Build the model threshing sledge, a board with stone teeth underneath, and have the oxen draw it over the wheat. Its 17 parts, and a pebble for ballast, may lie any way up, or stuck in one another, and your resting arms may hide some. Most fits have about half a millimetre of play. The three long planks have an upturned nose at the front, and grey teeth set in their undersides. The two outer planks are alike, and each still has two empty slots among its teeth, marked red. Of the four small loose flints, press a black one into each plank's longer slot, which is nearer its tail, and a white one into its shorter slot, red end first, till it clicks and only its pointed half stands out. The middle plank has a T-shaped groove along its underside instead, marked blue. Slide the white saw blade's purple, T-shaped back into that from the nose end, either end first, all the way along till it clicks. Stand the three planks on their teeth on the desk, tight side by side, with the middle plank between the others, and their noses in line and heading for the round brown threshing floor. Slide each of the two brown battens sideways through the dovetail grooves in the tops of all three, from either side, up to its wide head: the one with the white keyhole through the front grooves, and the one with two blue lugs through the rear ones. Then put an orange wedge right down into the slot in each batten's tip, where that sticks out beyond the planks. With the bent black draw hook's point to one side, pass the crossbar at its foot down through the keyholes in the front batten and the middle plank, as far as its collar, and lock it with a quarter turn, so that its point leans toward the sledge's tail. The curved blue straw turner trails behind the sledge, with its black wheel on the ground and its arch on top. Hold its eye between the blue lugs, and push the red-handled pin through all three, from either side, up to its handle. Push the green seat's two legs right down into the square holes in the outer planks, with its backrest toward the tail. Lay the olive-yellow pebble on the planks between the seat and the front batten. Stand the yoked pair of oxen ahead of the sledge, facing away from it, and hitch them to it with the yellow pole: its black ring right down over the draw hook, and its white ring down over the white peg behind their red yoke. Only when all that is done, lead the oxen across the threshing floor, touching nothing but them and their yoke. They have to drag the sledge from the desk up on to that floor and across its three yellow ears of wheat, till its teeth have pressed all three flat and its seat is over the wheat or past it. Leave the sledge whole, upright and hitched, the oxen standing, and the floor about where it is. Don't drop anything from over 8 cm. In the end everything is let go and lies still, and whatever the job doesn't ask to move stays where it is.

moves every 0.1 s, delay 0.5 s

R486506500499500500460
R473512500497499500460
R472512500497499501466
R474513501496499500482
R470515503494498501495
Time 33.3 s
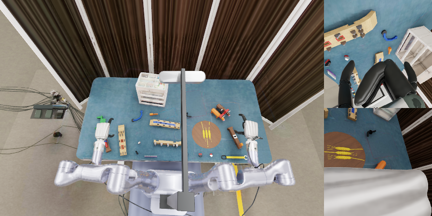C563 R621764359447563557519443580096e632704274 L419781358556572541497452588094e395710280

R467516504493498501500
R468516503493498500500
R467516502492497500500
R468516502492497500500
R467516502492498501500
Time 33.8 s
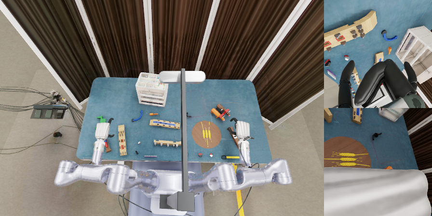C563 R609770359448567553517447583037e631708276 L419781358556572541497452588094e395710280

R467516502491498501500
R467514502491497500500
R467514501491497500500
R466514499490497500500
R467514499490497500500
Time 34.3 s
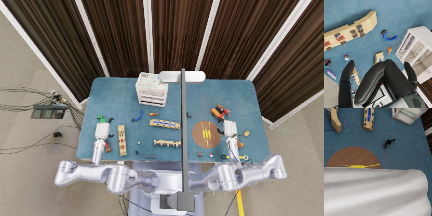C563 R593778360447574541513459590037e630711282 L419781358556572541497452588094e395710280

R467513498490498501500
R466513496490498500500
R467513496490497500500
R466512495490497500500
R466512494490497500500
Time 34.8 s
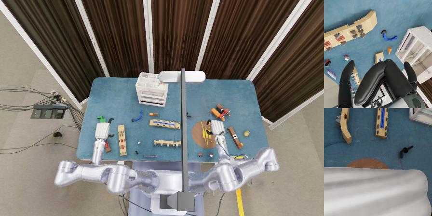C563 R576786360447581525507475597037e626716291 L419781358556572541497452588094e395710280

R466511494490497500500
R467510493490498500500
R465510491490498500500
R467510490490497500500
R467510491491497500500
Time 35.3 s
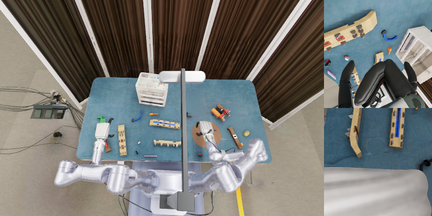C563 R560793358447585507502494600037e618721303 L419781358556572541497452588094e395710280

R467509491492498499500
R469508491493498499500
R481505495496499500500
R485505496497499500500
R484506497
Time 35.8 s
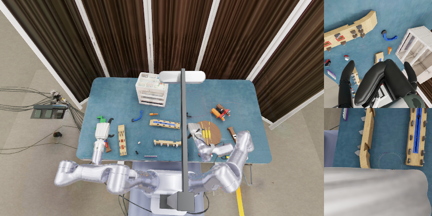C563 R543799353448585489497512599037e606724315 L419781358556572541497452588094e395710280

R483504497498499500500
R488504497
R490503498
R491503498
R492502499499500500500
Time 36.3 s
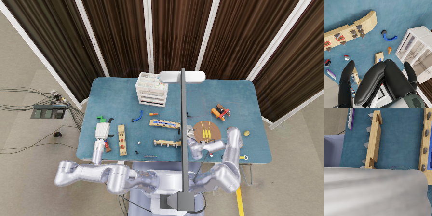C563 R531803350449584480495521598037e595727321 L419781358556572541497452588094e395710280

R493502499
R493502499
R494502498499500500500
R496501499
hold
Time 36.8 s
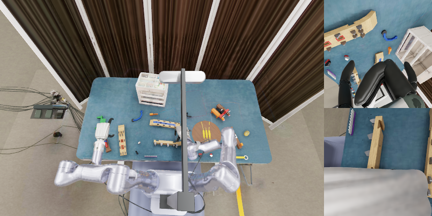C563 R525805349450583478494522597037e590730322 L419781358556572541497452588094e395710280

hold
hold
R494504492
R489508484
R489510485
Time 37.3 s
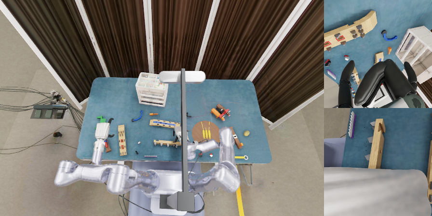C563 R523805348450583477494524597037e587731322 L419781358556572541497452588094e395710280

R493511492
R496510497
R496510498
R497508500
R498506499e496496504
R499505500e496495505
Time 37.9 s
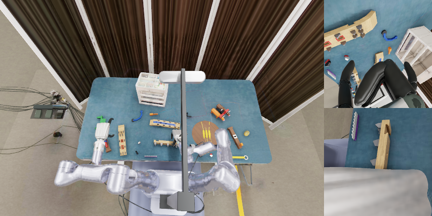C563 R519809343449583476494524597037e583735321 L419781358556572541497452588094e395710280

R500505500
R500504501
R499502500
R498502499499500500487
R498503499500500500487
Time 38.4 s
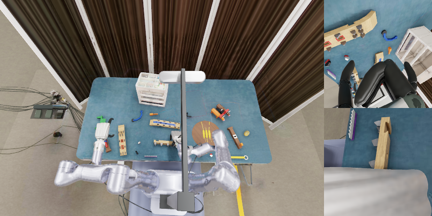C563 R518813343449583477495524597037e580736321 L419781358556572541497452588094e395710280

R498502499500499500475
R499500499500499500479e498496503
R500500500500500500488e498496503
R500500500500500500488
R501500500500500500488
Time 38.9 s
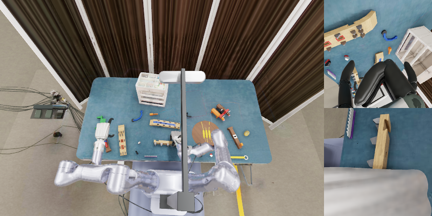C563 R518814343450583476495524597027e579736322 L419781358556572541497452588094e395710280

R501495500
R501490500
R500483502
R499478502
R499486502
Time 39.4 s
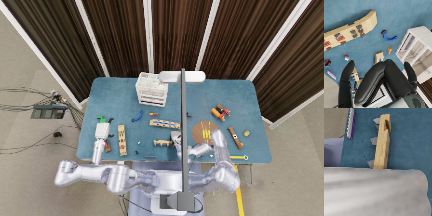C563 R517814343450583476494524597018e578735322 L419781358556572541497452588094e395710280

R500495502
hold
hold
hold
hold
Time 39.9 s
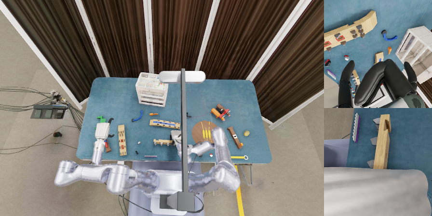C563 R517808342450583476494524597018e579733324 L419781358556572541497452588094e395710280

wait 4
R500494504495502501490 L515498499500502500468
R500488508491504502490 L530497499501503500468
R500486510492505502490 L534496499501503498489
R500490506491505502490 L534496499501505497500
R500492505490505502490 L535494499502506498500
R500491506489506502490 L538494499503507499500
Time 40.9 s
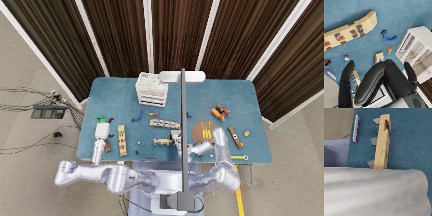C563 R517807343450583475495526596018e579732324 L420781357556572541498452588086e395710281

R499494503493503501490 L525496499502504498500
R499495503494503501490 L524497499501505498500
R500494503491505502490 L530495498502507499500
R500492506490506502490 L539494498502508498500
R499495503493503501490 L525497499501505498500
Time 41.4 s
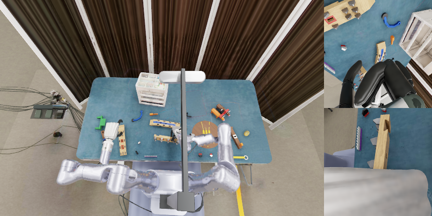C563 R518801346445576466502542591018e583725327 L436779357560571538505450587063e396713282

R498495502493503502490 L525497498501506498500
R499494503491505502490 L531496498502507499500
R500492506490506502490 L538495498503509498500
R499495503493503502490 L525497499501506498500
R499495503493504502490 L524498499501506499500
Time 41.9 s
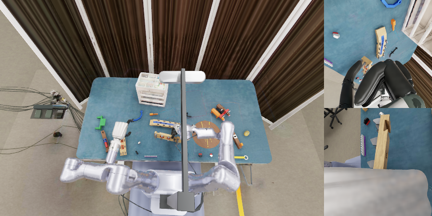C563 R518798348441570460508554584018e583721328 L450776356565568534512447584063e397716285

R499494503491505502490 L531497499502507499500
R499492505490505502490 L539496498503509499500
R499495502493503501490 L525497499502506499500
R499495503493504501490 L524498499502505498500
R500494504491505502490 L531499500502507499500
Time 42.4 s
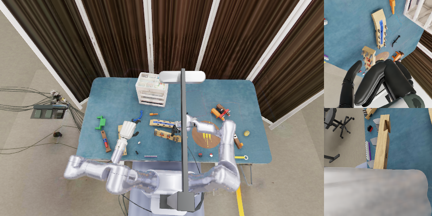C563 R518795350436562455512566574018e583719329 L464774356569566528520444580063e399720289

R499492505490506502490 L539499499502509499500
R499495502493503501490 L524499500502505499500
R498493503491504502490 L523502500501504499500
R499490504487506503490 L528504502502505499500
R498492504491505502490 L523502500501504499500
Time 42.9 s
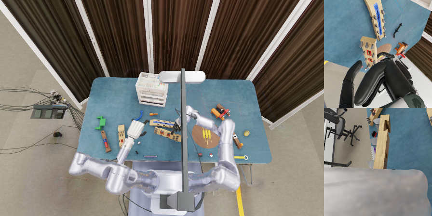C563 R518792352431553451515577562018e581717330 L478773355573564523529441575063e403724293

R497489504490505502490 L516503500
R498486507488506502490 L513504501
R498488507491505502490 L512504501
R496495500496502501490 L510505502
R498499498 L510506502
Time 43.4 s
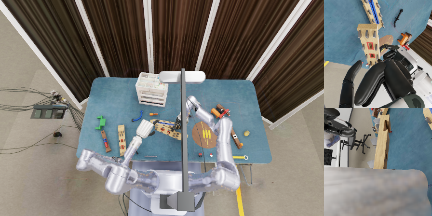C563 R519788355425543450518586547018e575714332 L492774356576563517535438570063e408729298

R499501498 L509506501
L506504501
L505503501
L505504501
L506505501
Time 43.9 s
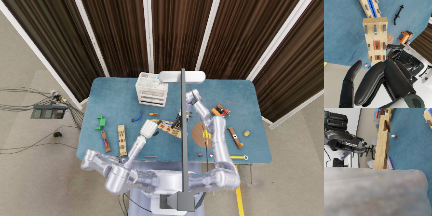C563 R518783358421535450519592534018e567710333 L497776356576563517535438570063e411733300

L507505501
L506503501
L504502501
L501501501
hold
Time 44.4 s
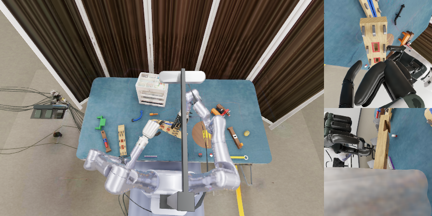C563 R518783358421535450519592534018e567711333 L500779357576563517536438570063e414736300

hold
hold
L507506499499499499500
L512510499497498499500
L510508498497498499500
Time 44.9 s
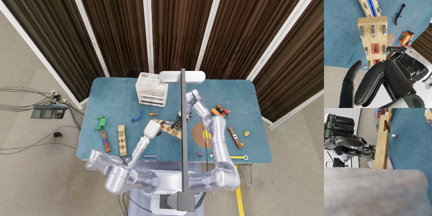C563 R518783357421535450519592534018e567711333 L502780357576563517536438570063e416737300

L508506500
L507506501
L506504501
L505503501
L505504501
L504503500
L504502500
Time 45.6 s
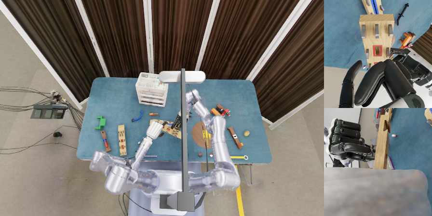C563 R518783357421535450519592534018e567711333 L506784357576562517533440573063e419741300

L504503501
L505503501
L505503500
L503502500
hold
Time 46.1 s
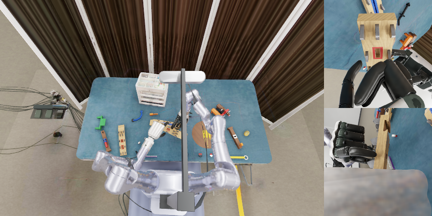C563 R518783357421535450519592534018e567711333 L508785357576562517533440573063e422743300

L501501500500500500486
L502501500500500500486
L502500500500500499460
L501500501500500500460
L500500501500500500463
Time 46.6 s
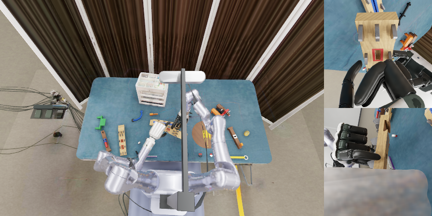C563 R518783357421535450519592534018e567711333 L509787358576562517533440573063e423744300

L500500500500500500463
L500499500500500500463
hold
hold
hold
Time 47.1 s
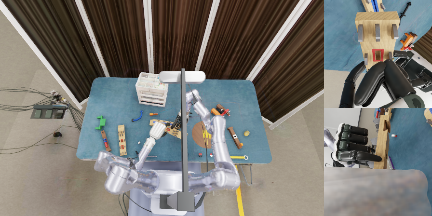C563 R518784358421535450519592534018e567711333 L510787358576562516533440573044e424744300

hold
R500499500500500500514
R500499500500500500508
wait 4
R500499500500500500510
R501499501500500500510
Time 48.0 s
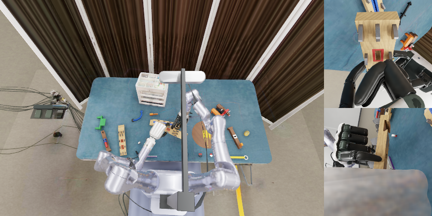C563 R518784358421535450519592534018e567711333 L510787358576562516533440573044e424744300

R503498502500500500506
R506497504
R509494506
R512491508
R514489509
R514489509
R508494505
R503498502
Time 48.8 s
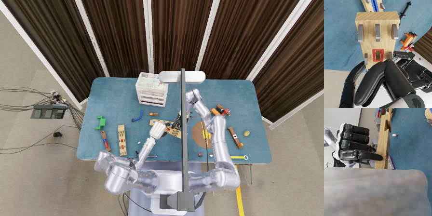C563 R519782358421534449519592534023e567710333 L510787358576562516533440573044e424744300

hold
R502501501
R502501501
R502501502
hold
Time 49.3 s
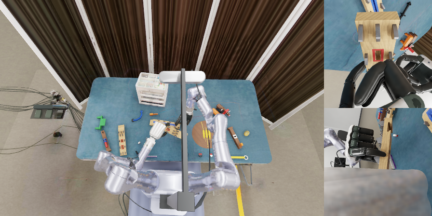C563 R524778361421534450519592534023e567707333 L510787358576562516533440573044e424744300

hold
hold
hold
R505496503 L486507502496501502490
R510492505 L473513504493501505490
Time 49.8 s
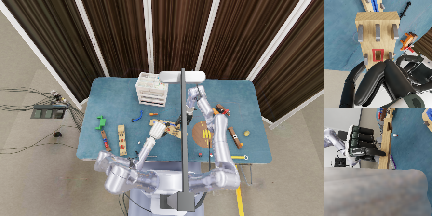C563 R525778361421534450519592533023e567707333 L510787358576562516533440573044e423744300

R509491505 L471513505494501506490
R511491505 L472511503491502506490
R514490505 L469512503487502508490
R511492504 L475508504491501507490
R518493500503499501500 L478507505492502507490
R530493498507498501500 L477509503488503507490
R535495498506499500500 L476508505490502507490
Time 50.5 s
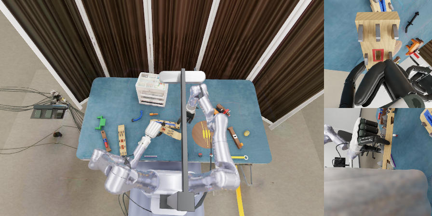C563 R528775363421535450519592534023e568705333 L501791359573568509538449577044e417737302

R532498496508498500500 L479508505492502507490
R532499493510498500500 L480510503490502507490
R539500492511498500500 L479511504490502507490
R525501496507499500500 L487506503494501505490
R523502495507499500500 L488509502495501504490
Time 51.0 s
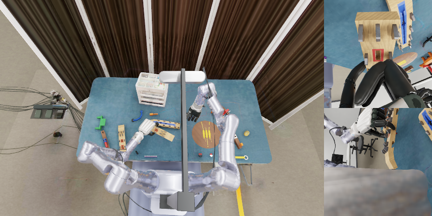C563 R539771364422537450517590540023e581704332 L488796360564577492546471584044e410722307

R528502491510497501500 L488514501493502504490
R538503490511498500500 L484517502493502506490
R524502494506499500500 L490509502496501504490
R522502494506499501500 L495508501
R528502491510498501500 L497510501
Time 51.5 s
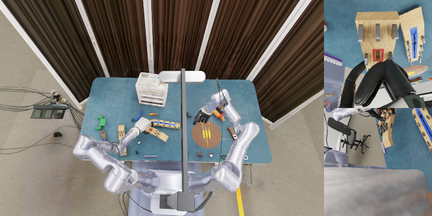C563 R553771361424545453515582554023e603706323 L479801362556580479550488586044e408712312

R537504488511499500500 L498513499
R523503493506499500500 L499509498
R522503493506500500500 L500509498
R528502491509498501500 L500511498
R535504488508499500500 L501512498
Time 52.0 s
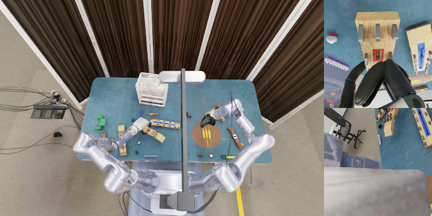C563 R567772356426551457511573568023e617708309 L475806363550582472552497585044e410710314

R522502493505500500500 L501508498
R517501495503500500500 L501504499
R517501495503500501500 L500502499
R517501494503501501500
R513501496
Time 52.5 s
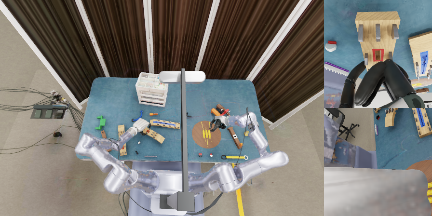C563 R581774351427557462508562578024e627710291 L474811363550582472552497585044e410713313

R509501497501500501500
R507500497501500501500
R506500497
R506501498501500500500
R506501498502500500500
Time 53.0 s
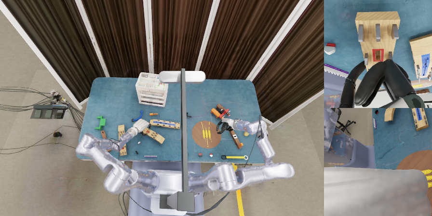C563 R591775348428560465507557582024e630711279 L474813362550582472552497585044e411715313

R506501498
R504500499
hold
hold
hold
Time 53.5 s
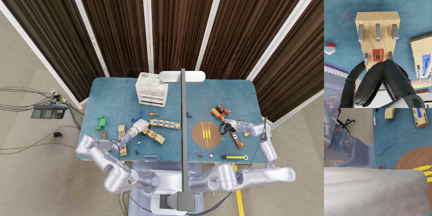C563 R595775347428560466507555583024e631712276 L474813362550582472552497585044e411715313

hold
L500505500
L500508500
L500509499
L500506500
L500506500
L500507500501500499490
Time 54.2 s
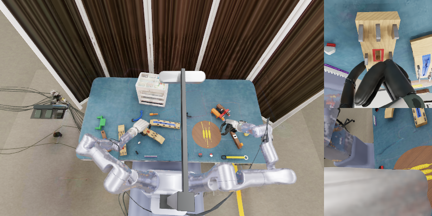C563 R596775347428561467507554584024e631712274 L474813362550582472552497585044e411715313

L501505500
L501503500
L501502500
hold
hold
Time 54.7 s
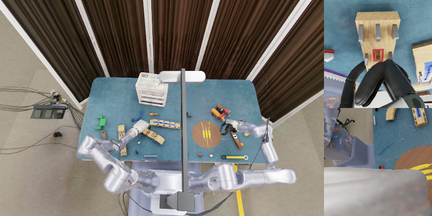C563 R596775347428560467507554584024e631712274 L474817362551581472552497585044e412718313

L500500501500500500514
L500500501500500500508
hold
hold
hold
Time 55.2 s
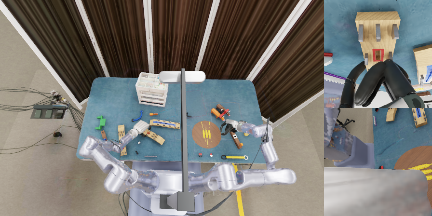C563 R596775347428560467507554584024e631712274 L474818362551581472552497585044e412720312

hold
L500499500500500500511
L499499500500500500511
L499499500500500500507
hold
hold
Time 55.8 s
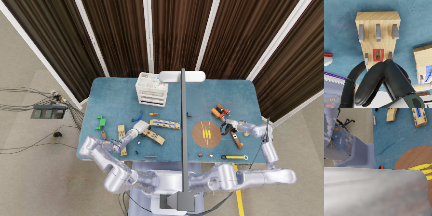C563 R596775347428560467507554584024e631712274 L474818362551581472552497585044e412720312

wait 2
L497492501
L495484502
L493480505
L493480505
L493480503
L492480501
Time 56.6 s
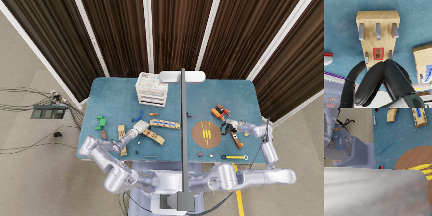C563 R596775347428560467507554584024e631712274 L474818362551581472552497585049e412719312

L490484495500493498486
L488488488499486495486
L488495482498483492495
L488498483499483493500
L491501481498482493500
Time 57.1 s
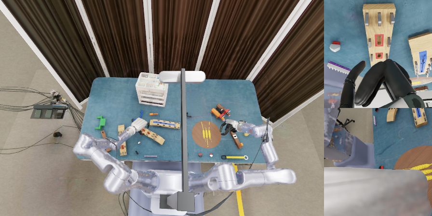C563 R596775347428560467507554584024e631712274 L471808363551581472552497585049e408711312

L493503479498482492500
L493505479498482492500
L493506479498483492500
L494506479498483492500
L494506478498483492500
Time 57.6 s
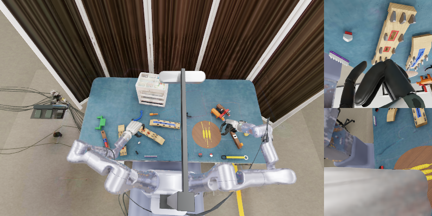C563 R596775347428560467507554584024e631712274 L465803357563576486530493595042e403712303

L495506477498482492500
L494507477499482492500
L495507477499483492500
L493508477498483493500
L492508476498483493500
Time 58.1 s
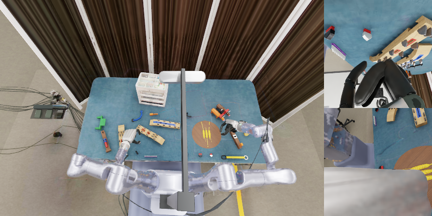C563 R596775347428560467507554584024e631712274 L461805347574567506498493600042e401723289

L493508477499484493500
L495506484499489496500
L496504487499493498500
L496503488500495498500
L497504488500496498500
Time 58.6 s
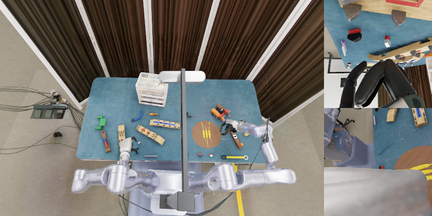C563 R596775347428560467507554584024e631712274 L457808336577557528467498595042e404733274

L497503491499496498500
L498502492499497498500
L498502493500497499500
L498502493500497499500
L498502493500497499500
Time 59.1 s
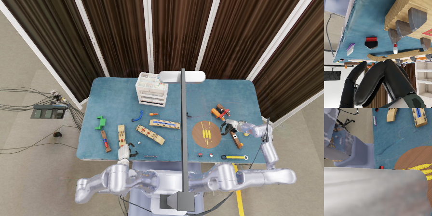C563 R596775347428560467507554584024e631712274 L454810328575552540453501588042e407737264

L498502494
L500501497
hold
hold
hold
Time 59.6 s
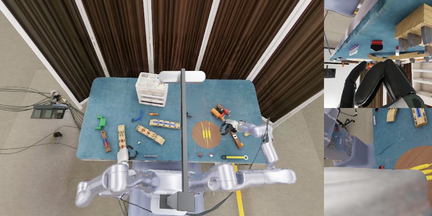C563 R596775347428560467507554584024e631712274 L453811324574550544448503585042e408737260

L504509502
L507516503499501499500
L508515504
L506511505
L505508504
L504506503
L503506502
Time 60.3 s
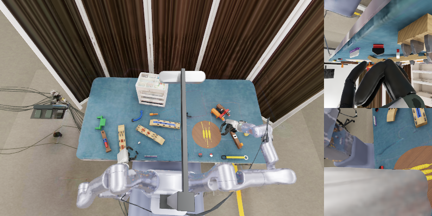C563 R596775347428560467507554584024e631712274 L453814323574550544447503585042e410738260

L503506502
L502504502
L501501502
L501501502501500500491
L502501502500500500491
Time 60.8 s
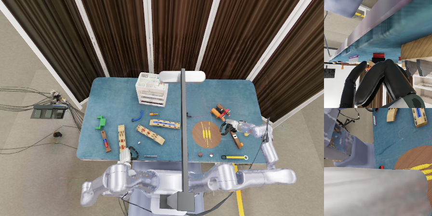C563 R596775347428560467507554584024e631712274 L456818325575550543448504585042e412742261

L502501501500500500469
L501500501500500500472
L501500501500500500481
L500500501500500500481
L500500501500500500481
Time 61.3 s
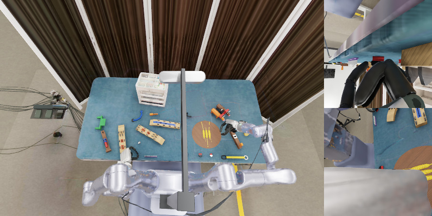C563 R596775347428560467507554584024e631712274 L456820325575550543448504585034e413743261

L500494500
L500489500
L498484500
L498481499
L498488499
L497496499
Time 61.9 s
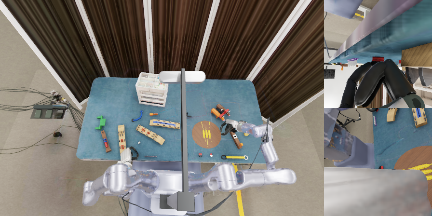C563 R596775347428560467507554584024e631712274 L457820325575550543448504585025e413743262

L498500498
L498501499
L498501499
hold
L489494509499499499490
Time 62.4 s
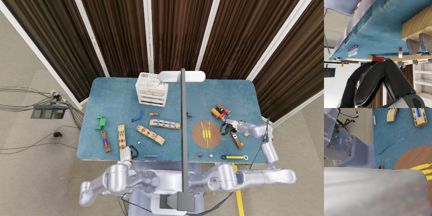C563 R596775347428560467507554584024e631712274 L457813326575550544448504585025e411740261

L480488519499498498490
L481488519500498499490
L485488520498497499490
L487486526497495497490
L487484529498494497490
L493486530497493497490
L498486533498491497490
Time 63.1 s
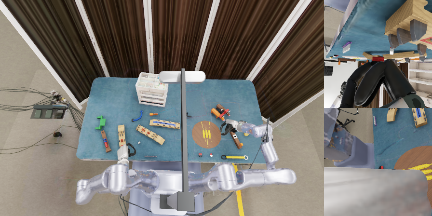C563 R596775347428560467507554584024e631712274 L452810330575549545446506584025e407737264

L502486533499491497490
L511492532499490498490
L517495533499489498490
L521497530500489498490
L525503525501491499490
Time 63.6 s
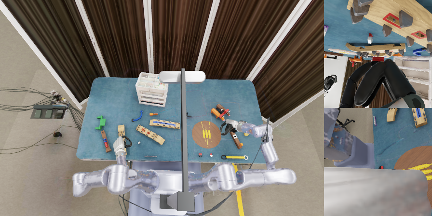C563 R596775347428560467507554584024e631712274 L445804343571550550437512577025e404733272

L530510521500492499490
L530511518500493500490
L527511512501496500490e532510525
L523511507501498500490e523503522
L518509505
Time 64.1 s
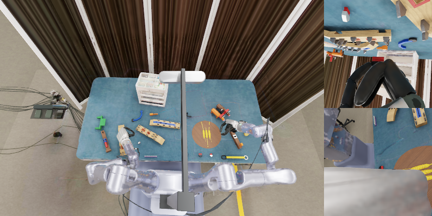C563 R596775347428560467507554584024e631712274 L450801359561549562424514564025e415743286

L512505503
L508505501
L507507501e507495515
L509507501e507494518
L504503502
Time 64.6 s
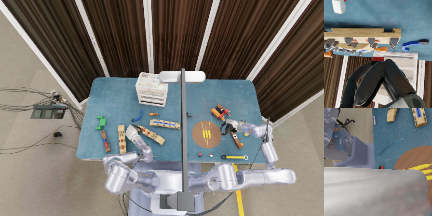C563 R596775347428560467507554584024e631712274 L461806366555549568419512557025e431750297

L500503501
L500506500
L501508500e503495511
L502508499e504494513
L500504501
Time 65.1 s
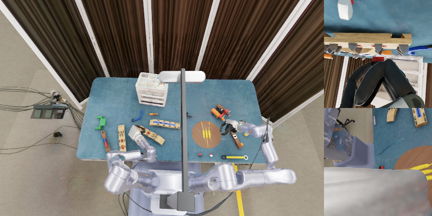C563 R596775347428560467507554584024e631712274 L465809367555549568419513557025e435749302

hold
hold
hold
hold
L501501501500499500490
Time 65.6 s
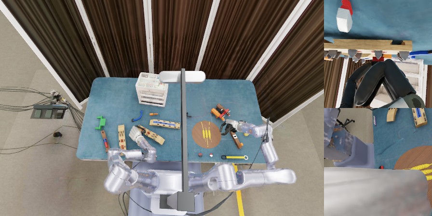C563 R596775347428560467507554584024e631712274 L466812366555549568419513557025e436748304

L502503501499498500490
L503503500
L502501499e502498505
Le501497505
hold
L499502501
L499504501
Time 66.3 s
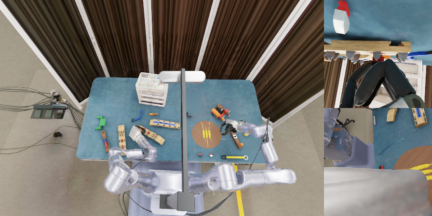C563 R596775347428560467507554584024e631712274 L466813367554549568418513556025e437748305

L500504500
L501504499
L501503499e503495508
Le502495508
hold
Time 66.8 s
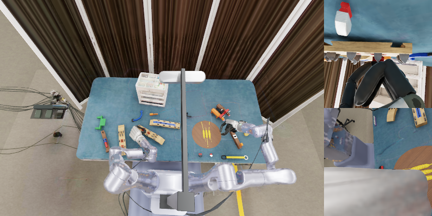C563 R596775347428560467507554584025e631712274 L466814367554550568418513555025e438748306

hold
L499502500
L500503500
L501504500
L502504500
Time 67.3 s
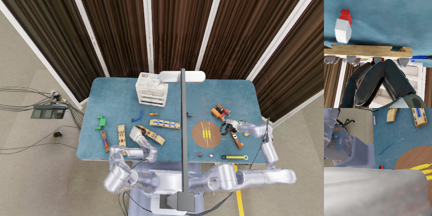C563 R596775347428560467507554584025e631712274 L466815367554549568418514555025e438747308

L502503499e503496507
L502502499e503496507
hold
hold
hold
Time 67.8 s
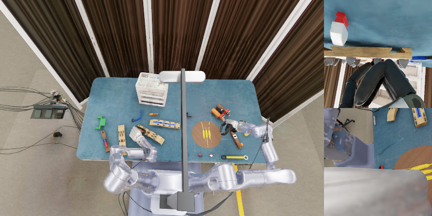C563 R596775347428560467507554584025e631712274 L466816367553550568418513555025e439747308

L499500500501500500514
L499500500501500500508
hold
hold
hold
hold
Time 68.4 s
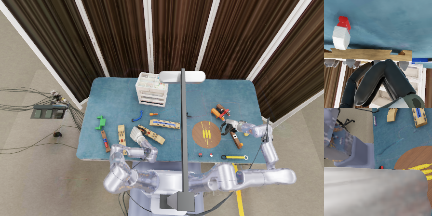C563 R596775347428560467507554584025e631712274 L466816367554550568418513555025e439746309

L500500499500500500509
L499499499500500500509
L500499499500500500505
hold
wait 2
L498493496
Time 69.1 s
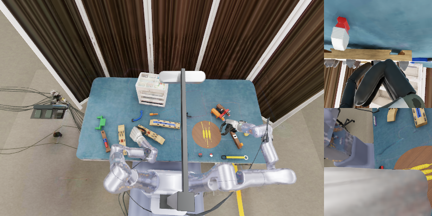C563 R596775347428560467507554584025e631712274 L466816367554549568418513555027e439746309

L495485493
L491482493
L490482493
L493487495495502503500e493487512
L497491498491504505500e497483518
L501492504488506507469
L502495506486506508469
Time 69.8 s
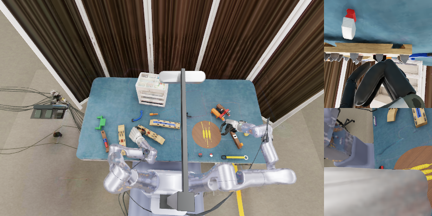C563 R596775347428560467507554584025e631712274 L465812365554549568418513556029e437745310

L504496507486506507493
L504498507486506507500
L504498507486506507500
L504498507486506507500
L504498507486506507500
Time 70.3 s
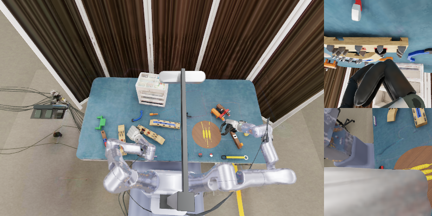C563 R596775347428560467507554584025e631712274 L463808363553564556421515559005e435738316

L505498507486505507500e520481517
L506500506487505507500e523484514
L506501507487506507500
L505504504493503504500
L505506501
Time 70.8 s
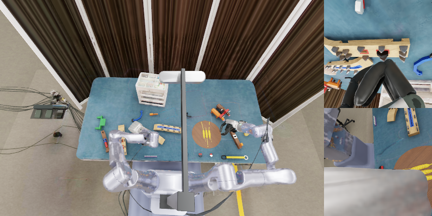C563 R596775347428560467507554584025e631712274 L465808365548583528426521564000e440730324

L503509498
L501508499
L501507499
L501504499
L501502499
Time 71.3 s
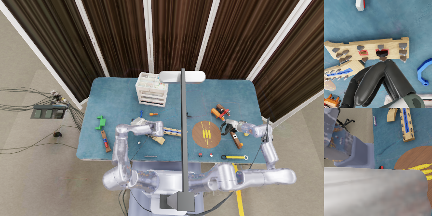C563 R596775347428560467507554584025e631712274 L467808367540591508428526565000e449725330

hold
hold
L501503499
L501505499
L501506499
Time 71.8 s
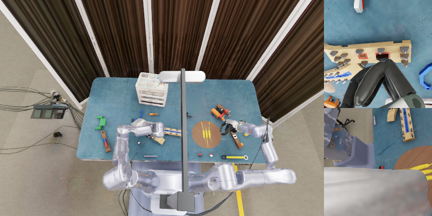C563 R596775347428560467507554584025e631712274 L467811367540591508429526565000e450726329

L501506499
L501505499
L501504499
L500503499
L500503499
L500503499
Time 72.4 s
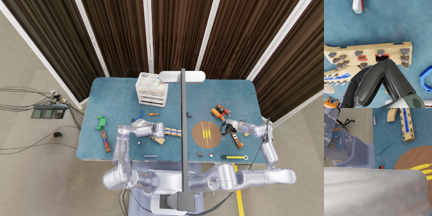C563 R596775347428560467507554584025e631712274 L467813367540591508428526565000e450727329

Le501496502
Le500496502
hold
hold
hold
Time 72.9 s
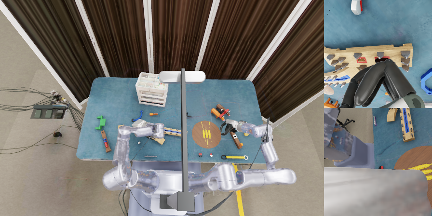C563 R596775347428560467507554584025e631712274 L468814367540591508429526565000e451727328

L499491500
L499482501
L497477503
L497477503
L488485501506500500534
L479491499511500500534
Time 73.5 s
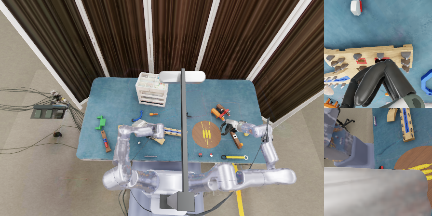C563 R596775347428560467507554584025e631712274 L468814366540591507429526565000e451726329

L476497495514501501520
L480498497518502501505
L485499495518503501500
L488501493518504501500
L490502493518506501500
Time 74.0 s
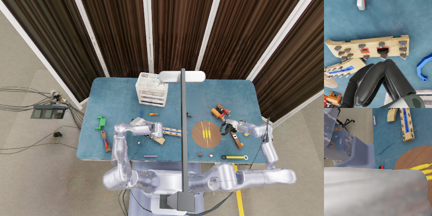C563 R596775347428560467507554584025e631712274 L465806367541590513429523566018e446723330

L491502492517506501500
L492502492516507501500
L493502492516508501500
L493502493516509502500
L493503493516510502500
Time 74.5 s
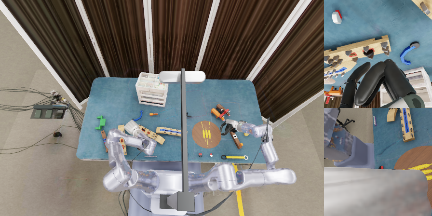C563 R596775347428560467507554584025e631712274 L456804366541581541431499572028e438729324

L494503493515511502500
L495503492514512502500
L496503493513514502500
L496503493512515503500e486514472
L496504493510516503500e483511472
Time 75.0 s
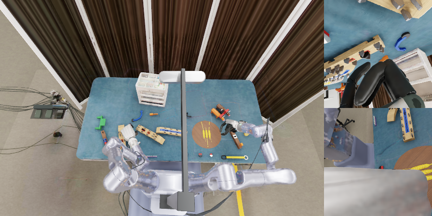C563 R596775347428560467507554584025e631712274 L452804363547566558442474577028e436739316

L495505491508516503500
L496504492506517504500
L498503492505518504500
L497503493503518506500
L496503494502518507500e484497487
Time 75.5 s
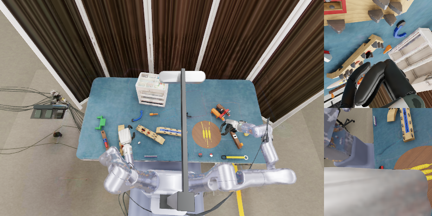C563 R596775347428560467507554584025e631712274 L449805361560553560462452579028e432746305

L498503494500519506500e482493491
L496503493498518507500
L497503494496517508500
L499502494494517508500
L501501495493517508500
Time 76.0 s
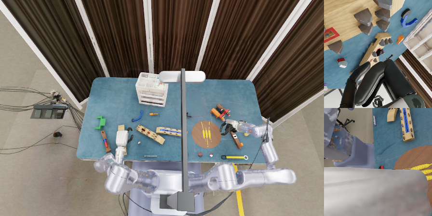C563 R596775347428560467507554584025e631712274 L448807357573552543492443582028e427748297

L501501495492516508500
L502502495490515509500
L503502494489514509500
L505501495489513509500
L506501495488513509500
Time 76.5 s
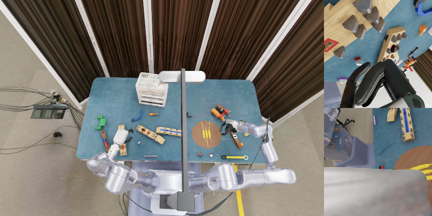C563 R596775347428560467507554584025e631712274 L448809354576563516525450583028e420742299

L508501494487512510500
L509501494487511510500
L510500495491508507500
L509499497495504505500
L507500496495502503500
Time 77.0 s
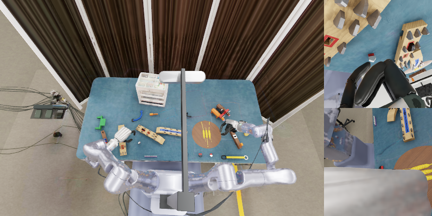C563 R596775347428560467507554584025e631712274 L450810350565574484552472581028e419729313

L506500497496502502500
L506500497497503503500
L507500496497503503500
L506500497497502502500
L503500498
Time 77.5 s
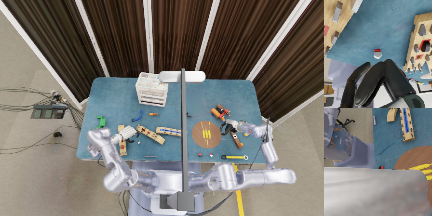C563 R596775347428560467507554584025e631712274 L454811348552577463565492576028e426717325

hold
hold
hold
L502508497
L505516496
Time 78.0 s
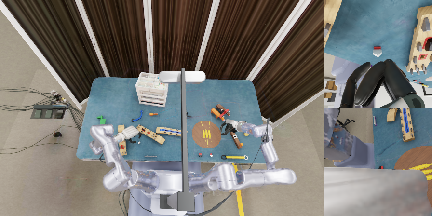C563 R596775347428560467507554584025e631712274 L457811346547577457568499574028e430714328

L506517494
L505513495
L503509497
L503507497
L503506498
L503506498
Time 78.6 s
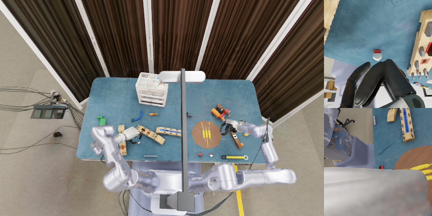C563 R596775347428560467507554584025e631712274 L458815345547577457568500573028e430716327

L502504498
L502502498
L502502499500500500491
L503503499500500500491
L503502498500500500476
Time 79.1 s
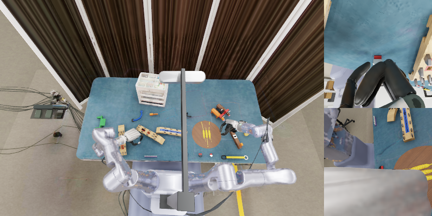C563 R596775347428560467507554584025e631712274 L459819344547577457568500573028e430720326

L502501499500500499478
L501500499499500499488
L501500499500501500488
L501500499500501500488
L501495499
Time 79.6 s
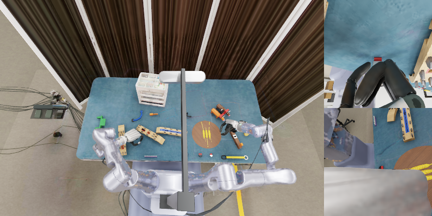C563 R596775347428560467507554584025e631712274 L459820344547577457568500574022e431721326

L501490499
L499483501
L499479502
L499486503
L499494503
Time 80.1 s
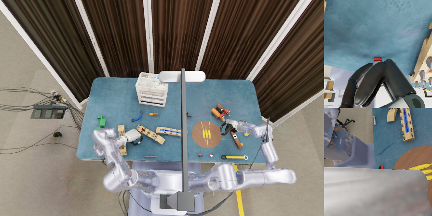C563 R596775347428560467507554584025e631712274 L460820344547577457568500573018e431721326

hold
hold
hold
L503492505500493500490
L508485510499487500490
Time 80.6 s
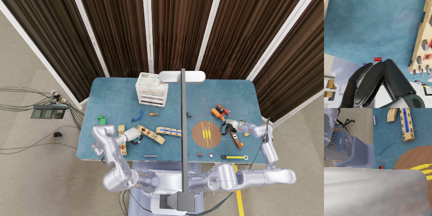C563 R596775347428560467507554584025e631712274 L460813344547577456568500573018e431715328

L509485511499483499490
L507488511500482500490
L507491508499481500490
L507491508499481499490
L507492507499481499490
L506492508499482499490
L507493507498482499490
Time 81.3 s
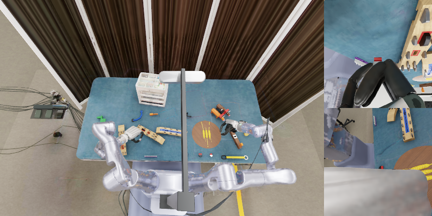C563 R596775347428560467507554584025e631712274 L462809347554577465553501585017e433710330

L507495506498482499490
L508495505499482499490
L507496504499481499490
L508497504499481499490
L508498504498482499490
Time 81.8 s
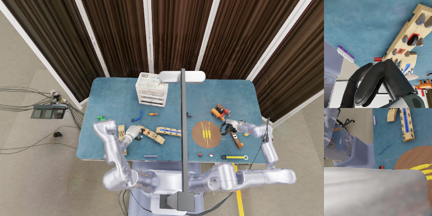C563 R596775347428560467507554584025e631712274 L465805351563576484522502598017e435709331

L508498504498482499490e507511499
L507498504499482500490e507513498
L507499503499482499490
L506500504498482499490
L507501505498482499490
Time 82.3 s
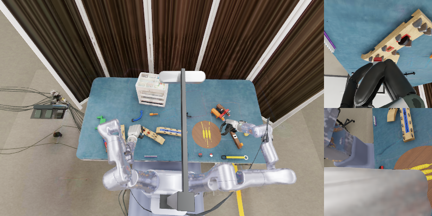C563 R596775347428560467507554584025e631712274 L468802354565576505488504599017e439711332

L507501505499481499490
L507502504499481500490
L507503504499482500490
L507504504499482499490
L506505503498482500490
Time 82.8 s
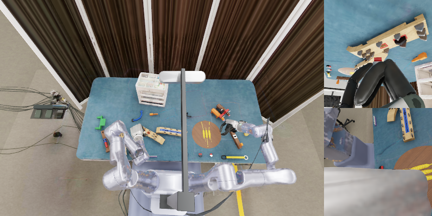C563 R596775347428560467507554584025e631712274 L471801357561576524456506590017e444717332

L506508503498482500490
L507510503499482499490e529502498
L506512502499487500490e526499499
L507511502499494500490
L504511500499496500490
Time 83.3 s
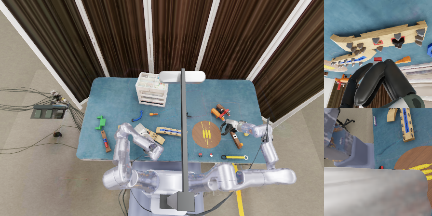C563 R596775347428560467507554584025e631712274 L473802360550576542429508570017e453723331

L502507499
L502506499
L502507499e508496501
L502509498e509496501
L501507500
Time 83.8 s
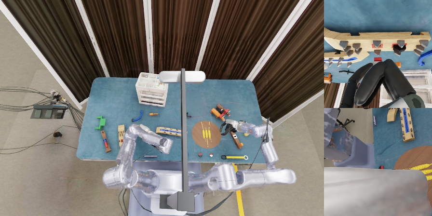C563 R596775347428560467507554584025e631712274 L475807362539576551415509552017e464725330

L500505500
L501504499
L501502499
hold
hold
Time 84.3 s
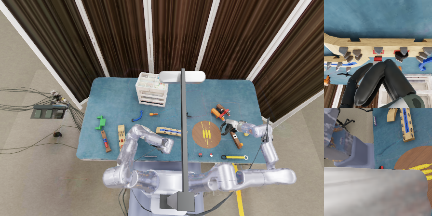C563 R596775347428560467507554584026e631712274 L476810362539577551414509551017e467725329

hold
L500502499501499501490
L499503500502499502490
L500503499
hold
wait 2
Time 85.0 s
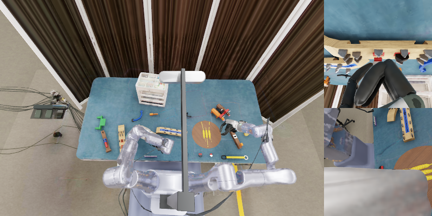C563 R596775347428560467507554584026e631712274 L476812361538577552414509550017e467726329

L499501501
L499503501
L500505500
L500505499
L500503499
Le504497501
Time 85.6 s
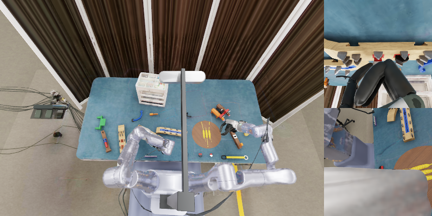C563 R596775347428560467507554584026e631712274 L476812361537577553414507550017e469727328

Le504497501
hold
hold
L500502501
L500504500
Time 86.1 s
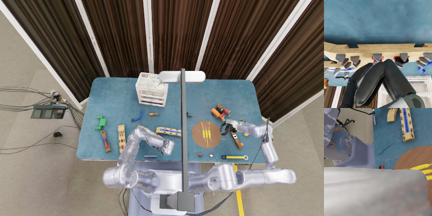C563 R596775347428560467507554584026e631712274 L476814362537576553414506550017e469727327

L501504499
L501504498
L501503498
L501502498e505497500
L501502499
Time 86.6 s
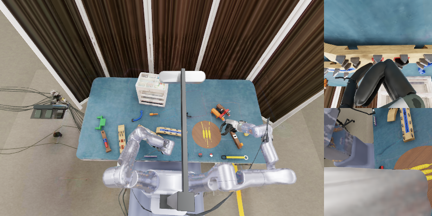C563 R596775347428560467507554584026e631712274 L476814362537576553414507550017e470727327

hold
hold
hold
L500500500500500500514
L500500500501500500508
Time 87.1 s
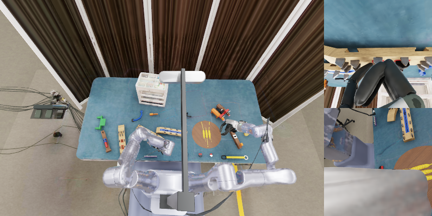C563 R596775347428560467507554584026e631712274 L476815361537576553414507550017e471727327

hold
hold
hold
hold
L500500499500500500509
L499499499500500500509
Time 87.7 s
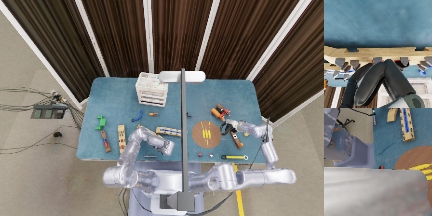C563 R596775347428560467507554584026e631712274 L476815361537576553414507550018e472727327

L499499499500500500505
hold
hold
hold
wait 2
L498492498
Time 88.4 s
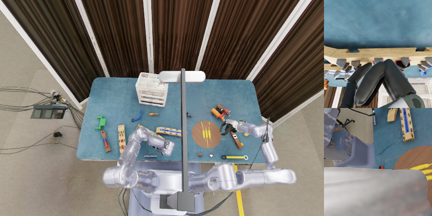C563 R596775347428560467507554584026e631712274 L476815361537576553414507550021e471726327

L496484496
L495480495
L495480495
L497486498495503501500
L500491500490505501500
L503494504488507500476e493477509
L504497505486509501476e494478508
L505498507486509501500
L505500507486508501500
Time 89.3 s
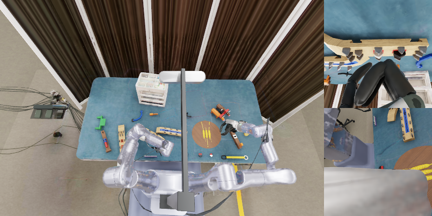C563 R596775347428560467507554584026e631712274 L474808359537577551414507551021e468722330

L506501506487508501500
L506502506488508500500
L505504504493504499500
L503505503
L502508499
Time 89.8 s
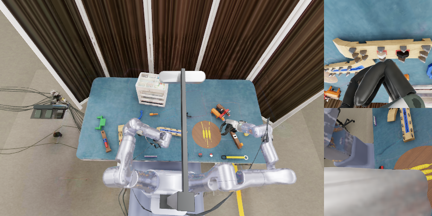C563 R596775347428560467507554584026e631712274 L475806359540589523423519561000e464713334

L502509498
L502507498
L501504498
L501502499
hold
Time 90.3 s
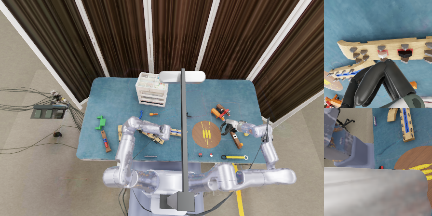C563 R596775347428560467507554584026e631712274 L477808361541591508428527564000e464710335

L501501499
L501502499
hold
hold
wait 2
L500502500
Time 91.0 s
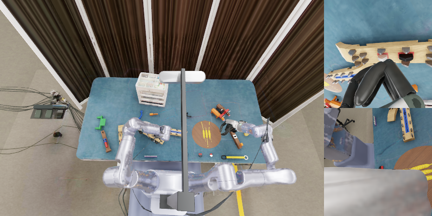C563 R596775347428560467507554584026e631712274 L477810361541591508428527564000e464712334

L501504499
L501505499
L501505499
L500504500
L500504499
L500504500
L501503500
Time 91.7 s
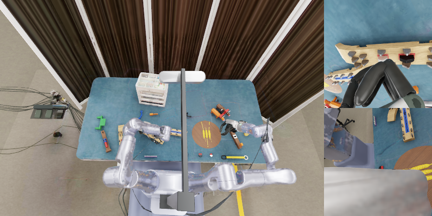C563 R596775347428560467507554584026e631712274 L477811361541591507428527564000e465713334

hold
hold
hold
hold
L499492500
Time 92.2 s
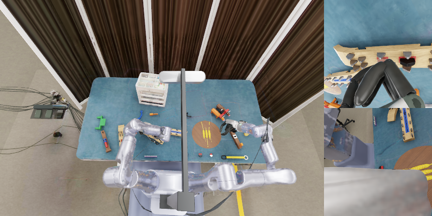C563 R596775347428560467507554584026e631712274 L477813361541591507428527564000e465714333

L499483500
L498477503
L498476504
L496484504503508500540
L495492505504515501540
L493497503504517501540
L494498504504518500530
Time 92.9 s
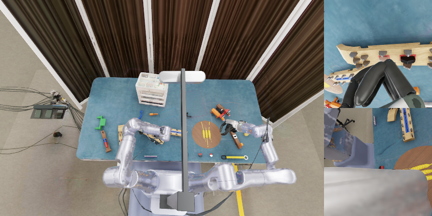C563 R596775347428560467507554584026e631712274 L477810360541591507428527564000e464712334

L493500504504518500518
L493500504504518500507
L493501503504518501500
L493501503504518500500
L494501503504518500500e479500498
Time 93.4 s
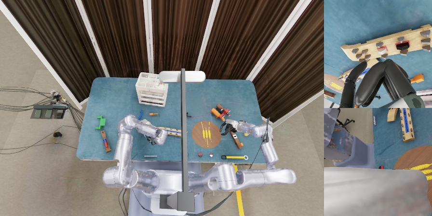C563 R596775347428560467507554584026e631712274 L476804362541591503443523579048e459707336

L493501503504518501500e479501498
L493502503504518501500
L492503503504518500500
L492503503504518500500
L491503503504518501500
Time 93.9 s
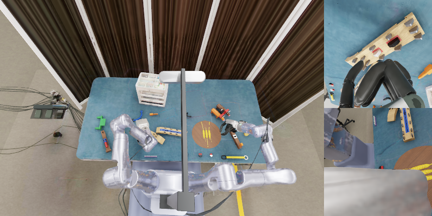C563 R596775347428560467507554584026e631712274 L473805363541591496474516595057e451705336

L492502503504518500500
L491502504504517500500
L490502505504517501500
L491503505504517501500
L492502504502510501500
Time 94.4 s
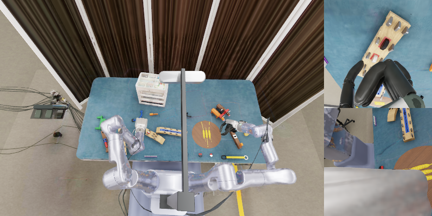C563 R596775347428560467507554584026e631712274 L470807365537592489507509599057e442705334

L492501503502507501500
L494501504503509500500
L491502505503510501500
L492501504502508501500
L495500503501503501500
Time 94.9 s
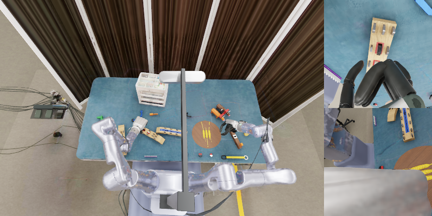C563 R596775347428560467507554584026e631712274 L468808367533593484537503593057e433704331

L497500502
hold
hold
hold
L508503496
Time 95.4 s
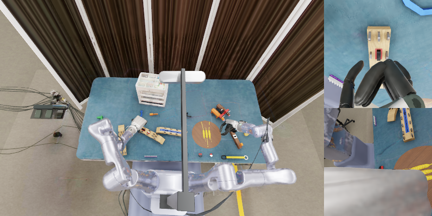C563 R596775347428560467507554584026e631712274 L465809368530594483550500586057e430704330

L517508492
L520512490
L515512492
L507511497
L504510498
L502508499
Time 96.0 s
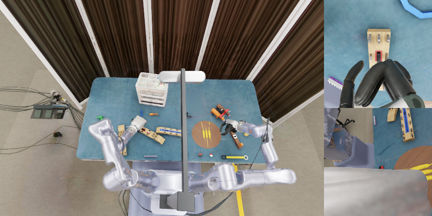C563 R596775347428560467507554584026e631712274 L466810368529594484550500587057e430705330

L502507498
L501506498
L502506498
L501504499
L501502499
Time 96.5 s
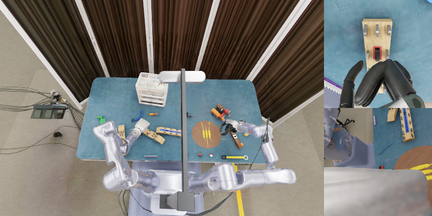C563 R596775347428560467507554584026e631712274 L471816365529594483550500586057e433711330

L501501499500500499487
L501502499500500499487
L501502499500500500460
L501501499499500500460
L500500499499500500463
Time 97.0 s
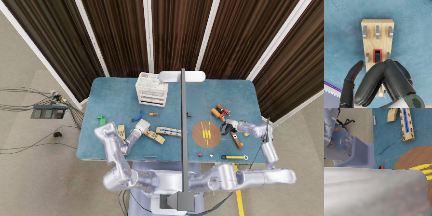C563 R596775347428560467507554584026e631712274 L471818365529594483550500586057e434714330

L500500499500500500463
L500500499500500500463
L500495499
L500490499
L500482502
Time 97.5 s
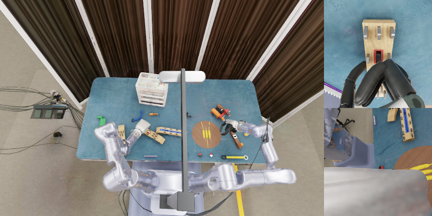C563 R596775347428560467507554584026e631712274 L471818365530594483550499586043e434714329

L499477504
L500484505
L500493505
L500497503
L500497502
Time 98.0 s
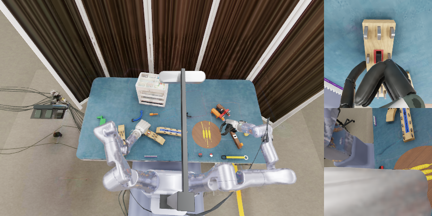C563 R596775347428560467507554584026e631712274 L471816364530594482550501586043e433712330

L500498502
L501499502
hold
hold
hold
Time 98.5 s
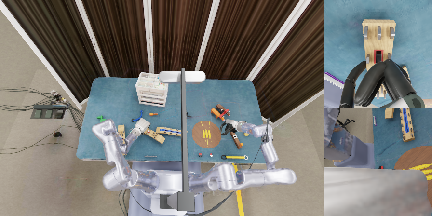C563 R596775347428560467507554584026e631712274 L471812364530594483550500586043e433708331

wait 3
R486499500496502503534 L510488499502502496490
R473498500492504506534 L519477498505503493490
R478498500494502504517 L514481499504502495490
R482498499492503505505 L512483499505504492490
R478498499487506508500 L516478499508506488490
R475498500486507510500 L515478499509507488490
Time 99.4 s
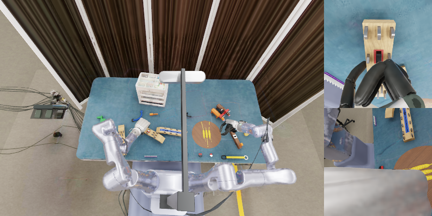C563 R595775347427559467507555583034e630712275 L472811365530594483551499586043e433708331

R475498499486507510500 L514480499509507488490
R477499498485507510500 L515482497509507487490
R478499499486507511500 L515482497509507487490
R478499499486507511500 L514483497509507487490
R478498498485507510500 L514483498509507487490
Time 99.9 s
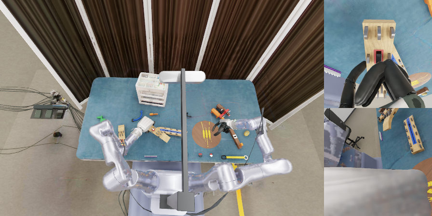C563 R584773347417544466507569572055e629712285 L482799365545589491557480580043e429709329

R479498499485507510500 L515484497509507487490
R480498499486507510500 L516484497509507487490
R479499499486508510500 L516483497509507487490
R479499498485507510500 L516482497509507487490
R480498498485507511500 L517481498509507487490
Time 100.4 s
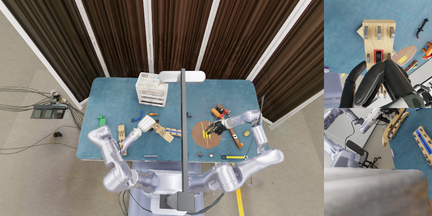C563 R572773347406518470501586551055e624714296 L490789364564577498558453566043e426716325

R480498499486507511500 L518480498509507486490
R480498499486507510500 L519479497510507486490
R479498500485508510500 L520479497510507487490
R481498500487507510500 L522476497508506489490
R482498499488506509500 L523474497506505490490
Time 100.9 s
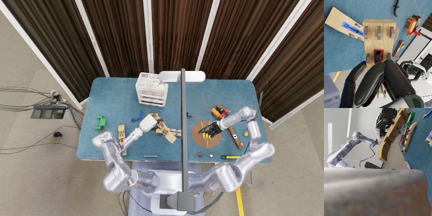C563 R562772347402494483490596527055e619718303 L498779364580560500552430549043e429727322

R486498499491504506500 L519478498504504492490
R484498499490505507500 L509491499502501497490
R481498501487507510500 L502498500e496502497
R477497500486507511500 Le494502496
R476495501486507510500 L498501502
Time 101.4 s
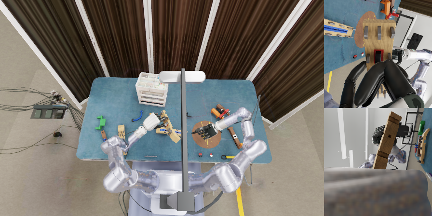C563 R553771347403474501474597505056e613724308 L508767363591541498540413531043e437736318

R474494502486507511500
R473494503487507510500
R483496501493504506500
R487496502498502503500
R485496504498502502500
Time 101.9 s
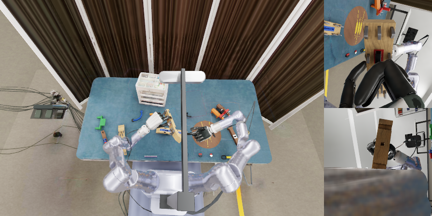C563 R543770347409462519460591488056e609730309 L512763363593537496536411527043e438737318

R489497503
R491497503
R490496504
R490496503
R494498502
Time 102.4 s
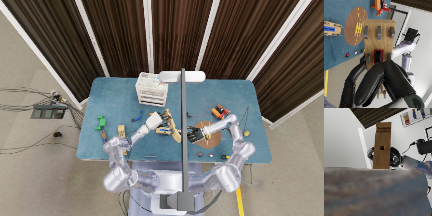C563 R533768348416457533449583478056e605736308 L512763363593537497536411527043e438737318

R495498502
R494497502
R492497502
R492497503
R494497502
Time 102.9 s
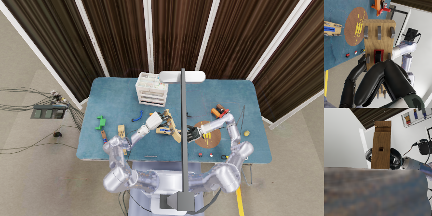C563 R528766350417456534448582478056e603737308 L512763363593537497536411527043e438737318

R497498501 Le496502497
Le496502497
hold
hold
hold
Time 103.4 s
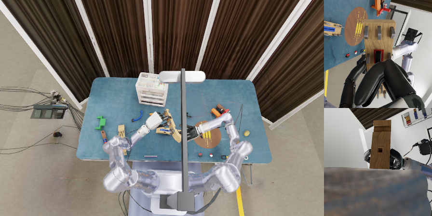C563 R525765351417456534448582478056e602737309 L512763363593537497536411527043e438737318

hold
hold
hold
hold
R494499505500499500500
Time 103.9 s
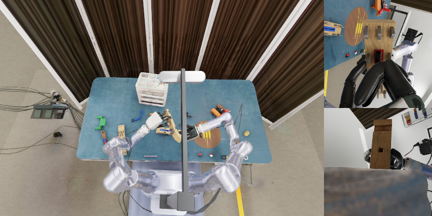C563 R525765351417456534448582478056e602737309 L512763363593537497536411528043e437738318

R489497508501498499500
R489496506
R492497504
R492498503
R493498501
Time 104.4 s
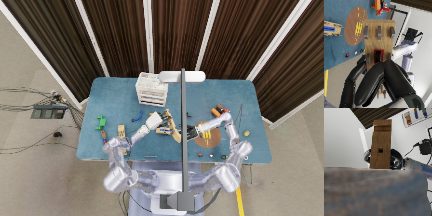C563 R524765351417456534448582478056e602737310 L512763363593537497536411527044e437738318

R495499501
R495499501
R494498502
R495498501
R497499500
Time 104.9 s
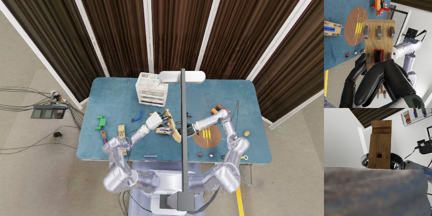C563 R520763354416456532448583478056e599735313 L512763363593537497536411527044e437738318

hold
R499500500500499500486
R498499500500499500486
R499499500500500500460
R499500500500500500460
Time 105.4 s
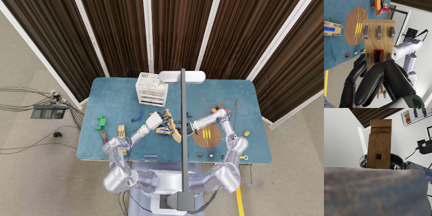C563 R517763355416456532448583478056e598735314 L512763363593537497536411527044e437738318

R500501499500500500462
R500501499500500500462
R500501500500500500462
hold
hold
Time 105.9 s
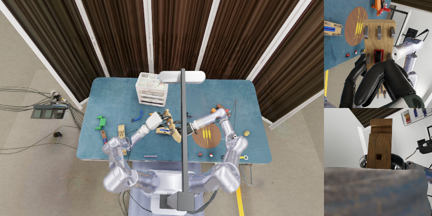C563 R517762355416456532448583478044e597735315 L512763363593537497536411527044e437738317

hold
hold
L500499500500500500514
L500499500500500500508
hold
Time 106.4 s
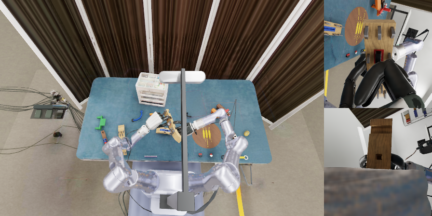C563 R517762355416456532448583478044e597735315 L512763363593537497536411527044e437738317

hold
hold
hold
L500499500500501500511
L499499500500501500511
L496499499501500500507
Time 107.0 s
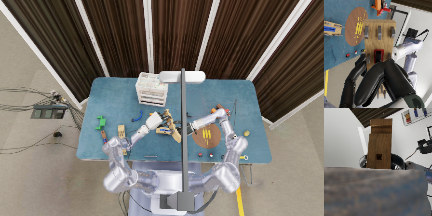C563 R517762355416456532448583478044e597735315 L512763363593537497536411527044e437738318

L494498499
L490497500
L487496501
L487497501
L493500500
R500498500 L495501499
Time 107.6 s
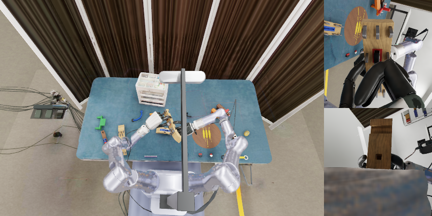C563 R516763355416456532448583478044e597735315 L511763363593536496536411527049e437737318

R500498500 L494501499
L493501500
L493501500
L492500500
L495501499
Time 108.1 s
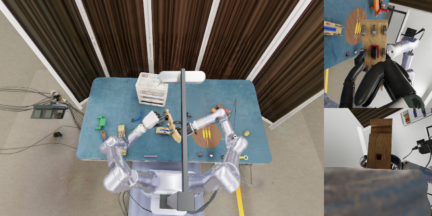C563 R517763355416457532449583478044e597735315 L506760363593536497535410526049e434735318

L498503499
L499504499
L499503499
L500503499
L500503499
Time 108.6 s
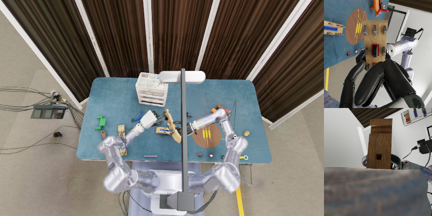C563 R516763355416456532449583478044e597735314 L503759363593536497535410526049e432734318

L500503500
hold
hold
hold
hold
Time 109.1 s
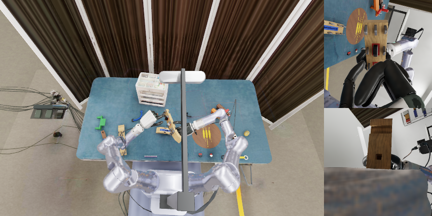C563 R517763355416456532449583478044e597735315 L503759363593536497536410527049e432734318

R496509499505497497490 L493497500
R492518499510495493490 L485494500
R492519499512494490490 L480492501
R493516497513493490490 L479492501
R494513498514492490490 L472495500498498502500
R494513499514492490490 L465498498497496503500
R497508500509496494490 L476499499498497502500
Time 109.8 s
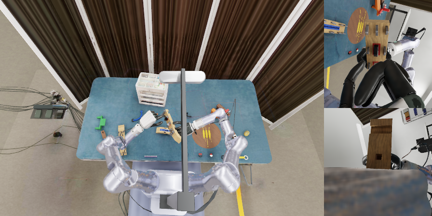C563 R516765355414457528451585481044e597735315 L501759363593536496536411527050e430733318

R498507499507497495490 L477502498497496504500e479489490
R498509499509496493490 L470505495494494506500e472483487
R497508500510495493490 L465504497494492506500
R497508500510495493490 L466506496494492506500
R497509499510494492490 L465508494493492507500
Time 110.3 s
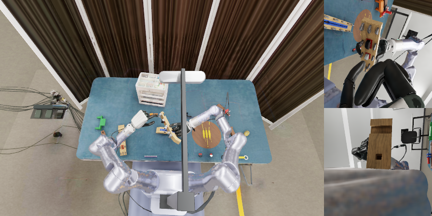C563 R512771354406467508467594497044e595732318 L489757362592538498537412531050e422728316

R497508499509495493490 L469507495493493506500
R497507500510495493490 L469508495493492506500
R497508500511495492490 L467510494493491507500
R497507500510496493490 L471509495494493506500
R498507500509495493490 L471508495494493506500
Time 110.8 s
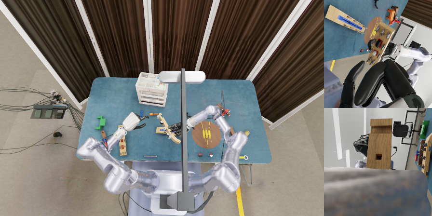C563 R511775353403478496478597510044e596730319 L474760360588547503541420544050e411721311

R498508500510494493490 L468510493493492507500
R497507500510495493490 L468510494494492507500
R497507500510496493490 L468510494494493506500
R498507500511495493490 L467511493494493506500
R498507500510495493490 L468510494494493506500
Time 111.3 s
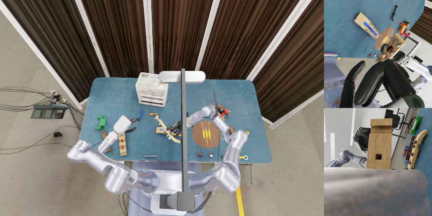C563 R509778353401492485488596525044e596727320 L460765356582557508542431558050e404713305

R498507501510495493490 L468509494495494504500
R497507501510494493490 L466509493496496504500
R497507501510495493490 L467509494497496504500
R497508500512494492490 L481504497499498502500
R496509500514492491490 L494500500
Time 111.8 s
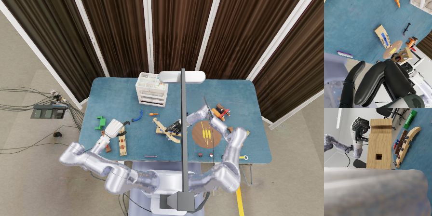C563 R508782352403507477497591541044e595725322 L444771353574566510541443571050e400707300

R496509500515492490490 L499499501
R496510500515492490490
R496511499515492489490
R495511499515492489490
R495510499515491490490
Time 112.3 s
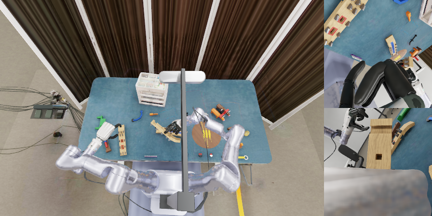C563 R506785352408525471504582557044e592722325 L431775350570570510539450577050e398706296

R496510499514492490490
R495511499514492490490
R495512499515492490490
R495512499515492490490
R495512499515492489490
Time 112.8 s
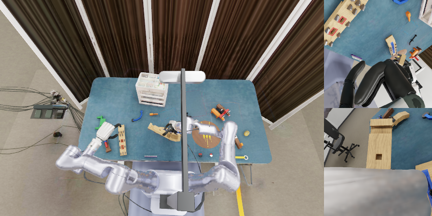C563 R504790352418549469508563577044e584720328 L431775350570570510539449577050e398706296

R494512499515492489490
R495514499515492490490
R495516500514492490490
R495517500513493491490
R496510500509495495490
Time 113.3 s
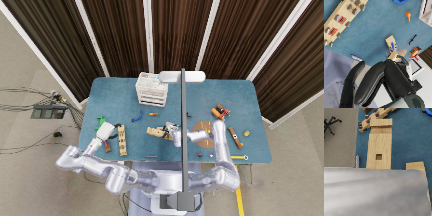C563 R503796352433570474506540591044e572722330 L431775350570570510539449577050e398706296

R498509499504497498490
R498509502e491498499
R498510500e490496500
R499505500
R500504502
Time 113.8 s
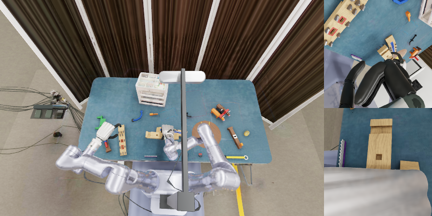C563 R501804351448584485500517598044e559726327 L431775350570570510539449577050e398706296

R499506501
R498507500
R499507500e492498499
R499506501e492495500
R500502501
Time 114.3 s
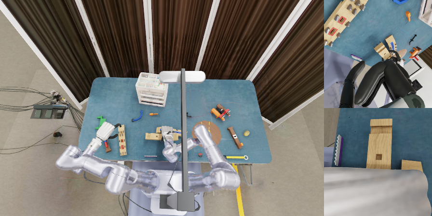C563 R500808351449585486499515599044e556726327 L431775350570570511539449577050e398706296

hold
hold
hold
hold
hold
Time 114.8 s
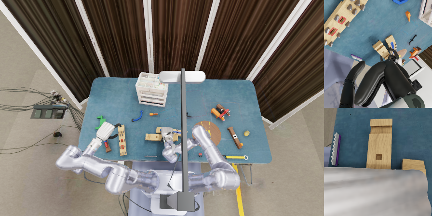C563 R500811351449585486499516599044e554726326 L431775350570570511539449577050e398706296

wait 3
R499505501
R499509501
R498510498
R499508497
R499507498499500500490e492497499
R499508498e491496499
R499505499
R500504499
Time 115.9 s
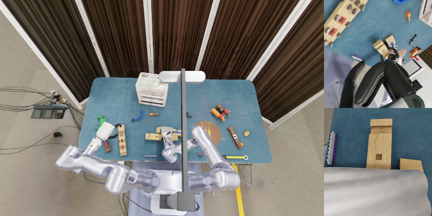C563 R500812352449585487498514599044e553727326 L431775350570570511539449577050e398706296

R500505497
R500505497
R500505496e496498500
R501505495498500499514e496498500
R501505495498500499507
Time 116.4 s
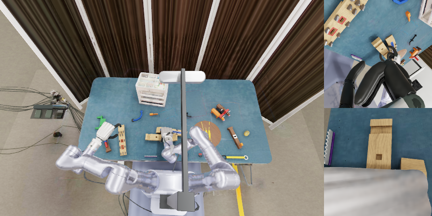C563 R500815352449585487498514599044e551726326 L431775350570570511539449577050e398706296

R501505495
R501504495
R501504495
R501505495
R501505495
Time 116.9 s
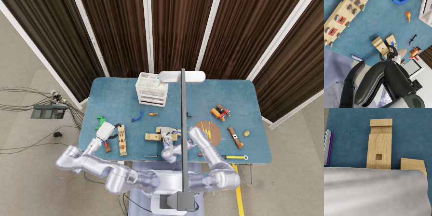C563 R499815353449585488498513599044e550726325 L431775350570570511539449577050e398706296

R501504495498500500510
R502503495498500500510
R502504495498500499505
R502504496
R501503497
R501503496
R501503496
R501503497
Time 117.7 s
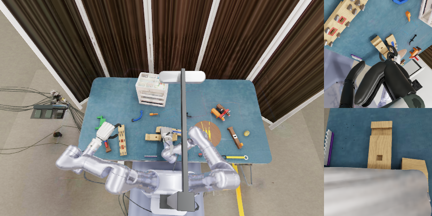C563 R499815352449585487498514599047e550726326 L431775350570570511539449577050e398706296

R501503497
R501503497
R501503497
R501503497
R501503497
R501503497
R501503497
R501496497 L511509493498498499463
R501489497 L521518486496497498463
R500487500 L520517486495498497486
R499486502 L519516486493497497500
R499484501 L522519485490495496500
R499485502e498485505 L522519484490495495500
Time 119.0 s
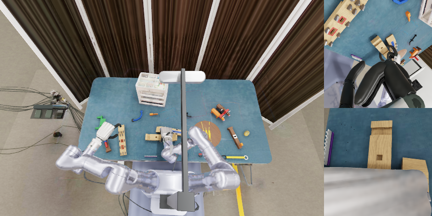C563 R500815352450585487499515599048e550725326 L431775350570571511539449577042e398707296

R499484503e498484505 L521519485490494495500
R500483502 L523521484488493494500
R500486503 L519516486490495495500
R509485510 L519516486490495495500
R518481518501500501500 L522520485489494494500
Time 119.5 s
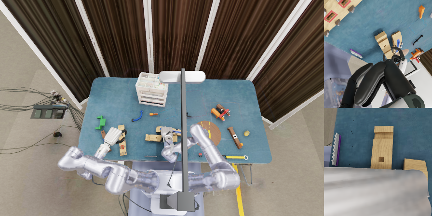C563 R500809351450585486499516599048e551721328 L442784343573568508532457584017e399711296

R516485517 L518515487491496495500
R519488512502499501500 L516512489492496496500
R524487511503498501500 L517515489491495496500
R530485515504499501500 L521516486490495495500
R530486511504499501500 L521517486491494495500
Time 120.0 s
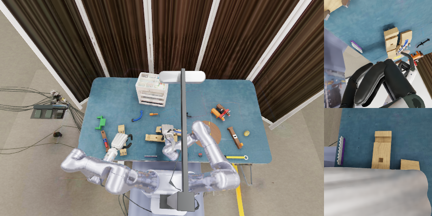C563 R502802353450585486498516599048e553715330 L452793336578563504519470594017e400716295

R533487509503499501500 L523518485491494495500
R532488508503499501500 L524518485490495495500
R533488507504499501500 L524518485492496495500
R534489504504498501500 L524519484494497496500
R534490504503499501500 L524520483494497497500
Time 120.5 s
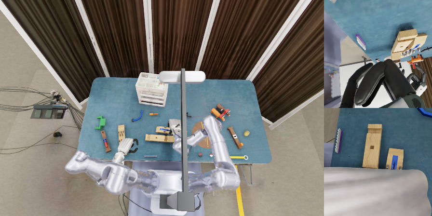C563 R515795360449585488497512599048e567708333 L461801330582557502509484598017e402723293

R533491502503499501500 L515511491496498498500
R534491501504498501500 L506503497
R534491500504498501500
R534491498503499501500
R534492497503499501500
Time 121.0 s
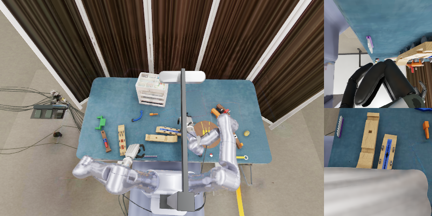C563 R532790362447585492494506600048e583701331 L472811323586551501501497600017e407732290

R534492497503499501500
R533492495503498501500
R534492493503498501500
R533493493503499501500
R533493493503499500500
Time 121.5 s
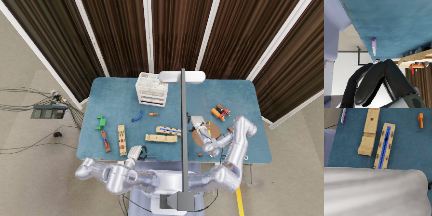C563 R550786362445584495492501600048e600695324 L475812322586550501499500600017e408735289

R534492491503498500500
R534492491503498500500
R533493489
R532493487502499500500
R529493488
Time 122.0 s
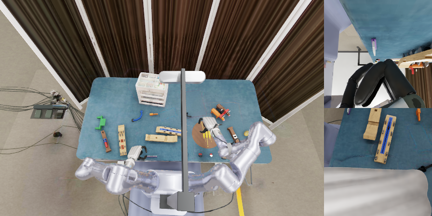C563 R567782359443582498491496599048e614689312 L475812322586550501499500600017e408735289

R518496492
R513496493501498499500
R514495492
R515496492
R511496494
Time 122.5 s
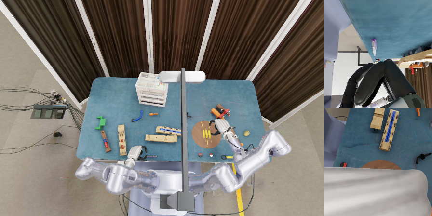C563 R584778354442581501489492599048e621682300 L475812321586550501499500600016e408735289

R509497496
R507497497502500500500e503499492
R506497497e503499492
R505497497
R505496498
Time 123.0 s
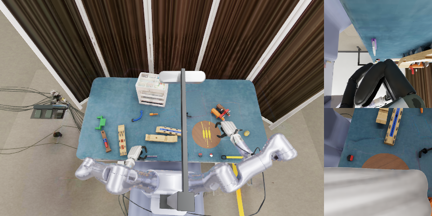C563 R591776350442582500488491599048e623679295 L475812321586550501499500600016e408735289

R505497498
R504498499
hold
hold
hold
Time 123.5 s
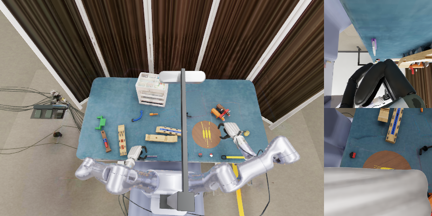C563 R595776348442581501489490599048e624678292 L475812321586550501499500600016e408735289

L493505497
L486510494
L488513494
L495512497
L502510498
L504508498
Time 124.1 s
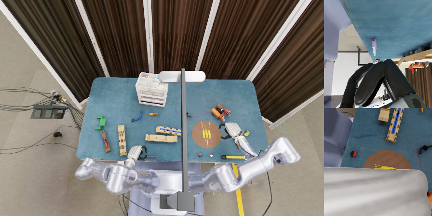C563 R596775347442581502488490599048e624678291 L474813321587550501499500600016e408735289

L504506499
L503506500
L503505501
L503505500
L502503500
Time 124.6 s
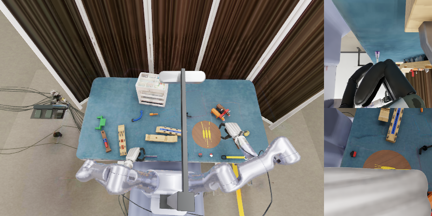C563 R596775347442581502488490599048e624678291 L471818320586550501499500600016e409737287

hold
L500502501500500500493
L502502500500500500493
L502501500500500500491
L501501500500500500495
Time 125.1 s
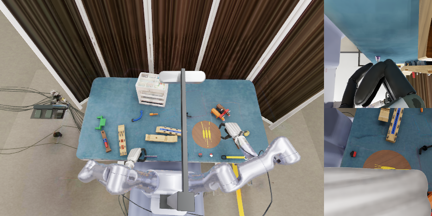C563 R596775347442581502488490599048e624678291 L473820320586550501499500600016e411739286

hold
hold
hold
L499495501
L499490501
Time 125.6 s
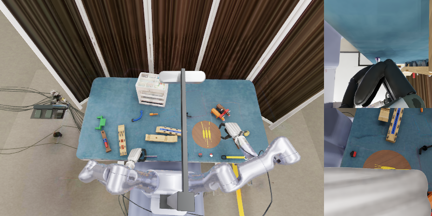C563 R596775347442581502488490599048e624678291 L474821319587550501499500600003e411740286

L498483501
L498479501
L498486501
L499495501
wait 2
R488508502497502502505 L499497515
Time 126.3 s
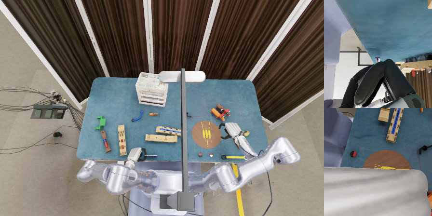C563 R596775347442581502488490599049e624678291 L474816319587550501499500600003e410738287

R477516504494504504505 L498494529500501501500
R475514503494503505500 L498493528
R479511503494504506500 L497493528500503501500
R479512504492506507500 L496493532499504502500
R478512503492506507500 L495491535501503502500
R480511503492506507500 L496491534500503502500
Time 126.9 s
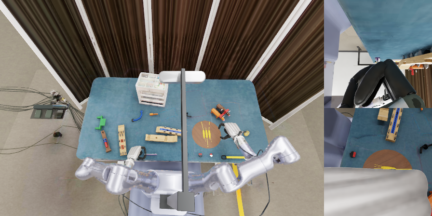C563 R594777348441581501491492599050e624679292 L474813323586550500499501600003e408734290

R480511503491506507500 L496491535500504502500
R480510503491506507500 L496490534500504502500
R480509502492506507500 L496492534500504503500
R481510502491506507500 L496492537500504503500
R482510502491506507500 L497492536500504503500
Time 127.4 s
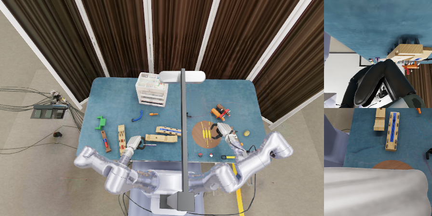C563 R584783349433574497501504600050e622682299 L472810339585552496503501600002e408725302

R481510503491506508500 L499494536500504503500
R479512503490507509500 L502497537500504503500
R483509502492505506500 L503498528501504502500
R481510501491506507500 L506501520500503501500e506499506
R478514503489509509500 L508506517500502501500
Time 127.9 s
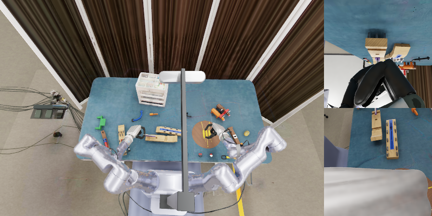C563 R575788351424565495511521597050e618684306 L471806356583554490510503599002e411714313

R474517502488509510500 L512508511
R474518503487509510500 L513510503
R474521502487508510500 L513511499
R474521502488508510500 L512510499
R482514499492505506500 L509506499
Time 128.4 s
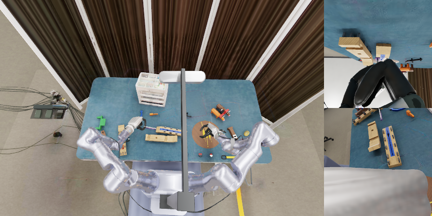C563 R567794352415553496519538590050e613686312 L472806370581557485515504599002e415710319

R486512500495502504500 L504502500
R487514501496503504500
R488512499496502503500
R491511498
R494511500
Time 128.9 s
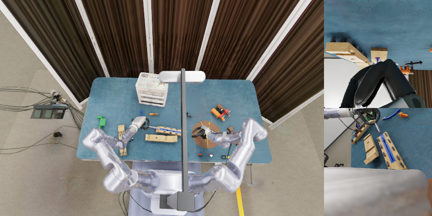C563 R556804354408538500525560576050e607693320 L477811371580557485516504599002e419714321

R494510498
R497506499
R498505499
R497507499
R496508498
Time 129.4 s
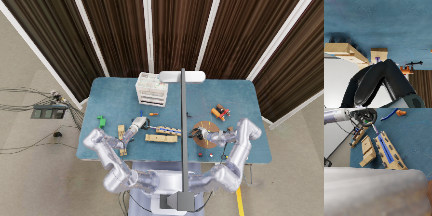C563 R551810355406535502525564572050e604698322 L478811371581557485516504599002e419715321

R497508498
R497506499
R497503499
R498501499
R498500498
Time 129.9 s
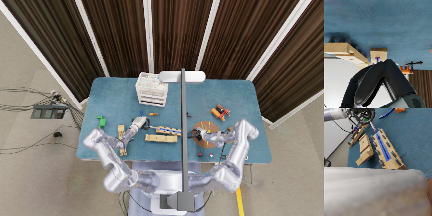C563 R550813355406534502525564572050e603702323 L478811371581557485516504599002e419715321

R498500498
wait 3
R498500500
R497500500
R497500501
R497499501
R497499501
R497500500
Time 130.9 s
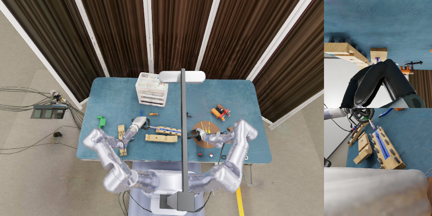C563 R549815355406534501525565572051e602704323 L478811371581557485516504599002e419715321

R498500500
hold
hold
hold
L502500500500500502500
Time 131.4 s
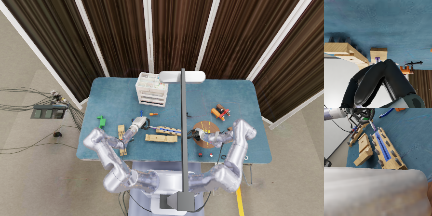C563 R548815355406534501525565572051e601703324 L478811371581557485516504599002e419715321

L504500499500500503500
L506499498500500503500
L506500499501500503500
L506500498
L506501497
L505501497
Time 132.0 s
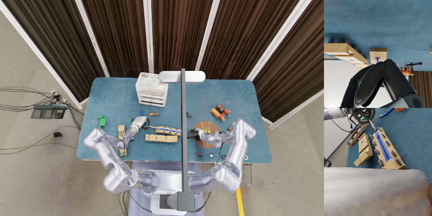C563 R547815355406534501525565572051e601703324 L478811372579559485516504599002e420715321

L505502497
L506502497
L506502496
L506502495
L506503495
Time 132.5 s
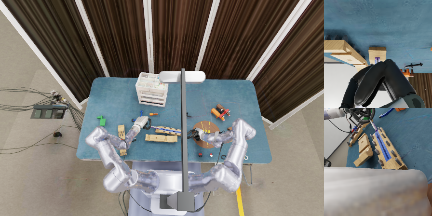C563 R547815355406534501525565572051e601703324 L480811372577562486515503599002e422715323

L507503495
L507504495
L507504494
L506504493
L506504493
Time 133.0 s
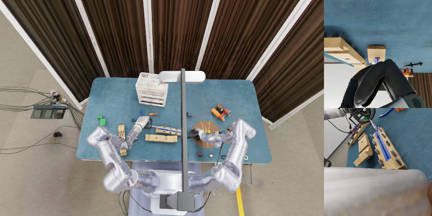C563 R547815355406534501525565572051e601703324 L482810372578562487515502599002e423715324

L507504493
L505504493
L503504493
L502504493
L502504493
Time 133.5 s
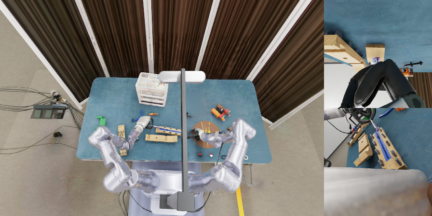C563 R547815355406534501525565572051e601703324 L484810372578562488514502599002e425716324

L502504493
L502504494
L501504495
L500503497
L500502498
hold
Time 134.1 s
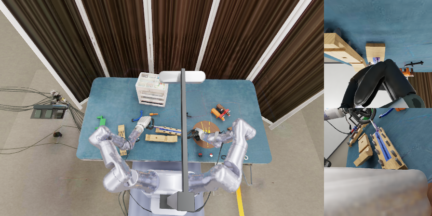C563 R547815355406534501525565572051e601703324 L486810372578562487515502599002e425716324

hold
hold
hold
L505500499
L511501498
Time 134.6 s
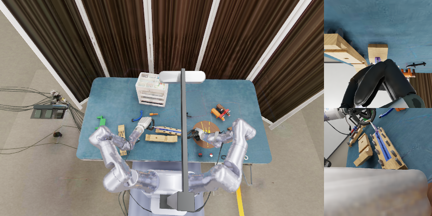C563 R547815355406534501525565572051e601703324 L486811371578561486516503599002e426717325

L516500498
L517499499
L515499501500499498500
L516499501
L515499501
L515499501
L509499501
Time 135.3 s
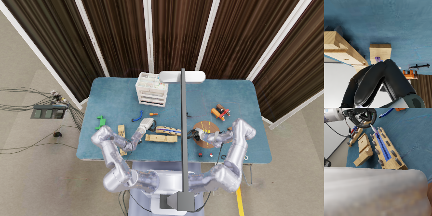C563 R547815355406534501525565572051e601703324 L490813369577562485516504599002e428718325

L508499500
L509500500501499499500
L510500499
L507500499
L506501499
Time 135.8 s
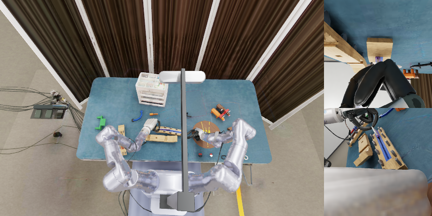C563 R547815355406534501525565572051e601703324 L497813368578561485516504599002e432721326

L507501499499500499500
L508502498
L508502498
L507502497
L504502497
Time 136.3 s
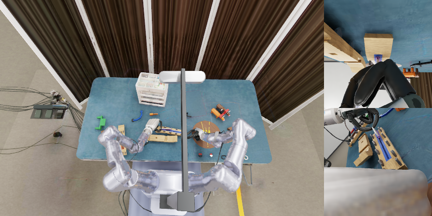C563 R547815355406534501525565572051e601703324 L500813368578561486515503599002e434722327

L503502496
L502502496
L502502497
L502502497
L502502496
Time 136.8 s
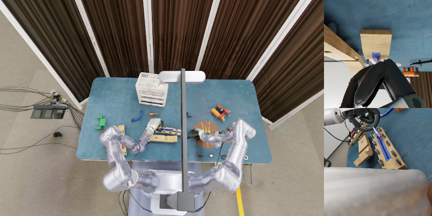C563 R547815355406534501525565572051e601703324 L503813369579560487515502599002e435723327

L502502496
L502502497
L502502497
L502502496
L502502496
L502502497
L502502497
L491501498
L480500500
L470499504
L466498508
L468496510
L474494511
L479494511
L486494510
L488494510
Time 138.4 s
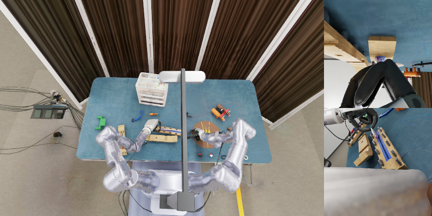C563 R547815355406534501525565572051e601703324 L497813367579559484517505598002e431721326

L488494510
L487494510
L488494509
L489494509
L489495509
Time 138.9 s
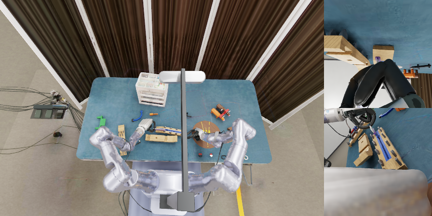C563 R547815355406534501525565572051e601703324 L488813368579559483517506598002e425718324

L489494510
L492494509
L495494509
L497495508
L497495508
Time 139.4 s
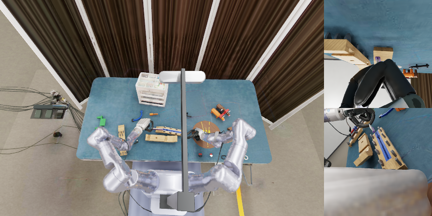C563 R547815355406534501525565572051e601703324 L484813368579559483517506598002e423717323

L497495508
L497495507
L497496506
L498497504
L499498502
hold
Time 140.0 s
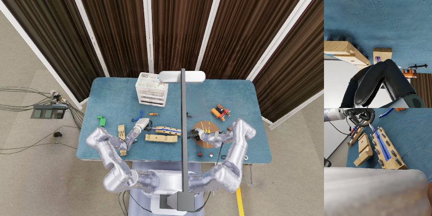C563 R547815355406534501525565572051e601703324 L482812369579560484516506599002e422716323

hold
hold
R502494500 L507497513500498498500
R504488499 L514494526500495496500
R505488501 L516493525500496496500
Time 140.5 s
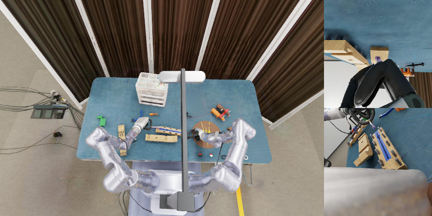C563 R547815355406534501525565572051e601703324 L481811371579560485515504599002e422716323

R506487500 L517497522499495495500
R507483499 L517498526499493495500
R510480500 L515505519499495496500
R513480500501500500500 L511512509500498498500
R520478498505499498500 L505516501
R525476496507498497500 L504515498
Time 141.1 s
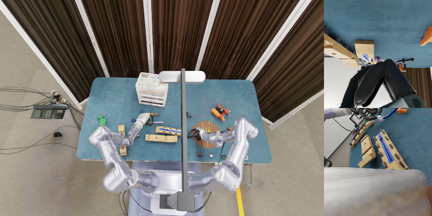C563 R548810354406534501524565572051e602699323 L485809380582556491509503600002e426716325

R523479498507498498500 L502513498
R525481498508497497500 L502508497
R528481496509496496500 L501503498
R530482497510497496500 L501502498
R531483496510496496500 L500502498
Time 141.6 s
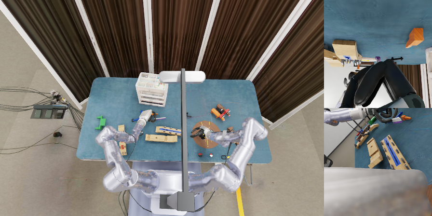C563 R555800353406535501524562575051e608690318 L489812387585552496503503600002e431721326

R532483495510496496500 L500502499
R531484495510496496500 L501501499
R530485493509496496500
R532486494509496496500
R530487495508497496500
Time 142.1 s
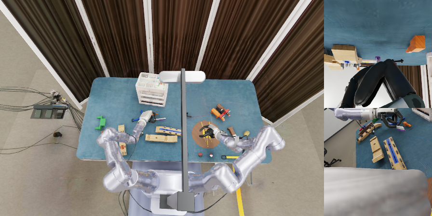C563 R568790351408540501522548585051e618683304 L490815387585552496503503600002e432723325

R519493495505498497500
R515493496503498498500
R516492498503498498500
R517493498503498497500
R512494497
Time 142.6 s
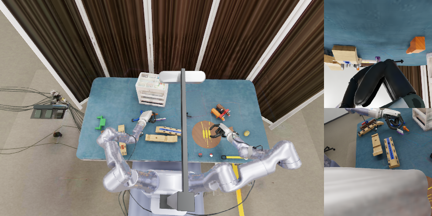C563 R583781349411545502518531593051e626680287 L490815387585552496503503600002e432724325

R510495498502499498500
R509496499
R508496500502500499500
R508496499
R508496499
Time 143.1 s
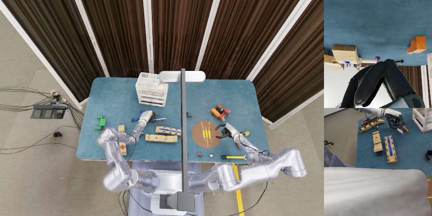C563 R591778347412547502516526595051e627678279 L490815387585552496503503600002e432724325

R507497499501499499500
R505499499
R503500499
R502500499
hold
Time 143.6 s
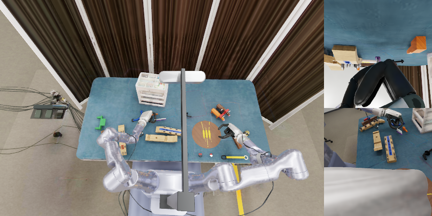C563 R594775347412548503515523596051e627676277 L490815387585552496503503600002e432724325

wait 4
L497503500495502503500
L495507500490505507500
L493505503489506509500
L493503505491505508500
L495501505494503506500
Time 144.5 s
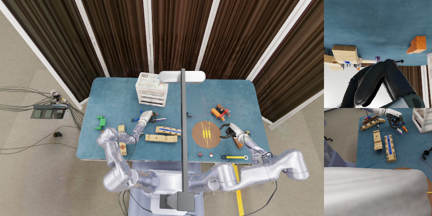C563 R596775347413548502515522596052e626675277 L490815387585552496503503600002e432723325

L495502504496502505500
L496503503496502504500
L496503503497501502500
L498502503
L499501502
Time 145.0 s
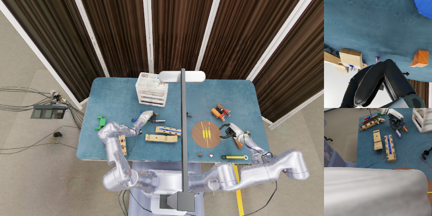C563 R596775347413548502515522596052e626675277 L488818386578559480509520597002e436716330

hold
L499500501500500500514
L499499502501500500509
L499499502
hold
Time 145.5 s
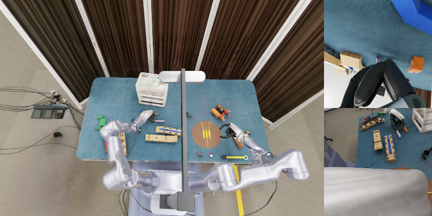C563 R596775347413548502515522596052e626675277 L487820386575562475511526596002e439713331

hold
L499499500500500500512
L498499500500500500512
L498499501500500500507
L499499502
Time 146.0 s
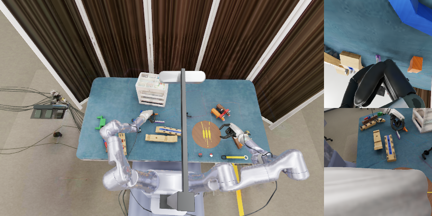C563 R596775347413548502515522596052e626675277 L487820387575562475511525596006e439714331

L499499502
L499499502
L499499501
L499499501
hold
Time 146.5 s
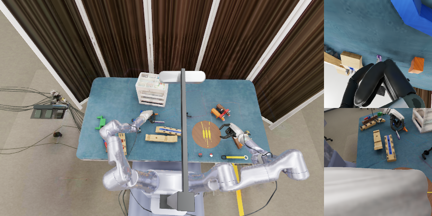C563 R596775347413548502515522596052e626675277 L487820386575562475511526596013e438714331

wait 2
L497492502
L493485504
L491482507
L491482506
L496485504503498498500
L500489503506497495500
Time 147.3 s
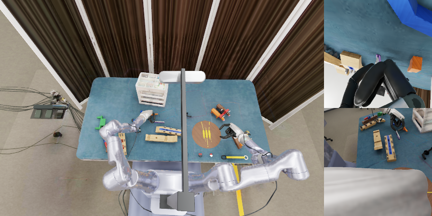C563 R596775347413548502515522596052e626675277 L486819387575562475511525596013e438713331

L504497499509496492500
L505502498511494492500
L506506494507496494500
L508505495505497495500
L507504498506497495500
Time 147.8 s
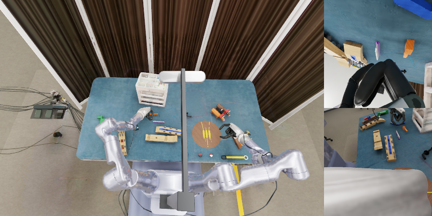C563 R596775347413548502515522596052e626675277 L483811389576561478510522597013e434708331

L508504497507497494500
L507505496506497495500
L504504497502498498500
L502502499
hold
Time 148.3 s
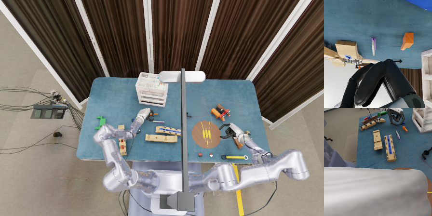C563 R596775347413548502515522596052e626675277 L486811389584554493504506600013e429718326

hold
hold
hold
L502500497500504500500
L503500494500507500500
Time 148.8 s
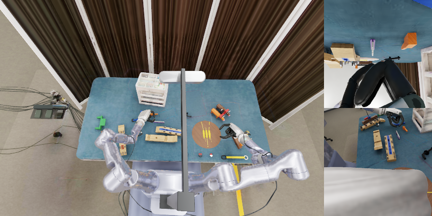C563 R596775347413548502515522596052e626675277 L487813388586550499501500600013e429724323

L499501497501504501500
L497501500
L498500500
hold
hold
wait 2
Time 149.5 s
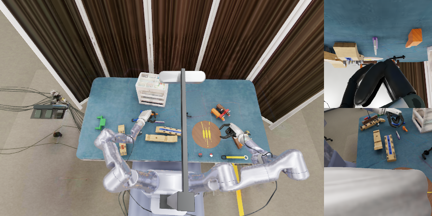C563 R596775347413548502515522596052e626675277 L489812387586550494507500600013e428724323

hold
L492505498
L485510496
L488513497
L497513497
L504511497
L505510497
L505507498
L504506499
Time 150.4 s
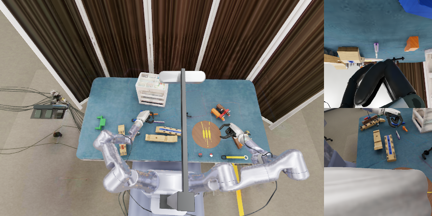C563 R596775347413548502515522596052e626675277 L485814387586550495506499600013e427725322

L504505500
L504505499
L504503499
L503502499
L503501500500500499492
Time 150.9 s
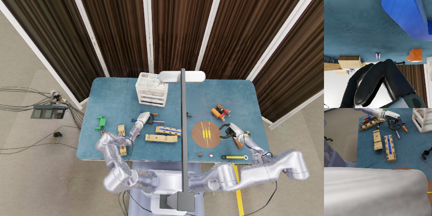C563 R596775347413548502515522596052e626675277 L485819386586550495506499600013e429729320

L504502500500500499492
L503502499500501500492
L502501499499501500495
hold
hold
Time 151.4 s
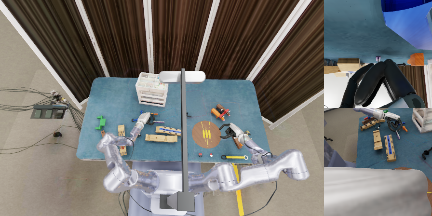C563 R596775347413548502515522596052e626675277 L486820386586550495506499600013e430731320

hold
L500495500
L500490500
L500482502
L500477503
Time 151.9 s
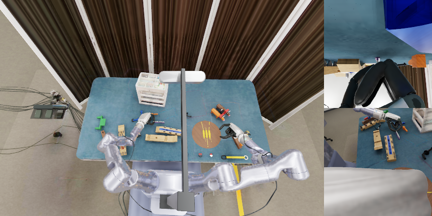C563 R596775347413548502515522596052e626675277 L487821386587550494507500600003e431731320

L500484504
L499493503
L500498501
L500498501
L500498501
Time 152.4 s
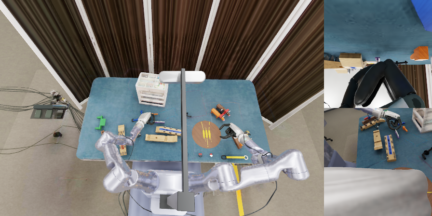C563 R596775347413548502515522596052e626675277 L487817385586550493507501600003e429727321

hold
hold
hold
hold
hold
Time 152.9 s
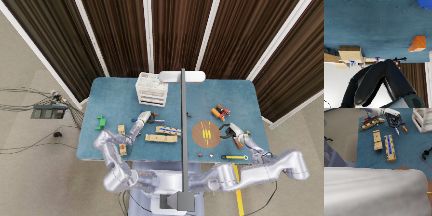C563 R596775347413548502515522596052e626676277 L487814385586550494507501600003e427724322

R488509502498501501500 L491495493499501501500
R475517504496502502500 L482491486498502503500
R472515505496503504500 L478492487498501503500
R473513506495504504500 L479491488497502503500
R471516506492504504500 L479491485495503504500
R468517506491505505500 L478490485495503504500
R468518506491505505500 L483493487496503504500
R468518505490505505500 L487497488497502504500
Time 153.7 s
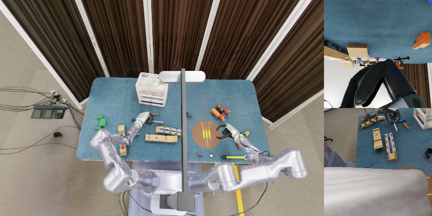C563 R590779347413549501516525596052e627679280 L484811382585551491509502600003e424720322

R468518505490504504500 L491499488497502503500
R469519505490504504500 L498502492498501501500
R469520505490504504500 L503506496
R470520505491503504500 L507508497
R471522505491503504500 L508509497
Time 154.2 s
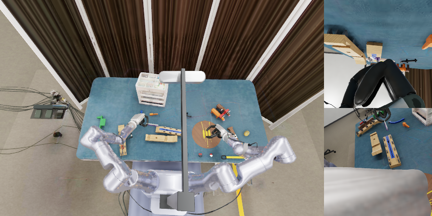C563 R576788350410544502521540589052e624684295 L475807375581556483513510599002e418710321

R474524504491503503500 L508509498
R477522502493503503500 L507508497
R481519501495502502500 L504505498
R486517500496501501500 L502503499
R490512500 L500502499
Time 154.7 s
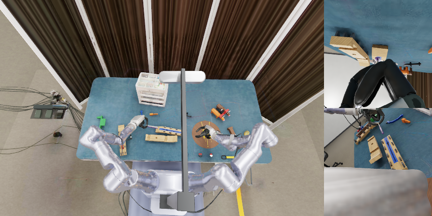C563 R560798353407537501524556580052e614690313 L475809372580557481514512598002e417709321

R494511499 L501502499
R496511500 L500501499
R497510500
R497505500
R498505500
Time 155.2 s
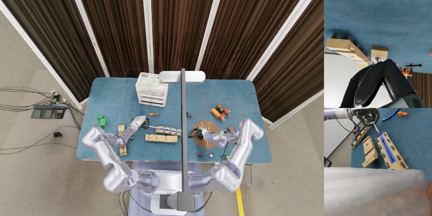C563 R551808354406534502525564573052e605697321 L477811372580556481514512598002e419711322

R498507500
R498508499
R498508500
R498506500
R498503499
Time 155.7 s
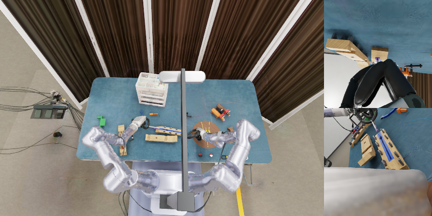C563 R549812354406534501525564573052e604701322 L477811372580557481514512598002e419711322

hold
hold
hold
R498500500
R496500500
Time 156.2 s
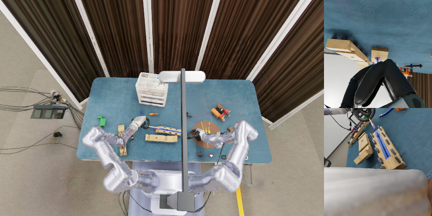C563 R549815354406534501525564573052e603704323 L477811372580557481514512598002e419711322

R494499501
R494499500
R496500500
R498500499
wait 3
L503501500502500506500
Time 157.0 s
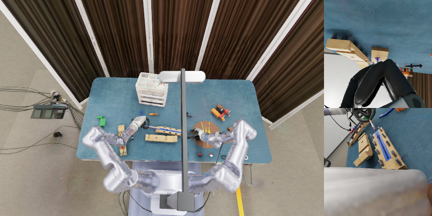C563 R547815355406534502525564573052e602704324 L477811372580557481514512598002e419711322

L505501499504500511500
L508499499502500506500
L505500498
L503501497
L503501497
L503501497
L503501497
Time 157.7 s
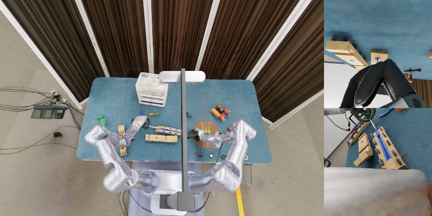C563 R547815355406535502525564572052e602704324 L477811372574565484513510599002e422711325

L503501497
L503501497
L503501497
L503501497
L503501497
L503501497
L503501497
L504501497
L506501497500502499500
L508502498501502499500
L509502497
L510502496500502500500
L511502495
L512502494
L512503493
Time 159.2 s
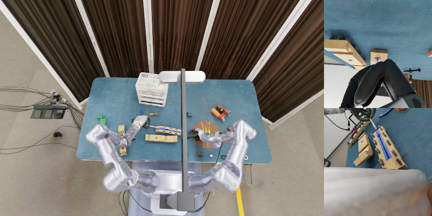C563 R547815355406535502525564572052e602704324 L478811373574566484513509599002e424710325

L514503492
L515503492498502498500
R498500499 L516502491498502498500
L511502494
L504501499
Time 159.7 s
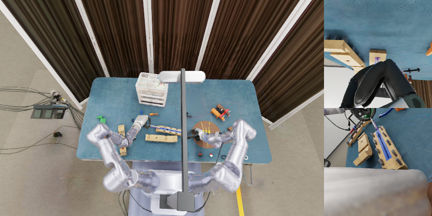C563 R547815355406535502525564572052e602704324 L479811374573567486513507599002e425711326

L504501499
L505501499
L505501499
L505501499
L504501499
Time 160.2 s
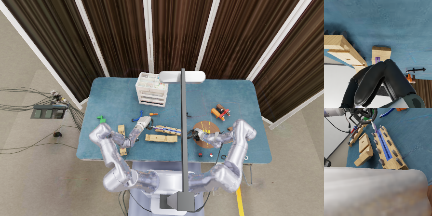C563 R547815355406534501524564573052e602704324 L484812371574565483515508599003e427713327

L502501499
hold
hold
hold
L505501500
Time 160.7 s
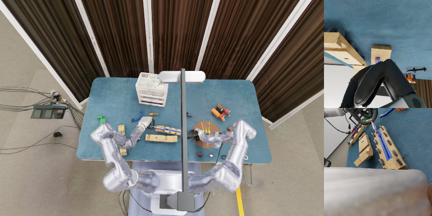C563 R547815355406534501525564573052e602704324 L486812371574565483515508598003e428713327

L510501499500500499500
L515501498
L514501499500501498500
L514501499
L513501500
L515501499500500499500
L515502498499500498500
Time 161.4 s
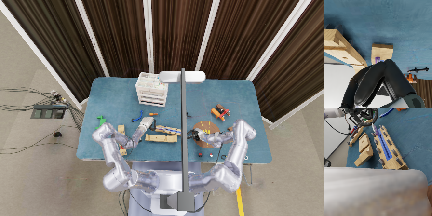C563 R547815354406534501524564573053e602704324 L490812370574565483515508598003e430715328

L509502498
L508502497
L508502497499501499500
L510503496
L507503497
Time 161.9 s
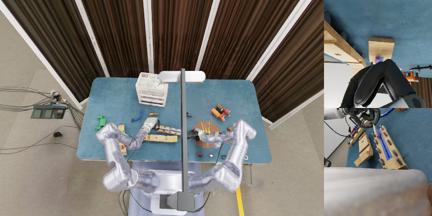C563 R547815354406534501524564573053e602704324 L497813370576563483516508598003e434717329

L508503496
L509503495
L509503494
L508504494
L506504494
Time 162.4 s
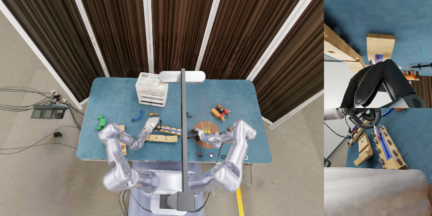C563 R547815355406535502525564572053e602704324 L500813370577562483516507598002e436718329

L504504494
L504504494
L504504494
L504504494
L504504494
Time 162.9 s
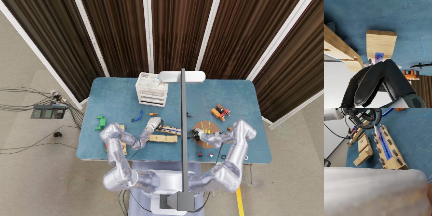C563 R547815355406535502525564572053e602704324 L502812370577562483516507598002e437718329

L504504493
L503504493
L503504493
L504504493
L504504493
L503504493
L503504493
L504504493
L491503496
L479501498
L468501502
R503501501 L463500506
R503501502 L466498507
R503501501 L471497508
R502501501 L477496508
L485497507
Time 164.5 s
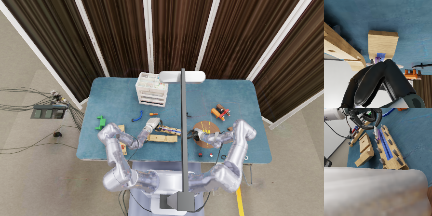C563 R546814354406534501524565573053e602704324 L499813369577561481518508598002e434717328

L487498506
L488498505
L486498506
L488497506
L489497506
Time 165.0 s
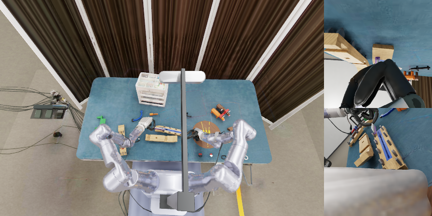C563 R546815355406534501524564573053e602704324 L487812370577561480518510598002e426714326

L489497505
L488498505
L490498505
L494498505
L496498504
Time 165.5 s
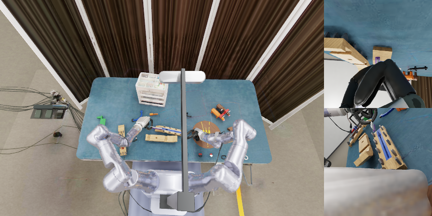C563 R547815355406534501524564573053e602704324 L483812371577561480518510598002e423713325

L497498504
L497498504
L497498504
L498499503
L499499502
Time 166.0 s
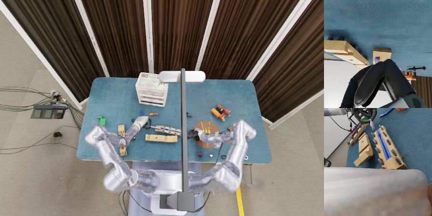C563 R547815355406534501525564573053e602704324 L480812372577561480518509598002e422712324

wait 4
R503492499 L490493503
R506484499 L479486506
R508480500 L484491505501500500500
R507480500 L495500501
R503491499 L507508498
R500503499 L512512497
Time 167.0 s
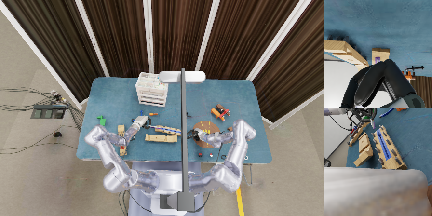C563 R547814354406534501524564572053e602704324 L479811372577561481517509598002e422712324

R499505498 L510508497
R498507499 L505503498
R498509501
R497509499 L502500499
R499505499 L502500499
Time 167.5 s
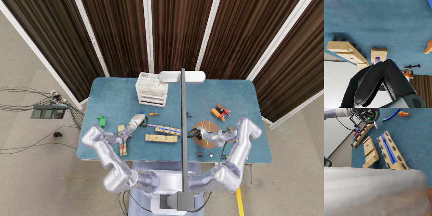C563 R549808354406534501525564573053e604697323 L475810374577562482517508598002e419710322

R499505499 L502501499
R499506501 L502501499
R498507500
R498507500
R498506499
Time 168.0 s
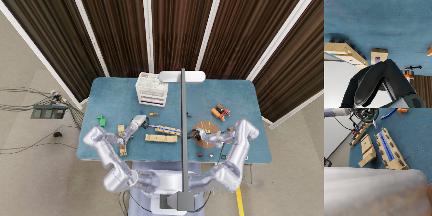C563 R548811354406534501525564572053e603701323 L476811374577561482517508598002e420712323

R499503499
hold
hold
hold
R498499501
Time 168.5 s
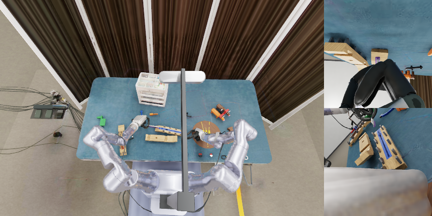C563 R547815354406534501525564572053e602704323 L477811373577561481518508598002e420712323

R496499501
R495499501
R494499501
R496500500
hold
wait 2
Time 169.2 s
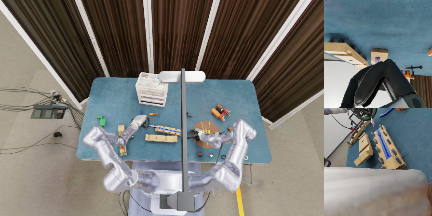C563 R547815354406534501525564573053e602705324 L477811373577561481518508598002e420712323

L500500500502500504500
L501500500504499509500
L505499499505499510500
L506499499505499509500
L504499499503499505500
L503499498
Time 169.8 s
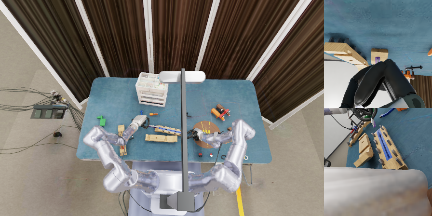C563 R545815355406534501525564573053e601705324 L476811374576563482517508598002e421712323

L500500499
hold
hold
L501500498501500503500
L503500498502499506500
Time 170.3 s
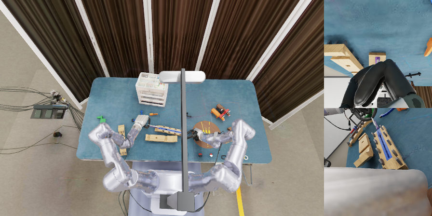C563 R545815355406534501525564573053e601705324 L478811374566574488516503599002e427712327

L507500497501499503500
L507501497
L506501497
L507502496
L507502496
L507502495
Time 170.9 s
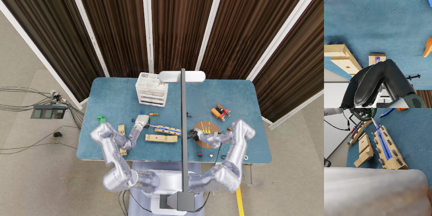C563 R545815354406534501525564573053e601705324 L478811374562578490514501599002e429712328

L507503495
L508503495
L508503494
L508504494
L508504494
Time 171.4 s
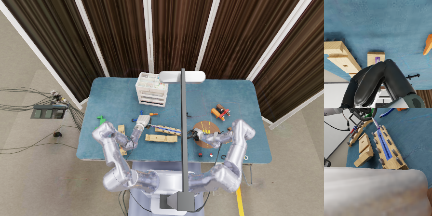C563 R545815354406534501525564573053e601705324 L480810374562578491514500599002e430713328

L508504493
L507504494
L507504494
L506504494
L504504494
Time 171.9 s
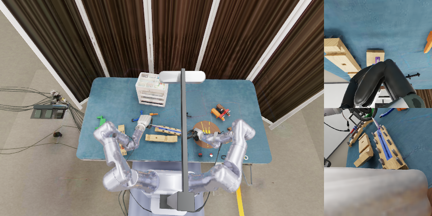C563 R545815354406534501525564573053e601705324 L482810374562578492513500599002e432713329

L503504494
L503503495
L503503495
L502503495
L502503495
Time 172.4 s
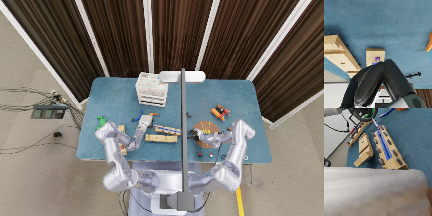C563 R545815354406534501525564573053e601705324 L484810374562578492513500599002e433714329

L502503495
L502503495
L502503495
L502503495
L502503496
L502503496
L501502497
L500501498
L500501498
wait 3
L505501499
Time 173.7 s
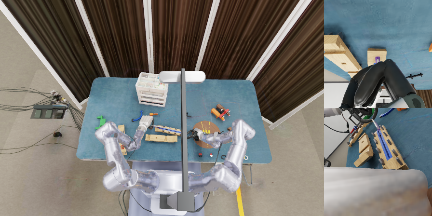C563 R545815354406534501525564572053e601705324 L485811373562577490514501599002e433714329

L511502498
L516501497
L516499500
L514498502
L515499501
L514499502
L515499501
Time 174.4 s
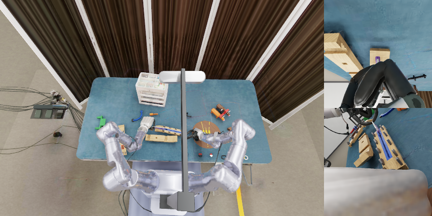C563 R545815354406534501525564572053e601705324 L487812371562578489515503599002e435715330

L509499502
L509499501
L510499500
L511500500
L507500500
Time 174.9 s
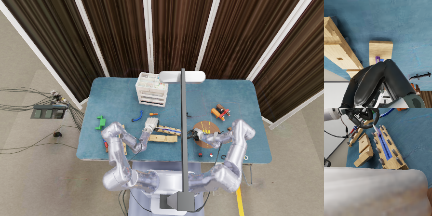C563 R546815354406534502525564573053e601705324 L494813370562578489515502599002e440718330

L506500500500500499500
L507501499
L509501498
L509501498
L508501498
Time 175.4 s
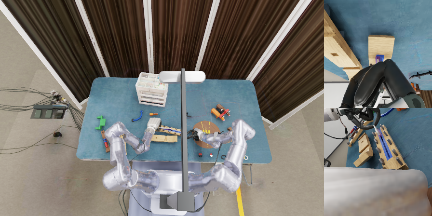C563 R546815354406535502525564573053e601705324 L498813370562578490515501599002e443719331

L505502498
L504502498
L503501498
L503501498
L503502498
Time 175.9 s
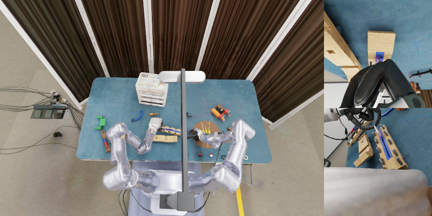C563 R546815354406535502525564573053e601705324 L501813370562578490514501599002e445720331

L503502498
L503501498
L503501497
L503502497
L503502498
L503501498
L503501497
L503502497
L490500500
L478499502
L467498506
R502500501 L463497511
R502500501 L466495512
R502500501 L471494512
R502500501 L477493512
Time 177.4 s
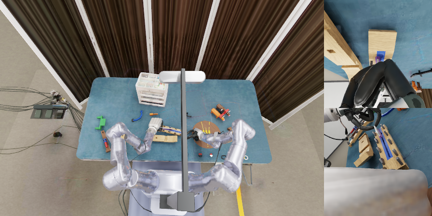C563 R545815354406534501524565572053e601705324 L500813369563577489516501599002e444720331

L486493511
L488493510
L489494509
L487494510
L489494510
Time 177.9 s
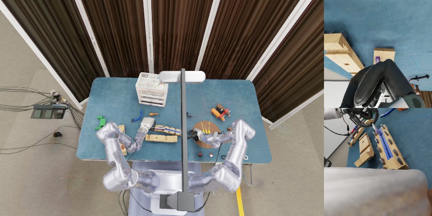C563 R545815354406534501524565572053e601705324 L486813370563577487516504599002e434715329

L488494510503498500500
L488494510503498500500
L489494511
L491494510
L494494509
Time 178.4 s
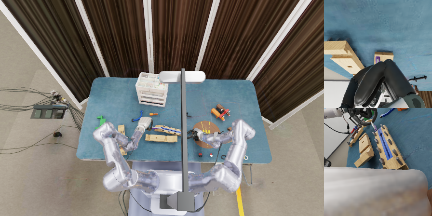C563 R545815354406534501524564573053e601705324 L482813371563577487516504599002e431714328

L496494509
L497494508
L497494508
L497494509
L498496506
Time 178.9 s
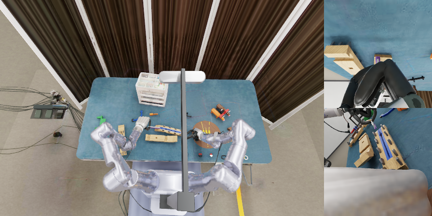C563 R545815354406534501524564573053e601705324 L478812371563577488515503599002e429713328

L499497504
L500498503
L500499502
hold
hold
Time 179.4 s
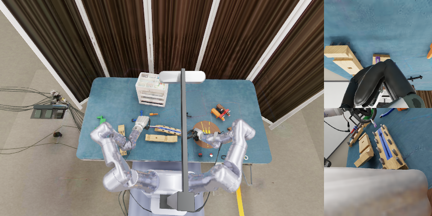C563 R545815354406534501524564573053e601705324 L478812372563577489515502599002e428713328

hold
L500499500493500501500
L500497500486499502500
L501494501484499503500
L501494500484499504500
L501495501484499504500
L501495502484499503500
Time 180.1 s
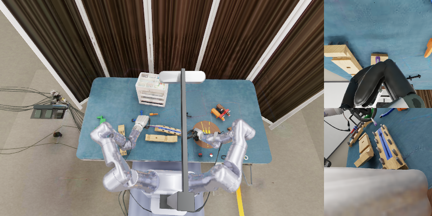C563 R545815354406534501524564573053e601705324 L477811373563577488514504599002e429711328

L501495501484499503500
L501495501484499503500
L502496501490500502500
L503499500497501501500
L502502495
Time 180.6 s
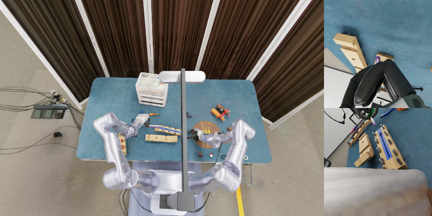C563 R545815354406534501524564573053e601705324 L477810373559574468510533594002e438695333

L500502497
L500502497
L500502497
L500501498
hold
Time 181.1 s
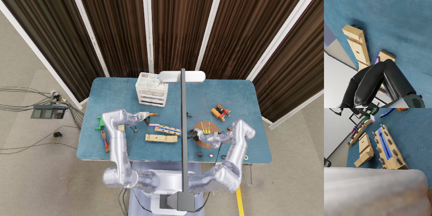C563 R545815354406534501524564573053e601705324 L477808374557570456507548587002e450687335

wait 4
L500501500507503501500
L500502501514505502500
L499501502516505502500
L498500504517505503500
L500501501517506503500
L501502500517506502500
L500503501516506502500
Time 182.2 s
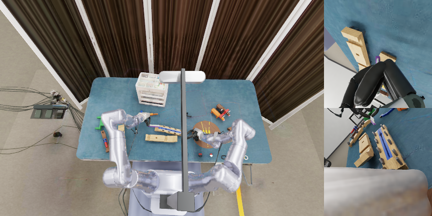C563 R545815354406534501524564573053e601705324 L478809373555573459510543590002e448689335

L500503500516506503500
L500504499511504502500
L501505498505501500500
L499503501
L498501502
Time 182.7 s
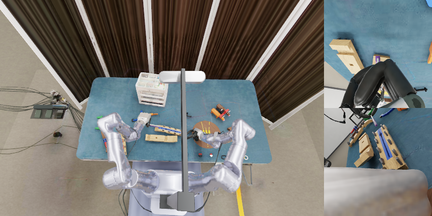C563 R545815354406534501524564573054e601705324 L478809375547585478519515597002e441699334

L498500501
L499499501
hold
hold
hold
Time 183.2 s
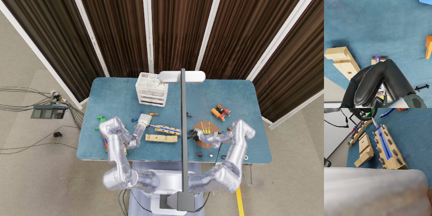C563 R545815354406534501524564573054e601705324 L478811374545588487523502597002e440707333

R499500500 L501500501
L503500500500501500500
R498500500 L505500500
R497500500 L506500500
R498500500 L507500499
L506500499
L506500499
L506501499
L507501499
L506501499
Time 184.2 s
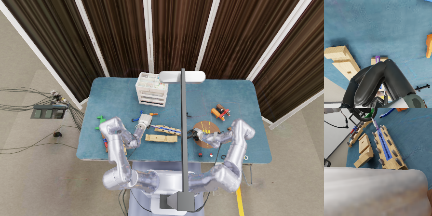C563 R545815355406534502525564573054e600704325 L479811374545589487523502597002e441708333

L506501498
L508501498
L508500499
L507499500
L507500500
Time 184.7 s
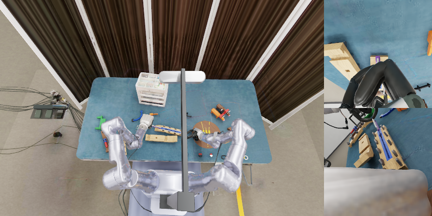C563 R545815355406534502525564573054e600704325 L481811374545589488523502597002e443708334

L509500499
L509500499
L509500499
L509500498
L508500498
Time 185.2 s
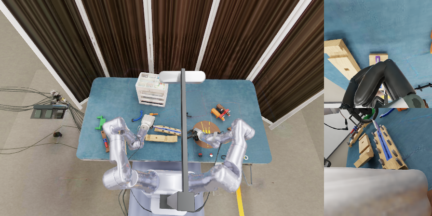C563 R545815355406534501525564573054e600704325 L484811373545589487523502597002e444709334

L508500497
L508500497
L508500497
L508500497
L508500497
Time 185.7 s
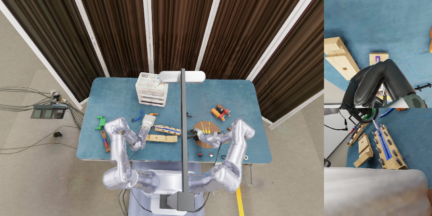C563 R545815355406535502525564572054e600704325 L485811373544589489522502598002e446710334

L507500497
L507500497
L507500497
L507500497
L507500497
L507500497
L507500497
L505500498
L503500498
L500499499
L498499499
L496499500500500501500
L492499503501499503500
L493498504501500504500
L494498503501500505500
L492498503501499505500
L492498502502499505500
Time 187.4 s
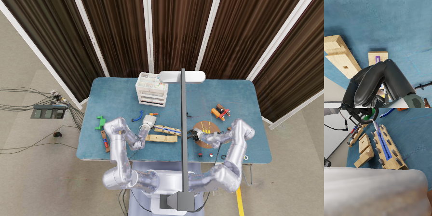C563 R545815354406534501524564572054e600704325 L486811372545588487524502597002e446709334

L496499501501500504500
L499501500
L500502499
L502502499
L502501499
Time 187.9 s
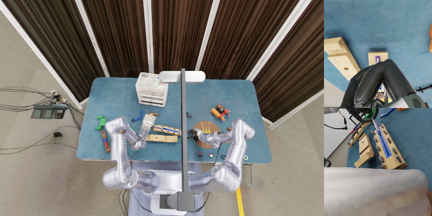C563 R545815354406534501524564573054e600704325 L484810373540591488524502597002e447708335

L502501500
L501501500
L502501500
L502500500
L502500500
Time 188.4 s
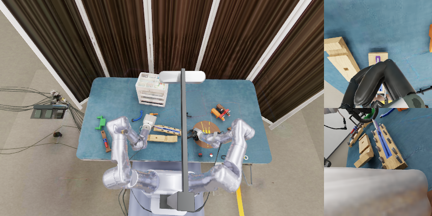C563 R545815355406534501524564573054e600704325 L485810373538592489524502597002e449708335

hold
hold
hold
hold
L502501499
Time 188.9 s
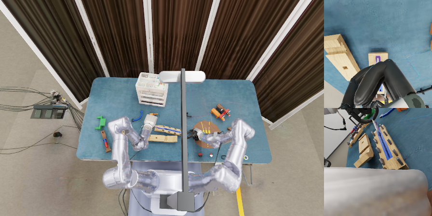C563 R545815355406534502525564573054e600704325 L486811373537592489524502597002e450709335

L505501498500499499500
L506501497
L508502497
L510502496499500499500
L512501495
L515501495
R497499500 L519502494
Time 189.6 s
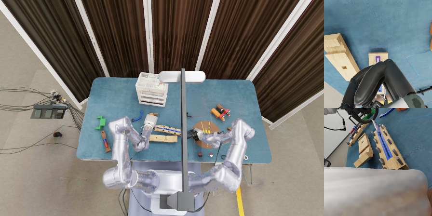C563 R545815355406535502525564572054e600704325 L487811373537592490522502597002e451710335

R496499499 L521502493
R495499499 L523502491499502497500
R493498499 L526503490499503497500
R492498498 L528503489498503497500
R491497498500498502500 L529503488497504496500
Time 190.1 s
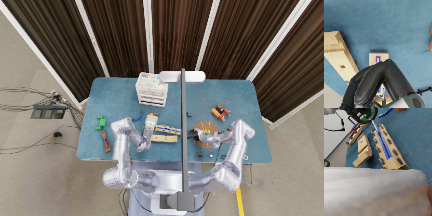C563 R546815355406535502526564572054e600704325 L488811373536593491520502598002e454711335

R489497498500498503500 L530503487497505496500
R487497497500497503500 L529503487497505496500
R485496497500497503500 L530504486497505496500
R484496497500497503500 L531504485497505495500
R484496497500497503500 L533504485496505495500
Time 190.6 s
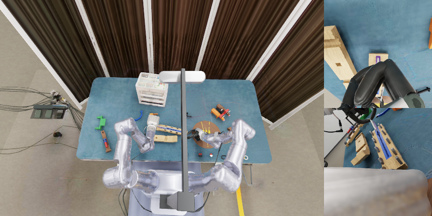C563 R549816355407537504528563572054e601704324 L490811373535594494517500599003e457712334

R484496497500497503500 L533504484496506495500
R483496496499496503500 L532504484496506494500
R482496496499496504500 L531504484496506494500
R482496496499496504500 L530504484496506494500
R481495495500496504500 L530504484496507494500
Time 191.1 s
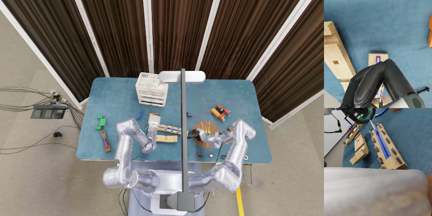C563 R550816356407537505529563572054e601705324 L492811374534594495516500599003e460713334

R481495495500497504500 L529504484496507494500
R481495496500497504500 L529504484496506495500
R488497498500498502500 L513502490498503498500
R501500502
R502500501
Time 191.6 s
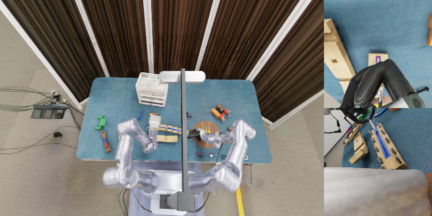C563 R550816356407537505529563572054e601704324 L493811374534594495515500599003e461713334

hold
L498500501
L498500501
hold
hold
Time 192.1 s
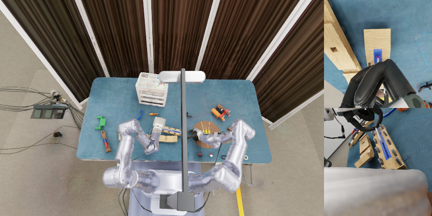C563 R545815354406533501524564573054e601705324 L502812369539592489522502597003e462714334

hold
hold
hold
L500500501500500500514
L500500501500500500509
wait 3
L500499500500500500512
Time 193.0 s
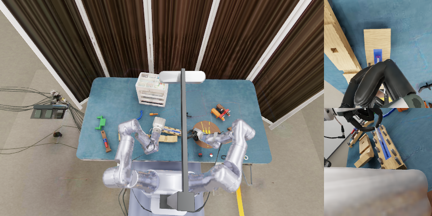C563 R545815354406534502524564573054e601705324 L501813369539592489522502598003e462714334

L499498500500500500512
L500498499500500500507
L500499499
hold
hold
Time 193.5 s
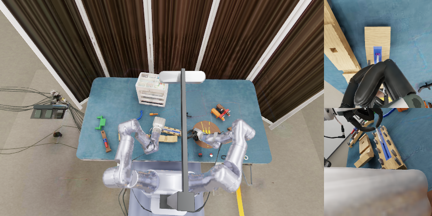C563 R545815354406534502524564573054e601705324 L501812369539592489522502598007e461714334

L499491500
L497483500
L496478502
L495478502
L496484502499494498500
L497490502498489495500
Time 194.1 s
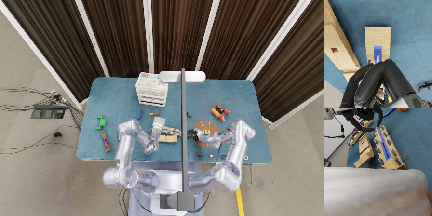C563 R545815354406534502524564573054e601705324 L501812369539592489522502598013e461713334

L498496500496486493534
L497499500496484493534
L497500500496483493517
L498501499496483493505
L499502499495483492500
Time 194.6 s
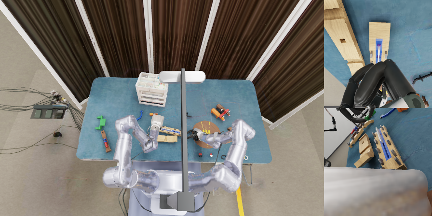C563 R545815354406534502524564573054e601705324 L499803369541591490516503599013e459706336

L499502499495483492500
L498502499496483493500
L498502498496483493500
L498502498495483492500
L498502499495483492500
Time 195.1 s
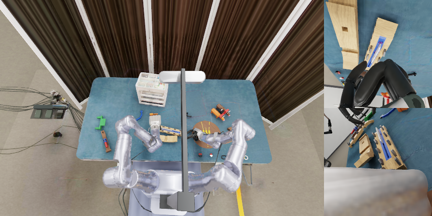C563 R545815354406534502524564573054e601705324 L498802370555584498488510599042e458708335

L498502499496483493500
L498502498496483493500
L498503498495483493500e495511497
L498502499495483492500e495511497
L498503498495483492500
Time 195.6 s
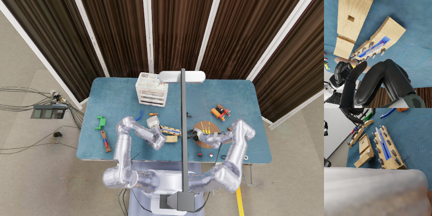C563 R545815354406534502524564573054e601705324 L497802370565575511460521589042e456711335

L498503498496483493500
L499502498496483493500
L499503498495483492500
L498503499495483492500
L498503498495483493500
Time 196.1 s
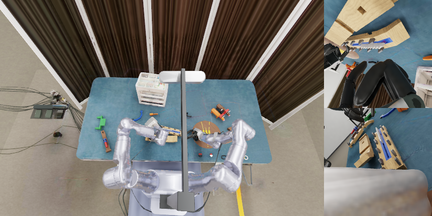C563 R545815354406534502524564573054e601705324 L496802370569567527439534572042e455714334

L499503498495483493500
L499503498495483492500
L501505498497487494500
L504508497498491496500
L504506496498496498500
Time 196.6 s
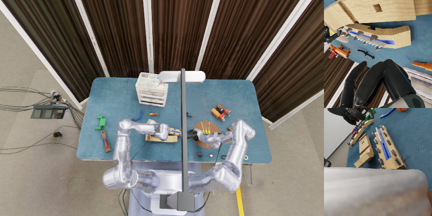C563 R545815354406534502524564573054e601705324 L495803370567560544426548547042e454717333

L505505497
L505506498
L507507497
L506507498
L505506498
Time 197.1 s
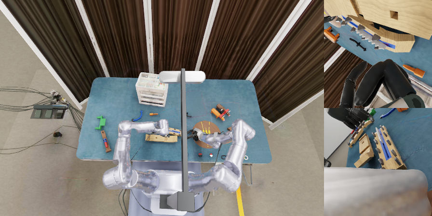C563 R545815354406534502524564573054e601705324 L496804370561556556423558527042e454719332

L503503498
L502501498
hold
hold
hold
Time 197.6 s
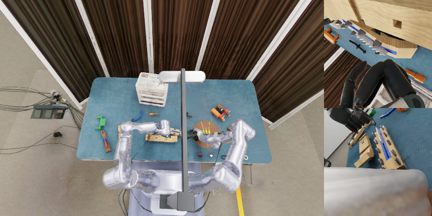C563 R545815354406534502524564573054e601705324 L498807369561556556423558526043e456721332

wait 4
L503501500
L506501499
L509501498
L510501498
L512501497
L513501497
L514501496
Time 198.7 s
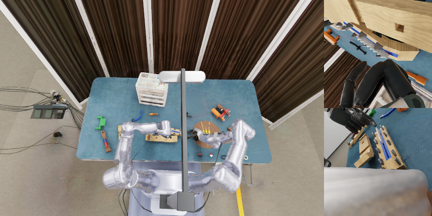C563 R545815354406534502524564573054e601705324 L499807369561556556423558526043e457721332

L514502496
L514502496
L515502496e515495500
L517503494e515494499
L518502494
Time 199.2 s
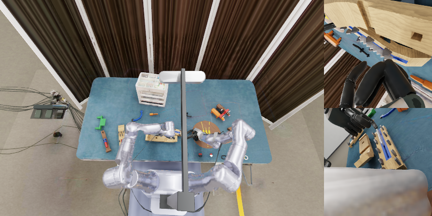C563 R545815354406534502524564573054e601705324 L505808368561556556423558526043e463721331

L514503495
L513503494
L513503494
L514503493
L511503494
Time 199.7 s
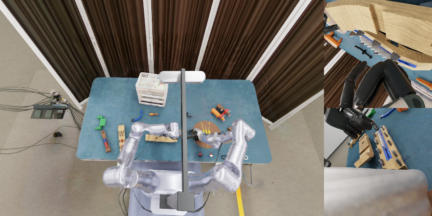C563 R545815354406534502524564573054e601705324 L510808367560556557422557526043e469720331

L510503494e507494500
L508503495e507493501
L509503495
L509503494
L509503494
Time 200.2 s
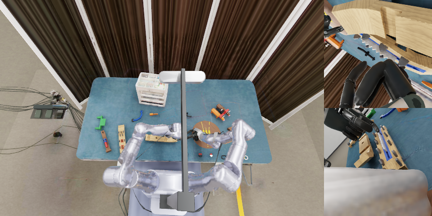C563 R545815355406534502524564573054e601705324 L514808367560556557422557526043e473720330

L509503494
L507503495
L506503495
L505503495
L505503495
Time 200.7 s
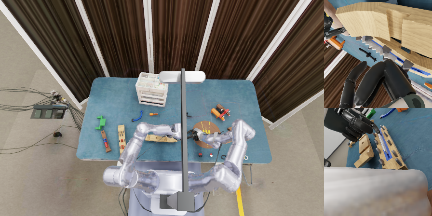C563 R545815355406534502524564573054e601705324 L515808366560556557422557526043e476718330

L504503495
L504503495
L505503495
L505503495
L504503495
L504503495
L505503495
L505503495
L504503495
L506503495
L507503495
L508503494
L508503494
L507503494
L506503495
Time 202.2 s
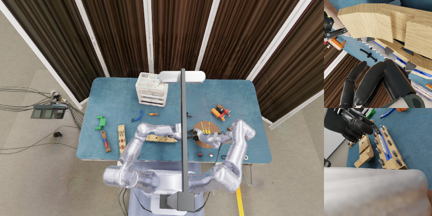C563 R545815355406534502524564573054e601705324 L516808366560556557422557526043e477718329

L506503495e504495500
L505503495e503495501
L505502495
L505502495
L505503495
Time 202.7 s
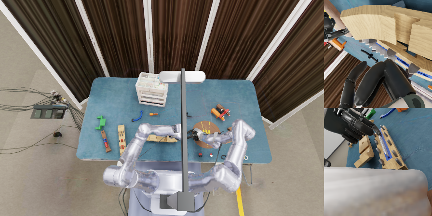C563 R545815355406534502524564573054e601705324 L518809366560556557422557526043e478718329

L504503495
L504502495
L504502495
L504502495
L504502495
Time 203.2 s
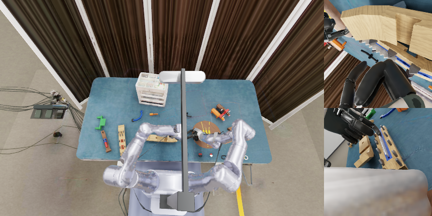C563 R545815354406534502524564573054e601705324 L518809366560556557422557526043e479717329

L504503495
L504503495
L504502495
L505503495
L506503495
L506503495
L506503494
L505503494
L504503495
L504503495
L504503495
L504502495
L504502495
L504503495
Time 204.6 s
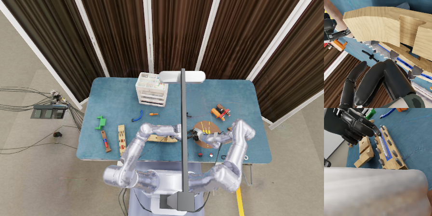C563 R545815354406534502524564573054e601705324 L519809366560556557422557527043e480717328

L504503495
L504502495
L504502495
L504503495
L504503495
L504502495
L505503495
L506503494
L507503494
L508503494
L508503494
L507503493
L507503493
L507503493
L507503493
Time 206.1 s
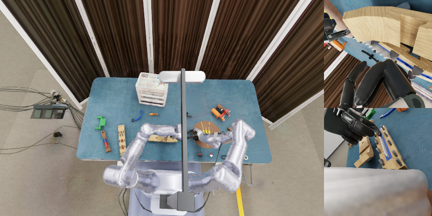C563 R545815354406534502524564573054e601705324 L519809366560556557422556526043e481717328

L506502494
L506502494
L506502494
L506502494
L506502494
L506502494
L506502494
L506502494
R502492500 L500496495
R505484499 L494490497
R506480501 L486486502
R508480501 L481483509
R502481503501498497500 L479483508
R497482506502497494500 L478484508
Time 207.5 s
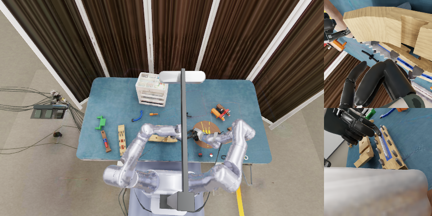C563 R545814354406534502525564573054e601704324 L520809365560556557422557527043e480717328

R492488508504495491507 L470487511504503503500
R490494508506494488507 L463489514507507504500
R490497506505495490500 L467491513506506504500
R488499505504494490500 L468492514507507505500
R488501507505494488500 L465492515509510505500
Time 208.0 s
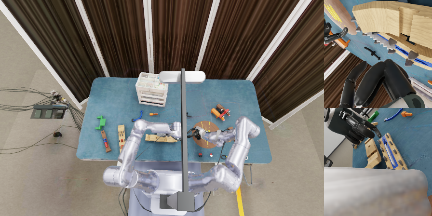C563 R546805354407536500524563574054e600695324 L515803364562556555424559526043e472713332

R488501507504495491500 L468493514508508505500
R488502508504494490500 L468492514508508505500
R485503510506493487500 L466491514510511506500
R487502506505495491500 L472494512507507505500
R488503506504495490500 L474493511507508505500
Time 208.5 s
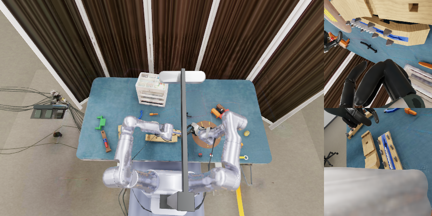C563 R541802358415553494527552581056e583688330 L500799368566555551425551542043e459709335

R484504510506493486500 L471491512510512505500
R475504512507491486500 L464490512511513507500
R477506511507492486500 L466489511511513507500
R477505512507493486500 L469488509512513507500
R475506512506492485500 L470489507511513507500
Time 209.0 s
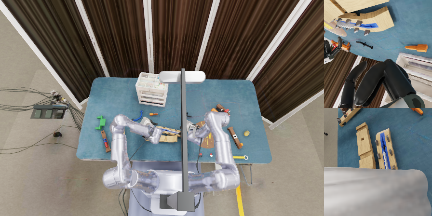C563 R533803361427568490526540588056e563688332 L487796373570554547430538560043e447705335

R472506513506493487500 L472490504510512507500
R469505513506494489500 L474489504510512507500
R478504509504496493500 L482492503507508505500
R492502503 L482491501508508505500e482501491
L480489499510512506500e478501488
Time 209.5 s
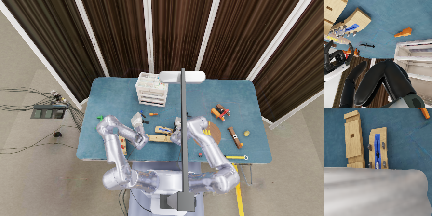C563 R522806367450586489519523595056e540692327 L473792377575554539445518581043e436702332

L475490496511513507500
L477489495511513507500
L478489493511513507500
L478489492512513507500
L478490489512513508500
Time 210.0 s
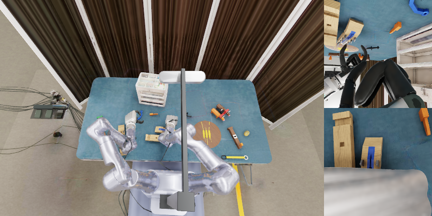C563 R511808372462592491514515598056e529699321 L464787378577556531462500593043e426701328

L478490486511513508500
L479490484511513507500
L479491482511514507500
L478493479511514507500
L477493477511513508500
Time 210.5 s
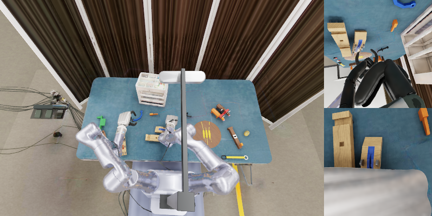C563 R512807372463592492514514598056e529699321 L455783373577559523488479597043e417702322

L477494474511513507500
L480495475509512505500
L484497481506508504500
L486496486504505503500
L487496489503504502500
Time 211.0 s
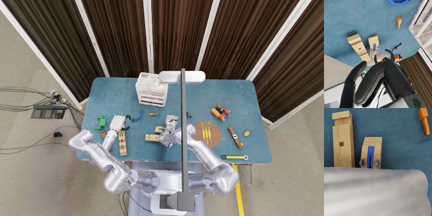C563 R512807372463592492514514598056e529699321 L446779364574565515516461591043e409704315

L487496491503504502500
L489496492503503502500
L491497493502502501500e492499488
L493498494501502501500e493498488
L491497495
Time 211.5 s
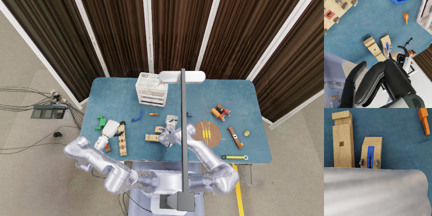C563 R512807372463592492514514598056e529699321 L437777354571569512533452582043e405708308

L492496496502501501500
L492496496502502501500
L494498496
L497499497
L499499498
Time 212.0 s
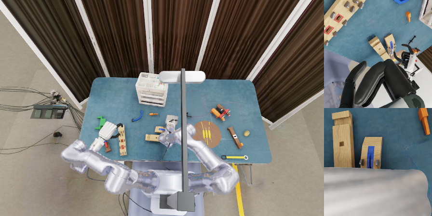C563 R512807372463592492514514598056e529699321 L433776351571570511537451579043e402708303

hold
hold
hold
hold
hold
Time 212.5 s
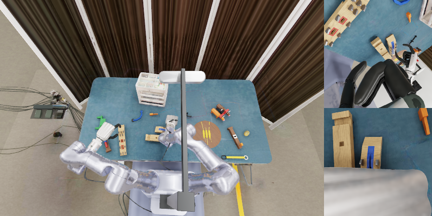C563 R512807372463592492514514598056e529699321 L431776350570571511539450577044e401708302

hold
R494496499496500496500
R488492498492499492500
R482491499491499493500
R485493499491499492500
R486493497491500492500
R484493495490500492500
R489496497494501496500
R496501496
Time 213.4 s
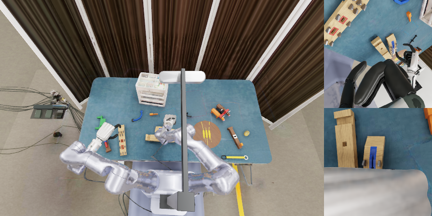C563 R510806372473595484513520597056e528699320 L431775349570571511539450577044e401708302

R500501498
hold
hold
hold
hold
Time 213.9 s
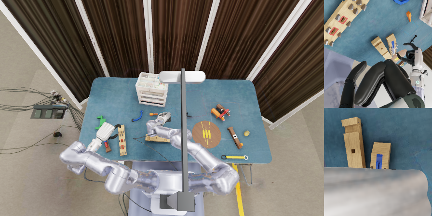C563 R504802371485595471515531594056e525705317 L431775349570571511539450577044e401708302

R510506495
R520513490
R525514490
R522513493
R516514496
R510514498
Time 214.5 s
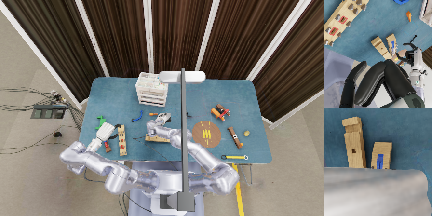C563 R504803370485594471515531594056e526705318 L431775349570571511539450577044e401708302

R504513498
R502512499
R500508501
R501506501
R501506500
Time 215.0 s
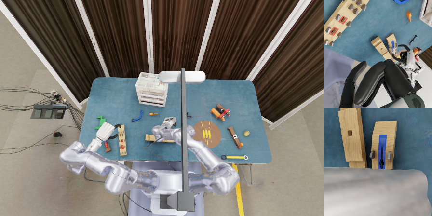C563 R514810366485594471515531594056e529703320 L431775349570571511539450577044e401708302

R501506500
R500504501
R500502501
R500502500501499500487
R500502500500499500487
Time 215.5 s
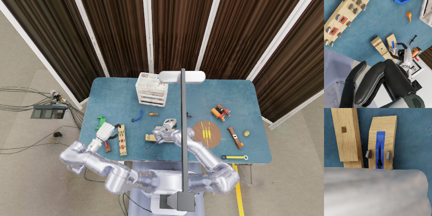C563 R514815365485594471515531594056e529707320 L431775349570571511539450577044e401708302

R501501500500499500460
R500500500500500500460
R500500500500500500461
R500501500500500500461
R500501500500500500461
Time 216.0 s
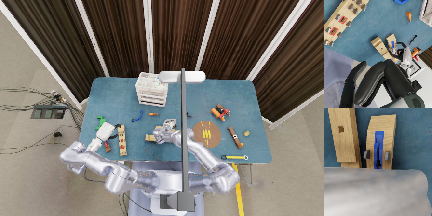C563 R514816365485595471515531594054e529709320 L431775349570571511539450577044e401708302

R500495500
R500490500
R499482501
R499477502
R499485503
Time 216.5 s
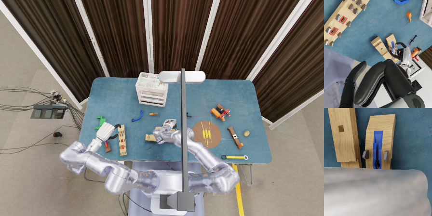C563 R514817365485595471514531594046e529708320 L431775349570571511539450577044e401708302

R499494503
hold
hold
R500488509502500505490 L500500500501500500518
R501478518503500510490 L500500500501500500518
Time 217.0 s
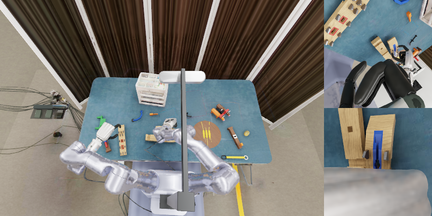C563 R514811365485594471514531594046e530703321 L431775349570571511539450577044e401708302

R503475522505500513490 L501501500500500500510
R503479516506500516490 L501500500500500500505
R503483510505498515490 L516500504497502497500
R504484509505498514490 L530499509494503494500
R503489506504499509490 L526498508495503495500e504492509
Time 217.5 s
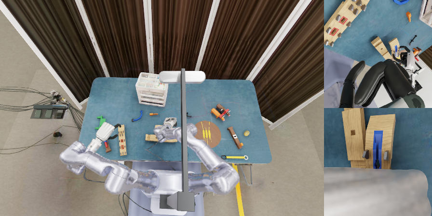C563 R514807366480594472513531594046e532699322 L430775349570571511539449577054e401708302

R503490505504499510490 L524498509493504493500e504493509
R501487505505499515490 L528499511490505489500
R503485506506499516490 L531498512489507488500
R502485505506499517490 L531500511489507488500
R502486503506499517490 L529500511489507489500
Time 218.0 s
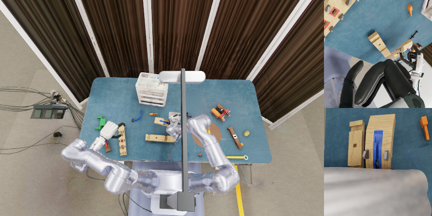C563 R515798372455587480506525597046e546687328 L438775351574567505539451578058e403707305

R502486503506499516490 L528501510489507489500
R501486502506499517490 L527500510489507489500
R501486501506500517490 L528501509489507488500
R502487499506500517490 L527501509490507489500
R501486499506500517490 L527501508489507489500
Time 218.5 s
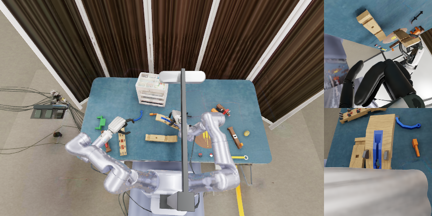C563 R515792374432572487500517598046e563689332 L452775356586549486537460584058e407706312

R501488497506500517490 L528501508489507488500
R500487496506499517490 L528501507489507488500
R501487495506499517490 L529501506489507488500
R501488495506500517490 L530501506490507488500
R501489494505500517490 L532500505490507488500
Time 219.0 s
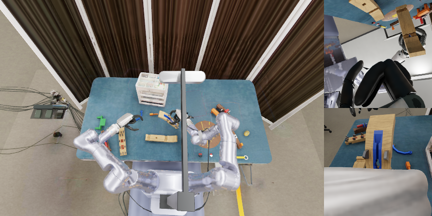C563 R516784375412548493496506600046e582699332 L466774361592523467539470587058e414710318

R501488493505500517490 L533500504489507489500
R501487492506500516490 L533499502490507490500
R500487490506499516490 L534498500491506490500
R500486489506499517490e506529483 L528498498495503494500
R500486488506500517490e503530483 L522498497499501498500
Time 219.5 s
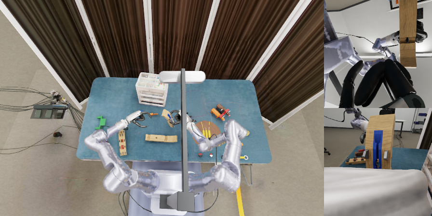C563 R515777373402517496495495600046e595713326 L480773365589493455543479588058e422721321

R500483485506500518490 L517495497
R500482484506500517490 L513494497
R500490489503500509490 L507495498
R499493491502500505490 L504496499
R500491490502500505490 L504497500
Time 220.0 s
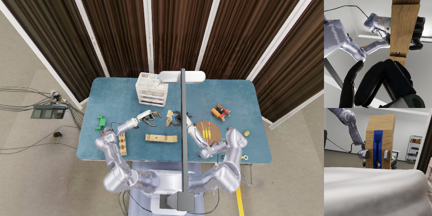C563 R516770368401487496498484599046e599726319 L495772365582473450548485586058e431729321

R500492489501500505490 L504498500
R500493492501500504490 L503498500
R499494493501500503490 L503498500
R499495493500500503490 L502498500
R500495493500499503490 L502498500
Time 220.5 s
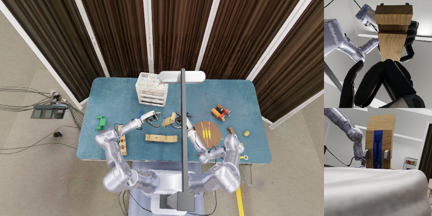C563 R516764363406467495503478597046e598735314 L500771364582472450548485586058e432725324

R500495493501499502490 L502498500
R500495494501500502490 L502498500
R500498497
R499500498
hold
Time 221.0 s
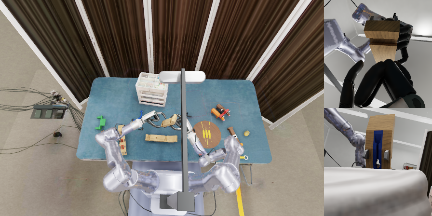C563 R516760359408462495504477597046e598737312 L502770363582472450548485586058e433724325

hold
hold
hold
hold
hold
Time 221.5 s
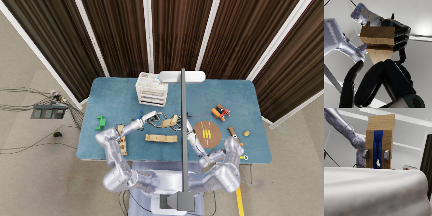C563 R516759358409460494504476597046e598738312 L502770363582472450548485586058e433723326

hold
L506498499500499499500
L512495497501498499500
L511495496
L509495497
L508497498
L506497498
L504498498
L504498498
L505498498
L505498499
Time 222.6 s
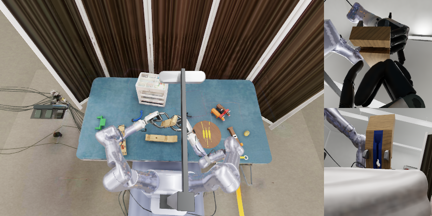C563 R516759357409460494504476597046e598738312 L507768361583472451546484587058e434721327

L503499499
hold
L501500500500499500486
L502500499500499500486
L501499499499500500460
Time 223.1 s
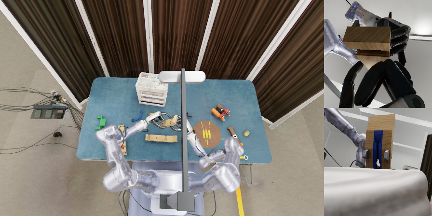C563 R516759357409460494504476597046e598738312 L510767360583472451546484587058e434719328

L500500500500500500460
L500500501500500500462
L500500500500500500462
L500500500500500500462
hold
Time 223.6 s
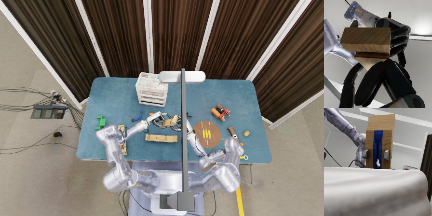C563 R516759357409460494504476597046e598738312 L511767360583472452546484588048e435719328

hold
hold
hold
R500500500500500500514
R500500500500500500507
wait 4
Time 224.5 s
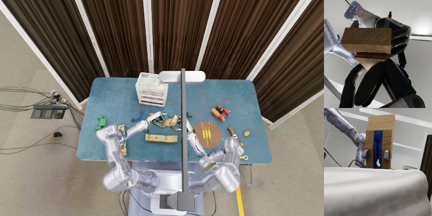C563 R516759358409460494504476597046e598738312 L511766360583472451546484587044e435719328

hold
R500500500500500500511
R501500500500500500511
R503501499500500500505
R506503499
R510506498
R512506498
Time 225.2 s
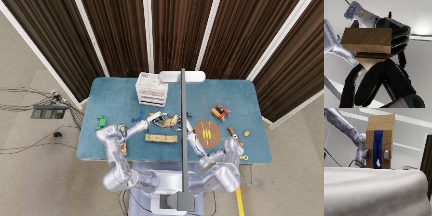C563 R516759358409460494504476597046e598738311 L511766360583472451546484587044e435719328

R511506498
R507503500
R506502500
R507502499
R508504499
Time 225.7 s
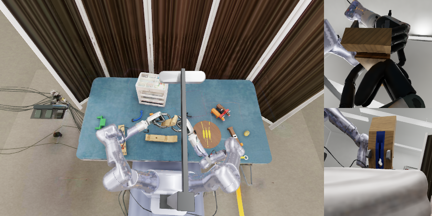C563 R518760356409459494504476597050e599738311 L511767360583472451546485587044e435719328

R508504499
R508503499
R505502500
R503501501
R502500501
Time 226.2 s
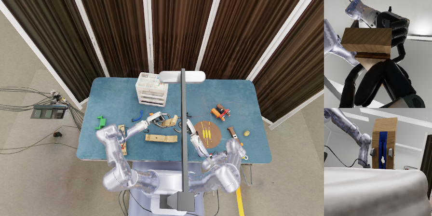C563 R522762355409459494504476597050e601738309 L511767360583472452546485587044e435719328

hold
hold
R508504499 L495512503501498505490
R515508496 L489523505501497511490
R518509495 L487526506501495516490
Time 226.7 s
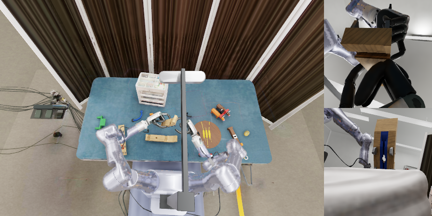C563 R524763355409460494504476597050e602739308 L511767360583472452546485587044e434718328

R518509495 L488522506501495518490
R525509495502501495500 L490517505501495517490
R532509494504502490500 L490516505501495517490
R535507496506503486500 L490516504501495517490
R532507496506503484500 L490516505501495518490
R530504496506503484500 L491515504501495517490
R529503496506503484500 L492514504501495517490
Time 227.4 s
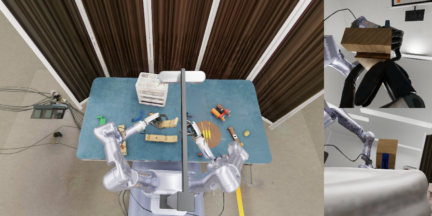C563 R532767353408460494504476597050e605739305 L506777362590494456543492590044e433712330

R528503497507504484500 L492515503500494517490
R527503497507504484500 L493515503501495517490
R526502497506503485500 L494516503501495517490
R527501498506503485500 L495517502501495516490
R527501498506503484500 L496519500500495516490
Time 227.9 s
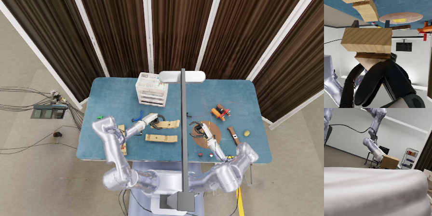C563 R548771351401487496501465594050e613732302 L502786364590525465536501593044e436701332

R526501498506503484500 L496522499500495517490
R526501497506503485500 L497523500501496515490
R527502497506504485500 L498525499501497513490e526512501
R528502498506504484500 L498523498500498508490
R528501498506503484500 L500519498
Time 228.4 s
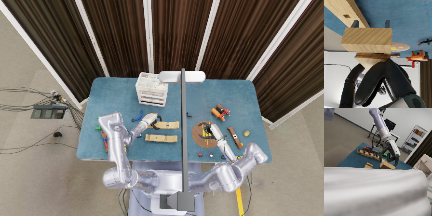C563 R563772350401517503495454589050e620724299 L497794367580554475525508596044e445695335

R530501497506503485500 L499518499
R529502497505503486500 L499517498
R520501498504502490500 L499513496
R515501499503501494500 L499507497
R515502498502501496500 L498503498
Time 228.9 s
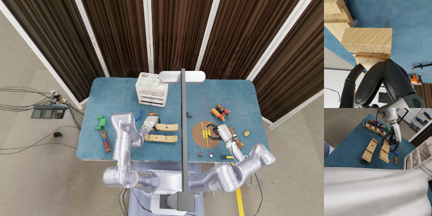C563 R577773349411544512485447583050e624717296 L495805368568571481517510598044e457699336

R514501498501501496500 L498502499
R511501499501501497500 L498502498
R510500500501501497500 L498502498
R508501500 L499501498
R508501500501500498500
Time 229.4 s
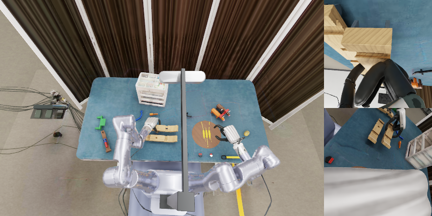C563 R589774348422559519478444580050e626714293 L496810368568571481517510598044e458704336

R508501499
R507501499501501498500
R504501500
hold
Re502499495
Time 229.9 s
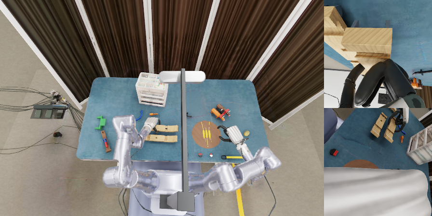C563 R594775347425562521476444579050e627714291 L495810368568571480517511598044e458704336

Re502499495
hold
hold
hold
L499505500
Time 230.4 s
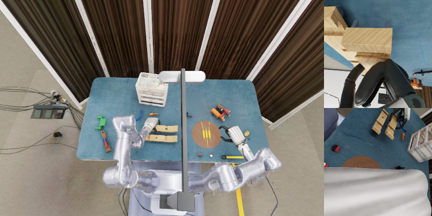C563 R596775347426564522475444579050e627714290 L495810368568571480517511598044e458704336

L499509500
L499510500500500501490
L500508500
L500507500500499501490
L499507500
L500505500
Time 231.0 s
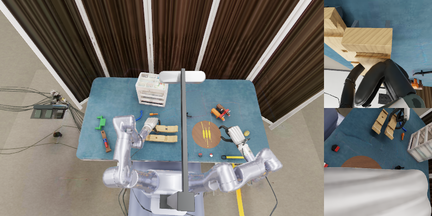C563 R596775347426564522475444579050e627714289 L495811368568571480517511598044e458705336

L500504500
L500504500
L500502501
hold
L499500501500500500514
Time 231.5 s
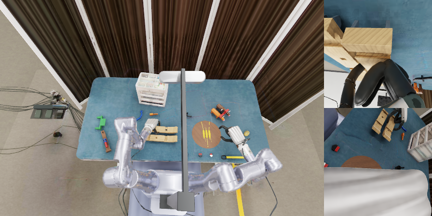C563 R596775347426564522475444579050e627714289 L495815367567572481517511598044e459708335

L499500501500500500508
hold
hold
hold
hold
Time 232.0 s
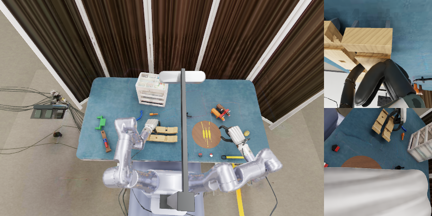C563 R596775347426564522475444579050e627714289 L495816367567572480517511598044e459709335

L500499501500500500511
L499499501500500500511
L500499500500500500507
L500500499
hold
hold
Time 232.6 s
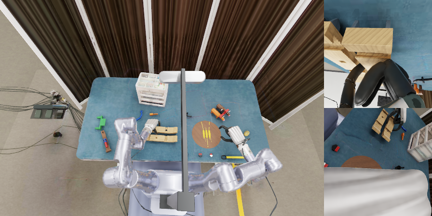C563 R596775347426564522475444579050e627714289 L495816367567572480517511598046e459709335

L497492499
L493484500
L492479503
L492478503
L489479502
L486479501501501501500
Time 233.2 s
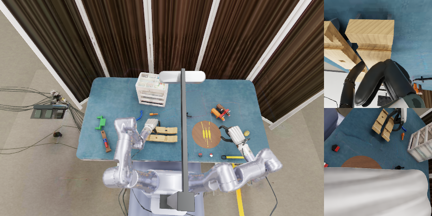C563 R596775347426564522475444579050e627714289 L495816367567572480516512598050e458708335

L479483498504507504511
L474487496507513507511
L471493495508515508507
L472496494507515508500
L473499494507515509500
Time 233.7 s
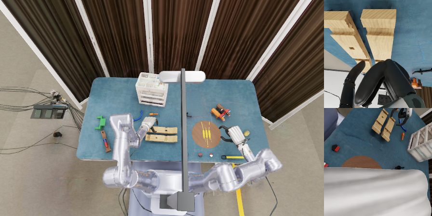C563 R596775347426564522475444579051e627714289 L490806367567572480517512598050e455700336

L474499495508515509500
L475500494508515508500e481505496
L474501494508515508500e480506496
L473502494508514508500
L474503494508515508500
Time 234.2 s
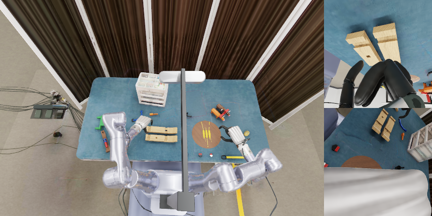C563 R596775347426564522475444579051e627714289 L477801364551582474539504592057e448696336

L475504492507515508500
L475505491507515508500
L475505491507516508500
L474506491507516508500
L474506491507515508500
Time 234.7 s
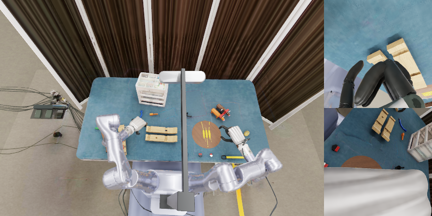C563 R596775347426564522475444579051e627714289 L464802361530593476563500577057e440698334

L474507490507515508500
L473507489507515508500
L471507489507515508500
L470507489507515508500
L473506489506514507500
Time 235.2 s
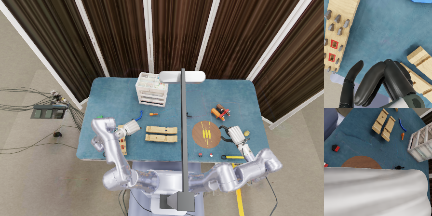C563 R596775347426564522475444579051e627714289 L451804358509598484583502556058e433703332

L481505491503509505500
L485503493502506503500
L486503494502505502500
L487503494501504502500
L490503495501503502500
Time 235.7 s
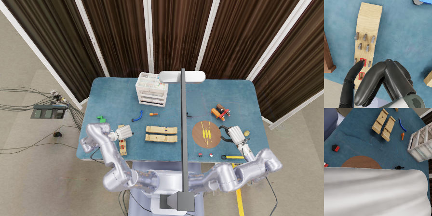C563 R596775347426564522475444579051e627714289 L436806353491600498594509532058e426709327

L492502496501503501500
L493502496501502501500
L494502497501502501500
L494502497
L494502496500502501500
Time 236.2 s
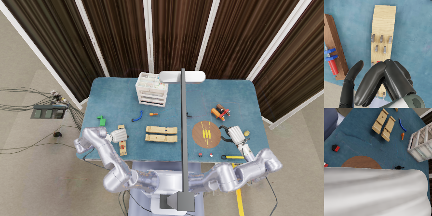C563 R596775347426564522475444579051e627714289 L428807351485599504596513523058e421712323

L496502496
L499501498
hold
hold
hold
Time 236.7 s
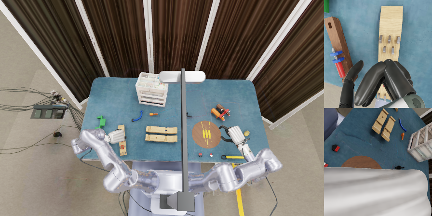C563 R596775347426564522475444579051e627714289 L424808350483598506597515520058e419713321

L510505498
L519510497
L519512498500501499500
L512512500
L505511501
L502511500
L500509500
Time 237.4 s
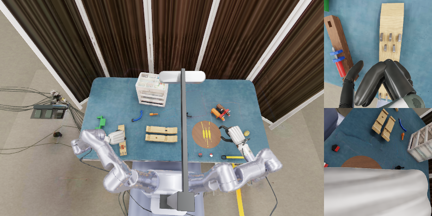C563 R596775347426564522475444579051e627714289 L425809349483598506597516519058e419714321

L500507500
L500505501
L501506501
L501504501
hold
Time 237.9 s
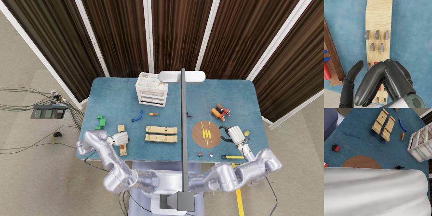C563 R596775347426564522475444579051e627714289 L429815348483598507597515518058e421718321

L500501501500500500487
L500502501500500500487
L500502500500499500460
L500501500500499500460
L500500500500500500462
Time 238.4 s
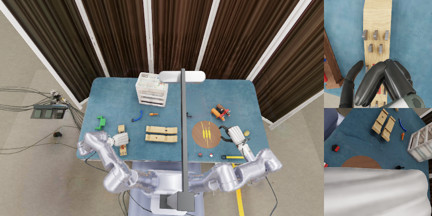C563 R596775347426564522475444579051e627714289 L429817348483598507597515518058e421720320

L500500500500500500462
L500500500500500500462
L500495500
L500490500
L499482501
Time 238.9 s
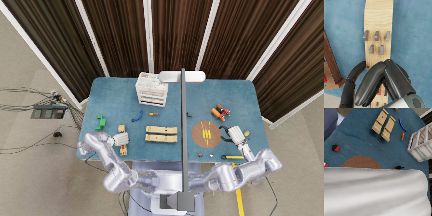C563 R596775347426564522475444579051e627714289 L429817349483598507597515519045e421720320

L499477502
L499484503
L499493503
L499498501
L499498501
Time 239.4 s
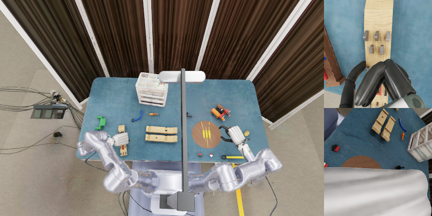C563 R596775347426564522475444579051e627714289 L429815348484598506597515519045e421719321

L499498501
L499498501
L499498501
hold
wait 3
L513494505
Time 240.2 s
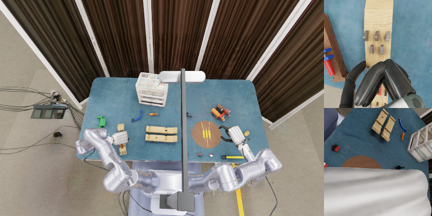C563 R596775347426564522475444579051e627714289 L429811348483598506597515519045e422714323

L526487509
L529485511500499499490
L528486511500498500490
L530487511501498500490
L533486512501498499490
L532487512500497499490
L533487512
L533488512500498500490
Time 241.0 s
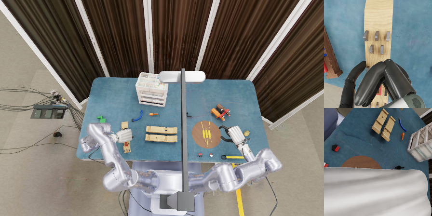C563 R596775347426564522475444579051e627714289 L438806351484598506597515520045e429709328

L533489512500497500490
L534490512501497500490
L534491511501497499490
L534492511500497499490e519484501
L534493511500497500490e520484500
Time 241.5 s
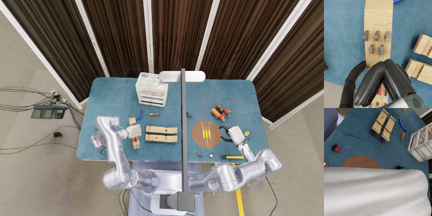C563 R596775347426564522475444579051e627714289 L454799357484599506596514524045e440700334

L534492511500497500490
L534494511500497499490
L535495511500497499490
L535497509500497500490
L536498508499497500490
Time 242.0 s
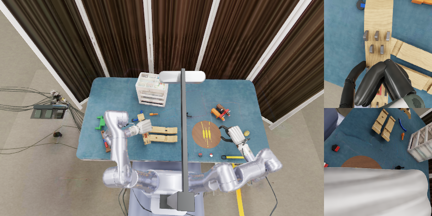C563 R596775347426564522475444579051e627714289 L471795363484599506595513529044e452692336

L536500508499497499490
L536500510500497499490
L536503510500497500490
L536505509500497500490
L536506508500497499490
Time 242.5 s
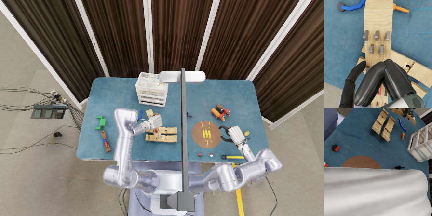C563 R596775347426564522475444579051e627714289 L488792369485599505593513536044e465686335

L535509508500497499490
L534512508499497500490
L533514508499497500490
L531518507500497499490e515520495
L528522505e512524496
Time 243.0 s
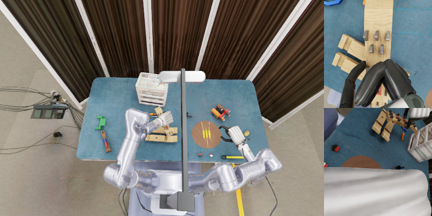C563 R596775347426564522475444579051e627714289 L506792375485599505590512542044e477686332

L521522502498498500490
L515520502
L512517501500499500490
L507513499
L504513498
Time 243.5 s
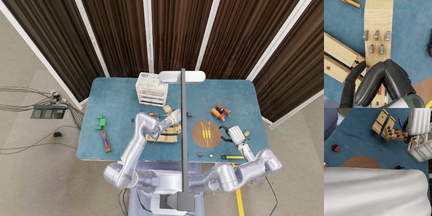C563 R596775347426564522475444579051e627714289 L522798381486599505588510547044e487692329

L503512499
L502512499
L500508498
L499507499
L499508499
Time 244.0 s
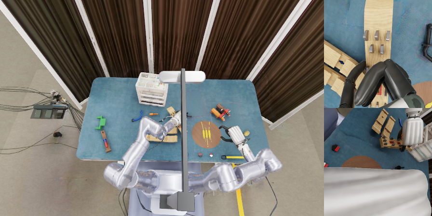C563 R596775347426564522475444579051e627714289 L529805383486599504587510549044e491700327

L499510499
L499510498
L499508498
L499505499e494504503
L499503499e494502503
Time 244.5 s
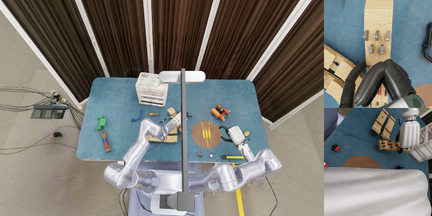C563 R596775347426564522475444579051e627714289 L530809383486599504587510549044e491704326

hold
hold
hold
L501504501499500501490
L501507501
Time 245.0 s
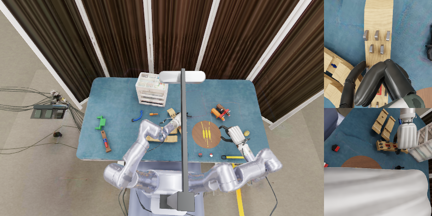C563 R596775347426564522475444579051e627714289 L530812382486599504587511548044e490707326

L501509499499500502490
L500510497499500503490
L500508498
L501507498
L500507498
L499507498
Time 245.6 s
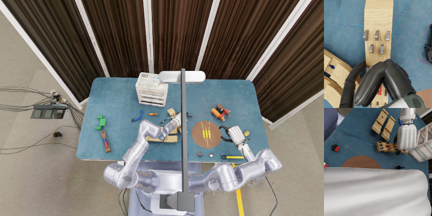C563 R596775347426564522475444579051e627714289 L530813383485599503587511549044e489708326

L499505498e494503503
L499503498e495501503
L499501499498499500514
L500500501499500500508
hold
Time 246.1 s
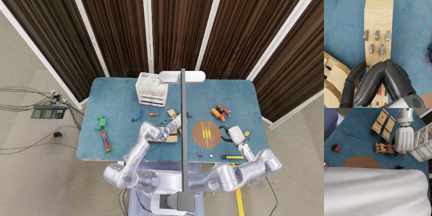C563 R596775347426564522475444579051e627714289 L530816383483599503586513549044e490711325

hold
hold
hold
L500500499500500500511
L500499499500500500511
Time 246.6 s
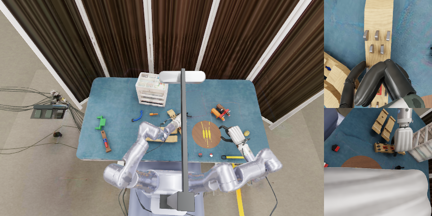C563 R596775347426564522475444579051e627714289 L530817383483599502586514548045e488712326

L500499499500500500507
hold
hold
hold
R493509493503498496483 L500491499
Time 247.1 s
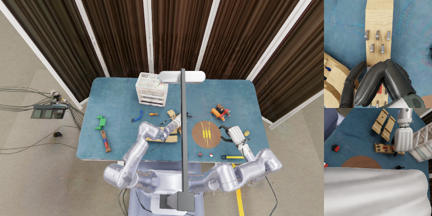C563 R596775347426564522475444579051e627714289 L530817383483598502586514548048e488712326

R487518485505495491483 L500483499
R483520483506493489494 L501478501
R486517486507493487500 L501477501
R487515487508493487500 L499478500
R488514487508493487500 L498478500
R489512489507493488500 L487478496500499499500
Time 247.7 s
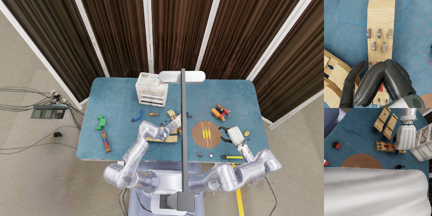C563 R595777345430567523470442576045e627716289 L530815382482598502586514548050e489709326

R490511490506493488500 L477477493500499497500
R493508492504495492500 L479483495
R493507493503496493500e501502495 L475486496500498498500
R493508494505496491500e501502495 L470487492500498497500
R493508493505495491500 L466487491500497496500
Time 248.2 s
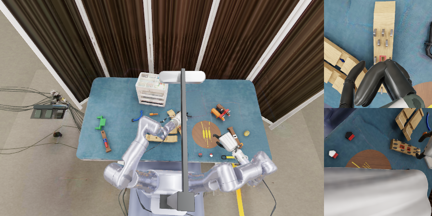C563 R589785339446580526447443563040e625722287 L528804381483598502586514548050e488698328

R493509493505495491500 L467488492500498496500
R492509493505495491500 L466489491500498496500
R492509493505495491500 L465489491500498496500
R492508493504495491500 L465490491500498496500e465497507
R492509492504495491500 L464491491500497497500
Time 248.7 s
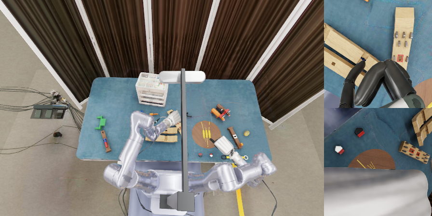C563 R586790335458586530432448552040e625723287 L516796377488599502586510550050e480690331

R493508492505495491500 L464492491500497497500
R492509492505495491500 L465492490500498496500
R492509492504494491500 L464492490499498496500
R492509493504495491500 L464493490499497497500
R492509493505495491500 L464493491500497497500
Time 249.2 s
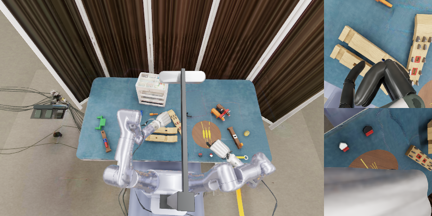C563 R582794332472589537419457541040e625724287 L500791371495600501585504552050e465687335

R492509492504495491500 L464494489500498496500
R492509492504495491500 L464494490500498496500
R492509492505495491500 L464493490500498497500
R492510491505495491500 L464493491500498497500
R491510491504495491500 L464493490500498497500
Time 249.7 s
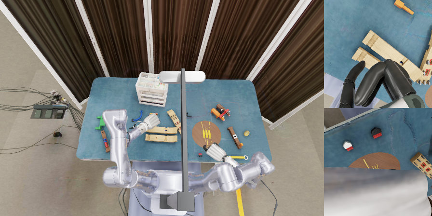C563 R580798329484588544409470529040e624724288 L482786366501600501584498555050e450687335

R491510491504495491500 L464493490500498498500e469497487
R491511490504495491500 L464493490500498498500e470497485
R491511490504495491500 L463493491500498498500
R489514488504495492500 L463493490500498498500
R487516486504496492500 L464493490501498498500
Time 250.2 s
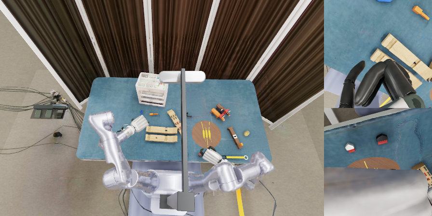C563 R576802326496585552403484519040e624725288 L465783361509600500582493557050e435687331

R487516486503496493500 L467494490500499498500
R492510491501498496500 L478496493
R496504496 L482496495
R498501498 L483496495500499499500
L482497495
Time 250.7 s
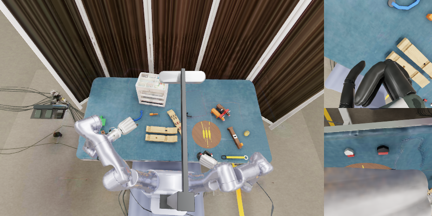C563 R572808321506579560400500509040e623727288 L448779355514599501580489559050e422686325

L486497495
L489497496
L491498497
L492499497
L492499497
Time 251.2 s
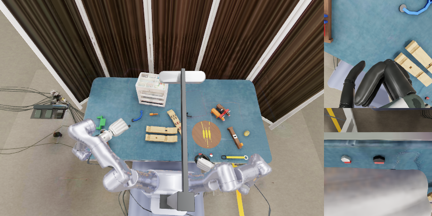C563 R569811318508578562400506506040e623729286 L438777352516599501579487560050e417686321

L492498497
L492498497
L495499498
L498500499
hold
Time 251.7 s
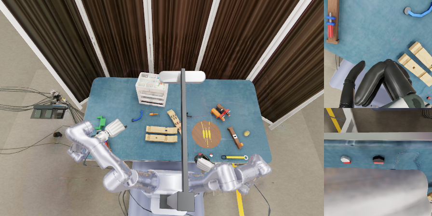C563 R569812318508578562400505507040e622729286 L433776351516599501579487560050e414686319

hold
R500509503
R500517506
R500515507
R500510506
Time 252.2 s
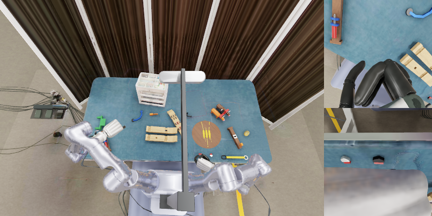C563 R569812318508578562400505507040e622730286 L431775350516599501579487560050e414686318

R500507505
R500505504
R500505504
R500505504
R500502503
R501500502
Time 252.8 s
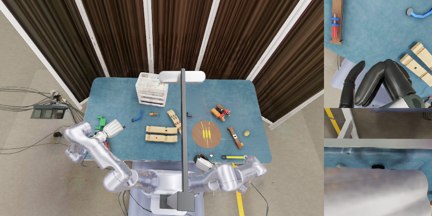C563 R569818320508578562400506506040e619734286 L431775350516599501579487560050e414686318

R501500503501500500491
R500501503501500500491
R500500502500500501469
R500499502500500501473
R500499502500500500482
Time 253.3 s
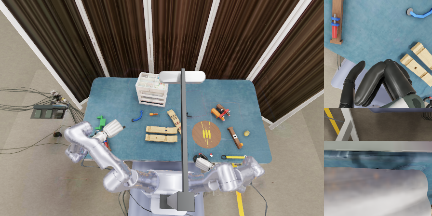C563 R569821321508578562400506506040e618737285 L431775350516599501579487560050e413686318

R500499501500500500482
R501499501501500500482
R501494501
R499489500
R501484501
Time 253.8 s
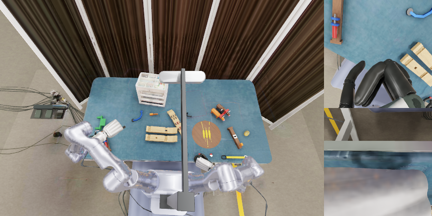C563 R569821321508578562400505506024e618737285 L431775350516599501579487560050e413686318

R502480501
R501488501
R501497500
hold
hold
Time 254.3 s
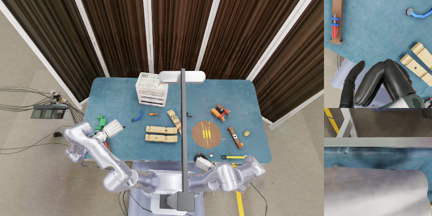C563 R569818321508578562400505507024e619735286 L431775350516599501579487560050e413686318

hold
R493497512495502503490
R485495523491505505490
R485493528490507507490
R487494524487507508490
R489493523487507508490
R489493522488507508490
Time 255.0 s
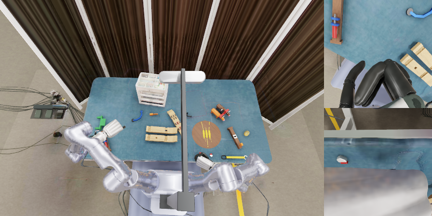C563 R568814322508579561400504507024e621730288 L431775350516599501579487560050e413686318

R489494520487507508490
R489494519487507509490
R490494519488508508490
R491494519487508508490
R491494518487507509490
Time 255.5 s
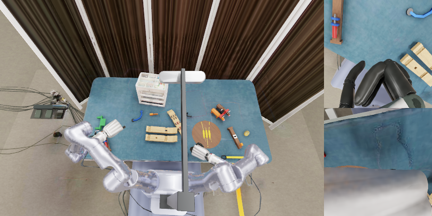C563 R561811334501591541402493519024e620724299 L431775350516599501579487560051e413686318

R491494519488507508490
R490495517487507508490
R490495518487507508490
R491495517487507508490
R491495517487508508490
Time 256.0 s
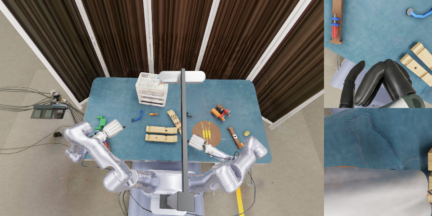C563 R555808343489598517408484536024e617718306 L431775350516599501579487560051e413686318

R492496517487508508490
R492497517487507509490
R492497518488507508490
R491498517488507508490
R490498516487507508490
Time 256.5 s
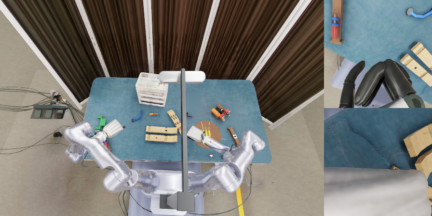C563 R550805351474596494417481553024e613713313 L431775350516599501579487560051e413686318

R491500516487507508490
R490501516487507509490
R490502515487507508490
R489504515488507508490
R490506515488506508490
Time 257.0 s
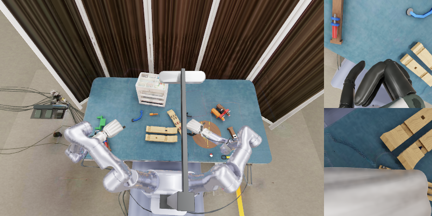C563 R545804359457587476429483568024e609710318 L431775350516599501579487560051e413686318

R493505508493503505490
R495507504497501501490
R496509504497501501490
R496509505498501501490
R497506502
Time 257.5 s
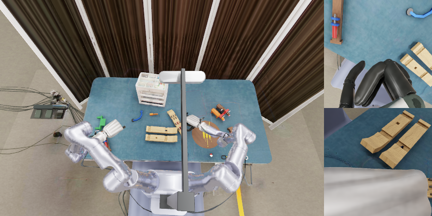C563 R541805368439570463442491581024e603712322 L431775350516599501579487560051e413686318

R498506500
R500507500
R499508499
R499508499
R500507499
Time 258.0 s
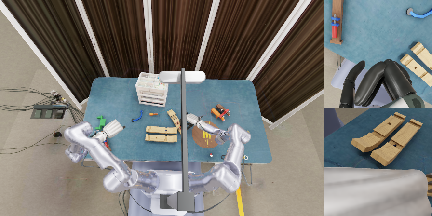C563 R538808371435565461444494583024e600716323 L431775350516599501579487560051e413686318

R500504498
R500502498
hold
hold
hold
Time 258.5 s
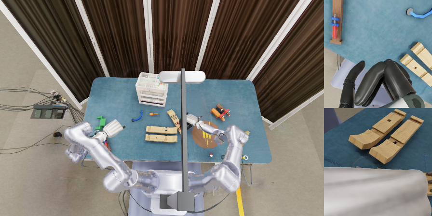C563 R538811372435565461444494583024e598719323 L431775350516599501579487560051e413686318

R499502499499501501490
R500502500500502501490
R500502501
R499502501500503501490
R498501501
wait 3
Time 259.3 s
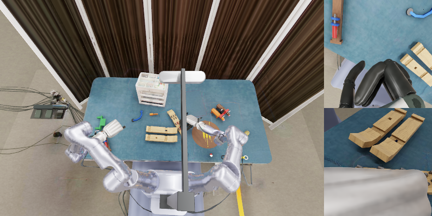C563 R538812371435565462445494583024e598720322 L431775350516599501579487560051e413686318

R500502501
R500504501
R501505500
R500504499
R500503499
hold
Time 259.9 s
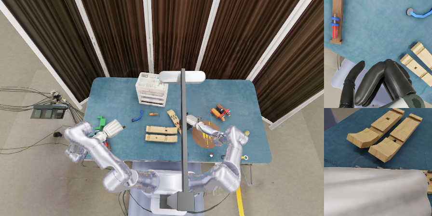C563 R538813371433565463447494585024e598721322 L431775350516599501579487560051e413686318

hold
hold
R501502500
R501504500
R500505500
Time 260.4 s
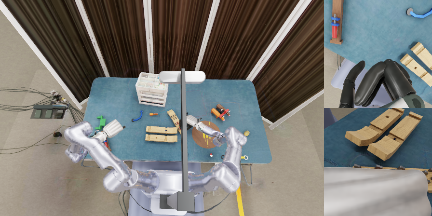C563 R538814372433565463447494585024e598723322 L431775350516599501579487560051e413686318

R500505499
R500503499
hold
hold
hold
R500500499500500500514
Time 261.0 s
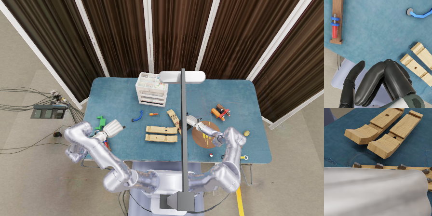C563 R538815372433565464447493585024e597724321 L431775350516599501579487560051e413686318

R500500499500500500507
hold
hold
hold
hold
R500499501500500500508
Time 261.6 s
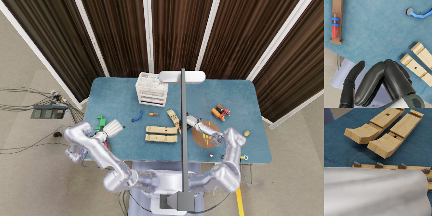C563 R538816372433565463447493585024e597724321 L431775350516599501579487560051e413686318

R501499501500500500508
hold
hold
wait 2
R504492502
R507485503
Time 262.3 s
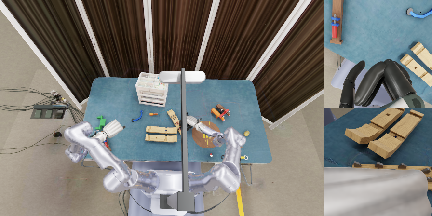C563 R538816371433565463447494585025e597724321 L431775350516599501579487560051e413686318

R509481504
R508481503
R505486501502500495500
R501490499503500490500
R495493498503500488471
R494496499505500486471
R492499496505501485495
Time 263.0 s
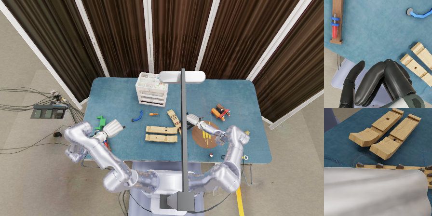C563 R541810372433565463447494585025e600718322 L431775350516599501579487560051e413686318

R492499496504502485500
R492501497503502487500
R493503498504501488500
R495504497502501493500
R496505498
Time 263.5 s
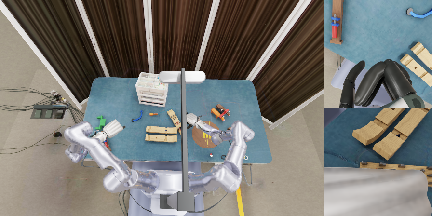C563 R541807371452582469444499583000e600708324 L431775350516599501579487560051e413686318

R500507501
R500508500
R500508499
R499507498
R499504499
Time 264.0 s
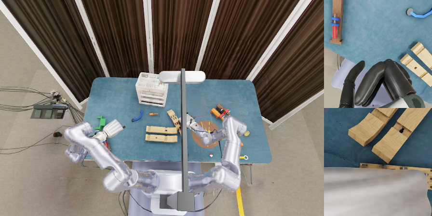C563 R537808370469592475445505583000e591704329 L431775350516599501579487560051e413686318

hold
hold
hold
hold
R500503499
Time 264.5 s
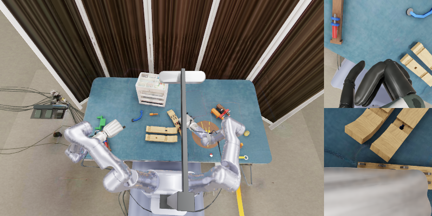C563 R537811370469592475445505584000e590706329 L431775350516599501579487560051e413686318

R499505499
R499506499
R500505499
R500504499
R500503500
R500503500
R500503500
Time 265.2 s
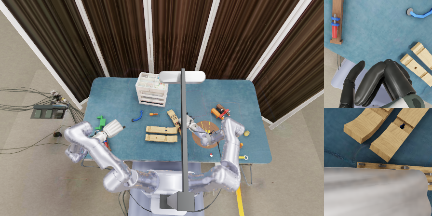C563 R537812370469592475445505584000e590708329 L431775350516599501579487560051e413686318

R500502500
hold
hold
hold
hold
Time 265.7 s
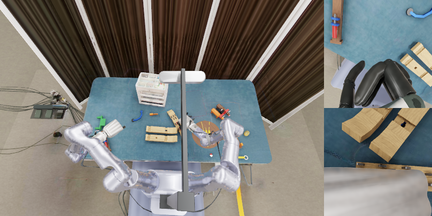C563 R537814370469592475445505584000e590709329 L431775350516599501579487560051e413686318

R500492499
R501483498
R501477501
R501477502
R508480494504497498533
R515483487508493496533
R520490482511491494519
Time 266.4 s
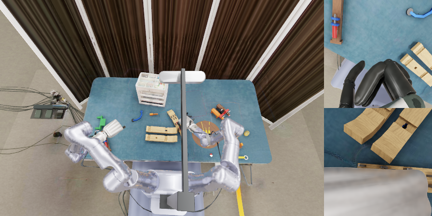C563 R537813369469591474445505583000e590708329 L431775350516599501579487560051e413686318

R520494482512490494505
R519497481512489494500
R520499482513489493500
R519501481513489493500
R518503480512488493500
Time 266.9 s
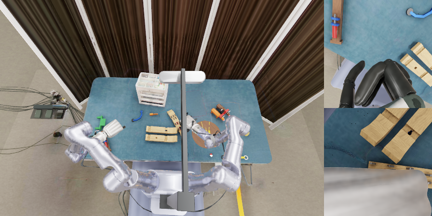C563 R541803365475595479439501580025e594701328 L431775350516599501579487560051e413686318

R518503480512488493500
R519504480512489493500
R518505479512489494500
R519505479512489494500
R519505479512489493500
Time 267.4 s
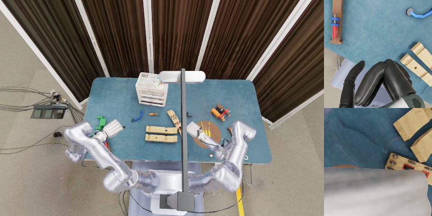C563 R552803355490600499424494564026e602706323 L431775350516599501579487560051e413686318

R520506479512489493500
R520506478512488494500
R521507477512488494500
R521507476512489493500
R522507475512489493500
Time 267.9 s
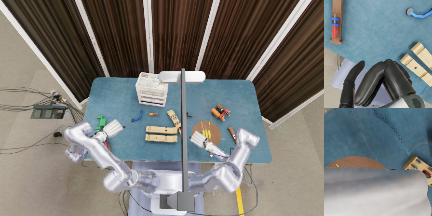C563 R562805345502598521411492545026e609715316 L431775350516599501579487560051e413686318

R522507475511489494500
R521506477510490495500
R514504483507493496500
R511503486505496497500
R511502488504497499500
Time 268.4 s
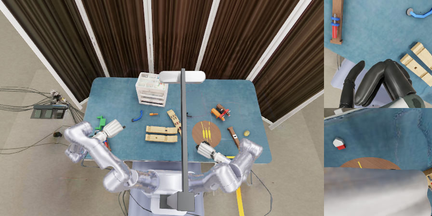C563 R573808334508590544403497523026e615724306 L431775350516599501579487560051e413686318

R510502489503498499500
R507501491503498499500
R506500493502498499500
R505500494
R505500495502499499500
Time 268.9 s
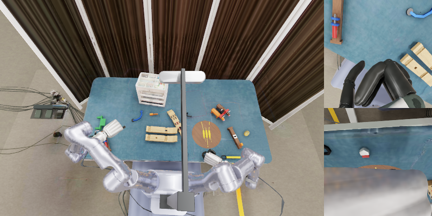C563 R582811324508582557400503510026e618730296 L431775350516599501579487560051e413686318

R505501495
R504501495502498500500
R503500496
R501500498
hold
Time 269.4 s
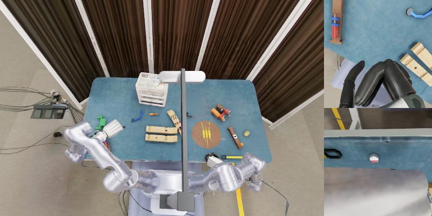C563 R586812320508579560400505507026e619733291 L431775350516599501579487560051e413686318

hold
hold
R500508503500501500500
R501516507500502499500
R500515508
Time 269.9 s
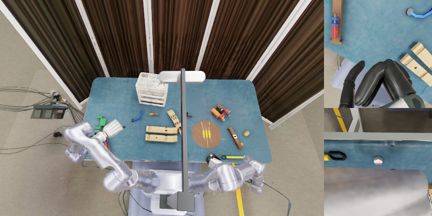C563 R588812318507578562400505505027e619735288 L431775350516599501579487560051e413686318

R500512506
R501509504
R501506503
R500505503
R500505503
R501503503
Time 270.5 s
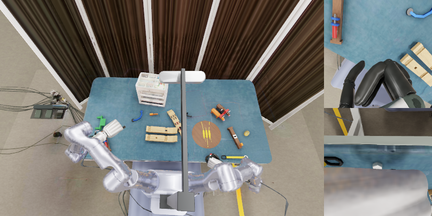C563 R588818320508578562400506506027e617738286 L431775350516599501579487560052e413686318

R501501502
R501501502500500500491
R500501503500500500491
R500501502501501500476
R500500502501501500478
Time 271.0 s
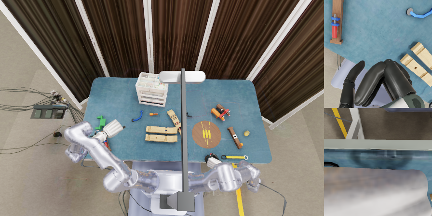C563 R588821321508578562400506506027e614742283 L431775350516599501579487560052e413686318

R500501501500500500491
hold
hold
hold
R500495500
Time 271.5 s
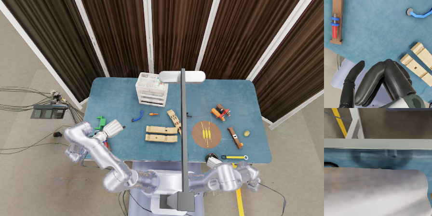C563 R588821322508578562400506506007e614743282 L431775350516599501579487560052e413686318

R500490500
R502483501
R502479501
R502487501
R502496501
hold
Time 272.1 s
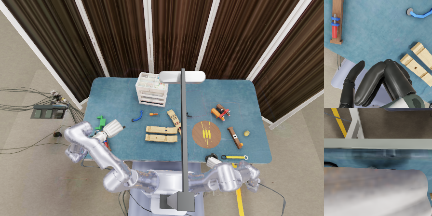C563 R588820322508578562400505506000e614742283 L431775350516599501579487560052e413686318

hold
hold
R504498497495496499533
R506496494490493499533
R507494494489492499519
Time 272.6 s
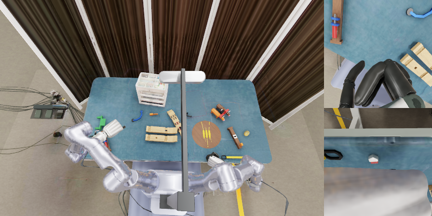C563 R588814322508578562400505506000e618735289 L431775350516599501579487560052e413686318

R506494494488491499505
R504496497493495500500
R501498501
hold
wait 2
R498509501500501500500
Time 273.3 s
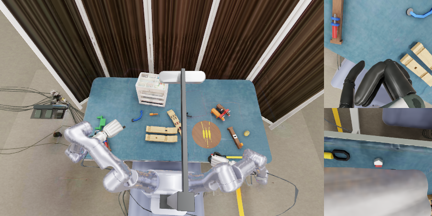C563 R590812319502588548400506494026e619729296 L431775350516599501579487560052e413686318

R498517503500502500500
R498517504
R499512504
R500508503
R500506503
R500506503
R500506503
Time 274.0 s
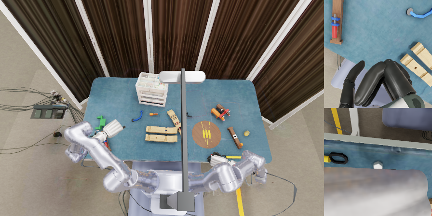C563 R590816320502588547400506494026e618731294 L431775350516599501579487560052e413686318

R500504502
hold
R500501502501501500491
R500502502501501500491
R501501502500500500476
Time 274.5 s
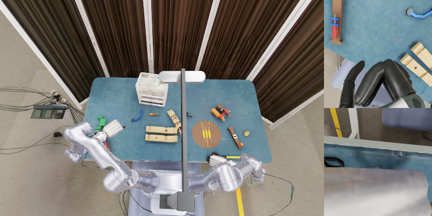C563 R590820321503588547400506494027e616736291 L431775350516599501579487560052e413686318

R501500501500500500478
R500500501501500500489
R500500501501501500489
R500499501500501500489
R500494501
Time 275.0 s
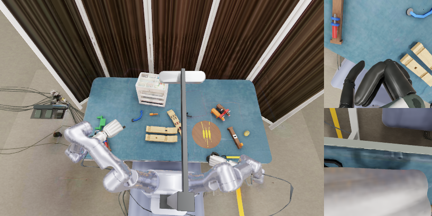C563 R590822321503588548400506495021e616737290 L431775350516599501579487560052e413686318

R501489502
R501484500
R501481499
R501488500
R501496500
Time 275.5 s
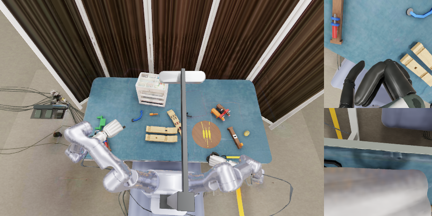C563 R590821321503588548400506495017e616737290 L431775350516599501579487560052e413686318

hold
hold
R490498509497501502490
R479496520494503503490
R481496522495503503490
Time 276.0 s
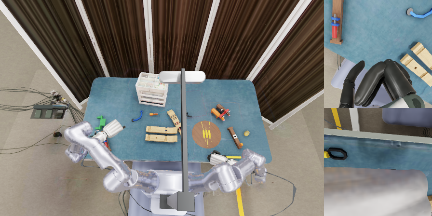C563 R590814322503588548400506496017e618730296 L431775350516599501579487560052e413686318

R482495522492505505490
R479494524489508507490
R485494520494505504490
R485495518492505504490
R480495520487508507490
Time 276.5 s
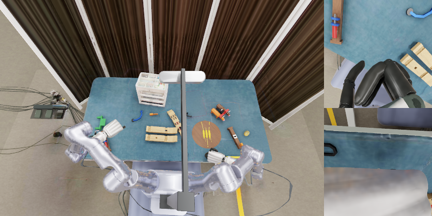C563 R585814326501590543400503498017e616727302 L431775350516599501579487560052e413686318

R478492526488509509490
R479493524487509508490
R480493524487508508490
R480493524487508508490
R481494522487509508490
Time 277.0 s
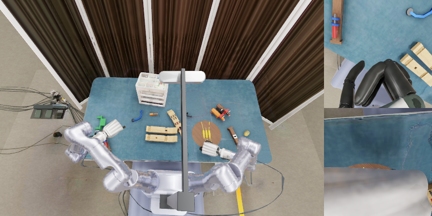C563 R575811335495597525401493510017e612722310 L431775350516599501579487560052e413686318

R480494522487509508490
R481494521487509508490
R481494521487508508490
R482495520487508508490
R481495521487509508490
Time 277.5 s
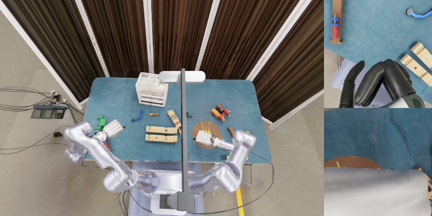C563 R564808347482598501406482529017e606717318 L431775350516599501579487560052e413686318

R480496519486509508490
R481497519487508508490
R481498519487508508490
R481498519486508508490
R481498519486508508490
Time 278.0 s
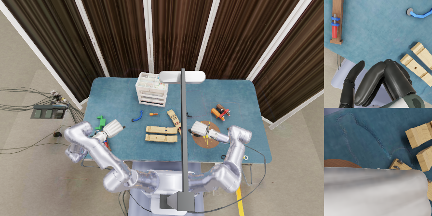C563 R555805357465591480416478549017e600714323 L431775350516599501579487560052e413686318

R482500518487509508490
R482501518487509508490
R481502518486508508490
R481504518487508508490
R484506515489507507490
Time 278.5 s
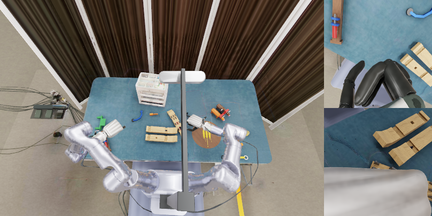C563 R545804367447576464428482567017e595715326 L431775350516599501579487560052e413686318

R489506510492505504490
R491507507496502502490
R492508506497501502490
R494509504
R497507501499501500490
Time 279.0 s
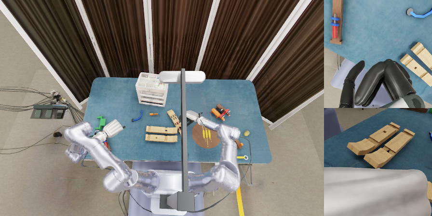C563 R536804377430556457443491581017e589719327 L431775350516599501579487560052e413686318

R498506499
R499507500
R499508500
R500510498
R500509498
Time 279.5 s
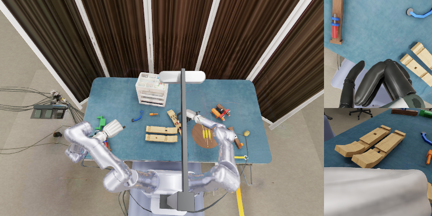C563 R532807381426551456446494584017e585726326 L431775350516599501579487560052e413686318

R500505498
R500503498
R500502499
hold
R500502498
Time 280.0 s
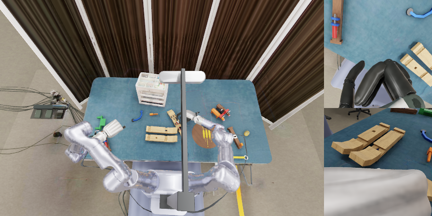C563 R532810381425550456447494584017e584730324 L431775350516599501579487560052e413686318

R500502498
hold
hold
hold
R500502500
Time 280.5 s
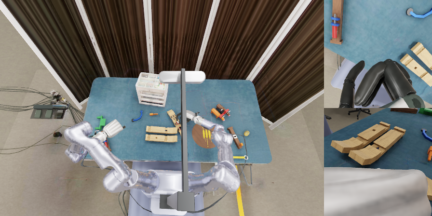C563 R532811381425550456447494584016e584732323 L431775350516599501579487560052e413686318

R500503501501500501490
R500502501
hold
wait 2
R500501500
R500504501
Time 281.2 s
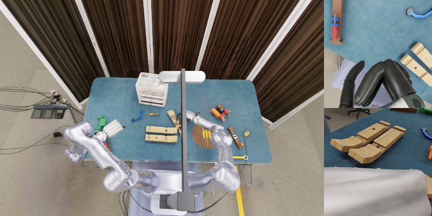C563 R532812381425550457447494585016e583734322 L431775350516599501579487560052e413686318

R500505500
R500505499e499503498
R500502500e500499501
Re501495503
Re501495504
Re501495504
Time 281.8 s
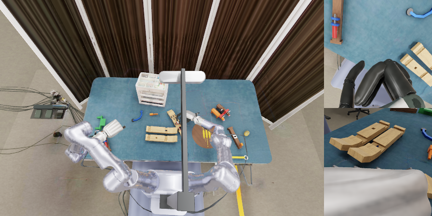C563 R532813381425550457447493584016e583737320 L431775350516599501579487560052e413686318

R501500501501501499514e501495504
R501500501501501499508e501495504
hold
hold
hold
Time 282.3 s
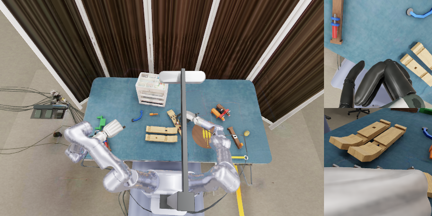C563 R532814381425550457447493584016e583738319 L431775350516599501579487560052e413686318

hold
R500499500500500500508
R501499501500500500508
hold
hold
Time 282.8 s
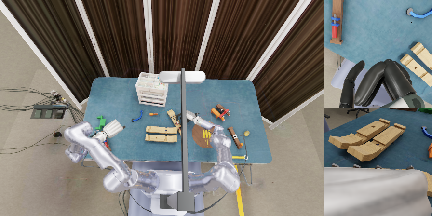C563 R532814381425551457447493585017e583737320 L431775350516599501579487560052e413686318

hold
hold
R504493501
R508485502
R511477507
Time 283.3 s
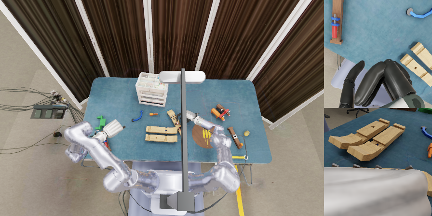C563 R532813382425551458447493585019e583736320 L431775350516599501579487560052e413686318

R510477508
R506484504503500495500
R501489502506501489500
R497490502506502486476
R496492502506502485476
R495494501507503485500
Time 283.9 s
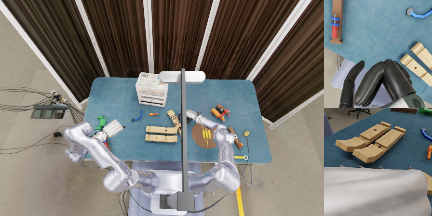C563 R535808382425551457447494585019e586728324 L431775350516599501579487560052e413686318

R494496500507503485500
R494496500506503485500
R494496500506503484500
R493497500507503485500
R494497500507503485500
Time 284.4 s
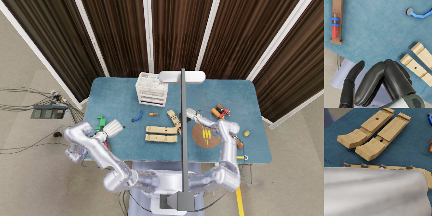C563 R536805381441572464446497584000e584709331 L431775350516599501579487560052e413686318

R494501498507503484500
R493502498507502485500
R495504499504501492500e480503499
R498505501
R500506502
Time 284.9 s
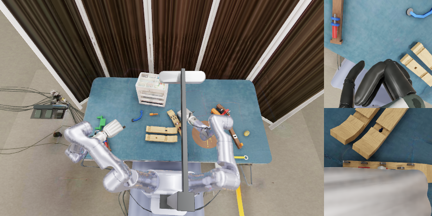C563 R534805380466591477448502586000e573699333 L431775350516599501579487560052e413686318

R499507501
R498506501
R498503501
hold
hold
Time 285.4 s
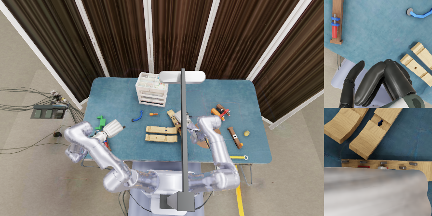C563 R533807379482597485451504587000e560699333 L431775350516599501579487560052e413686318

hold
hold
hold
hold
R500503499
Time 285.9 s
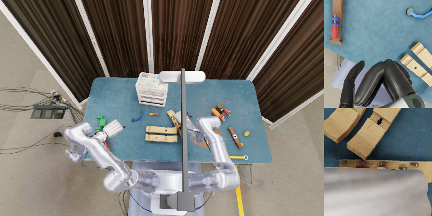C563 R532809379482597485451504587000e560701333 L431775350516599501579487560052e413686318

R500506499
R500506500
R500504501
R500504500
R500504500
R500503500
R500503500
R501504500
R501504501
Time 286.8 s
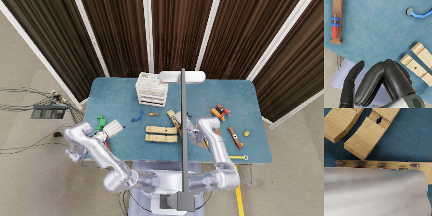C563 R532811379481597485451504587000e560703333 L431775350516599501579487560052e413686318

R501503500
R501502499
R501502498
R501501498
R501501499
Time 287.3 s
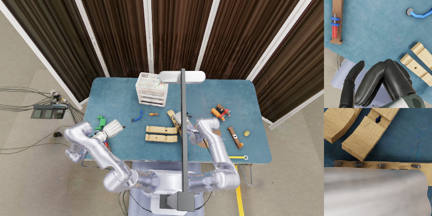C563 R532813380481597485451503587000e560705333 L431775350516599501579487560052e413686318

R501501499
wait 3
R501494498 L508507510499497498470
R500486500 L517515520498495496470
R500483505 L521515518498496496489
R501481504 L521516518497493496500
R503480501 L522517521495490494500
R503482502 L521515518495491494500
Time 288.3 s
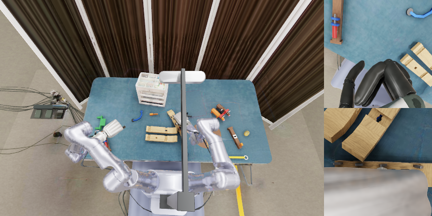C563 R532814379482597484451505587000e560705333 L431776351516599501578487561046e414686319

R511480498502500502500 L519514516496491494500
R520475493503500503500 L519515517495490493500
R522477495503501503500 L518513514495491494500
R522480494503501503500 L517512513496491495500
R526480491504500504500 L517513514495491494500
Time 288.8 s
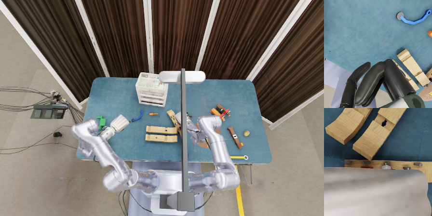C563 R533807377482597484451505587000e561698333 L440783361524597498568484572026e419690323

R529481491504501504500 L517513514495491494500
R529482490504501503500 L516512515496491495500
R529483489504501504500 L517512515495490494500
R530484489503501504500e535496491 L517512514495490494500
R531485489503500503500 L517512515496491494500
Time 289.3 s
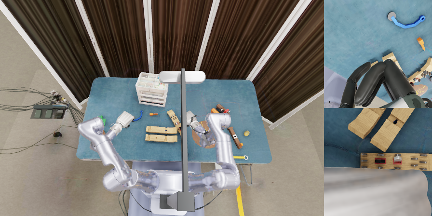C563 R543797372477596486451501587000e571692333 L448789370535594497552484584026e424694327

R531485489504500504500 L517513515496491494500
R531486488504501504500 L516513515496491494500
R531486488503501503500 L517513515495490494500
R531486488503501503500 L518513515495490494500
R531486488504500503500 L519513515495491494500
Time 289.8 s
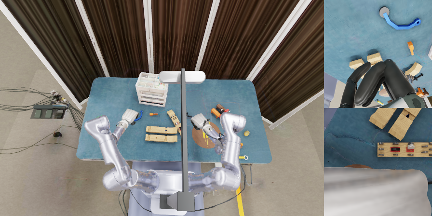C563 R558790364471595490452494588000e587690330 L455795378545589496534487593026e429697330

R531486488504500503500 L519515516495491494500
R531486488503500502500 L520515518496490494500
R529487489503500502500 L520514516496491495500
R519491494 L515510509497495497500
R515492495 L513508508498497497500e506509500
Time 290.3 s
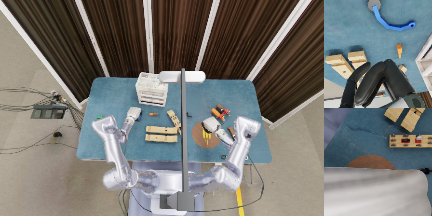C563 R574784357464593494454488588000e601689323 L463801386554584499515491598026e436701333

R514490495 L511509510498497498500e506510500
R515491495502501500500 L511509509498497498500
R512492497 L510508507499498498500
R510493498 L509507506499499499500
R508494499502499501500 L507506504499499499500
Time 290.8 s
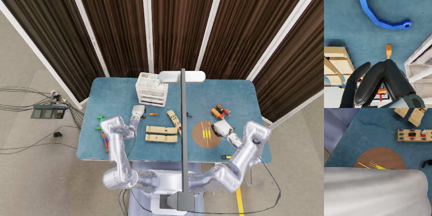C563 R587780351461592497454484587000e609689317 L470807394561579502500497600026e443706334

R507495499 L507504503499499499500
R507495499 L506504503
R506494499 L507504504499499499500
R506494499 L506504504
R504496500 L505503502
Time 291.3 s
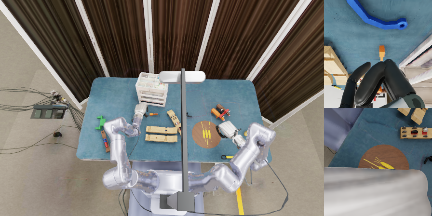C563 R593777348460592498455483588000e612687314 L474811399563578503496499600026e446709334

R502497502 L503502500
R501497502 L502501499
R500497502e503497496
R500497502
R500497503
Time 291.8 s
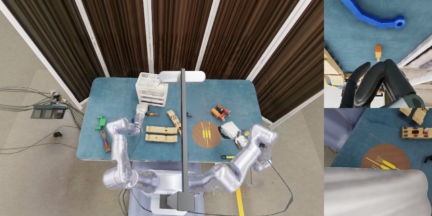C563 R596776346459591498455482587000e614687312 L476812401564577504494500600026e448711334

R500498502
R500498501
hold
hold
hold
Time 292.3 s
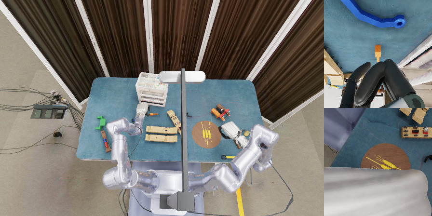C563 R596775346459591498455482587000e614687312 L477812401564577504494500600026e449711334

hold
hold
L503508500500499500500
L506516500
L507517498
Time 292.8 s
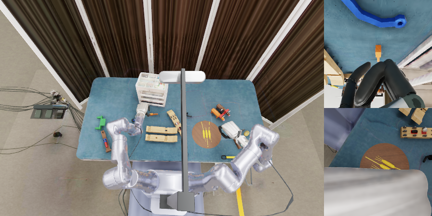C563 R596775347459591499454481587000e614687311 L477812401564577504494500600026e449712334

L504514498
L502510499
L501508499
L500506500
L500506500
L500504500
L499503499
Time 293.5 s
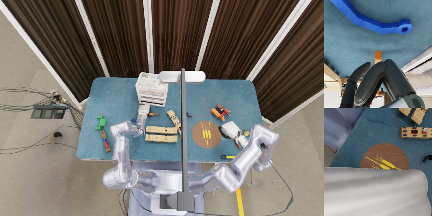C563 R596775347459591499454481587000e614686311 L479818401564577504494500600026e452717333

L499502500500500500491
L500502501500500500491
L500502500500500500482
L499501500500500500486
L498500500500500500495
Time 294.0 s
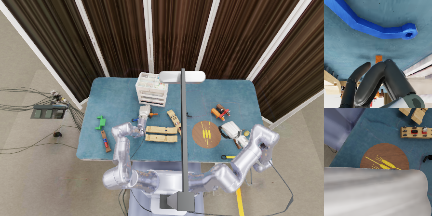C563 R596775347459591499454481587000e614686311 L480821401564577504494500600026e453720332

L498500500500499500495
L498500501500499500495
L499495500
L500489500
L499481502
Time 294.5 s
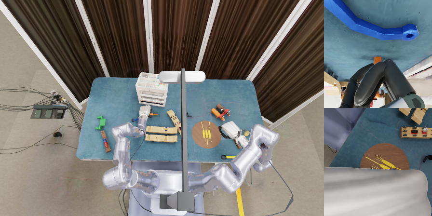C563 R596775347459591499454481587000e614686311 L481821401564577504494500600011e453721332

L499476504
L499484504
L499492504
L500498501
hold
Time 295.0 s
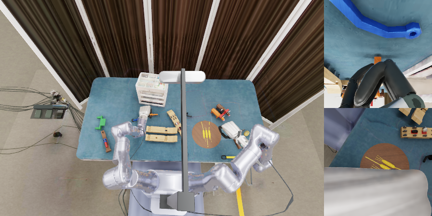C563 R596775347459591499454481587000e614686311 L481820400564577503494501600011e452719332

hold
hold
hold
L499492506499500501495
L498486511498499501495
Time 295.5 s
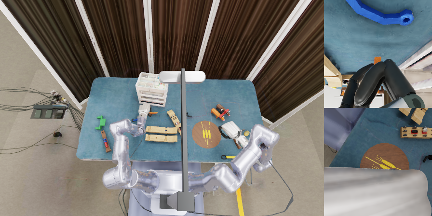C563 R596775347459591499454481587000e614686311 L480815401564577504493501600011e452713334

L499492511
L500503505
L500508500
L500509498
L500509499
L500510498
L500509498
L500506498
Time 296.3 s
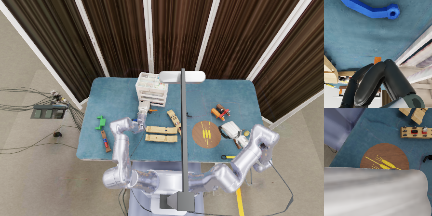C563 R596775347459591499454481587000e614686311 L480812404563577504492502600011e453711335

L500503498
L499502499
L499502499
L499502499
hold
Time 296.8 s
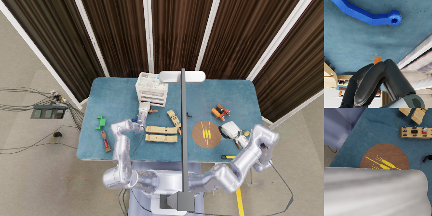C563 R596775347459591499454481587000e614686311 L480815404563577503492502600011e453715334

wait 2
L500505500
L500509500
L500511498499500501495
L500508498
L500506499
L500506500
L500505499
L501504499
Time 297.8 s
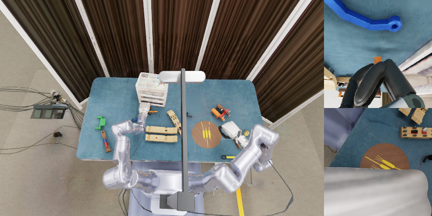C563 R596775347459591499454481587000e614686311 L480818404563578503492502600011e453717333

L500504500
L500503500
hold
L500501499500501500514
L500501499500501500508
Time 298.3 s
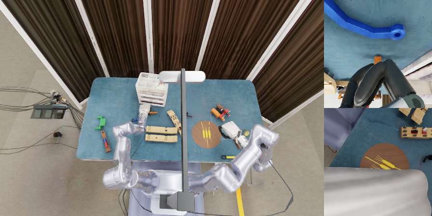C563 R596775347459591499454481587000e614686311 L480821404563578503492503600011e454720332

hold
hold
hold
hold
L499500499500500500512
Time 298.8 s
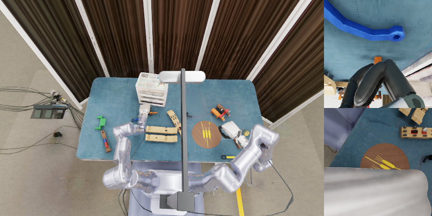C563 R596775347459591499454481587000e614686311 L480821404563578503493502600011e454721332

L499499499500500500512
L499498500500500500507
L499496503
L499496503
L500497502
L500497503
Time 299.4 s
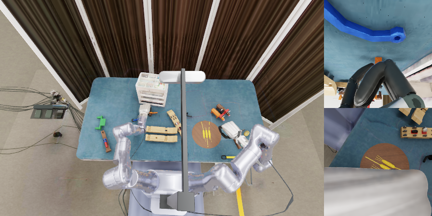C563 R596775347459591499454481587000e614686311 L480822403563578502493503600016e454721332

L500498503
L500498502
hold
hold
hold
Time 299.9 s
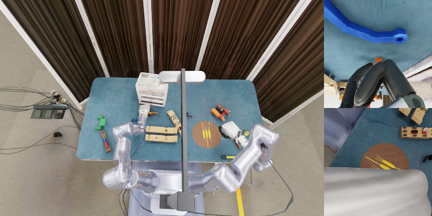C563 R596775347459591499454481587000e614686311 L480822403563578502493503600018e454720332

hold
L497492500
L494484500
L492478503
L492477503
L498477498501504501500
L504476495502508501500
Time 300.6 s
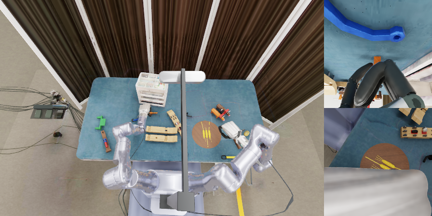C563 R596775347459591499454481587000e614686311 L479821403563578502493503600018e454719332

L511481492503513502540
L514486490503516504540
L516492487502518504523
L517494487502519504509
L517497487502518504505
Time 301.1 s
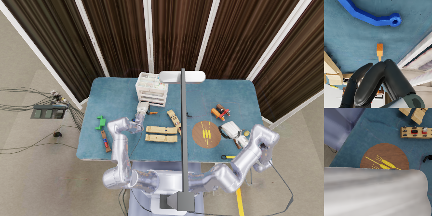C563 R596775347459591499454481587000e614686311 L478811402562578500497502600018e450709335

L518498486502518504500
L519499486502518504500
L519500486503518504500
L520501486503519504500
L521501486502519504500
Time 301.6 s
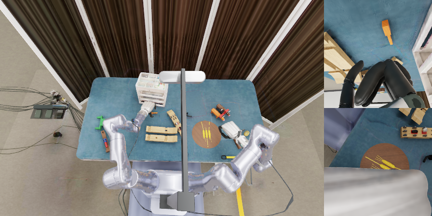C563 R596775347459591499454481587000e614686311 L487805397555582486528498596057e446704335

L523502485502519504500
L525502484503519504500
L525502483503518504500
L524502484502516503500
L517502489501511503500
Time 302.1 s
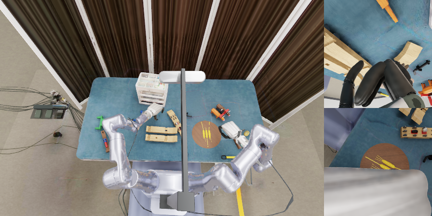C563 R596775347459591499454481587000e614686311 L497804390543586473558497582057e446703335

L513502491501508502500
L513501491501506501500e503501500
L512500491501505501500
L510500492500504501500
L508501493500504501500
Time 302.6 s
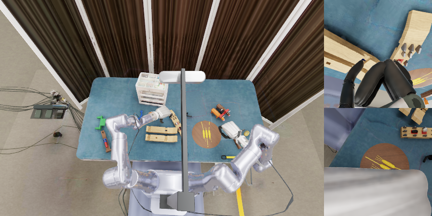C563 R596775347459591499454481587000e614686311 L509804382529589466580498561057e450703336

L508501494500503501500
L507501495500503501500
L507501494500503500500
L507501494500503500500
L504501497
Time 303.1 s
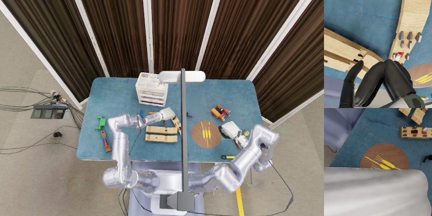C563 R596775347459591499454481587000e614686311 L515804379523591465585499553057e453702336

L502501499
hold
hold
hold
hold
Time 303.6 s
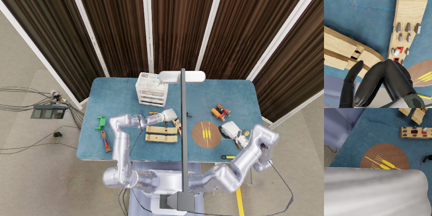C563 R596775347459591499454481587000e614686311 L518804377521591464587499549057e454702336

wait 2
R490506507500501499533 L486495495
R479512514501501498533 L473491491
R476512513500500499519 L469490494500498500500
R477512513500500497505 L469489495501497499500
R475513516501500495500 L467488493501497498500
R472514516501500496500 L466489493501497498500
R473514516501500496500 L466488493501498498500
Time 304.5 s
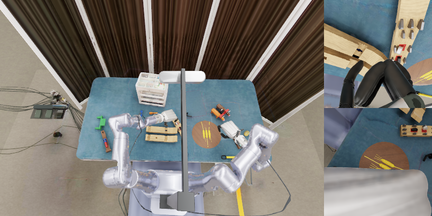C563 R594776349461592500455481587017e613687313 L515803374521591464588499548057e452701336

R472514516502500495500 L465488492501497498500
R473514516502500495500 L466489493502497498500
R472514515501501495500 L466489492501497498500
R472515516501501494500 L465488492501497498500
R472514515501500495500 L466488493502497498500
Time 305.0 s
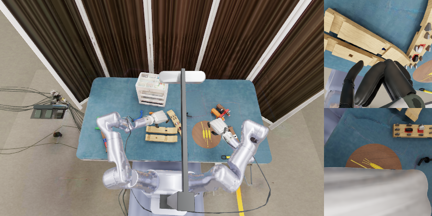C563 R581783357469595501454483587026e606691320 L500798370524591465586497550057e440695334

R474514515501500494500 L466488492502497498500
R473514516502500494500 L465488491501497498500
R472514515501500495500e478514508 L466489491501496498500
R473515515501501495500 L466489491502496498500
R472515516501501495500 L465489491501497497500
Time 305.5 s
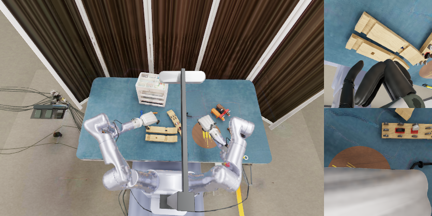C563 R568790365480598505452486587026e596698327 L483793365529590468584492554057e429691329

R472514514501500495500 L466489492501497498500
R473514515501500496500 L465489492502497499500
R473515515 L465488491502497498500
R473515514500500498500 L465489492502497499500
R485509507 L466489491501498499500
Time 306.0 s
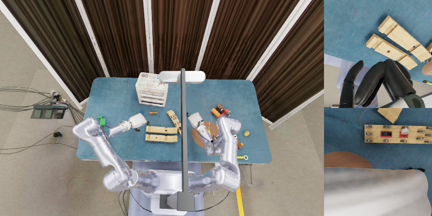C563 R555797374491599508451488587026e583704331 L467787360534589471581487557057e419688323

R494503500 L466489491501498499500
L468490492502498499500
L479493495
L483495496
L483494496
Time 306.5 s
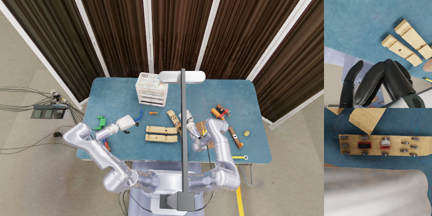C563 R542804381497599510451490586026e572710333 L451782355539589475578483560057e411687316

L483495496500499500500
L486495496
L489496497
L490497498
L491497498501499500500
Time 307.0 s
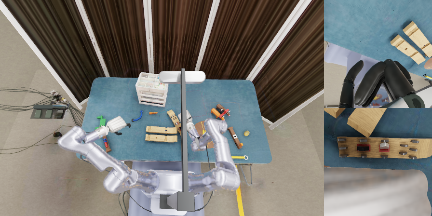C563 R542804382497599510451490586026e571710333 L439778352541588476577481561058e407687312

L491497498
L491497498
L492497498
L495498499
L498499500
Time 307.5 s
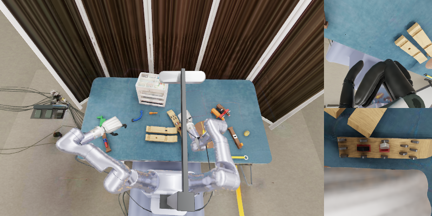C563 R542804381497599510451490586026e571711333 L434776350541588477576481562058e406687310

hold
hold
L498499500
hold
hold
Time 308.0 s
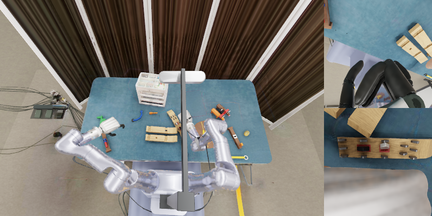C563 R542804381497599510451490586027e570711333 L431775350542588477576480562058e405687308

R488502497
R476504495
R470505493
R475506495
R483509497500499500500
R489511498
R495511499
R498510499
R500508500
R500507500
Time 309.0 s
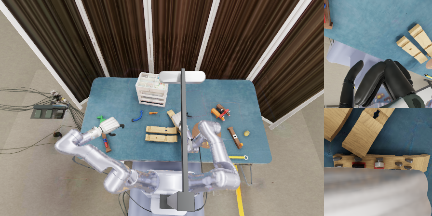C563 R531807379498599510450490586027e564714332 L431775350541588477576480562058e405687308

R500506500
R500506499
R500505499
R500503499
R501502500500500501491
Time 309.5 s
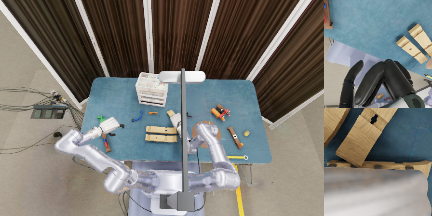C563 R529811379498599510450490586027e561719331 L431775350541588477576480562058e405687308

R501503500500500501491
R501502500500500500476
R500501499500500500478
R500501499500500500489
R500501499499500500490
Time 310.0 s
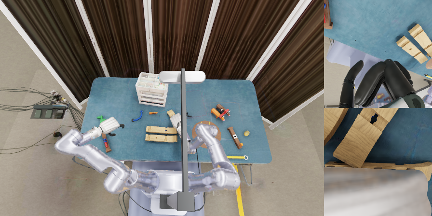C563 R529813379497599510450490586027e561720330 L431775350541588477576480562058e405687308

R500501499499500500490
R500496499
R500491499
R500482501
R500476504
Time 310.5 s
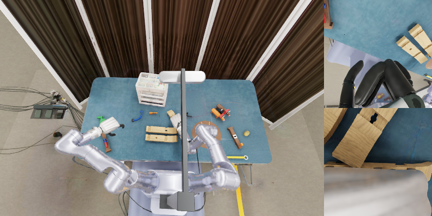C563 R529814380497599511450489586016e561721330 L431775350541588477576480562058e405687308

R500483505
R500494503
hold
hold
hold
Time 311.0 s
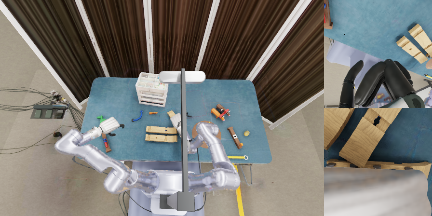C563 R529810378497600509450491586015e562717331 L431775350541588477576480562058e405687308

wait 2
R501499501497500506491
R502499501494499512491
R505499501493499513491
R505501500492499512491
R504501500492499512491
R504501501492499513491
R504501501492499513491
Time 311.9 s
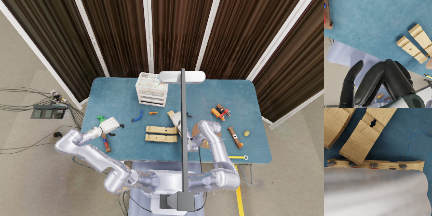C563 R528807379490599506451489586015e565714332 L431775350541588477576480562058e405687308

R505501500492499512491
R503504500494499510491
R503506501495499508491
R501508500497499505491
R500508499
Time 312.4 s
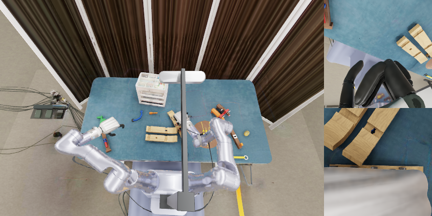C563 R529807380465593492453490587015e578710332 L431775350541588477576480562058e405687308

R498508498
R499508499
R500506499
R499503498
R499501498
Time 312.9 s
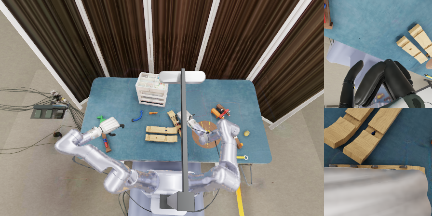C563 R531809380452586483453491588015e586712330 L431775350541588477576480562058e405687308

hold
hold
hold
hold
R500499499500501499491
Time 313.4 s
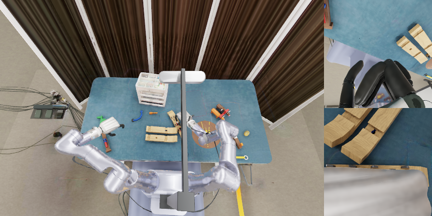C563 R530811380452586483453491588015e586715329 L431775350541588477576480562058e405687308

R500498498
R501497498502503500491
R502497499504505499491
R501500496503507499491
R500500495503507499491
R499499497502504500491
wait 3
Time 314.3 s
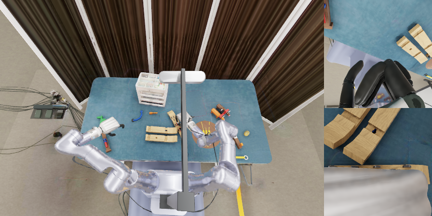C563 R531811379453588488457489590015e585715330 L431775350541588477576480562058e405687308

hold
R500499501497499507491
R500498500494499513491
R504498502493498513491
R502497501493497513491
R503498501494497512491
R503499500494498513491
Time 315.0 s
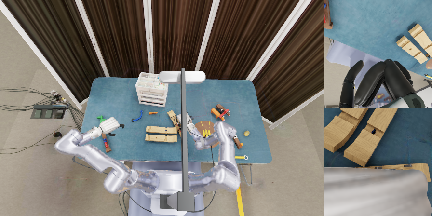C563 R530810378451587491462487591015e584717329 L431775350541588477576480562058e405687308

R503499500493498513491
R501500498493497513491
R502501498494497512491
R502502497494497512491
R501501497497497507491
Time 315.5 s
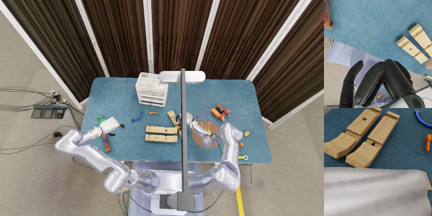C563 R530809378430568479463489592014e592719326 L431775350541588477576480562058e405687308

R500503496
R500501498
hold
hold
hold
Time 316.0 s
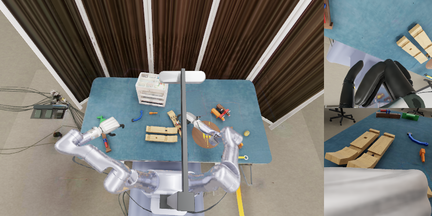C563 R531807378416545470463492592014e593725323 L431775350541588477576480562058e405687308

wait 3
R501501501505501494491
R501501501511502490491
R499498501511503491491
R500498502511503490491
R499498502512503490491
R499499502512503491491
R498500500511502491491
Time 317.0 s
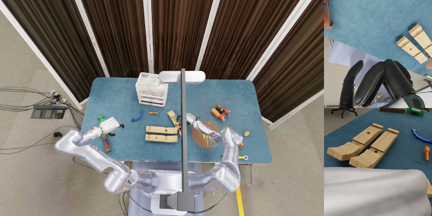C563 R531809377420553472460488591014e594725323 L431775350541588477576480562058e405687308

R498500499512502491491
R498500500511502491491
R498501499510502491491
R498501500506502496491
R497503499
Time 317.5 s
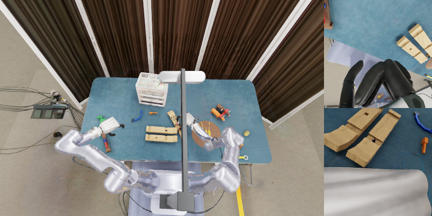C563 R532809378433573489459475588014e595726322 L431775350541588477576480562058e405687308

R500502501
R499501500
hold
hold
hold
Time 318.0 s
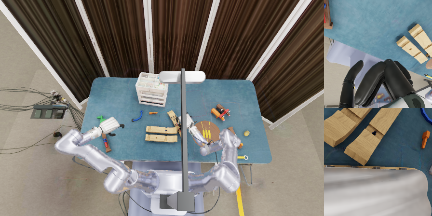C563 R531810378444583504457467584014e593730321 L431775350541588477576480562058e405687308

hold
R499502500
R499504501
R499504500
R499504499
R499503499
R499502499
R499501499
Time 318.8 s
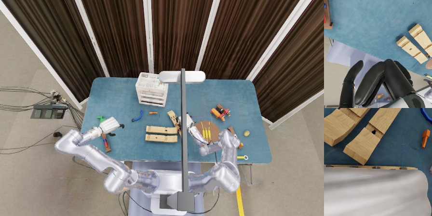C563 R531811378444582504458467584014e592731320 L431775350541588477576480562058e405687308

hold
hold
R499503499
R499505499
R500505500
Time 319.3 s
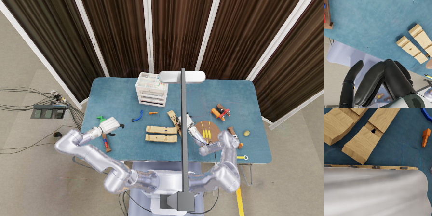C563 R531812378443582505458467584014e591732320 L431775350541588477576480562058e405687308

R500505499
R501505498
R501505498
R501505497
R501505497
R501505497
R501505497
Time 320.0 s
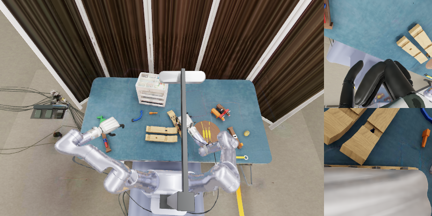C563 R530812379443582505458465584014e591733320 L431775350541588477576480562058e405687308

R501505497
R501505497
R501505497
R501505497
R501505497
R501505497
R501505497
R500503498
R500501499500500500491
R500501499500500500514
R500502499499500500513
R500502499499500500508
R500502499
hold
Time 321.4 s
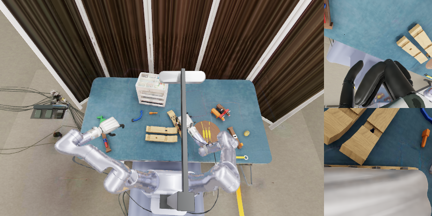C563 R530812379443582505458465584014e590733320 L431775350541588477576480562058e405687308

hold
R500502499500500500510
R500501499500500500510
R500501499500500500506
hold
R501498501
R500499501
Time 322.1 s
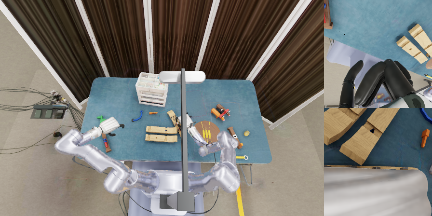C563 R530812379443582505458465584018e590734319 L431775350541588477576480562059e405687308

R501497501
R503494501
R504493502
R504493502
R503493501
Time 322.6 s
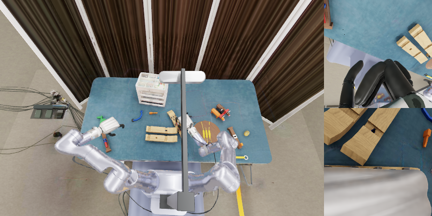C563 R530813379443582505458466584023e590734319 L431775350541588477576480562059e405687308

R504492502
R503495503
R502498502
hold
hold
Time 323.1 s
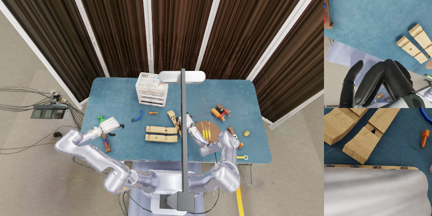C563 R531811378442582505458466584023e592732320 L431775350541588477576480562059e405687308

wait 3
R499500501498501492506
R498501501497502484506
R495499501496503484500
R496500500495504484500
R495501500495503484500
R494501501496503484500
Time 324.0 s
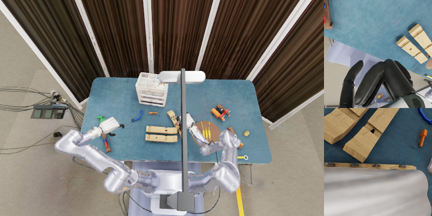C563 R533810379445584505457467584024e592730321 L431775350541588477576480562059e405687308

R496502500497502491500
R495504499
R499507499
R498507499
R499508498
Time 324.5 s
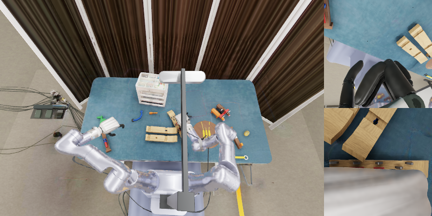C563 R532810379476597501454487588026e585721328 L431775350541588477576480562059e405687308

R498508498
R499505498
R499502498
R499501498
R499501499
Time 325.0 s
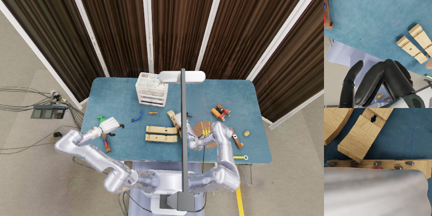C563 R531812380480598500455491589026e580720329 L431775350541588477576480562059e405687308

R499501499
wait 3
R499501500
R500502500
hold
R500501500
hold
hold
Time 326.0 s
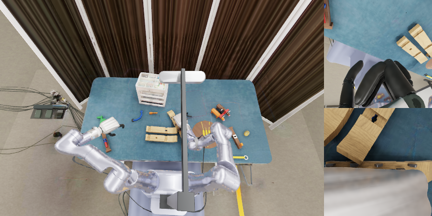C563 R531814379480598500454491589026e580722329 L431775350541588477576480562059e405687308

hold
hold
R500501500
hold
R500501500
R500502500
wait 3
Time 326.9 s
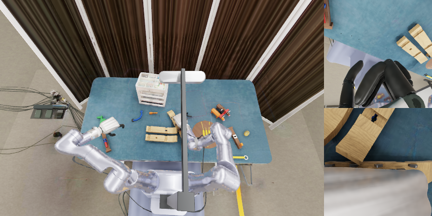C563 R531814379480598500454491589026e580722329 L431775350541588477576480562059e405687308

hold
hold
hold
R500501500
hold
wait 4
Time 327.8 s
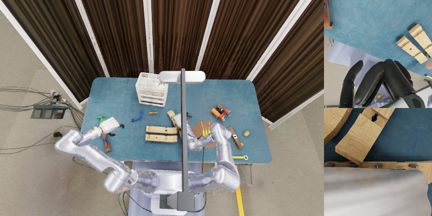C563 R531815379480598500454491589026e580723328 L431775350541588477576480562059e405687308

R500501500
hold
R500502499
hold
hold
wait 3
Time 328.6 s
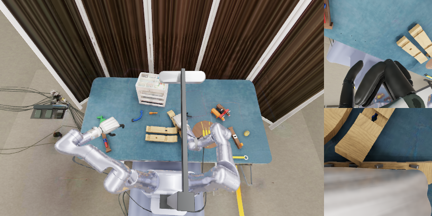C563 R531815379480598500454491589026e579723328 L431775350541588477576480562059e405687308

hold
R500501500
R500502500
R500502499
R501502499
R501502499
R501502499
R501502499
R501502499
R501502499
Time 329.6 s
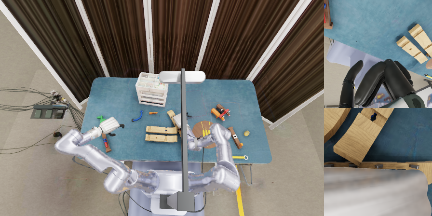C563 R531815380480598500454490588026e579723328 L431775350541588477576480562059e405687308

R501502499
R501502498
R501502498
R501502499
R501502499
R501502498
R501502498
R501500499
R501499499
R501497500
R501496501500499500500
R501494502
R501493503
R501495503
R500496503
R500497503501499500491
R499498503501499500491
R500498504501500500476
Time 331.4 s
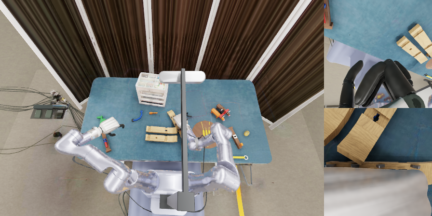C563 R531815379480598499454492588027e580722329 L431775350541588477576480562059e405687308

R500499502501500500478
R499499501501500500488
R499499501501500500488
R499499501500500500488
hold
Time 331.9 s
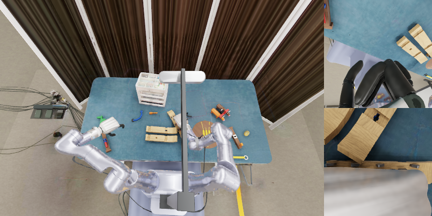C563 R531814379480598499453491588022e580722329 L431775350541588477576480562059e405687308

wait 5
R500498501
R500497501
R498498500
R497500500
R498501500
R499501499
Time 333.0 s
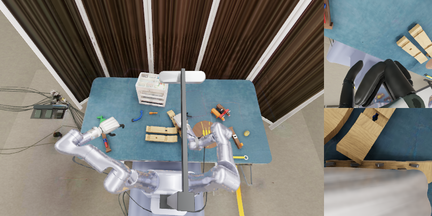C563 R531814380480598499453491588018e580722329 L431775350541588477576480562059e405687308

R499501498
R499501498
R499501499
hold
hold
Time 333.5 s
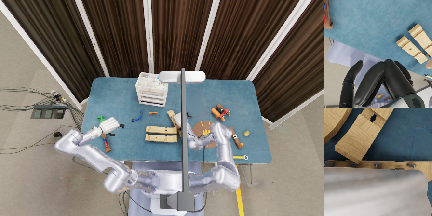C563 R531813380480598500453491588018e580721329 L431775350541588477576480562059e405687308

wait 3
R500502499
R499504499
R500505499
R501506498
R501506497
R502506496
R502506496
R502505496
R502505495
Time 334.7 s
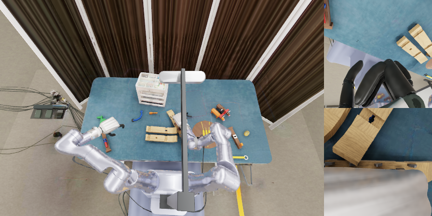C563 R530814381480598501453490588018e579722329 L431775350541588477576480562059e405687308

R502506495
R502506495
R502505495
R502505495
R502506495
R502506495
R502505495
R502505495
R502504495
R502503495
R502501496
R502499497
R502499501
R502499502
R501499502
R501500501
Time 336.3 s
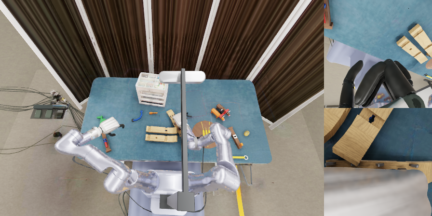C563 R530814380479598500453490588018e579722329 L431775350541588477576480562059e405687308

hold
R502500500
R503500499
R503500499
R503501500
R503501501
R503501501
R503501502
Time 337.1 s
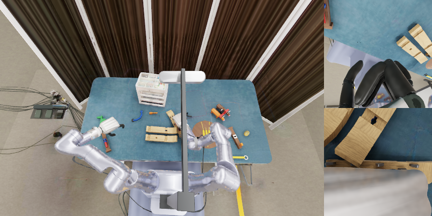C563 R530814379480598499453491588018e579722329 L431775350541588477576480562059e405687308

R502501502
hold
R501501499
hold
R501501498
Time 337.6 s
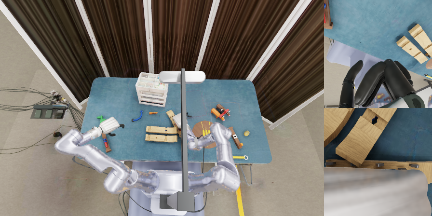C563 R530815379480598499453491588018e579722329 L431775350541588477576480562059e405687308

R501501498
R501502498
R502502498
R502502499
R501503500
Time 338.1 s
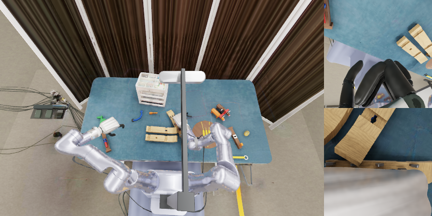C563 R530815380480598500453491588018e579722329 L431775350541588477576480562059e405687308

R501503500
R501502499
R501502498
R501502498
R501502499
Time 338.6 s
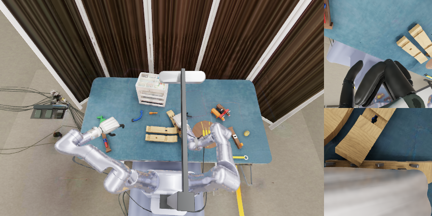C563 R530815380480598500453490588018e579722329 L431775350541588477576480562059e405687308

R501502499
R501502499
R501502499
R501502499
R501502499
R501502499
R501502499
R501502499
R501502499
R501502499
R500502499
R500503499
R500504499
R500504499
R500504498
R500504497
R500504497
R500504497
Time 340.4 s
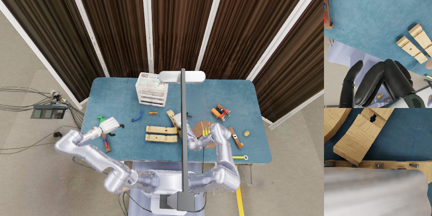C563 R530815380480598500453490588018e579723329 L431775350541588477576480562060e405687308

R500504497
R500504497
R500504497
R500504497
R500504497
R500504497
R500504497
R500504497
R500504497
R500505497
R500506497
R500507496
R500508496
R500508495
R500500500500500500490
R500500500
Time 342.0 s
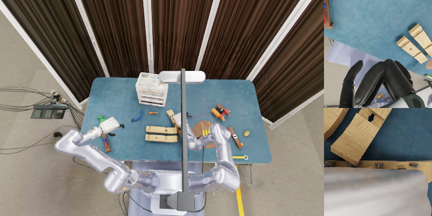C563 R530815381480598501453489588018e579723328 L431775350541588477576480562060e405687308

R500496499
R500496500
R500497501
R500497503
R500497503
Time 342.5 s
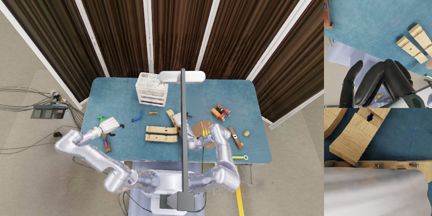C563 R530815381479598502454489588018e579723328 L431775350541588477576480562060e405687308

R500497503
R500497503
R500497502501500500514
R499497502501500500508
R499498502
R500499501
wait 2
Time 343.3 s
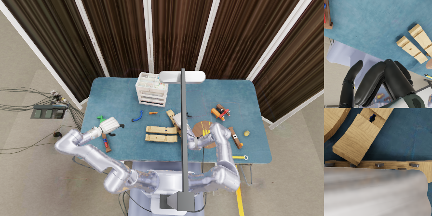C563 R530815380480598500453490588018e579722329 L431775350541588477576480562060e405687308

R500499500500500500509
R500498500500500500509
R500498500500500500505
hold
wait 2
R500492500
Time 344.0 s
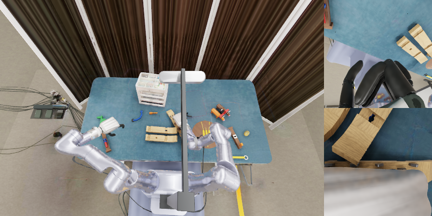C563 R530814381480598501453490588020e579722329 L431775350541588477576480562060e405687308

R500483500
R500478501
R500479500
R501486499498506498500
R501491499495511495500
R499495497491513494522
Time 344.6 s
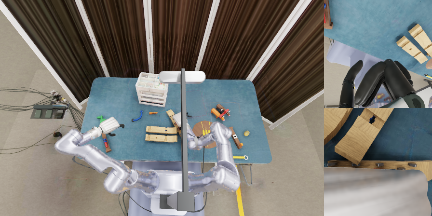C563 R530811381480598501453490588022e579720329 L431775350541588477576480562060e405687308

R499496497490514495522
R500497497488514497511
R500498496487513498500
R500498497485512500500
R499498496484511503500
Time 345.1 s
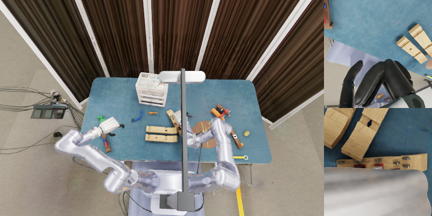C563 R531804380485599498462496592027e576712332 L431775350541588477576480562060e405687308

R499497497485510506500
R499498496485508508500
R499499496486507511500
R500499496487506514500
R501499496488504516500
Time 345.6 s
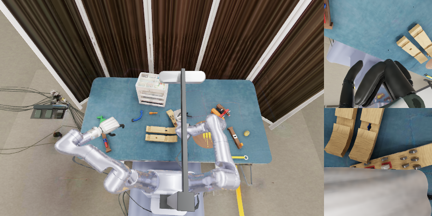C563 R531802379488597477484521596040e569703334 L431775350541588477576480562060e405687308

R501499498490504517500
R501500498493504518500
R500500497495503519500
R501503498498501513500
R500506500499501508500
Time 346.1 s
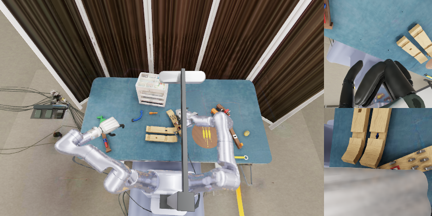C563 R531802377470584456488542590040e576698333 L431775350541588477576480562060e405687308

R499507500500500506500
R499505498499501504500
R500503499
R499501500
hold
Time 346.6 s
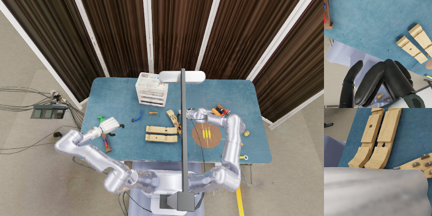C563 R532802376448569450479546586040e590701330 L431775350541588477576480562060e405687308

R499501498
R499501498
hold
hold
hold
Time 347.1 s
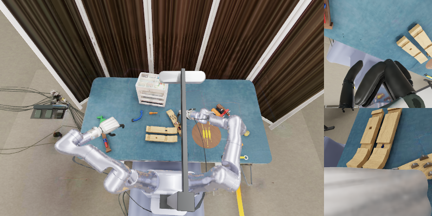C563 R532803376444566450477546586040e592703329 L431775350541588477576480562060e405687308

hold
R500502499
R500504499
R500505498
R501505499
R501503500
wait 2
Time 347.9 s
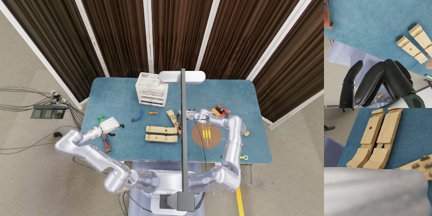C563 R532804375444566450477546586040e592703329 L431775350541588477576480562060e405687308

hold
hold
R501501501
hold
R501501500
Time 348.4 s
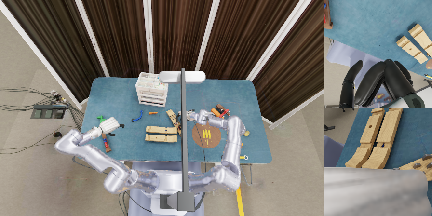C563 R532806375444566450477546586040e592704329 L431775350541588477576480562060e405687308

hold
hold
hold
hold
R500502499
R500502499
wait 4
R499501500
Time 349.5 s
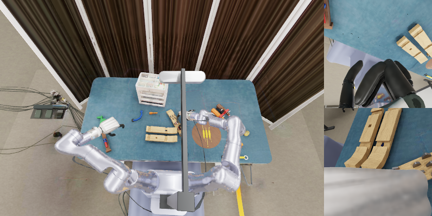C563 R532806375444566450477546586041e592705329 L431775350541588477576480562060e405687308

R499502500
hold
hold
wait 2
R500501501
R500502501
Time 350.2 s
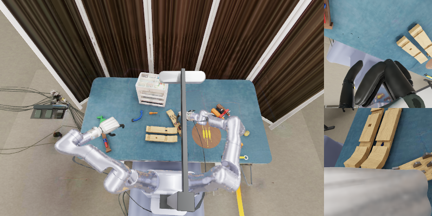C563 R532807375444566450477546586041e591705329 L431775350541588477576480562060e405687308

hold
hold
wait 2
R500501500
R500502500
hold
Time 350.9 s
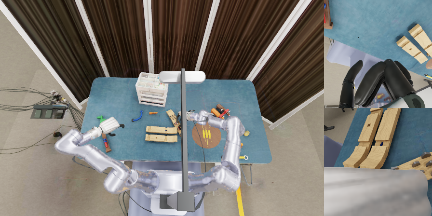C563 R532807375444566450477546586041e591706329 L431775350541588477576480562060e405687308

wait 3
R501501499
R501502499
R500502499
R500503499
R500502499
R501502499
R501502499
R501501499
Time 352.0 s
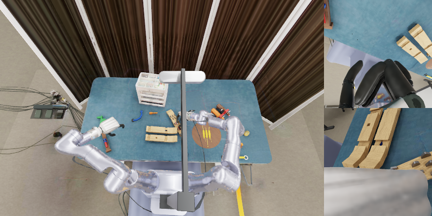C563 R532808375444566450477546586041e591706329 L431775350541588477576480562060e405687308

R501501499
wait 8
R501502499
R501503499
R501503499
R501502499
R501502499
R501502499
R501502499
R501502499
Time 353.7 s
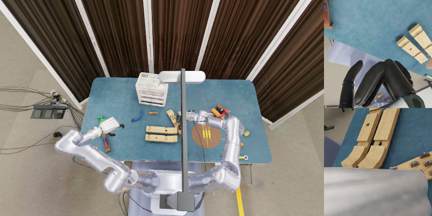C563 R531808376444566450477545586041e591707329 L431775350541588477576480562060e405687308

R501501499
R501501498
R501501498
R501501499
R501501499
R501501499
hold
R501502499
R501503499
R501503499
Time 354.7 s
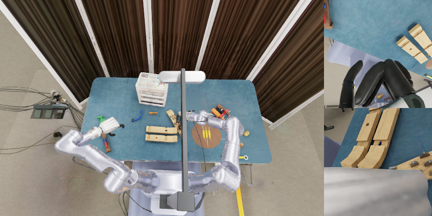C563 R531808376444566450477545586041e591707329 L431775350541588477576480562060e405687308

R502502498
R502502498
R502502498
R502502498
R502502498
R502502498
R502502498
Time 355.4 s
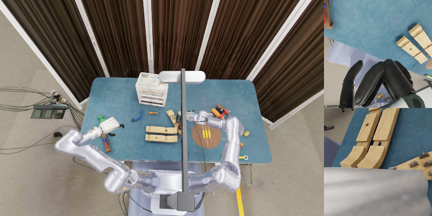C563 R531809376444566450477545586041e591707329 L431775350541588477576480562060e405687308

R502502498
R502502498
R502502498
R502502498
R502502498
R502500498
R502497498
R502495498
R501493501
R502494498
R504495495
R505496493
R506496493
R505497493
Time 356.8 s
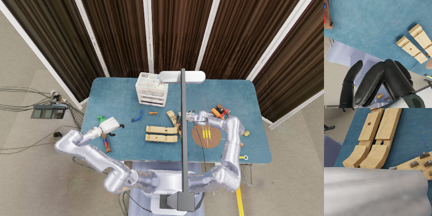C563 R532808374445566449477547586041e592707329 L431775350541588477576480562060e405687308

R504497496
R502496498
R501496501
R501496501
R501496499
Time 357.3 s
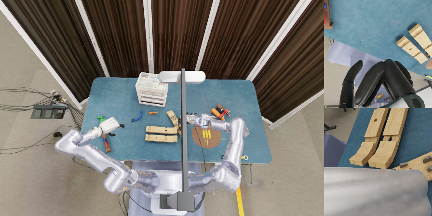C563 R535808369445566449477547585041e596706327 L431775350541588477576480562060e405687308

R502496498
R502496499
R500496502
R499495504
R498495505
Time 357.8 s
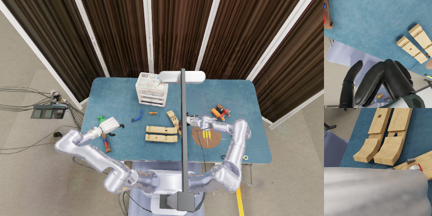C563 R536809365445566449477547585041e599707325 L431775350541588477576480562060e405687308

R498495505
R498496504
R498496505
R499497503
R499498502
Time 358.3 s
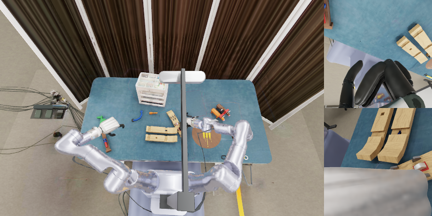C563 R538809363445566449477547585041e601708324 L431775350541588477576480562060e405687308

R499499501
hold
hold
R500500500
R500502499
R500503498
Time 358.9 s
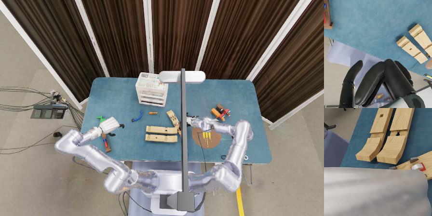C563 R537808365444566450477546586041e601708324 L431775350541588477576480562060e405687308

R501503497
R501503497
R501503497
R500504497
R500504497
R500503498
R501502499
hold
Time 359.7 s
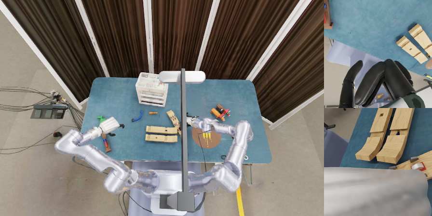C563 R537809364444566450477546586041e602708323 L431775350541588477576480562060e405687308

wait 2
R500502499
R500503499
R500503500
R501503499
R501502498
R501502498
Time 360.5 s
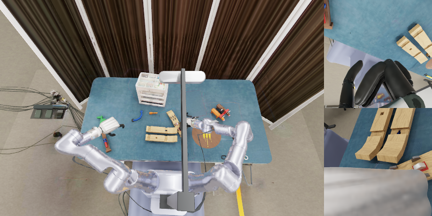C563 R537810364444566450477546586041e602710323 L431775350541588477576480562060e405687308

R502502498
R502502498
R501502498
R501502498
R502502498
R502502498
R501502498
R501502498
R502502498
R502502498
R501494498
R501486498
R501480500
R502479501
R502484503501505499500
R502489504502509498500
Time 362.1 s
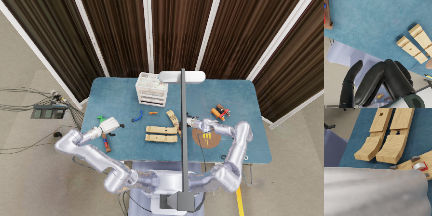C563 R537809364444566450477546586041e602709323 L431775350541588477576480562060e405687308

R502496504503513497520
R502501505503516497520
R502504504504516497510
R503504504504516497500
R502504504503516497500
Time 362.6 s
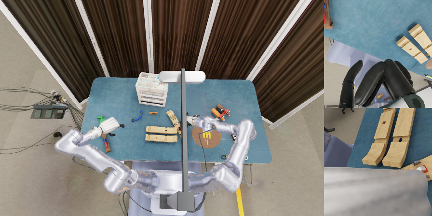C563 R538801364442567453482546587041e603704323 L431775350541588477576480562060e405687308

R502504505503517497500
R500504504504516497500
R501505504503516497500
R501505505503517497500
R501505505503517497500
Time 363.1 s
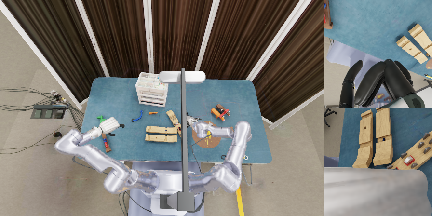C563 R539802366434571476512541591057e600711324 L431775350541588477576480562060e405687308

R500505504503516497500
R501505505503517497500
R501506504503517497500
R500506504503515498500
R499504502501509498500
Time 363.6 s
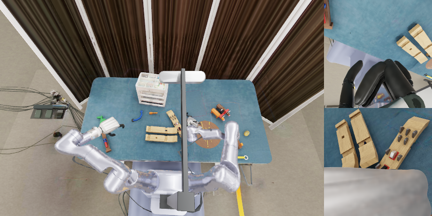C563 R540805369434575502542535584057e589719327 L431775350541588477576480562061e405687308

R500503502501507499500
R501503504502508499500
R501505504501508499500
R500504504501507499500
R499502502501504499500
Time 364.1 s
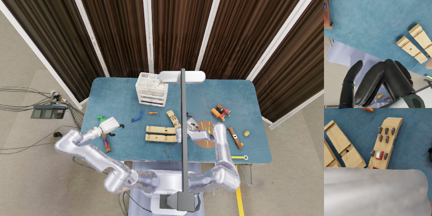C563 R541808371441577525566528570057e576726327 L431775350541588477576480562061e405687308

hold
hold
hold
hold
R489501506
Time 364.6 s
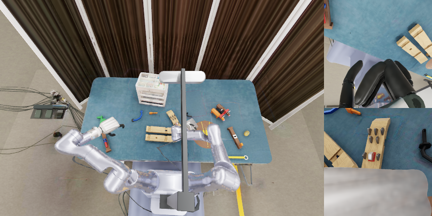C563 R542810373447577534575525561057e570729327 L431775350541588477576480562061e405687308

R479503513
R473505514
R475506512
R481509509
R487511507
R493511504e487498498
R495510502e491497499
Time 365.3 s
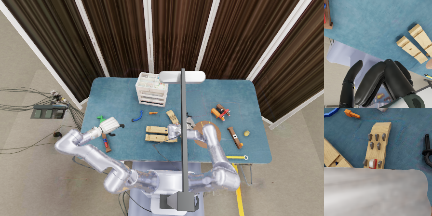C563 R536810377448577535576524560057e563729327 L431775350541588477576480562061e405687308

R498507502
R499506501
R499506501
R498506501
R499503501
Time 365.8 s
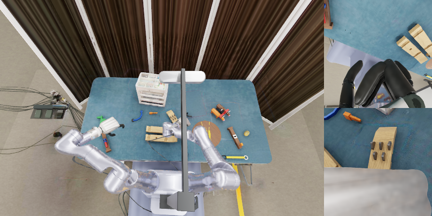C563 R530815381447577535576525560057e553729324 L431775350541588477576480562061e405687308

hold
R499501500500500500486e497494502
R499501501500500500486e496493502
R499500502500499500460
R501500501500500500460
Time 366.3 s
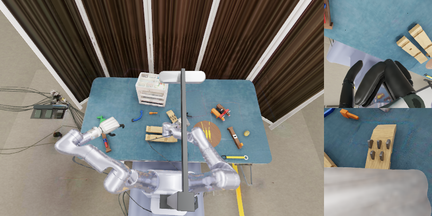C563 R529818382447577535576525560057e550730323 L431775350541588477576480562061e405687308

R500500501500500500460
R500500501500500500460
R500500500500500501460
R500495500
R501490500
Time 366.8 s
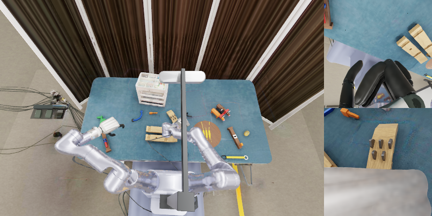C563 R529819382447577535576525561047e549729324 L431775350541588477576480562061e405687308

R502483501
R502479501
R501486502
R501495501
hold
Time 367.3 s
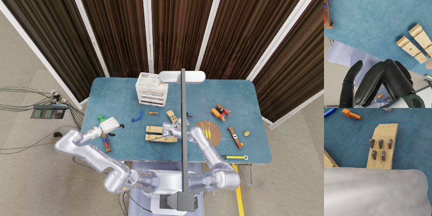C563 R528817382446577534575526561047e550728324 L431775350541588477576480562061e405687308

hold
hold
hold
R509494500504502501490 L515502503497498498500
R519488499507503502490 L529504507494496497500
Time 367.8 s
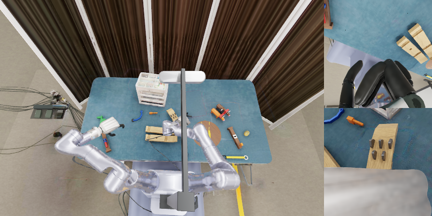C563 R529812382446577534575525561047e553724327 L431775350541588477576480562061e405687309

R521489500506502501490 L527502508495497498500
R518490501510504503490 L526502509492494496500
R516490500514505505490 L531504509488491494500
R512495499508502502490 L522502506492495496500
R510494500509502503490 L520502506492495496500
R511491500514504506490 L525504508487492495500
R514492498515503506490 L531503508486491494500
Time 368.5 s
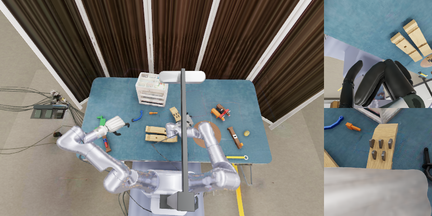C563 R534807382445571544577523559047e560724329 L440777352546584473571483568061e408685312

R512493498516503507490 L530504508486491494500
R510494498515502507490 L528505507485491493500
R509494498515501507490e507511493 L528504507486491493500
R508494498515501508490 L528504506486491493500
R508495497514500508490 L528505505485491493500
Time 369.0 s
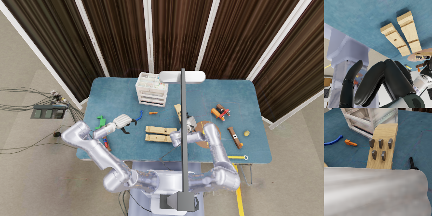C563 R540803382443552563580518558047e568727328 L453779356558573464559492580061e413682317

R507495497514499510490 L527505505486492494500
R506495498514499510490 L526505505486492494500
R506495498514498510490 L526504505485491493500
R505495498514497511490 L526505506486491494500
R505496498512496511490 L526505506486492494500
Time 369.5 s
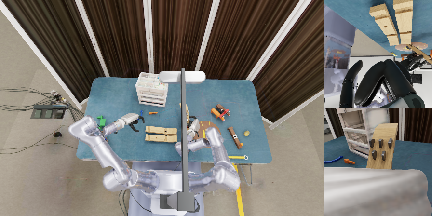C563 R545799382440522577580514558047e573734324 L467780360574553459543508590061e420680322

R503496497511495511490 L526504505486492494500
R503496498511494512490 L524505505486492494500
R503496498511493513490 L525505506486491493500
R502496498509493513490 L525506505486492494500
R501497497508492513490 L526505504486492494500
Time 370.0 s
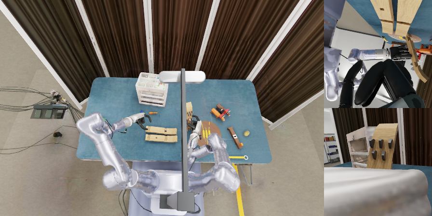C563 R549795382437488577576514564047e578741318 L480782363587532462529529591061e427681327

R501496497507491513490 L526505504487492495500
R501497498505491513490 L527505504486492494500
R500496499504490514490 L528504505486492493500
R501496499503490514490 L528505504486493494500
R500496499502489513490 L529505504486493494500
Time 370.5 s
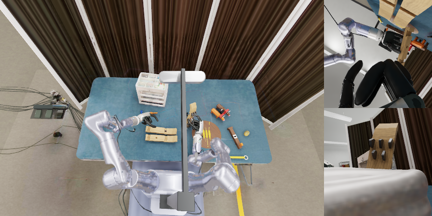C563 R552792381437457565565518574047e583745313 L492784366596511473518550585061e434684331

R499496499500489513490 L530505504487493495500
R498496499498489513490 L532505503488493495500
R498496499497489513490e512496498 L533505503489494495500
R497496499496490512490e513494499 L527505502493498497500
R497496499495490513490 L521504500
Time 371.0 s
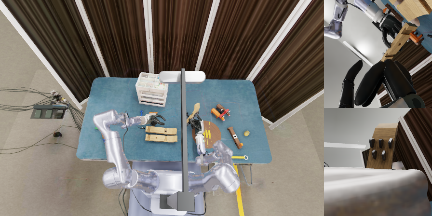C563 R552789381443435551545528585047e587746310 L505785370599493491511570571061e442688334

R495496499493490513490 L518502500
R494497499492490511490 L518501501
R492496499491490511490 L518500501
R492497499492492509490 L516500501
R493498499494494505490 L511500500
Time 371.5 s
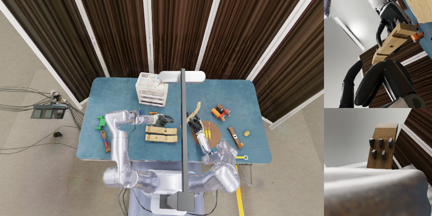C563 R552786381454423545519541589047e592744310 L520787373599484505511581558061e453692336

R493499499495496504490 L506500500
R492499500496497503490
R491499499497497503490
R492499500497497503490
R492499499496498503490
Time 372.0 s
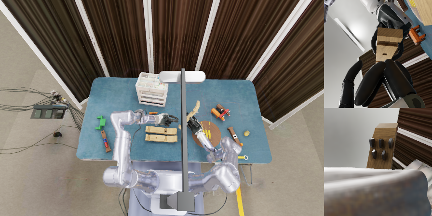C563 R549784380463422550495555583047e595738313 L528787374599484504511581558061e458693336

R492499499496498503490
R496499500
R499499501
hold
hold
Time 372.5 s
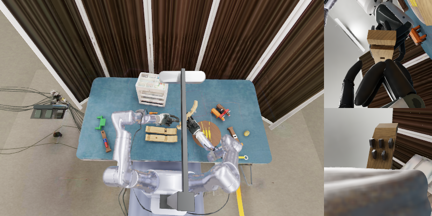C563 R545784380465423554488561579047e596735315 L529787374599484504511581558061e459693336

hold
L507501501
L514501502499501500500
L515501501
L512500499
L510500499
L507500500
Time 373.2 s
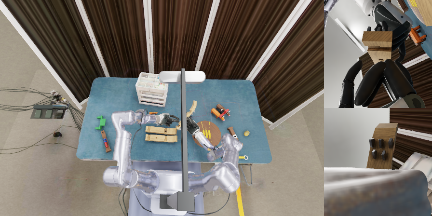C563 R544784380466424555485562577047e596734316 L529787374599484504511581558061e460693336

L506500500
L506500501
L506500500
L506500500
L504500500
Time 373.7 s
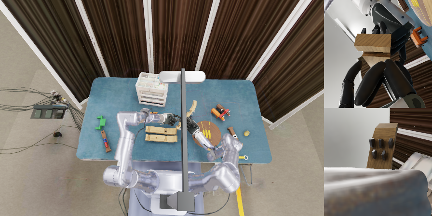C563 R544784380466424555485562577047e596734316 L535787375599484503511581557061e465694336

L502500500
L501500500500500500485
L502500500500500500485
L501500500500500500460
L501500500500500500460
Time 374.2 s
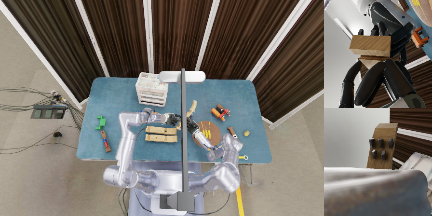C563 R544784380466424555485562577047e596734316 L538787375599484503511581557061e467694335

L500500500500500500462
L500500500500500500462
L500500500500500500462
hold
hold
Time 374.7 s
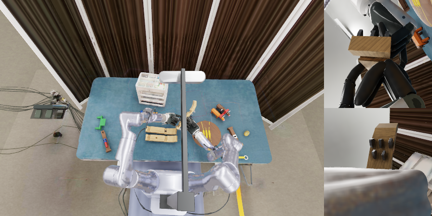C563 R544784380466424555485562577047e596734316 L538787375599484503511581557045e468694335

hold
hold
R500500500500500500514
R500500500500500500507
hold
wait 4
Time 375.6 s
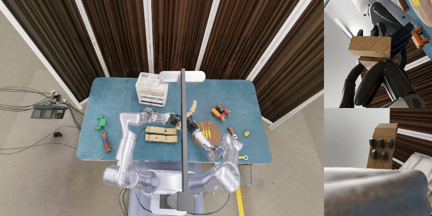C563 R544784380466424555485562577047e596734316 L538787375599484503511581557045e468694335

R500500500500500500510
R500500499500500500510
R501502497500500500505
R502504495
R504507491
R505509489
R505510490 L499499503
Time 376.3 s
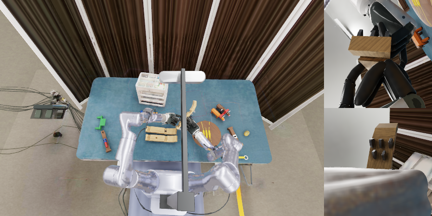C563 R544784380466424555485562577049e596734316 L538787375599484503511581557045e468694335

R503505495 L500498502
R503505495 L500498501
R503505494
R503506493
R504506494
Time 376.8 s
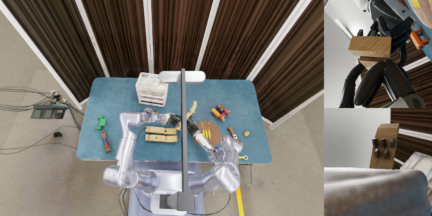C563 R545785377466424555485562577051e596736314 L539788374599484503511581557045e468695335

R504507493
R503505495
R501503498
R501502499
R501502499
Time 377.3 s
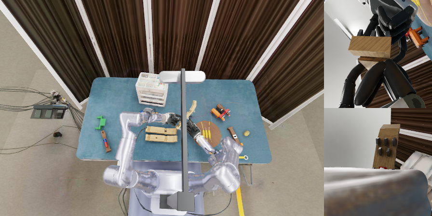C563 R546787374466423555485562577051e597738313 L538787375599484503511581558045e468694335

R501502499
R501502499
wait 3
R503505494 L486505503504503503490
R506509488 L473510506508505506490
R508510484 L467511509510504510490
R508509484 L470508508511505511490
R516506481503499495500 L475504508512505510490
R524502479506499491500 L475505508512505510490
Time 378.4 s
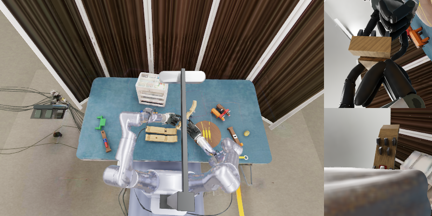C563 R547789373466424555485562577051e597739311 L538787375599485501512580558045e467694335

R530496482508500488500 L475504508511503509490
R530492484509499486500 L476504508511504510490
R530489486509499485500 L480503508511503509490
R530488488509499485500 L482503506513506510490
R529486490508500485500 L482506503512507510490
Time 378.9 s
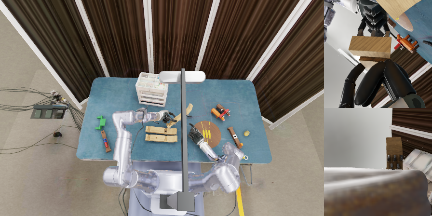C563 R553793364462424553487561578051e600742306 L524792377599505485508567574045e461692336

R529485490509500485500 L482507502512507510490
R530484490509499485500 L482508503512506511490
R530484490509499485500 L482508502512506511490
R531483491508499486500 L483509502512507510490
R531483490508499486500 L483510502512507510490
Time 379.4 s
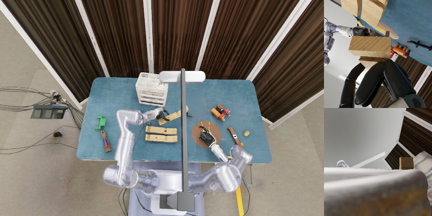C563 R568789356442429540501549587051e608738301 L512794381594528479505549587045e467688335

R521488494506500490500e512488491 L489508500507504506490
R520490493504500493500e511490489 L491508499506503505490
R526487490504499493500 L488510501508505508490
R529486490505500492500 L488511500507505508490
R515492494503500495500 L488514500508505507490
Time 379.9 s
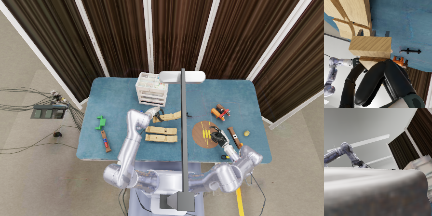C563 R583781351424442529510533594051e616730299 L502797383583551476509529595045e478690332

R504498498 L487516501508505507490
L489515499505503505490
L494513500503501502490
L496513500
L496512499
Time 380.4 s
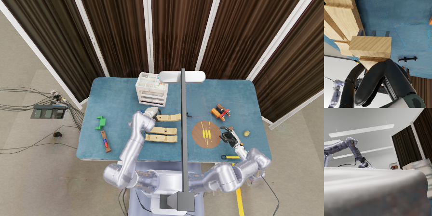C563 R595775347416451524514523596052e622725294 L497801384574564478515516598045e482697331

L497508499
L498506500
L499508500
L499509499
L499510499
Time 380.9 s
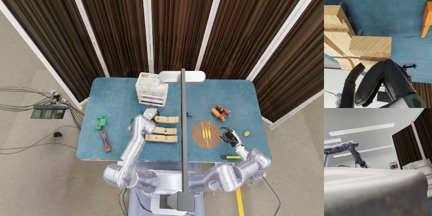C563 R596775347416452524514523596052e622725293 L493808384569570480518510598045e482705330

L499508499
L498505499
L499502499e496499502
hold
hold
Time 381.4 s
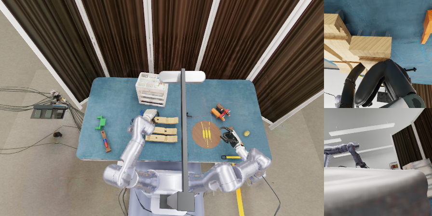C563 R596775347416452524514523596052e622725293 L493811384569570480518510598045e481708330

L498501500
hold
hold
hold
hold
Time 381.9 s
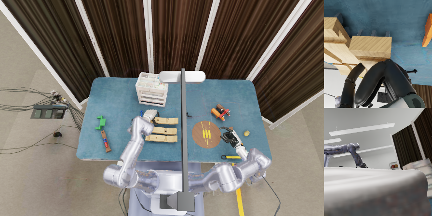C563 R596775347416452524514523596052e622725293 L493812384569570480518510598045e480709331

L500505499499502501490
L499508499499503501490
L498509498499502500490
L498508498499502500490
L499507498
L499507499
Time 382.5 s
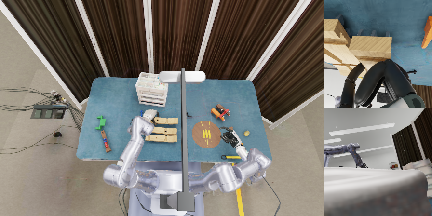C563 R596775347416452524514523596052e622725293 L492813384569570480518510598045e480709331

L499505499499501500490e491502503
L499504499e490500503
L499502501
L499502501
L499502500
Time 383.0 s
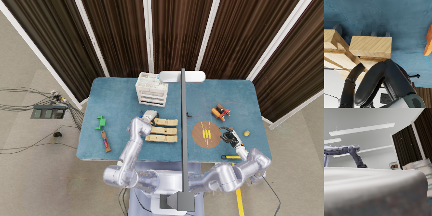C563 R596775347416452524514523596052e622725293 L492816384568570477521512597045e478712331

L499501499500500500514
L499501498500500500508
L499501498
L499501498
L500501499
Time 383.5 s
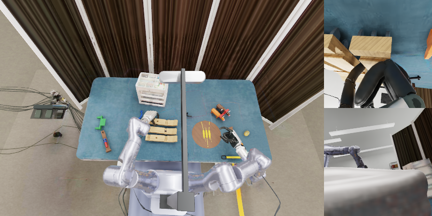C563 R596775347416452524514523596052e622725293 L492817384568570476522512597045e475713332

L500501499
L499501499499500500511
L499500499499500500511
L499500500500500501507
L500498502
L501498501
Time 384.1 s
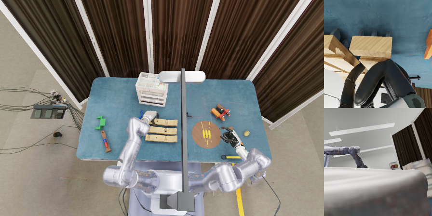C563 R596775347416452524514523596052e622725293 L492817384568570476522512597045e475713332

L500499501
hold
hold
R487507501498499498460 L498494501
R474515501496499496460 L495489501
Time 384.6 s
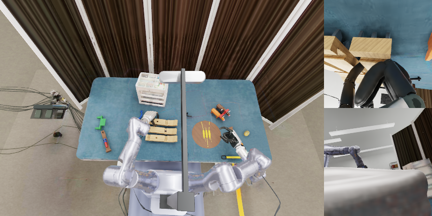C563 R596775347416452524514523596052e622725294 L492818383567570476522512597050e475712332

R472516502495499497472 L495487502
R473515502494498495488 L495487502
R470516502493498493500 L495487501
R469516502492498492500 L494487501
R482510501494499496500 L496492501
R482510502494499495500 L496491501
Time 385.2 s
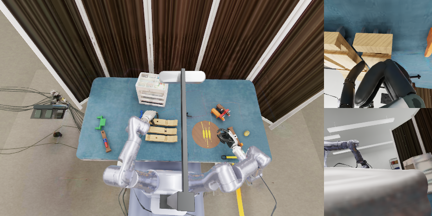C563 R589779347413456524514525596008e621723297 L491815384567570476522513597050e475710332

R474516501492498491500 L494489500
R471515502491497492500 L493487501
R473515503491498491500 L488484497501500500500
R471516503490498490500 L482481493502501499500
R473513502491498493500 L481482494e485486504
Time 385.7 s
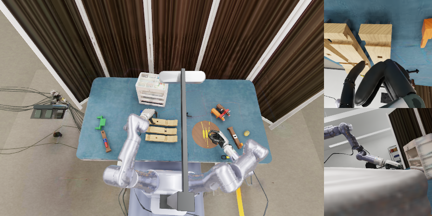C563 R576786347408470525514534593000e618719305 L488810384567570476522512597050e474705333

R474513502492498493500e486491515 L477484491503500500500
R472516502492498491500e482492517 L474482487504500500500
R471515502491498492500 L472483485503500500500
R470517501491498492500 L472484485503500500500
R469519500491498492500 L471485484504501500500
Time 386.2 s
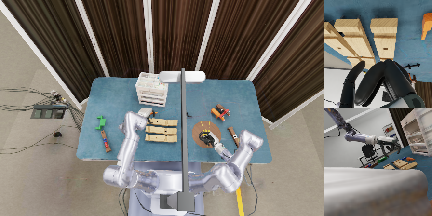C563 R562794347403490524517545588000e611713315 L483802382568570476523511597050e472699334

R468518500491498492500 L471486483504501499500e471498502
R473515500493499494500 L471487483504500499500e469499501
R478513500495499497500 L470487482503500499500
R482513499496499497500 L471488482503500500500
R485510499 L470488482504500500500
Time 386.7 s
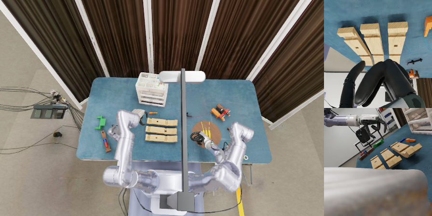C563 R548803348402510520522554581000e599709325 L470794375567571479525505597050e463696336

R488509498 L470488481504500499500
R491509499 L471489482503500500500
R490508499 L471488482503500500500
R490508499 L471488482503500500500
R491508498 L472489483503500500500
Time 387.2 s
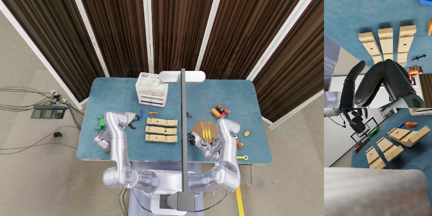C563 R537810349403520516525559577000e585709331 L456787366567572483527498596050e449697336

R494505498 L483493490e477496491
R496502498 L486495492e480492492
R498501499 L486493492
R498501499e504502499 L485493492501500500500
R498501498e504502499 L488495494
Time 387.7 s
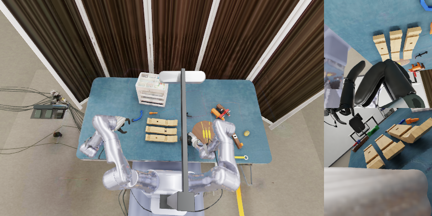C563 R532814349404521516526559576000e581713331 L442781357568572486528492596050e435699332

L490496495
L492497495e488492493
L493497496e487491492
L493496497501500500500
L493497497
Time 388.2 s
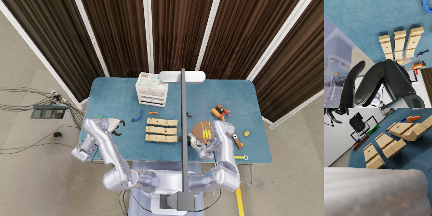C563 R531815349403521516525559576000e581714331 L436777352568572487529490595050e427697329

L494498496
L496499498
Le496496497
Le496496497
hold
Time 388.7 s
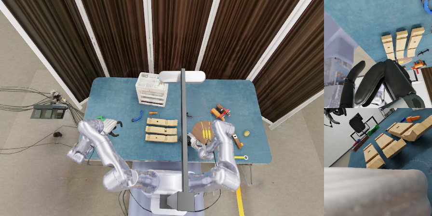C563 R531815349403520516525560576000e581714331 L432776350568572487529489595050e422695326

hold
hold
R498500501
R495500501
R493500501
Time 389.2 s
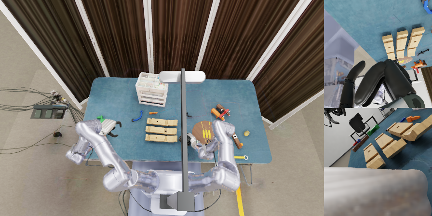C563 R531815349403520516525560576000e581714331 L431775350568572488529489595050e421694325

R493500501
R495500501
R496500501
R496500501
R495499501
R495499501
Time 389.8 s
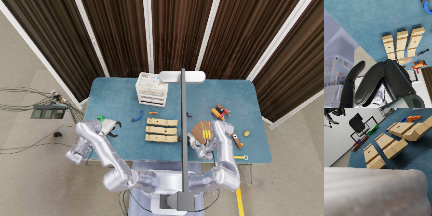C563 R529815349403520516526560576000e580714331 L431775350568572488529489595050e420694325

R496500501
R497500501
hold
hold
hold
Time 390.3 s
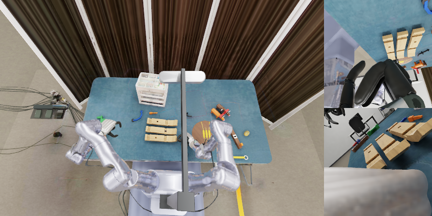C563 R528815349404521516526560576000e578714331 L431775350568572488529489595050e420694325

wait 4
R506493499
R512487499
R517483501
R517483500
R522485495501498496533
R529487491501496492533
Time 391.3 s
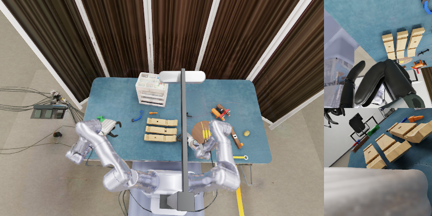C563 R527814349403520516525560576000e578713331 L431775350568572488529489595050e420694325

R532494487501494487518
R531501485501492484500
R519502491501496490500
R521504492501496490500
R527508486501493486500
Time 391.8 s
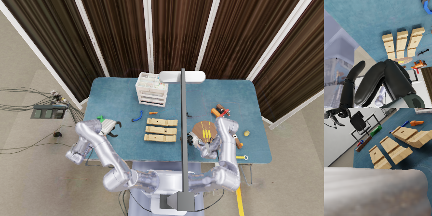C563 R535807347404524514525559577017e583706332 L431775350568572488529489595050e420694325

R520506490500496490500
R519505491500496490500e499501500
R528507488500493485500e497503500
R521505491500496491500
R520504493501495491500
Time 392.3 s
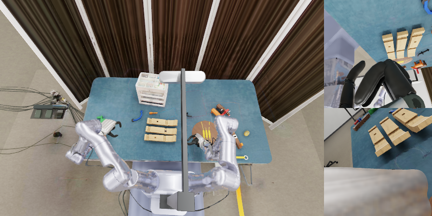C563 R548807340411545503528551581026e581702332 L431775350568572488529489595050e420694325

R528507489501493485500
R534507487500493483500
R534506489500492483500
R535505490501491483500
R534504490501492483500
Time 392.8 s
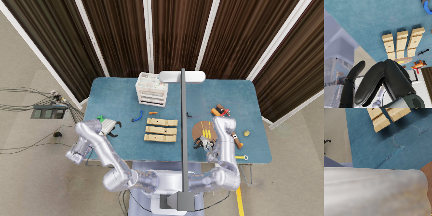C563 R558810335421561495529545584026e579703333 L431775350568572488529489595050e420694325

R534502491500492483500
R533501492500492483500
R533499494501492483500
R533499495501491483500e498517496
R533498496501491483500e500517496
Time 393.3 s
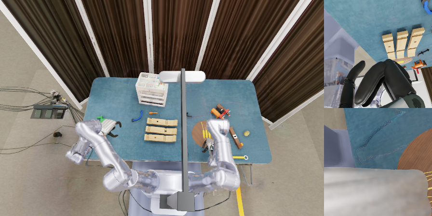C563 R575814330444582485528535589026e573709333 L431775350568572488529489595050e420694325

R532497496501492483500
R530495497501492483500
R530494497501492483500
R529493498501492483500
R528492499501492483500
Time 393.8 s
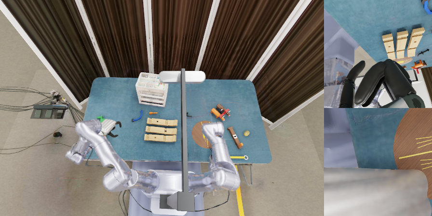C563 R592814326475595479522526594026e569717331 L431775350568572488529489595051e420694325

R527491500501491483500e508515493
R526490499501491483500e511515492
R524490500501492484500
R523490500501492484500
R522489501501492484500
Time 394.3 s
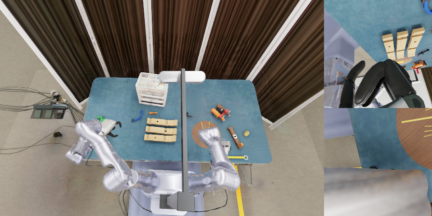C563 R607811325509597479515519597026e566727328 L431775350568572488529489595051e420694325

R522489500500492483500e509515490
R521490501501491483500e512515489
R520490500501492484500
R519491499501492483500
R519492500501491484500
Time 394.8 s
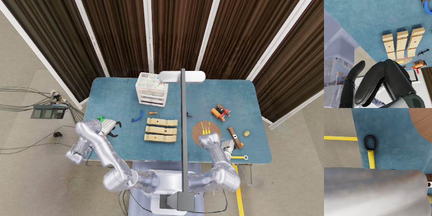C563 R619806325541590485504515599026e568735323 L431775350568572488529489595051e420694325

R511496499500495491500e513508491
R510499499500498495500e516502496
R511501500501498497500
R512501498500498497500
R510501498500499497500
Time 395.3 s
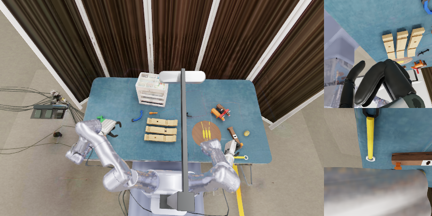C563 R630801326568573495492514599026e571743317 L431775350568572488529489595051e420694325

R508502498500499497500
R508502498500499497500e514501496
R508501498e516499496
R508500499501499499500
R505500499
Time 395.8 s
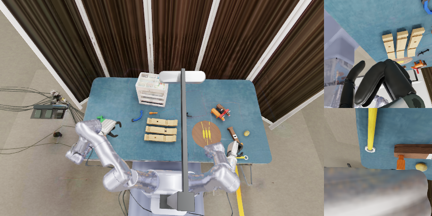C563 R635801326575566498489515598026e577746313 L431775350568572488529489595051e420694325

R503499499
hold
hold
hold
R500501512
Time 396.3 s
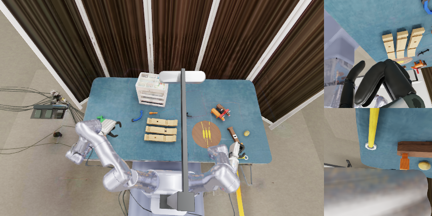C563 R638802325577563500488515598026e581747311 L431775350568572488529489595051e420694325

R499504525
R499505529
R500506526e503487512
R502508518e509490507
R503509512
R504510504
R504509502
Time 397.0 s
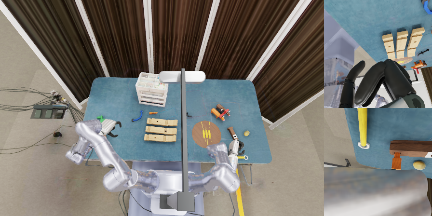C563 R639803331578563500487516598026e580745313 L431775350568572488529489595051e420694325

R503508500e511500497
R503506500e513498497
R504504500
R503505500
R502504500
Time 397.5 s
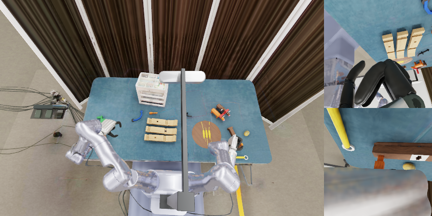C563 R640807338578563501487515598026e582743315 L431775350568572488529489595051e420694325

R500502499
R501501499499500499491e510497499
R502502499499500499491e512497498
R502501501501501501477
R501500501501500500479
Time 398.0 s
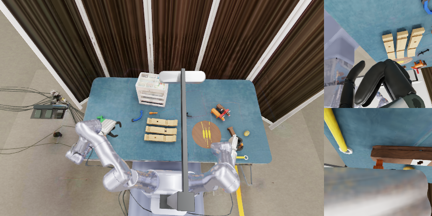C563 R641810339578563500487515598026e585743314 L431775350568572488529489595051e420694325

R501500500500500500489
R500500499500500500489
R500500500500500500489
R500493500
R500485500
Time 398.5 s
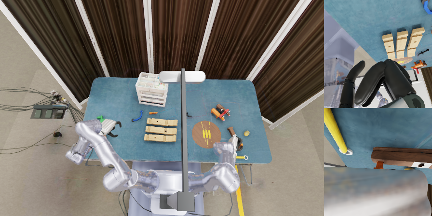C563 R641811338578562500487516598017e588742313 L431775350568572488529489595051e420694325

R501477502
R500474502
R500483502
R500494502e505494502
Re505497500
hold
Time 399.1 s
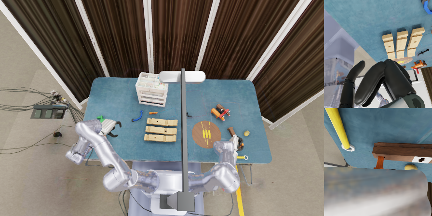C563 R641807338578562500487516598017e588741315 L431775350568572488529489595051e420694325

hold
hold
R485497502502503503490
R471495505504505505490
R473496507504504504490
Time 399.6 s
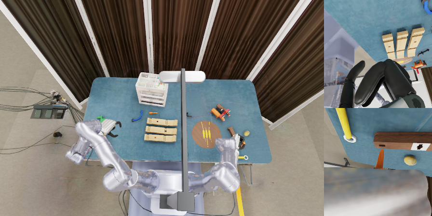C563 R641802338578562500487516598017e589737318 L431775350568572488529489595051e420694325

R473497504505507507490
R468497504507510511490
R467495508509511512490
R469495507509512511490
R470496506509512512490
R471497505509512512490
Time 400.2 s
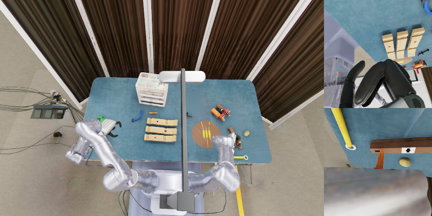C563 R632800339574567498493510599017e586735321 L431775350568572488529489595051e420694325

R473497505509513511490
R473498505509512512490e484493507
R474498505509512512490e482492507
R474499504508512511490
R474500503509512512490
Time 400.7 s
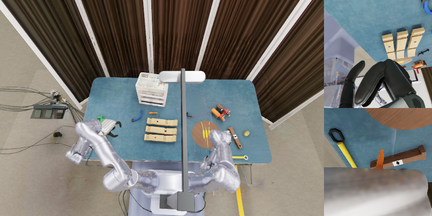C563 R616799342557582495514496599017e581730325 L431775350568572488529489595051e420694325

R475499503509512512490
R475500503508512512490e483492505
R475500504509512512490e479490506
R475500504508511511490
R475501503508511511490
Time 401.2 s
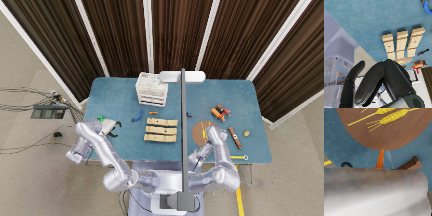C563 R602798344537593499538486591017e575727327 L431775350568572488529489595051e420694325

R476502503508512512490
R477502503508512512490e485491503
R477502503508512511490e482489504
R476502503508511511490
R476503503508512512490
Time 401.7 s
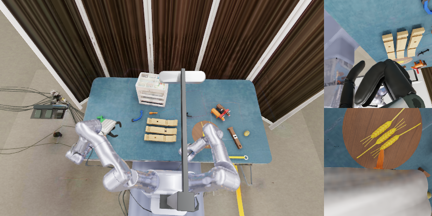C563 R589798346517598509560482578017e569724329 L431775350568572488529489595051e420694325

R477504502508512512490
R477504503509512512490e486492502
R477505502508511512490e484489502
R478505503508511511490
R478506503508512511490
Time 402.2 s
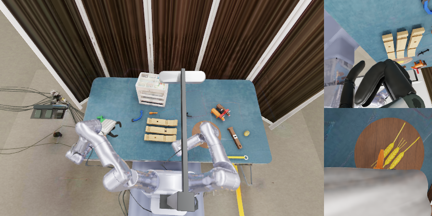C563 R577799348499597524579486560017e564722330 L431775350568572488529489595051e420694325

R477509502507511512490
R477510502508511512490e489496499
R477512502508512512490e487497499
R477514502508511512490
R479516502507510510490
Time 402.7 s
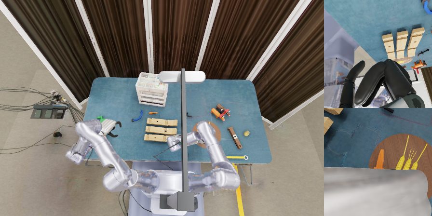C563 R566801350486590541592497539017e559720330 L431775350568572488529489595051e420694325

R482516501505507508490
R486512502504504506490
R492512501501502503490e491502497
R495511501e490501497
R496510500
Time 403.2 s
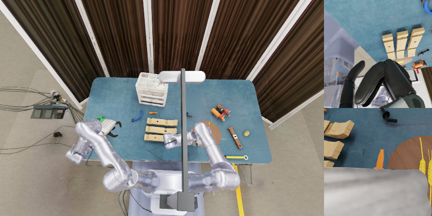C563 R554807351478578558597513519017e555721329 L431775350568572488529489595051e420694325

R497506499
R499505499
R500506500
R500508500
R500508500
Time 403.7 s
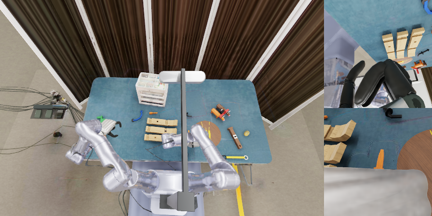C563 R549813352477574563597519513017e551724327 L431775350568572488529489595051e420694325

R500507500e494499498
R500504500e494498499
hold
hold
hold
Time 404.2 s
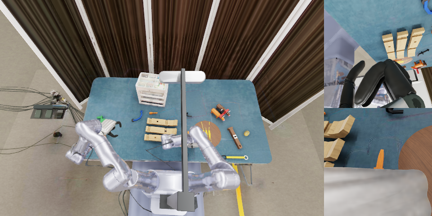C563 R549816352477574563597519513017e550726325 L431775350568572488529489595051e420694325

R500505502501500499490
R500509502
R499510499499499499490
R499506499
R499506500500499499490
R499507500
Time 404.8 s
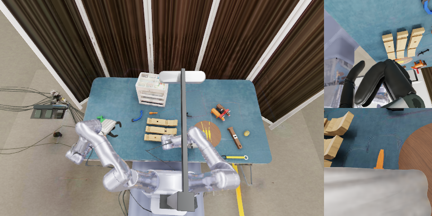C563 R549818352477574563597519513017e548726325 L431775350568572488529489595051e420694325

R499505500
R499504500e492498498
R500504500e492498498
R500502499
hold
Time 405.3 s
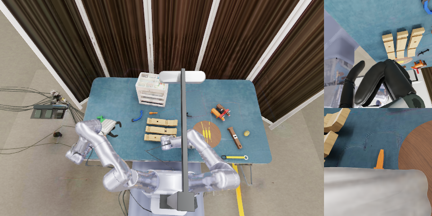C563 R549821352478575563598517514017e546728323 L431775350568572488529489595051e420694325

R500501500500500500514
R500501500500500500508
hold
hold
hold
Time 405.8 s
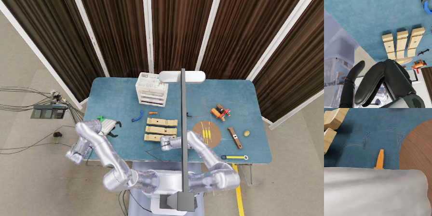C563 R549823352478575563598517514017e544728322 L431775350568572488529489595051e420694325

hold
R500501499500499500511
R500500498500499500511
R500500498500500500506
hold
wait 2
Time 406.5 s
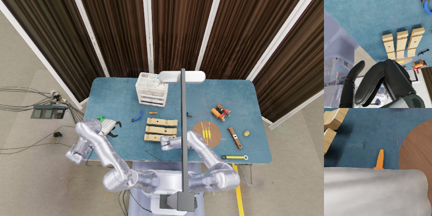C563 R549823352478574563598517514018e544728322 L431775350568572488529489595051e420694325

R500493496
R500484493
R500479493
R499479494
R506480494499500499500
R514480494
R525484494497499498516
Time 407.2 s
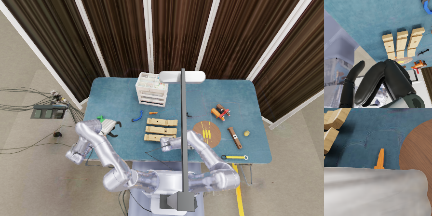C563 R549821351478574563597517515022e545727323 L431775350568572488529489595051e420694325

R532488494495498497516
R534489496495498496509
R534491497495498496500
R535493497495498496500
R535495498496498497500
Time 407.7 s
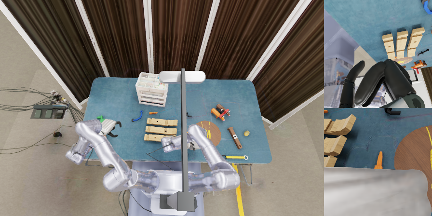C563 R553811347478576561597516515026e549720328 L431775350568572488529489595051e420694325

R535496498496498497500
R536497498495498496500
R536497498495498497500
R535498499496498497500
R536498499496497497500
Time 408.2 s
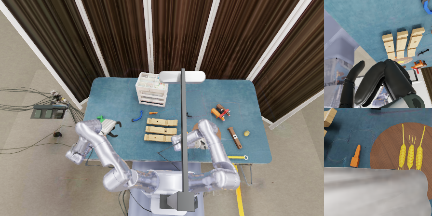C563 R570807344480583553598512518036e562714332 L431775350568572488529489595051e420694325

R535499498495497497500
R536498499496498497500e527496496
R535499499496498497500e527497495
R536499499496498497500
R536499499496498497500
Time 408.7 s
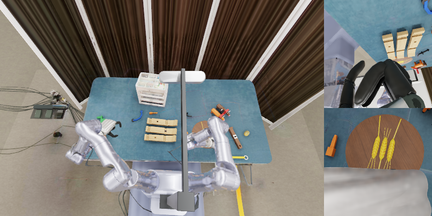C563 R588806343483588544597508522036e574710332 L431775350568572488529489595052e420694325

R536499498496498497500
R535499498497499497500
R536498499497499497500
R536498499497498497500
R533498499498498498500
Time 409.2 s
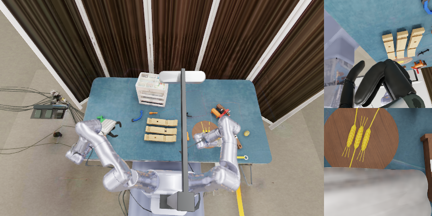C563 R607806342486593535596505526036e587707330 L431775350568572488529489595052e420694325

R521499500
R517498501499500499500
R517499500
R518498500e513498493
R514498500499499499500
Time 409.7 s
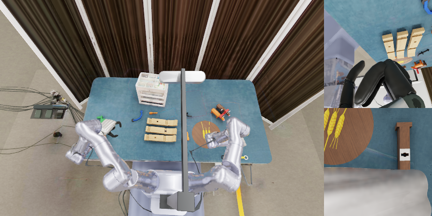C563 R625805340490595528596502529036e595704327 L431775350568572488529489595052e420694325

R510498501
R508499501
R509498500
R508498501
R508498501
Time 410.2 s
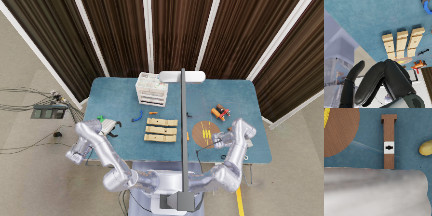C563 R634805339491596526595501530036e601702325 L431775350568572488529489595052e420694325

R508499501
R505499501
R502499501
hold
hold
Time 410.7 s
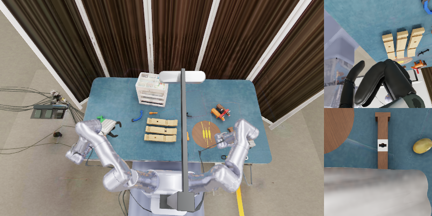C563 R638805339491596526595501530036e603701323 L431775350568572488529489595052e420694325

hold
R497503513
R494506526499500499500
R488509532
R487510531
R488512528
R488513527
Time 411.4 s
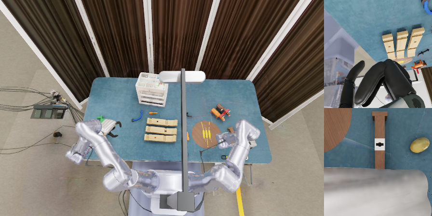C563 R640805340491596525595501530036e603702323 L431775350568572488529489595052e420694325

R491515519
R492516514
R494515506
R496514502
R498511499
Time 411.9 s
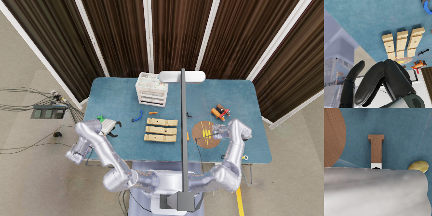C563 R637809355493597525595500530036e597707326 L431775350568572488529489595052e420694325

R498509499
R498507500
R498507500
R498505500
R499503499
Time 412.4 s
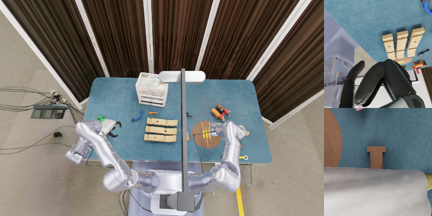C563 R635815360492596525595500530036e593714327 L431775350568572488529489595052e420694325

R499503499500500500486
R499504500500500500486
R499503500500500500469
R499502499500500500474
R499501499500500500483
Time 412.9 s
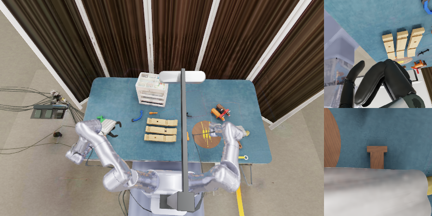C563 R634818361492596525595500530036e592717326 L431775350568572488529489595052e420694325

R499501499500500500483
R499501499500500500483
R499496499
R499491499
R500483501
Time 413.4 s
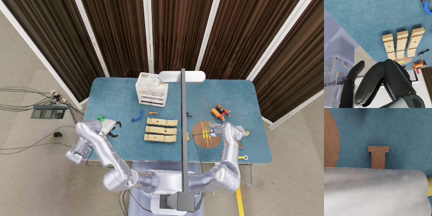C563 R634819361492596525595500530023e592717326 L431775350568572488529489595052e420694325

R501477502
R500485502e508488499
R500494503e506497498
hold
hold
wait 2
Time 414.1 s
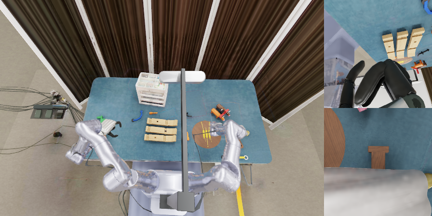C563 R634813360492597525595500530023e593712327 L431775350568572488529489595052e420694325

R498498492499496501490 L512505506499501501534
R496498484498491502490 L525510513498501502534
R498498483497491501490 L529510514498502501517
R496498487497490500490 L529510514496503502505
R492498489497489501490 L530511515495504504500
R492498488496488501490 L534511516494504504500
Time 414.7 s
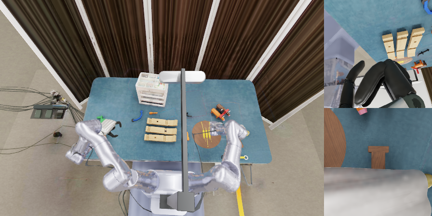C563 R633812360491596525595501531023e595711327 L431776350567573487529490595060e422693325

R492498490497488501490 L533511516494504504500
R490498489497488502490 L533510517494505504500
R490498489497488501490 L533510516493505505500
R490498490497488501490 L533511517493506506500e535486502
R489498490497488501490 L533511517494506506500e533488500
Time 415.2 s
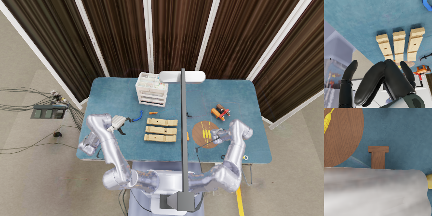C563 R630811353485597518588505548023e599706325 L445781358563575480533497594082e434690332

R489498490498488501490 L532510517494505505500
R488498490497488502490 L532511517493506505500
R488498490497488502490 L532512516493506506500
R488498491498488501490 L531512516493507507500
R487499490497488501490 L531514515493507507500
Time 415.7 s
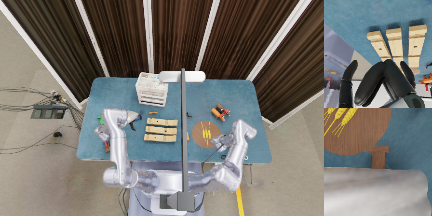C563 R624811347479597508575511566023e602703324 L460786366554577467539512591082e453684335

R487498491497488501490 L530515515493507507500
R487498491498488502490e507498495 L530516513493507507500
R485498490498487502490e507499495 L528518513494507507500
R484498490497487501490 L528521512494507507500
R486499492498488501490 L522520509495507506500
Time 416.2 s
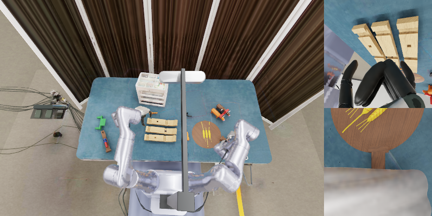C563 R617810342475597499558516580023e604701323 L476792376544576452545527585082e468683334

R484498491498486502490 L516520505496506505500
R480498488497483502490 L512521503496504504500
R476498487497482502490 L507521499498504503500
R475498487498482503490 L502520495500503502500
R475498487498482503490 L499519495
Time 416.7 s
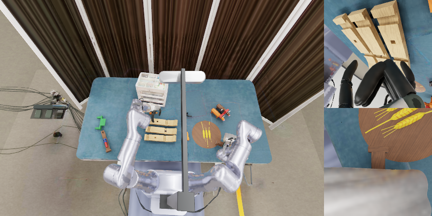C563 R609809338474596488538521590023e606700321 L492799384534573440548542577082e477692333

R475499487498482502490 L501518495
R474499489498482502490 L501511496
R472499488498481503490 L501504497
R471499488499481503490e500501500
R470499487499482503490
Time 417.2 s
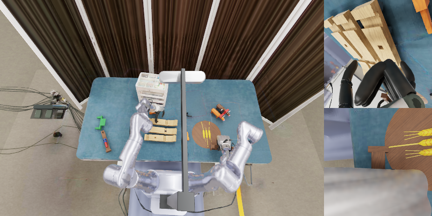C563 R597808332475594476507526596023e606700321 L496808385527572436550546573082e479703332

R469499486499482504490
R469500487499481504490
R468500488500481503490
R468500489500481503490
R467500488500482504490
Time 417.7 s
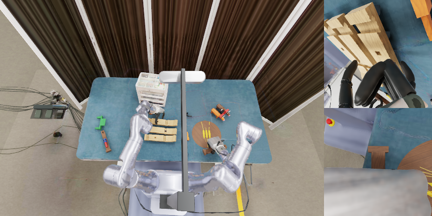C563 R584807327481593468474527593023e606701321 L496811384527572436550547573082e478706332

R467500489501481503490
R465500489501482503490
R465500489502482504490
R478500493501489503490
R477500494501489502490
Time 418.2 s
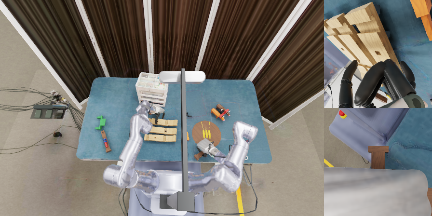C563 R567806321488592462443524578023e602703324 L496811384527572436550547573082e478706332

R470501493503486503490
R474500493502489503490
R475501494501490503490
R469501494502487503490
R472500493502488503490
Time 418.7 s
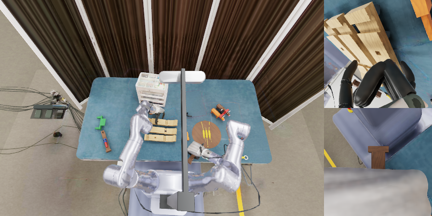C563 R553806317494593463422519560023e595705327 L496811384527572436550547573082e478706332

R472501494502489503490
R467502495503487503490
R467501494503488503490
R468502495503490503490e484505502
R466503495503490503490e483505502
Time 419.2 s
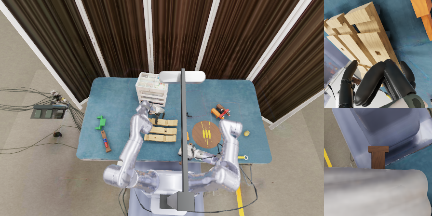C563 R538806315497594466410512543023e587708330 L496811384527572436550547573082e478706332

R464502495503489503490
R479501496502493502490
R480502498501495501490
R474504499501495501490
R473502498501495502490
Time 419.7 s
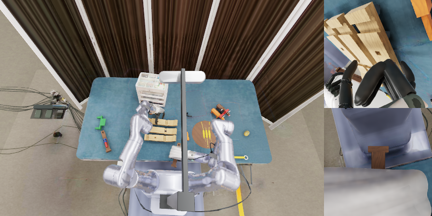C563 R522807313498596471403505524023e578710332 L496811384527572436550547573082e478706332

R480502498
R484502498
R489502498
R493504501
R495506504
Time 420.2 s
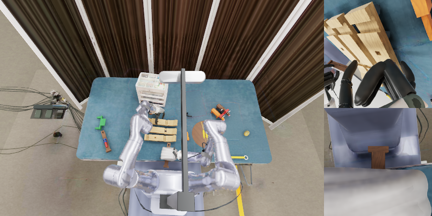C563 R509808312498597475401501513023e569711333 L496811384527572436550547573082e478706332

R496505503
R498504502
R500504503
R500505503
R501506503
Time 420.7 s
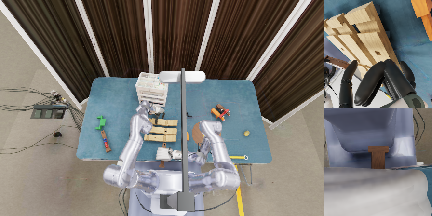C563 R502809313497597475401500511023e565712332 L496811384527572436550547573082e478706332

R502505502
R501503500
R501502499
R501501498
R501501498
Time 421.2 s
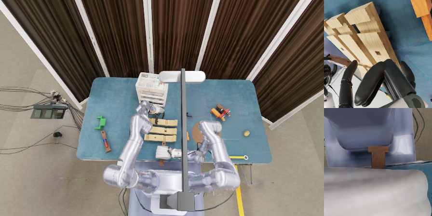C563 R501811315497597475401500511023e565713332 L496811384527572436550547573082e478706332

R501501498
R501501498
R500501498
hold
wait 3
L499501498
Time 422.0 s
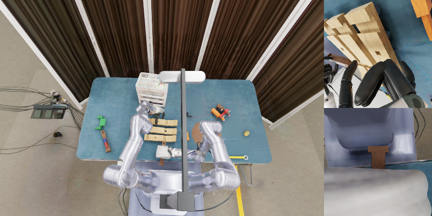C563 R502812316497597475401500511023e565713332 L496811384527572436550547573082e478706332

L499501496
L500499495
L500497496
L499497495
L499498494
L500498494
L500498495
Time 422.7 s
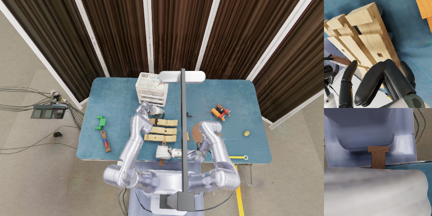C563 R502812316498597475401500511024e565713332 L496812382526572435550547573082e479705332

L499498495
L499498494
L500498494
L500498494
L500498494
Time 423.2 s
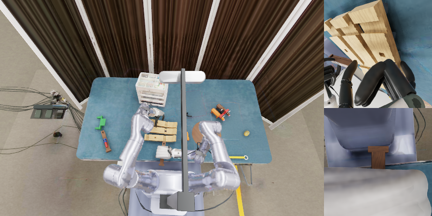C563 R502812316498597475401500511024e565713332 L495812378526572436550547573082e480702332

L499498493
L499498494
L500498494
L502498497
L504498500
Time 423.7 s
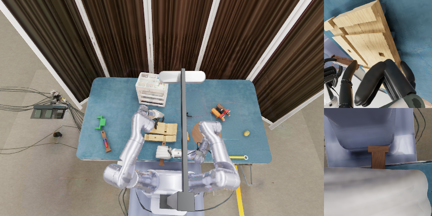C563 R502812316498597475401500511024e565713332 L495812374526572436550547573082e481699331

L509499501
L512499500
L511500499
L509500500
L508500500
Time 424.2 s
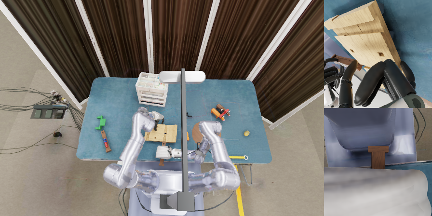C563 R502812316498597475401500511024e565713332 L495812371527572436550547573082e482697331

L508499500
L508499500
L506499501
L505500499
L504500498
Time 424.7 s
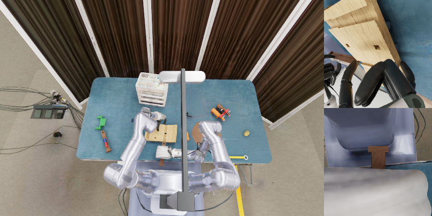C563 R502812316498597475401500511024e565713332 L499812371527572436549547573082e485697330

L503500498
hold
hold
hold
R502500499
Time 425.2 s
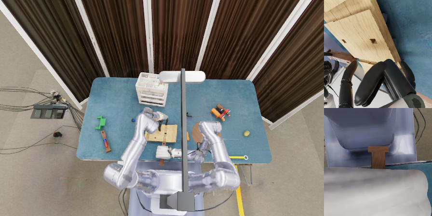C563 R502812316498597475401500511024e565713332 L502812371527572436550547573082e486697329

R503501498499498500490
R503501499
R502500502
R501499502
R501499502
R500500502
R500500502
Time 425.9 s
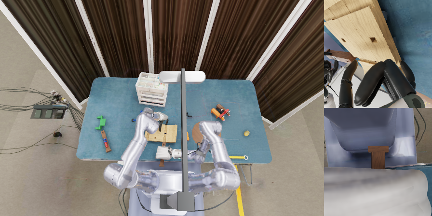C563 R502813314498596473400501510024e565713332 L503812370527572436550547573083e487697329

hold
hold
hold
R500500503
R501500504500500501490
R501500502
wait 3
R500500503
R500500505499501500490
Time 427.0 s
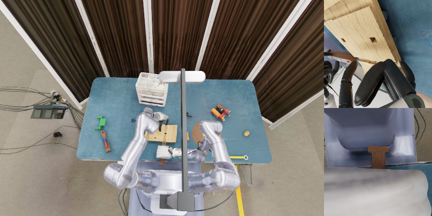C563 R503812316497596474400500509024e566713332 L503812370527572436550547573083e487697329

R500500505
R500499506
R500499506
R500499505
R499499505
R499499505
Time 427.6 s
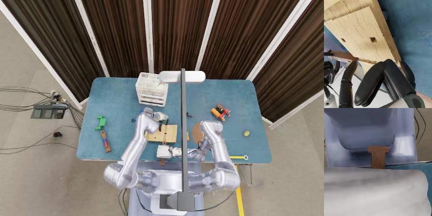C563 R503813316497596472400500510024e566713332 L503812370527572436550547573083e487697329

R500499505
R500499505
R499500505
R499500504
R499499503
R500499503
R500499503
R499499503
R499499503
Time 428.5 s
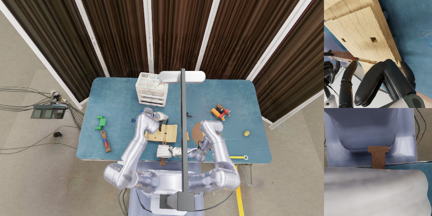C563 R503813317498596472400500509024e566712333 L503811371527572436549546574083e487697329

R500499503
R500499503
R499499503
R499499503
R500499503
R499499500
R499499497
R499499498
R498500499
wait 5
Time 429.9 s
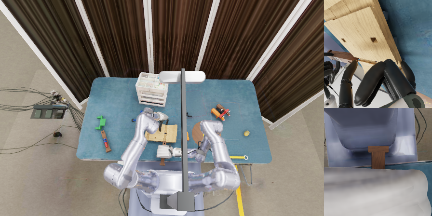C563 R503813316498596473400500510024e566712332 L503811370527572436550547573083e487697329

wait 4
R499497491 L500492504
R498495483 L501484507
R499495487 L501478512
R500497494497500500490 L501477515
R501503504 L494476511
R502509508 L488474509503500499500
R503508503 L478475505504499498500
R503504496 L473476501505498497500
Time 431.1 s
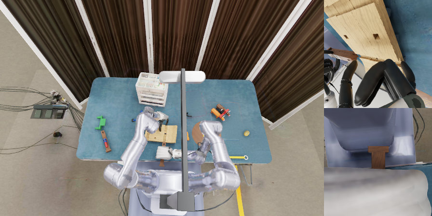C563 R502811314497596474401500511024e566713332 L503808370527571435549548573084e487694329

R503503494 L473478499505497496500
R503503494 L472480498505496496500
R503503494 L469482497506496496500
R503503494 L467484496506497496500e473484504
R503503495 L467485495505497496500e470487504
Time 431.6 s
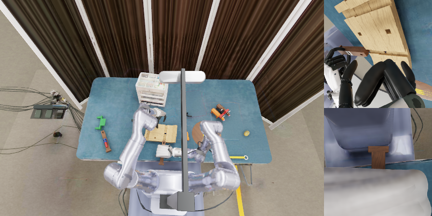C563 R502812317495596473401498512024e566713332 L496798371526573437552545573084e484685329

R503502496 L467485495505496496500
R502502498 L466486495505497497500
L465488494505497497500
R498498502 L464489493505497497500
R498498502 L464489492505497497500
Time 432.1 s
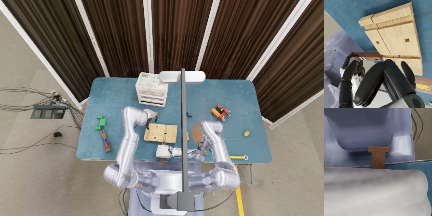C563 R502812316496596473401499511024e566713332 L481791366530576443553536577084e473677331

R499499502 L464489493505498498500
L463489492505498498500
L463490492505497498500
L463490491504497498500
L463490491504498498500e463499491
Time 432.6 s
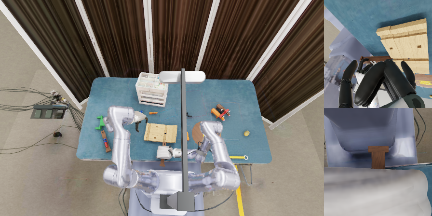C563 R503813315497596471401500511024e566714332 L465785361536579450553527580084e459674332

L464490493504498499500e466499490
L474492498503498500500
L479493499503499500500
L480493498
L479495497
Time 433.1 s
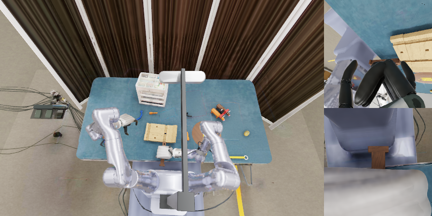C563 R503813315497596471401500511024e566714332 L449781354541580456553519583084e443675331

L483495499
L485495500
L486496500502499501500
L488497500
L488497500
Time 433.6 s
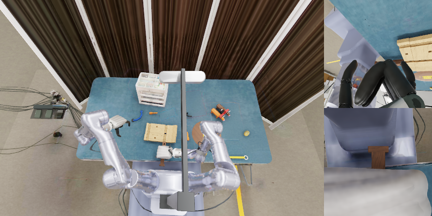C563 R503813315497596472401500511024e566714332 L439778351543580459552515584084e433675328

L488496501
L488496501
L491497501
L494499502
L495499503
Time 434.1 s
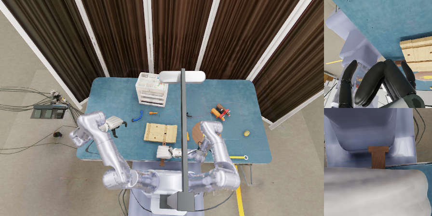C563 R503813315497596472401500511024e566714332 L434776349543581460552514584084e430675326

L495499503
L495499502
L495499502
L496499502
L498499501
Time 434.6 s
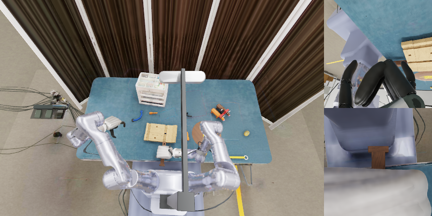C563 R503813315497596472401500511024e566714332 L432776349543581460552514584084e429675326

hold
hold
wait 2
R498500498
R496500497499501501490
R497500497
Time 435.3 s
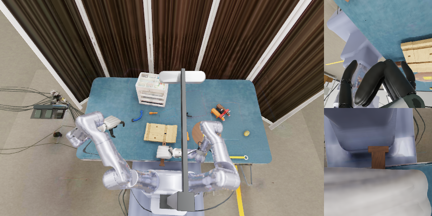C563 R503813315497596472401500511024e566714332 L431775349543581461552514585084e429675325

R499501497
R500501498
hold
hold
hold
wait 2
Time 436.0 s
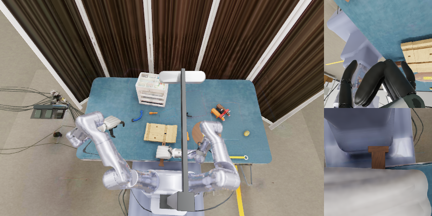C563 R502813315496596471401499512024e566714332 L431775349543581461552514585084e429675326

hold
L513506506
L526511511499501500500
L529511509
L528511509497501501500
L530512511495501502500
L534511512496502502500
L533511511496502503500
L534512511495501502500
L533511511495502502500
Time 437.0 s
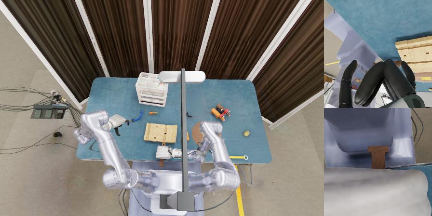C563 R502813315496596471401499511024e566714332 L439779353542581460552515584084e435675328

L533512511495502503500
L533512513495502503500
L533512512495503503500
L532512512495503504500
L533513511495502504500e523505499
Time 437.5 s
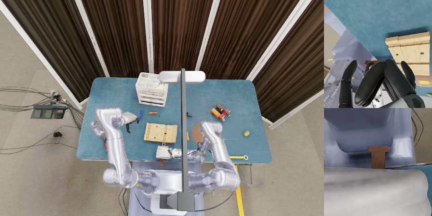C563 R502813315496596471401499511024e566714332 L454784360538579453551524582084e449674332

L531513510496503503500e519506499
L530515510495502503500
L531517510494502504500
L531517509495504504500
L528520508496504504500
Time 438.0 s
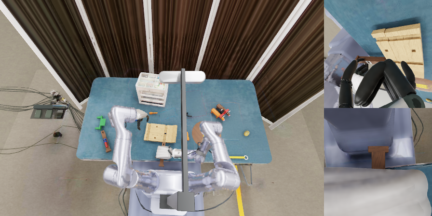C563 R502813315496596471401499511024e566714332 L470789366534577445551534579084e464676332

L525522506496503504500
L520518503496503503500
L514517502498503502500
L511517501499503502500
L507513498
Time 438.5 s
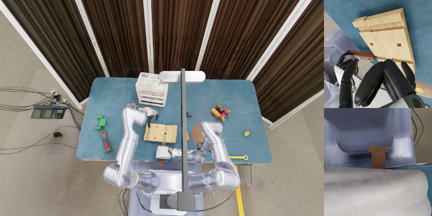C563 R502813315496596471401499511024e566714332 L486796373530573438550544575084e474682332

L502512497
L500512498
L501511497
L502507497
L502506497
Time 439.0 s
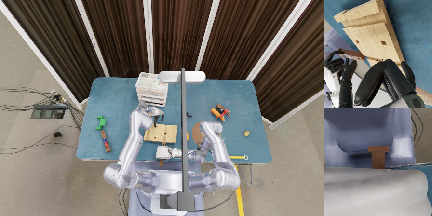C563 R502813315496596471401499512024e566714332 L495804375525571434550549571084e480692332

L501508498
L501509497
L500509496
L501507497
L501504498
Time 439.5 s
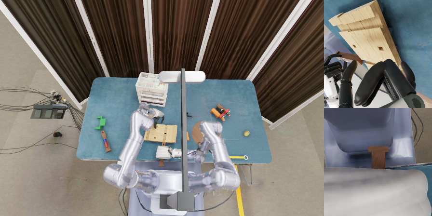C563 R502813315496596471401499512024e566714332 L495808374524571434550549571084e480695332

L502502499
L501501499
L501501499
L501502498
L501501499
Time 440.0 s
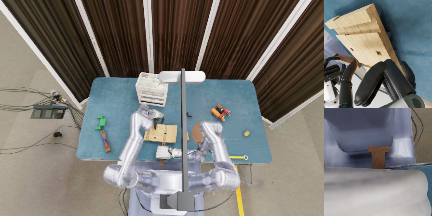C563 R502813315496596471401499512024e566714332 L494811374524571434550549571084e480697332

L500501499
hold
hold
hold
hold
L506500498
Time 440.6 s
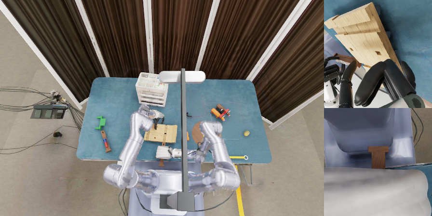C563 R502813315496596471401499512024e566714332 L495811373524571434550549571084e480697332

L511500496
L514500495
L512500496
L508500497
L507500498
L507500498
L508500498
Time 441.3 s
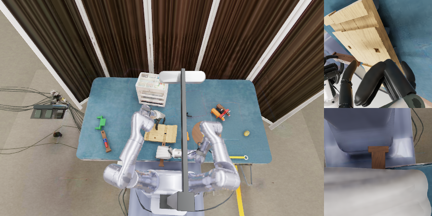C563 R502813315496596471401499512024e566714332 L498811373525571434550549571084e481697331

L506499498
L503499497
L501500497
hold
hold
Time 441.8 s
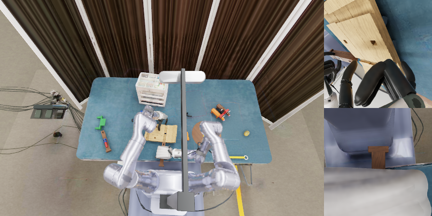C563 R502813315496596471401499512024e566714332 L502811371525571434550549571084e484697330

hold
hold
hold
hold
hold
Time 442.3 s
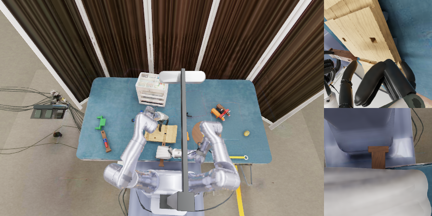C563 R502813315496596471401499512024e566714332 L503812370524571433550549571084e485697330

hold
R500498502502501499490
R500497503503501498490
R498497501
R498499501
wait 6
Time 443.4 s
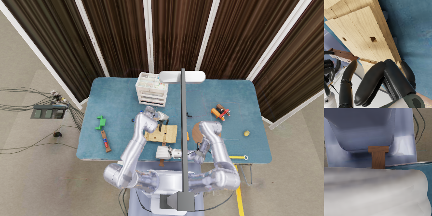C563 R502813315497596473401501512024e565714332 L503811370524571434550549571084e485697330

hold
R501499503
R501499506501500501490
R501499507
R502500505
R502500503
R502500502
R502500501
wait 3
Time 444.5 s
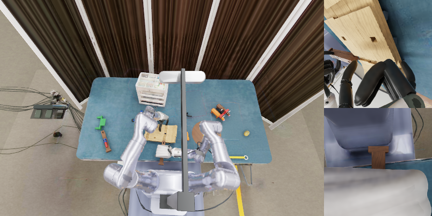C563 R501812317496596474401499512024e566713332 L503811370524571434550549571084e485697330

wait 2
R500500502
R500500504
R500500505
R499500506
R499500506
R499499505
R499499504
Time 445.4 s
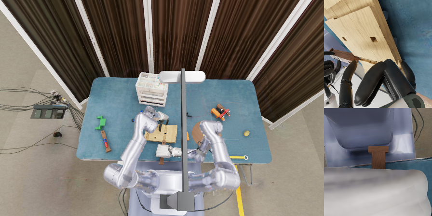C563 R502812318496596474401499513024e566713332 L503811370524571434550549571084e485697330

R499500506501501500490
R499500504
R498499502
R498499501
R498499501
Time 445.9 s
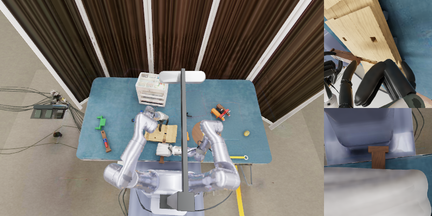C563 R502812320496596474401500513024e566712333 L503811370524571434550549571084e485697330

R498499500
R498499500
R498499500
hold
hold
R500500505
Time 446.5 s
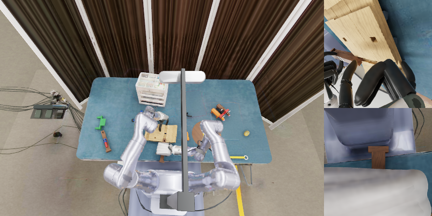C563 R502812321497597474401500513024e566712333 L503811370524571434550549571084e485697330

R501500510
R502500511
R503500509
R504500506
R504500506
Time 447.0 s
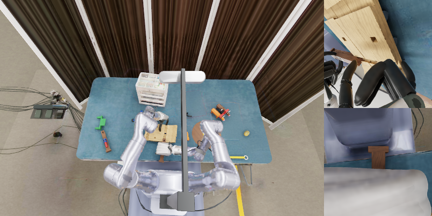C563 R502812321496597474401500514024e566712333 L503811370524571434550549571084e485697330

R504501507
R504501507
R503501507
R503501507
R504501509
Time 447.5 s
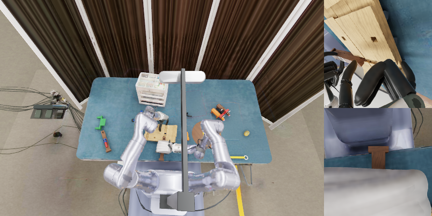C563 R502812325496596474401499513024e567711333 L503811370524571434550549571084e485697330

R504500512
R504500515
R505501519
R506501522 L500500498
R507501524 L500501496
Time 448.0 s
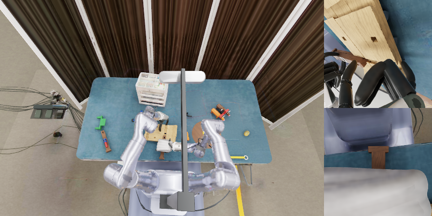C563 R502812327496596474401499513024e567710333 L503811370525571434550549571084e485696330

R508501523502502498490 L500502494
R508501521503502498490 L501503492
R508501521503502498490 L501503491
R508501522503503499490 L501503491
R508501524504503499490 L501503490497501500500
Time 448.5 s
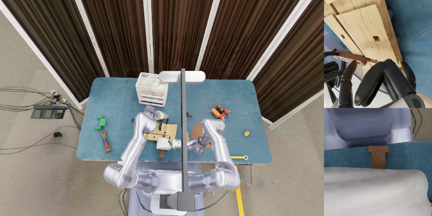C563 R502812330495596472401498511024e567709333 L503811372525572435549548572086e485696330

R508501524504503498490 L501504489497501500500
R508501524504503498490 L501505488497502500500
R508501525504503498490 L502505488497502499500
R509500527504503498490 L502505487497502499500
R509500529504504498490 L502505486497502499500
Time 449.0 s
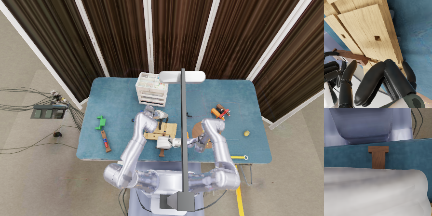C563 R502812331496595471401499510024e567708333 L502810373526572436549548573087e485696330

R509501528504504498490 L503505485496502499500
R510501529504504498490 L502506484496502499500
R510500531505503498490 L502507484496503500500
R510500530505504498490 L502507483495502500500
R510500529505504498490 L502507482496503500500
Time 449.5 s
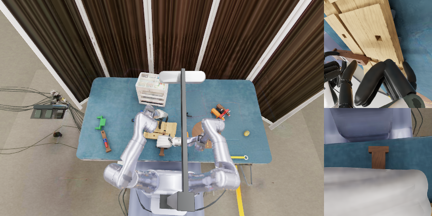C563 R502812333496595470400499510024e567708333 L502810375526573437548547574088e485696330

R510500527505504498490 L502508480496504500500
R510500526505504498490 L502508480495502499500
R510500526505504498490 L502508480495502499500
R510500526505504498490 L502508480495502499500
R510500526505504498490 L502508480495502499500
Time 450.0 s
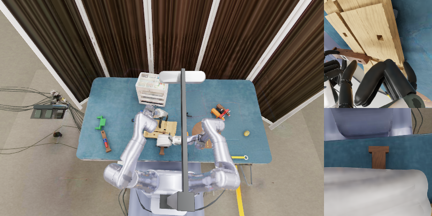C563 R502812334496595469400498509024e567708333 L502809376526574438548546575089e485696330

R510500526505504498490 L502508480495502499500
R510500526505504498490 L502508480495502500500
R509500526505504498490 L502508480495502500500
R509500526505504498490 L502508480495503500500
R510500526505504498490 L501508480495503499500
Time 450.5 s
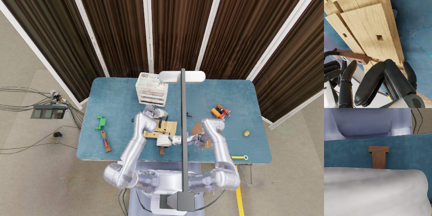C563 R502812334496595469400498509024e567708333 L502809376526574438548546575089e485696330

R509500526505504498490 L501508480495503500500
R509500526505504498490 L502508480495503500500
R500500500500500500490 L502509480495504500500
L501509480495504500500
R501500500 L502508481495503499500
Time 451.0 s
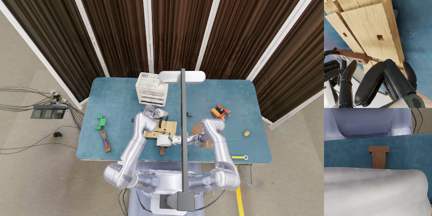C563 R502812334496595469400498509024e567708333 L502809376526574438548546575089e485695330

R503500505 L503505486496502499500
R502500507 L503505487497501499500
R502500509 L503504489
R503500509 L503504489
R503500509 L503503490497501499500
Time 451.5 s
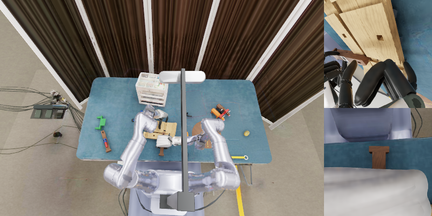C563 R502812332496595468400498508024e566708333 L502810374525573436549548573089e485696330

R503500509 L503503490497501499500
R503500510 L503503490
R503500510 L503503491
R502500508 L501502490499501500500
R502500505 L498500490500500500500
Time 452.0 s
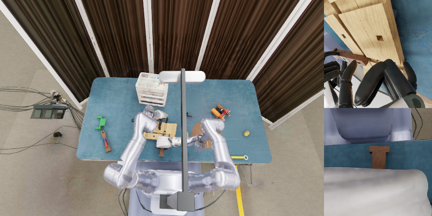C563 R502812331496595468400498508024e566708333 L502810373525572436549548573089e485696330

R502500504 L499500491
R502500505 L500502493
R502500504 L500503494
R501500502 L500502495
R501500503 L499502495
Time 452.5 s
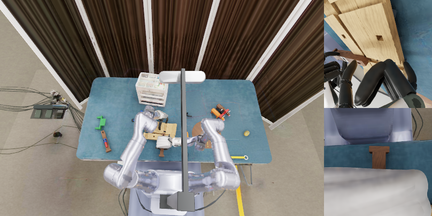C563 R502812331496595468400498507024e566708333 L502810372525573436549548573089e485696330

R502500504 L499502496
R502500505 L500502497
R502501505 L500501498
R502501506 L500501498
R502500506
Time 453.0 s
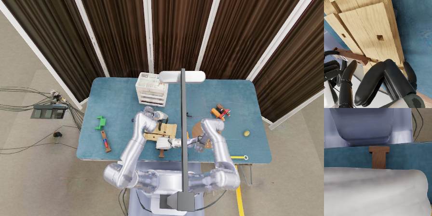C563 R502812329496595469400499508024e566708333 L502810371526572436549548573089e485694330

R502500506
R502500506
R502500506
R502500506
R502500506
R502500506
R502500506
R502500507
R502500508
R503500509
R503500509502501499490
R503500510503501499490
R503499511
R503499512502502502490
R503499512502502504490
R504500513502502501490 L500501498
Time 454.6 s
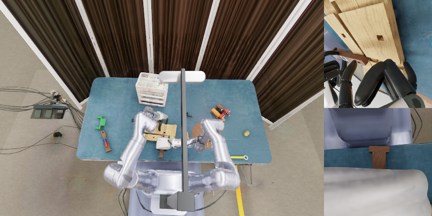C563 R501812329496595469400498508024e567709333 L502810371526572436548548573089e485694330

R503501514502502498490 L500501498
R503500515502502495490 L500501498
R504500515501502493490 L501501497
R504499515501502496490 L501501496
R504499516502502499490 L501501496
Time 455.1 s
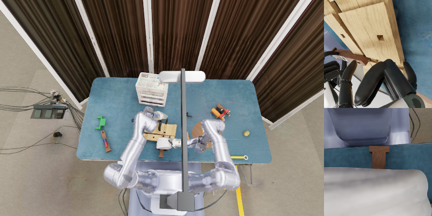C563 R501812329493595469400495508024e567710333 L502810371526572436548548573089e485694330

R505500516503502502490 L502501496
R506500517504502504490 L502501496
R505500517503503503490 L501501495
R505500517503503502490 L501502494
R504501518503502498490 L501502494
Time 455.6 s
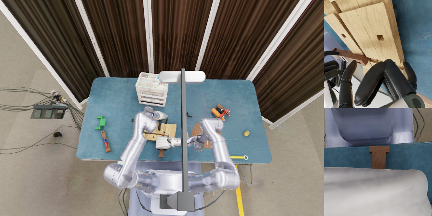C563 R501812330498595468400501508024e565707333 L501810372526573436548548574089e485694330

R504501519502502494490 L500502494
R505500519502503494490 L501502493
R506499520503503496490 L502502493
R507499524503503499490 L502502493
R507500529504503502490 L502502492
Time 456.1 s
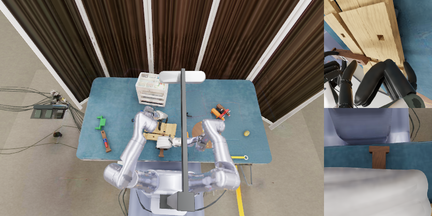C563 R501812331494595468400496507024e567709333 L502810372526573437548547574089e485694330

R508501529505503501490 L502502492
R508500527504504499490 L502504489498502499500
R509500527504504498490 L502504488497502499500
R509500527505503498490 L502504487496501499500
R509500529505503498490 L501505487497503500500
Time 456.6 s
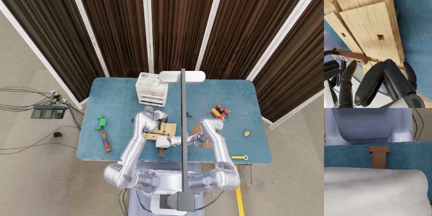C563 R501812332497594466400499506024e565707333 L501810373526573437547547575089e485694330

R509500531505504498490 L502505487497503500500
R509500532505504498490 L502505486497502500500
R509500533505504498490 L502505486497503500500
R510500534506504498490 L502506485496503499500
R510500535506504498490 L502506483496503499500
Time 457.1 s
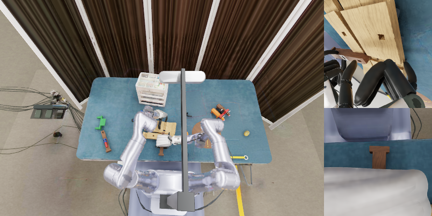C563 R501812333495594466400497506024e566708333 L501809374527574438547546576090e485694330

R509500535506505498490 L501507483496503500500
R510500536506505498490 L502507481496502500500
R510500538506505498490 L502507481496503500500
R510500538506504498490 L502508480495503499500
R510500537506504498490 L501508479495503499500
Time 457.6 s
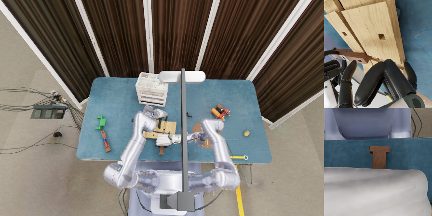C563 R501812334496594465400497505024e566708333 L501808375527575439546545576090e485694330

R510500537506505498490 L502508479495503500500
R510500537506505498490 L502508479495503500500
R510500536506505498490 L502508479495504500500
R510500536506505498490 L502509479495504500500
R509500536506505498490 L502509479495504500500
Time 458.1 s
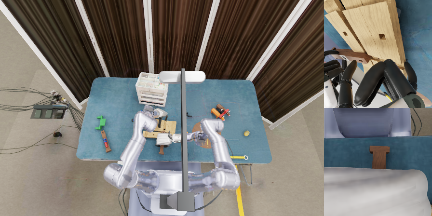C563 R502812335496594465400497505024e566708333 L501808376527575440546545577091e485694330

R509500536506505498490 L502509479495504500500
R510500536506505498490 L502509479495504500500
R510500536506505498490 L501509479495504500500
R510500536506505498490 L501509479495504500500
R510500536506505498490 L502509479495504500500
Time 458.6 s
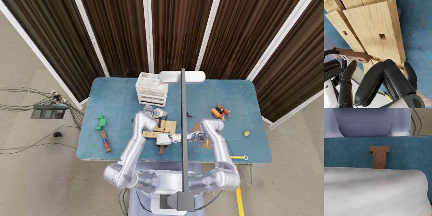C563 R502812336495594465400497505024e566708333 L501808376528575440546545577091e485694330

R509500536506505498490 L502509479495504500500
R509500536506505498490 L502509479495504500500
R500500500500500500490 L502509479495504499500
L502509479495504499500
R501500501 L502508480495503499500
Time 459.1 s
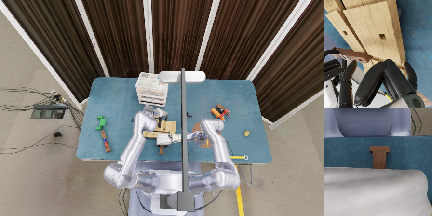C563 R502812336495594465400497505024e566708333 L501808376528575440546545577091e485694330

R503500507502502499490 L504505486497502499500
R503500510502502499490 L504504488
R503500512502502499490 L504504490
R503500512502502499490 L504504490
R503500512502502499490 L504503490
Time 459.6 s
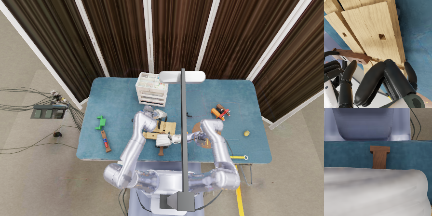C563 R501812333495593464400496503024e565709333 L501809374526574438547547575091e484694330

R503500512502502499490 L504503490
R503500510503502499490 L501502490499501500500
R503500508503502499490 L498501490500500500500
R502500507502503499490 L500500492
R503500508502503499490 L501500495
R503500507502503499490 L501501496
R503500506 L500501496
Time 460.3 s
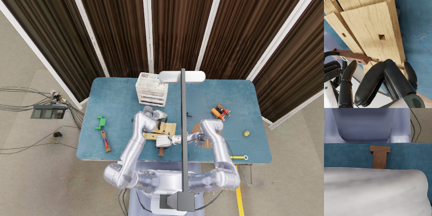C563 R501812332495593464400496503024e565709333 L501810373526574437548547574091e484694330

R503500507 L499501497
R503500508 L499500498
R503500509
R503500509
R503500509
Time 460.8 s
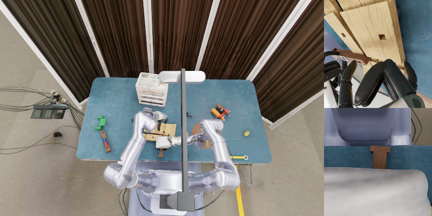C563 R501812330496594465400497503024e566709333 L501810371526574438548547575091e485693330

R503500509
R503500509
R503500509
R503500509
R503500509
R503500509
R503500509
R503500509
R503500510
R503500511
R503500511502502499490
R503501512503502499490
R503500513503502499490
R503499513502502499490 L499501498
R504499514502502501490 L499501498
R504499515502502503490 L499501498
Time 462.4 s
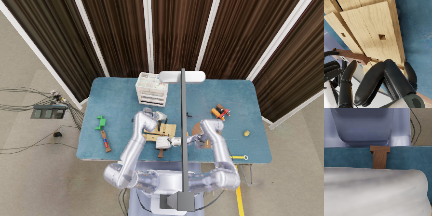C563 R500812330495593465400497504024e566709333 L501810370526573437548547575091e485693330

R504500515503502501490 L499501498
R504501516503502498490 L500501497
R503501516502503495490 L500501497
R503500517502503494490 L500501496
R504499518502503496490 L500501496
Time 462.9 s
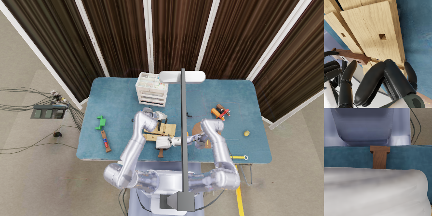C563 R501812330494593465400495504024e566709333 L501809371526574438547546575091e485693330

R505498518502503499490 L500502496
R505499519503502502490 L500502495
R506500519504502504490 L500502495
R505501519504502503490 L500502494
R505500519503503501490 L500503494
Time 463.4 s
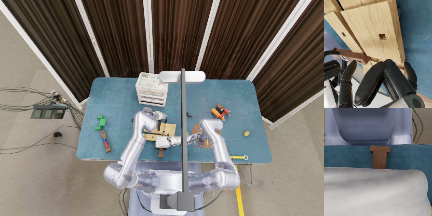C563 R500812331498594465400499503024e565708333 L500809371527574438547546575091e485693330

R505500520503503497490 L501503493
R505501521503503494490 L501503493
R505500521503503494490 L501503493
R505499522503504495490 L501503492
R506499525503504499490 L501503491
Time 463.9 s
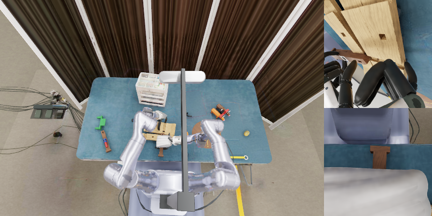C563 R501812331493593464400494503024e566710333 L500809372527574439547546576091e485693330

R507500529504504502490 L501503491
R508501530505503501490 L501504491
R507500529505503499490 L501505489498502500500
R507500529505503498490 L501505488497502500500
R507500528505504498490 L501505486496502500500
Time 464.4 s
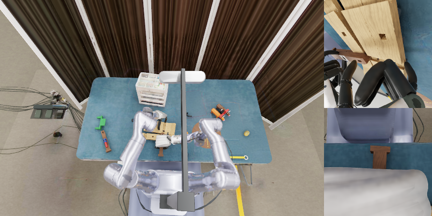C563 R500812332498593463400499503024e564707333 L500809373527575439546546576091e485693330

R507500530505504498490 L500506486497503500500
R508500531505504498490 L500506486497503500500
R508500532505504498490 L501506485496502500500
R508500533505504498490 L501507484496503500500
R508501535506504498490 L501507483497503500500
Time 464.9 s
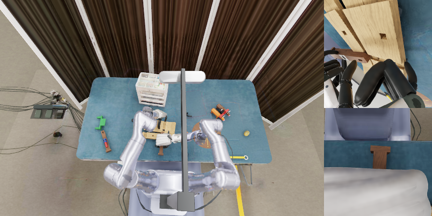C563 R501812334495593462400496502024e565709333 L500808374528575440545545577091e484692330

R509501537506504498490 L500507483497503500500
R509500536506505498490 L501508482495502500500
R510501538506505498490 L501508481495503500500
R510501540506505498490 L500509481496504501500
R510500540506505497490 L500509480496503500500
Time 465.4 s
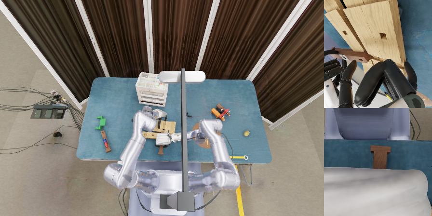C563 R500811335495592461400496502024e564709333 L500808375528576441546544577091e484692330

R510501540506505497490 L501509480496503500500
R510501539507505497490 L501509480495502500500
R510501538507505497490 L500509479495502500500
R510501538507505498490 L500509479495504501500
R510501538507505498490 L500509479495503501500
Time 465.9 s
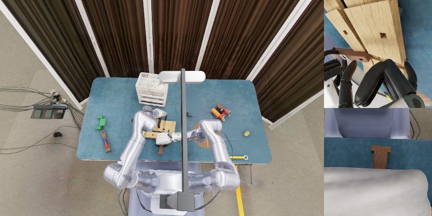C563 R500811336495592461400495501024e564710333 L500807376527576441546543577091e484692330

R510500538507505497490 L500510480496504501500
R510500538507505497490 L500510480496504501500
R510500538506505497490 L500509479495502500500
R510500537506506497490 L500510479495503500500
R510501537507506497490 L500510479495503500500
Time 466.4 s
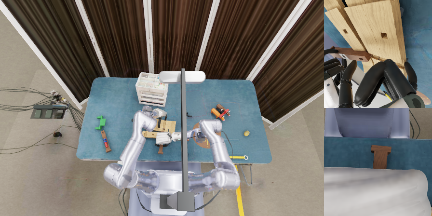C563 R500811336495592461400495501024e564710333 L501807376529576441545544578091e484692330

R510501537507505497490 L500510479495503500500
R510501537507506497490 L500510478495503501500
R510500537507506497490 L500510478495504501500
R510500537506506498490 L500510478496504501500
R509500537506506498490 L500510478496504500500
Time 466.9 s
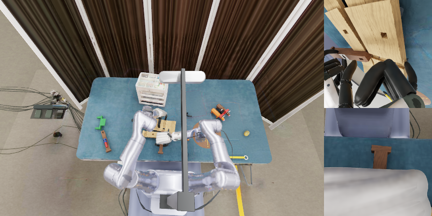C563 R500811336495592461400495501024e564710333 L501807376528576441545543578091e484692330

R510500536506506497490 L500510478495502500500
R510500536507505497490 L499510478495502500500
R510500536507505497490 L499510478495503500500
R510500535506506497490 L499510478495503501500
R510500535506506497490 L499510478495503501500
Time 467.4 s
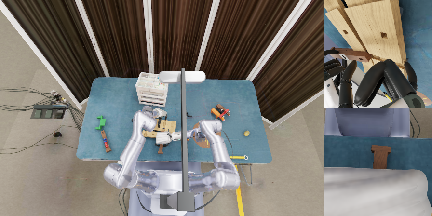C563 R500812337495592461400495501024e564710333 L501807376528576442546543578091e484692330

R510500535507506497490 L499510478495503501500
R510501535507505497490 L499510478495503501500
R510500535506506497490 L499510478495503501500
R510500535506506497490 L499510478495503501500
R510500535506506497490 L499510478495503501500
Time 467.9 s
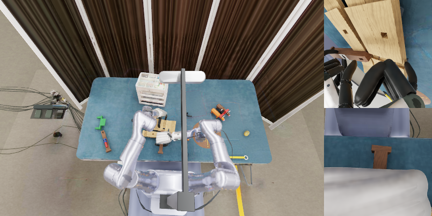C563 R500811337495592461400495501024e564710333 L501807376528576442546543578091e484692330

R500500500500500500490 L499510478495503501500
L499510478495503501500
R501501502 L500509480495503500500
R503501509503503499490 L502506487497502499500
R502500504 L500502497
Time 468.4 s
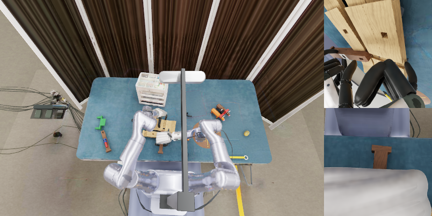C563 R500812337495592461400495501024e564710333 L501807377528576442546543578091e484692330

R502500503 L499502498
R502500503 L499502498
R502500503 L499502498
R502500503 L499502498
R501500503 L499502498
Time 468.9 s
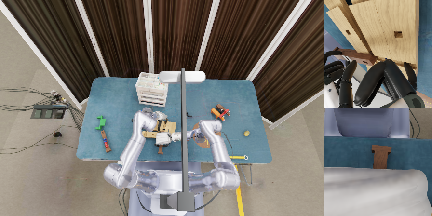C563 R500812336495592462400495501024e564710333 L501809371526574438548546575090e484692330

R501500503 L499502498
R501500503 L498502498
R501500502 L498502499
L498502499
L498502499
R500500500 L498501498
R500500498 L498501498
R499500497 L498501498
R499500495 L498501498
R499500495 L498501498
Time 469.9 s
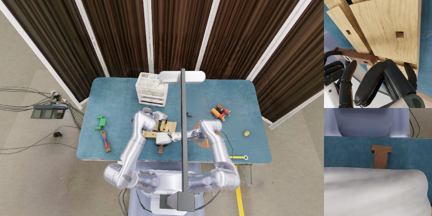C563 R500811336494592462400495501024e564710333 L501809371527573438548546575090e484692330

R499500496 L498501499
R499500496 L498501499
R499500496 L498501499
R499500496 L498501499
R499500496 L498501499
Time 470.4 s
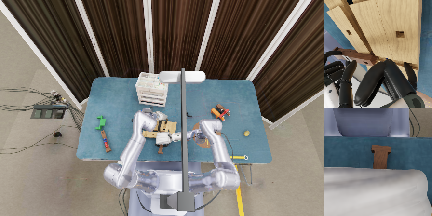C563 R500811336494593463400495502024e564709333 L501809370527573437548546575090e484692330

R499500497 L498501499
R499500497 L498501499
R499501497 L498501499
R499501497 L498501499
R499500497 L498501499
L498501499
L498501499
L498501499
L498501499
L498498499
L498494500
L499492502
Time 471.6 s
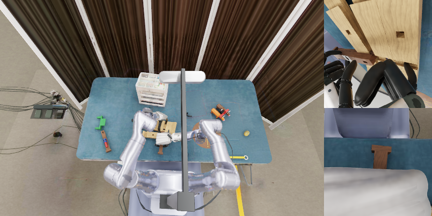C563 R500812336495592462400495502024e564709333 L501809370527573437548546575090e484692330

L501490506
L499491515
L495494521
L491496524
L491498523
L492499522
L491499522
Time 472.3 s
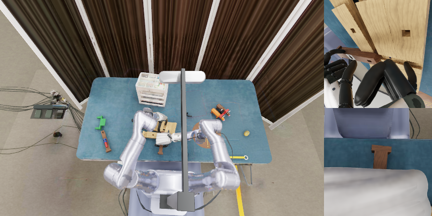C563 R500812335495592462400495502024e564709333 L501808368526572436548548573090e484691330

L488500519
L485501515
L482502512
L481502510
L483502507
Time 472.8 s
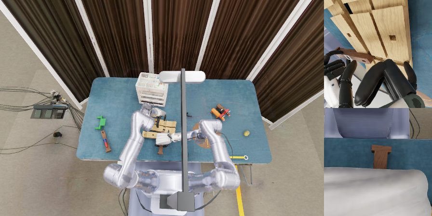C563 R500812335495592462400495502024e564709333 L498807377527572436548548574089e481694331

L483504506
L483506506
L484506505502499503500
L487508502501499503500
L488511500500499503500
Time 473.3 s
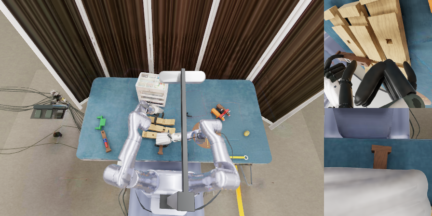C563 R500812335495592462400495502024e564709333 L494807381528572436550546574089e477698333

L488510500500500503500
L487512497500500503500
L487514495499500504500
L494509497
L500499507
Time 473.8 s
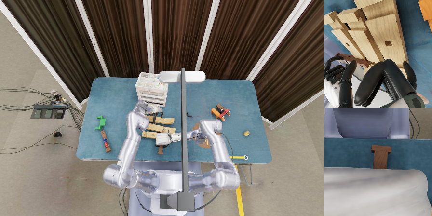C563 R500812335495592462400495502024e564709333 L493808384529573438550544575089e475699334

L500497507
L499497507
L500497506
L500497506
L500497505
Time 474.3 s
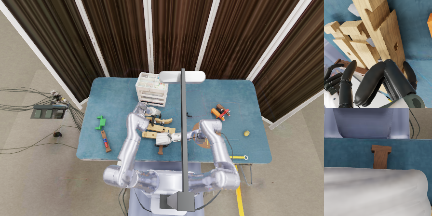C563 R500812335495592462400495502024e564709333 L489813381526573436548548573089e474702334

L500497504
L500498503
L500499502
hold
R500502500501503497507
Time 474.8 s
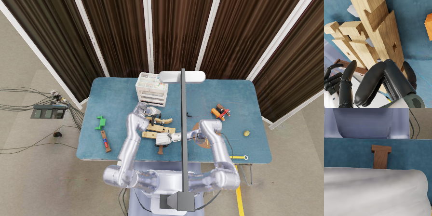C563 R500812335495592462400495502024e564709333 L489813382526573437548547574089e474702334

R500503500502507495500
R500502501502508496500
R501502501501507496500
R501501500500504498500
R502501499
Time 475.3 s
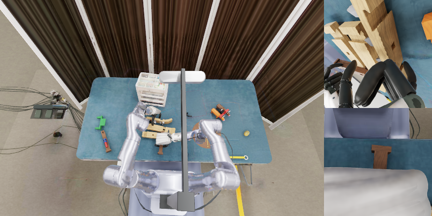C563 R500812335495593463400496502024e564709333 L489813382526573437548547574089e474702334

R503502498
R503502497
R502501496
R502501495
R502502497
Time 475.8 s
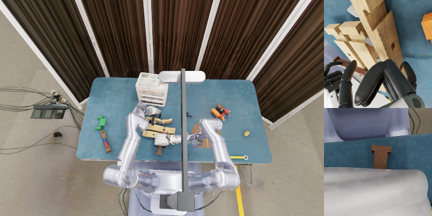C563 R499812335496594466401500511024e564707333 L489812382526573437548547574089e474702334

R502502499
R502501500
R502501500
R502502500
R502502500
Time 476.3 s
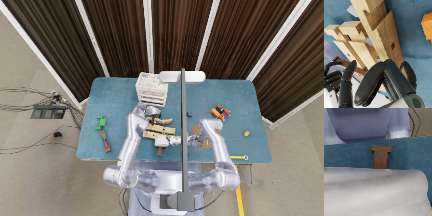C563 R499812333496594466401500511024e564707333 L489812382526573437548547574089e474702334

R502501500
R502501500
R502501500
R502501500
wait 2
L500491501
L500483502
L501479503
L501479502
L501479499
L501480497
L501486483499500499500
L501492469
L503496473
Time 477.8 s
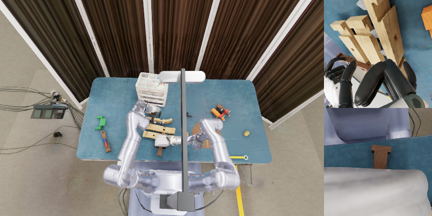C563 R499812333496594466401500511024e564707333 L489806384526574437548546575089e475697333

L504500478498499498500
L502504476
L502506475
L502503483e495495500
L502505488499499498500e495499501
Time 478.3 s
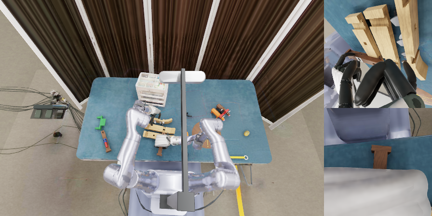C563 R500812333496594466401500511024e564707333 L489799376525573437549547574089e477686332

L501507490
L500509489
L500508490
L501508493
L501508495
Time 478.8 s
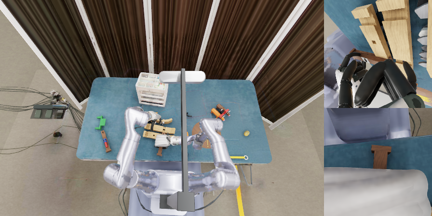C563 R500812333496594466401500511024e564707333 L489801366525573436550547573089e476683332

L501509496
L501509498
L501507497
L501504497
L502502497
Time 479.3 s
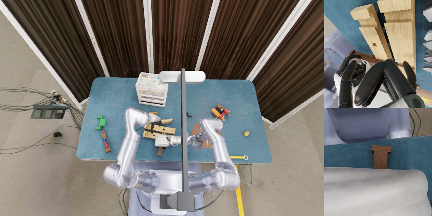C563 R500812333496594466401500511024e564707333 L489804364527572436550546573089e476684332

L502502498
L502502498
L501502497
L501501498
hold
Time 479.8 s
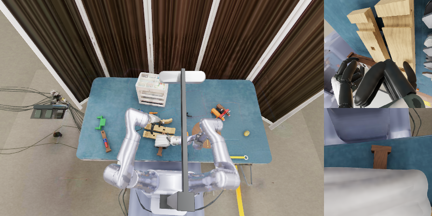C563 R500812333496594466401500511024e564707333 L489807364527572436550547573089e476687333

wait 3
R498500500500500500490 L500502499
R498500501 L500504498
R497499502500501500490 L500504499
R496499503 L499505498
R496499503500502500490 L498506498
R496499503 L498506497
R496499502 L497506496
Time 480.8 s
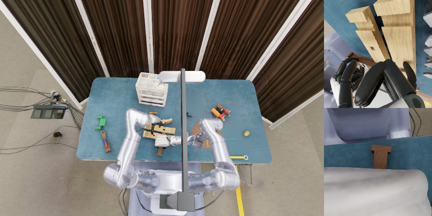C563 R500812333496594466401501512024e564707333 L490807363527572436550547573089e476687333

R496499502500501500490 L496505495
R496500501 L496505495
R497500500 L496505495
L496505495
L496505495
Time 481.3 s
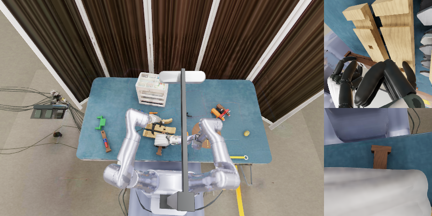C563 R499812334496594466401501514024e564707333 L491808364528572437551545574087e476688333

L496505495
L496505495
L496505495
L496505495
L496505495
L496505495
L496505495
L496505495
L496505495
R501499501 L496505495
R501499502 L496505495
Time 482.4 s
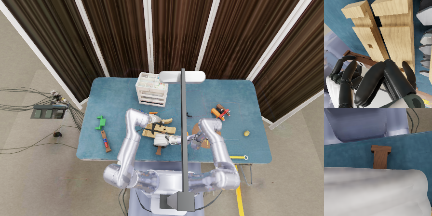C563 R498812335496594465401501515024e563707333 L491808364528572437551545574087e476688333

R502500503 L496505495
R503500504 L496505495
R503500504501501500490 L496505495
R503500505 L496505495
R503499504 L496505495
R502499503 L496505495
R502499502 L496505495
R501499502 L496505495
R501499502 L496505495
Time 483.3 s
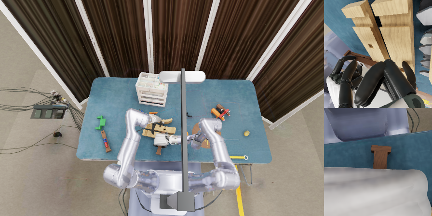C563 R498812335496594466401501514024e564707333 L491808364528572437551545574087e476688333

L496505495
L496505495
L496505495
L496505495
L496505495
L496505495
L496505495
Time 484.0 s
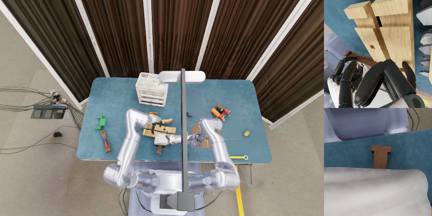C563 R499812336496594466401501515024e564707333 L491808364528572437551545574087e476688333

L496505495
R501500500500501500505 L496505495
L496505495
R501500501 L496505495
L496505495
R501501502 L496505495
R501501503 L496505495
R501500503 L496505495
R501501503 L496505495
R501501504 L496505495
R502500504 L496505495
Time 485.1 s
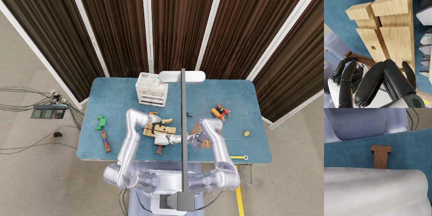C563 R499812336495594466401501516024e564707333 L491808364528572437551545574087e476688333

R502500504 L496505494
R502500505 L496505494
R501500506 L496505494
R502500506 L496505494
R502501506 L495505494
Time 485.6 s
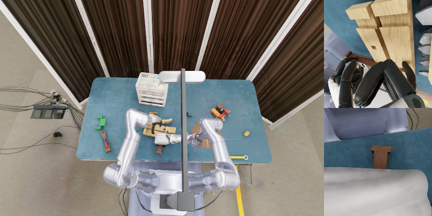C563 R499812336495594465401501516024e564707333 L491808365528572437551545574087e476688333

R501500505 L495505494
R501500505 L495505493
R501500504 L495505493
R501500504 L495505493
R501500504 L495505493
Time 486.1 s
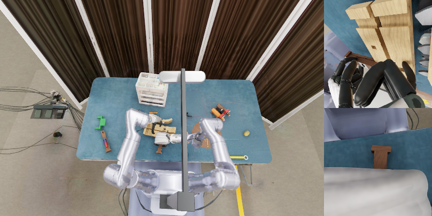C563 R499812337495594465401501515024e564707333 L491808365528572437550545574087e476688333

R501500503 L495505493
R501500502 L495505493
L495505493
L495505493
L495505493
L495505493
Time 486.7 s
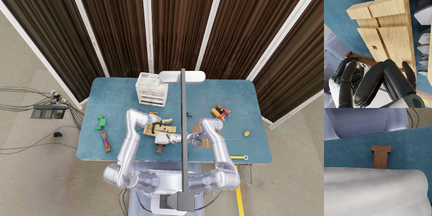C563 R499812338496594466401501516024e564707333 L491808365528572437550545574087e476688333

L495505493
R500500500500501500507 L495505493
R499500499 L495505493
R499499497 L495505493
R498499494 L495505493
R498499494498499501500 L495505493
R499499494497498501500 L495505493
R500499494497497501500 L495505493
R501499494497497501500 L495505493
R501500494497497500500 L495505493
R501500493497497500500 L495505493
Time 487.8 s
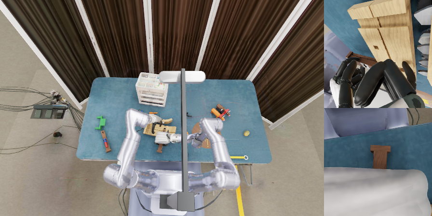C563 R500812338495594467401501517024e565707333 L491808365529572437550545574087e476688333

R501500493497497501500 L495505493
R500500493497497501500 L495505493
R500500492498498500500 L495505493
R499501492 L495505493
R499501492 L495505493
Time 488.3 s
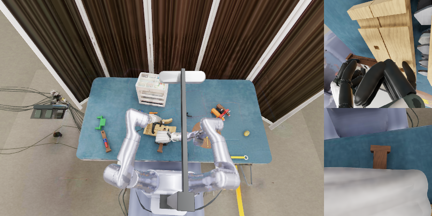C563 R501811339495593463401501515024e565706333 L491808365529572437550545574087e476688333

R498501493 L495505493
R498501493 L495505493
R499501493 L495505493
R499501494 L495505493
R499501496 L495505493
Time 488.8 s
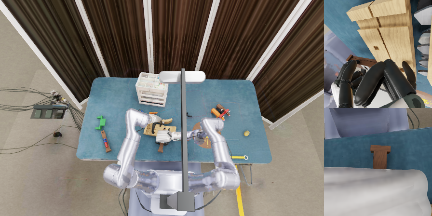C563 R501811339495592462401501513024e565706333 L491808365529572437550545574087e476688333

R500501497 L495505493
L495505493
L495505493
L495505493
L495505493
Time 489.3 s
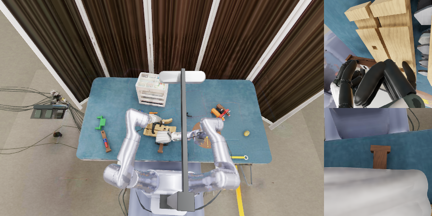C563 R501811338495592461401501513024e565706333 L491808365529572437550545574087e476688333

L495505493
R500500498 L495505493
R500500498500501500500 L495505493
L495505493
R501500503 L495505493
R501500504 L495505493
R501500504 L495505493
R501500505 L495505493
R501500505 L495505493
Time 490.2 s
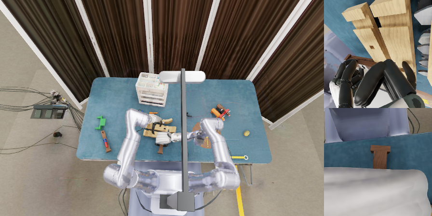C563 R501811336496592460401501512024e565706333 L491808365529572437550545574087e476688333

R502500505 L495505493
R502500505 L495505493
R502500505 L495505493
R502500505 L495505493
R501500505 L495505493
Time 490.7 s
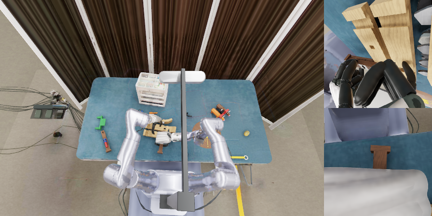C563 R501811337495591460401500513024e565706333 L491808365529572437550545574087e476688333

R501500505 L495505493
R501500503 L495505493
R501500503 L495505493
R501500503 L495505493
R501500503 L495505493
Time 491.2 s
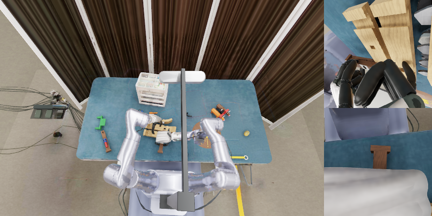C563 R501811338495591460401500513024e565706333 L491808365529572437550545574087e476688333

R501500502 L495505493
L495505493
L495505493
L495505493
L495505493
L495505493
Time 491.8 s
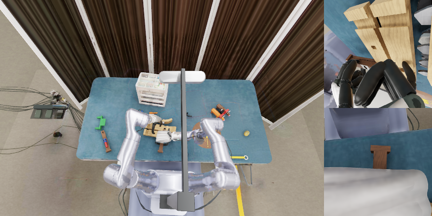C563 R501811339495592460401501513024e565706333 L491808365529572437550545574087e476688333

L495505493
L495505493
R500500502 L495505493
R500500503 L495505493
R500500503500501500500 L495505493
R500500503 L495505493
R500500504 L495505493
R501500505 L495505493
R501500506 L495505493
R501500505 L495505493
R502500506 L495505493
R502500506 L495505493
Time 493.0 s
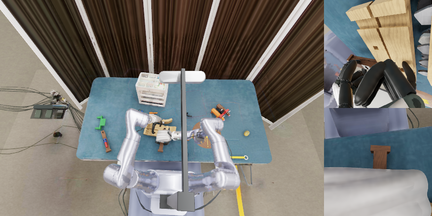C563 R501811340495592460401500514024e565706333 L491808365529572437550545574087e476688333

R501501507 L495505493
R501501507 L495505493
R501500506 L495505493
R501500505 L495505493
R501500504 L495505493
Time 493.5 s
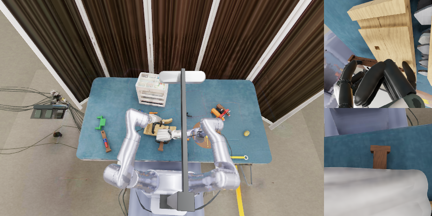C563 R502811341495591460401500514024e565706333 L491808365529572437550545574087e476688333

R501500504 L495505493
R501500504 L495505493
R500499503 L495505493
R500499503 L495505493
R500500503 L495505493
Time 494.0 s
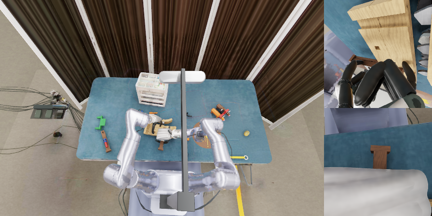C563 R502811342495591460401501514024e565707333 L491808365529572437550545574087e476688333

R500500502 L495505493
L495505493
L495505493
L495505493
L495505493
L495505493
L495505493
R501499503 L495505493
R501499505 L495505493
R501500506 L495505493
R502500507 L495505493
R502500506 L495505492
R502500507 L495505492
R502500507 L495505492
R502500507 L495505492498501502500
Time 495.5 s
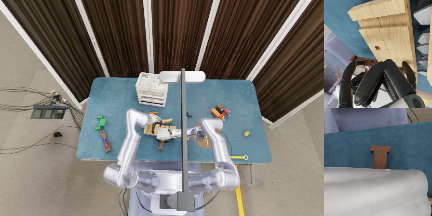C563 R502811344495591460401501514024e565707333 L491808365529572437550544574087e476689333

R502500508 L495505492498501502500
R502500508 L495505492
R501500506 L495505492
R501500505 L495505492
R501500504 L495505492
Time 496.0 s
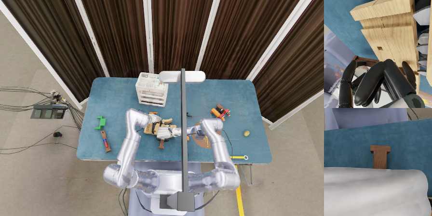C563 R503811345495591460401501513024e564707333 L491808365529572437550544574087e476689333

R501500504 L495505491
R501500504 L495505492
R501500503 L495505492
R501500503 L495505491
R501500503 L495505492
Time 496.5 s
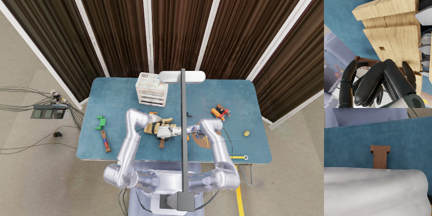C563 R503811347495591460401501513024e564707333 L491808365529572437550545574087e476688333

R501500503 L495505492
R501500503 L495505492
R501499503 L495505492
R501499503 L495505492
R501500503 L495505492
R501500503500500500490 L495503492
R501500503 L495500492
R501500502 L495498492
L496496495
R501500497 L497490499
R501500494 L497486502
R500500493499498500490 L498488504
R499500493 L498490503
R499500493 L498490502
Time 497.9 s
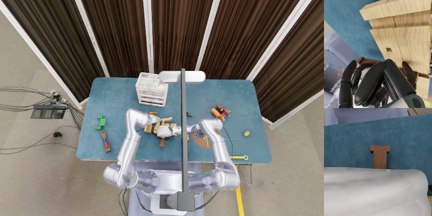C563 R503811348495592460401501514024e564707333 L490807363527572436550547573087e476687333

R500500492 L498490503
R500500493 L498491503
R499500493499498501490 L498491503
R499500494 L498493503
R500500492499497501490 L499496503
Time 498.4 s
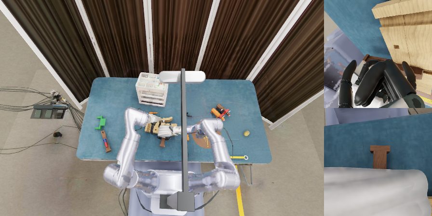C563 R504811348496592461401501514024e565707333 L489803362527571435550547572087e476683332

R500500490499497500490 L500498502
R499500491 L500498502
R498500493 L500498502
R499500495 L500498502
R499500495
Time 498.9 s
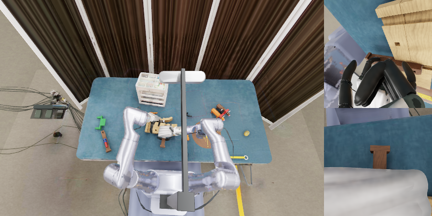C563 R505811347496592461401501513024e565707333 L488800363527571435550547573087e475680331

R498500495
R498500495
R499500495
R499500496
R499500497
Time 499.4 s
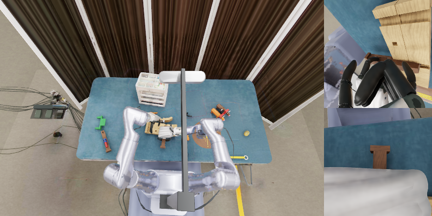C563 R505811346497592460401501511024e565707333 L488799363527572435550547573087e475680331

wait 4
R501500497500499500490
R502500495500498500490
R503500494
R504500495500498500490
R503500496500498500490
R504500496501498500490
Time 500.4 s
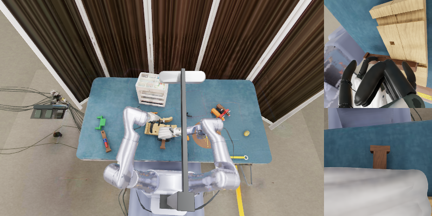C563 R505811345497592460401501510024e565707333 L488799363527572436550547573087e475680331

R503500498
hold
R501499502
R501499502
R501500503
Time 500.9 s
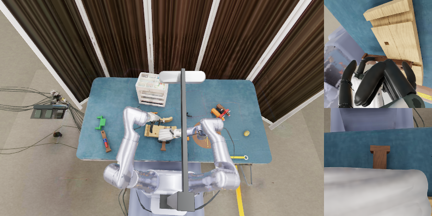C563 R505811341498592460400501506024e565707333 L488799363527572436550547573087e475680331

R501500503
hold
hold
hold
R501499498
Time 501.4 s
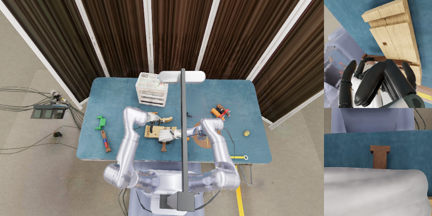C563 R506811341499592460400501505024e565706333 L488799363527572436550547573087e475680331

R501500496500499500490
R501500495499498500490
R502500494
R502500494500498500490
R502500493500498500490
R501501496
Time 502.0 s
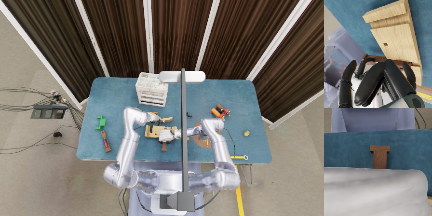C563 R506811341499592460400501505024e566706333 L488799363527572436550547573087e475680331

R500500498
hold
hold
R500500499500499500514
R500500499500499500507
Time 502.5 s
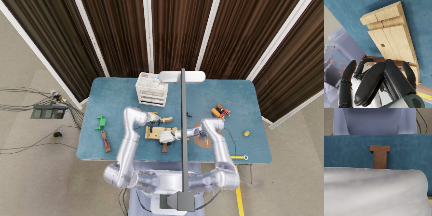C563 R507811338500592460400501503024e566706333 L488799363527572436550547573087e475680331

hold
hold
hold
hold
R500500500500500500511
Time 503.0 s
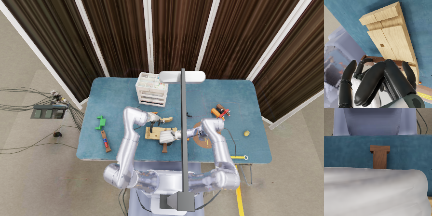C563 R507811338500591460400501502024e566706333 L488799363527572436550547573087e475680331

R500499500500500500511
R500497501500500500505
R501494502
R501489503
R500484503
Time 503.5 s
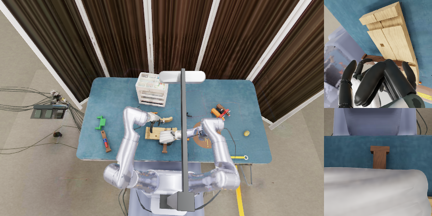C563 R507811338500592460400500502026e566706333 L488799363527572436550547573087e475680331

R500489503
R500496501
hold
hold
hold
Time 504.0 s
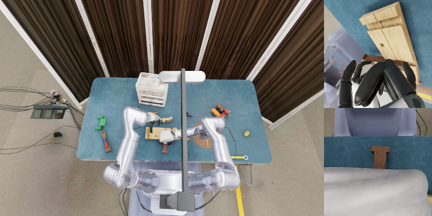C563 R507808339500591460400501502029e566703334 L488799363527572436550547573087e475680331

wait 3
R500492502 L500492500
R500484504 L500484500
R509479506500501501500 L500480501
R518478505500502501500 L499480501
R527481505501504502500 L499484503501499500500
R531483504501505503500 L499487505
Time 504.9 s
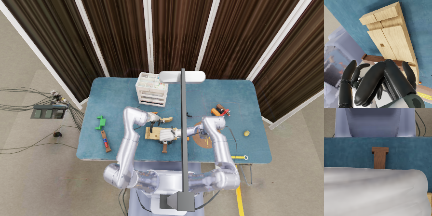C563 R507805339500591460400501502029e566700334 L488799363527571435550547573087e475679331

R532486503500505502500 L499489504502499500500
R532487503500505503500 L498495508506496500460
R534488502501505503500 L498502511508493498460
R535490501501505503500 L499505510508491497474
R533490501500505503500 L498509509508491498491
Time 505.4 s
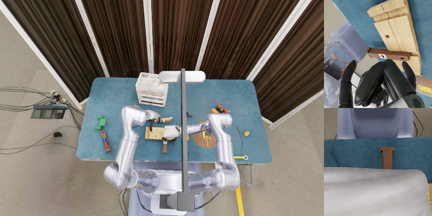C563 R515795342496592461400498506029e572692333 L488790364528572436549547573087e475672329

R535491502500505503500 L498512509507492498500
R534492503501505503500 L499513509507493498500
R535493501501505503500 L498514509508493499500
R535492501500505503500e527501488 L497515509508492499500
R535493501500505503500e526502487 L498515509508493499500
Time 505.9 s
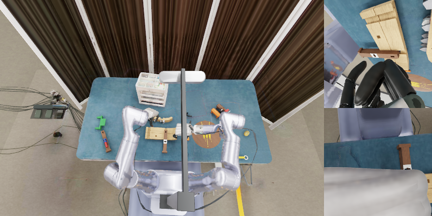C563 R532789343488592462401493515029e585689330 L487789369534579448543536583041e477673328

R534492502501505503500 L497517510508493499500
R534492500501505503500 L496518510508493499500
R535494500501505502500 L498518510508493498500
R535494500500505503500 L498520513507493498500
R536493501500504503500 L497522515507493499500
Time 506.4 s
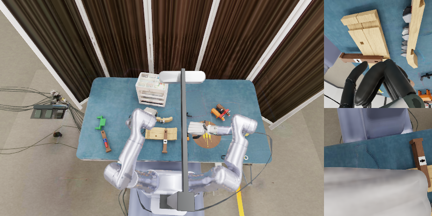C563 R550785344480591465404487523029e597689325 L486794375543584467532520592039e484684328

R535494500500504502500 L497522515507494499500
R534494500500504502500 L499514506504497499500e494517502
R534493500500504502500 L499507499e494504503
R530494499501503502500
R518497499
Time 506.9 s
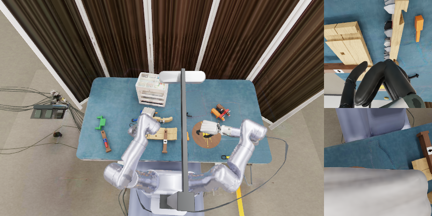C563 R568781346472591468407482531029e607692319 L484802383548587486520505598039e488697328

R514497500500501502500
R515495501
R515496500
R510497500500501501500
R508498500
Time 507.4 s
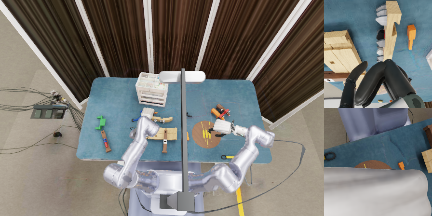C563 R585777346468590471409479537029e615697313 L484807386549587492516500599039e487704328

R507499500
R506499500
R506498500500501501500
R506498501
R505499500
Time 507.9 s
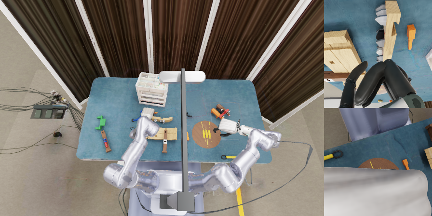C563 R592775346466590471410478538029e618701310 L484807386549587492516500599039e487704328

hold
Le496497502
Le496497502
hold
hold
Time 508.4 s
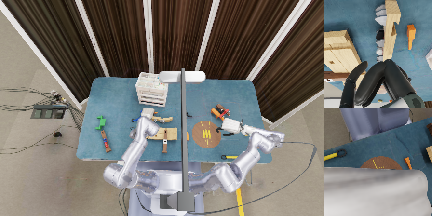C563 R596774347466589472411478539029e619704308 L484807386549587492516500599039e487704328

hold
hold
L497505508
L494509517
L493512513
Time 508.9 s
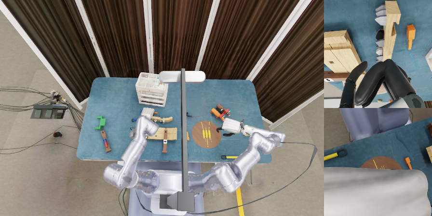C563 R596774347465589472411478539029e619705308 L484807386549587493515500599039e486704329

L496515505
L499514500
L500512498
L501510498
L501508497e493503502
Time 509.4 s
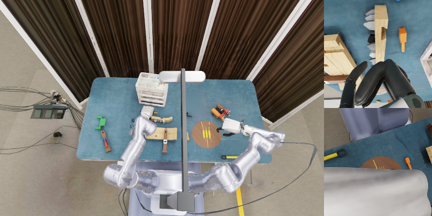C563 R596774347465589472411478539029e619705308 L483808391549587493516499599039e483706330

L500507498e492502503
L500505500
L500503500
L500503498
L501504498499499500485
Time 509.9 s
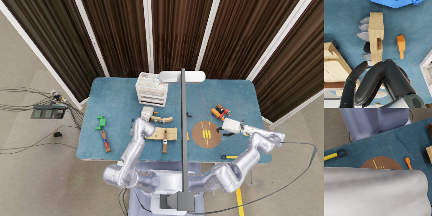C563 R596774347465589472411478539029e619705308 L483814391549587493516499599039e482710330

L501505498499499500485
L501504497499500500475e495501502
L501503498499500500481e495500502
L500502499499500500488
L500502498500500500488
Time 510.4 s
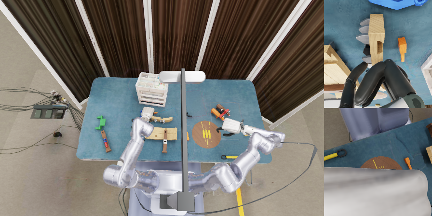C563 R596774347465589472411477539029e619705308 L483815392549587493516499599034e480711330

L499502498500500500488
L499496498
L499491498
L500483500
L502476504
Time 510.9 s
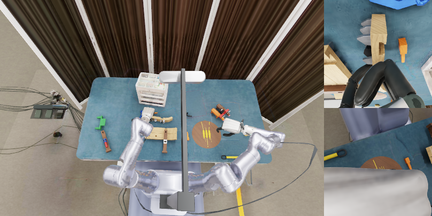C563 R596774347465589472411477539029e619705308 L484816391549587493515500599018e479711331

L502483505
L502492504
L501498501
L501498501
L501498501
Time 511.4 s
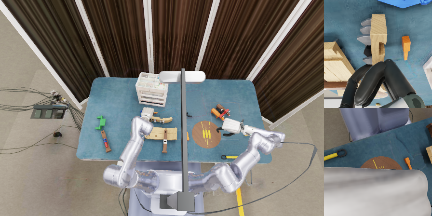C563 R596774347465589472411477539029e619705308 L483812390549587491515501599018e480708331

L501498502
L500498502
L500498501
hold
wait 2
R485500502498503501530 L500494492504502500490
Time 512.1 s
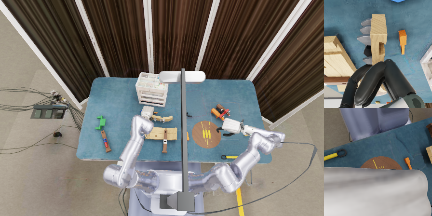C563 R596774347465589472411477539030e619705308 L483810391549587492515500599018e480705331

R470501505496506501530 L500487485509505500490
R473500505496505500514 L500489484508505500490
R474500504493507501500 L499491484510506500490
R470500504490511501500 L498491484514507501490
R478499505493508500500 L498497486509505501490
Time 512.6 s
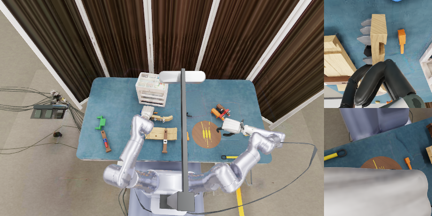C563 R595774347464589472411477540037e619703308 L483808390549587493516498599018e480706331

R479499505493509501500 L499496485510506500490e486521499
R473501505490513502500 L499491485515508500490e479528498
R469500505488514502500 L498492483515508498490
R471499506488514501500 L499492483516509499490
R471499506489514502500 L499492483516509500490
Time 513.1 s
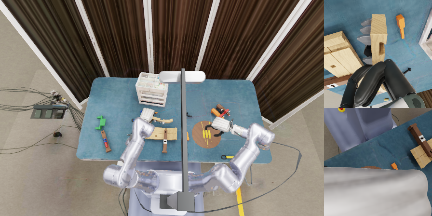C563 R579775349457584467419480555055e613690314 L484802384549587506526479594018e480712330

R471499506489514502500 L501493482516509500490e473530489
R472499505488514502500 L500493483516509500490e469527489
R473499506489514502500 L498491484516508497490
R473500505489514502500 L499491483516509499490
R472499505488514502500 L501491481516509499490
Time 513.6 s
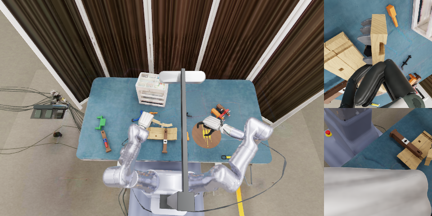C563 R564775350445575462435490575055e606681317 L483796378552583522538455580018e472726327

R472499505488514502500 L500490481516509499490e465518483
R473500505489514502500e482491505 L500490481516509499490e458514483
R472501503488514503500e479493506 L495483480516508498490
R471501502487514503500 L495481476515507499490
R471501502488514502500 L496488486508504499490
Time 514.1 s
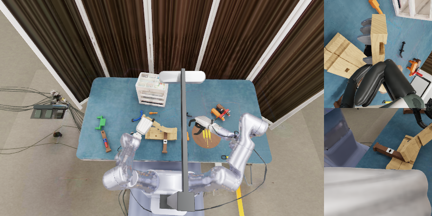C563 R549775353432564463457506590055e598675320 L483791370557574537550433555018e459740319

R470501502488514503500 L496496497
R470502502488514503500
R470503502488513502500 Le489498498
R468503503488513502500 Le487497497
R467503503488513502500 L498500501
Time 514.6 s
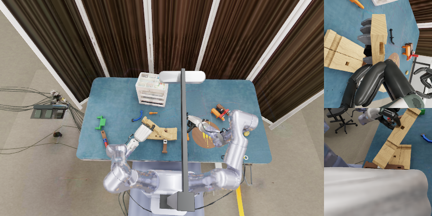C563 R535775355421553471481525595055e585670323 L484783360564561547556422527018e442746311

R466504501489512502500
R469505500491510502500
R481504499494506501500 Le488498496
R486504500498502500500 Le486498495
R487505501 L497500501
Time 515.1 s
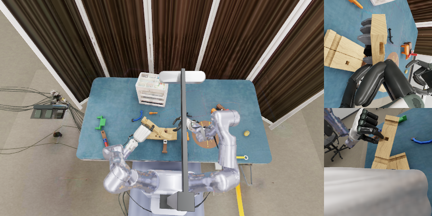C563 R519776357412543482504545589055e566666323 L483783359564561547556421526018e438745310

R491504500499500500500
R493504500
R492505500
R491505499 Le487498494
R495503499 Le486498493
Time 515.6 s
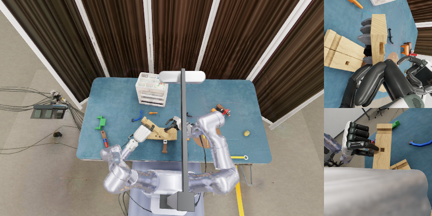C563 R507778358409540489514554583055e551665320 L483783359564561547555421526018e436745309

R496502499 L498500501
R495503500
R493503500
R494504499
R495503499 Le488499493
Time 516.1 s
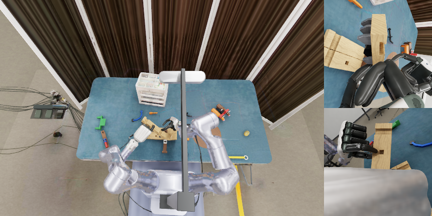C563 R503780358409539489514555582056e546667320 L483783359564561547556421526018e433745308

R497501500 Le489499493
L497500501
hold
hold
hold
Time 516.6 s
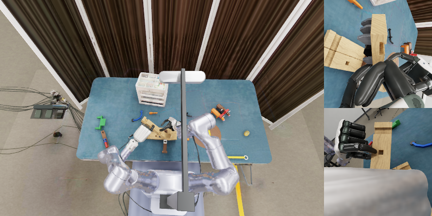C563 R500782358409539489514555582056e543669320 L484783359564561547556421526017e432745307

hold
hold
hold
hold
R494504499
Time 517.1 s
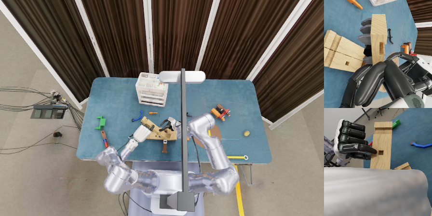C563 R500782358409539489514555582056e543669320 L483783360564561547556421526017e430744306

R488508499500501499500
R488508499
R491506500
R493504500
R494503500
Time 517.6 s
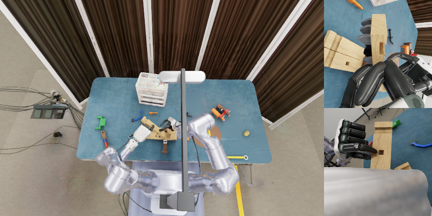C563 R499782358409539489514555582056e542669319 L483783360564561547556421526017e430744305

R495503500
R495503500
R494503500
R495503501
R497502500
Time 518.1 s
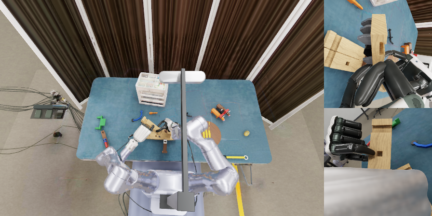C563 R494785358409540490515555582056e536672317 L483783360564561547556421526017e430744305

hold
R499500500500500500487
R499500500500500500487
R499500500500500500460
R499500500500500500460
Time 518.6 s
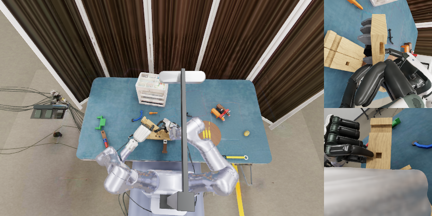C563 R492787358409540490515555582056e533674317 L483783360564561547556421526017e430744305

R500500500500500500462
R500500500500500500462
R500500500500500500462
hold
hold
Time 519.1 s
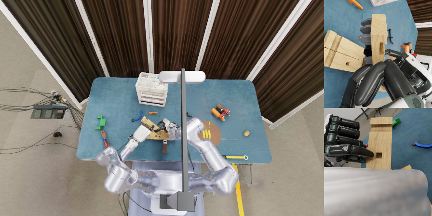C563 R491787358409540490515555582044e533674316 L483783360564561547556421526017e429744305

hold
hold
L500500500500500500514
L500500500500500500508
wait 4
L500499499500500500512
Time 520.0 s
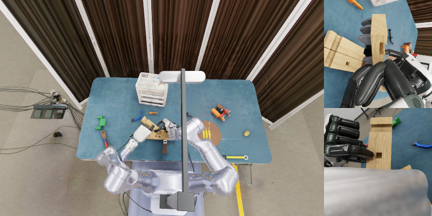C563 R491787358409540490515555582044e533674316 L483783360564561547556421526018e429744305

L499499499500500500512
L498498498500500500507
L497497496
L493494494e484493496
L489491492e480490495
L485490492
L487489492
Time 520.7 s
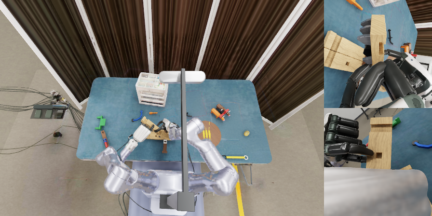C563 R491787358409540490515555582044e533674316 L483782360564560548556421526024e429744305

L492494495
L497499498e494497497
hold
hold
hold
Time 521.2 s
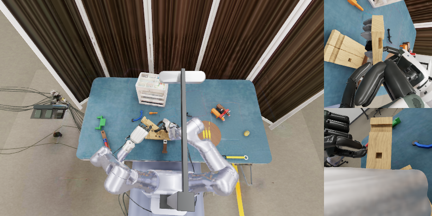C563 R491787358409540490515555582044e533674316 L478778356564560548556421526024e423741304

hold
R491507501503493500490 L495496496
R483514501505487499490 L489490492
R477513499506484498490 L485487491
R475510497508483498490 L484488491e480487490
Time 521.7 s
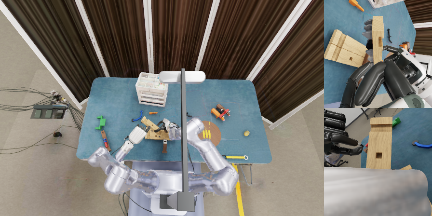C563 R491787358409540490515555582044e533675317 L477777355564560548556421525024e420739304

R475507500510485498490 L476490491498499500500e476486484
R477506502510486497490 L466493493496498500500
R485502503507491498490 L474496496497499500500
R491500508507494498490 L475499498496499500500
R492501512510494496490 L469503499494499499500e485491482
R490500514511493496490 L463503500494498500500e484491479
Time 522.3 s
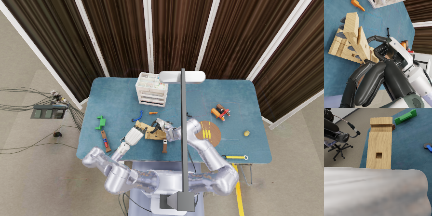C563 R482792358415545473496545589044e531682318 L471772351564561547555421526025e414734302

R498501518510496494490 L462505501495497501500
R505501523510499492490 L462506502495498500500
R507502523509500492490 L464506502495498500500
R515505521507501491490 L464506502496498501500
R524508521505503489490 L463505501496498500500
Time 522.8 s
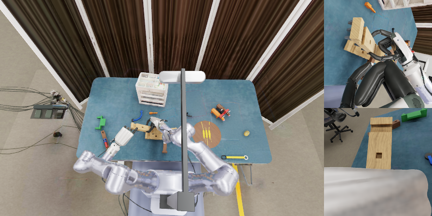C563 R475794361423555468483532593044e525687315 L456771349566563541553422535025e407729295

R525508520504504489490 L465505501497498500500e503513482
R526509516503504489490 L481504500e503510487
R529512512501505489490 L494504500
R529513510500505490490 L502502500
R517507506500502494490e497511495
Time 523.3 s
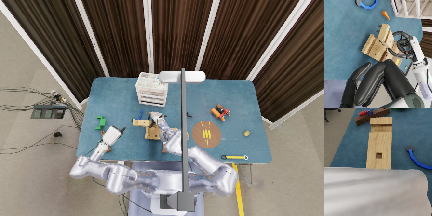C563 R480796372433570476486519597044e518692309 L438774350566566536551426544025e404729289

R514506504499502495490e498509497
R515507504499503496490
R515509503499503496490
R508505501
R503505501
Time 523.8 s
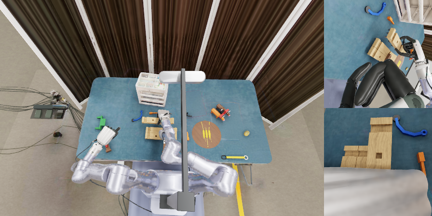C563 R495802379446583483497518598044e512701301 L431775350565567535550427546025e404731285

R502507502 Le499500494
R503510501500501499490 Le498500493
R502506501e499512495
R500504501e501506499
R500505501
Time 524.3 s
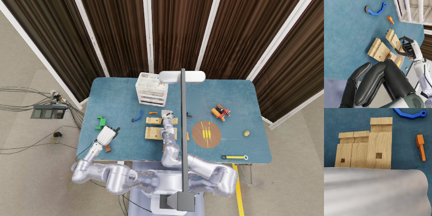C563 R501805380451586483501520598044e511707299 L431775350565567535550427546025e404732285

R501508500
R501507500
R500505501
R500503501
hold
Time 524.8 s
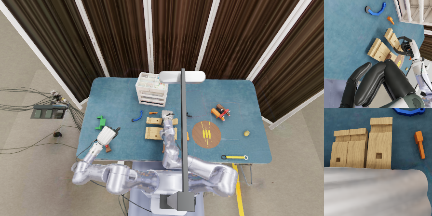C563 R501809381451586484503520598044e511712298 L431775350565567536550427546025e404732284

hold
hold
hold
R498504501501499501490
R498508500502499501490
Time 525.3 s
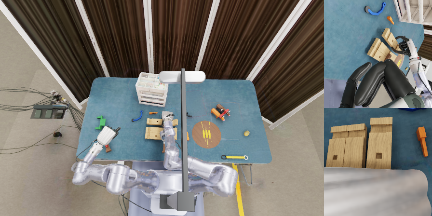C563 R502812381452586483502520598044e512715297 L431775350565567535550427546025e404732283

R499509499502499501490
R499507500
R498506500502501501490
R497507500
R498506500501502502490
R499504500500502503490
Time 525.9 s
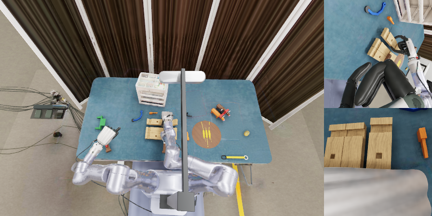C563 R501813381452586484500518598044e513716299 L431775350565567535550427546025e404732283

R500502499
hold
R500501499499500500514
R500501499499500500507
hold
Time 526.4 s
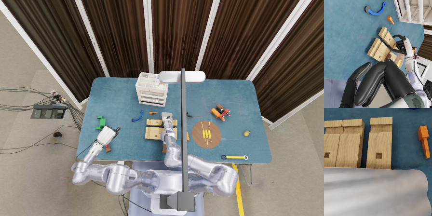C563 R501817381450586486500515599044e514717301 L431775350565567535550427546025e404732283

hold
hold
hold
hold
R501500499500500500510
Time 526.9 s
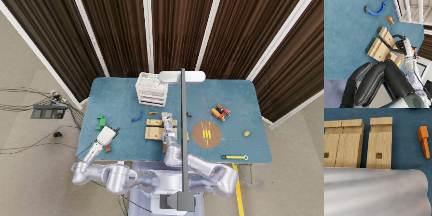C563 R501817381450586486499516599045e515716302 L431775350565567535550427546025e404732283

R501500500500500500510
R501500500500500499505e503493509
R499498501e503493508
R497497502501502503500
hold
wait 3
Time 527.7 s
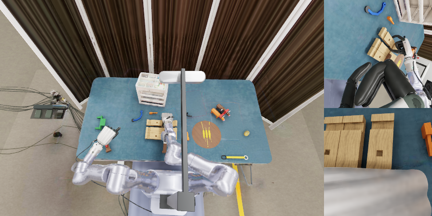C563 R501817381452586485499517599048e515715303 L431775350565567535550427546025e404732283

hold
hold
hold
R502493500 L512505506496499500540
R504486500 L525510512492499500540
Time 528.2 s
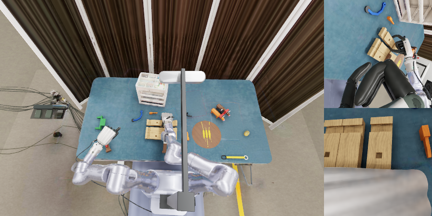C563 R501817381450586486499516599048e516714304 L431775350565567535550427546025e404732283

R502485501 L527509511492500499540
R501485501 L526508512489498499526
R503483500e506476512 L529509514484497499512
R502486501e506479512 L522506510488499499500
R501483500 L521506510488498499500
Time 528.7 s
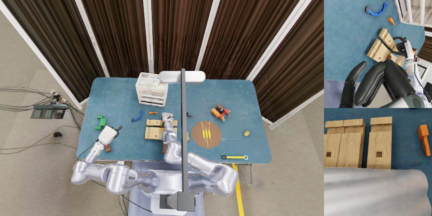C563 R502815381450585486500516599048e516712305 L434777352564568534550429549052e403729285

R503478497 L527509513483496500500
R511474495499497496460 L529507514482497499500
R520476491497495492460 L525505513484497499500
R518484491497496493474 L518504509489498500500
R520491489496495493491 L518504508489498499500
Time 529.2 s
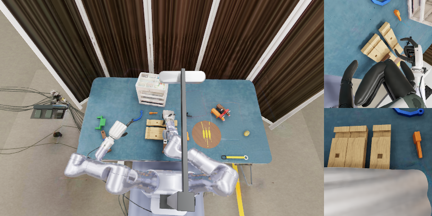C563 R504807381450586486500516599048e517702308 L447781358565573522546440565081e400718291

R527496485495493490500 L519506510486497499500
R526499486495494491500 L520504509488498499500
R525500485494493491500e512487508 L519503509488498500500
R527502482493491491500 L520505510486497500500
R522502483494494493500 L519503509488498499500
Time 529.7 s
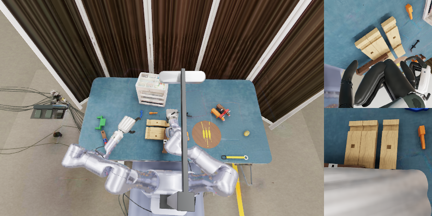C563 R512797377459589480496520598000e519689309 L459785363565576505541459582081e400709300

R521503482494492493500 L519504508488498499500
R524504479494490492500 L520506509486498499500
R521504482495492494500 L519504508489499499500
R518504480494491494500 L518505508489498500500
R519505477493489494500 L519507510486497500500
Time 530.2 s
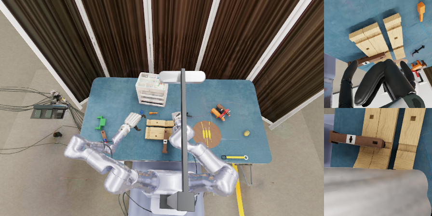C563 R526797369478592466488532594000e525681313 L468788368565575491536480591081e404702308

R516505480494491495500 L518504509489498500500
R514505479494490496500 L518504509488498500500
R515506474492487496500 L520508509485497499500
R513505479494491497500 L517505508489499499500
R510505479494490498500 L519508505488499500500
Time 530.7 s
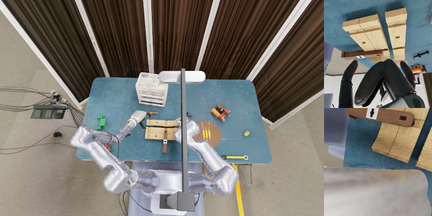C563 R537799358497589454477544587000e530678316 L476792372568570477531502595081e412697318

R511507473493486497500 L521512507484497500500
R508505478495491498500 L519507505489499500500
R504505478495489500500 L519510504488499500500
R505507473493484501500 L522516506483497499500
R504505479495490500500 L518511504490499499500
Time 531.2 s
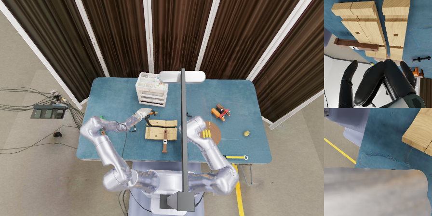C563 R545802347513583445466556576000e536676320 L484795377570563465526523594081e425692327

R500504481496490502500 L516514500491500500500
R499506474495484503500 L516519502488498500500
R498507467494483504500e510510508 L515519500493500500500
R492507471496483506500 L510520494497501500500
R489507472497482507500 L504519494
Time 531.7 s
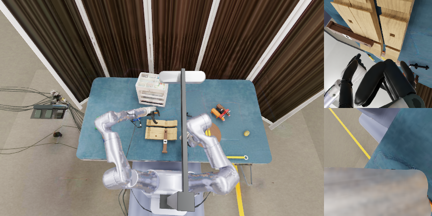C563 R549805333527576441452564559000e543678324 L493799381573552456521544587081e440693334

R487506472498482508500 L501519494
R484504475499483509500 L501512495
R481503477500484510500 L501505497
R478502481502485511500
R477502482503485511500
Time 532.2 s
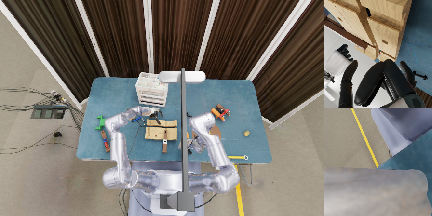C563 R547808320538574445433564538000e547681327 L499807382574547451520554582081e448702336

R476500486505486512500
R476499488506487512500
R477498492507488512500
R476497494508488512500
R476496497509489511500
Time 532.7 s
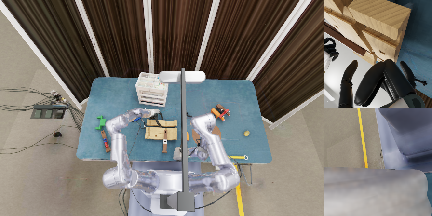C563 R537810309540582458415550515000e551690330 L499811381574546451520554582082e448705335

R477496500510490511500
R478495503512491512500e507522500
R479494504512492511500
R481494506512493511500
R482494508514494510500
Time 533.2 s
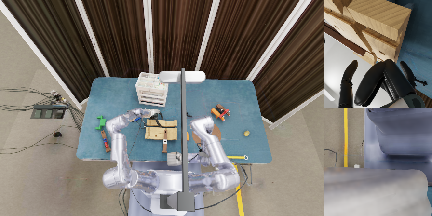C563 R524808305528594479404529498000e552700332 L499811380574546451520554582082e448705335

R485495509515495509500
R486496510515495509500
R488498511515495509500
R489499511516495508500
R492503512517496507500
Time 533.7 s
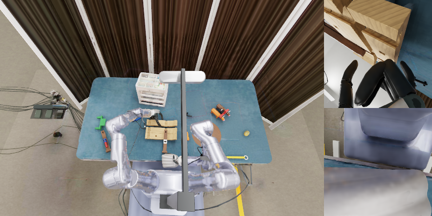C563 R513805308510599505401510487000e554711331 L499811380574546451520554582082e448705335

R494506513516497506500e517525492
R497514508511498504500e521523492
R498519503505499502500
R499514499503499501500
R500511499
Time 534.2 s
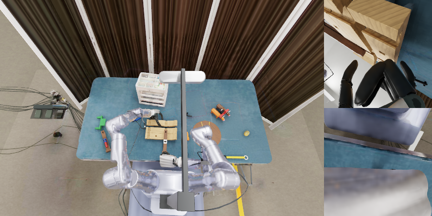C563 R506803315492593535402500479000e555723328 L499811380574546451520554582082e448705335

R500511500e515507497
R501511500e518505498
R501508503
R500506504
R500505504
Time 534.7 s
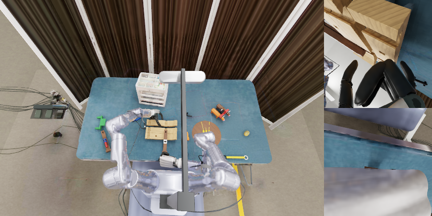C563 R504809319486586549403498477000e561733324 L499811380574546451520554582082e448705335

R500506503e512501499
R500506502e514501499
R500503503
hold
hold
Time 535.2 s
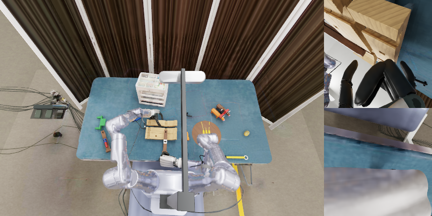C563 R505813320486586549403498477000e566735323 L499811380574546451520554582082e448705335

hold
L500500498
L500500496
L499500493
L498499494
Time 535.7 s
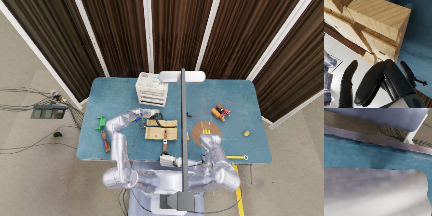C563 R504815321486586549403498477000e569736323 L499811380574546451520554582082e448705335

L498499493
L498499493
L498499495
L498499496
L498499495
L498500495
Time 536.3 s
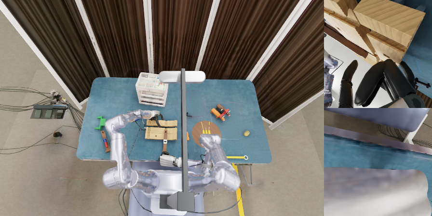C563 R504815321486586549403498477000e569736323 L499812378574546451520554582082e447704335

L498500496
L498500497
L498499498
L498499499
hold
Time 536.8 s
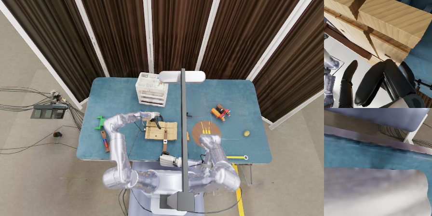C563 R504815321486586549403498477000e569736323 L499811375574546451520554582082e446702335

hold
hold
hold
hold
hold
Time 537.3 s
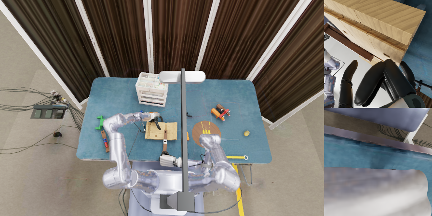C563 R504815321486586549403498477000e569736323 L499811374574546451520554582082e446702335

hold
R500500502
R501500504
R501500506
R500500506
R500500505e510497501
R500500505e512497501
R501500506
R501500506
R501500506
R501500506
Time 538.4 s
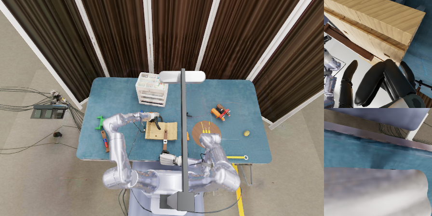C563 R504815323486586549403498476000e569735324 L499811374574546451520554582082e446702335

R501500507e507497501
R500500506e508497501
R501500506
R501500505
R501500506
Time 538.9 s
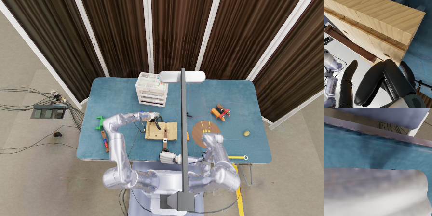C563 R505815326486586549403498476000e572734324 L499811374574546451520554582082e446702335

R500500506
R500500506
R500500505
R500500504e507498500
R501500503e508498500
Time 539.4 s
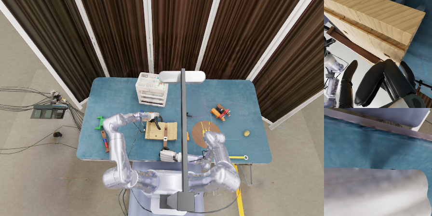C563 R505815329486586549403498477000e574733324 L499811374574546451520554582082e446702335

R501500502
hold
hold
hold
R501500505
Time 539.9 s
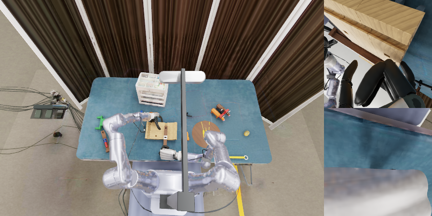C563 R505815331486586549403498476000e575732325 L499811374574546451520554582082e446702335

R501500510
R501499513
R500499512
R500500512
R501500511
R501500511
R500500511
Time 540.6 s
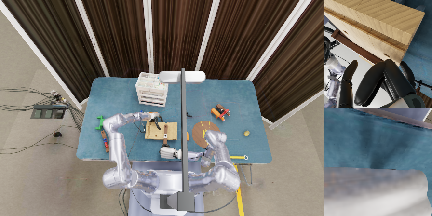C563 R505815334486586549403498477000e575731325 L499811374574546451520554582082e446702335

R500500507
R500499506
R500500507
R501500508
R500500504e505499500
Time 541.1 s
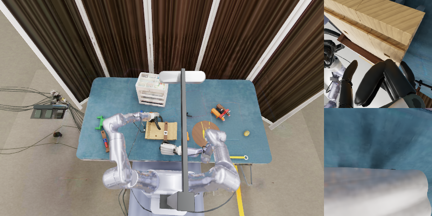C563 R505815340486586549403498477000e575730326 L499811374574546451520554582082e446702335

R500500504e505499500
R501500506
R501500506
R500500504
hold
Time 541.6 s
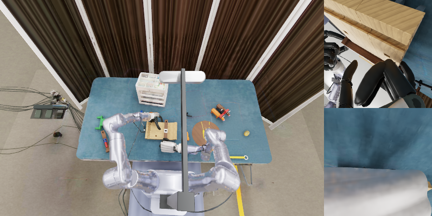C563 R506815344486586549403498477000e574729326 L499811374574546451520554582082e446702335

hold
hold
hold
R501500502
R501500503
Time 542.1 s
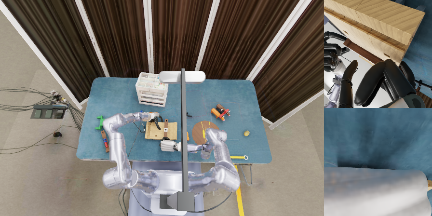C563 R506815345486586549403498476000e575729326 L499811374574546451520554582082e446701335

R501500502
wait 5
R500493496 L501493502
R500486491 L501485506
R498482488 L501479510
R497483485 L500478513
R502483486 L494477509503499502500
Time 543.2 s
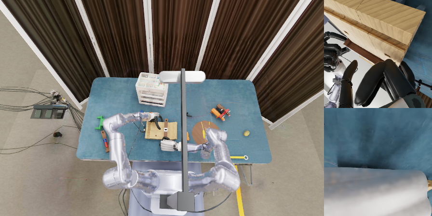C563 R506815346486586549403498476000e576728327 L498811374574547451520554582083e446701335

R507483486499501501500 L487476506505498503500
R520490493502504500532 L480476503510496505500
R531499498503506500532 L475478501513495506500
R530502499502506500518 L478481499511496505500
R528504501503505501505 L477483500511496505500
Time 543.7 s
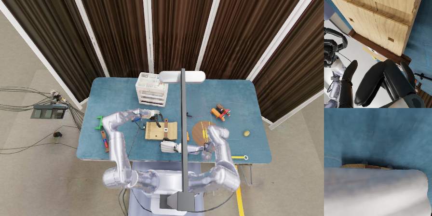C563 R506808342487586550403499477000e578724328 L499804376574546451520555581083e446695335

R530507504503505501500 L474484497513497505500
R532509505503506500500 L472485494513497505500
R517505500501503500500 L483490499508498502500
R517506500501502501500 L482490498508499502500
R525508504503504501500 L473488494510500502500
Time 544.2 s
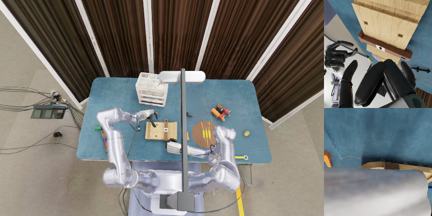C563 R518805341491583555401499485025e586723327 L488795373572559462511544589083e446680333

R531511505503505500500 L466488490511500502500
R515506500 L478491497507499501500
R516506500501501501500 L479492495505500500500
R524507503501502501500 L473489492507503500500
R532510504501503500500 L464489489507502500500
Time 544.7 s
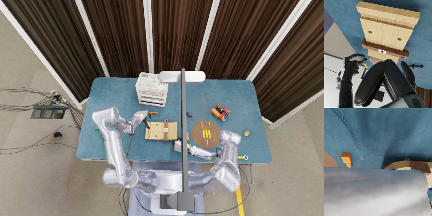C563 R532808346496579561400500494025e593728322 L478790369569568474507530595083e443675330

R517505500 L477493496505501500500
R502502496 L477493495503502499500
R496501495 L473490491502504498500
R496501496 L461490490502504499500
R496501496 L462489490501505498500e470492468
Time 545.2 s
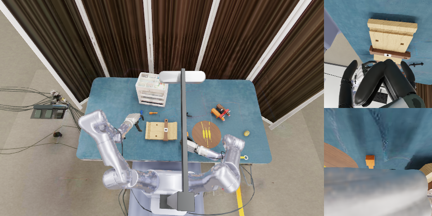C563 R546812350501577564400501500025e598732316 L465786363567571480510519598083e430674326

R496501496 L461489489500505498500e475492470
R497500497 L463490490500505498500
R499500498 L475494494501504500500
L481495496501503500500
L485492497
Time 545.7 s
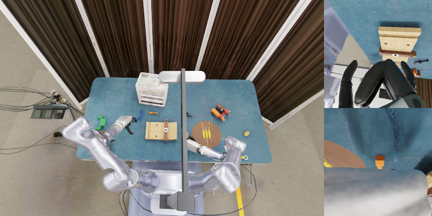C563 R550813350501576565400501501025e600733314 L452782357569568477517516597083e417672316

L482493497500502500500
L486494497
L488495498
L492495499501501499500
L493495500
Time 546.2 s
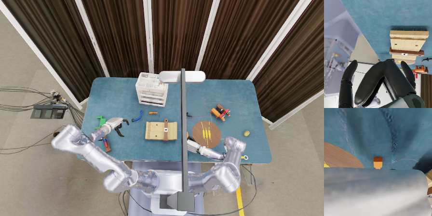C563 R549813349500577564400500501026e600733314 L440778352571564471524517596083e410670307

L493496499
L493496499500501499500
L492496500
L495497500
L499498500
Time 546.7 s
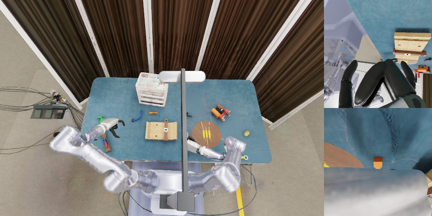C563 R549813349500577564400500501026e600733314 L434777350571563469526518595083e409669305

L500498501
L500498502
L500498502
L500498501
hold
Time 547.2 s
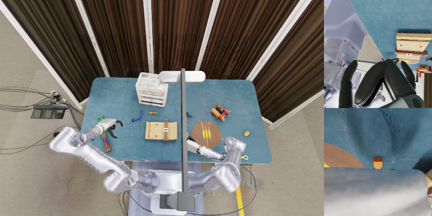C563 R549813349500577564400500501026e600733314 L431776349571563468527518595083e409669305

hold
hold
R500508503
R500516507
R499516506
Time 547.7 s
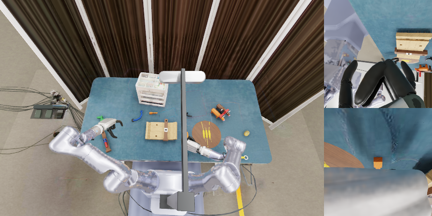C563 R549813349500577564400500501026e600734314 L431775349571563468527518595083e409669305

R499512504
R499509503
R499507502
R500506502
R500506502
R499504501
R499503500
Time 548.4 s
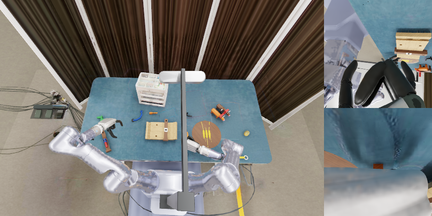C563 R549819352500577564400500500026e598738311 L431775349571563468527518595083e409669305

R500502500500500500491
R500503501500500500491
R500502501500500500477
R499501500500500500479
R499501499500500500489
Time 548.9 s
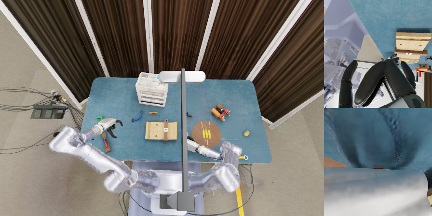C563 R549821353500577564400500500026e597741310 L431775349571563468527518595083e409669305

R499501499500500500489
R500501499500500500489
R500495499
R500490499
R501483502
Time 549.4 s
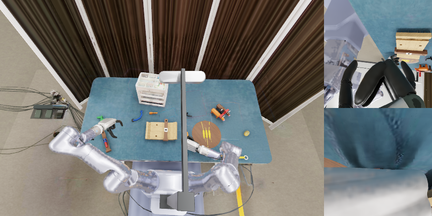C563 R549822353500576564400500500017e597741310 L431775349571563468527518595083e409669305

R501478504
R501485504
R501494504
R500498502
R500498502
R500498503
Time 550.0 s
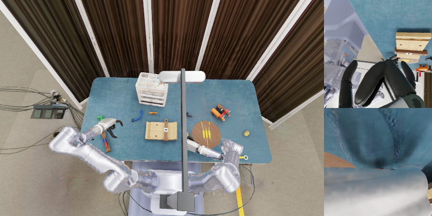C563 R549818352500577564400500500017e598738312 L431775349571563468527518595083e409669305

R501498503
R501499502
hold
hold
R492494508496504503490
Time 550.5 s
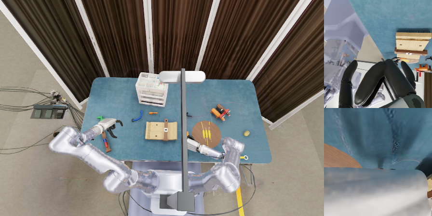C563 R549815352500577564400500500017e598735314 L431775349571563468527518595083e409669305

R484489515492508506490
R483487517490510508490
R487489514488510509490
R488490513488511509490
R489490513488511509490
R489491511488511510490
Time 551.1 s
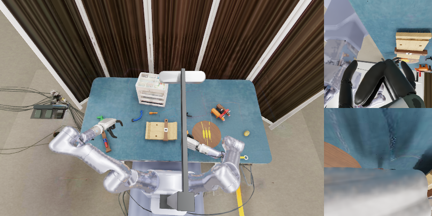C563 R547814354500579561400497505017e598733316 L431775349571563468527518595083e409669305

R490491512488511509490
R489491510488511509490
R490490511488511509490
R490492509488511510490
R490492510488511509490
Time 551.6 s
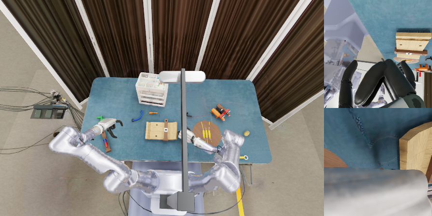C563 R540808361496591542405484526017e596726321 L431775349571563468527518595083e409669305

R490492509487511509490
R491491510488511509490
R491492509488511509490
R491493509488511510490
R491492509488511510490
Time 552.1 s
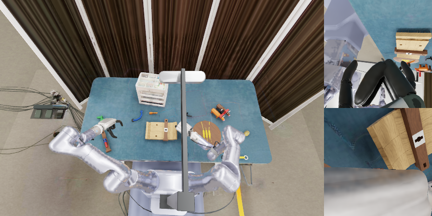C563 R534804367486596523416476550017e595721324 L431775349571563468527518595083e409669305

R491493509488511509490
R490493509488511509490
R491493508487511510490
R491493508487511510490
R491493508488511509490
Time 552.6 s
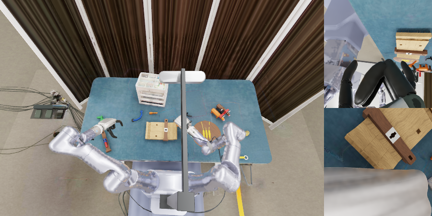C563 R530800372472596505433477571017e594715326 L431775349571563468527518595083e409669305

R490494507488511509490
R491494508487511510490
R491494508487511510490
R492494509488511509490
R491495508488511509490
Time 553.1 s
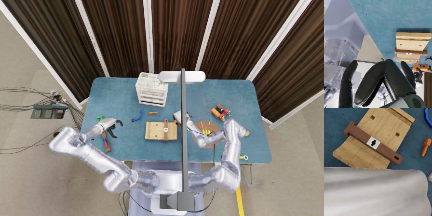C563 R525796376455589491453485587017e593710328 L431775349571563468527518595083e409669305

R492495508488511510490
R491496508487511510490
R491497508487511509490
R490496508488511510490
R491497507488511510490
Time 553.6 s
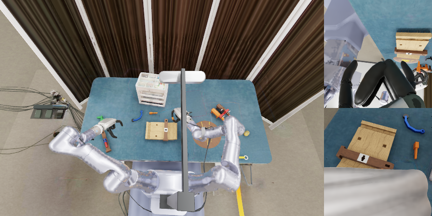C563 R521793380438576483474500596017e590705330 L431775349571563468527518595083e409669305

R492499508487511510490
R491500508487511510490
R491504507490509508490
R492508504493506505490
R494509501495504503490
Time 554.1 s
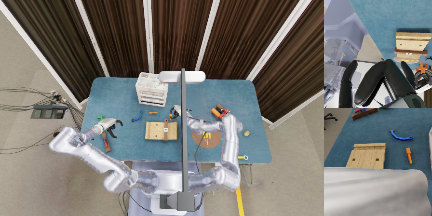C563 R516792384422560482492520598017e586701331 L431775349571563468527518595083e409669305

R497508500498502501490
R499509499
R500509499
R501509500
R501508499
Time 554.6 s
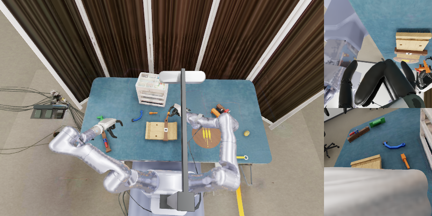C563 R512793388412545486504536593017e582701332 L431775349571563468527518595083e409669305

R500505498
R499502499
hold
hold
hold
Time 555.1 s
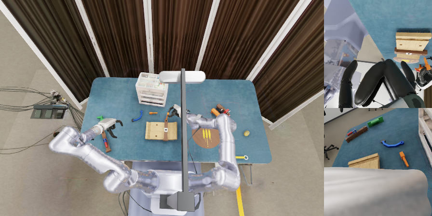C563 R512796389412545487505537593017e580704332 L431775349571563468527518595083e409669305

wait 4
R498500496507499496490
R496500493514499492490
R496501494509499495490
R498500497508499495490
R500499497511500493490
R496501493510499493490
R497501494511499493490
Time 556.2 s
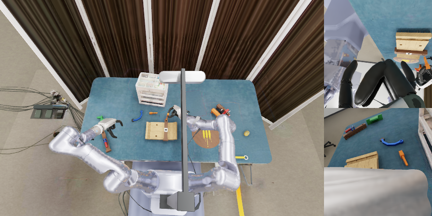C563 R511797387413549490506530595017e580706332 L431775349571563468527518595083e409669305

R498500494512499493490
R497501493510499494490
R499500497505500496490
hold
hold
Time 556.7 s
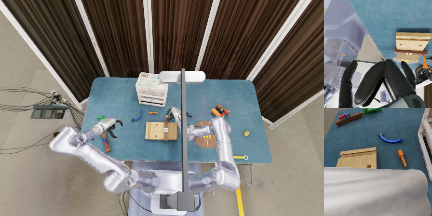C563 R510797385419559498507512599017e576712332 L431775349571563468527518595084e409669305

hold
hold
R500503500
R500504500501499500490
R500503499
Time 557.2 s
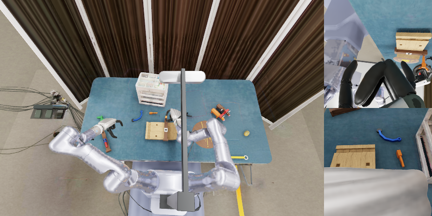C563 R509797383423564505507501600017e572716332 L431775349571563468527518595084e409669305

R501502500
hold
hold
hold
R501503499
R501505499
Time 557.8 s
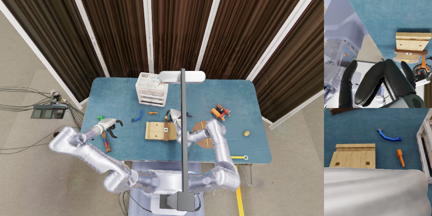C563 R509798383424564505506500600017e572716331 L431775349571563468527518595084e409669305

R501505500
R501506499
R501506498
R502505497
R502505496
R502505496
R502505496
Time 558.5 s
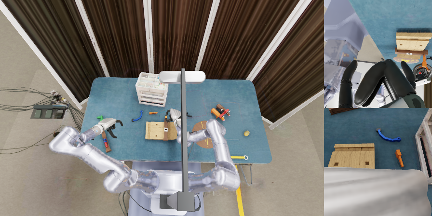C563 R509798384423564505506499600017e572717331 L431775349571563468527518595084e409669305

R502505496
R502505497
R502505497
R502505497
R502505497
R502505497
R502505497
R502505497
R502504497
R502502497
R502501497
R501500497
R501498500
R501499500
hold
R501499501
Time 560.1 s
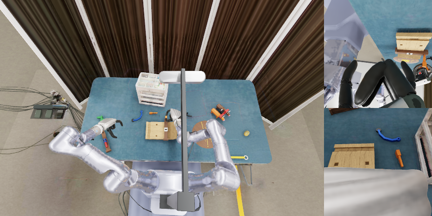C563 R509799384423564505506499600017e572717331 L431775349571563468527518595084e409669305

R501499501
R501500502
R501500502
R500500502
R500500501
R499501500
hold
R499500498
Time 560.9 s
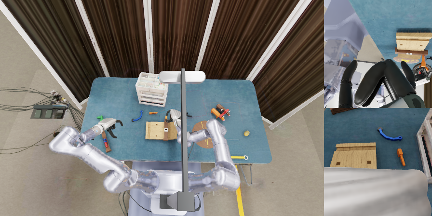C563 R509799383423564504506500600017e572717331 L431775349571563468527518595084e409669305

R500500498
R500501498
hold
R501501499
hold
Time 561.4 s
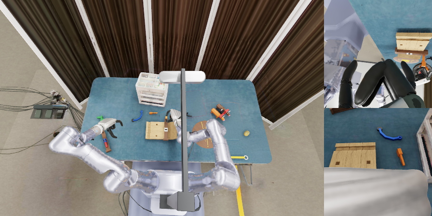C563 R509799383424564505506500600017e572717331 L431775349571563468527518595084e409669305

R501501500
hold
R501501501
R500502501
R500502500
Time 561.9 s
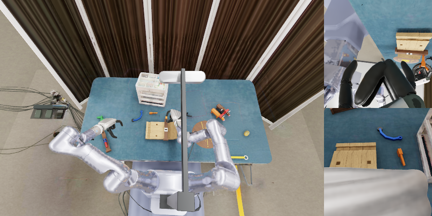C563 R509799383424564505506500600017e572717331 L431775349571563468527518595084e409669305

R500502499
hold
hold
hold
hold
hold
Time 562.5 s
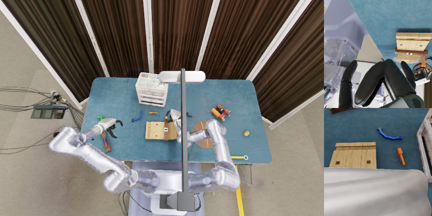C563 R509799383424564504506500600017e572718331 L431775349571563468527518595084e409669305

R500503500
R500506500
R500506499
R500504499
R500502499
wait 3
R500507500
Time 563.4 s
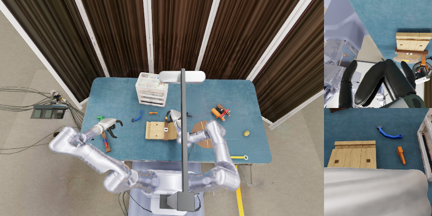C563 R509801383424564505506499600017e572719331 L431775349571563468527518595084e409669305

R500512501499499500490
R500508500
R500506500
R499507501
R499508500
R499507501
R500507501
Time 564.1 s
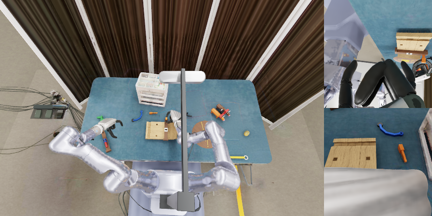C563 R509804383424564504505500600017e571721330 L431775349571563468527518595084e409669305

R500505500
R500504500
R500504500
R500504499
R500504498
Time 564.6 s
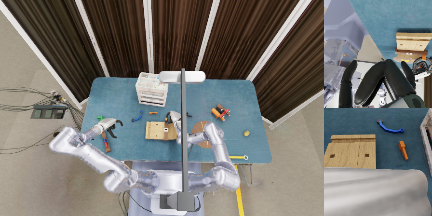C563 R509808384424564504505500600017e571723329 L431775349571563468527518595084e409669305

R501504497
R501504497
R501504497
R501504497
R501504497
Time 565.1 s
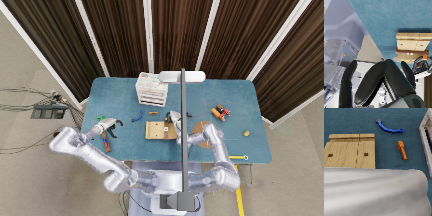C563 R509808385423564504505499600017e570725329 L431775349571563468527518595084e409669305

R501504497
R501504497
R501504497
R501504497
R501504497
R501504497
R501504497499499499514
R501504497499499499507
R501504497
R501504497
R501504497
R501504497
R501503497498500500511
R502503497498500500511
R502502497499500500506
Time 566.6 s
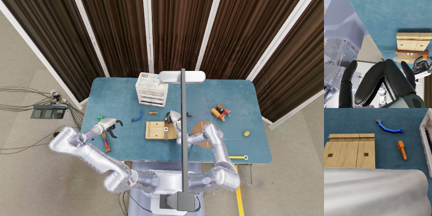C563 R509808385423564504505499600017e570725329 L431775349571563468527518595084e409669305

R501498501
hold
hold
hold
hold
hold
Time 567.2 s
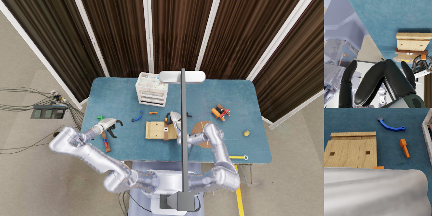C563 R510809383424564503504501600022e571724329 L431775349571563468527518595084e409670305

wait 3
R503492500 L493510496503504504460
R507484500 L485519491506508508460
R510480502 L485521489507509509481
R510481501 L488518491509510509500
R512481499 L491515493509511509500
R514481498 L491515492509511509500
R521482495501500499500 L493512494508510508500
R528483492502499499500 L494511494507508507500
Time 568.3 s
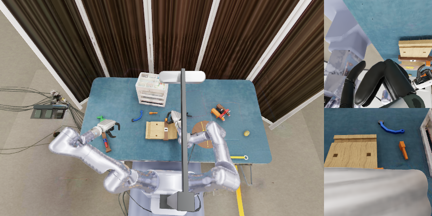C563 R511805383423564503504500600022e573721330 L427780347562571467534514593047e407673304

R528486492 L495509496506507507500
R529488491502500499500 L495509495505506506500
R530489487503499500500 L495508495506507506500
R533490487503499499500 L495509495506507506500
R521494493 L498506497503504503500
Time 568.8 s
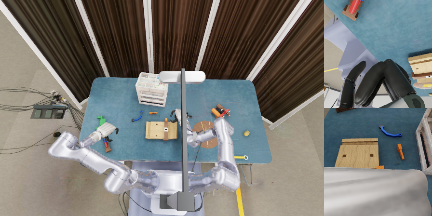C563 R519795381423564503504500600023e582713331 L421787344541586470550506586046e403679302

R520494492502499499500 L498506497503504504500
R526493487503498500500 L495507497506507506500
R535493486503499499500 L495509495506507506500
R522496491 L498506496503504504500
R521496491502499499500 L498506496503504503500
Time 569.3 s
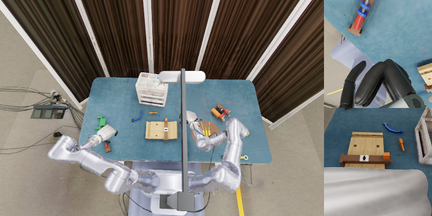C563 R534789376424565505502495600023e596708327 L418791342527593475560504580046e401683300

R526494487 L496508497505507506500
R534495485502500499500 L495510495506507507500
R520496491 L498506497504504503500
R520497490502499499500 L498506496503504503500
R526494487503498499500 L496507496505507506500
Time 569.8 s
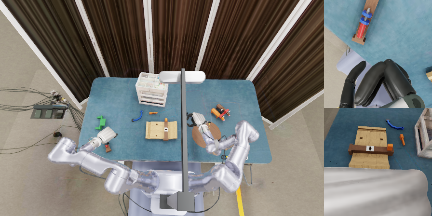C563 R546786370424565506500491600023e606704321 L416794340515597481567504574046e399687299

R535496484502499498500 L495509495506507506500
R521497490 L497506497504504503500
R521498490502499499500 L498507496503504504500
R526495487502498500500 L495508496505507506500
R535496484502499498500 L494510494506507506500
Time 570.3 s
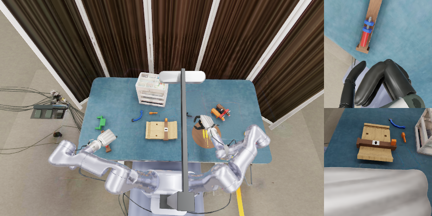C563 R558782364424565507498487599023e614701313 L413797339503599489575505566046e398691297

R521498490 L497507496504504504500
R521498490501499499500 L498508496503504503500
R527494487502499500500 L495509496505507506500
R533496486502500498500 L494511494505507506500
R520497490 L497508496504504503500
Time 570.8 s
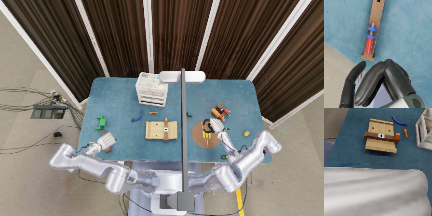C563 R572780358424565508497484599023e621696305 L410800337491600499581508558046e397696295

R516497492501499499500 L497508496503503503500
R516496493 L496509496503504503500
R517498493 L495509495502503502500
R513498494 L497507496502502502500
R511499495 L498506497502502502500
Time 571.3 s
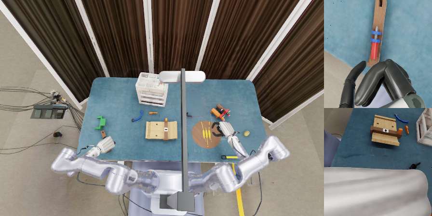C563 R585778352425565509496481598023e625692297 L407804335482598508586511550046e396702292

R508499496501500499500 L498505497
R507499497 L499504498501502501500
R507499497 L499504498
R508499497 L499505497501501501500
R508499496 L498505497501501501500
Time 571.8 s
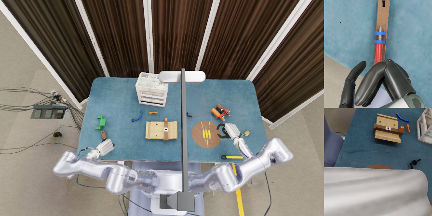C563 R592776349425565509495480598023e626690294 L405808334477596514588514546045e396707289

R505499498 L500503498
hold
hold
hold
hold
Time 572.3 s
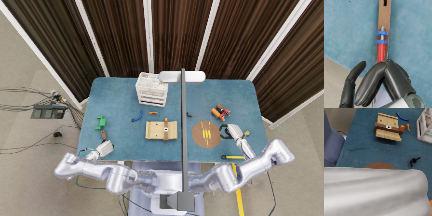C563 R595775347425565510495479598023e627689293 L404809333476596517588515544045e396709288

L498505509500501500500
L495509519
L495511519
L498512514
L500511507
L501509504
L500508502
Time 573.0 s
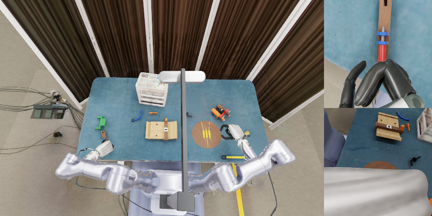C563 R596775347425566510495479598023e627689292 L402811335476596516589515544045e397712288

L500507501
L500505502
L500505502
L499503501
L500502500
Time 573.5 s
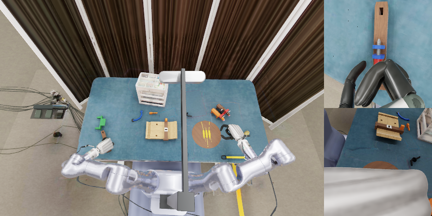C563 R596775347425566510495479598023e627689292 L401816339476595517589515543045e399719289

L499502501501501500486
L499503501501501500486
L500502500500500500469
L501501500499500500474
L500500500500500500482
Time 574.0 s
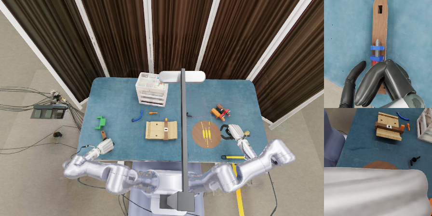C563 R596775347425566510495479598023e627689292 L401819340476595517589515543045e400723289

L499500500500500500482
L499500500500500500482
L499495500
L500490500
L498482501
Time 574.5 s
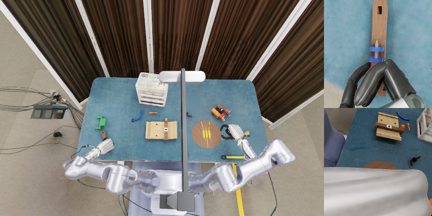C563 R596775347425566510495479598023e627689292 L401819340476595518589514543024e401724288

L497477502
L497485502
L497494502
L499499501
L499498501
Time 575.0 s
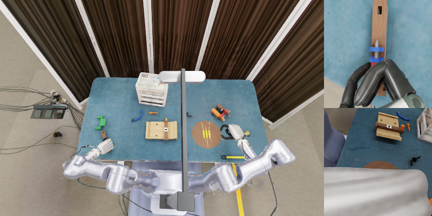C563 R596775347425566510495479598023e627689292 L402817339476596518589514543024e400722289

L499498501
L499499501
hold
hold
hold
hold
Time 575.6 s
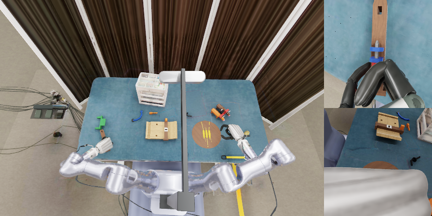C563 R596775347425566510495479598023e627689293 L401813340476595518589514543024e398715290

R488504509502500497540 L514499496
R477507518503500495540 L528498491500502500490
R473505519502500497539 L529497490
R478504516503502494524 L527496490499502500490
R477505515505503491511 L530496488500504500490
R475504515505503492500 L532496488500504499490
R477503515505503492500 L532496487499504499490
R477504514505504491500 L533495487499505499490
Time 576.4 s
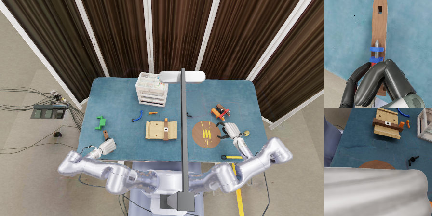C563 R591777351429570512493477597064e626692295 L408812337476595519590515541024e398712291

R477504513505504491500 L532496487500505500490
R476504513504505492500 L532496487500505500490
R476503513504506491500 L533496486499505499490
R476503512503505492500 L532496487499505499490
R476504511503506492500 L533496487500505499490
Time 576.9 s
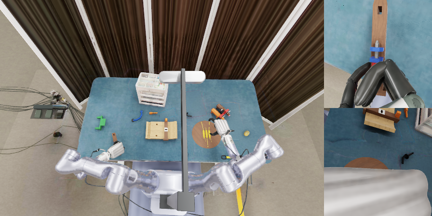C563 R581779359445581521492470595079e623701302 L424810331478595520593515534024e397708292

R475505512503507491500 L534496488500505500490
R474505511502507492500 L534497487499505499490
R473505512500508492500 L535498487499506499490
R471505512499509492500 L536498489500506499490
R470505511499509493500e457529505 L537498489499506498490
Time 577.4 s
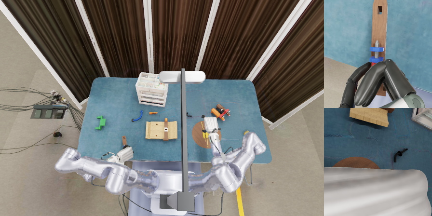C563 R570782365464588531493464593079e613717311 L441808324479595523596515525024e397707293

R469507511496509494500e457524503 L536500490499506499490
R466508511493509496500 L535501492500506499490
R466507511493508496500 L534501493499506498490
R466508509490507498500 L528502496499505499490
R465508509487506500500 L523503500500503499490
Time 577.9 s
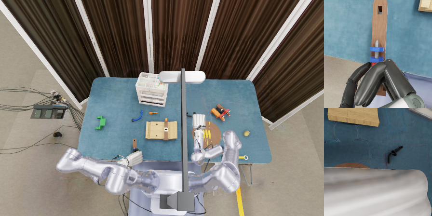C563 R557784372486592536499463593079e593732319 L457807319482595525598515515024e398709294

R468507508489504501500 L519504500500502499490
R468508506487501503500 L514505503
R466509506483499505500e476477512 L509507507
R476505505489499505500e484477512 L505505506
R478504505489498505500 L503506507
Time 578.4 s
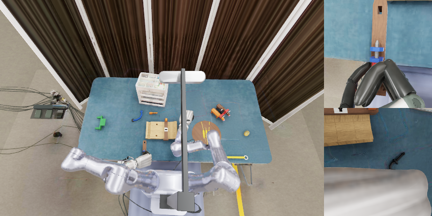C563 R541788379500597525511476596079e571738321 L472808316484595527599515505024e400714296

R474508505485496506500 L502509509
R469507506485493509500 L503505507
R471507504485492510500 L504500502
R473507503486491511500e503485507 L502499500
R473507502487490511500e504486506 L502499500
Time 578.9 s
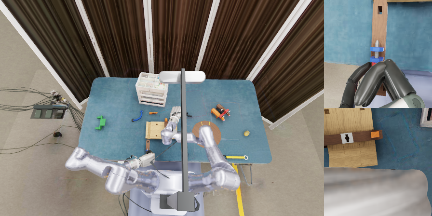C563 R527791382495600502512499599079e559730325 L476811318485595527599515504024e402718297

R475508501488489511500 L502500500
R473508500489489512500
R475509499490489513500
R474510497491489514500
R475512494492490514500
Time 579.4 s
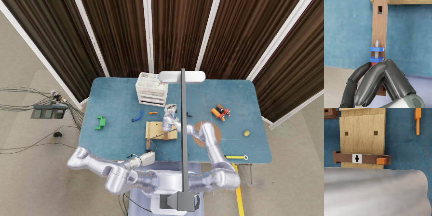C563 R513795385482595474496526597079e558724328 L476813320485595527599515504024e403719299

R473513491492490515500
R483508493495494509500
R486507492497498507500
R485510490497496506500
R488510490497497505500e497502499
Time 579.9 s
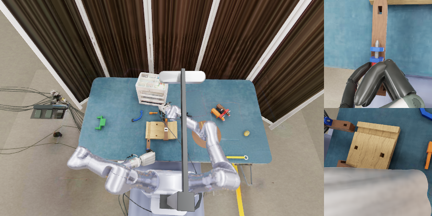C563 R501800385472584453469539587079e560724329 L477813320485595527599514504024e403719299

R491509493499499503500e498500500
R495509495
R497509495
R498509495
R500509496
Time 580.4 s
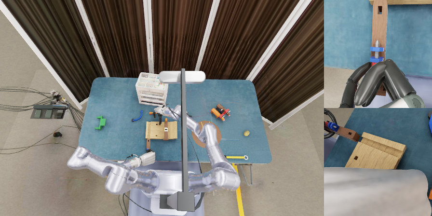C563 R493805381467576444454539580079e559727327 L477813320485595527599514504024e403719299

R500509496
R500509497
R500507497e497498501
R500504497e498496501
hold
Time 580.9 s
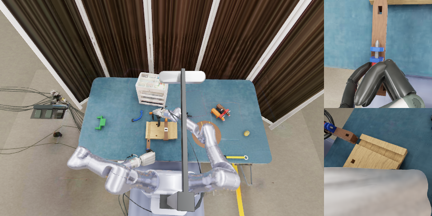C563 R491809379466575443453538579079e559728327 L477813320485595527599514504024e403719299

hold
hold
hold
hold
hold
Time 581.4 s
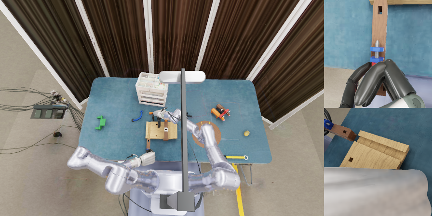C563 R491812378466575443453539579079e558728326 L477813320485595527599514504024e403719299

hold
R499500499 L500499501
R499501497 L499499503499501500490
R500501496 L498498504
R502501496 L497498504
R503501497 L498499502
R503502497
R502502498e500495502
R502502499e498495502
hold
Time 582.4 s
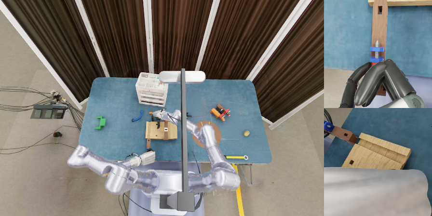C563 R490812377465575443453538579080e559728326 L477813321486596526599514503024e403718300

hold
hold
L501500499
L502500498
L502500501
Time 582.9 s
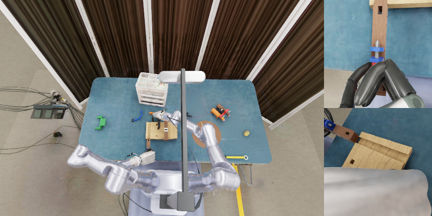C563 R490812376466575443453539579080e560728327 L477813322486595526599514502024e403718300

L502501505
L502500505
L500500504
L500500502
hold
hold
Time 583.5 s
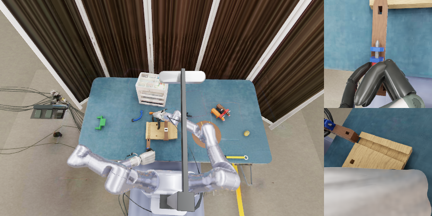C563 R491812376466575443453539579080e560728327 L477812322485595526599514503024e403718301

hold
L500500503500499500506
L500500504
L500500504
L501500504
L500500505
L500500505
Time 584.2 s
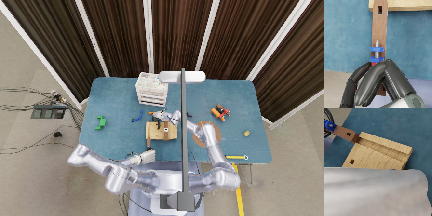C563 R491812376466575443453539579080e560728327 L477813323485596526599514503024e404718302

L500500505
L500500505
L500500505
L499500504
L499500504
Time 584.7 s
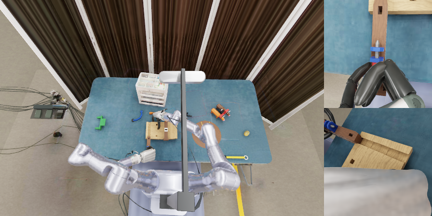C563 R491812376466575443453539579080e560728327 L477813325485596525599514503024e404717302

L500500505
L500500504
L499499503
L499499502
hold
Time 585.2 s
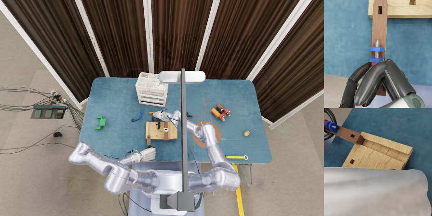C563 R491812376466575443453539579080e560728327 L477813327486596525599514503024e405717304

hold
hold
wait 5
L500500503
L500500507
L499500509501501500500
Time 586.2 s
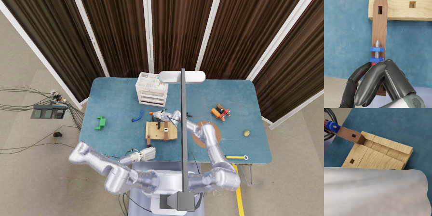C563 R491812376466575443453539579080e560728327 L477813328485596525599514503024e405717304

L499501508
L500501506
L500500505
L500500504
L500501504
L500501504
L500501504
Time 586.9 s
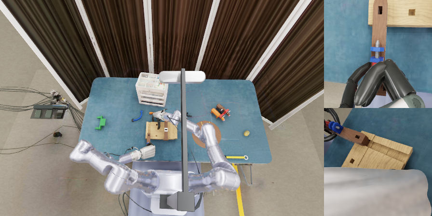C563 R491812376466575443453539579080e560728327 L477813331486595526599514503024e406716306

L500500504
L500500504
L500500502
hold
hold
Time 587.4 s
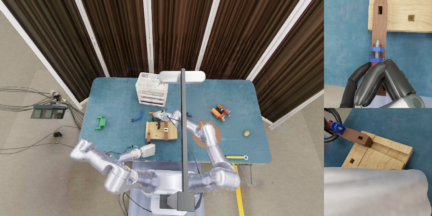C563 R491812376466575443453539579080e560728327 L477813334486595526599514503024e406715307

hold
L500500505
L500500509
L500500511
L499500513
R498500498 L498500515
R497500496 L498499517
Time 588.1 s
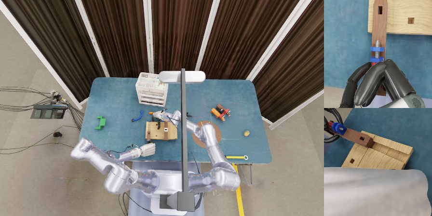C563 R491812376466575443453539579080e560728327 L477813335486596526599514503024e407715308

R496500495 L498499518
R495500493 L497499518
R493501492 L497499517
R492501491 L496499517
R492501489497499501500 L496498517
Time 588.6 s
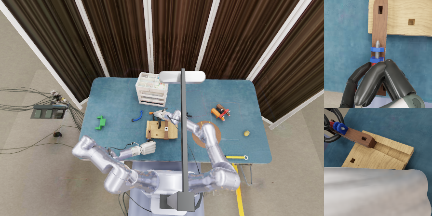C563 R492812378466576445454538580082e560727327 L477813338486596525599514501024e409714311

R491501488497499501500 L496498516
R491501488497499502500 L496499517
R491501488497499502500 L496499518
R490501488497499502500 L496498518
R490501488497499502500 L496498517
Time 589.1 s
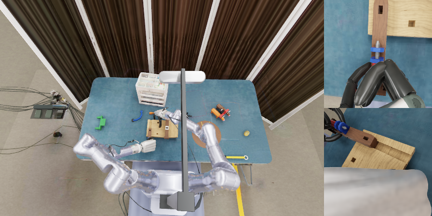C563 R493812379467577446454537581083e561727327 L478813341487596524599514500024e410713313

R490501488497499502500 L496499517
R490501488497499502500 L496499517
R491501488497499502500 L496498515
R492501489 L497499510
R496501494 L499499504
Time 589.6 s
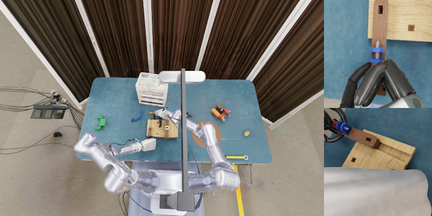C563 R493812379467577446455537581083e560727327 L478813343487596524599514500024e411713314

R499501498 L500499502
R499501498 L500499502
R499501498 L500499502
R499501498 L500499502
R499501498
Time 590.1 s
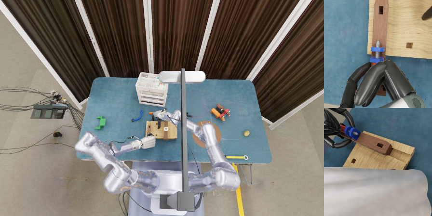C563 R491812377466575444453538580083e560727327 L477813347486596526599514502024e412713315

R499501498
R499501498
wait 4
L500500502
L500500504
L500500505
R499501498 L500500505
R499501497 L499500506
R498500496 L499500506
R498500496 L499500507
R497501495 L499500507
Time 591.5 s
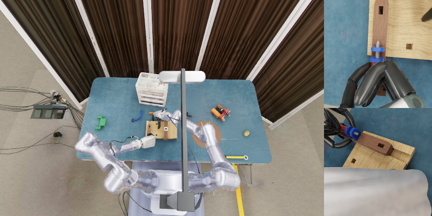C563 R491812377466575444453538580083e560727327 L477813348486596526599514502024e412712315

R497501494 L498500508
R496500494 L498500508500498501500
R496500494 L498500507
R495501493 L498500506
R495501493 L497500506
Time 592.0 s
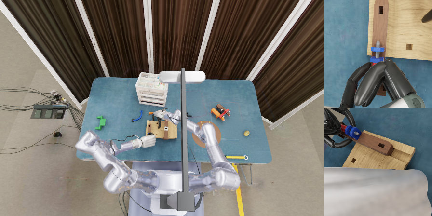C563 R492812378466576444454538580084e560727327 L477813349486596526599514501024e413712316

R495501493 L497500506
R495501493 L497500506
R495501493 L497500506
R495501492 L497500506
R495501492 L497500506
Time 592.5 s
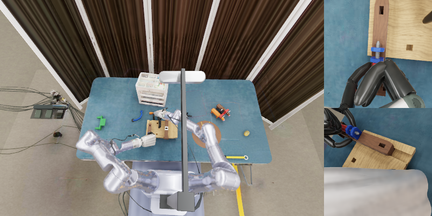C563 R492812378466576445454538580084e560727327 L477813350486596525599515502024e413712317

R495501493 L497500505
R495501493 L497500505
R495500492 L497500506
R495501492 L497500505
R495501493 L497500505
R495501493 L497500503
R494501493 L497500501
R495501493 L497500500
R495501493 L497500499
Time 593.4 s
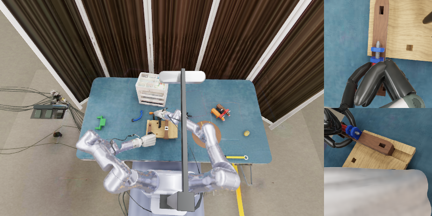C563 R492812378466576445454538580084e560727327 L477813350485596525599515502024e413712317

R496501493 L498500497
R497501494 L498500496
R497501495 L499500498
R499501497
L500501497
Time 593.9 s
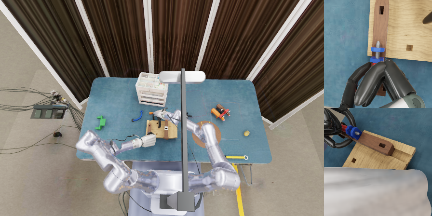C563 R492812378466576444454538580084e560727327 L477813350485596525599515503024e413712316

L500501497
L500501497
L500501497
L500501497
L500501497
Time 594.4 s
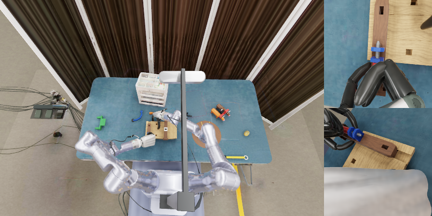C563 R490812376465575443453539579084e560727327 L476813350485595526599515504024e412712316

L500501498
hold
hold
hold
hold
L500500499500500500514
L500500499500500500508
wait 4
L500500499500500500511
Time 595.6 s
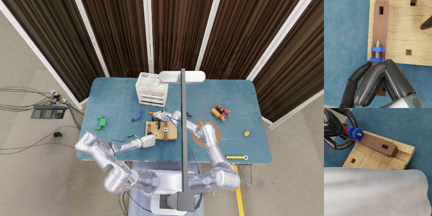C563 R491812376466575443453539579084e560728327 L477812349485595526599515504024e412712316

L500499499500500500511
L500494499500500500507
L499490499
L499493501
L499497501
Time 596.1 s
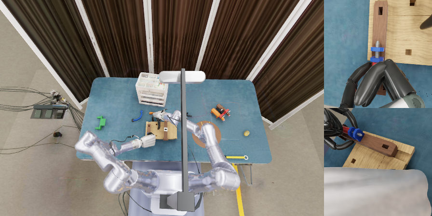C563 R491812376466575443453539579084e560728327 L477812349485595526599515503025e412712315

L500499501
hold
hold
hold
L500492500
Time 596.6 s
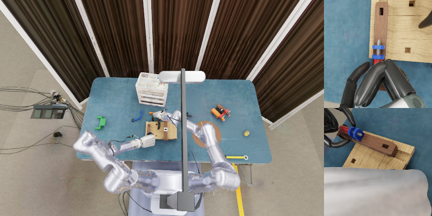C563 R491812376466575443453539579084e560728327 L477810348485595526599515503030e411710315

L500484498
L500480498
L499480498
L499480498
L499480498
L499482490505503503467
L499484482509505505467
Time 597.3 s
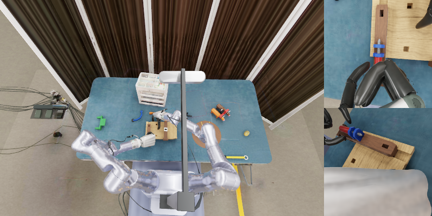C563 R491812376466575443453539579084e560728327 L477806348485595526599514503030e410706315

L499499474509505506493
L498510474511506507500
L500523472510506506500
L501528474510505505500
L501521482505503502500
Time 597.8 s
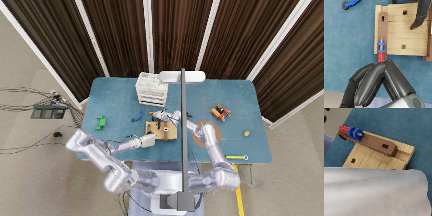C563 R491812376466575443453539579084e560728327 L477795345483593533598518500006e407700312

L503519489503502501500
L502518495505503502500
L502520491503502502500
L502511495
L502510498
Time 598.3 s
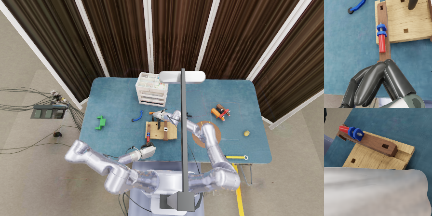C563 R491812376466575443453539579084e560728327 L476802334477581554595531494000e403711304

L501510501501501500500
L501510500
L502506499
L502504501
L502505503
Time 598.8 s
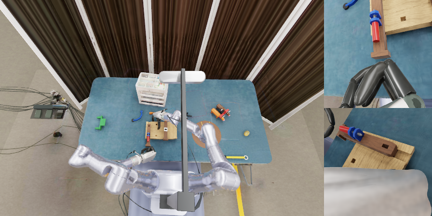C563 R491812376466575443453539579084e560728327 L476810331476577559594534493000e404720301

L502506504
L503505504
L503503503
L502501501
hold
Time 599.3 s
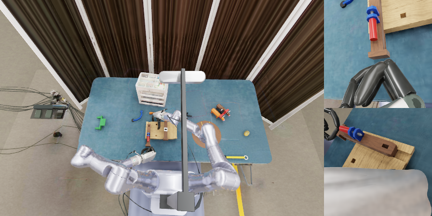C563 R491812376466575443453539579084e560728327 L476814332477577560594534493000e406723301

hold
hold
hold
L501500502
L501500504
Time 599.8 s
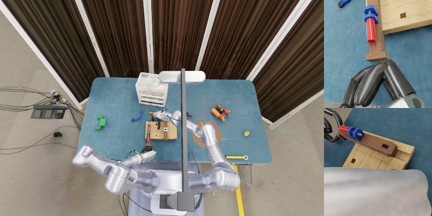C563 R491812376466575443453539579084e560728327 L476816333477577560594534492000e407724302

L501500507
L500500509
L500500511
L500500512
L499500513
L499500513
L498500513
L498499513
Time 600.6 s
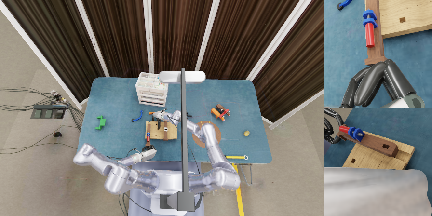C563 R491812376466575443453539579084e560728327 L477816336477577560594534492000e408723304

L499499512
L499499511
L498500509
L498500509
L499500509
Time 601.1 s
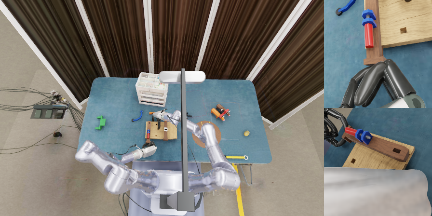C563 R491812376466575443453539579084e560728327 L477816342477577559594533492000e410722307

L499499507
L499500505
L498500504
L499500503
L499499502
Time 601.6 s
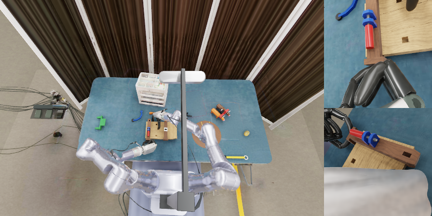C563 R491812376466575443453539579084e560728327 L477816346477577559594534492000e411721310

hold
hold
hold
hold
hold
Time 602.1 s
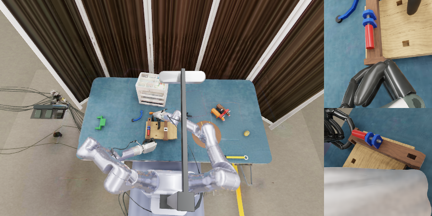C563 R491812376466575443453539579084e560727327 L477816348477577560594534492000e411720310

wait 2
R499492503 L500493495
R500484506 L500486490
R499479509 L499485486
R499480508 L497485486
R506481511501502499500 L497482489499498499500
R513482515503504498500 L498479493
R519485514508508496500 L498478501497493496521
R523489510511512495500 L498478507495488492521
R526492508514511493500 L498482511494485490513
R527492508515511493500 L499487512494485490500
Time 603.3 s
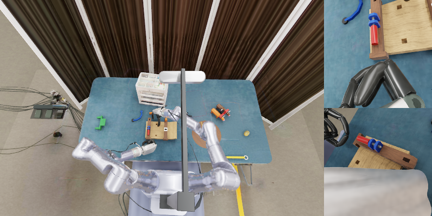C563 R491804379465575443454539580084e561723329 L477808343477576560594534492000e408716308

R526492505515511494500 L499491512494485490500
R525493504515511495500 L500493512494485490500
R525494500515510495500e502508497 L501495512494486490500
R524495498515510495500e500509497 L502496512494486489500
R526494498517509495500 L502497514494485489500
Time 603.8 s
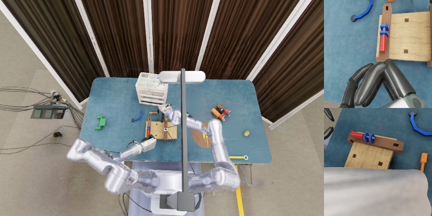C563 R500797385460584464472527592084e568720330 L477797346477583551597522507015e404711306

R525494496517507497500 L503498514493485489500
R527495495517506497500 L503500513493486489500
R529494494518505497500 L502501514494486490500
R531494491518502497500 L502501515494486490500
R533494490518500497500 L502502515494486490500
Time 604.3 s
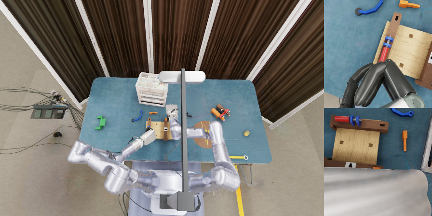C563 R512793386462592497494500600084e571724329 L476794354481591536595507532015e404713304

R521497494511499498500 L502502509497491494500
R520497492508496498500e513499498 L503503507497493494500
R527494490510494499500e522497497 L502504509496491493500
R532494491510495497500 L501503511496491494500
R530494489507492498500 L503503509496491493500
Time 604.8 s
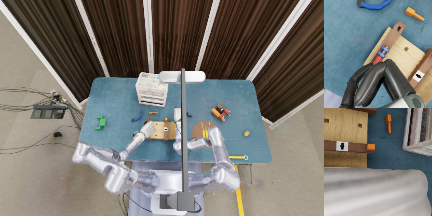C563 R527789383466589530501468595084e575733324 L476793362491597522583495556015e406718305

R531494487504489499500 L502503510496491493500
R536494488503489498500 L502504510496491493500
R522497492501493498500 L502503507498494496500
R521497491497493498500 L502504507497494496500
R525495486494489500500 L502505510496491494500
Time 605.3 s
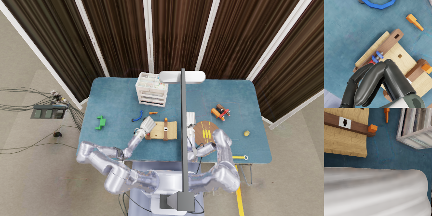C563 R540786379465583542493452588084e585733322 L476794367499599515572490569015e408721306

R533494488495490499500 L502504511496491493500
R531495486492490499500 L503506512496490492500
R531495484489490499500 L502507514495488492500
R525496488491493498500 L503506510496491494500
R524496487490494499500 L503506512496491493500
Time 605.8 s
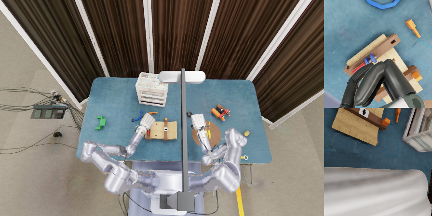C563 R553784373458583536478452585084e600722320 L476795373507599510560487579015e411724308

R526495483486493501500e510455488 L502508515495488491500
R523496489490495499500 L502506511496492494500
R521497488490496499500 L504508511496492494500
R525496483485495501500 L503510516495488491500e514511504
R522496489490497499500 L503507511496492494500
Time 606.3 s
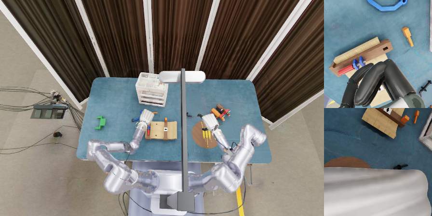C563 R568781366453587515465466587084e611701317 L476798379519598506542487590015e416728310

R521496488491497498500 L504509510496492494500
R523495482486497501500 L503512515495489492500
R524496487490498498500 L503510512496492493500
R521496485493498498500 L504510511497493494500
R522495481493499500500 L503512513496492494500
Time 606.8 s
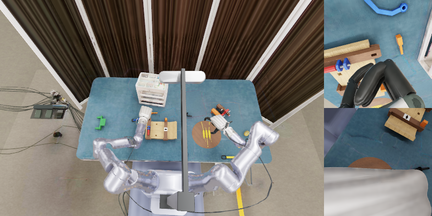C563 R580779359450586491459485590084e613683312 L476801387531595503523489597015e421731313

R524495482494499500500 L503511512496492494500
R516497486496499500500 L504508508497495496500
R507499494 L504510508498496497500
R501500498 L504511509498497497500
L503511508498497497500
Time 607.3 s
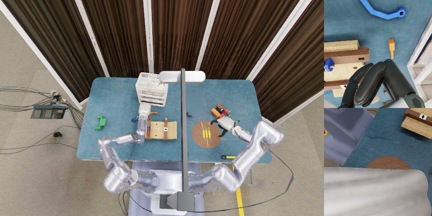C563 R591776351450583474456501590084e612675309 L476805395541591503506494600015e427733315

L503509506499498498500
L503508504499498498500
L503507504e507497506
L502506504498499499500e507496506
L501505504499499500500
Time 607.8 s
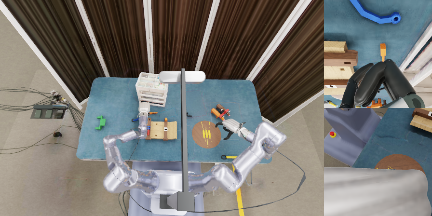C563 R596775347450581470456505589085e612674307 L476809401546588504496497600015e433735318

L501505505499498498500
L503506501
L502503499
L502502498
L502502498
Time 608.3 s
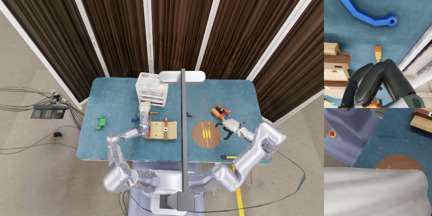C563 R596775347450581470455505589085e612674307 L477812404549587504493499600015e436735320

L502502498
L502502498
L501502498
hold
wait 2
L511505499
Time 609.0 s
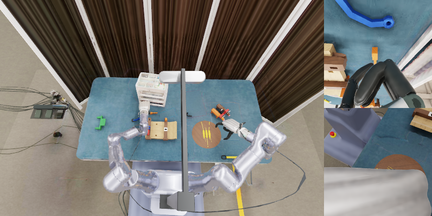C563 R596775347450581470455505589085e612674307 L477813405550587504491500600015e438735320

L522509498
L523511498
L516512499
L508511500
L506510500e511498504
L503507500e508496505
L501504501
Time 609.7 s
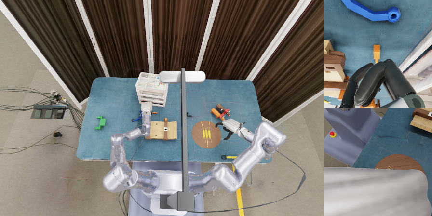C563 R596775347450581470455505589085e612674307 L482816404550586504491500600015e442736320

L500504502
L501505501
L502503500
hold
L501501501501500501491e504495505
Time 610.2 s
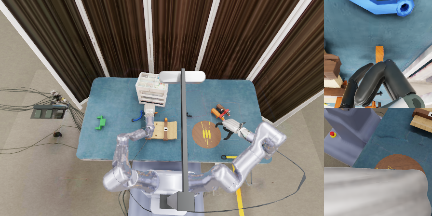C563 R596775347450581470455505589085e612674307 L486821404550586504491501600016e448737321

L501502501501500501491e506495505
L499500502501501501489
L497499503500500500491
L497499502
L497499502
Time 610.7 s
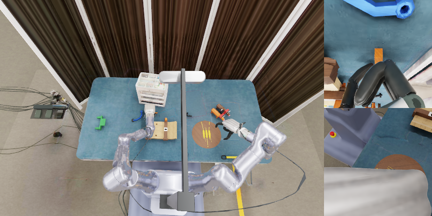C563 R596775347450581470455505589085e612674307 L486823404551586504491501600016e450738321

L497498502
L497493502
L498488502
L499483502
L498479502
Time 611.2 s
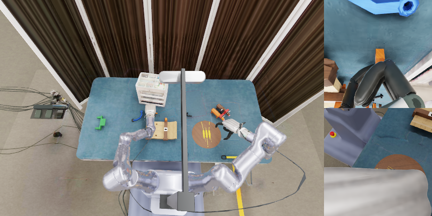C563 R596775347450581470455505589085e612674307 L487823403550586504492500600005e451737322

L498485502
L498494502
hold
hold
hold
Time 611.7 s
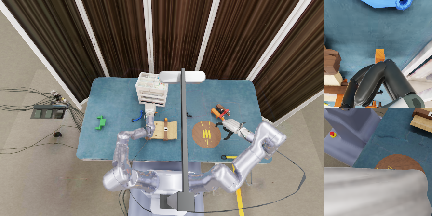C563 R596775347450581470455505589085e612674307 L487819404550587503492501600005e449735323

R486501499497502502460 L500490492498497499500
R471503498495504505460 L501479483495493497500
R475503499496503504466 L500481488496494497500
R477503499493506506482 L498484490495491496500
R471504498489509510495 L498483486492487495500
R468505498488509511500 L501481486490486494500
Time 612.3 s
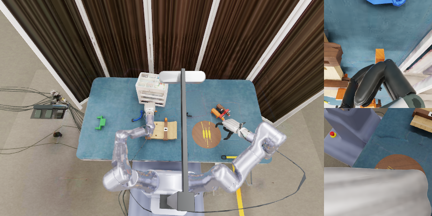C563 R595775347449581470456506590074e612673307 L486816403550586504491501600005e446732324

R471505498488509511500 L502482488490487493500
R472504497488510511500 L501485488491487493500
R473504497488509511500 L501486488491486494500
R474504497488509511500 L501487488490486494500
R474505497488509510500 L502487489490486494500
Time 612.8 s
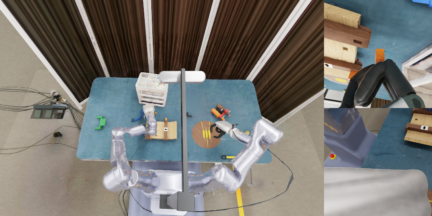C563 R582777345436569466466514593026e609672310 L487807395556583502475514596005e443728327

R474504496488509511500 L500488489490486494500
R475504497488509511500 L501488489490486494500
R477504497488510511500 L500489490491486494500
R476504496488510511500 L500490490491486494500
R476504496488509511500 L500491489490486494500
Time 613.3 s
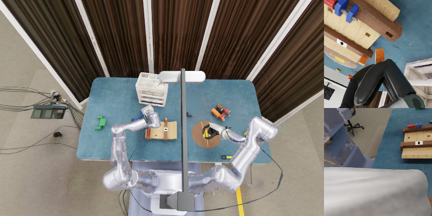C563 R568779343418546467479529593026e606674314 L487800388565576503455535582005e445723329

R477504496487509511500 L500490489490486494500
R477504497488509511500 L500491489490486493500
R477504496488509511500 L500491489490486493500
R478504496487510511500 L500492488490486494500
R478504496487510511500 L501492488490486494500
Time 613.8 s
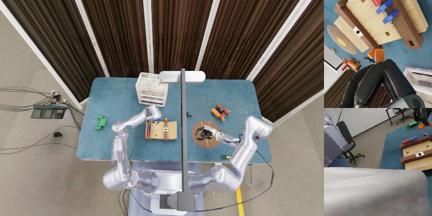C563 R556781342405521476488546588026e604678318 L488795382572569507442554561005e447720331

R478503496488509511500e503516502 L501492487490486494500
R478504496488509511500e504517502 L500492487490486494500
R479504497487510511500 L500493486490486494500
R479503497487510511500 L499494485490486494500
R479503497488510511500 L499494480490487494500
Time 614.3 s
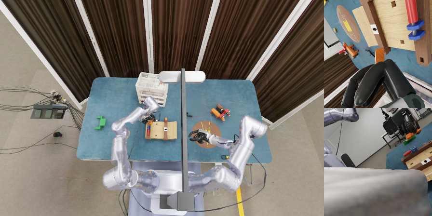C563 R545782340400497492492563577026e603685321 L488791375577562514438571533005e447718332

R478503496488510512500 L499494476491487494500
R478503496487510512500 L500497484495493496500
R479503498488509511500 L500500494
R479503498488509511500
R479503498488510511500 Le499495502
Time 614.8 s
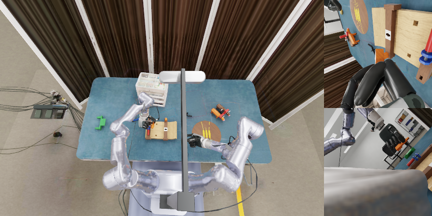C563 R535784339403478512490577563026e603693322 L489787368579556524441581504005e445718332

R479503498488510511500 Le498494502
R479502499487510512500
R479502499487510512500
R479503498488510511500
R479503499488510511500
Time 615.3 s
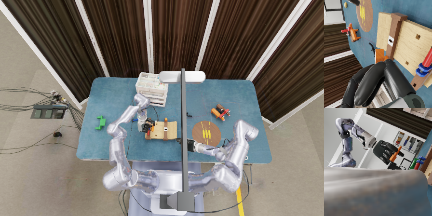C563 R524785338414464536483587546026e602703323 L489786362580554527445584493005e441720330

R479502500488510512500
R479501501488510512500
R479502501487510511500
R478502502487510511500
R478501502488510511500
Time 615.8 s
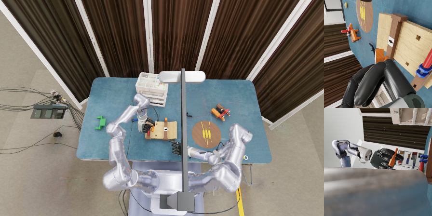C563 R513786337430459559472591530026e600715323 L489786363580554527445584494005e441719330

R477501503488510511500e492525490
R477501505487510512500e491525489
R479500506491507508500
R482499507496503504500
R489500505 Le499495502
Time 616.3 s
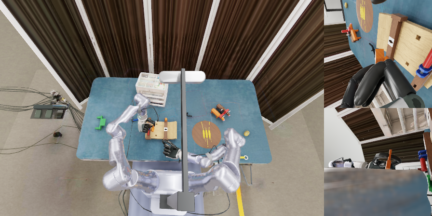C563 R503787337451463579458589516026e596727320 L489786363580554527445584494005e441718330

R493499506 Le499494502
R494498508
R495497510
R497499506
R497499505
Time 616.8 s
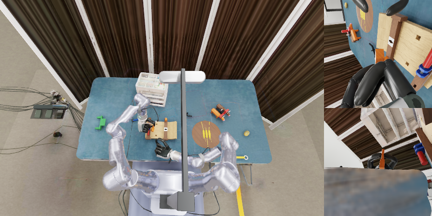C563 R493787341466469589447585509026e591735318 L489786362580554527445584493005e440718330

R497498506
R497498507
R497498508
R497498507
R498499504
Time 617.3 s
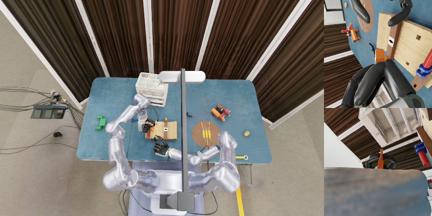C563 R491787344466470589447584509026e590734319 L489786363580554527445584494005e440717331

hold
hold
hold
R495498507498500498500
R492496512498501497500
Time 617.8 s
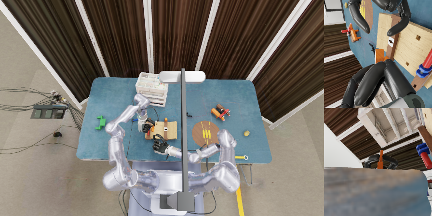C563 R490786347466470589447584509026e588732321 L489786363580554527445584494005e440717331

R494494512499501497500
R495497509
R496497509
R497498506
R498499505
R498499505
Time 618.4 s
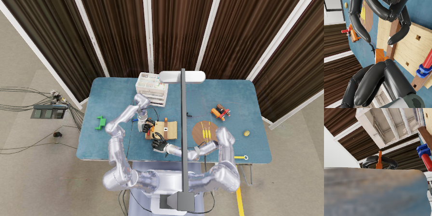C563 R488785350466473590450586507026e586729324 L489786363580554527445584494005e440717331

R498499506
R498499507
R498499504
R499499502
R499499502500500501491
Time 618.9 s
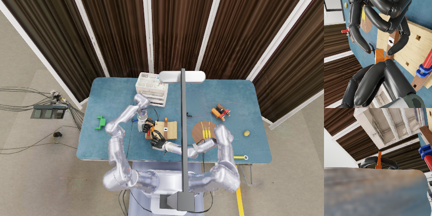C563 R486784353466473590451587507026e584727326 L489786363580554527445584494005e440717331

R499499503500500501491
R500499502500500500483
R500499500500500500486
R500500500500500500495
R500500499500500500495
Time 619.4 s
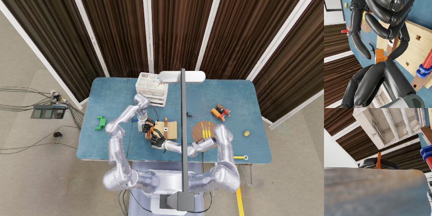C563 R485784355466473590450587507024e583726326 L489786363580554527445584494005e440717331

R500500499500500500495
hold
hold
hold
hold
L500500500500500500514
L500500500500500500509
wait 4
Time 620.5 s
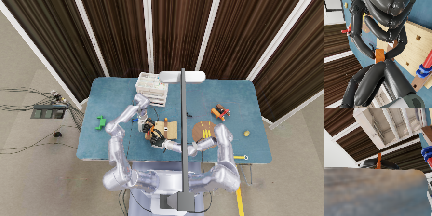C563 R485784356466473590450586507011e583726326 L489786362580554527445584494005e440717331

L499500500500500500512
L498499499500500500512
L496497499500500500507
L494497498
L490494497
L487491495
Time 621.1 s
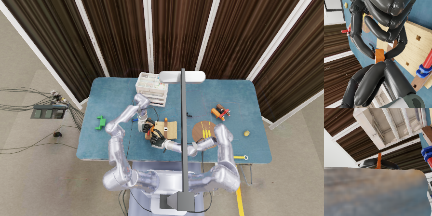C563 R485784356466473590450586507011e583726326 L489786362580554527445584494008e440717331

L484490495
L484490495
L490494497
L496498499
hold
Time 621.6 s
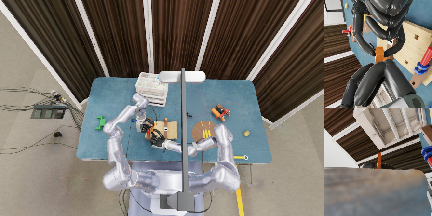C563 R485784356466473590450586507011e583726326 L486784362580554527445584494013e437717330

hold
R496502509496504503495 L494495497
R491504519492509507495 L487491495
R490502520490512509495 L482490495
R492501515489512510495 L482490495
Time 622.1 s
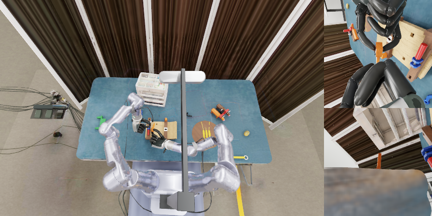C563 R485784356466473590450586507011e583726326 L481781360579554527445583494013e432715328

R493501514489513510495 L477490493503503501500e477487491
R494502515489513510495 L471491492507506503500e470485485
R493501514489513510495 L466494494510508504500
R494501513489513510495 L467496494512510504500
R494501512489513510495 L469498495512511504500
R494501513489513509495 L471499495512511504500
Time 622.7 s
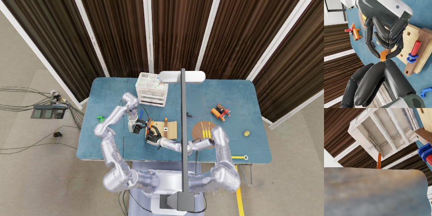C563 R482785363485485598440580504011e579732324 L474777358580554527445584495013e426714326

R494501513489512509495 L473500496513510504500
R494501512489512510495 L473501495513510504500
R494502512489513510495e482499501 L473502495513510504500
R494503511489513510495e480495503 L472502496512510504500
R494502511490512509495 L472502495512510504500
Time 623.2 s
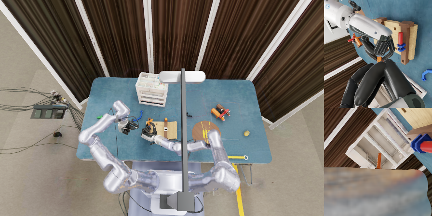C563 R479786370510505599427569504011e573738321 L459774354581554522442578521013e411710315

R494503511489512509495 L470502495513510504500
R495504510490511509495 L469502494511508503500
R496504508492509507495 L471501495508505502500
R496504505494507505495e486488506 L476501495506503501500e494494465
R497502503496505504495e488485509 L483500497504502501500e496494476
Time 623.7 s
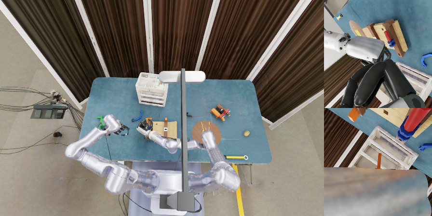C563 R476788377529528591418556509011e564738321 L446775352581556518444566550013e400710298

R497503507498503502495 L491500498
R499508508496505503495
R497508505496504503495
R496505501498502502495e491491504
R499505501e493489505
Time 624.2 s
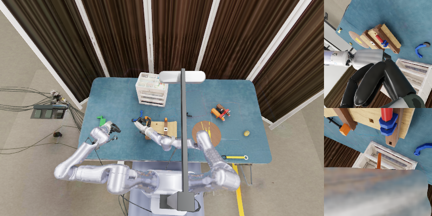C563 R474790380539547579413546516011e557738320 L433775350581557516449554567013e394710278

R500504502
R501505502
R499506500
R499506500e495494502
R500504500e496493503
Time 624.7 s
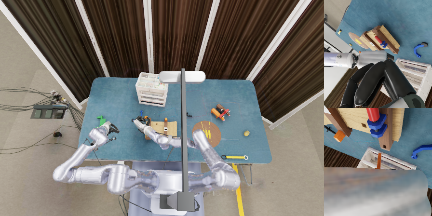C563 R473794382542553574412543519011e552735321 L432775349581557516449553568013e394709276

R500499502
R502499503
R501498502
R501498502
R501499501
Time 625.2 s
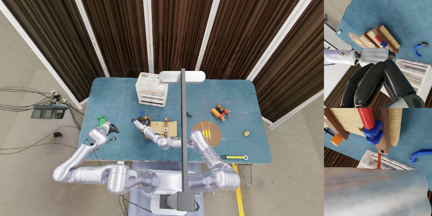C563 R473797382542552574412543519011e550734321 L431775349581557516449553568013e394709276

hold
hold
hold
R503500502497500506495
R505500503494499512495
R507499506494499513495
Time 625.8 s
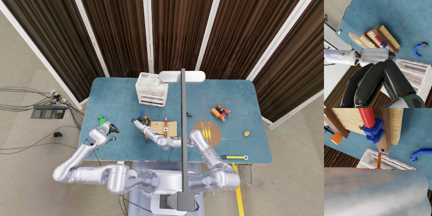C563 R473797383542551575412544519011e551734321 L431775349581557516449553568013e394709276

R507499505494499513495e525506501
R506499504493499513495e524507498
R507499505494499512495
R507499504494500514495
R506500503494499514495
R504501502496499507495e509513488
R503501501e502500500
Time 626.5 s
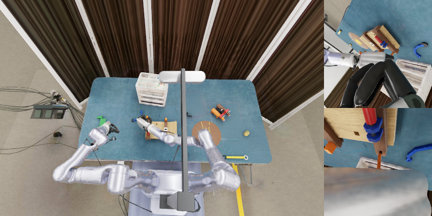C563 R475797384528567568404526514011e561737321 L431775349581557516449553568013e394709276

hold
hold
hold
hold
R499502500500499501495
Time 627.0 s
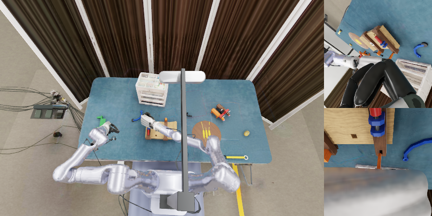C563 R478797386514578561401508512011e570746315 L431775349581557516449553568013e394709276

R499504500500498502495
R500504499
hold
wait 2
R499503500
R499504500
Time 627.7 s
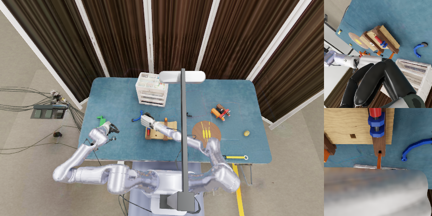C563 R478797386512577562401507510011e570748312 L431775349581557516449553568013e394709276

R499503500
R499504499
R499503499
hold
hold
hold
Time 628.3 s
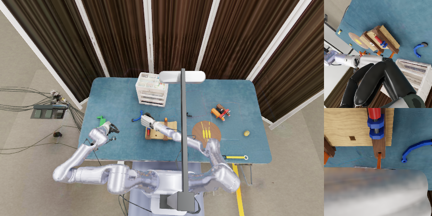C563 R478798386511579561401506510011e569748312 L431775349581557516449553568013e394709276

R500502500
R500505500
R499505500
R499502500
R500500501e500492508
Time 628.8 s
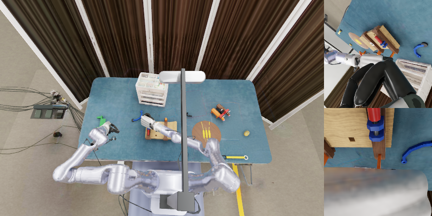C563 R478799386511578562401507510011e569748312 L431775349581557516449553568013e394709276

Re501493507
hold
hold
hold
R501505501
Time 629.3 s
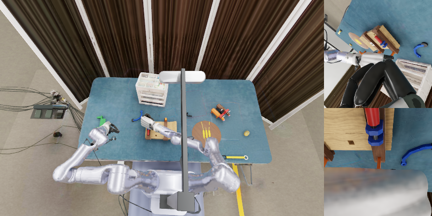C563 R477801385511578561401507510011e568747313 L431775349581557516449553568013e394709276

R500510501
R499506500502498498495
R499505500
R500507500e493491508
R499507500e492491507
R499503501
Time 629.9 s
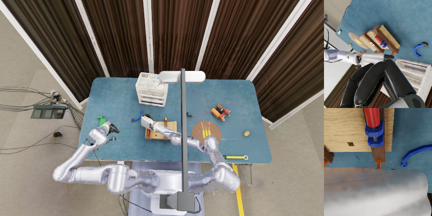C563 R477803385511579560401506510011e568745315 L431775349581557516449553568013e394709276

R500503500
R500506500
R499506499
R498504499
R499503499e494495504
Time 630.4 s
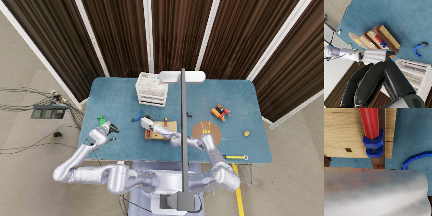C563 R477806385511578562401507509011e564742318 L431775349581557516449553568013e394709276

R499503498e496495504
R500503498
R500502498
R500502498
R500503498
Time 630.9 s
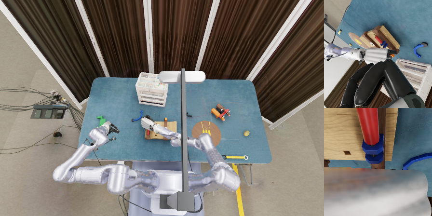C563 R477808386511578562401507509011e562742318 L431775349581557516449553568013e394709276

R500503498
R500502498
R500502498
R500502499
R500502499
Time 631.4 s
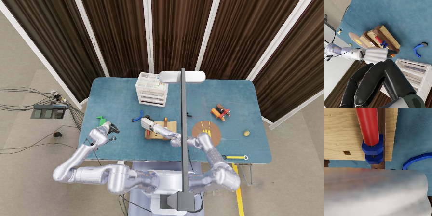C563 R477808386511577563401507509011e561741319 L431775349581557516449553568014e394709276

R500502499
R500502499
R500502499
R500502499499500500514
R500502498499500500508
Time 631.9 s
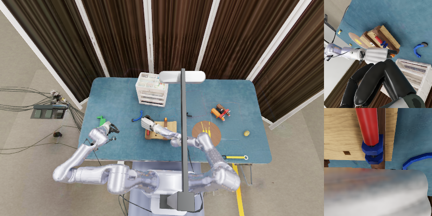C563 R477808386511577562401507509011e561741319 L431775349581557516449553568014e394709276

R500502498
R501502499
R501502499
R500502499
R500501498500499499511
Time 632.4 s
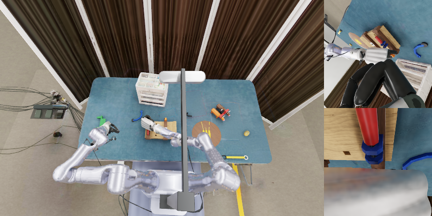C563 R477808386511578562401507509011e561741319 L431775349581557516449553568014e394709276

R500500497500499499511
R500498499500500500506
R501497503
R501497503
R501497503
R501497503
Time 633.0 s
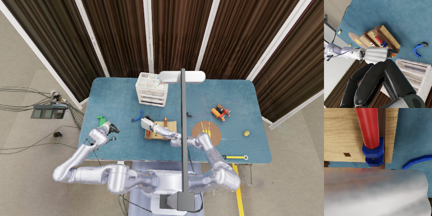C563 R477809385511578562401508508015e561741319 L431775349581557516449553568014e394709276

R501497503
R501497503
R500497502
R499498501
hold
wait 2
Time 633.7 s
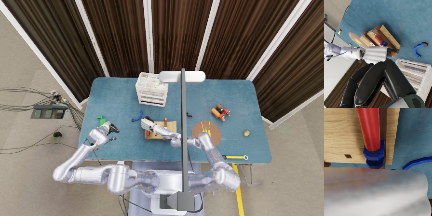C563 R477809385511578561401508508017e562741319 L431775349581557516449553568014e394709276

R500491497
R500483494
R502482493
R503483493
R503481494e511484512
R504479495e509476517
R509475498506500496500
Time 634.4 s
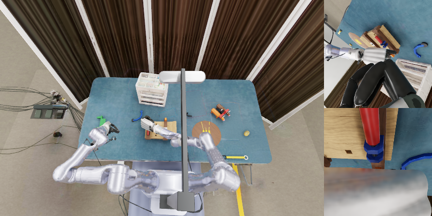C563 R477805384511577563401508508017e564740319 L431775349581557516449553568014e394709276

R511475499511499492500
R512481500512499490500
R512484501514499489500
R511488500514498488500
R510490500514498488500
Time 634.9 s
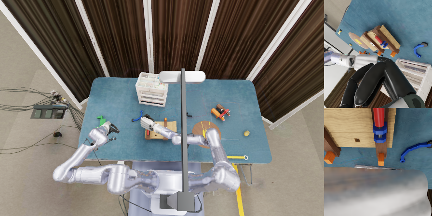C563 R478794381512576564401508508017e571735323 L431775349581557516449553568014e394709276

R511491501514498488500
R510492501514498488500
R511494502514498487500
R510495501513498487500
R510496501513498487500
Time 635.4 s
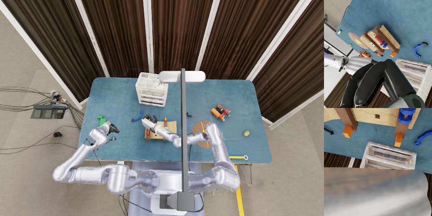C563 R484784382522554581404525510017e570725328 L431775349581557516449553568014e394709276

R510496501513498487500
R511497501513498487500
R510498501512497486500e500502499
R510500500512497486500e500502499
R511501501511498487500
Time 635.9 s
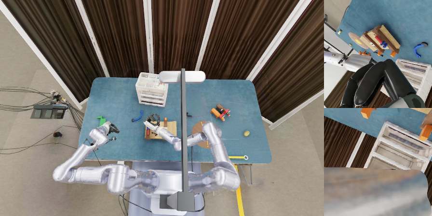C563 R489780382528525593411544515017e567722330 L431775349581557516449553568014e394709276

R510501501512497486500
R510500501512497486500
R510501501512497485500
R510501501512497485500
R510502501511497485500
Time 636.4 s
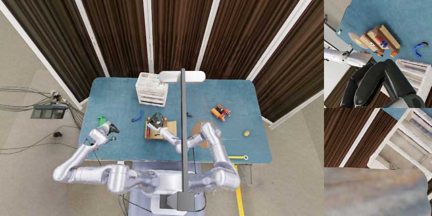C563 R494778384526495596424560524017e566721330 L431775349581557516449553568014e394709276

R510502501511497485500
R511502502511497485500
R511503502510497485500e504502500
R510503502510497484500e505502500
R512503503510497484500
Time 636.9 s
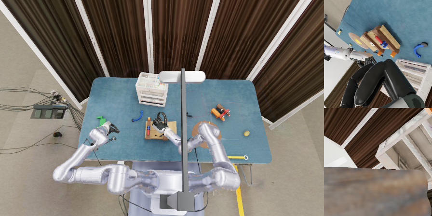C563 R499777385516467593440571536017e564721330 L431775349581557516449553568014e394709276

R513503503510497485500
R512503503510497484500
R511503503510497484500
R512503504510497484500
R512503503509496483500
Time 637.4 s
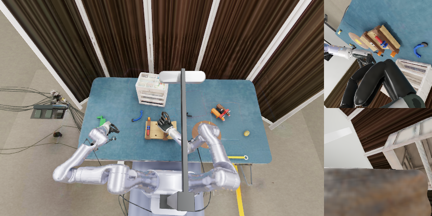C563 R504778386498447585459578548017e564721330 L431775349581557516449553568014e394709276

R512503503509496483500
R512503504509496484500
R512505503508496484500e506498501
R512504503508496483500e506497501
R513505504508496483500
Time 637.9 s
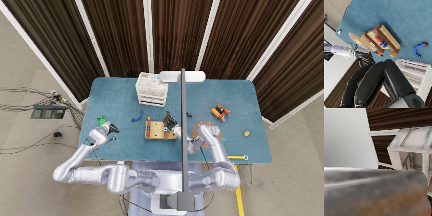C563 R510780387475436573478577560017e564720330 L431775349581557516449553568014e394709276

R513506504508496483500
R512506503508496483500
R512506503507496483500
R513505504507496483500
R513506504507496483500
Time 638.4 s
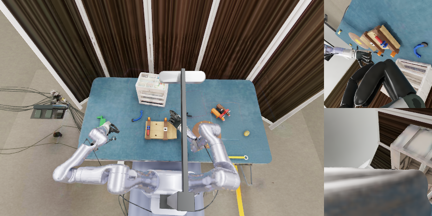C563 R516781388450437559496570571017e565718331 L431775349581557516449553568014e394709276

R513507504506495483500
R513506504506495482500e504494502
R513507504506495482500e504494502
R514508503505496483500
R514509503505495482500
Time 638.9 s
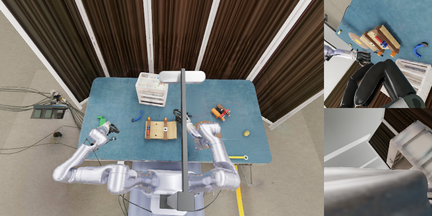C563 R522785390428449546510558581017e564716332 L431775349581557516449553568014e394709276

R514508504505495483500
R514509504505495482500
R514510504505495482500
R514510504505494482500
R514511504504494482500
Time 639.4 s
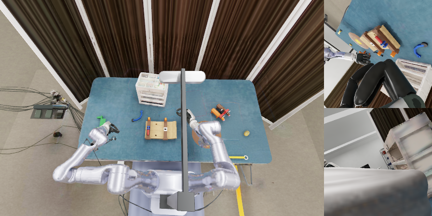C563 R528788392410471534519544588017e564714332 L431775349581557516449553568014e394709276

R513512503504494482500
R514513503503494482500e500499500
R515515503503494483500e501500500
R516514505503495483500
R517516503503494482500
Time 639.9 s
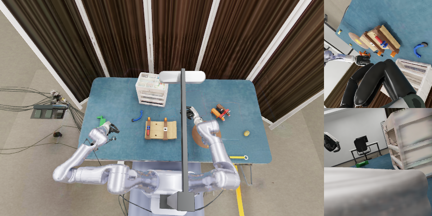C563 R535793394403499522521528594017e562712332 L431775349581557516449553568014e394709276

R516518503502494482500
R517519503502494483500
R510512501501496490500
R509511501500499495500
R510513501500499495500
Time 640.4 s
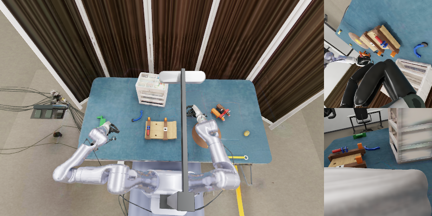C563 R543800396405530512517515597017e560712332 L431775349581557516449553568014e394709276

R510513500500499495500
R508510500500499497500
R507509500500499497500e508505500
R507509499499499497500
R505506500499500498500
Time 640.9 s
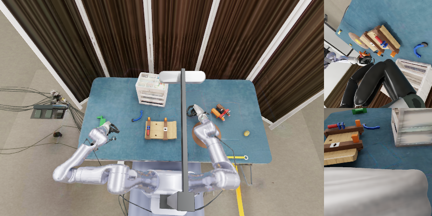C563 R549806398412548507513509599017e559716331 L431775349581557516449553568014e394709276

R505505501
R506507501500499498500
R505506499
R502504498
R501502498
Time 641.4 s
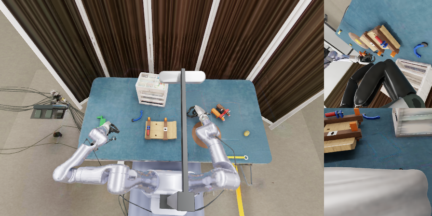C563 R552811398415553505511508599017e562719331 L431775349581557516449553568014e394709276

R501502498
R501502499
R501502499
R500502499
hold
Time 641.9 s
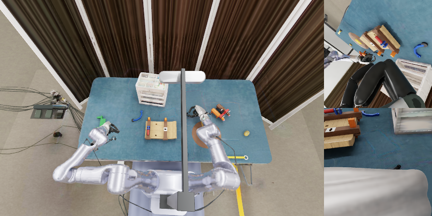C563 R554812399416554505511508599017e563720330 L431775349581557516449553568014e394709276

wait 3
R508504498501499500500
R515509496501497500500
R512512495
R503512496
R497510498
R497508499
R497505500
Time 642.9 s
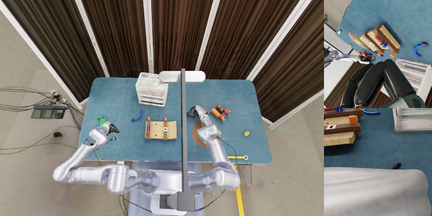C563 R556814398416554504509507599017e564722330 L431775349581557516449553568014e394709276

R497505500
R498505500e506502499
R498504500e506501499
hold
R499499502
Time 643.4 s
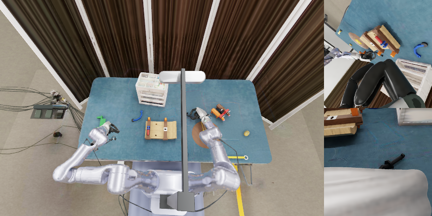C563 R557819397416554503508507599017e568727328 L431775349581557516449553568014e394709276

R498500501500500500490
R497501501500500500490
R498501500500500501486
R498500500500500501489
hold
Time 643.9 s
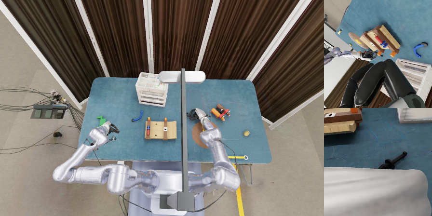C563 R556821397416554503508507599017e569728327 L431775349581557516449553568014e394709276

hold
hold
R499494500
R499489501
R500481503
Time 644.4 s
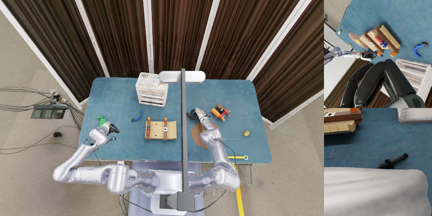C563 R555821397416554502508507599008e569728327 L431775349581557516449553568014e394709276

R500477503
R499484503
R499493503e504493503
Re505497501
R502499501
hold
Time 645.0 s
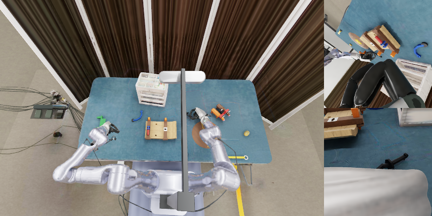C563 R555817396416554502508508599007e568724329 L431775349581557516449553568014e394709276

hold
hold
R495494488502504501498
R489490474504508503498
R489491482504506504498
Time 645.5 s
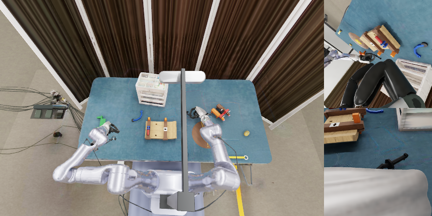C563 R555814397416554502507508599007e567721330 L431775349581557516449553568014e394709276

R490491487505509504498
R490490483507514504498
R486491479506517506498
R489490483506518505498
R490490485505518504498e492507496
R490491485504518504498e495507496
R491491486502519505498
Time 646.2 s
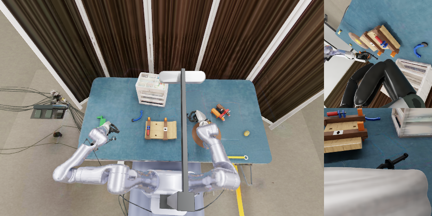C563 R552810388415550518522501598007e562720330 L431775349581557516449553568014e394709276

R491493486501519504498
R491492488500519503498
R492493488499519503498
R492492490498519503498
R492493489497518504498e492500497
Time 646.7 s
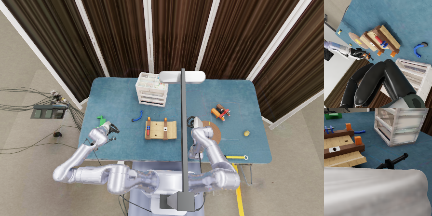C563 R546805379423540549552495585007e556723328 L431775349581557516449553568014e394709276

R492492490496518504498e494499498
R493493490495518504498
R492493491494518505498
R492494491493517505498
R493493492492516506498
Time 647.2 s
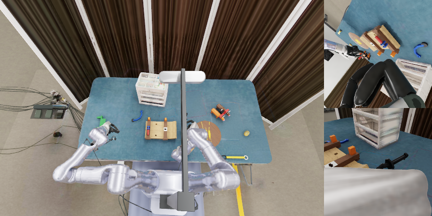C563 R542801374442537572578500562007e548723326 L431775349581557516449553568014e394709276

R494492493492516507498
R494492494492516508498
R493493494491516508498
R493493494491515508498e496484503
R493494494491514509498e498483503
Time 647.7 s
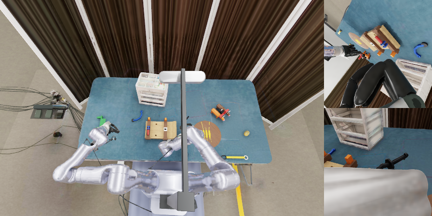C563 R539798369464542583593513534007e544721325 L431775349581557516449553568014e394709276

R493494495490513510498
R493494495490513511498
R494494495490512512498
R495494495490511512498
R495494496491511513498
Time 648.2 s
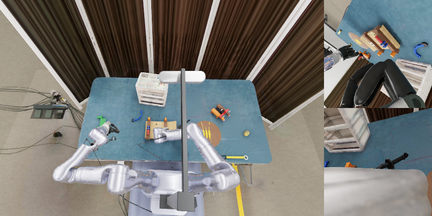C563 R536794366482552583596529503007e543715327 L431775349581557516449553568014e394709276

R494495496491511513498
R495495497491510514498
R494495497491509515498
R495495497492509516498
R495495497492509516498
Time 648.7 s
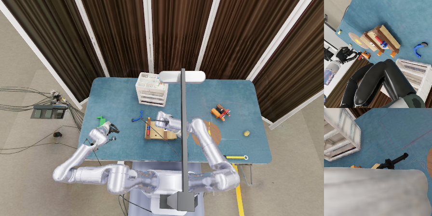C563 R533791363487564576586546477007e548709330 L431775349581557516449553568014e394709276

R495495498493507517498
R495496499494507517498
R495496498494507517498
R494496498495507518498
R495496499496506518498
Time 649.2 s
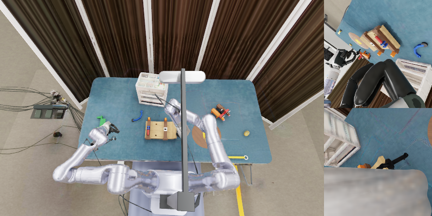C563 R530788361481571568566560455007e559706333 L431775349581557516449553568014e394709276

R496496500496506518498
R495497500497506519498
R495497500499506519498
R496497501500505519498
R496497501500505519498
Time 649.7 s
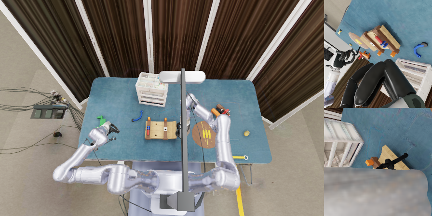C563 R527786360467570563539571442007e575709332 L431775349581557516449553568015e394709276

R496498501500506519498
R494499501501505519498
R495499502502505519498
R495499503502505519498
R495501504503505518498
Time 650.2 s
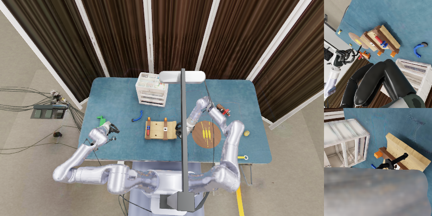C563 R525784360451558565508577437007e591716327 L431775349581557516449553568015e394709276

R495501505504506518498
R496504507503505514498e496524485
R496506509501503509498e491516494
R496504506501501506498
R497504502
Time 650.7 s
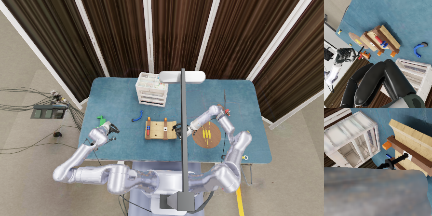C563 R523784361439536571477577441007e600728317 L431775349581557516449553568015e394709276

R498505500
R498506500
R498507500
R499507500
R499504499
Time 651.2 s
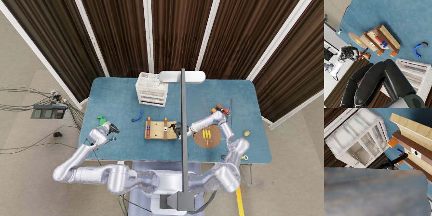C563 R521786365438522575460574446007e599736312 L431775349581557516449553568015e394709276

R498501499
hold
hold
hold
hold
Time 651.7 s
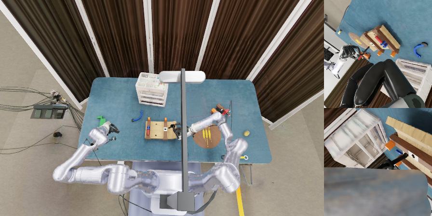C563 R521789365438521576459574446007e598738312 L431775349581557516449553568015e394709276

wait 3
R493500500500500494498
R486500500500500487498
R483498501501498486498
R484499502501498486498
R491499501501498492498
R492499501502498493498
R493501502500500490498
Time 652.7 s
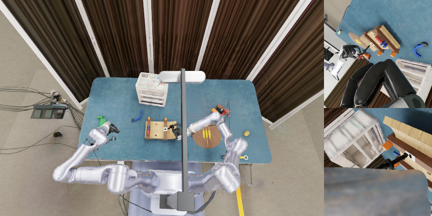C563 R518789365440526576463575445007e597737313 L431775349581557516449553568015e394709276

R489498501501498491498
R495499501501499495498
R496499501501499496498
R496500501500500494498
R494499501500499494498
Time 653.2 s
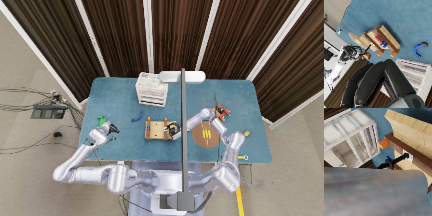C563 R512790365445538575480581444007e594731319 L431775349581557516449553568015e394709276

R494499501501499494498
R495500502500500494498
R497499501500499497498
hold
R502500500
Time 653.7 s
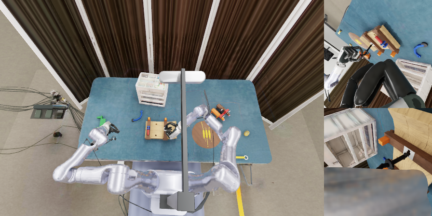C563 R508789365448543574489582444007e588727324 L431775349581557516449553568015e394709276

hold
R502500501
hold
hold
hold
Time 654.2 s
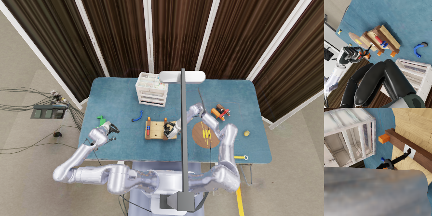C563 R506789365450546574495583444007e585725326 L431775349581557516449553568015e394709276

hold
hold
R501501501
R502502501499502500498
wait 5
R498501500499500501498
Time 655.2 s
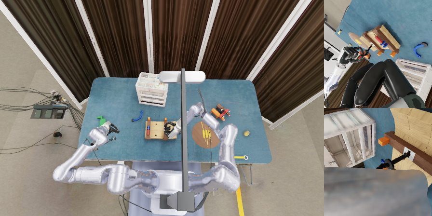C563 R507790365452547574494583444007e585725326 L431775349581557516449553568015e394709276

R498502500
hold
hold
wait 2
R499502500499500500498
R500504500
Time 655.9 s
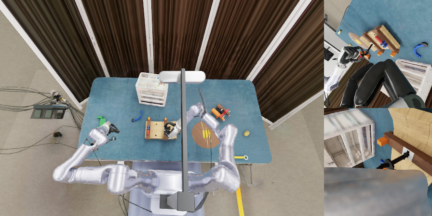C563 R507790365452547574493582443007e585725326 L431775349581557516449553568015e394709276

R500504500
R500503500
R500502500
hold
hold
hold
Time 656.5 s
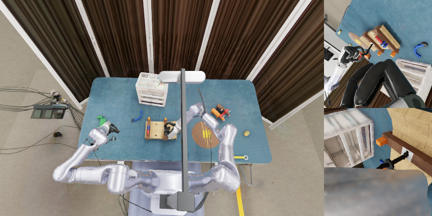C563 R506791365452548573493582443007e584725326 L431775349581557516449553568015e394709276

R500502499
R500503499
R500503500
R500503500
hold
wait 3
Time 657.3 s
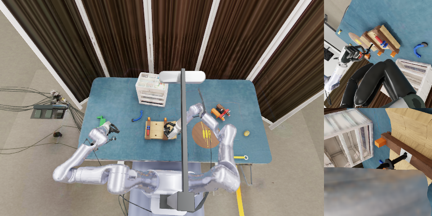C563 R506792365452548573493582443007e583726326 L431775349581557516449553568015e394709276

R500505500
R500510499
R500512499
R500511500
R500507500
R501507500
R501507499
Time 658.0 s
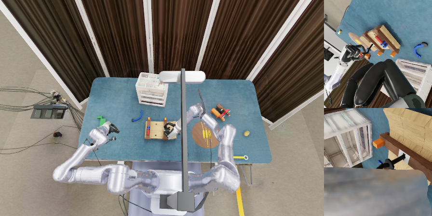C563 R506794365451548573493582443007e583726326 L431775349581557516449553568015e394709276

R502507499
R503510499
R503512499
R503511499
R503509499
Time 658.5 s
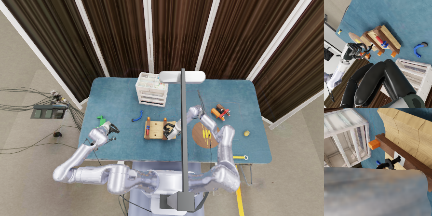C563 R506797366451547573493582443007e582728325 L431775349581557516449553568015e394709276

R503509500
R503507500
R503505500
R502505500
R502504500
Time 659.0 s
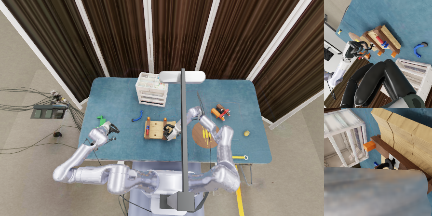C563 R505800365451547573493582443007e581730325 L431775349581557516449553568015e394709276

R503503500
R503503500
R503503500
R503503500
R503503500
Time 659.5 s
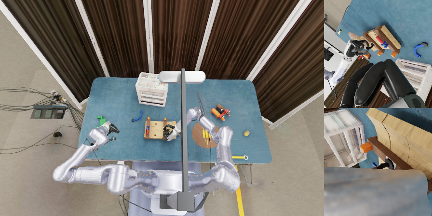C563 R505802365451547573493582443007e581731324 L431775349581557516449553568015e394709276

R503503500
R503503500
R503503500
R503503500
R503503500
R503503500
R503503500
R502503500499508499498
R501503500499516499498
R501503500500518500498
R501503500501517500498
R501503500501517499498
R501503500500517499498
R501503500500516499498
R501503500500516499498
R502503500501517499498
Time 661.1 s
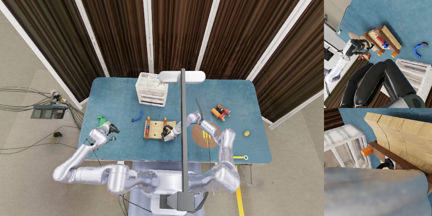C563 R505802366468548582480581445007e585733322 L431775349581557516449553568015e394709276

R502503500501517499498
R502503500500516499498
R502503500500516499498e491502502
R502503500500516498498e489500503
R502503500500516498498
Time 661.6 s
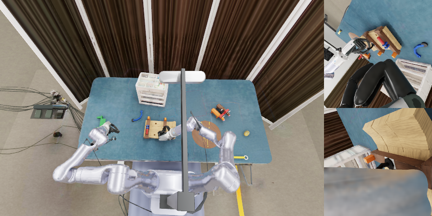C563 R504802366497548588463581454007e586737319 L431775349581557516449553568015e394709276

R502503500500517498498
R502503500500517498498
R502503499500517498498e482497506
R502503500500518499498e481493509
R502503500500516498498
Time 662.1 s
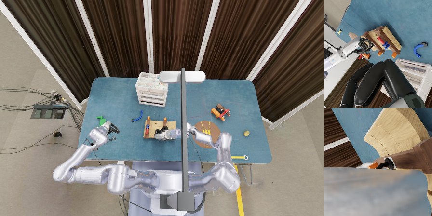C563 R504802367525548584450581468007e582739319 L431775349581557516449553568015e394709276

R502503499499516498498
R503503499499518499498
R503503499499518499498e476490506
R502503499499518499498e476485508
R502502499499517499498
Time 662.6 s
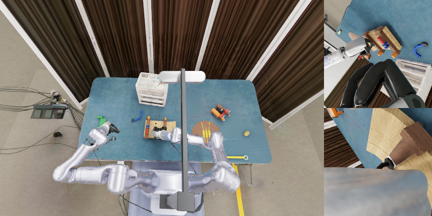C563 R504802368551548572443581487007e571740320 L431775349581557516449553568015e394709276

R502503499499510499498
R502503498
R502503498
R502503498
R503503498
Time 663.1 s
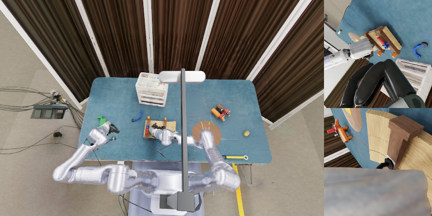C563 R504802368571548551442581505007e559737321 L431775349581557516449553568015e394709276

R503503498
R502503498
R502503498
R503503498
R503503498
R502503498
R502503498
R503503498
R503503498499501500514
R502503498499501500508
R502503498
R503502498
R502502498
R502502498
R502502498499501500511
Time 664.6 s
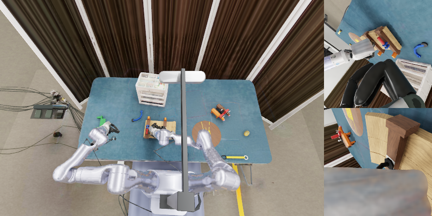C563 R504802368574548548442581508008e556737321 L431775349581557516449553568015e394709276

R501501497499501500511
R500500498499500499506
R499498501e499492505
R499498502e500493505
R500497504
R499498502
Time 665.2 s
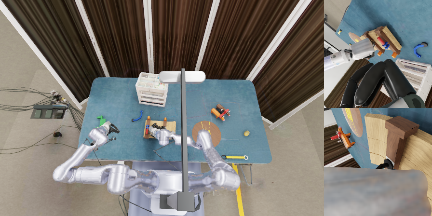C563 R504803368574548547442581508012e556737321 L431775349581557516449553568015e394709276

R499498502
R499498502
R500499502
R500499501
hold
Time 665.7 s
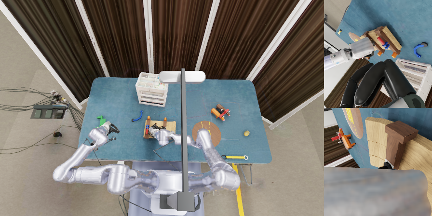C563 R504803367575548547443582507014e555735322 L431775349581557516449553568015e394709276

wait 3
R494496498 L506510510502500501506
R488492496 L511520520503501503506
R488493495 L513518517503502502500
R489495494e490483507 L512518518505502503500
R489494495e488479508 L512522521507501505500
R488491498 L516522521507502505500
R493493496 L516522521507502506500
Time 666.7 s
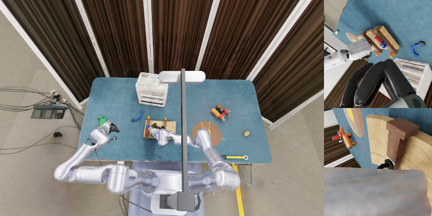C563 R503801367575547547443582508014e554734322 L432778352579558518447551568016e395712278

R498493495 L515524523509502507500
R499493495e498484507 L516523520508503506500
R513492495500501503500e515484512 L516522520508503506500
R528490495500501504500 L515523523509502507500
R535492496500503503500 L516522520508502506500
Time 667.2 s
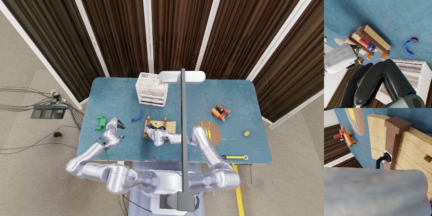C563 R497798365574548547443582507014e549728324 L437788363574563523445538574017e400724285

R534493496500503504500 L517522519507502505500
R534494495499503505500 L515522520507502505500
R537493496499504505500 L516523520507503506500e521513512
R523496498500502503500 L512514512504502504500e512506511
R524497498500502504500 L511514513503502503500
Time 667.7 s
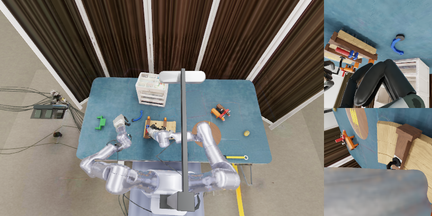C563 R504793362573551545439579508014e557724328 L443799374566568531444518581017e410737290

R530495495499503506500 L510518519504501503500
R538494496499504506500 L515523520504502503500
R522497498500502504500 L513514512502502502500e514500517
R523497497499503504500 L508506503e503494514
R529495495499503507500
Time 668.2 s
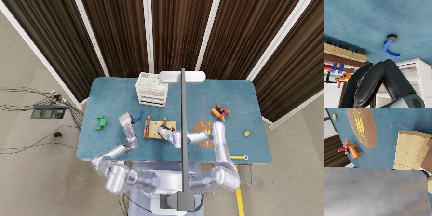C563 R518790360570558542433574510014e575724328 L448808384561570537445504583017e420744295

R537495496499505507500e548500471 L497499501
R522497498500503504500e529502480
R522496497499503505500
R528494495499503507500 Le497493508
R538495495499505507500 Le497492509
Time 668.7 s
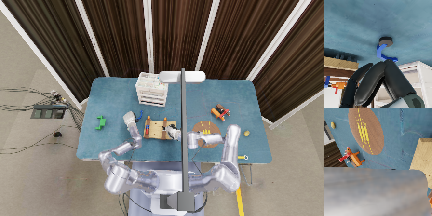C563 R533788358566565538427567513014e594723323 L453815390560570539446499584017e426746301

R522497496499502505500
R522496497499503505500
R528494496499503508500
R537495495499505508500
R522497496499504505500e515485470
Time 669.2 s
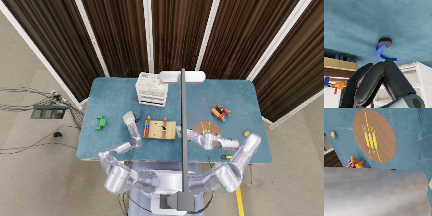C563 R548785356561572533421559517014e613720309 L452815390559570539446499584017e426744302

R522496496499503505500 Le498493508
R528494496500503508500 Le498493509
R538495495499506508500
R522497495498504505500
R522495496499503505500
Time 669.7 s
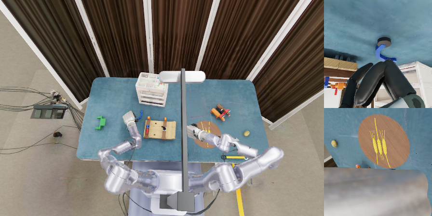C563 R562783354554579529416551520014e627709291 L452815390559570539446499584017e425744303

R528493495500503508500
R536492497499506507500
R521492499500502504500
R515494498501499503500 Le499495506
R516494496501501503500 Le499494507
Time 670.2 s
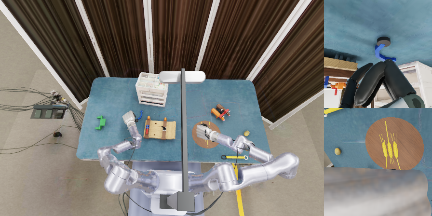C563 R575780351547584526412542523014e630692281 L452815390559570539446498584017e425742305

R516494496501501502500
R512496497500501503500
R511497498
R508497498500500501500
R507497498500501501500
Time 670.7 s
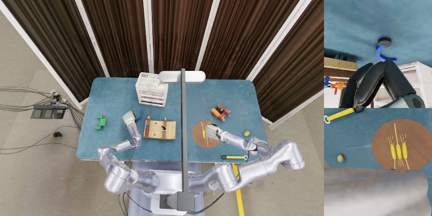C563 R587777349539589522410533528014e623672286 L452815390559570539446499584017e425741306

R508498498500501501500
R508498498
R508498498500501501500
R504499499
R502500500 Le500496505
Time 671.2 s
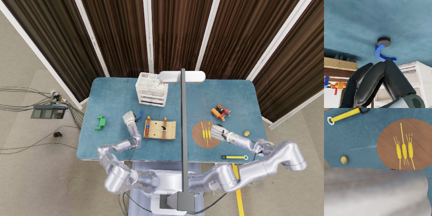C563 R593775348536591522409530529014e623670284 L452815390559570539446499584017e425740306

Le500496505
hold
hold
hold
hold
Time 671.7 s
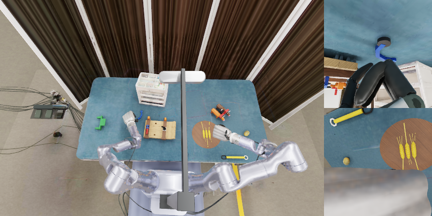C563 R596775347535591521409528531014e622670283 L452815390559570539446499584017e425740307

L503508501500499500500
L506516503500497500500
L509517502
L509514502
L505509502
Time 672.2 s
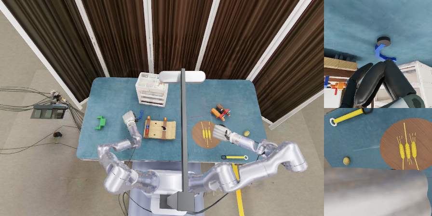C563 R596775347535591521409528531014e622670283 L452815390559570539446498584017e425740308

L504507501e506498507
L504506501e506497508
L502505502
L500503502
L502503500
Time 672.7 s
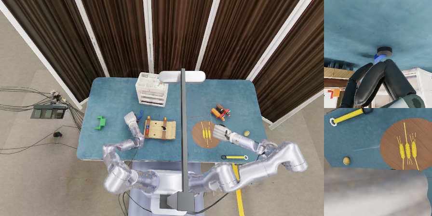C563 R596775347535591521409528531014e622670283 L454821391558570541444498583017e430742309

L503503500500501500491
L503503500500501500491
L503502500500500500487e503497505
L502502499500500500489e502497505
hold
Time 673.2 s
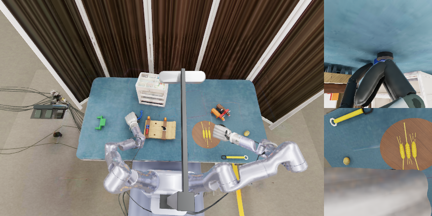C563 R596775347535591521409528531014e622670283 L455823392558570541444498583017e433742311

hold
hold
L500495500
L500490500
L499483501
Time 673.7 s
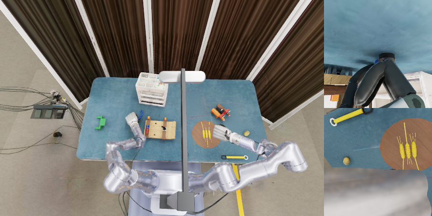C563 R596775347535591521409528531014e622670283 L456824392558570541444498583008e434742312

L498478501
L497485502
L497494502
hold
hold
hold
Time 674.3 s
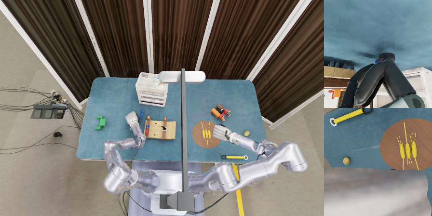C563 R596775347535591521409528531014e622670283 L456819392558571540445499583008e432740313

R490500511502499499505 L503487497498500501497
R480501522503498497505 L506475493495500502497
R476500526503498497500 L507469495496499501497
R476500524506496494500 L506470494492499502497
R473500523509495490500 L507471493487501504497
R477501516506497493500 L507475497491501502497
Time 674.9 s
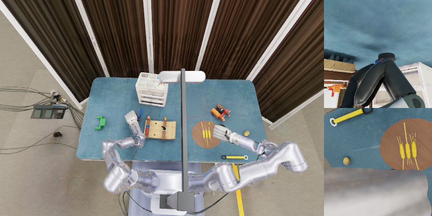C563 R596775348536591521409529531015e623670284 L456816391558571540445499583008e430737314

R478502513505497493500 L507476497490501502497
R474501516509494488500 L508476492484502503497
R469501512507495489500 L511472495484503501497
R477499516510494485500 L509475495484504500497
R473498515510491485500 L507478494484504499497
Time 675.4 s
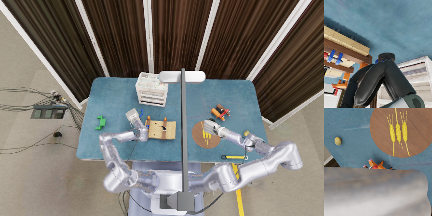C563 R583775360544582535411536527016e625680286 L459803387554580527445510583008e428728320

R471498512509490486500 L508479495485505498497
R471499508507489485500 L508481495485506496497
R471500506506488485500 L509482495486507494497
R471499505505487486500 L509484494487508493497
R471500503504487486500 L509486494488509492497
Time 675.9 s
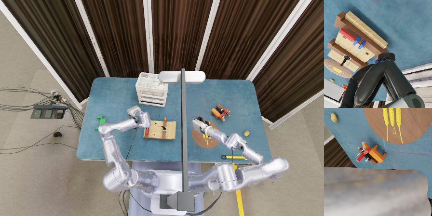C563 R569775368556565552418552524016e628715283 L463792382552585498450533580008e431716328

R472500501503486487500 L509488494490509491497
R473500500502485488500 L509489494491509490497
R475500499501484489500 L508490493492510488497
R476500498500484489500 L508491493494510487497
R477500497500484490500 L507494492496510487497
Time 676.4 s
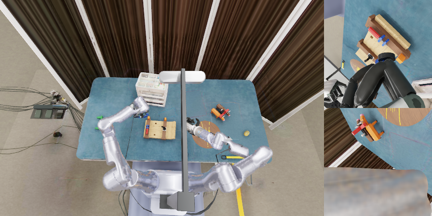C563 R554775371557543570430570514016e620723298 L467784377556576466466558574008e432707331

R477500496500483491500e490482517 L508495492497511487497
R479501495499483492500 L508496492499511487497
R479501494498483494500 L509498492501510486497
R480500493498482495500 L509501490502511486497
R480500492498482495500 L509502489503511486497
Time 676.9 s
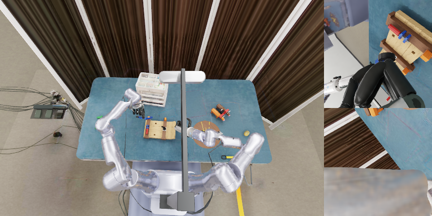C563 R540775371541530586444583498016e613717311 L471779373559558443495572569008e430706330

R481501492498483496500 L510503489505510486497
R481501491497483497500 L510505489507509486498
R483501490497483497500 L510508488508509487498
R483500490497483498500 L511510487509508487498
R483501489497483499500 L514517484509507488498
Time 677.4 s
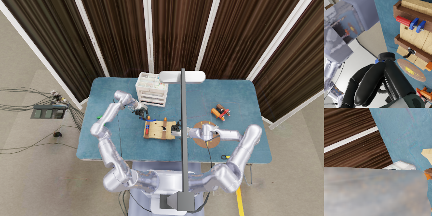C563 R528776368514527595459589480016e609706319 L475777369556545431528568567008e424711325

R483501488496484500500e497509502 L516524481508505489498
R482502485496483501500e498516502 L511516487504502494498
R482502484496483501500 L505505495
R482503482496483501500 L502500500
R480501481496482502500
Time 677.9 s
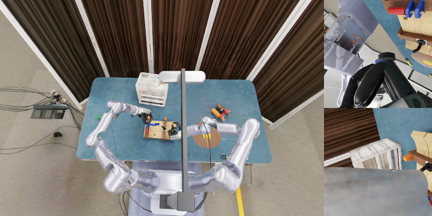C563 R518776363481530594474591466016e604697323 L479781363553544428554548569008e417722315

R480502478497485502500
R482502478497488502500
R488501485498492502500
R491500491
R490501490
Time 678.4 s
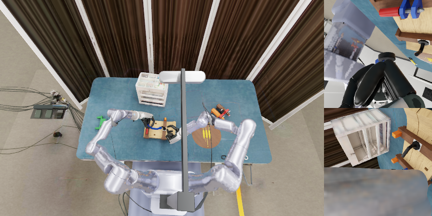C563 R509777355451533581487589456016e601703324 L482786359554545428559540570008e415730308

R490503496
R492504504
R493503507
R496502503
R497501502
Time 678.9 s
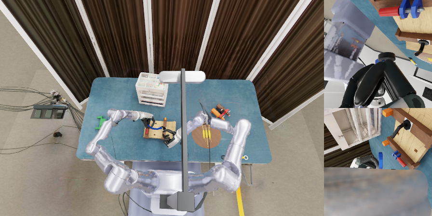C563 R502778347439534572492587451016e597707326 L483786359554545428559540570008e415730308

R496502503
R495502504
R495502504
R495501503
R497500501
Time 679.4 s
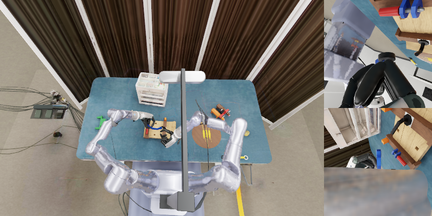C563 R499780349439534572492587452016e594708328 L483786359554545428559540570008e415730308

R498499499
R499499499
hold
hold
hold
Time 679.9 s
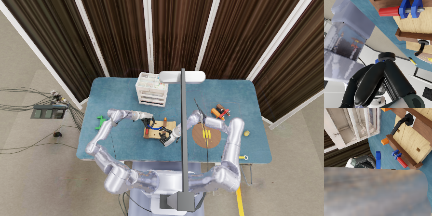C563 R497781351439534572492587452016e591709329 L483786359554545428559540570008e415730308

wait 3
R494503505501499500500
R490505509501498499500
R491505509
R492504507
R493504507
R495502505
R497502504
R497502504
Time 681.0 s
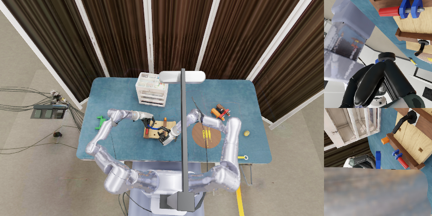C563 R494782353438534571493588452016e588710329 L483786359554545428559540570008e415730308

R496502505
R496501505
R498501503
hold
R499501502500500500490
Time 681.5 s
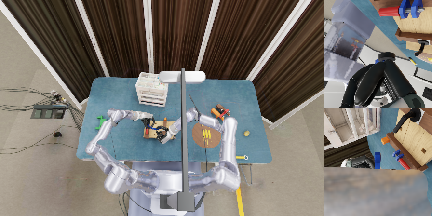C563 R491784356438534571493588452016e584712330 L483786359554545428559540570008e415730308

R498501503500500500490
R498500502500500500487
R499500501500500500490
hold
hold
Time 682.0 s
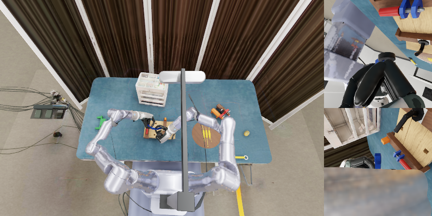C563 R490785357438534571493587452016e582712331 L483786359554545428559540570008e415730308

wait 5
L500500500500500500514
L500500500500500500508
hold
hold
hold
hold
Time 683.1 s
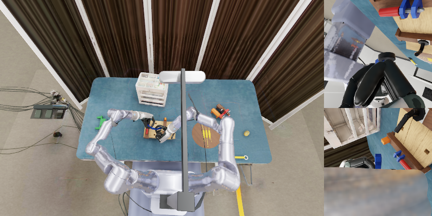C563 R490785358438534570493587452008e581713331 L483786359554545428559540570008e415730308

L499499501500501500512
L499499502500501500512
L497498504500500500507
L496497506
L493495509
L492493511
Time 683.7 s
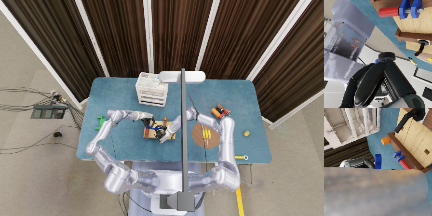C563 R490785358438534570493587452008e581713331 L483786359554545428560540569010e415730308

L492494510
L496496506
L496497505
L495496506
L494496507
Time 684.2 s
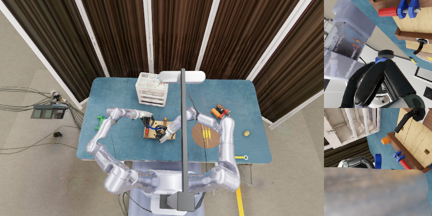C563 R490785358438534570493587452008e581713331 L481785361553544428560540569015e416729310

L495496507
L495496507
L496497505
L497498503
L498499502
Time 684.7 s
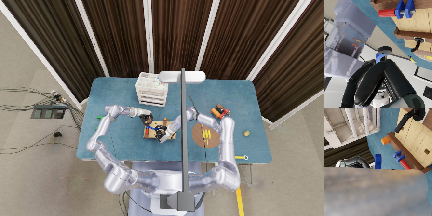C563 R490785358438534571493587452008e581713331 L479783364553544428560540569015e416727312

L499499502
L499499501
L498499501
hold
hold
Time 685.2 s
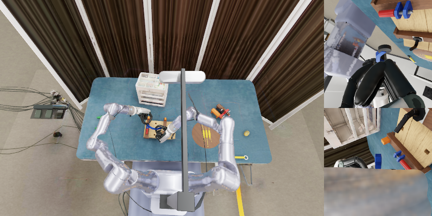C563 R490785358438534571493587452008e581712331 L478782366553544428560540569015e417725313

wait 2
R500500500496505498497 L495496507
R499500500491510496497 L491492513
R498499499490510496497 L490490514501499499500
R499500499490510496497 L490491511503499498500
R499500499489510496497 L492495504508497494505
R498500498489510496497 L493498498513495491505
R497500498490511496497 L494502492514494490500
R497500498490511496497 L496502492515494490500
R498500499489510496497 L497502492515494489500
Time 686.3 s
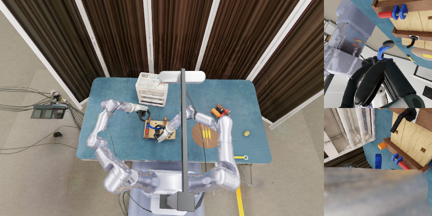C563 R489785358450545574490582443008e578711332 L474779370553545429560539570015e417724314

R498500499489510496497 L497501491514494488500
R498499498494506498497 L498501491514494488500
R498499497 L499501492514494489500
L499501491514494488500
L499500491514494488500
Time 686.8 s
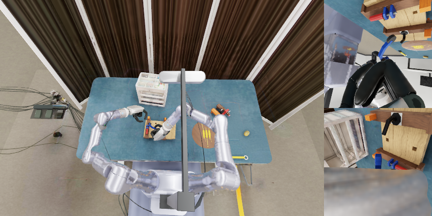C563 R489785359470563572483570431008e572709333 L470778369565553446559511580017e412735297

L500501491513494487500
L501501491513495487500e520512479
L501501491513495487500e517509483
L500502491513495488500
L504503492512495489500
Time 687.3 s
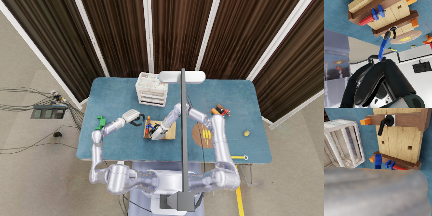C563 R488784358476569569479566427008e568708333 L468779365577554467551477583017e420749277

L508502492510496490500
L511503495505498494500e503501496
L512504498500500497500
L509504500
L505502500
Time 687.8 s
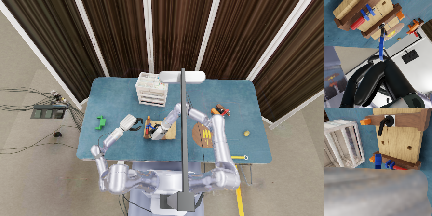C563 R488784358476569569479566427008e568708333 L467780361588546488538447576017e430755269

L506501500
L507502500e494497496
L508502500e493497497
L506503499
L505502500
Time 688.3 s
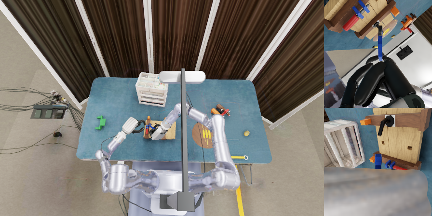C563 R488784358476569569479566427008e568708333 L472781360591541492533440573017e433756268

L504501500
L502500500e496498499
Le495498499
hold
hold
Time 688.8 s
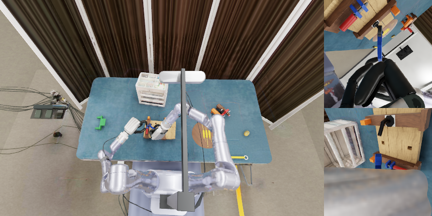C563 R488784358476569569479566427008e568708333 L475782360591541493533440573017e431755267

hold
hold
hold
hold
L508502501499501502500
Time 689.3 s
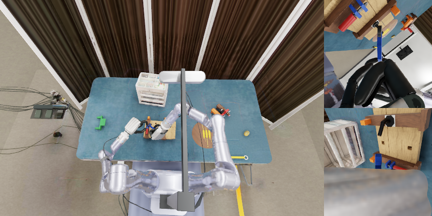C563 R488784358476569569479566427008e568708333 L475783360591541493533440573017e431755267

L514504501499501503500
L513504500499501503500
L510504500e493497500
L509503500e491496501
L505503499
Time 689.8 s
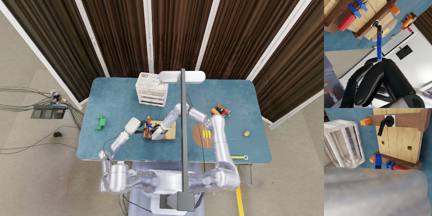C563 R488784358476569569479566427008e568708333 L476783360591541492533440573017e430755267

L505502500
L505502500
L507502500e494497503
L507502500e492496504
L503502499
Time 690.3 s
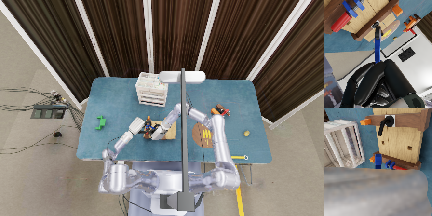C563 R488784358476569569479566427008e568708333 L482785360590543491535442574017e429754266

hold
L501501500500501500491
L502501500500501500491e494497503
L502501500500500500487e494497502
L500501500499500500489
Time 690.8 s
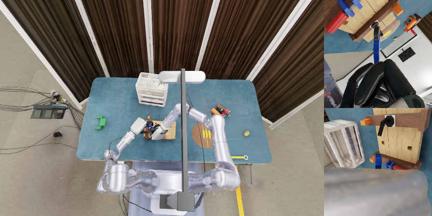C563 R488784358476569569479566427008e568708333 L484785360590543491535442574017e428754267

hold
hold
hold
hold
hold
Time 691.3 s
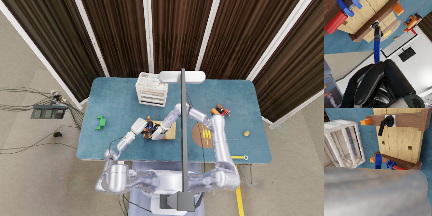C563 R488784358476569569479566427008e568708333 L485786360590543491536442573009e427753267

hold
hold
R500501500500500500514
R500501500500500500508
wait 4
R501499499500500500511
R501499498500500500511
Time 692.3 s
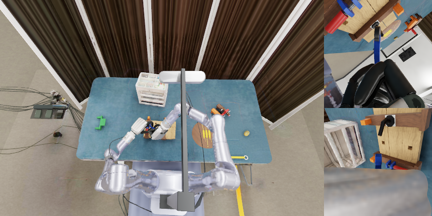C563 R488784358476568569479566428009e568708333 L485786360590543490536442574009e426753267

R501497497500500500506
R502495497
R503491493
R504487490
R504486489
R504485490
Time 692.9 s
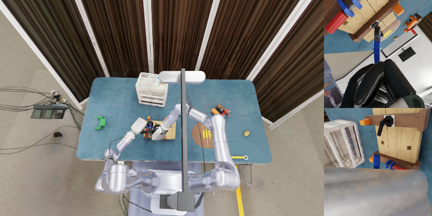C563 R488784358476569569479566427014e569708333 L485786360590543490536442574008e426753267

R502490496
R500496501
R500498502
R500498502
R499498502
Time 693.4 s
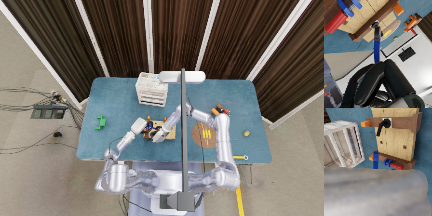C563 R490780352476569568480565427015e573705333 L485786360590543491535442574008e426753267

R499498502
R499498502
hold
hold
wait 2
R502494494 L490499505494499499497
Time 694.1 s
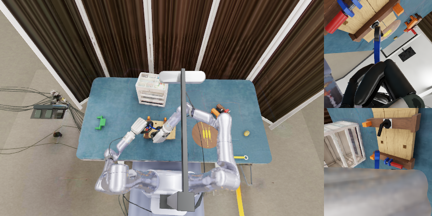C563 R490778352476569569479566427015e575703333 L485786360590543490536442574008e426753268

R504488488 L480497510488497498497
R504487487500501501500 L476500511485496498497
R503488488499502501500 L478503509484497498497
R500496493498508504509 L480507509484497498497
R496502498497513508509 L481508509484497498497e487490507
R496507502496515509506 L482511508483497498497e489491508
R496509502496516508500 L482512509484496499497
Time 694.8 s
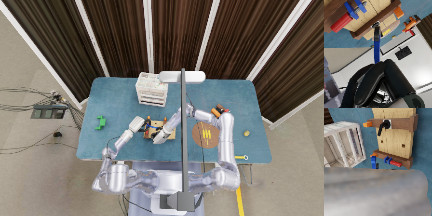C563 R491775348477569569479565427015e578701333 L480785363591539488532451581008e422750268

R494510501496515508500 L482517508484496498497
R493510502496515508500 L482521507484497498497
R494511503495515508500 L484525507485497498497
R493511502496515509500e507517495 L487527507488497499497
R494512503496515509500 L492524504493499499497e509507514
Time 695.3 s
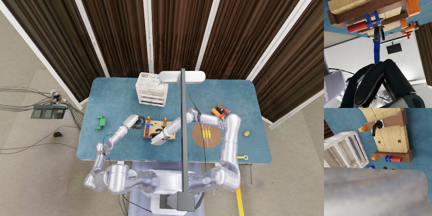C563 R490774347483570569458558430021e585703331 L471788367595527483524476594008e414745272

R492511503497514508500 L497519502497500499497
R493512504496515508500 L502516500
R491510503498514509500 L502515499
R492511505498514508500 L502509500
R492509507498515508500 L502503500
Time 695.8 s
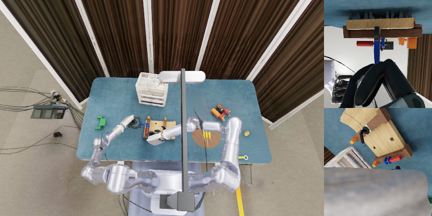C563 R487779348492574566431544442021e588708330 L463800370597520483517500598008e411741281

R493513505495516508500
R493515503494516508500
R492515504495516508500
R492516503495516508500
R492517503495515508500
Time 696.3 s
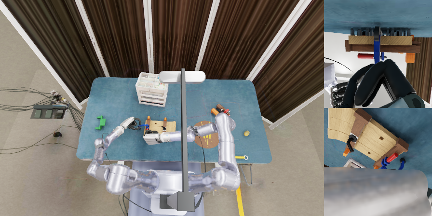C563 R483784351498578563412528462021e578702333 L462806371597519482518501598008e416745285

R492515504495514508500
R494509502497509505500
R495508501498506503500
R495508502498505503500
R495507501498505503500
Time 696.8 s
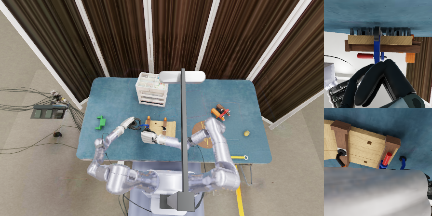C563 R478791354503583556402512488021e569713332 L463806371597518483517501598008e416745285

R495506500499504503500
R495507500499504502500
R496507501498504502500
R496505500498503502500
R498503499
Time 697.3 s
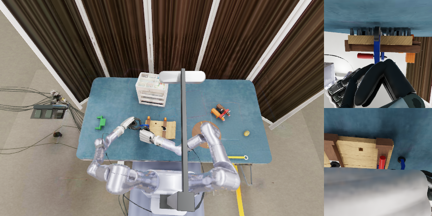C563 R476796356504586551400504502021e565724329 L463806371597518483517501598008e416745285

R499501499
R499501499
hold
R499501498
hold
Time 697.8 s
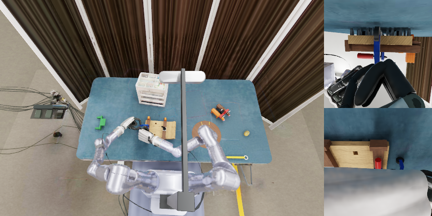C563 R474798357504587549400500508021e563728327 L463806371597518483517501598008e416745285

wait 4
R501507503
R501513506
R502513505
R501511502
R500510502
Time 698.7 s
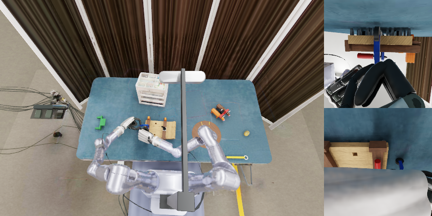C563 R474799357504587549400500509021e563729327 L463806371597518483517501598008e416745285

R500508501
R501506500
R501506500
R501507501
R501507501
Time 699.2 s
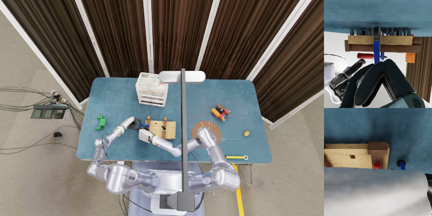C563 R474803359504587549400500509021e563732325 L463806371597518483517501598008e416745285

R501505500e494498501
R501503499e493496502
R500501501501499499490
R501502503501500500490
R501501503501500500482
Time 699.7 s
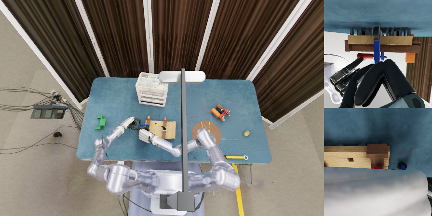C563 R474806360504587549400500509021e562734324 L463806371597518483517501598008e416745285

R501501500500500499485
R501501500500500499493
R501501500500500500494
R501501500500500500494
hold
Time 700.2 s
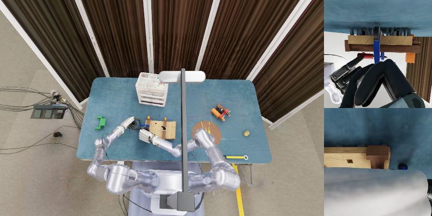C563 R474808360504587549400499509015e560733324 L463806371597518483517501598008e416745285

R500500500
hold
hold
hold
hold
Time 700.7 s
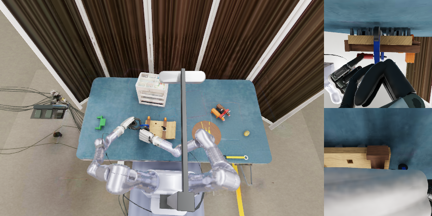C563 R474808360504587549400500509012e560733324 L463806371597518483517501598008e416745285

R500500497
R500500495
R499500493
R499500493
R499500493
R498500492
R498501492
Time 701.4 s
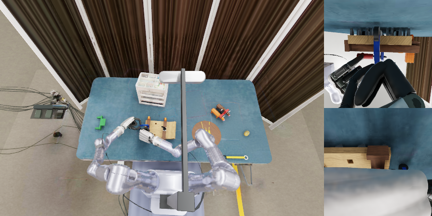C563 R474808360504587549400500509012e560733324 L463806371597518483517501598008e416745285

R498501492
R499500492
R499500492e495498501
R498500492e494498501
R498500492
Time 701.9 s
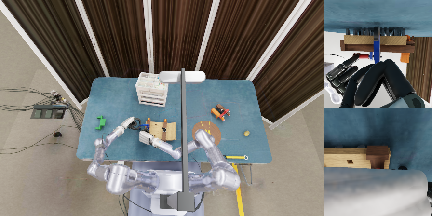C563 R474808357504587550400500509012e560734324 L463806371597518483517501598008e416745285

R498500494
R498500497
R499500498
R499500498
R499500498
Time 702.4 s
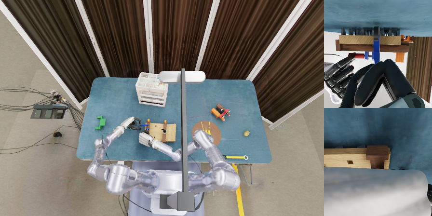C563 R474808354505587549400500509012e559734323 L463806371597518483517501598008e416745285

R499500498
R499500498
R499500498
hold
hold
hold
hold
R500500500500500500514
R500500500500500500509
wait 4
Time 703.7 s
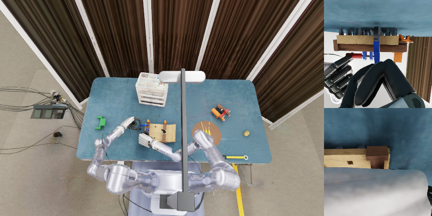C563 R473808353504587549400500509012e559734323 L463806371597518483517501598008e416745285

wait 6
R500500500500500500496
hold
hold
hold
hold
hold
R500500500500500500495
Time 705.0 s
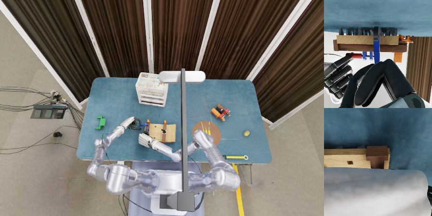C563 R473808353504587549400500509012e559734323 L463806371597518483517501598008e416745285

R500500500500500500495
R500500500500500500495
R500500500500500500495
R500500500500500500495
R500500500500500500509
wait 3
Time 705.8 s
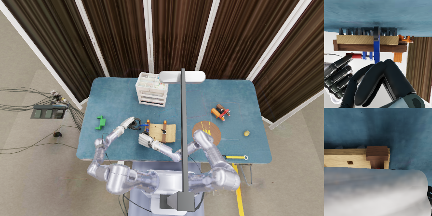C563 R473808353504587549400500509012e559734323 L463806371597518483517501598008e416745285

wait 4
R499499500
R499499499
hold
R500499499
R500499498
R501499499
R501500500e495496501
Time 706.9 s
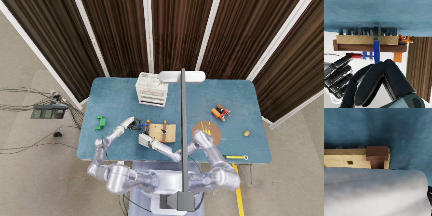C563 R473808353504587549400500509012e559734323 L463806371597518483517501598008e416745285

R501500500e494496501
R500500500
hold
R500500500
R500499499
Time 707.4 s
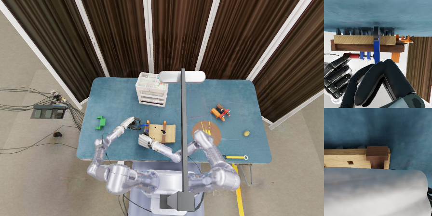C563 R473808352504587549400500508012e558734323 L463806371597518483517501598008e416745285

hold
R500499499
hold
R501499499
R500500499
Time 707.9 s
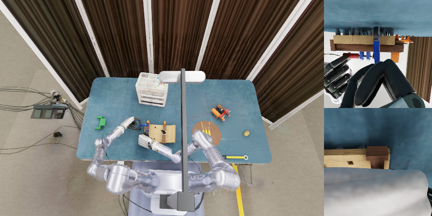C563 R473808351504587549400500508012e557733323 L463806371597518483517501598008e416745285

Re495497500
R500500500e495497501
R500499500
hold
hold
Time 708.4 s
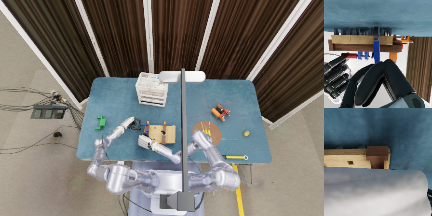C563 R473808350504587549400500508012e557733323 L463806371597518483517501598008e416745285

hold
hold
L508481501500500499497
L517462502500500497497
L522453501500500496497
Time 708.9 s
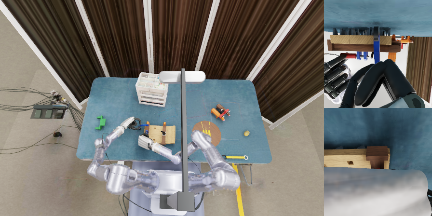C563 R473808350504587549400500508012e555733323 L463806371597518483517501598008e415744284

L522455501499499495497
L530459502499499491497
L536464503499498488497e504505497
L534488502499499489497e519520497
L527508502500499491497
L521514502498498492497
L515506501499500495497
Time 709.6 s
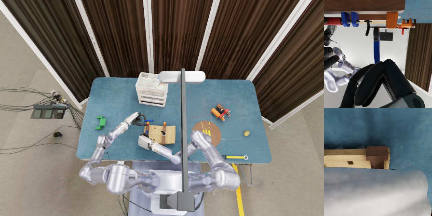C563 R473808350504587549400500509012e555733323 L474786372598508484516501599008e410740280

L508507501
L504511501500500499497
L504511500
L504507500
L502506501
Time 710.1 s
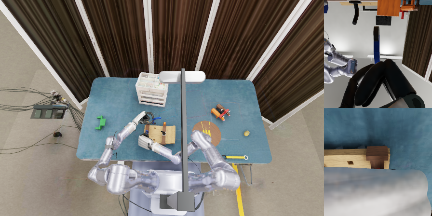C563 R473808350504587549400500509012e555733323 L488784373599491486514501599008e418747279

L501506500
L501506500
L501506500
L501506501
L501503501
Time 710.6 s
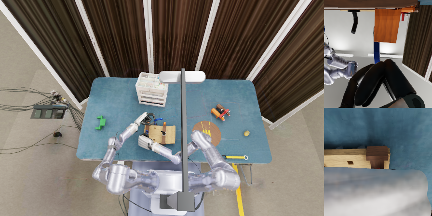C563 R473808350504587549400500509012e555733323 L490789373598490486515501599008e422750281

hold
hold
hold
hold
L500502498
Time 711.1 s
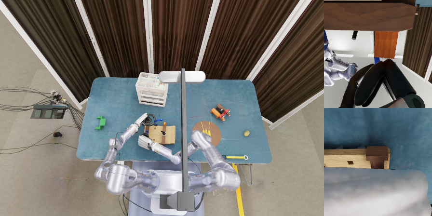C563 R473808350504587549400500509012e555733323 L490792373598490486514501599008e424751281

L499504497
L499504498
L499504499
L500504499
L500505499
L500506500
L499507499
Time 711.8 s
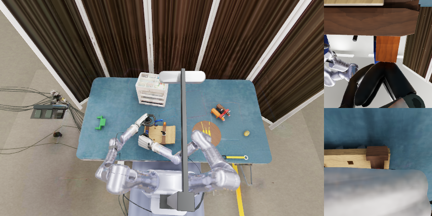C563 R473808350504587549400500509012e555733323 L490793373598490485515501599008e425752281

L499507499e497498503
L499507499e497498503
L499507499
L499507498
L498507498
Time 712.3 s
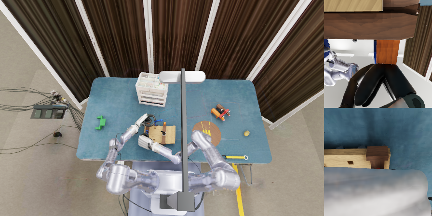C563 R473808350504587549400500509012e555733323 L490793373598489485515500599008e426752282

L499507498
L499507498
L499507498
L498507498
L498507498
L499507498
L499507498
L499507498
L498507498
L498507498
R500500499500500500490 L499507498
L499507498
L499507498
L498507498
L499507498
R500500499 L499507498
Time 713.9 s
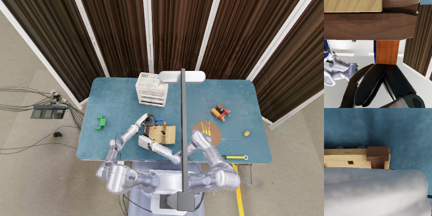C563 R473808350504587549400500509012e555733323 L490793373598488485515499599008e425752282

R500500497 L498507498
R500500497 L498507498
R500500497 L499507498
R500500497 L499507498
R500500497 L499507498
R500501497 L499507498
R500500497 L498507498
R500500497 L498507498
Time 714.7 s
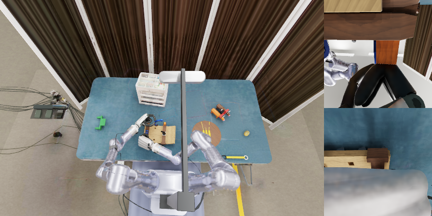C563 R473808349504587549400500509012e555733323 L490793373598488485515499599008e425752282

R500500497 L499507498
R500500497 L499507498
R500500497 L499507498
Re495497500 L499507498
Re495497501 L499507498
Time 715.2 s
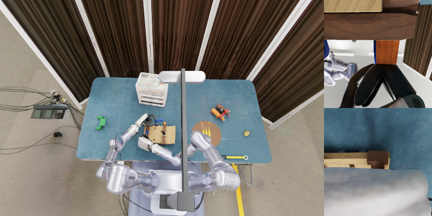C563 R473807347504587549400500509012e555733323 L490793373598488485515499599008e425752282

L498507498
L498507498
L499507498
L499507498
L499507498
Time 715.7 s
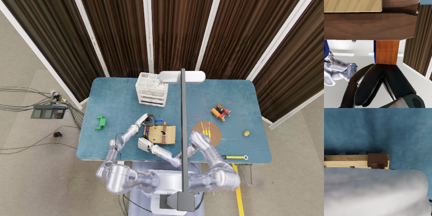C563 R473807346504587549400500509012e554733323 L490793373598488485515499599008e425752282

L498507498
L498507498
L499507498
L499507498
L499507498
L498507498
R500501499 L498507498
R500501498 L499507498
R500501496 L499507498
R500501495 L498507498
R500501496 L498507498
L499507498
L499507498
L498507498
L498507498
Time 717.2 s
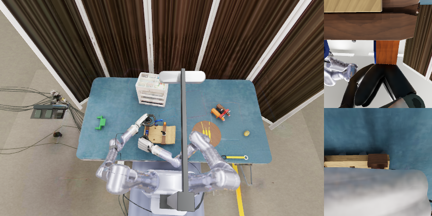C563 R473807345504587549400500509012e553733323 L490793373598488485515499599008e425752282

L499507498
L499507498
L498507498
L498507498
L499507498
L499507498
L498507498
L498507498
L499499498
L499491498
L496482498
L493477498
L483472494501500505497
L475468490501500508497
L466484488501500511497
L463501486501500512497
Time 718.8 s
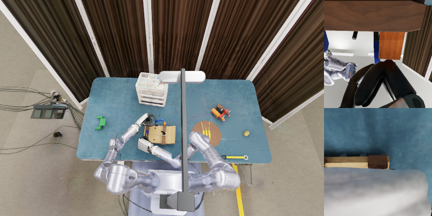C563 R473808344504587549400500509012e553734322 L491790372598489486515501599008e422750281

L467506487501500510497
L473513488501501509497
L475522489501501508497
L475524490500500507497e506507487
L480526492500499505497e511513489
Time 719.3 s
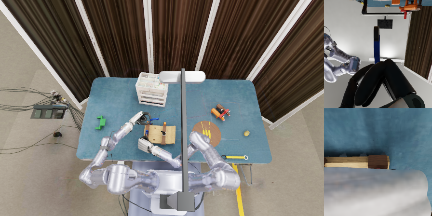C563 R473808344504587549400500509012e553734322 L481778368599499485515501599008e409740276

L486530493501500505497
L489527494
L493522496500500501497
L496519497
L498514498500500501497
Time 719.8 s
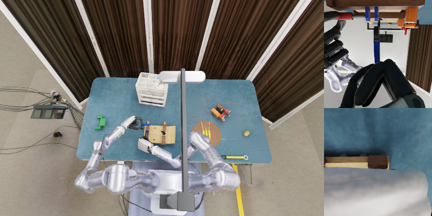C563 R473808344504587549400500509012e553734322 L467787363598514484516501599008e407738270

L499511499
L499510500
L500509500
L500505500
L501504500
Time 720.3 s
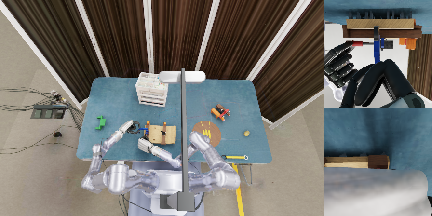C563 R473808344504587549400500509012e553734322 L462799361597518484516501599008e413743269

L500506500
L500507500
L501507500
L501504500
hold
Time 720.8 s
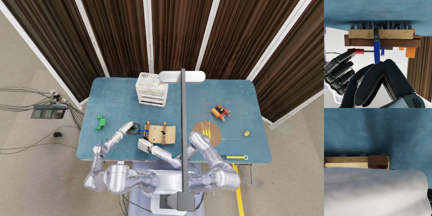C563 R473808344504587549400500509012e553734322 L462804360597519484516501599008e415745271

hold
hold
hold
L500501501497501504497
L500503501495502508497
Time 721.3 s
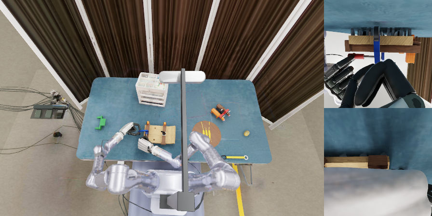C563 R473808344504587549400500509012e553734322 L462806360597519484516501599008e416746272

L498503500498502510497
L496503500500501509497
L496504499500500507497
L495505498500500508497
L495507498500500512497
L494509498501500516497
L493511497501501518497
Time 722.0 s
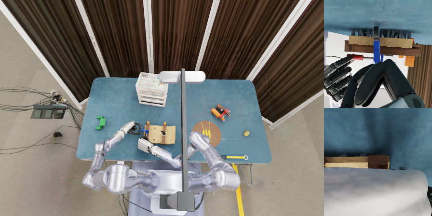C563 R473808344504587549400500509012e553734322 L463807361595526482517507598008e412743272

L493511497501501518497
L493508497501501512497
L492507497500501506497
L493507497499500503497
L493507497
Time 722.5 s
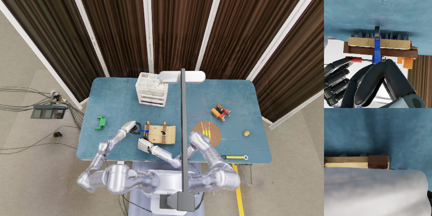C563 R473808344504587549400500509012e553734322 L463807361590541483515508599008e408738272

L493507496
L493507496
L493507497
L493507497
L493507496
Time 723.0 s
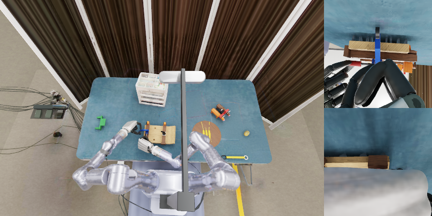C563 R473808344504587549400500509012e553734322 L463808362585550483515508599008e405734275

L493507496
L493507497
L493507497
L493507496
L493506496501498498497
L493505496503496494497
L494505497497500496497
L496506497491506501497
L496507496496505508497
L496508495503499511497
L495508496503498508497
L493507496500499504497
L493507496499500503497
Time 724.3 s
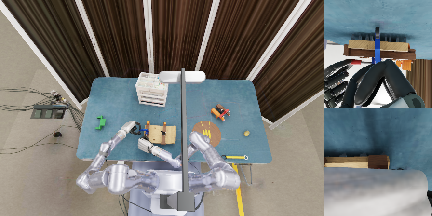C563 R473808344504587549400500509012e553734322 L462807362588544483515508599008e407738271

L493507496
L493507496
L493507496
L493507496
L493507496
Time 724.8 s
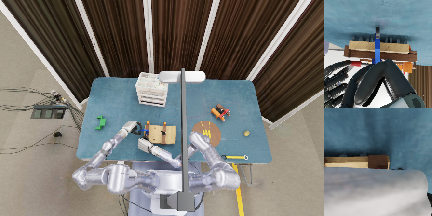C563 R473808344504587549400500509012e553734322 L463808362585551483515508599008e404734275

L493507496
L493507496
L493507496
L493507496
L493507496
L493506496502498498497
L493505496505495494497
L495505497499497494497
L497506497494502498497
L498506496493508503497
L498506496492508505497
L497507495498503508497
L495508495505498510497
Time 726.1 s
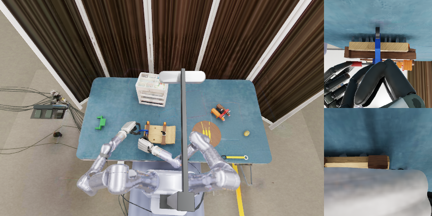C563 R473808344504587549400500509012e553734322 L462807361588547487512504599008e408739269

L494507496504497506497
L494507496500498504497
L494507497499499503497
L493507497
L494507496
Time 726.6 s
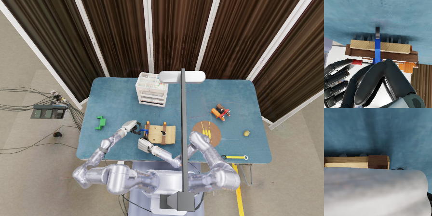C563 R473808344504587549400500509012e553734322 L463808362585549480517511598008e404733277

L494507496
L494507496
L494507496
L494507497
L494507496
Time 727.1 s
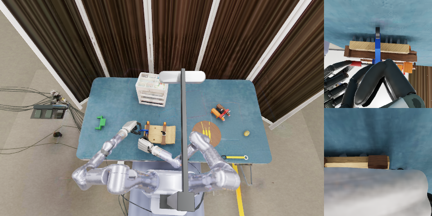C563 R473808344504587549400500509012e553734322 L463808362584551483515509599008e404732276

L494507496
L494507496
L494507496
L494504496
L494501496
L494499497
L495497498
L497494499
L499493500
L499496500
L499498500
hold
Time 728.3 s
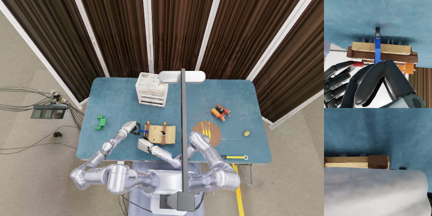C563 R473808344504587549400500509012e553734322 L461807361583552483514510598008e402730276

hold
hold
hold
L499497499502500507497
L500495500503499514497
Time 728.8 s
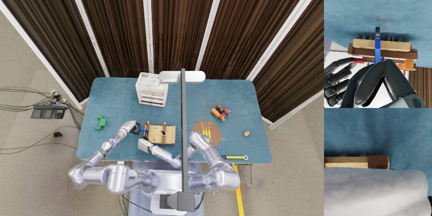C563 R473808344504587549400500509012e553734322 L461805361583553483514510598008e401727278

L499493501504499517497
L497492502505498518497
L499492501504498517497
L501493501504498516497e513494534
L501496501502498509497e509497522
L502498501
hold
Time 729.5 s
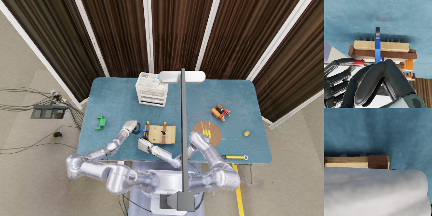C563 R473808344504587549400500509012e553734322 L461804360572569486511508599008e399718290

hold
hold
L501501500
L501502499
L501503499501501500497
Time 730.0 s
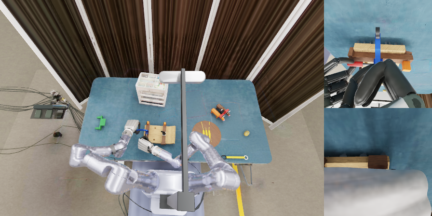C563 R473808344504587549400500509012e553734322 L461802361559580491507506600008e402715300

L500504500
L499505499
L500504499
L499504499
L499505499
L499506498
L499506498
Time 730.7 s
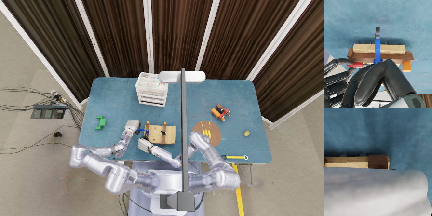C563 R473808344504587549400500509012e553734322 L461802361558581491508505600008e402716300

L498507497
L498508497
L498509497
L499510497
L499510497
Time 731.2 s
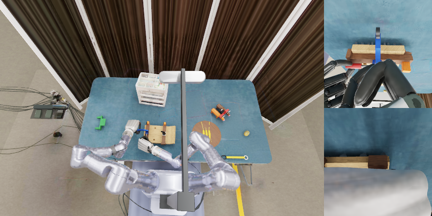C563 R473808344504587549400500509012e553734322 L462803361559581492508504600008e402717300

L499511496
L498511496
L498511496
L498508496
L498506496
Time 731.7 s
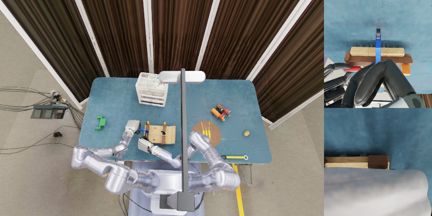C563 R473808344504587549400500509012e553734322 L462805362559581492508503600008e403719299

L498505496
L498504496
L498504496
L498504496
L498503497
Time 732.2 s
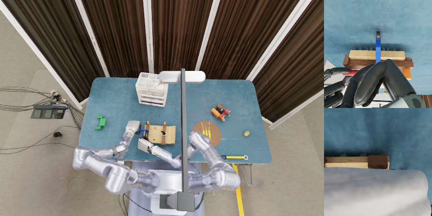C563 R473808344504587549400500509012e553734322 L462807362559580492508504600008e404720299

L498503498
L498503498
L498503498
L498503498
L498503498
L498503498
L498503498
L498503498
L498503498
L499501498499500502497
L499498498500500504497
L499497498500500504497
L500496500500500503497
L501494500501500507497
L501492501501500511497
L504490501502500512497
L505488501502500514497
L506489500502500516497
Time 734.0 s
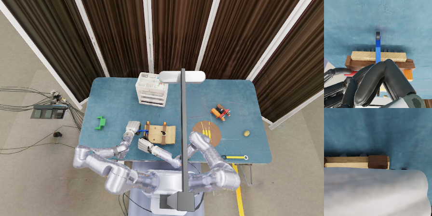C563 R473808344504587549400500509012e553734322 L461807361555583492508504600008e405720301

L507489501502500515497
L507493502501500507497
L506496502
L502497502
L503497502
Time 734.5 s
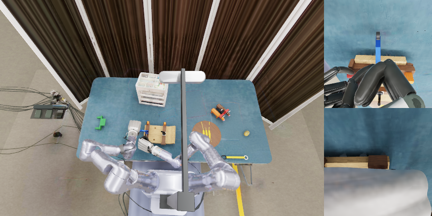C563 R473808344504587549400500509012e553734322 L459804360532594493507505600008e411722309

L503497502
L503497502
L502498502
hold
hold
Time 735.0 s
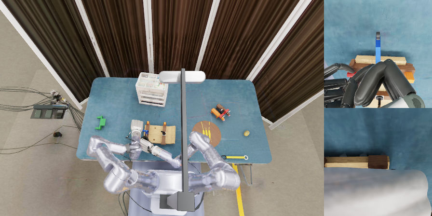C563 R473808344504587549400500509012e553734322 L461802360522597493507505600008e417725314

hold
hold
L501501500
L501503500
L500503500
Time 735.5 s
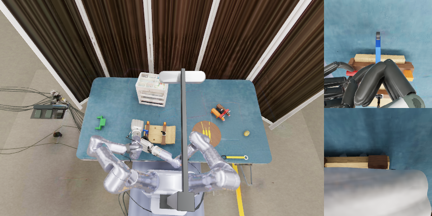C563 R473808344504587549400500509012e553734322 L461802360523597494507505600008e417725314

L500503499e498508492
L500503499e497510490
L500503498
L499502498
L499502498
L499502499
L499502500e498507493
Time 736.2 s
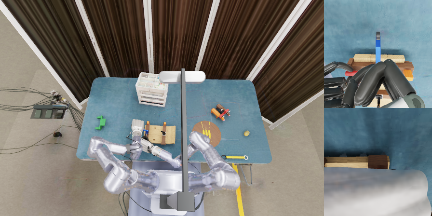C563 R473808344504587549400500509012e553734322 L462802360523597494507504600008e417726313

L498502501e498507492
L499503501
L499502501
L499501501
hold
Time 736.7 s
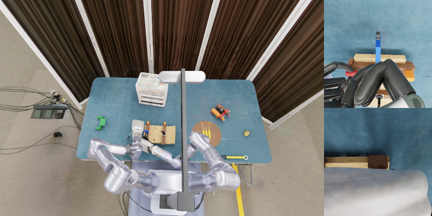C563 R473808344504587549400500509012e553734322 L462803360523597494507504600008e417728312

L499501500e499507492
L499501499e499509490
L500502499
L500502500
L500502500
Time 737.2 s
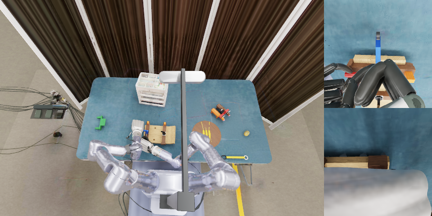C563 R473808344504587549400500509012e553734322 L462804360523597494507505600008e416729310

L499502500
L499503500
L499503500e500507493
L500502500e500507492
hold
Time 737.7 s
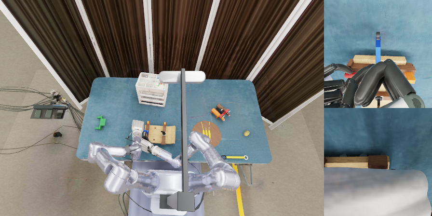C563 R473808344504587549400500509012e553734322 L462804360523597494506505600008e416731308

hold
hold
hold
hold
hold
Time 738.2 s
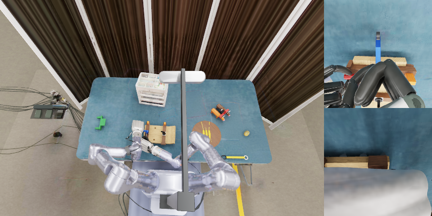C563 R473808344504587549400500509012e553734322 L462805360523597494507505600008e416733306

hold
L499503500500500499497
L499505500500500497497
L499506499500500497497
L497506500500500497497
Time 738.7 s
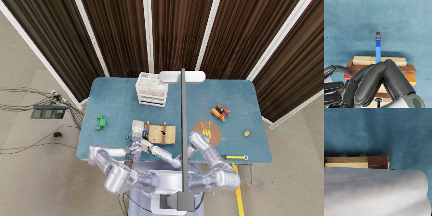C563 R473808344504587549400500509012e553734322 L462805360523597494507505600008e416733306

L498506500
L497505500500500499497
L498504500
L498503500500500499497
L498502500
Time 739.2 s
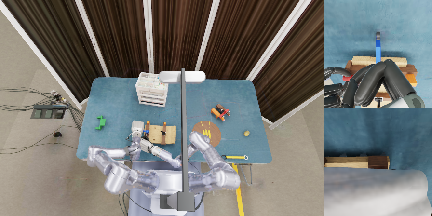C563 R473808344504587549400500509012e553734322 L462807360527596494507504600008e414733304

L498502500
L498502500
L499502500
L499502499
L499502499
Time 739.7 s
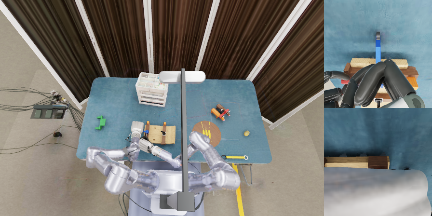C563 R473808344504587549400500509012e553734322 L462809360530595494507504600008e413733302

L499502498
L499502498
L499502498
L499502499
L499501499
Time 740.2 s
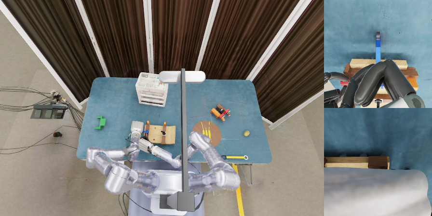C563 R473808344504587549400500509012e553734322 L462810361530595495507503600008e413733302

L499501499
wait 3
L499500499499500499497
L499498500499501498497
L499497500
L499497501500500498497
L500497501
L501497502
L501497502
L501497502
L501497502
L501498502
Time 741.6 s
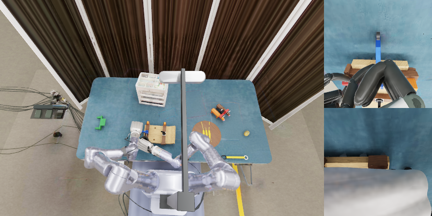C563 R473808344504587549400500509012e553734322 L461810360532594493508505600008e412732302

L501498502
L501498502
L501498502
L501498502
L501499501
L500499501
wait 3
R499500501
R500500502 L499500499500499500497
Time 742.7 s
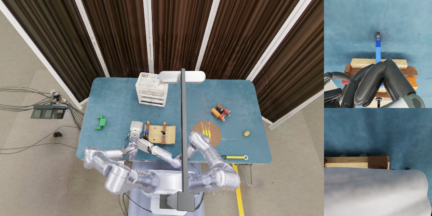C563 R473808344504587549400500509012e553734322 L461809360533594493508504600008e411731302

R500500502
R500500503
R500500504
R501500504
R501500504 L501501498
R501500505 L501501498
R501500506
R502500506 L501501498
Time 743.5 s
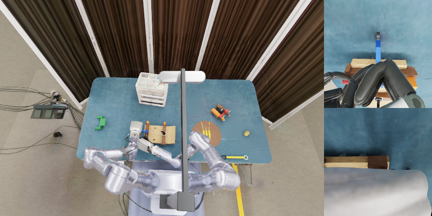C563 R473808345504587549400500508012e553733322 L461809361532594494507504600008e411731301

R502500507 L501501498
R501500505
R501500504
R501499503e497496501
R501499503e497496501
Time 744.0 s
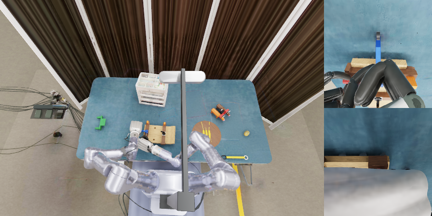C563 R472808346504587549400500508012e553733323 L461809361532594494507504600008e411732301

R501500503
R501500503
R501500503
R501499503
R501499502
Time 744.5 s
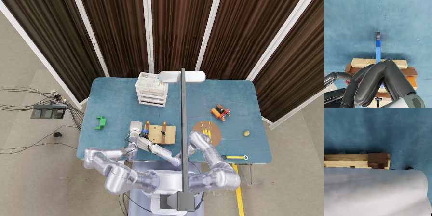C563 R473808346504587549400500508012e553732323 L461809360532594494507504600008e411732301

hold
hold
hold
R500500501 L501500501
R500500502
R499500503
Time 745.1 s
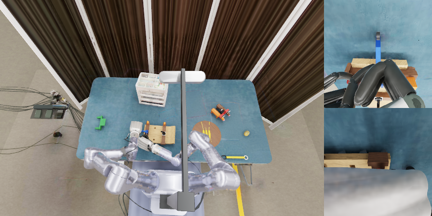C563 R473808347504587549400500509012e553732323 L461809360533594494507504600008e411732301

R499500504
R500500503
R500500503
R500500503
R500500504
R500500504
R500500504
R500500505
R501500505
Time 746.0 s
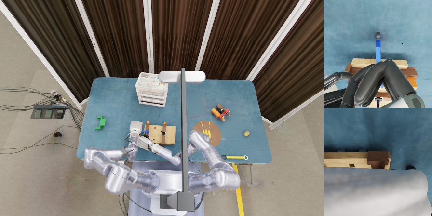C563 R473808348504587549400500509012e553732323 L461809360533594494507504600008e411732301

R501500505
R501500504
R501500504
R501500504 L502500500
R501500503
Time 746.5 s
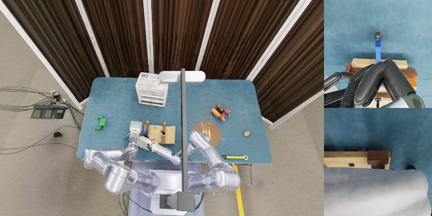C563 R473808349504587549400500508012e553731323 L460809361532594494506504600008e411732301

R501500503 L502501500
R501500503 L502501500
R501500503
R501500503
R501500503
R501500503
R501500503
R501500503
R501500502 L502500500500501500514
R501500501 L502500499500501500508
L501499500500501500512
L499497501500500500511
L498498501500500500506
L495498503
L495498504
L495498504
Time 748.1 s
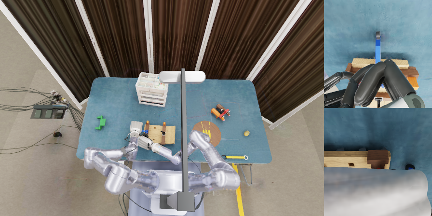C563 R473808349504587549400500508012e553731324 L461809360533594494508504600011e411732301

L495498504
L495498503
L495498503
L496499503
L498499502
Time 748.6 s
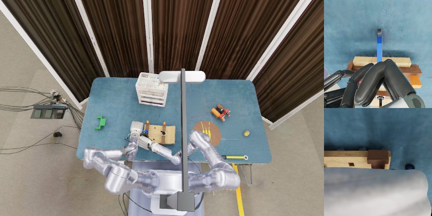C563 R473808349504587549400500508012e553731324 L462809360533594492509505599016e411731301

hold
hold
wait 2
L499491500
L497483499
L497478499
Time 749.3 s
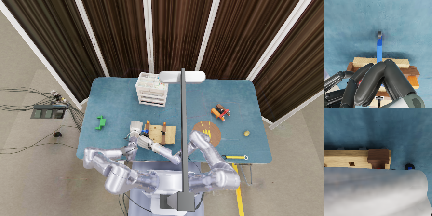C563 R473808350504587549400500509012e553731323 L461808360533594493508505600016e411730302

L496479499
L490484501502501497500
L482489503504502495500
L479494503507504492540
L482497502508507488540
L483501500507509488540
L484502501507510489535
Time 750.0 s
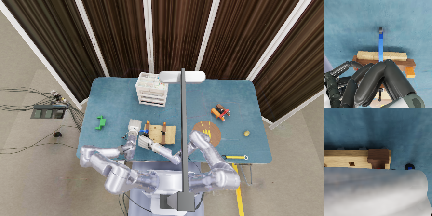C563 R473808350504587549400500509012e553731323 L460800360534594494508504600016e407725300

L487503501506511489522
L489504502505510492509e499501489
L492507499502509497500e498492511
L495503502503513497500
L496501505503515492500
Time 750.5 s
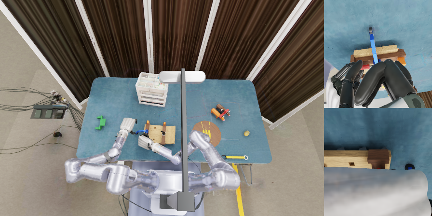C563 R473808349504587549400500509012e553731323 L453796363554584502518487598069e398718284

L495501507503518495500
L499500507501519495500
L502500508498519496500
L506502507496519498500
L508502508493518501500
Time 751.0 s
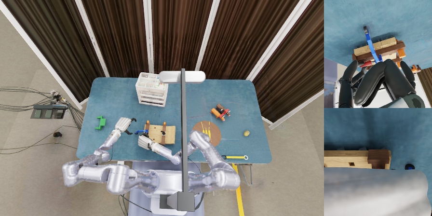C563 R473808349504587549400500509012e553731323 L450796364570571495529477593082e397717282

L509503507491517503500
L510503508490515507500
L512504507489513510500
L513503507489508512500
L512504507489505514500
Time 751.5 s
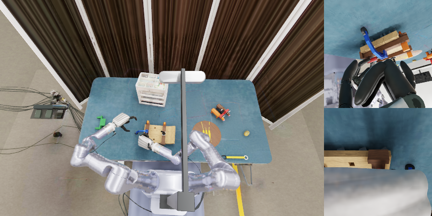C563 R473808349504587549400500509012e553731323 L449796368571563470554478581082e405717303

L510502506489500515500
L510501509491497517500
L511501506492494517500
L511501508495493517500
L512502506496491516500e518468510
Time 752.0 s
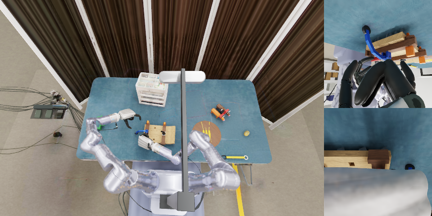C563 R473808349504587549400500509012e553731323 L454798372554562444570503571082e416714318

L513502506497489515500e522473510
L516503505499489514500
L518503505500488514500
L520504503501489511500
L519505502501492508500
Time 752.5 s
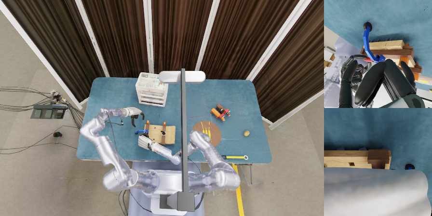C563 R473808349504587549400500509012e553731323 L460799375542566438557534575082e425694327

L515505498500495505500
L509508497500499503500
L505510497
L503510497
L501509498
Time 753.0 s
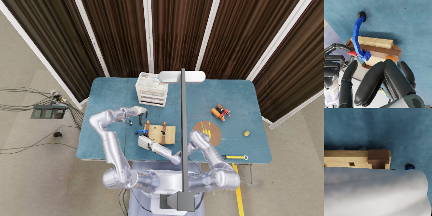C563 R473808349504587549400500509012e553731323 L468800378539574446531544584082e438685332

L500509497
L500509496
L499509497
L499508497
L499505498
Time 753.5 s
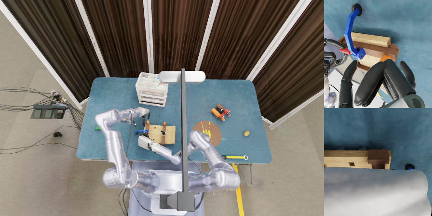C563 R473808349504587549400500509012e553731323 L472803378538576447527545585082e443686334

L500503498
L500502499
L500502498
L500502498
L499502498
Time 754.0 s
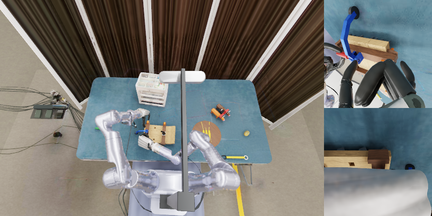C563 R473808349504587549400500509012e553731323 L472807377538576447527545585082e441689334

L500502498
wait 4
L500500498
L499500497
L499500497
L498499498
L499499499
L498498500
L499498501
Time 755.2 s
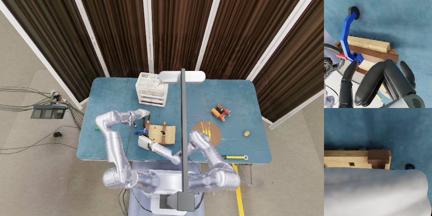C563 R473808349504587549400500509012e553731323 L472807376538576447527546585082e441690334

L499499502
L499499502
L499499501
hold
R499500501
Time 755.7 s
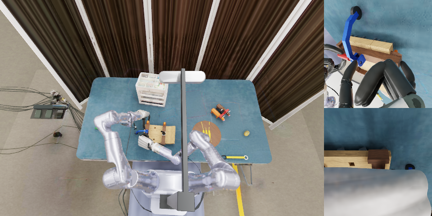C563 R473808349504587549400500509012e553731324 L472808375538576447527546585082e440690334

R499500502
R499500504
R500500504
R500500504
R501500504
R501500505
R501500505
R501500505
R501500505
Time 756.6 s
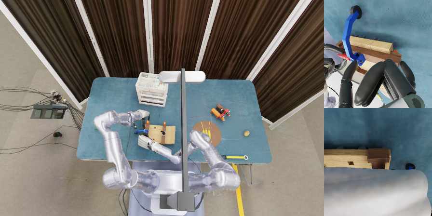C563 R473808350504587549400500509012e553731324 L472807375538576447527546585082e439690333

R501500504
R501500503
R501500502
R501500502
hold
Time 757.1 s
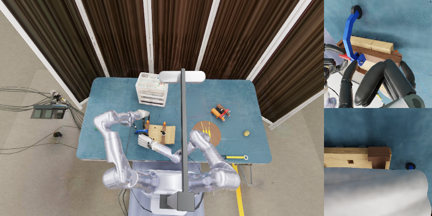C563 R472808352504587549400500508012e553731324 L472807375538576447527545585082e439690333

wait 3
R500500502
R500500504
R500500504
R500500504
R500500503
R501500503
R501500503
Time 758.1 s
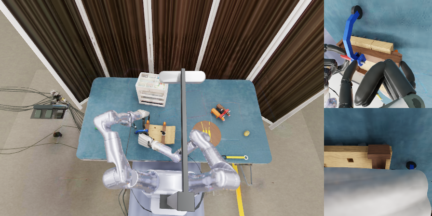C563 R473808353504587549400500509012e553731324 L472807375538576447527545585082e439690333

R501500502
R501500502
R501500502
R501500502
R501500502
R501500502
R501500502
R501500502
R501500502
R501500502
R500500500
R499500499
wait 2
R500500499499500501514
R500500499499500501508
hold
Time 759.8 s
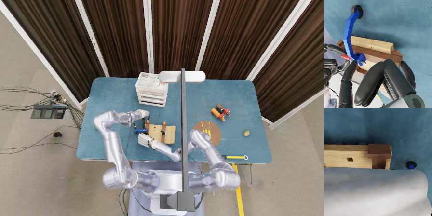C563 R472808353504587549400500508012e553730324 L472807375538576447527545585083e439690333

hold
hold
hold
R500499499500499500510
R499498499500499500510
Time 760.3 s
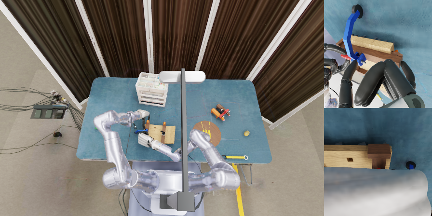C563 R472808353504587549400499508013e553730324 L472807375538576447527545585083e439690333

R499499499500500500506
R499500497 L499500502
R499500497 L499500502
R498500496 L499499502
R498500497 L499499502
R498500498 L499499502
hold
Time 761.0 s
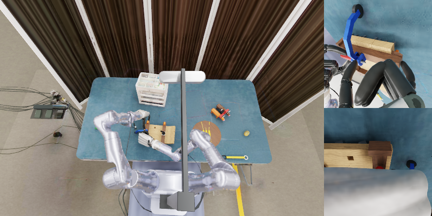C563 R473807354504587549400499509017e554730324 L472807375538576447528546585083e439690333

hold
hold
hold
R500492497 L500492504
R500484495 L500483507
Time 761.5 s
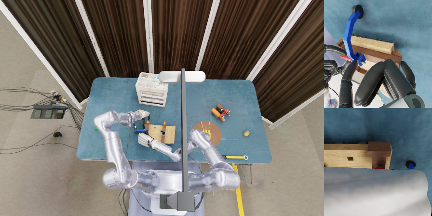C563 R472807353504587549400499509017e554730325 L472807375538576447527546585083e440689334

R500479498 L501479510
R501479499 L501479509
R509479498 L493481510502500503500
R517479498 L484482512504500506500
R527483501499502502500 L479489509506500509485
R534487501498503503500 L478495506507500511485
R535488502499503503500e538499503 L479498504506499511494
R534489501499503504500e540501500 L478500504506499511500
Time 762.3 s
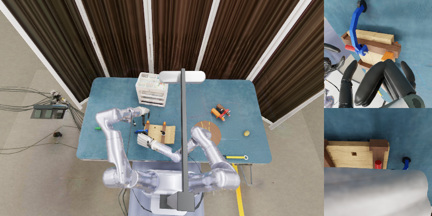C563 R472799350503587548400499508018e555725327 L471799378538576447527546585083e445682333

R536491501498503504500 L478501504506500511500
R537492501499503503500 L479503502506500510500
R537492502499503503500 L479505501506500510500
R537493501498503504500 L478506500506500511500
R537494501499502504500e542495488 L478506500506499511500e508510504
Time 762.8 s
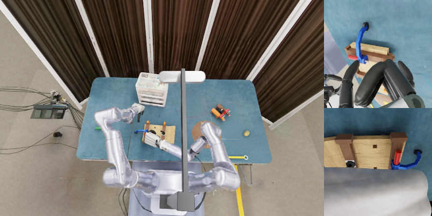C563 R486791349500589546401495511018e568720330 L461795383524587456519540590074e445678332

R537495500499502503500e542495486 L479507500505500511500e509512505
R538496500498503503500 L478507500505501511500
R537495500498503503500 L478508500506500511500
R538495500499502503500 L476509499506500511500
R538495500499502503500 L477509499506500511500
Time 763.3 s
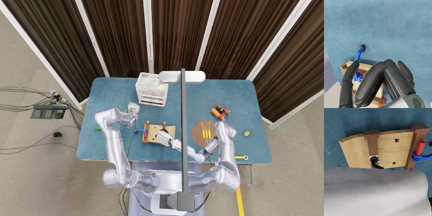C563 R504787348495590543402488515018e586718328 L449796385506594468510532594074e444681333

R538496501499502502500e530487481 L476509500506500511500
R538496501499502503500e528488479 L475509501505500511500
R539496501499503503500 L474510500505500511500
R538496500500502502500 L474509500506500511500
R537496500500502502500 L473511500506499511500
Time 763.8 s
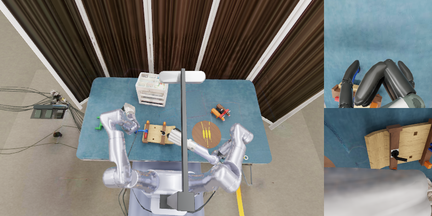C563 R522784348490591539404481520018e603713321 L437799386487597479505522597074e448689335

R538496500499502502500 L472511501506499511500
R537496500499502503500 L471511500506500511500
R537496500499502502500e515491482 L469511500504500509500
R537496499499502502500e514492481 L467511500504500508500
R538496500500502502500 L465509501504500508500
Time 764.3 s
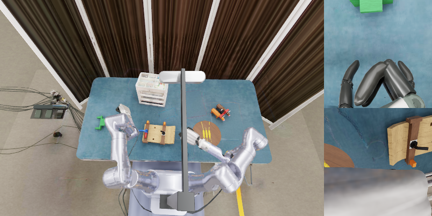C563 R541782348486592537406476524018e614706313 L423802388468594490501511599074e449702335

R522497499 L480508499502500504500
R523497499499501501500 L495505497
R531496499498501503500 L502503499
R538497499499502501500 L501502499
R536496498499502501500 L500502498
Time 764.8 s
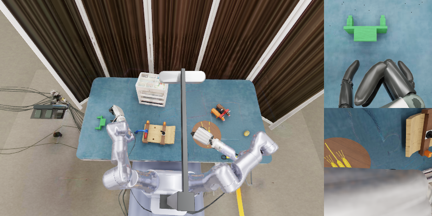C563 R559780348482592535409471528018e621701306 L407805390452588499499501600074e448717333

R537495498499502502500 L500502498
R534495498e508503484 L500502499
R521497498500500501500e506502488
R517497499
R517497499
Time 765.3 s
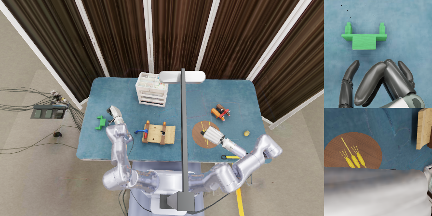C563 R574778348479592533411468532018e623700301 L403806390450587500499499600074e446721331

R517497499500501500500
R513498498
R511499499
R509499499
R508499499
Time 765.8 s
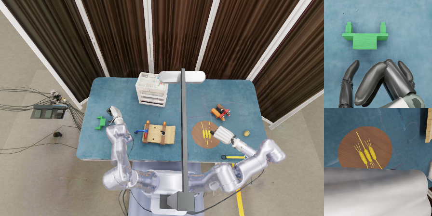C563 R587776348477592532412466533018e626701297 L403807390450587500499500600074e446721331

R508499498499500501500
R508500498
R507500499
R504500499
R502500499
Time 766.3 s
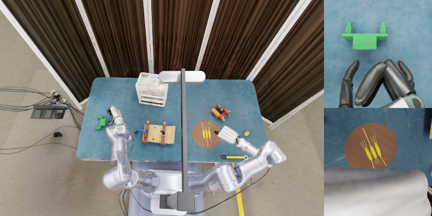C563 R593775348477592533412466533018e627702295 L403807390450587500499500600074e446721331

hold
hold
L490502492
L481504485
L475505481
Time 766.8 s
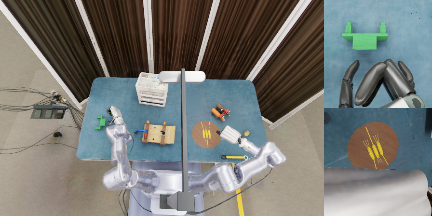C563 R596775347477592532412466533018e627703294 L403807390450587500499500600074e446721331

L476504484
L482506489
L487509493
L494510497
L497511498
L498508500
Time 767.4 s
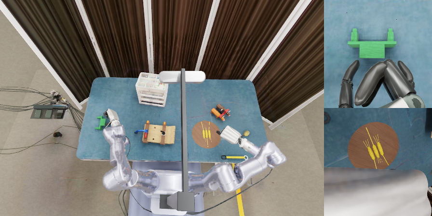C563 R596775347477592532412466534018e627703294 L397809385450587500499500600074e442723329

L498507499
L499506499
L499506499
L499503500
L500502500
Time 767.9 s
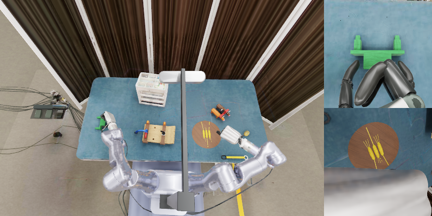C563 R596775347477592532412466534018e627703294 L392813382450587500499499600074e439727326

L500501500500500500489
L500501499500500500489
L500500500500500500460
L500500500500500500460
L500499500500500500460
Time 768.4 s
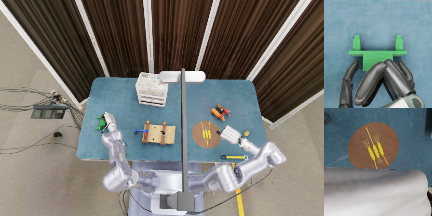C563 R596775347477592532412466534018e627703294 L391816382450587500499500600074e439730324

L500499500500500500460
L500500500500500500460
L500494501
L500489501
L499482502
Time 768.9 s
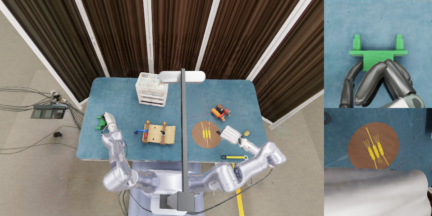C563 R596775347477592532412466534018e627703294 L391816382450587500499500600055e439730324

L499477502
L499484502
L499493503
hold
hold
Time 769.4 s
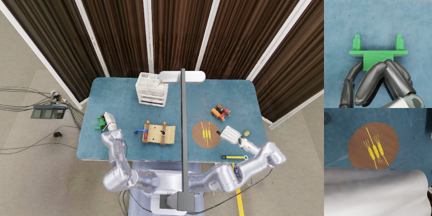C563 R596775347477592532412466534018e627703294 L391814381450587499499500600055e439727326

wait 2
L517487496500500497490
L534476492500500494490
L537472496500501491490
L532476496500501489490
L528478495500500489490
L517485498500500494490
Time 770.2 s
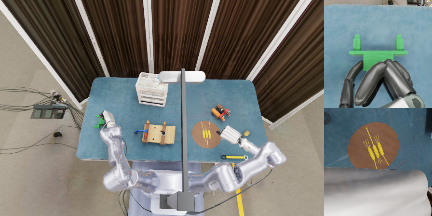C563 R596775347477592532412466534018e627703294 L392809381451587499499500600055e439721329

L518486498500501493490
L526485494500501488490
L527483495500501488490
L526483496500500487490
L530484494500500485490
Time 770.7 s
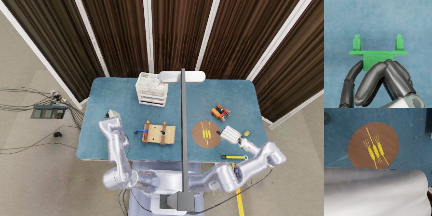C563 R596775347477592532412466534018e627703294 L409798377466594498500502600055e441705334

L523487496500501489490
L523488495499501488490e486481493
L529488493499501484490e483479491
L520490495500500488490
L519492495500500489490
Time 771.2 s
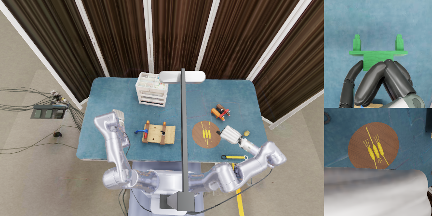C563 R596775347477592532412466534018e627703294 L423792374488599498501502600055e439693334

L528491492499501484490
L519493494499501489490
L517494495499500489490
L527494493499500484490
L533494491499502482490
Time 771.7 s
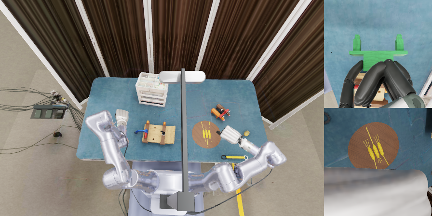C563 R596775347477592532412466534018e627703294 L436786372511599497503502600055e434683330

L531495491499501481490
L530497491499501481490
L529499491499501482490
L530503491498501482490
L531507491498501481490
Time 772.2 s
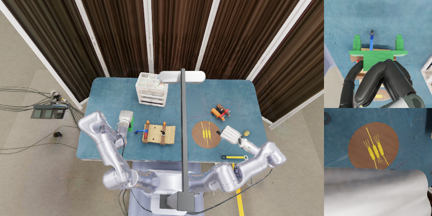C563 R596775347477592532412466534018e627703294 L450783368538592496505503600055e428679327

L531512491498501481490
L530516490498501482490
L518512492499501490490
L514514494499501492490e493525495
L515516497500500491490
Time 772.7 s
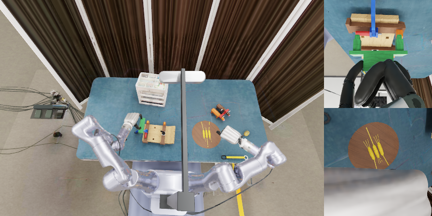C563 R596775347477592532412466534018e627703294 L467782365568573493508502600055e420684323

L514518494499501492490
L509510495499501495490
L506509497
L505511498
L505511498
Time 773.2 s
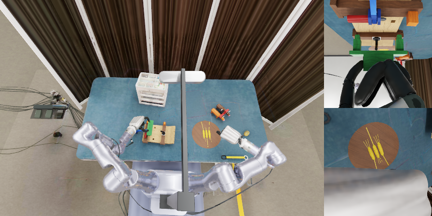C563 R596775347477592532412466534018e627703294 L478787362583555491510501600055e415698321

L503507499
L502506499
L500507500
L500509499
L500509499
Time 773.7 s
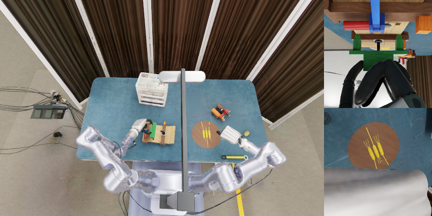C563 R596775347477592532412466534018e627703294 L482793360586550490511501599055e415706320

L500508498
L500505499
L500502498
L500501499
hold
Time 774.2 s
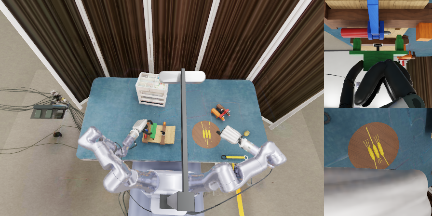C563 R596775347477592532412466534018e627703294 L483796361586550491511500599055e416709320

hold
hold
hold
L502503499500499499490
L503505499501498498490
L502503500
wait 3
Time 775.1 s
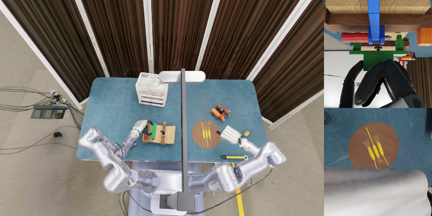C563 R596775347477592532412466534018e627703294 L483798360586550491510501599055e416711320

hold
hold
hold
hold
L500501500
L500501501
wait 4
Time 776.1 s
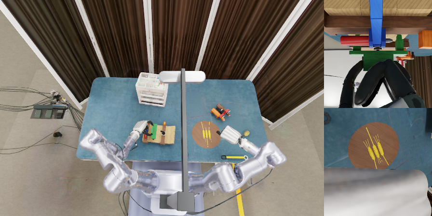C563 R596775347477592532412466534019e627703294 L483799360587548492509500600055e417714319

L501503500
L501505500501500500490
L501504500
L499505499
L498505498
L498505498
L498505498
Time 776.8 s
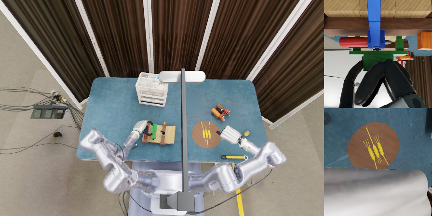C563 R596775347477592532412466534019e627703294 L484800361587548493509499600055e417714319

L498505498
L498505498
L498505498
L498505498
L498505498
L498505498
L498505498
L498505498
L498505498
L498505498
L498503498
L498502498
L498501498
L498499498
L500498499
L500500500
hold
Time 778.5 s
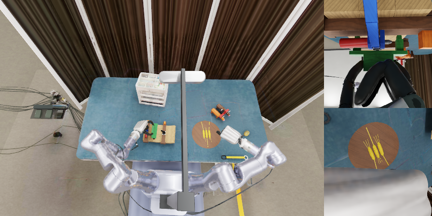C563 R596775347477592532412466534019e627703294 L484800361588547493509498600055e417715319

L499500501
hold
L498500501
L498501500
L498501499
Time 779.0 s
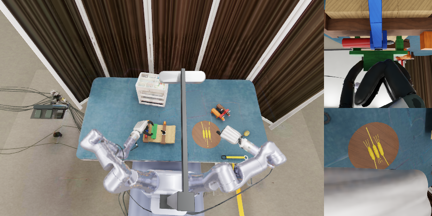C563 R596775347477592532412466534019e627703294 L484800361587548493509499600055e417715319

L498501499
L499501498
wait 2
L501501499
L501501499
hold
L501501500
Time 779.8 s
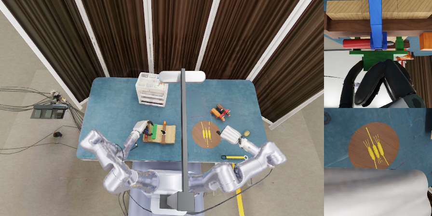C563 R596775347477592532412466534019e627703294 L483800360587548493509499600055e417715319

L500501500
L499501501
L498501500
L498501500
L499501500
L500502500
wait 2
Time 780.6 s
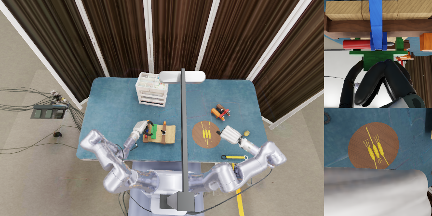C563 R596775347477592532412466534019e627703294 L483800360587548493509499600055e417715319

hold
hold
hold
hold
L500501500
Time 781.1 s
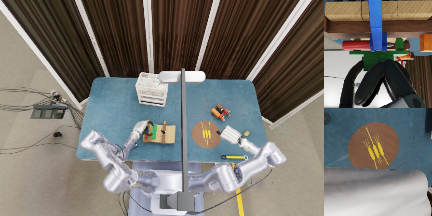C563 R596775347477592532412466534019e627703294 L483800360587548493509499600055e417715319

L501502501
L500503501
L501503500
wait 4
L501501501
L503503502
L502503502
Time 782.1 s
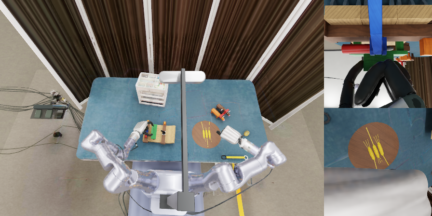C563 R596775347477592532412466534019e627703294 L483802360587549493509499600055e417716319

L501504501
L500504500
L500503499
L499503499
L499503499
L499503499
L499503499
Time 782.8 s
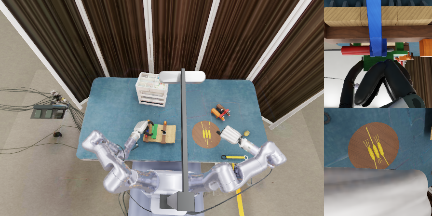C563 R596775347477592532412466534019e627703294 L484802361588548493509498600055e418717319

L499503499
L499503499
L499503499
L499503499
L499503499
L499503499
L499503499
L500502500
L501501501500500500490
L500501500
hold
L500501500500500500514
L500501500500500500508
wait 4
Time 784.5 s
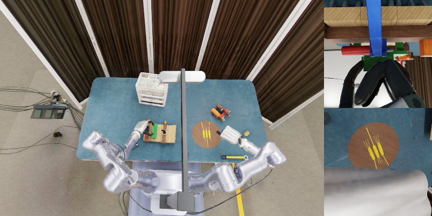C563 R596775347477592532412466534019e627703294 L485802362588548493509497600056e418718319

L499501500500500500511
L499501500500500500511
L499500500500500500507
hold
hold
hold
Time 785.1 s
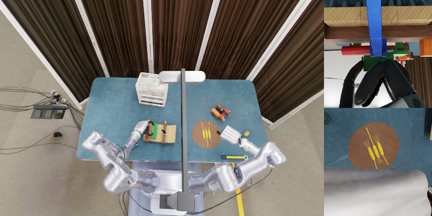C563 R596775347477592532412466534019e627703294 L485802362588548493509497600057e418718319

R513507503499505503540 L496492501
R525515506497509506540 L491486501
R517511504498507504524 L493489501
R513508504498509505510 L492489501
R519510506496513508506 L491485500
R522513505495516509500 L488482502
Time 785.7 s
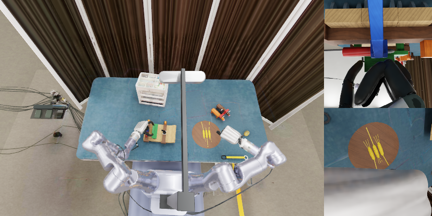C563 R597775347476592532413465535029e627704294 L484802361588547493509498600061e418717319

R520512505496516509500 L487482501
R519512505496515509500 L480480499501501501500
R518511505495515509500 L473479497503501502500
R511506503497510506500 L478487498502500502500
R509505502498508505500 L477489496503501502500
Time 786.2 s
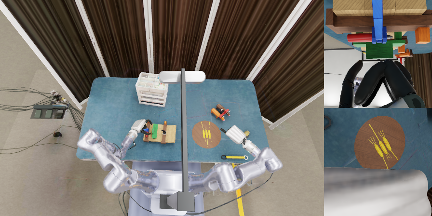C563 R607782350471591530426459553060e627713289 L480796361588547493509498600061e414710318

R510506503497510506500 L472487493504502502500
R511507503496511506500 L465487494505501503500
R512506502496511507500 L464489494506501504500
R514506503497511506500e502501490 L464491492506502504500
R512506503497510506500e502500491 L465492491505502504500
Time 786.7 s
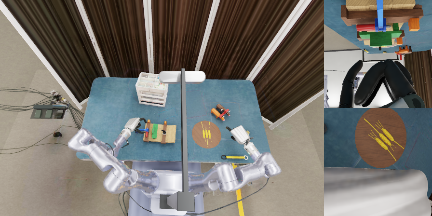C563 R615787352465588531447454571060e627718285 L471787360587548493510495599061e409700314

R510506502496510507500 L465492491505502504500
R511506503496511507500 L464492491505501503500
R513506503497511506500 L465493491505501503500
R513506503497511506500 L465492491504501503500
R511506502496511507500 L465491491504501503500
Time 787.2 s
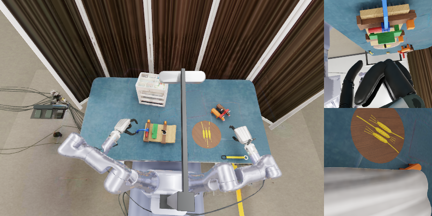C563 R621790353461586533467454582060e628719282 L455781356585552495514487598061e403694307

R511506502496510506500 L465491492504501503500
R515506503496513507500 L480495495
R516508504495515509500 L493498499
R517509504495516510500
R518508504495516510500
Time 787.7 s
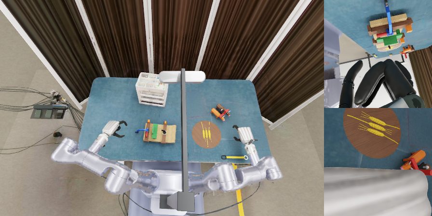C563 R626794354457583535489457589060e628718280 L438777351583556497517480596061e399692300

R517509505495516510500
R518508505495516509500e501497496
R517509505495515509500e501497496
R519509504495516510500
R519510504495516510500
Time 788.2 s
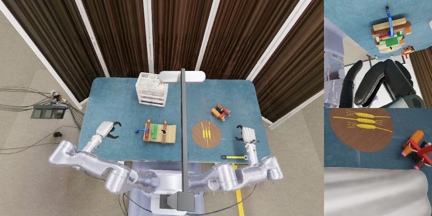C563 R633798355453579539518465592060e629717280 L431776349582558497518478596061e398691297

R519510506495515510500
R520511506495515510500
R520510506495514509500
R514506504497509505500
R511504504498506503500
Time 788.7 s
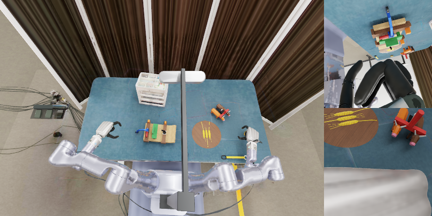C563 R642804357452575545549480585060e629715280 L431775349582558498518478596061e398691297

R511506504499505503500
R509506504499504503500e499505500
R506506502499503502500
R506504502499503502500
R506504501499502502500
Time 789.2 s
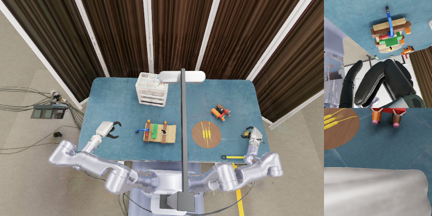C563 R651809359452572550568494573060e629714284 L431775350582558498518478596061e398691297

R506503503500502502500
R505504502499502502500
R503503502
R501501502
hold
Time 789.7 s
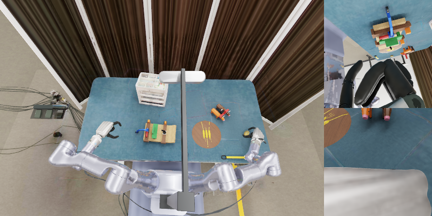C563 R655811361453571552573499568060e628716285 L431775350582558498518478596061e398691297

hold
hold
hold
hold
hold
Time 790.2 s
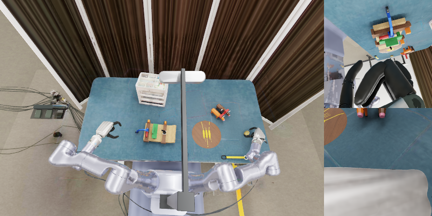C563 R658813361453571552575501567061e627717286 L431775350582558498518478596061e398691297

R508504498
R516509496
R512512496
R503513499
R498511501
R497509502
R498506502
R498505502
R499504502
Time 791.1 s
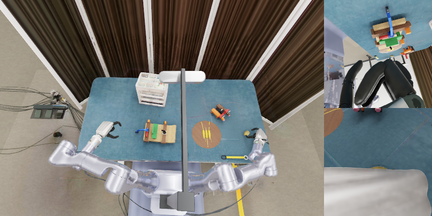C563 R662816361453571553575501567061e626721285 L431775350582558498518478596061e398691297

R498505502
R499503501
hold
R500501500500500500486
R499501501500500500486
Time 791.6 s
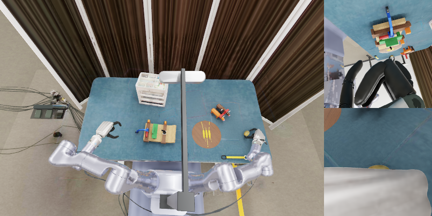C563 R661820361452571552574501567061e624725286 L431775350582558498518478596061e398691297

R499501500500500500460
R500500500500500500460
R500500500500500500462
R500500500500500500462
R500500500500500500462
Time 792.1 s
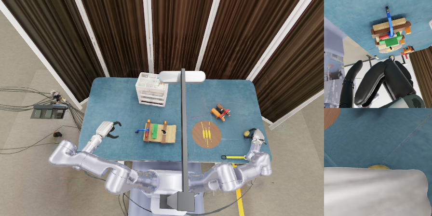C563 R661821362452571552574501567057e624726287 L431775350582558498518478596061e398691297

R500495500
R500490499
R503482500
R505477500
R504484501
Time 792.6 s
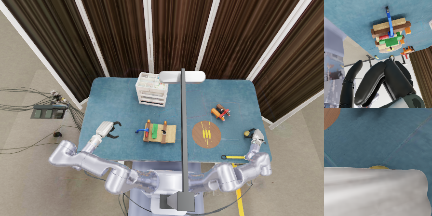C563 R661821362452571552574501567044e624726287 L431775350582558498518478596062e398691297

R504494500e502498494
Re501502495
hold
hold
hold
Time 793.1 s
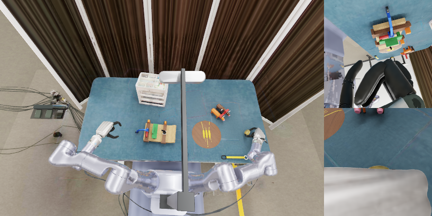C563 R660815362452571552574501567044e626720286 L431775350582558498518478596062e398691297

R486497500
R471495501
R466493502
R482494502
R482494501501499500490
R474493501
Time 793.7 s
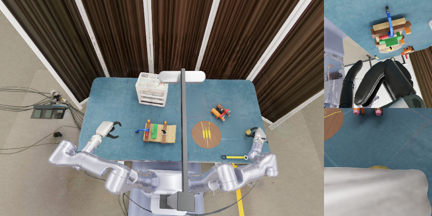C563 R659814362452571552574501567044e627719285 L431775350582558498518478596062e398691297

R466493502500498500490
R481495502e501500497
R482495501500498500490e501502495
R473494500
R464493502500497501490
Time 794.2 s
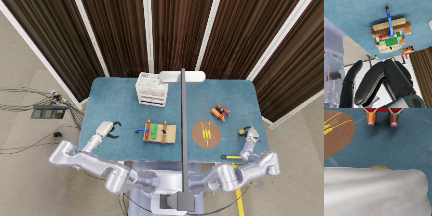C563 R645812362451571552573501568044e628716286 L431775350582558498518478596062e398691297

R480494503
R480495502501499500490
R472495501500498499490
R462495502500496501490
R479496502e499508498
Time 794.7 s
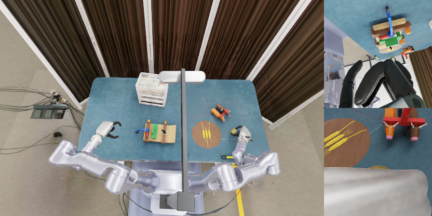C563 R630809362449571549570502571044e627716287 L431775350582558498518478596062e398691297

R480496501500499500490e498510496
R471494501500498500490
R462494502500496501490
R479495502
R479496502500498500490
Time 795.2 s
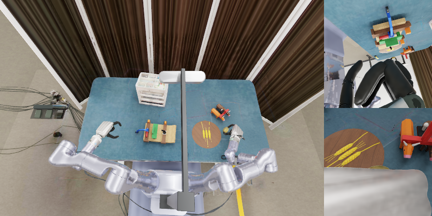C563 R616807363447571547567501574044e626718289 L431775350582558498518478596062e398691297

R472495502500498500490e494514502
R461493503501496502490e492518502
R479495502
R480495502500498500490
R471494502500497499490
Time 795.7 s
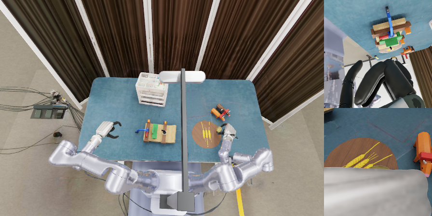C563 R604804364445571544564501577044e624722291 L431775350582558498518478596062e398691297

R461493503500495501490e487518506
R478496501e493513499
R479495502501498501490
R472495502500497500490
R461493503500495501490
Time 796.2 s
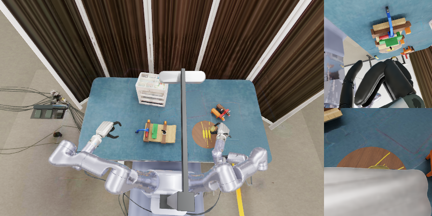C563 R590802364443571541560501580044e621727293 L431775350582558498518478596062e398691297

R478496502e490513500
R478496501500497501490e490515497
R471495501501497501490
R462493503501495501490
R478495502500497501490
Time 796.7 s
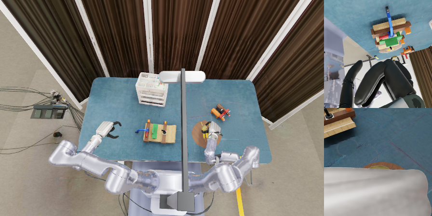C563 R575800365440571537554502584044e615734297 L431775350582558498518478596062e398691297

R479496502500497501490e487511500
R471496502500496500490e481515502
R462495502500495501490
R479496502
R479497501500497501490
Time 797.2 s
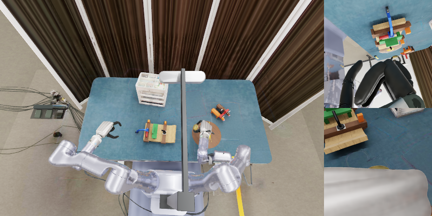C563 R560798365437571532548502588044e607741300 L431775350582558498518478596062e398691297

R472497502500496500490
R462495502500494501490
R478497501500497500490
R478498501500497500490e485505504
R471498502500495500490
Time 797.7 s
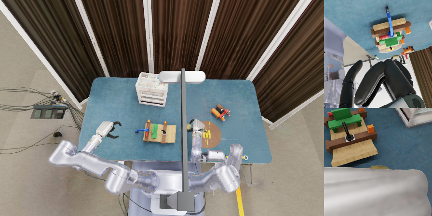C563 R547796366435571528542503591044e599745303 L431775350582558498518478596062e398691297

R462496502500494501490
R478497501500496500490
R477498501500496501490
R470500502500495500490
R461499501499493501490
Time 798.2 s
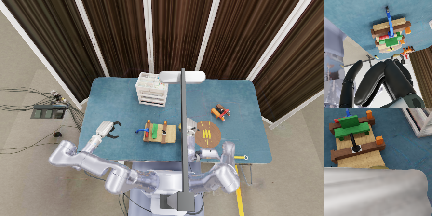C563 R534795366434571523535503594044e590747307 L431775350582558498518478596062e398691297

R477499500499495501490
R478501501500495501490
R471505502500494500490
R464504501500492500490e480495509
R480502500500495500490e489493509
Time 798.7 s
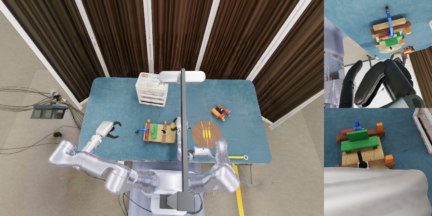C563 R518795367432571516526503596044e580748311 L431775350582558498518478596062e398691297

R486505501500496501490
R487510502500496500490
R485510500499495500490
R490511499499497500490
R496513498
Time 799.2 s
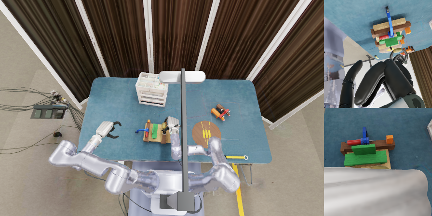C563 R505796367430571509516504599044e573747313 L431775350582558498518478596062e398691297

R498510499
R499506500
R500505500e498496505
R500506500e498495505
R501507500
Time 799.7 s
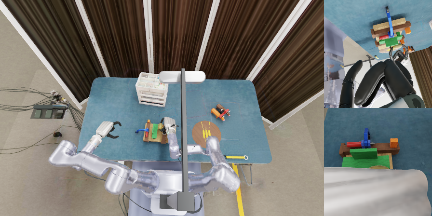C563 R499801368429571504511505599044e570746314 L431775350582558498518478596062e398691297

R501508500
R501507500
R502504500
R502501501
R502501501
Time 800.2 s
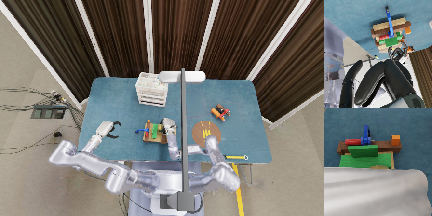C563 R498804368429570504511505599044e569746315 L431775350582558498518478596062e398691297

R502501501
R502501501
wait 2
R501504499500497499490
R501507497500493498490
R500505498500495498490
R497503498500495499490
R496505497500493499490
R498505497500494499490
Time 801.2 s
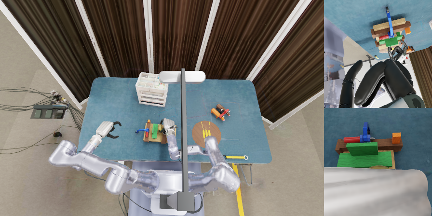C563 R499807368429571503510505599044e569746314 L431775350582558498518478596062e398691297

R499503498500495499490
R498503498500495499490
R498503498500496500490
R497503498500496500490
R498500499
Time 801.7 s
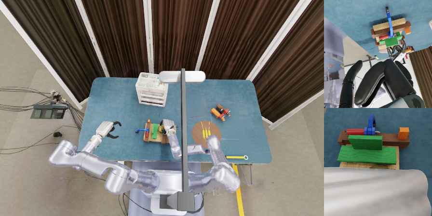C563 R499810367432573497500505600044e572745315 L431775350582558498518478596062e398691297

R498499499
R498499499500499500514
R498499499500500500507
R498499499
R498499499
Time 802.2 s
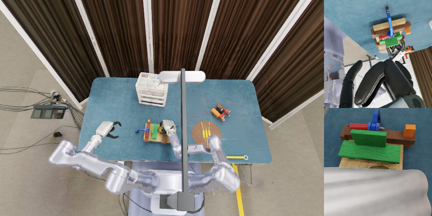C563 R499812366433574492494505600044e574744316 L431775350582558498518478596062e398691297

R498500499
R498500499
hold
R500499500500500500510
R501499501500500500510
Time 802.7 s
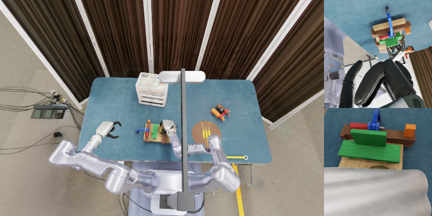C563 R499812366434574492494505600044e574744316 L431775350582558498518478596062e398691297

R501499501500500500505
hold
hold
hold
R499492500
R498483499
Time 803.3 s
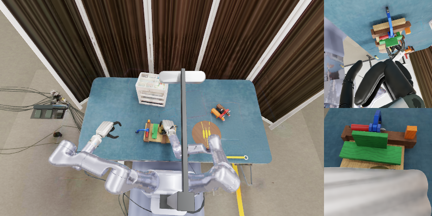C563 R499812366433574492493505600047e574744316 L431775350582558498518478596062e398691297

R497479500
R498480500
R498479500
R498479500
R498480500e501500500
R498480500e501502498
R503479501
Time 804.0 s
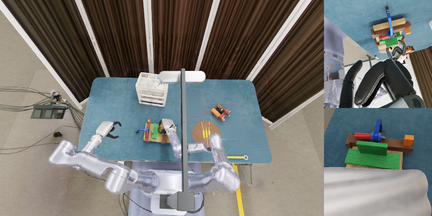C563 R498805365433574492493505600047e575742318 L431775350582558498518478596062e398691297

R509479502500502501500
R522481507501505502481
R530485508501508502481e520507489
R532487509501509502493e519511486
R531490508501509504500
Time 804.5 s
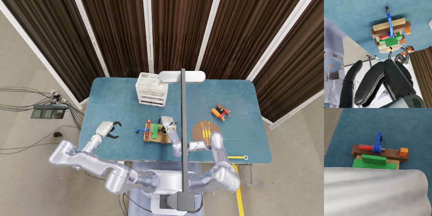C563 R497794365434574492493505600047e575740319 L431775350582558498518478596062e398691297

R534493508502509503500
R537494509502510502500
R535496508501510502500
R536498509501510502500e518509481
R536498509502509503500e518510478
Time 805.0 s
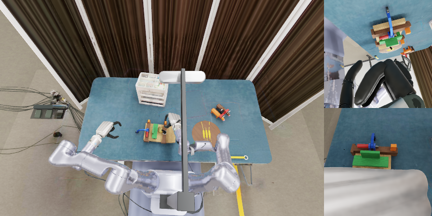C563 R509785368430572500503503600035e583741316 L431775350582558498518478596062e398691297

R535499509502510504500
R535500509502509503500
R535500509502509502500
R535500509502509502500
R535501509502509503500
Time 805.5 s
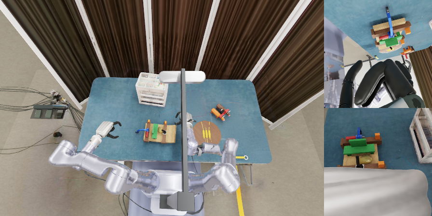C563 R527783373428568514520501598035e593743310 L431775350582558498518478596062e398691297

R536502509502509503500e512505478
R536503509501509502500e510506478
R535503508501509502500
R534503508502508502500
R536503509502508502500
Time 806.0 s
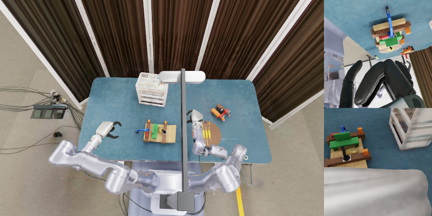C563 R544783377428564528536499593035e602744301 L431775350582558498518478596062e398691297

R536504509501508502500
R536504508501508503500e505503483
R536505508501508503500e503505483
R535506508501508503500
R533505508502507502500
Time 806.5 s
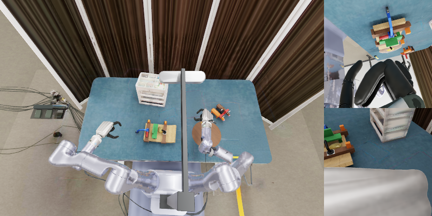C563 R562784382431559541550499587035e607745292 L431775350582558498518478596062e398691297

R534505508502507502500
R535505508501507502500
R535505508501507501500
R535506509501506502500e500502494
R535506509501506502500e499502494
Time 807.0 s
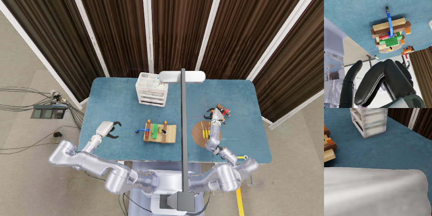C563 R581786387434555552562499579035e610745286 L431775350582558498518478596063e398691297

R531506507501506502500
R518504504501503501500
R515503504500502501500
R517503504
R516502504
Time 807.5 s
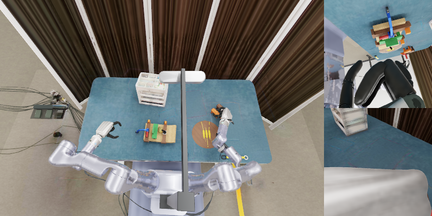C563 R599789391440552560571500571035e612744283 L431775350582558498518478596063e398691297

R512502503501501500500
R510502503e498502499
R508502502
R507502501
R507502501500501501500
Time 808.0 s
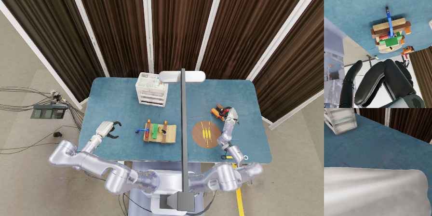C563 R609791394442551564574501567035e613744283 L431775350582558498518478596063e398691297

R508502502
R507502502
R503500501
hold
hold
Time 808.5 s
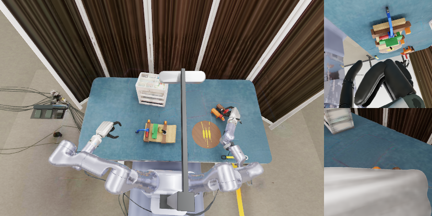C563 R614792395443550565575500566035e613744282 L431775350582558498518478596063e398691297

hold
hold
R509504500
R517508499
R514510499
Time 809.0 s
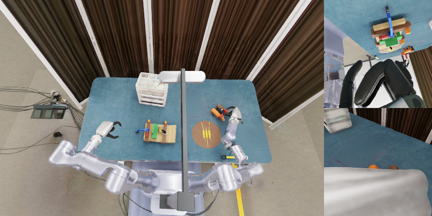C563 R616793395443550565575500566035e613743283 L431775350582558498518478596063e398691297

R505510502
R498509504
R496508503
R496506503
R497506502
R497505502
R497505502
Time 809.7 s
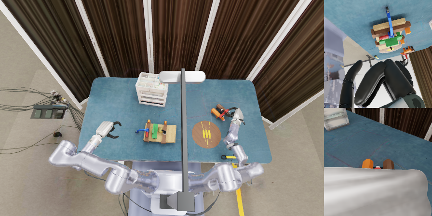C563 R621797396443550565575500566035e613743283 L431775350582558498518478596063e398691297

R498503502
R498502501
R498502501500500500486
R497503502500500500486
R498502502500500500478
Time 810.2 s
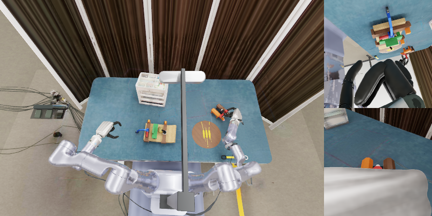C563 R620799397443550565575500566035e611745284 L431775350582558498518478596063e398691297

R498501501500500500483
R499501500500500500490
R499501500500500500490
R499500500500500500490
R499495500
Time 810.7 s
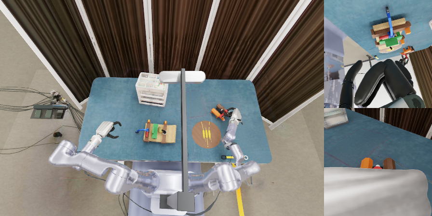C563 R619800398443550565575500566018e610745285 L431775350582558498518478596063e398691297

R499490500
R500483500
R502480499
R502487500
R501496500
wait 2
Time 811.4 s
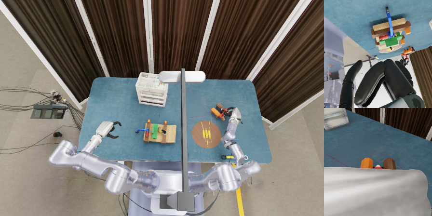C563 R619797398443550565575501566015e611745285 L431775350582558498518478596063e398691297

hold
R487498492500498500490
R475497484500496500490
R476499485500496500490
R478498484500495500490
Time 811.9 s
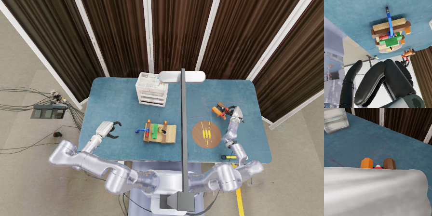C563 R619793398443550565576501565015e613743284 L431775350582558498518478596063e398691297

R474496482500493499490
R472496482499493500490
R474496482499492500490
R473495481500491500490
R473495481500491500490
R473495482500491500490
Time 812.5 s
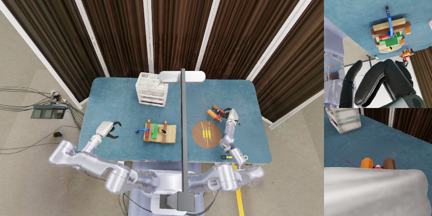C563 R607792391438550561570500571015e614744278 L431775350582558498518478596063e398691297

R473495481500490499490
R472495482500490499490
R472495482500490500490
R471495481500489500490
R472496482500489500490
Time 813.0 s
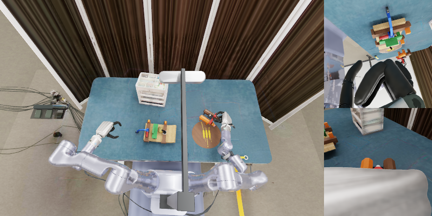C563 R592789381429550550558501581015e616743270 L431775350582558498518478596063e398691297

R472497482500489500490
R471497481500489500490e507490497
R472498482500489500490e507490499
R472500482500488499490
R471502482500488500490
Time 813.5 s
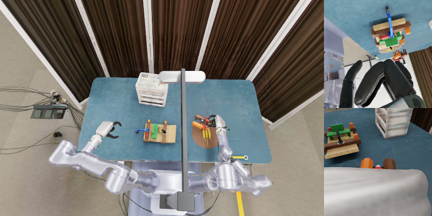C563 R577787372421550536542501591016e618740265 L431775350582558498518478596063e398691297

R474503484500490500490
R479505487501492500490
R483507490501494500490
R487507492500495500490
R492508495
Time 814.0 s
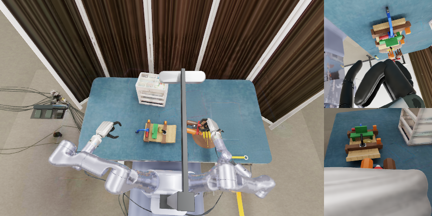C563 R563786362416550519522501597016e620736263 L431775350582558498518478596063e398691297

R495509497
R496508498
R497507499
R499507500
R499507500
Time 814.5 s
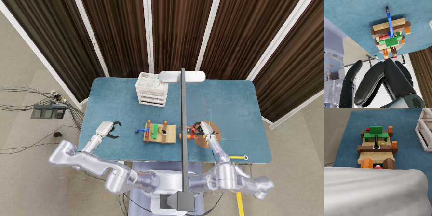C563 R554789357414551509511500599016e619738261 L431775350582558498518478596063e398691297

R498507499
R498504499
R498501500
R499500500
hold
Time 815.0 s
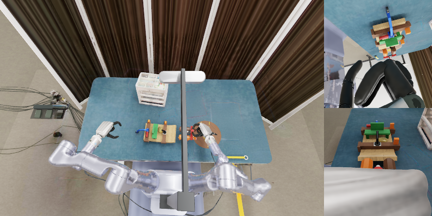C563 R553793356414551508510500599016e617740260 L431775350582558498518478596063e398691297

hold
hold
hold
hold
hold
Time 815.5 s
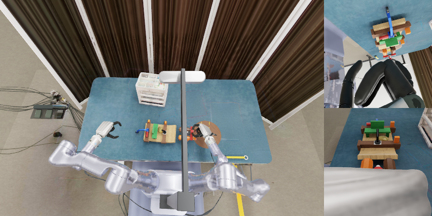C563 R553795356414551508510500599016e616741259 L431775350582558498518478596063e398691297

R500505500
R500510500
R501510501500499501490
R501505501
R501504501
R500505500
R501505500
R501504501
R500503501
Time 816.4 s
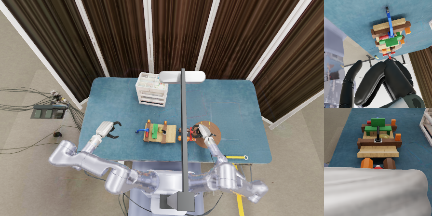C563 R553798356414550507509501600016e614743258 L431775350582558498518478596063e398691297

R501503500
R501503499
R502503499500500500514
R502503499500500500508
R502502499
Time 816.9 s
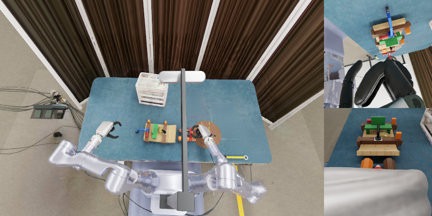C563 R553800356413550507509500600016e612744257 L431775350582558498518478596063e398691297

R502502499
R501502499
R501502499
R502502499500500499510
R503501499500500499510
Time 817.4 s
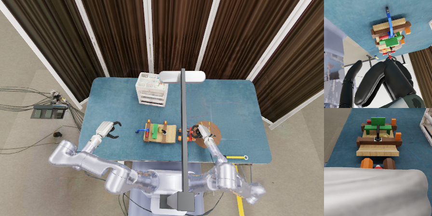C563 R553800356413549508509500600016e611745256 L431775350582558498518478596063e398691297

R502500500500500500506
R500498501
R499498501
R499498501
R499498501
R500498501
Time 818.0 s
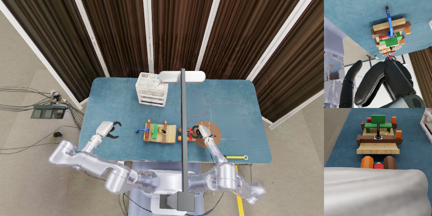C563 R554801356414550508509500600020e611745256 L431775350582558498518478596063e398691297

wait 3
R504492500
R508485500
R511483499
R511483499
R516486496
R522488494499500498500
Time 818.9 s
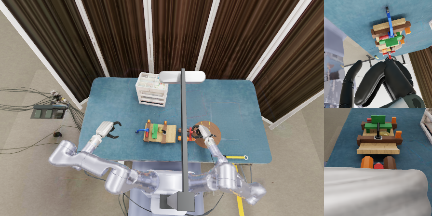C563 R554800356413549507509500600021e612744256 L431775350582558498518478596063e398691297

R529496489498499497500
R532501486499497497500
R532504485499497496500
R530505485498498496500
R530508484498498496500
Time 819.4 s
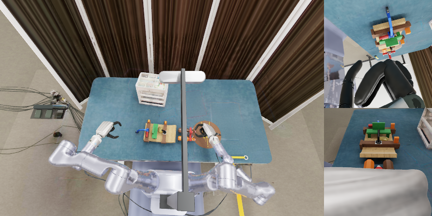C563 R560792355414550507508500600021e619736255 L431775350582558498518478596063e398691297

R531510483498497496500
R530511483499497496500
R530511484499497495500
R528511484498497496500
R528512484498497496500
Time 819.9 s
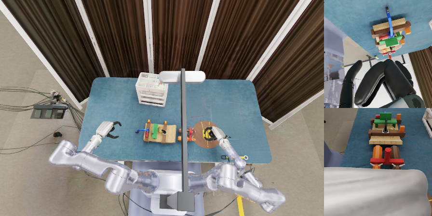C563 R575793348416555503505502600021e621727248 L431775350582558498518478596063e398691297

R530513484499498496500
R528512485499498497500e493508495
R526512485499497498500
R527513484499497497500
R527513485499498497500
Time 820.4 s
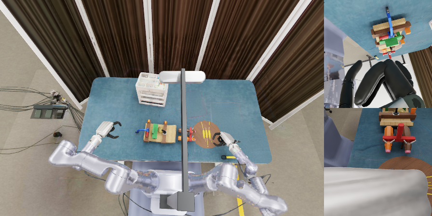C563 R591799339421561497499505600021e619726242 L431775350582558498518478596063e398691297

R526512486499498497500
R526511486499498498500
R524510488499498498500
R514505493
R510504495
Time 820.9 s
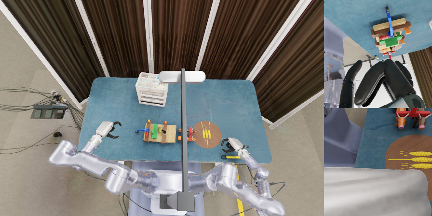C563 R607806331425566492495507600021e617728240 L431775350582558498518478596063e398691297

R512505494
R513504495500499500500
R509502497
R507502498
R506502497
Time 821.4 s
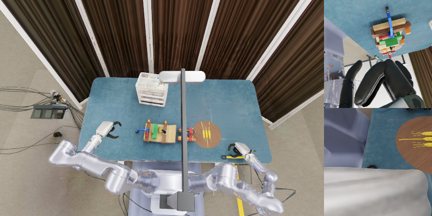C563 R618811324428569488493510599021e618730243 L431775350582558498518478596063e398691297

R505502498500500499500
R506502499
R506502498
R505501498
R502500500
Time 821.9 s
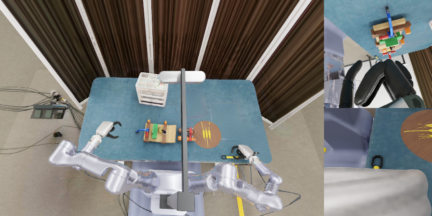C563 R624813321429569487492510599021e619732247 L431775350582558498518478596063e398691297

hold
hold
hold
hold
hold
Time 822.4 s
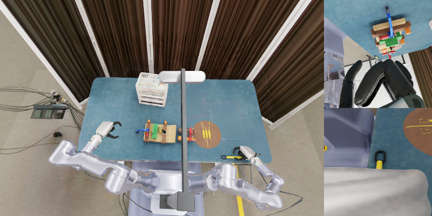C563 R627814319429570487492510599021e619732249 L431775350582558498518478596063e398691297

hold
R508505498
R516510496
R510511498
R501509502
R497509501
R497508501
R497506500
R497504501
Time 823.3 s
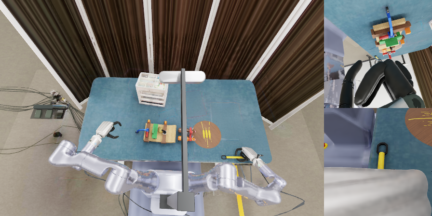C563 R631817318430570488493510599021e620734254 L431775350582558498518478596063e398691297

R497504501
R498505500
R500504500
hold
R498501501500499500490
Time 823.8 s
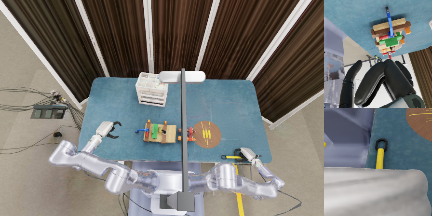C563 R630821319429570487492510599021e619737259 L431775350582558498518478596063e398691297

R497502499500499500490
R498501499500500500482
R500501499500500500485
R501501498500500500494
R500500500500500500494
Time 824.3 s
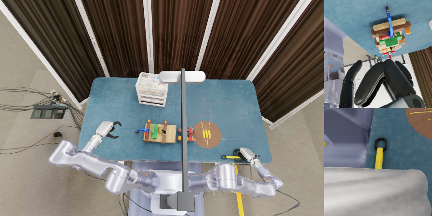C563 R630823319429570487492510599021e619738260 L431775350582558498518478596063e398691297

R499500500500500500494
R500496499
R501491499
R502484499
R502480498
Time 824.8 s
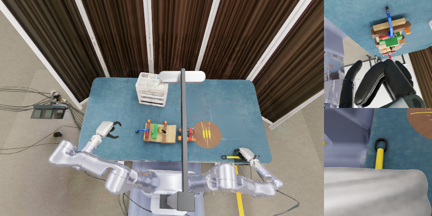C563 R629823319429570488492509599012e618738260 L431775350582558498518478596064e398691297

R503488497
R503497497
hold
hold
hold
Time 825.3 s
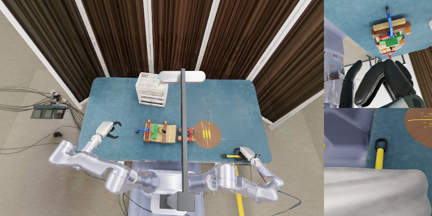C563 R628818319429569488492509599012e619736255 L431775350582558498518478596064e398691297

R487491504500496498494
R473481509500491497494
R474482508501486495494
R483488505501484494494
R484490505501482494494
R482489507502481494494
R483490506503482494494
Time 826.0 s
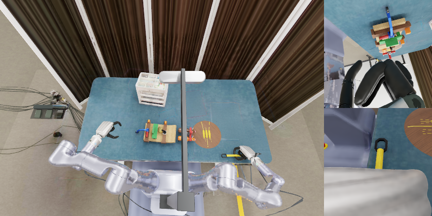C563 R625813321431570485488509599012e620732250 L431775350582558498518478596064e398691297

R484490505503482495494
R485491505503481495494
R485491506503481494494
R484491505504482495494
R485492505504482495494
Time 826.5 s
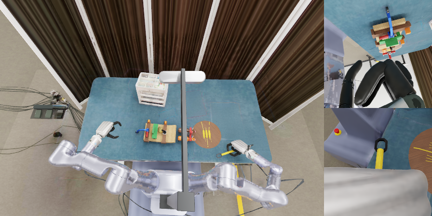C563 R615807324446578468459509591012e623727251 L431775350582558498518478596064e398691297

R486492505504482495494
R486492506504482495494
R486493504504482495494
R486492504505481495494e501500513
R486493504505482495494e501501513
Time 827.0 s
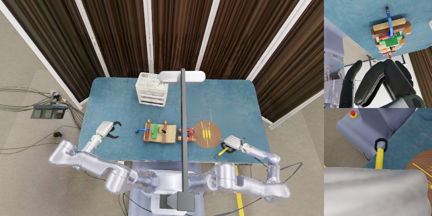C563 R607802327466584459433509574012e626723258 L431775350582558498518478596064e398691297

R486493507506482495494
R487493506506482496494
R487493505505482496494
R487493504505482496494
R487493504506482496494
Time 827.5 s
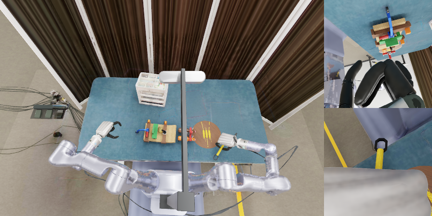C563 R600798329488590458414512549012e628722265 L431775350582558498518478596064e398691297

R488494503506482496494
R488494504506482496494
R488494504505482496494
R488494504506482496494
R488495504506482496494
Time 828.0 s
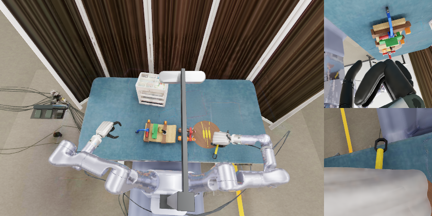C563 R593795332508594467403515520012e628720273 L431775350582558498518478596064e398691297

R488495504506482496494
R488494504506482497494
R489494503506482497494
R489495503506482497494
R488495504506482497494
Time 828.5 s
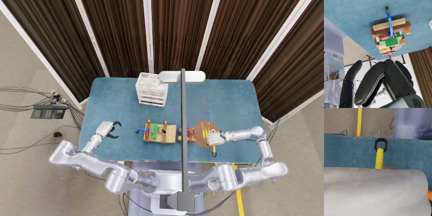C563 R587792334523596483403521491012e628718281 L431775350582558498518478596064e398691297

R489495504506482497494
R489495504506482497494
R489496503506482497494
R489496503506482498494
R489495503506482498494
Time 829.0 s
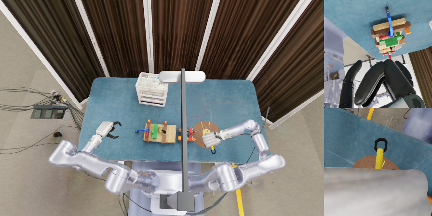C563 R580789336530595503412529463012e627717288 L431775350582558498518478596064e398691297

R489495504506482497494
R489496504506482497494
R489496504506482498494e492502514
R489496503506482498494e492502513
R488496503506482498494
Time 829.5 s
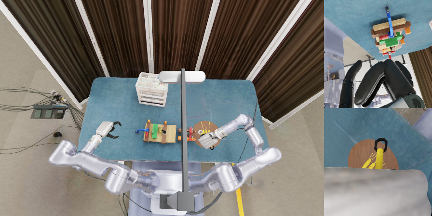C563 R574787338530592524429539441012e624715296 L431775350582558498518478596064e398691297

R488496504506482498494
R489496503505481498494
R493498501503489499494
R494498501503491499494
R493498502503489499494
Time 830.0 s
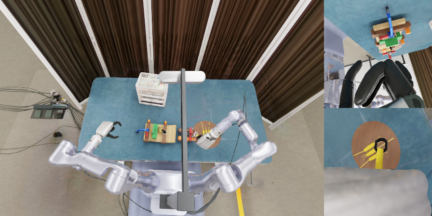C563 R569785340523587543453549426012e621714303 L431775350582558498518478596064e398691297

R492498502503488499494
R493499501503489499494
R493498501503489499494
R493498501503488499494
R495499501502492499494
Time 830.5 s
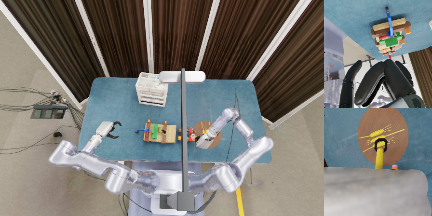C563 R565783341513583555474556421012e617713308 L431775350582558498518478596064e398691297

R497500500501497500494
hold
hold
hold
hold
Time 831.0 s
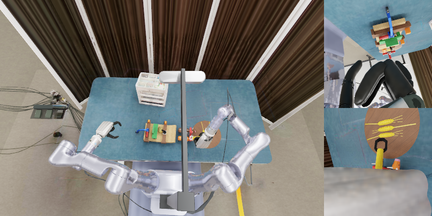C563 R562782342503579561490561421012e614712312 L431775350582558498518478596064e398691297

R495499501502492499494
R491498503504484498494
R489497503505482498494
R490497503505482498494
R490497503505482497494
R490497503505482497494
R490497503505482497494
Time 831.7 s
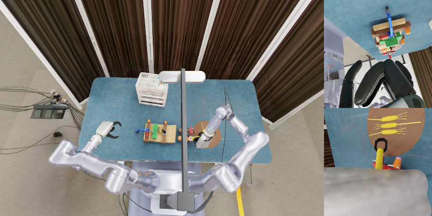C563 R560782343498577563498563423012e613711314 L431775350582558498518478596064e398691297

R491498503504482497494
R490498503504482498494
R491498504505483497494
R491498503505482497494
R490497503504482497494
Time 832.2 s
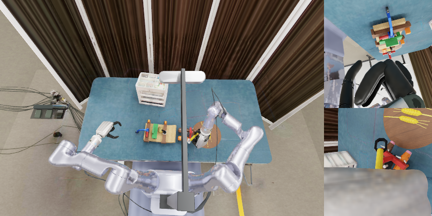C563 R554780345479572567525570433012e607709320 L431775350582558498518478596064e398691297

R491498504504482496494
R491498504504482497494
R491498504504483497494
R491498503505483496494
R490498503505482496494
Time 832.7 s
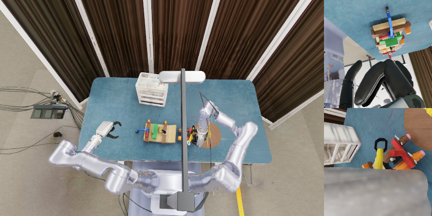C563 R549779346460567562548573452012e601706324 L431775350582558498518478596064e398691297

R490499504504482496494
R491499504504482496494
R491498504504482496494
R491498504505483495494
R490499504505483495494
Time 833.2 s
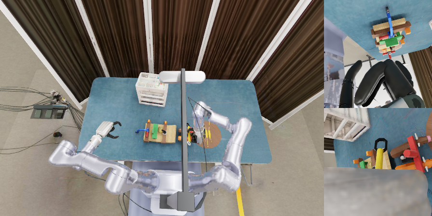C563 R544778348444565551564573476012e594704328 L431775350582558498518478596064e398691297

R490499503504482495494
R490499504504482495494
R490499504504482495494
R490500504505483496494
R490500504505483495494
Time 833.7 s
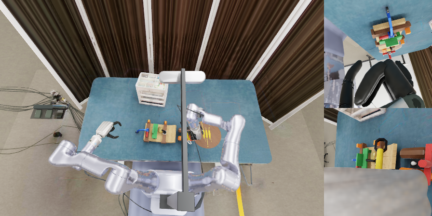C563 R539777350434566536572569505012e587701331 L431775350582558498518478596064e398691297

R490500504505482495494
R489500504505483495494
R490500504505483494494
R489500504505483494494
R489500504505483494494
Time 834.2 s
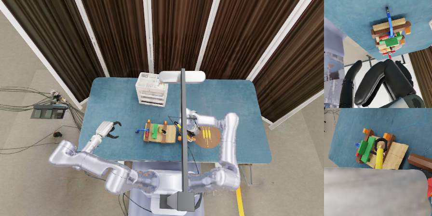C563 R534777352431570519572561534012e579699333 L431775350582558498518478596064e398691297

R490501503505483494494
R490501504505483494494
R490502504505483493494
R489502504506483494494
R489503504506483494494
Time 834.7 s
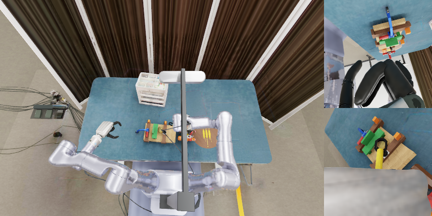C563 R529777354435576503562550560012e572697333 L431775350582558498518478596064e398691297

R490503504506483493494
R489503504506483493494
R489504504506484493494
R490505504506484493494
R490506503506484492494
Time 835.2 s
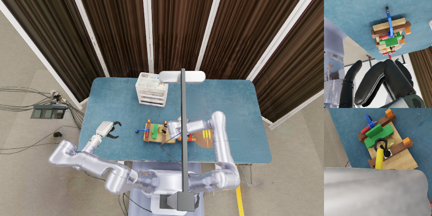C563 R523778356446583492544537582012e565696333 L431775350582558498518478596064e398691297

R490508504507484492494
R489510504507484493494
R492511503504491496494
R494511502502497498494
R497509502
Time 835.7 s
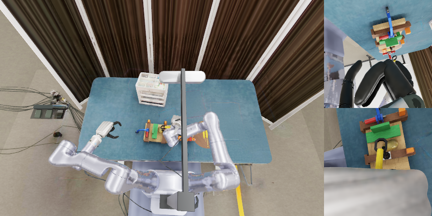C563 R518780358461591487521523595012e559696333 L431775350582558498518478596064e398691297

R498505501
R500504501
R502505501
R503507500e505508501
R503507500e505508501
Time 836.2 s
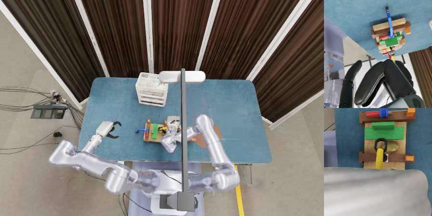C563 R514785359471595488506514599012e553699332 L431775350582558498518478596064e398691297

R502506500
R501502501
hold
hold
hold
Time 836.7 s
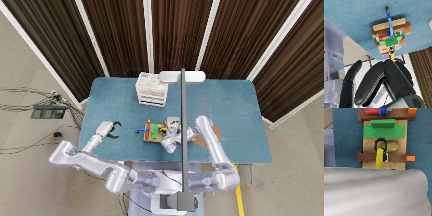C563 R515788359471595488506514599012e552702332 L431775350582558498518478596064e398691297

R502502501
R503503501
R503504500500500501494
R502504499
R504505499
R504505499499500501494
R506505499499500502494
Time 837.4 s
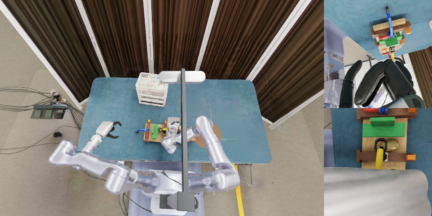C563 R515790359471595488506514599012e553703332 L431775350582558498518478596064e398691297

R506505500
R507504501501500502494
R506504500
R507505500500500502494
R506505500500500503494
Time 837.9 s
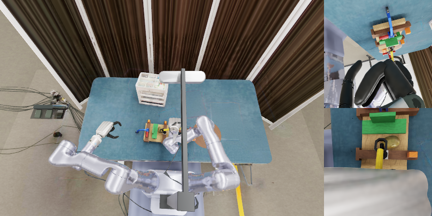C563 R517792359469594488506515599012e555705332 L431775350582558498518478596064e398691297

R507506500501500503494
R506506501501500503494
R505506500500500503494
R504506499500500504494
R504506501501500504494
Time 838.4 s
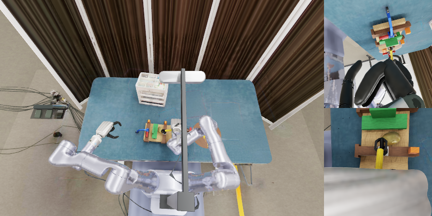C563 R520795359465593488505515599012e559706333 L431775350582558498518478596064e398691297

R504507501501500504494
R503508500500500504494
R503509499500500504494
R502508499500500505494
R501507498500500505494
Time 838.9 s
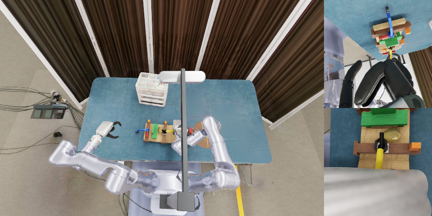C563 R522798358459590489505514599012e565709333 L431775350582558498518478596064e398691297

R501505499500500503494
R501505499500499504494
R501507499500499505494
R502505500
R503503500
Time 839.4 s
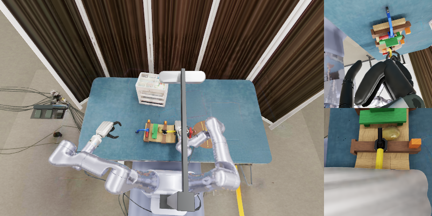C563 R524802359451587490504514599012e570712332 L431775350582558498518478596064e398691297

R503502499
R503502499
R503502499
R503502499
R502502499
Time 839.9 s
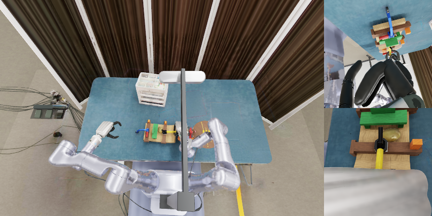C563 R523804359446583490502513599012e574714332 L431775350582558498518478596064e398691297

R502502499
R502501499
R502501499
R502501499
hold
R502501500498501503494
R504501500495501506494
R502502501497500506494
R499502501500500506494
R497503501501500507494
R497503501501499507494
R496503501502499507494
R496503501502499508494
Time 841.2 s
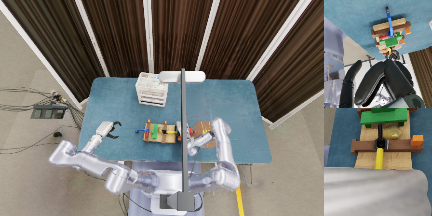C563 R525805358442580487503518598012e578714331 L431775350582558498518478596064e398691297

R496503500501499506494
R497502498
R497502498
R497502498
R497502497
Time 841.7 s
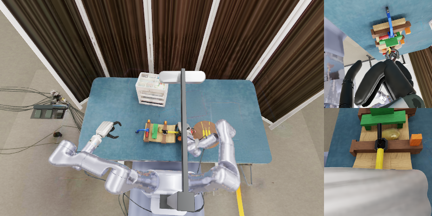C563 R525807359433573489501516599012e584717329 L431775350582558498518478596064e398691297

R498502497
R498502498
R497502498
R497502497
R498502497
R498502498
R497502498
R497502497
R498501498
R499501499
R498501499
R498501498
R498501498499500500514
R498501498499500500508
R498501498
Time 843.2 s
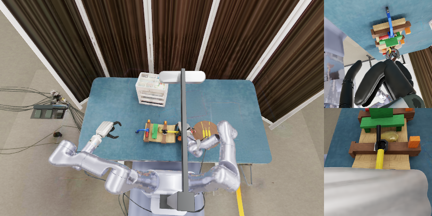C563 R525807359431571489500515599012e586718328 L431775350582558498518478596064e398691297

R498501498
R498501499
R498501499
R499500498500500501510
R499499499500500501510
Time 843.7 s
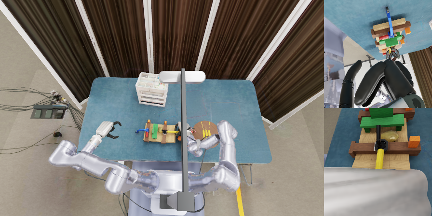C563 R525807359431571489500515599013e586718329 L431775350582558498518478596064e398691297

R498498499500499501506
R497498500
R497498501
R498497501
R498497502
R498497502
R498498502
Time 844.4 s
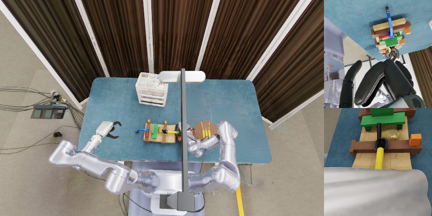C563 R525808359431571488500516599017e586718328 L431775350582558498518478596064e398691297

R498498502
R499498501
hold
R503491501
R506483501
R508480502
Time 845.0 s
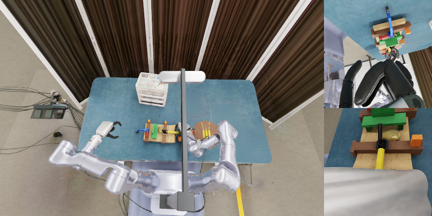C563 R525807359431571488500516599017e586717328 L431775350582558498518478596064e398691297

R508480501
R510482505499504499500
R513484508499507499500
R514490512498512499514
R516496516497517498514
R516498516497519498508
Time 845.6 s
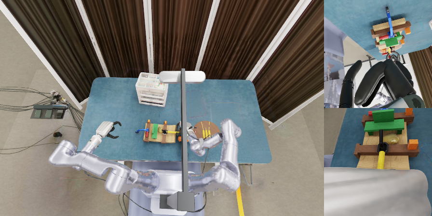C563 R527801359430571488500516599017e589712329 L431775350582558498518478596064e398691297

R514500513498519499500
R513500511499518499500
R513500509499518499500
R513499507499518499500
R512499505499518499500
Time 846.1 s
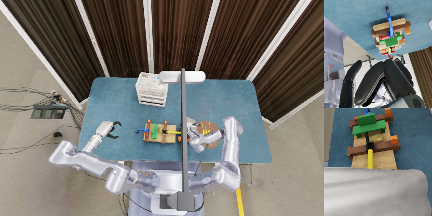C563 R535795365431572500520519596028e588707330 L431775350582558498518478596064e398691297

R510498503500519499500
R509498501501519499500
R509498498501518499500
R509498496501517500500
R507497494501518500500
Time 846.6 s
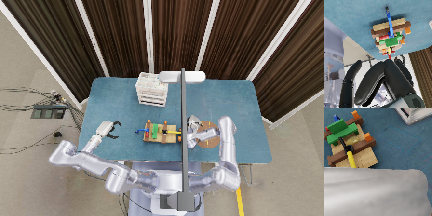C563 R543795371436574522552520583029e582710331 L431775350582558498518478596064e398691297

R506497492501518499500
R504497488501517499500
R504497486501518499500
R503497483501518499500
R501498480502518499500e476500499
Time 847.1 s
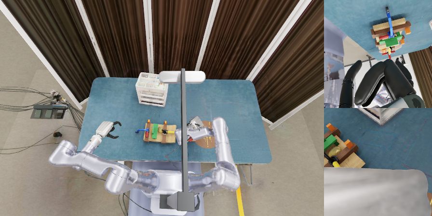C563 R548793371448573545577517561029e574715332 L431775350582558498518478596065e398691297

R500499477501517499500e476497499
R499499478500514499500
R499500483500510499500
R500501486500507499500
R501502488500506500500e490491501
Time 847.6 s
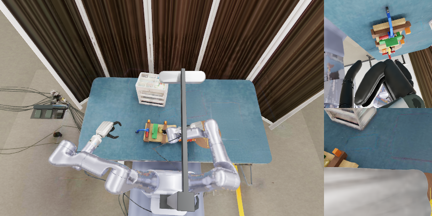C563 R551791366468571563594515532029e564719331 L431775350582558498518478596065e398691297

R500502489499505500500e490487502
R501501492499503499500
R501501492500503499500
R501502491500504499500
R500502491500504500500e491490500
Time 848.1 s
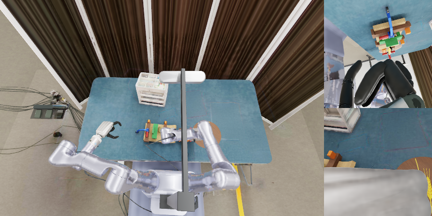C563 R551791357483569570598514511029e556720329 L431775350582558498518478596065e398691297

R500501493e490485501
R500500498
hold
hold
hold
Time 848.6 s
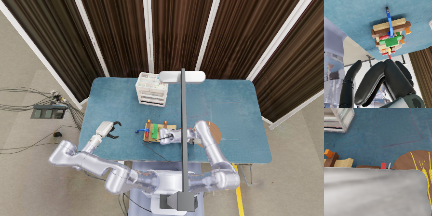C563 R552791353489569571599513503029e553717329 L431775350582558498518478596065e398691297

R501507502
R502513505500501499500
R501512504
R501510503e493496499
R500510503e493494499
R500506503
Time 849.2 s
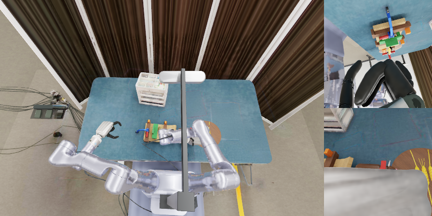C563 R552792352489569571599513502029e551714330 L431775350582558498518478596065e398691297

R500505501
R500506501
R500506502
R500506502e496498499
R500504500e496496500
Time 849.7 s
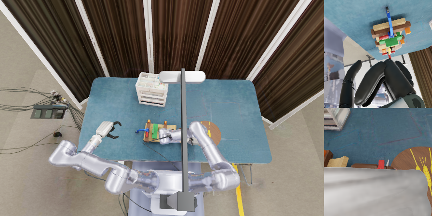C563 R552797354490569572599512501029e548715329 L431775350582558498518478596065e398691297

R500502499
R500502501500500500486
R500502503500500500486
R500502501500500500476
R499501500500499500481
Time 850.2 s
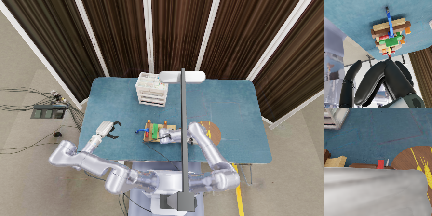C563 R553799355490569572599512501029e547715328 L431775350582558498518478596065e398691297

R499501499499499500490
R500501499499500500490
R500501499500500500490
hold
hold
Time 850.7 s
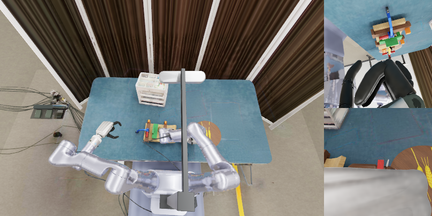C563 R553800356491569572599512501015e546715328 L431775350582558498518478596065e398691297

hold
hold
R503499500
R506498501
R510496503500499500490
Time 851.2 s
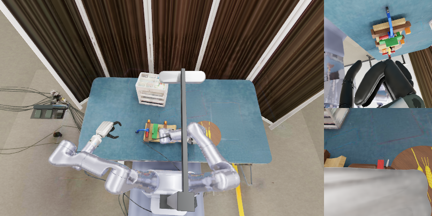C563 R553800356490569572599512501015e546715328 L431775350582558498518478596065e398691297

R513495504
R517495506502499499490
R520495508502498499490
R522495508502498498490
R523494509502499498490
R522495508502499499490
R523495509502498499490
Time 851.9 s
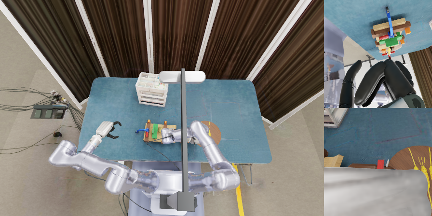C563 R556800356488570571599513504015e550714330 L431775350582558498518478596065e398691297

R523495508502498498490
R523495508502499498490
R523496508502499498490
R523496508502498498490
R523496506
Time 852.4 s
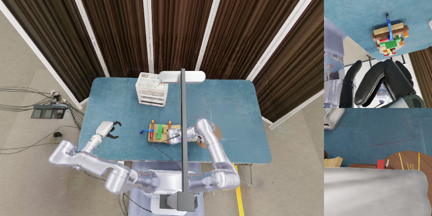C563 R565799359486569571599512508015e558711332 L431775350582558498518478596065e398691297

R523496504
R524496503
R524496503
R524496503
R524496503e521498498
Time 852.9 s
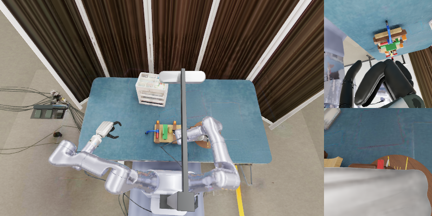C563 R575799361484569571599510512015e566709333 L431775350582558498518478596065e398691297

R524496503e521498497
R524496503
R524496503
R525496503
R525496503
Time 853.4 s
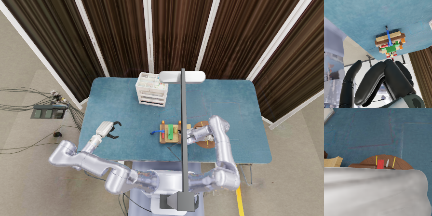C563 R585799361484568571599510513015e574707333 L431775350582558498518478596065e398691297

R524496502
R524496502
R524496502
R525496503
R524497502
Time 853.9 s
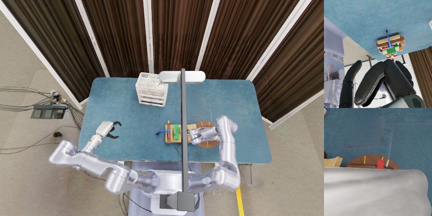C563 R596799361484568571599510513015e583706332 L431775350582558498518478596065e398691297

R526496502
R528495501
R528495501
R526495502e518497491
R525496502e518498491
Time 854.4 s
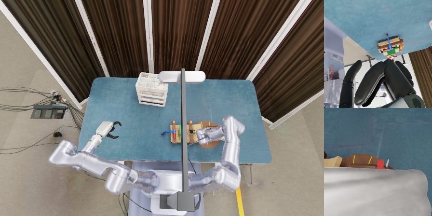C563 R605799362483568571599511513015e590704330 L431775350582558498518478596065e398691297

R526497502
R526497502
R527498501
R527497501
R528496501
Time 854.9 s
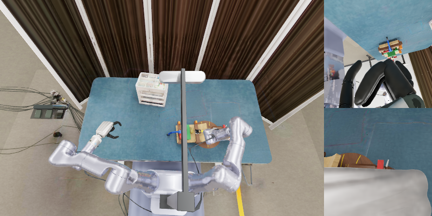C563 R616799361483568571599511513016e597702326 L431775350582558498518478596065e398691297

R528495501
R528495501
R528494501
R528494501
R527495502
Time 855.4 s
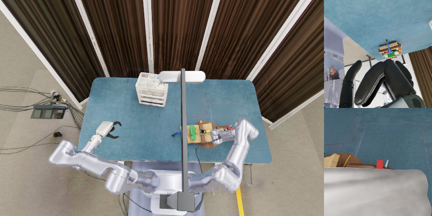C563 R625800362483568571598511513016e603701323 L431775350582558498518478596065e398691297

R527496502
R528496501
R528497501
R528497500
R527497499
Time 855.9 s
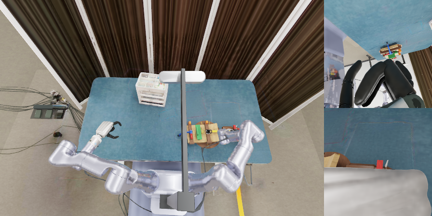C563 R636800362483568571599511513016e608700320 L431775350582558498518478596065e398691297

R527497498
R527497498
R526496498
R523496498
R520496498
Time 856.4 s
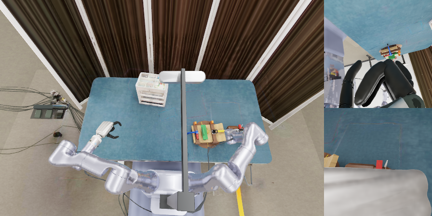C563 R646801363483567572599511513016e612699316 L431775350582558498518478596065e398691297

R517496499e507501493
R516496499
R514495499
R513495500
R514495500
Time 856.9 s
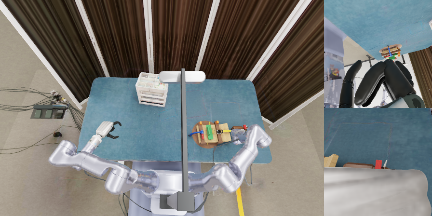C563 R655801363483568572599511513016e614699314 L431775350582558498518478596065e398691297

R512495500
R509496499
R508497500
R507497500
R506497499
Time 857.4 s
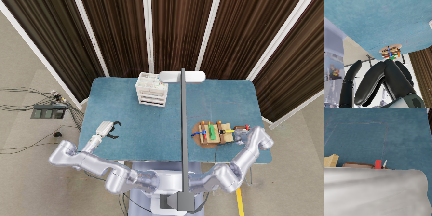C563 R660801362483568572599511513016e616700312 L431775350582558498518478596065e398691297

R506497499
R506497499
R505497499
R504497499
R504497499
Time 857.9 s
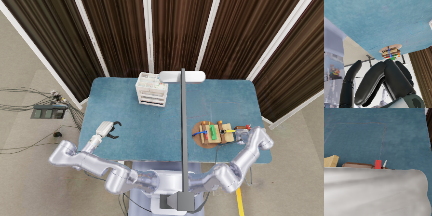C563 R661801363484568572599511513016e616700311 L431775350582558498518478596065e398691297

R502498500
R502498501
R501498501
R501498501
hold
hold
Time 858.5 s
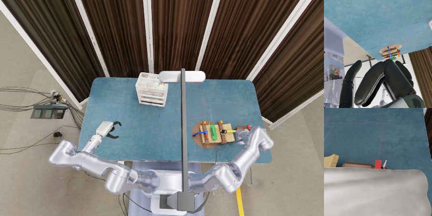C563 R662801362484568572599510512016e616700311 L431775350582558498518478596065e398691297

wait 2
R499500501
R498501500
R497501500
R496502500
R496502500
R496503500
R496504500500500502514
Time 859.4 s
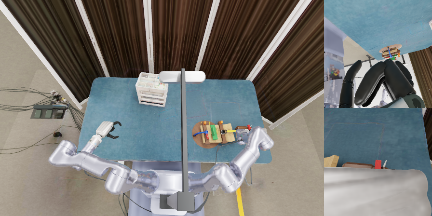C563 R662801362485568572599509512016e616700311 L431775350582558498518478596065e398691297

R496504500500500502507
R496504500
R496503500
R496503500
R497502500
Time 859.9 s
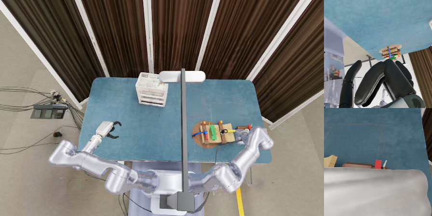C563 R663800362486568572599508512016e616700311 L431775350582558498518478596065e398691297

R498501499500500500511
R498500498499500500511
R499500499499500500506
hold
hold
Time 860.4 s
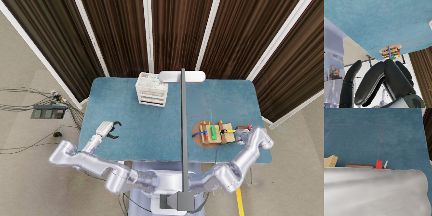C563 R662800362485567572599509512016e616700311 L431775350582558498518478596065e398691297

hold
R499498499500500500514
R498497499500500500514
R498492497500500500516
R499486495501500500512
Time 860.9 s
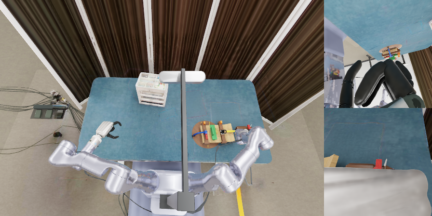C563 R661801362485568572599509511021e616700311 L431775350582558498518478596065e398691297

R500483494501500500507
R500484494
R501481491
R501478488
R502475484
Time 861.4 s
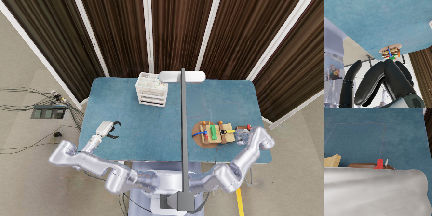C563 R661799361485568572599510511038e617697311 L431775350582558498518478596065e398691297

R503474482
R504473481
R504473481
R503484488
R502495496
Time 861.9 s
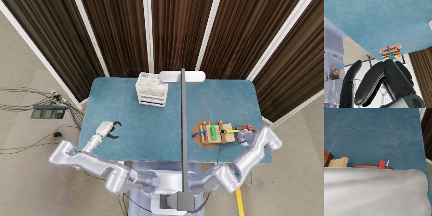C563 R660789356485567572599510512041e618688307 L431775350582558498518478596065e398691297

R499501499
hold
hold
hold
hold
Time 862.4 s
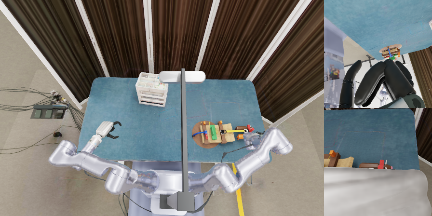C563 R662778349485567573599509511041e619677301 L431775350582558498518478596065e398691297

hold
hold
hold
hold
hold
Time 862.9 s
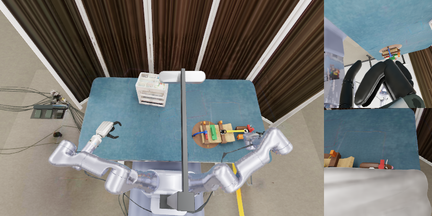C563 R662778348485567572599510512041e619677301 L431775350582558498518478596065e398691297

hold
hold
hold
hold
hold
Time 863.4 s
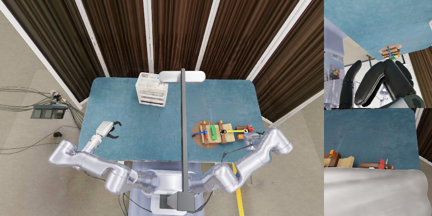C563 R662778348485567572599510512041e619677301 L431775350582558498518478596065e398691297

done
